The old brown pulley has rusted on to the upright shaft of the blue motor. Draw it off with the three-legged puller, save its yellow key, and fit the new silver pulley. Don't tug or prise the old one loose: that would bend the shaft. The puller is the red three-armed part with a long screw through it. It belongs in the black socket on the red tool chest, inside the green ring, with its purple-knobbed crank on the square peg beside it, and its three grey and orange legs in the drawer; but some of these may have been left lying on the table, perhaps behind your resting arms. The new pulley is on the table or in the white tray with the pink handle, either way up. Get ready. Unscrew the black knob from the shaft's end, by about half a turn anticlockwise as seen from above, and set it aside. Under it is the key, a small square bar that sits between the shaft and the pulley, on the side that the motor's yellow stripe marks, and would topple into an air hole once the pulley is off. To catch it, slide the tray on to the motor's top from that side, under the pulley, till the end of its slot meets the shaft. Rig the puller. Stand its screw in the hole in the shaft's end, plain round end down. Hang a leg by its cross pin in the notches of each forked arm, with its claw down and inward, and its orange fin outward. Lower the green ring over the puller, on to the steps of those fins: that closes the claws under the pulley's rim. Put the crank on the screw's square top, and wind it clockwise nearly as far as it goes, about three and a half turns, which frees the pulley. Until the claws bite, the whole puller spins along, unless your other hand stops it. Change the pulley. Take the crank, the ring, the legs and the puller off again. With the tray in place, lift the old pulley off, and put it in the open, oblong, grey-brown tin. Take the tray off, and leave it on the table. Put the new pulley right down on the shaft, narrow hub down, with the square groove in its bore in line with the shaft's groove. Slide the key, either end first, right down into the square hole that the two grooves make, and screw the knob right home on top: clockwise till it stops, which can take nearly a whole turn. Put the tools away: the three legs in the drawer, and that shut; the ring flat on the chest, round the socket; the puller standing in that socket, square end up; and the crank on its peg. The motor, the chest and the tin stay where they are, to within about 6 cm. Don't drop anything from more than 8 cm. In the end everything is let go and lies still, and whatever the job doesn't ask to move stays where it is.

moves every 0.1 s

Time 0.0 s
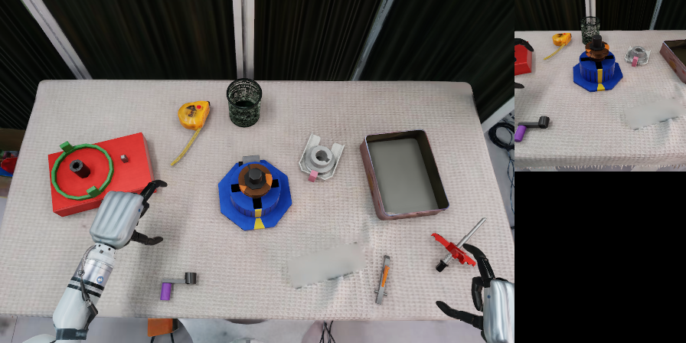C569 R592671266439555557531451581104e612611189 L452687300568570522509462592102e393618228

R500486500 L500487500
R500471499 L500475500
R501480499 L499469502
R501495499 L499469501
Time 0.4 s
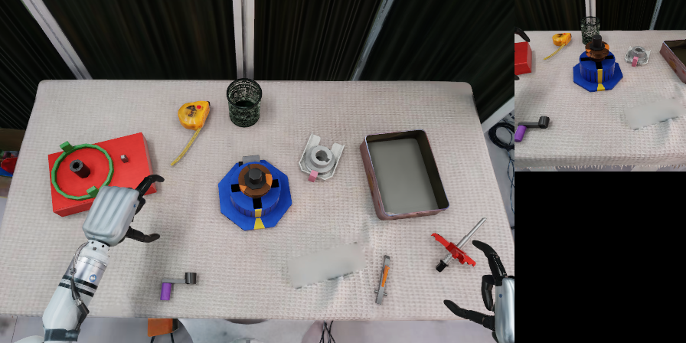C569 R592664266439555557531450581104e613606189 L452677300568570522509462592102e390612228

L500468501
L501466501
L505474503500502505500
L508483504500504510500
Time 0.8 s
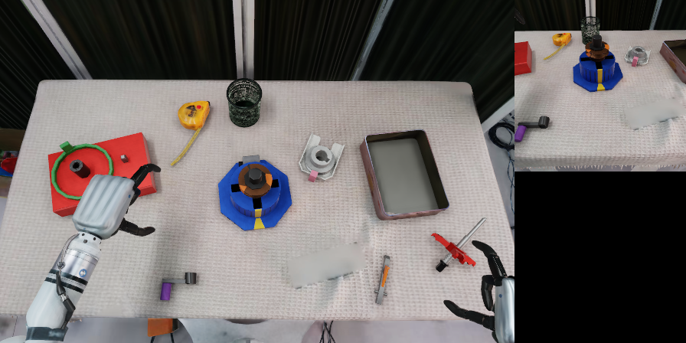C569 R592664266439555557531450581104e613605189 L453666301564574521513462592102e388602230

L511490504499506513493
L511494504499507516493
L513496504499507517494
L514497505499507517500
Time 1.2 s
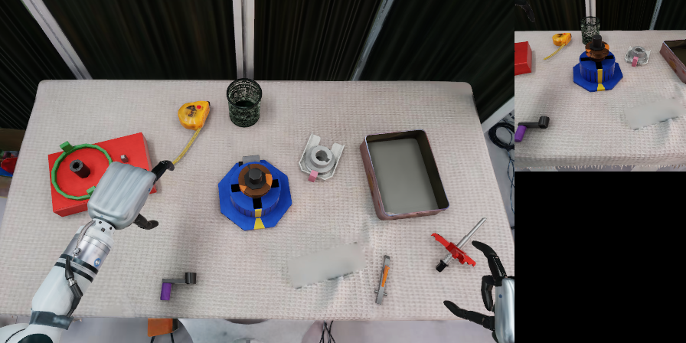C569 R592664266439555557531451581104e613605189 L457664302548586516529467590096e391594237

L516497505499507516494
L518498506499507516495
L520499506499508516493
L521498507499509516495
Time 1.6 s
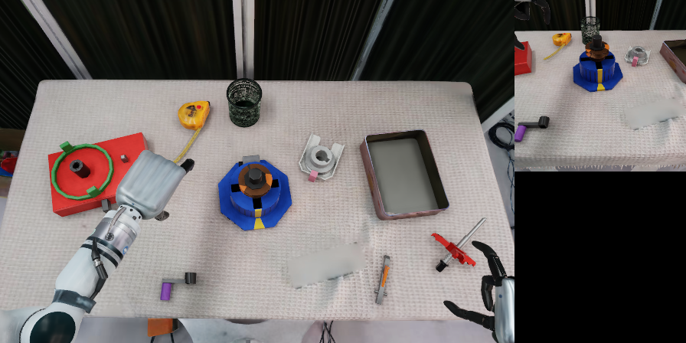C569 R592664266439555557531451581104e613605189 L465663305524597511548479585086e401585248

L521499508497512514490
L522500508496513513492
L523499510497514514489
L526500509496514513492
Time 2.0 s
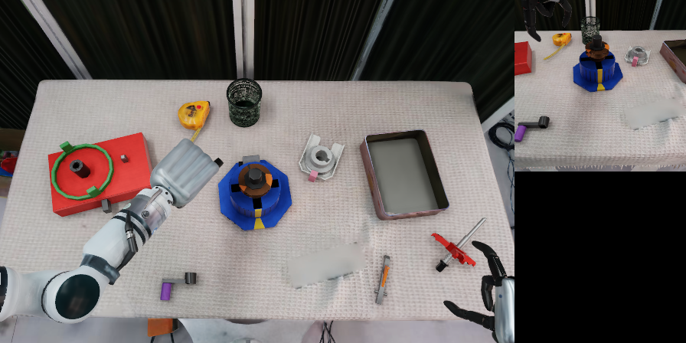C569 R592664266439555557531451581104e613605189 L475663308505600504566494575070e412574254

L525500509496514513489
L525500509496514513492
L525502508496514512490
L524503507496514512493
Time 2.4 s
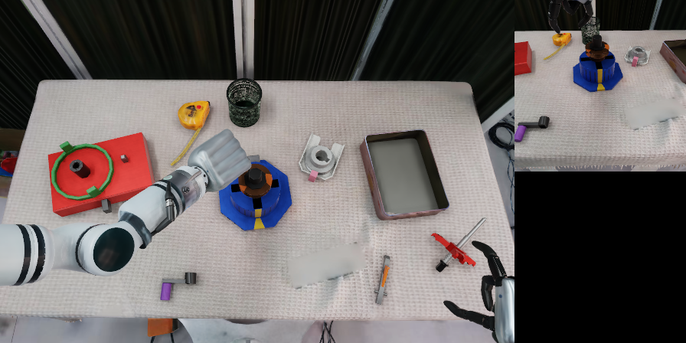C569 R592664266439555557531451581104e613605189 L485663312487599500579511560055e424567257

L524505507497513503500
L524505507499511495500
L517506506499508494500
L514504503499506495500
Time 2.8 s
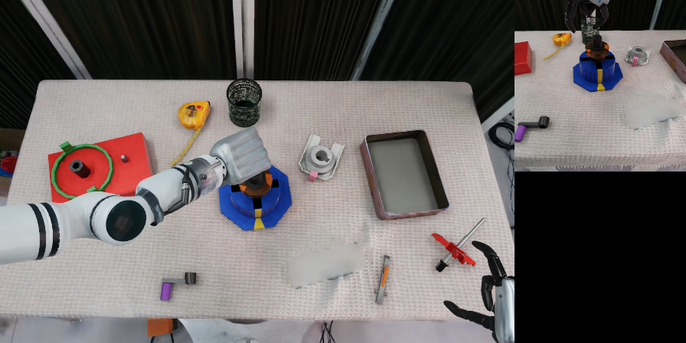C569 R592664266439555557531451581104e613605189 L494665315491600500588508548053e423573259

L511503503500505496500
L511503503500506496500
L510503503500505496500
L507503502499504497500
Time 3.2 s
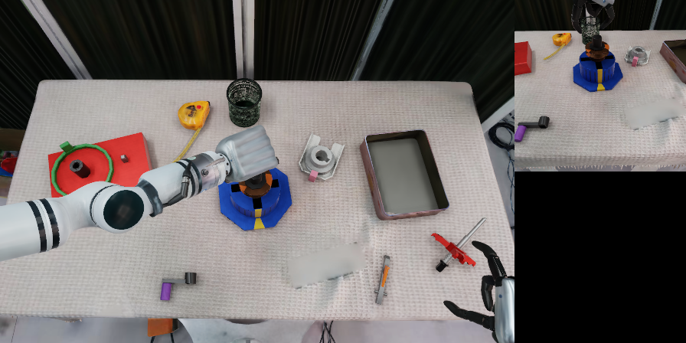C569 R592664266439555557531451581104e613605189 L498666316496600500591504541053e418582259

L507503502499504497500
L506502502500504497500
L506502501500503498500
L506502501500503498500
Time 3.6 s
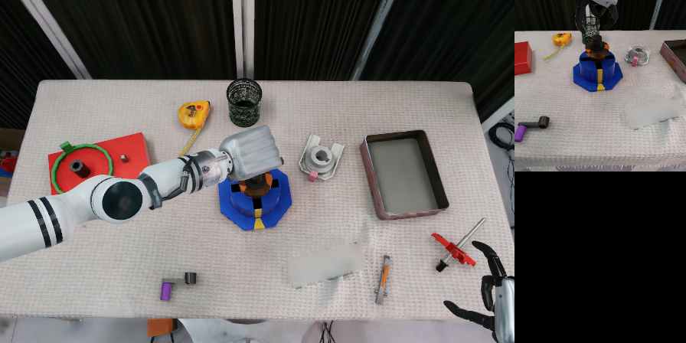C569 R592664266439555557531451581104e613605189 L500667317499600500593501536053e416589259

L504501501
hold
hold
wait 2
L501511500
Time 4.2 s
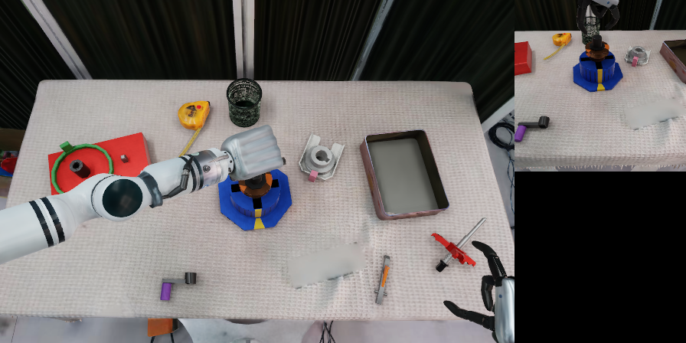C569 R592664266439555557531451581104e613605189 L501667317500600500593500536053e416592258

L502522501
L501522499
L501516499
L500507500500500500460
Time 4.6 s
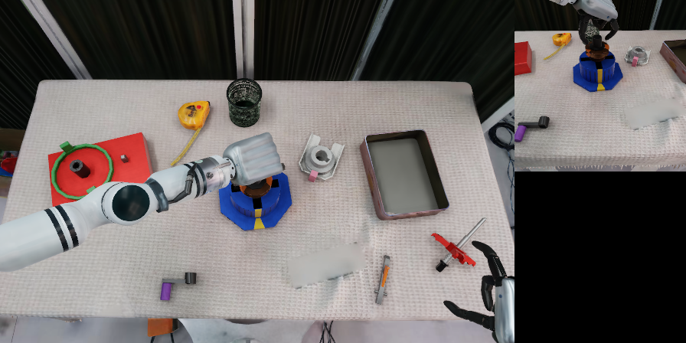C569 R592664266439555557531451581104e613605189 L501675317500600500594500535040e417600258

L500502499500500500460
L500500500500500500477
L500500500500499500478
L500500500500499500478
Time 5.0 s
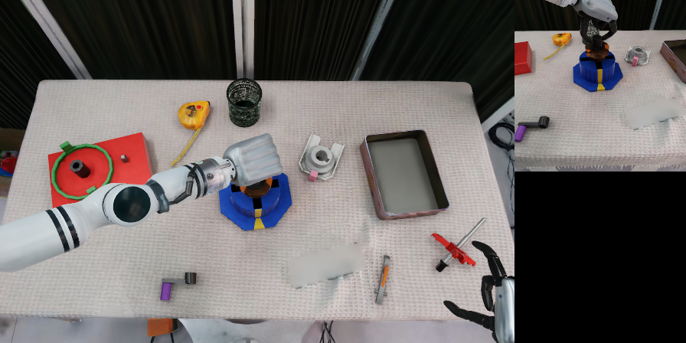C569 R592664266439555557531451581104e613605189 L501675317500600500593500536026e417600258

hold
L500499500500497500490
L500499500500494500490
L500499500500491500490
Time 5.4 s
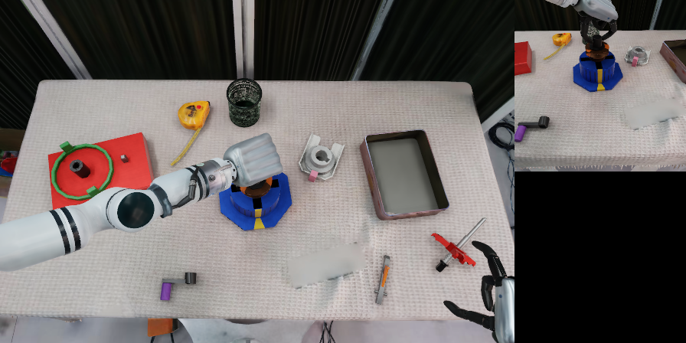C569 R592664266439555557531451581104e613605189 L501675317500600500591500541026e419596259

L500499500500488500490
L500499500500487500490
L499499500500486500490
L500500500500484500490
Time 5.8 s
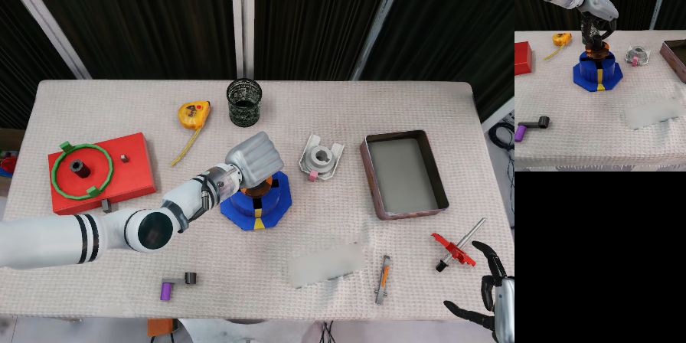C569 R592664266439555557531451581104e613605189 L501675317500600500583500555026e426588262

L500501499500482500490
L500500498500481500490
L500500498500480500490
L500500499500479500490
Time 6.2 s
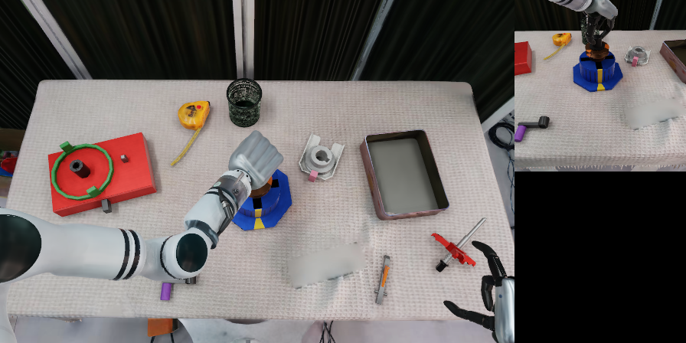C569 R592664266439555557531451581104e613605189 L501675317500600499563500578026e441585264

L500499499500478500490
L500500499500475500490
L500500499501474501490
L500500499500473501490
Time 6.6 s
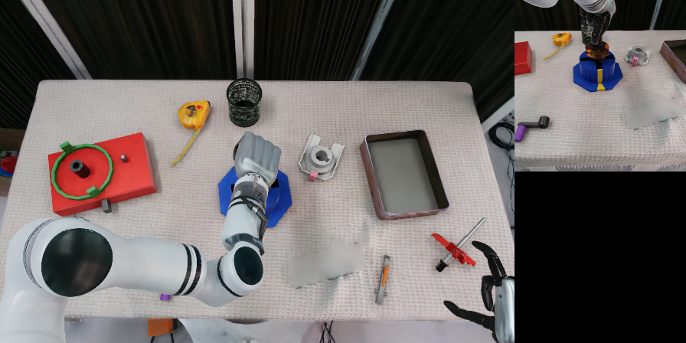C569 R592664266439555557531451581104e613605189 L501675317500600499531501595026e457587262

L499500499500473500490
L499500499501476500490
L499500499501479500490
L499500499500484500490
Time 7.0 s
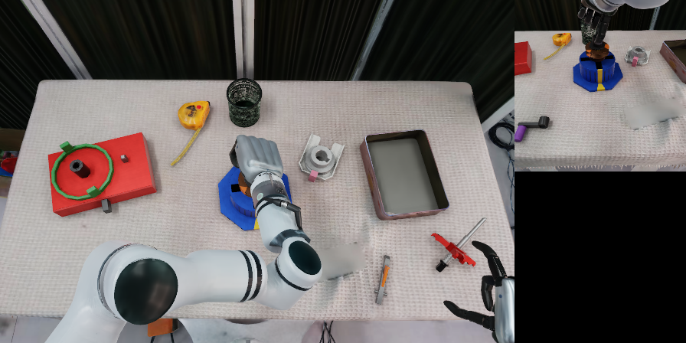C569 R592664266439555557531451581104e613605189 L501675317500600500502500600026e470593258

L499500499500488500490
L499500499501494500524
L499500499501498501524
L499499500500505501514
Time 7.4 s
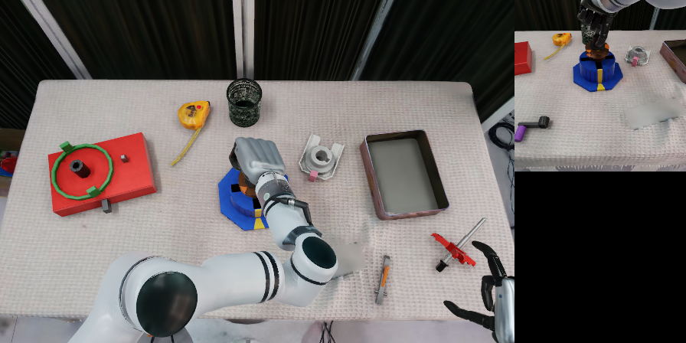C569 R592664266439555557531451581104e613605189 L502676317501600499494501600037e473595256

L497497501501511500505
L495496503502518500500
L494496503502524501500
L495496502501529501500
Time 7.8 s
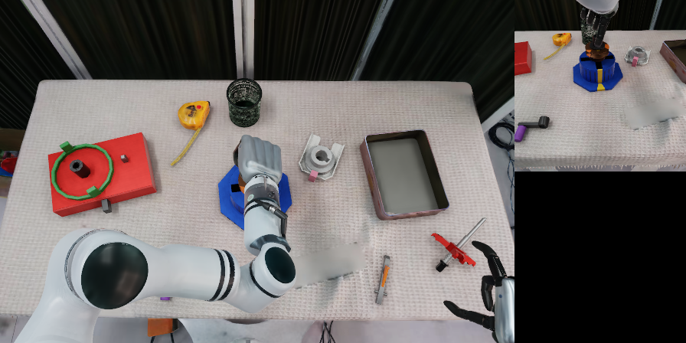C569 R592664266439555557531451581104e613605189 L502676316501600499524501597038e461589261

L494497502501533501500
L494497502502532501500
L493498502502530501500
L495498502501527501500
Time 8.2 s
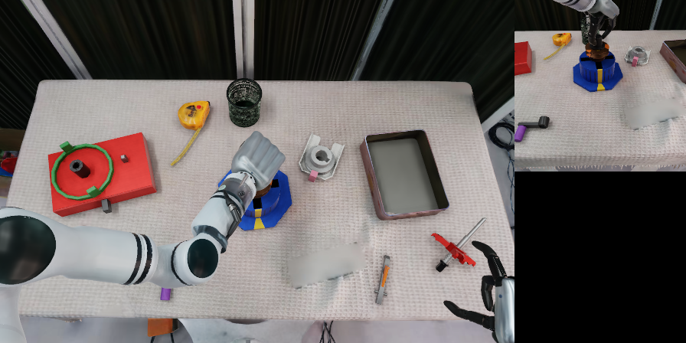C569 R592664266439555557531451581104e613605189 L502675317501600500565500576038e441585264

L495499502501524501500
L496499502501522501500
L496499502500521501500
L497499501500518500500
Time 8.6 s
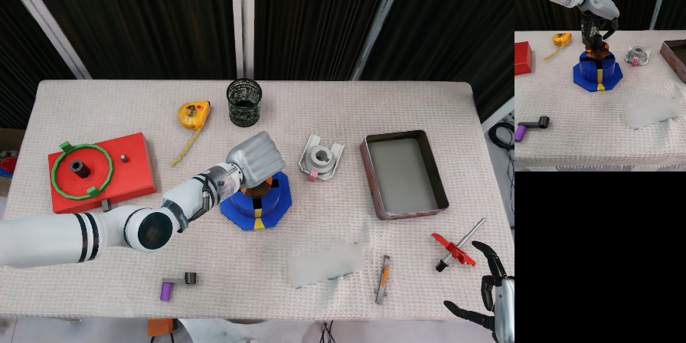C569 R592664266439555557531451581104e613605189 L502675317500600500586500551038e426588262

L497500500500516500500
L499501499500513500500
L500501499500510500500
L501500499500505500460
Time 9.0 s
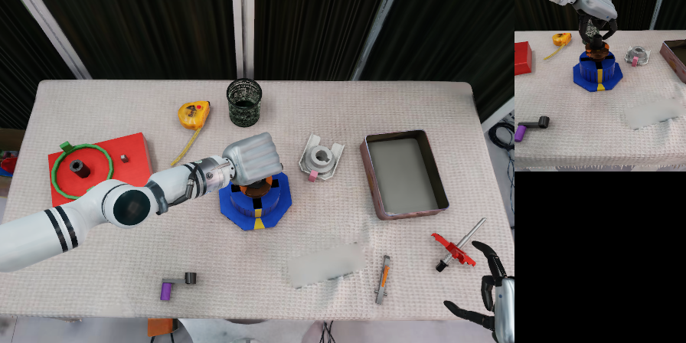C569 R592664266439555557531451581104e613605189 L501675318500600500593500536033e416600258

L501500498499500499460
L501500499500499500477
L501500499500500500477
L501500499500500500477
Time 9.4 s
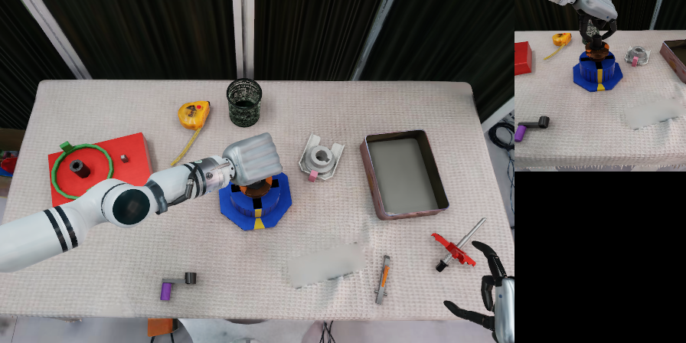C569 R592664266439555557531451581104e613605189 L501675317500600500594500535027e416600257

L501500499500497499490
L501499499500495500490
L501499500500492500490
L501499500500490500490
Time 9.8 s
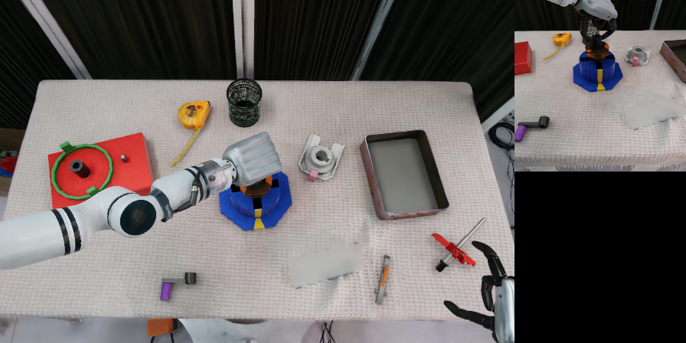C569 R592664266439555557531451581104e613605189 L501675317500600500590500544027e421592260

L501499499500489500490
L501499499500488500490
L501500499500486500490
L502501498500485500490
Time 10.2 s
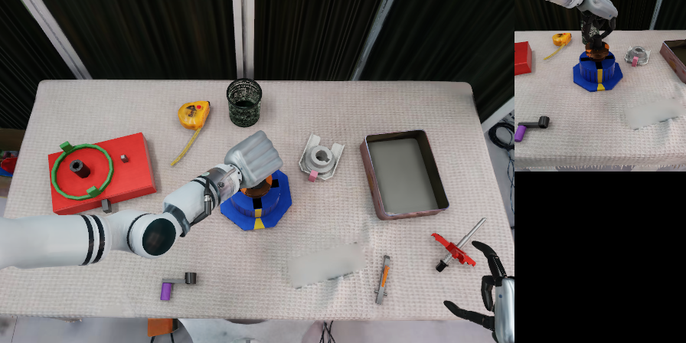C569 R592664266439555557531451581104e613605189 L501675317500600500581500558027e430584263

L502500498500485500490
L501500498500484500490
L501500499500483500490
L502500499500482500490
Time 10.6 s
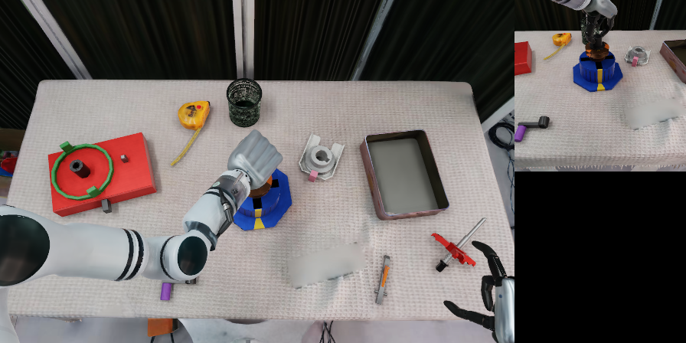C569 R592664266439555557531451581104e613605189 L501675317500600500563500578027e443581264

L502500499500489500490
L502500499
hold
hold
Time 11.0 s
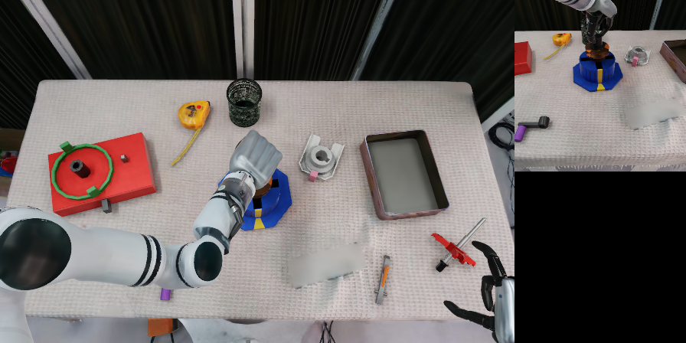C569 R592664266439555557531451581104e613605189 L501675317500600500558500582027e449581263

L502500499
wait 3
L501500499500492500490
L501500499500483500490
L502500499500478500490
L501500499500477500490
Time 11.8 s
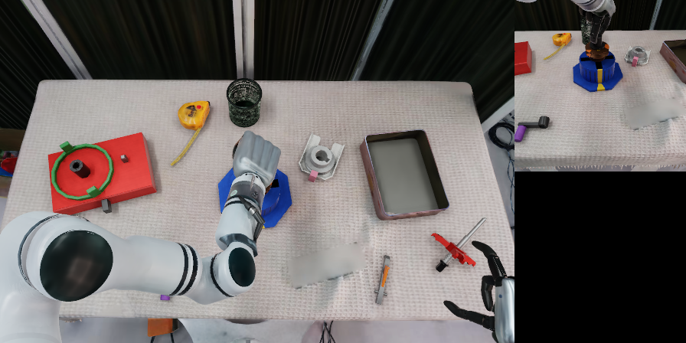C569 R592664266439555557531451581104e613605189 L501675317500600500536500593027e458583262

L501500499500477500490
L501500499500476500490
L501500499500478500490
L501500499500481499490
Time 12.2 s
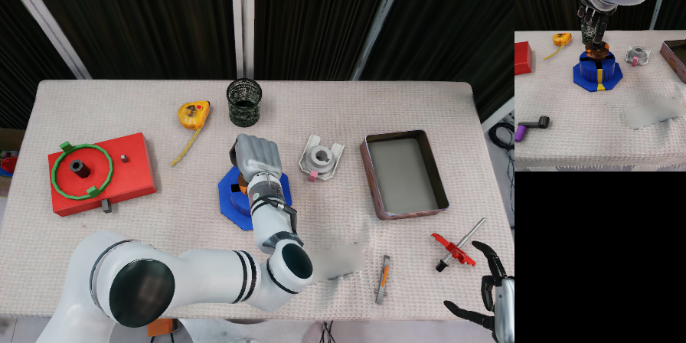C569 R592664266439555557531451581104e613605189 L501675317500600499504501600027e471589258

L501500500500486499490
L501500500500489500490
L501500500501494500523
L501500500501498500523
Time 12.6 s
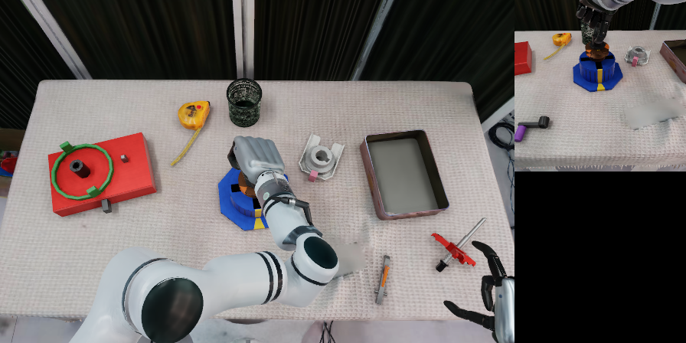C569 R592664266439555557531451581104e613605189 L501675317500600500491500600032e476592255

L501500500500500500516
L500499500500500500505
hold
hold
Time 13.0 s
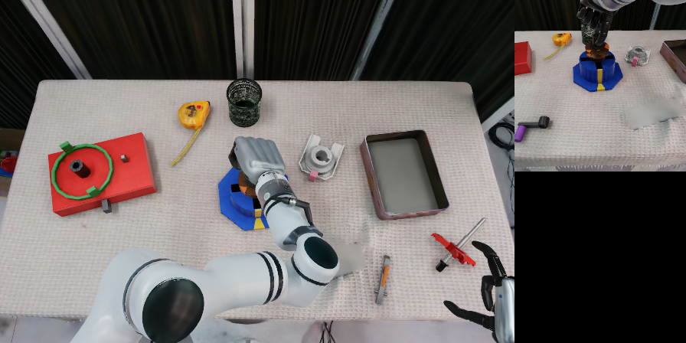C569 R592664266439555557531451581104e613605189 L501675317500600499491501600038e476592255

hold
L498499501501505500500
L498499502501510500500
L497499502500517501500
L499499501500523500500
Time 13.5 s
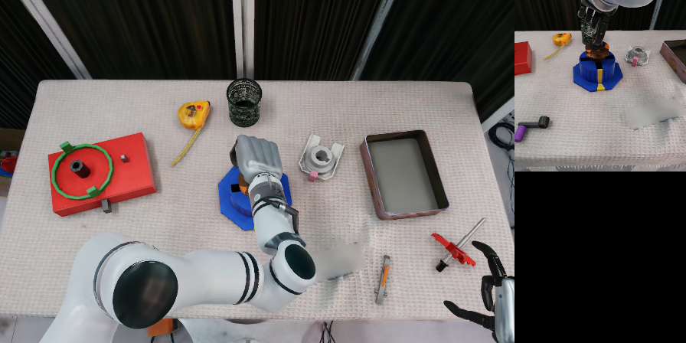C569 R592664266439555557531451581104e613605189 L501675317500600500506500600038e471589258

L498499501500527500500
L498498502500530501500
L498499502500529501500
L498499501500527500500
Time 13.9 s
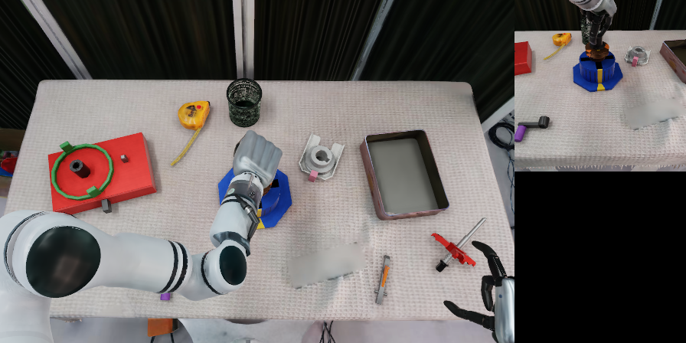C569 R592664266439555557531451581104e613605189 L501674317500600499549500587038e452582263

L498500500500525500500
L498500500500524500500
L499499500500522500500
L499499501501521500500
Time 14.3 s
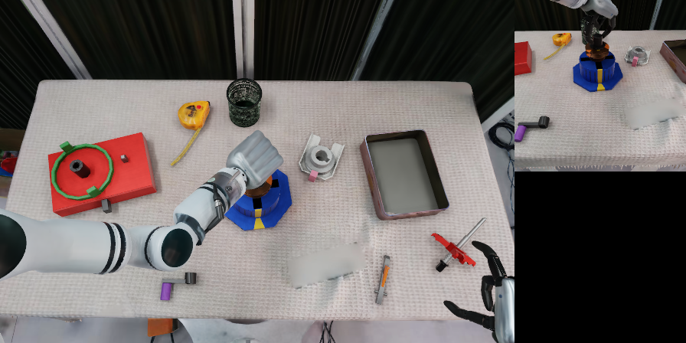C569 R592664266439555557531451581104e613605189 L501674317501600499576500566038e436582263

L499499502501519500500
L498500501501517501500
L499500501500516501500
L500501499500515500500
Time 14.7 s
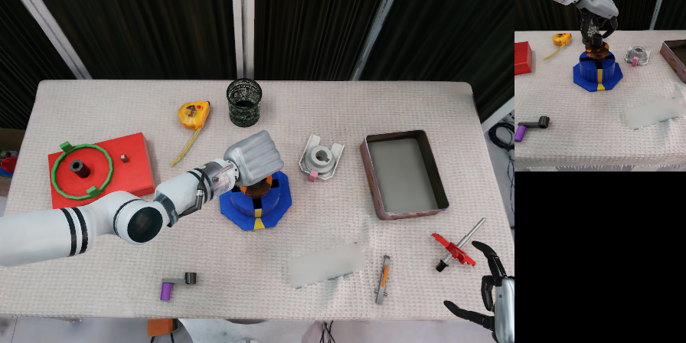C569 R592664266439555557531451581104e613605189 L501674317501600500589500545038e423589261

L500501499500511500500
L500501499500509500500
L501499500500505500460
L500500500499501500460
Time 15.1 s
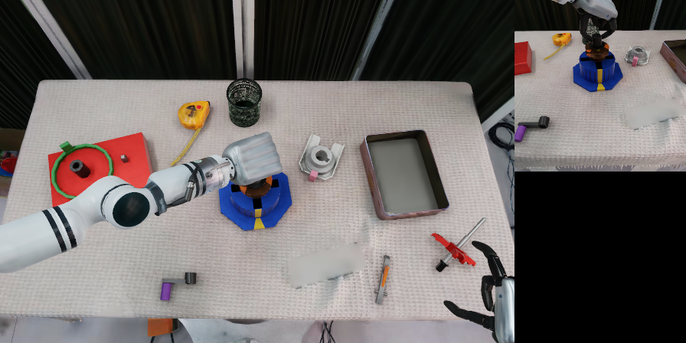C569 R592664266439555557531451581104e613605189 L501674317500600500593500536025e416600257

L500500500500500500479
L500500500500500500479
L500500500500500500479
L500500500500497500490
L500500500500495500490
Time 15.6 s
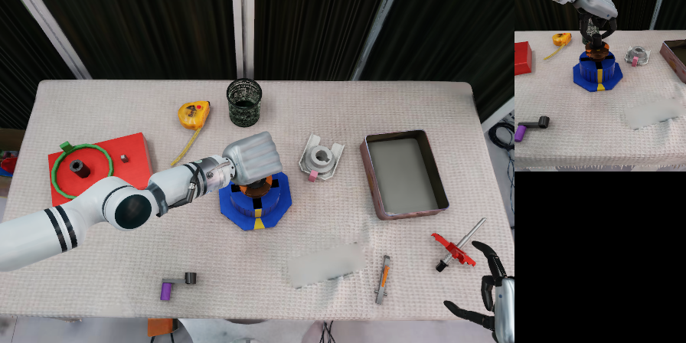C569 R592664266439555557531451581104e613605189 L501674317501600499592500539025e418597258

L500499500501493501490
L500499500501490500490
L500500500501489500490
L500500500500487500490
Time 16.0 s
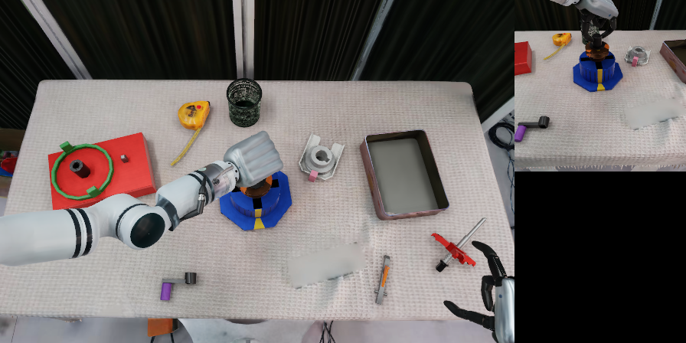C569 R592664266439555557531451581104e613605189 L501674317500600500587500549025e426585262

L500500499500486500490
L500501498499486500490
L500501499499485500490
L500501499500484501490
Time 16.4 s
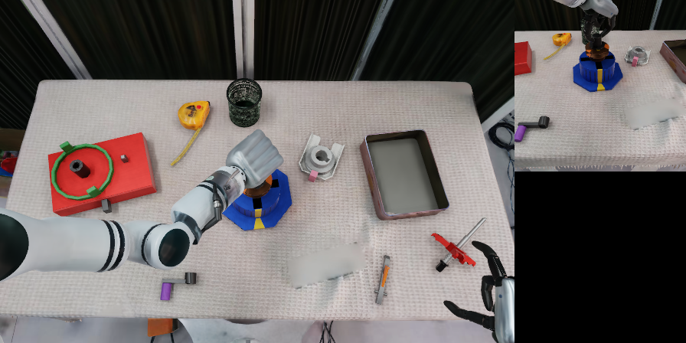C569 R592664266439555557531451581104e613605189 L501674317500600500573500569025e440579263

L500501499500483501490
L500501499500482500490
L500501499500481500490
L501501499500480500490
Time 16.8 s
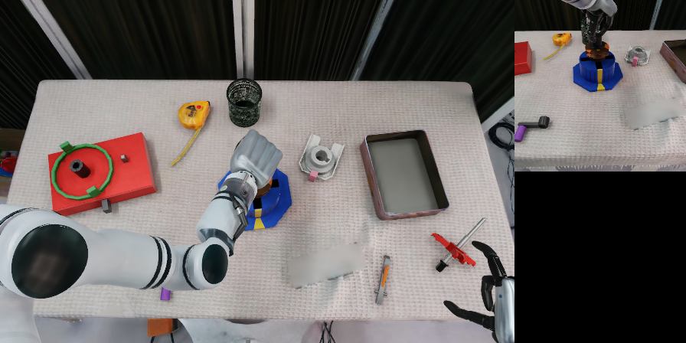C569 R592664266439555557531451581104e613605189 L501674317500600500555500583025e452578263

L501501499500479500490
L500501499500478500490
L500501499500476500490
L500501499500475500490
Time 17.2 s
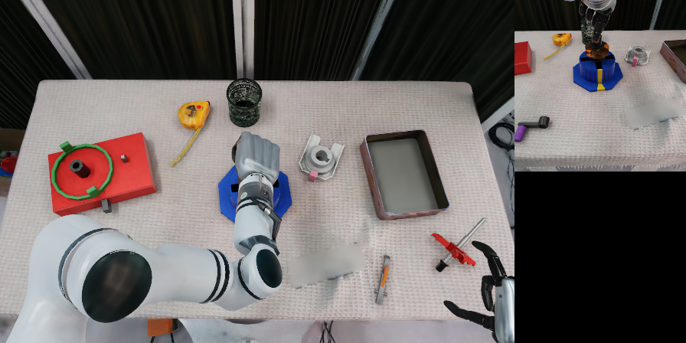C569 R592664266439555557531451581104e613605189 L501674317500600500521500598025e467582259

L500501499500477500490
L500501500499480500490
L500501500499485500490
L500501499500488499490
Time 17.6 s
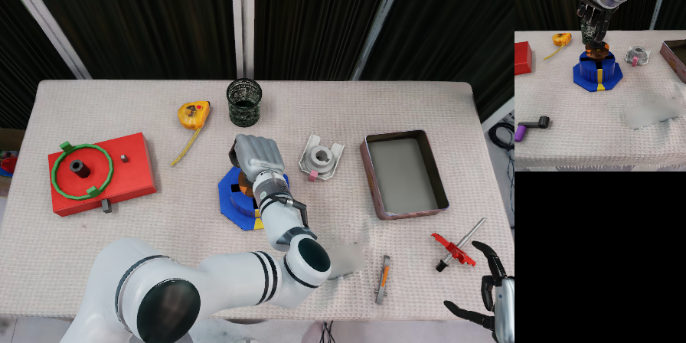C569 R592664266439555557531451581104e613605189 L501674317500600499495501600025e476588255

L499500500501493500490
L499498500
L500498500
hold
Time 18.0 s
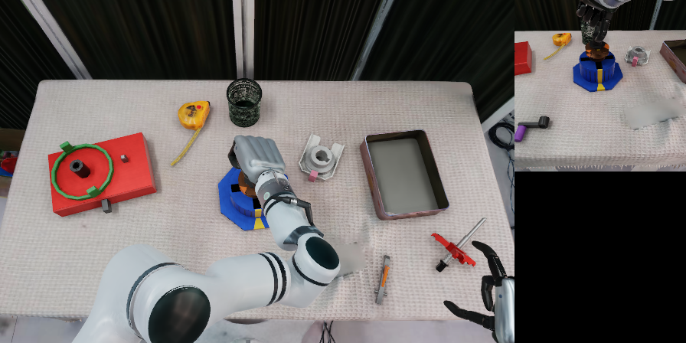C569 R592664266439555557531451581104e613605189 L501674317500600500491500600025e478589254

hold
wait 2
L499487501
L499475501
L502468498500501498490
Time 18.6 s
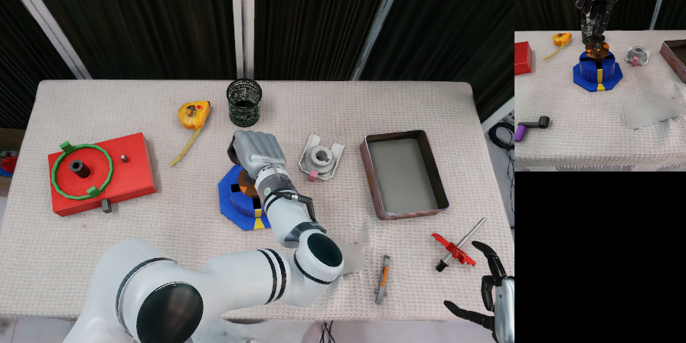C569 R592664266439555557531451581104e613605189 L501669317500600500491500600025e477586254

L505468495499502496490
L509470490498504490490
L511473486497506485490
L515483481497507485490
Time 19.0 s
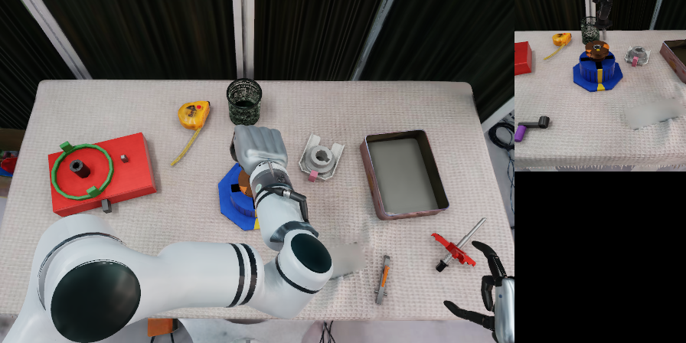C569 R592664266439555557531451581104e613605189 L505656312516599496498504600025e467572257

L519492477497508484490
L518504478496509484490
L512509485496508485490
L510514485496507485490
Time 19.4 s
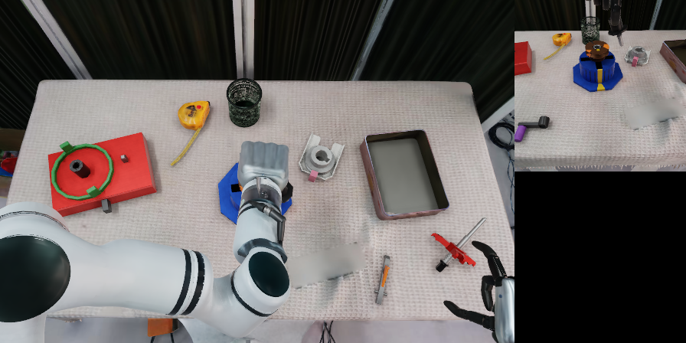C569 R592664266439555557531451581104e613605189 L512658304537592488511509599025e455571260

L511516485496507485490
L512520483496508485490
L513524481496509485490
L513528479496509485490
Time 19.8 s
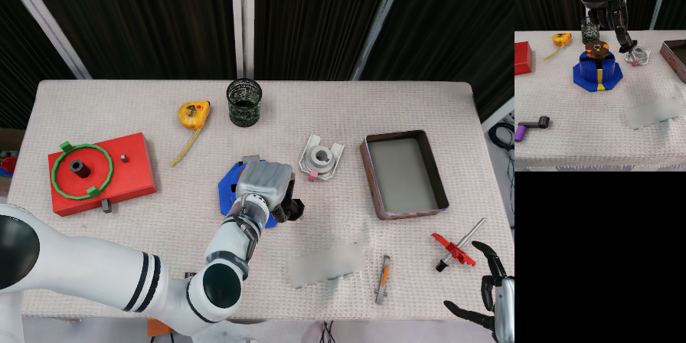C569 R592664266439555557531451581104e613605189 L516664298553582479522510597025e445578263

L514528480496508484490
L514528480496508485490
L514528480496508485490
L514528481497508484490
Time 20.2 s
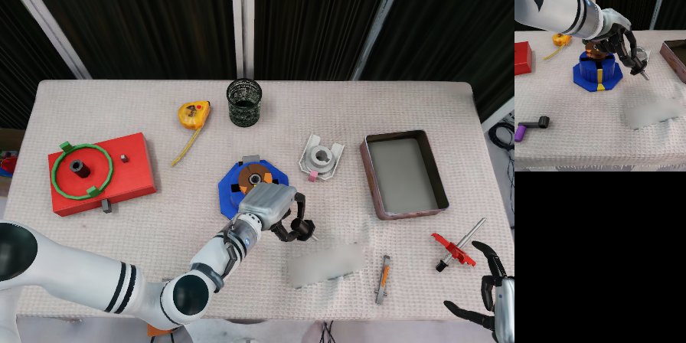C569 R592664266439555557531451581104e613605189 L523676290570564467536508593025e433599262

L514528480497508485490
L514528479496508485490
L514527480496508485490
L508517487498505491490
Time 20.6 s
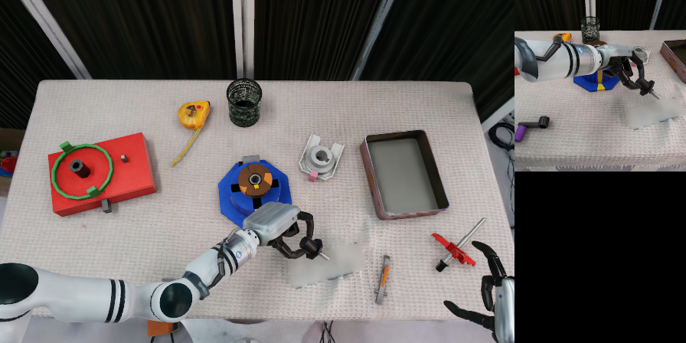C569 R592664266439555557531451581104e613605189 L528687283577547457546504589025e424619253

L505515492499503496490
L505516495499502496490
L504519493499502498490
L504511495
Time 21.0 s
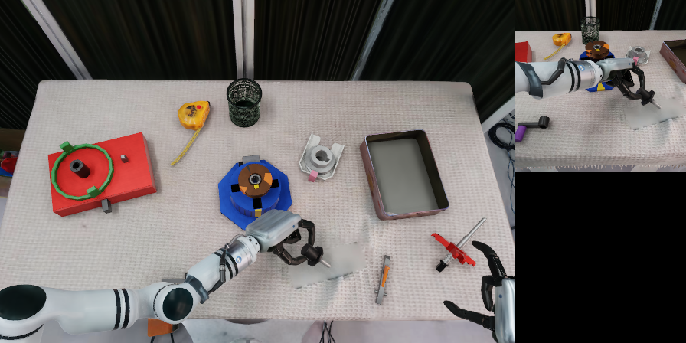C569 R592664266439555557531451581104e613605189 L529693281578543455549503587025e424628248

L502508498
L500509499
L500510498
L501508498
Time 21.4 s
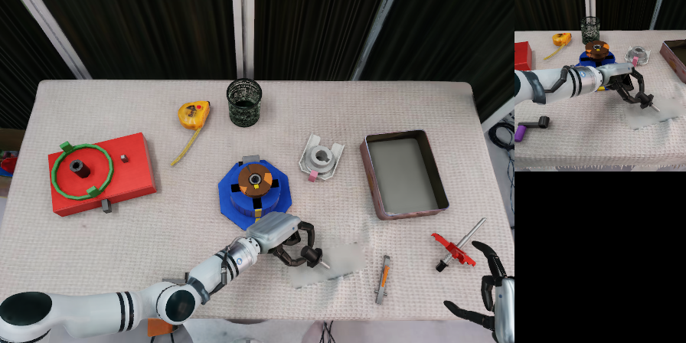C569 R592664266439555557531451581104e613605189 L530697281578543455549503587025e425630246

L501506499e505500502
L501506499e505499503
L500507499
L500507499
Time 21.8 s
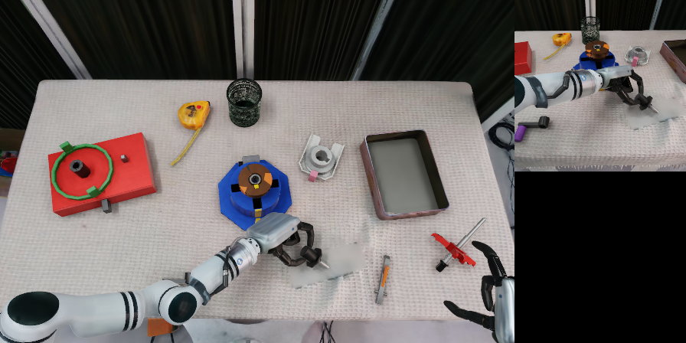C569 R592664266439555557531451581104e613605189 L530699281578543455548503587025e427631246

L500504498
L500502498
hold
hold
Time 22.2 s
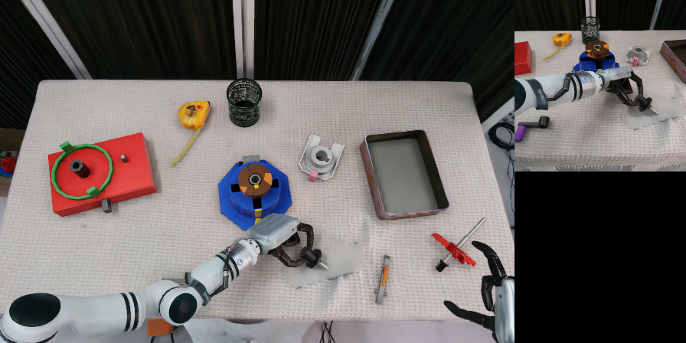C569 R592664266439555557531451581104e613605189 L530700281578543455549503587025e427631245

L501500499500500499528
L501500499500500499528
L500500499500500500518
L500500500499500500506
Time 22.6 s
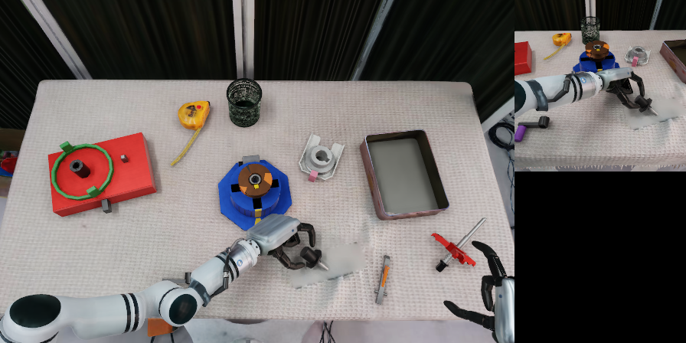C569 R592664266439555557531451581104e613605189 L530700281578543455549503587041e427632245

L500500500500500500505
hold
hold
L500488499
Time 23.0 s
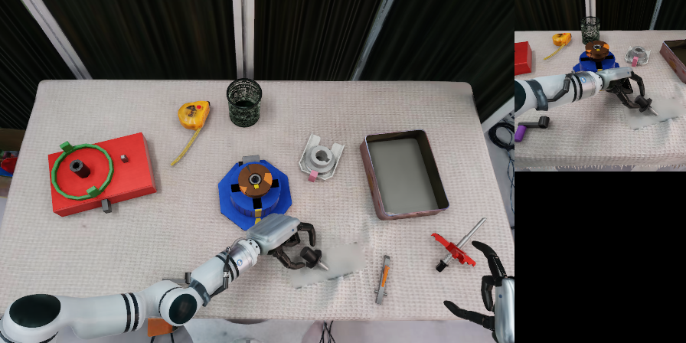C569 R592664266439555557531451581104e613605189 L530700281578543455549503587042e427632245

L500475499
L497464502500501501500
L493462503500502503500
L477461507500505507500
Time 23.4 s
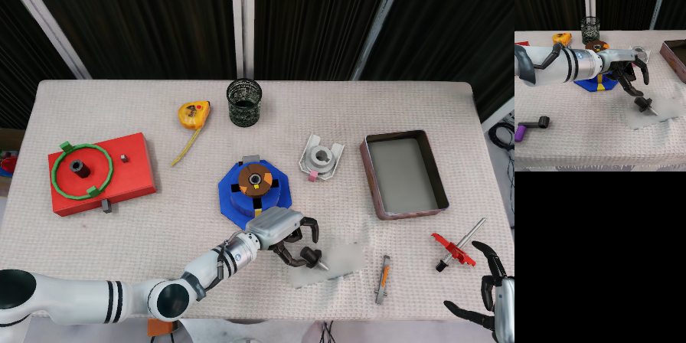C569 R592664266439555557531451581104e613605189 L529687281576545453551503586042e423620252

L463463508500508510500
L459476511505509511500
L462490508508510511500
L476498504505507508500
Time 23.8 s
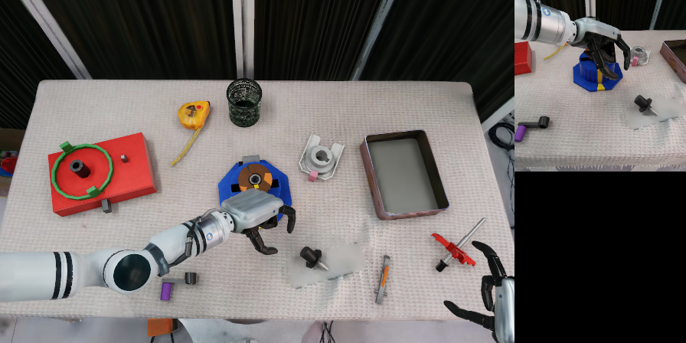C569 R592664266439555557531451581104e613605189 L513677285561559447561507579042e414599256

L475499505505506507500
L469498506506508508500
L467498509506507508500
L467499508506507507500
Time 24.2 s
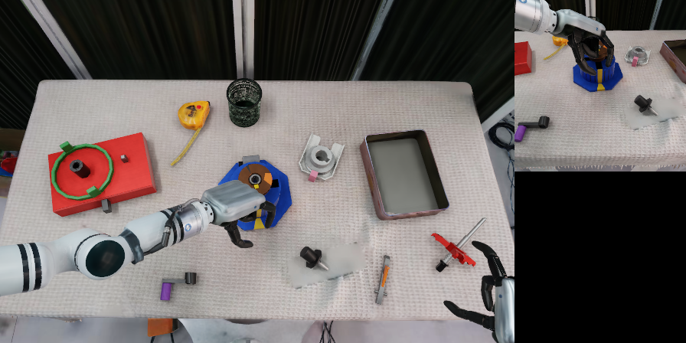C569 R592664266439555557531451581104e613605189 L501676287549569447568508573042e407594253

L465500507506507507500
L463500509506507508500
L478499506504504505500
L478499505504504505500
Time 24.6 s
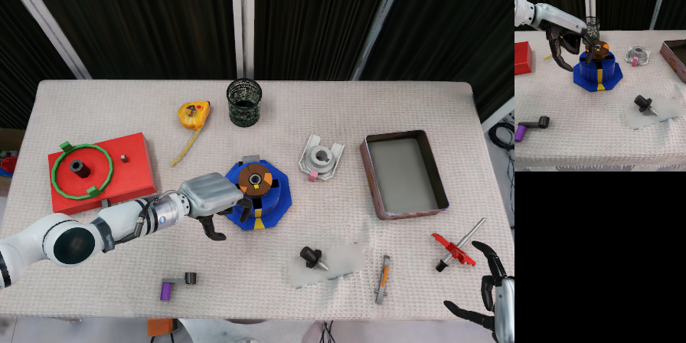C569 R592664266439555557531451581104e613605189 L490676290539576448573509568043e400596248

L470500504505507506500
L463500507506507507500
L466501507505507507500
L467502506505508507500
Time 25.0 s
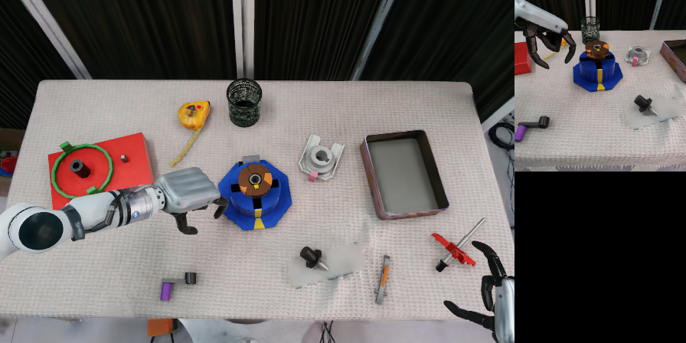C569 R592664266439555557531451581104e613605189 L477677292525584452579511560043e394600241

L466502506505507507500
L481500503502503504500
L480501504505504504500
L471504506509507507500
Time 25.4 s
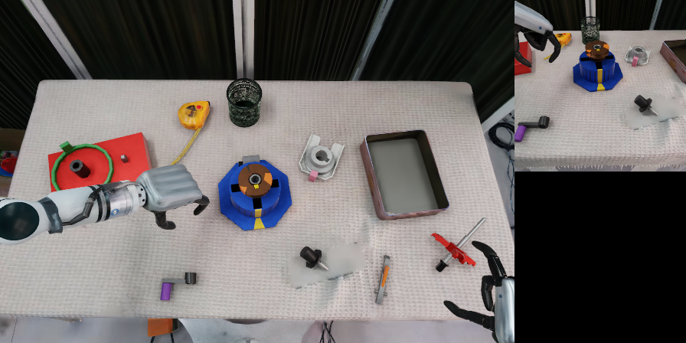C569 R592664266439555557531451581104e613605189 L464678295512590459584514553043e392602237

L472505505507504506500
L474504505509505506496
L469506506512507507500
L478505503507504504500
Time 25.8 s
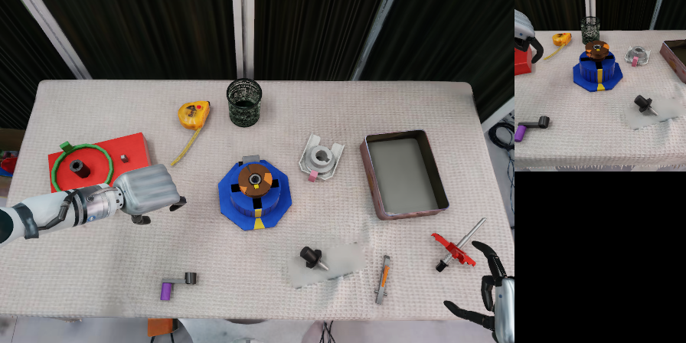C569 R592664266439555557531451581104e613605189 L452680298500596471587515548043e388604231

L479506503507503504500
L472507506512506507500
L478506503508504505500
L479506504508504504500
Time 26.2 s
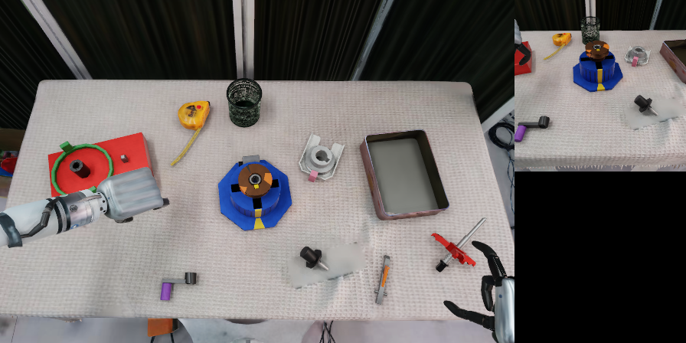C569 R592664266439555557531451581104e613605189 L443683299492598483588515544043e387607226

L472508506511506506500
L478508502507503504500
L481507503507504504500
L479507505509505505500
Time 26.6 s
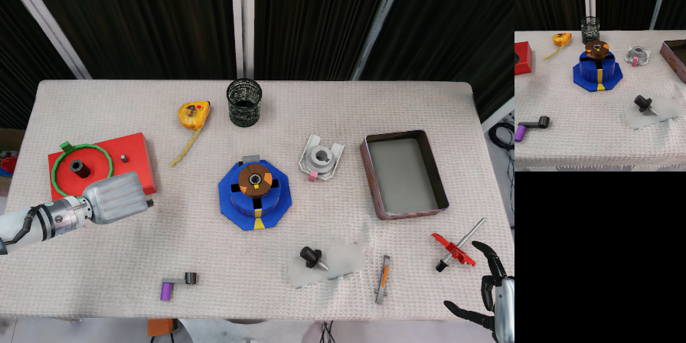C569 R592664266439555557531451581104e613605189 L432686302481598501591517538043e387613220

L478507503508503504500
L490503501504502502500
L491503501503501501500
L490503503505503502500
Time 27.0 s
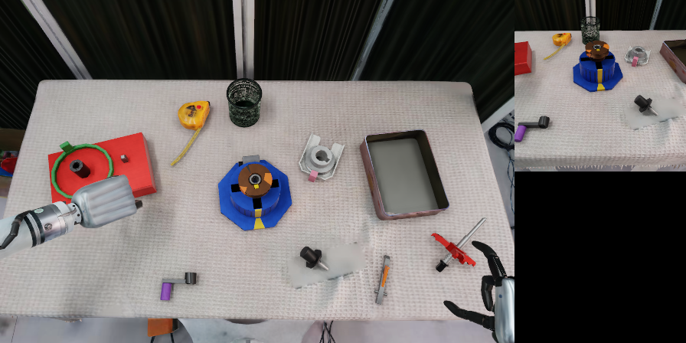C569 R592664266439555557531451581104e613605189 L426688303477597509592518536043e387616216

L489504502504502502500
L493502501503501502500
L493502501503501501500
L493502502503501501500
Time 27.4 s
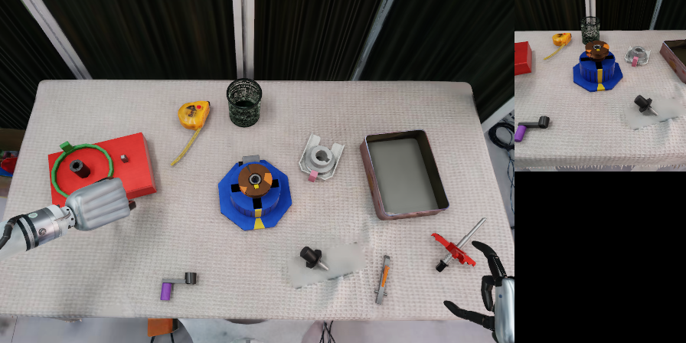C569 R592664266439555557531451581104e613605189 L423689304475596514592519535043e387618215

L494502501502501501500
L495501501502502501500
L495501501502501501500
L497500501
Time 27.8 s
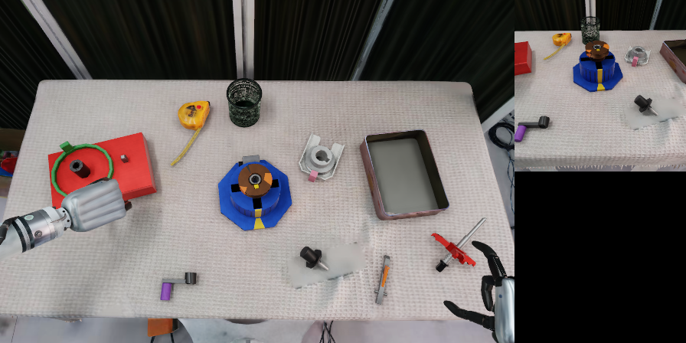C569 R592664266439555557531451581104e613605189 L421690304473595518592520534043e388620214

hold
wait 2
L497514504
L495528506
L497526504
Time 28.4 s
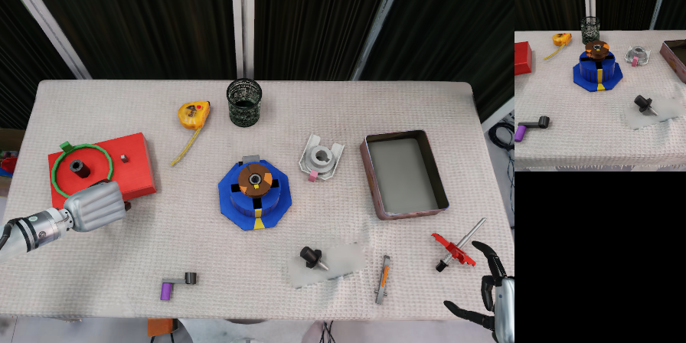C569 R592664266439555557531451581104e613605189 L418697306472594518592521534043e391623216

L499518503
L500508503500500499460
L502502501500501499460
L502499501501501499488
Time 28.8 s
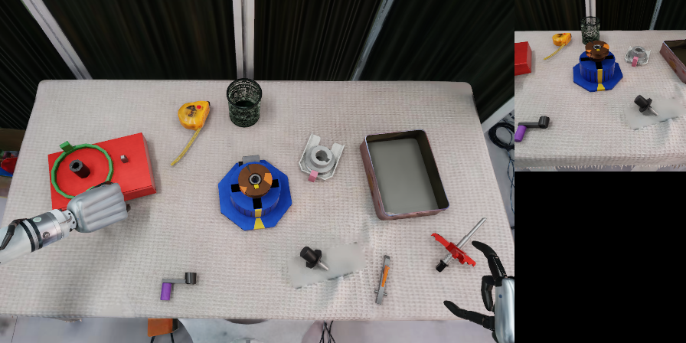C569 R592664266439555557531451581104e613605189 L418701306473595518592519534015e393625218

L501498501501500500489
L501498501501500500489
L502499494
L504499486
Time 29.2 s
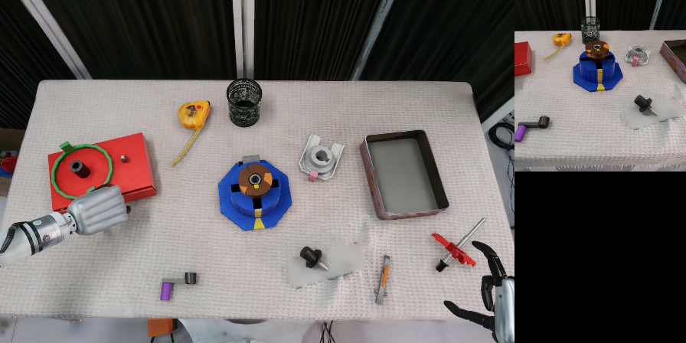C569 R592664266439555557531451581104e613605189 L419701304474595518592519534015e392625215

L507499476
L509499470
L510499468
L510499468
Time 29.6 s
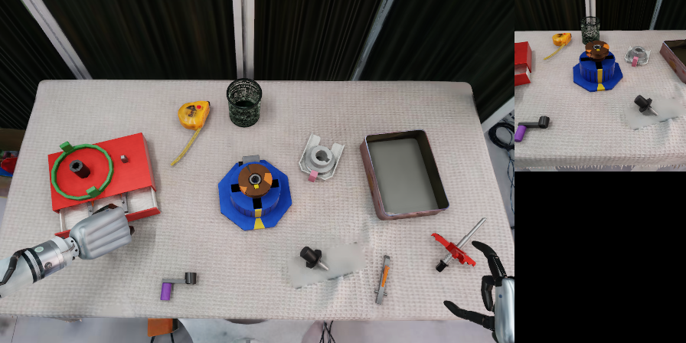C569 R592664266439555557531451581104e613605189 L422701292474595519592519534015e390625203

L506499482
L505499485
L506499481
L506499480
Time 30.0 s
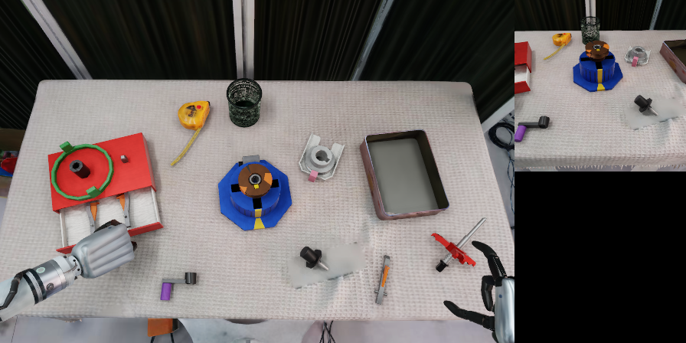C569 R592664266439555557531451581104e613605189 L424701284474595519592519534015e390625196

L504499489
L503499491
L503499490
L503499490
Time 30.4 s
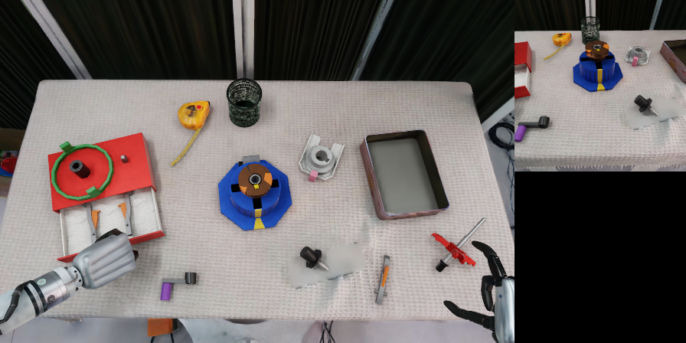C569 R592664266439555557531451581104e613605189 L425701281474595519592519534015e390625192

L503499492
L503499493
L502499493
L502499493
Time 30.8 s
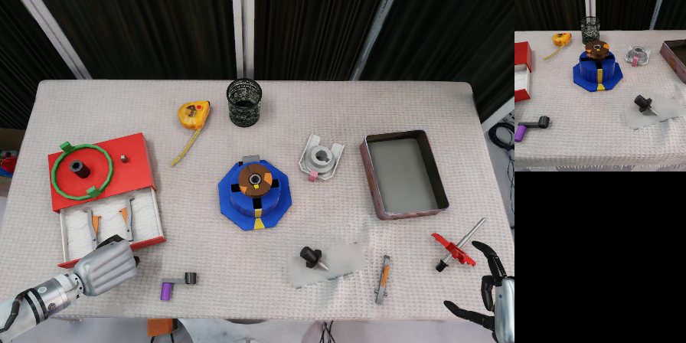C569 R592664266439555557531451581104e613605189 L427701277474595519592519534015e391624189

L502499493
L502499496
hold
hold
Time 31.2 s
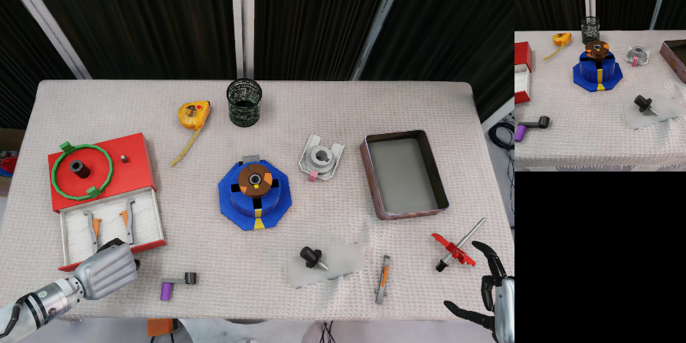C569 R592664266439555557531451581104e613605189 L427701276474595519592519534015e391624187

hold
L500499500500500501534
L500499500500500501534
L500500500500500500521
L500502499499500500506
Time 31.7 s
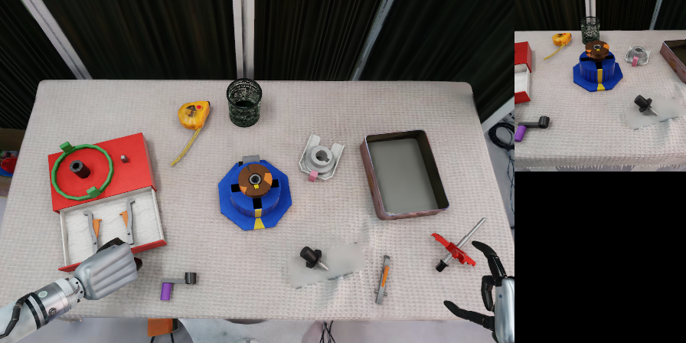C569 R592664266439555557531451581104e613605189 L427700276473594519592520533037e390624187

hold
hold
hold
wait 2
R491504512498497496494 L502492498
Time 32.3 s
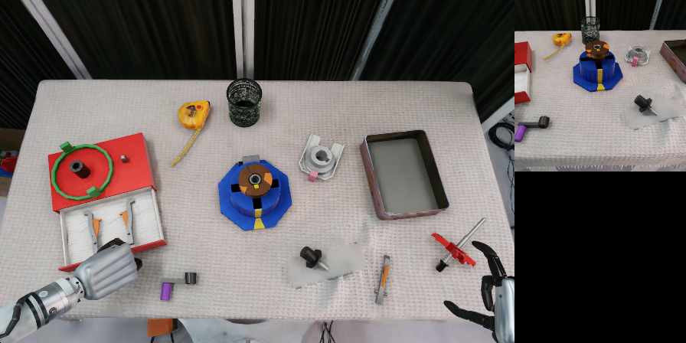C569 R591665267439556556530451582103e613605190 L427700276473595518592520533037e390623187

R483508523497494492494 L505484497
R479507527497493492500 L504482496
R479509527496494492500 L503483496
R478509528496493491500 L503484496
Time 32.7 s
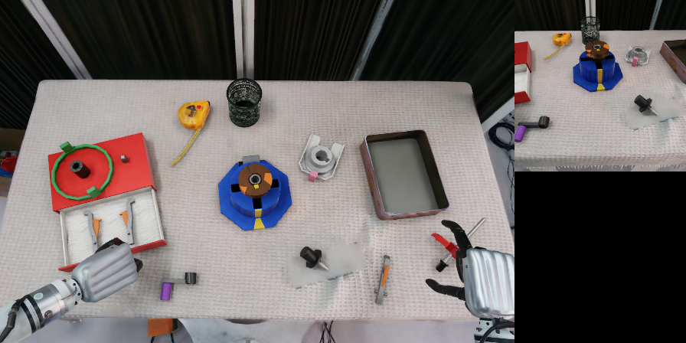C569 R584668277443567547515452587100e613606199 L429693274473595518592520533037e388618186

R480508525497493492500 L503485497
R480508525497494492491 L501492498
R479510527496494491491
R479509525496494492500
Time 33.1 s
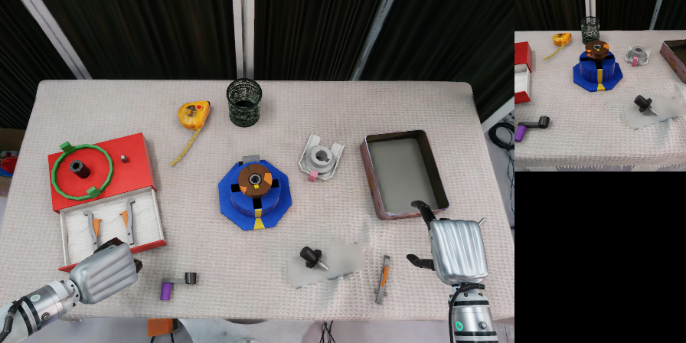C569 R576672288449577538500456590090e612606209 L430690274473594519592520533037e386616185

R480509525496493492500
R479509527496493492500
R481508525497494491500
R480509525496494491493
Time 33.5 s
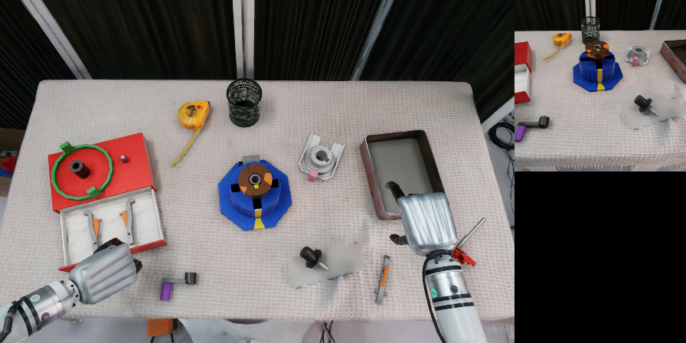C569 R568675299457586529486462591089e609606220 L430690274473594518592520533037e386616185

R479510527496493491493
R480508525496494492500
R480509524496494492500
R479510527496493491500
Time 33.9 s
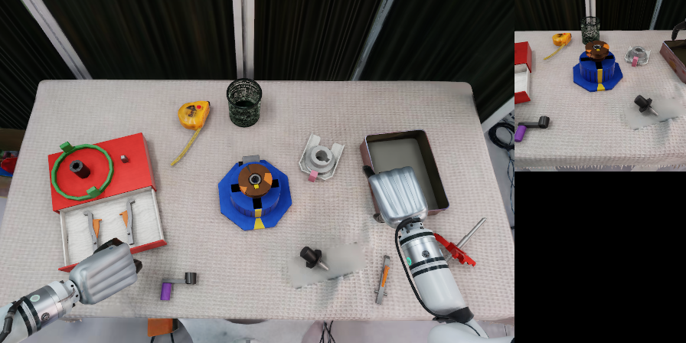C569 R561679310467592520473470591084e604604231 L430690274473594518592520533037e386616185

R480509525496494491500
R479509525496494492496
R478510526496493491500
R480509524496493491500
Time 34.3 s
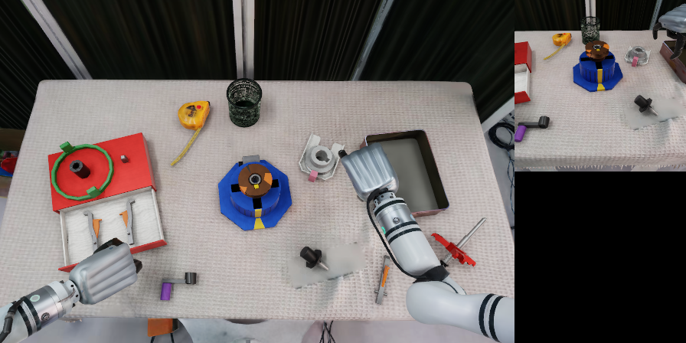C569 R553683321478597512461480590080e596602242 L430690274473594518592520533037e386616185

R479509524496494492500
R480510525496494491500
R480509522496494492500
R488507512497496495500
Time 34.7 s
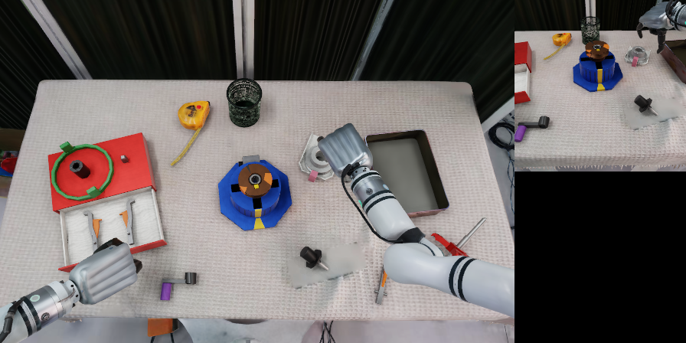C569 R546686331489599506452489587080e587600250 L430690274473594518592520533037e386616185

R491506509498497496495
R491506510498497495495
R489505511498497496500
R492505508498497497500
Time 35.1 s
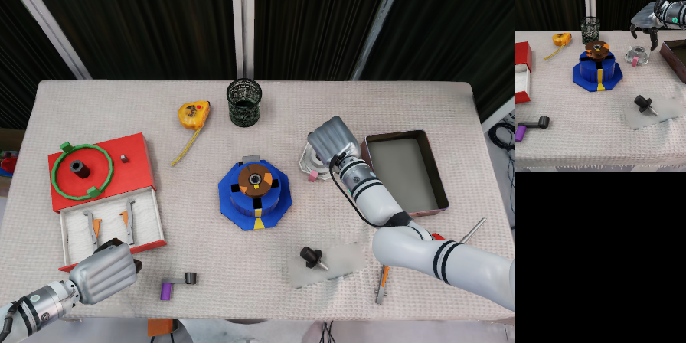C569 R542688335495600503448494585075e582600253 L430690274473594518592520533037e386616185

R494504506498498497500
R495503505499498497500
R495503504
R496504504499498498500
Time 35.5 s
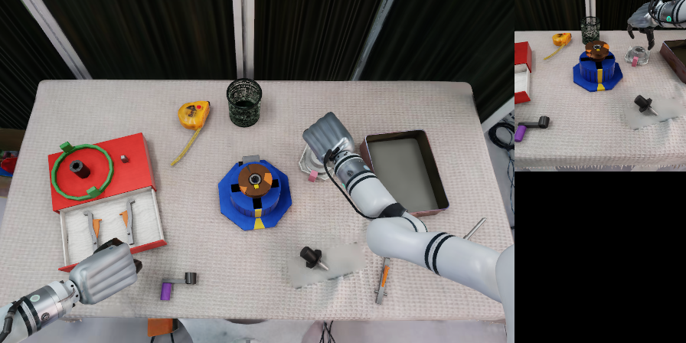C569 R541689338498600502446497584075e579601255 L430690274473594518592520533038e386616185

R494503505499498498500
R495502504499498498500
R497502501
hold
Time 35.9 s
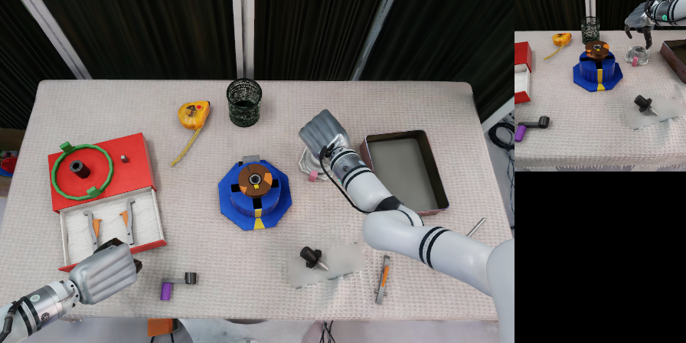C569 R540689339500600501444499583075e577601255 L430690274473594518592520533038e386616185

hold
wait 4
R502514501500501500500
R505527501500503500500
R503527498
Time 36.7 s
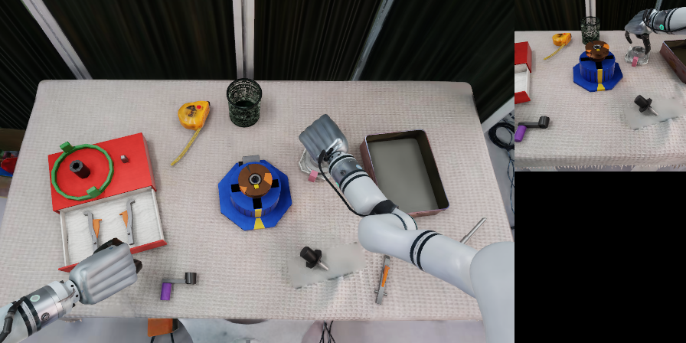C569 R540696339500600501446499584075e575606255 L430690274473594518592520533038e386616185

R500518499
R501508500500500500460
R500502500500500500460
R500499501500500501460
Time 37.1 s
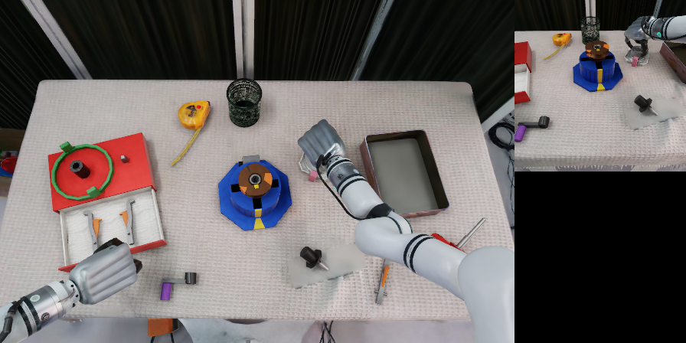C569 R540700339500600501446499584049e574610254 L430690274473594518592520533038e386616185

R501499501500500501460
R501499501500500500460
hold
R501486501
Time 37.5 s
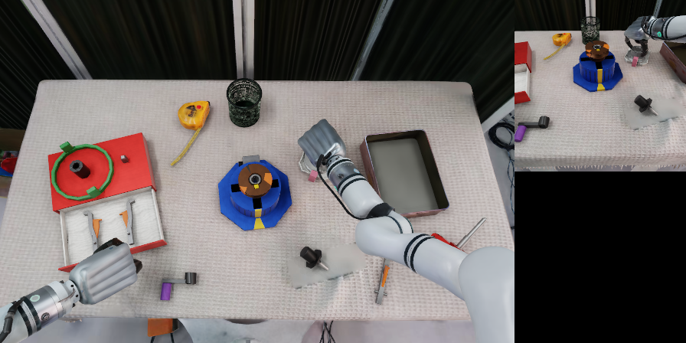C569 R540699339500600500446500584049e574609254 L430690274473594518592520533038e386616185

R500473501
R500466504
R501467503
R498469499500502502490
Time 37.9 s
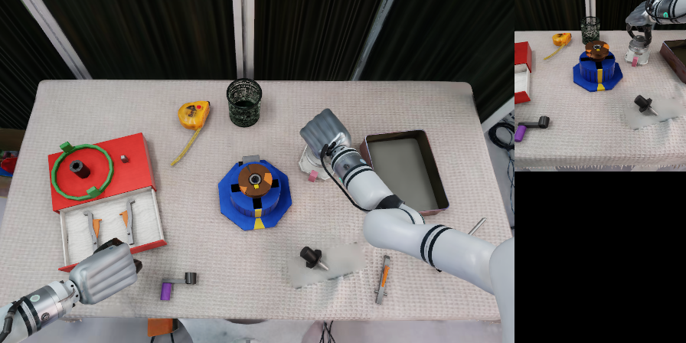C569 R540687339499600500446500584049e577598256 L430690274473594518592520533038e386616185

R494470496499503503490
R490477494494506508490
R490482494491509511490
R488485491490510512490
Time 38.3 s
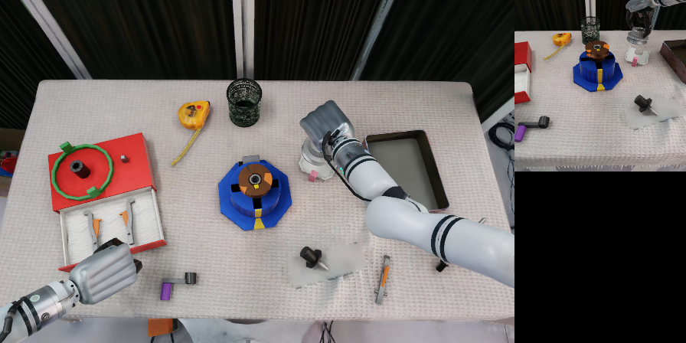C569 R537679336489599492453502588049e576588257 L430690274473594518592520533038e386616185

R486487489490510512490
R486487489490510512490
R486486489490510512490
R486487489491510512490
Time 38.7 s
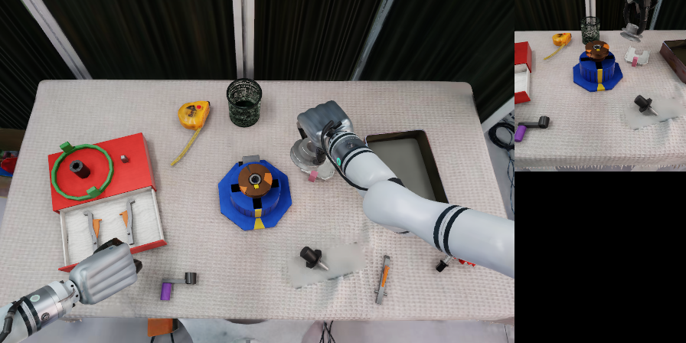C569 R530673331467592480467508594049e573578257 L430690274473594518592520533038e386616185

R486487489490510512490
R486487489490510512490
R486487489490510513490
R486489488490510513490
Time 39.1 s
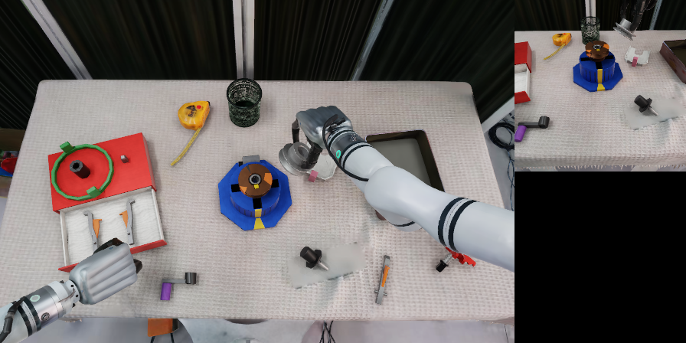C569 R524668326447581474479517596049e570571256 L430690274473594518592520533038e386616185

R486489489490510512490
R485490489490510512490
R485491488490510512490
R485491487490510512490
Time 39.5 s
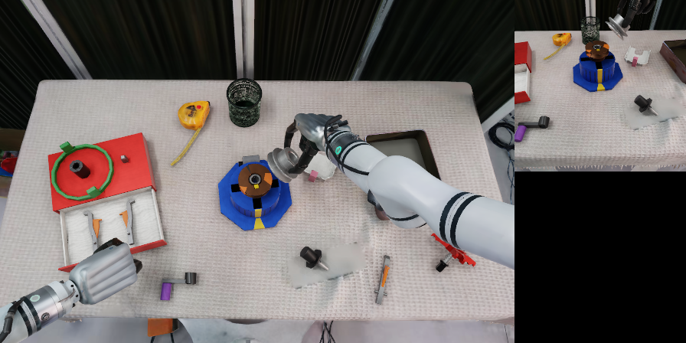C569 R517665321430566472489529595049e567566255 L430690274473594518592520533038e386616185

R484491487490510512490
R484492487490509512490
R484492487490509512490
R483493486490510512490
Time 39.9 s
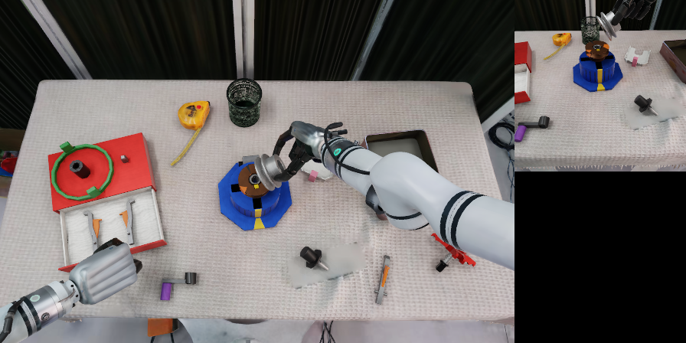C569 R511662315416548475496541591049e565563254 L430690274473594518592520533038e386616185

R483494486490510513490
R483495486490510513490
R483495487490510513490
R482496486490509512490
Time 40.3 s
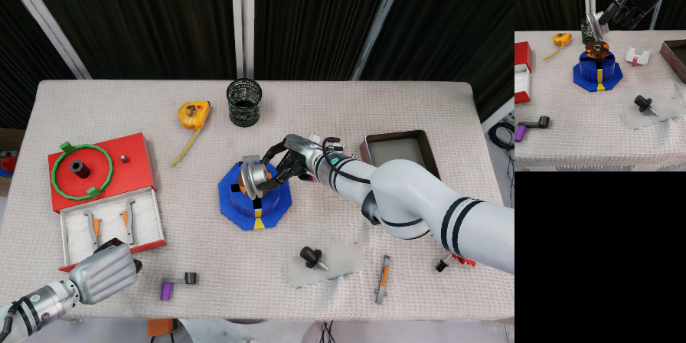C569 R504660310406528483501554584049e566563253 L430690274473594518592520533038e386616185

R483497486490510512490
R489498491494506508490
R491499492495505506490
R490498492494506507490
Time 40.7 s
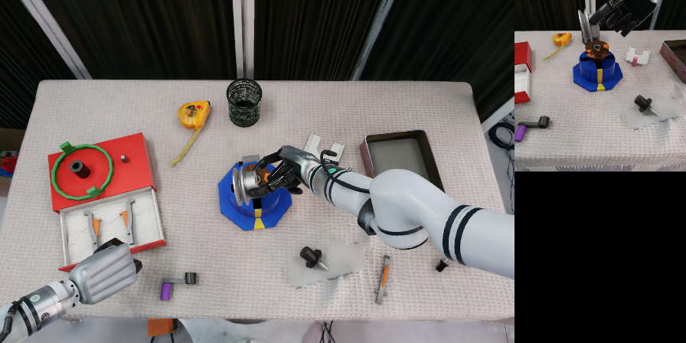C569 R499659306402515491502562579049e568564254 L430690274473594518592520533038e386616185

R488498490494505508490
R493499495496503505490
R494499496497503504490
R493498496497503504490
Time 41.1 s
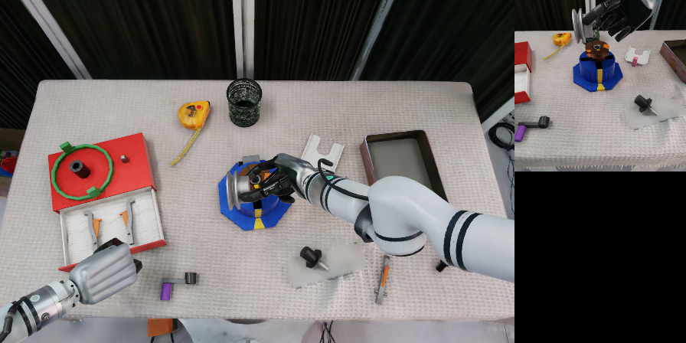C569 R496659304400507495502566575049e571566254 L430690274473594518592520533038e386616185

R493499494497503504490
R494499495497503504490
R494499494497503504490
R494498495496503504490
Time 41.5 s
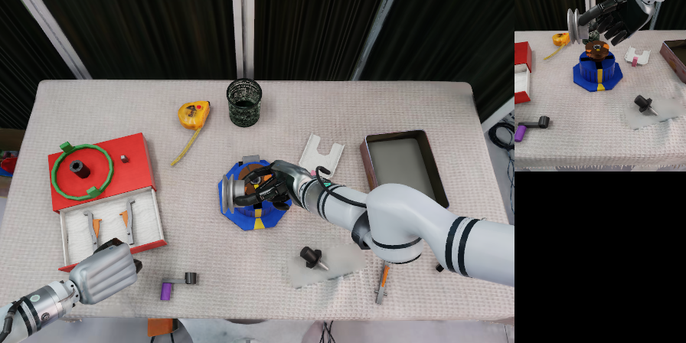C569 R494659302400503500502569572049e573568254 L430690274473594518592520533038e386616185

R495499497498501503490
R497499499e502503500
hold
hold
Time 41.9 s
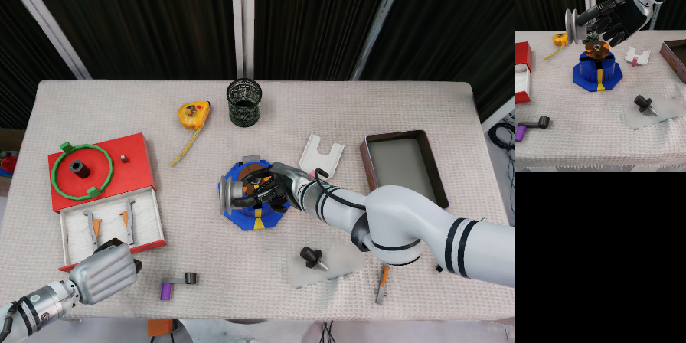C569 R493659301400500501501571571049e573569254 L430690274473594518592520533038e386616185

hold
hold
L506496504497496494507
L512492508493493488507
L513489512493492486510
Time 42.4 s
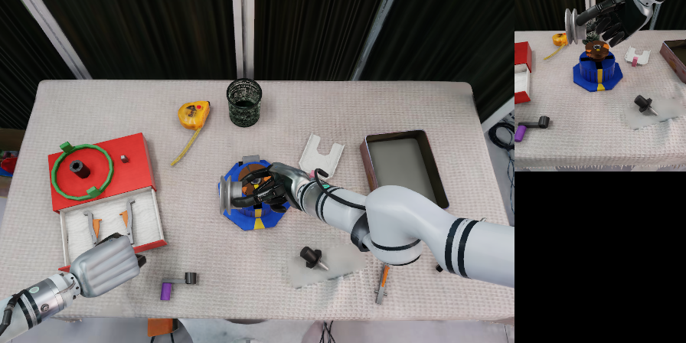C569 R493659301400500501500571571049e573569254 L433688275481597512592514538041e386616187

L513490510493492485508
L514490509492492485510
L515490509492492485508
L515490510493492486510
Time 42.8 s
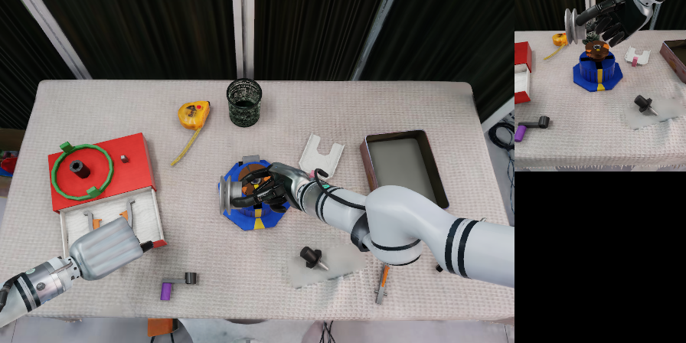C569 R493659301400500501500571571049e573569254 L439684279504600497587498549050e386617192

L514490510492491486508
L514489510493491486510
L513490510493492486508
L514491510492492485510
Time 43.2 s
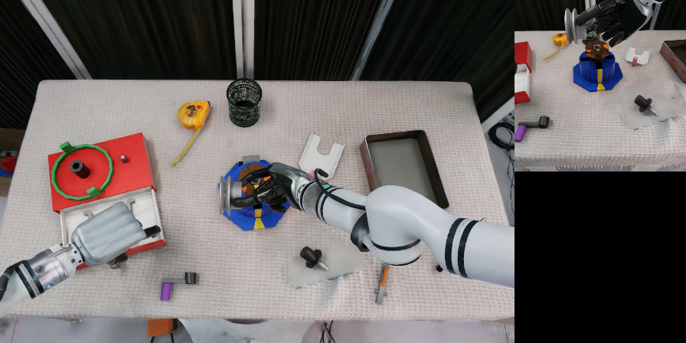C569 R493659301400500501500571571049e573569254 L445680282525596487578488561058e386619196

L514490510492491485508
L514490509492491486510
L514491509493492486509
L514491509493492486510
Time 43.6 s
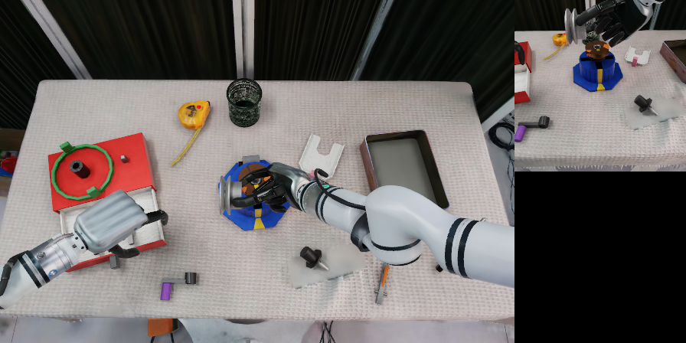C569 R493659301400500501500571571049e573569254 L451676286547586480566480572067e387621198

L514491509492491485508
L514491509492491485508
L515491509492492485507
L515490509492492486507
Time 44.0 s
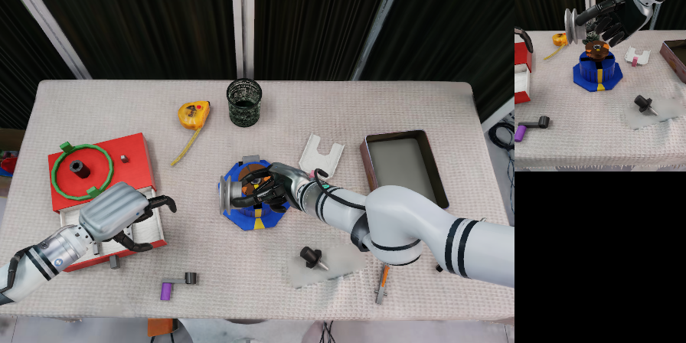C569 R493659301400500501500571571049e573569254 L456672289566571478552478583072e389624200

L515490509492492486506
L515490508493492486507
L515491508492491485507
L515491508492491485507
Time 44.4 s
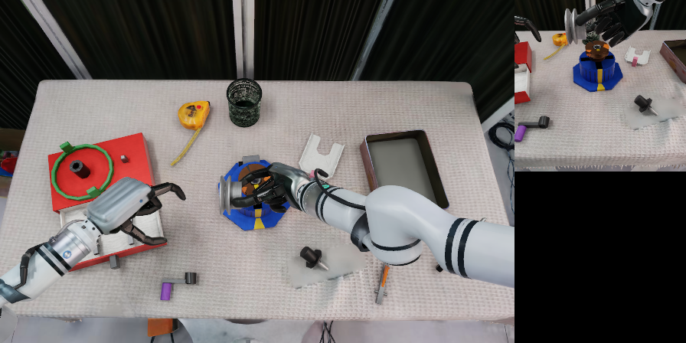C569 R493659301400500501500571571049e573569254 L462668293582553480536479591077e391626200

L514491509492492486506
L514490508492492485507
L515490508492491485506
L515491508492491485507
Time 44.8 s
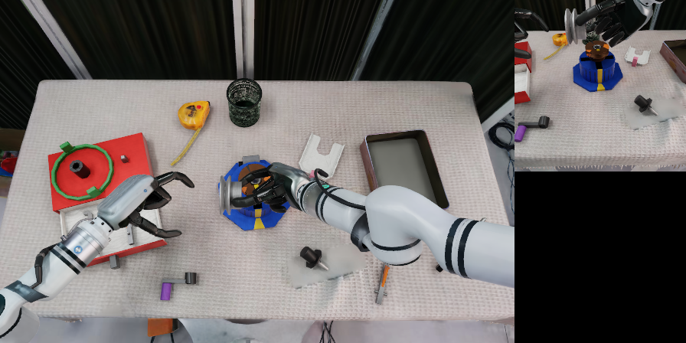C569 R493659301400500501500571571049e573569254 L467664295593534484522484596081e393629200

L514491508492492486506
L514491509492492486507
L515491509492491486506
L515490508492491485507
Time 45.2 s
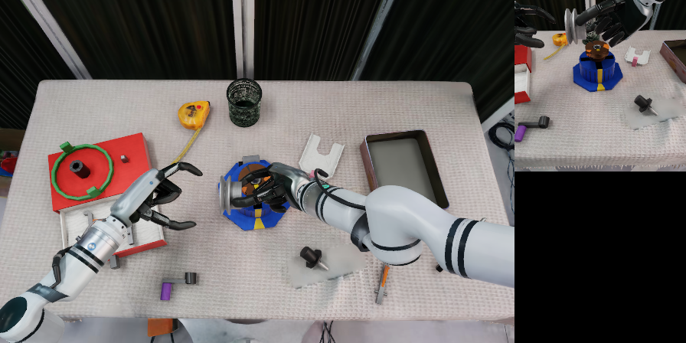C569 R493659301400500501500571571049e573569254 L474660299599511495506494600087e397634201

L515490508492492485506
L508495505495495491500
L504499501498499497500
hold
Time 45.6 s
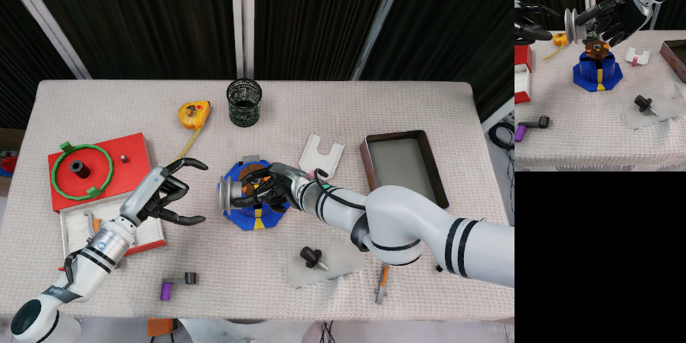C569 R493659301400500501500571571049e573569254 L477658301600500500500500600088e400636201

hold
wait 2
L508500500500500501500
L515500500
L518498499
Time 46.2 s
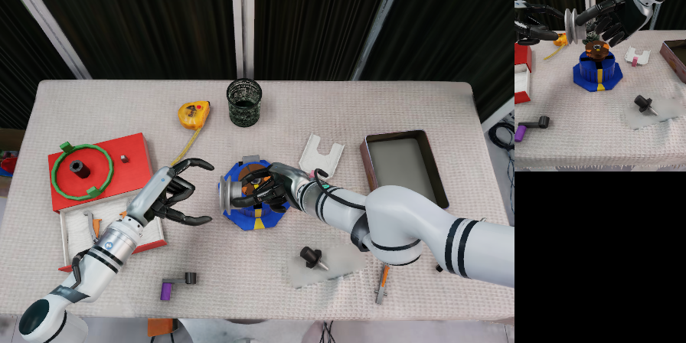C569 R493659301400500501500571571049e573569254 L480658301600501501499500600089e401637202

L514499499
L511500500501500501500
L508500500
L507499500
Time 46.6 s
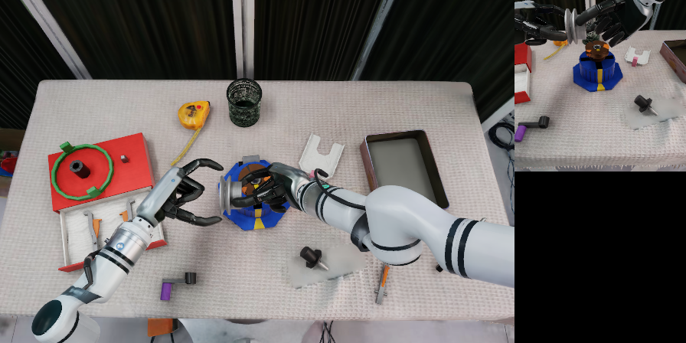C569 R493659301400500501500571571049e573569254 L484659301600501501499500600089e403639203

L507499500
L508499500
L508499500
L507499499
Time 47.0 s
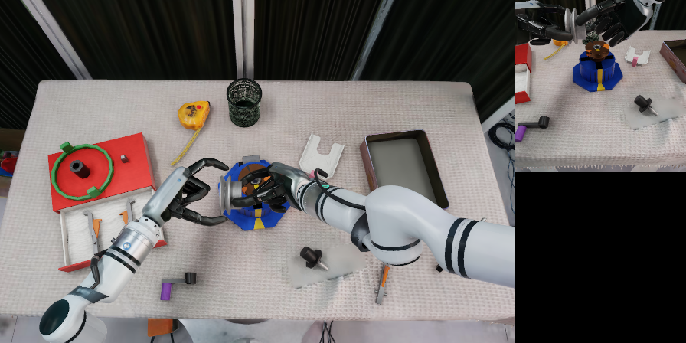C569 R493659301400500501500571571049e573569254 L487658301600501501499500600089e404640203

L505499499501500500460
L502500500501500500460
L500500500500500500460
L500500500500500500460
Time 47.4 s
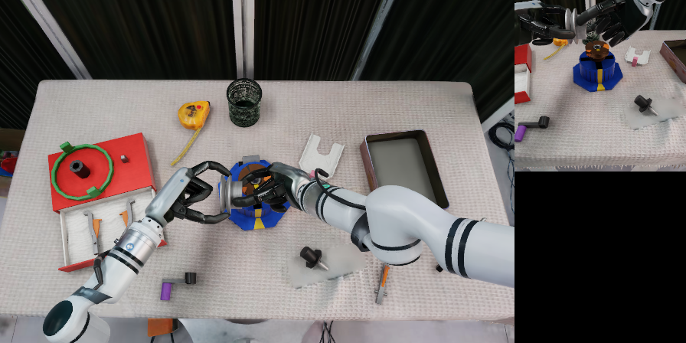C569 R493659301400500501501571571049e573569254 L488658301600501501499499600070e405640203

L500500500500500500460
L500500500500500500460
hold
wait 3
R500500500500500500532
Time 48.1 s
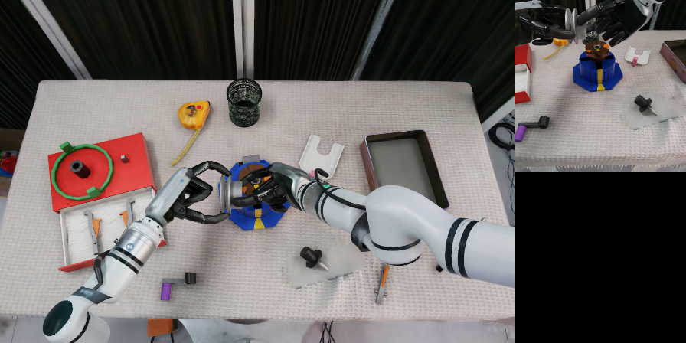C569 R493659301400500501501571571049e573569254 L488658301600501501499499600070e405640203

R500500500500500500532
R500500500500500500521
R502501502500501499507
R502501502
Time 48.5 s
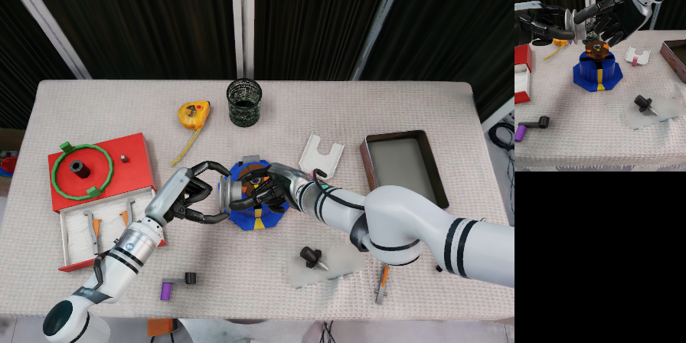C569 R492658301400500500500571571069e573569254 L487659301600502501499499600070e405640203

R502501502
R502501502
hold
hold
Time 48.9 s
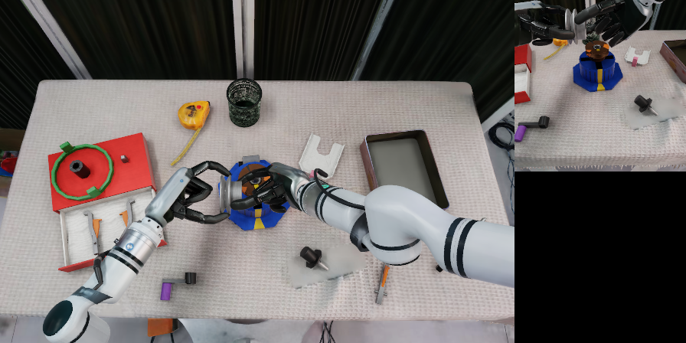C569 R493659301400500501501571571069e573568254 L488659301600501501499499600070e404640203

R513500501 L501504495504504506490
R526500501 L502510491507507513490
R531501501 L503513489507508515490
R525500500 L504511489508508515490
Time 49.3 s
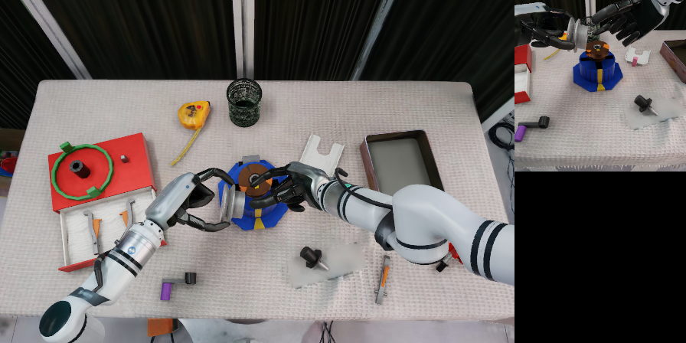C569 R502659301400500501501571571069e577567251 L488662297598519492510490599070e402638204

R513500499 L504510489508509514490
R504500499 L504511489508509514490
L503512489508508515490
L503511489508508515490
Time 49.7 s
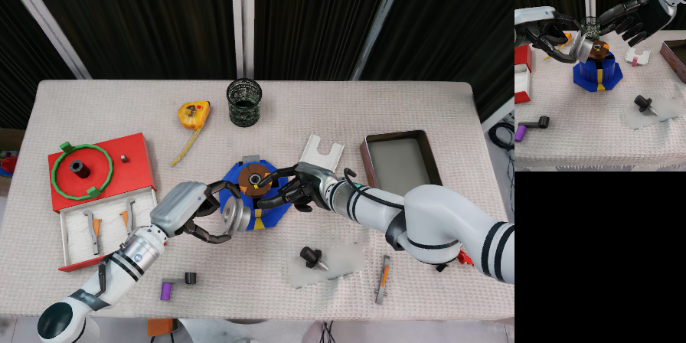C569 R505659301400500502501571571069e579567250 L490666293592537485523483596070e399636206

L503511489508508514490
L503512490508508514490
L503512490508508515490
L503511489508508515490
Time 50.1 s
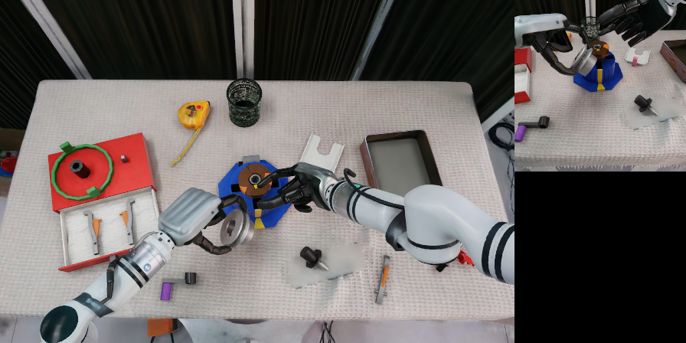C569 R504659301400500501501571571069e579567250 L492672287578560480540478589070e396632211

L503511489508508515490
L503511490508508515490
L503511490508508515490
L502512490508508514490
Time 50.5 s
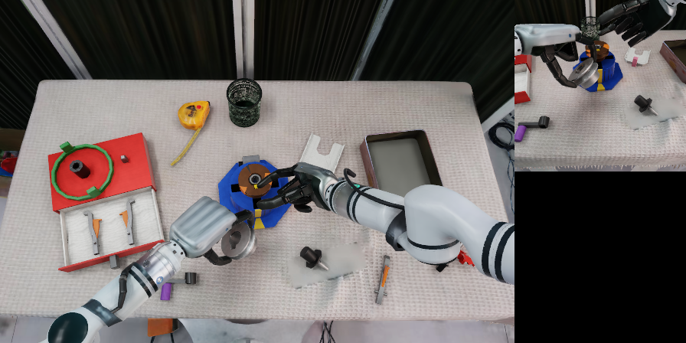C569 R504659301400500501501571571070e579567250 L493676283560577479556478580070e394626219

L502511490507508514490
L502511490507508515490e501484527
L503511490508508515490
L503512490508507514490
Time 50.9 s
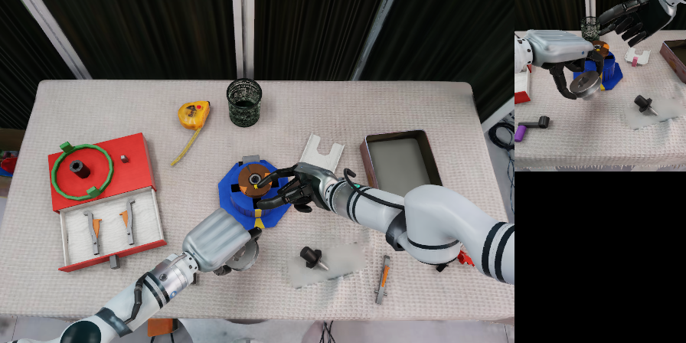C569 R504659301400500501501571571070e579567250 L495681278540590483570482570070e395621228

L503511490508507514490
L503511490507508514490
L504511490507508514490
L503511490508508514490
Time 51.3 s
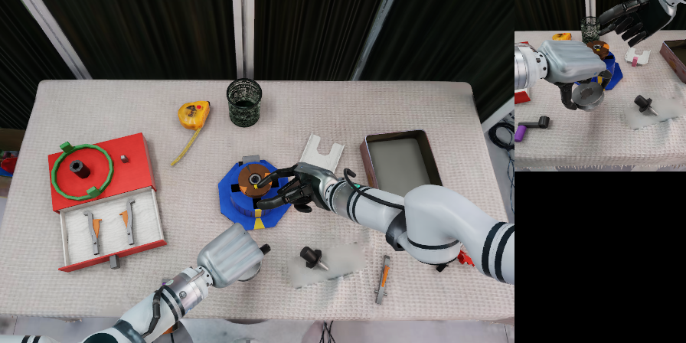C569 R504659301400500501501571571070e579567250 L496686273519598491581490558070e401619238

L504511490508508514490
L503511492508507514490e524498524
L502515494505505509490
L501518496503502505490
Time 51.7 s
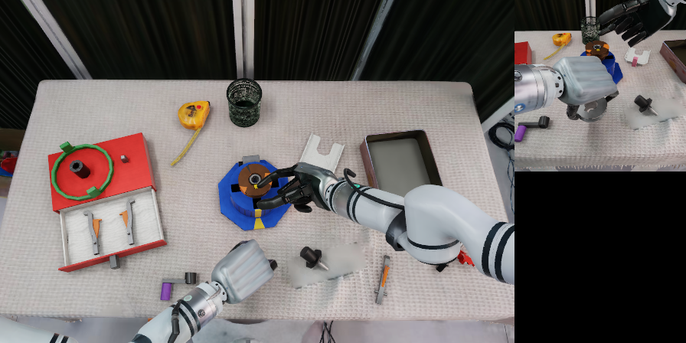C569 R504659301400500501501571571070e579567250 L497690270503600498586498550070e408619245

L499517498502501504490
L500513499
L499511502
L499509502
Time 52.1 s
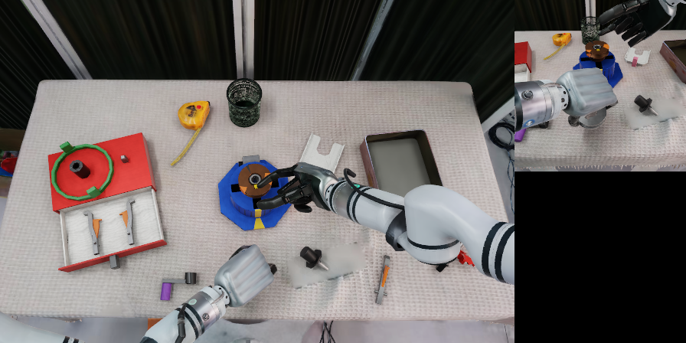C569 R504659301400500501501571571070e579567250 L497697269500600500587500549070e410623243

L500508502
L500506502
L499506501
L499506501
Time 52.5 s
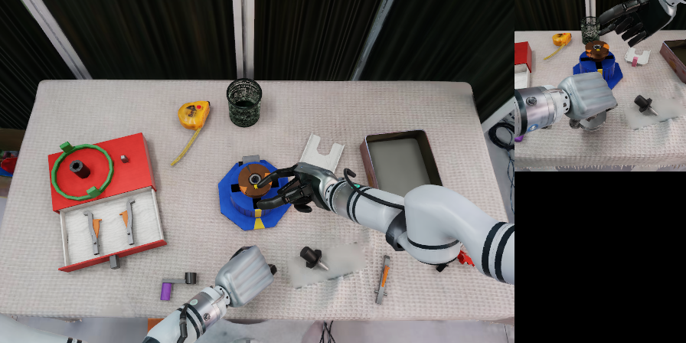C569 R504659301400500501501571571070e579567250 L497699269500600500587500549070e410624242

L499507502
L499504502
L499501502
L498501501
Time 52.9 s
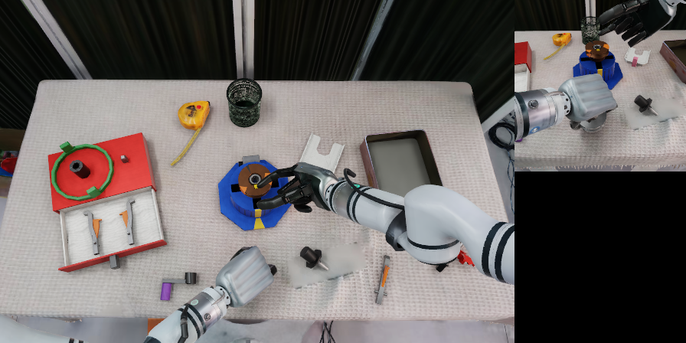C569 R504659301400500501501571571070e579567250 L498700269500600500587500549070e410625242

L498501501
L498501501
L499501501
L499501501
L499501501
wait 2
L499501501500500500531
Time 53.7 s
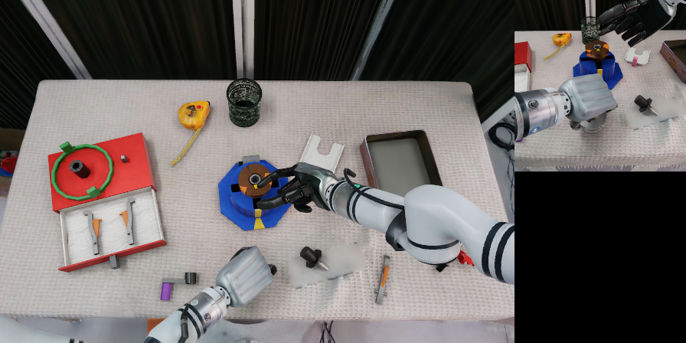C569 R504659301400500501501571571070e579567250 L498700269500600500587500549070e410625242

L499501501500500500531
L499501501500499500520
L500499500500500500506
hold
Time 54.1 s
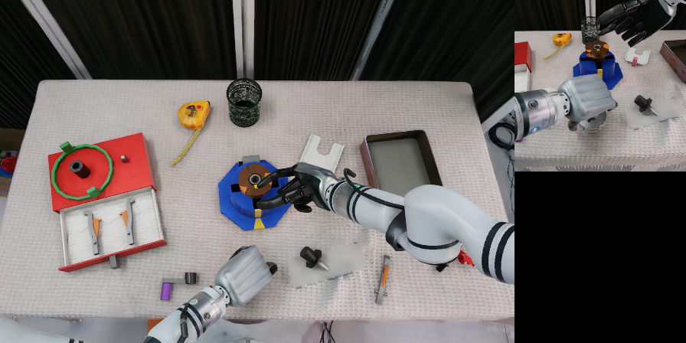C569 R504659301400500501501571571070e579567250 L497701269500600500587500550089e410625242

hold
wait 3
R505499505506497495500 L500487501
R510498509511495490500 L500474501
R513498512513495488496 L495469505
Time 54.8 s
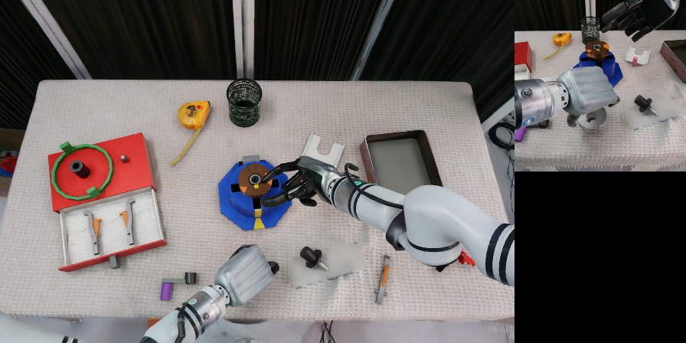C569 R507658303401510496503563578070e580567250 L497694269500600500587500549089e409621244

R514500512513495487500 L490470508
R514506512512495489500 L481475514
R514510512510496491500 L476480518
R513513510508496492500 L475484518
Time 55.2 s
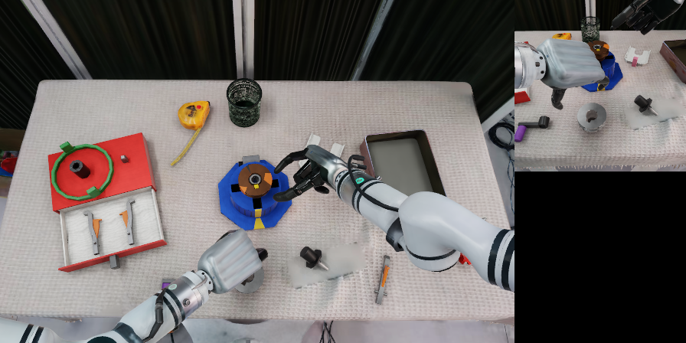C569 R513661308404526492506549587070e582569249 L490684275500600500587500549089e402609246

R508508507508495493500 L475484517
R504505504507493493500 L474483518
R501504502507492493500 L474483519
R502504503507493493495 L474483519
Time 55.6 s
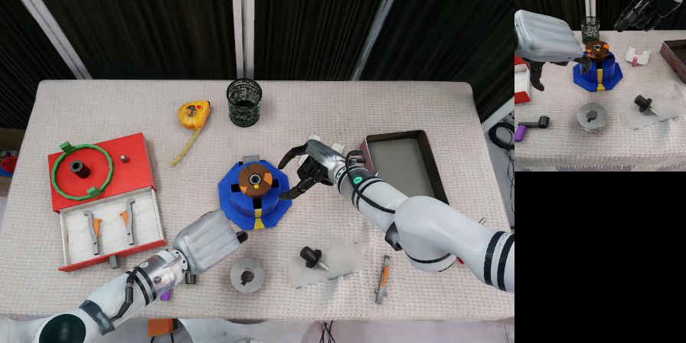C569 R514663309408536487502540591070e583571250 L482678281501600500587500549089e395598243

R503505502507493493495 L472483519
R503505502507493493500 L473484519
R503505502507493493500 L474483518
R503504503507492493500 L474482518
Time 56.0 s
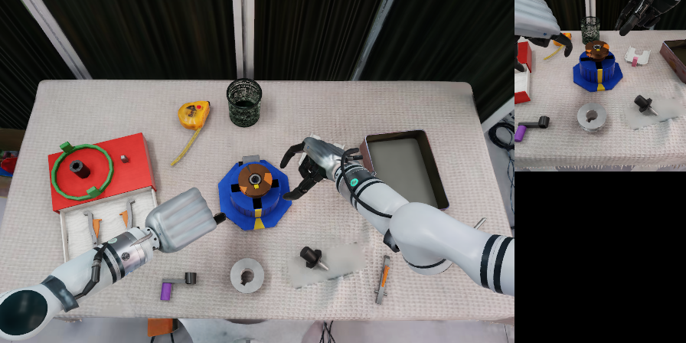C569 R516665310415548481495530595067e584574250 L470670289501600500587500549089e389589234

R502504503507492494500 L474483519
R503505503507493494500 L474484518
R504506504508493493500 L473483518
R503505504508493493500 L474483518
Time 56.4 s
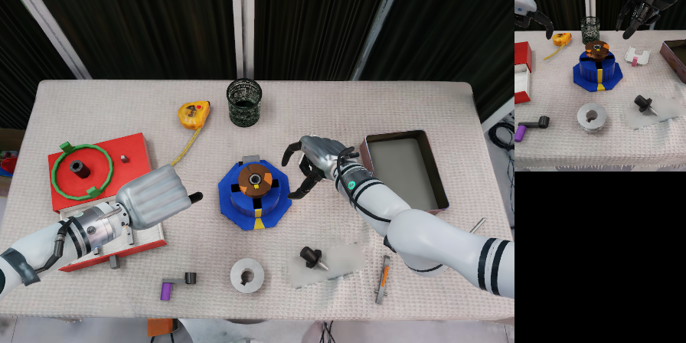C569 R518666312422559478487520597067e585576250 L460663297500600500587500549089e385587227

R503506503508491492500 L485490510
R505507504510490491500 L496497502
R506509505511490490494
R506509506511489490494
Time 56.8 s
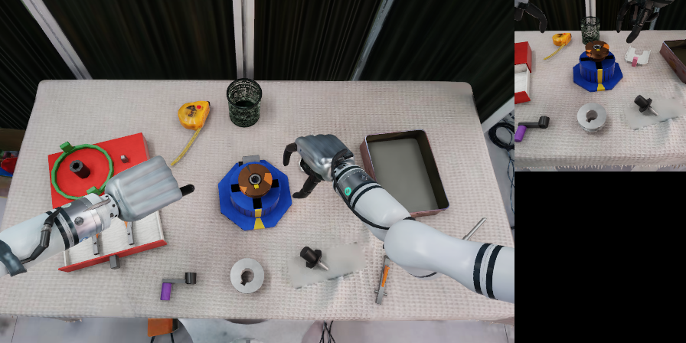C569 R520669313435572476475509596062e586580251 L458661298500600500587500549089e384587225

R506510505511489489500
R507511505510489489500
R506511505510489490500
R508511505511489490500
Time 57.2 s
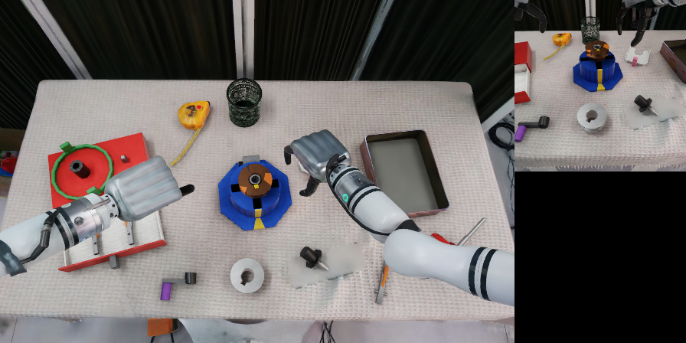C569 R522673316451585479459499591061e587585250 L458661298500600500587500549089e384587225

R506511504511489490500
R506511505510489490500
R506511505510489490494
R507512504511489489494
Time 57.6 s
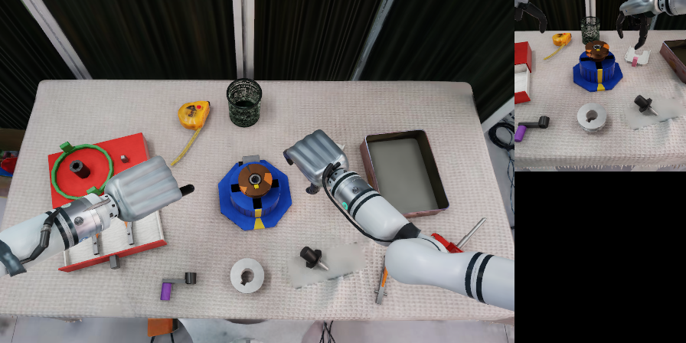C569 R525677318466593485447493584058e589591249 L458661298500600500587500549089e384587225

R507512504511489489500
R507512505511489490500
R506512505510489490500
R505512503510489490500e499510500
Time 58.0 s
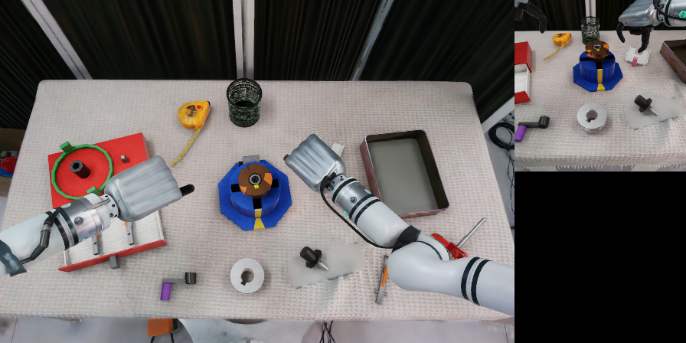C569 R528682320484599498431490572055e590597248 L458661298500600500587500549089e384587225

R506511504511488490495
R506511504511488489495
R506511504511489489500
R505511504511489490500
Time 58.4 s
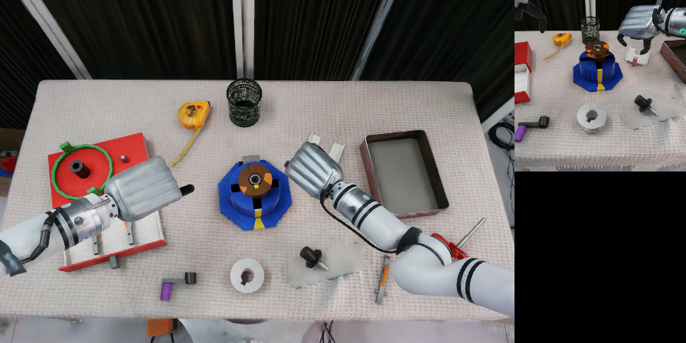C569 R530685322497599510420492560050e589601248 L458661298500600500587500549089e384587225

R503507502506493494500
R502506502505493494500
R503506504507492493500
R502507502507493494500
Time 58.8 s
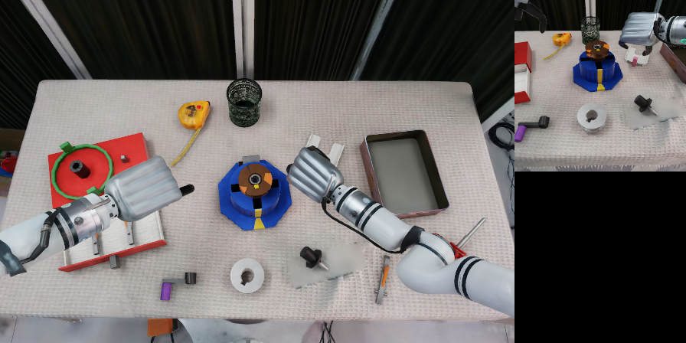C569 R533688323507597522413495549050e588603249 L458661298500600500587500549089e384587225

R500506501506494495500
R502506502506494495500
R503506502506493494500
R502505502505494495500
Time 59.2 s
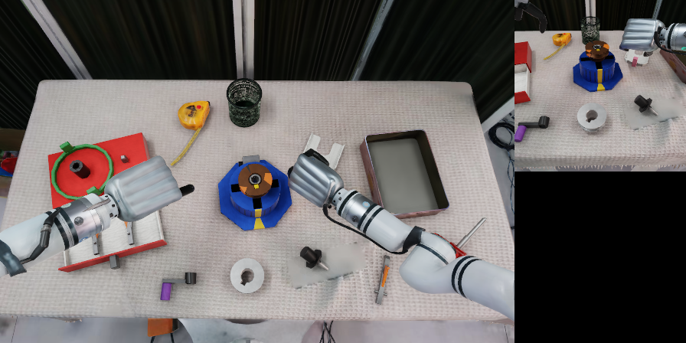C569 R534690324512595530409498541050e587605249 L458661298500600500587500549089e384587225

R499503500502497498500
R498501499
R498501499
hold
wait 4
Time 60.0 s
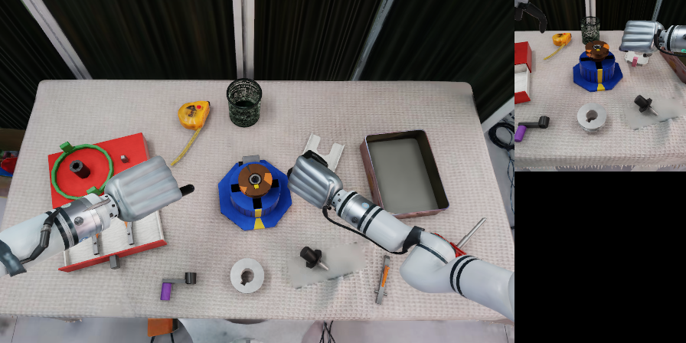C569 R534691324513594532408499539050e585607249 L458661298500600500587500549089e384587225

hold
R503514505
R505528510500500499500
R503522505
R499513503
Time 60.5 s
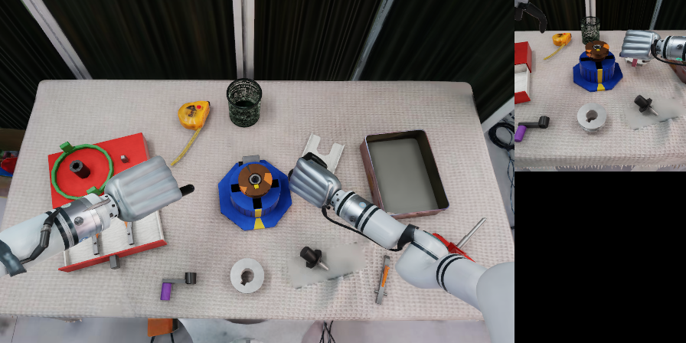C569 R535699327513594532408500539050e581614249 L458661298500600500587500549089e384587225

R501512505
R501509502501499500460
R499503500501499500460
R501500500500500500484
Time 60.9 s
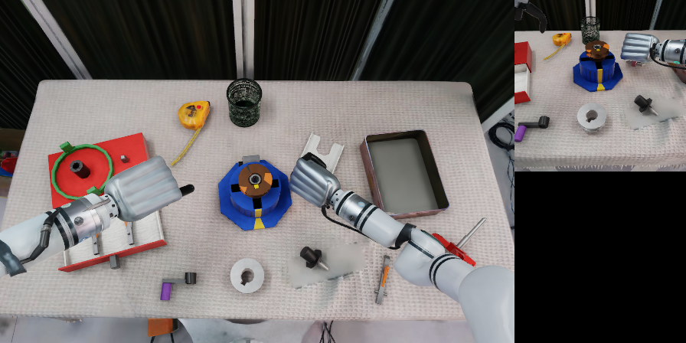C569 R535701328513594533408499538015e579617249 L458661298500600500587500549089e384587225

R501500500500500500490
R501501500500500500490
R501501500500500500490
R500485500
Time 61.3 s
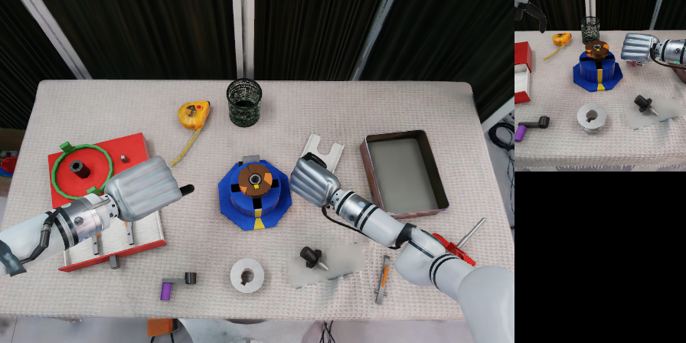C569 R535701328513594532407500538015e580616249 L458661298500600500587500549089e384587225

R501469500
R507463497
R512469489500500500490
R517481479499498500490
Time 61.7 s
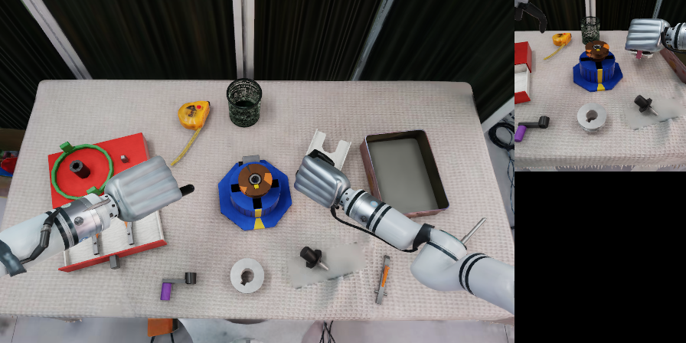C569 R538689323512594532407500537015e588603249 L458661298500600500587500549089e384587225

R520487475500496500490
R520493470500495499490
R518491471501495500490
R518491471501496500490
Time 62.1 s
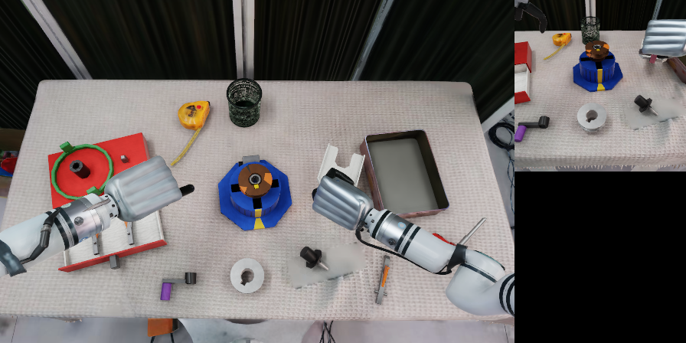C569 R545685311510594533405500530015e595597244 L458661298500600500587500549089e384587225

R519491471500496500490
R512495483
R510495482500497500490
R511493473501495500490
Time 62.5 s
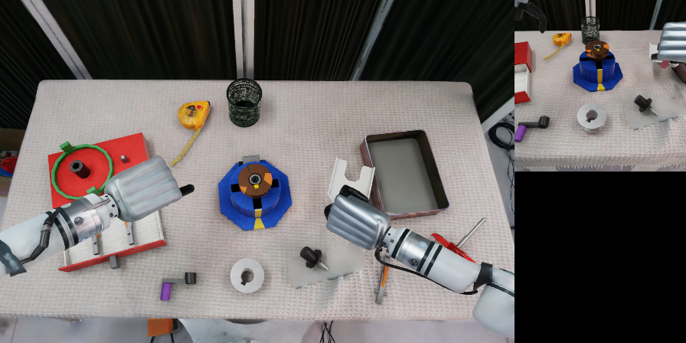C569 R549683303509594533404499526015e599593240 L458661298500600500587500549089e384587225

R514493472500495499490
R510493471500495500490
R507493468500495500490
R505496471500496500490
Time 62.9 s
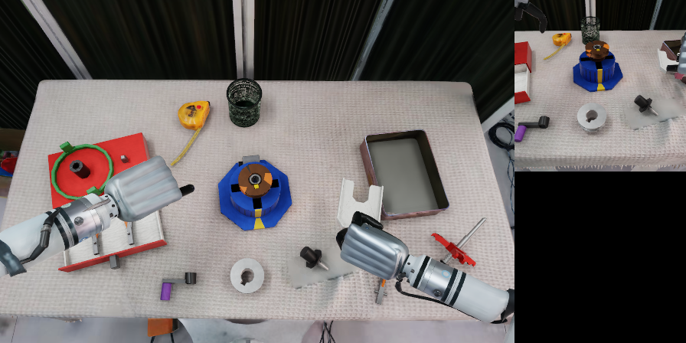C569 R553680290507594534402500519015e603589235 L458661298500600500587500549089e384587225

R499496473500496500490
R494497468500496500490
R493497466500495500490
R487499469499495500490
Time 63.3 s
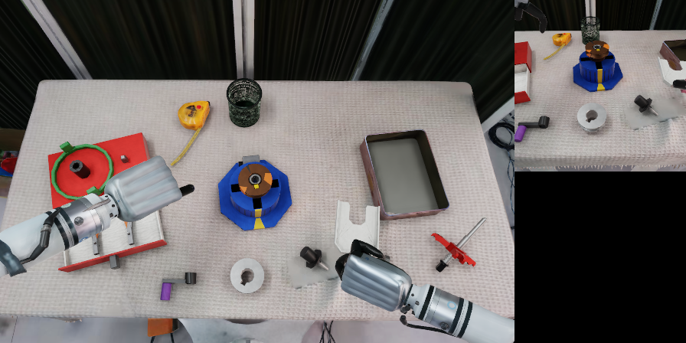C569 R550679276504594534401500512015e606587231 L458661298500600500587500549089e384587225

R480499473500495500490
R480500476500496500490
R476502484499495500490
R469502491499494501490
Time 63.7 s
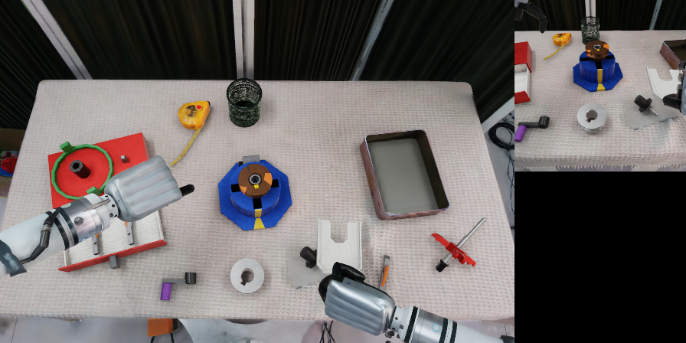C569 R540679267502594534400500504015e606588231 L458661298500600500587500549089e384587225

R473500497500496501490
R474500503500496500490
R469501508500495500490
R471500508500495500490
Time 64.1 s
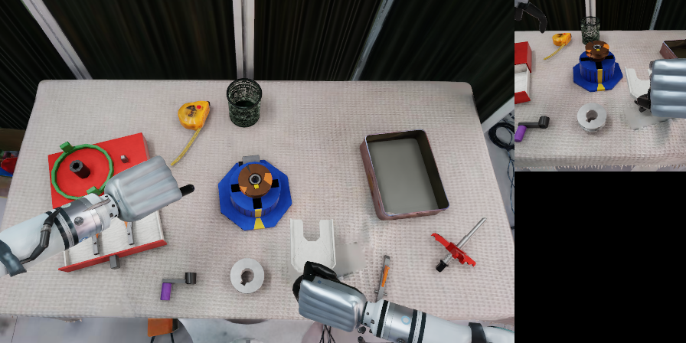C569 R528679269499594534400500497015e602590237 L458661298500600500587500549089e384587225

R473501511500496500490
R470501515500496500490
R467500517501495500490
R481500511
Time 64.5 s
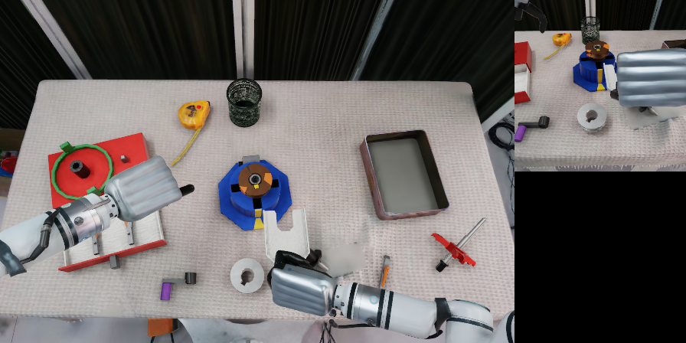C569 R517679274497594534400500491015e596591243 L458661298500600500587500549089e384587225

R484501510500498500490
R481502511500498500490
R478499511500497501490
R484500509
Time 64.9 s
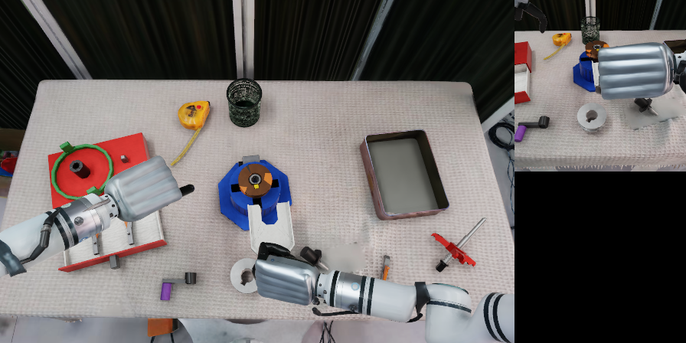C569 R510680278495594533401499488015e592592247 L458661298500600500587500549090e384587225

R487500508501498500490
R489500506
R493500504
R497503504
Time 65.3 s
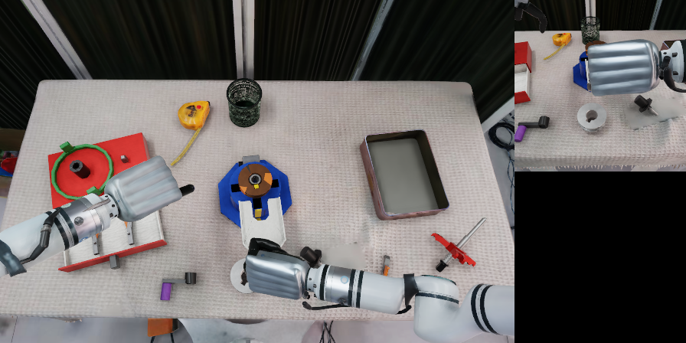C569 R506680279495594534401500486015e589593249 L458661298500600500587500549090e384587225

R499506504
R499506503
R499506501
R500506501
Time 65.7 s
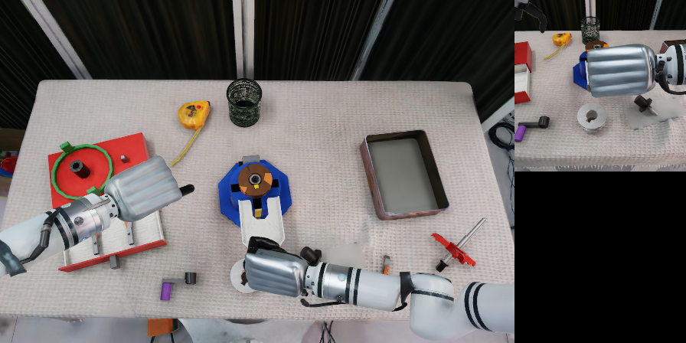C569 R506683280495594534401500486015e588595250 L458661298500600500587500549090e384587225

R500504501
hold
hold
hold
R499500501499498499490
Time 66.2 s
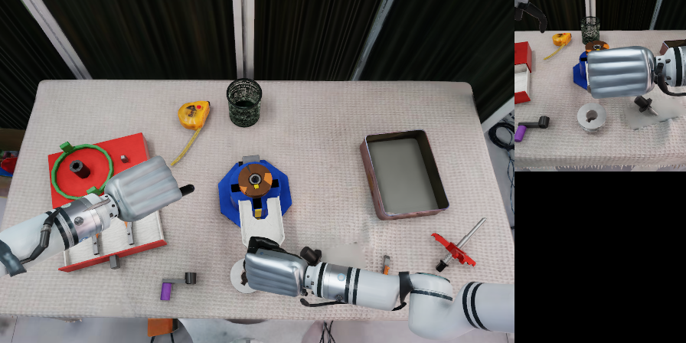C569 R506683280495594533401500486015e588596250 L458661298500600500587500549090e384587225

R498501500498497499490
R499500503
R500502503
R499503503
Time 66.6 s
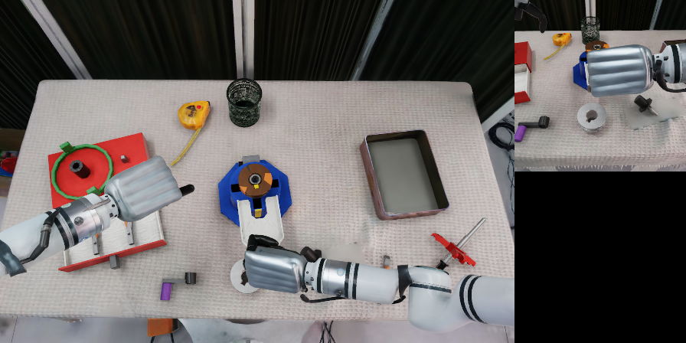C569 R506684282495594533401500484015e586595251 L458661298500600500587500549090e384587225

R498503503
R498502505
R498501506
R498501506
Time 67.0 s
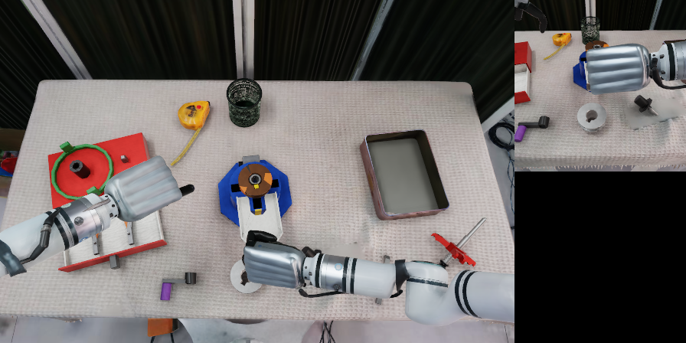C569 R505684284495594533401500484015e585596252 L458661298500600500587500549090e384587225

R498501506
R499501506
R499501505501500500490
R499501505
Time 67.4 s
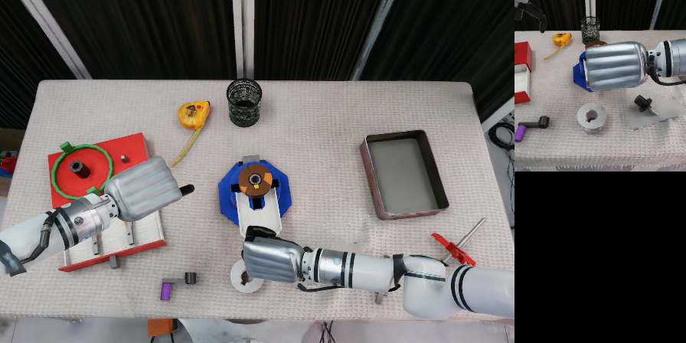C569 R505685286495594534401500484015e584596253 L458661298500600500587500549090e384587225

R498501506
R498500507
R498500507
R498500507
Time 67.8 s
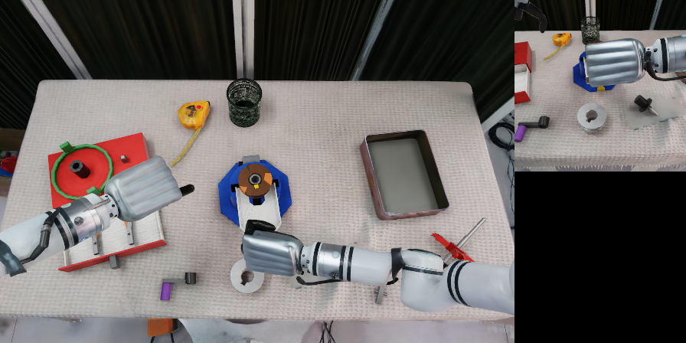C569 R505685289495594534401500485015e583597253 L458661298500600500587500549090e384587225

R498500506
R498500505
R498500506
R498500506
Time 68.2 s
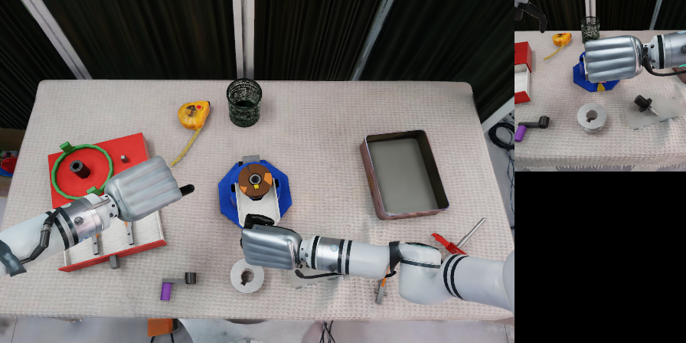C569 R504685292495594534401500485015e581597254 L458661298500600500587500549090e384587225

R498500506
R498501506
R498500506
R498500506
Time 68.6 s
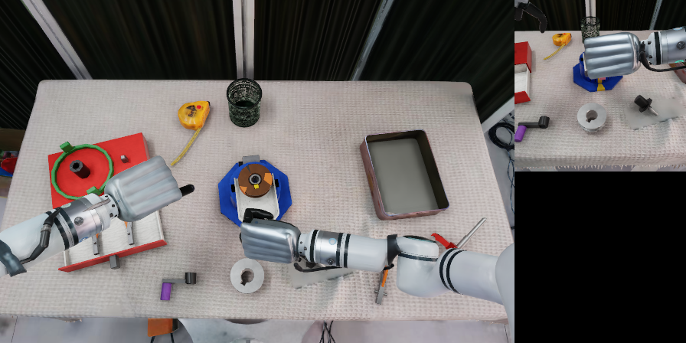C569 R504685295495594534401500485015e580597255 L458661298500600500587500549090e384587225

R498500506
R498500505
R499500503
hold
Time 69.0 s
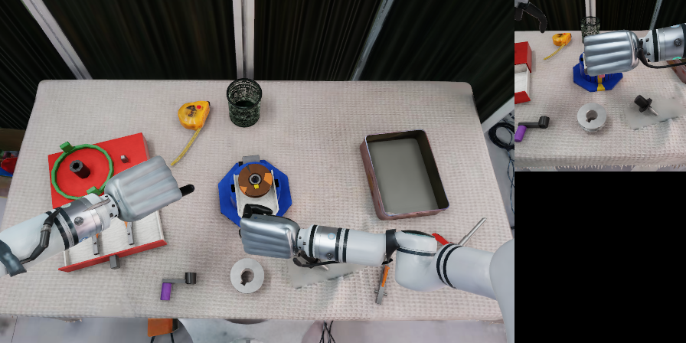C569 R504685296495594534401500484015e578597255 L458661298500600500587500549090e384587225

hold
hold
R499500500500500500533
R499500500500500500533
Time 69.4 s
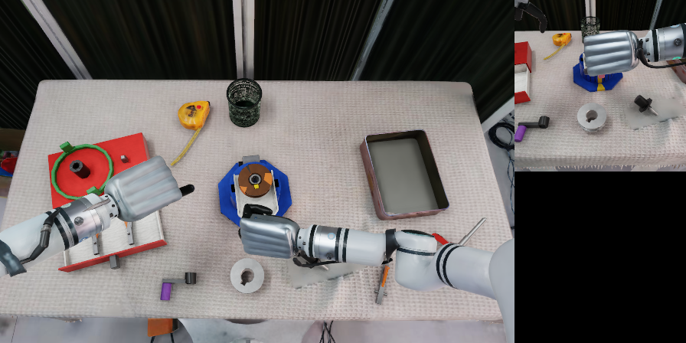C569 R504685296495594534401500484026e578597255 L458661298500600500587500549090e384587225

R499500500500500500519
R500500500500500500505
hold
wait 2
R501488496
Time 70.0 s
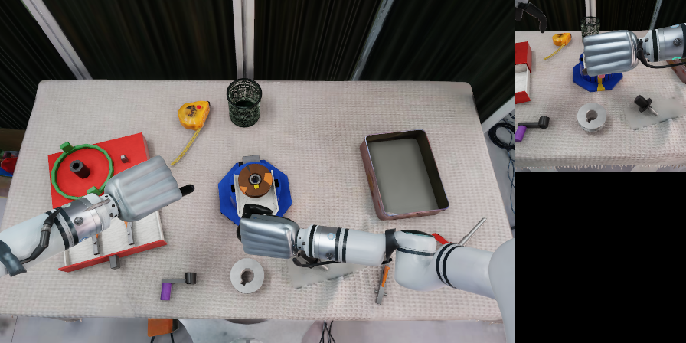C569 R503684296495594534401500484036e579596255 L458661298500600500587500549090e384587225

R502476493
R509474493501502500500
R516480492501503500500
R527494492501506499500
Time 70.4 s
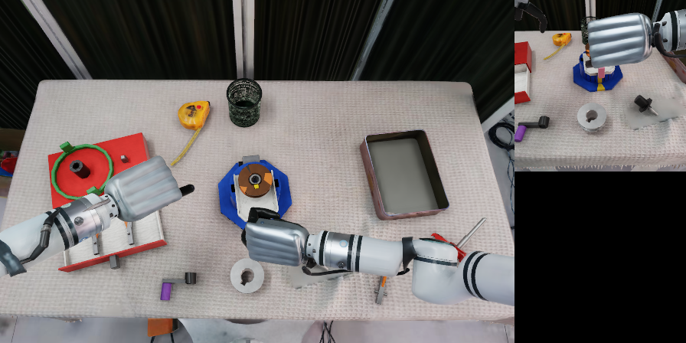C569 R508676292495593535401500486036e585589252 L458661298500600500587500549090e384587225

R534502494503508499500
R534507493502509499500
R533506493502509500496
R534507493502508500500
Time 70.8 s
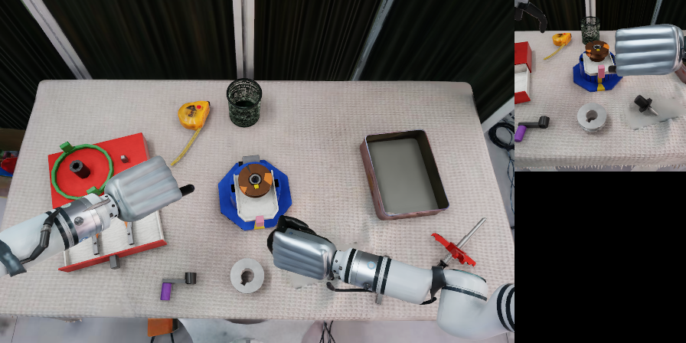C569 R521678289501592540400502498036e594590245 L458661298500600500587500549090e384587225

R535507493502508499500
R535507492502508499500
R535507492502509500500
R535508492502508499500
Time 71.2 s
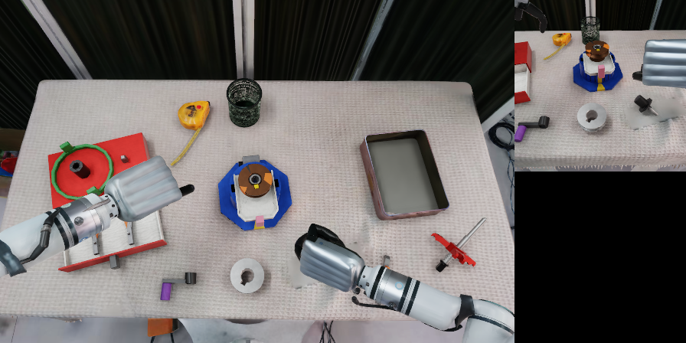C569 R533680286506590543400503508036e601593238 L458661298500600500587500549090e384587225

R535508492502508500500
R535508493503508500500
R533508492502508499500
R532508491502508499495
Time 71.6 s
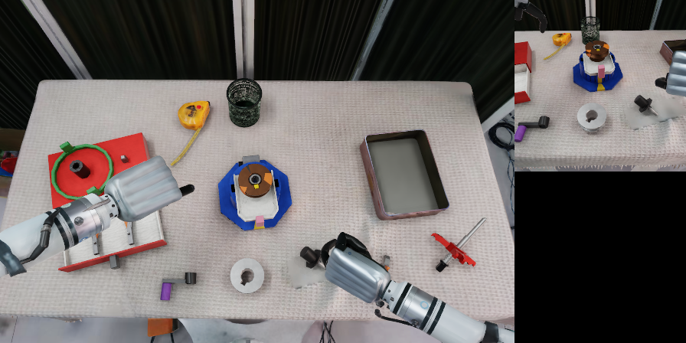C569 R549684283513588545402503521036e607596229 L458661298500600500587500549090e384587225

R535508492503508500495
R534509492503508500500
R532508492503508499500
R533508491502508499500
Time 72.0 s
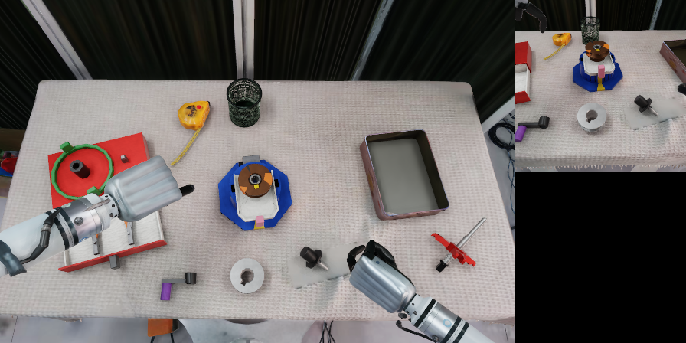C569 R563687280519586547406503533033e610601222 L458661298500600500587500549090e384587225

R533508491502507500500
R532508492503507500500
R532509491503508500500
R532509491502508500500
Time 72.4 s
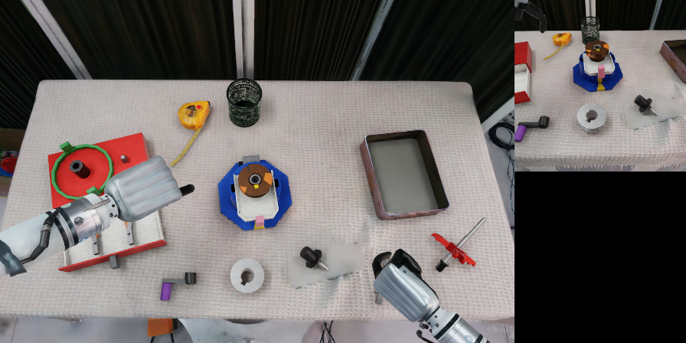C569 R577691276525584548410502543033e611606214 L458661298500600500587500549090e384587225

R533508492502508500500
R533508493503508499500
R530507493503507499500
R518504496502505500500
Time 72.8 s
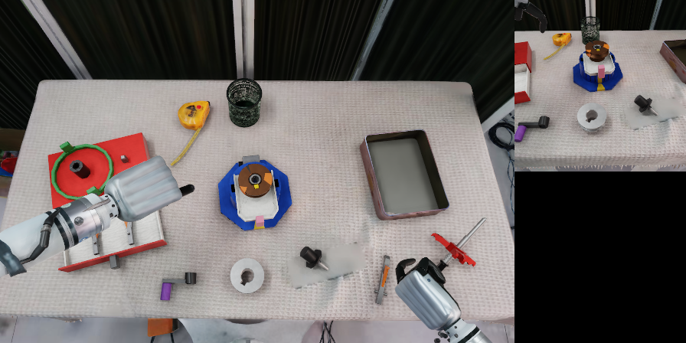C569 R589694273531582548415502552033e611611209 L458661298500600500587500549090e384587225

R515503497502504500496
R516503497502504501500
R516504497501504500500
R512502498501503500500
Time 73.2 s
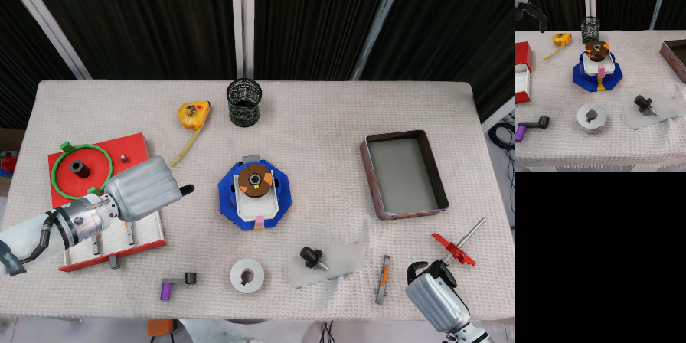C569 R595695272533581548418500557029e610614206 L458661298500600500587500549090e384587225

R510502498
R508501498501502500500
R507501498
R507502498501502500500
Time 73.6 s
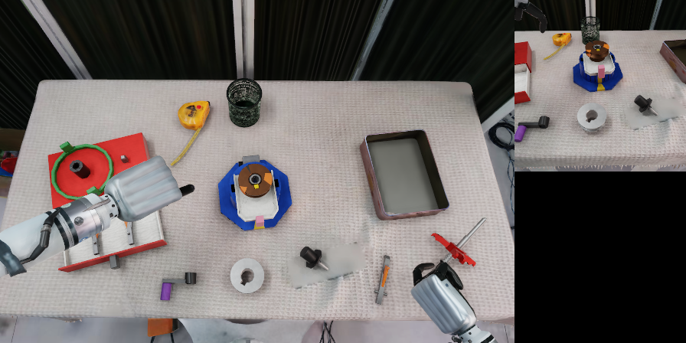C569 R599696272535581548419500559029e610615204 L458661298500600500587500549090e384587225

R507501498
R506501498501502500500
R504500499
hold
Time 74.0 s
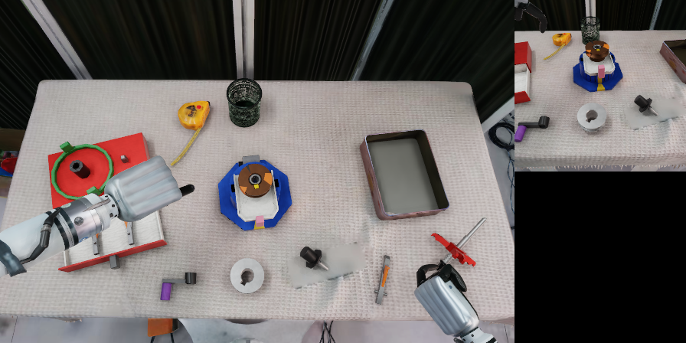C569 R601696271536580548420500560029e609617203 L458661298500600500587500549090e384587225

hold
hold
R502502502
R502505503
R501505503
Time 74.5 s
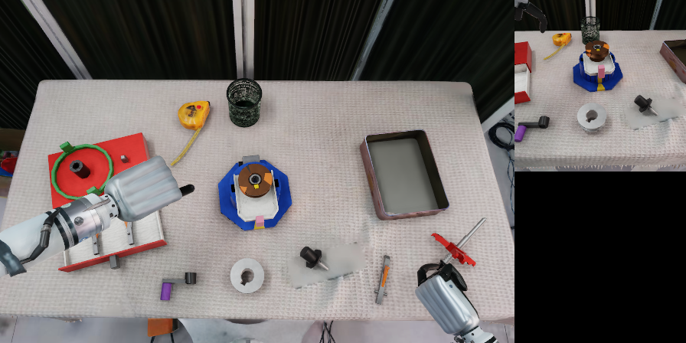C569 R602697271536580548420500560029e609618203 L458661298500600500587500549090e384587225

R501505504
R502505505
R501505504
R501505504
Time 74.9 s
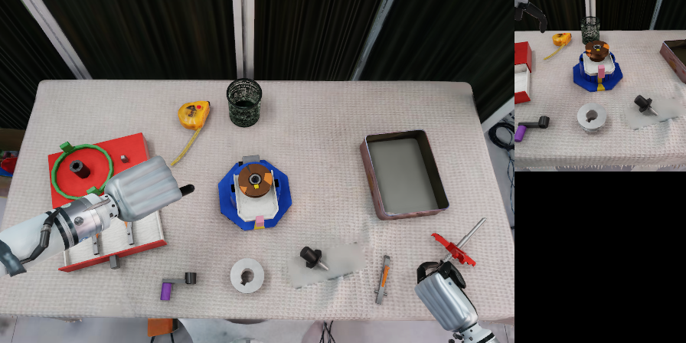C569 R603700273536580548420500560029e607621204 L458661298500600500587500549090e384587225

R501505504
R501504503
R501505503
R501506504
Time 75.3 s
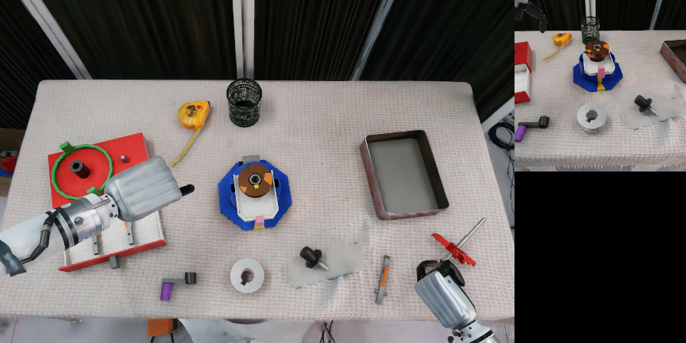C569 R603702274536580548420500560029e606624204 L458661298500600500587500549090e384587225

R501505504
R501504504
R501505504
R501505504
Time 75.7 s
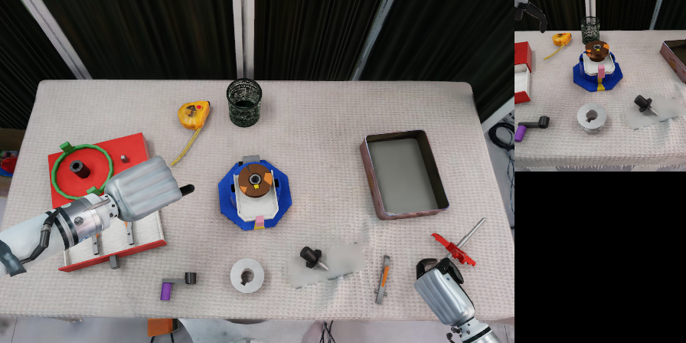C569 R604704275536580548420500560029e603628204 L458661298500600500587500549090e384587225

R501505504
R500502503
R499500501
hold
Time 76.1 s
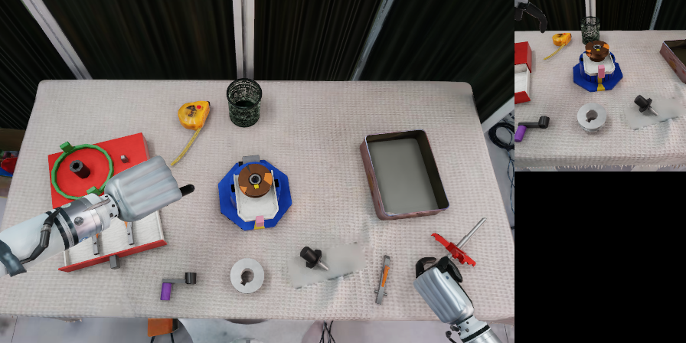C569 R605705276536580548420499560029e601630205 L458661298500600500587500549090e384587225

hold
hold
R501500500499500500473
R501500500499500500473
R501493500499500500494
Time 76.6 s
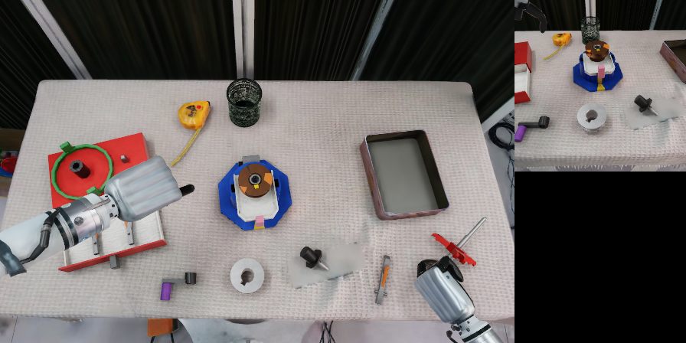C569 R605705276536580547420500560011e603628205 L458661298500600500587500549090e384587225

R500485500499500500494
R498477501500500500494
R494473501
R493472501
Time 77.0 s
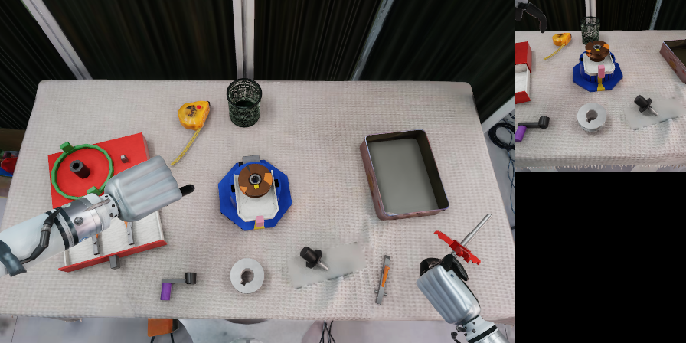C569 R602696276535581547420500560011e609617206 L458661298500600500587500549090e384587225

R494472501
R496483501
R500494501
hold
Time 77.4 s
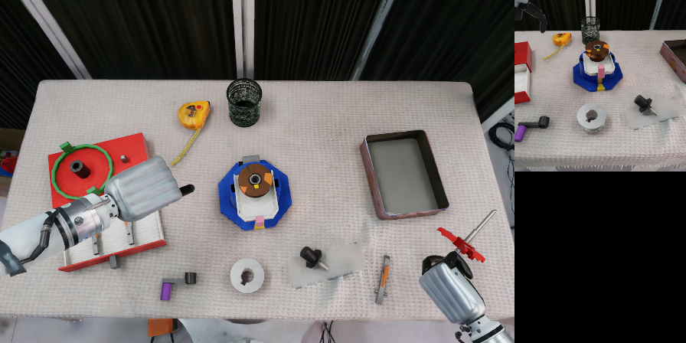C569 R601691276536581547420500560011e612609207 L458661298500600500587500549090e384587225

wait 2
R488490505496502506494
R475482510492504513494
R471478514491504516494
R473479512491504515494
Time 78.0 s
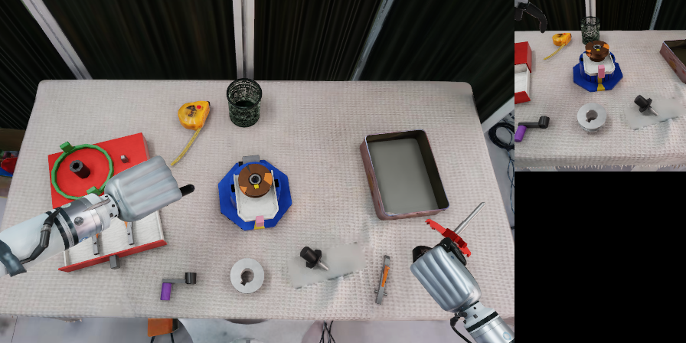C569 R593685279523590538424493564011e613601211 L458661298500600500587500549090e384587225

R473478512491503515494
R472479512491503515494
R472478513491504514494
R471479512491504515494
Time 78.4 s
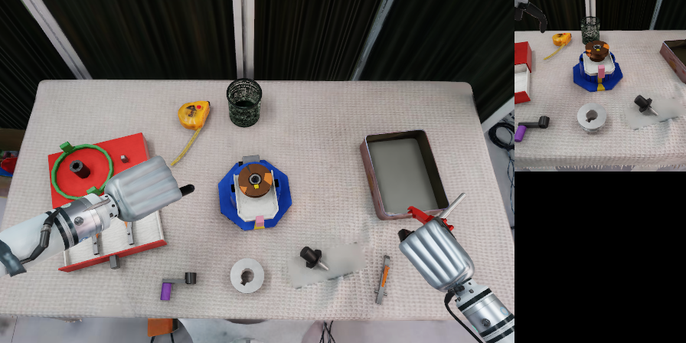C569 R579675285501597523431484571011e613588217 L458661298500600500587500549090e384587225

R472479513491503515494
R472479512491503515494
R472478512491503515494
R472479512491503515494
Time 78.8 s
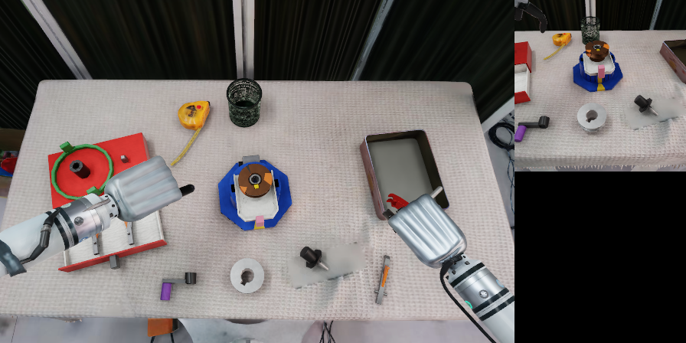C569 R567667290478597510439478576011e610579221 L458661298500600500587500549090e384587225

R472479512491504514494
R471479512491504515494
R471479512491503515494
R471479512491503515494
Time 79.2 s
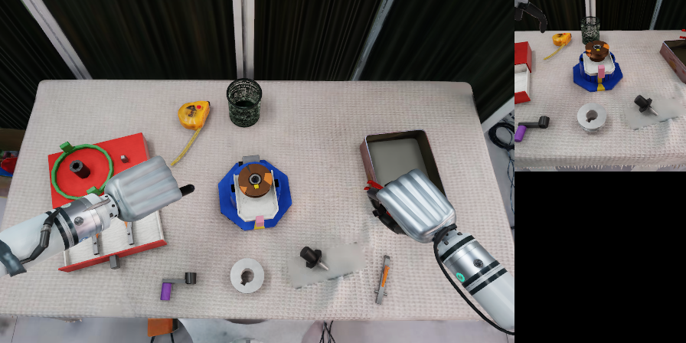C569 R555658295456590499449476583011e607573225 L458661298500600500587500549090e384587225

R470479511491503515494
R471479511491503515494
R471479511491503515494
R471480511491503515494
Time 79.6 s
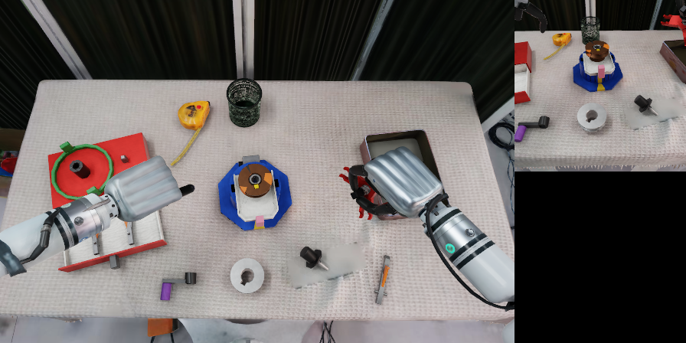C569 R543649300436576490459477588011e604569228 L458661298500600500587500549091e384587225

R471482511490503515493
R472483511490504515493
R473486511491504515493
R472488510491503515493
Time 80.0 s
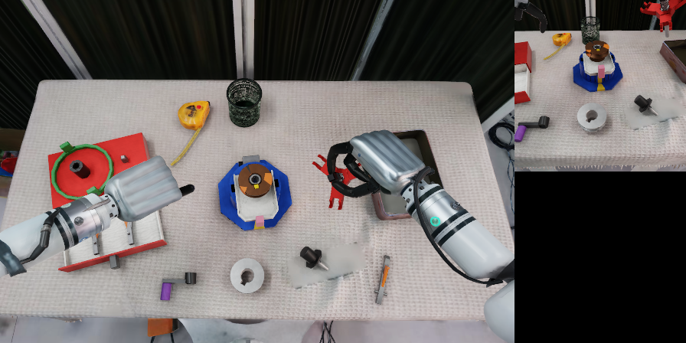C569 R532643305420558485469482593011e601568232 L458661298500600500587500549091e384587225

R470490511491503515493
R468491512491503515493
R479496506494502509493
R479498507495502509493
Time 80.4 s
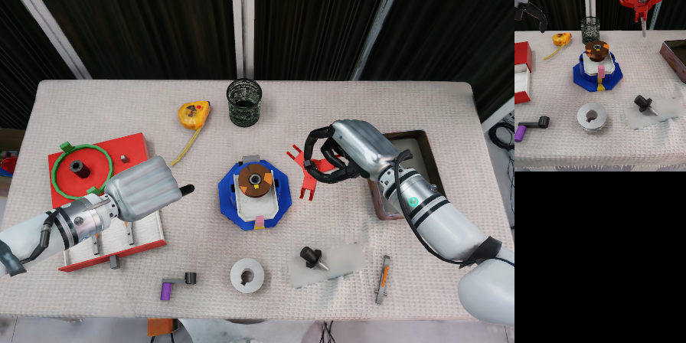C569 R522640309410541484476486596011e598572237 L458661298500600500587500549091e384587225

R471500510492503513493
R475499507494501510493
R478503506494501509493
R478505508494503510493
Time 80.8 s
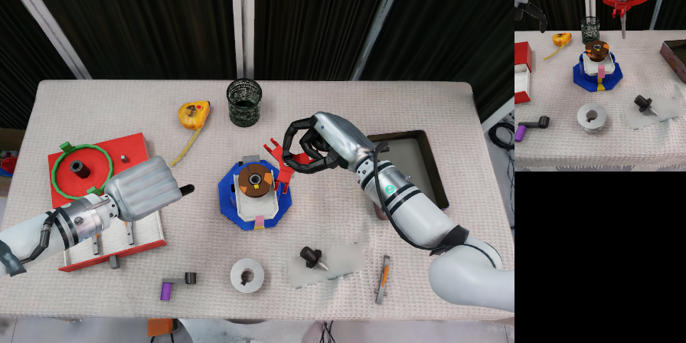C569 R512641313405525484481492598011e595578242 L458661298500600500587500549091e384587225

R477505506494502510493
R487502504497501506493
R490502503497501504493
R488502504497501505493
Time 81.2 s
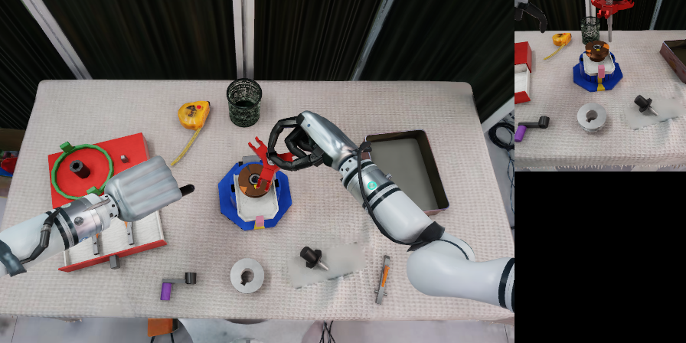C569 R507642315402515485484496599011e593583246 L458661298500600500587500549091e384587225

R488501504497500505493
R490502502497500504493
R491501501498501504493
R492501501498501504493
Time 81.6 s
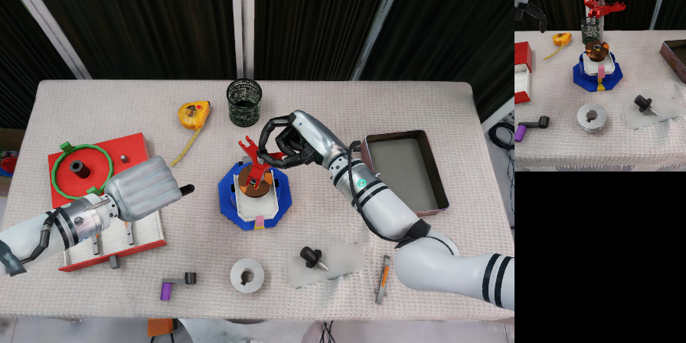C569 R503643316402510485485498599011e591586248 L458661298500600500587500549091e384587225

R493500503499500503493
R492500503499500503493
R493501500499500502493
R496500499
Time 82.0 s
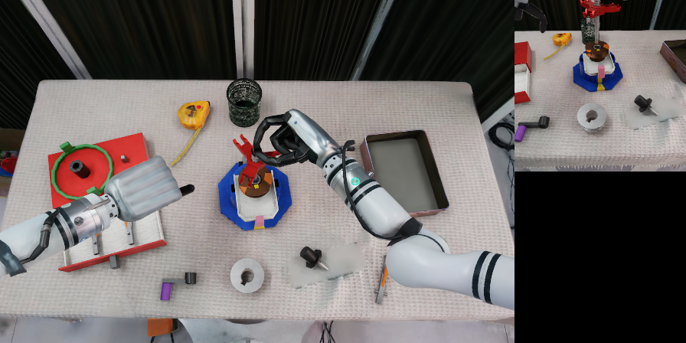C569 R501643317401506486486499599011e590588249 L458661298500600500587500549091e384587225

hold
hold
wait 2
R498501499501500499493
R499503499502500498493
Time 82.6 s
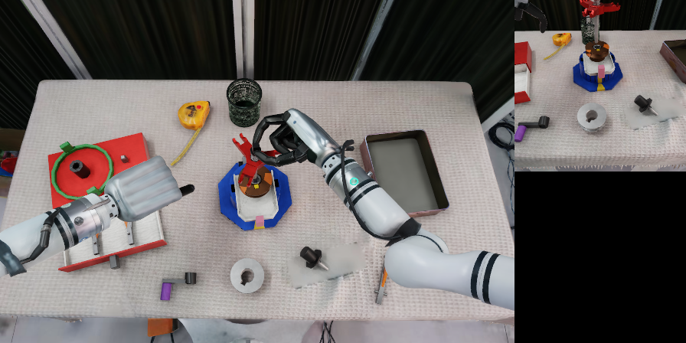C569 R501643317401507486486498599011e590588249 L458661298500600500587500549091e384587225

R500506499
R501507500
R502507500
R502507500
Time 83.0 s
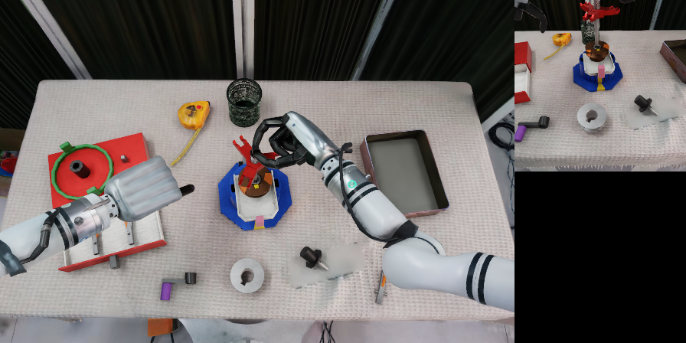C569 R501645317401507486486498599011e589590249 L458661298500600500587500549091e384587225

R501507500
R501507500
R501506500
R501506500
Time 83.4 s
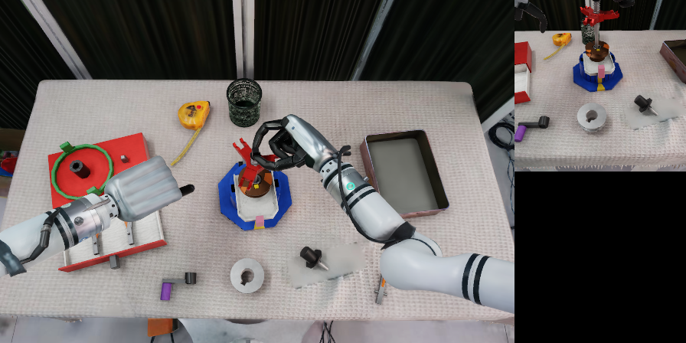C569 R501648317401507486486498599011e589592249 L458661298500600500587500549091e384587225

R501507500
R501509500
R501507500
R501507500
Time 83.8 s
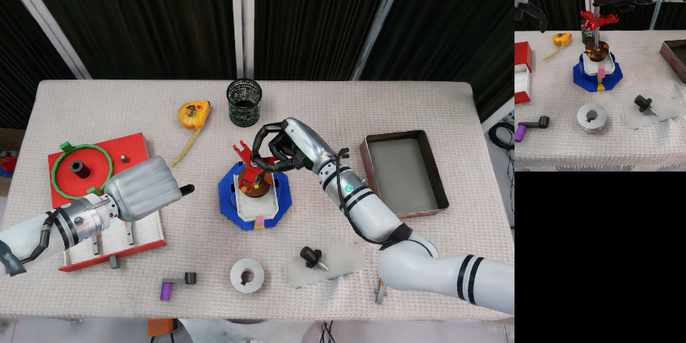C569 R501650317401507486486498599011e589594249 L458661298500600500587500549091e384587225

R501507500
R501507499
R501507499
R501508499
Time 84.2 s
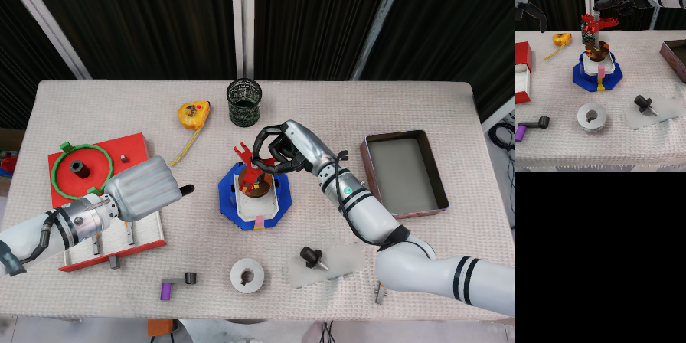C569 R501653317401507486486498599011e589597249 L458661298500600500587500549091e384587225

R500507500
R500507500
R501508499
R501507499
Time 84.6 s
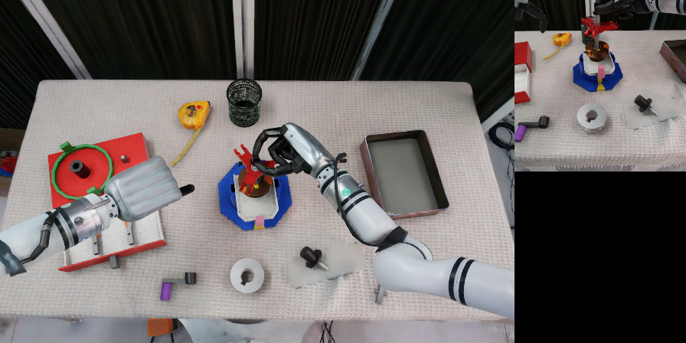C569 R501655317401507486486498599011e589599249 L458661298500600500587500549091e384587225

R501507499
R500508499
R500507500
R501504500
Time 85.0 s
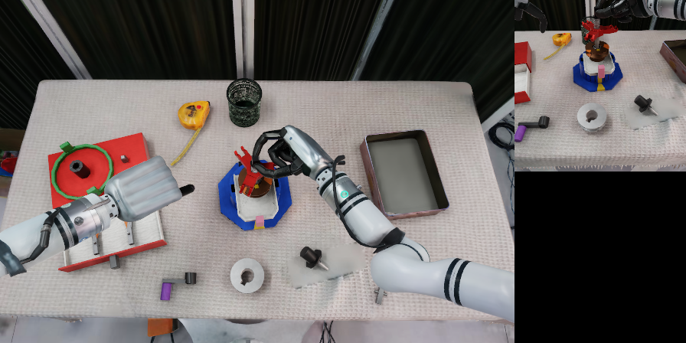C569 R501657317401507487486498599011e588601249 L458661298500600500587500549091e384587225

R501502499
hold
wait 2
R500501499500500500519
R500501500500500500519
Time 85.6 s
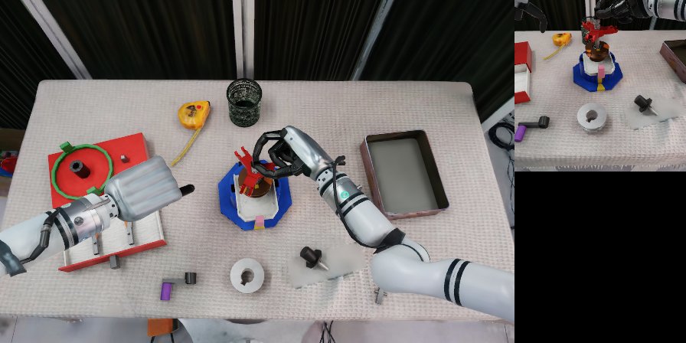C569 R501658317401507487486498599012e588601249 L458661298500600500587500549091e384587225

R500501500500500500509
hold
hold
hold
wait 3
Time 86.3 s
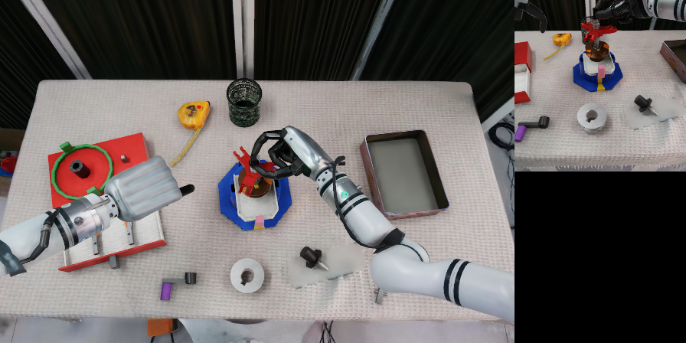C569 R501658317401507487486498599019e589601249 L458661298500600500587500549091e384588224

R507492501 L491512497499501498480
R514484502 L482523493498503496480
R514483504 L483522492498502496491
R511486502 L485520492498503495479
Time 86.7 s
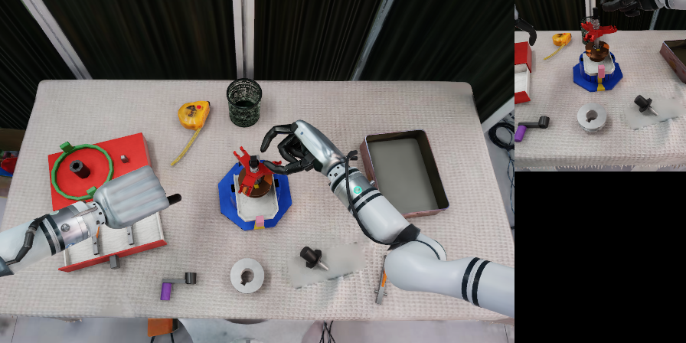C569 R505653318401507487487498599019e591597247 L451669296504600499589497546069e382600217

R512486501 L481523492497504495478
R511487502 L484520492497502496494
R504493501 L486519492498502496485
R500498500 L481523492497503495484
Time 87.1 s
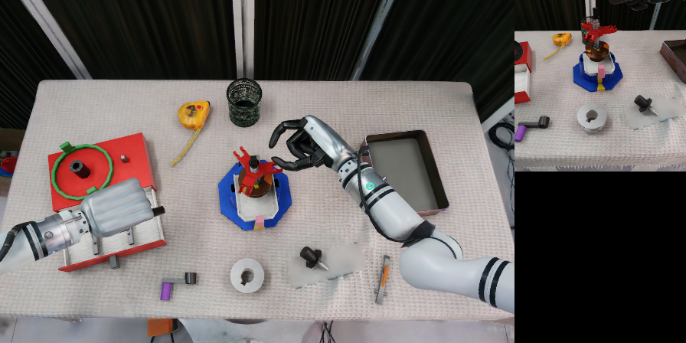C569 R509650318401507487487498599019e594593246 L445677294508600496591495542045e384610213

L480524492496503495494
L491514494498502496500
R499498501 L494511496499502497485
R500498501 L491512496499502497485
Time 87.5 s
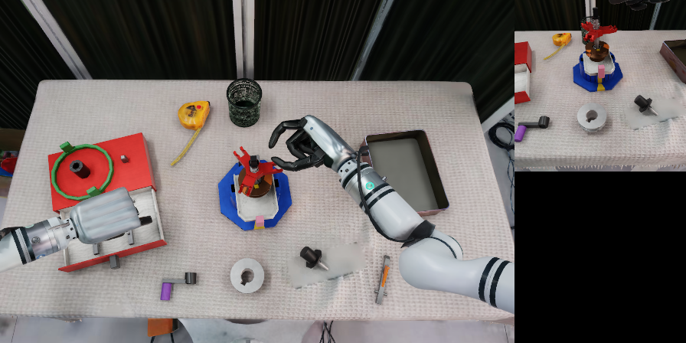C569 R508650318401507487486498599019e594593246 L437685291512599492592492539025e386616213

L490512497499502497500
L494508497499502498500
L496506498
L496505498499501498500
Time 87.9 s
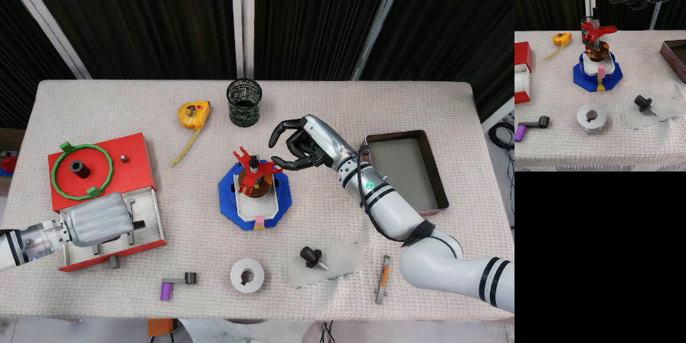C569 R509649318401507487486498599019e594593246 L434689290514599491592491538022e388619215

L497505498
L497505499
L497505499500501499500
L497505499
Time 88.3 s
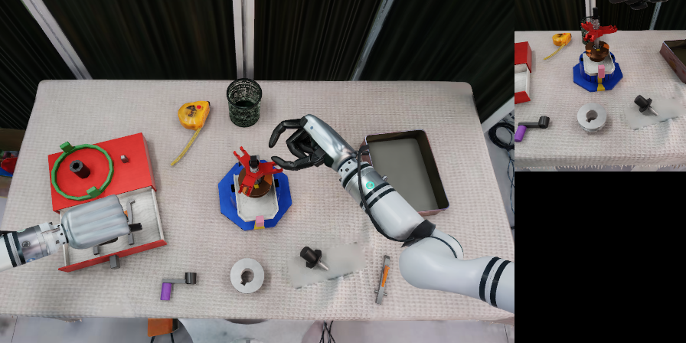C569 R509649318401507487486498599019e594593246 L432691290515598490592489537022e389620217

L499502500
hold
hold
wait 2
L503514498500501500500
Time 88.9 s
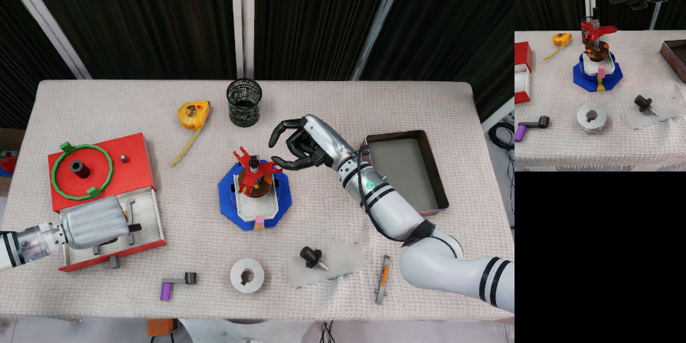C569 R509649318401507487486498599019e594593246 L432692290516598490593489536022e390621218

L505529496
L506525494
L505516496
L503514498
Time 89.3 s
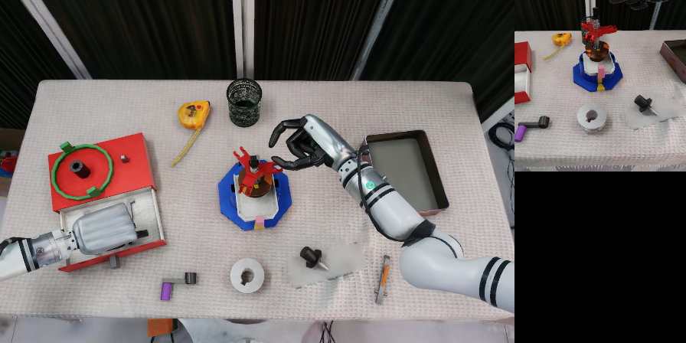C569 R509649318401507487486498599019e594593246 L433701289515598490593489536022e394625220

L503509498499500500479
L502503499499500500479
L500501500500500500494
L500501499500500500494
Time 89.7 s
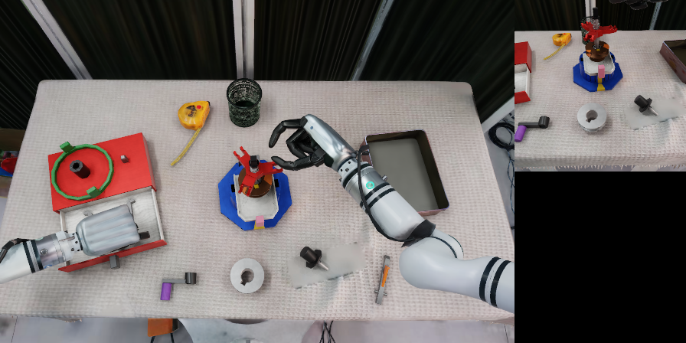C569 R509649318401507487486498599019e594593246 L434703288516598490593489536009e395626221

L500500499499500500494
L499489499
L497478499
L496473500
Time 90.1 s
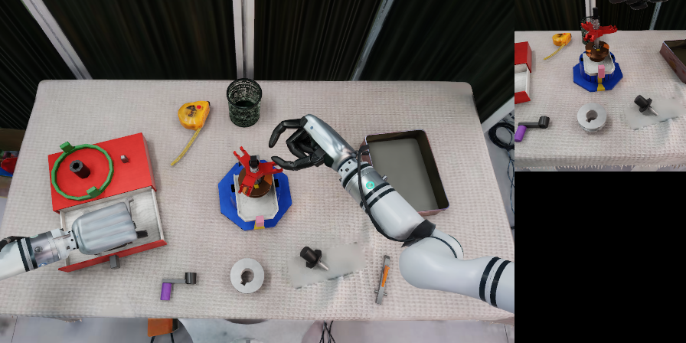C569 R509649318401507487486498599019e594593246 L434698288516598488593489536009e392624219

L497473501
L504472502498499499494
L509472502496498497494
L516477504492496494494
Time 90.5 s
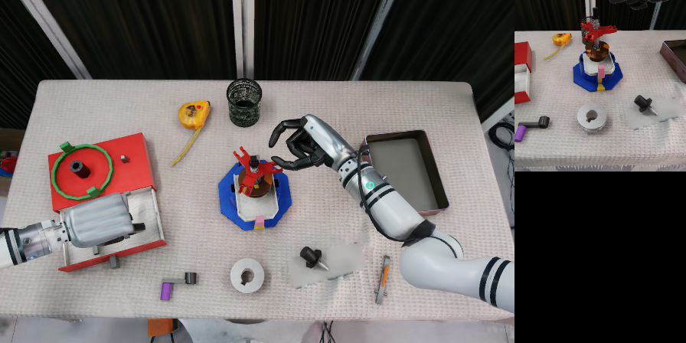C569 R509649318401507487486498599019e594593246 L436687288518597485592488537009e388617216

L519483506488493491494
L523484507487493490494
L524485506486493490494
L525485506486494490494
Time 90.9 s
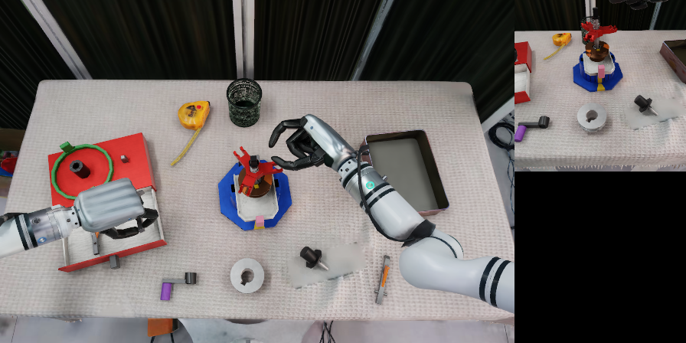C569 R509649318401507487486498599019e594593246 L447679290536587467584485551009e388615221

L525486507486494490494
L525486507487493490494
L524486507487492490494
L525486506486493490494
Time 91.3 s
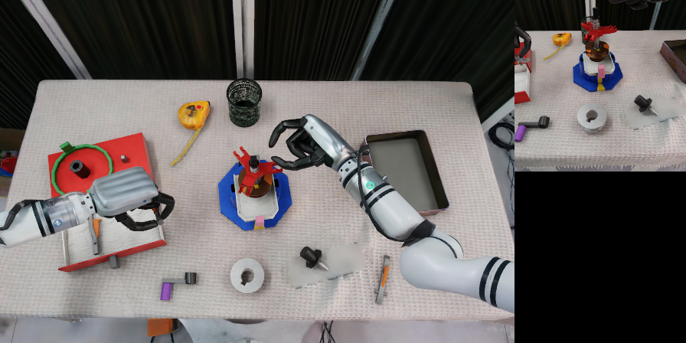C569 R509649318401507487486498599019e594593246 L457673293553572455576485563009e389614226

L526486506486494490494
L526486505486493489494
L525487505486493489494
L523489505486493490494
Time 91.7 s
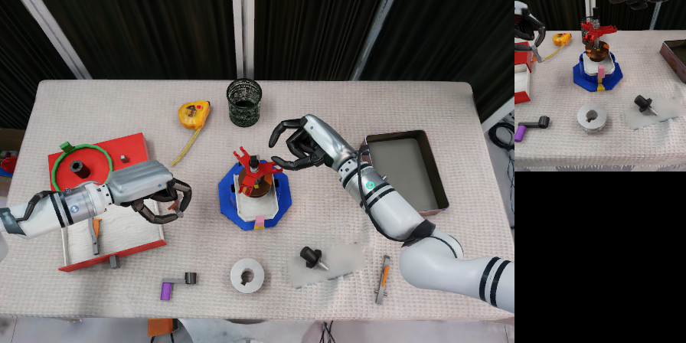C569 R509649318401507487486498599019e594593246 L467668295567552447566489574009e391614229

L522489505486493490494
L521490505486493490494
L521491505486493489494
L526491505486493489494e508508505
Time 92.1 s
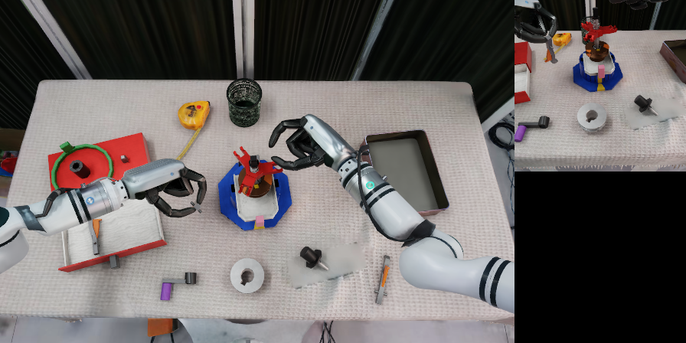C569 R509649318401507487486498599019e594593246 L476663297579529446557497582009e393615232

L530490506486494490494
L521493504492497494494
L518497504493497495494
L519499505491495494494
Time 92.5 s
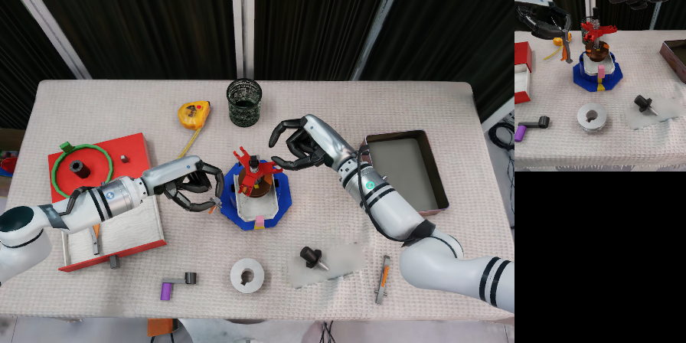C569 R509649318401507487486498599019e594593246 L485661299585513449551504586009e396617234

L521498503492496494494
L513499502495498496494
L511500502495498496494
L510501503495497496494
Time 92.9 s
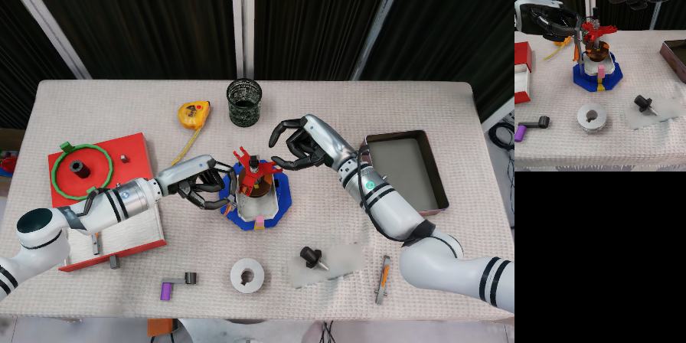C569 R509649318401507487486498599019e594593246 L491661300587504452548508587009e398619236

L509501502495498497494
L508500502496498497494
L507501502496498497494
L507501501496498497494
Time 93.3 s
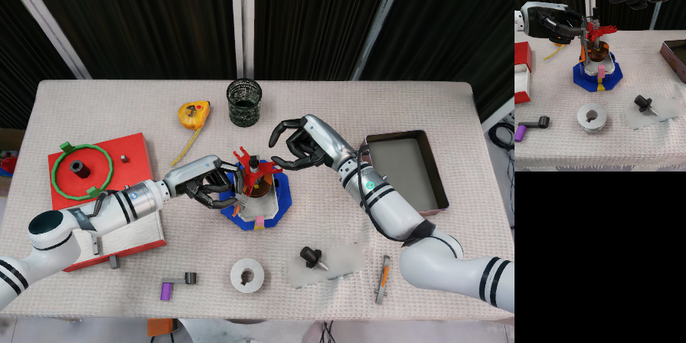C569 R509649318401507487486498599020e594593246 L494661301589497454546511588009e400620236

L507501502496498498494
L505500501497499498494
L503499500
hold
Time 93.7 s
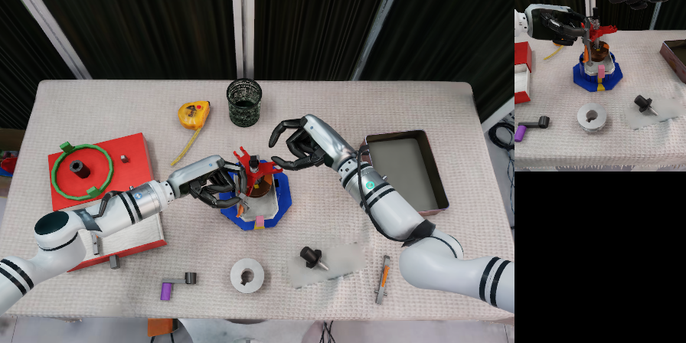C569 R509649318401507487486498599020e594593246 L496662301589495455545513588009e401621237

hold
hold
L499499500498494501494
L497499501497488502494
L495501501497485502494
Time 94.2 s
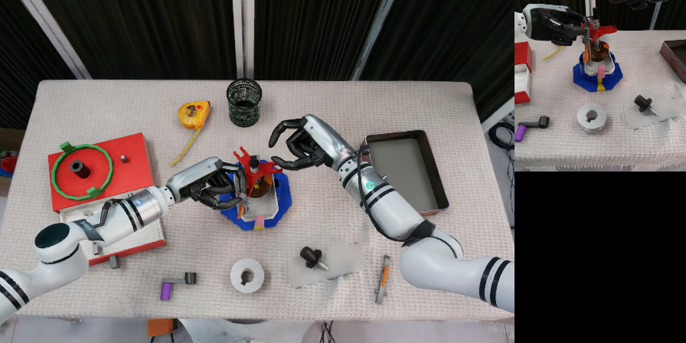C569 R509649318401507487486498599020e594593246 L495661301594495465535516592009e398621233

L495501502496485502494
L498500501498491501494
hold
hold
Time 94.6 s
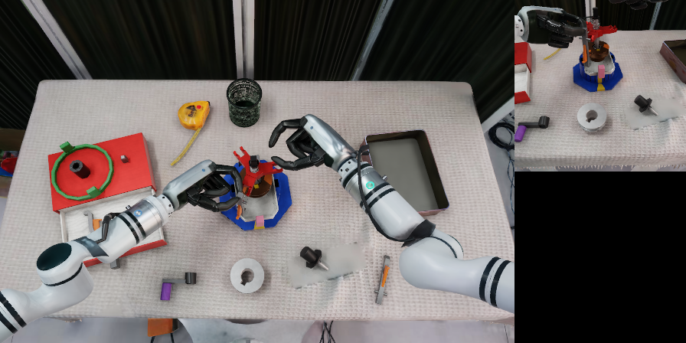C569 R509649318401507487486498599020e594593246 L495661301597495476525519595009e396623229

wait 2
L499500501
hold
L500500503
L502499505
L503499506
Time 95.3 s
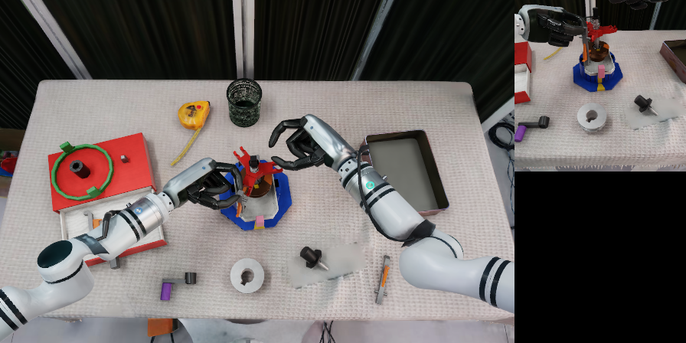C569 R509649318401507487486498599020e594593246 L495661302597496476525519595009e397623229

L503499506
L503499507
L503499506
L503499505
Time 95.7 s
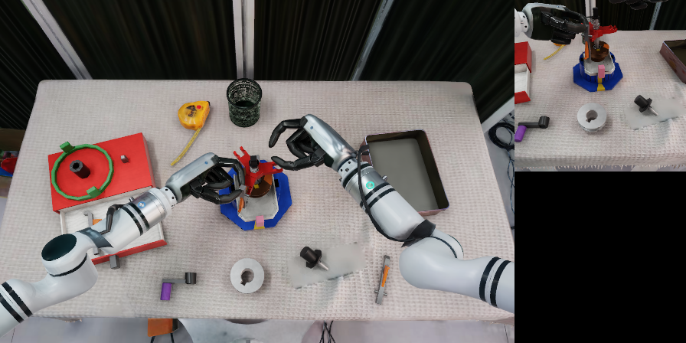C569 R509649318401507487486498599020e594593246 L496661305597496476525518595009e398623232

L503499506
L503499506
L502503503
L501505500
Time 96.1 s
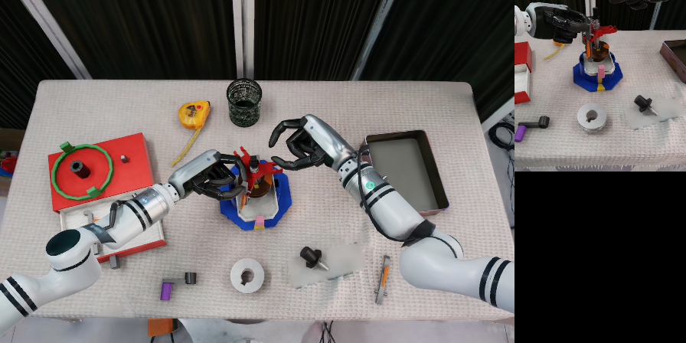C569 R509649318401507487486498599020e594593246 L497662307597495476525519595009e399623233

L500504500
L499504501
L499506500
L500504500
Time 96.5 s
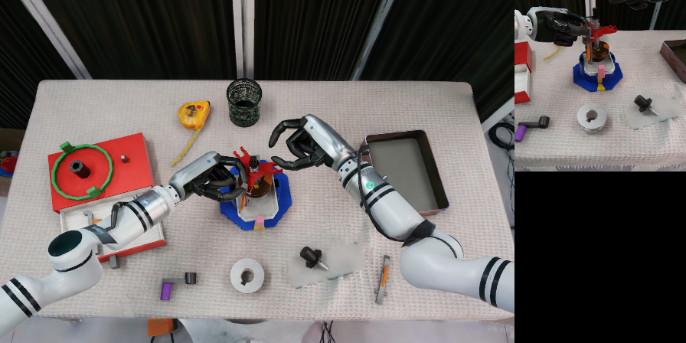C569 R509649318401507487486498599020e594593246 L497664307597495476525519595009e400624233

hold
hold
hold
L500500500500501500517
L500500500500501500517
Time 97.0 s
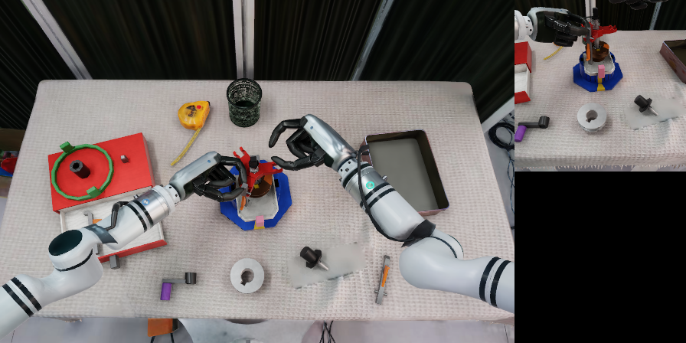C569 R509649318401507487486498599020e594593246 L497664307597495475525518595012e400624233

L500500500500500500509
L500500500499500500505
hold
hold
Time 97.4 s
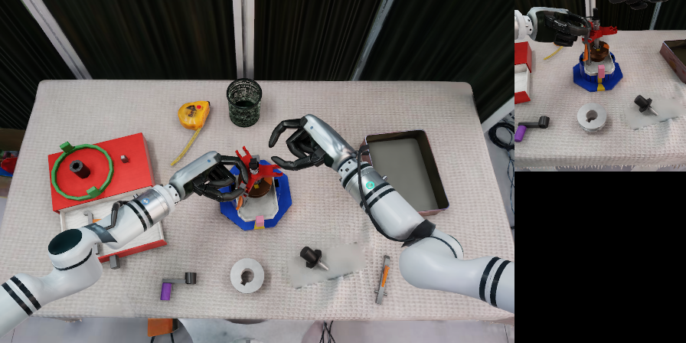C569 R509649318401507487486498599020e594593246 L497664307597495475525519595016e400624233

hold
hold
hold
R511508493505496494500 L492492504
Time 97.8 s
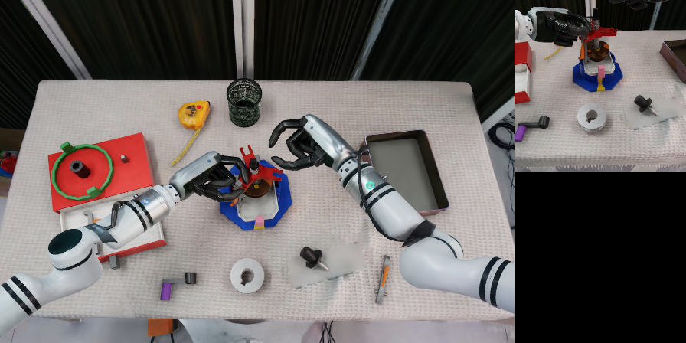C569 R509650318401509485485496599020e594593245 L496663307597495475526519595016e400623233

R522515486509491489500 L485483507
R518513490506494492500 L488487506
R516512488507493491500 L491488504
R521514484509491489500 L488485505
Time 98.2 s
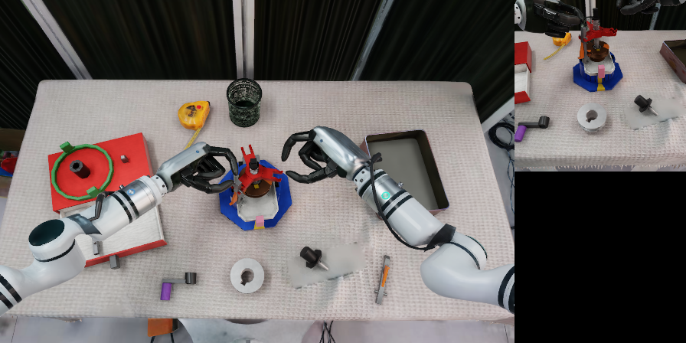C569 R517655313406523477474489596020e598593241 L491658309597495475525519595016e397618235

R528519482511490487500 L490490504
R527518481511489487500 L497497501
R526518481511489487500
R526517482511489487500
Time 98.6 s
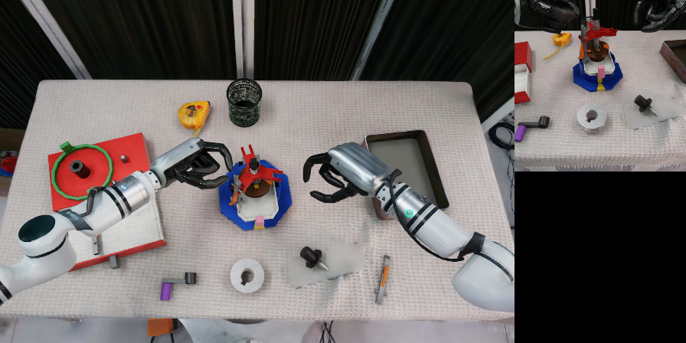C569 R528662305416545468457481588020e601592238 L489656310597495475525519595016e396615235

R515510489506493493500
R516510489506494493500
R521514484510491489500
R516511489506494493500
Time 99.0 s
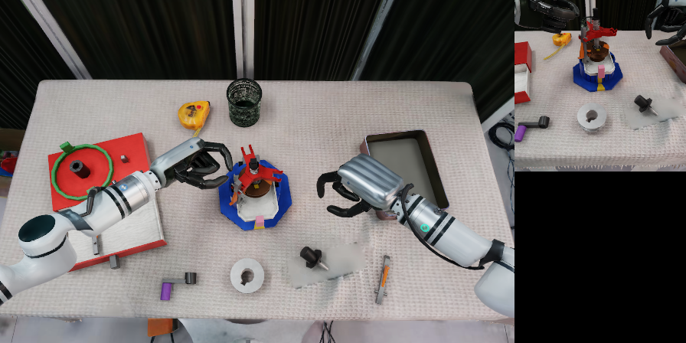C569 R535667300427559466445478581020e602591237 L489656310597495475525519595016e396615235

R515510489506494493500
R521514484509491490500
R527518480510489488500
R526517481510489488500
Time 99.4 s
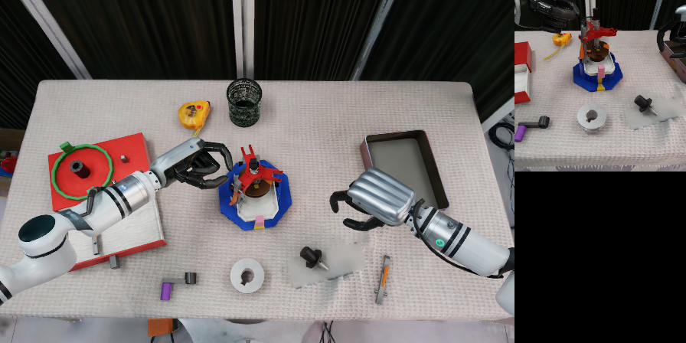C569 R544673294441573466432478570020e604592235 L489656310597495475525519595016e396615235

R525517481510489488500
R526517481510489488500
R515510488505494493500
R515510488505494493500
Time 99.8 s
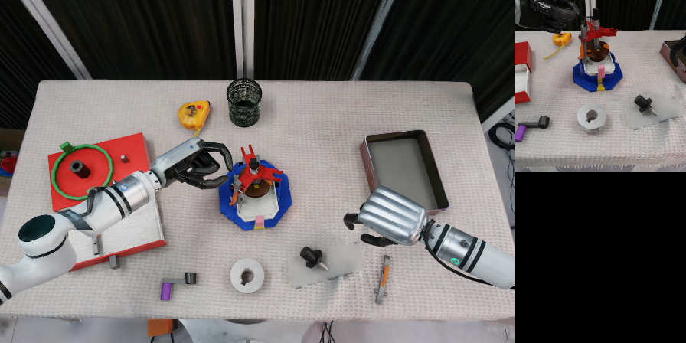C569 R553678288457585469421481558020e605592233 L489656310597495475525519595016e396615235

R521514484509491490500
R516511487505494493500
R515510488505494493500
R521513485510491490500
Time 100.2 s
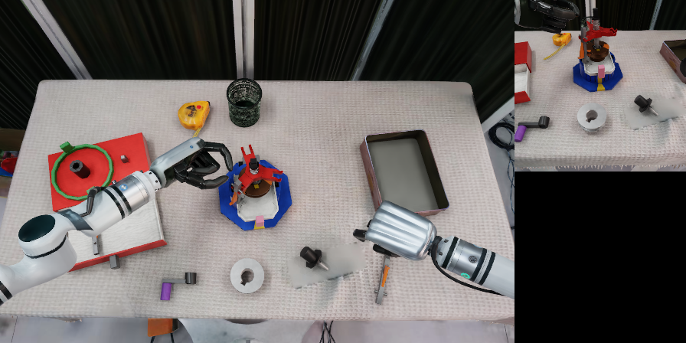C569 R559682284469591474414485549020e606593231 L489656310597495475525519595016e396615235

R516511487505494493500
R512509489504495494500
R514510489507493493500
R516512486505494493500
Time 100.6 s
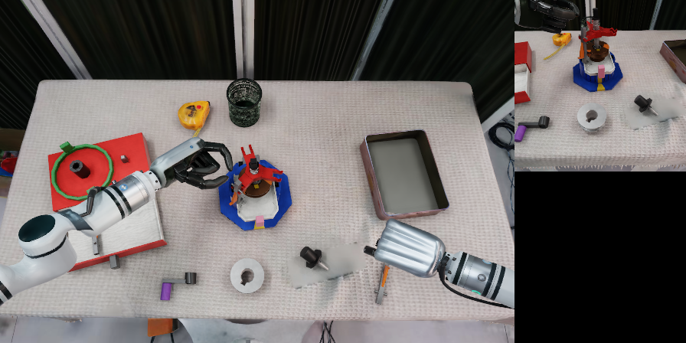C569 R567687278484597482408492538020e607594228 L489656310597495475525519595016e396615235

R508507492502497496500
R506505494502497497500
R508506493503496496500
R508506492503497497500
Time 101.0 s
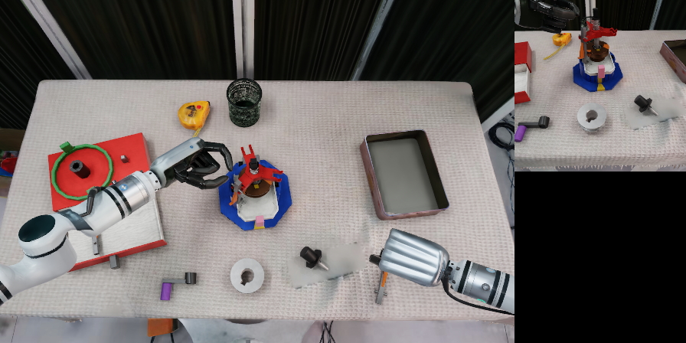C569 R570690276491598485406496533020e608594227 L489656310597495475525519595016e396615235

R505505494502497498500
R504505495502498498500
R503504495502498498500
R504504494501498498500
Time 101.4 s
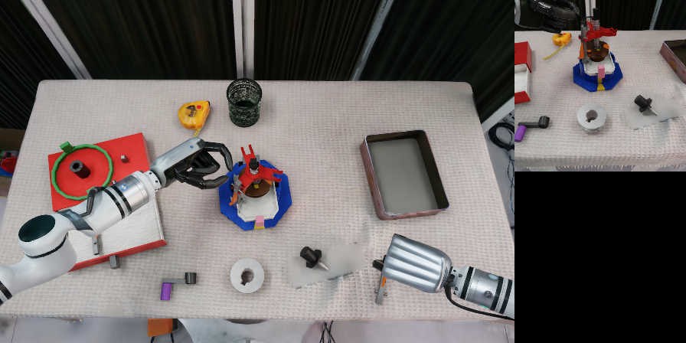C569 R572691274494599488405498531020e609595226 L489656310597495475525519595016e396615235

R504504495502498498500
R503503496
R500502497
hold
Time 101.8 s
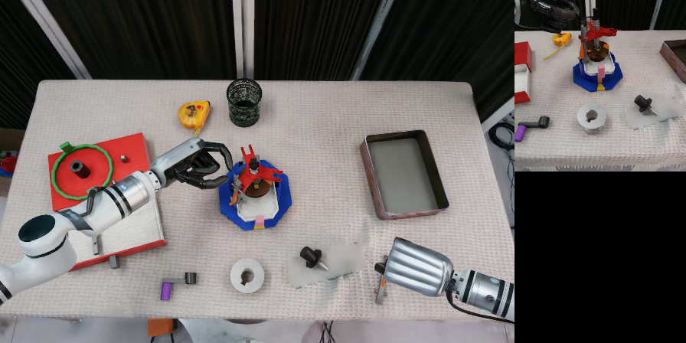C569 R573692273496599490404499529020e609595226 L489656310597495475525519595016e396615235

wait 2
R499515497500499499500
R498530495
R497524494
R498515497
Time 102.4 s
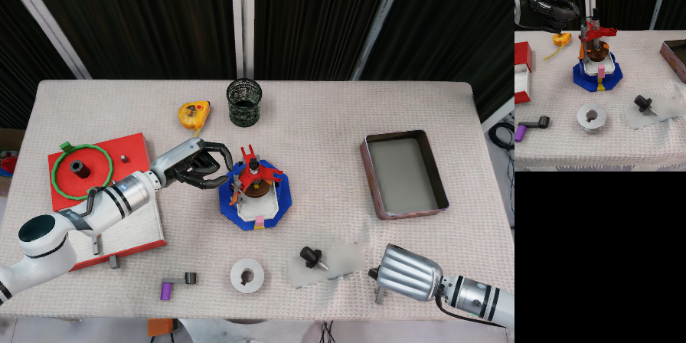C569 R572700271497599489404500528020e608602226 L489656310597495475525519595016e396615235

R500514499
R499509498499500501477
R499502499499500501477
hold
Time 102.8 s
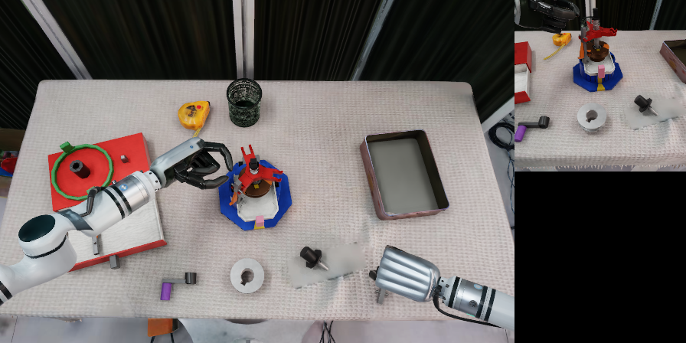C569 R573704271497599489404500528003e607606226 L489656310597495475525519595016e396615235

hold
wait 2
R499488501
R499476502
R502471504
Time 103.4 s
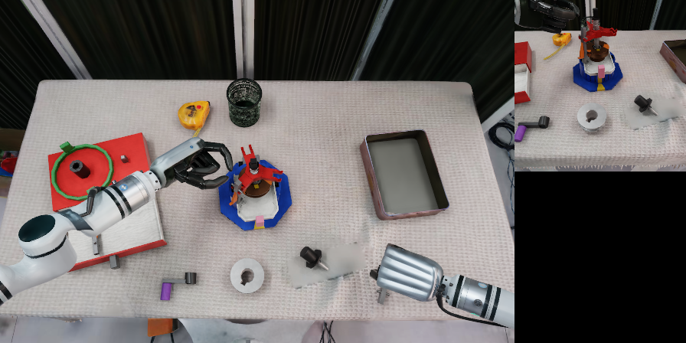C569 R572697271496599489404499528003e608600226 L489656310597495475525519595016e396615235

R503473503
R498475506499502501500
R493476509498503503500
R488483513494506507500
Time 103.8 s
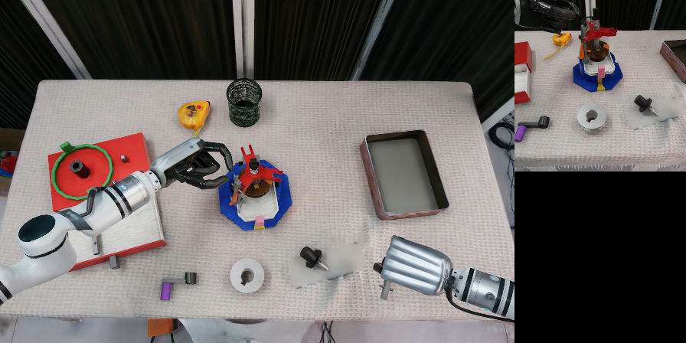C569 R570688273492598485405497531003e608592227 L489656310597495475525519595016e396615235

R486490515491508511500
R483493518490509512500
R481494518490509512500
R481495519491509512500
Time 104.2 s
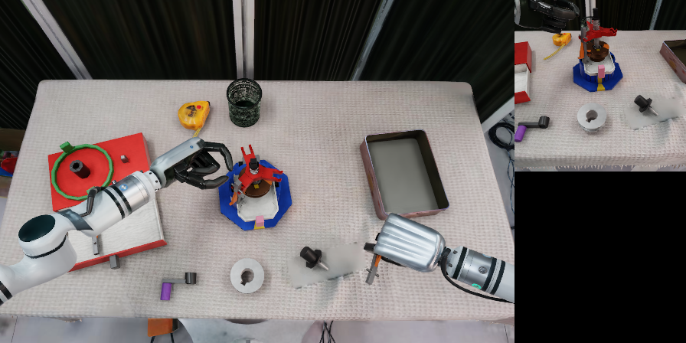C569 R563685280472592472412487545003e606595231 L489656310597495475525519595016e396615235

R481495519491509512500
R481495519490509512500
R481495519490509512500
R481495519490509512500
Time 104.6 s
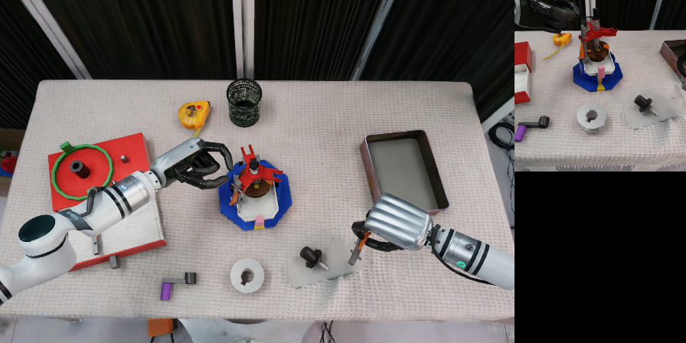C569 R555683287452579463422480559003e603601234 L489656310597495475525519595016e396615235

R481495519490509512500
R482495519491509512500
R482495519491509512500
R481496519490509512500
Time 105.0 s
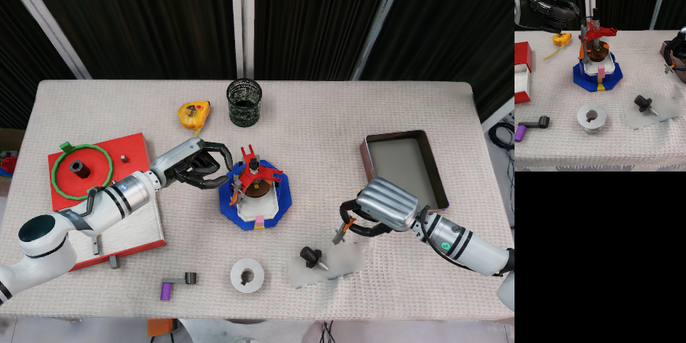C569 R547681294433563460435477572003e599606237 L489656310597495475525519595016e396615235

R481496519490509511500
R482495519490509511500
R482495519490510512500
R481496519490510512500
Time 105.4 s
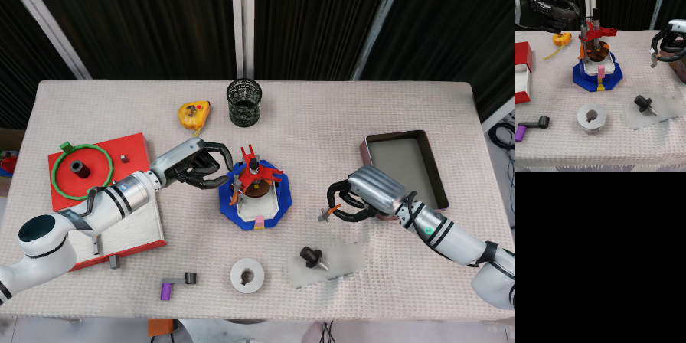C569 R539680301419543462449479583003e596610239 L489656310597495475525519595016e396615235

R481496518489509512500
R481495519489509512500
R482495519490510512500
R481495518490510512500
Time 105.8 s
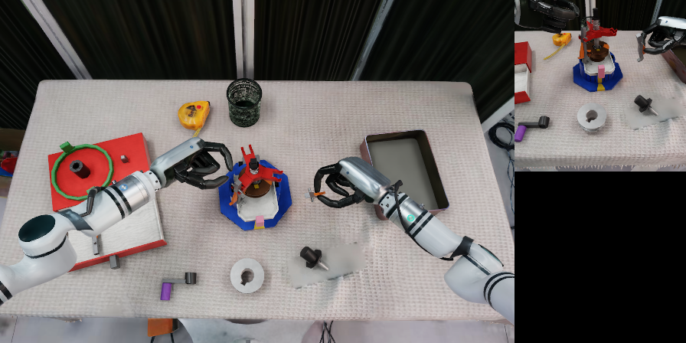C569 R532678309408522468465485592003e592614241 L489656310597495475525519595016e396615235

R481495517489509512500
R489497511494505507500
R491498510495505506500
R489497512493506508500
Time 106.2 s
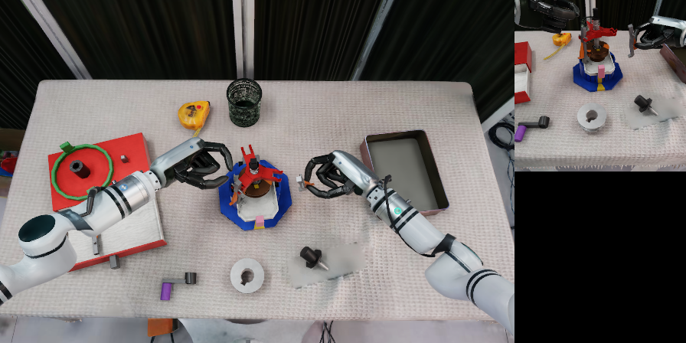C569 R526677314403507475474491596003e589616242 L489656310597495475525519595016e396615235

R487496511493506508500
R493498507496504504500
R496498506497503503500
R495498506497503504500
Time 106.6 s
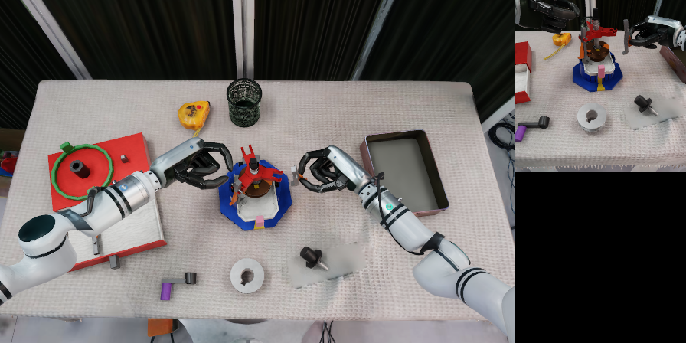C569 R524676316402500480480495598003e588616243 L489656310597495475525519595016e396615235

R493498506497503505500
R494498506497503504500
R496498506497503503500
R495498506497503503500
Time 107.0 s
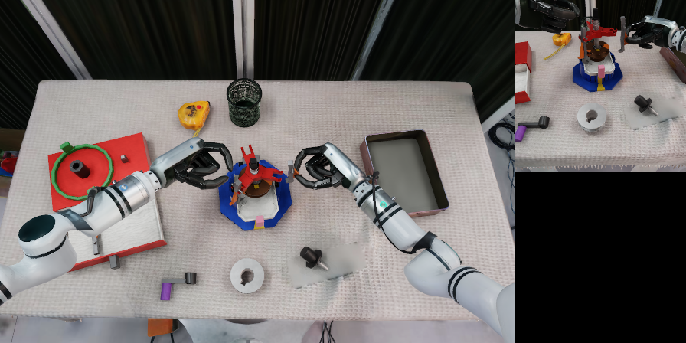C569 R521676319402493484484499599004e587617244 L489656310597495475525519595016e396615235

R495498505497502503500
R497498503
hold
hold
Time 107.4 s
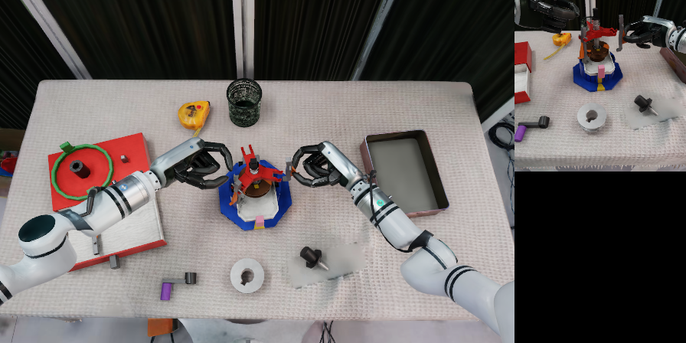C569 R520675319402491485485501599004e587618243 L489656310597495475525519595016e396615235

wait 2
R501500495501507500500
R501500490502513500500
R503499491499513503500
R504497495499511503500
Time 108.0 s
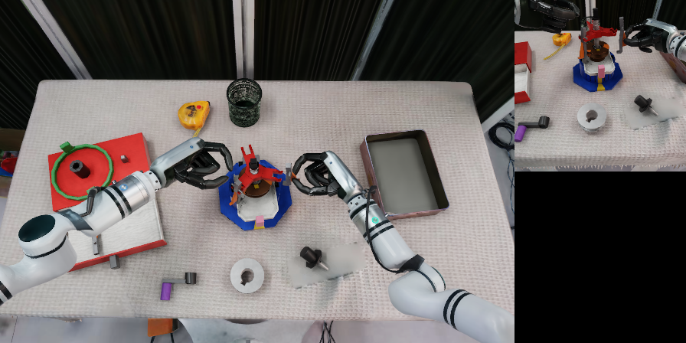C569 R520675316400492499499498600004e592620237 L489656310597495475525519595016e396615235

R501499494500509502500
R500499494501508502500
R500499494501508502500
R500498493500508502500
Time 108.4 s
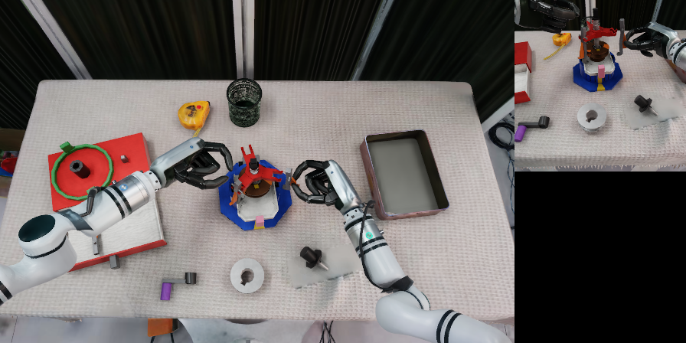C569 R520676313401491510511497599004e593625232 L489656310597495475525519595016e396615235

R501498496500505502500
hold
hold
hold
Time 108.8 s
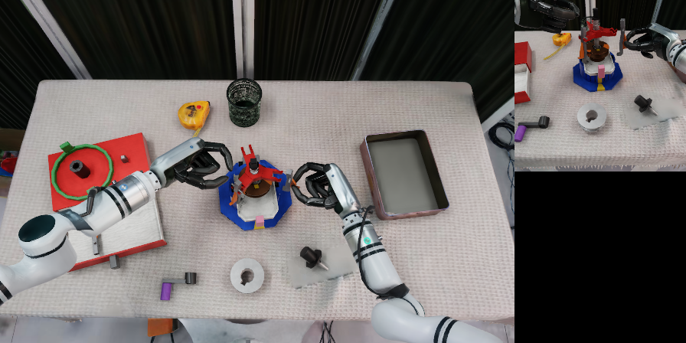C569 R520675313401489513514497599004e593626231 L489656310597495475525519595017e396615235

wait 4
R499500500500498499500
R499501501500496499500
R497501501
R494501500
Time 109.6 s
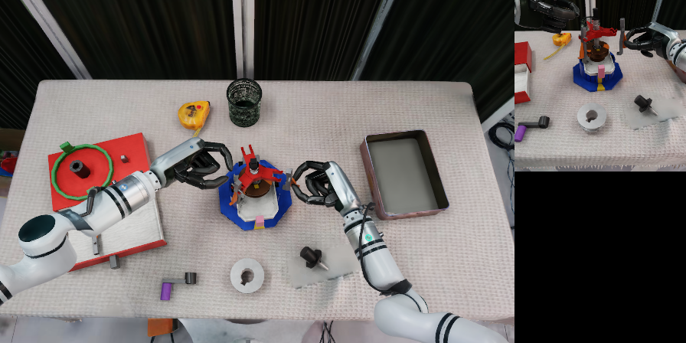C569 R520675313401490511511497599004e593625232 L489656310597495475525519595017e396615235

R492500500
R492500501
R492500501
R494501501
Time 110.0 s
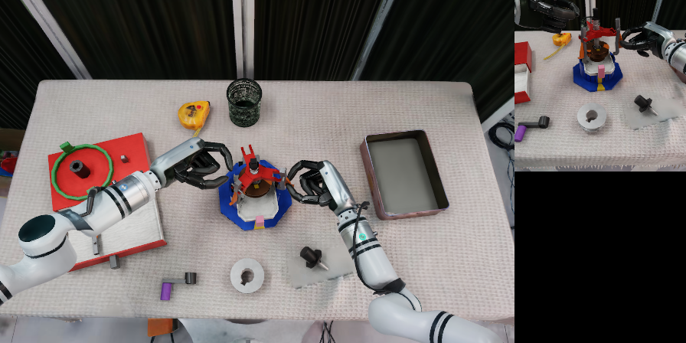C569 R517675313401490510511497599004e591626233 L489656310597495475525519595017e396615235

R494501501
R493500501
R493500501
R496503500
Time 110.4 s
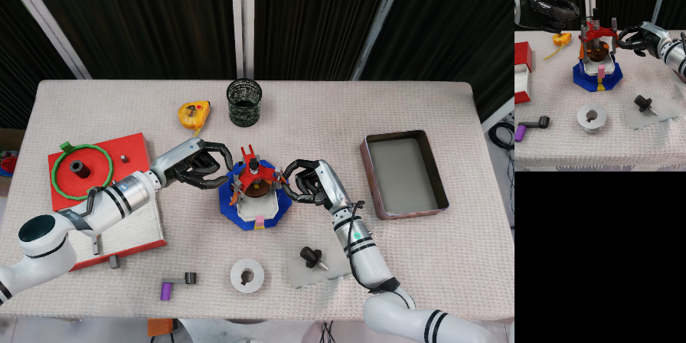C569 R515675314401490510511497599004e590627233 L489656310597495475525519595017e396615235

R498506500
R499507499
R498507499
R498504499
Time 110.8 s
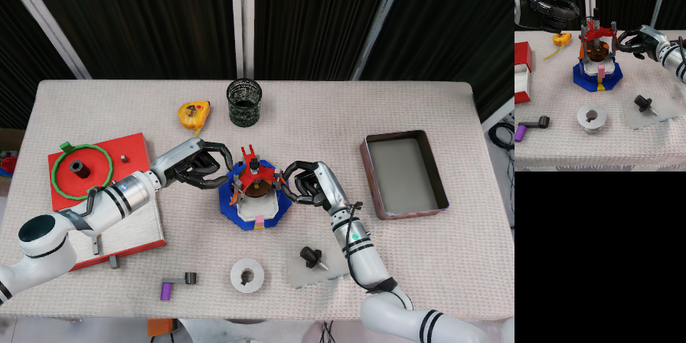C569 R515678314401490511511497599004e589628233 L489656310597495475525519595017e396615235

R499501499
R499501499
R499501499
R499501499
R499501499
R499502499
R499501499
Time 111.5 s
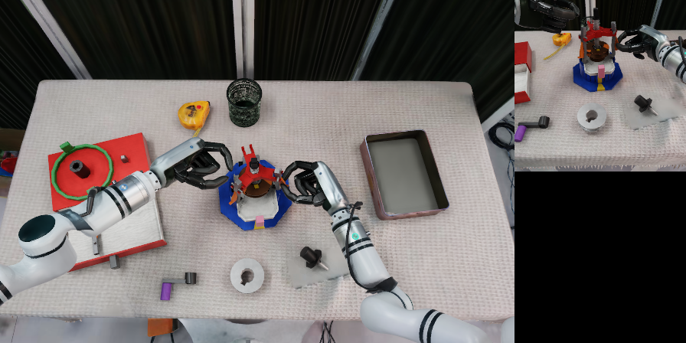C569 R514678314401490510511497599004e589628233 L489656310597495475525519595017e396615235

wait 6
R500500500
hold
hold
hold
R500500500500500500523
R500500500500500500523
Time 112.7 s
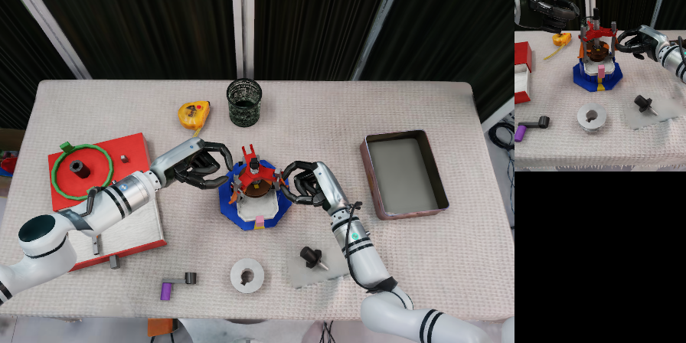C569 R514678314401490510510497599011e589628233 L489656310597495475525519595017e396615235

R500499500500500500511
R501497502
R501497502
R502498502
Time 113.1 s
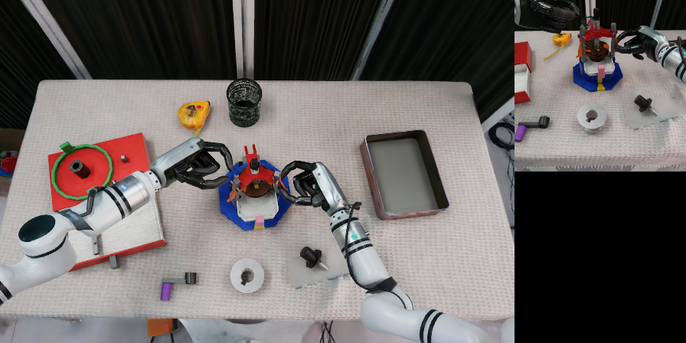C569 R514678314401490510510498599016e589628233 L489656310597495475525519595017e396615235

R501499501
hold
R510491502 L489506497504506505500
R519483503 L478512493508511510500
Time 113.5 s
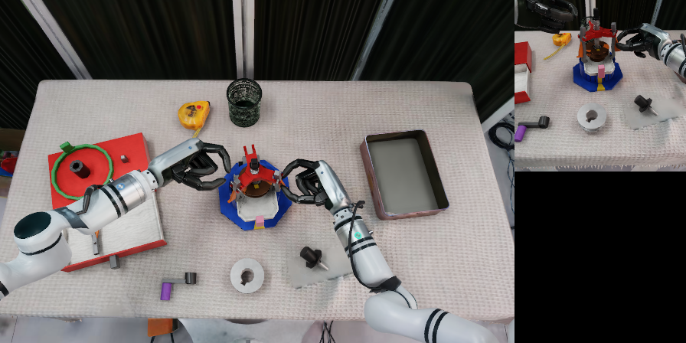C569 R516675314401490510510497599016e591626233 L487657309595501469530517594017e395614235

R523482505 L472514492509513511500
R519484503 L473513490508514511500
R511492501 L474513490508514511500
R504498500 L474513490508513511500
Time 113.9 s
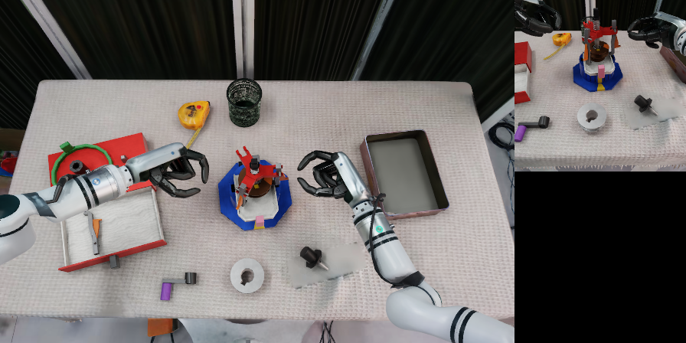C569 R523670316401490510510497599016e596620233 L475663306586521453546511588017e395610237

R499501498 L474513490508513511500
L474513491508514511500
L475513491508514511500
L475513490508513511500
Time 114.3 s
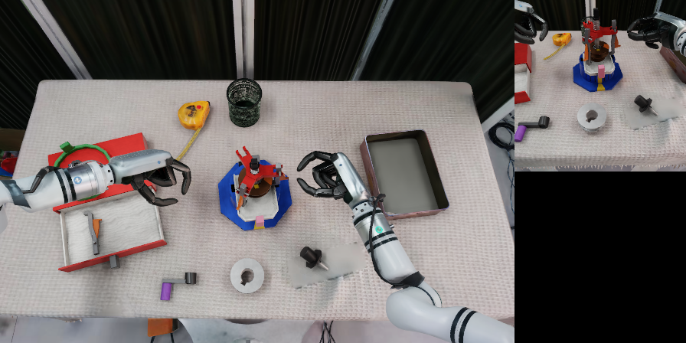C569 R523670315401490510510497599016e596620232 L464669302570540442561509579017e396608240

L474513490508513511500
L474513490508513511500
L475513490508514511500
L474513490507514511500
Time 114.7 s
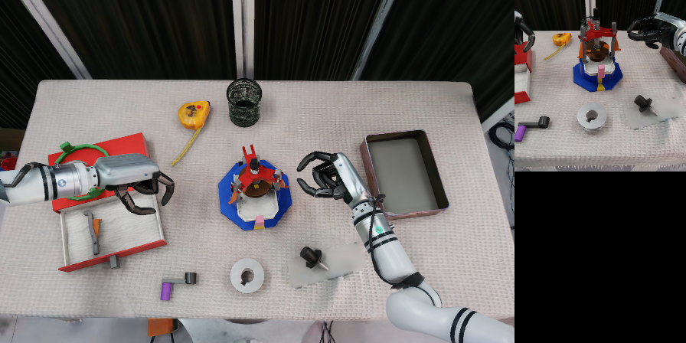C569 R523670315401490510510497599016e596620232 L454674299553556437572510569017e398607242

L475513489507513510500
L477514487508513510500
L476514487508513511500
L474514488507513511500
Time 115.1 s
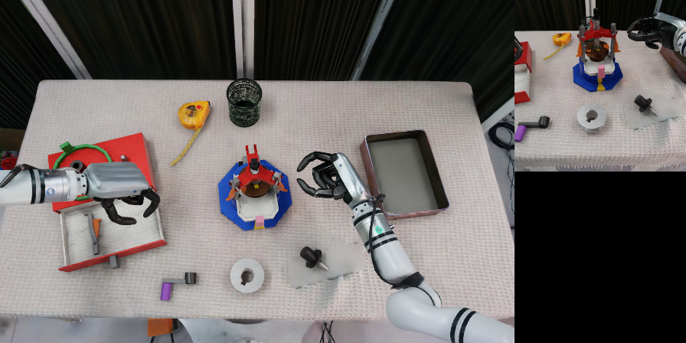C569 R523670315401490510510497599016e596620232 L443680294527573437584515553017e398605243

L473514489507513511500
L472513491508513511500
L472513492508513511500
L472514491507512511500
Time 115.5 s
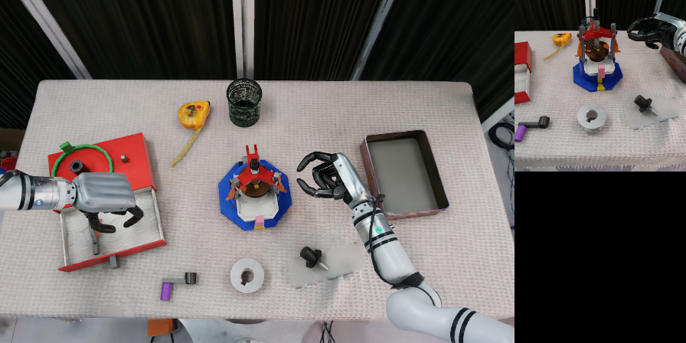C569 R523670315401490510510497599016e596620232 L431686291503583444590523538017e397603243

L484508494504507507500
L486507495504506506500
L484508495505508507500
L482509493504507507500
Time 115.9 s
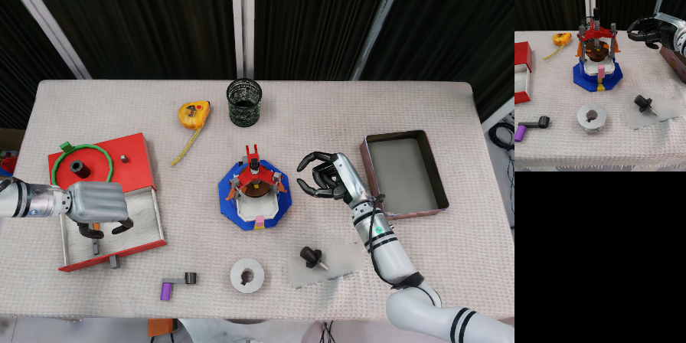C569 R523670315401490510510497599016e596620232 L426689289491586449591528531017e395602241

L490505496503504504500
L491504497502504503500
L491505497503504504500
L491505496502504504500
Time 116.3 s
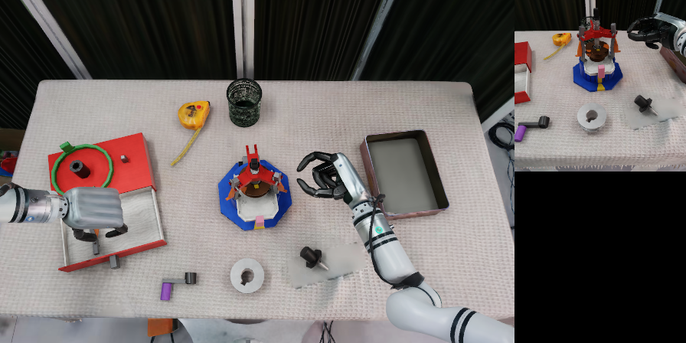C569 R523670315401490510510497599016e596620232 L421691288482587455591532526017e393601239

L492504497502504503500
L493503498502503503500
L493503497502502503500
L493504497502503503500
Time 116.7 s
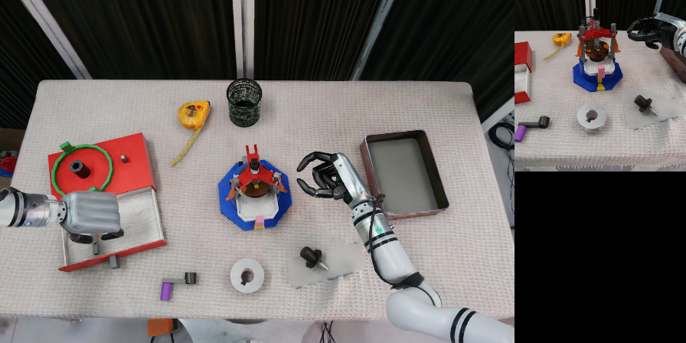C569 R523670315401490510510497599016e596620232 L419692287476588458591535523017e392600238

L493503498501503502500
L497502499
hold
hold
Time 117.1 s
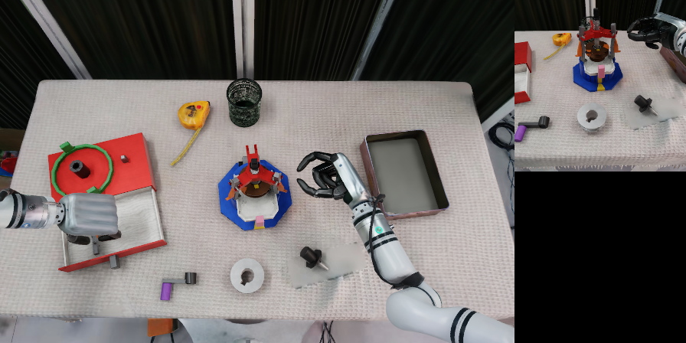C569 R523670315401490510510497599016e596620232 L417693287475588459591536521017e392601238

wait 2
L497514493
L494527487
L495521488
L497513493
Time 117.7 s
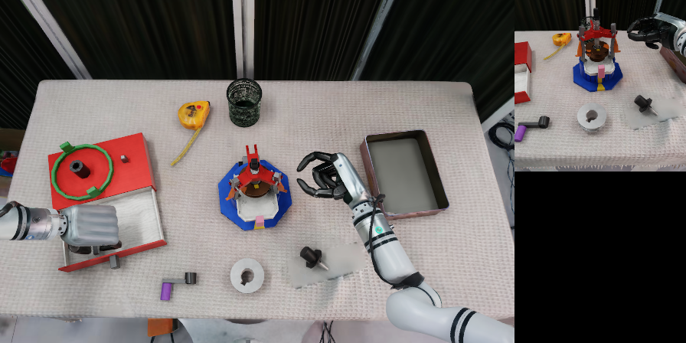C569 R523670315401490510510497599016e596620232 L416700283474588459591536521017e392605236

L497512495
L497509496500499500480
L499503499500499500480
L499501500500500500493
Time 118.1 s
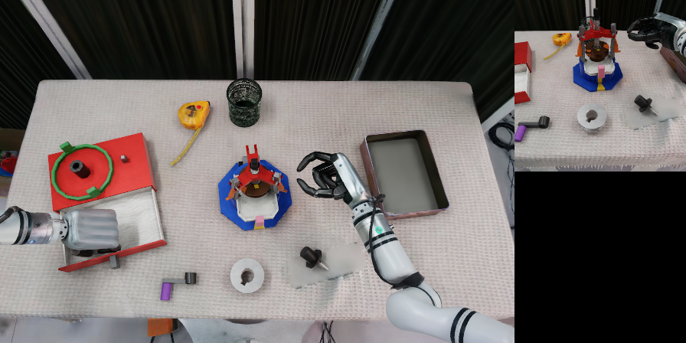C569 R523670315401490510510497599016e596620232 L415703282474588459591536521011e392606236

L500500500500500500493
L500500500500500500493
L500488500
L499476501
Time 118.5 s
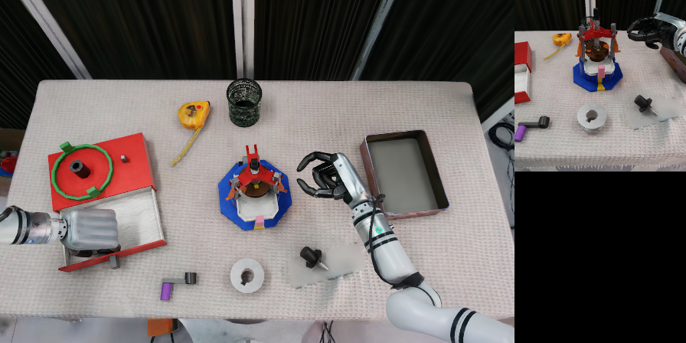C569 R523670315401490510510497599016e596620232 L415700282474587459591536521011e391604235

L498471502
L499472501
L500465501500498498493
L500458501500497496493
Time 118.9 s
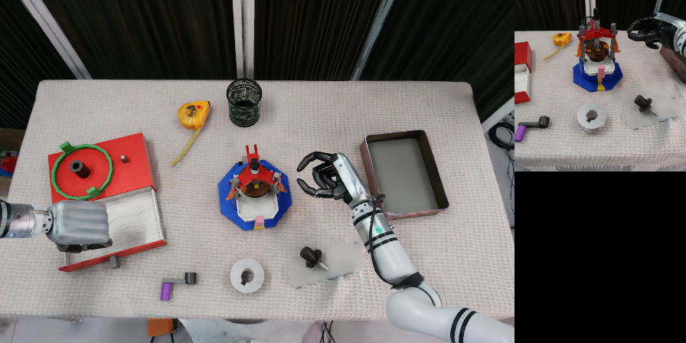C569 R523670315401490510510497599016e596620232 L415687282477588458591535522011e388595233

L500450502498494493493
L501446502496492489493
L501444504496491488493
L503443503496491488493
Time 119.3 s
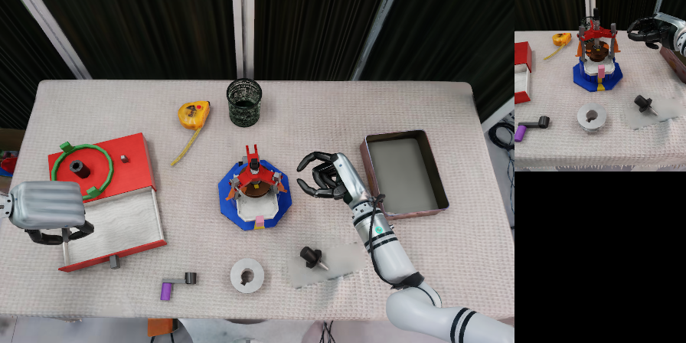C569 R523670315401490510510497599016e596620232 L416665282495587451592523532011e387587231

L503443503497492488493
L502443502497492488493
L503445502496492488493
L504446503496492488493
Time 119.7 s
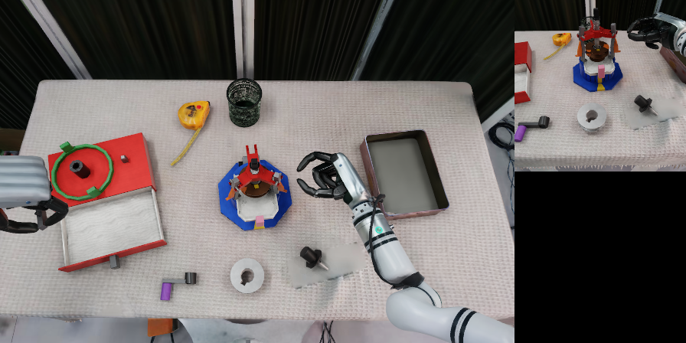C569 R523670315401490510510497599016e596620232 L417642283517582446590510543011e387582232

L509451506496491488493
L513457508497491488493
L519465512497492488493
L523471515496492489493
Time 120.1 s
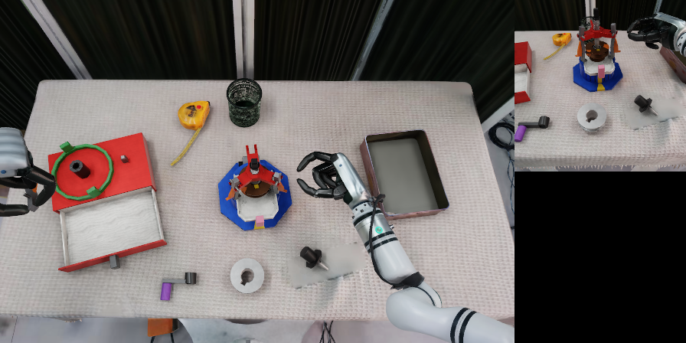C569 R523670315401490510510497599016e596620232 L422627286536574444585499553011e388580232

L527480518497492490493
L529487519498493490493
L523492515498494492493
L524496516498495493493
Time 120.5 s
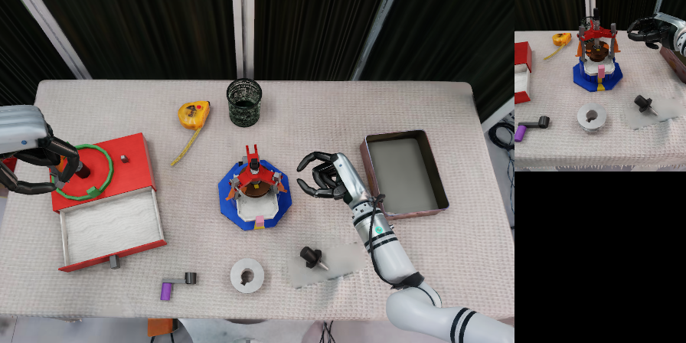C569 R523670315401490510510497599016e596620232 L434621293552565445577491563011e387580232

L528498518497494492493
L531498520497494491493
L518498512499496495493
L519498512499496496493
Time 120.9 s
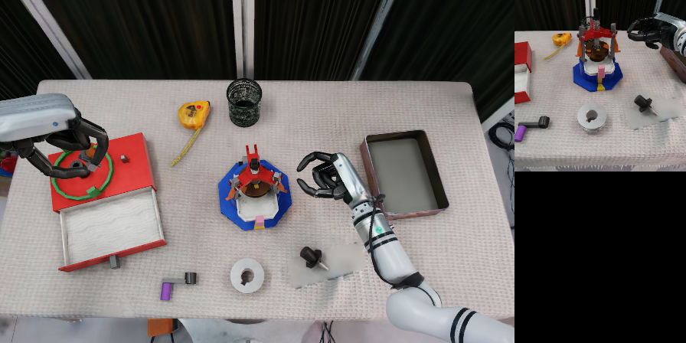C569 R523670315401490510510497599016e596620232 L444621299562558447572487569011e388582232

L526498516498495493493
L531498519497495492493
L520498512498497495493
L520498512499496495493
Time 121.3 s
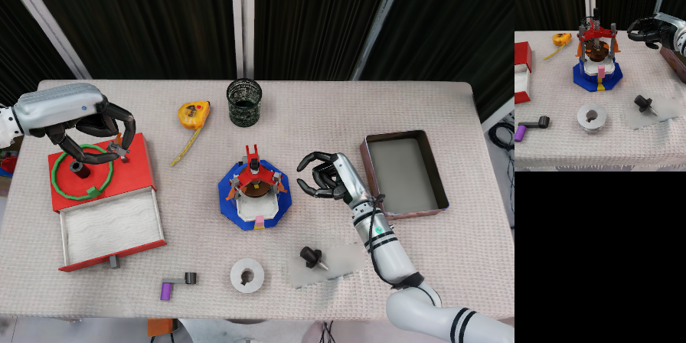C569 R523670315401490510510497599016e596620232 L454621305570550449566483573011e388585234

L526499517497494493493
L531499519497494491493
L520499512499497495493
L520499512498497495493
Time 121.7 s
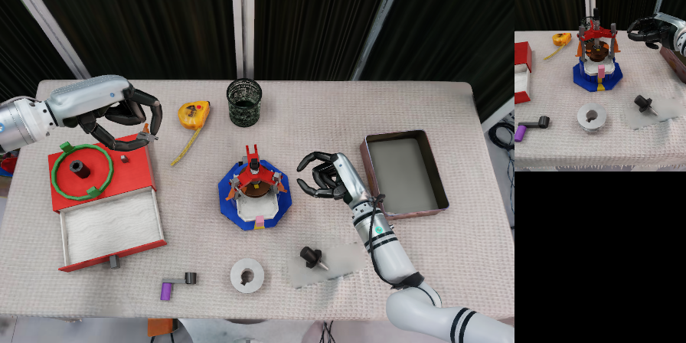C569 R523670315401490510510497599016e596620232 L463621311577542453559480578011e390589236

L526498517497495493493
L532499518497494492493
L520499511498496495493
L520499512498496494493
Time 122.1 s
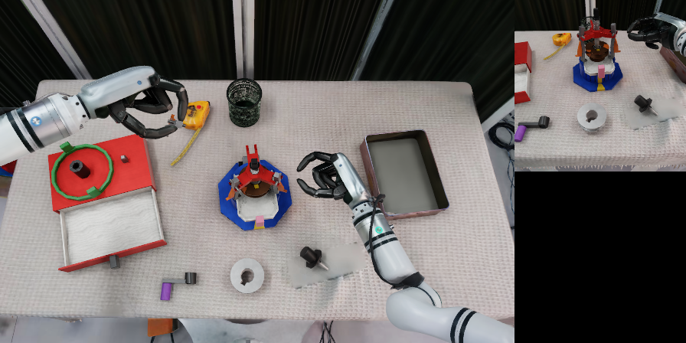C569 R523670315401490510510497599016e596620232 L473621317584534457551479583011e392593240

L526499518497494492493
L532499518497495491493
L531502518497494491493
L530507518496493491493
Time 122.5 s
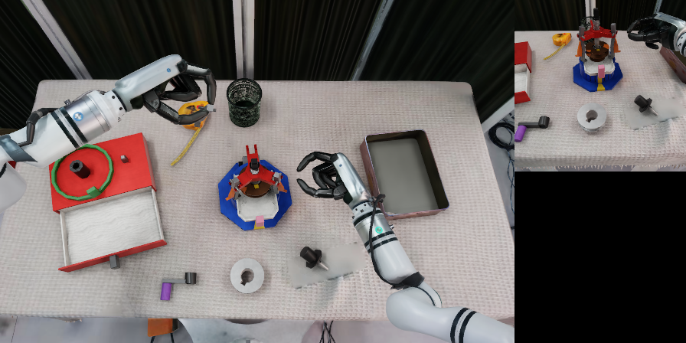C569 R523670315401490510510497599016e596620232 L485622325591521463541478588011e397601243

L524506514497494492493
L521512513497494491493
L520519515496492490493
L515517510496494492493
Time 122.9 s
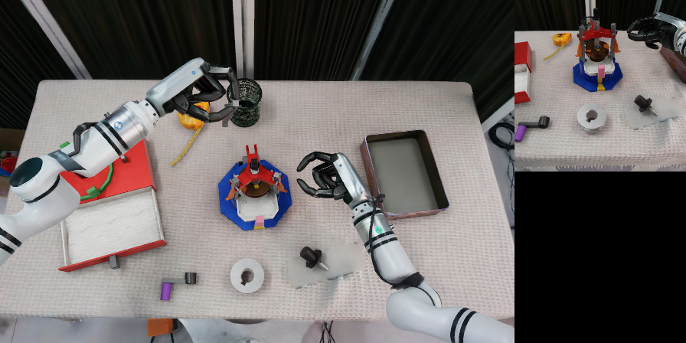C569 R523670315401490510510497599017e596620232 L494628330595509471530478593011e404614245

L510519507496494492493
L509527508497493491493
L509529506496494492493
L506528502496495492493
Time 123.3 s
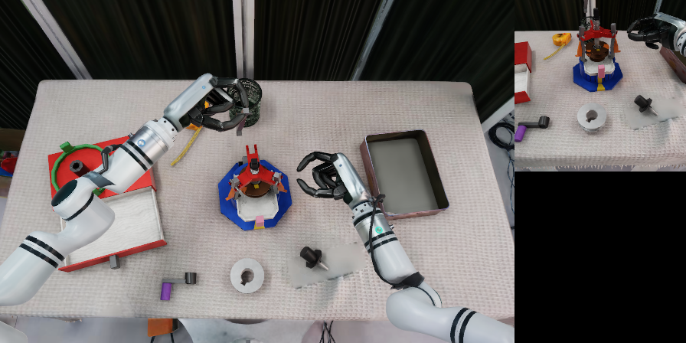C569 R523670315401490510510497599017e596620232 L497639332598498480520480596011e413627242

L503531502497494492493
L502533501497494492493
L503520500498496494493
L503515500498497495493
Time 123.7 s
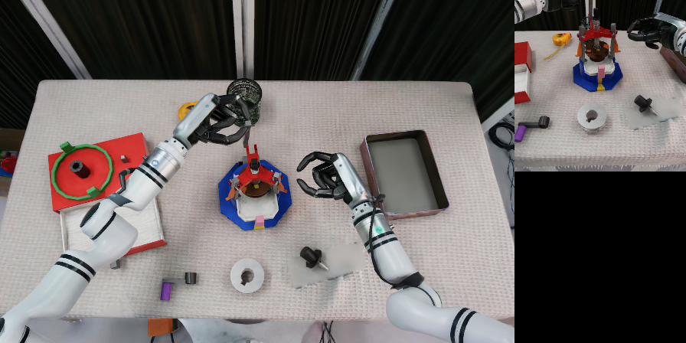C569 R523670315401490510510497599017e596620232 L498650333598489487511482598011e422637237

L501515501499497495493
L502516501499497495493
L503511500499498496493
L502508500499499497493
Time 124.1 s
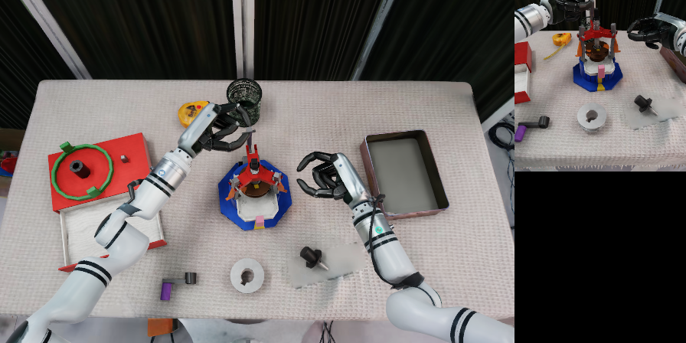C569 R523670315401490510510497599017e596620232 L499656333598483491507484598011e427639236

L501506500499499498493
L501505500500499498493
L501505500500499498493
L501506501500498498493
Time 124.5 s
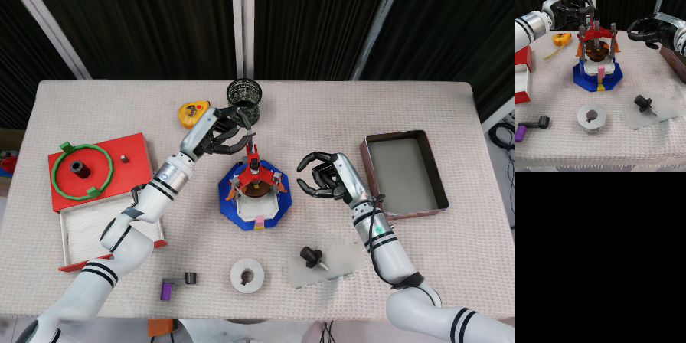C569 R523670315401490510510497599017e596620232 L499659333598481493504484599011e430640237

L501505501500499498493
L501503500e501497505
hold
L500498500
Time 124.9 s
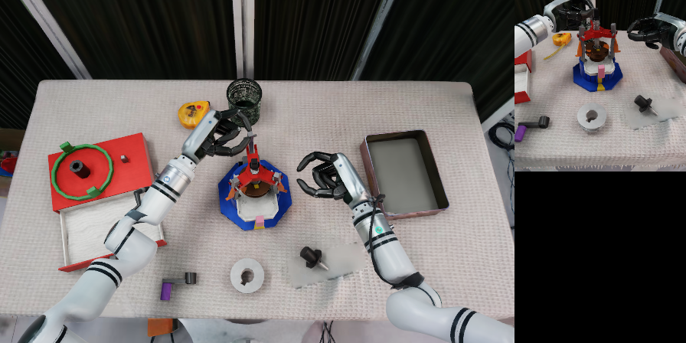C569 R523670315401490510510497599017e596620232 L499661333598480493504485599011e432639238

hold
hold
hold
hold
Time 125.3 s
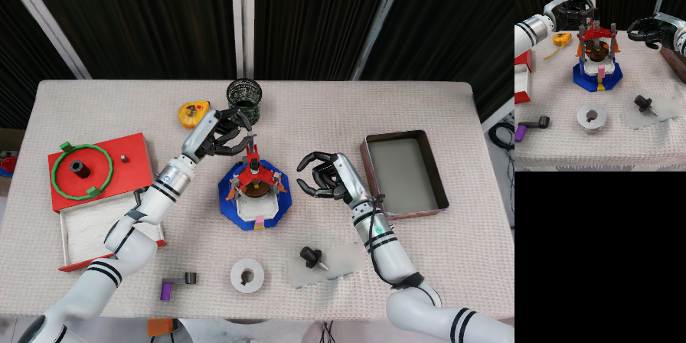C569 R523670315401490510510497599017e596620232 L499661333598480493504484599011e431639238

hold
hold
L500500500496504500493
L501500500492508501493
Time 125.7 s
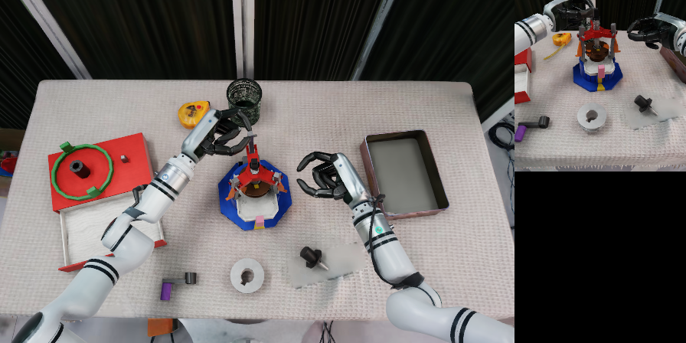C569 R523670315401490510510497599017e596620232 L499660333597478490507489599011e430638239

L501501498496505502493
L502501495
L503502493
L502502493
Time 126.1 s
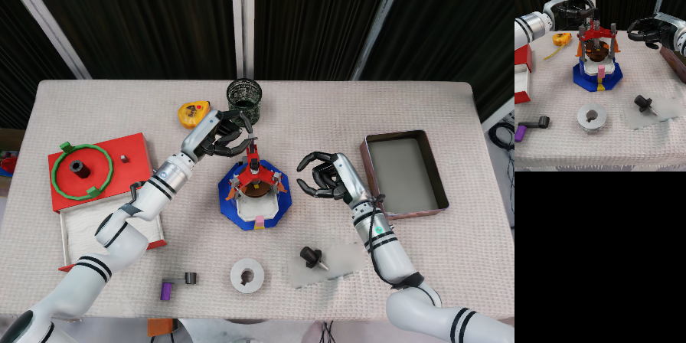C569 R523670315401490510510497599017e596620232 L500660332597479488510491599011e427637239

L502502493
L502501494
L502501494e493499497
L501501493e492499497
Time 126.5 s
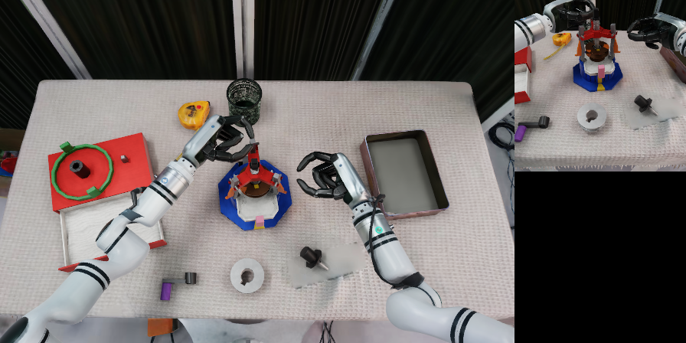C569 R523670315401490510510497599017e596620232 L500661329597480488510490599011e425638237

L500501495
L501503497
L502505499
L502508499
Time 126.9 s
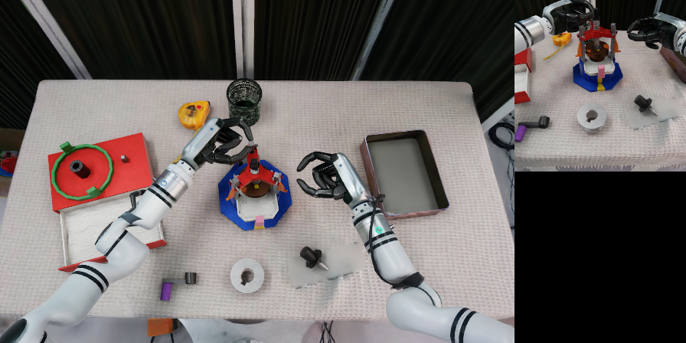C569 R523670315401490510510497599017e596620232 L500662328597480488510491599011e425638236

L502507499
L502503499
L502502500
L501502500
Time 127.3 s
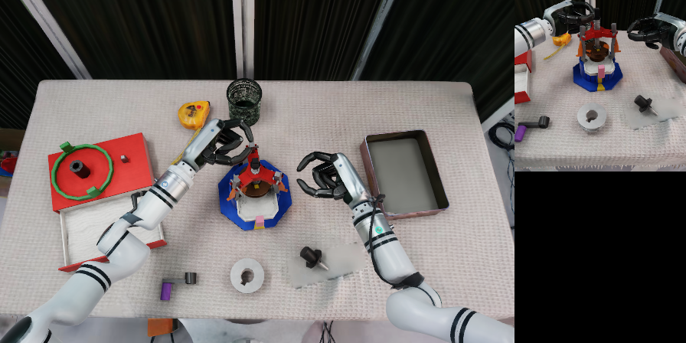C569 R523670315401490510510497599017e596620232 L500663328597479488510490599011e426638237

L501502500
L501502499
L501502499
L501502500
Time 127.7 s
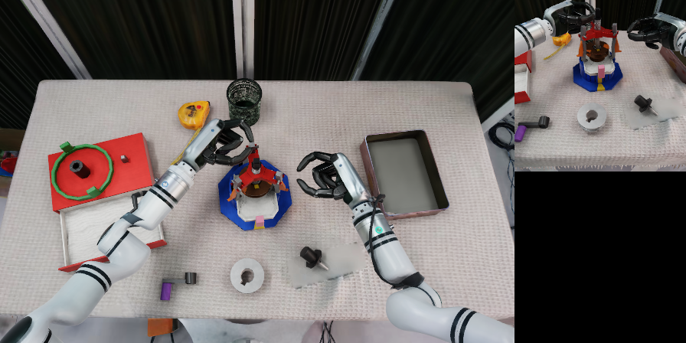C569 R523670315401490510510497599017e596620232 L500663328597479488510490599011e426638237

hold
hold
hold
L500500500
hold
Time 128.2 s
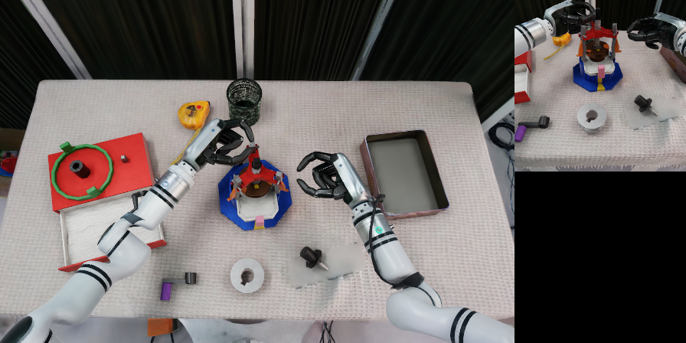C569 R523670315401490510510497599017e596620232 L500663328597479488510491599011e426638237

hold
hold
hold
L500500500500500500516
L500500500500500500516
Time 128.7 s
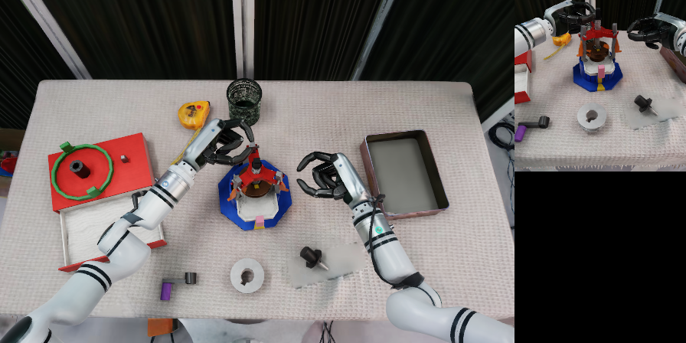C569 R523670315401490510510497599017e596620232 L501663328597480488510491599013e426638237

L500500500500500500510
L499498501
L499498501
hold
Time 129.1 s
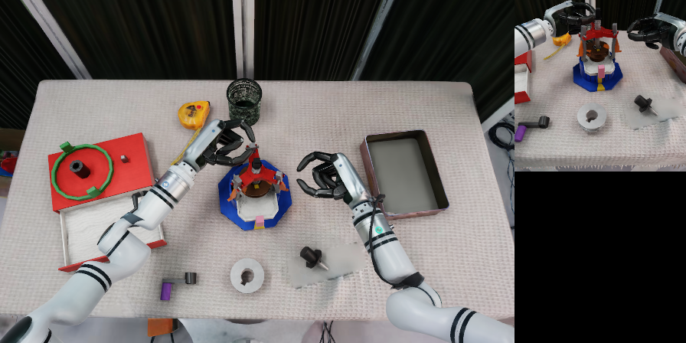C569 R523670315401490510510497599017e596620232 L500663328597480488510491599015e425638237

hold
hold
R513493498 L500488500
R526486496 L499477500
R523490497 L498483500
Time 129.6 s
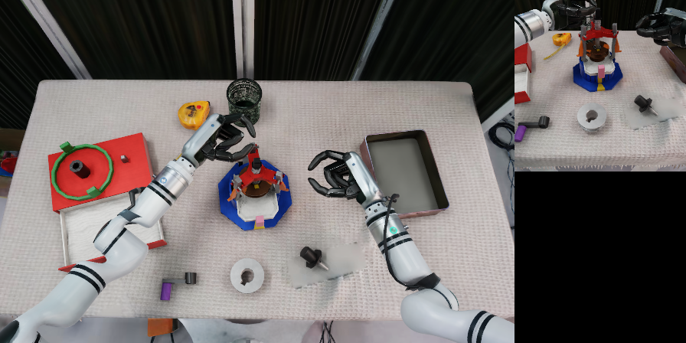C569 R529666314401490510511497599017e600616230 L500657328597479488510490599015e422638236

R521490496 L494490499501500502500
R526486494 L491488498502501504500
R523489497 L493490498502501504500
R508497498 L487499497504502509506
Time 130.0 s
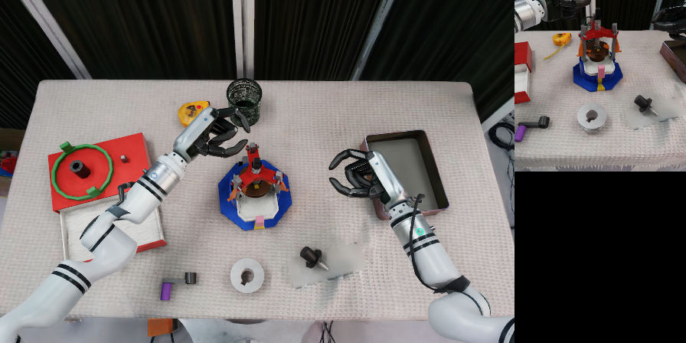C569 R537662313401490510511497599017e604610228 L497653327598484486512488599016e416635235

L481505494507503515506
L474507495509503517507
L473509493508504517506
L473510493508504517506
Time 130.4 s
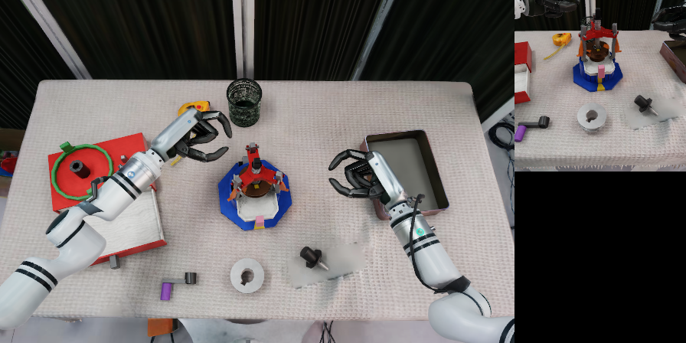C569 R537662313401490510510497599017e605610228 L489655326598505481519481596020e408630235

L473510493509504517506
L473509493509504517507
L473509493508504517506
L473509493508504517506
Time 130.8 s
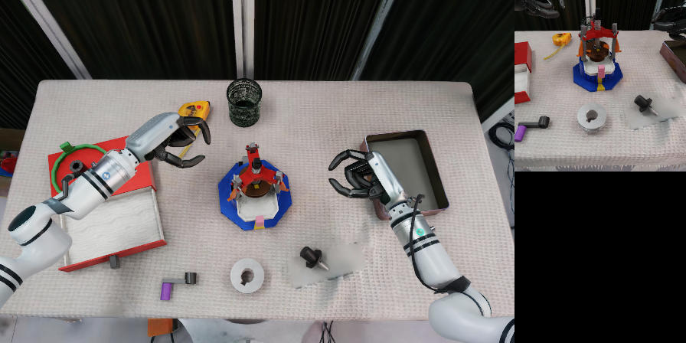C569 R537662313401490510510497599017e605610228 L476659323591534478531474591024e400623233

L473510492509504517505
L473510492509504517506
L474510493508504516506
L474509493508504516507
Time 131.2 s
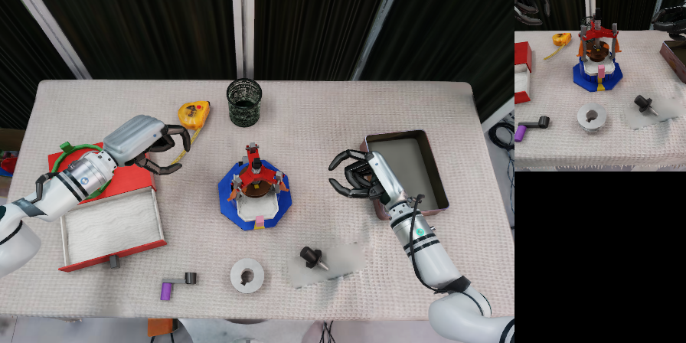C569 R537662313401490510510497599017e605610228 L466662321581555479541472587027e395618231

L473509492508504517506
L473509492508504517506
L473509493508503517505
L473509493508503516505
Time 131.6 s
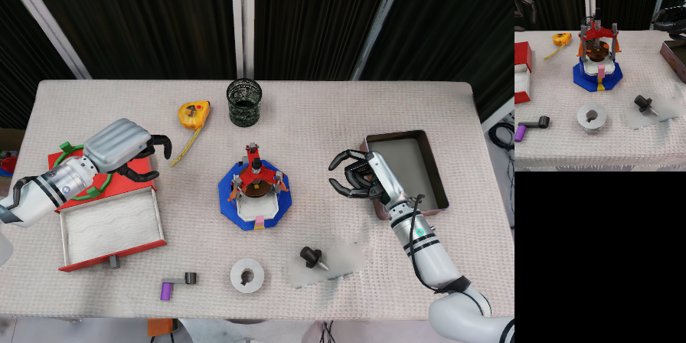C569 R537662313401490510510497599017e605610228 L454666318562577485554473580031e390613227

L473509494508504516505
L473509494509504517505
L473508493509504517505
L472509493508503516505
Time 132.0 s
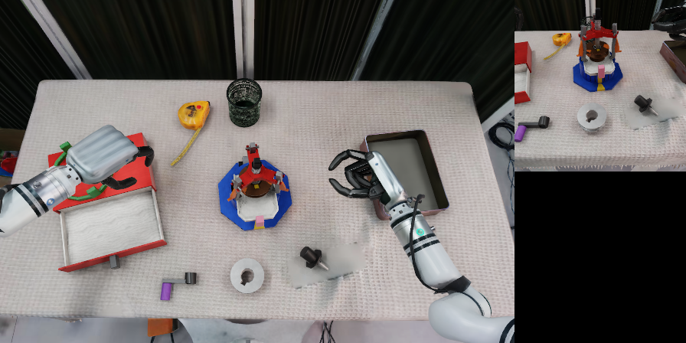C569 R537662313401490510510497599017e605610228 L443670316541591493564477573033e387611223

L472509494508503516505
L473509493508503516505
L473508493508503516505
L473509494508503517505
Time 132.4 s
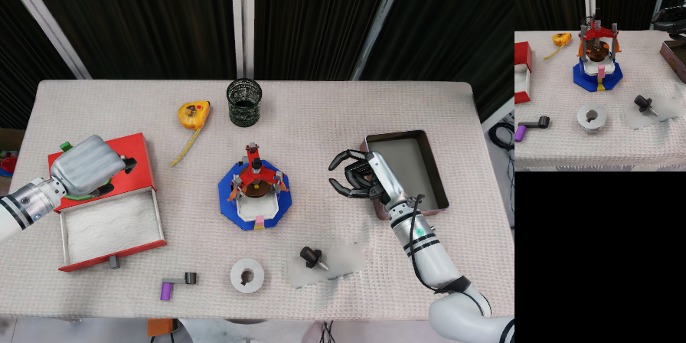C569 R537662313401490510510497599017e605610228 L433673314522598502572483568035e385610218

L473509494508504517505
L484505496504502509500
L487504496504502508505
L485505496506503510505
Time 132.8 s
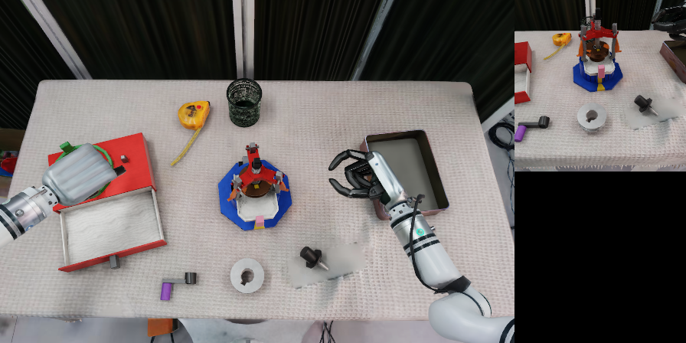C569 R537662313401490510510497599017e605610228 L424676312502599512577491563037e384610213

L484507495505502509500
L493504497502501505500
L495502497502501504505
L492503497503501505505
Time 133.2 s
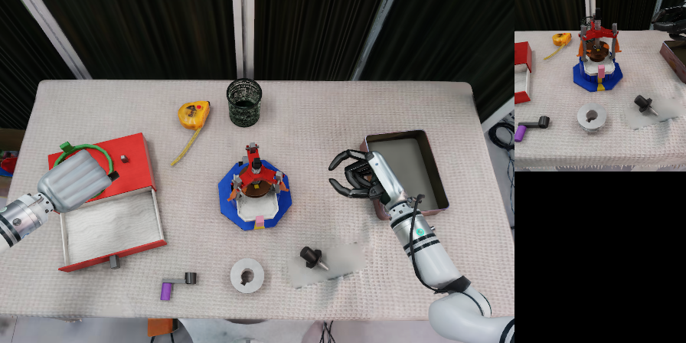C569 R537662313401490510510497599017e605610228 L419677311494598517579495561038e383611210

L491504497502501505500
L494502498502501504500
L494502499502501504500
L494503498502501504500
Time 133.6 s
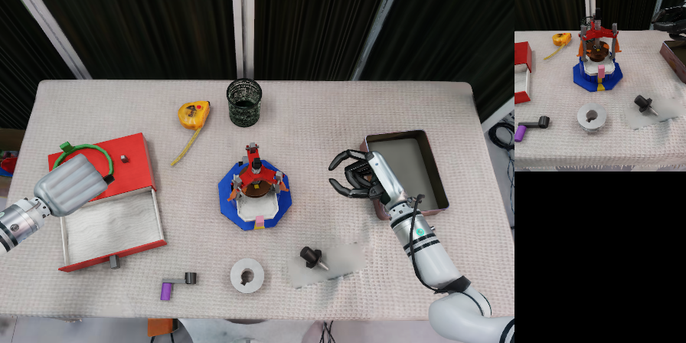C569 R537662313401490510510497599017e605610228 L417678310489598519580497560038e383611209

L494503498502501504500
L496502498502500503500
hold
hold
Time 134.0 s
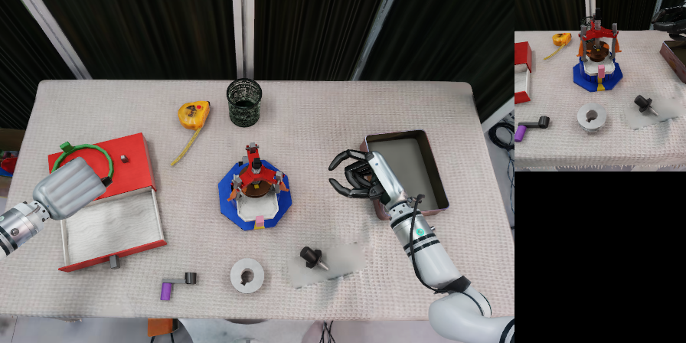C569 R537662313401490510510497599017e605610228 L415679310485597522580499560038e384613207

hold
hold
L498515504
L496529507
L499522504
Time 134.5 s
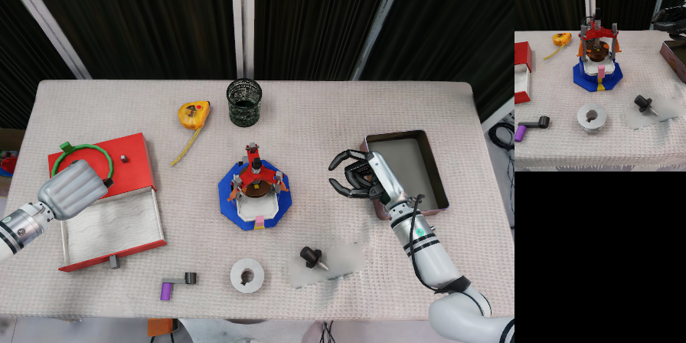C569 R537662313401490510510497599017e605610228 L414686311484596522580500560038e386617209

L501513503
L499513504
L500510502499500500460
L502503501499501500460
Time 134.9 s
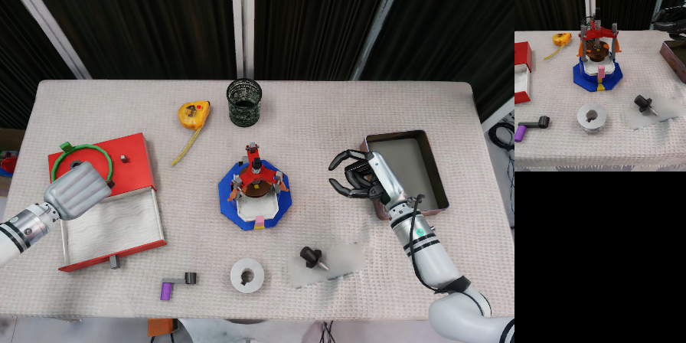C569 R537662313401490510510497599017e605610228 L413690312485596521580500560019e388620211

L501500500500501500485
L499500500500500500485
L500500500500500500485
L499490499
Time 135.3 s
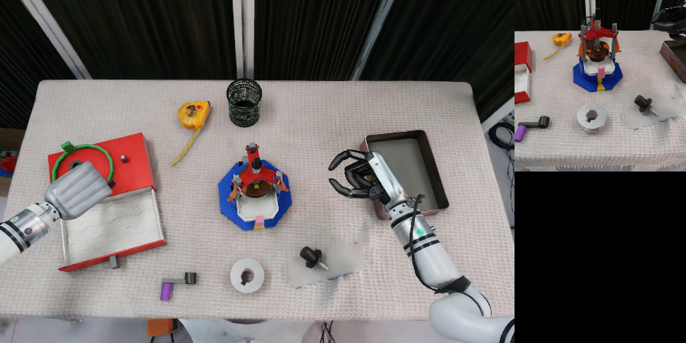C569 R537662313401490510510497599017e605610228 L414689312485597521581500559019e387619211

L498480499
L498471499
L498466499
L506466499
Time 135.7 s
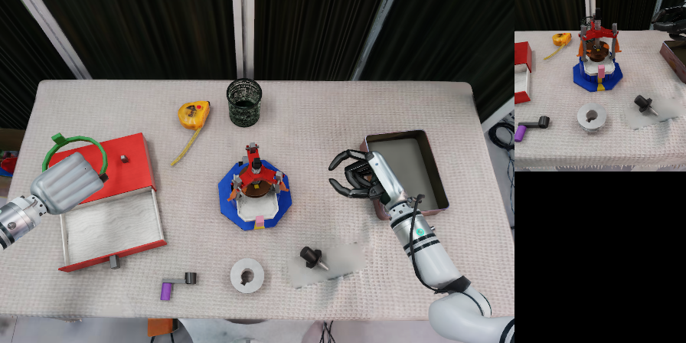C569 R537662313401490510510497599017e605610228 L414677312485597521580499559019e383611210

L514468499
L524475498
L528481498500501501490
L532484498
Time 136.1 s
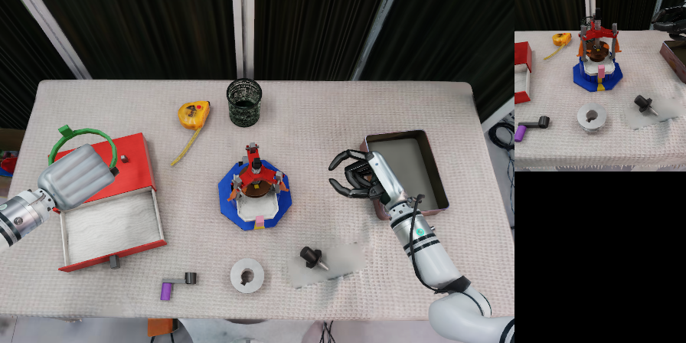C569 R537662313401490510510497599017e605610228 L424667311485597521581499559019e381602211

L518491499
L518491499500502501490
L525488498
L535484497
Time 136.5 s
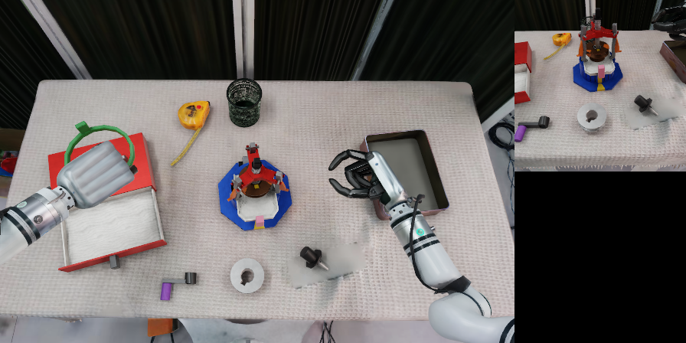C569 R537662313401490510510497599017e605610228 L435662310485597521582500557019e381595215

L519491498
L518491498500501500490
L525488498
L534484497500502500490
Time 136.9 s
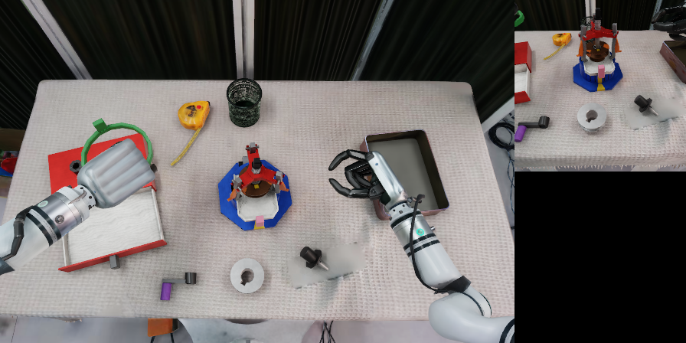C569 R537662313401490510510497599017e605610228 L445658309486597521583500556019e382588221

L519491499
L518491499
L526488498500501500490
L534484496
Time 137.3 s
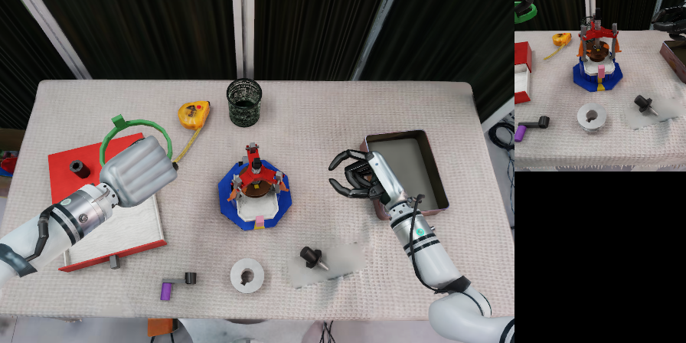C569 R537662313401490510510497599017e605610228 L454654308486597522583500555019e385582228

L518491498e511483517
L519491498e513482517
L525488499501501502490
L534485497
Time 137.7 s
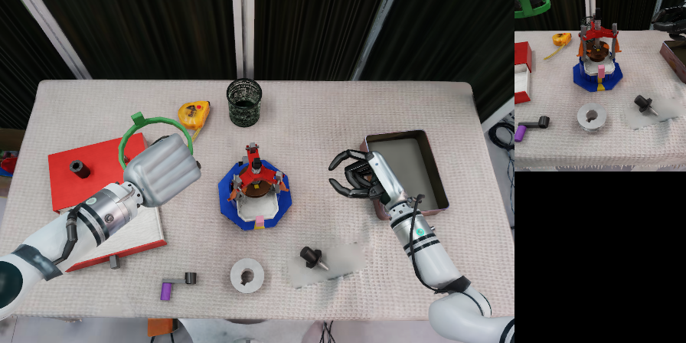C569 R537662313401490510510497599017e605610228 L466648307486597522584500554019e392574237

L518491499
L519493498500501500490
L526491497
L532489496500502500490
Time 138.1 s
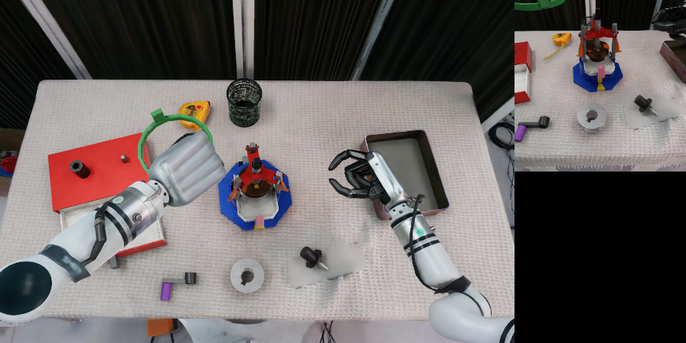C569 R537662313401490510510497599017e605610228 L476644306487597522585500553019e400570243

L531492497
L533493497500502500490
L529495497
L528499498e529494517
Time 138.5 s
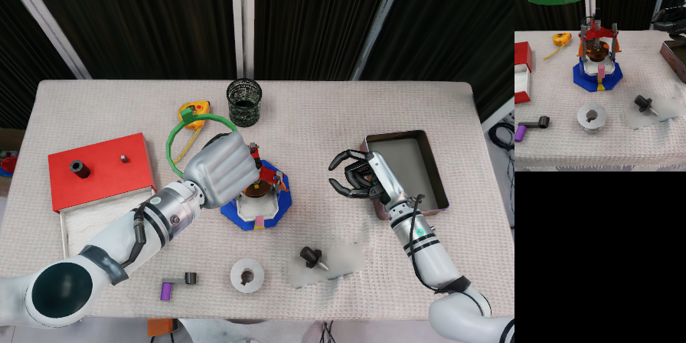C569 R537662313401490510510497599017e605610228 L487641304487597522586499551019e408567250

L532502498e535497520
L537503496501502501490
L521503498
L520506498
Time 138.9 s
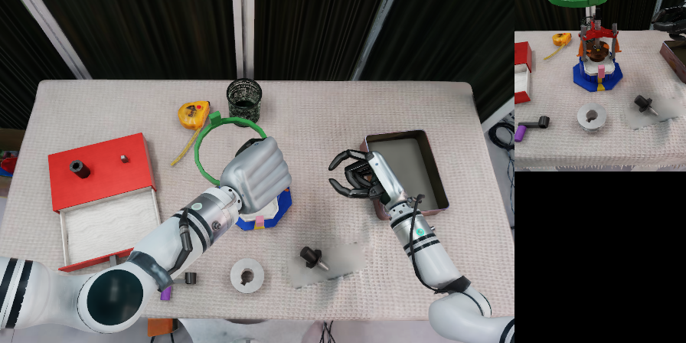C569 R537662313401490510510497599017e605610228 L499642303488597523587499550019e420567256

L526508499
L531508496499502500490
L522507498
L509511500
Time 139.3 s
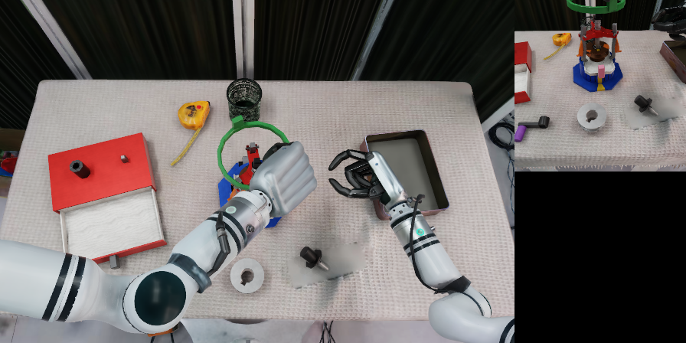C569 R537662313401490510510497599017e605610228 L509645302488597522587500549019e430571260

L502514500
L498514501
L499508500
L499507500
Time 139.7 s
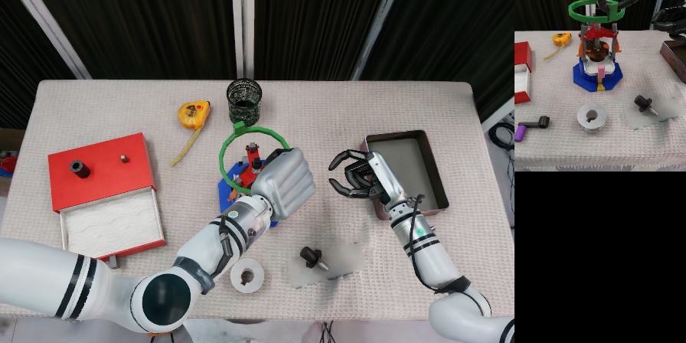C569 R537662313401490510510497599017e605610228 L509650302487597522587500549019e431575262

L500507501
L500508501
L500507500
L499507500
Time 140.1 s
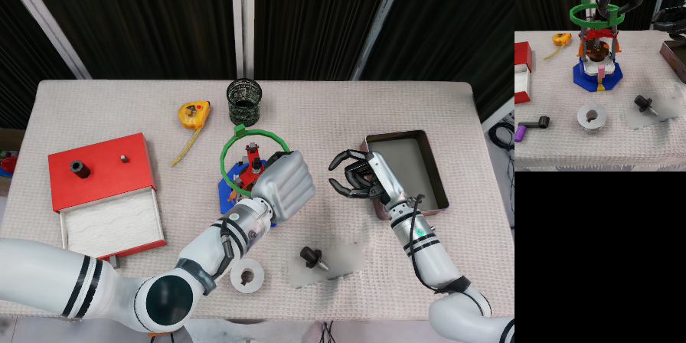C569 R537662313401490510510497599018e605610228 L510653302487597522587500549019e431578262

L499507501
L499504501
hold
hold
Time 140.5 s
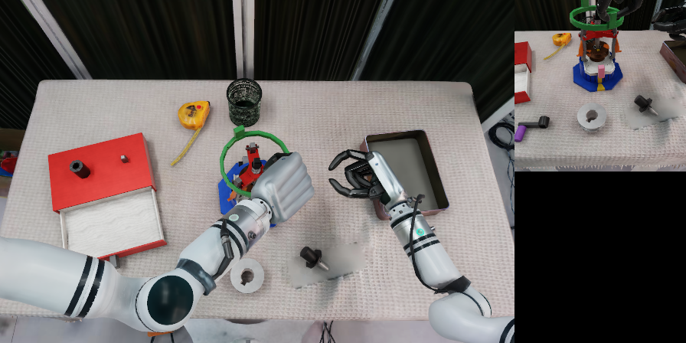C569 R537662313401490510510497599018e605610228 L509654302487597522587500549019e431579263

hold
L500502499501500500490
L501503498502500500490
L501506498
L500507500
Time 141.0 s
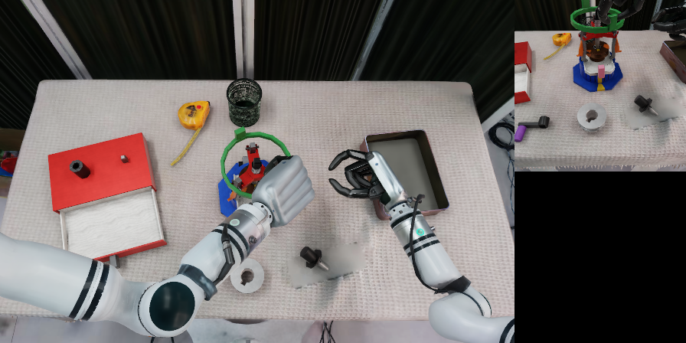C569 R537662313401490510510497599018e605610228 L510655302487596524587499549019e432582263

L499507501
L500506500
L500507500
L500506501
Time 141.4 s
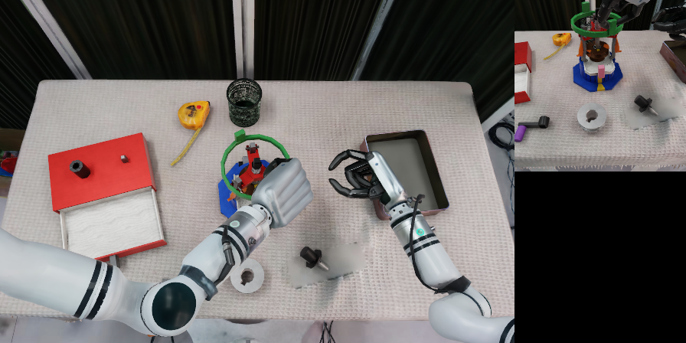C569 R537662313401490510510497599018e605610228 L510658302487596524587499549019e432584263

L499506501
L500507500
L500507500
L500507500
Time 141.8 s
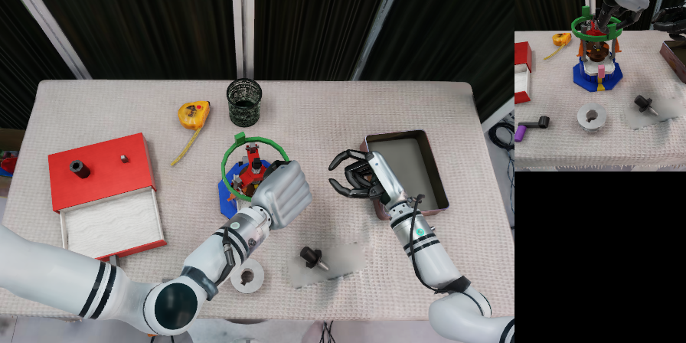C569 R537662313401490510510497599018e605610228 L510661302487596524587499549019e432587263

L500507500
L500506500
L500506500
L499507501
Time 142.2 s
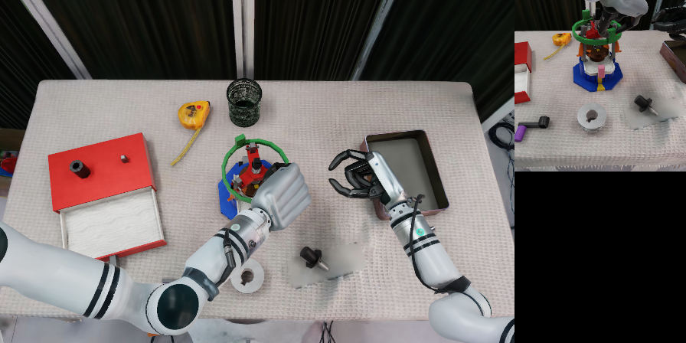C569 R537662313401490510510497599018e605610228 L510663302487596524587499549019e432589263

L499507500
L500507500
L501507500
L500506500
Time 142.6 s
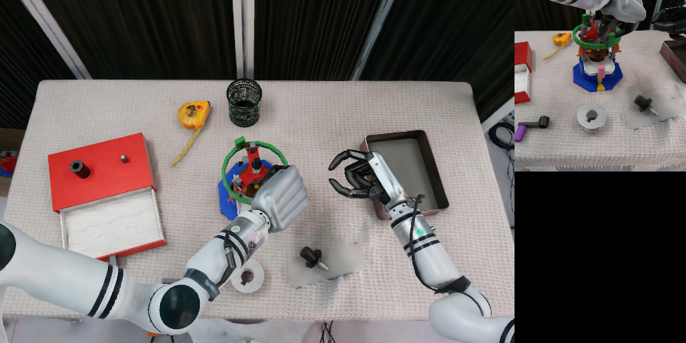C569 R537662313401490510510497599018e605610228 L510666302487596524587499549019e432592263

L500506500
L500507500
L500507500
L500507499
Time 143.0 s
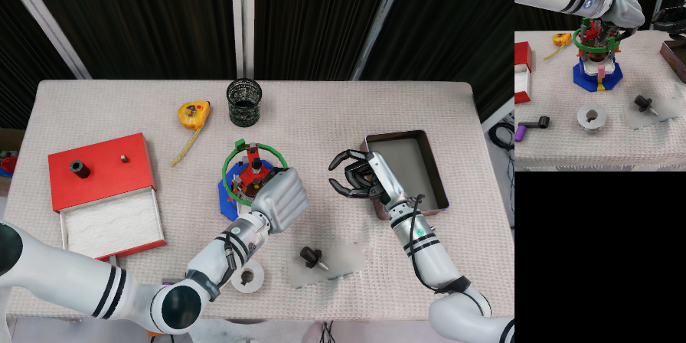C569 R537662313401490510510497599018e605610228 L510668302487596524587499550019e432594263

L500507500
L500507500
L500507500
L500507499
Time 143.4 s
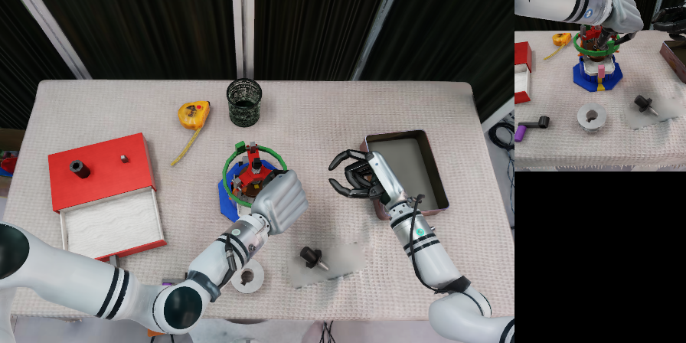C569 R537662313401490510510497599018e605610228 L510671302487596524587499550019e432596263

L500507500
L500507500
L500507500
L500507499
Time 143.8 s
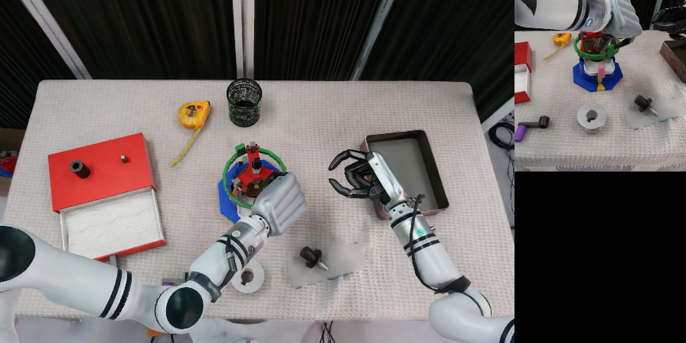C569 R537662313401490510510497599018e605610228 L510673302487596524587499550019e432598263

L500504500
hold
hold
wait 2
L500501499500500500531
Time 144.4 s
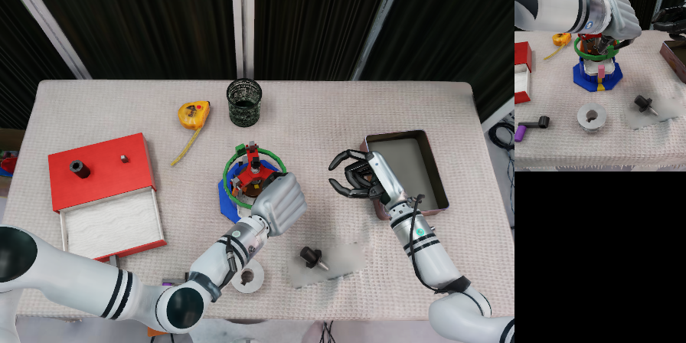C569 R537662313401490510510497599018e605610228 L510674302487596524587499549020e433599263

L500501499500500500531
L500501499500500500520
L500499500500500500506
hold
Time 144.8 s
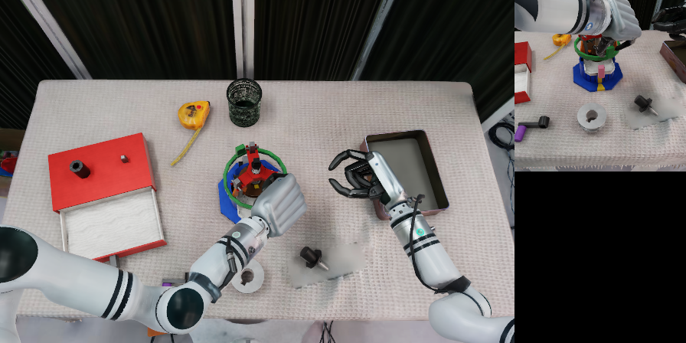C569 R537662313401490510510497599018e605610228 L510675302487596524587499549038e433599263

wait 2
L502487498
L504474495
L502474489503502500506
L498481482504503500506
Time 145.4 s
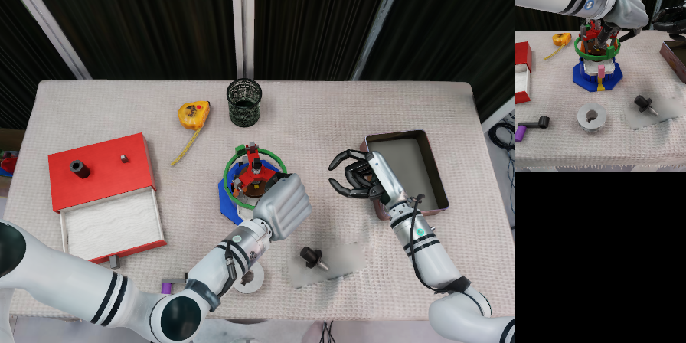C569 R537662313401490510510497599018e605610228 L510666298488596526588498548040e432595263

L493498474506505500513
L489509471508507500512
L488516466508508501507
L494509479505505500500
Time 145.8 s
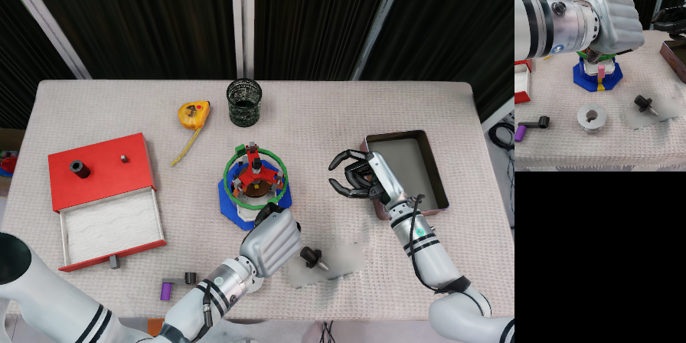C569 R537662313401490510510497599018e605610228 L506669287491592537592494539048e428603261

L488510483502505500510
L479512483503506500510
L475516480502507500506
L474515483498508500509
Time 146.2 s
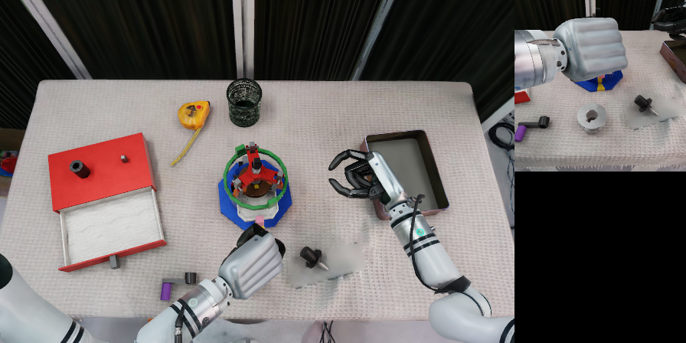C569 R537662313401490510510497599018e605610228 L499674279496592539595492531055e419605257

L471516486495509501510e472481492
L473513490497508501507
L472513491497508501510
L470515490496508501509
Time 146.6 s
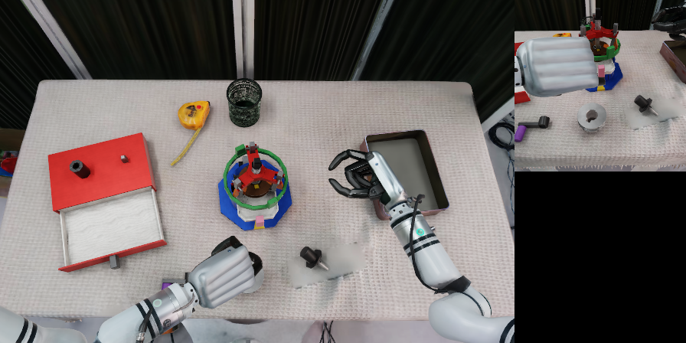C569 R537662313401490510510497599018e605610228 L488680275501595532598492520063e409599254

L466516491497508502506
L478511493498506502500
L478510494498506502510
L473513491496507500510
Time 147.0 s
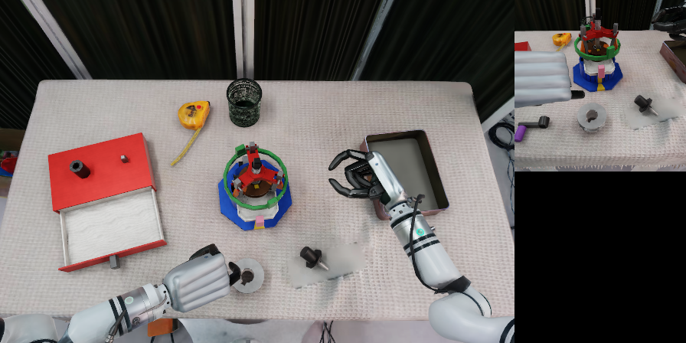C569 R537662313401490510510497599018e605610228 L478685271503596526599494512069e404594251

L467516491497507501506
L478510494499506501500
L483507495499505501509
L484507494498504500509
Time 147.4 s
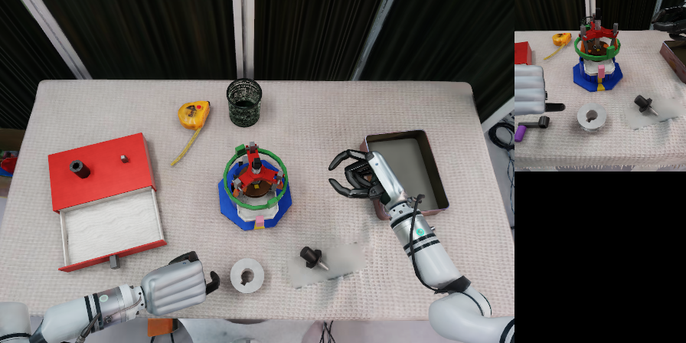C569 R537662313401490510510497599018e605610228 L469689269504597522600494505073e402593250

L484508495498504500507
L488507496498504500500
L491505496499503501500
L493504497499502500500
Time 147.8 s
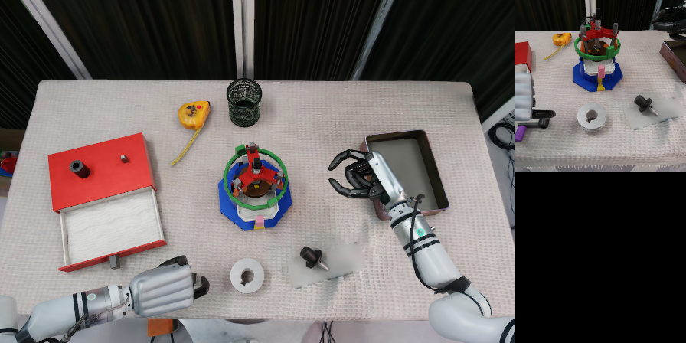C569 R537662313401490510510497599018e605610228 L464691267505598520600495500076e402593250

L493504497499502500500
L493504497
L494503497499502500500
L494503498
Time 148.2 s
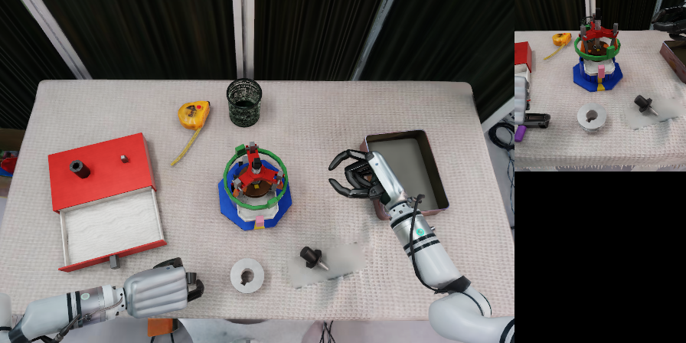C569 R537662313401490510510497599018e605610228 L461693266506598518600495498076e402594250

L496503499
L498502498
hold
hold
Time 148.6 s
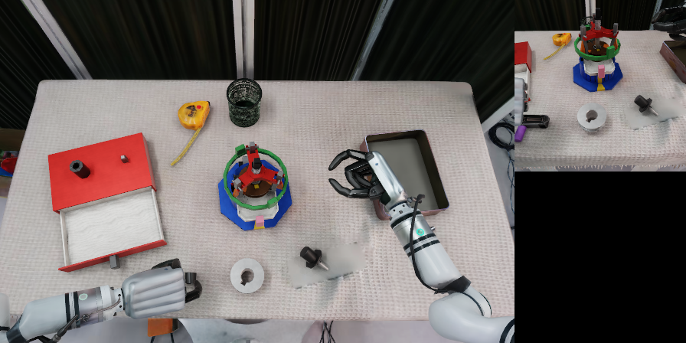C569 R537662313401490510510497599018e605610228 L461693265506598518600495498076e402595249

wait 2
L501515504
L503528507499501500500
L503521504
L503513503
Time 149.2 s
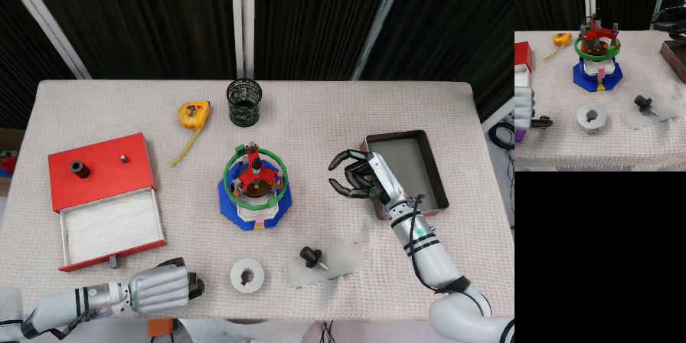C569 R537662313401490510510497599018e605610228 L461701267505598517600495497076e404602250

L502513503
L501509502500500500460
L501502501500499500460
L501500501500499500460
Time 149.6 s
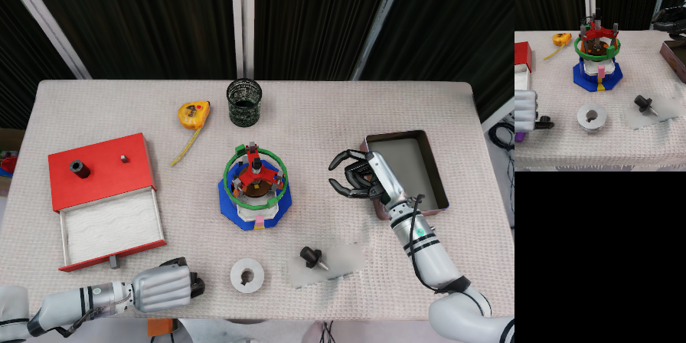C569 R537662313401490510510497599018e605610228 L461704268505598517600495497070e405605249

L500500500500500500460
L500500501500500500460
L500489501
L500479501
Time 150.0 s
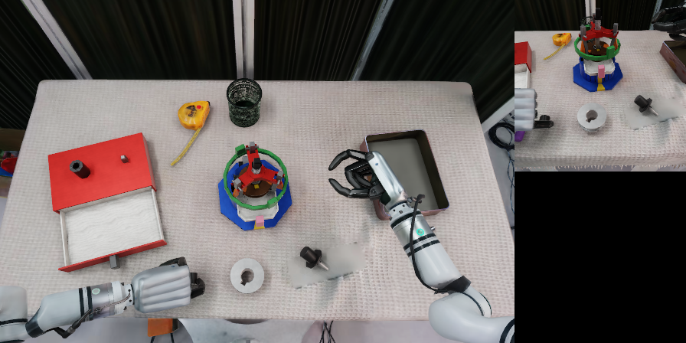C569 R537662313401490510510497599018e605610228 L462701268506598516600495497070e405603250

L499475502
L498477501
L498487500
L499496501
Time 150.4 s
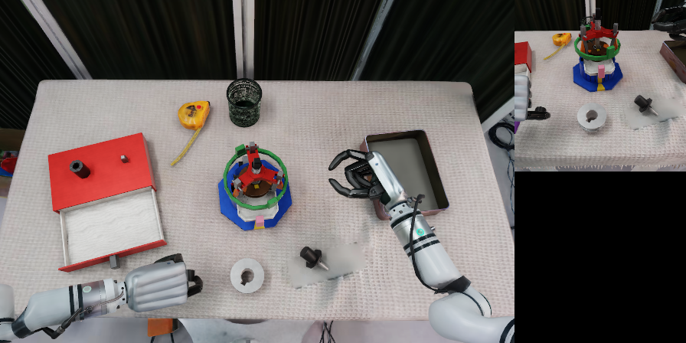C569 R537662313401490510510497599018e605610228 L461694268506598517600495497070e404595251

hold
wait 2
L505491506496496496490
L510482511492491491490
L513477515491489489490
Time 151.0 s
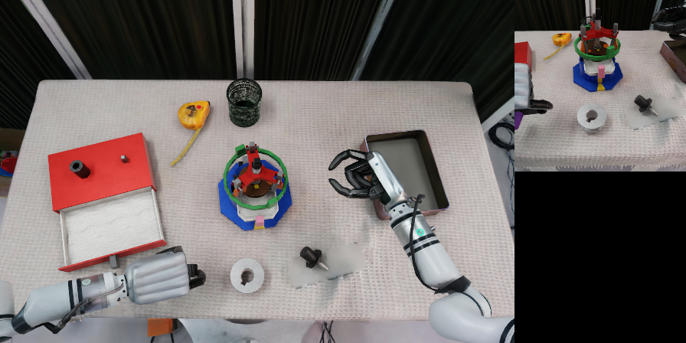C569 R537662313401490510510497599018e605610228 L464690270512599509599487507070e404594251

L512478514490489489490
L512478515491489489490
L512478514491489489490
L512478514490489489490
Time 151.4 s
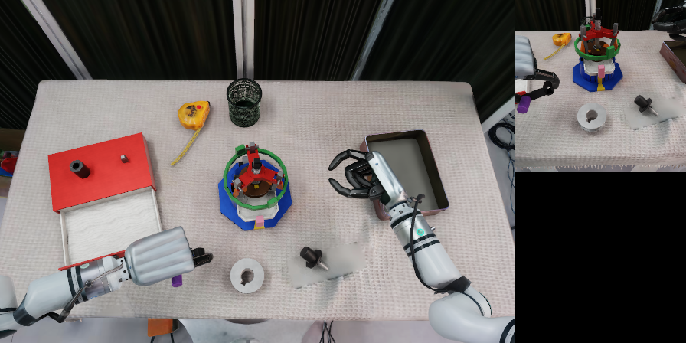C569 R537662313401490510510497599018e605610228 L469681275527596496593474526070e404591251

L511478515490490489490
L511478515491490489490
L512478514491489489490
L512478513490489489490
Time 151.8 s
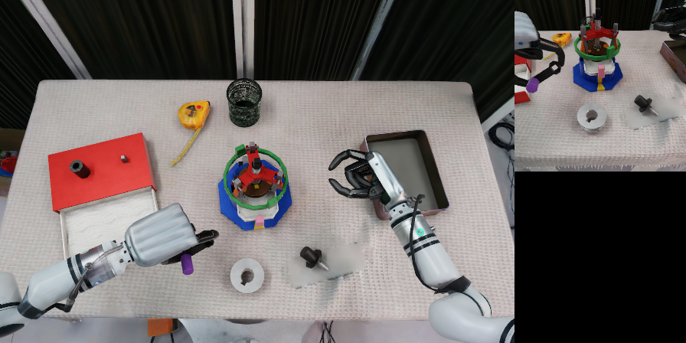C569 R537662313401490510510497599018e605610228 L474672281544589488583466544070e404588251

L512479514490489489490
L511479514490489489490
L512479513489489489490
L512479514490489489490
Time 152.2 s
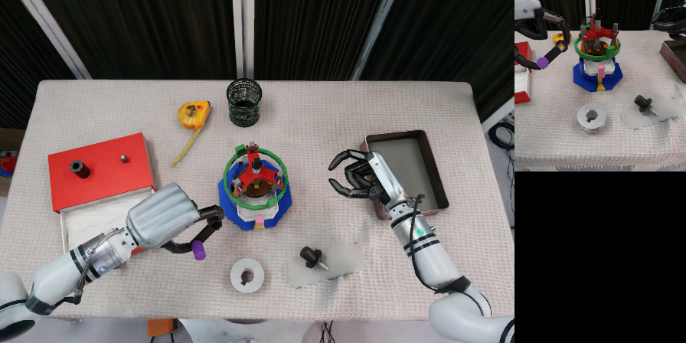C569 R537662313401490510510497599018e605610228 L478665285558580483570462560070e404586251

L512479514490489489490
L511479513490489489490
L511479513490489490490
L511481513489489489490
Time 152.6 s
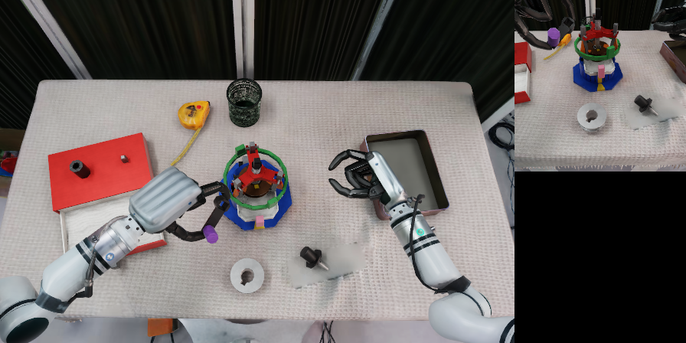C569 R537662313401490510510497599018e605610228 L483655291574565482551464578070e404583251

L511482512489490489490
L510485511489490489490
L511485511490489489490
L511487511489489489490
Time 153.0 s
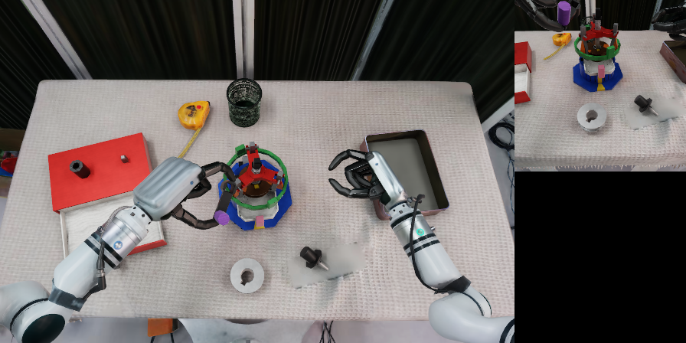C569 R537662313401490510510497599018e605610228 L487649296585550485533471590070e406582252

L511488510489489489490
L515489515489489489490
L519488518490490489490
L513492512494494493490
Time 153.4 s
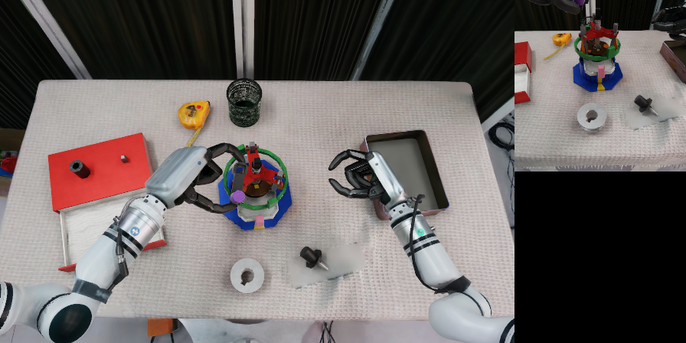C569 R537662313401490510510497599018e605610228 L493645302593536492515481597070e409583255

L511499510494494494490
L511503512493493493490
L512503512494494493490
L506502508496496496490
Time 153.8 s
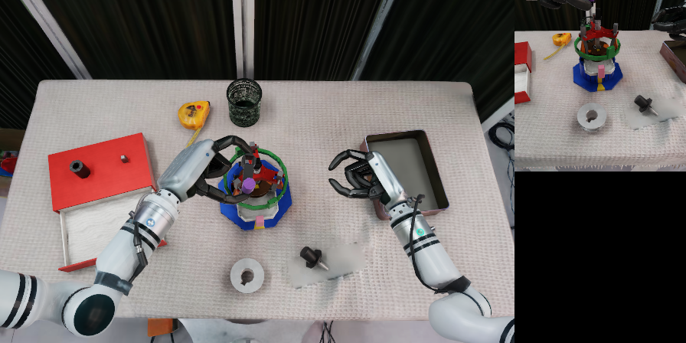C569 R537662313401490510510497599018e605610228 L497646306596528497507488599070e413585257

L505502506497497496490
L506502507497496496490
L506503506497496497490
L505502505497497497490
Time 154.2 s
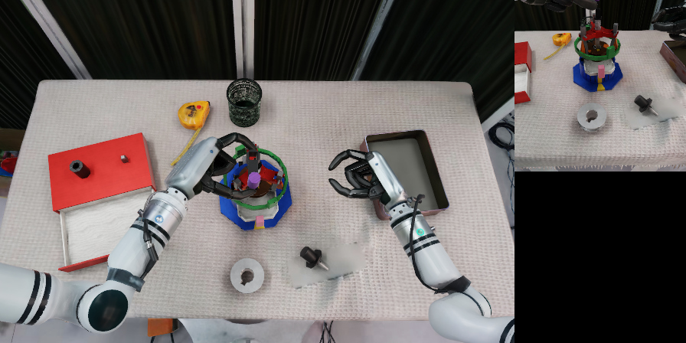C569 R537662313401490510510497599018e605610228 L499647308597523501500493600070e415588258

L505502505497497497490
L505502505497497497490
L505502505498498497490
L503501504
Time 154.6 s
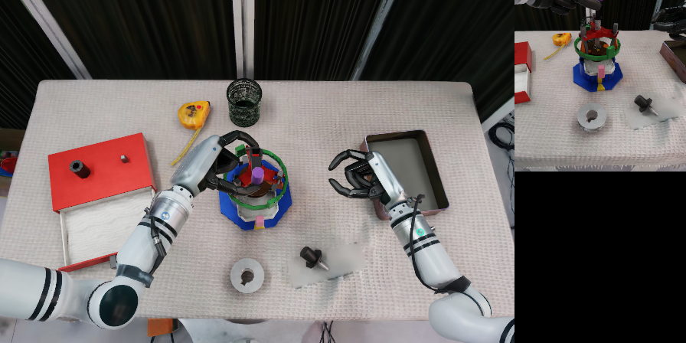C569 R537662313401490510510497599018e605610228 L501648310598520504497497600070e417589259

L502500501
hold
hold
L501500500499499498490
L501500500499499497490
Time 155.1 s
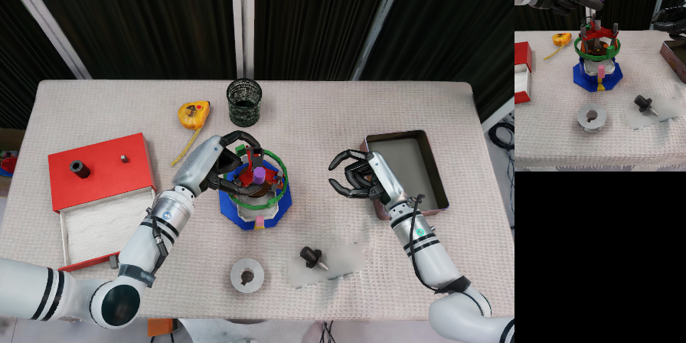C569 R537662313401490510510497599018e605610228 L501648310598518504497498600070e417590259

L499503500
L499504500
L499505500
L499505500
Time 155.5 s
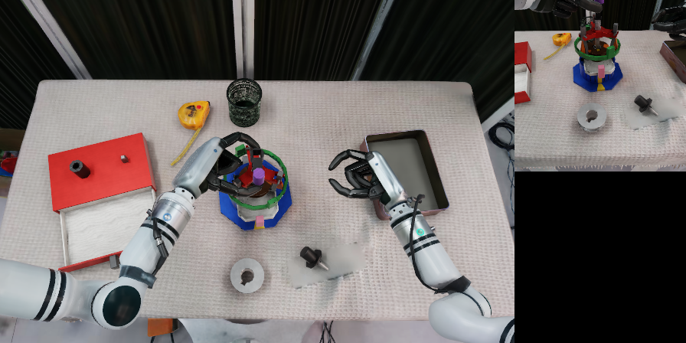C569 R537662313401490510510497599018e605610228 L501649310598517504496498600070e417592259

L500506500
L500505500
L499505500
L499505500
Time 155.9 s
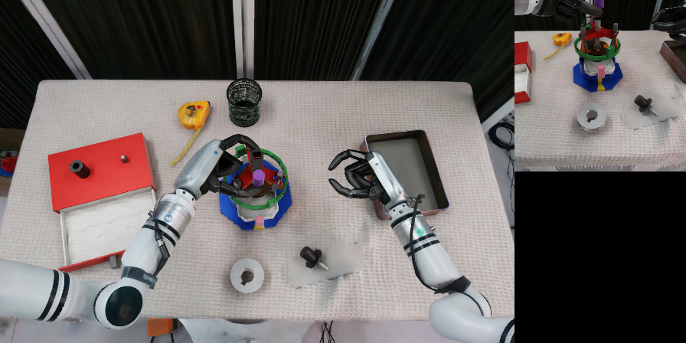C569 R537662313401490510510497599018e605610228 L501651310598517504496498600070e417594259

L500507500
L500507500
L499505500
L499505500
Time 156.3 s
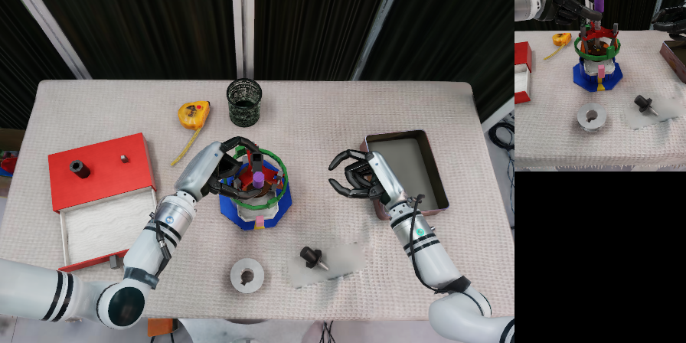C569 R537662313401490510510497599018e605610228 L501653310598517504496498600070e417596259

L500507500
L500506500
L500502500
hold
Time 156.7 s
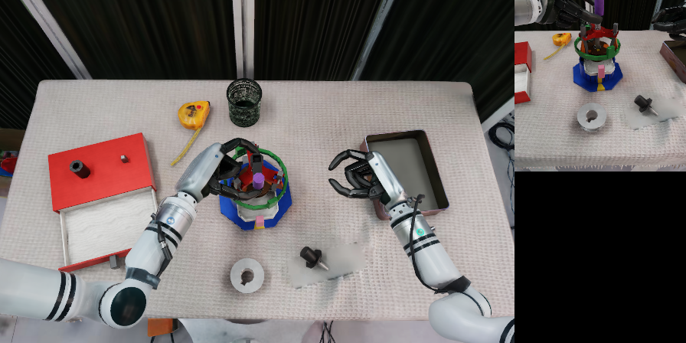C569 R537662313401490510510497599018e605610228 L501655310598517504496498600070e417597259

hold
hold
L499501500499500500519
L500501500499500500519
L500500500500500500514
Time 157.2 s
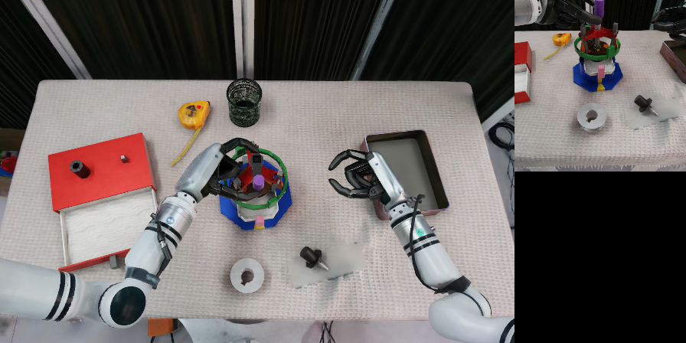C569 R537662313401490510510497599018e605610228 L501655310598517504496498600075e417597258

L500499500500500500505
hold
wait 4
R495493499500500492500 L488498499
R490487498500500484500 L476495498
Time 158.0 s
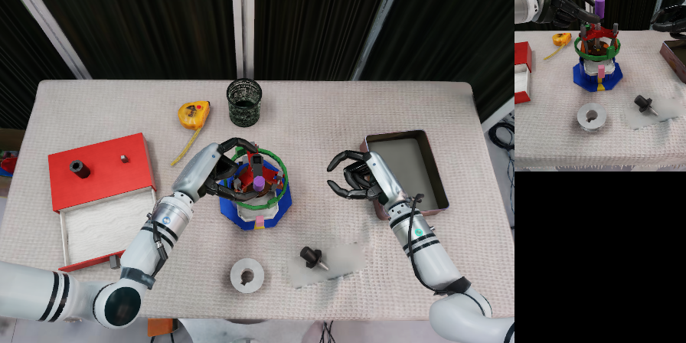C569 R536661312400501509509496599018e605606228 L498654310599517504496498600076e415596258

R488481499499500485507 L470498498500497501500
R490485498497500484507 L473502497500496502500
R490485499498501483507 L481510495499490502484
R490485499498501483506 L487515494499484503484
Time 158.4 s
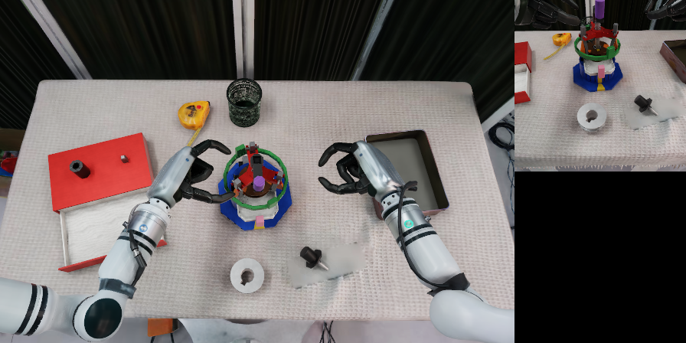C569 R530655311404527508507495600023e603591235 L488656309597520515486498599071e411598255

R490486498498501483506 L494518490497483502483
R490486498499501483505 L493518492497483502490
R490487497499500483507 L493519492498482502489
R490487498499500482506 L492519492498482503492
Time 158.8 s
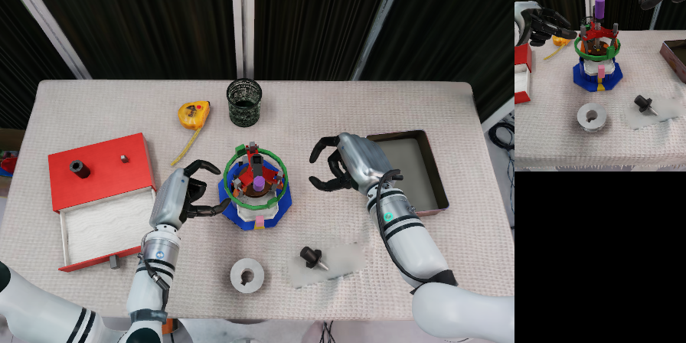C569 R526650310413549507506495600027e595577243 L485663306591524535464500593052e419611256

R489488498499501482507 L496512495499490501500
R489488497499501482506 L499503498500497500500
R490490497498500482506
R490490498499500482505
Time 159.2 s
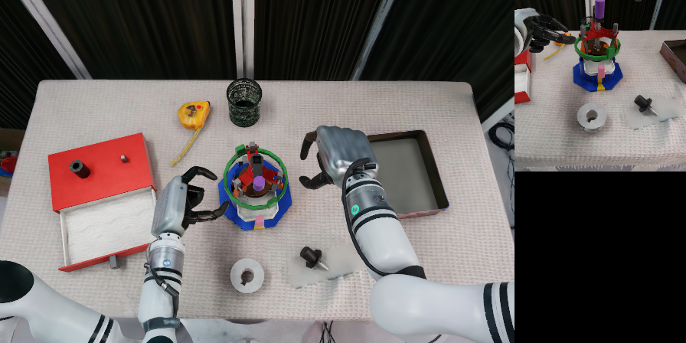C569 R521645309432573505503496600032e577563249 L484665305587526543456500590048e423616255

R486490497499500482505
R483491495499500482505
R481492494498500483505
R482493494498500483500
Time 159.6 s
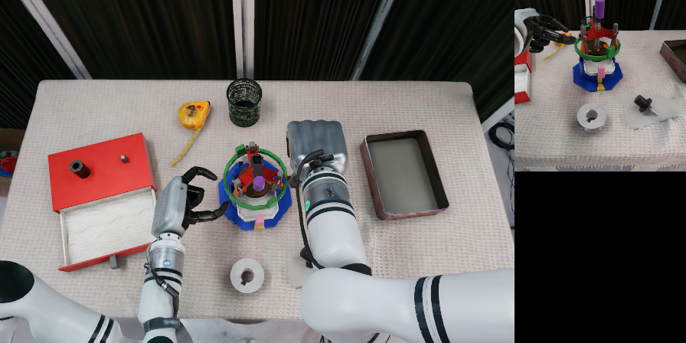C569 R515641308455589503502497600035e559556251 L484665305587526543456500590048e423616255

R481494494499500483505
R481496494499500482500
R489498496499500490500
R491499496499501492500
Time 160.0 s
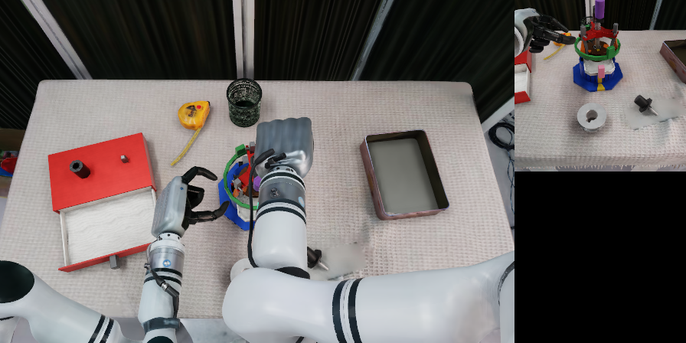C569 R509639306474597502501498600036e544555250 L484665305587526543456500590048e423616255

R492499497500501488500
R487499496500499489500
R495500497499500494500
R496500498499501495505
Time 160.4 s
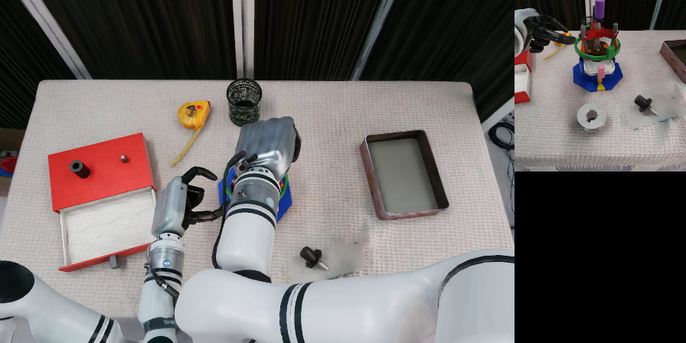C569 R506638305487599501501499600037e535556249 L484665305587526543456500590048e423616255

R495499498500500493505
R492500497500500493500
R494500498500500493500
R494499498499500493500
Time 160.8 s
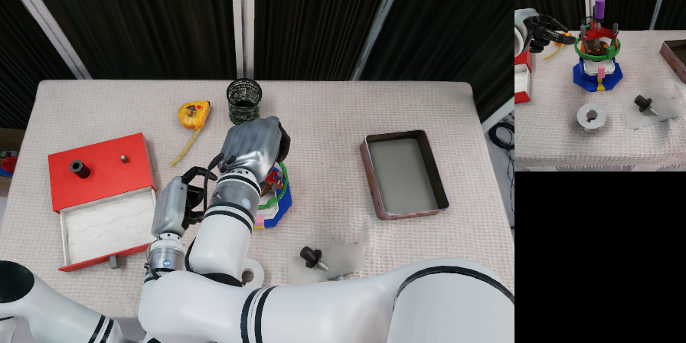C569 R503638305496600501500499600038e529558248 L484665305587526543456500590048e423616255

R497499499499500495500
hold
hold
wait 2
R501516498 L511503506
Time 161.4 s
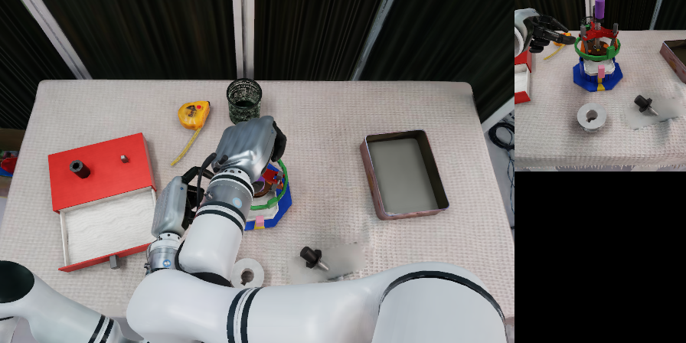C569 R502638305500600500500500600038e527559248 L485666306586526543456500590048e424617255

R502530496 L522506511
R503526496 L520505509
R501515500 L513504506
R500513501 L511504506
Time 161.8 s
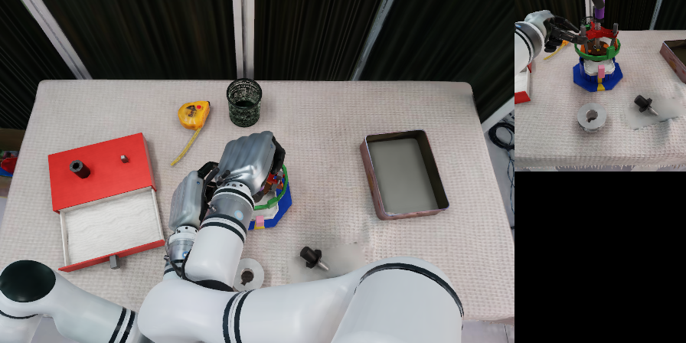C569 R502648303500600500500500600038e524564249 L491668309586526543456500590048e429618255

R500509500500500500460 L509502504499500499460
R500502501500500500460 L503501501499500499460
R500499501501500501487 L500500501500500500479
R500500501501500501487 L500500501501500500479
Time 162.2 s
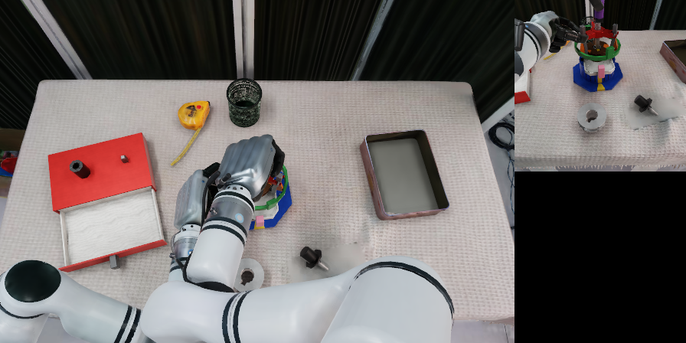C569 R502649303500600500500500600018e524565250 L493668309587526543456501590025e430619255

R500499501500500500487 L500500500500500500479
hold
hold
hold
hold
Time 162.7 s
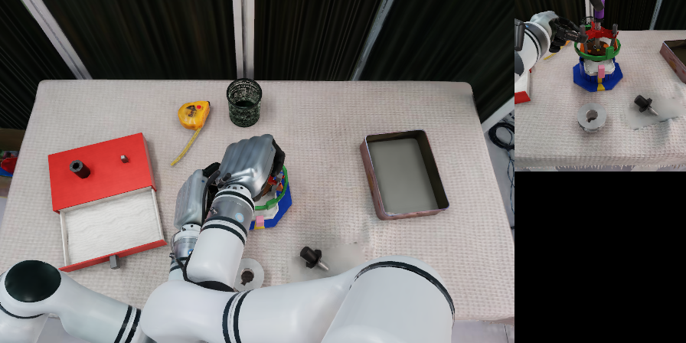C569 R503649303500600500500500600018e524565250 L493668309587526543456501590025e430619255

R494499500
R488499500
R483499502
R481499503
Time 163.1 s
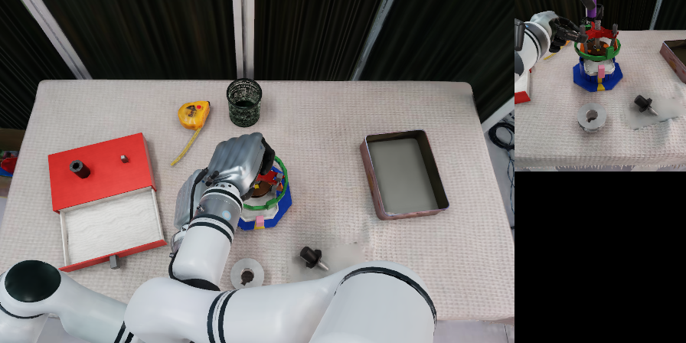C569 R497649304500600500500500600018e521567249 L493668309587526543456501590025e430619255

R479499509
R477500514 L500500500
R481501521 L500499500
R485501525
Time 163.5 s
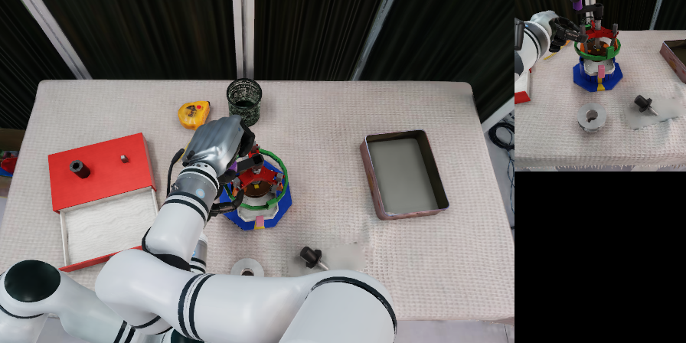C569 R490647312500600501501499600018e516572248 L493668309587526543456501590025e430619255

R492502528
R497503529 L500499500
R505503527
R510503525 L500499500
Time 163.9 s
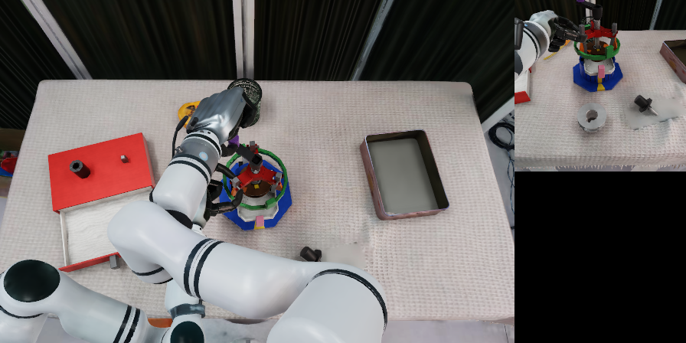C569 R492647324501600500501500600018e518577250 L492668309586526543455501589025e430619256

R516502520
R520502516 L501499500
R524501509 L501498500
R526501504
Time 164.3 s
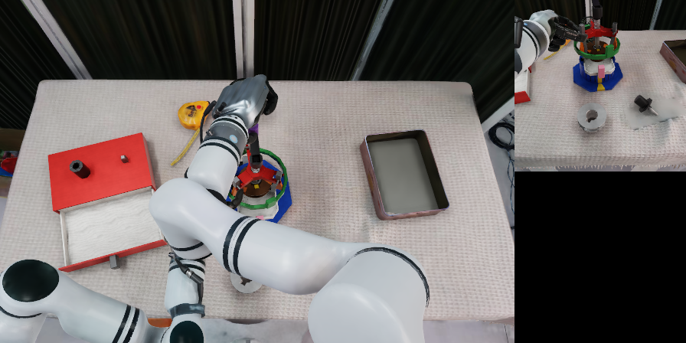C569 R501648329499600500501500600018e526574254 L493667309587526543456501590025e430618256

R527500496
R527500491
R524500485 Le504496503
R519500481 L499499501e504496503
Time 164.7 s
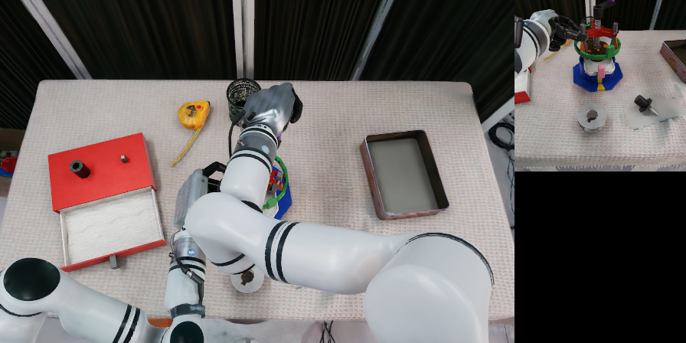C569 R511648325499600500501500600018e534569255 L493667309587526542456501590025e431618256

R512500478
R506500476e507496500
R500500475e502498500
R496500476 L499499500
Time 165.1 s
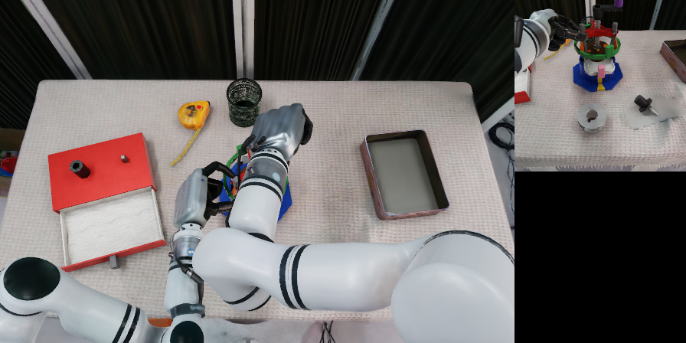C569 R514648316500600500501500600018e537567255 L493667309587526543456501590025e431617256

R491501477
R487501478 L500499500
R483502481
R481502484
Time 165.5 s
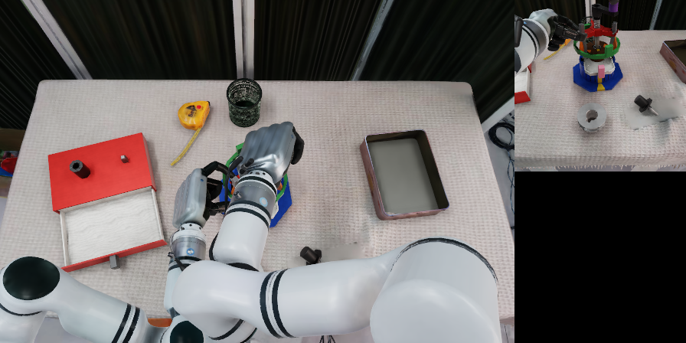C569 R509648307500600500501500600018e532566253 L492667309587526543455501590025e431617256

R479501488 L501499500
R478501491
R477500495
R478500498 L501499500
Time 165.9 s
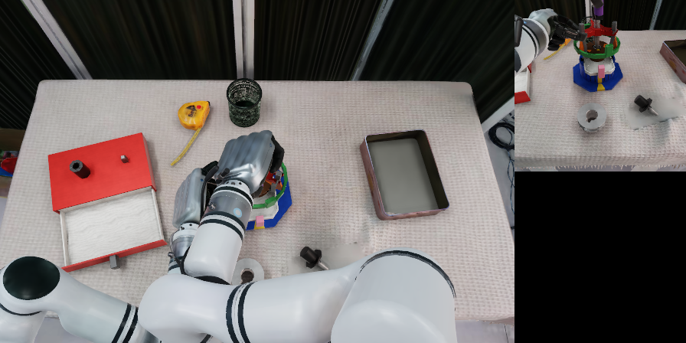C569 R501648304500600500501500600018e525568252 L492667310586526543455501590025e431617256

R479500502
R479500504
R480499508
R482499510
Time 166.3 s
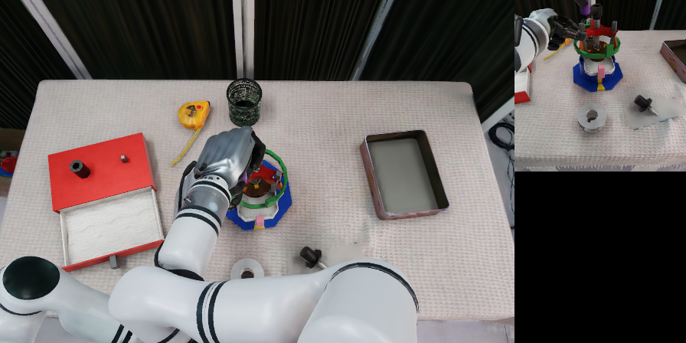C569 R495648306500600499501501600018e520571250 L492667310586526543455501590025e431617256

R484499512 L501499500
R486499513
R489499515
R491500516 L501499500
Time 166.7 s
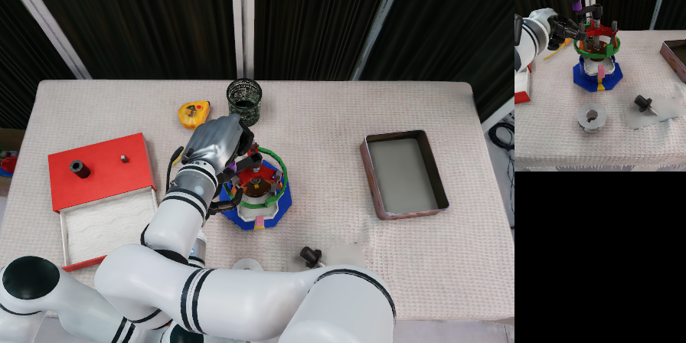C569 R490648312500600499501501600018e517574249 L492667310586526543455501590025e431617256

R494500519 L501499500
R496500521 L500499499
R501500523 L500499499
R504500524 L500499500
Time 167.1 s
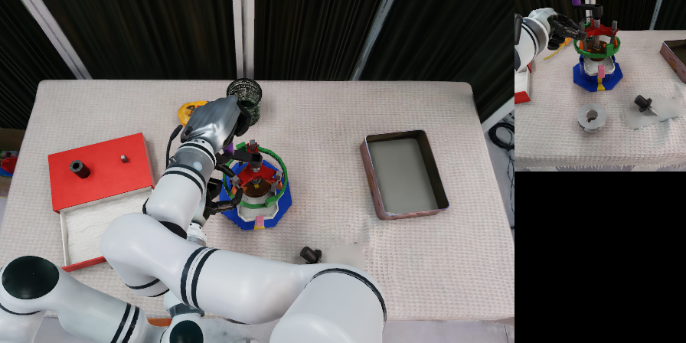C569 R489648321500600500501500600018e517577250 L492667310587526543456501590025e431617257

R509500521 L500499500
R510500516
R509500512
R509500509
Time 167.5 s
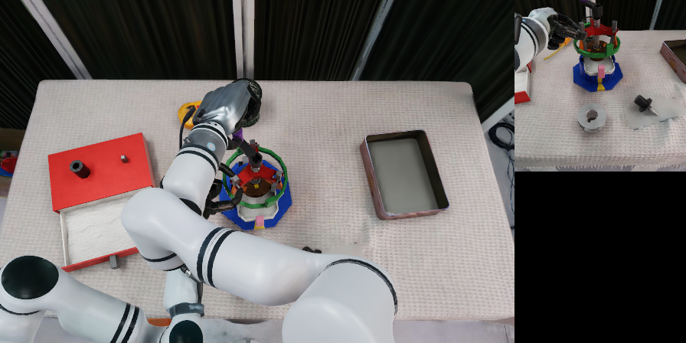C569 R493648326500600500501500600018e520578252 L492666310587526543456501590025e430617257

R508500507e509503506 L500499500
R507501505e508503505
R506501504
R505501503
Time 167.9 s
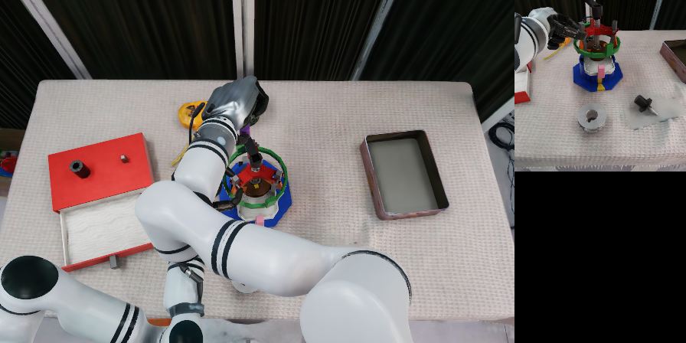C569 R496648329500600500501500600018e523579254 L492666310587526543456501590025e430617257

R506501503
R506501502
R504501502
R502501501
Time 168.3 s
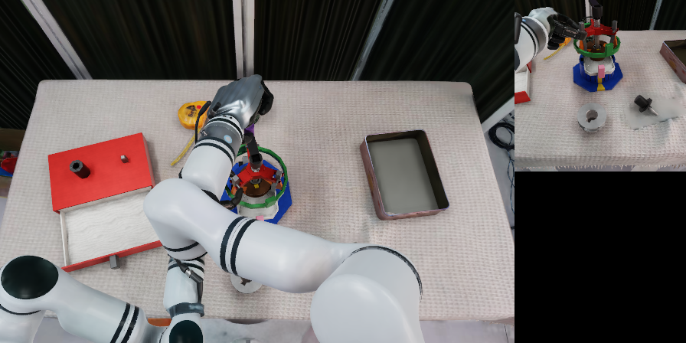C569 R498648329499600500501500600018e525578254 L492666310587526543456501590025e430617257

hold
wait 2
R506500502
R511500503
R518500502 L501499500
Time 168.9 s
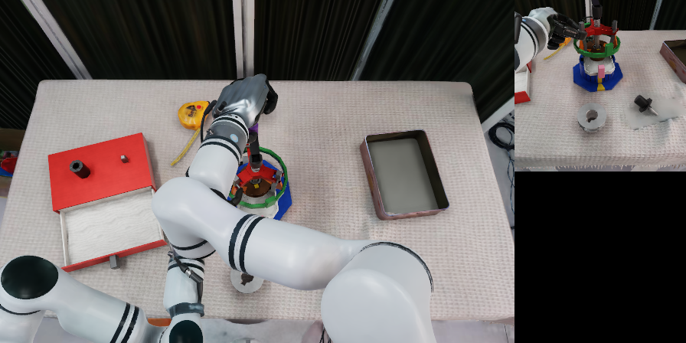C569 R501648329499600500500500600018e528577255 L493666310587526543456501590025e430617257

R521500500
R526500494 L500499500
R529500488
R525500480
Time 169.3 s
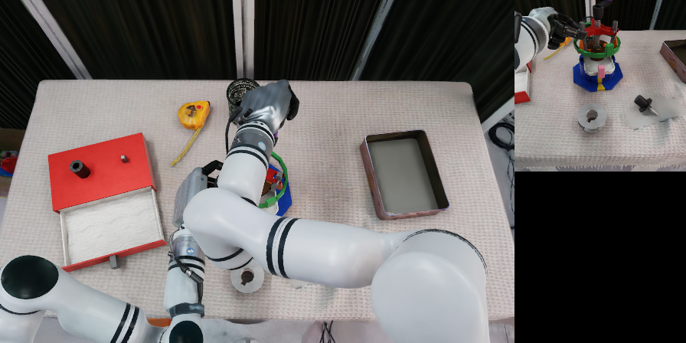C569 R510648326499600500500500600018e535572257 L493666309587526542456501590025e431617257

R520500475 L500499500
R510500471
R502500469
R492500468 L500499500
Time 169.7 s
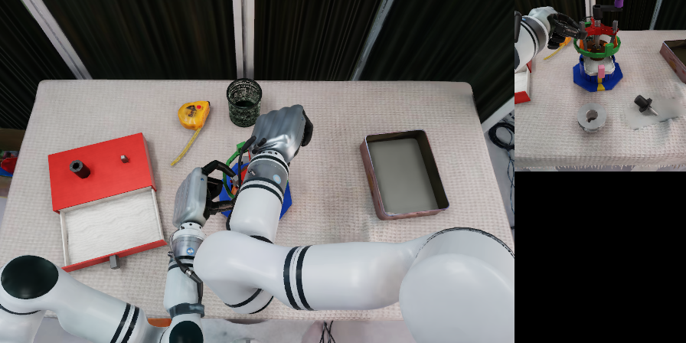C569 R514648314500600500501500600018e537569256 L493666309587526543456501590025e431617257

R485501470
R476501476e481507497
R471500480e478509496 L500499500
R466500488
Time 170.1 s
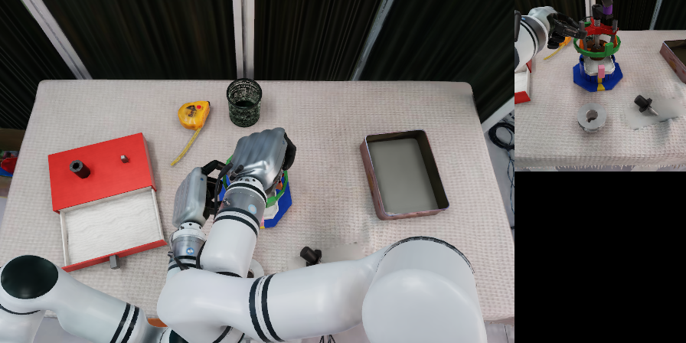C569 R505648305501600500501500600018e530570254 L493666310587526543455501590025e430616257

R464500495
R467500505
R469499511 L500499500
R475499519
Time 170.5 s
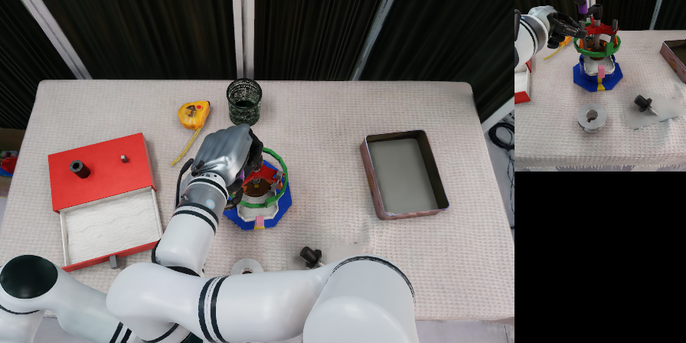C569 R493648308500600499501501600018e521574251 L493666310587526543456501590025e430616257

R479499524
R488500528
R494500530 L500499500
R503500530
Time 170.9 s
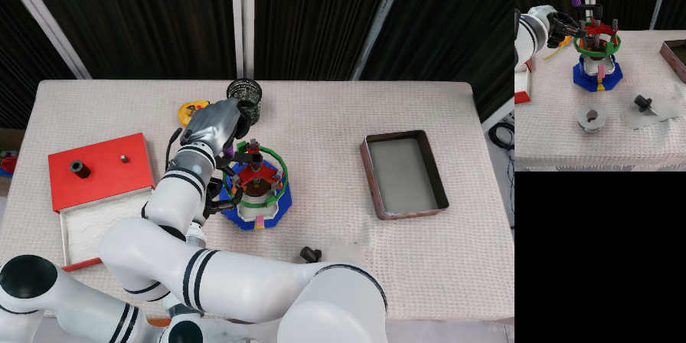C569 R489648320500600500501500600018e518579251 L493665310587526543456501590025e430616257

R509500529
R517500525
R521500521 L500499500
R526500513
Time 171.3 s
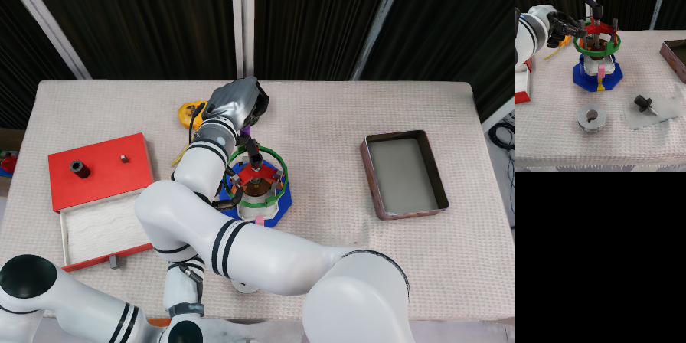C569 R496648328500600500501500600018e523580254 L493665310587526543456501590025e430616257

R528500506
R531499498
R531499492e530493508 L500499500
R527499484e526493506
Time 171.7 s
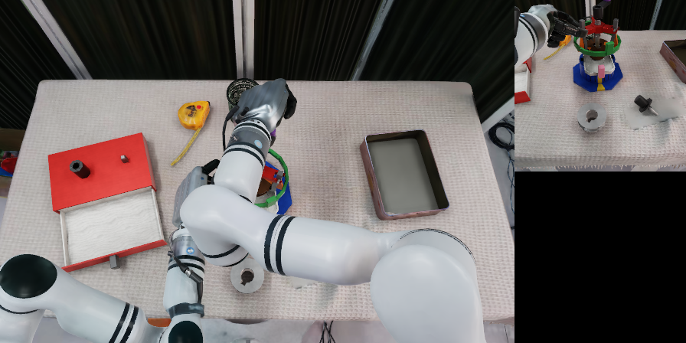C569 R508648328500600500500500600018e535575258 L493665309587526542456501590025e430616257

R522499478
R513499472
R505500469 L499499500
R495501468
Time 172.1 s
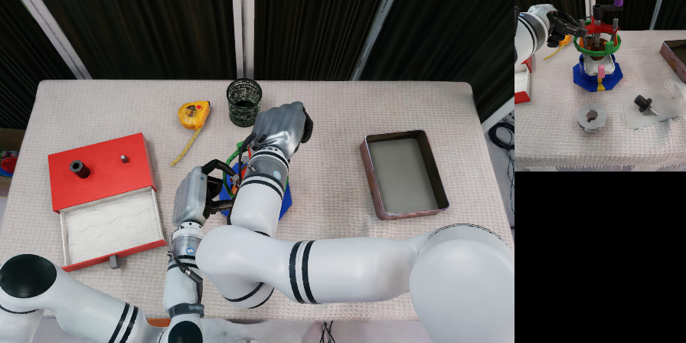C569 R514648315500600501501499600018e540572258 L493665309587526543456501590025e430616257

R488501469
R480501473
R475501477 L500499500
R469501485
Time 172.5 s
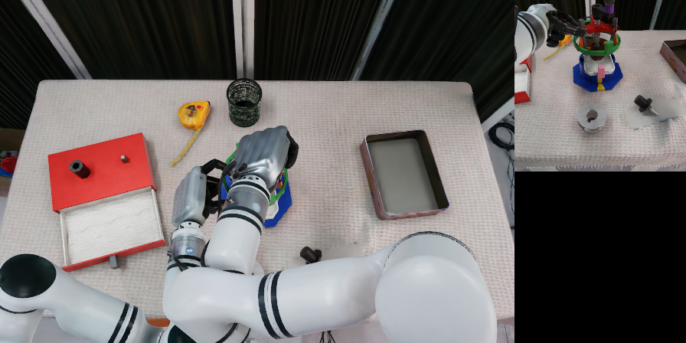C569 R506648306500600500501500600018e532572256 L493664310587526543455501590025e430616257

R467501491
R467500501
R469500507 L500499500
R474501515
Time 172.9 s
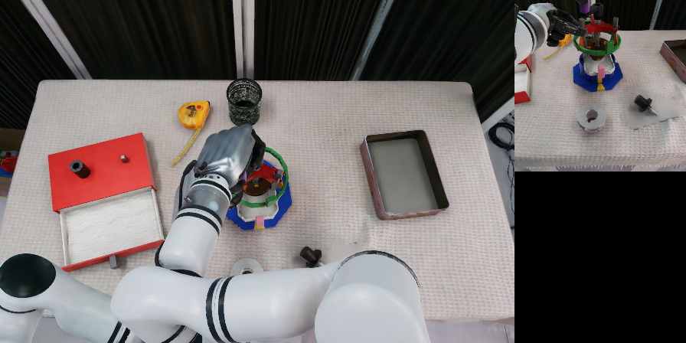C569 R495647307500600500501500600018e523575253 L493664309587526542456501590025e430616257

R479501519e486515496
R487502512
R493502511
R494502514
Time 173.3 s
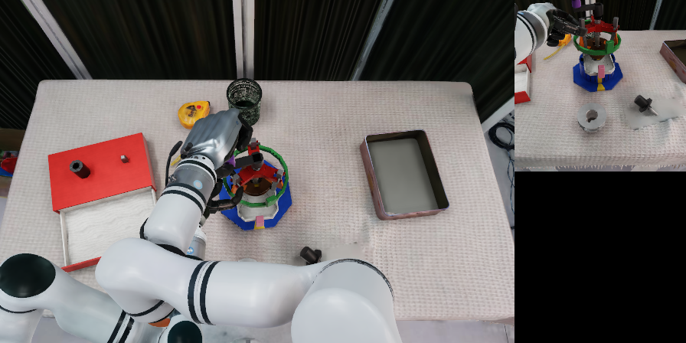C569 R489647314500600500501500600018e519579252 L493664309587526542456501590025e430616257

R495502514
R497502507
R498502505
R499503507 L500500500
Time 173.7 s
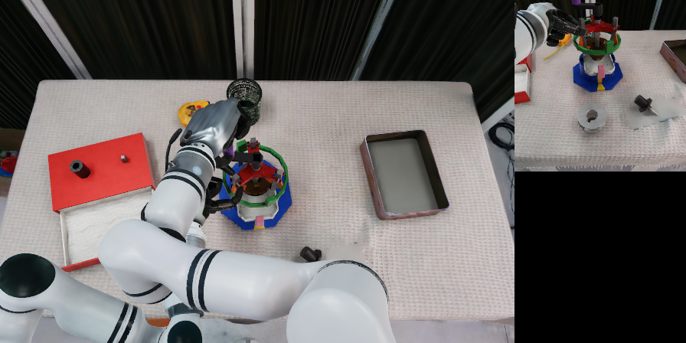C569 R489647319500600501501499600018e519581252 L493664310587526543456501590025e430616257

R499503507
R499503506
R498503502
R499502502
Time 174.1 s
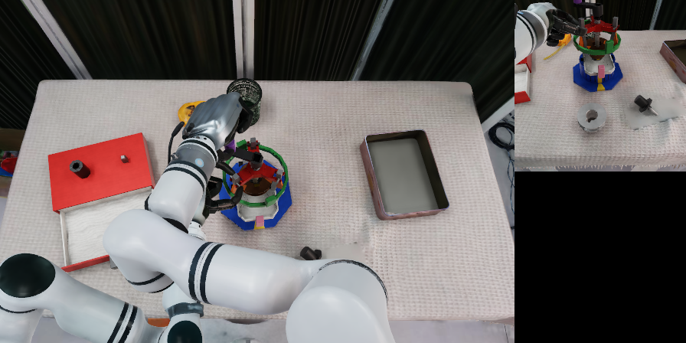C569 R490647321500600501501499600018e519581252 L493664310587526543456501590025e430616257

R500502504
R500502506
R500502504
R498502500
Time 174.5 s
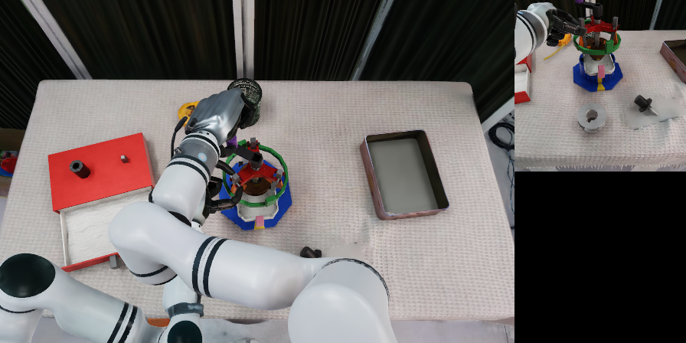C569 R490647323500600500501500600018e520582252 L493664310587526543456501590025e430616257

R498502499
R498502499
R498502499
R498502499
R498501499
R498501499
R498501499
hold
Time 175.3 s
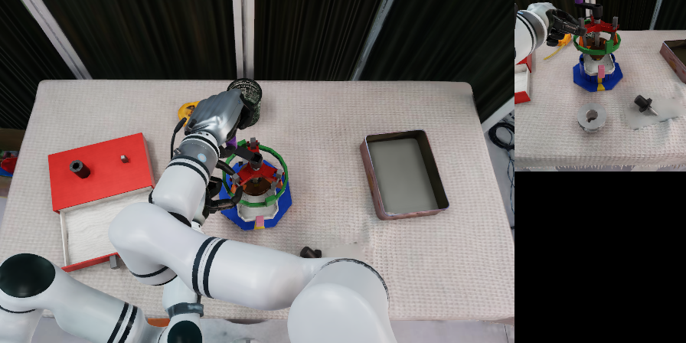C569 R490648323500600500501500600018e520582252 L493664310587526543456501590025e430616257

hold
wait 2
R500500500500500500532 L500499500501500500525
R500500500500500500532 L500499500501500500525
R500499500500500500519 L500499500500500500515
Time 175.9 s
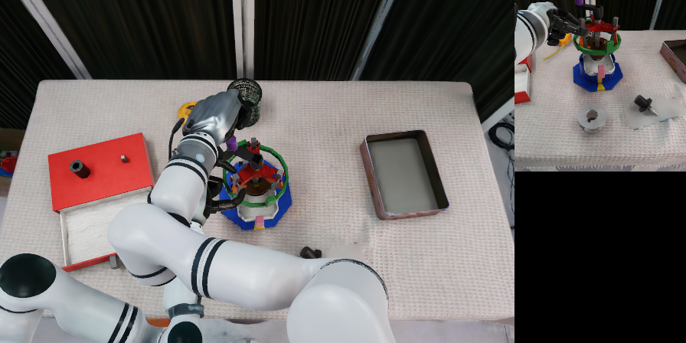C569 R489648323500600500500500600036e519582252 L493664309587525542456500590037e430616257

R503499500501501499505 L498501500500499500505
R503500500
R502500500
hold
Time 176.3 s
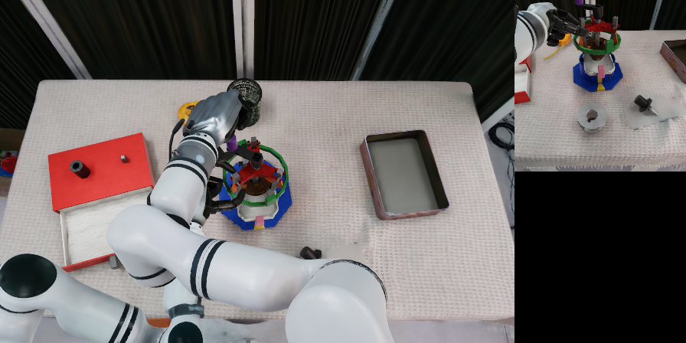C569 R490648322500600501500499600038e519582252 L493664309587526543456500590038e430616257

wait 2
R503488500 L490498495
R505475499 L480495490
R518477498500499502500 L479494491
R529486496499497503500 L484495493
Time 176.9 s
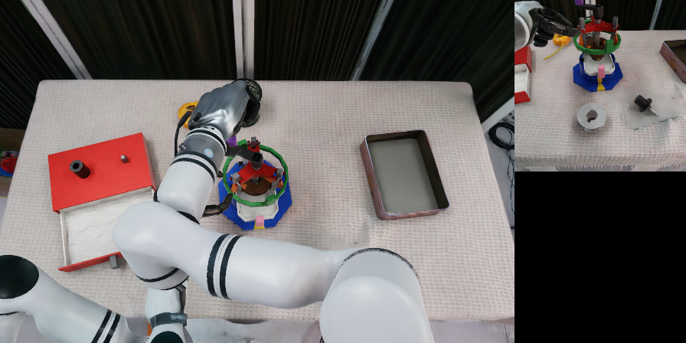C569 R494641321499600500498500600038e526575254 L486662306587525543455500589038e425614256

R533490498 L488496494
R531491498500498502500 L493498497
R532495496500496502500 L498499499
R537495497500497502500
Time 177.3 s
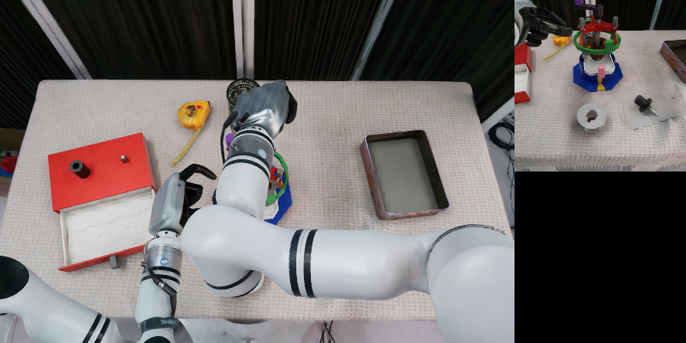C569 R508638320497600500494500600038e543568257 L484661305586526543455500589038e423614256

R521497498
R521496498500498501500
R528496496499496502500
R537494497500497502500e546493494
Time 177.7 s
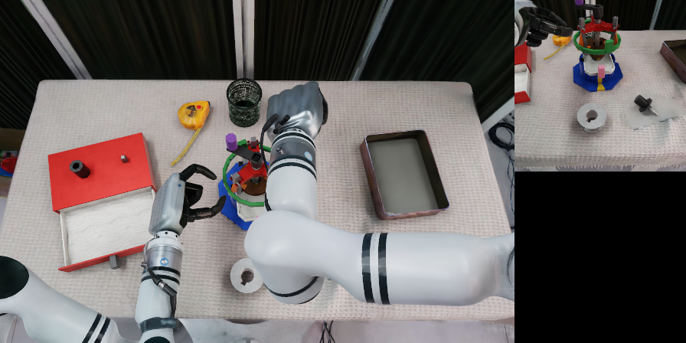C569 R520637318495600499491501600038e556564256 L484661305587525543455500589038e423614256

R521496498e528498496
R520497498500498502500
R527496496499497502500
R536495497499498502500
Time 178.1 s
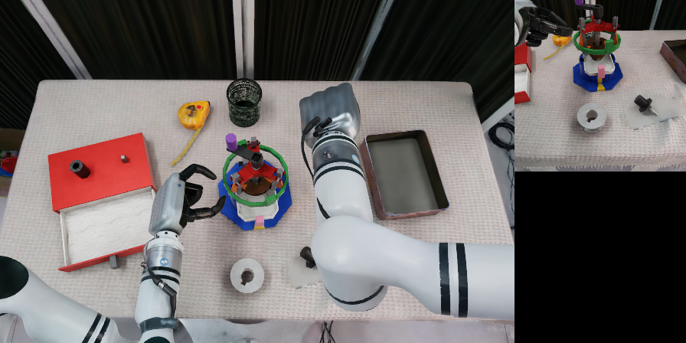C569 R531635316493600498487501599038e570561251 L484661305587525543455500589038e423614256

R520496498
R521496497500498502500
R527496495500496502500
R534495497500497501500
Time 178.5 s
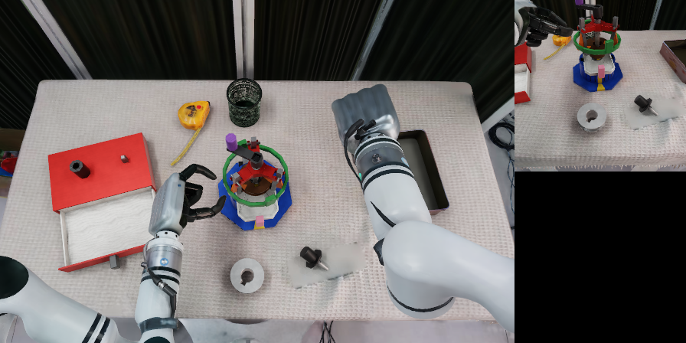C569 R543634315491600497484501599038e582558244 L484661305587525543455500589038e423614256

R520496498
R515497498500498502500
R515498497500497502500
R517497498
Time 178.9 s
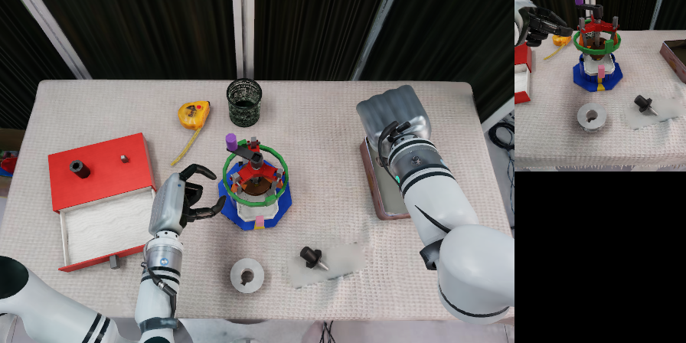C569 R550633314489599497481501598038e589556237 L484661305587525543455500589038e423614256

R511497498
R508498498500498501500
R507499498
R507499499
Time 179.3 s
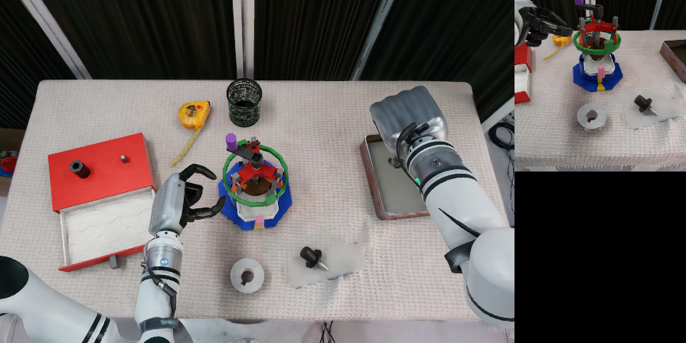C569 R555632313489599496480501598038e592554232 L484661305587525543455500589038e423614256

R505498499
R505498499
R505498499500499501500
R503499499
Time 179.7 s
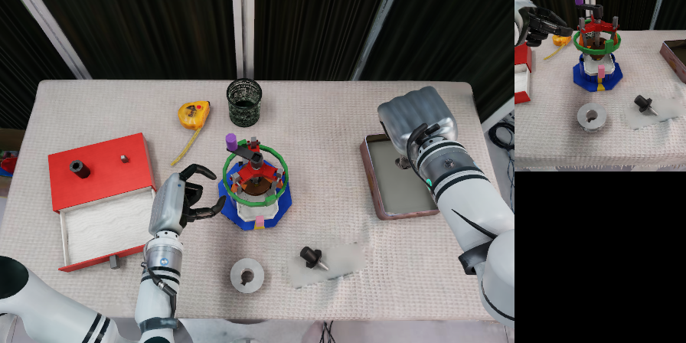C569 R557632313488599496479501598038e594554229 L484661305587525543455500589038e423614256

hold
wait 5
L500500501e500499500
L500500502500500503500e501499501
L500501505500501506500e502498502
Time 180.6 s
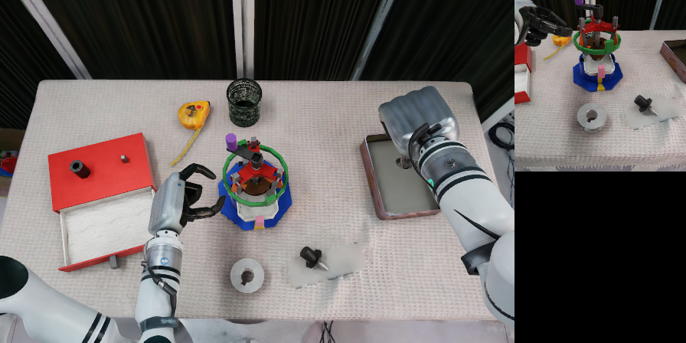C569 R557632313488599496479501598038e594554229 L484662306586528543456499590038e423613256

L501500507500501508500e503497502
L501500509500501510500e505497503
L501499510501501511500e507497503
L501499511500501513500e507497504
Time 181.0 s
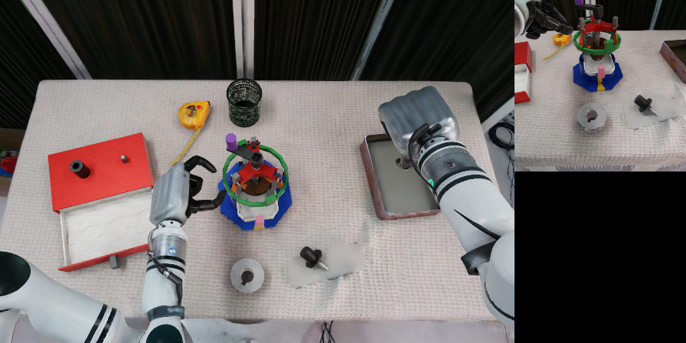C569 R557632313488599496479501598038e594554229 L483662309581542542458491590038e425612257

L500499512499501515500e508496504
L501498512499501516500e509496504
L500498512498501517500e510496505
L500498511497501517500e510495505
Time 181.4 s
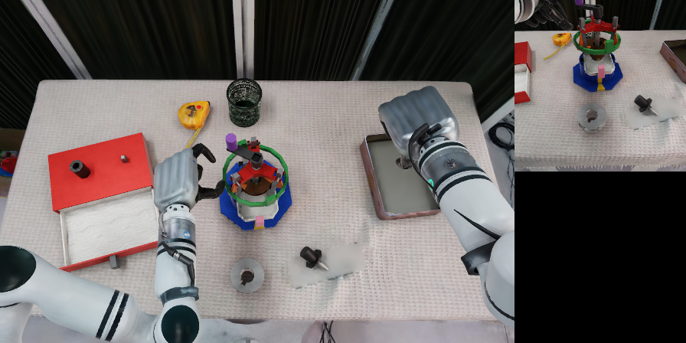C569 R557632313488599496479501598038e594554229 L483662314568562539463482591038e429610259

L500497510497502517500e510494505
L500497509496502517500e510494504
L500496508495502518500e511494504
L500495506494503517500e511494504
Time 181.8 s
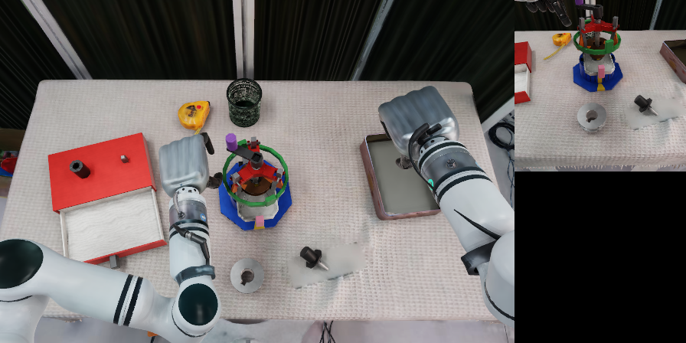C569 R557632313488599496479501598039e594554229 L482660317548581532473479594038e433608261

L501495504493503516500e510494503
L501495503493503516500e511494503
L502494501492504515500e511494503
L502495499492505514500e510495503
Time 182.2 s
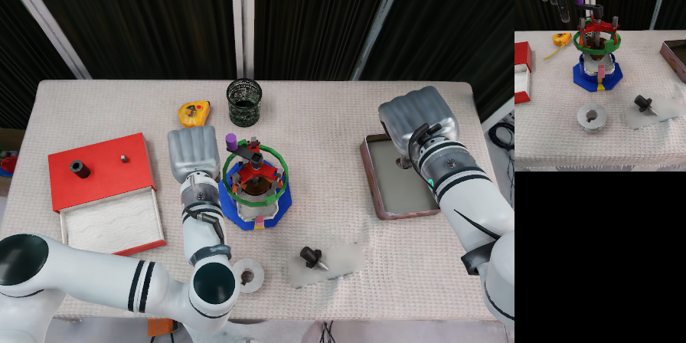C569 R557632313488599496479501598039e594554229 L481659318530593522482483597038e437606262

L503494498492505512500e509495502
L504494498492505512500e510495502
L504494497493505510500e510495502
L505495496493505509500e508496501
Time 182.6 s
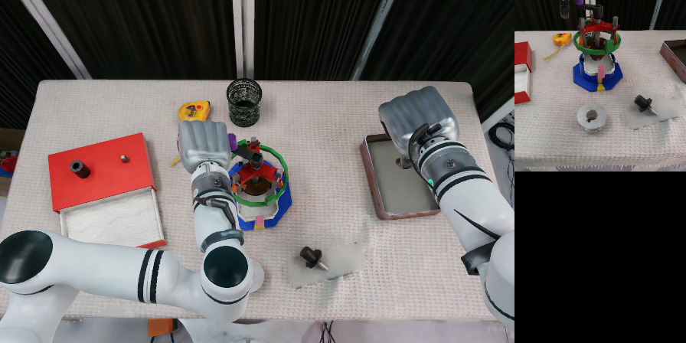C569 R557632313488599496479501598039e594554229 L482656317511599509493492599038e441604262

L504495497494505508500e507496501
L505495497495505506500e506497501
L503496497495504505500e505497501
L503497498497502503500e504498501
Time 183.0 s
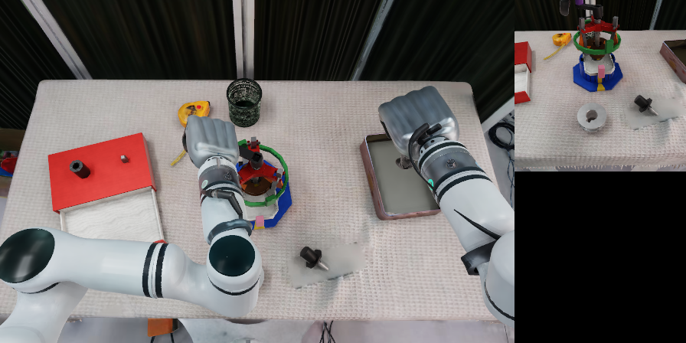C569 R557632313488599496479501598039e594554229 L483654316502600501500499600039e443603263

L502498499498501502500e503499500
Le502500500
hold
hold
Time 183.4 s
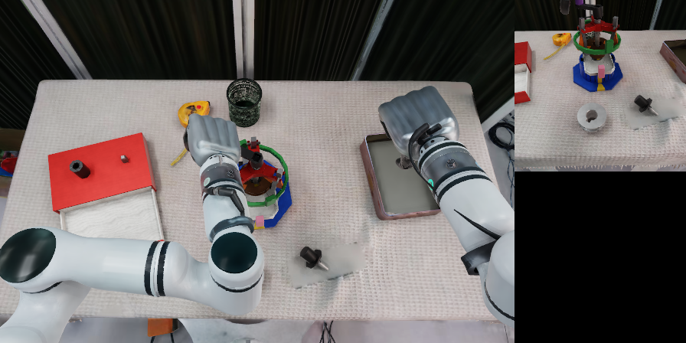C569 R557632313488599496479501598039e594554229 L483654316500600500500500600039e444602263

hold
hold
L514495500500501504507
L528489501501502509507
L534486501501504509505
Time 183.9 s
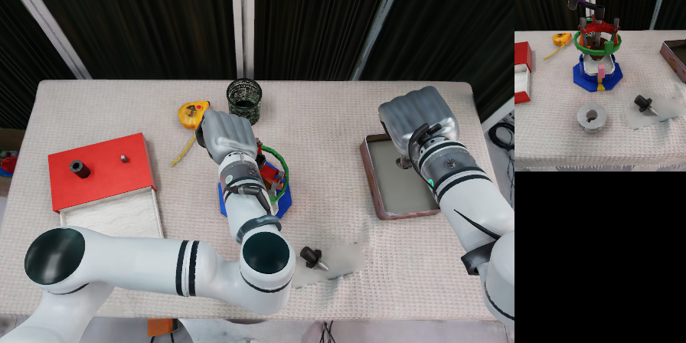C569 R557632313488599496479501598039e594554229 L487651316493600501501499600041e451600263

L525492500500503505500
L528494499500504503506
L531493499500505503506
L532493500500506502500
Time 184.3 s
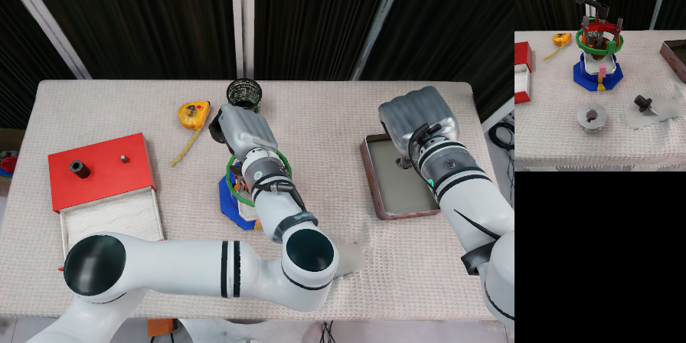C569 R557632313488599496479501598039e594554229 L492647317481598501499499600047e463597260

L531495500500506500500
L529497499500506500500
L526499498500506500500
L522500497499505500500
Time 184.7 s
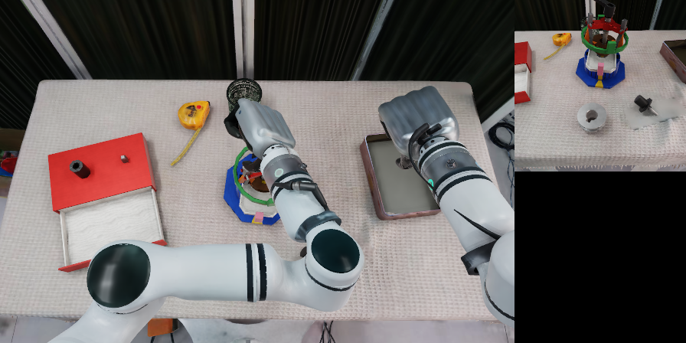C569 R557632313488599496479501598039e594554229 L498645318478598503502497600048e469595258

L520500496499505500500
L519500496499504500500
L519500496499504500500
L518501496499505499500
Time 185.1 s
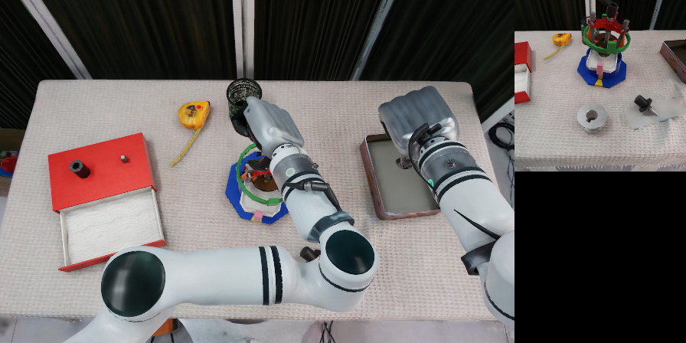C569 R557632313488599496479501598039e594554229 L500644317476597503502497600048e472594257

L516503496499505499500
L515504496498504498500
L514504496498504498500
L513504496498504498500
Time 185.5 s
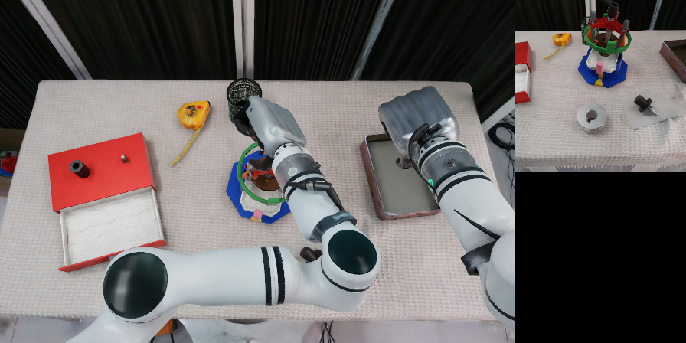C569 R557632313488599496479501598039e594554229 L501644318476597503502497600048e473594256

L513504496499504498500
L513504496499504498500
L513504496498504498500
L512504496498504499500
L512504496498504499500
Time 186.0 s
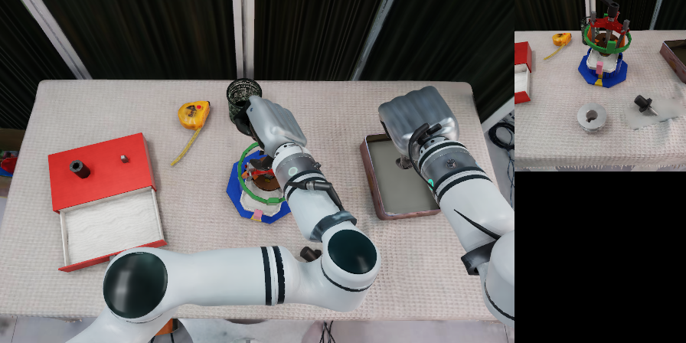C569 R557632313488599496479501598039e594554229 L501644318475597503503497600048e473594256

L513504495499504498500
L513504495499504498500
L512504496498504498500
L512504496498504498500
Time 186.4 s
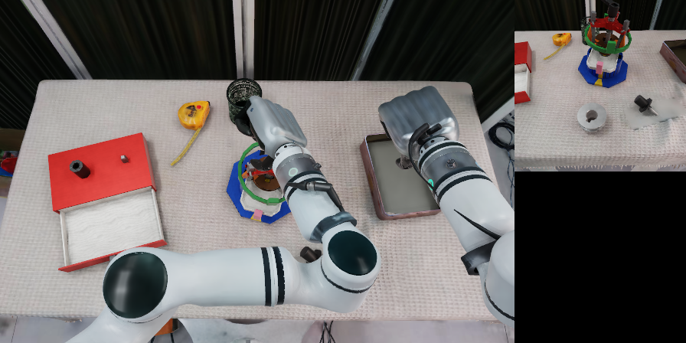C569 R557632313488599496479501598039e594554229 L501644318475597504503497600048e473594257

L512504496498504498500
L512504495498504498500
L512504495498503498500
L512504495499503499500
L512504495499504499500
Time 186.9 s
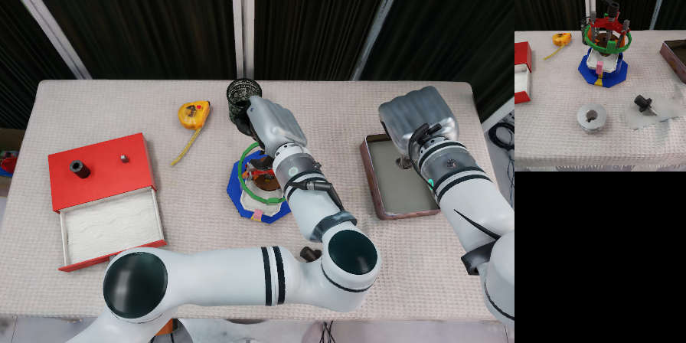C569 R557632313488599496479501598039e594554229 L501644318475597504503497600048e473594256

L512504496498504498500
L512504496498504498500
L512504496498503498500
L512504496498503498500
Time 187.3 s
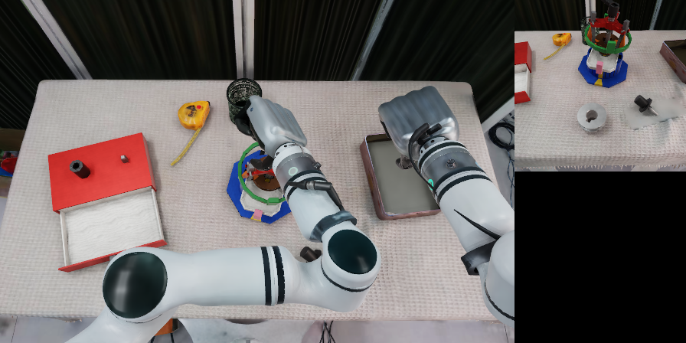C569 R557632313488599496479501598039e594554229 L501644318476597503503497600048e473594257

L512504495499504499500
L512504495499504499500
L512504495499504498500
L512504496498504498500
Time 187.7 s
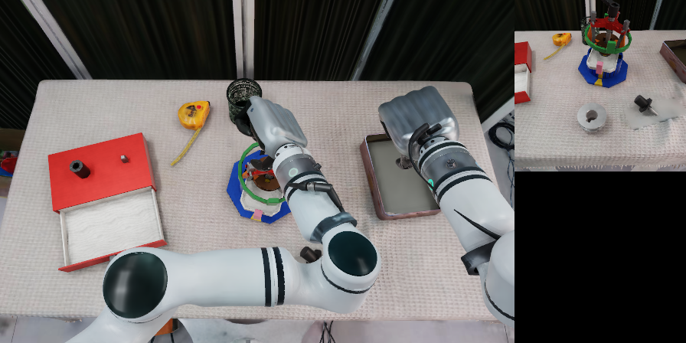C569 R557632313488599496479501598039e594554229 L501643318475597504503497600048e473594257

L512504496498504498500
L512504496498503498500
L512504496498503498500
L508519496499504499500
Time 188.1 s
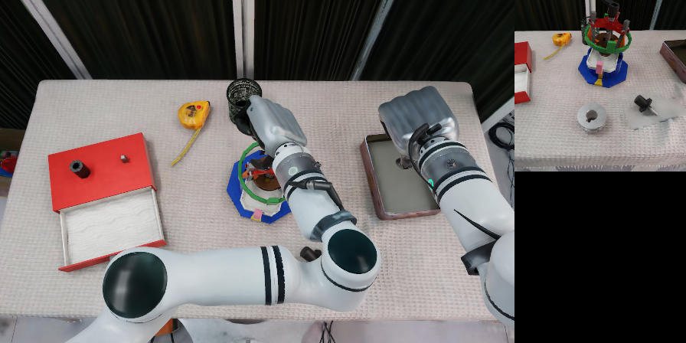C569 R557632313488599496479501598039e594554229 L501644318476597504503496600048e472595257

L504533496499504499500
L505532493497504499500
L511532488494505498500
L516535485492506497500
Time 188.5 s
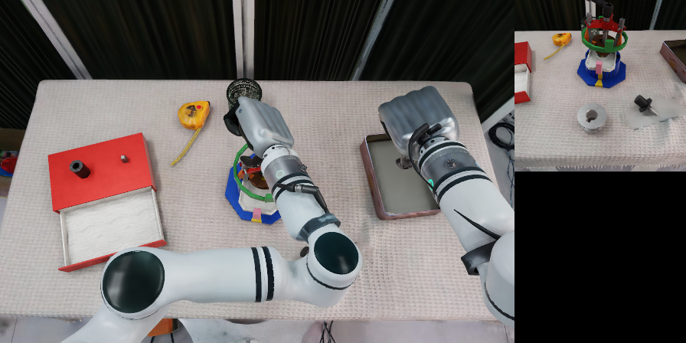C569 R557632313488599496479501598039e594554229 L496648321474596508500491600049e470599257

L518531485492506497460
L520523486493506497460
L520519487494506497460
L521518487494506497466
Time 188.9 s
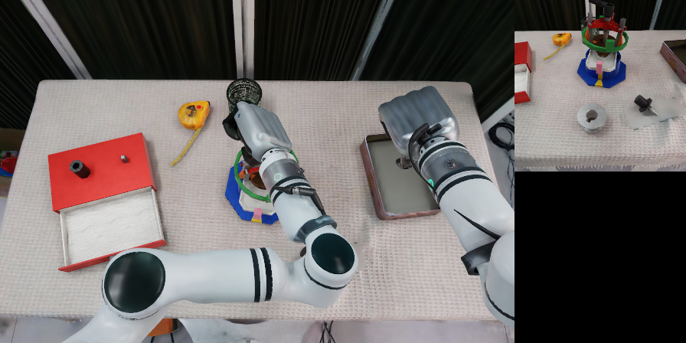C569 R557632313488599496479501598039e594554229 L496651321474596507500493600032e470600257

L521518487494506497470
L521518487494506497473
L521518487494506497473
L521518487494506497474
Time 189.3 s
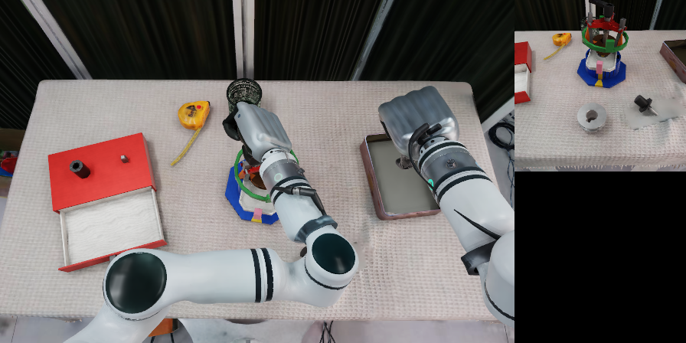C569 R557632313488599496479501598039e594554229 L496651321474596507500492600030e470600257

L521509487494506497490
L522500487494507497490
L521489488495506496490
L519481492496505496490
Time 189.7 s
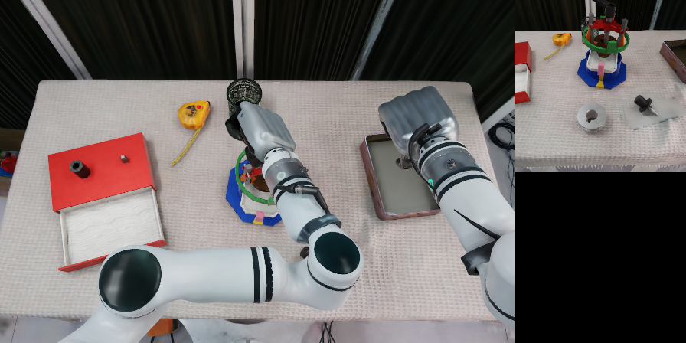C569 R557632313488599496479501598039e594554229 L497648318475597503502497600030e469597258

L510481498498507498490
L502484504500509498490
L491499509500514498490e460494514
L483510513500518499490e445499514
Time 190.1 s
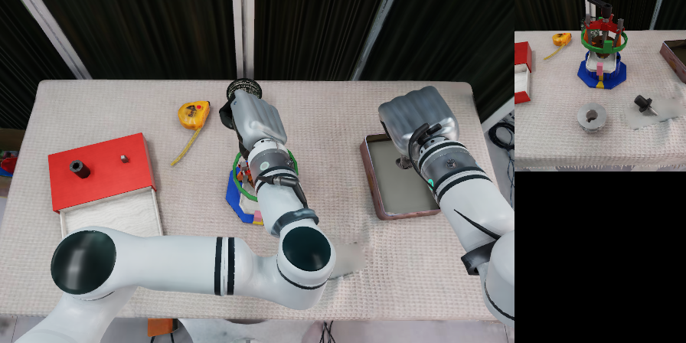C569 R557632313488599496479501598039e594554229 L493644321476597506515497599018e458594262

L489509509499513499476
L486512508499511500494
L478514514500514500500
L476514511499511500500
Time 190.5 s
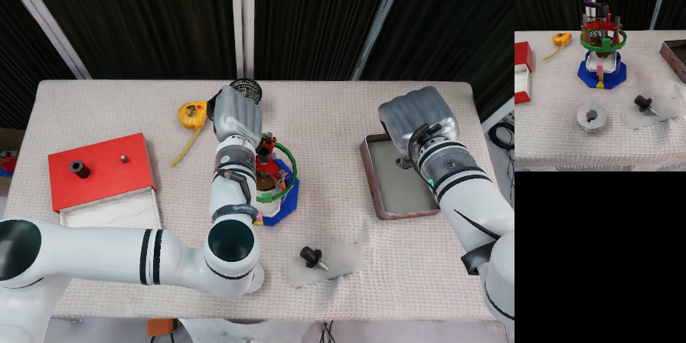C569 R557632313488599496479501598039e594554229 L486649325478597509533498594000e440595264

L478514510500511500500
L475513514501514500500
L475512511500510501500
L477511509500511501500
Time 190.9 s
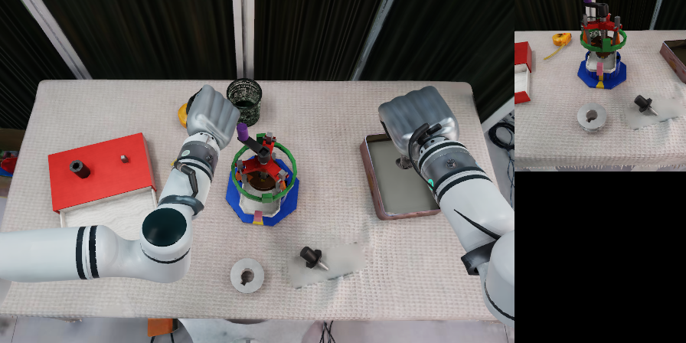C569 R557632313488599496479501598039e594554229 L478654330480597513548499588000e422596260

L476515509500515500500
L475513508500511501500
L477512506501509501500
L474515507501511500500
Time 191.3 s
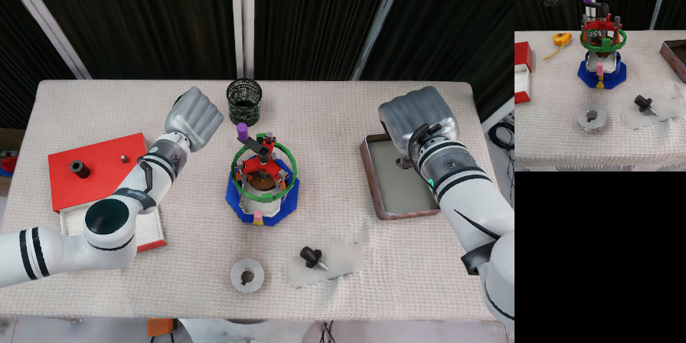C569 R557632313488599496479501598039e594554229 L469660333482597517563498578000e409597254

L471516506500508501500
L473515503500506501500
L474517501500505500500
L470517502500503500500
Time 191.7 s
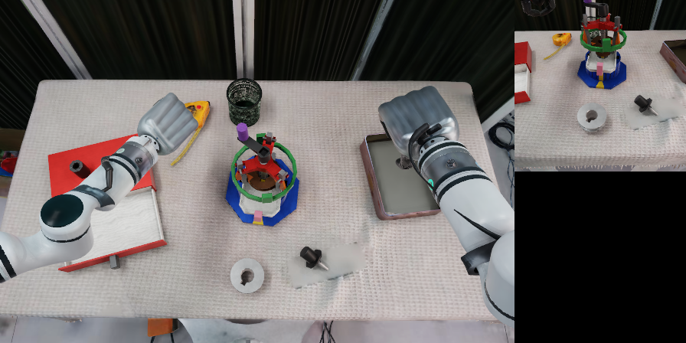C569 R557632313488599496479501598039e594554229 L457667335483597518568499573000e400600246

L472517500500504500500
L472518497500504500500
L471519496500503501500
L472519496500504501500
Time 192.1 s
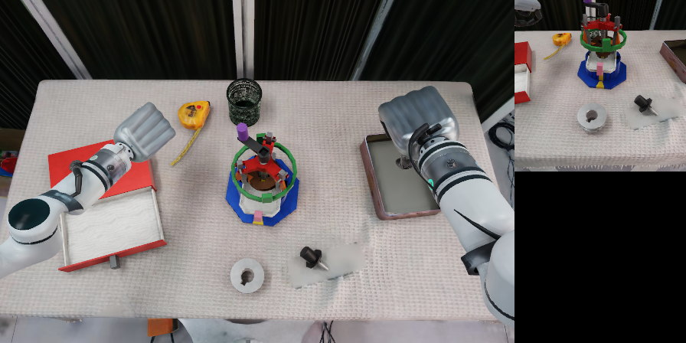C569 R557632313488599496479501598039e594554229 L445674335483597519572499569000e395606239

L472519496500504500500
L473518496500504500500
L484511497
L488508497
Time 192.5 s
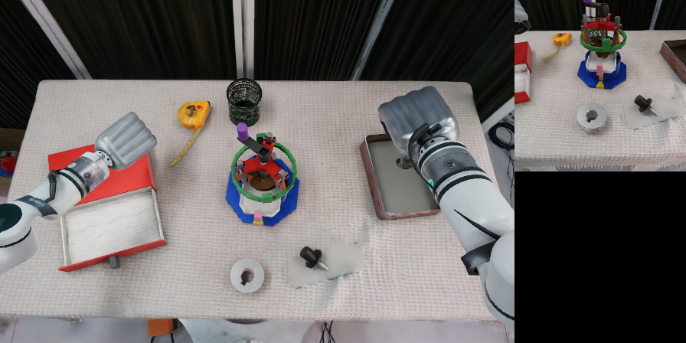C569 R557632313488599496479501598039e594554229 L436680334483597519575500566000e393611234

L488508497500502500500
L485510497
L489507498500502500500
L492506498
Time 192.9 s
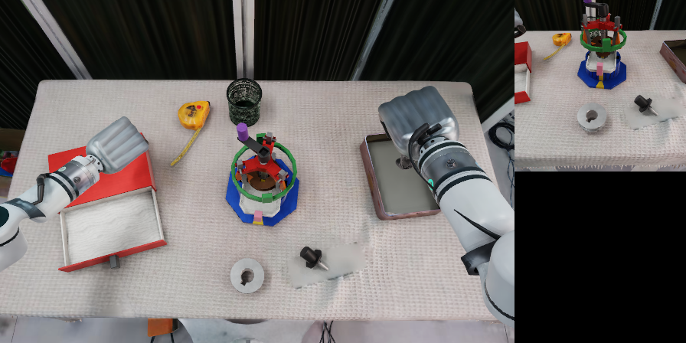C569 R557632313488599496479501598039e594554229 L431683333484597520577500564000e393614231

L493505499
L494505499
L494504498500501500500
L494504498
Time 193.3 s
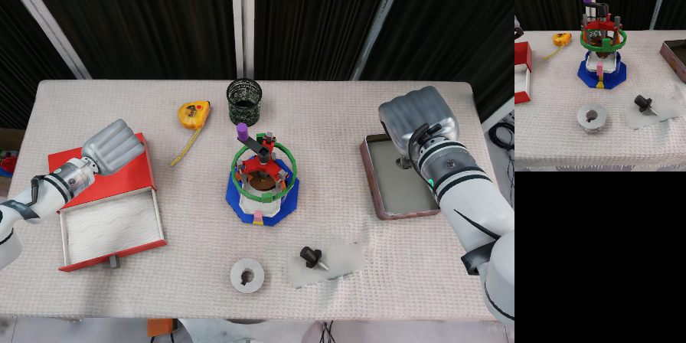C569 R557632313488599496479501598039e594554229 L429685333484597520577499564000e393616231

L494504499
L496502499
L498501499
hold
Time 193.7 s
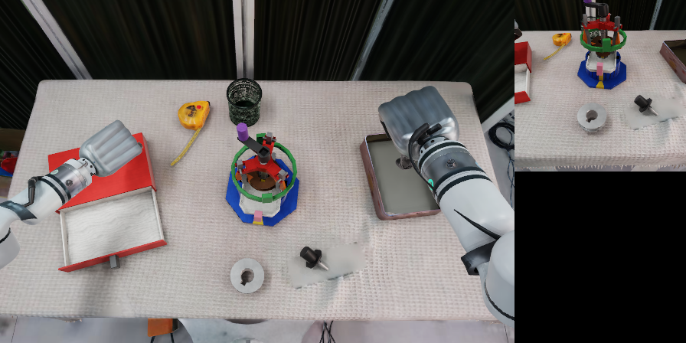C569 R557632313488599496479501598039e594554229 L427686332484597520577499563000e393616231

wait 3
L518487501501497500514
L537474503502494499509
L547469503503493498509
L542470503502491499508
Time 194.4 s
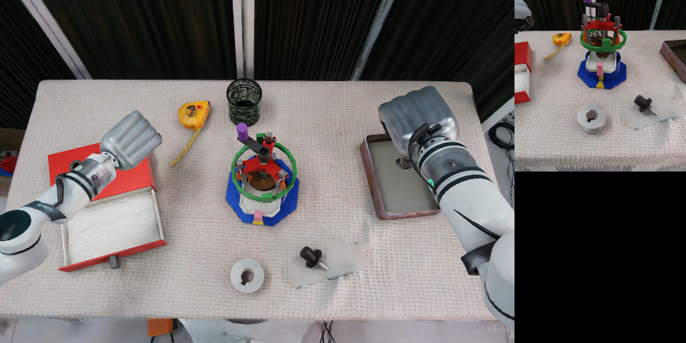C569 R557632313488599496479501598039e594554229 L442676333484596521571496570007e394612234

L543471502502491499513
L544471502502492499511
L544472501502491498514
L544471502502491498512
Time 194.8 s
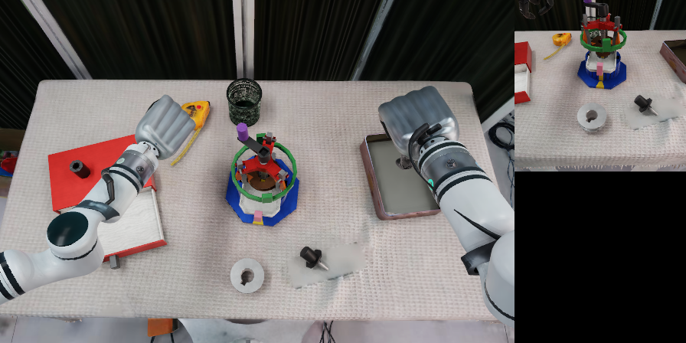C569 R557632313488599496479501598039e594554229 L459663334483596523562492578021e402608245

L545471501502491498515
L545470502502492498511
L543473500502492498514
L540476499502491499512
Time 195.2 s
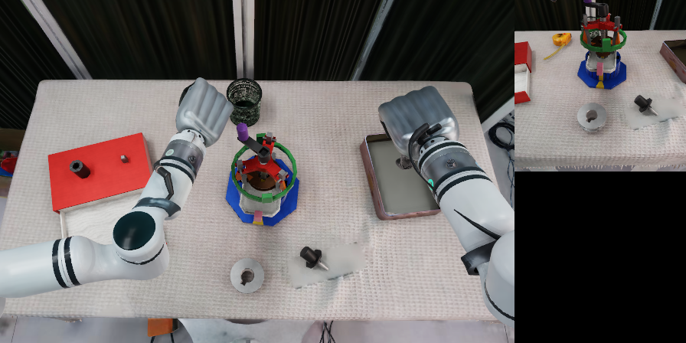C569 R557632313488599496479501598039e594554229 L475653335483596524553488584034e416607256

L537482495500491499513
L535485493499493498510
L525489494499495498507
L524493490496495499505
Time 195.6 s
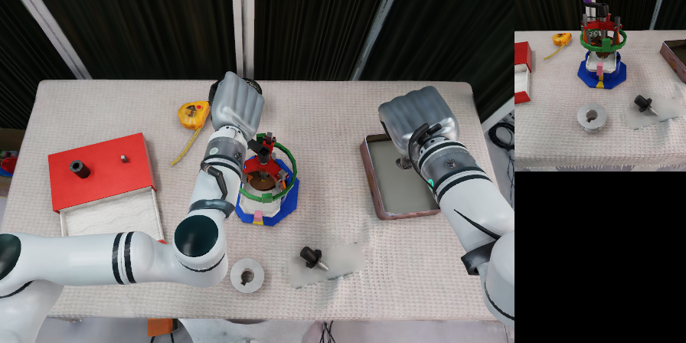C569 R557632313488599496479501598039e594554229 L490646332482596521543489590044e435605262

L528496485493494499500
L531496483493496499500
L518498489495497500500
L513500490496497499500
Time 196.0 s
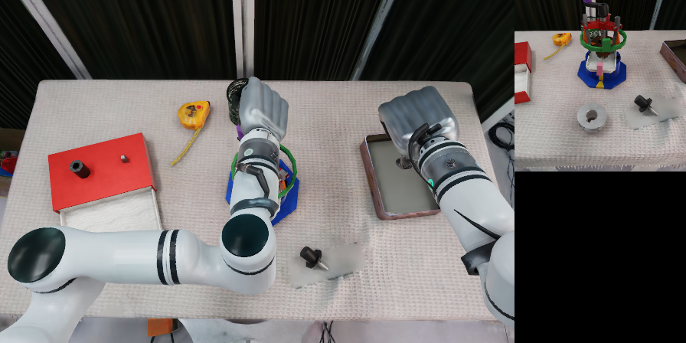C569 R557632313488599496479501598039e594554229 L499644327482598512537496593044e448601263

L513501488496497499500
L514501488496498499500
L511501491496498500500
L508501493497498500500
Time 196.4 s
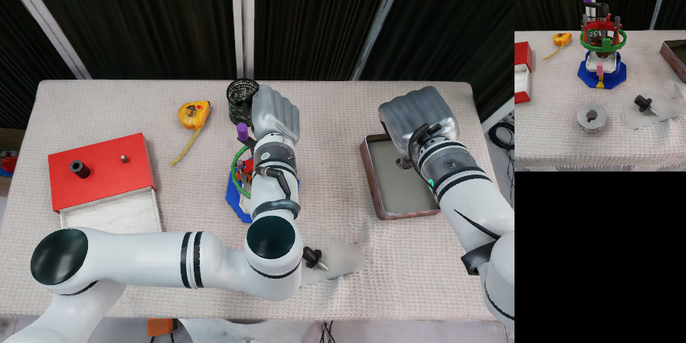C569 R557632313488599496479501598039e594554229 L503645323482598506534500594044e454600262

L508501494498499499500
L506501494498499499500
L506500494498498500500
L506500495
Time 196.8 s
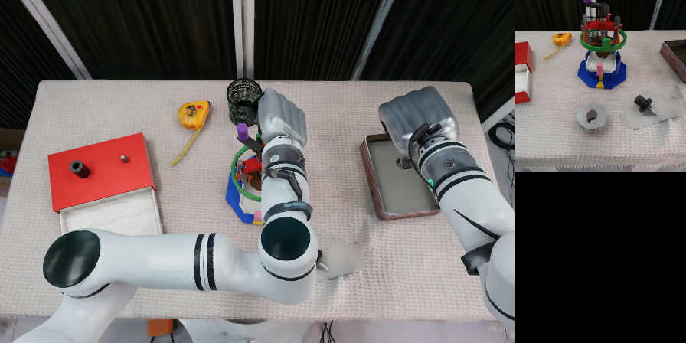C569 R557632313488599496479501598040e594554229 L506645321482598503532503595044e457599262

L506501495498499499500
L503501496
L502500498
hold
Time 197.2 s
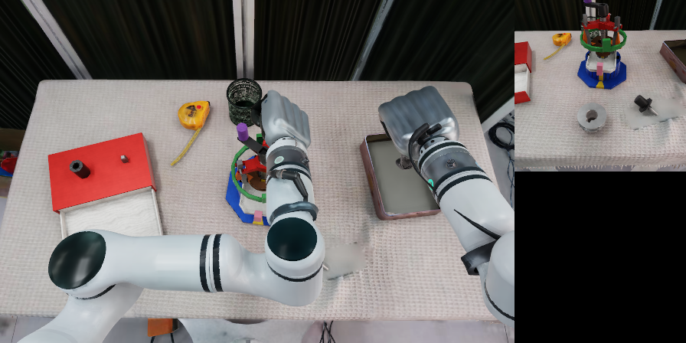C569 R557632313488599496479501598040e594554229 L507645320483599502532504595044e458600261

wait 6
L497515501
L493529502
L493524501
L497515501
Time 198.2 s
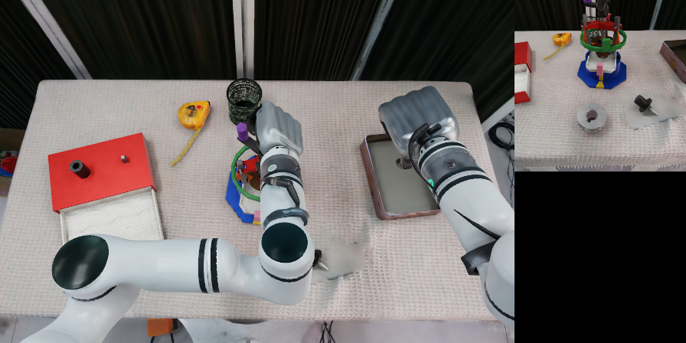C569 R557632313488599496479501598040e594554229 L505653320483599501531504595044e457604261

L499514501
L498510500500500501460
L499503500500500501460
L500500501501500501477
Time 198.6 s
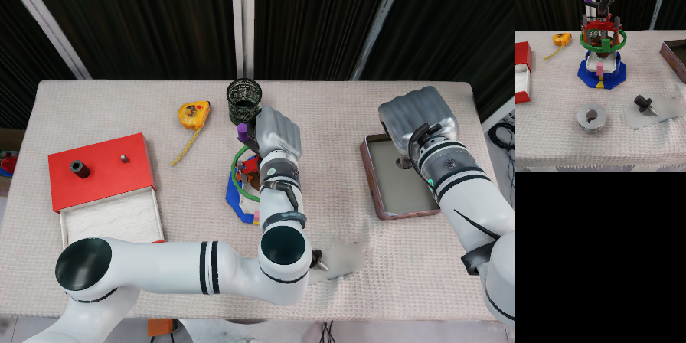C569 R557632313488599496479501598040e594554229 L505656320483598501531504595025e457605261

L499500501500500501479
L499499500500500500479
L500499500500500500479
L500491501
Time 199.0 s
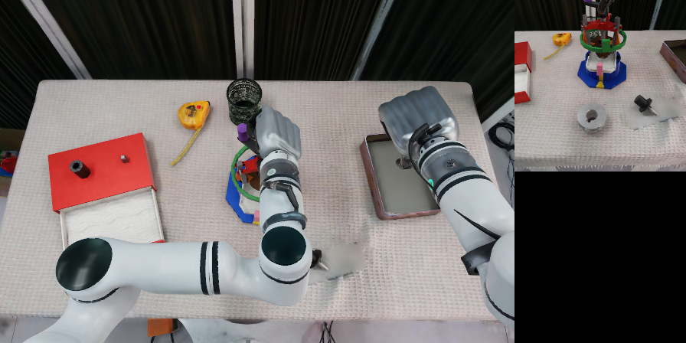C569 R557632313488599496479501598040e594554229 L505656320482598501531504595025e457605260

L501483501
L501474501
L501471499
L493476501501501500490
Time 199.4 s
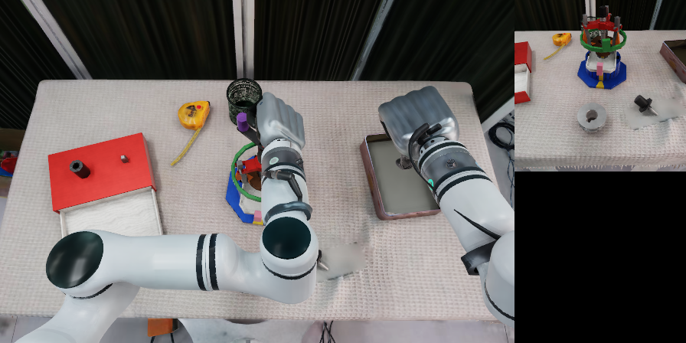C569 R557632313488599496479501598040e594554229 L505646320482598502532504595025e456600262

L485484502501503500490
L474500503500504500490
L469512504501506501490
L470516504501506501490
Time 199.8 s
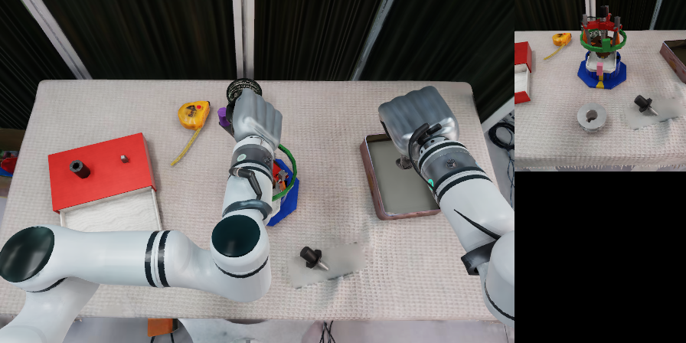C569 R557632313488599496479501598040e594554229 L495647322482598504538503592025e443601263

L472515504501506501490
L470516505501506501490
L469517504501506501490
L469517504501507501490
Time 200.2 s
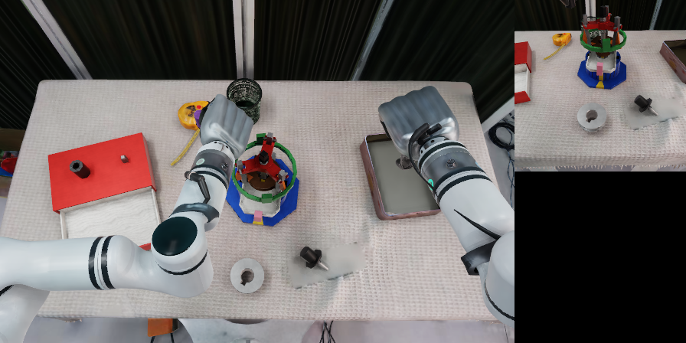C569 R557632313488599496479501598040e594554229 L483654324482598507546502589025e426606260

L470517504501507501490
L469517504501506501490
L470517504501506501490
L469517504501506501490
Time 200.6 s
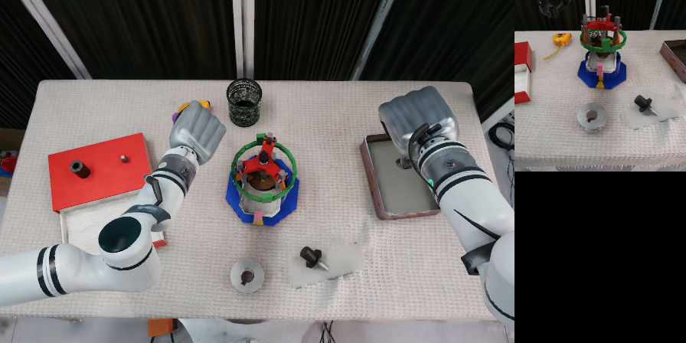C569 R557632313488599496479501598040e594554229 L470661326481598510554502584025e411608252

L469517504501507500490
L469517504501507500490
L468518505501506501490
L469517504501506501490
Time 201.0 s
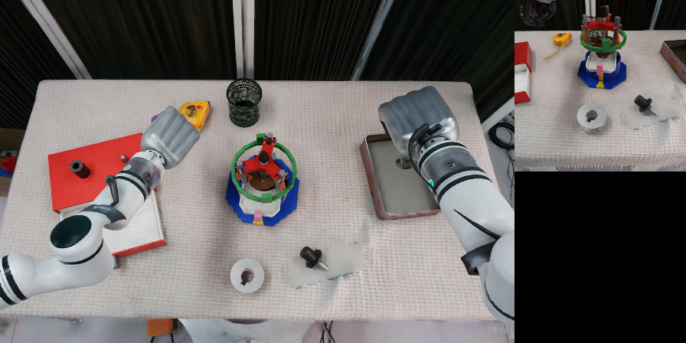C569 R557632313488599496479501598040e594554229 L458668328482598513561501579025e400609243

L469517503501507501490
L469517504501507501490
L469517504501506501490
L470518503501506501490
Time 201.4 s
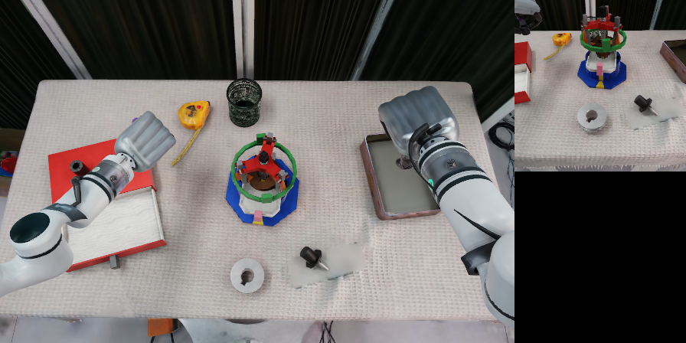C569 R557632313488599496479501598040e594554229 L445675330482597516568500573025e393609236

L470518503501507501490
L473517502500506500490
L485510501500504500490
L489508501501503500490
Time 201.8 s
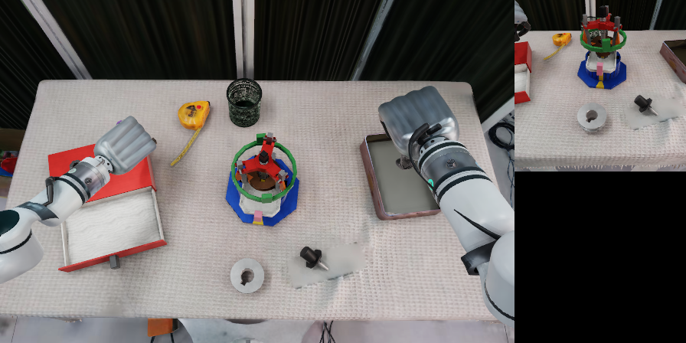C569 R557632313488599496479501598040e594554229 L436680331483597518573500569025e392611232

L489508501501504500490
L485509502
L490506502500503500490
L492505501
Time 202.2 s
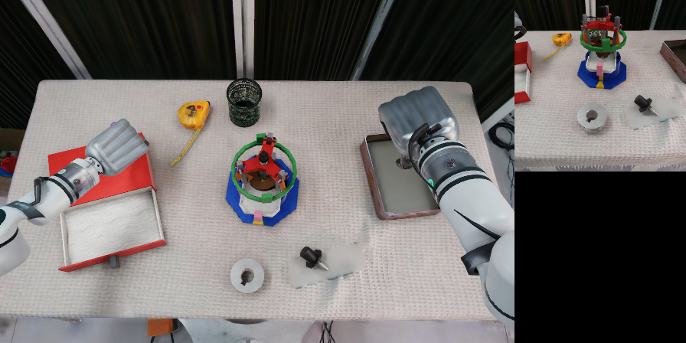C569 R557632313488599496479501598040e594554229 L430684332484597519576500565025e392613232

L494503501
L496503501501502500490
L495503501
L494504500
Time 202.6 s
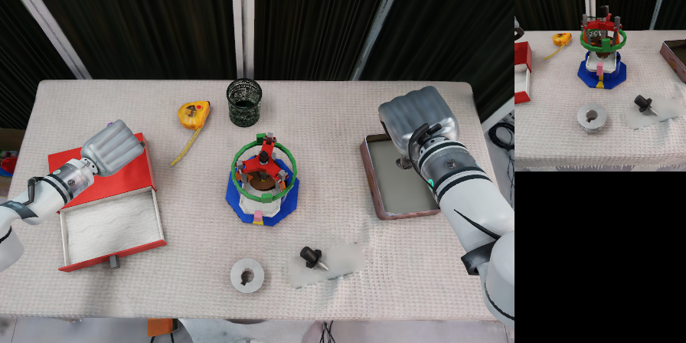C569 R557632313488599496479501598040e594554229 L428685332484597520577500564025e392613232

L494503501500501500490
L497502500
L501500500
L502500500
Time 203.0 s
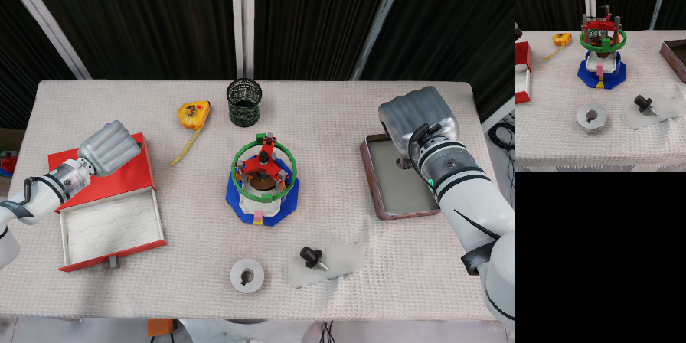C569 R557632313488599496479501598040e594554229 L427686332484597520577500563025e393613232

hold
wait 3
L502500500497500500490
L503501500495500501490
L500502501497500501490
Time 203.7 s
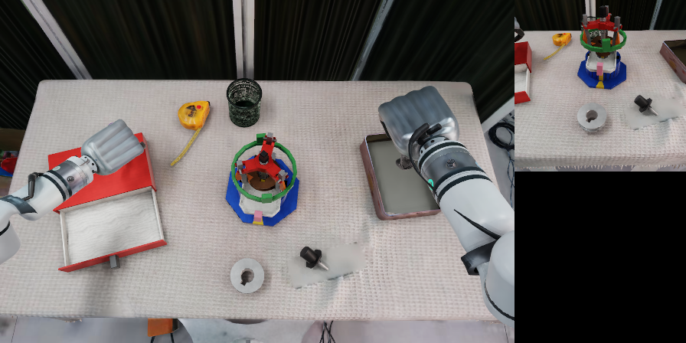C569 R557632313488599496479501598040e594554229 L428686332484597517578502563025e393611234

L499505500
L499506500
L501506500
L500505500
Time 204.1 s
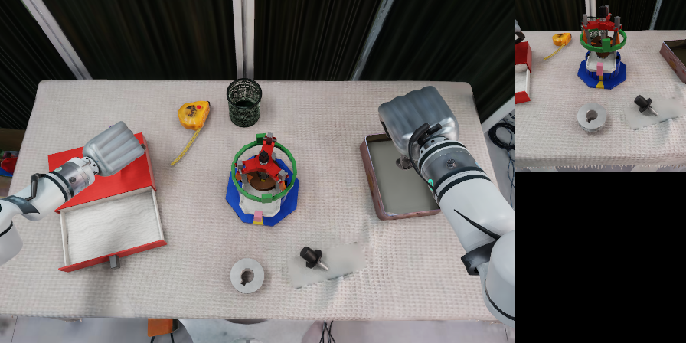C569 R557632313488599496479501598040e594554229 L427688332483597516578503563025e394612235

L500505500
L500507500
L500500500
L500500500500500500490
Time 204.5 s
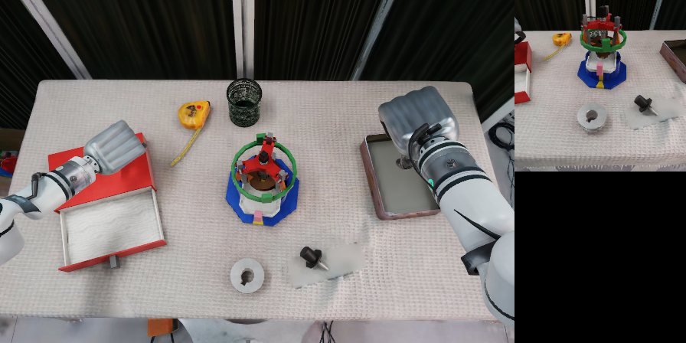C569 R557632313488599496479501598040e594554229 L428688333484597517578502563025e395613235

hold
hold
hold
hold
L499497499
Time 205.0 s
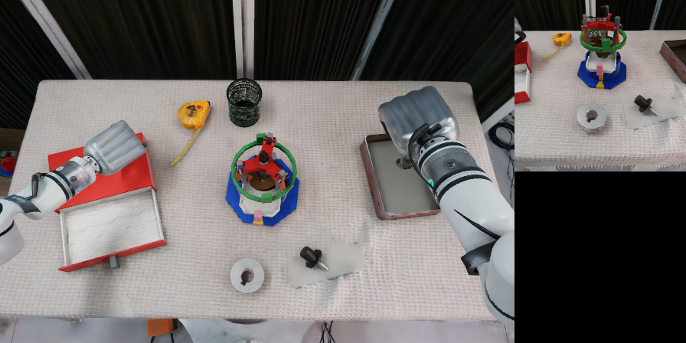C569 R557632313488599496479501598040e594554229 L428688333484597517578502563025e395613235

L499493500
L499493500
L499497501
hold
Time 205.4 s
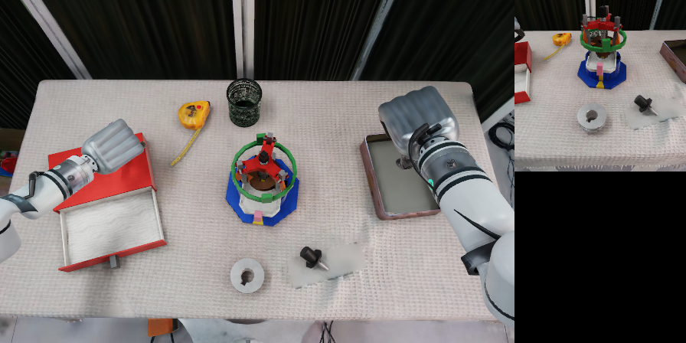C569 R557632313488599496479501598040e594554229 L427687333484597517578502563025e394612235

hold
hold
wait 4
L499500497499499500490
L497501495499498500490
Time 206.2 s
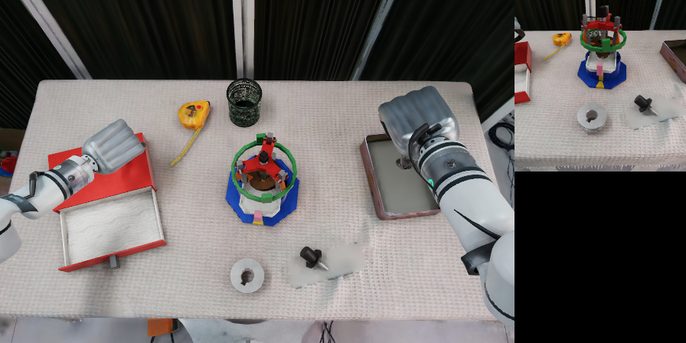C569 R557632313488599496479501598040e594554229 L428687333484597516578502563025e394612235

L496501496
L497503499
L499503501
L499505501
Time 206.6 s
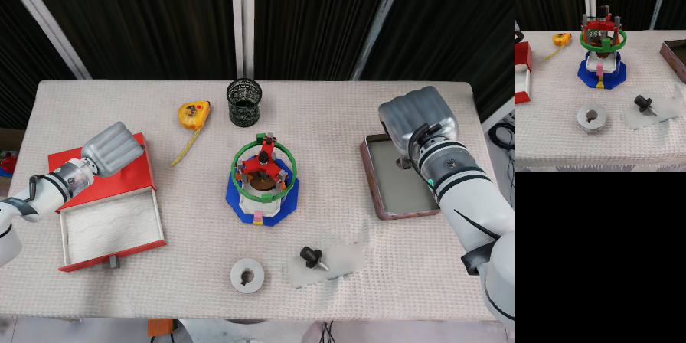C569 R557632313488599496479501598040e594554229 L427688332484597515577503564025e393612234

L500504501
L500504500
L500506499
L499509499
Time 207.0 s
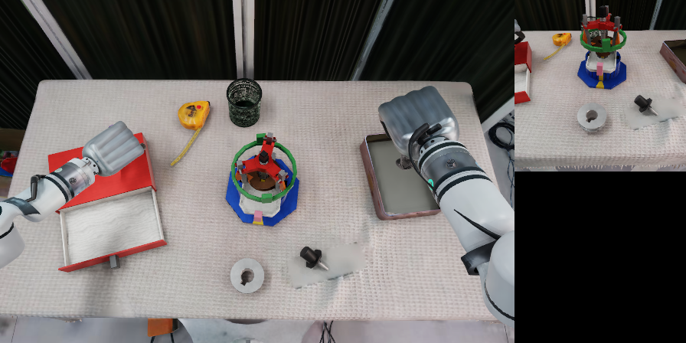C569 R557632313488599496479501598040e594554229 L427688333484597517577501564025e394614234

L500500500
L500500500500500500490
hold
hold
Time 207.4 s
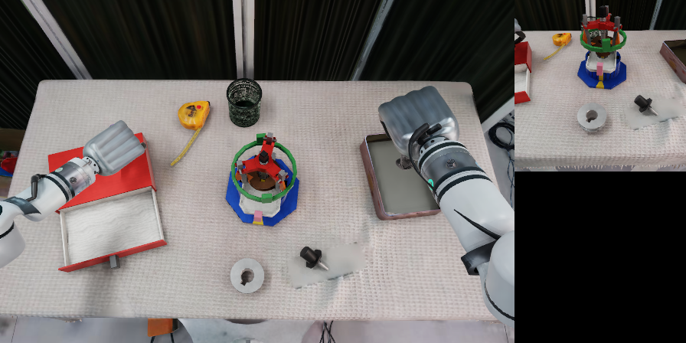C569 R557632313488599496479501598040e594554229 L428688333485597517577501564025e394614234

L498501500
L498501500
L498497500
L498493500
L499494500
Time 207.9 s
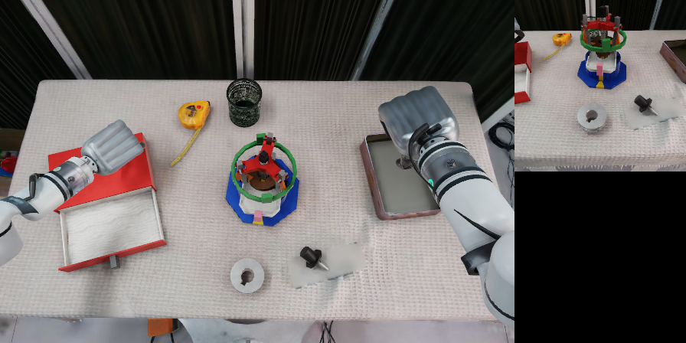C569 R557632313488599496479501598040e594554229 L427687333484597517577501564025e394613234

L500497500
hold
hold
hold
L499500498
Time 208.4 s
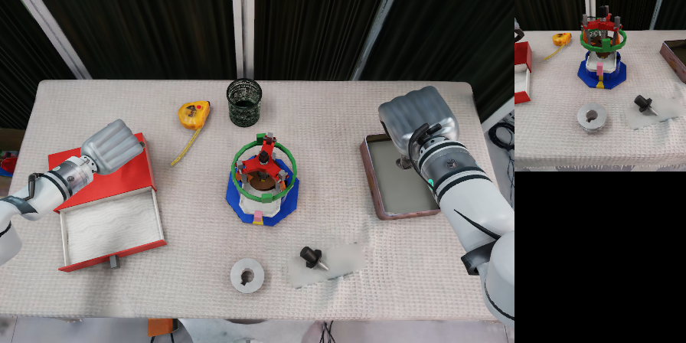C569 R557632313488599496479501598040e594554229 L427687333484597517577501564025e394612234

L498501496499499500490
L499502498
L500504500
L501505500
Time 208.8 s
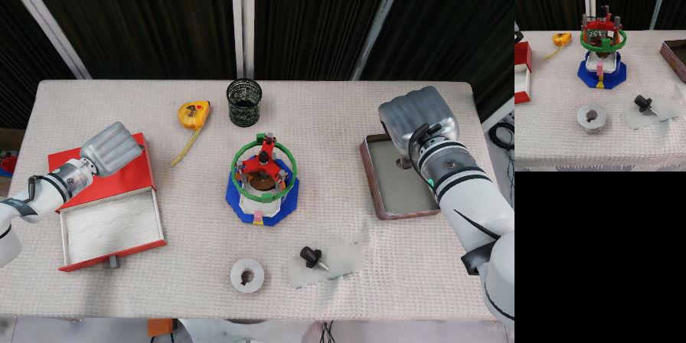C569 R557632313488599496479501598040e594554229 L427688332484597516576502565025e393613233

L501504501
L501504501
L501506500
L500500500
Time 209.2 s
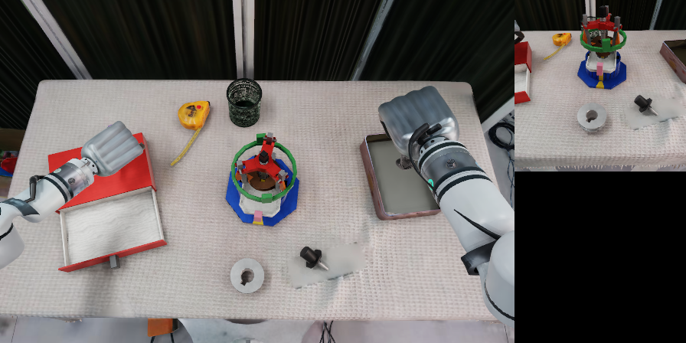C569 R557632313488599496479501598040e594554229 L427688333485597516576501565025e394614234

L500500500
hold
hold
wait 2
L500497500
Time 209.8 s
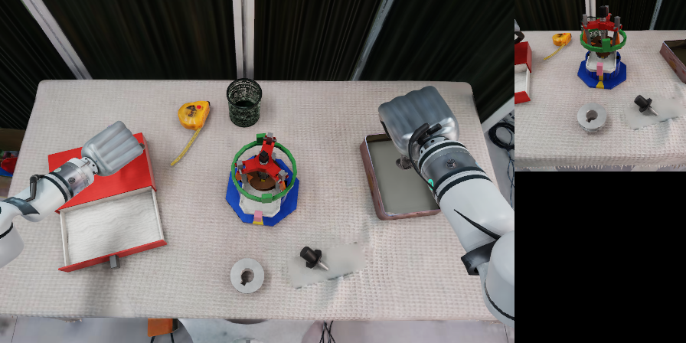C569 R557632313488599496479501598040e594554229 L427688333484597516576502565025e394613234

L500492500
L500493500
L500497501
hold
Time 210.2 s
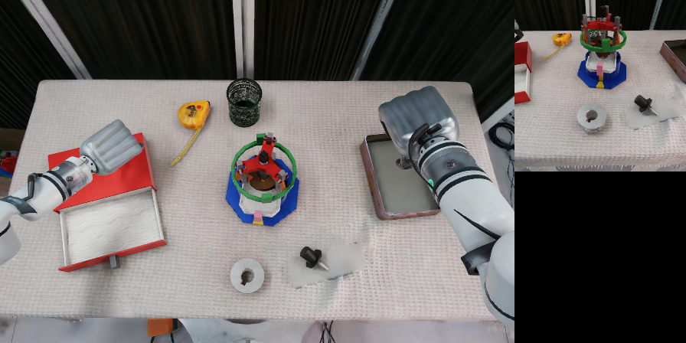C569 R557632313488599496479501598040e594554229 L427687332484597516576502565025e393612234

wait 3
L502500499501501499490
L503501498501502498490
L501503498
L500504499
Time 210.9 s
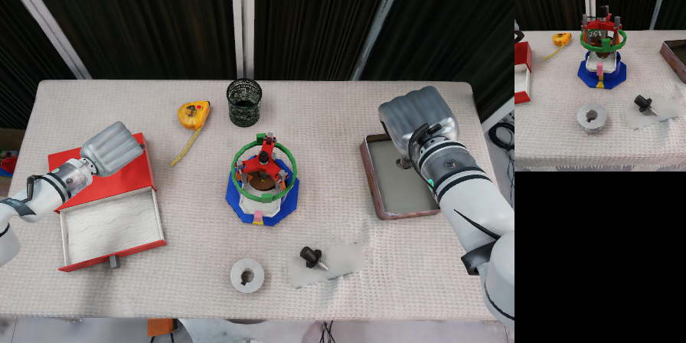C569 R557632313488599496479501598040e594554229 L428687332486598517577500563025e393613233

L500504500
L499505500
L499504500
L500506500
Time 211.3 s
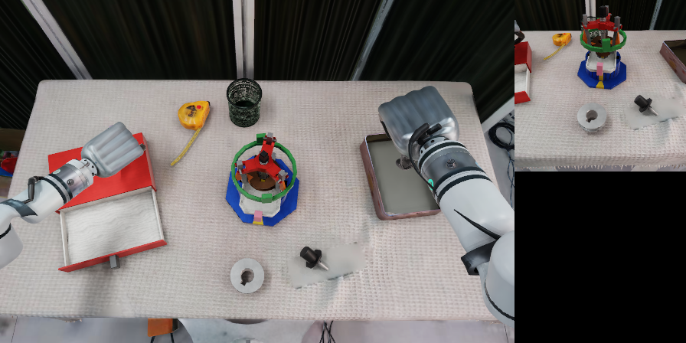C569 R557632313488599496479501598040e594554229 L428688332486598517577500563025e394614233

L500500500
L500500500
hold
hold
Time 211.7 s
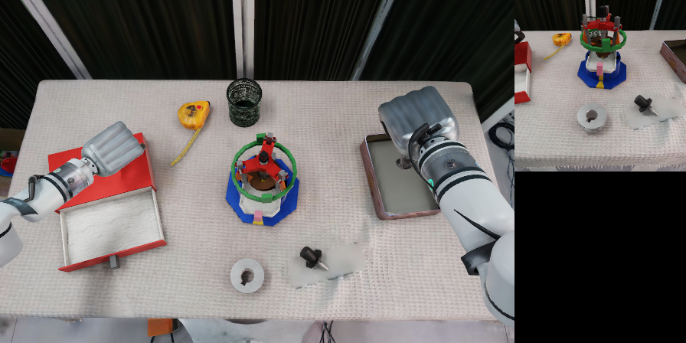C569 R557632313488599496479501598040e594554229 L428688333486598517577500563025e394614234

hold
hold
L499497500
L499493499
L499493500
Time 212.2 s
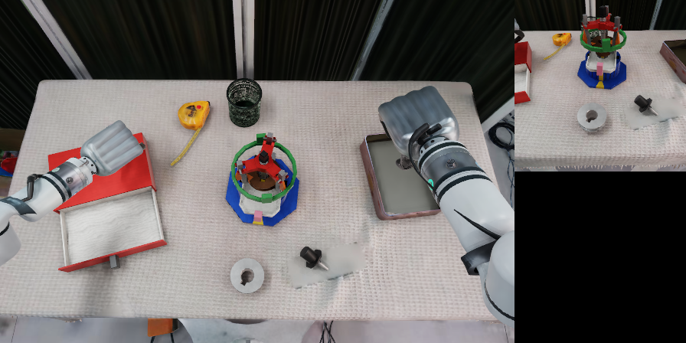C569 R557632313488599496479501598040e594554229 L428687332486598517578500563025e394613234

L499497500
hold
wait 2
L500500499501499499490
L500500498
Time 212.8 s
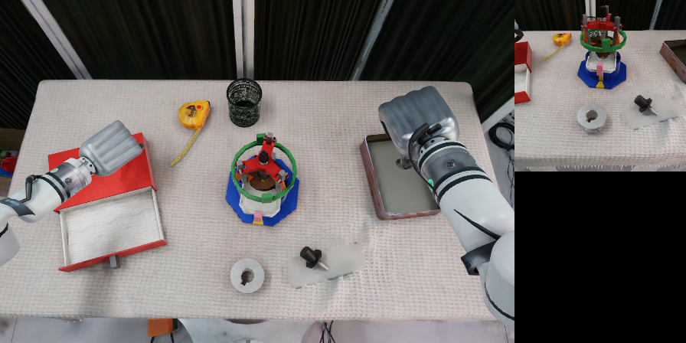C569 R557632313488599496479501598040e594554229 L427687332486598517577500564025e393613233

L500503498
L500504500
L500505500
L501504500
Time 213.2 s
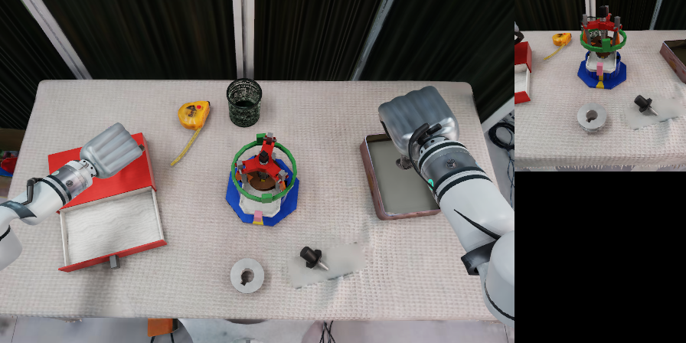C569 R557632313488599496479501598040e594554229 L427688332487598517577499564025e394614233

L501504500
L501506500
L500500500
L500500500
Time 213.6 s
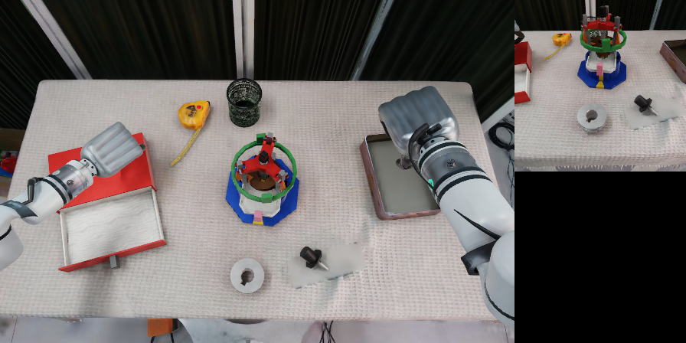C569 R557632313488599496479501598040e594554229 L428688332487598517577499564025e394615233

hold
hold
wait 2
L500497500
L499493500
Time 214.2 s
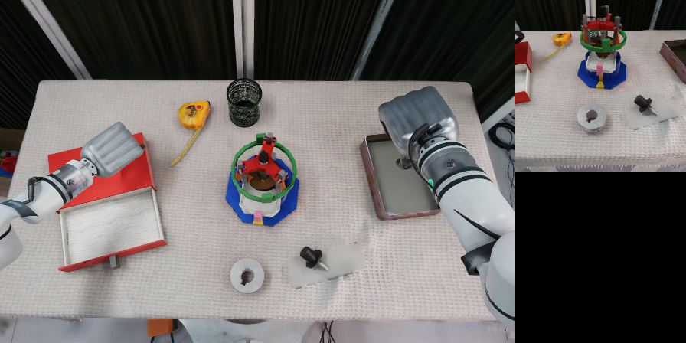C569 R557632313488599496479501598040e594554229 L428688332487598517577499564025e394614233

L499493500
L499497500
hold
hold
L500500498
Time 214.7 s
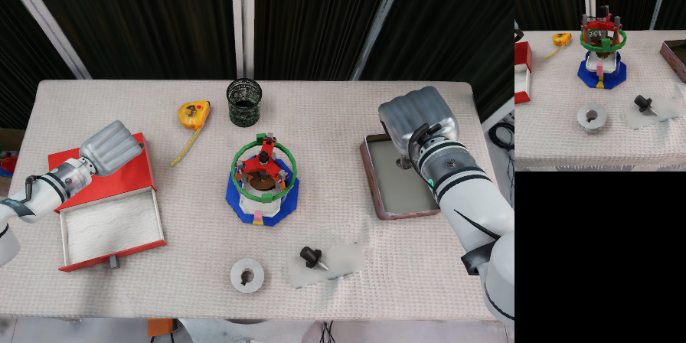C569 R557632313488599496479501598040e594554229 L427687332486598517577499564025e393613233

L500500497
L500502498
L501504500
L501505501
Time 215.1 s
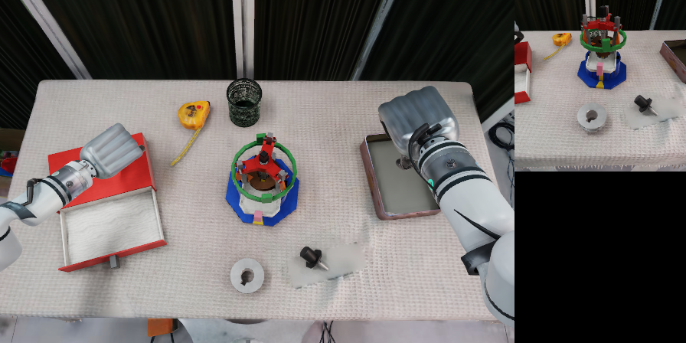C569 R557632313488599496479501598040e594554229 L427688331487598517577499564025e393614232

L500504501
L500500500
L500500500
hold
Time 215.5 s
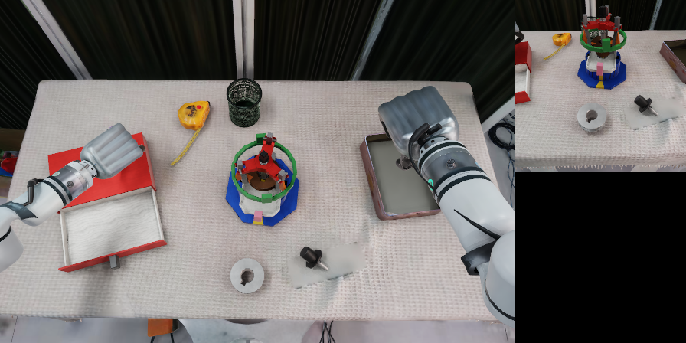C569 R557632313488599496479501598040e594554229 L427688331487598517577499564025e393615232

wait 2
L500496500
L499492500
L500493500
L500497500
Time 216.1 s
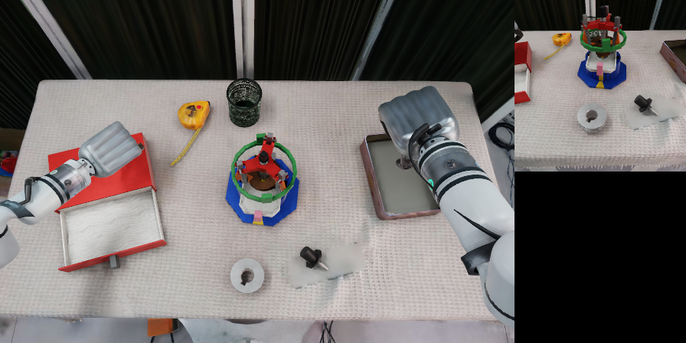C569 R557632313488599496479501598041e594554229 L427686331486598517577499564025e393613232

L500500500
hold
hold
hold
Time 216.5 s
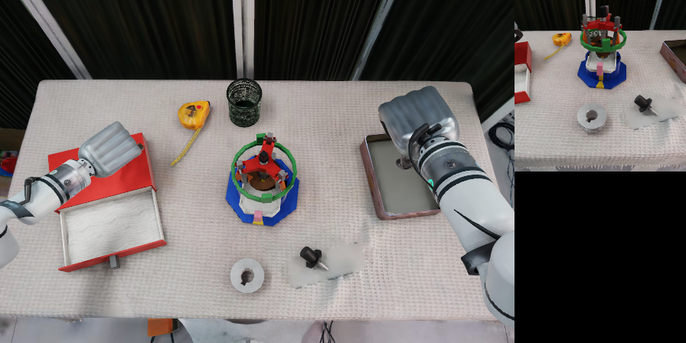C569 R557632313488599496479501598041e594554229 L427686331486598517577499564025e393613232

hold
L502500500
L504500500498501500490
L503502500
L501503501
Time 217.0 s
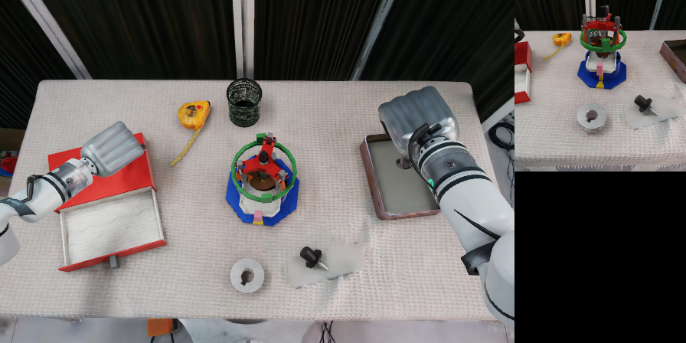C569 R557632313488599496479501598041e594554229 L428687331487598516577500563025e393612233

L499506500
L500506500
L500505501
L501505500
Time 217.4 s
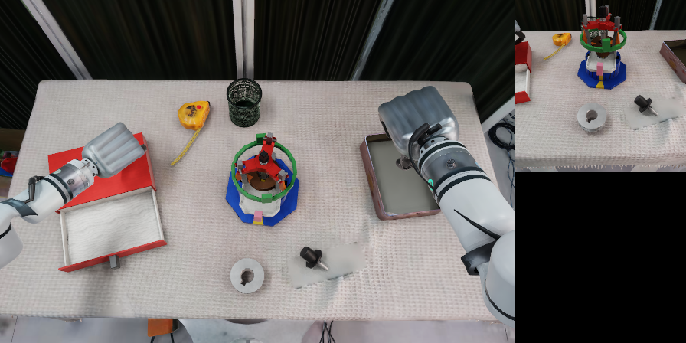C569 R557632313488599496479501598041e594554229 L428688332487598516577500563025e394614234

L500508499
L500500500
L500500500500500500490
hold
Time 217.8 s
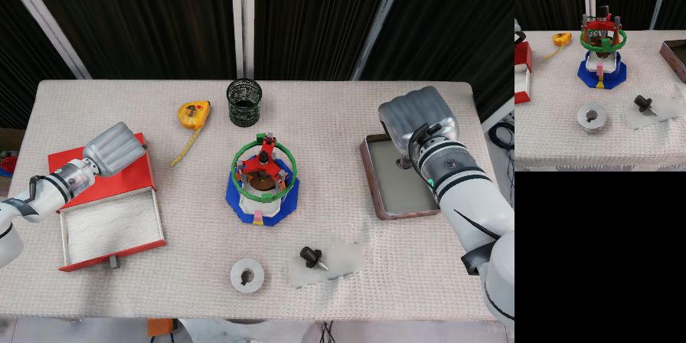C569 R557632313488599496479501598041e594554229 L429688332487598517578499563025e394614234

hold
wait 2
L498498500
L498494501
L496494502
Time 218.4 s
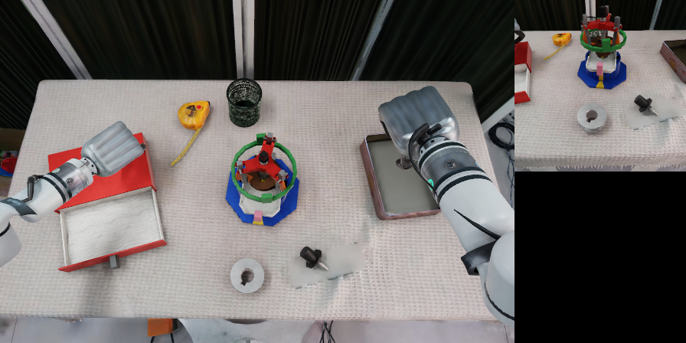C569 R557632313488599496479501598041e594554229 L428687332487598517577499563025e394613234

L495496504500500501490
L495497504
L498497502
hold
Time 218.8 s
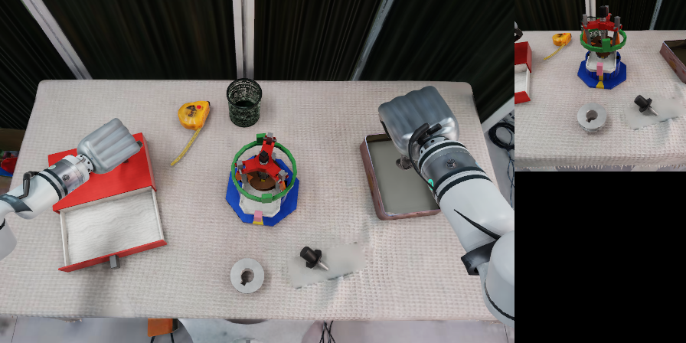C569 R557632313488599496479501598041e594554229 L426686333486598517577500563025e394612234

hold
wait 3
L501499500
L501502501
L501505501
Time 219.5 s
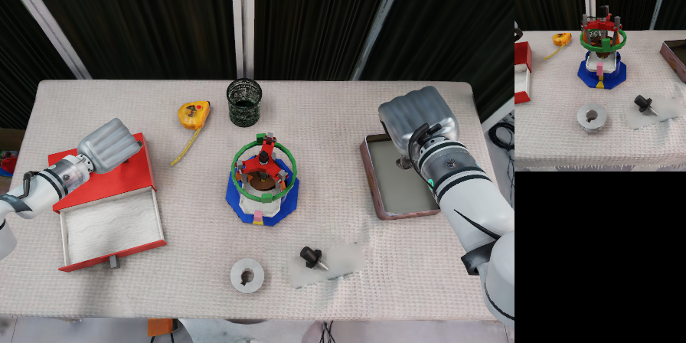C569 R557632313488599496479501598041e594554229 L426686333486598516577500563025e394612235

L501506500
L502505500
L501505501
L501505501
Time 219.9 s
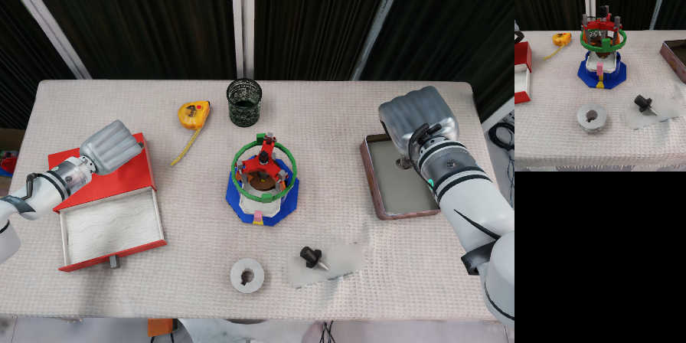C569 R557632313488599496479501598041e594554229 L426689333486598516577500564025e395614235

L501507500
L502508499
L502506498
L503506499
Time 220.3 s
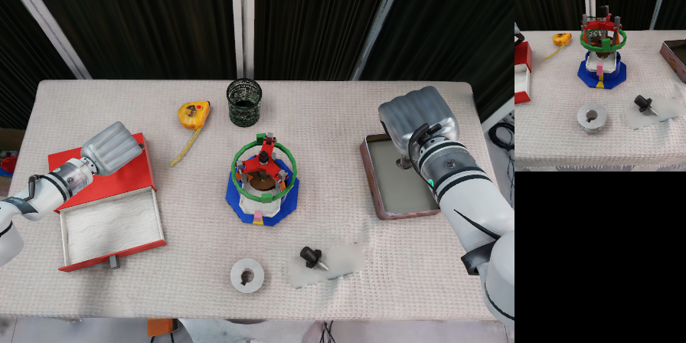C569 R557632313488599496479501598041e594554229 L426691334486598517577500564025e396616235

L503508499
L503506499
L503502499
L503501499
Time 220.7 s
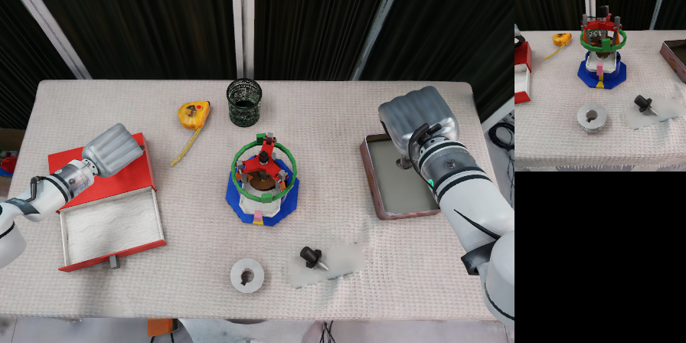C569 R557632313488599496479501598041e594554229 L426693334486598517577500564025e397617235

L503501499
L503501499
L503501499
L503501499
L503501499
L503501499
L500500500
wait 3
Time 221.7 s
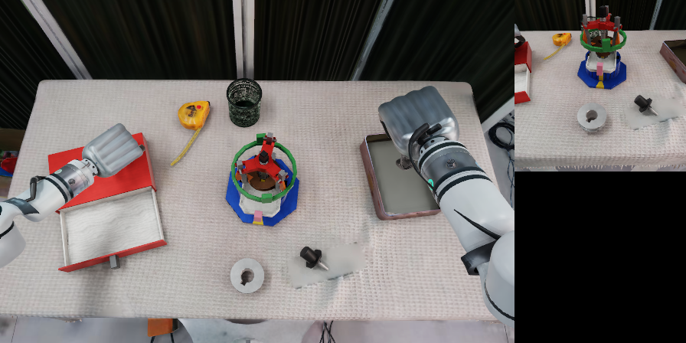C569 R557632313488599496479501598041e594554229 L426693334486598517577500563025e397617235

hold
L500500500500499500525
L500500500500499500525
L500500500500500500515
L498500500500500500505
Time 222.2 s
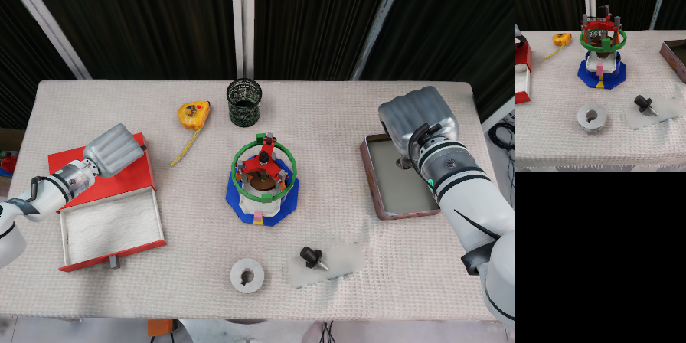C569 R557632313488599496479501598041e594554229 L426693334487598517577500563038e397617235

hold
hold
hold
L501488498
L502476496
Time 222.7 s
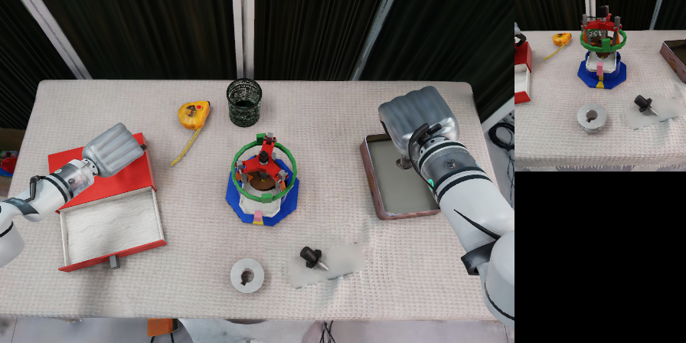C569 R557632313488599496479501598041e594554229 L427689333487598516578500563038e395615234

L506471492
L510473488500501501500
L518481483500505501500
L522488481501506501500
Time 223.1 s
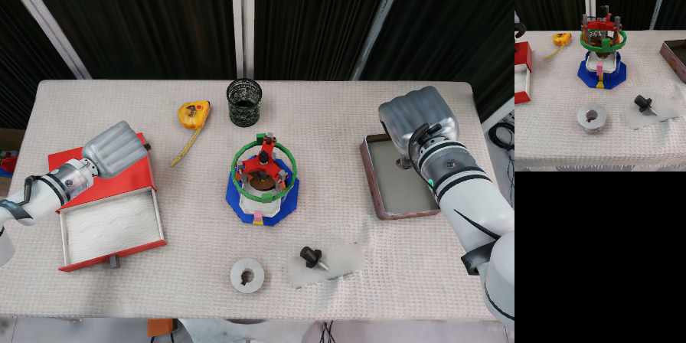C569 R557632313488599496479501598041e594554229 L434680327487598517580500560038e390607231

L524492480501506501500
L524492481501506500500
L524492481500507500500
L525492480500507500500
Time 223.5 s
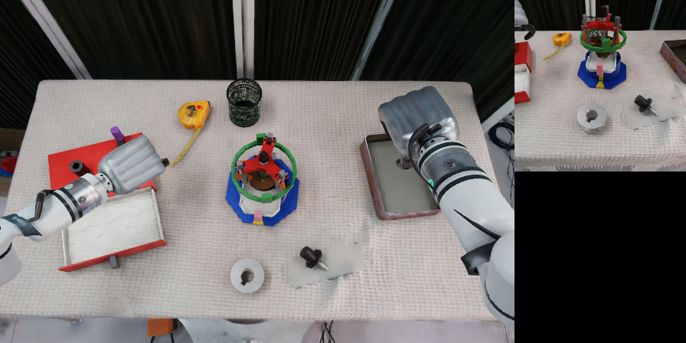C569 R557632313488599496479501598041e594554229 L443677320489598519585499553038e388605229

L527491481501507501500
L527491482501507501500
L527491483501506500500
L529491485501506500500
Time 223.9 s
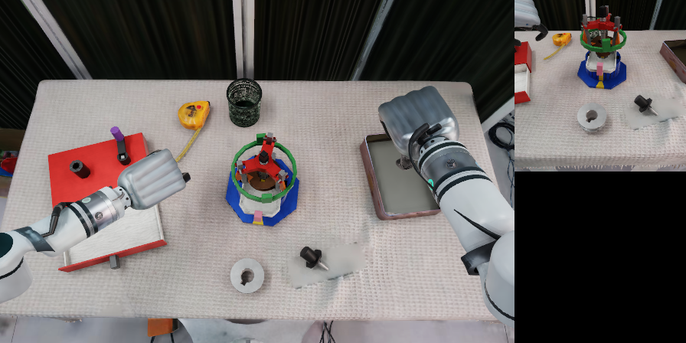C569 R557632313488599496479501598041e594554229 L457673311492597521590498543038e387603228

L531491486500507500500
L529491488500507500500
L529492490501507500500
L531492491501507500500
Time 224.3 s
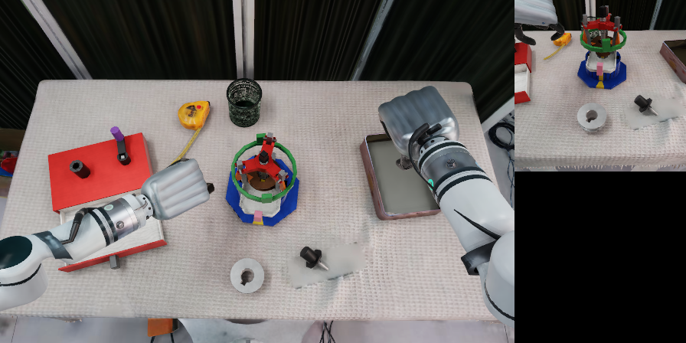C569 R557632313488599496479501598041e594554229 L469669306494597522594498534038e389601233

L532492492500506500500
L533492493500506500500
L533492495500507500500
L535492495500507499500
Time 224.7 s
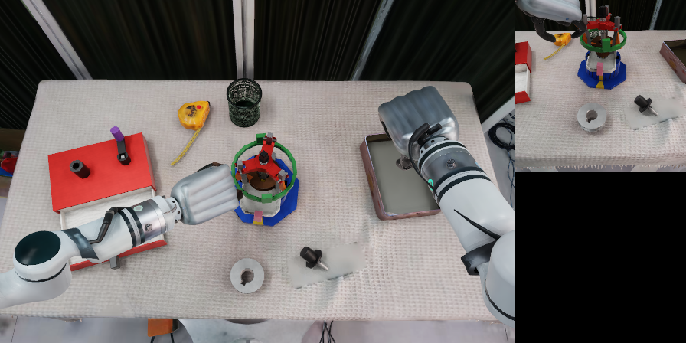C569 R557632313488599496479501598041e594554229 L483665303496597523597498525038e394598240

L535491497501507500500
L534492498500506500500
L531492498500506500500
L518496499500503500500
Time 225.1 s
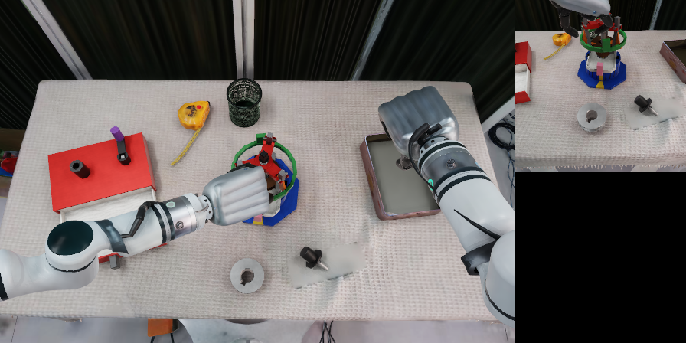C569 R557632313488599496479501598041e594554229 L495662302499597524598497517038e400596247

L515497500500503500500
L516497500500503500500
L517496498500503500500
L513498498500502500500
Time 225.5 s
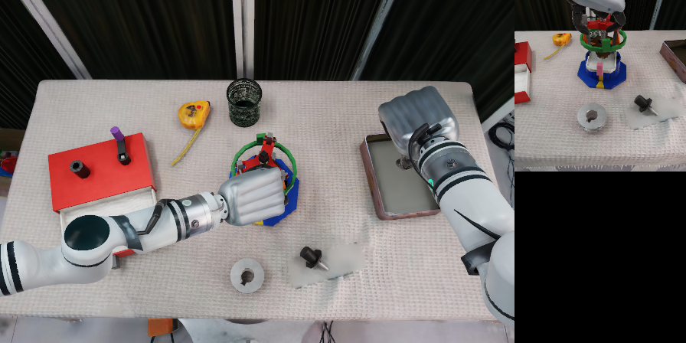C569 R557632313488599496479501598041e594554229 L502660301500597524599497513038e404595251

L509498500500502500500
L508498500
L507498500500502500500
L507499500
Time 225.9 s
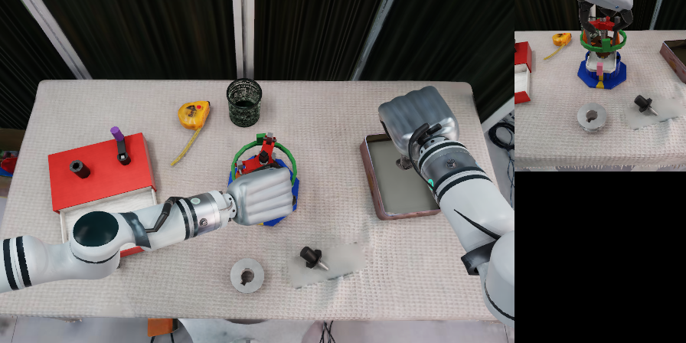C569 R557632313488599496479501598041e594554229 L505660301500597524599497510038e407594253

L507499500
L507499500500501500500
L503500500
L501500500
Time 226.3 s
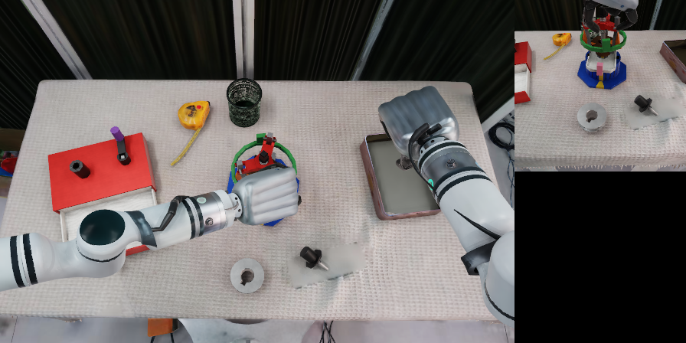C569 R557632313488599496479501598041e594554229 L507659301501597524600497509038e408594254

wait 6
L499515504
L498529507
L498524504
L501515501
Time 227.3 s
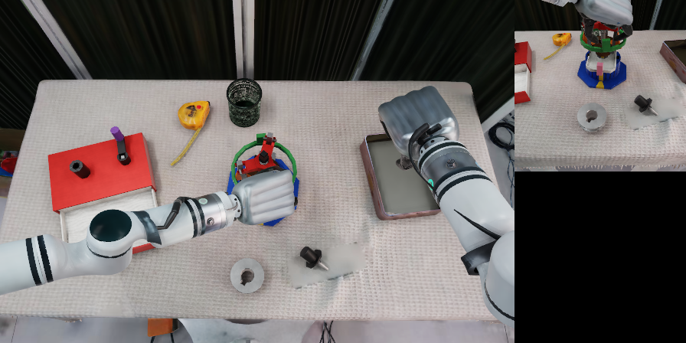C569 R557632313488599496479501598041e594554229 L507667303500597524599497510038e409600253

L501513503
L500509503501500500460
L500503500501501500460
L500500500500501499485
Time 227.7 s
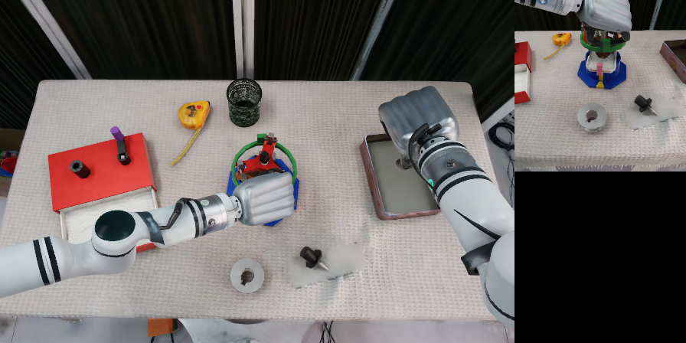C569 R557632313488599496479501598041e594554229 L507670303500597525600497509019e409604253

L500499500500500499485
L500499500500500500485
L501492500
L501483500
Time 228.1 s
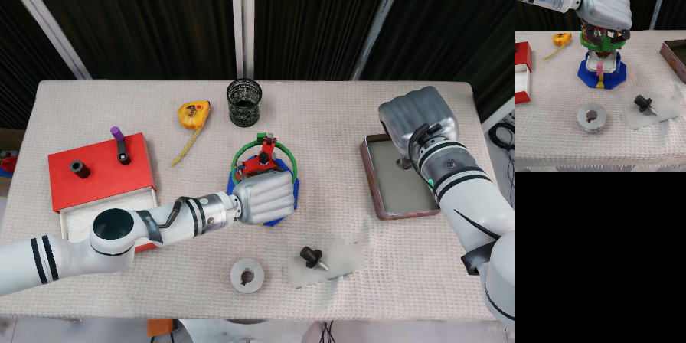C569 R557632313488599496479501598041e594554229 L507668303501597524600497509019e409602253

L501480500
L500480501
L500477501
L500473501
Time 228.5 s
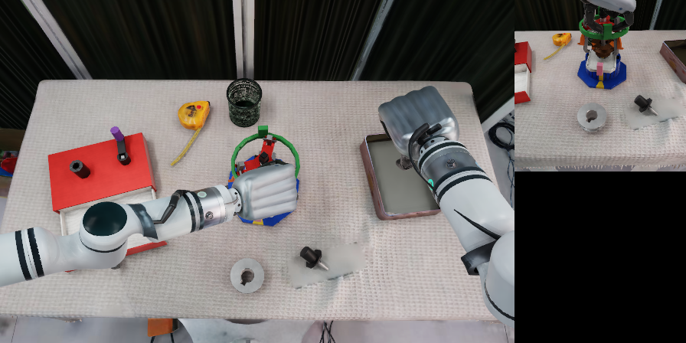C569 R557632313488599496479501598041e594554229 L507660303501597524600497508019e409593254

L500471501
L500471501
L500472501
L500472501
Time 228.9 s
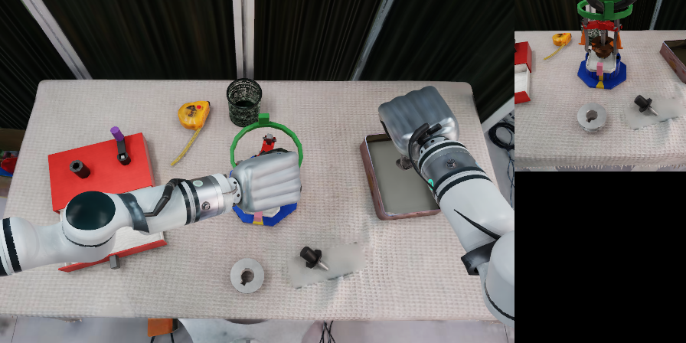C569 R557632313488599496479501598041e594554229 L507648303501597524600497509019e409583254

L500483500
L500494500
hold
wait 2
L486496501500496500490
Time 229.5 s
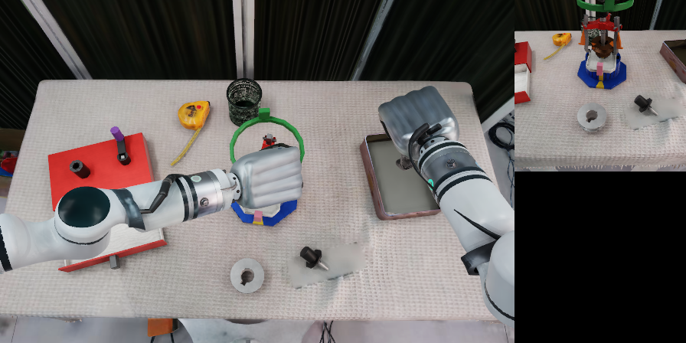C569 R557632313488599496479501598041e594554229 L507645303501597524600497509019e408579253

L471493503500493500490
L464491506500491500490
L464493505501492500490
L464495504501493500490
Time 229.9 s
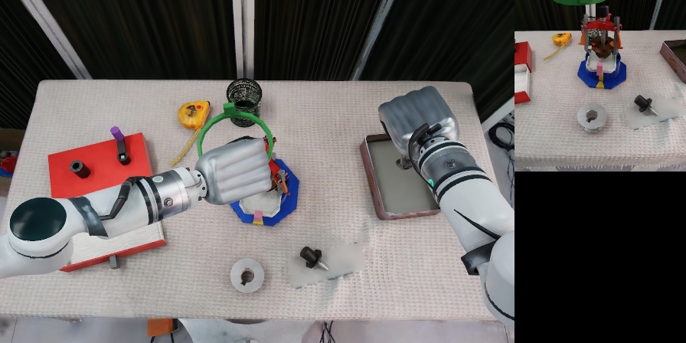C569 R557632313488599496479501598041e594554229 L493643305498597524598497520019e400577246

L465497505501493501490
L466500505501492501490
L465505504500491500490
L471506504500492500490
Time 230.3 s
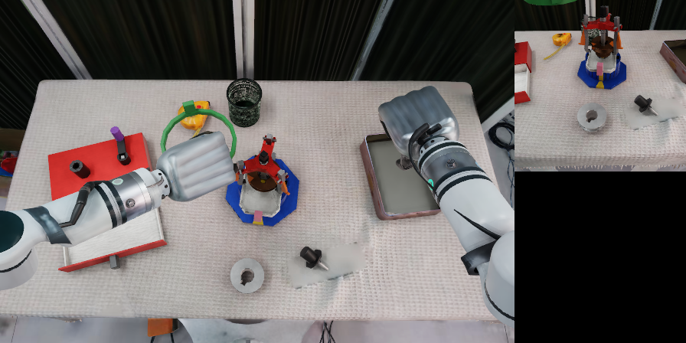C569 R557632313488599496479501598041e594554229 L480643307495597524595497530019e393577239

L472508504501493501490
L469510503501492501490
L473510503500492500490
L475510503500493500490
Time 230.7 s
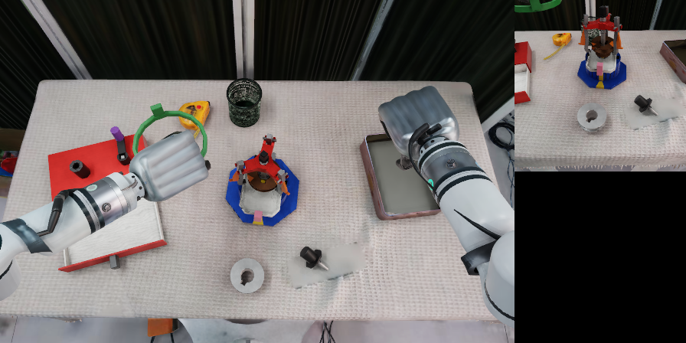C569 R557632313488599496479501598041e594554229 L467648308492597523591498541019e388581233

L471513504500493500490
L467515504500492500490
L468514504501492500490
L469514504501492500490
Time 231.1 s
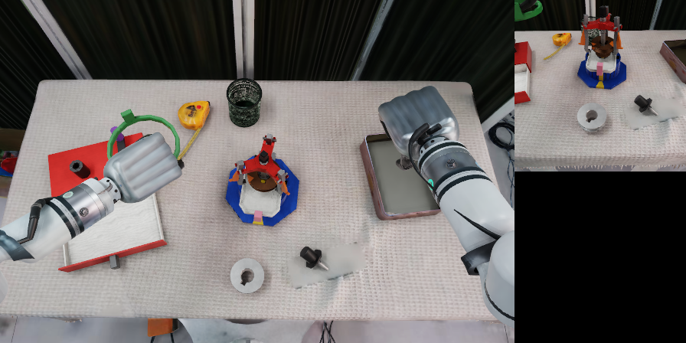C569 R557632313488599496479501598041e594554229 L455653310489597523586498551019e384587226

L468514504500492500490
L468514504500491500490
L468515504501492501490
L469515504501492501490
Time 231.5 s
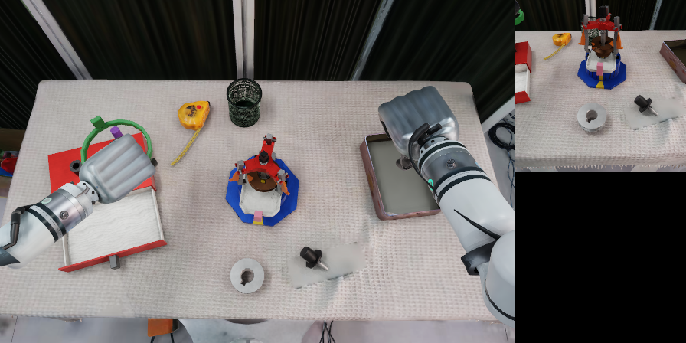C569 R557632313488599496479501598041e594554229 L441660312486597521579498561019e382594220

L468514504500492500490
L468514504500492500490
L468514504500492500490
L469515503500492500490
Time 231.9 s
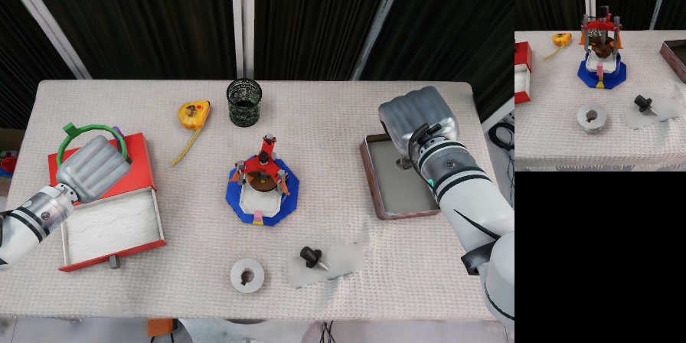C569 R557632313488599496479501598041e594554229 L428666313483597519572498570019e381599215

L468515504501492501490
L470515503501492500490
L477520502500494500490
L483525502500496500490
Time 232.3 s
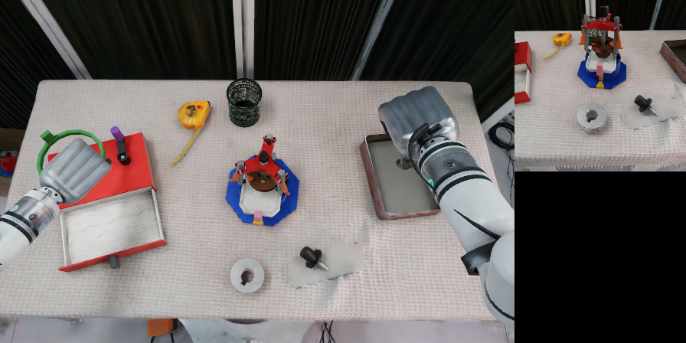C569 R557632313488599496479501598041e594554229 L417673315481596518564499576019e382607211

L492527501
L498525500
L501517500
L500513500
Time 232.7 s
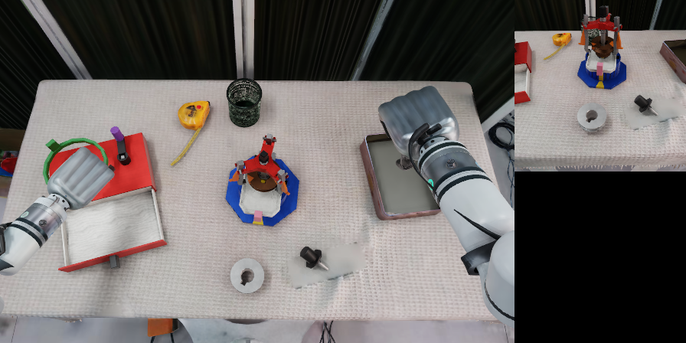C569 R557632313488599496479501598041e594554229 L416682315481597518564498577019e385615210

L499512500
L500512500
L500509500
L500508500
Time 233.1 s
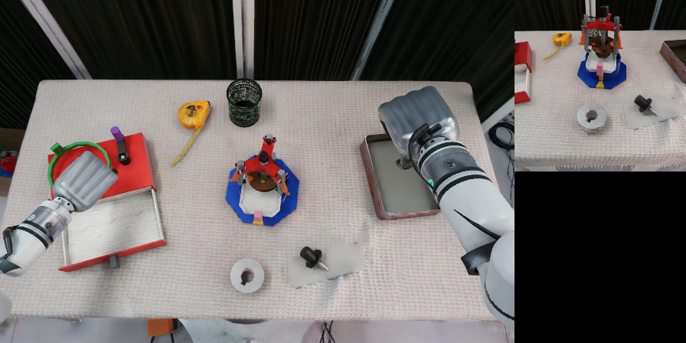C569 R557632313488599496479501598041e594554229 L416687315481597518564498577019e387619209

L499506500
L499506500
L499506500
L499507500
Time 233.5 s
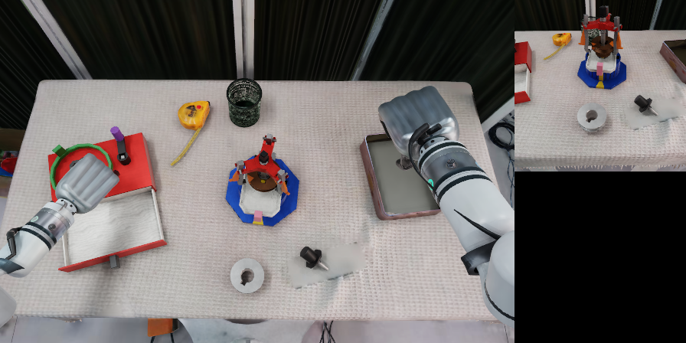C569 R557632313488599496479501598041e594554229 L416689315481597518564498577019e388621209

L499504500
hold
hold
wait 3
L500500500500500500530
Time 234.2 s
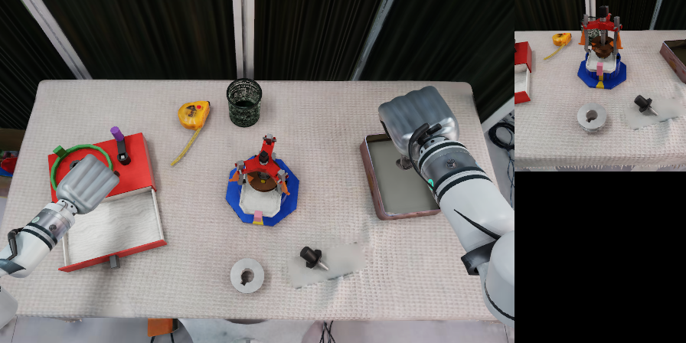C569 R557632313488599496479501598041e594554229 L416690315481597518564498577019e388622209

L500500500500500500530
L500500500500500500519
L500500500500500500506
hold
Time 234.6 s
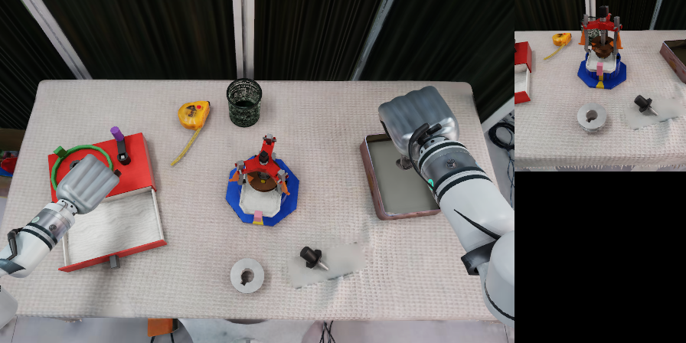C569 R557632313488599496479501598041e594554229 L416690315481596518564498577038e388622209

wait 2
L502488498
L505476495
L511472497499500499500
L515475498498500497500
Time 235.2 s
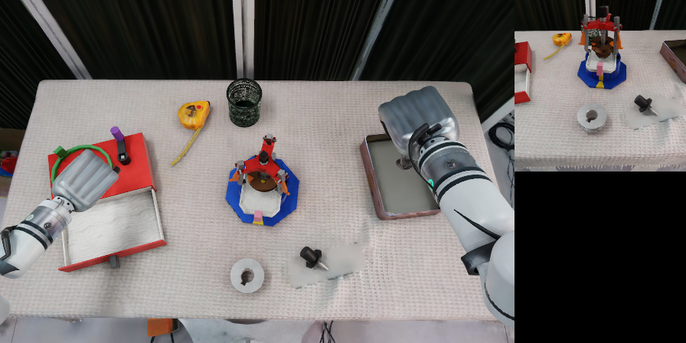C569 R557632313488599496479501598041e594554229 L419681314483597517564498577038e385615210

L524481503496500492500
L530487507494499487500
L522492506495499491500
L522493506495499491496
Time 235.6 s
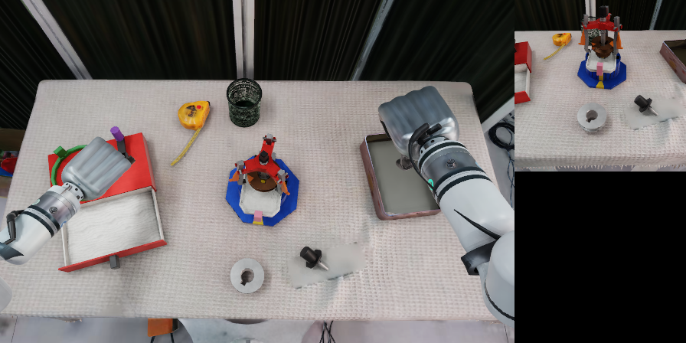C569 R557632313488599496479501598041e594554229 L429676316495599511562494578038e384609216

L528493507494499488500
L523493507496500491500
L523494506495499491500
L528493507494498488500
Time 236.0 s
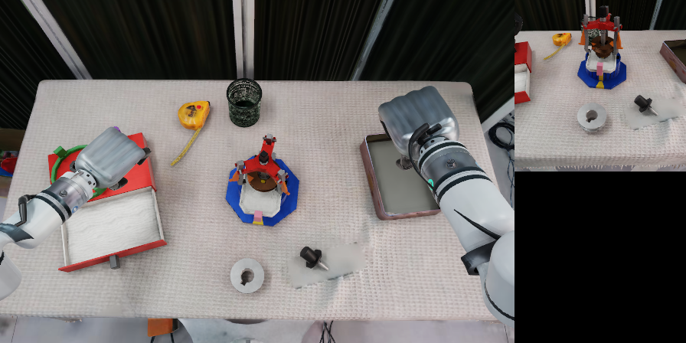C569 R557632313488599496479501598041e594554229 L440673319512599502559491580038e386605224

L524493506496500490500
L524494506495500490500
L530493508493499488500
L526492507496500490500
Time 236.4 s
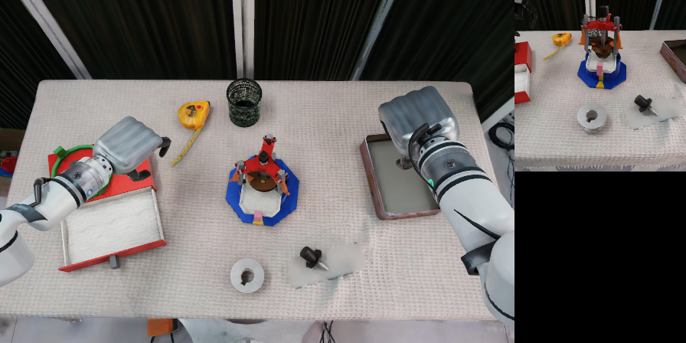C569 R557632313488599496479501598041e594554229 L451670321528596495557488581038e389603231

L524493506496499490493
L530493507494498487493
L527493506495500490500
L525494506495500490500
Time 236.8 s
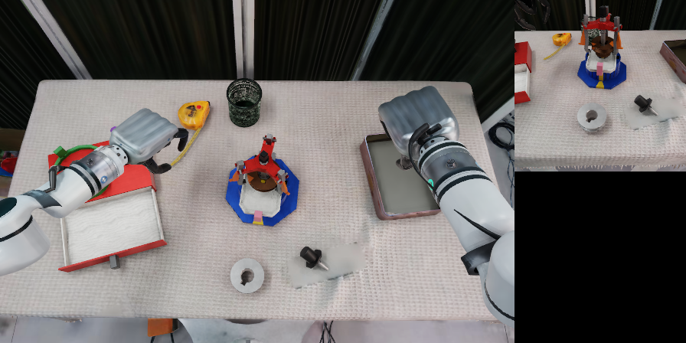C569 R557632313488599496479501598041e594554229 L462667324542590489554485583034e392603237

L529492508494499488500
L526494505495500490500
L526494505495500490500
L530493507494499487500
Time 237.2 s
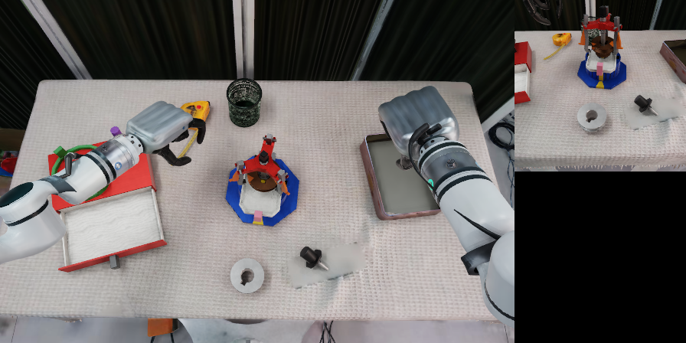C569 R557632313488599496479501598041e594554229 L473664327556581483550484585034e397603242

L526493505495500490500
L525494505495499490495
L529492508494499488495
L526493506495500490500
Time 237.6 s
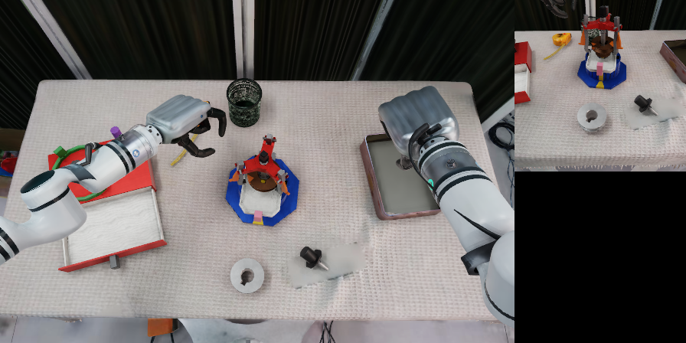C569 R557632313488599496479501598041e594554229 L482661329567571478546483587029e402604247

L525493505496500491500
L525494506495499489500
L526494505495499490500
L514497503497500495500
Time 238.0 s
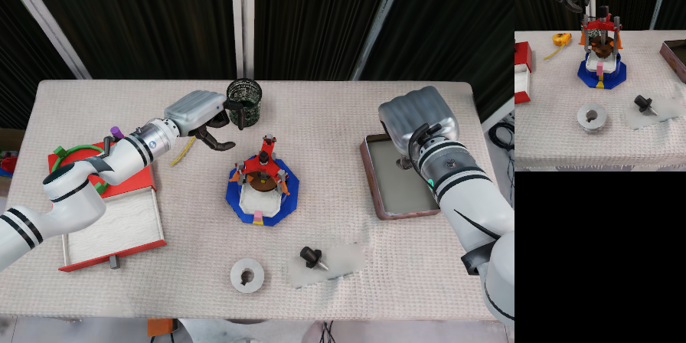C569 R557632313488599496479501598041e594554229 L493658331577559474543482588029e408606251

L512497502498500495500
L512497503497499495500
L514496502497500495500
L511497502498500496500
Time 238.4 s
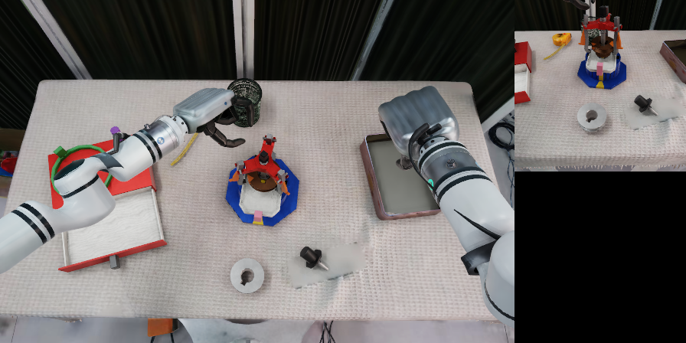C569 R557632313488599496479501598041e594554229 L497657333580553473542483589029e411607253

L508499502498500497500
L508498501499500497500
L508498501499500497500
L508498501498500496500
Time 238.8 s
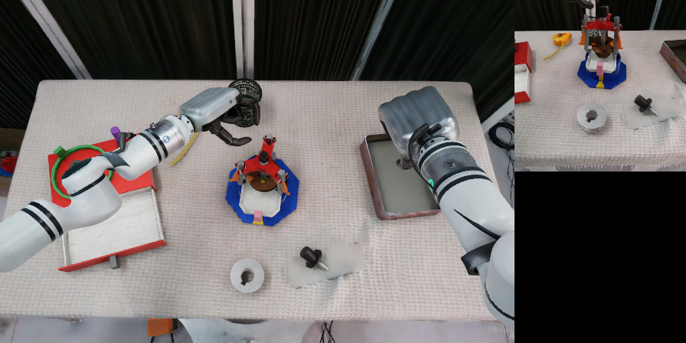C569 R557632313488599496479501598041e594554229 L500656333583549472541483590029e413608254

L507498502498500497500
L505499500
L502500500
hold
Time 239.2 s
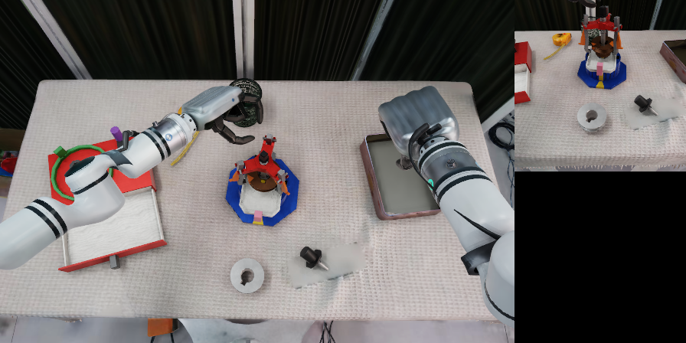C569 R557632313488599496479501598041e594554229 L501656334584547471540483590029e415609254

hold
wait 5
L510505496501499500500
L519510493
L519509493
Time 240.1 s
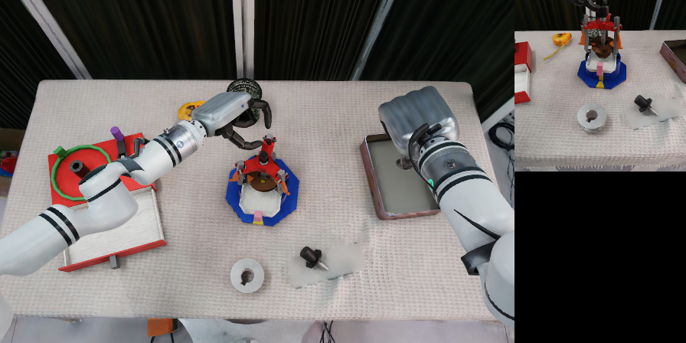C569 R557632313488599496479501598041e594554229 L506658332584547472540482590029e416612253

L512506496
L505504499501500500473
L501502500501500500473
L498500501500500500494
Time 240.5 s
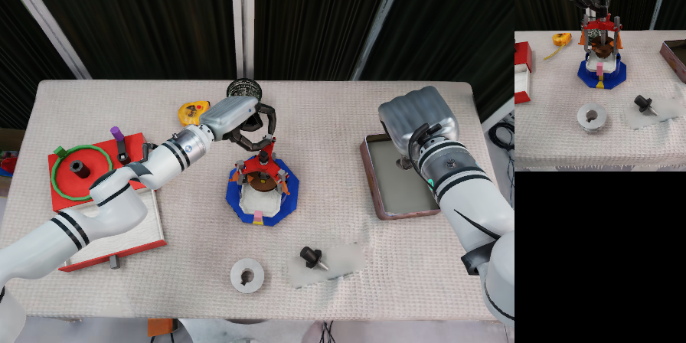C569 R557632313488599496479501598041e594554229 L509660331584547472540482590009e418616253

L499500501500500500494
L499500501500500500494
L499493501
L499486501
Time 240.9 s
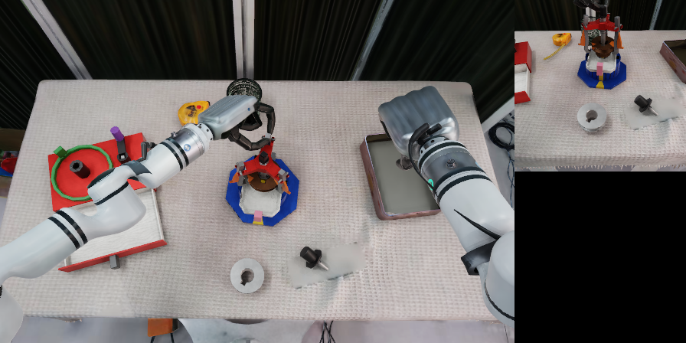C569 R557632313488599496479501598042e594554229 L508658331584547472540482590009e418614253

L501489507
L502495511
L502499510
L502499508
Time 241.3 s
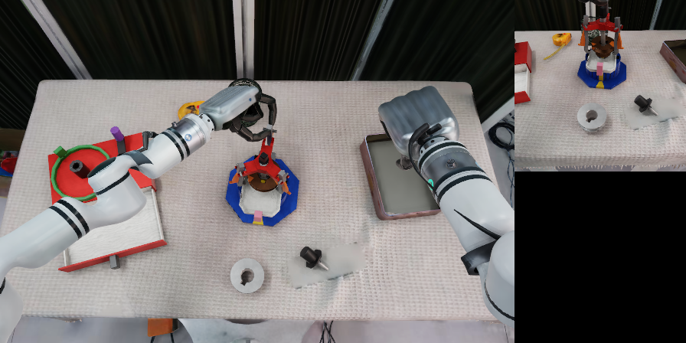C569 R557632313488599496479501598042e594554229 L509656335584547472540482590009e420611256

L502499508
L502499507
L503499506
L503499506
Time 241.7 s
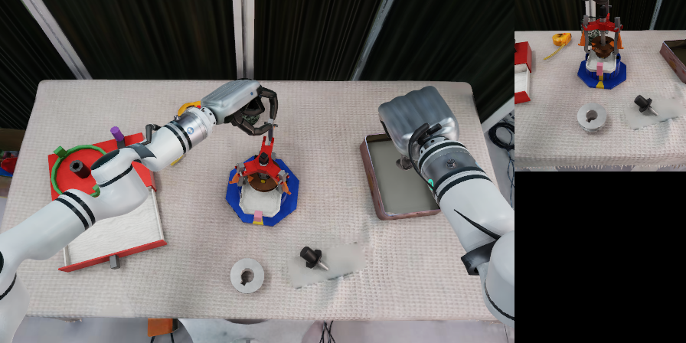C569 R557632313488599496479501598042e594554229 L510656337584547472540482590009e423610258

L502499504501500500494
L501499501
hold
hold
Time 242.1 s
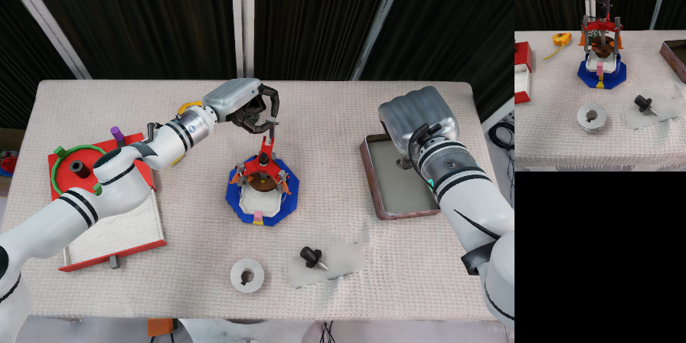C569 R557632313488599496479501598042e594554229 L510656338584547473540481590009e423609258

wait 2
L485502500500500506494
L471504500500500511494
L463505503501500513494
L464506501501501513494
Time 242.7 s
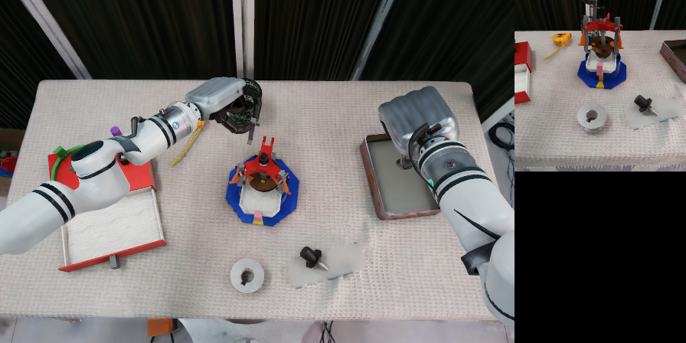C569 R557632313488599496479501598042e594554229 L499658339576558472542487590009e419602258

L464505499501501513494
L466503498501501512494
L466502496501500511494
L464502494501500512494
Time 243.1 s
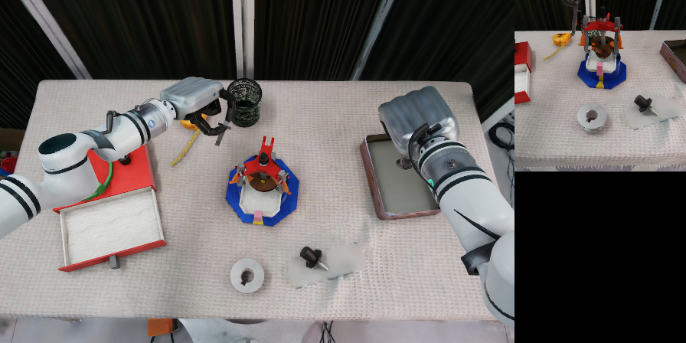C569 R557632313488599496479501598042e594554229 L486659337565571472545493589009e413592257

L465502493501501512494
L465502492501501513494
L465501489501501515494
L473500492501500512494
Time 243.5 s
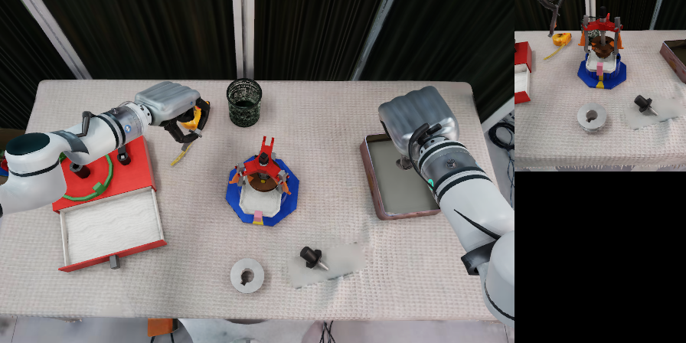C569 R557632313488599496479501598042e594554229 L473660334552581472548500588009e409583254

L474499492502500511494
L470500487501501512494
L468500488501500512494
L468500488501500513494
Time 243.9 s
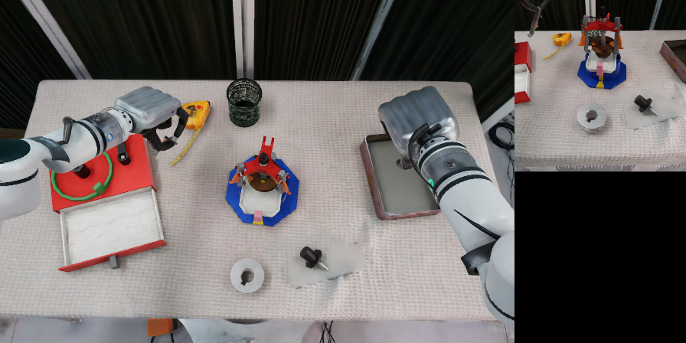C569 R557632313488599496479501598042e594554229 L461660328536590474548506588009e406575250

L469501485501501513494
L469500487501500512494
L469502486501500512494
L468505484502501514494
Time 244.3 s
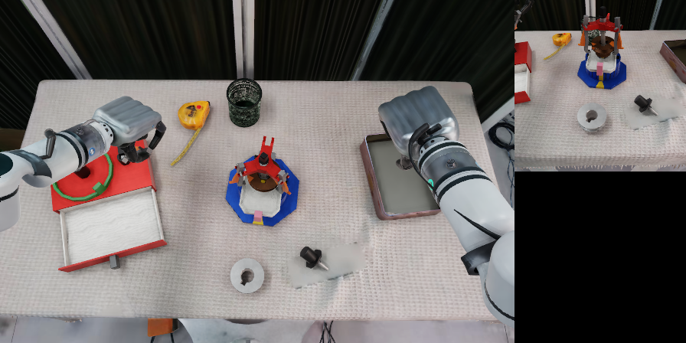C569 R557632313488599496479501598042e594554229 L448661322518595475547513587009e403568246

L473505486501500512494
L475506486501500512494
L473509483501501514494
L478510485501500511494
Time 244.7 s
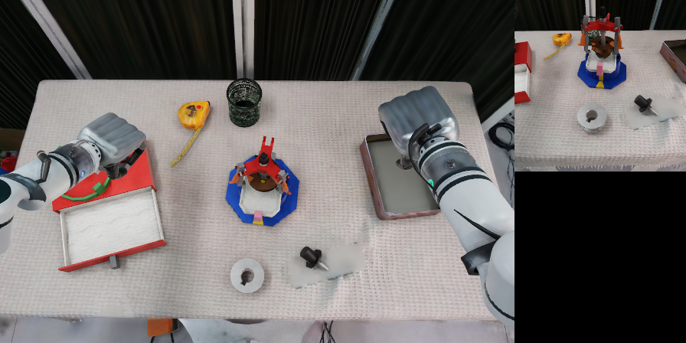C569 R557632313488599496479501598042e594554229 L438665316501597477545520587009e401566243

L479513485501500511494
L479517482501501512494
L481518481501501511494
L483520482501500512494
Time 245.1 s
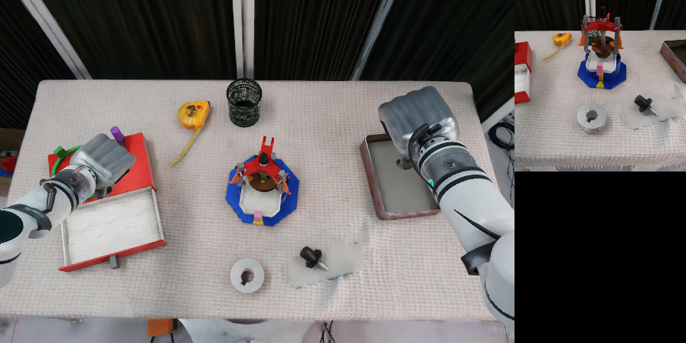C569 R557632313488599496479501598042e594554229 L430672309485596478542526587009e399570243

L484523481501500513494
L485523481501501512494
L484523481501501512494
L484525480501500513494
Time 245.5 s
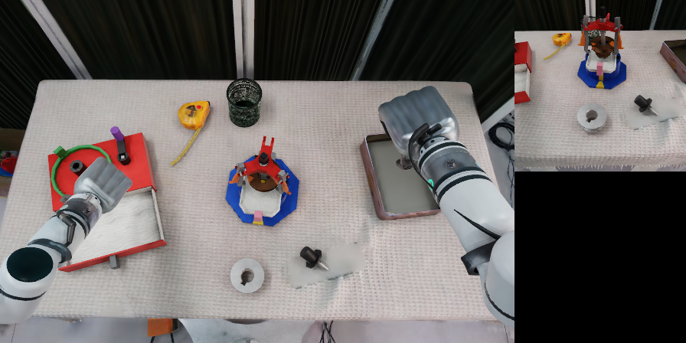C569 R557632313488599496479501598042e594554229 L423681301467592481538532587009e399578245

L486524481500500512494
L489526486500500508494
L492527491501500506494
L494520494500500504494
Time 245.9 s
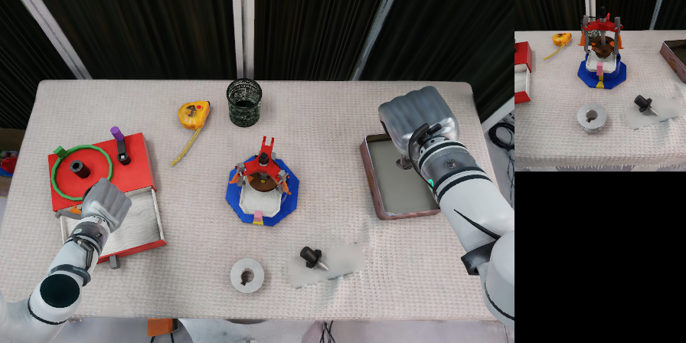C569 R557632313488599496479501598042e594554229 L419691296457588481534535587009e400590248

L498516498
L498515501
L499512499
L500510499
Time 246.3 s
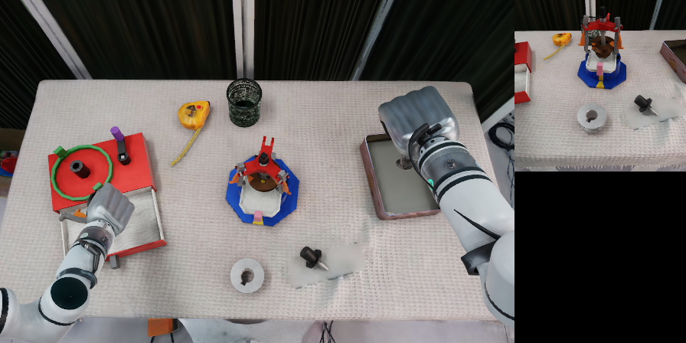C569 R557632313488599496479501598042e594554229 L419696296456588481534536587009e400595248

L500510500
L499510499
L499508500
L499506500
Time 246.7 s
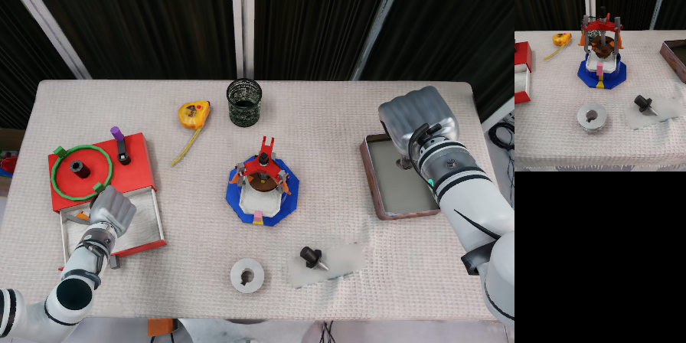C569 R557632313488599496479501598042e594554229 L419700296456588481534536587009e401598248

L500506500
L499507500
L499507499
L499504499
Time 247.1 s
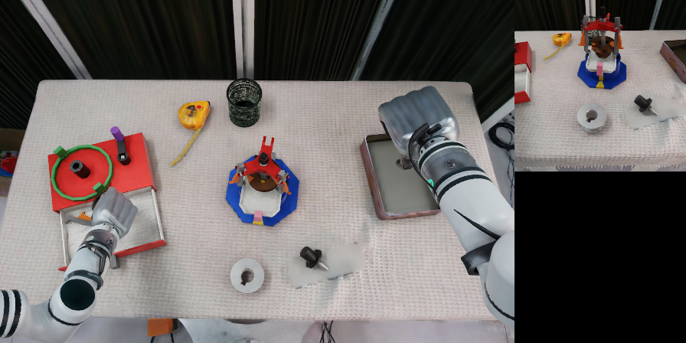C569 R557632313488599496479501598042e594554229 L419702296456588481534536587009e401600248

hold
hold
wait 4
L500500500500500500518
L500500500500500500518
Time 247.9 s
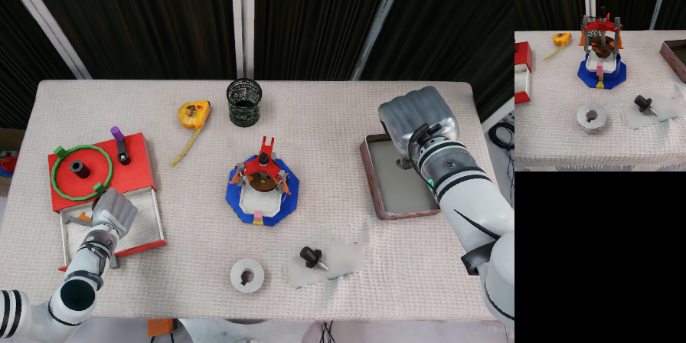C569 R557632313488599496479501598042e594554229 L419702295456588481534536587013e401600248

L500500500500500500509
L500500500500500500505
hold
hold
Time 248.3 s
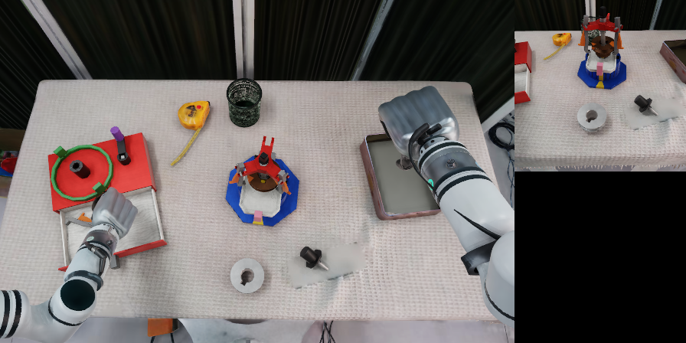C569 R557632313488599496479501598042e594554229 L419702295456588481534536587017e401600248

L506488503
L511477507
L515467512502502500500
L515464511503504501500
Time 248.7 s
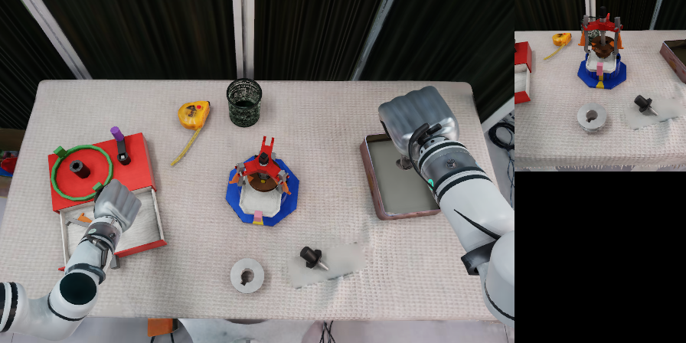C569 R557632313488599496479501598042e594554229 L424693298456588483536535587017e403593250

L517457515506509502500
L518452519508513503500
L518450520509515504500
L519450520509515503500
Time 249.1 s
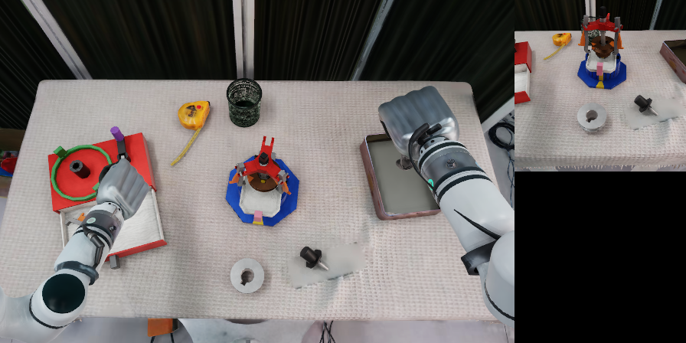C569 R557632313488599496479501598042e594554229 L431674305451587501550528582017e403581250

L521454519509515503500
L522457519509515504500
L527463517509515504500
L530467516509515503500
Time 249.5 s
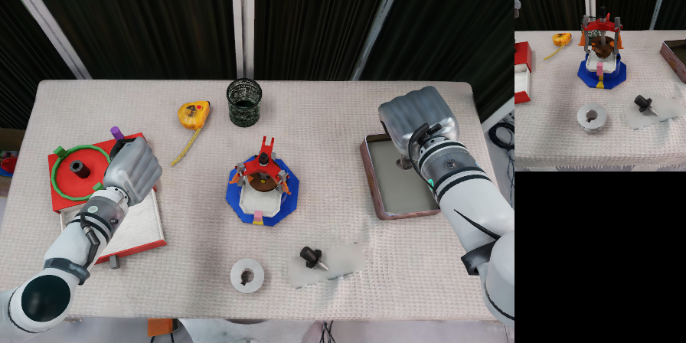C569 R557632313488599496479501598042e594554229 L441658312449583522565520573017e404572248

L533478513508513502500
L533484512507511503500
L532489510505510502500
L532493509506510502500
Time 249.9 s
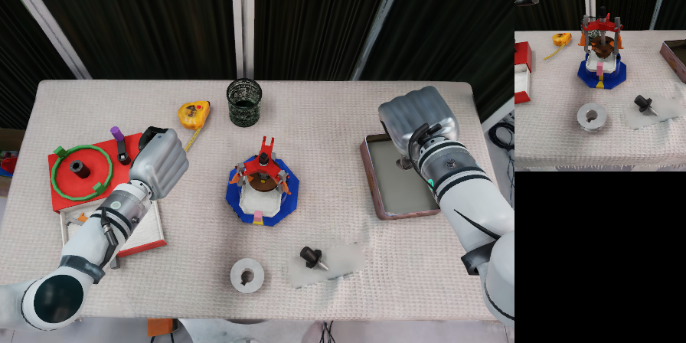C569 R557632313488599496479501598042e594554229 L454652317451578538575516564017e407572251

L535498508506510503500
L536500506505510502500
L535500505506510502500
L535500503507511503500
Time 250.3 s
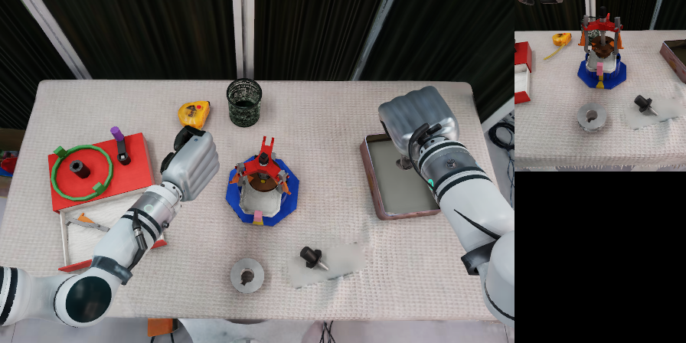C569 R557632313488599496479501598042e594554229 L468651319455573552583514553017e412578255

L531500501505510502500
L530501499505509502500
L534501496505509502500
L535502493504508502500
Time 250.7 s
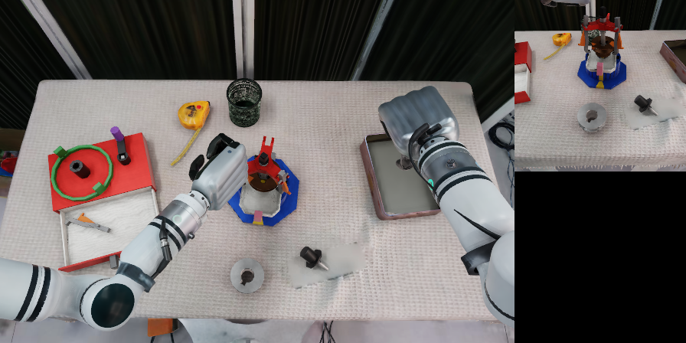C569 R557632313488599496479501598042e594554229 L481652318460568562589513543017e417583259

L524500496503505502500
L519501495503505501500
L517501494503505501500
L516501493503505501500
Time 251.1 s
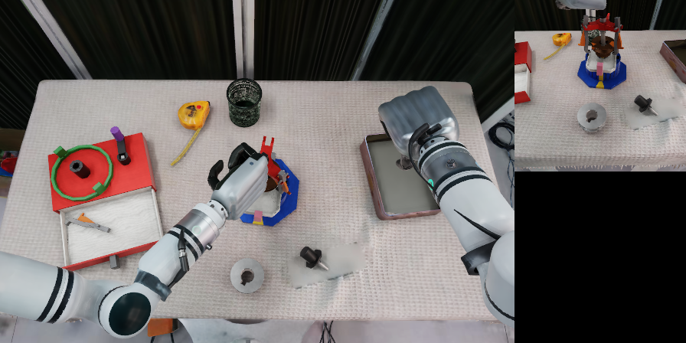C569 R557632313488599496479501598042e594554229 L489652315464564568592513537017e422586261

L513499495503504501500
L511500496502503501500
L509500497
L508500498501502501500
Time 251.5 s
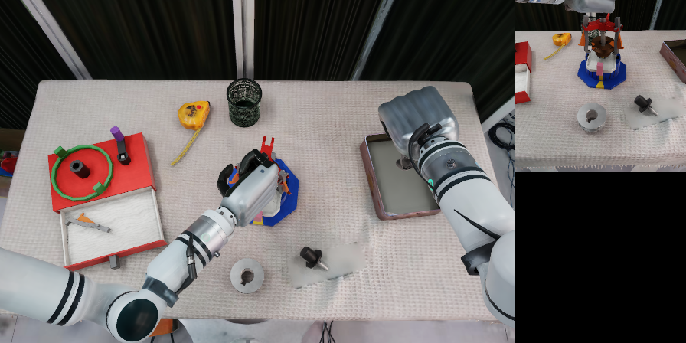C569 R557632313488599496479501598042e594554229 L493653314466562570593513534017e424588261

L507500498502502501500
L507500497
L507500497501502500500
L505499499
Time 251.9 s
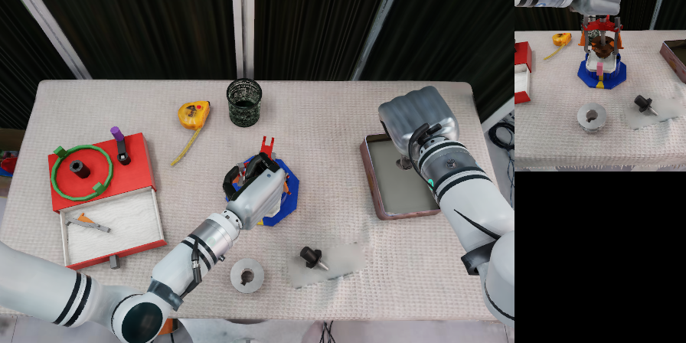C569 R557632313488599496479501598042e594554229 L496653313467561572594513532017e425589262

L502500500
L501500500
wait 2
L498511504
L495523509
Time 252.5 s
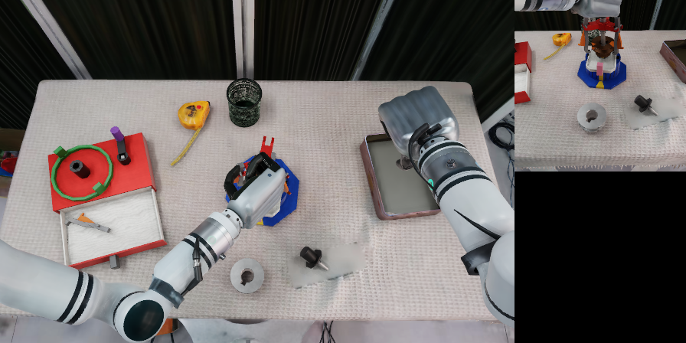C569 R557632313488599496479501598042e594554229 L495655314468561572594512532017e425591262

L493523508
L497515505
L499506502500501500479
L499502500499501500479
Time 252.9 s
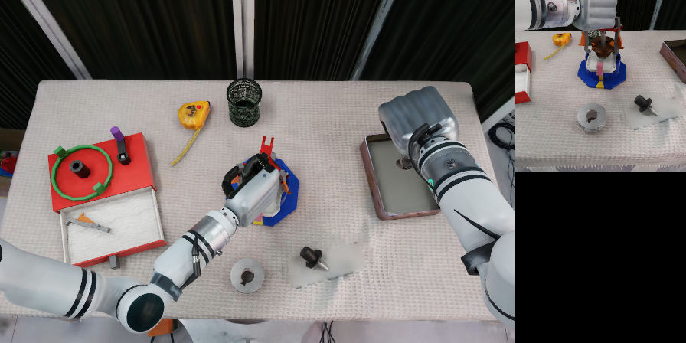C569 R557632313488599496479501598042e594554229 L494661316468561572594513531010e424595261

L499500500500500500494
L499500500500500500494
L500500500500500501494
L499500503500504501494
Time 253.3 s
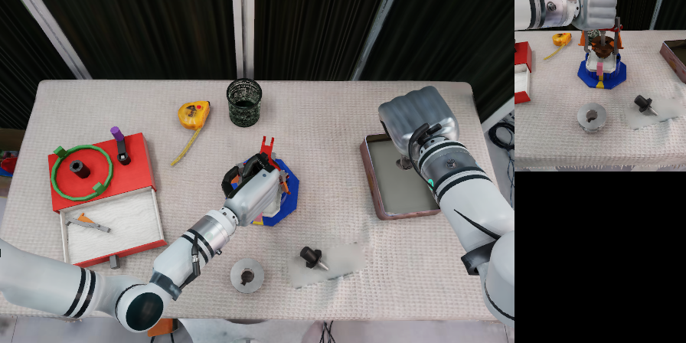C569 R557632313488599496479501598042e594554229 L494661316469561573595513530010e423594261

L498499504500507500494
L496499506501509501494
L497499506501511501494
L497498507501511501494
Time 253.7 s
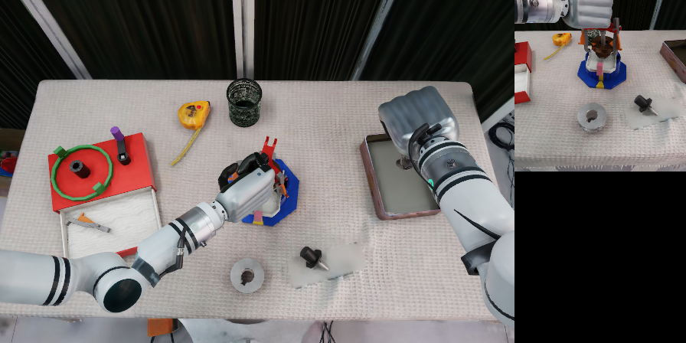C569 R557632313488599496479501598042e594554229 L494661318479562576598512517010e417592259

L498498506502510501494
L499498506502509501494
L499499505501509501494
L499498505502509502494
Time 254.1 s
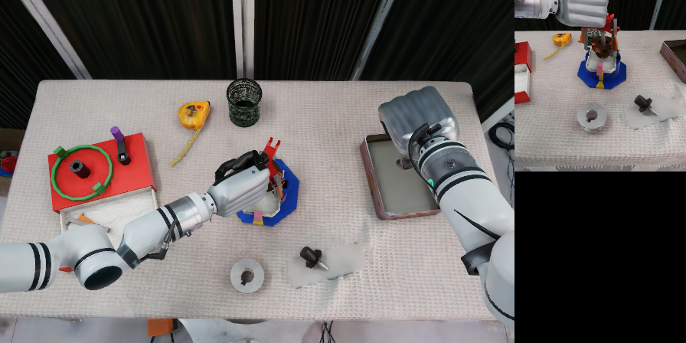C569 R557632313488599496479501598042e594554229 L494661319490562577599512504010e413590257

L500497505503509502494
L501498505502509501494
L501498505502509501494
L501498505502511501494
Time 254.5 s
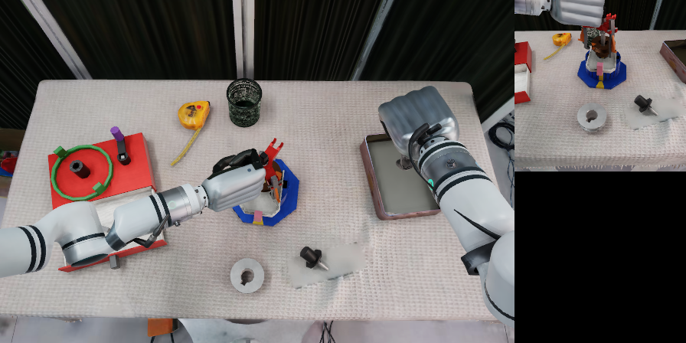C569 R557632313488599496479501598042e594554229 L494661321499562578599512491010e415589258

L502499504502512501494
L502499505502512501494
L503499504501513501494
L503499504502511501494
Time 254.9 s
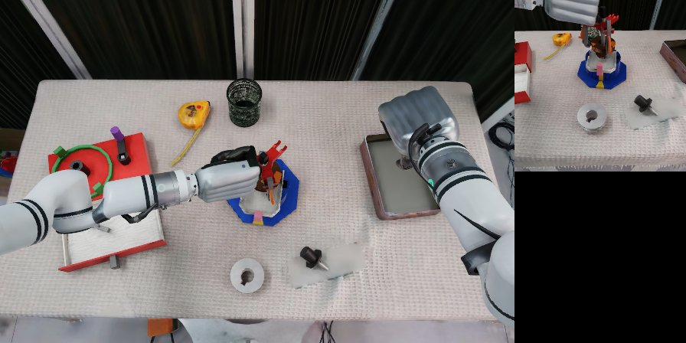C569 R557632313488599496479501598042e594554229 L494660323511562578596513476010e420588260

L503499503502509500494
L502493501501505500494
L501486500
L495489502
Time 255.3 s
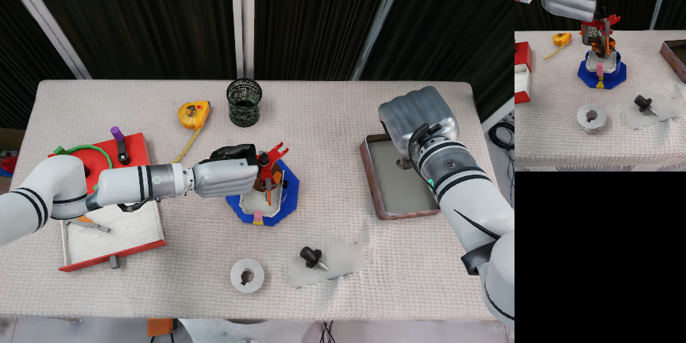C569 R557632313488599496479501598042e594554229 L494658324516561578594513470010e422588261

L490496504
L489500504
L492499502
L493499502
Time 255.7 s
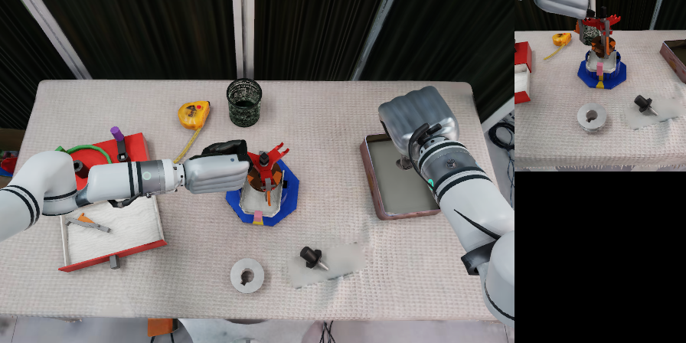C569 R557632313488599496479501598042e594554229 L490657325516561578594513470009e421588260

L493500502
L493500502
L494500501
L496500501
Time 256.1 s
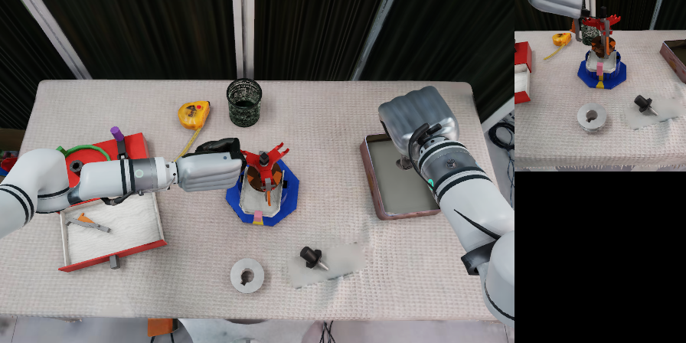C569 R557632313488599496479501598042e594554229 L487657326516561578594514470009e420589260

hold
hold
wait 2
L488503495495495496494
L475506489491489492494
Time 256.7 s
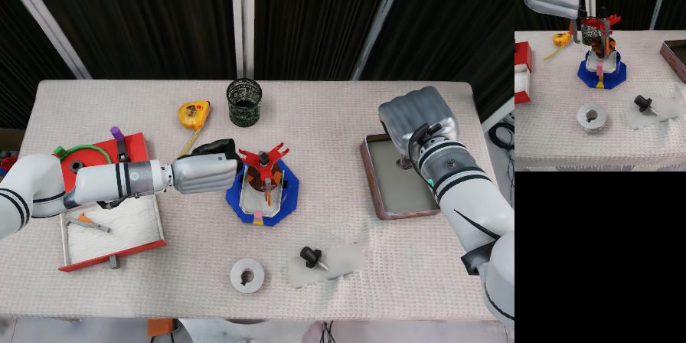C569 R557632313488599496479501598042e594554229 L484658324515564576596509474009e417589259

L469507487489487491494
L470507488489487491494
L471507488490487490494
L471507487490487490494
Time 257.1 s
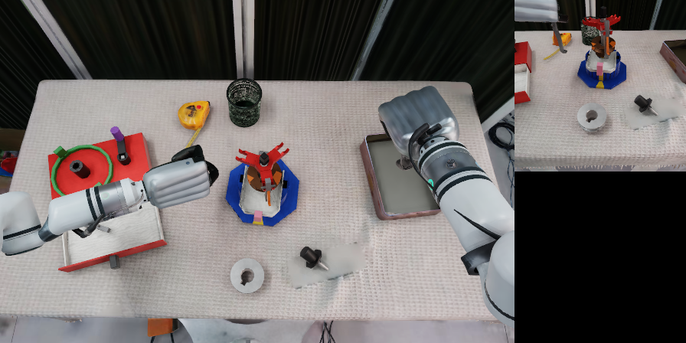C569 R557632313488599496479501598042e594554229 L471662319510574567599493492009e408590254

L471507487489487491494
L471507487489487491494
L470508487489488491494
L469509487489488491494
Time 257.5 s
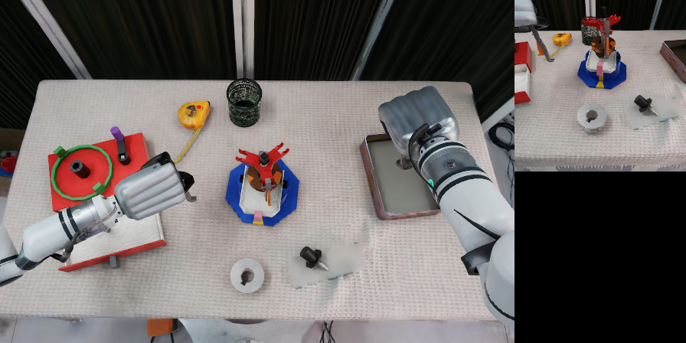C569 R557632313488599496479501598042e594554229 L461665314510582556598482510009e401591249

L470509487490487491494
L470509486489487491494
L470508486489487491494
L470507487490487491494
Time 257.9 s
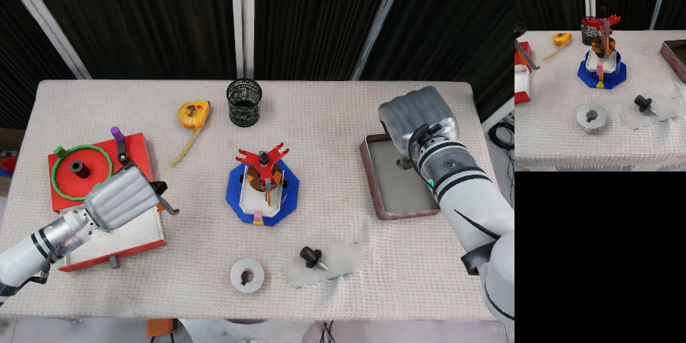C569 R557632313488599496479501598042e594554229 L447670308512590543590472534009e395592243

L471508487489487491494
L471508487489487491494
L473508488490488491494
L474508488490488492494
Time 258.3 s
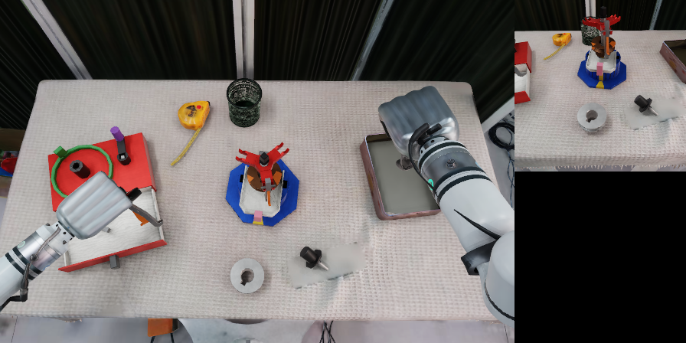C569 R557632313488599496479501598042e594554229 L435673303517594530578468554009e391592237

L475507489490487492494
L475507489489487492494
L472508488490488492494
L468509487491489493494
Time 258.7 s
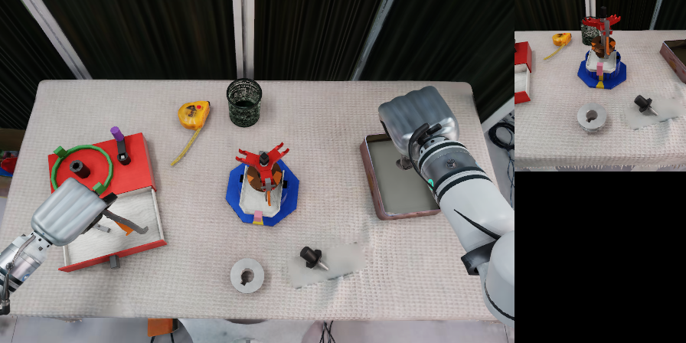C569 R557632313488599496479501598042e594554229 L425677298525595519562469572009e388591233

L473508489494492496494
L473507489493491495494
L471508487490489492494
L479505492494493496494
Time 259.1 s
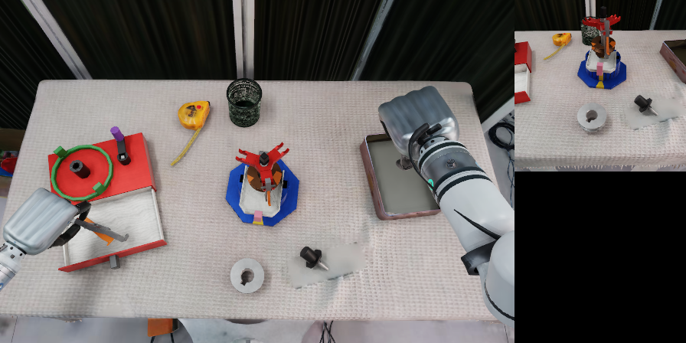C569 R557632313488599496479501598042e594554229 L414680293531594512550473583009e386591230

L482506493494493496494
L478508490491489492494
L476517490492491495494
L484521494496495498494
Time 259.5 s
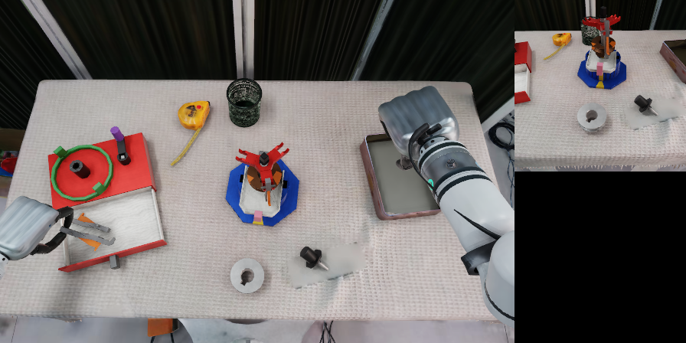C569 R557632313488599496479501598042e594554229 L406685290538592506538478590009e385592228

L494515496498498499494
L499514498
L500515501
L501511500
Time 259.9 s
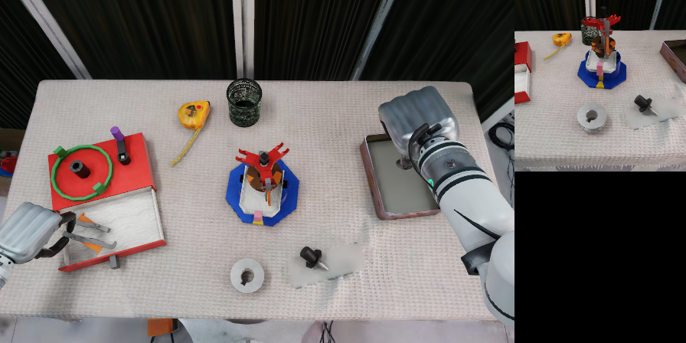C569 R557632313488599496479501598042e594554229 L405690289538592505537479591009e385598228

L501509500
L500509500
L501509500
L500508500
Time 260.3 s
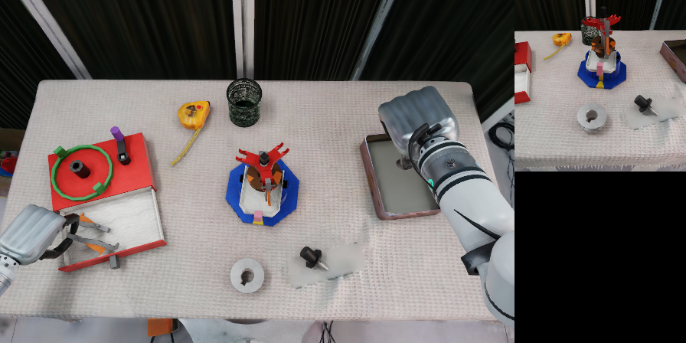C569 R557632313488599496479501598042e594554229 L405694289538592505537480591009e386601228

L500506500
L500505500
L500506500
L500506500
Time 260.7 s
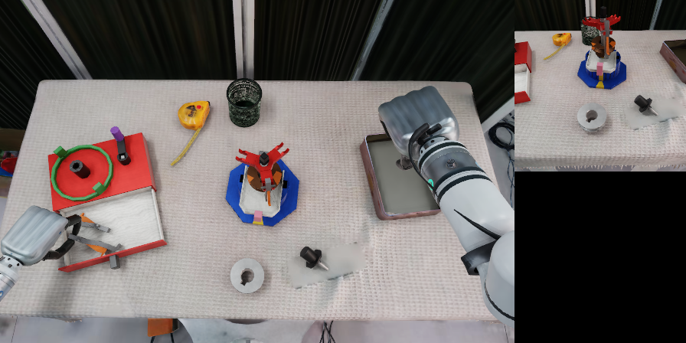C569 R557632313488599496479501598042e594554229 L405697289538592506536479591009e387604227

L500504500
hold
hold
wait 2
L500500500500500500518
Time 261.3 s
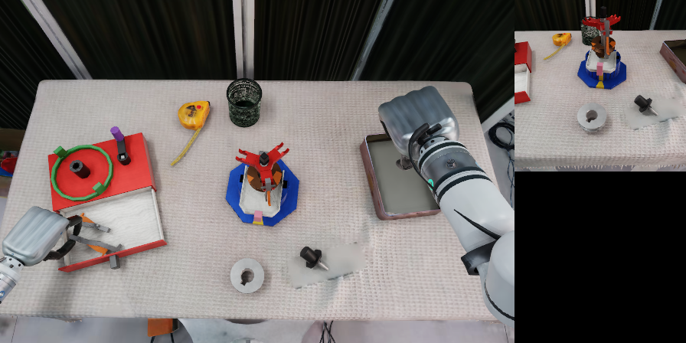C569 R557632313488599496479501598042e594554229 L405698289538592505536480591009e387605227

L500500500500500500518
L500500500500500500509
L500500500500500500505
hold
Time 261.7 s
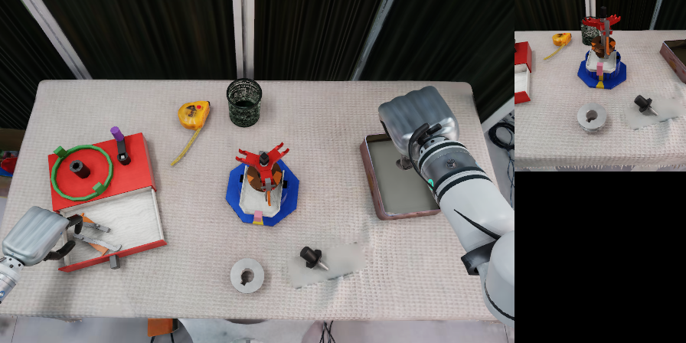C569 R557632313488599496479501598042e594554229 L405697289538592506536479591016e387605227

hold
hold
L498487500
L495474500
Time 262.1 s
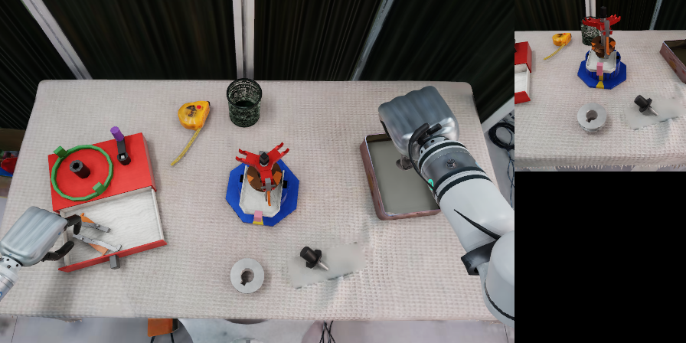C569 R557632313488599496479501598042e594554229 L405694289539592505536480591017e386602228

L500469503500499498500
L507472504499499496500
L520479506498498492500
L529486507497496488500
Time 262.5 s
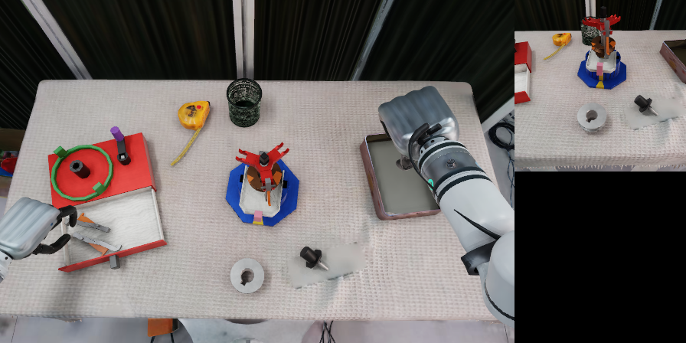C569 R557632313488599496479501598042e594554229 L410684290547588504531479593017e386593229

L528491506497497489500
L527491506497497490500
L531490507496496488500
L530491507497497489500
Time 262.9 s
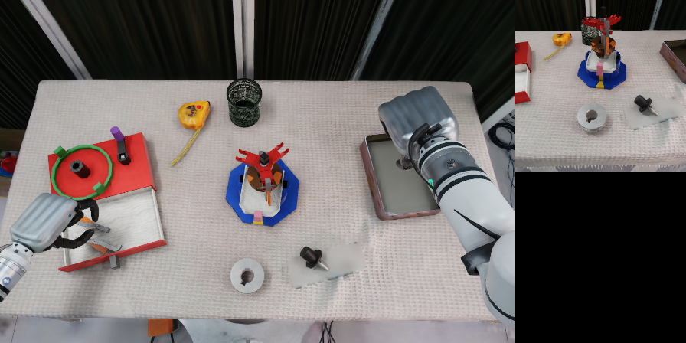C569 R557632313488599496479501598042e594554229 L422681292561579503523479595017e387591232

L529492507497497489500
L533492507496496487500
L532492506497497488500
L531492506497497488500
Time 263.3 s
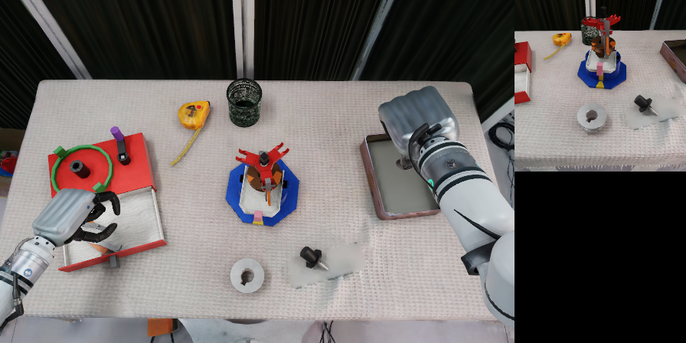C569 R557632313488599496479501598042e594554229 L434678295573568503514481597017e388592234

L533491506496497488500
L531492506496497489500
L531492506497497488500
L533491506496496487500
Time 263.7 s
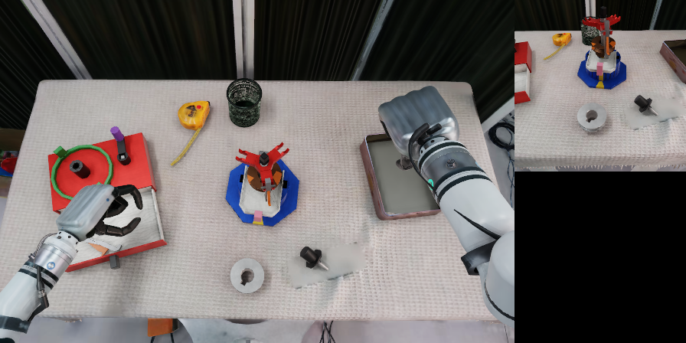C569 R557632313488599496479501598042e594554229 L447675297584555503506485599017e390594237

L531491506497497489500
L531491506497497489500
L534491506496496488500
L531492506497497489500
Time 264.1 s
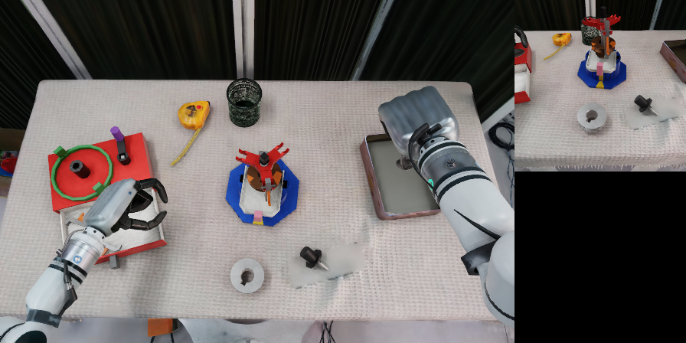C569 R557632313488599496479501598042e594554229 L460671299591541505499490599017e393598240

L530492506497497488500
L533490506496497487500
L532490505497497488500
L531491506497497488500
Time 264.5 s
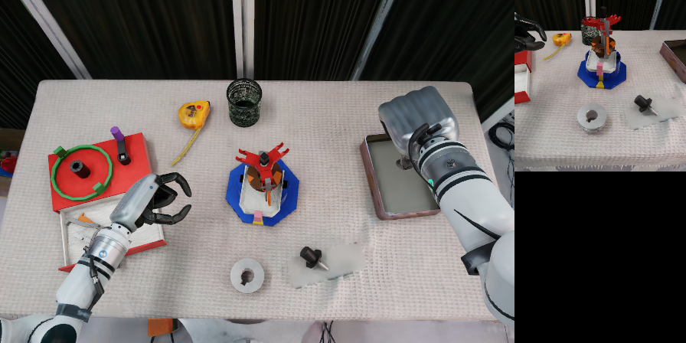C569 R557632313488599496479501598042e594554229 L472668301596525509492496600017e397603242

L533491506496496488500
L531491506497497489500
L531491506497497488500
L530491507497496488500
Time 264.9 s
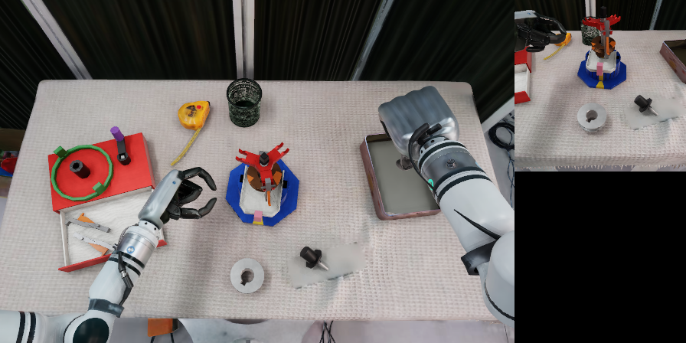C569 R557632313488599496479501598042e594554229 L482665303599511512487502599017e401609245

L529491505497497489500
L517495503498499494500
L513495503499499495500
L514495504499498494500
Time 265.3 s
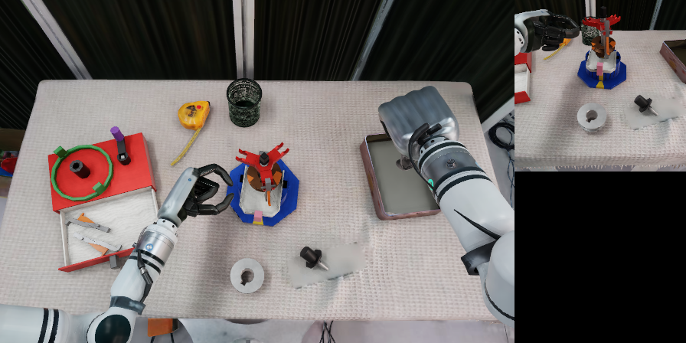C569 R557632313488599496479501598042e594554229 L491663305599501515485507599017e406614246

L516495503498498494500
L512496502498499496500
L510496502499499497500
L508497502500499497500
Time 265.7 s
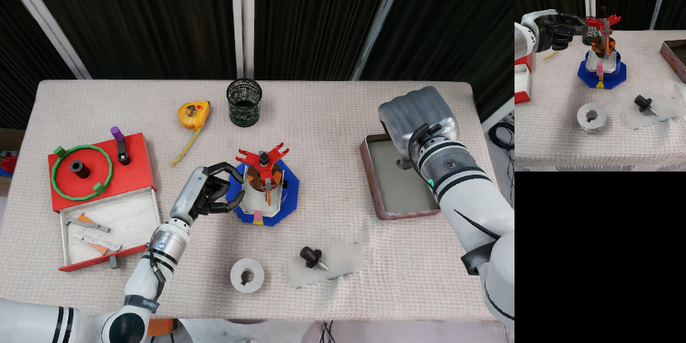C569 R557632313488599496479501598042e594554229 L496661306598494518483511598017e409617247

L508498502
L508497502500500498500
L508496501499500497500
L506498501
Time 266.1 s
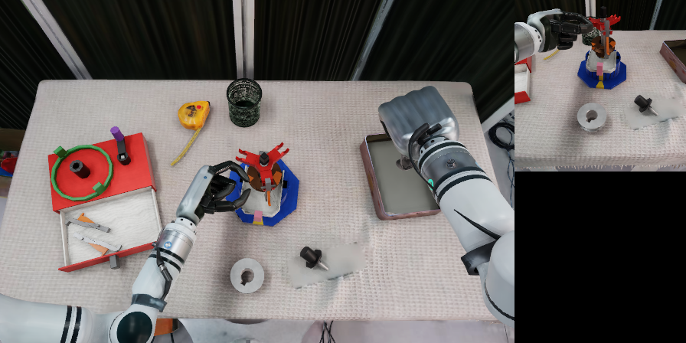C569 R557632313488599496479501598042e594554229 L499660306598491519483512598017e411618248

L504499500
L502499500
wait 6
L512499502
L524498504
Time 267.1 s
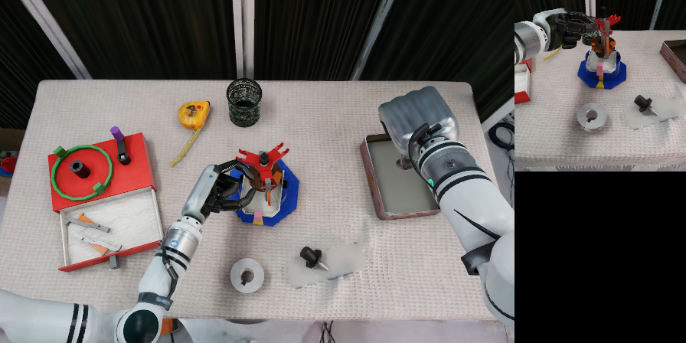C569 R557632313488599496479501598042e594554229 L503660307598491518483512598017e413619249

L523497504
L515499504
L506500503500499500479
L502500501500499500479
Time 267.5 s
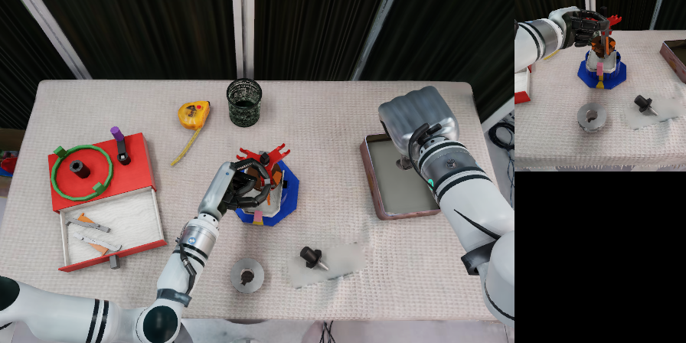C569 R557632313488599496479501598042e594554229 L508659308598490518483512598009e419621250

L499500500500499500494
L499500500500500500494
L499500500500500500494
L499494500
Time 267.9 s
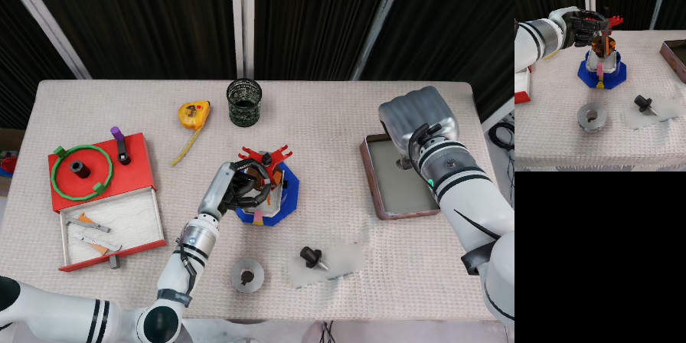C569 R557632313488599496479501598042e594554229 L508659308598491519483513598009e419621250

L499487500
L500489495
L501496491
L502501489
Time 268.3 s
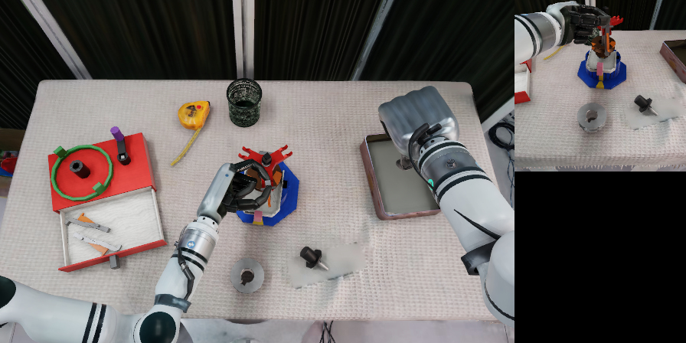C569 R557632313488599496479501598042e594554229 L509656305598490519482512598009e418620251

L501500490
L501500492
L501500493
L501500493
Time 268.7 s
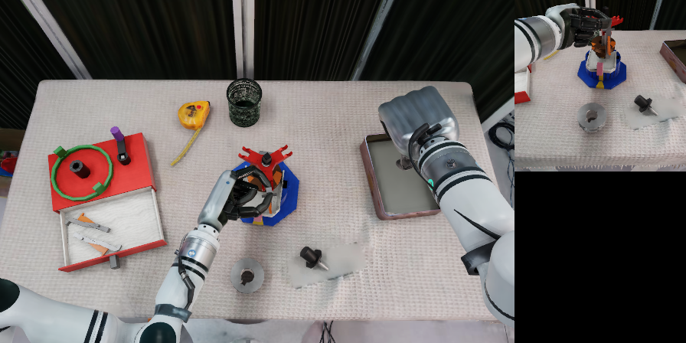C569 R557632313488599496479501598042e594554229 L509656302598490519482512598009e418621250

L501500492
L501500494
L501500497
hold
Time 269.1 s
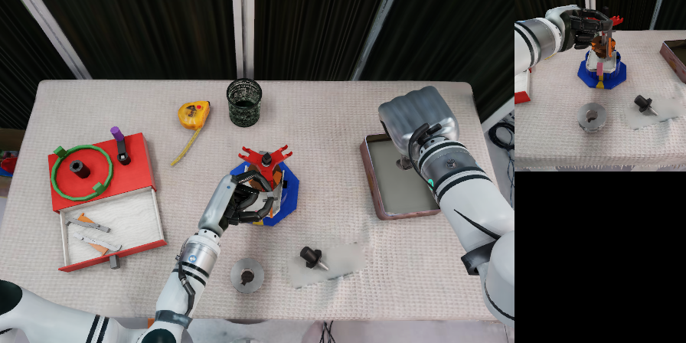C569 R557632313488599496479501598042e594554229 L509656300598490519482512598009e418621250

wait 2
L486490500502501508494
L472479500503502515494
L464477503504501516494
L465483502503501516494
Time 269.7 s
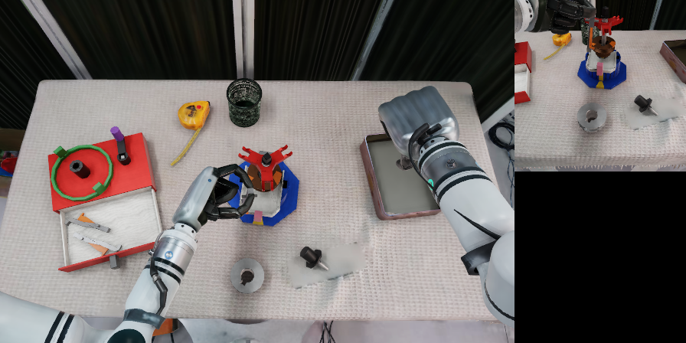C569 R557632313488599496479501598042e594554229 L499650300598510516484505599009e411610251

L476490501502501511494
L475498501502501511494
L470506500502502515494
L476506501501501510494
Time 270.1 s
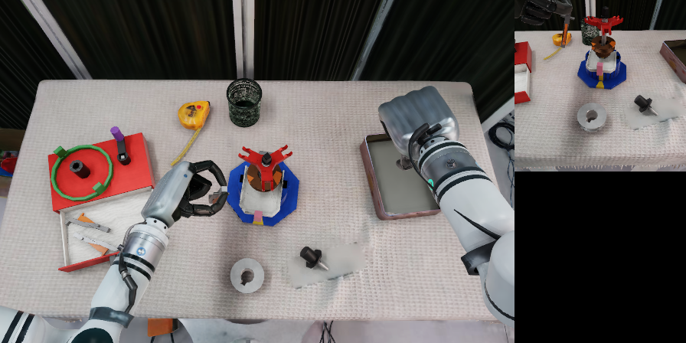C569 R557632313488599496479501598042e594554229 L488650300595526515485499599009e404600250

L481507500502501510494
L478511499503503515494
L471515501503502517494
L470518501503501517494
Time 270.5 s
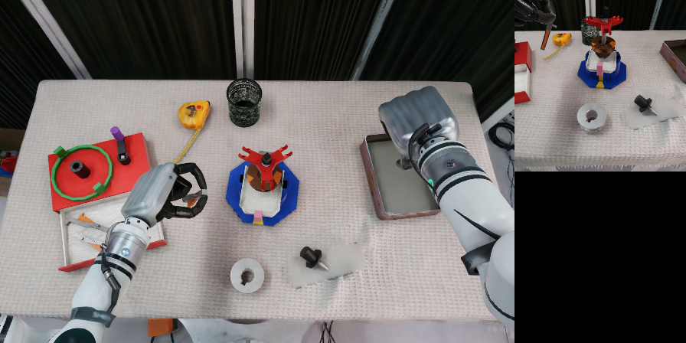C569 R557632313488599496479501598042e594554229 L478655300588545513489492599009e402595249

L481513500502501511494
L481513501502501510494
L475518501503502514494
L478516501502501511494
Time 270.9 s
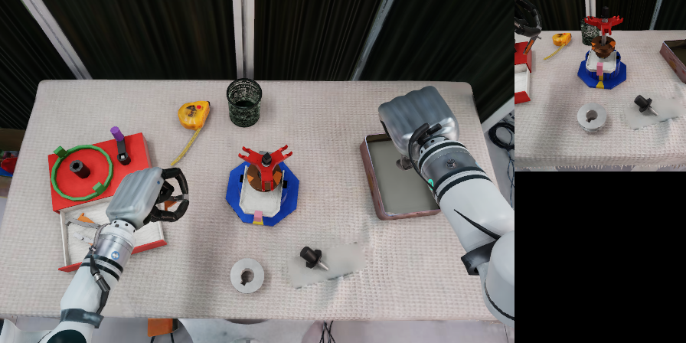C569 R557632313488599496479501598042e594554229 L470661300580558513493487599009e400594248

L479516500502501511494
L475520500502502514494
L480516500501501511494
L481516500502501511494
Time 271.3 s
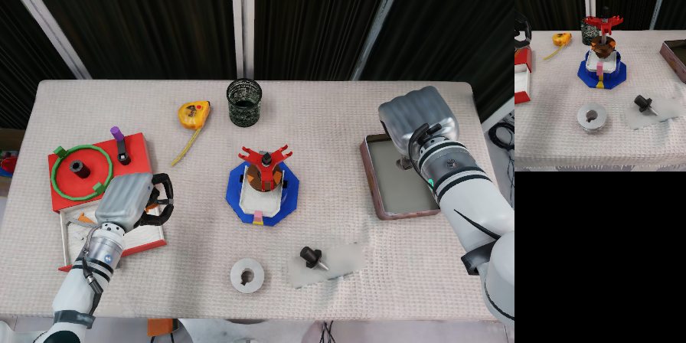C569 R557632313488599496479501598042e594554229 L461668300568572513498483599009e399594247

L475519500503502514494
L479516500502501510494
L480515500502501510494
L476520500503502514494
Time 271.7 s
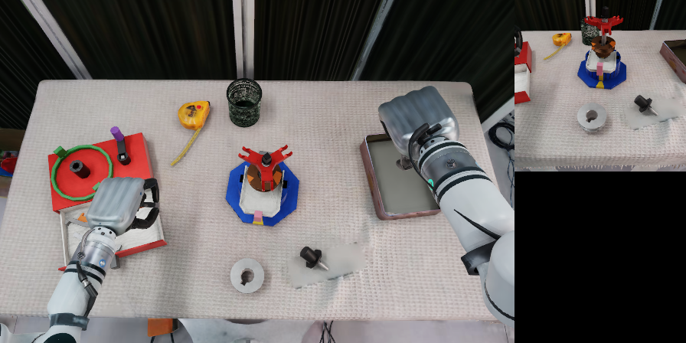C569 R557632313488599496479501598042e594554229 L452676301555582515504479598009e399597247

L480516500502501511494
L481516500502501511494
L476520500503502514494
L481516499501501510494
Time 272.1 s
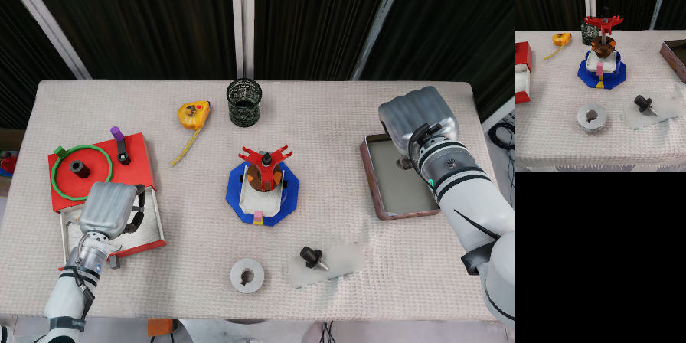C569 R557632313488599496479501598042e594554229 L443683300540590517510477597009e400601246

L488518499501501506494
L490523501501501505494
L493519499500500504494
L499515500
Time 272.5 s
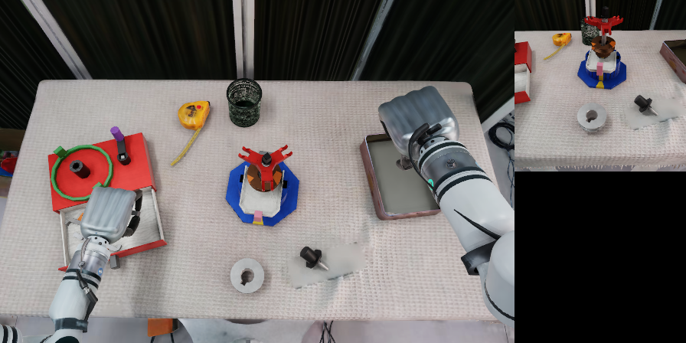C569 R557632313488599496479501598042e594554229 L439690301534592518512477597009e401606246

L499515500
L499512499
L500510500
L500509501
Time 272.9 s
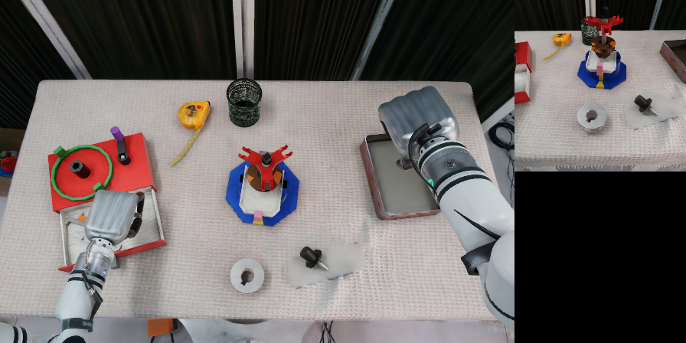C569 R557632313488599496479501598042e594554229 L439695301534592518512477597009e402610245

L500509500
L500508500
L500506499
L500506499
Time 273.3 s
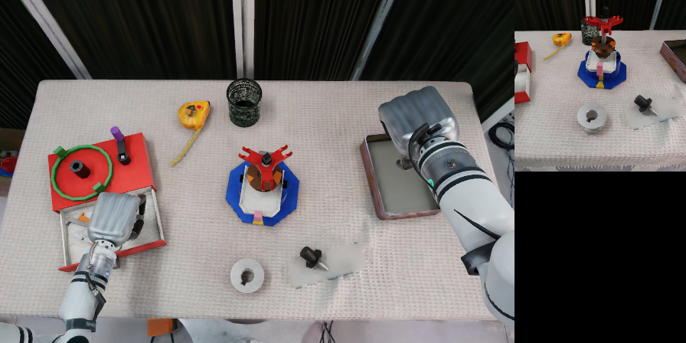C569 R557632313488599496479501598042e594554229 L439698300534592518512477597009e403612244

L500507500
L500507500
L500504500
hold
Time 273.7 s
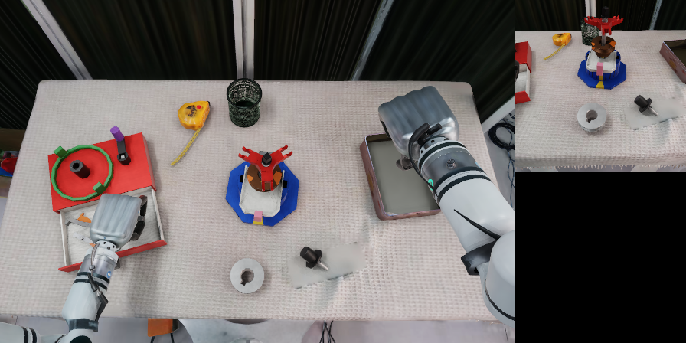C569 R557632313488599496479501598042e594554229 L439700300534592518512477597009e403614244

hold
hold
L500500500500500500518
L500500500500500500518
L500500500500500500509
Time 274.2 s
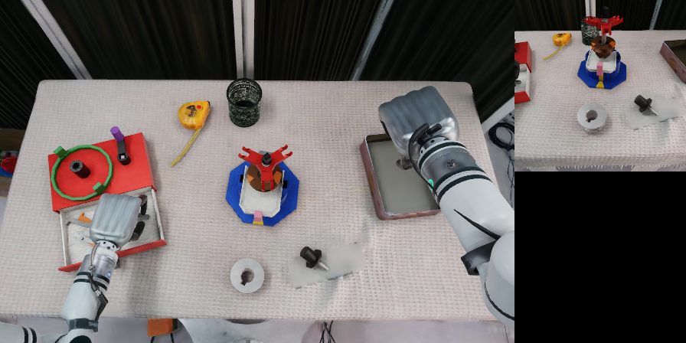C569 R557632313488599496479501598042e594554229 L439700300534592518512477597016e403614244

L500500500500500500505
hold
hold
hold
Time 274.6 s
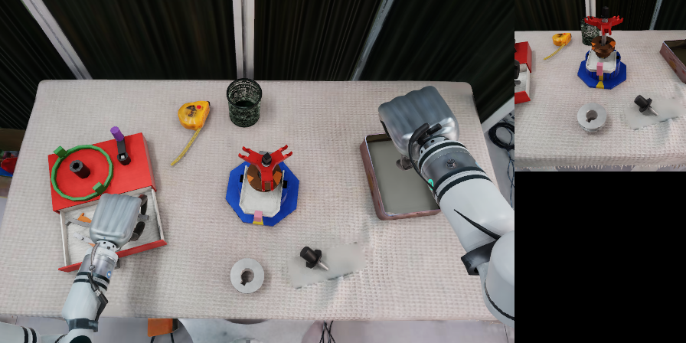C569 R557632313488599496479501598042e594554229 L439700300534592518512477597016e403613244

L498487500
L496474499
L494466499502501502500
L495466496503502503500
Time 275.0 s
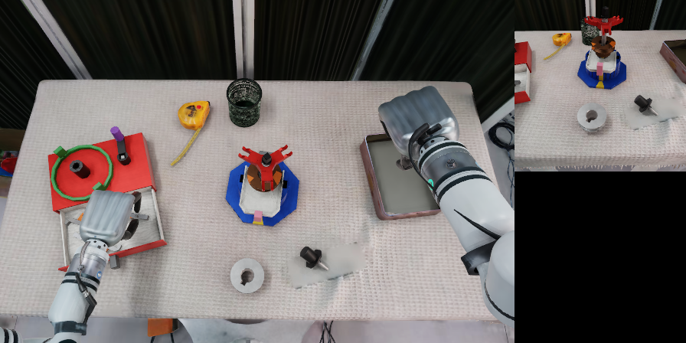C569 R557632313488599496479501598042e594554229 L438690299533593518513476596016e400606245

L499467492505506507500
L501467489507509511500
L503468488507510512496
L503470488508510513500
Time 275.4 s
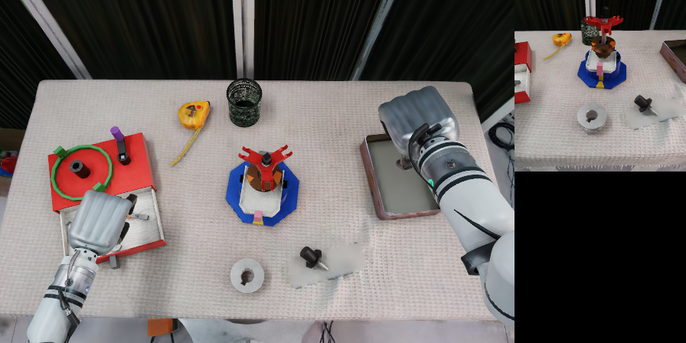C569 R557632313488599496479501598042e594554229 L438679295523595522527472592016e398600245

L503474485508511513500
L503477482507510512500
L505487476507510512493
L508496470507510511493
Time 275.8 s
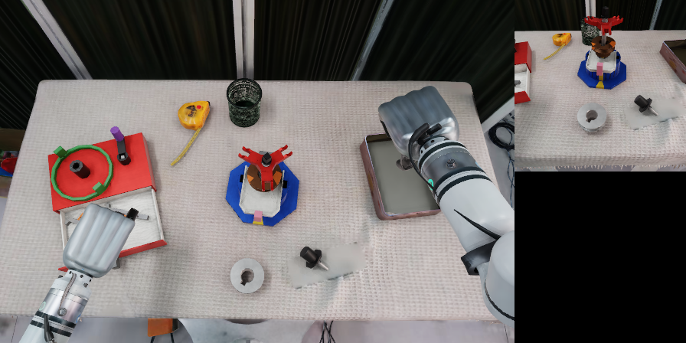C569 R557632313488599496479501598042e594554229 L440670286506594533549469581013e397600244

L508513475506510511500
L505522484507510511500
L503526491507510512500
L502526494507510512500
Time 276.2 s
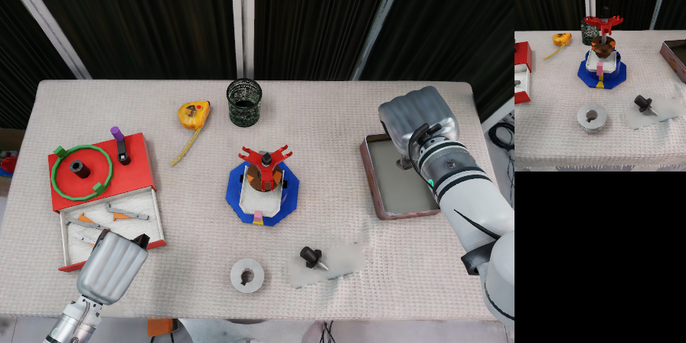C569 R557632313488599496479501598042e594554229 L441678280496590543566471569012e398611241

L502529496507511513500
L502532497507511513500
L502531498507509511500
L501527498506508510500
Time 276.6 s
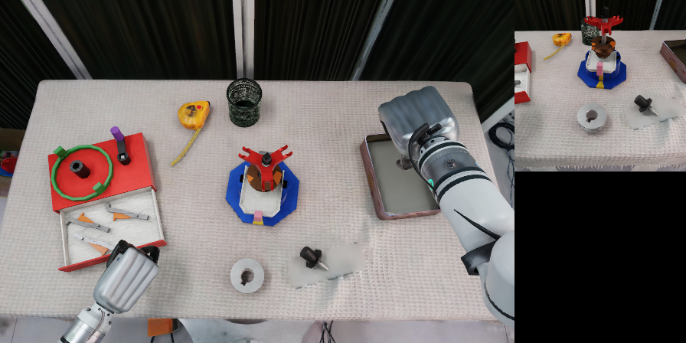C569 R557632313488599496479501598042e594554229 L441691279487584553579476556012e402621238

L501522498504507508500
L501512499502503504500
L501510499502502503490
L500511500503503504490
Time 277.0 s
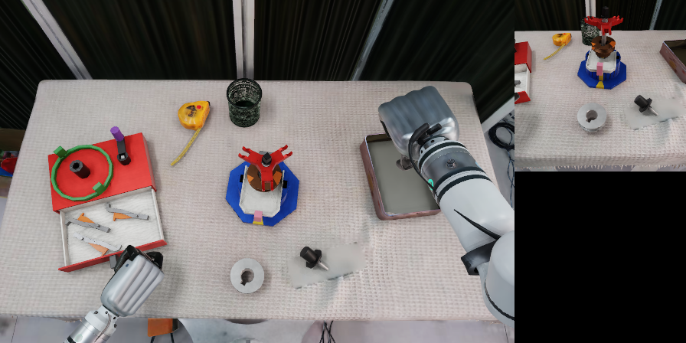C569 R557632313488599496479501598042e594554229 L442696279485580558584480551000e404626236

L500511499502504504500
L501508499501503503500
L500507500501502503500
L500508500502502503500
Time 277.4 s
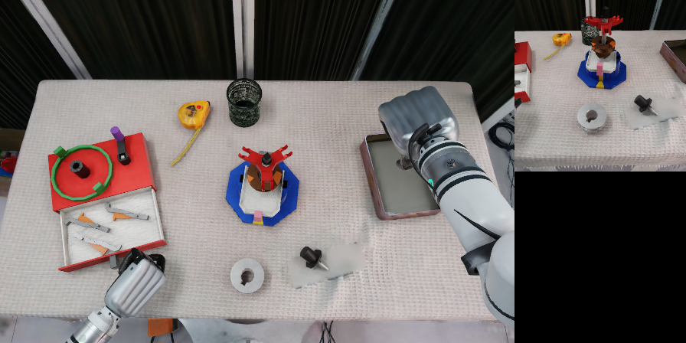C569 R557632313488599496479501598042e594554229 L442700279483578560587483547000e405628234

L500508499502502503500
L501507499501502503500
L500504499
hold
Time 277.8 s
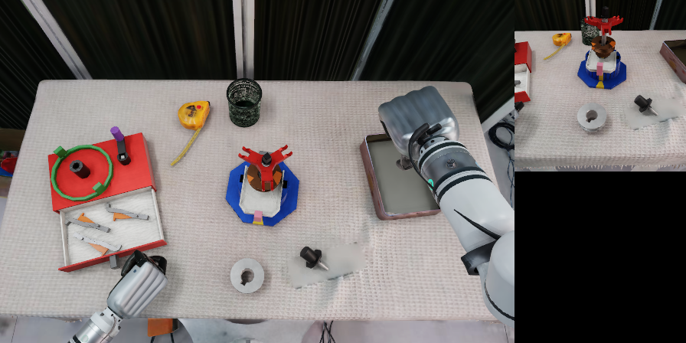C569 R557632313488599496479501598042e594554229 L442702279482577562588485545000e406630233

hold
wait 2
L498501509
L496502517
L493501523
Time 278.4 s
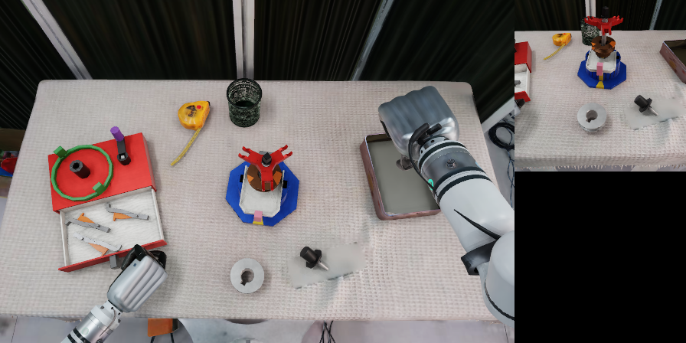C569 R557632313488599496479501598042e594554229 L441703283483577561588485544000e407629234

L491500524
L490499529
L489499533
L488499535
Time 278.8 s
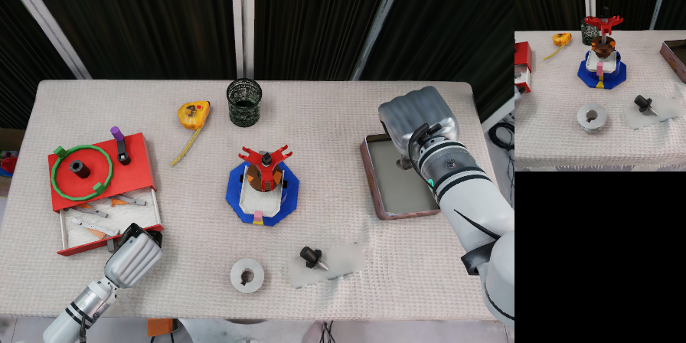C569 R557632313488599496479501598042e594554229 L438703294483577561588484544000e408628237

L489499534
L490498532
L492499527
L494499522
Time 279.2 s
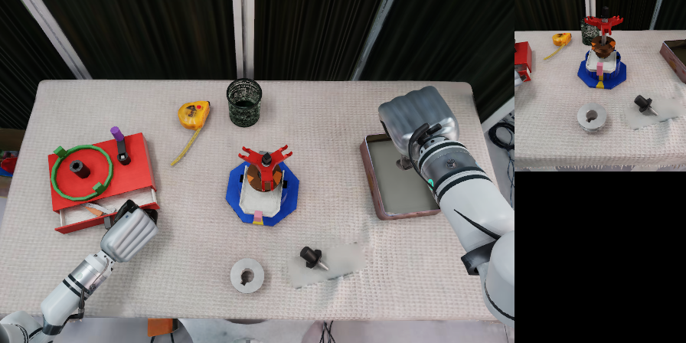C569 R557632313488599496479501598042e594554229 L434703306482577561588485544000e409627239

L495499517
L496499514
L497499512
L497499510
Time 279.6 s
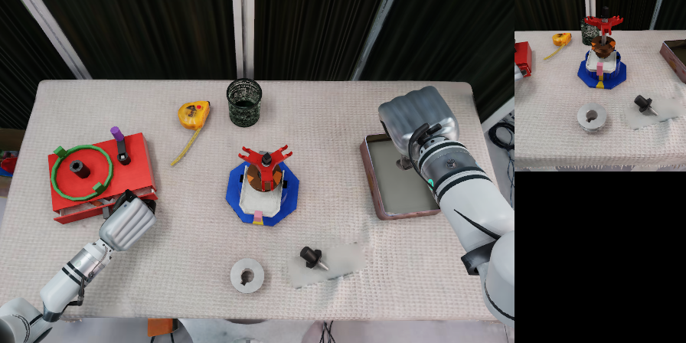C569 R557632313488599496479501598042e594554229 L433703310482577562588485544000e410628239

L498499508
L498499507
L498499507
L498499508
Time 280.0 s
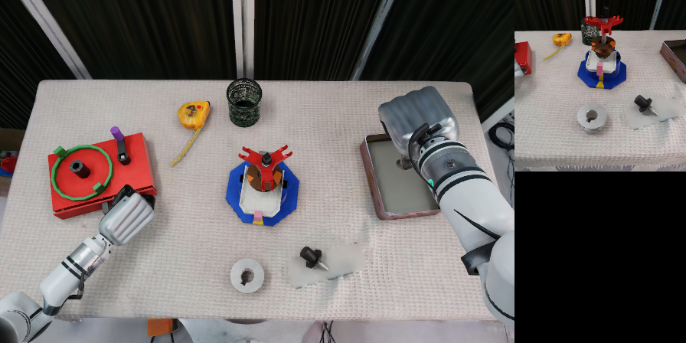C569 R557632313488599496479501598043e594554229 L432703314482577562588485544000e411629239

L498499506
L499499503
hold
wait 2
L505492492500500500514
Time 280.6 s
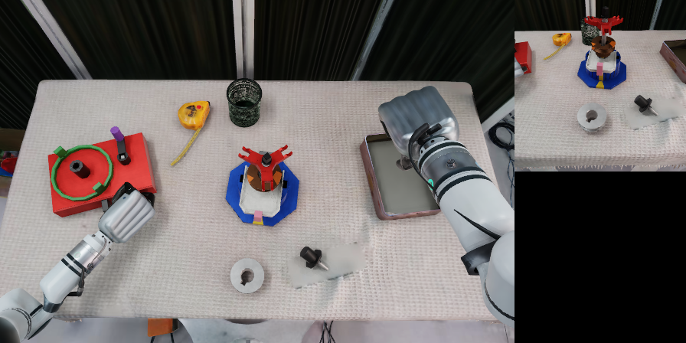C569 R557632313488599496479501598043e594554229 L432703315482577562588485544000e412630239

L510484484500500500505
L523472496495499497500
L531465510491499496506
L536458520490499496512
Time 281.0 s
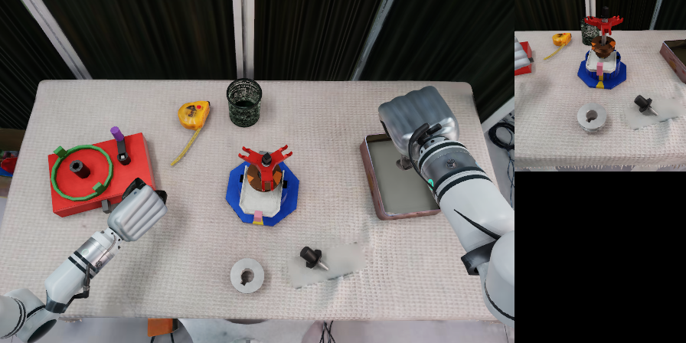C569 R557632313488599496479501598043e594554229 L442692313484583554588487546003e411611251

L536460520489499496508
L538459521490500496512
L537461520490500497511
L539462517490499497513
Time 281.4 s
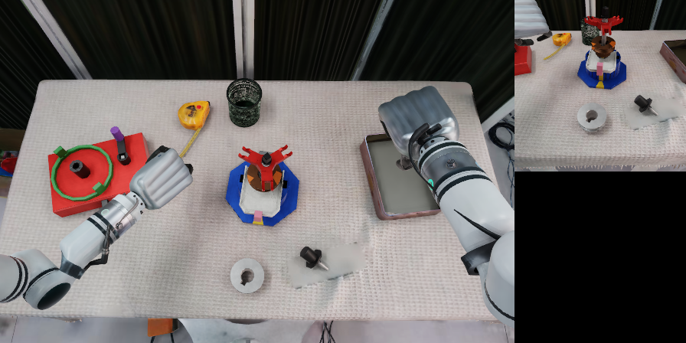C569 R557632313488599496479501598043e594554229 L458676321488591540587489549014e419587259

L540463514490499497510
L543465509490500497511
L544466506490500497508
L547469500489499497508
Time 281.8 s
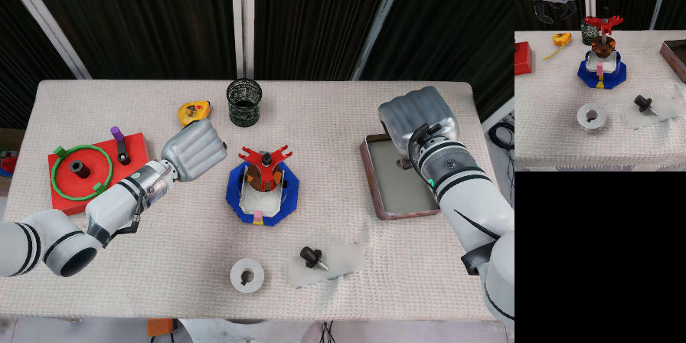C569 R557632313488599496479501598043e594554229 L476662324492596525585493551023e429569259

L548470498490499497507
L542476495491500497509
L534481495493500498507
L529484496494500498505
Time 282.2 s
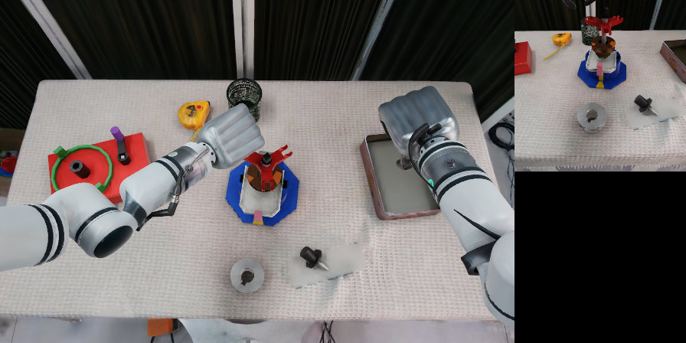C569 R557632313488599496479501598043e594554229 L492653321496599513585497553029e437559257

L522487497496500498500
L517490498496500499507
L517491497496500499507
L517490498497500499505
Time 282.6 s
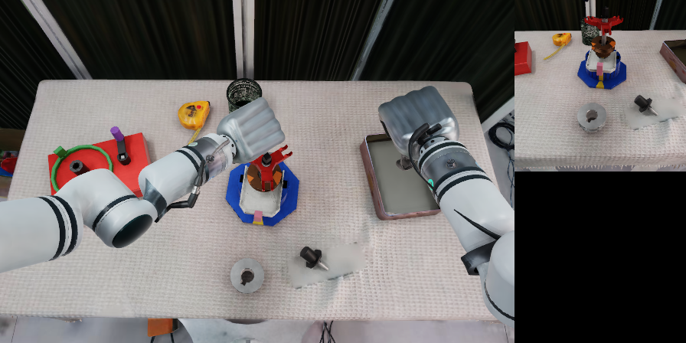C569 R557632313488599496479501598043e594554229 L500649320498600507585498553032e440556255

L513492497
L510494498498500499500
L508495499
L507496499
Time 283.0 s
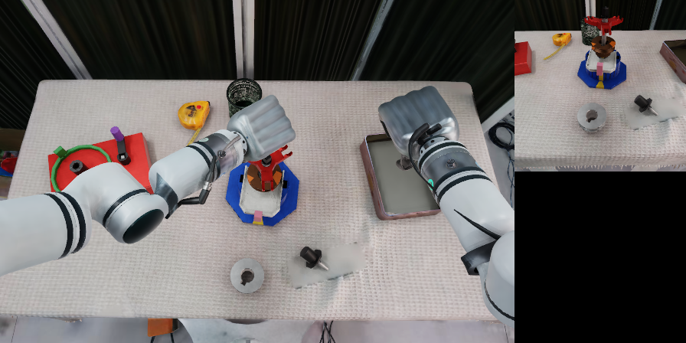C569 R557632313488599496479501598043e594554229 L504647319499600505585499553032e442555254

L507496499499500499500
L507496499
L506496499498500500500
L505497499
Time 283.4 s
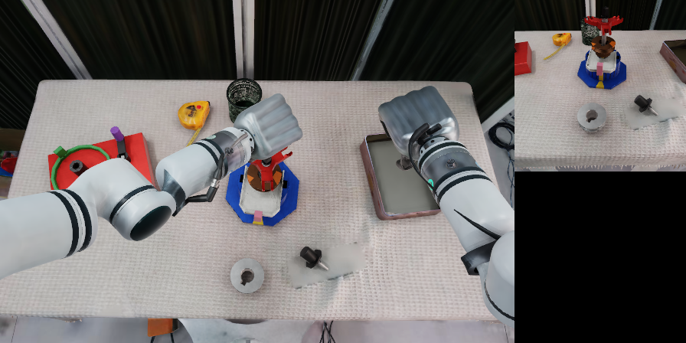C569 R557632313488599496479501598043e594554229 L506646319499600503585500553033e443554254

L503498500
hold
hold
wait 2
L500515499500496500500
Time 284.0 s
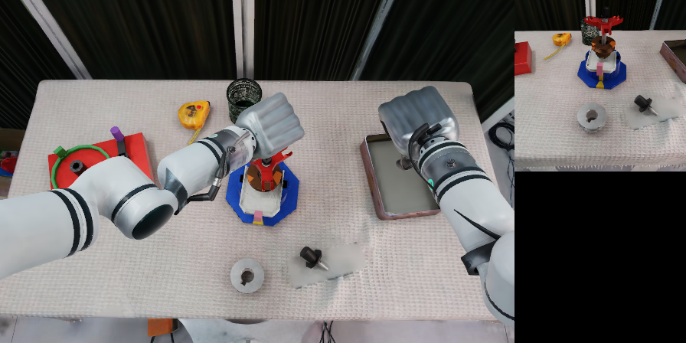C569 R557632313488599496479501598043e594554229 L507646319499600503584499554033e444554254

L500530499500493500500
L499529496499494500500
L498519499499497500500
L498515502
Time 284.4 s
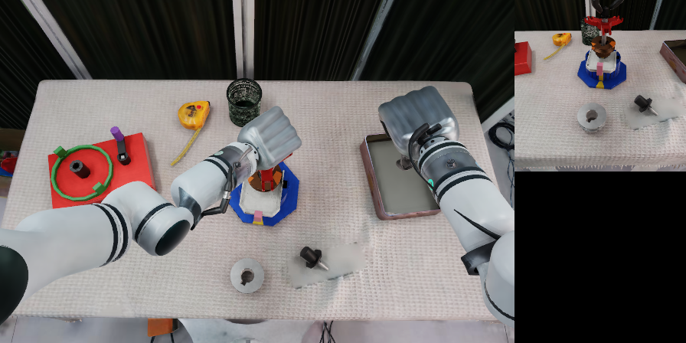C569 R557632313488599496479501598043e594554229 L507656319499600502580500560033e451558256

L498510502500500500463
L500503500500500500463
L501499500501500500490
L500500500501500500491
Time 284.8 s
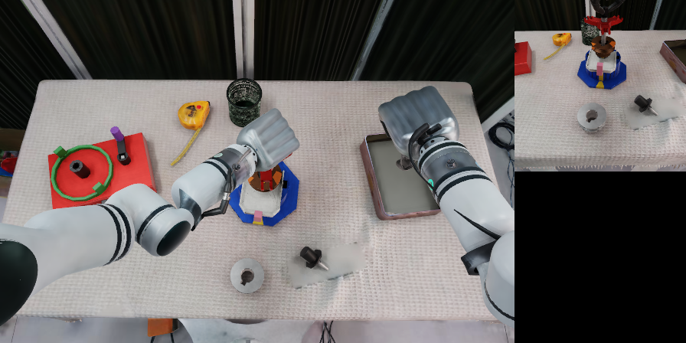C569 R557632313488599496479501598043e594554229 L506657319499600502580500560012e451560257

L500500500500500500491
L500499500500500500491
L499498502499500499491
L499497503498500498491
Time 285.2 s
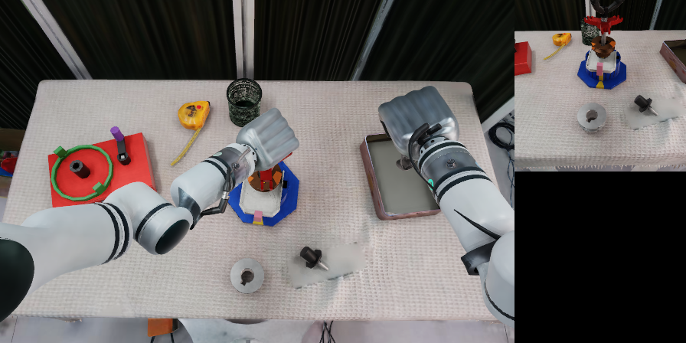C569 R557632313488599496479501598043e594554229 L506657319500600501580500560012e450560257

L500488502
L502479500
L502475500
L501475500
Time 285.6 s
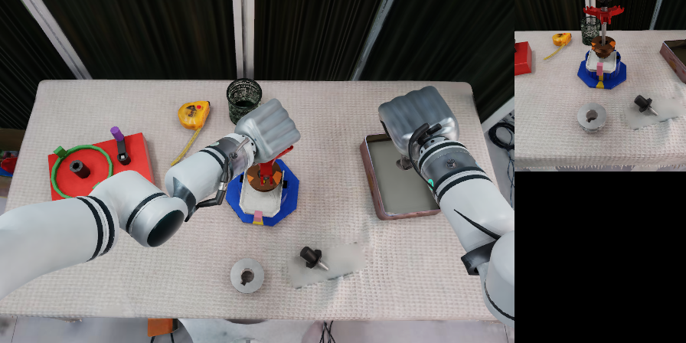C569 R557632313488599496479501598043e594554229 L506650319500600500580500560012e447555255

L501475500
L501476501
L501485501
L501494500
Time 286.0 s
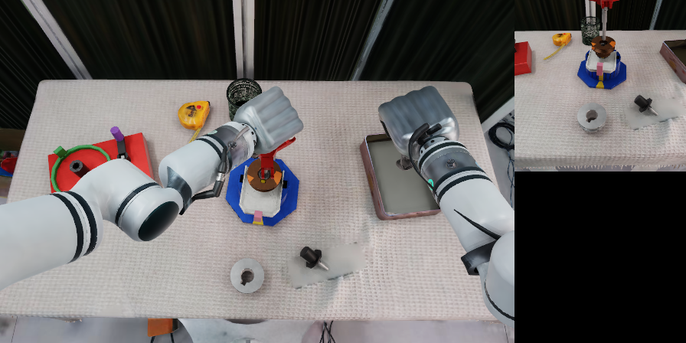C569 R557632313488599496479501598043e594554229 L506643319500600500580500560012e445551252

hold
hold
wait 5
L482486501500498500491
L463473502500495500491
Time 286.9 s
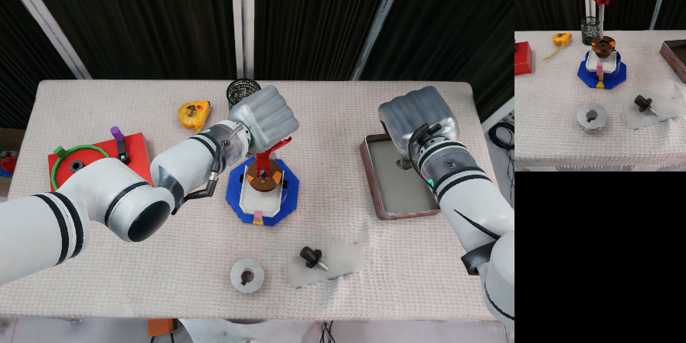C569 R557632313488599496479501598043e594554229 L504641319500600500580500560012e443549251

L454467505501493500491
L455468502500494500491
L459478501500495500491
L462487502500496500491
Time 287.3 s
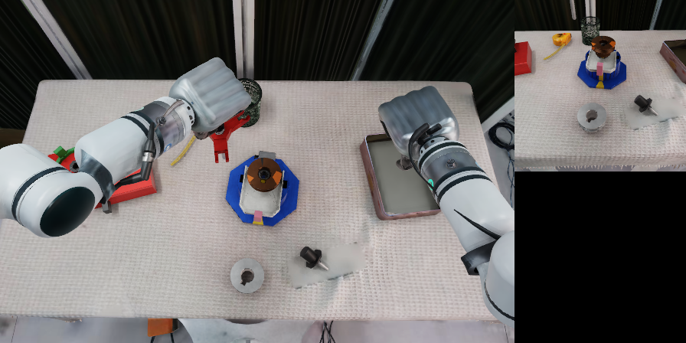C569 R557632313488599496479501598043e594554229 L484628321501600500574499568012e428543242

L466493500500497501491
L465496502500496501491
L465500502500495500491
L471503501500496500491
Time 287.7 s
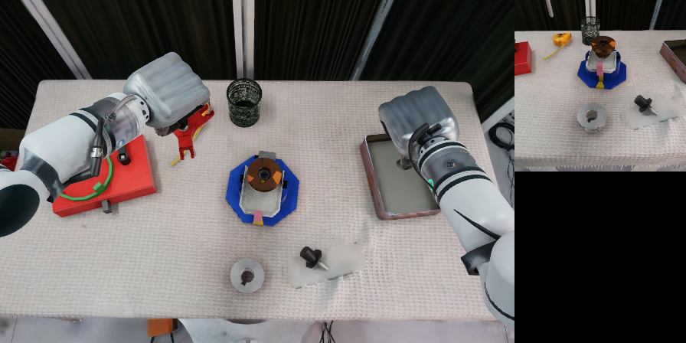C569 R557632313488599496479501598043e594554229 L470627322501600500569500572012e418543238

L472505500500497500491
L469507501500497500491
L465510501500496501491
L467510501500496501491
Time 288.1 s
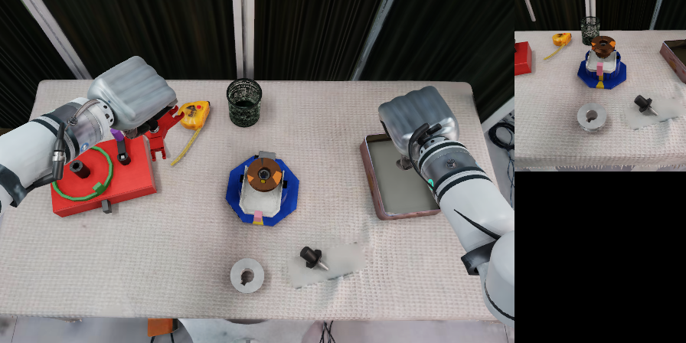C569 R557632313488599496479501598043e594554229 L457630322500600500565500576012e410547236

L467511502500496500491
L466512502500497500491
L479508501
L480507501500498500491
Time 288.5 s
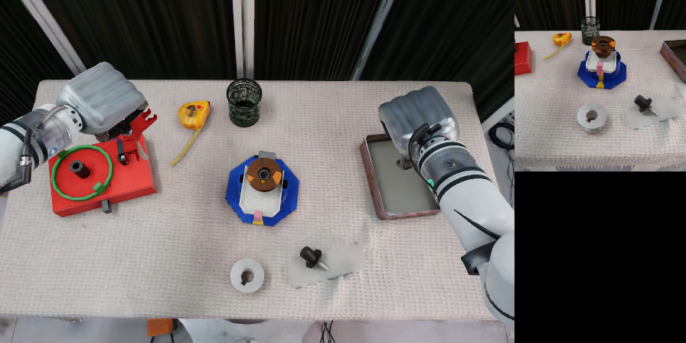C569 R557632313488599496479501598043e594554229 L446634323500600500562500578012e401553233

L474508502500497500491
L464513501499495500491
L479508501
L479507501500498500491
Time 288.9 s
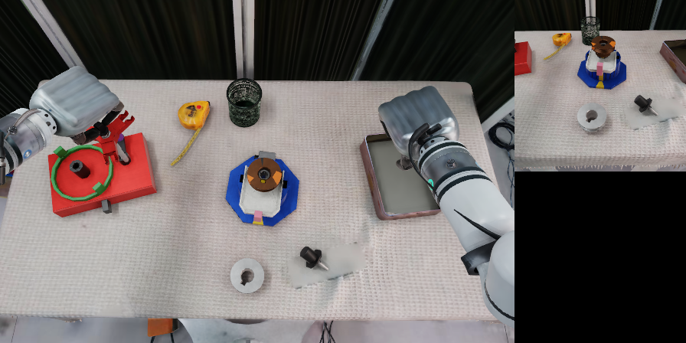C569 R557632313488599496479501598043e594554229 L435638324501600499558500581012e395559230

L473508502501498501491
L464513501500496501491
L480508500
L480507500500497499491
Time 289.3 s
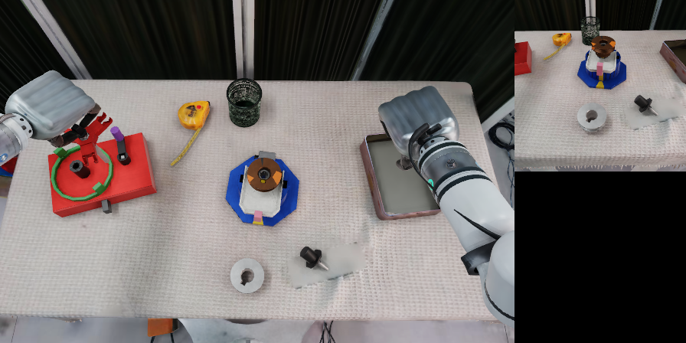C569 R557632313488599496479501598043e594554229 L424641324500600500555500584012e388567226

L473509502500497499491
L467512501499496499491
L481507500499497499491
L485506500500497499491
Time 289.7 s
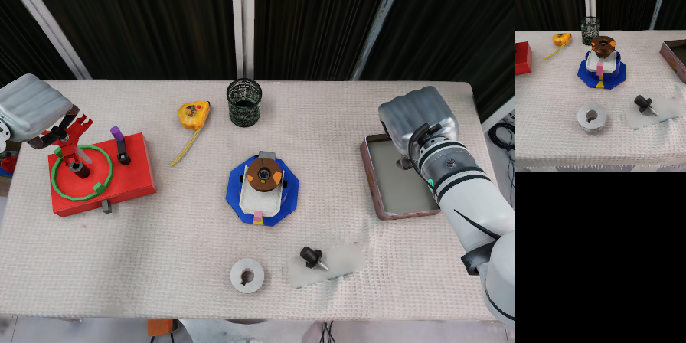C569 R557632313488599496479501598043e594554229 L414644325500600499552501586012e384575223

L484506501
L483507500500498500491
L488504500
L490503500500499499491
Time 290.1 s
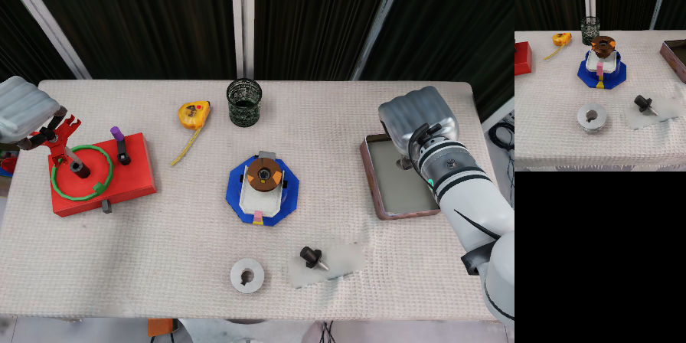C569 R557632313488599496479501598043e594554229 L408647325500600500550500587012e383580221

L492503500
L494503500499499500491
L494503500
L493503500500499500491
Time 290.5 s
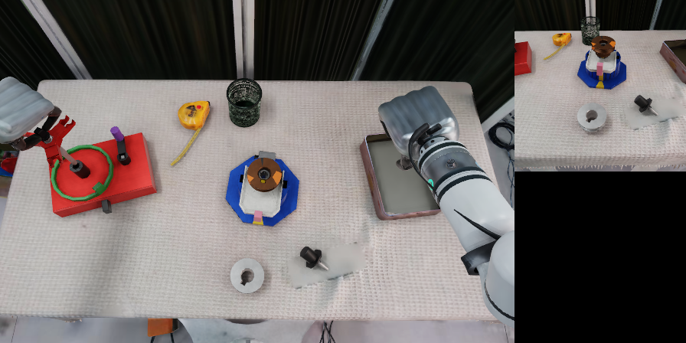C569 R557632313488599496479501598043e594554229 L405648325500600499549501587012e382582221

L493503500
L495502499
hold
hold
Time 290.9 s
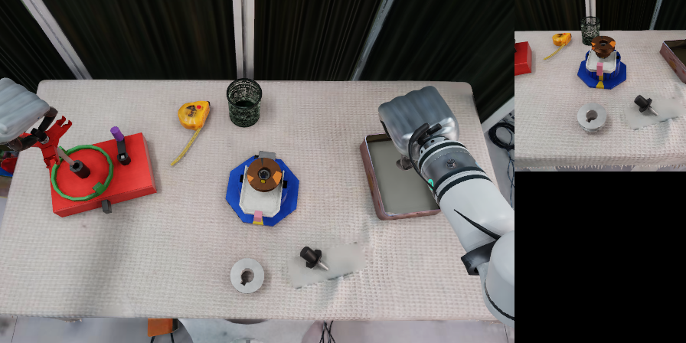C569 R557632313488599496479501598043e594554229 L403648325500600500548500588012e382584220

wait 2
L500500500
L501500500
L501503500
L500505500
L500507500
L499507499
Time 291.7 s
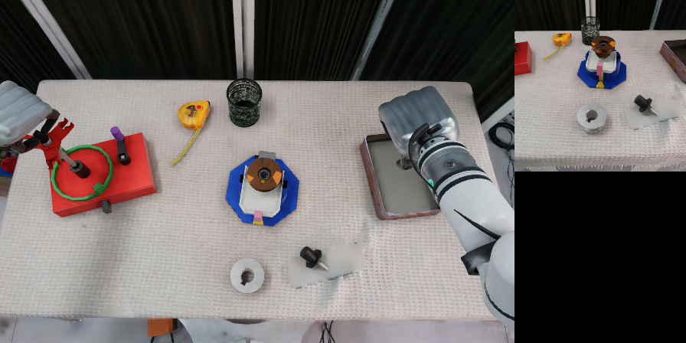C569 R557632313488599496479501598043e594554229 L403650325500600500548500588012e382585220

L499506500
L499506500
L500507500
L500508500
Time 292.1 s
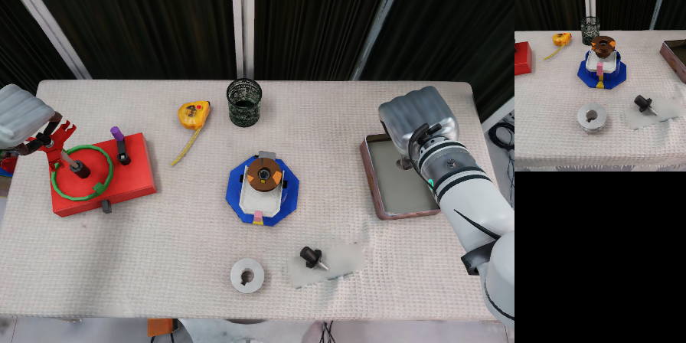C569 R557632313488599496479501598043e594554229 L404652325500600500548500588012e382587220

L499507500
L499507499
L500507499
L500506499
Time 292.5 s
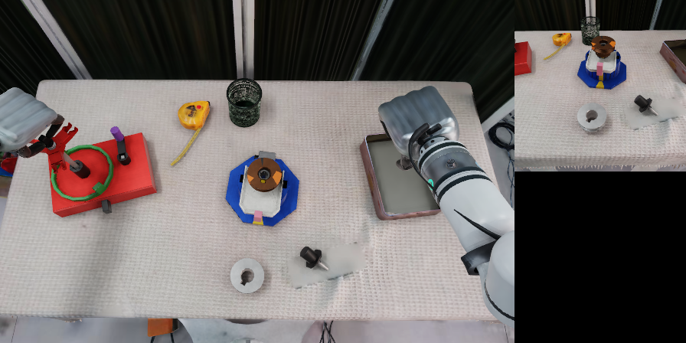C569 R557632313488599496479501598043e594554229 L403655325500600500548500588012e382589221

L500507500
L500508500
L500507499
L500507499
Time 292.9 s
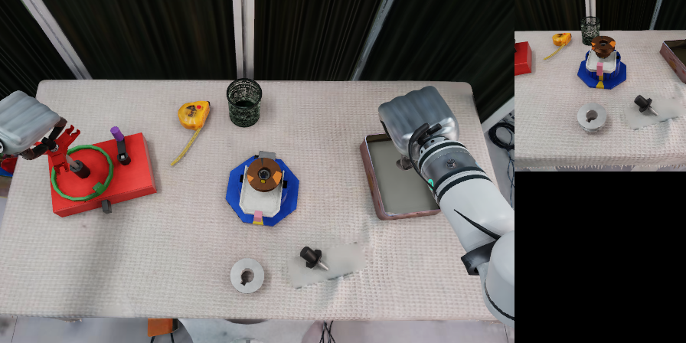C569 R557632313488599496479501598043e594554229 L403657325500600500548500588012e382591221

L500508500
L500507500
L500506500
L500507500
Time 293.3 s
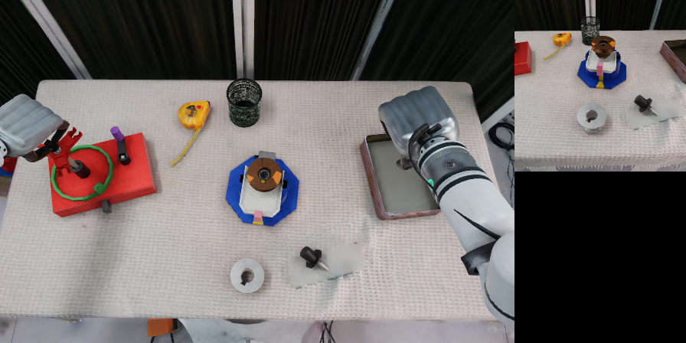C569 R557632313488599496479501598043e594554229 L403660325500600500548500588012e382593221

L500506500
L500503499
hold
hold
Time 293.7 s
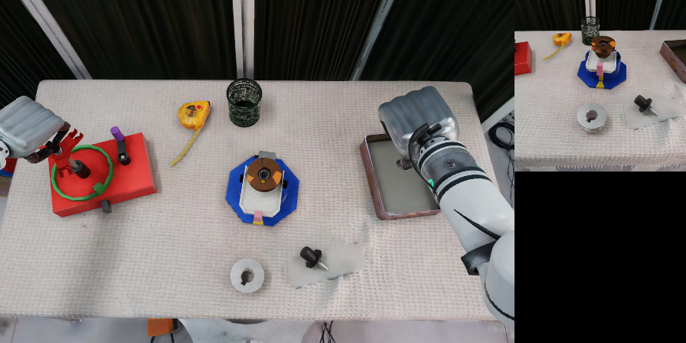C569 R557632313488599496479501598043e594554229 L403661325500600500548500588012e382594221

hold
L500501500501500500520
L500501500501500500520
L500500500500500500511
L501500500500500500505
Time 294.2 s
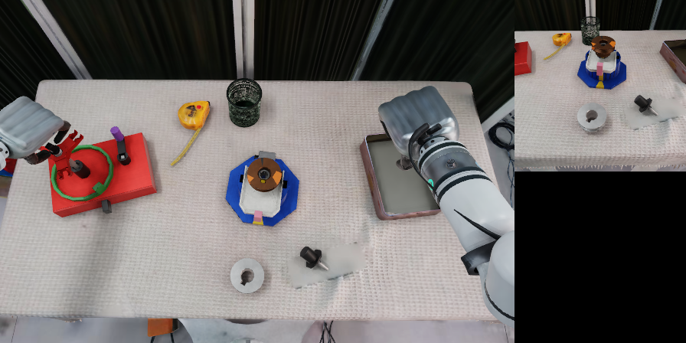C569 R557632313488599496479501598043e594554229 L403661325500600500548500588021e382594221

hold
hold
hold
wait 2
R489510501500495499511 L500491500
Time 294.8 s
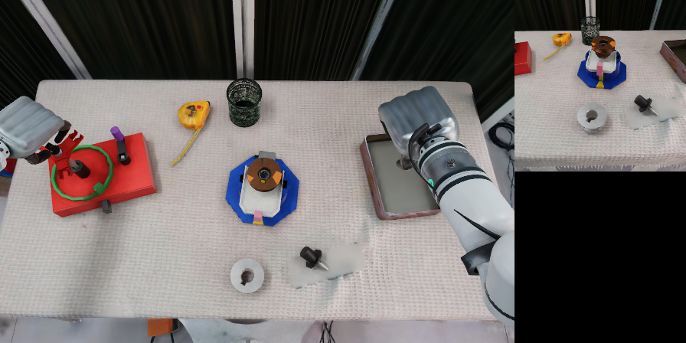C569 R556632313488599496478501597044e594555230 L403661325500600500548500588021e382593221

R477519503501491499511 L501483500
R473523502501489499507 L501478501
R473522502501489498515 L501480501
R472522503501489498514 L500481501
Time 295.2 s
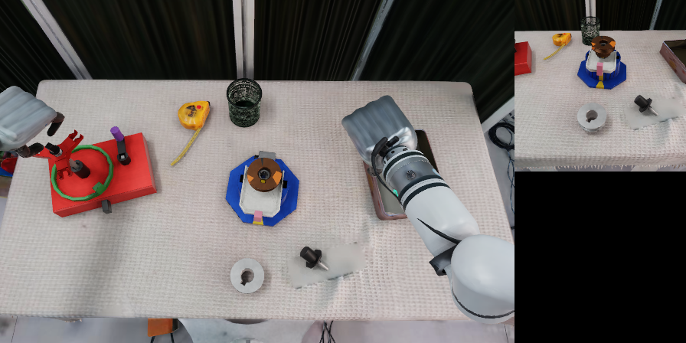C569 R545641314491599496463500593056e594563237 L404653325500600501548499588021e382587221

R473520504502490498508 L501483500
R473520503502490498515 L501490500
R472521503501489498514 L501496500
R473520503501489499508
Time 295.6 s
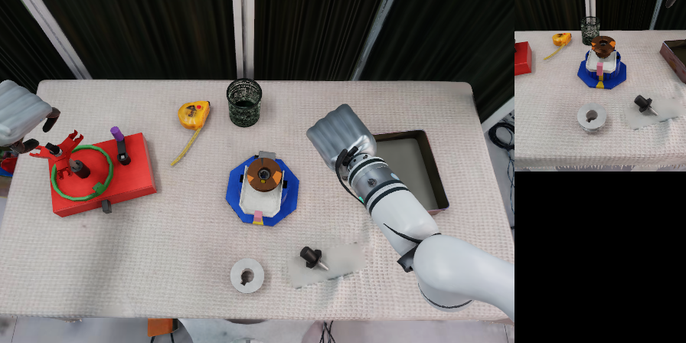C569 R534649316494600497450499586069e593573244 L404649325500600501548499588021e382584220

R472520503502489499509
R472522503502489498509
R472522502501489498506
R471521502501489499510
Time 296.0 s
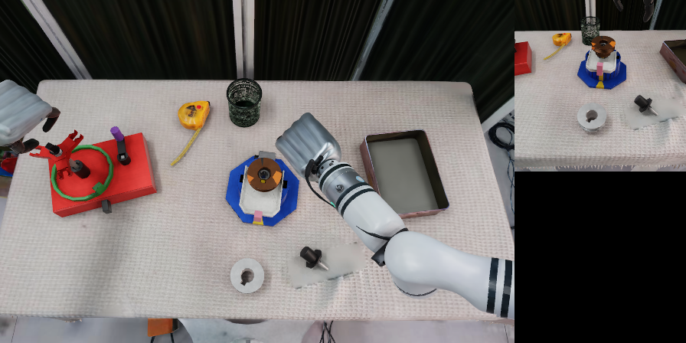C569 R523658317496600499437499577077e590583248 L404649325500600501548499588021e382584220

R471521502501489499509
R474520501501489498505e488515509
R483512500501493499500e491507506
R487509501501495499509
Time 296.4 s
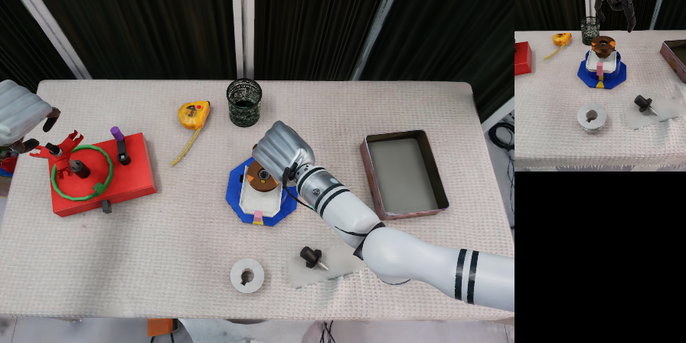C569 R514664318498600500428498569083e586589252 L404649325500600500548499588021e382583220

R487510502501495499509
R486510500500494499505
R489508500500495499500
R491507500501497499500
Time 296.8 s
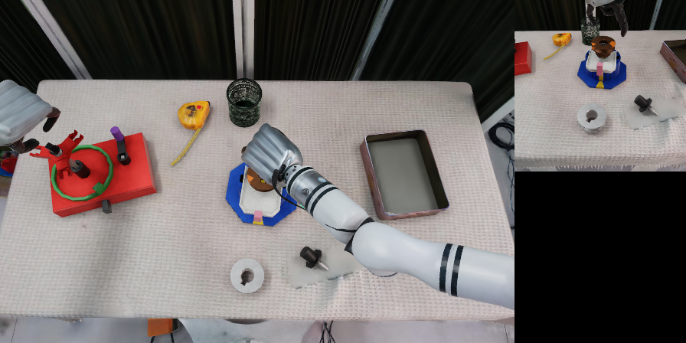C569 R509668319499600500424499564088e584592253 L404649325500600500548499588021e382583220

R493506500501497499500
R494505500
R495504501500498500500
R493505500500497500500
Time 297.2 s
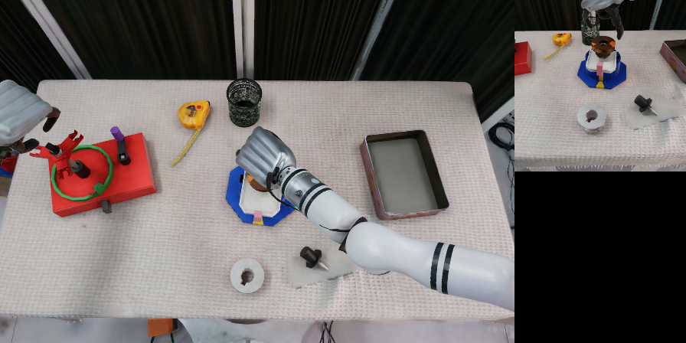C569 R507670319500600501421499562088e582594253 L404649325500600500548499588022e382583220

R494504501
R496502500
hold
hold
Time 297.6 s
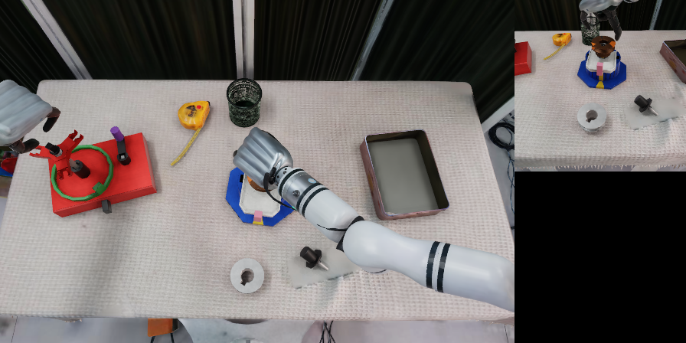C569 R506670319500600501421499561088e582596254 L404649325500600500548499588022e382583220

hold
R500514500
R501527501
R501521499
R500511500
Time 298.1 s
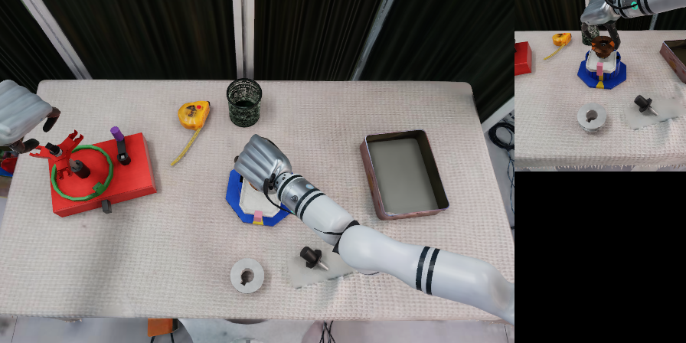C569 R506678319500600501421499561088e582603253 L404649325500600500548499588022e382583220

R500511500
R500510499500500500460
R499503500500499500460
R500499501500500500460
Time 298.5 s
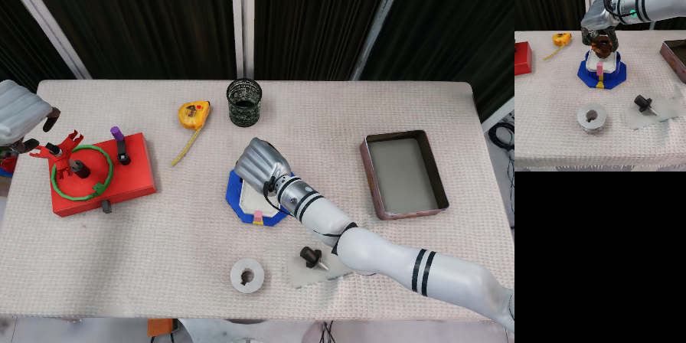C569 R506681319500600501421499561070e582606252 L404649325500600500548499588022e382583220

R500499501500500500460
R500499501501500500460
R500491501
R500484501
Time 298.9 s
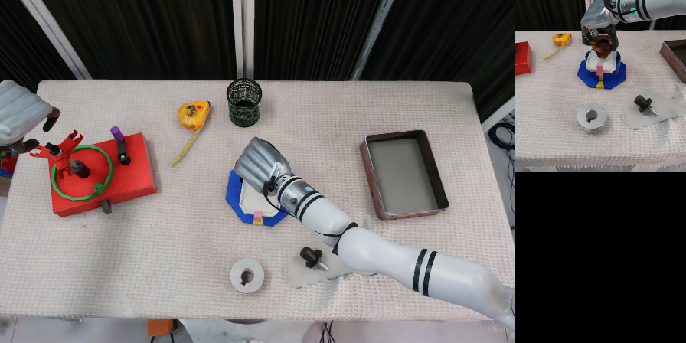C569 R506680319499600501421499561070e582605252 L404649325500600500548499588022e382583220

R500475501
R500470501
R500480501
R501494501
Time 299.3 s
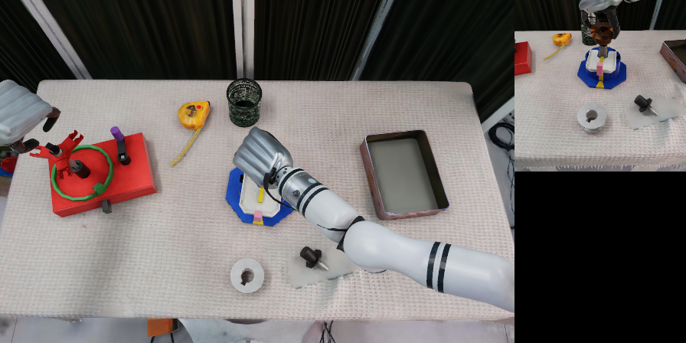C569 R506670319500600502420499560070e582596254 L404649325500600500548499588022e382583220

hold
hold
hold
R515498502500501500490
R530496504500503500490
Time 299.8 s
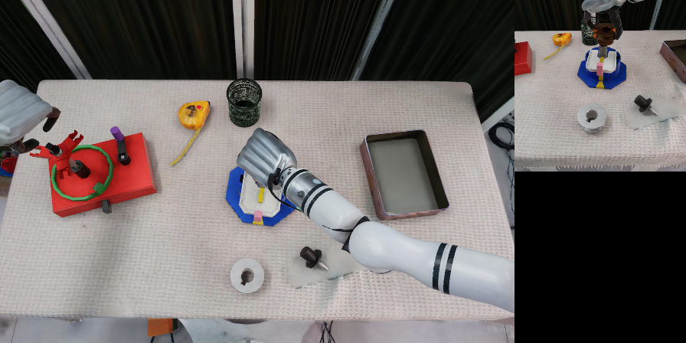C569 R510670319500600501421499561070e585595252 L404649325500600500548499588022e382583220

R537495507500504500490
R535496506500504500490
R535498505500506500490
R521499503500504500490
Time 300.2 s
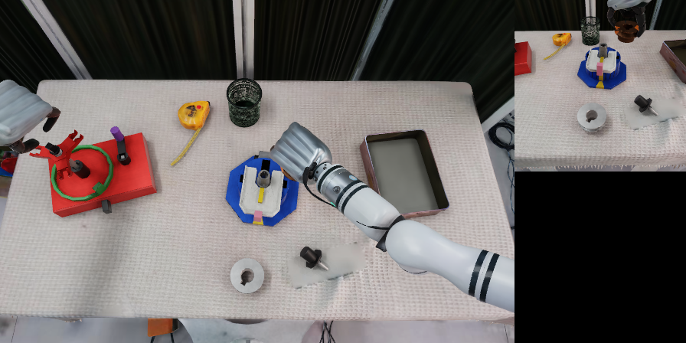C569 R524669321500600501426500567070e593594246 L404649325500600500548499588022e382583220

R521498504500503500490
R529498505500504500490
R534499507501505499490
R532499505501505500490
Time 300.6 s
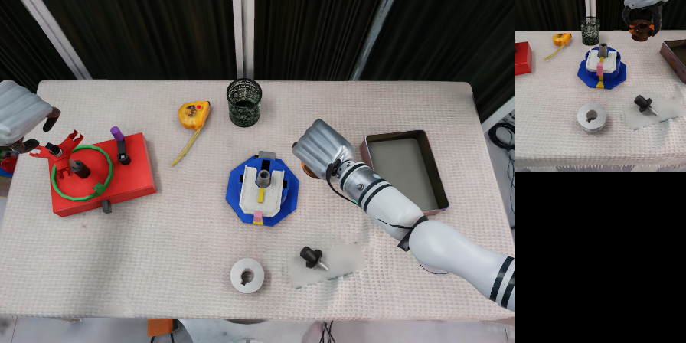C569 R535669322500600501429500571070e597594242 L404649325500600500548499588022e382583220

R534499505500505500490
R534500506500505500490e511497488
R533500506500504500490
R536502505501504498490
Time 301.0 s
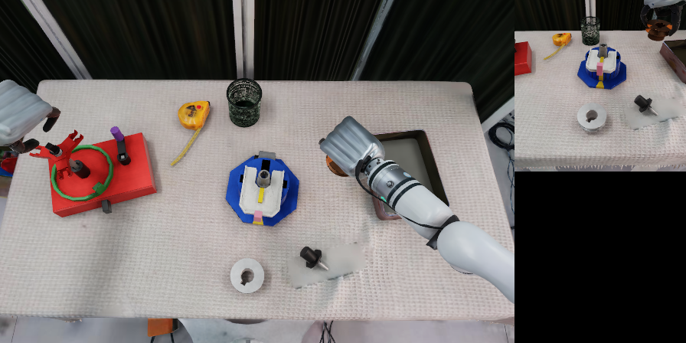C569 R549670324500600500434500576070e602594236 L404649325500600500548499588022e382583220

R532502504500505499490
R530503504500504500490
R533505505500504500490
R534507505500504500490
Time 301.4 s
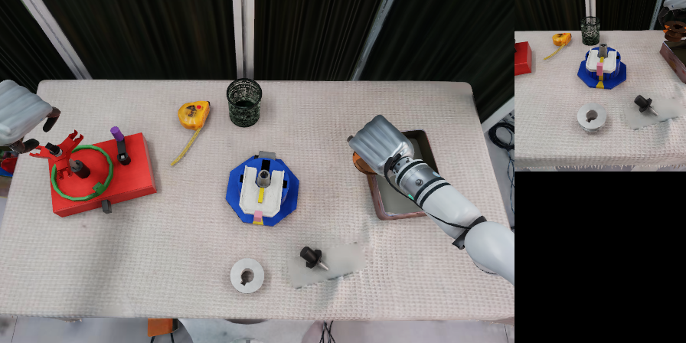C569 R562672326500600500440500580070e606598230 L404649325500600500548499588022e382583220

R531507504500504500490
R533508504500504500490
R533508504500504500490
R532510504500505500490
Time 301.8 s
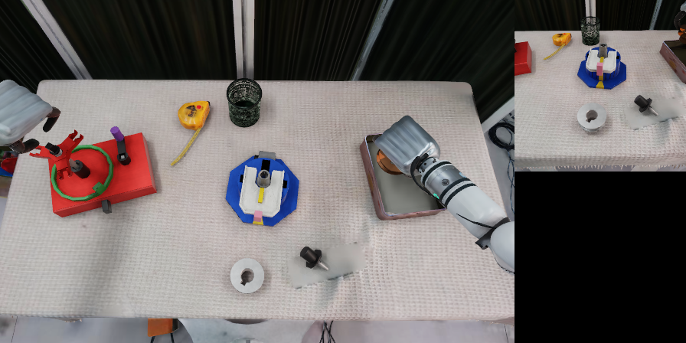C569 R576675327501600500445500583070e607605225 L404649325500600500548499588022e382583220

R531511504500505501490
R530510504499504501490
R523515503499503500490
R516521502500502500490
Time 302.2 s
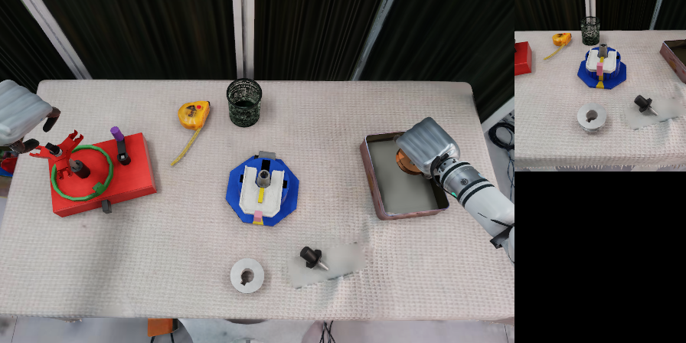C569 R588681329501600499449501586070e606613223 L404649325500600500548499588022e382583220

R507525500
R501523500
R497522500
R498520500
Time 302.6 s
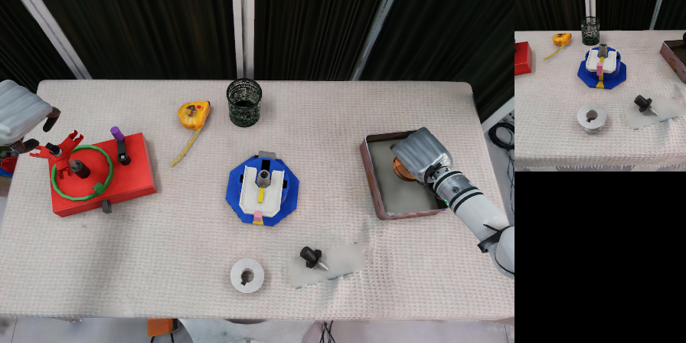C569 R589691329501600499450501586070e601622222 L404649325500600500548499588022e382583220

R498513500
R497509501
R498509501
R499509500
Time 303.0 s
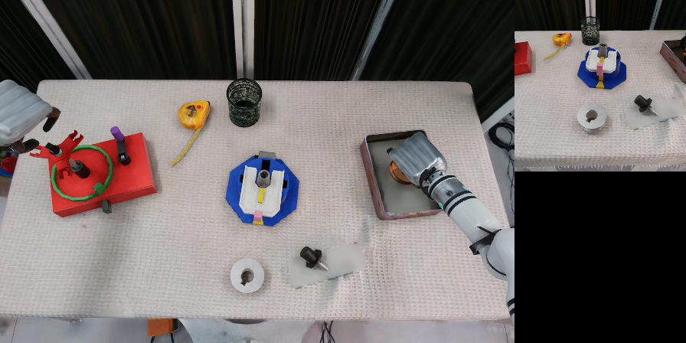C569 R589695329501600499450501586070e598627223 L404649325500600500548499588022e382583220

R498508501
R498507501e492509500
R498506501
R499506500
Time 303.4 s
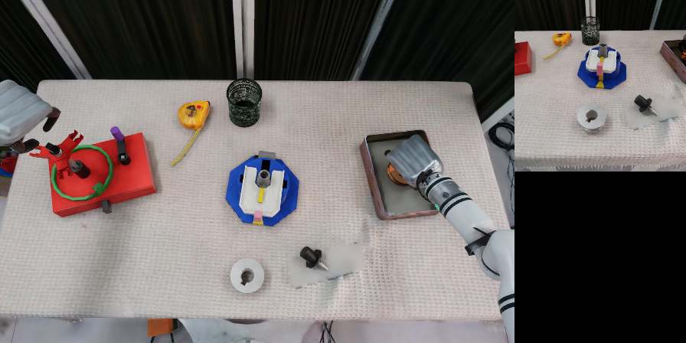C569 R589698329500600499450501586070e595629223 L404649325500600500548499588022e382583220

R499505500
R498503500
hold
hold
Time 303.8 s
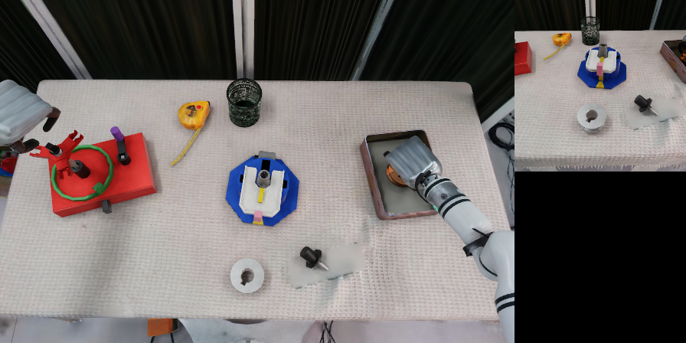C569 R589699329501600499450501586070e594630223 L404649325500600500548499588022e382583220

hold
R499500501501500501522
R499500501501500500522
R499500500500500500516
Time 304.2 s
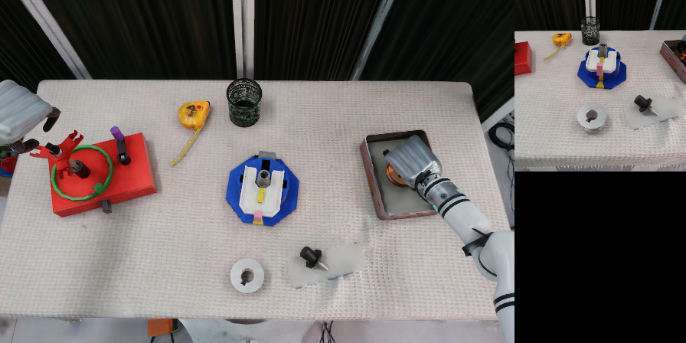C569 R588699329500600500450500587077e594631223 L404649325500600500548499588022e382583220

R500501499500500500505
hold
hold
hold
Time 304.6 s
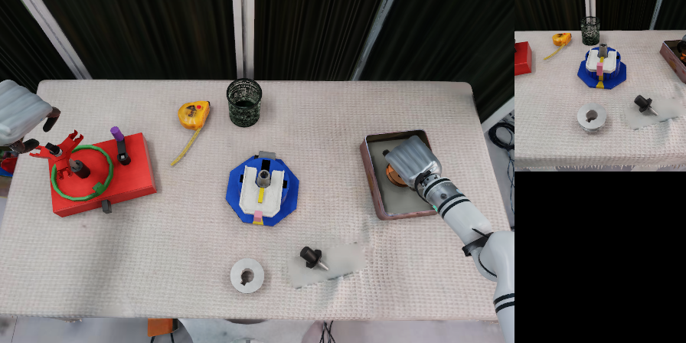C569 R588699329500600500450500586079e594630223 L404649325500600500548499588022e382583220

R501488499
R502476499
R499471498500498498500
R491475495500496498500
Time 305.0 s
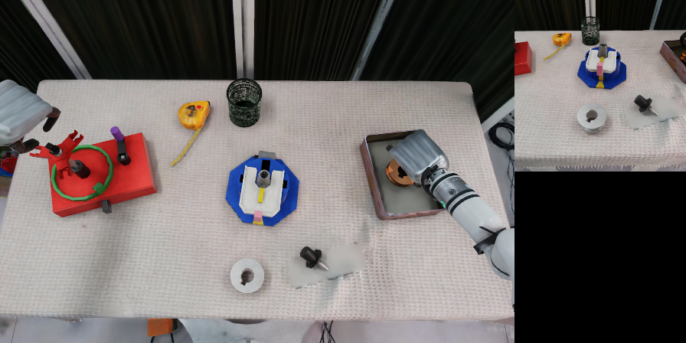C569 R586690328499600500449500586079e600625221 L404649325500600500548499588022e382583220

R479484491500493498495
R473492488500491499495
R470495487500490499500
R470495488500490499493
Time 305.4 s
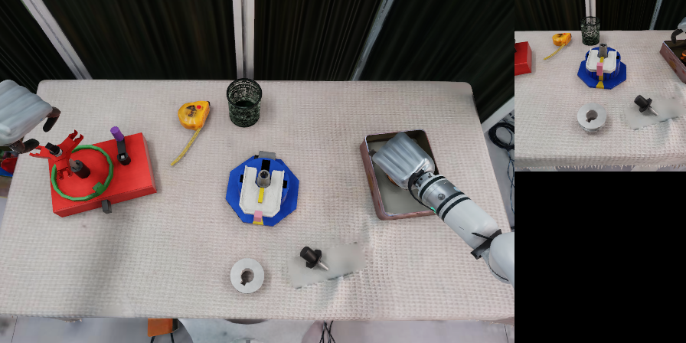C569 R575686324500600500438500578078e604620220 L404649325500600500548499588022e382583220

R469495488500490500493
R469495487500490500500
R468495487500489499494
R468495488500489499493
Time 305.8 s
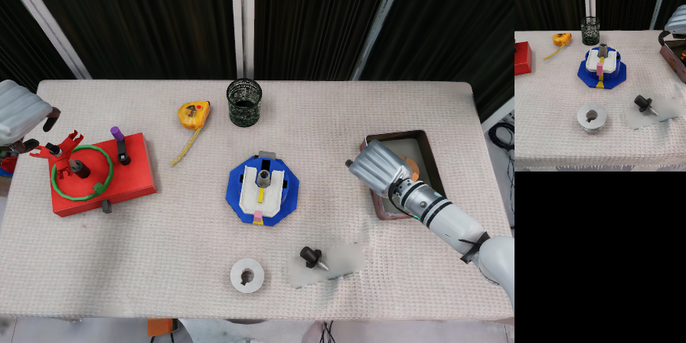C569 R561684319500600500427500568068e604619220 L404649325500600500548499588022e382583220

R467494488500490500500
R480496493500494500500
R480497493500494500494
R473495490500491500494
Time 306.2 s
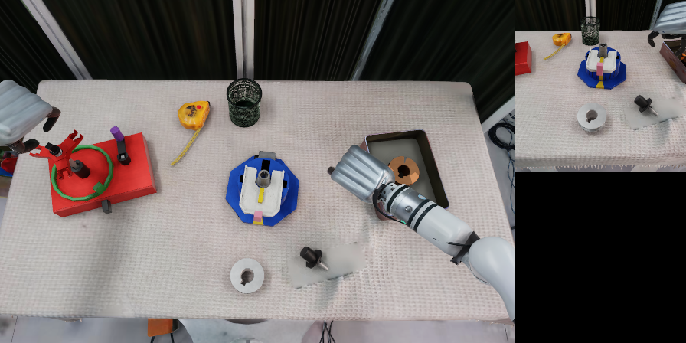C569 R551682316500600500420500560061e604617221 L404649325500600500548499588022e382583220

R465494487500489500500
R467495488500489499500
R467495487500489499500
R468494487501490500500
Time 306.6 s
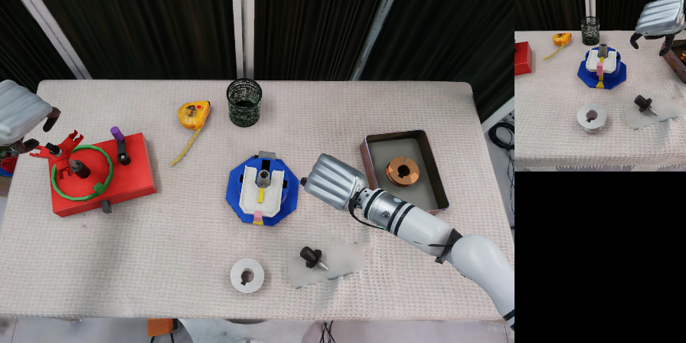C569 R537679311500600500412500547060e603616225 L404649325500600500548499588022e382583220

R468495487501490500493
R466495487500490500493
R465495487500489500500
R466495487500489500500
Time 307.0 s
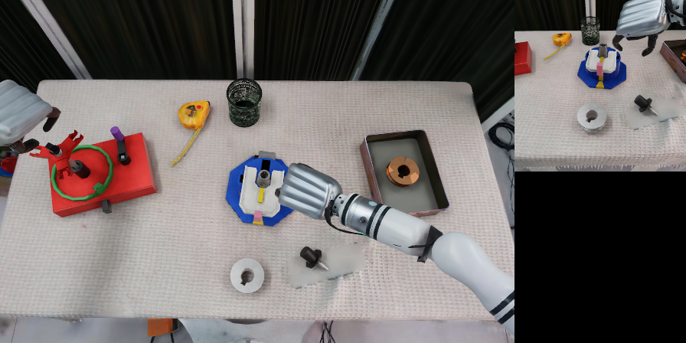C569 R524677306500600500406500534053e601615230 L404649325500600500548499588022e382583220

R466495487500489500500
R468495487500490500500
R479497491500494500500
R483498493500495500493
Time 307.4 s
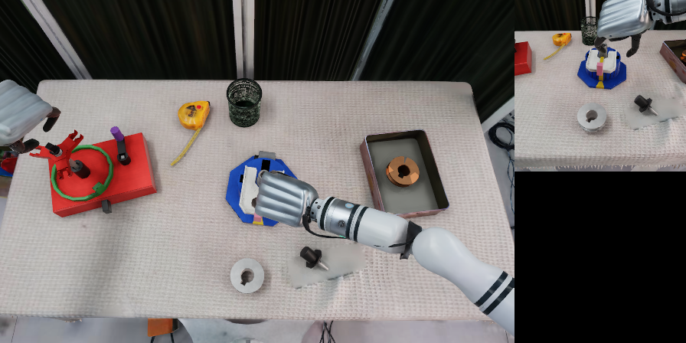C569 R513676302500600500403500523051e598614234 L404649325500600500548499588022e382583220

R484498494500495500493
R484498494500495500500
R488499495500496500500
R490499495500497500500
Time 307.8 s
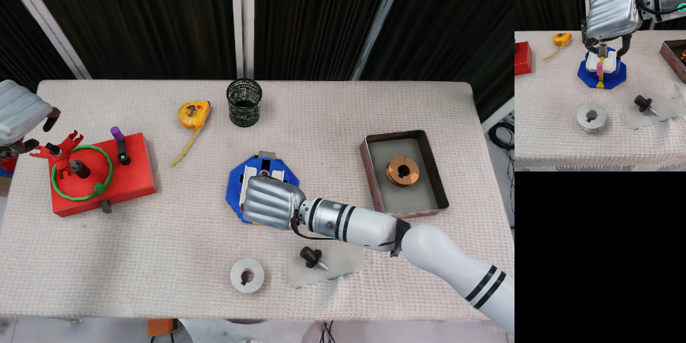C569 R507675300500600500401500517045e596614237 L404649325500600500548499588022e382583220

R491499496500497499500
R492499497
R493499498500498500500e497504501
R494499498500498500500e497505501
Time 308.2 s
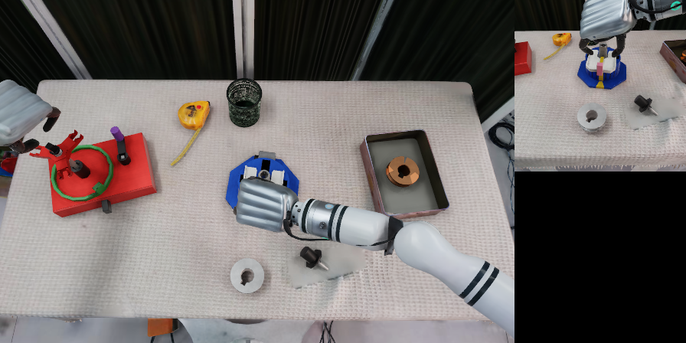C569 R504674299500600500401500514045e595614239 L404649325500600500548499588022e382583220

R494499498500498500500
R496499499
R498499499
hold
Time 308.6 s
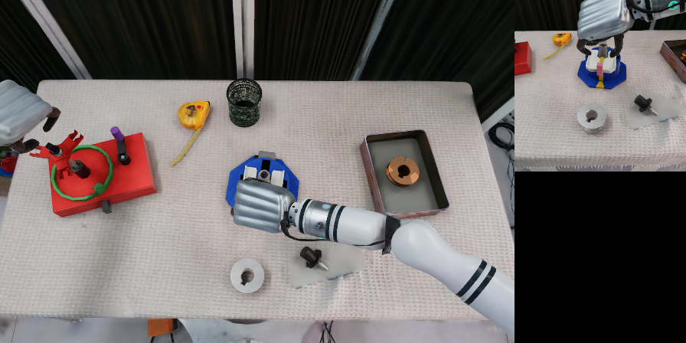C569 R503674299500600500401500513045e594615239 L404649325500600500548499588022e382583220

hold
R499515501
R500530501
R500522499
R499512499
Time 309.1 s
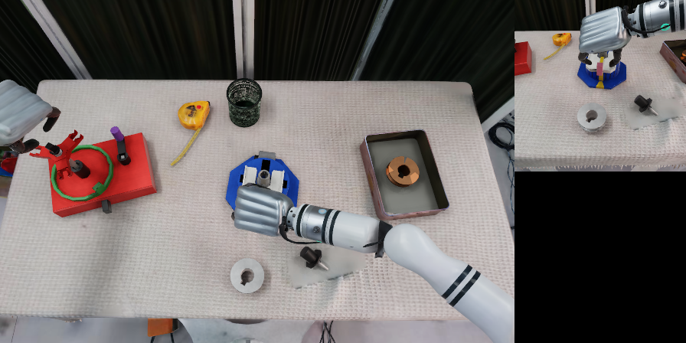C569 R503682299500600500401500513045e592620237 L404649325500600500548499588022e382583220

R499513501
R500510499500500500460
R500502499500500500460
R500499500501500500490
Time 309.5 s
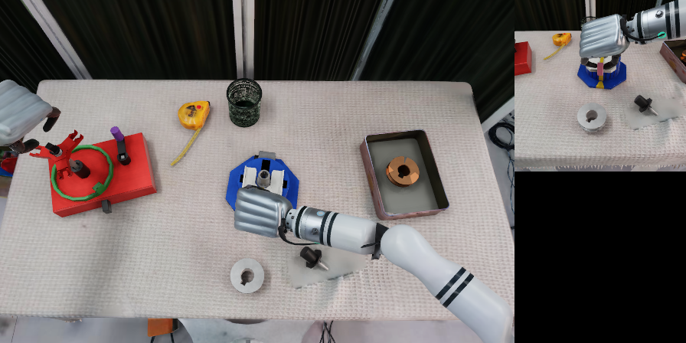C569 R503685299500600500401500513015e590623236 L404649325500600500548499588022e382583220

R500500500501500500490
R500500500500500500490
R500495497
R500490494
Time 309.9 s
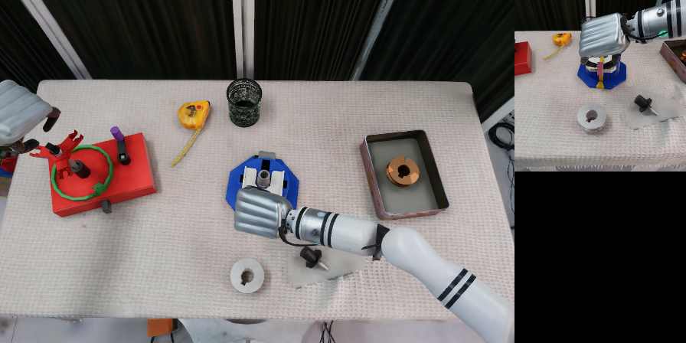C569 R503684298500600500401500513015e591622236 L404649325500600500548499588022e382583220

R499492487
R499496482
R499499482
R501499492
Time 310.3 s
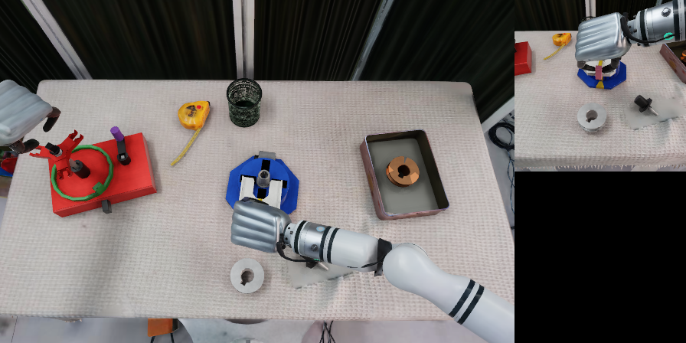C569 R502682292500600500401500513015e595619235 L404649325500600500548499588023e382583220

R501499494
R500499492
R500500491
R501500493
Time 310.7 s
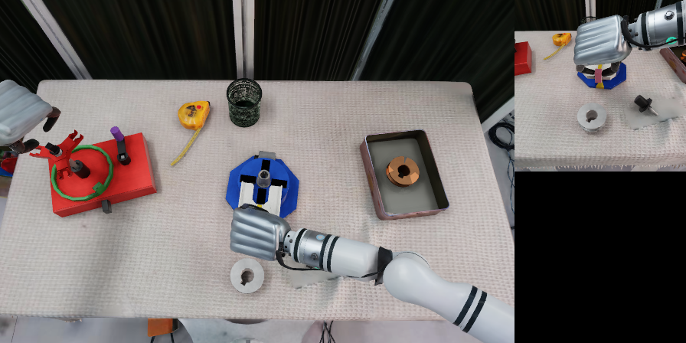C569 R502682288500600500401500513015e596617234 L404649325500600500548499588023e382583220

R500499494
R500499494
R500499494
R500499495
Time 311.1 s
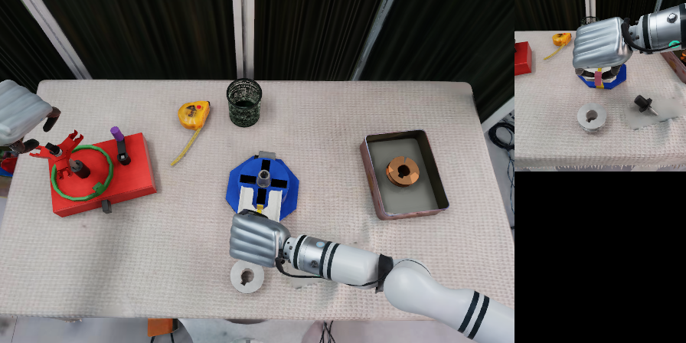C569 R501681285500600500401500513015e597616234 L404649325500600500548499588023e382583220

hold
hold
hold
hold
R514499496500504500490
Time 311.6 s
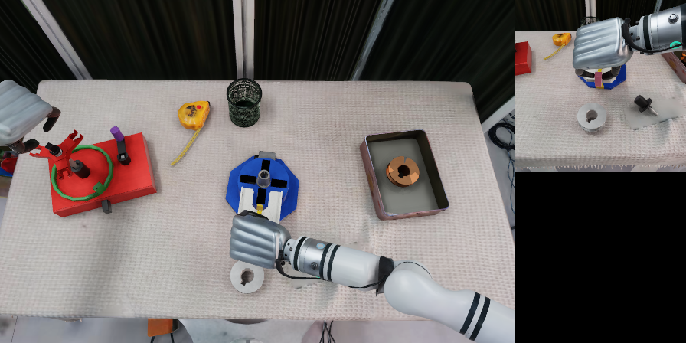C569 R502681285500600500401500514015e598615233 L404649325500600500548499588023e382583220

R529498492500509500490
R536499491500512500490
R536502492500511500490
R536505492500511500490
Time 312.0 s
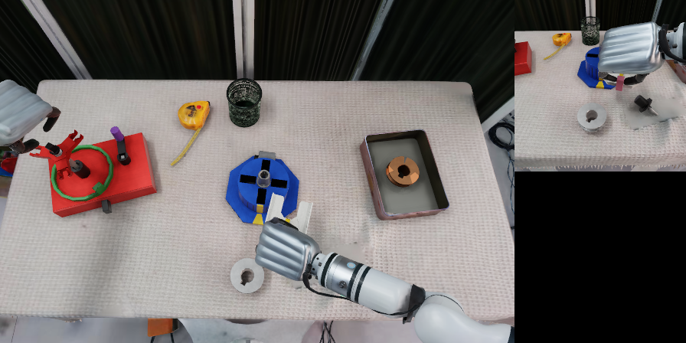C569 R514681281500600500404500526015e605611225 L404649325500600500548499588023e382583220

R533505492500510500490
R532506491500512500490
R534507491500514500490
R529507493500512500490
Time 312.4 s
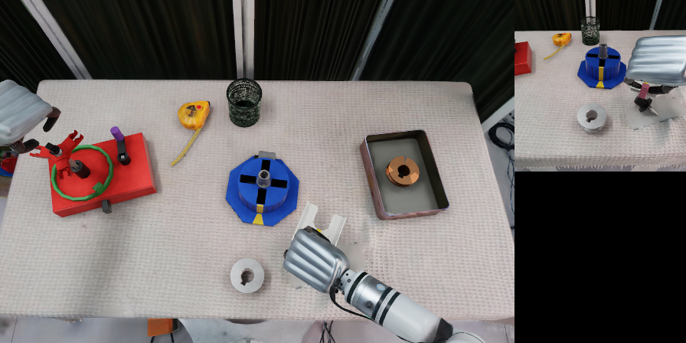C569 R529684277500600500410500545015e611612209 L404649325500600500548499588023e382583220

R528507493500511500490
R531508491500512500490e502507460
R532508491500512500490
R532508492501512500490
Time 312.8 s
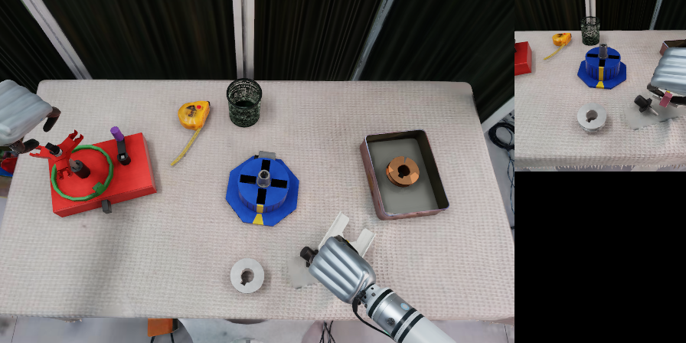C569 R542687273500600500419500559015e610615193 L404649325500600500548499588023e382583220

R532509492501512500490
R532510492500511500490
R521506495500507500490
R513510495499505501490
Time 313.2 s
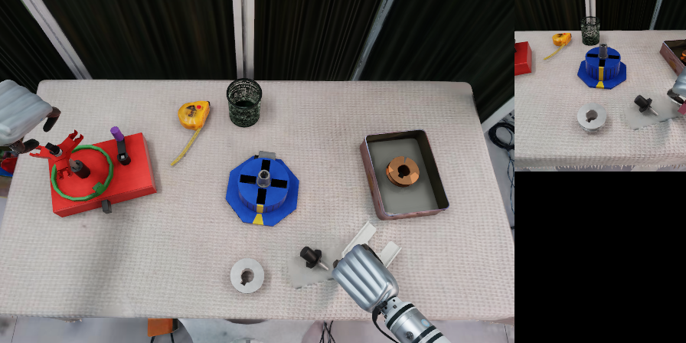C569 R552690270501600501427500568015e601623174 L404649325500600500548499588023e382583220

R511515497500504501490
R510516496499505502490
R504508498499503502490
R501507499
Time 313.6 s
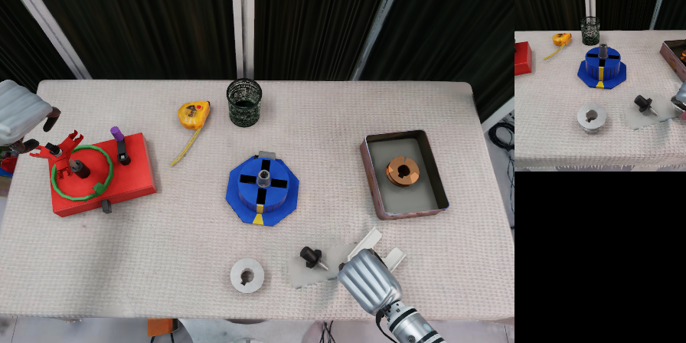C569 R556696269501600500430500572015e593629168 L404649325500600500548499588023e382583220

R500509500
R499509500
R500507501
R500506500
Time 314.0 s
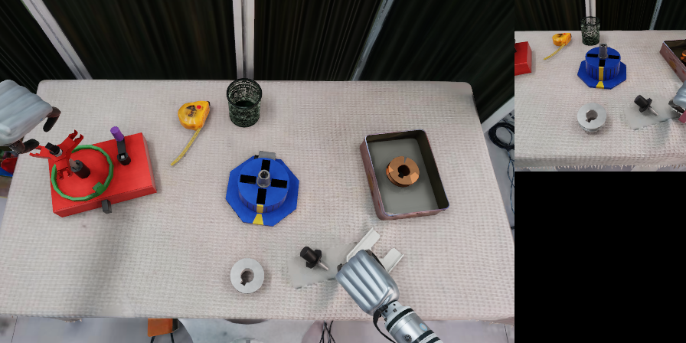C569 R556699269501600500430500571015e590632168 L404649325500600500548499588023e382583220

R500506500
R500506500
R500506500
R500503500
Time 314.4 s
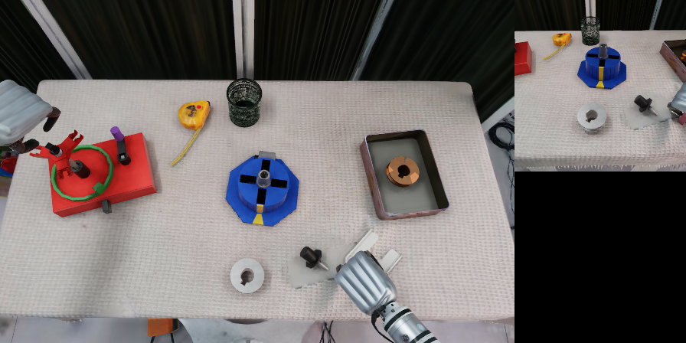C569 R556701269501600500430500572015e588633168 L404649325500600500548499588023e382583220

hold
hold
hold
R500500500500501500533
R500500500500500500533
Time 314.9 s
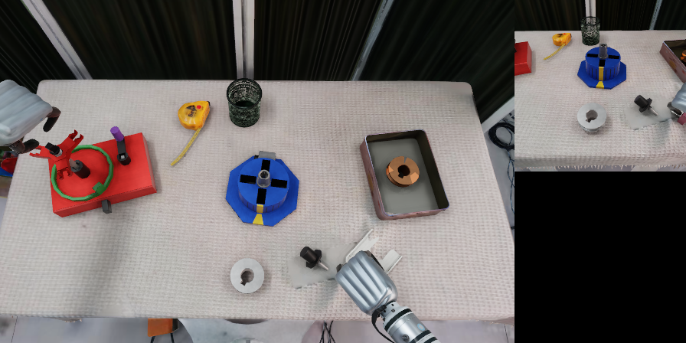C569 R556702269500600500431500572026e588633167 L404649325500600500548499588023e382584220

R499500500500500500519
R500500500500500500505
R499492500 L512506494499504500511
R499484500 L524512487498508499511
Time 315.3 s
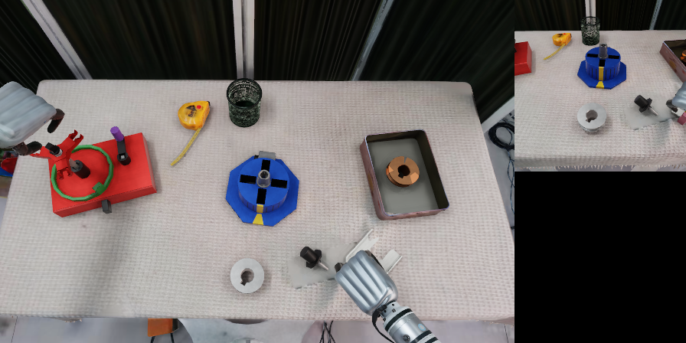C569 R556700269499600500431500572036e589633167 L405650325500600500549500587026e382584220

R500481500 L530515482497509498507
R501489500 L518509489498505498500
R501490500 L519509490499506499513
R501487500 L525511487499508499513
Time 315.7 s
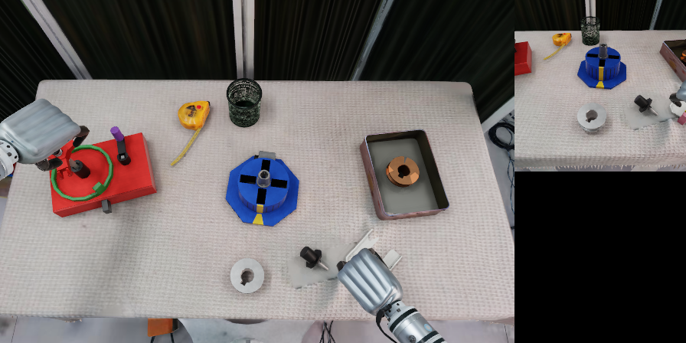C569 R555693269499600500431500572036e595627168 L416655318501600497560501580036e381587219

R501484500 L531514482498509498507
R501491500 L519508489499506499500
R501497500 L519508490498506499513
L525511487498507499513
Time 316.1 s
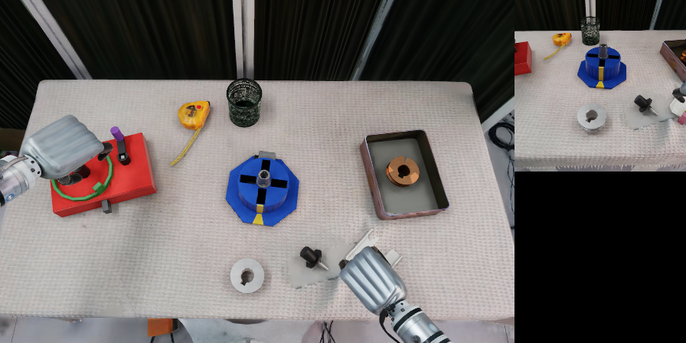C569 R556690269500600500431500572036e599623170 L425659313502600495568502574045e381590218

L532514483497509498508
L519509489498506499500
L519508490499506499512
L526511487499509499512
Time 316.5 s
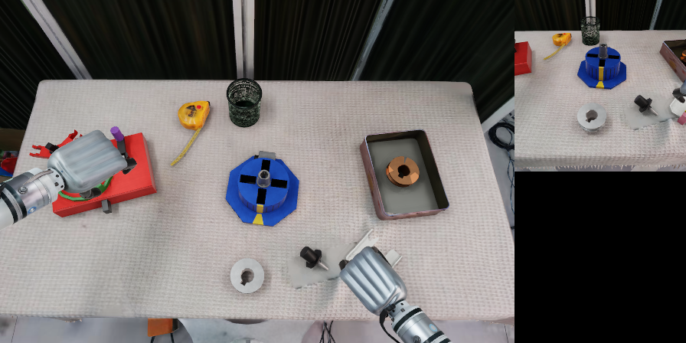C569 R556690269500600500430500572036e599623170 L435663308503600492575503566053e382593219

L533513483498510498508
L521508489498506498505
L520508489498506499513
L525511487499508499512
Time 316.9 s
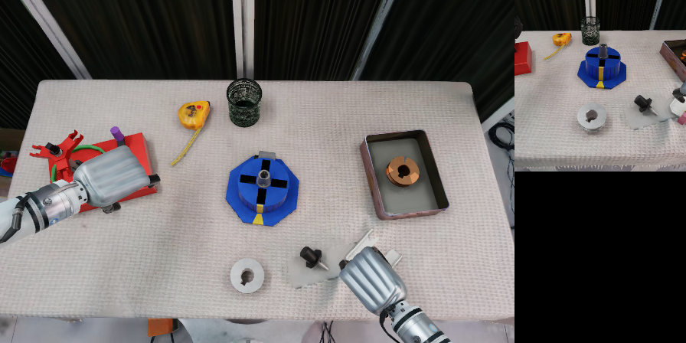C569 R556690269500600500430500572036e599623170 L444667302504599490582503558062e383596221

L532514483498510499507
L520509489498506499505
L519508490499506499509
L525511487499508499509
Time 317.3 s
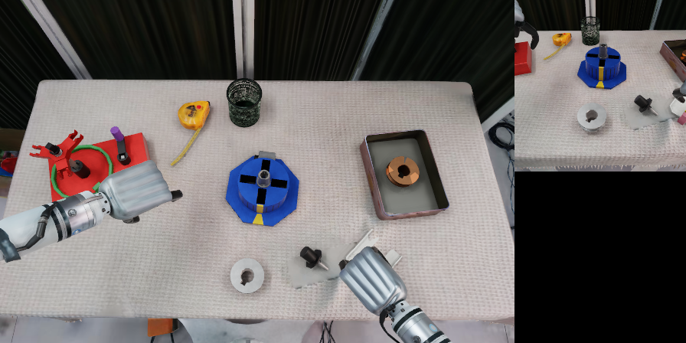C569 R556690269500600500430500572036e599623170 L454672297504599487587503549068e384600224

L531514482498510499506
L520508489498506499500
L519508489498506499509
L525511487498508499509
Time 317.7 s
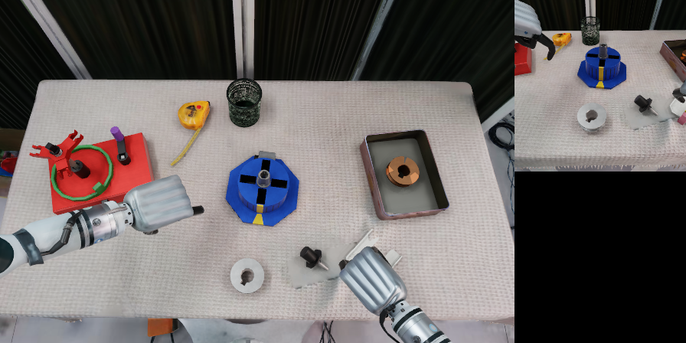C569 R556690269500600500430500572036e599623170 L463676292503599484592503539072e386603227

L531514482498509499506
L519509490499505499500
L519509490499506499509
L525511487498508499509
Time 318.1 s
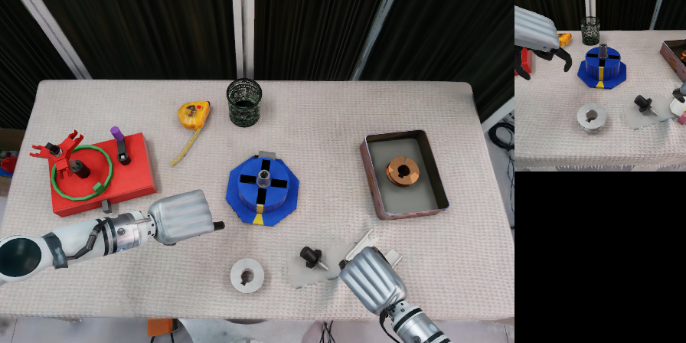C569 R556690269500600500430500572036e599623170 L471679288503598483595503532077e389606230

L531513482497510499505
L519509490499506499500
L519509490499506499508
L524512487498508499508
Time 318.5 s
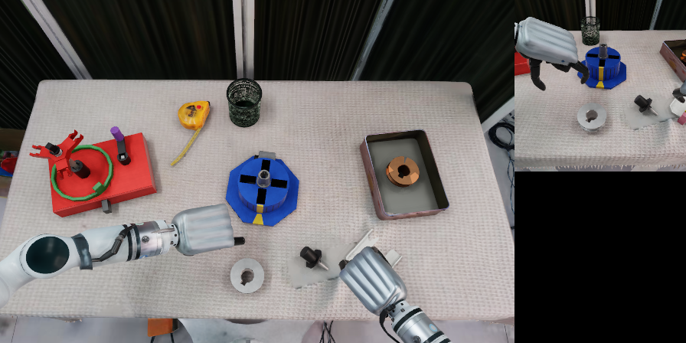C569 R556690269500600500430500572036e599623170 L482684281502598480598502519082e394611235

L529512483498509499506
L519508488498505499500
L515507491499505499509
L515507493499505499508
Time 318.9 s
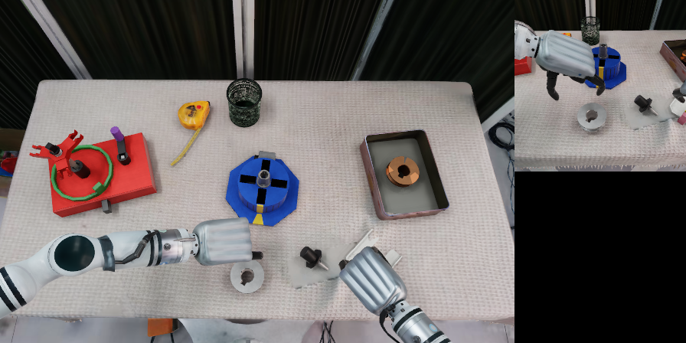C569 R556690269500600500430500572036e599623170 L490688277501597477599501511087e398614238

L516506491499505499505
L512505493499504500500
L509505494
L508504496499502500500
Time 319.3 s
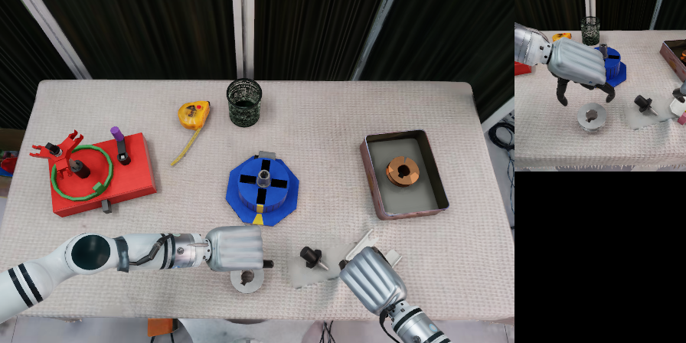C569 R556690269500600500430500572036e599623170 L494689274501597476600501506088e401616241

L507503496
L506502496500502499500
L506503496
L506503497499502500500
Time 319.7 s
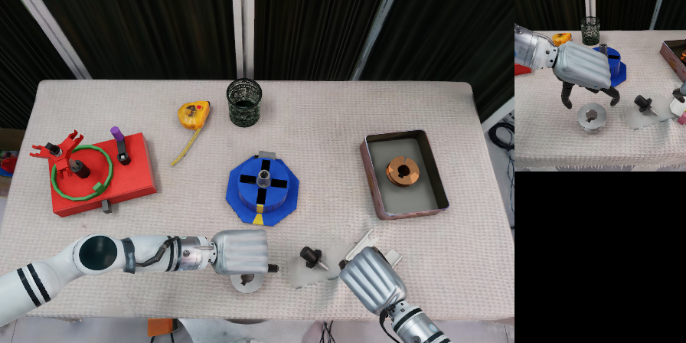C569 R556690269500600500430500572036e599623170 L497691273501597476600500504088e403618241

L504502498
L502500499
L501500499
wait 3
L501514496
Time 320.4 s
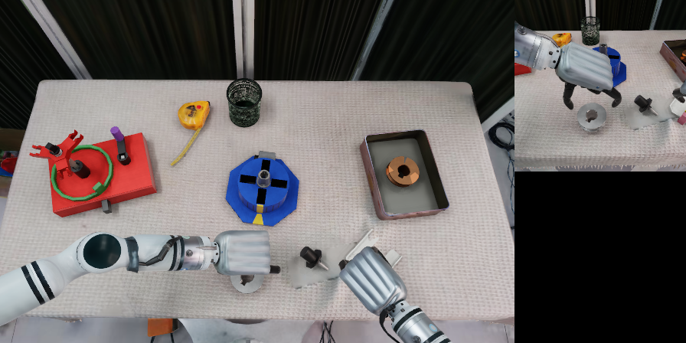C569 R556690269500600500430500572037e599623170 L498692272500597476600500502088e404619242

L500527492
L499526491
L500518494
L500509498500500499460
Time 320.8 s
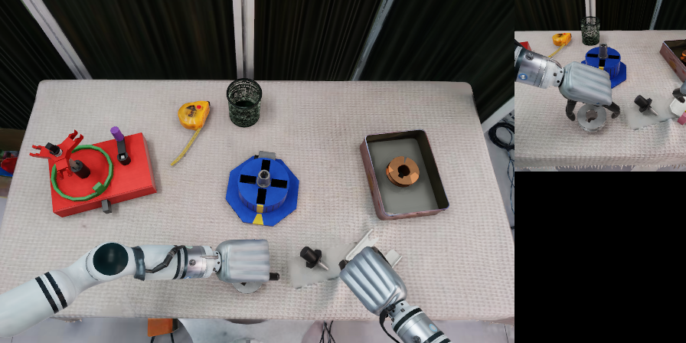C569 R556690269500600500430500572037e599623170 L498700270500597476600500502080e406624239

L500503499499500499460
L500500500499499500460
L500500500500500500460
L500500500501500500460
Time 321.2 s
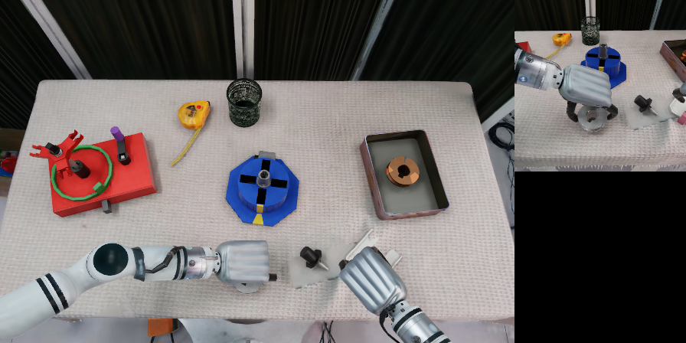C569 R556690269500600500430500572037e599623170 L498701269501597475600500502070e406625238

L500500501500500500460
L500488501
L500476501
L500471501
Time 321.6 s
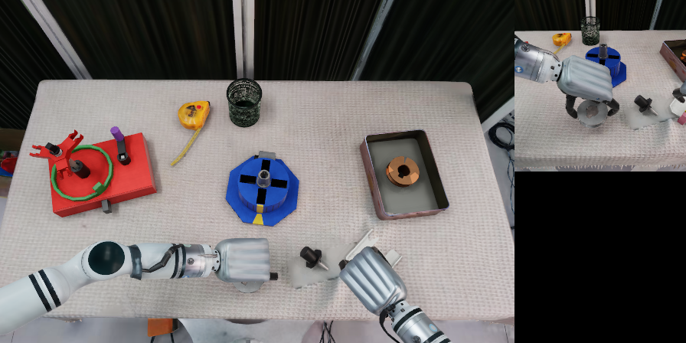C569 R556690269500600500430500572037e599623170 L498695269501597474600500502070e404620240

L499473501
L501471509501499500490
L502468516501498500490
L504473526502495500490
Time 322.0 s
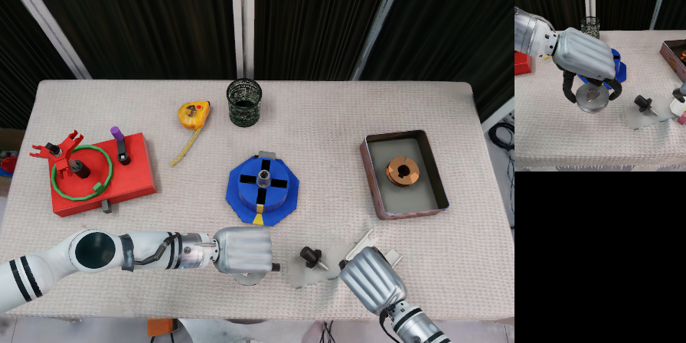C569 R556690269500600500430500572037e599623170 L498684272501597474600500504070e402611244

L504479531501494500490
L504483532501493500490
L504483532501493500490
L505482532500494500490
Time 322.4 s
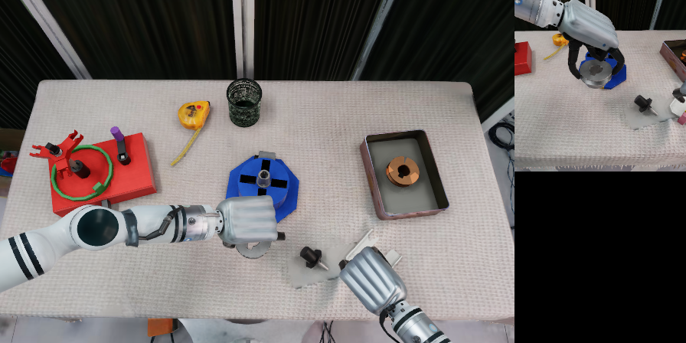C569 R556690269500600500430500572037e599623170 L500677284503597475599500513070e405605250

L505482532500493499490
L505483532501493499490
L505485533501492500490
L504487527501493500490
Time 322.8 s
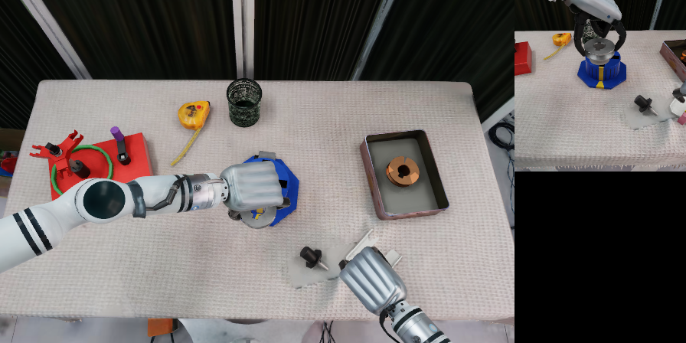C569 R556690269500600500430500572037e599623170 L503670298507597475597500525070e410599255

L504491527500495500490
L505494530499495500490
L506492529500494499490
L506499521500496499490
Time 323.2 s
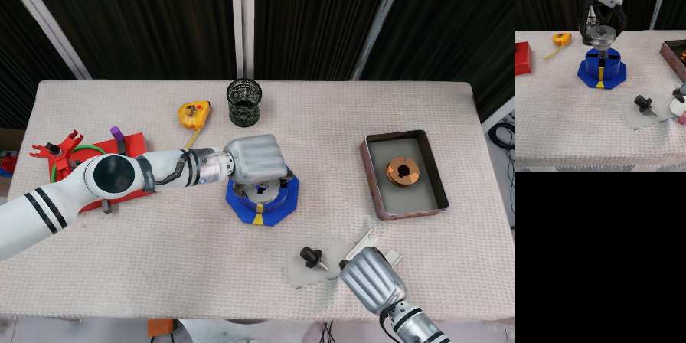C569 R556690269500600500430500572037e599623170 L504668310509597476595500532070e416598258

L504504518500497500490
L504505514500497500490
L504503512
L502503510500498500490
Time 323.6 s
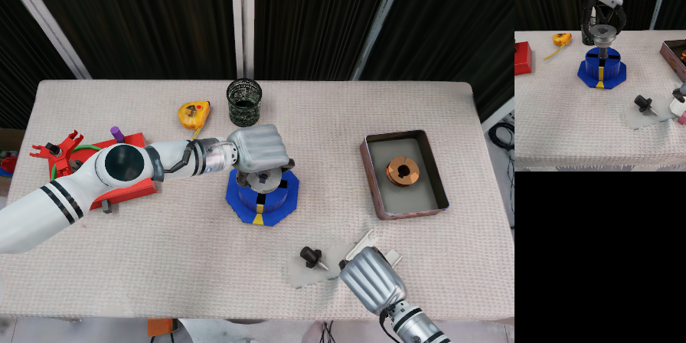C569 R556690269500600500430500572037e599623170 L505670315509597476594500535070e420600259

L502502508
L502501507500499499490
L502501507500499499490
L502501507500498500490
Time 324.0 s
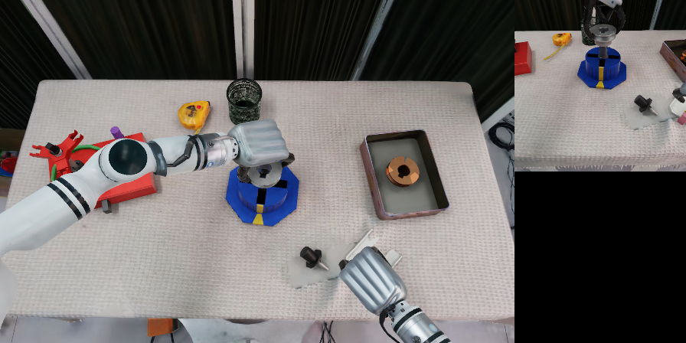C569 R556690269500600500430500572037e599623170 L506671318510596475593500537070e423602260

L503501506
L502501504
hold
hold
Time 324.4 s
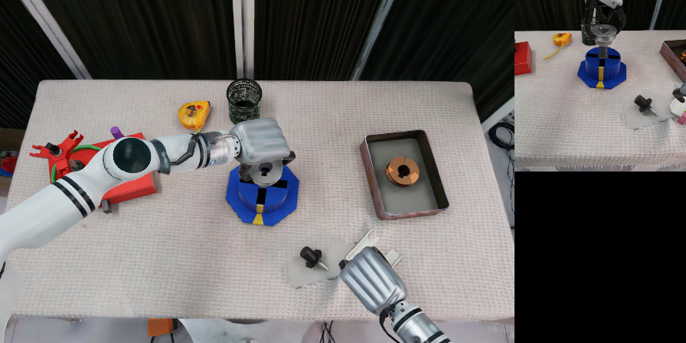C569 R556690269500600500430500572037e599623170 L506671319510596476593500538070e424602260

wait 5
L498501500502499500490
L497503500503499501490
L496506500
L498506500
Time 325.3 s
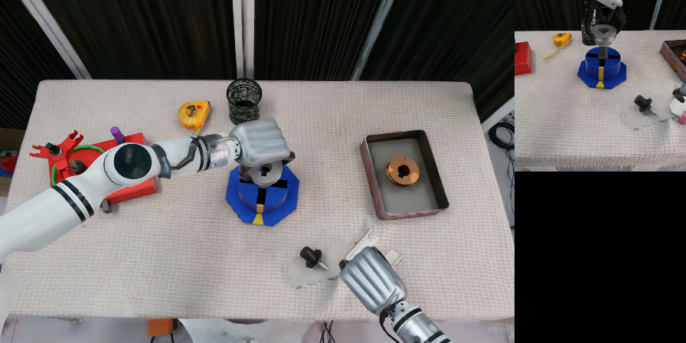C569 R556690269500600500430500572037e599623170 L506672319509597478592500538070e423602260

L499507499
L499507500
L499507501
L499507500
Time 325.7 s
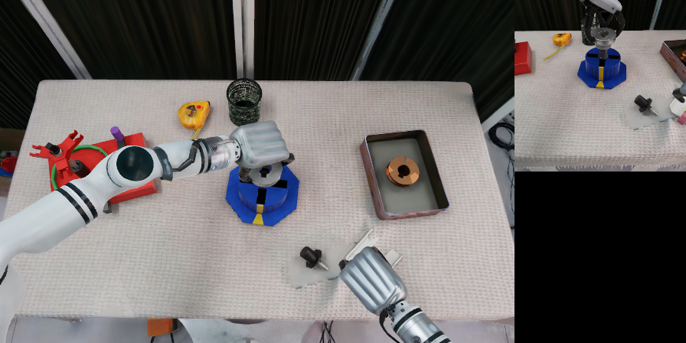C569 R556690269500600500430500572037e599623170 L506675320509597479592500539070e424604259

L499508499
L499508499
L500500500
L500500500
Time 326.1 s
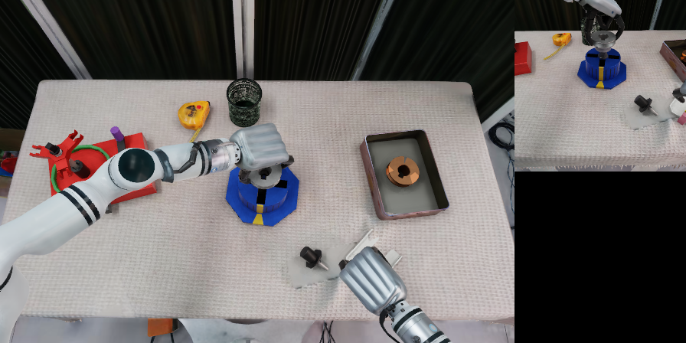C569 R556690269500600500430500572037e599623170 L506676319509597478592500539070e424606259

hold
hold
hold
hold
L499503500
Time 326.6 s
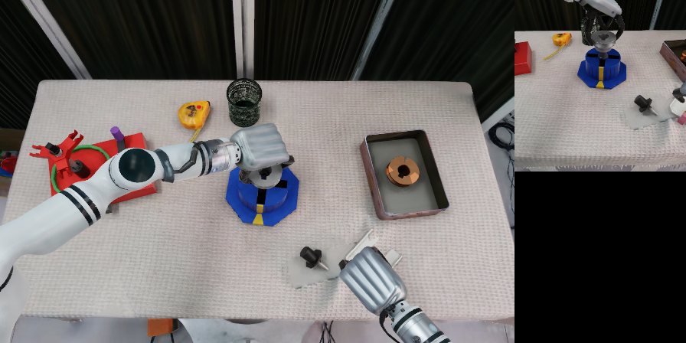C569 R556690269500600500430500572037e599623170 L506676319509597478592500539070e424606259

L499506500
L499506500
L500506500
L500507499
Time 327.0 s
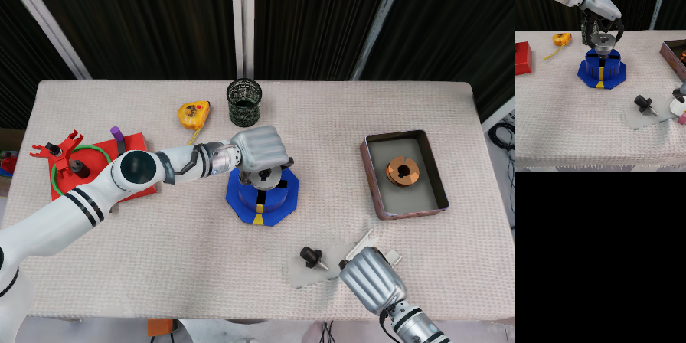C569 R556690269500600500430500572037e599623170 L506679319509597478592500539070e425608259

L499506499
L499506500
L500506500
L500506499
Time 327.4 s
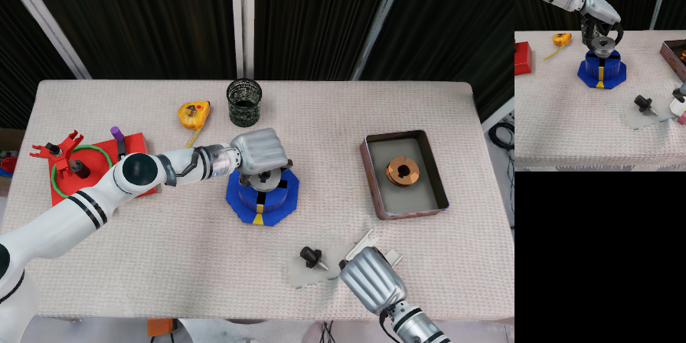C569 R556690269500600500430500572037e599623170 L506681319509597479592500539070e426610258

L500506499
L499506500
L499505499
L500503499
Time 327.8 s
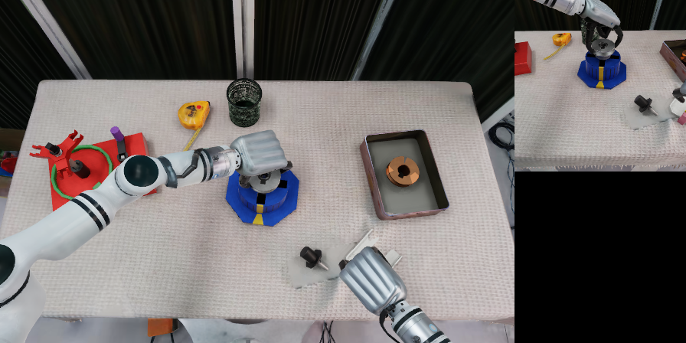C569 R556690269500600500430500572037e599623170 L506683319510597478592500539070e426611258

hold
hold
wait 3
L499501499499500501534
L499501499499500501534
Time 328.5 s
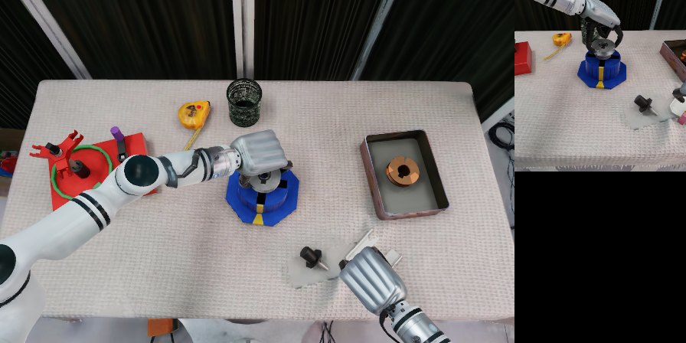C569 R556690269500600500430500572037e599623170 L506683319510597478592500539071e426611258

L499501499500501500523
L500500501500500500506
hold
hold
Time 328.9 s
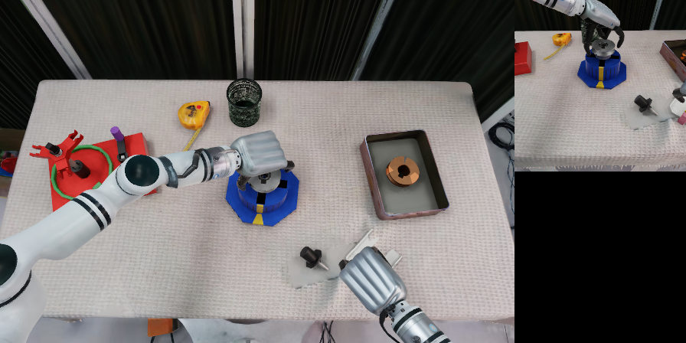C569 R556690269500600500430500572037e599623170 L506684319509597478592500539092e427611258

hold
hold
hold
R511501510505501495489 L500488500
R522502521509501490489 L501476500
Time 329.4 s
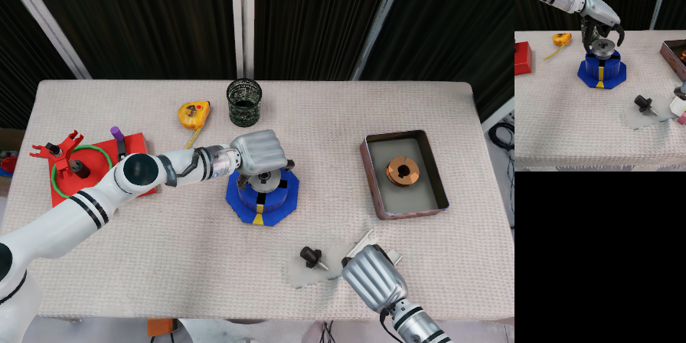C569 R557690271504600504430500572037e598624169 L506682319509597477592501539092e426610258

R515502514505502495500 L500482501
R504515504506502495492 L490485500
R501530501509502491491 L482481496
R497522499504502498500 L486486499
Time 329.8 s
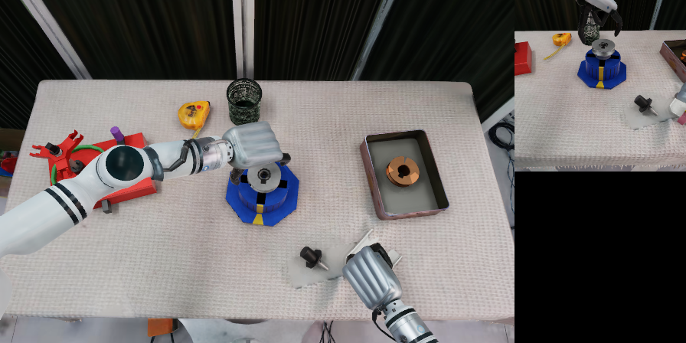C569 R562698274518597515432501573022e581636164 L502673319509597478592500539092e420602258

R497505500 L480492498
L471493495
L464491497
Re507497501 L466490495
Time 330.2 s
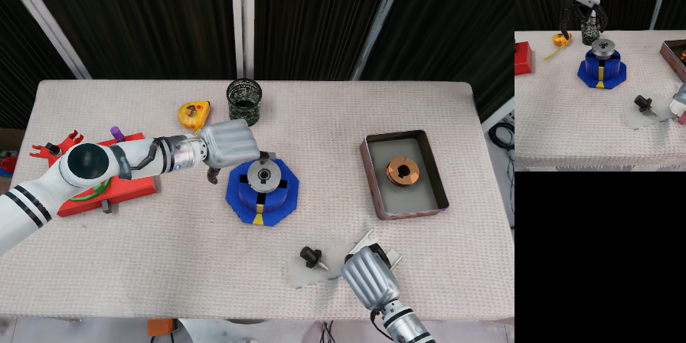C569 R562698275517597516432500573022e579637164 L490670317509597478592500539092e412600255

Re508496502 L466491494
L465491495
L480494497
L480494497
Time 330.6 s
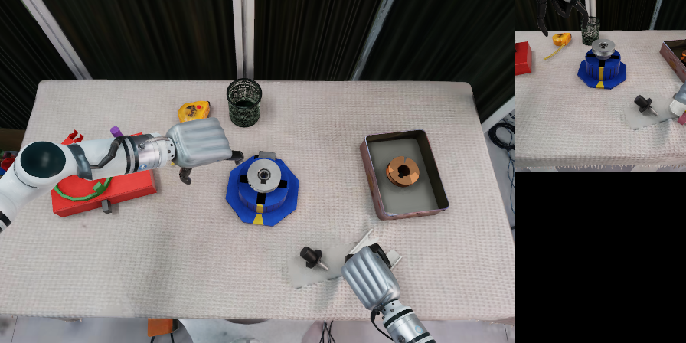C569 R562698275517597515432500573022e580637164 L479667316509597478592500539092e404598250

L472493494
L466493496
L479494497
Re507497502 L483495497
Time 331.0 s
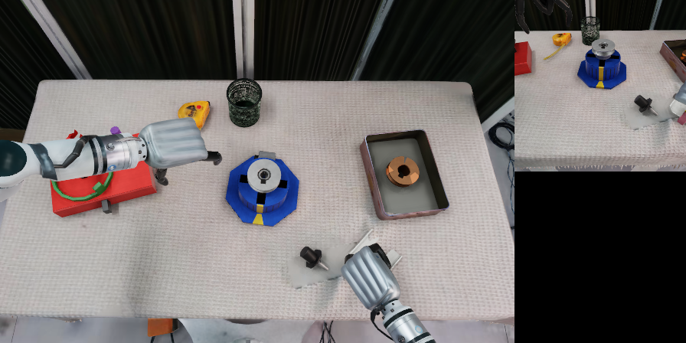C569 R562698275517597516432500573022e581637165 L469664315509597478592500539092e399596246

Re507496502 L483495497
L483496498
L487496498
L489498498
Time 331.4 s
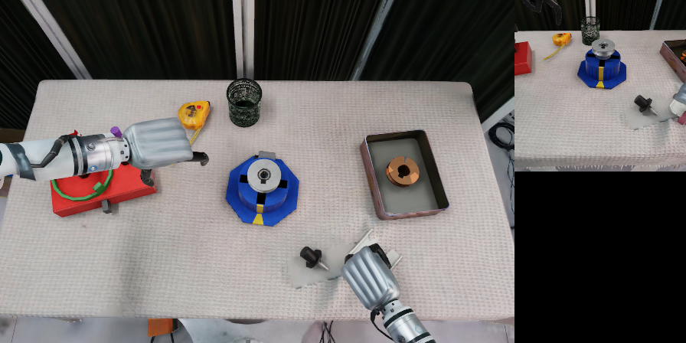C569 R562698274517597515432500573022e582636165 L463663314509597478592500539092e397596244

L491498499
L493498499
L493498499
L493498499
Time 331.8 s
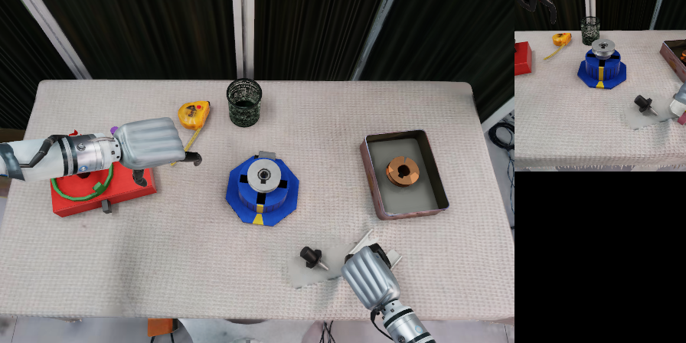C569 R562698275517597515432500573022e582636165 L460662313509597478592500539093e395595243

L492498499
L495499500
L498500500
hold
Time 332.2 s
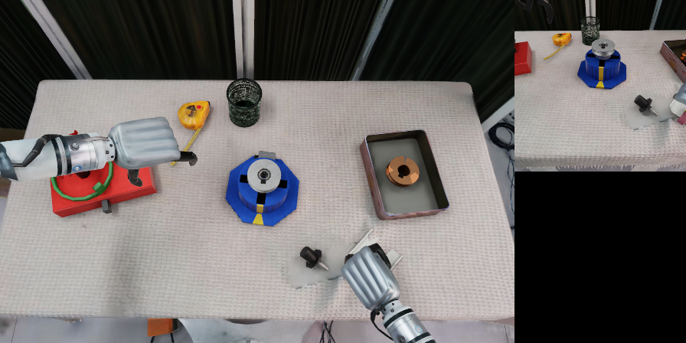C569 R562698275517597515432500573022e582636165 L458662313509597478592501539093e395595243

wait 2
R501503501
R501506502
R501505502
R500504502
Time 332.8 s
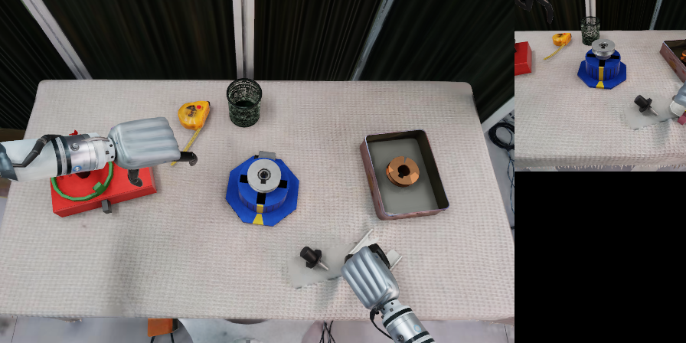C569 R562700275517597515432501573022e581637166 L458662313509597478592500539093e395595242

R501505502
R501504502
R501504503
R500505503
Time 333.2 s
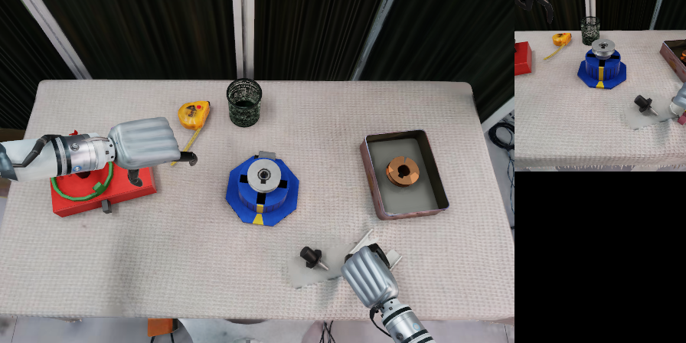C569 R563703275518597515432501573022e580638166 L458661313509597478592500539093e395595242

R500504502
R500503502e503500502
R500504501e503500502
R500506499
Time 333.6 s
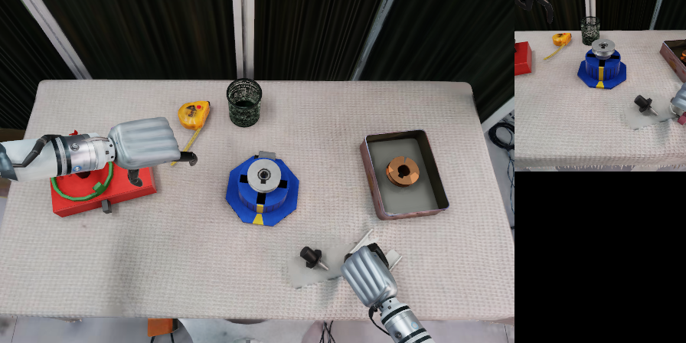C569 R563705276518597515432501573022e580639167 L458661313509597478592500539093e395595242

R500505500500501500500
R499504501
R500505500
R500500500
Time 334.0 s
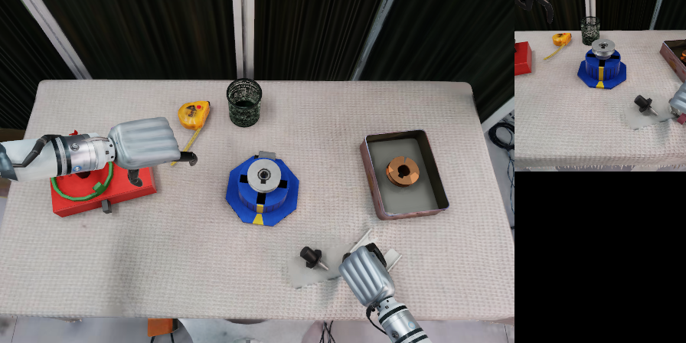C569 R563706276518597516432500574022e578640168 L458661313509597478592500539093e395595242

R500500500500500500500
hold
hold
hold
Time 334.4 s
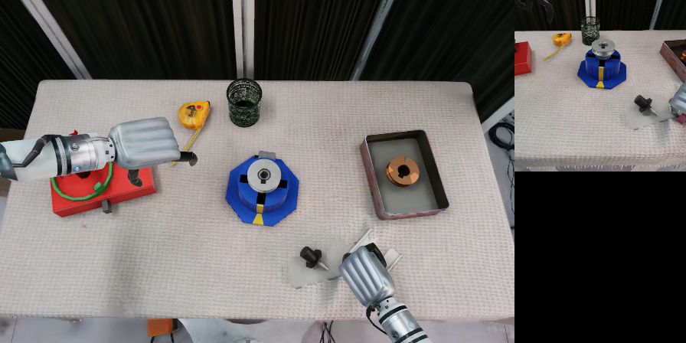C569 R563706276518597516432500573022e578640168 L458661313509597478592500539093e395595242

hold
R501500498
R502500496499501501500
R502500497499501501480
R502500499499500500480
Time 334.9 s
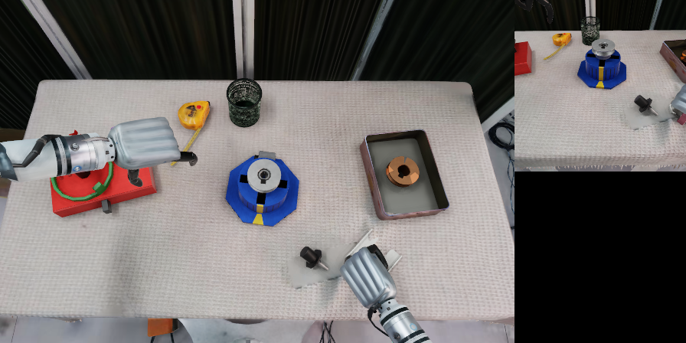C569 R563706275517597515433500574008e578640167 L458662313509597478592500539093e395595242

hold
hold
hold
R499490501
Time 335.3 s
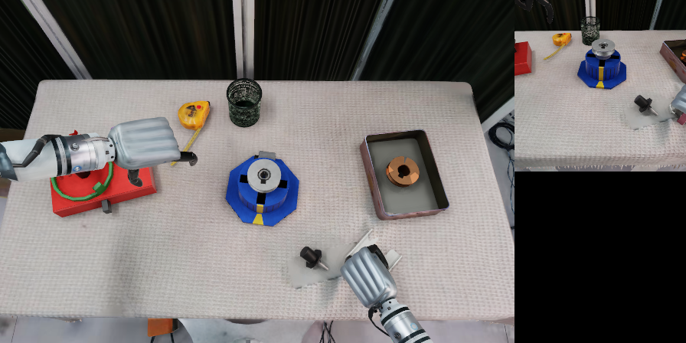C569 R563706275517597515433501574008e579639167 L458662313509597478592500539093e395595242

R499480501
R499475501
R500476500
R498472502499501501496
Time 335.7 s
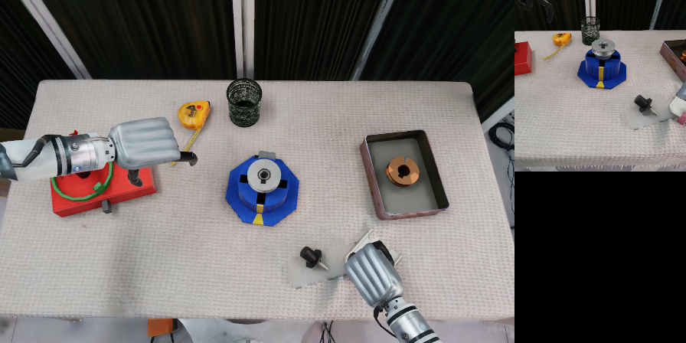C569 R562695276515598514433500575008e590631168 L458661313509597478592500539093e395595242

R496468504498502503496
R494470506495504506496
R493474507491507510496
R492475508490509511496
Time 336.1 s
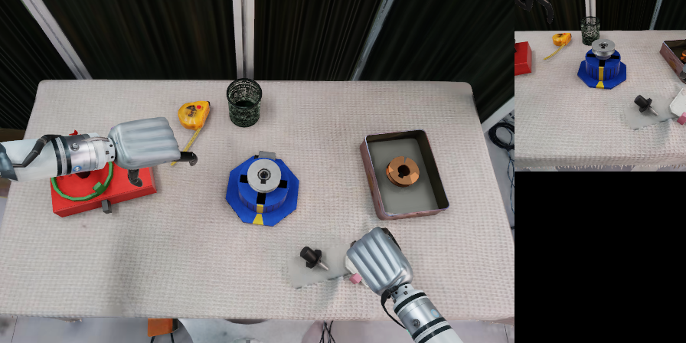C569 R559683278504600504439499580008e608615183 L458661313509597478592500539093e395595242

R490475508489509511496
R489475508489508512496
R489475509490508512496
R489476511490509512496
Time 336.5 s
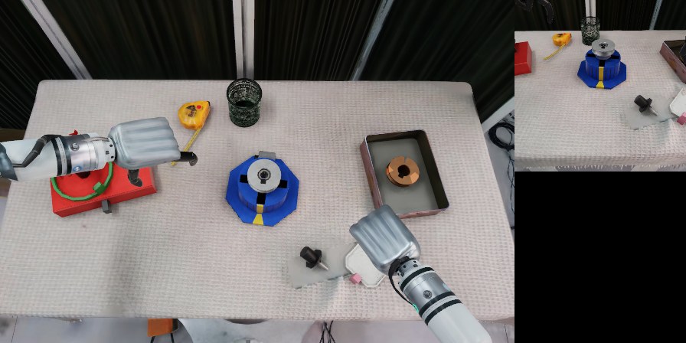C569 R555673282485598489450502587008e614601201 L458661313509597478592500539093e395595242

R487477512490508512496
R485480512490508512496
R483482511490508512496
R482485512492509513497
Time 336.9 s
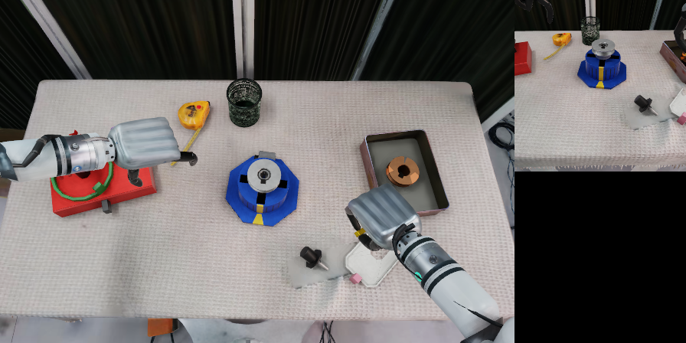C569 R548665286465591479461506592008e613591214 L458661313509597478592500539093e395595242

R479486514494510514497
R476489516495511514497
R474490517495510514497e491508522
R473494517495510514497e490513523
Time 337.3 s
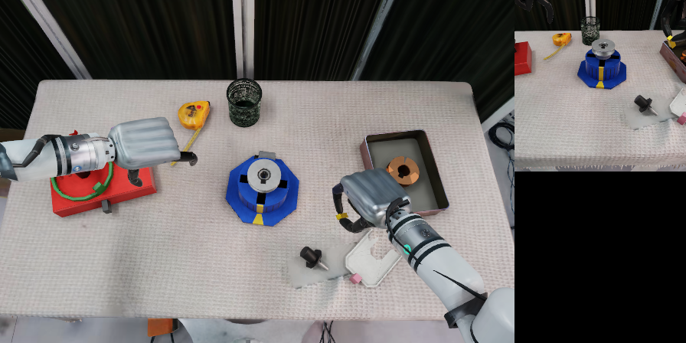C569 R539661293443580479474507596008e611593222 L458661313509597478592500539093e395595242

R472497519496511514497
R471500518496511514497
R472501518496511514497
R474502517496511514497
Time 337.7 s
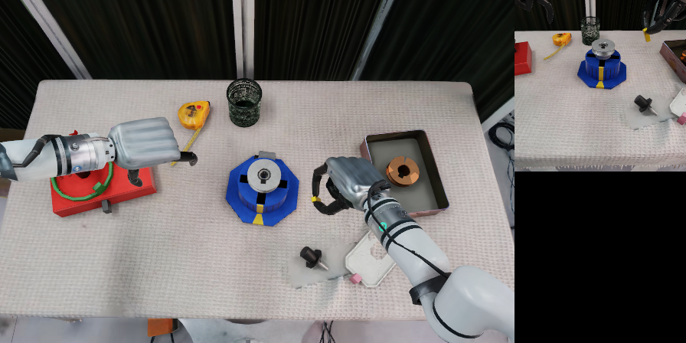C569 R527661301425565486489509599008e605604229 L458661313509597478592500539093e395595242

R475503516497511514497
R474506518499510514497
R472510519501509514497e478539504
R481507512501505509497
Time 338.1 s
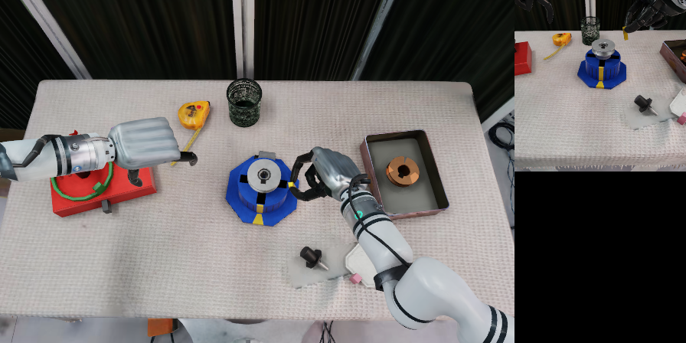C569 R518664308413549497502510600008e597619232 L458661313509597478592500539093e395595242

R483509508502504508497
R483511511502506510497
R483512509501505509497
R490506506501503505497
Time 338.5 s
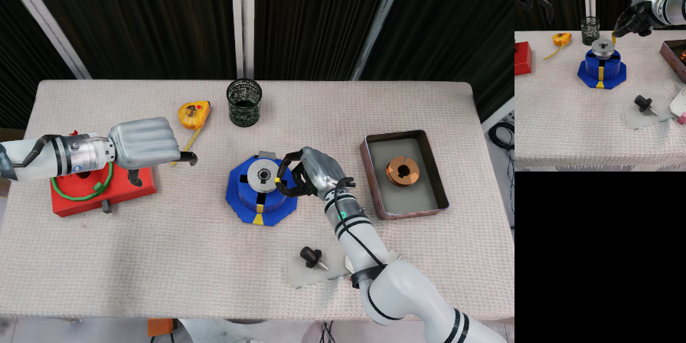C569 R512669312408538504508508599008e591629229 L458661313509597478592500539093e395595242

R492504504501502505497
R492505506501503506497
R492505505501503505497
R493503504501502504497
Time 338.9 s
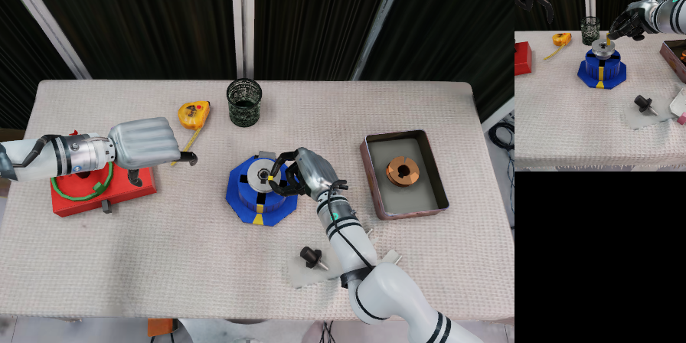C569 R509671314406532508511508599008e587635227 L458661313509597478592500539093e395595242

R494503504501502504497
R495503504501502504497
R495502504501502503497e496502502
R495502504501502503497e497500504
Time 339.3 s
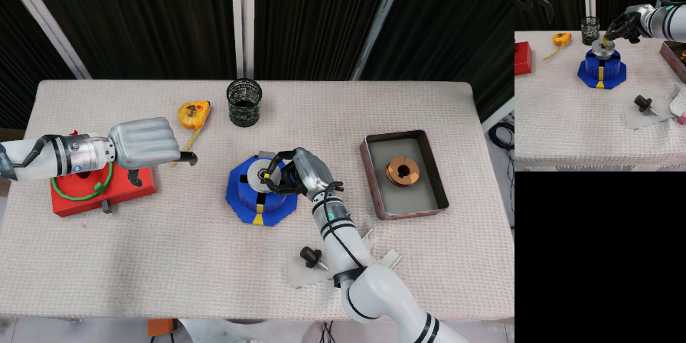C569 R507672316404526512514508599008e584637226 L458661313509597478592500539093e395595242

R496502502
R498501500
R498499499
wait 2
R498499500
hold
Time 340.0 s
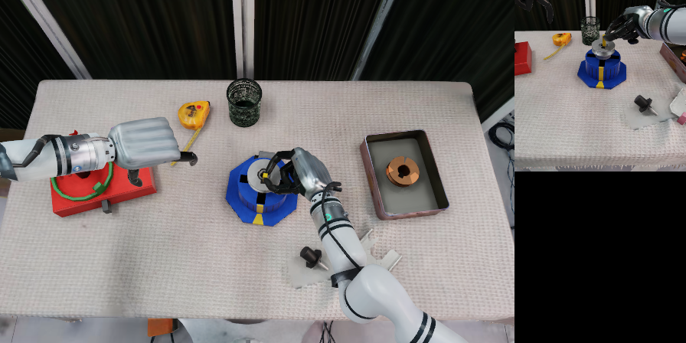C569 R506673316404526512514507599008e584637226 L458661313509597478592500539093e395595242

hold
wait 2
R499500500500499503497
R499500500501499505497
R501503500
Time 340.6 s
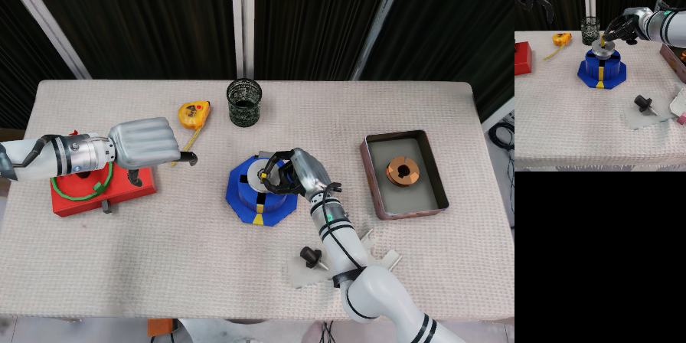C569 R506673316403522511513507599008e584638225 L458661313509597478592500539093e395595242

R501504500e503497503
R501505500e504494506
R502507501
R502507501
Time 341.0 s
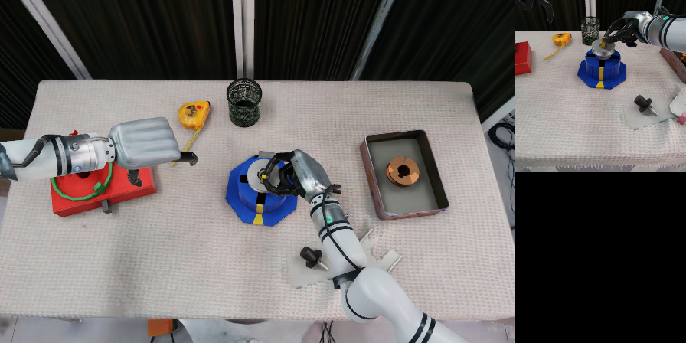C569 R506675316403522511513507599008e585637226 L458661313509597478592500539093e395595242

R500506500
R500500500
hold
hold
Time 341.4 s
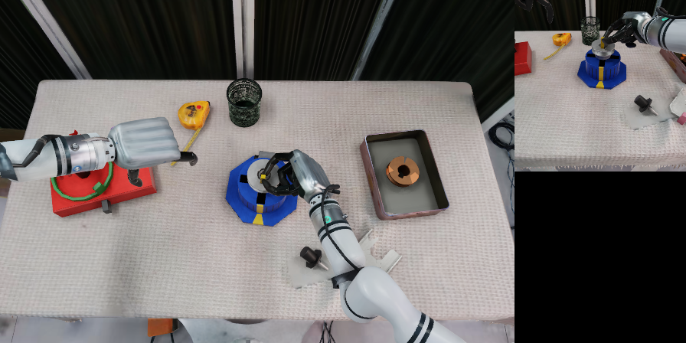C569 R505675316403522511513507599008e584637226 L458661313509597478592500539093e395595242

hold
hold
R501495500
R501491500
R500494500
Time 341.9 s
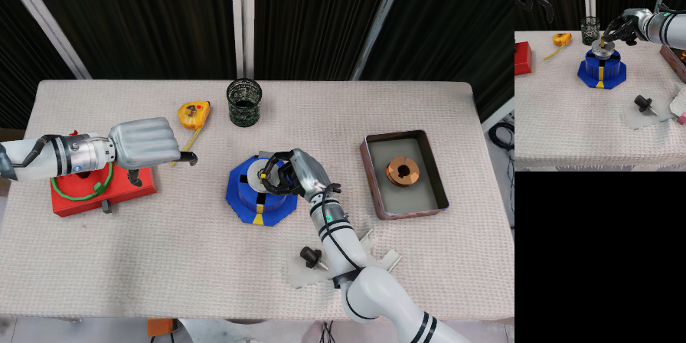C569 R505673316403522511513507599008e585636227 L458661313509597478592500539093e395595242

R501498501
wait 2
R501499500
R502499500
R503503500
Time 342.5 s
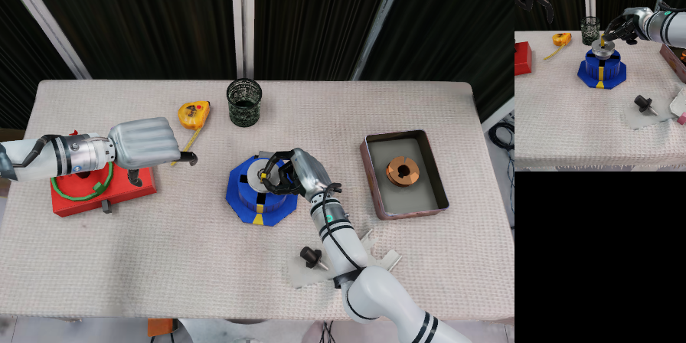C569 R506673316403522511513507599008e585636227 L458661313509597478592500539093e395595242

R502506500
R500507500e500498503
R499506499e501497504
R501506500
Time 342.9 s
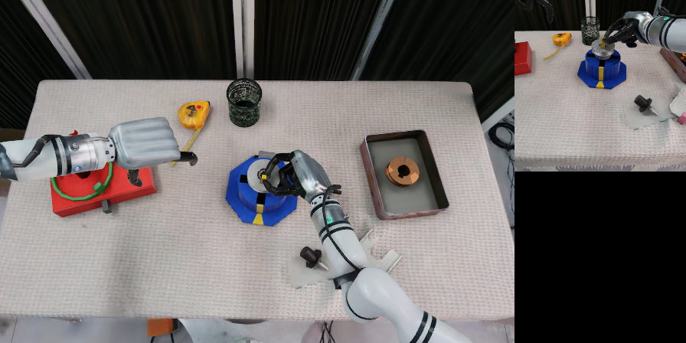C569 R506675316403521511513507599008e585636227 L458661313509597478592500539093e395595242

R501506500
R500507499
R500508499
R501509500
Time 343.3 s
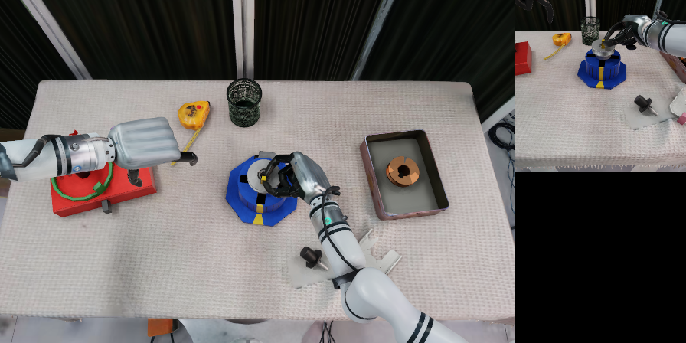C569 R506677316403522511513506599008e585637227 L458661313509597478592500539093e395595242

R501509500e500498503
R501506499e501496505
R501502500
hold
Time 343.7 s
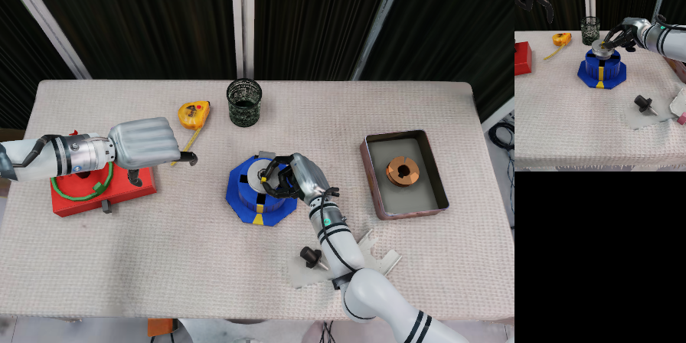C569 R506678316403521511513506599008e585636227 L458661313509597478592500539093e395595242

hold
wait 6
R501501500500500499520
R501501500500500499520
R500501500500500500509
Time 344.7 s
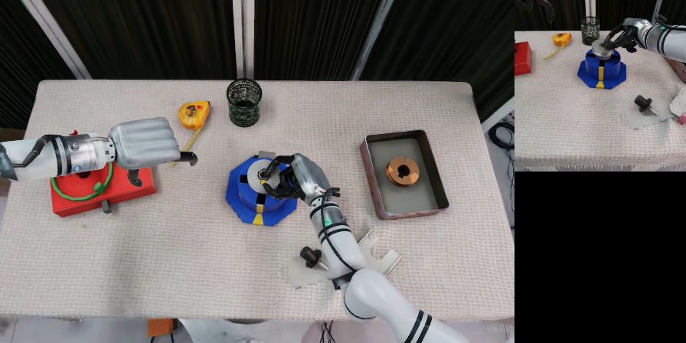C569 R507679316403523511513507599016e585636228 L458661313509597478592500539093e395595242

R498499499
R498499499
R498498500
R498499500
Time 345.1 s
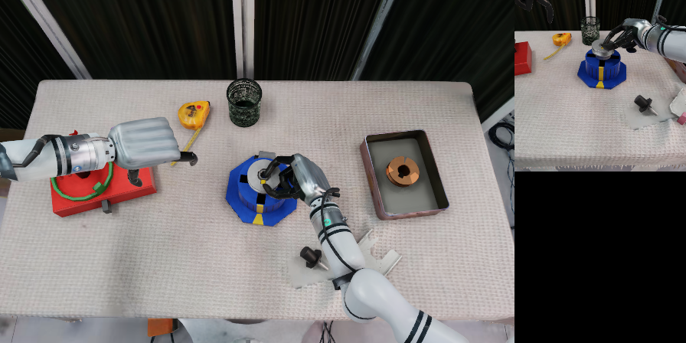C569 R506679316403522511513507599017e585636227 L458661313509597478592500539093e395595242

hold
hold
R506493500 L511500490498498498495
R511486499 L522499480495495496495
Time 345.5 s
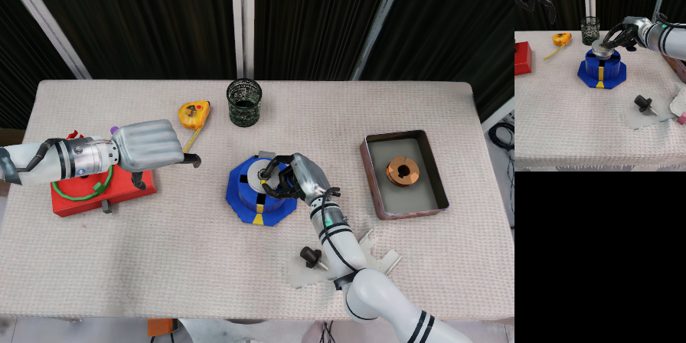C569 R507677315403522511512506599017e586635228 L461661310512596475591499541093e394595241

R516484500 L526500476494494495500
R510491501 L513500488497496497500
R513491500 L513500488497496497491
R517487498 L521499482495493496491
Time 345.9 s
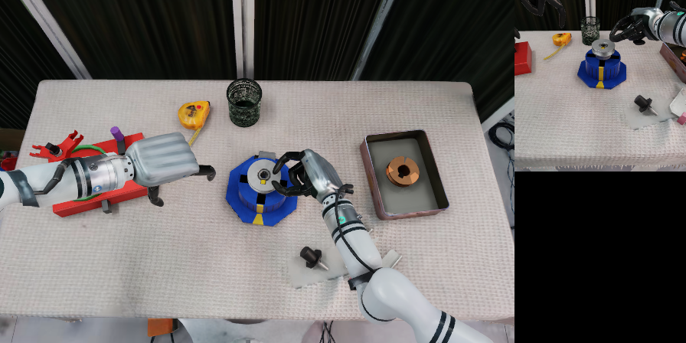C569 R512672315403522511512506599017e592630227 L470661303520593470588497548088e392593239

R522486499 L527500476494494496500
R527487498 L525502480495493496492
R533488498 L526503483495493495491
R536489498 L527504482494494495500
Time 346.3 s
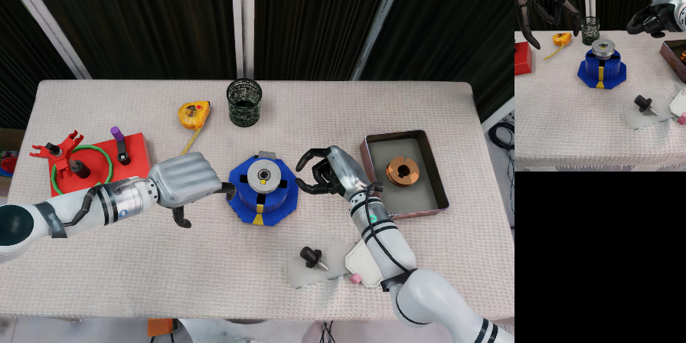C569 R522667314403522511513506599017e599624224 L479662295528590465583496555077e392590239

R535489497 L528507485494494495494
R535489497 L528510486494494495493
R535489498 L528512487494493495500
R520494498 L517507493496496497500
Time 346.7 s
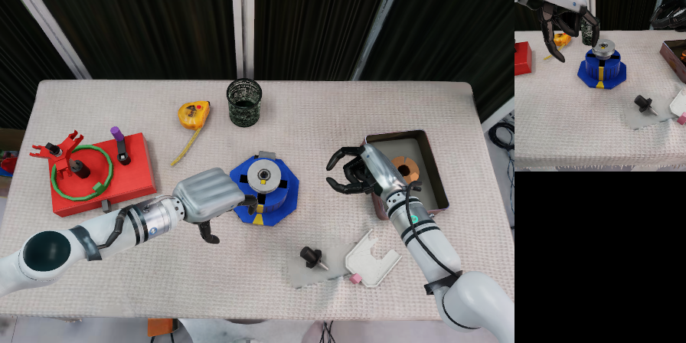C569 R537662313403522511513506599017e607615217 L492666288538583460577495563071e396594243

R506499499 L518510495496496496495
Re501496503 L525515495494493495495
Re501496503 L527516491493494495500
L526517495494494495495
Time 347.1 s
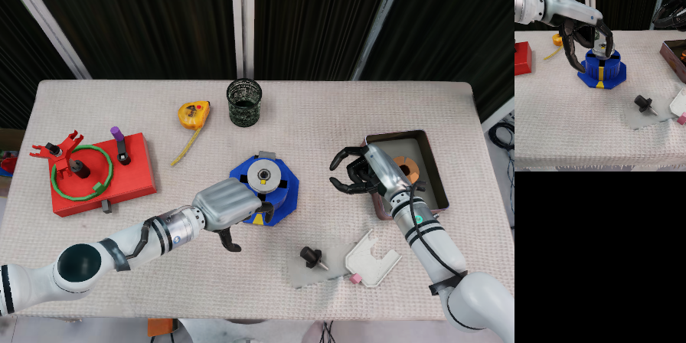C569 R537661313403522511513506599017e608614217 L500670286545578458572495569066e399600246

L527521498494493495495
L528522497494493495500
L528521497494494495495
L528521498494494495494
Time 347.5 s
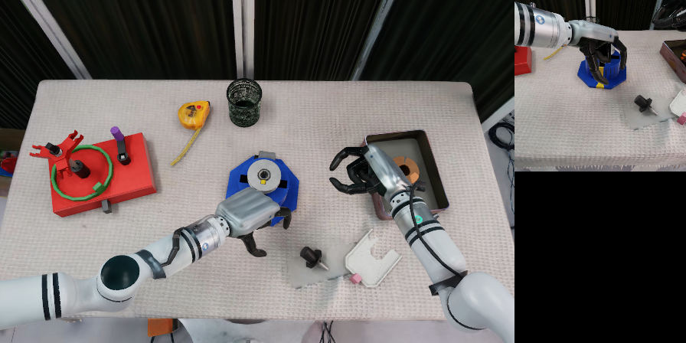C569 R537661313403522511513506599017e608614217 L511679285555571456565497576059e407613248

L527519499494494495500
L518512499496496496500
L514510499498497497495
L513511500497496497495
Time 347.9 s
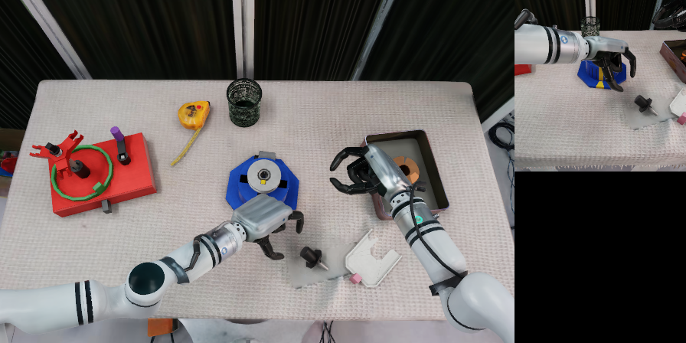C569 R538662313403522511513506599017e608614217 L520686284562565456559498580053e414623246

L513510499497497497500
L510508501498497498500
L508506500498497499500
L506505500
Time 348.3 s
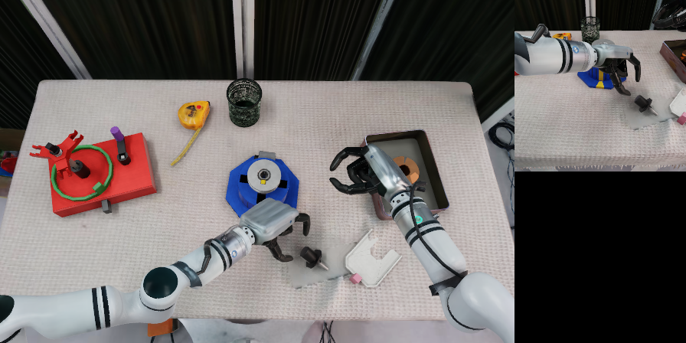C569 R537662313403522511513506599017e608614217 L524689284565562456556500583052e418628244

L506505500499499499500
L506504501498499498500
L506504500498498498500
L505504500
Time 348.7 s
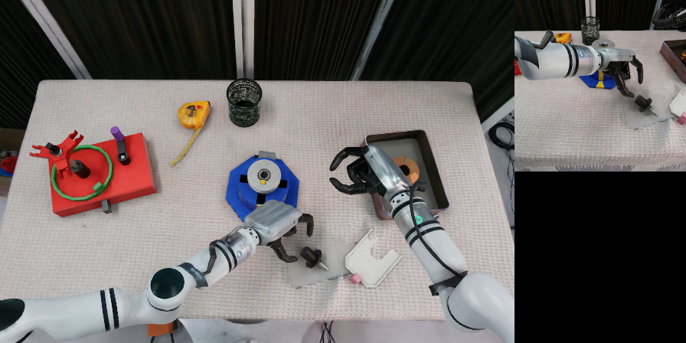C569 R537662313403522511513506599017e608614217 L526691284567560456555500584052e420630243

L503503500
hold
hold
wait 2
L506513497
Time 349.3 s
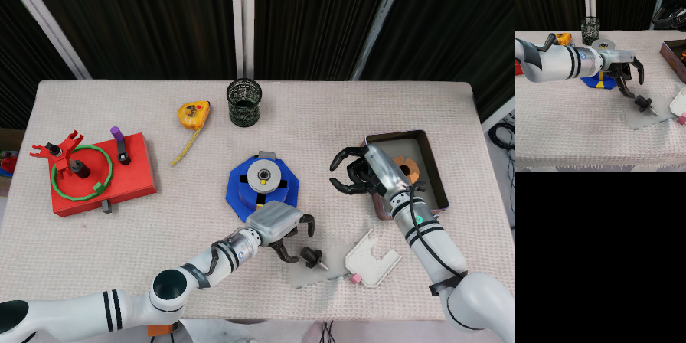C569 R537662313403522511513506599017e608614217 L527692284567560456554500584052e421632242

L511527493
L510520492
L507512495e509506497
L505512498e509505497
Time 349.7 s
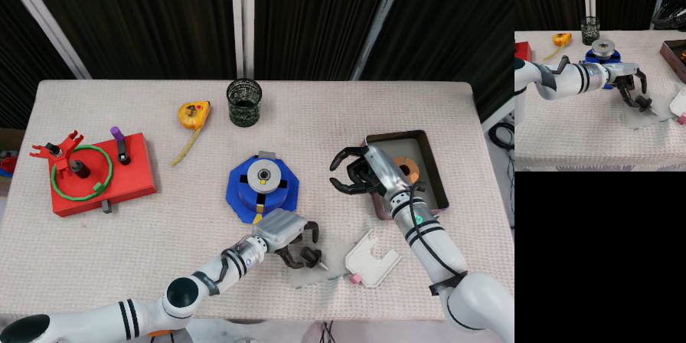C569 R537662313403522511513506599017e608614217 L530700282568559456554500584052e426637238

L503510497501501502460
L502502497499500500460
L500500500500500500479
L500500500500500500479
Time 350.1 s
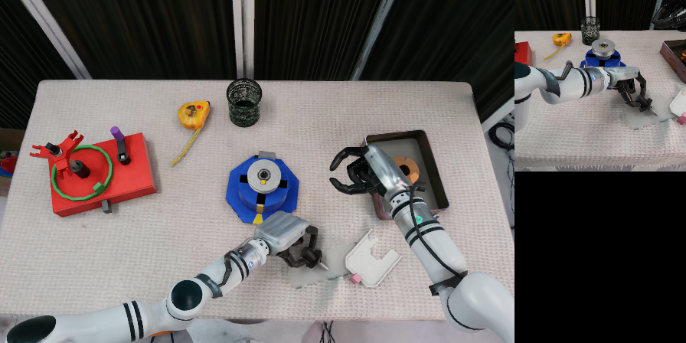C569 R537662313403522511513506599017e608614217 L531701281567560456554501584025e427638238

L500500500500500500479
L500490500
L500480500
L500475500
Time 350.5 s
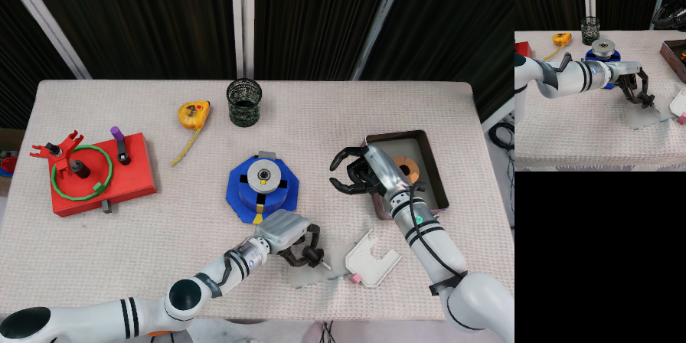C569 R537662313403522511513506599017e608614217 L531696281568559456554501584025e425634242

L499476500
L494473504501500503490
L490469507501499506490
L484469513501497512490
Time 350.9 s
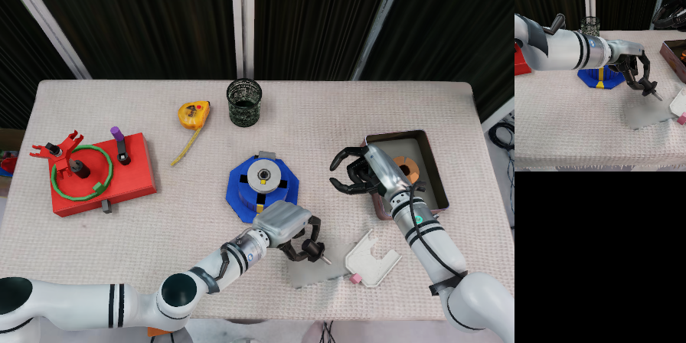C569 R537662313403522511513506599017e608614217 L529685282566562457554502584025e423624250

L479471515501495517490
L476471518502495518490
L476471518502495518490
L476470520502494518490
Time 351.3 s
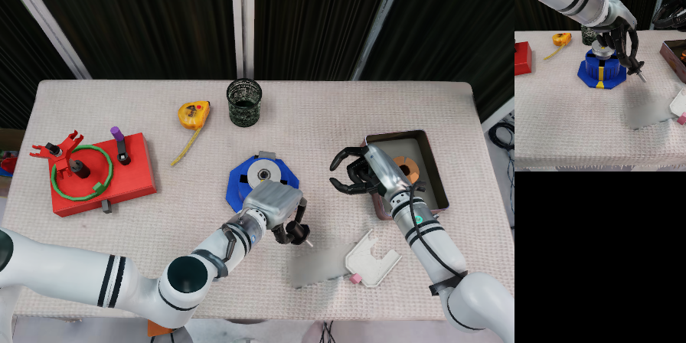C569 R537662313403522511513506599017e608614217 L519672290548579463545514588025e431596262

L476470519502494518490
L478471518502494518490
L480473518502495517490
L482477518502495517490
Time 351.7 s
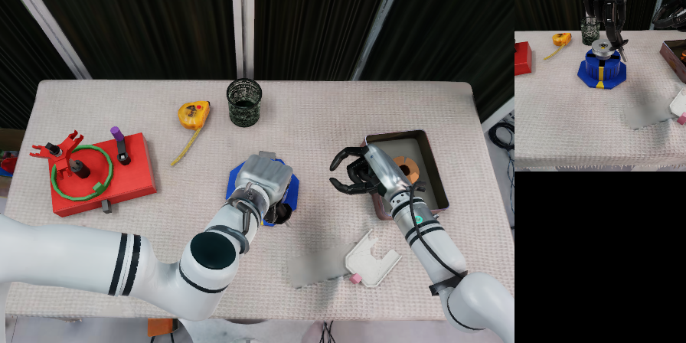C569 R537662313403522511513506599017e608614217 L511663296530590468535521591025e439577263

L484481517501494518490
L487486517503494517490
L489489517505494515490
L491497519508495515490
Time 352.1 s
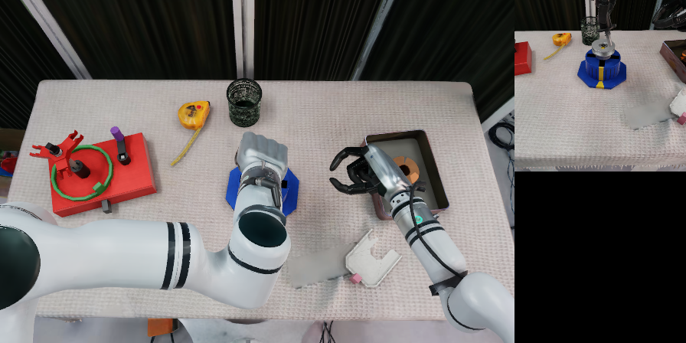C569 R537662313403522511513506599017e608614217 L505656305507597476521522595025e454571260

L495502522511496514490
L499509521512497513490
L502511518510498511490
L503512513508498509490
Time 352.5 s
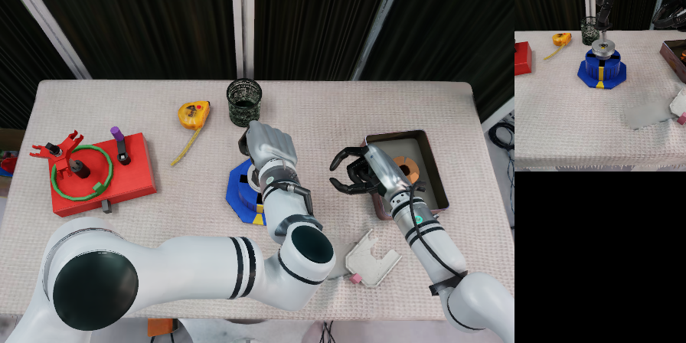C569 R537662313403522511513506599017e608614217 L505659313492599491513510599025e468577258

L502506507505499505490
L502505506503499504490
L501504509504499505490
L502506507504499505490
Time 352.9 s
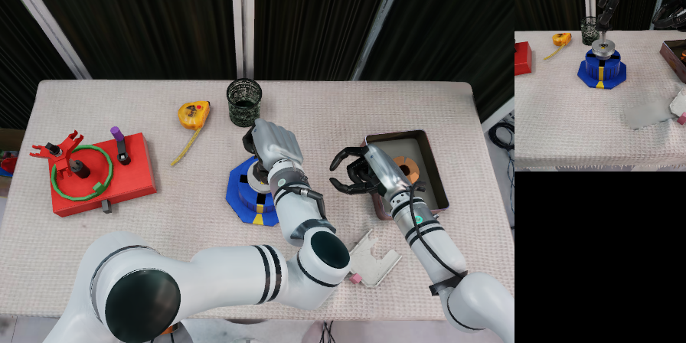C569 R537662313403522511513506599017e608614217 L505661316486599496511505599025e474582256

L502505505504499504490
L501504505503500503490
L501504505503500503490
L502503506503499504490
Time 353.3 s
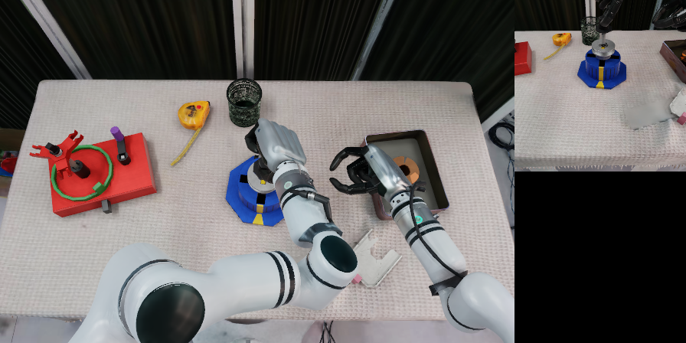C569 R537662313403522511513506599017e608614217 L506663318481598501509501600025e478587253

L502503504502500503490
L501502502
hold
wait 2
L499500501501500500490
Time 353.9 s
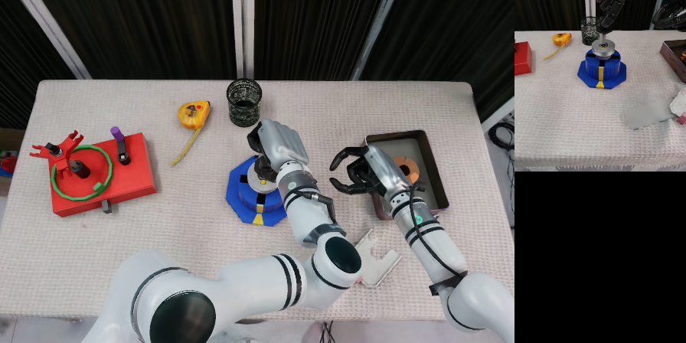C569 R537662313403522511513506599017e608614217 L506664319480598502510500600025e480589252

L499500501502500500490
L499502501
L499503501
L499504501
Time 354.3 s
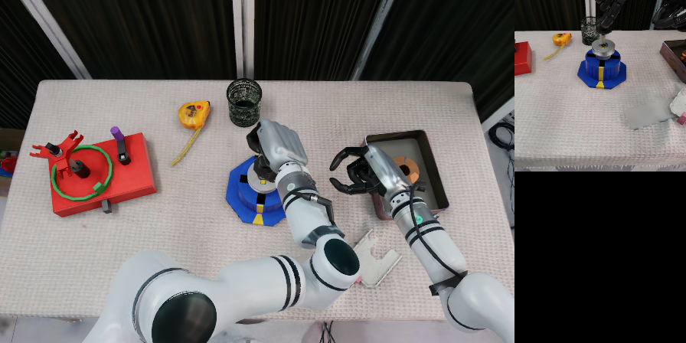C569 R537662313403522511513506599017e608614217 L506664320480598503510499600025e480589252

L500505500
L500505500
L500505501
L500505501
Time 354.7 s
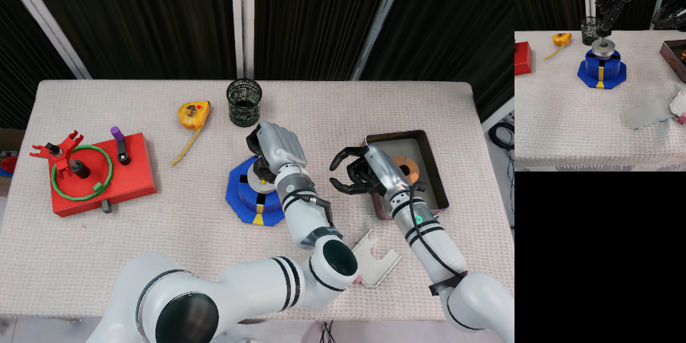C569 R537662313403522511513506599017e608614217 L506667320480598503510499600025e480591252

L500505500
L500505500
L500506501
L500505501
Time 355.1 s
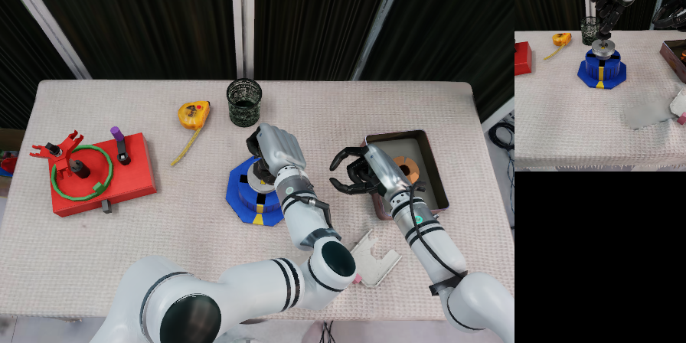C569 R537662313403522511513506599017e608614217 L506669320480598503510499600025e481593252

L500506500
L500506500
L500506500
L500505501
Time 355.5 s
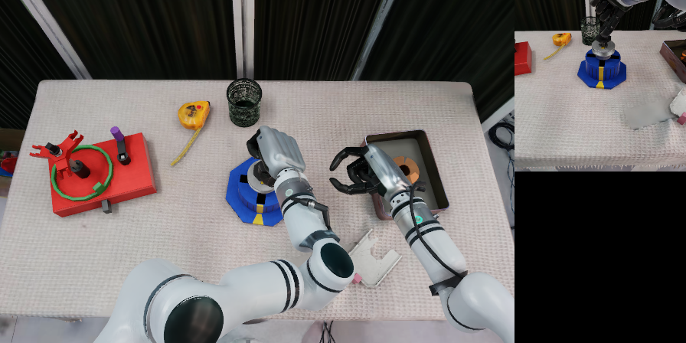C569 R537662313403522511513506599017e608614217 L506671320480598503510499600025e481595251

L500506500
L500505500
L499506500
L499507500
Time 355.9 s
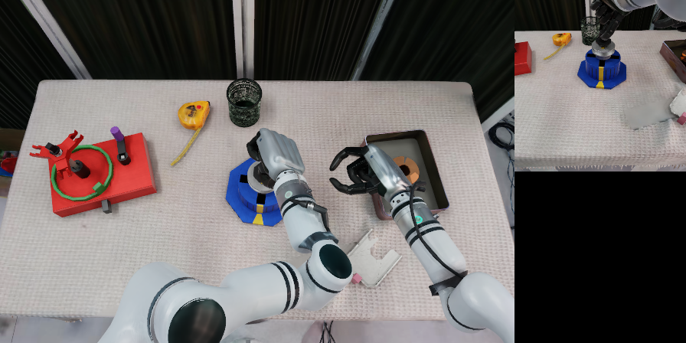C569 R537662313403522511513506599017e608614217 L506673320480598503510499599025e481596251

L500505500
L500502500
L499501500
hold
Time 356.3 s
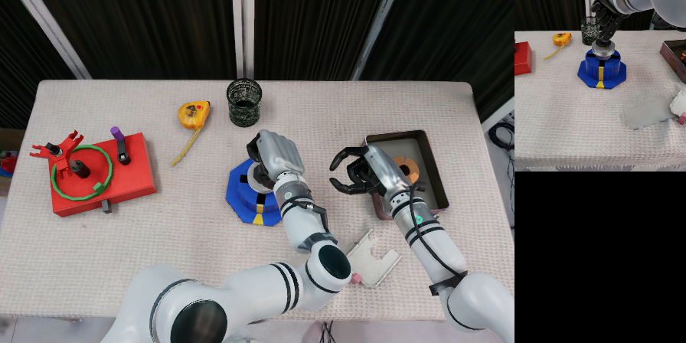C569 R537662313403522511513506599017e608614217 L506674320480598503510499600025e481597250

hold
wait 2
L500499501500503500490
L500499501500506500490
L500499501500511500490
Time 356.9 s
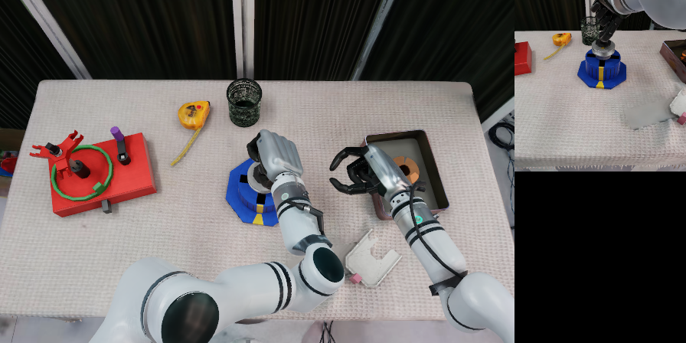C569 R537662313403522511513506599017e608614217 L506674320480598504514499599025e480596252

L500499501500514500490
L500499501500516501490
L500499501500518501490
L500499501500521500490
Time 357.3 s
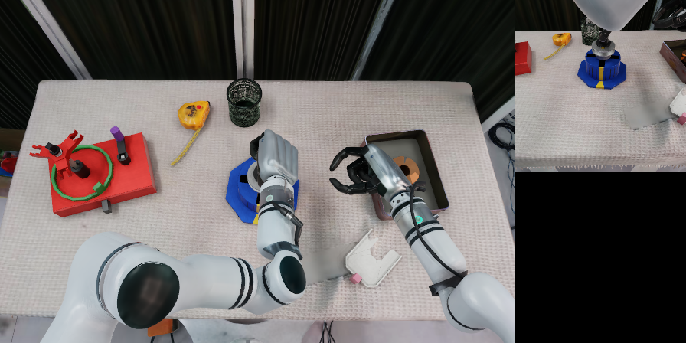C569 R537662313403522511513506599018e608614217 L506674320482598509540499592025e469589258

L500499501500522500490
L499499501501521500490
L500499500501520500490
L500499500500519501490
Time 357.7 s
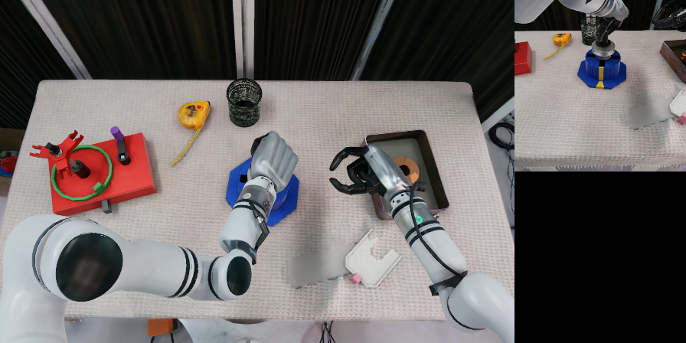C569 R537662313403522511513506599018e608614217 L506674320486598515565498576025e456585263

L500499500500517501490
L500499500500516500490
L500500500500516500490
L500499500500515501490
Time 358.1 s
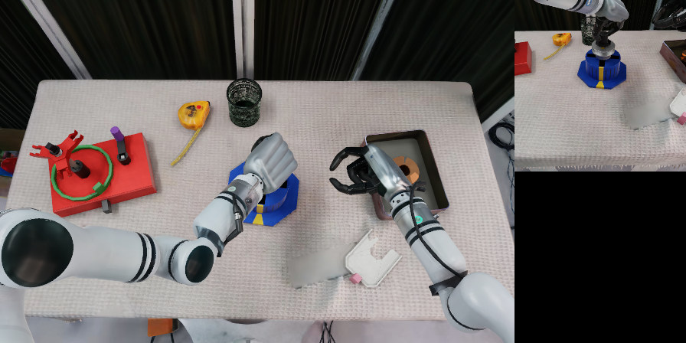C569 R537662313403522511513506599018e608614217 L506674320489598518580498559025e445584264

L501499501500514501490
L500500501500513500490
L500499500501512500490
L500499500501511500490
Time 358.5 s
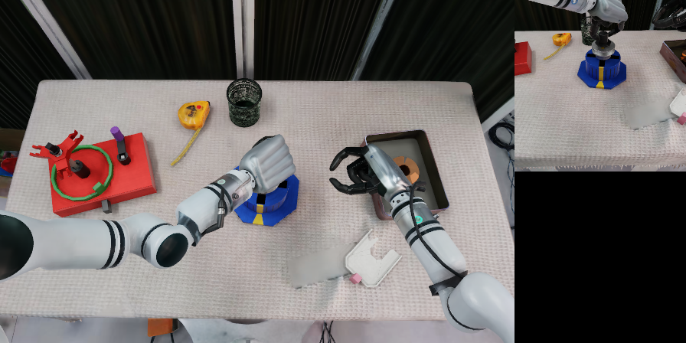C569 R537662313403522511513506599018e608614217 L506674320493598520590498544025e435586264

L500499500500510500490
L501500500500509501490
L501500500500508501490
L501500500500507501490
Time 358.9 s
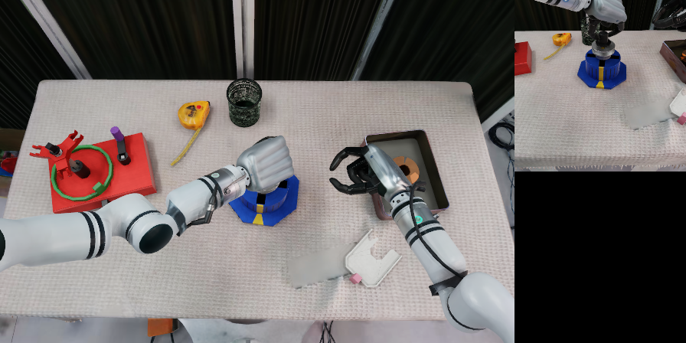C569 R537662313403522511513506599018e608614217 L506674320495598520594498533025e428590262

L501501499500507501490
L501501499500506500490
L501500499501505500490
L501500500501505501490
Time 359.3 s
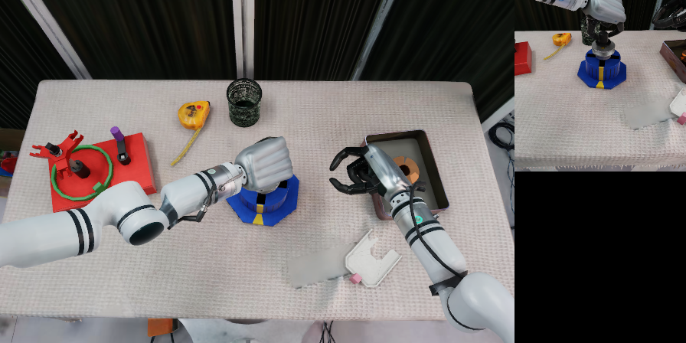C569 R537662313403522511513506599018e608614217 L506674320497598520596498527025e423594261

L501500500501505501490
L501500500502506502490
L501499500502506501490
L501499500502507501490
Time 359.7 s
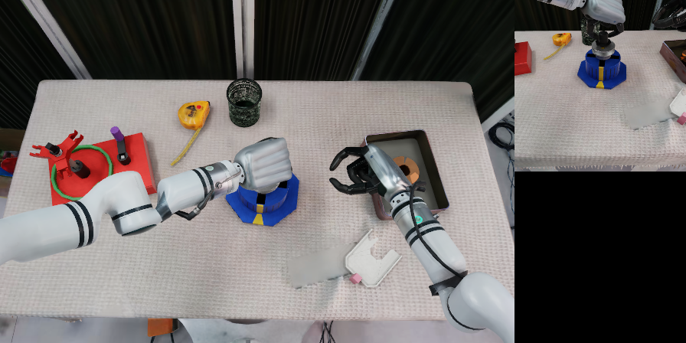C569 R537662313403522511513506599018e608614217 L506674320498598520598498520025e425592262

L501499500501508501490
L501500500501510501490
L501501499501512501490
L502500499502512501490
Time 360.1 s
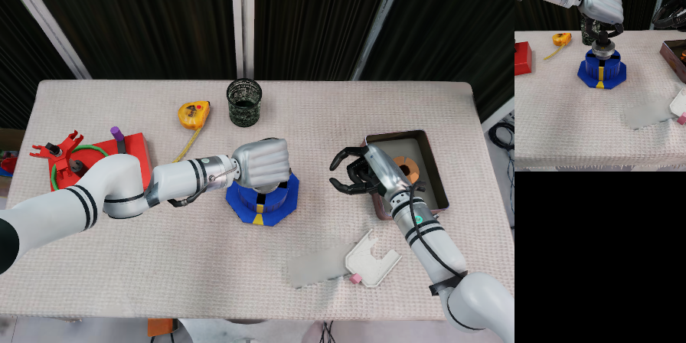C569 R537662313403522511513506599018e608614217 L506674320500598520600498509025e431588263

L502501499502511501490
L501501499501506501525
L501501499500502501525
L501501499500501501515
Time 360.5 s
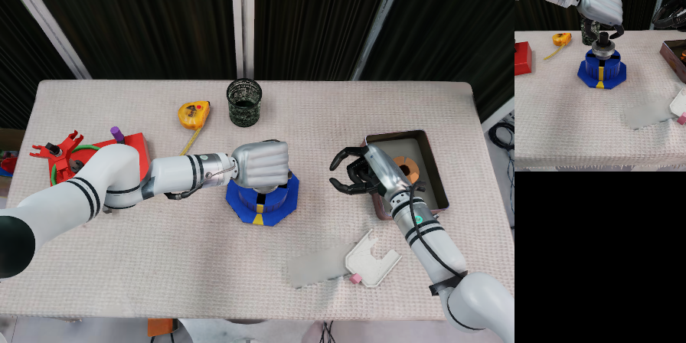C569 R537662313403522511513506599018e608614217 L506674320501598521600498500037e434589264

L501500500501501500505
hold
hold
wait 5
L500499501499496500500
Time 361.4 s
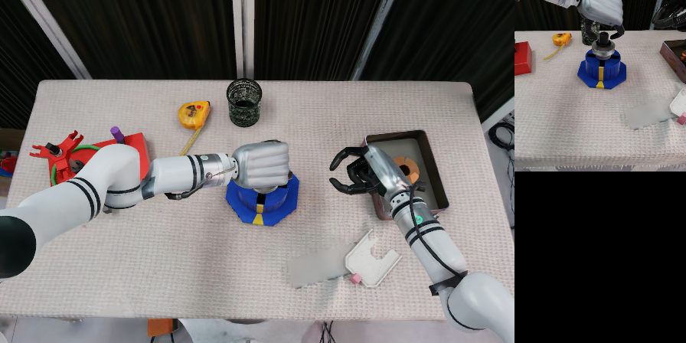C569 R537662313403522511513506599018e608614217 L506674320502598521600499499038e434589264

L499499501498492500500
L498499501497487500500
L498499500497483500500
L500500498497483499500
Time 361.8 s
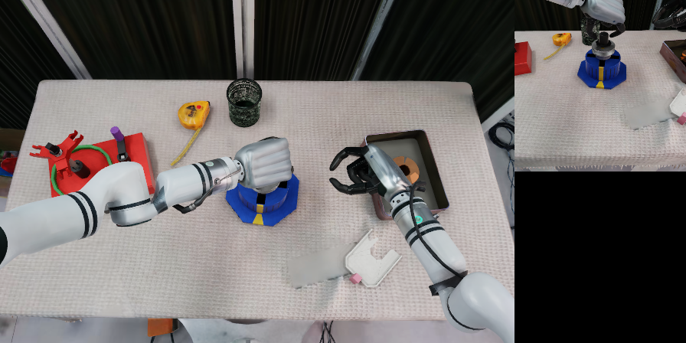C569 R537662313403522511513506599018e608614217 L506674321496598522598500518038e428589263

L501500498496485498500
L502502495494490497500
L503502493493491496500e511486504
L501500497497493499500e518477507
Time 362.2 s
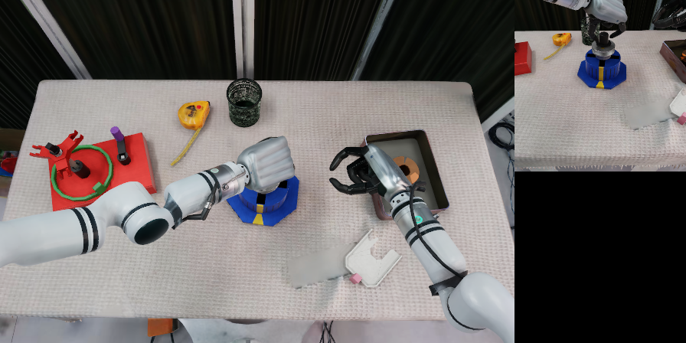C569 R537662313403522511513506599018e608614217 L507674320496598517595499531038e425592262

L499498501498493499500
L498500500498493499500
L499500500498494499500
L500500500498494499500
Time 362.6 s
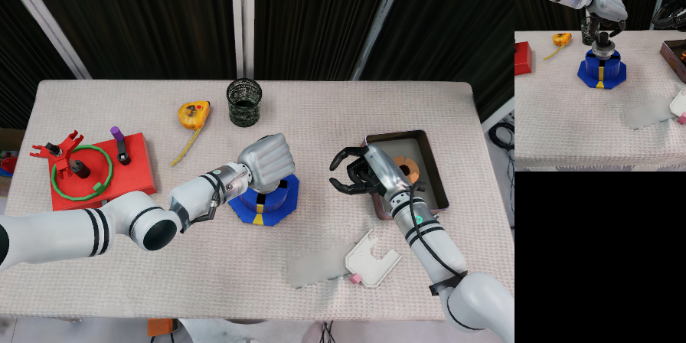C569 R537662313403522511513506599018e608614217 L506674320495599514592499540038e431587263

L499500500498494499500
L499500499498494499500
L499500500498493500500
L500500499498493500500
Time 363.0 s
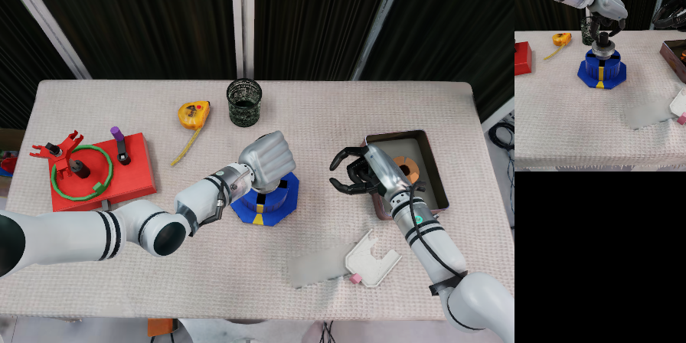C569 R537662313403522511513506599018e608614217 L506674320495599511588499548038e436584264

L500501499498491499500
L499501499498489499500
L500501498498487499500
L500501499498485499500
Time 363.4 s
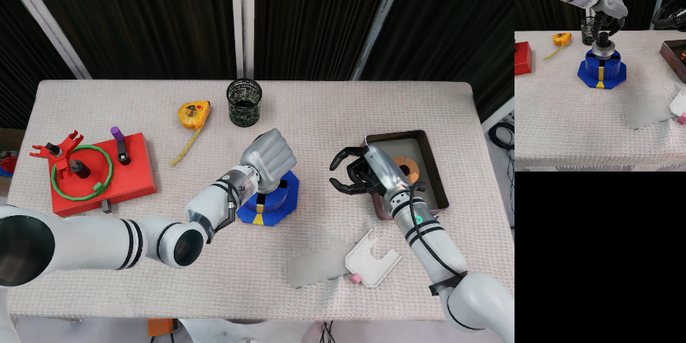C569 R537662313403522511513506599018e608614217 L506674320495600508579499562038e445581264

L499501499498484499500
L499501499499483499500
L499501499499482499500
L500501499499482499500
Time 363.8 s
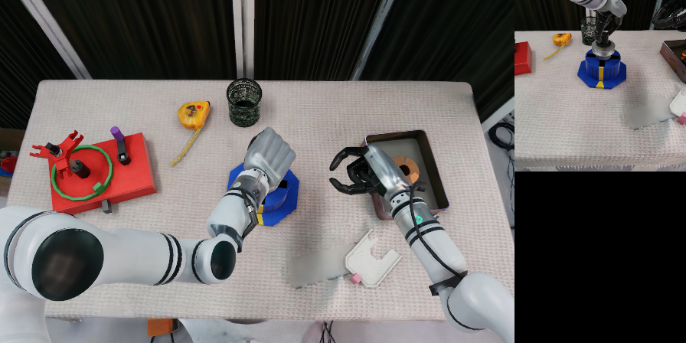C569 R537662313403522511513506599018e608614217 L506674320495600505561499579038e456580262

L501500500499482498500
L501501499499481498500
L500501499499480498500
L500501498499480498500
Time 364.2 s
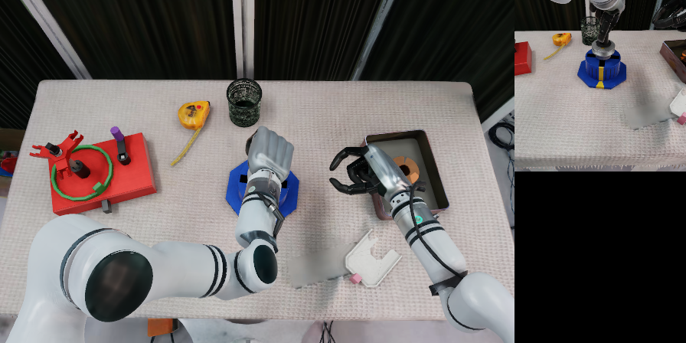C569 R537662313403522511513506599018e608614217 L506674320496600503537499593038e467582259

L500501498499479498500
L500501498499478498500
L500501497499478498500
L500502497499478498500
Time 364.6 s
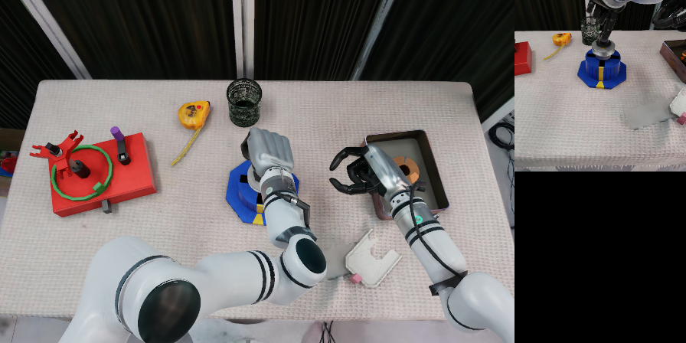C569 R537662313403522511513506599018e608614217 L506674320498600501510499599038e476587255

L501503497499483498500
L501503497499488497500
L500502498500494498460
L500500499500498500460
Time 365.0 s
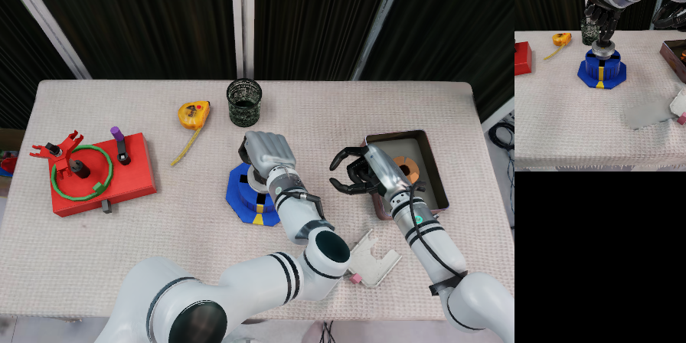C569 R537662313403522511513506599018e608614217 L506674320500600501492499600026e482593251

L500500499499499500478
L500501499499499500478
L500501499500500500478
hold
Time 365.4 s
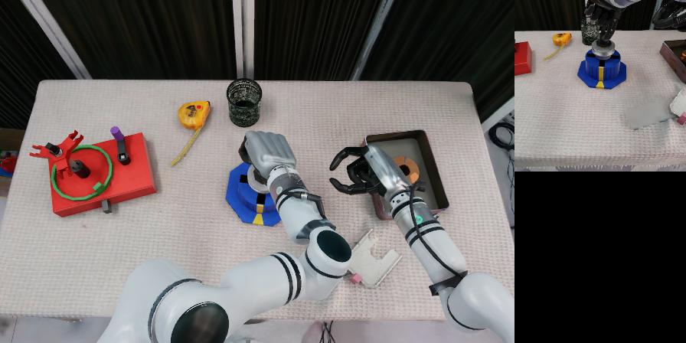C569 R537662313403522511513506599018e608614217 L506674320500600501492499600026e482594250

hold
hold
hold
L499501500500503500490
L499500501500507500490
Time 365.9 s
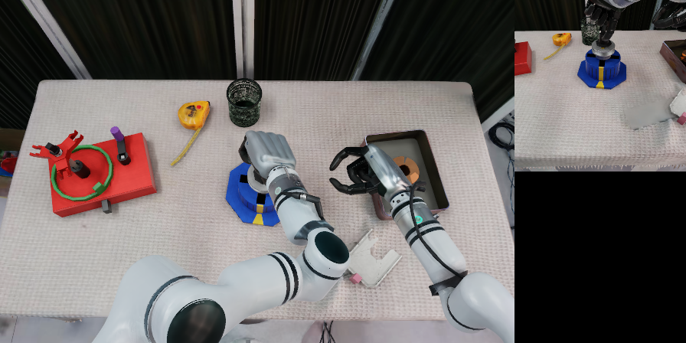C569 R537662313403522511513506599018e608614217 L506674320500600501495499600026e480592252

L499500501500511500490
L499500500500514500490
L499500501500517500490
L499500501500519501490
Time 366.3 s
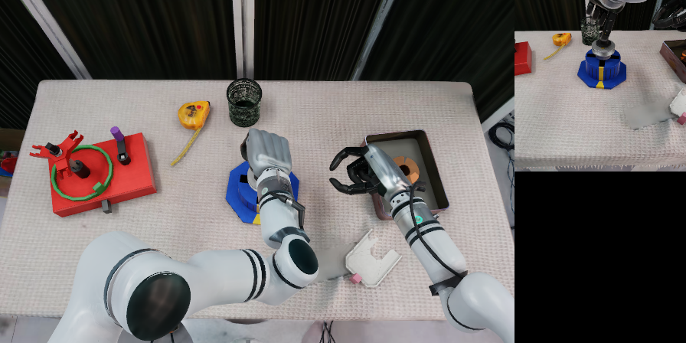C569 R537662313403522511513506599018e608614217 L506674320501600501516499599026e472586257

L499500500500520501490
L499500500500521500490
L499501500500521500490
L499501500500520501490
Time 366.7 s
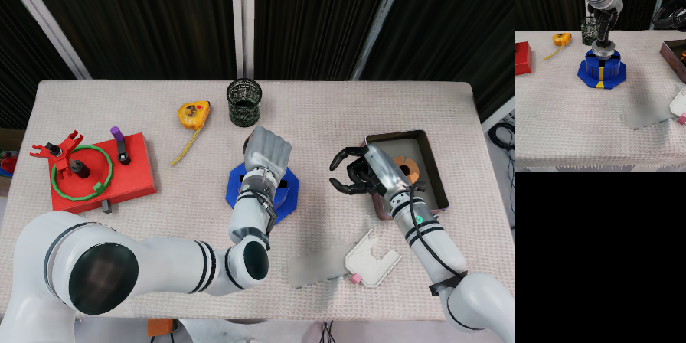C569 R537662313403522511513506599018e608614217 L506674320501600500544499590026e461581261

L499500500500518501490
L499500500500517500490
L500500500500517500490
L500500500500517500490
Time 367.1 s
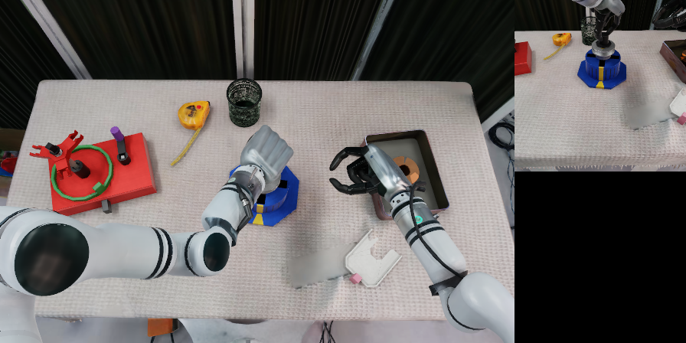C569 R537662313403522511513506599018e608614217 L506674320501600500564499577026e450580263

L500500500500516500490
L500500501500515500490
L500500501500514500490
L499499500500514501490
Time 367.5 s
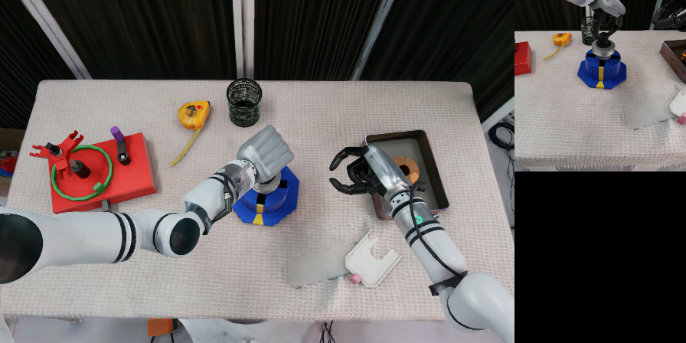C569 R537662313403522511513506599018e608614217 L506674320501600500579500561026e439582264

L499500500500513501490
L500500500501511500490e473516497
L500500499501510500490
L500501499500510500490
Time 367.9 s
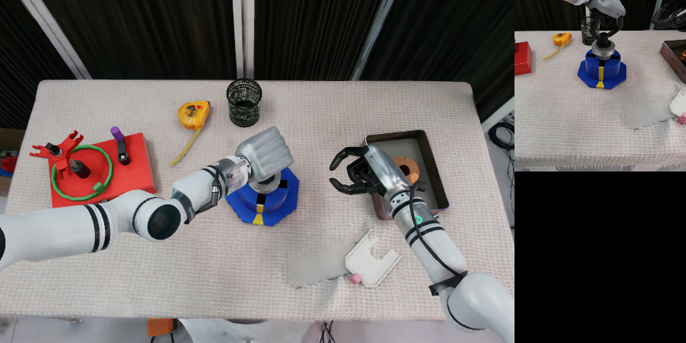C569 R537662313403522511513506599018e608614217 L506675320500600500588499548026e429589263

L500501499500510500490
L500501500500509500490
L500501500500508500490
L500501499499508500490
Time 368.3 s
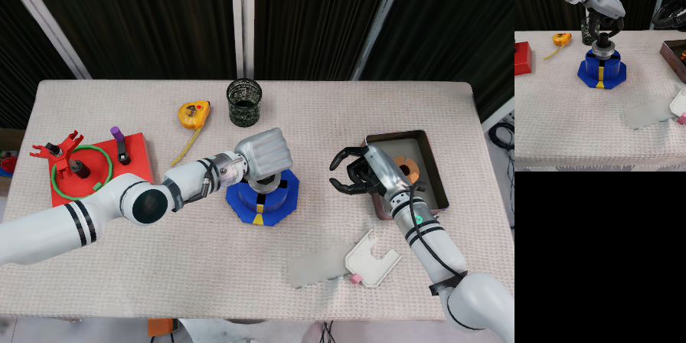C569 R537662313403522511513506599018e608614217 L506675320500600501593500536026e422600260

L500500499499508500490
L500500499499507500490
L500501499499508500490
L500501499499510499490
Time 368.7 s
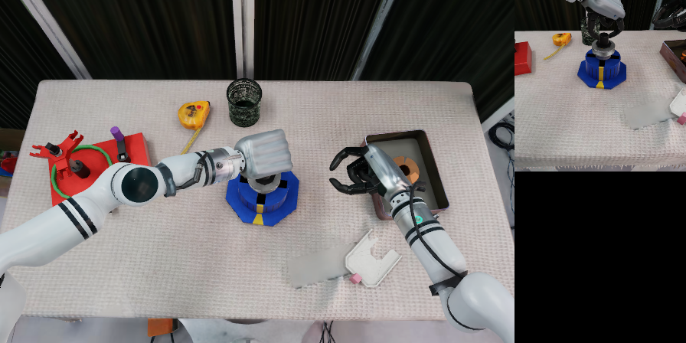C569 R537662313403522511513506599018e608614217 L506675320500600501597500524026e421609257

L500500499499511499490
L501500498499511499490
L501500498499511500490
L501500498499510500490
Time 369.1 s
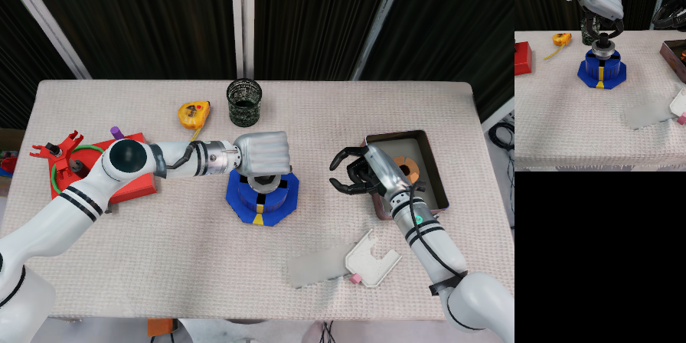C569 R537662313403522511513506599018e608614217 L506675320500600501600500508026e427613257

L501500498499509500490
L501500498499507500490
L501500498499504500524
L501500499499501500524
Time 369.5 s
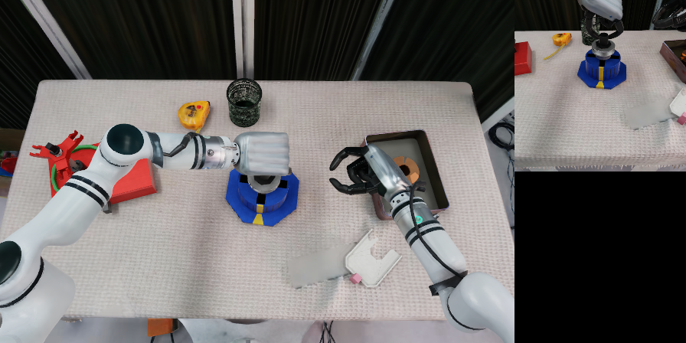C569 R537662313403522511513506599018e608614217 L506675320500600501600500500026e432612259

L501500499499501500517
L499502499500500501505
L499502499
L498502501
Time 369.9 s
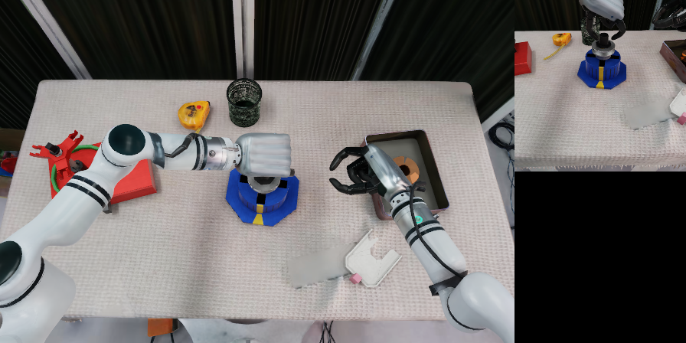C569 R537662313403522511513506599018e608614217 L507675319500600500600500500038e431612259

L498500501
L499500500500497500500
L498500500500493500500
L497502502500488501500
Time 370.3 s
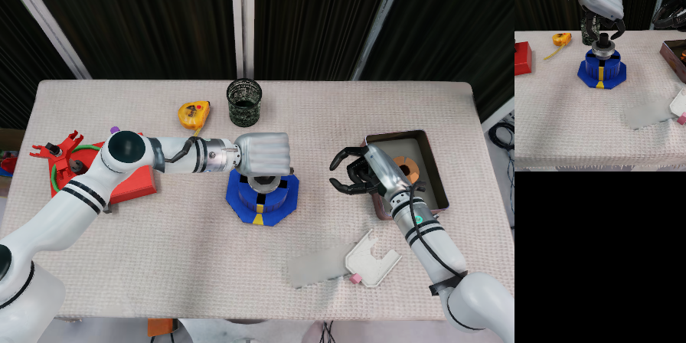C569 R537662313403522511513506599018e608614217 L507675319501600499600499508038e428612258

L498501502501486501500
L498501502502486501500
L497500502502486500500
L498500502502488501500
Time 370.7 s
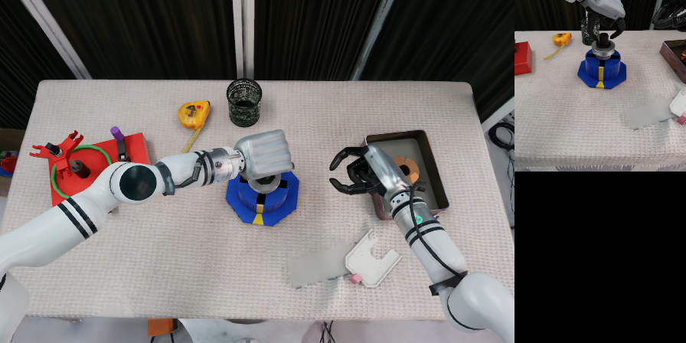C569 R537662313403522511513506599018e608614217 L507675319501600498597499526038e421610257

L499500502502490501500
L500499502502492501500
L499499501501492501500
L499499501501491501500
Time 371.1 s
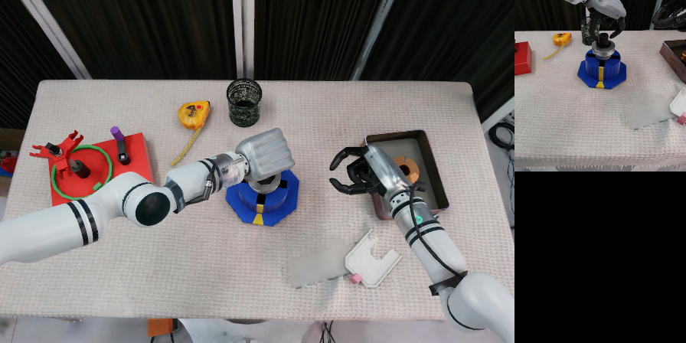C569 R537662313403522511513506599018e608614217 L507675319501600499591500541038e424595261

L498499501502490501500
L497500501501489500500
L498501501500488500500e525481504
L499501499500487500500
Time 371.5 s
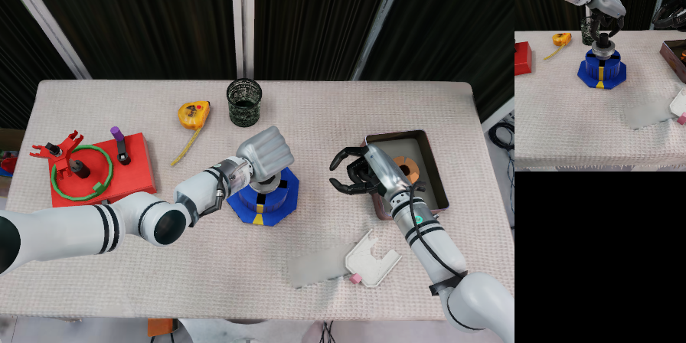C569 R537662313403522511513506599018e608614217 L506674320500600500584500555038e436584264

L500502497499486500500
L499503498499484500500
L500502498500483500500
L499501499500482500500
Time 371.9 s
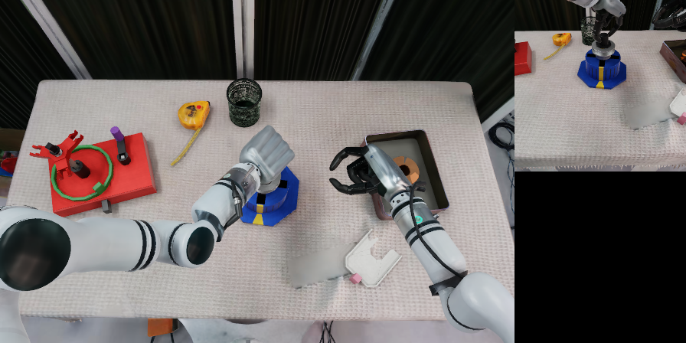C569 R537662313403522511513506599018e608614217 L506675320500600500569500573038e449580263

L499501499500482500500
L499501499500481500500
L500502498500480500500
L501501498500479500500
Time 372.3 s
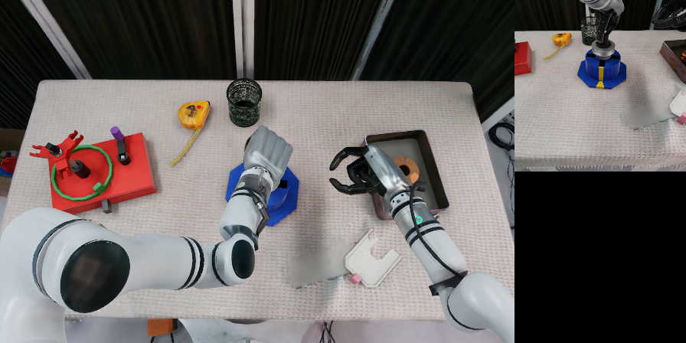C569 R537662313403522511513506599018e608614217 L506675320500600501546499589038e463580260

L500502498499478500500
L500502498499476499500
L500502497500475499500
L500502496499477500500
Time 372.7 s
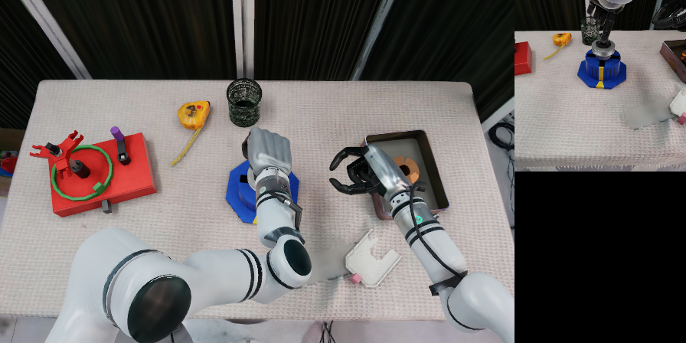C569 R537662313403522511513506599018e608614217 L506674320500600501517499598038e474584256

L500503497499479500500
L500503497500483499500
L499504496500488499500
L499502497499494500460
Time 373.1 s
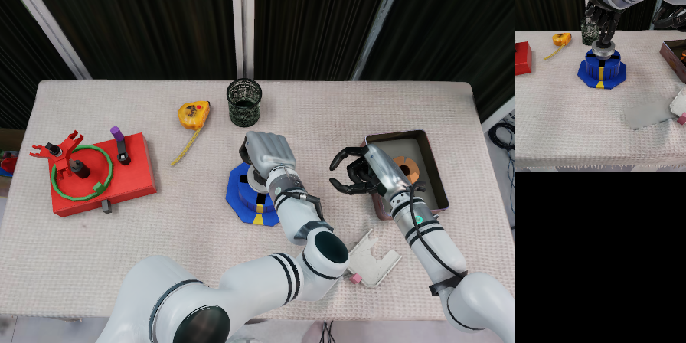C569 R537662313403522511513506599018e608614217 L506675320501600501493499600038e482592250

L499501498499498500460
L499501499500499500479
L499501499500500500479
L499501499500500500479
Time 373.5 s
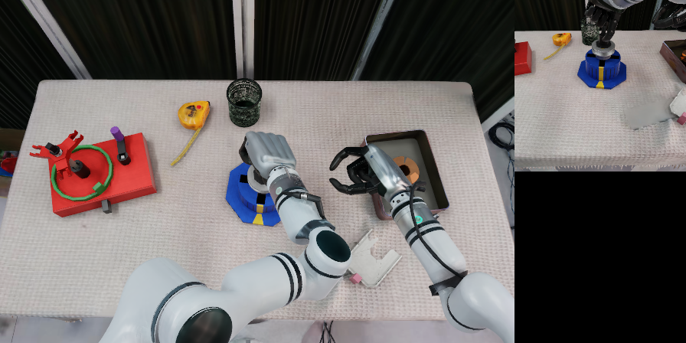C569 R537662313403522511513506599019e608614217 L506675320501600500492500600025e483593250

hold
hold
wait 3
L499501500500503501490
L499501500500507501490
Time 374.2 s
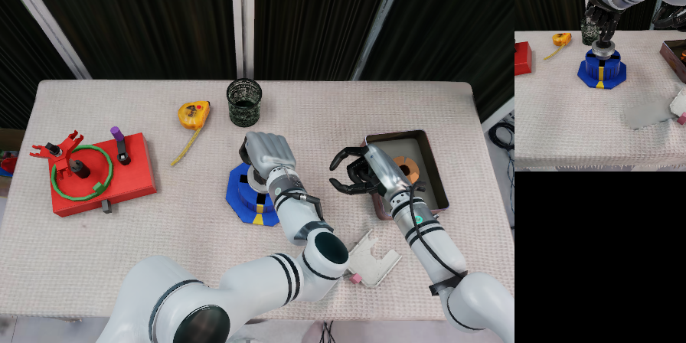C569 R537662313403522511513506599019e608614217 L506675320501600501493499600025e482593250

L499500500500511500490
L498500500499514500490
L499500501499518501490
L499500501500520501490
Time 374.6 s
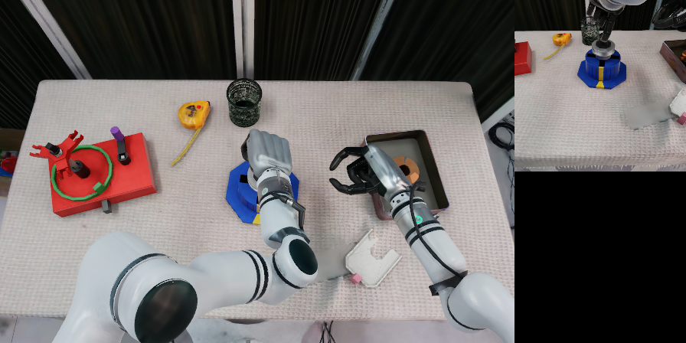C569 R537662313403522511513506599019e608614217 L506675320501600500513500599025e475585255

L499500500500520500490
L499500500500520500490
L499500500500520501490
L499500500500519501490
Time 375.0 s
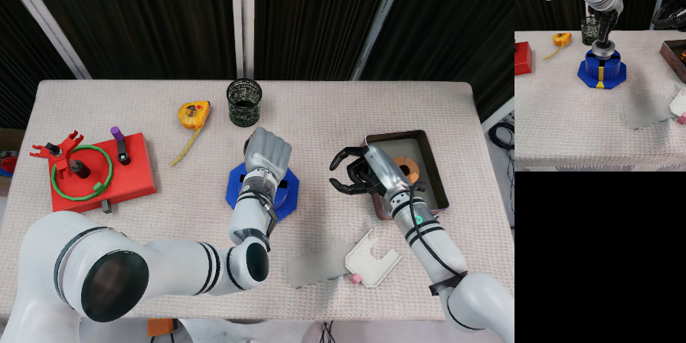C569 R537662313403522511513506599019e608614217 L506675320501600500544499590025e464580260

L499500501500518501490
L499501500500517501490
L499500500500517500490
L499500500500516500490
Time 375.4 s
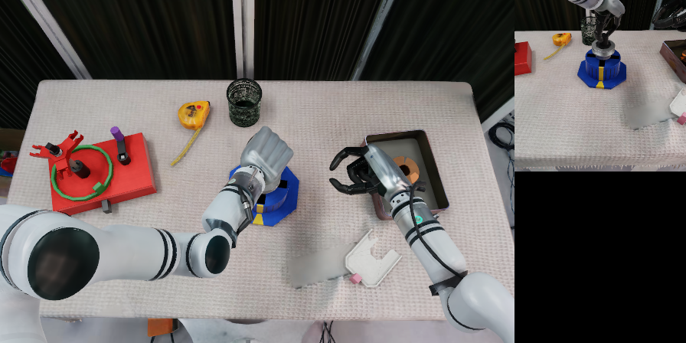C569 R537662313403522511513506599019e608614217 L506675320501600500564499577025e453579263

L500500501500515500490
L500499501500515500490
L499499501500514501490
L499500501500514501490
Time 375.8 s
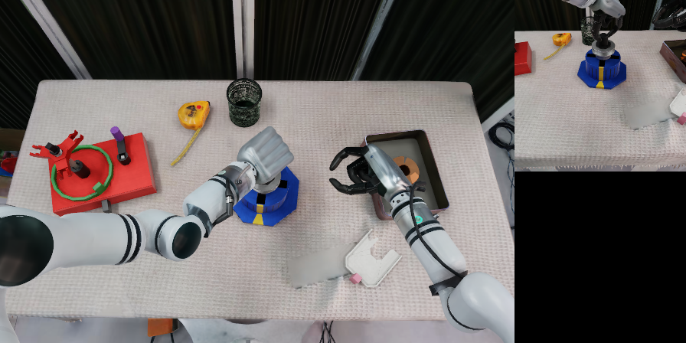C569 R537662313403522511513506599019e608614217 L506675320501600500579500562025e442581264

L499500501500512500490e471512499
L499500501501511501490
L500500500500510501490
L500501499500510501490
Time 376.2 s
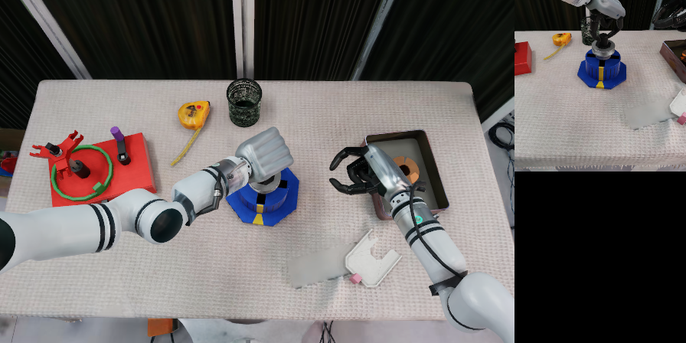C569 R537662313403522511513506599019e608614217 L506675320501600500586500551025e433586263

L500501499500509500490
L500500500500500500490
L500500500500500500490
hold
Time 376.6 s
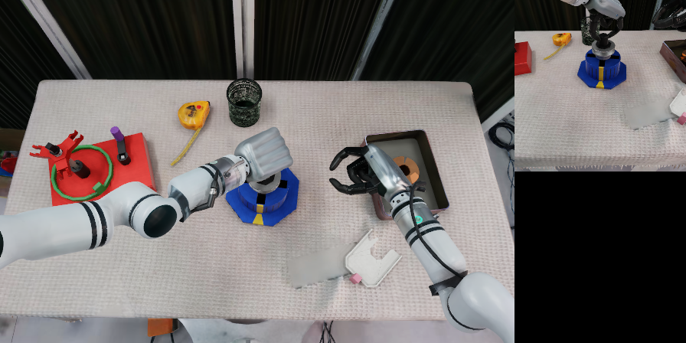C569 R537662313403522511513506599019e608614217 L506675320501600499589499546025e429589263

hold
hold
hold
L500500500500500500538
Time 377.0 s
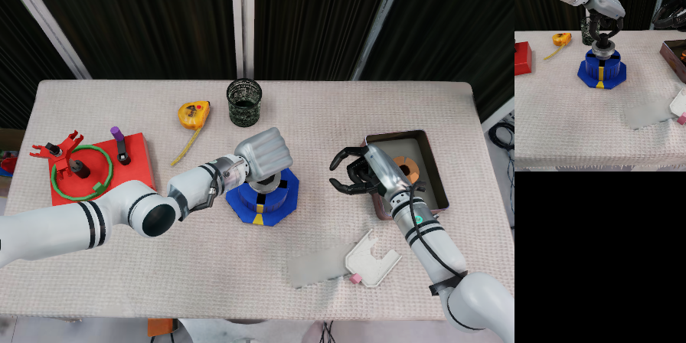C569 R537662313403522511513506599019e608614217 L506675320501600499589499546027e428590263

L500500500500500500538
L500500500500500500527
L500500500500500500507
hold
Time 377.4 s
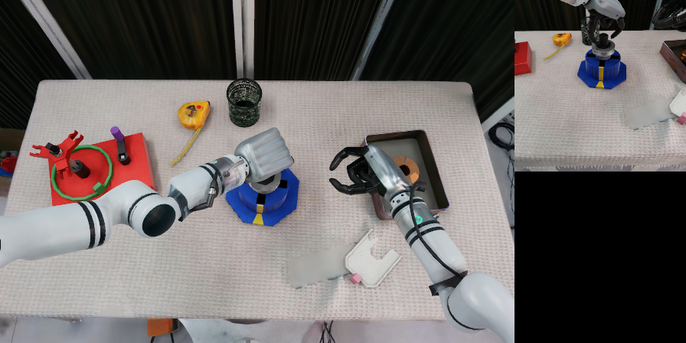C569 R537662313403522511513506599019e608614217 L506675320501600499589499546052e428588263

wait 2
L500486500
L500472500
L500466500
L499470496
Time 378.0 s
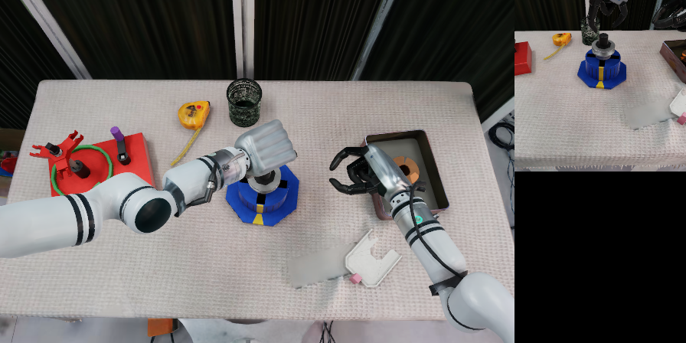C569 R537662313403522511513506599019e608614217 L507667319501600499589499546052e428581262

L499469485
L498465477
L498478486
L497493499
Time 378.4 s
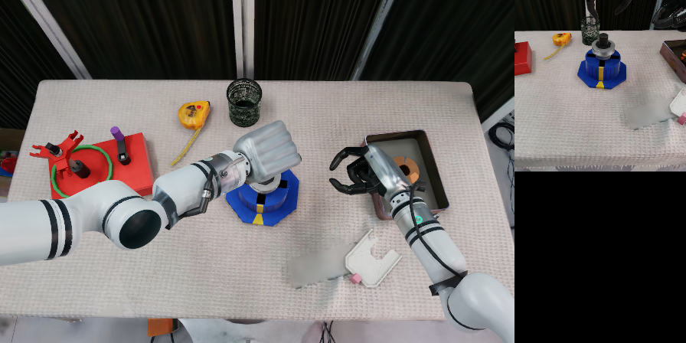C569 R537662313403522511513506599019e608614217 L507655312502600499589499545052e429566259

L497501501
hold
hold
hold
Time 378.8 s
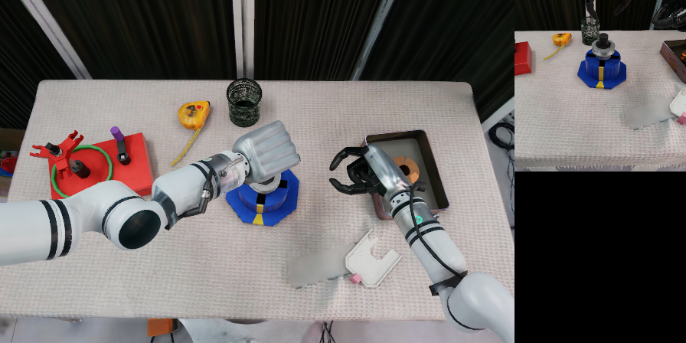C569 R537662313403522511513506599019e608614217 L506655312501600499589499546052e429566259

hold
hold
hold
hold
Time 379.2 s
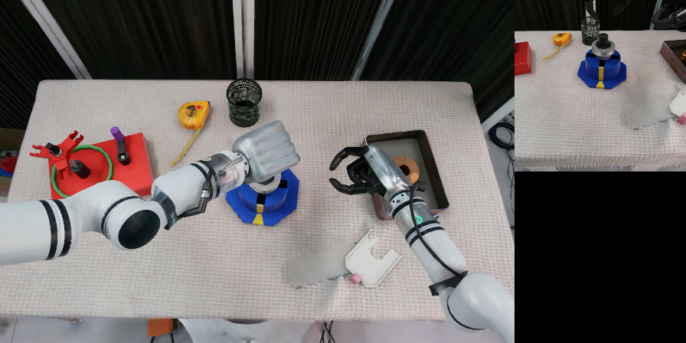C569 R537662313403522511513506599019e608614217 L506655312501600499589499546052e429566259

hold
hold
hold
hold
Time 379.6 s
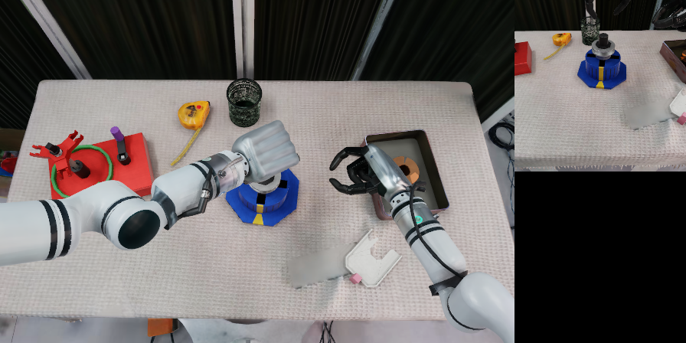C569 R537662313403522511513506599019e608614217 L506655312501600499589499546052e429566259

done
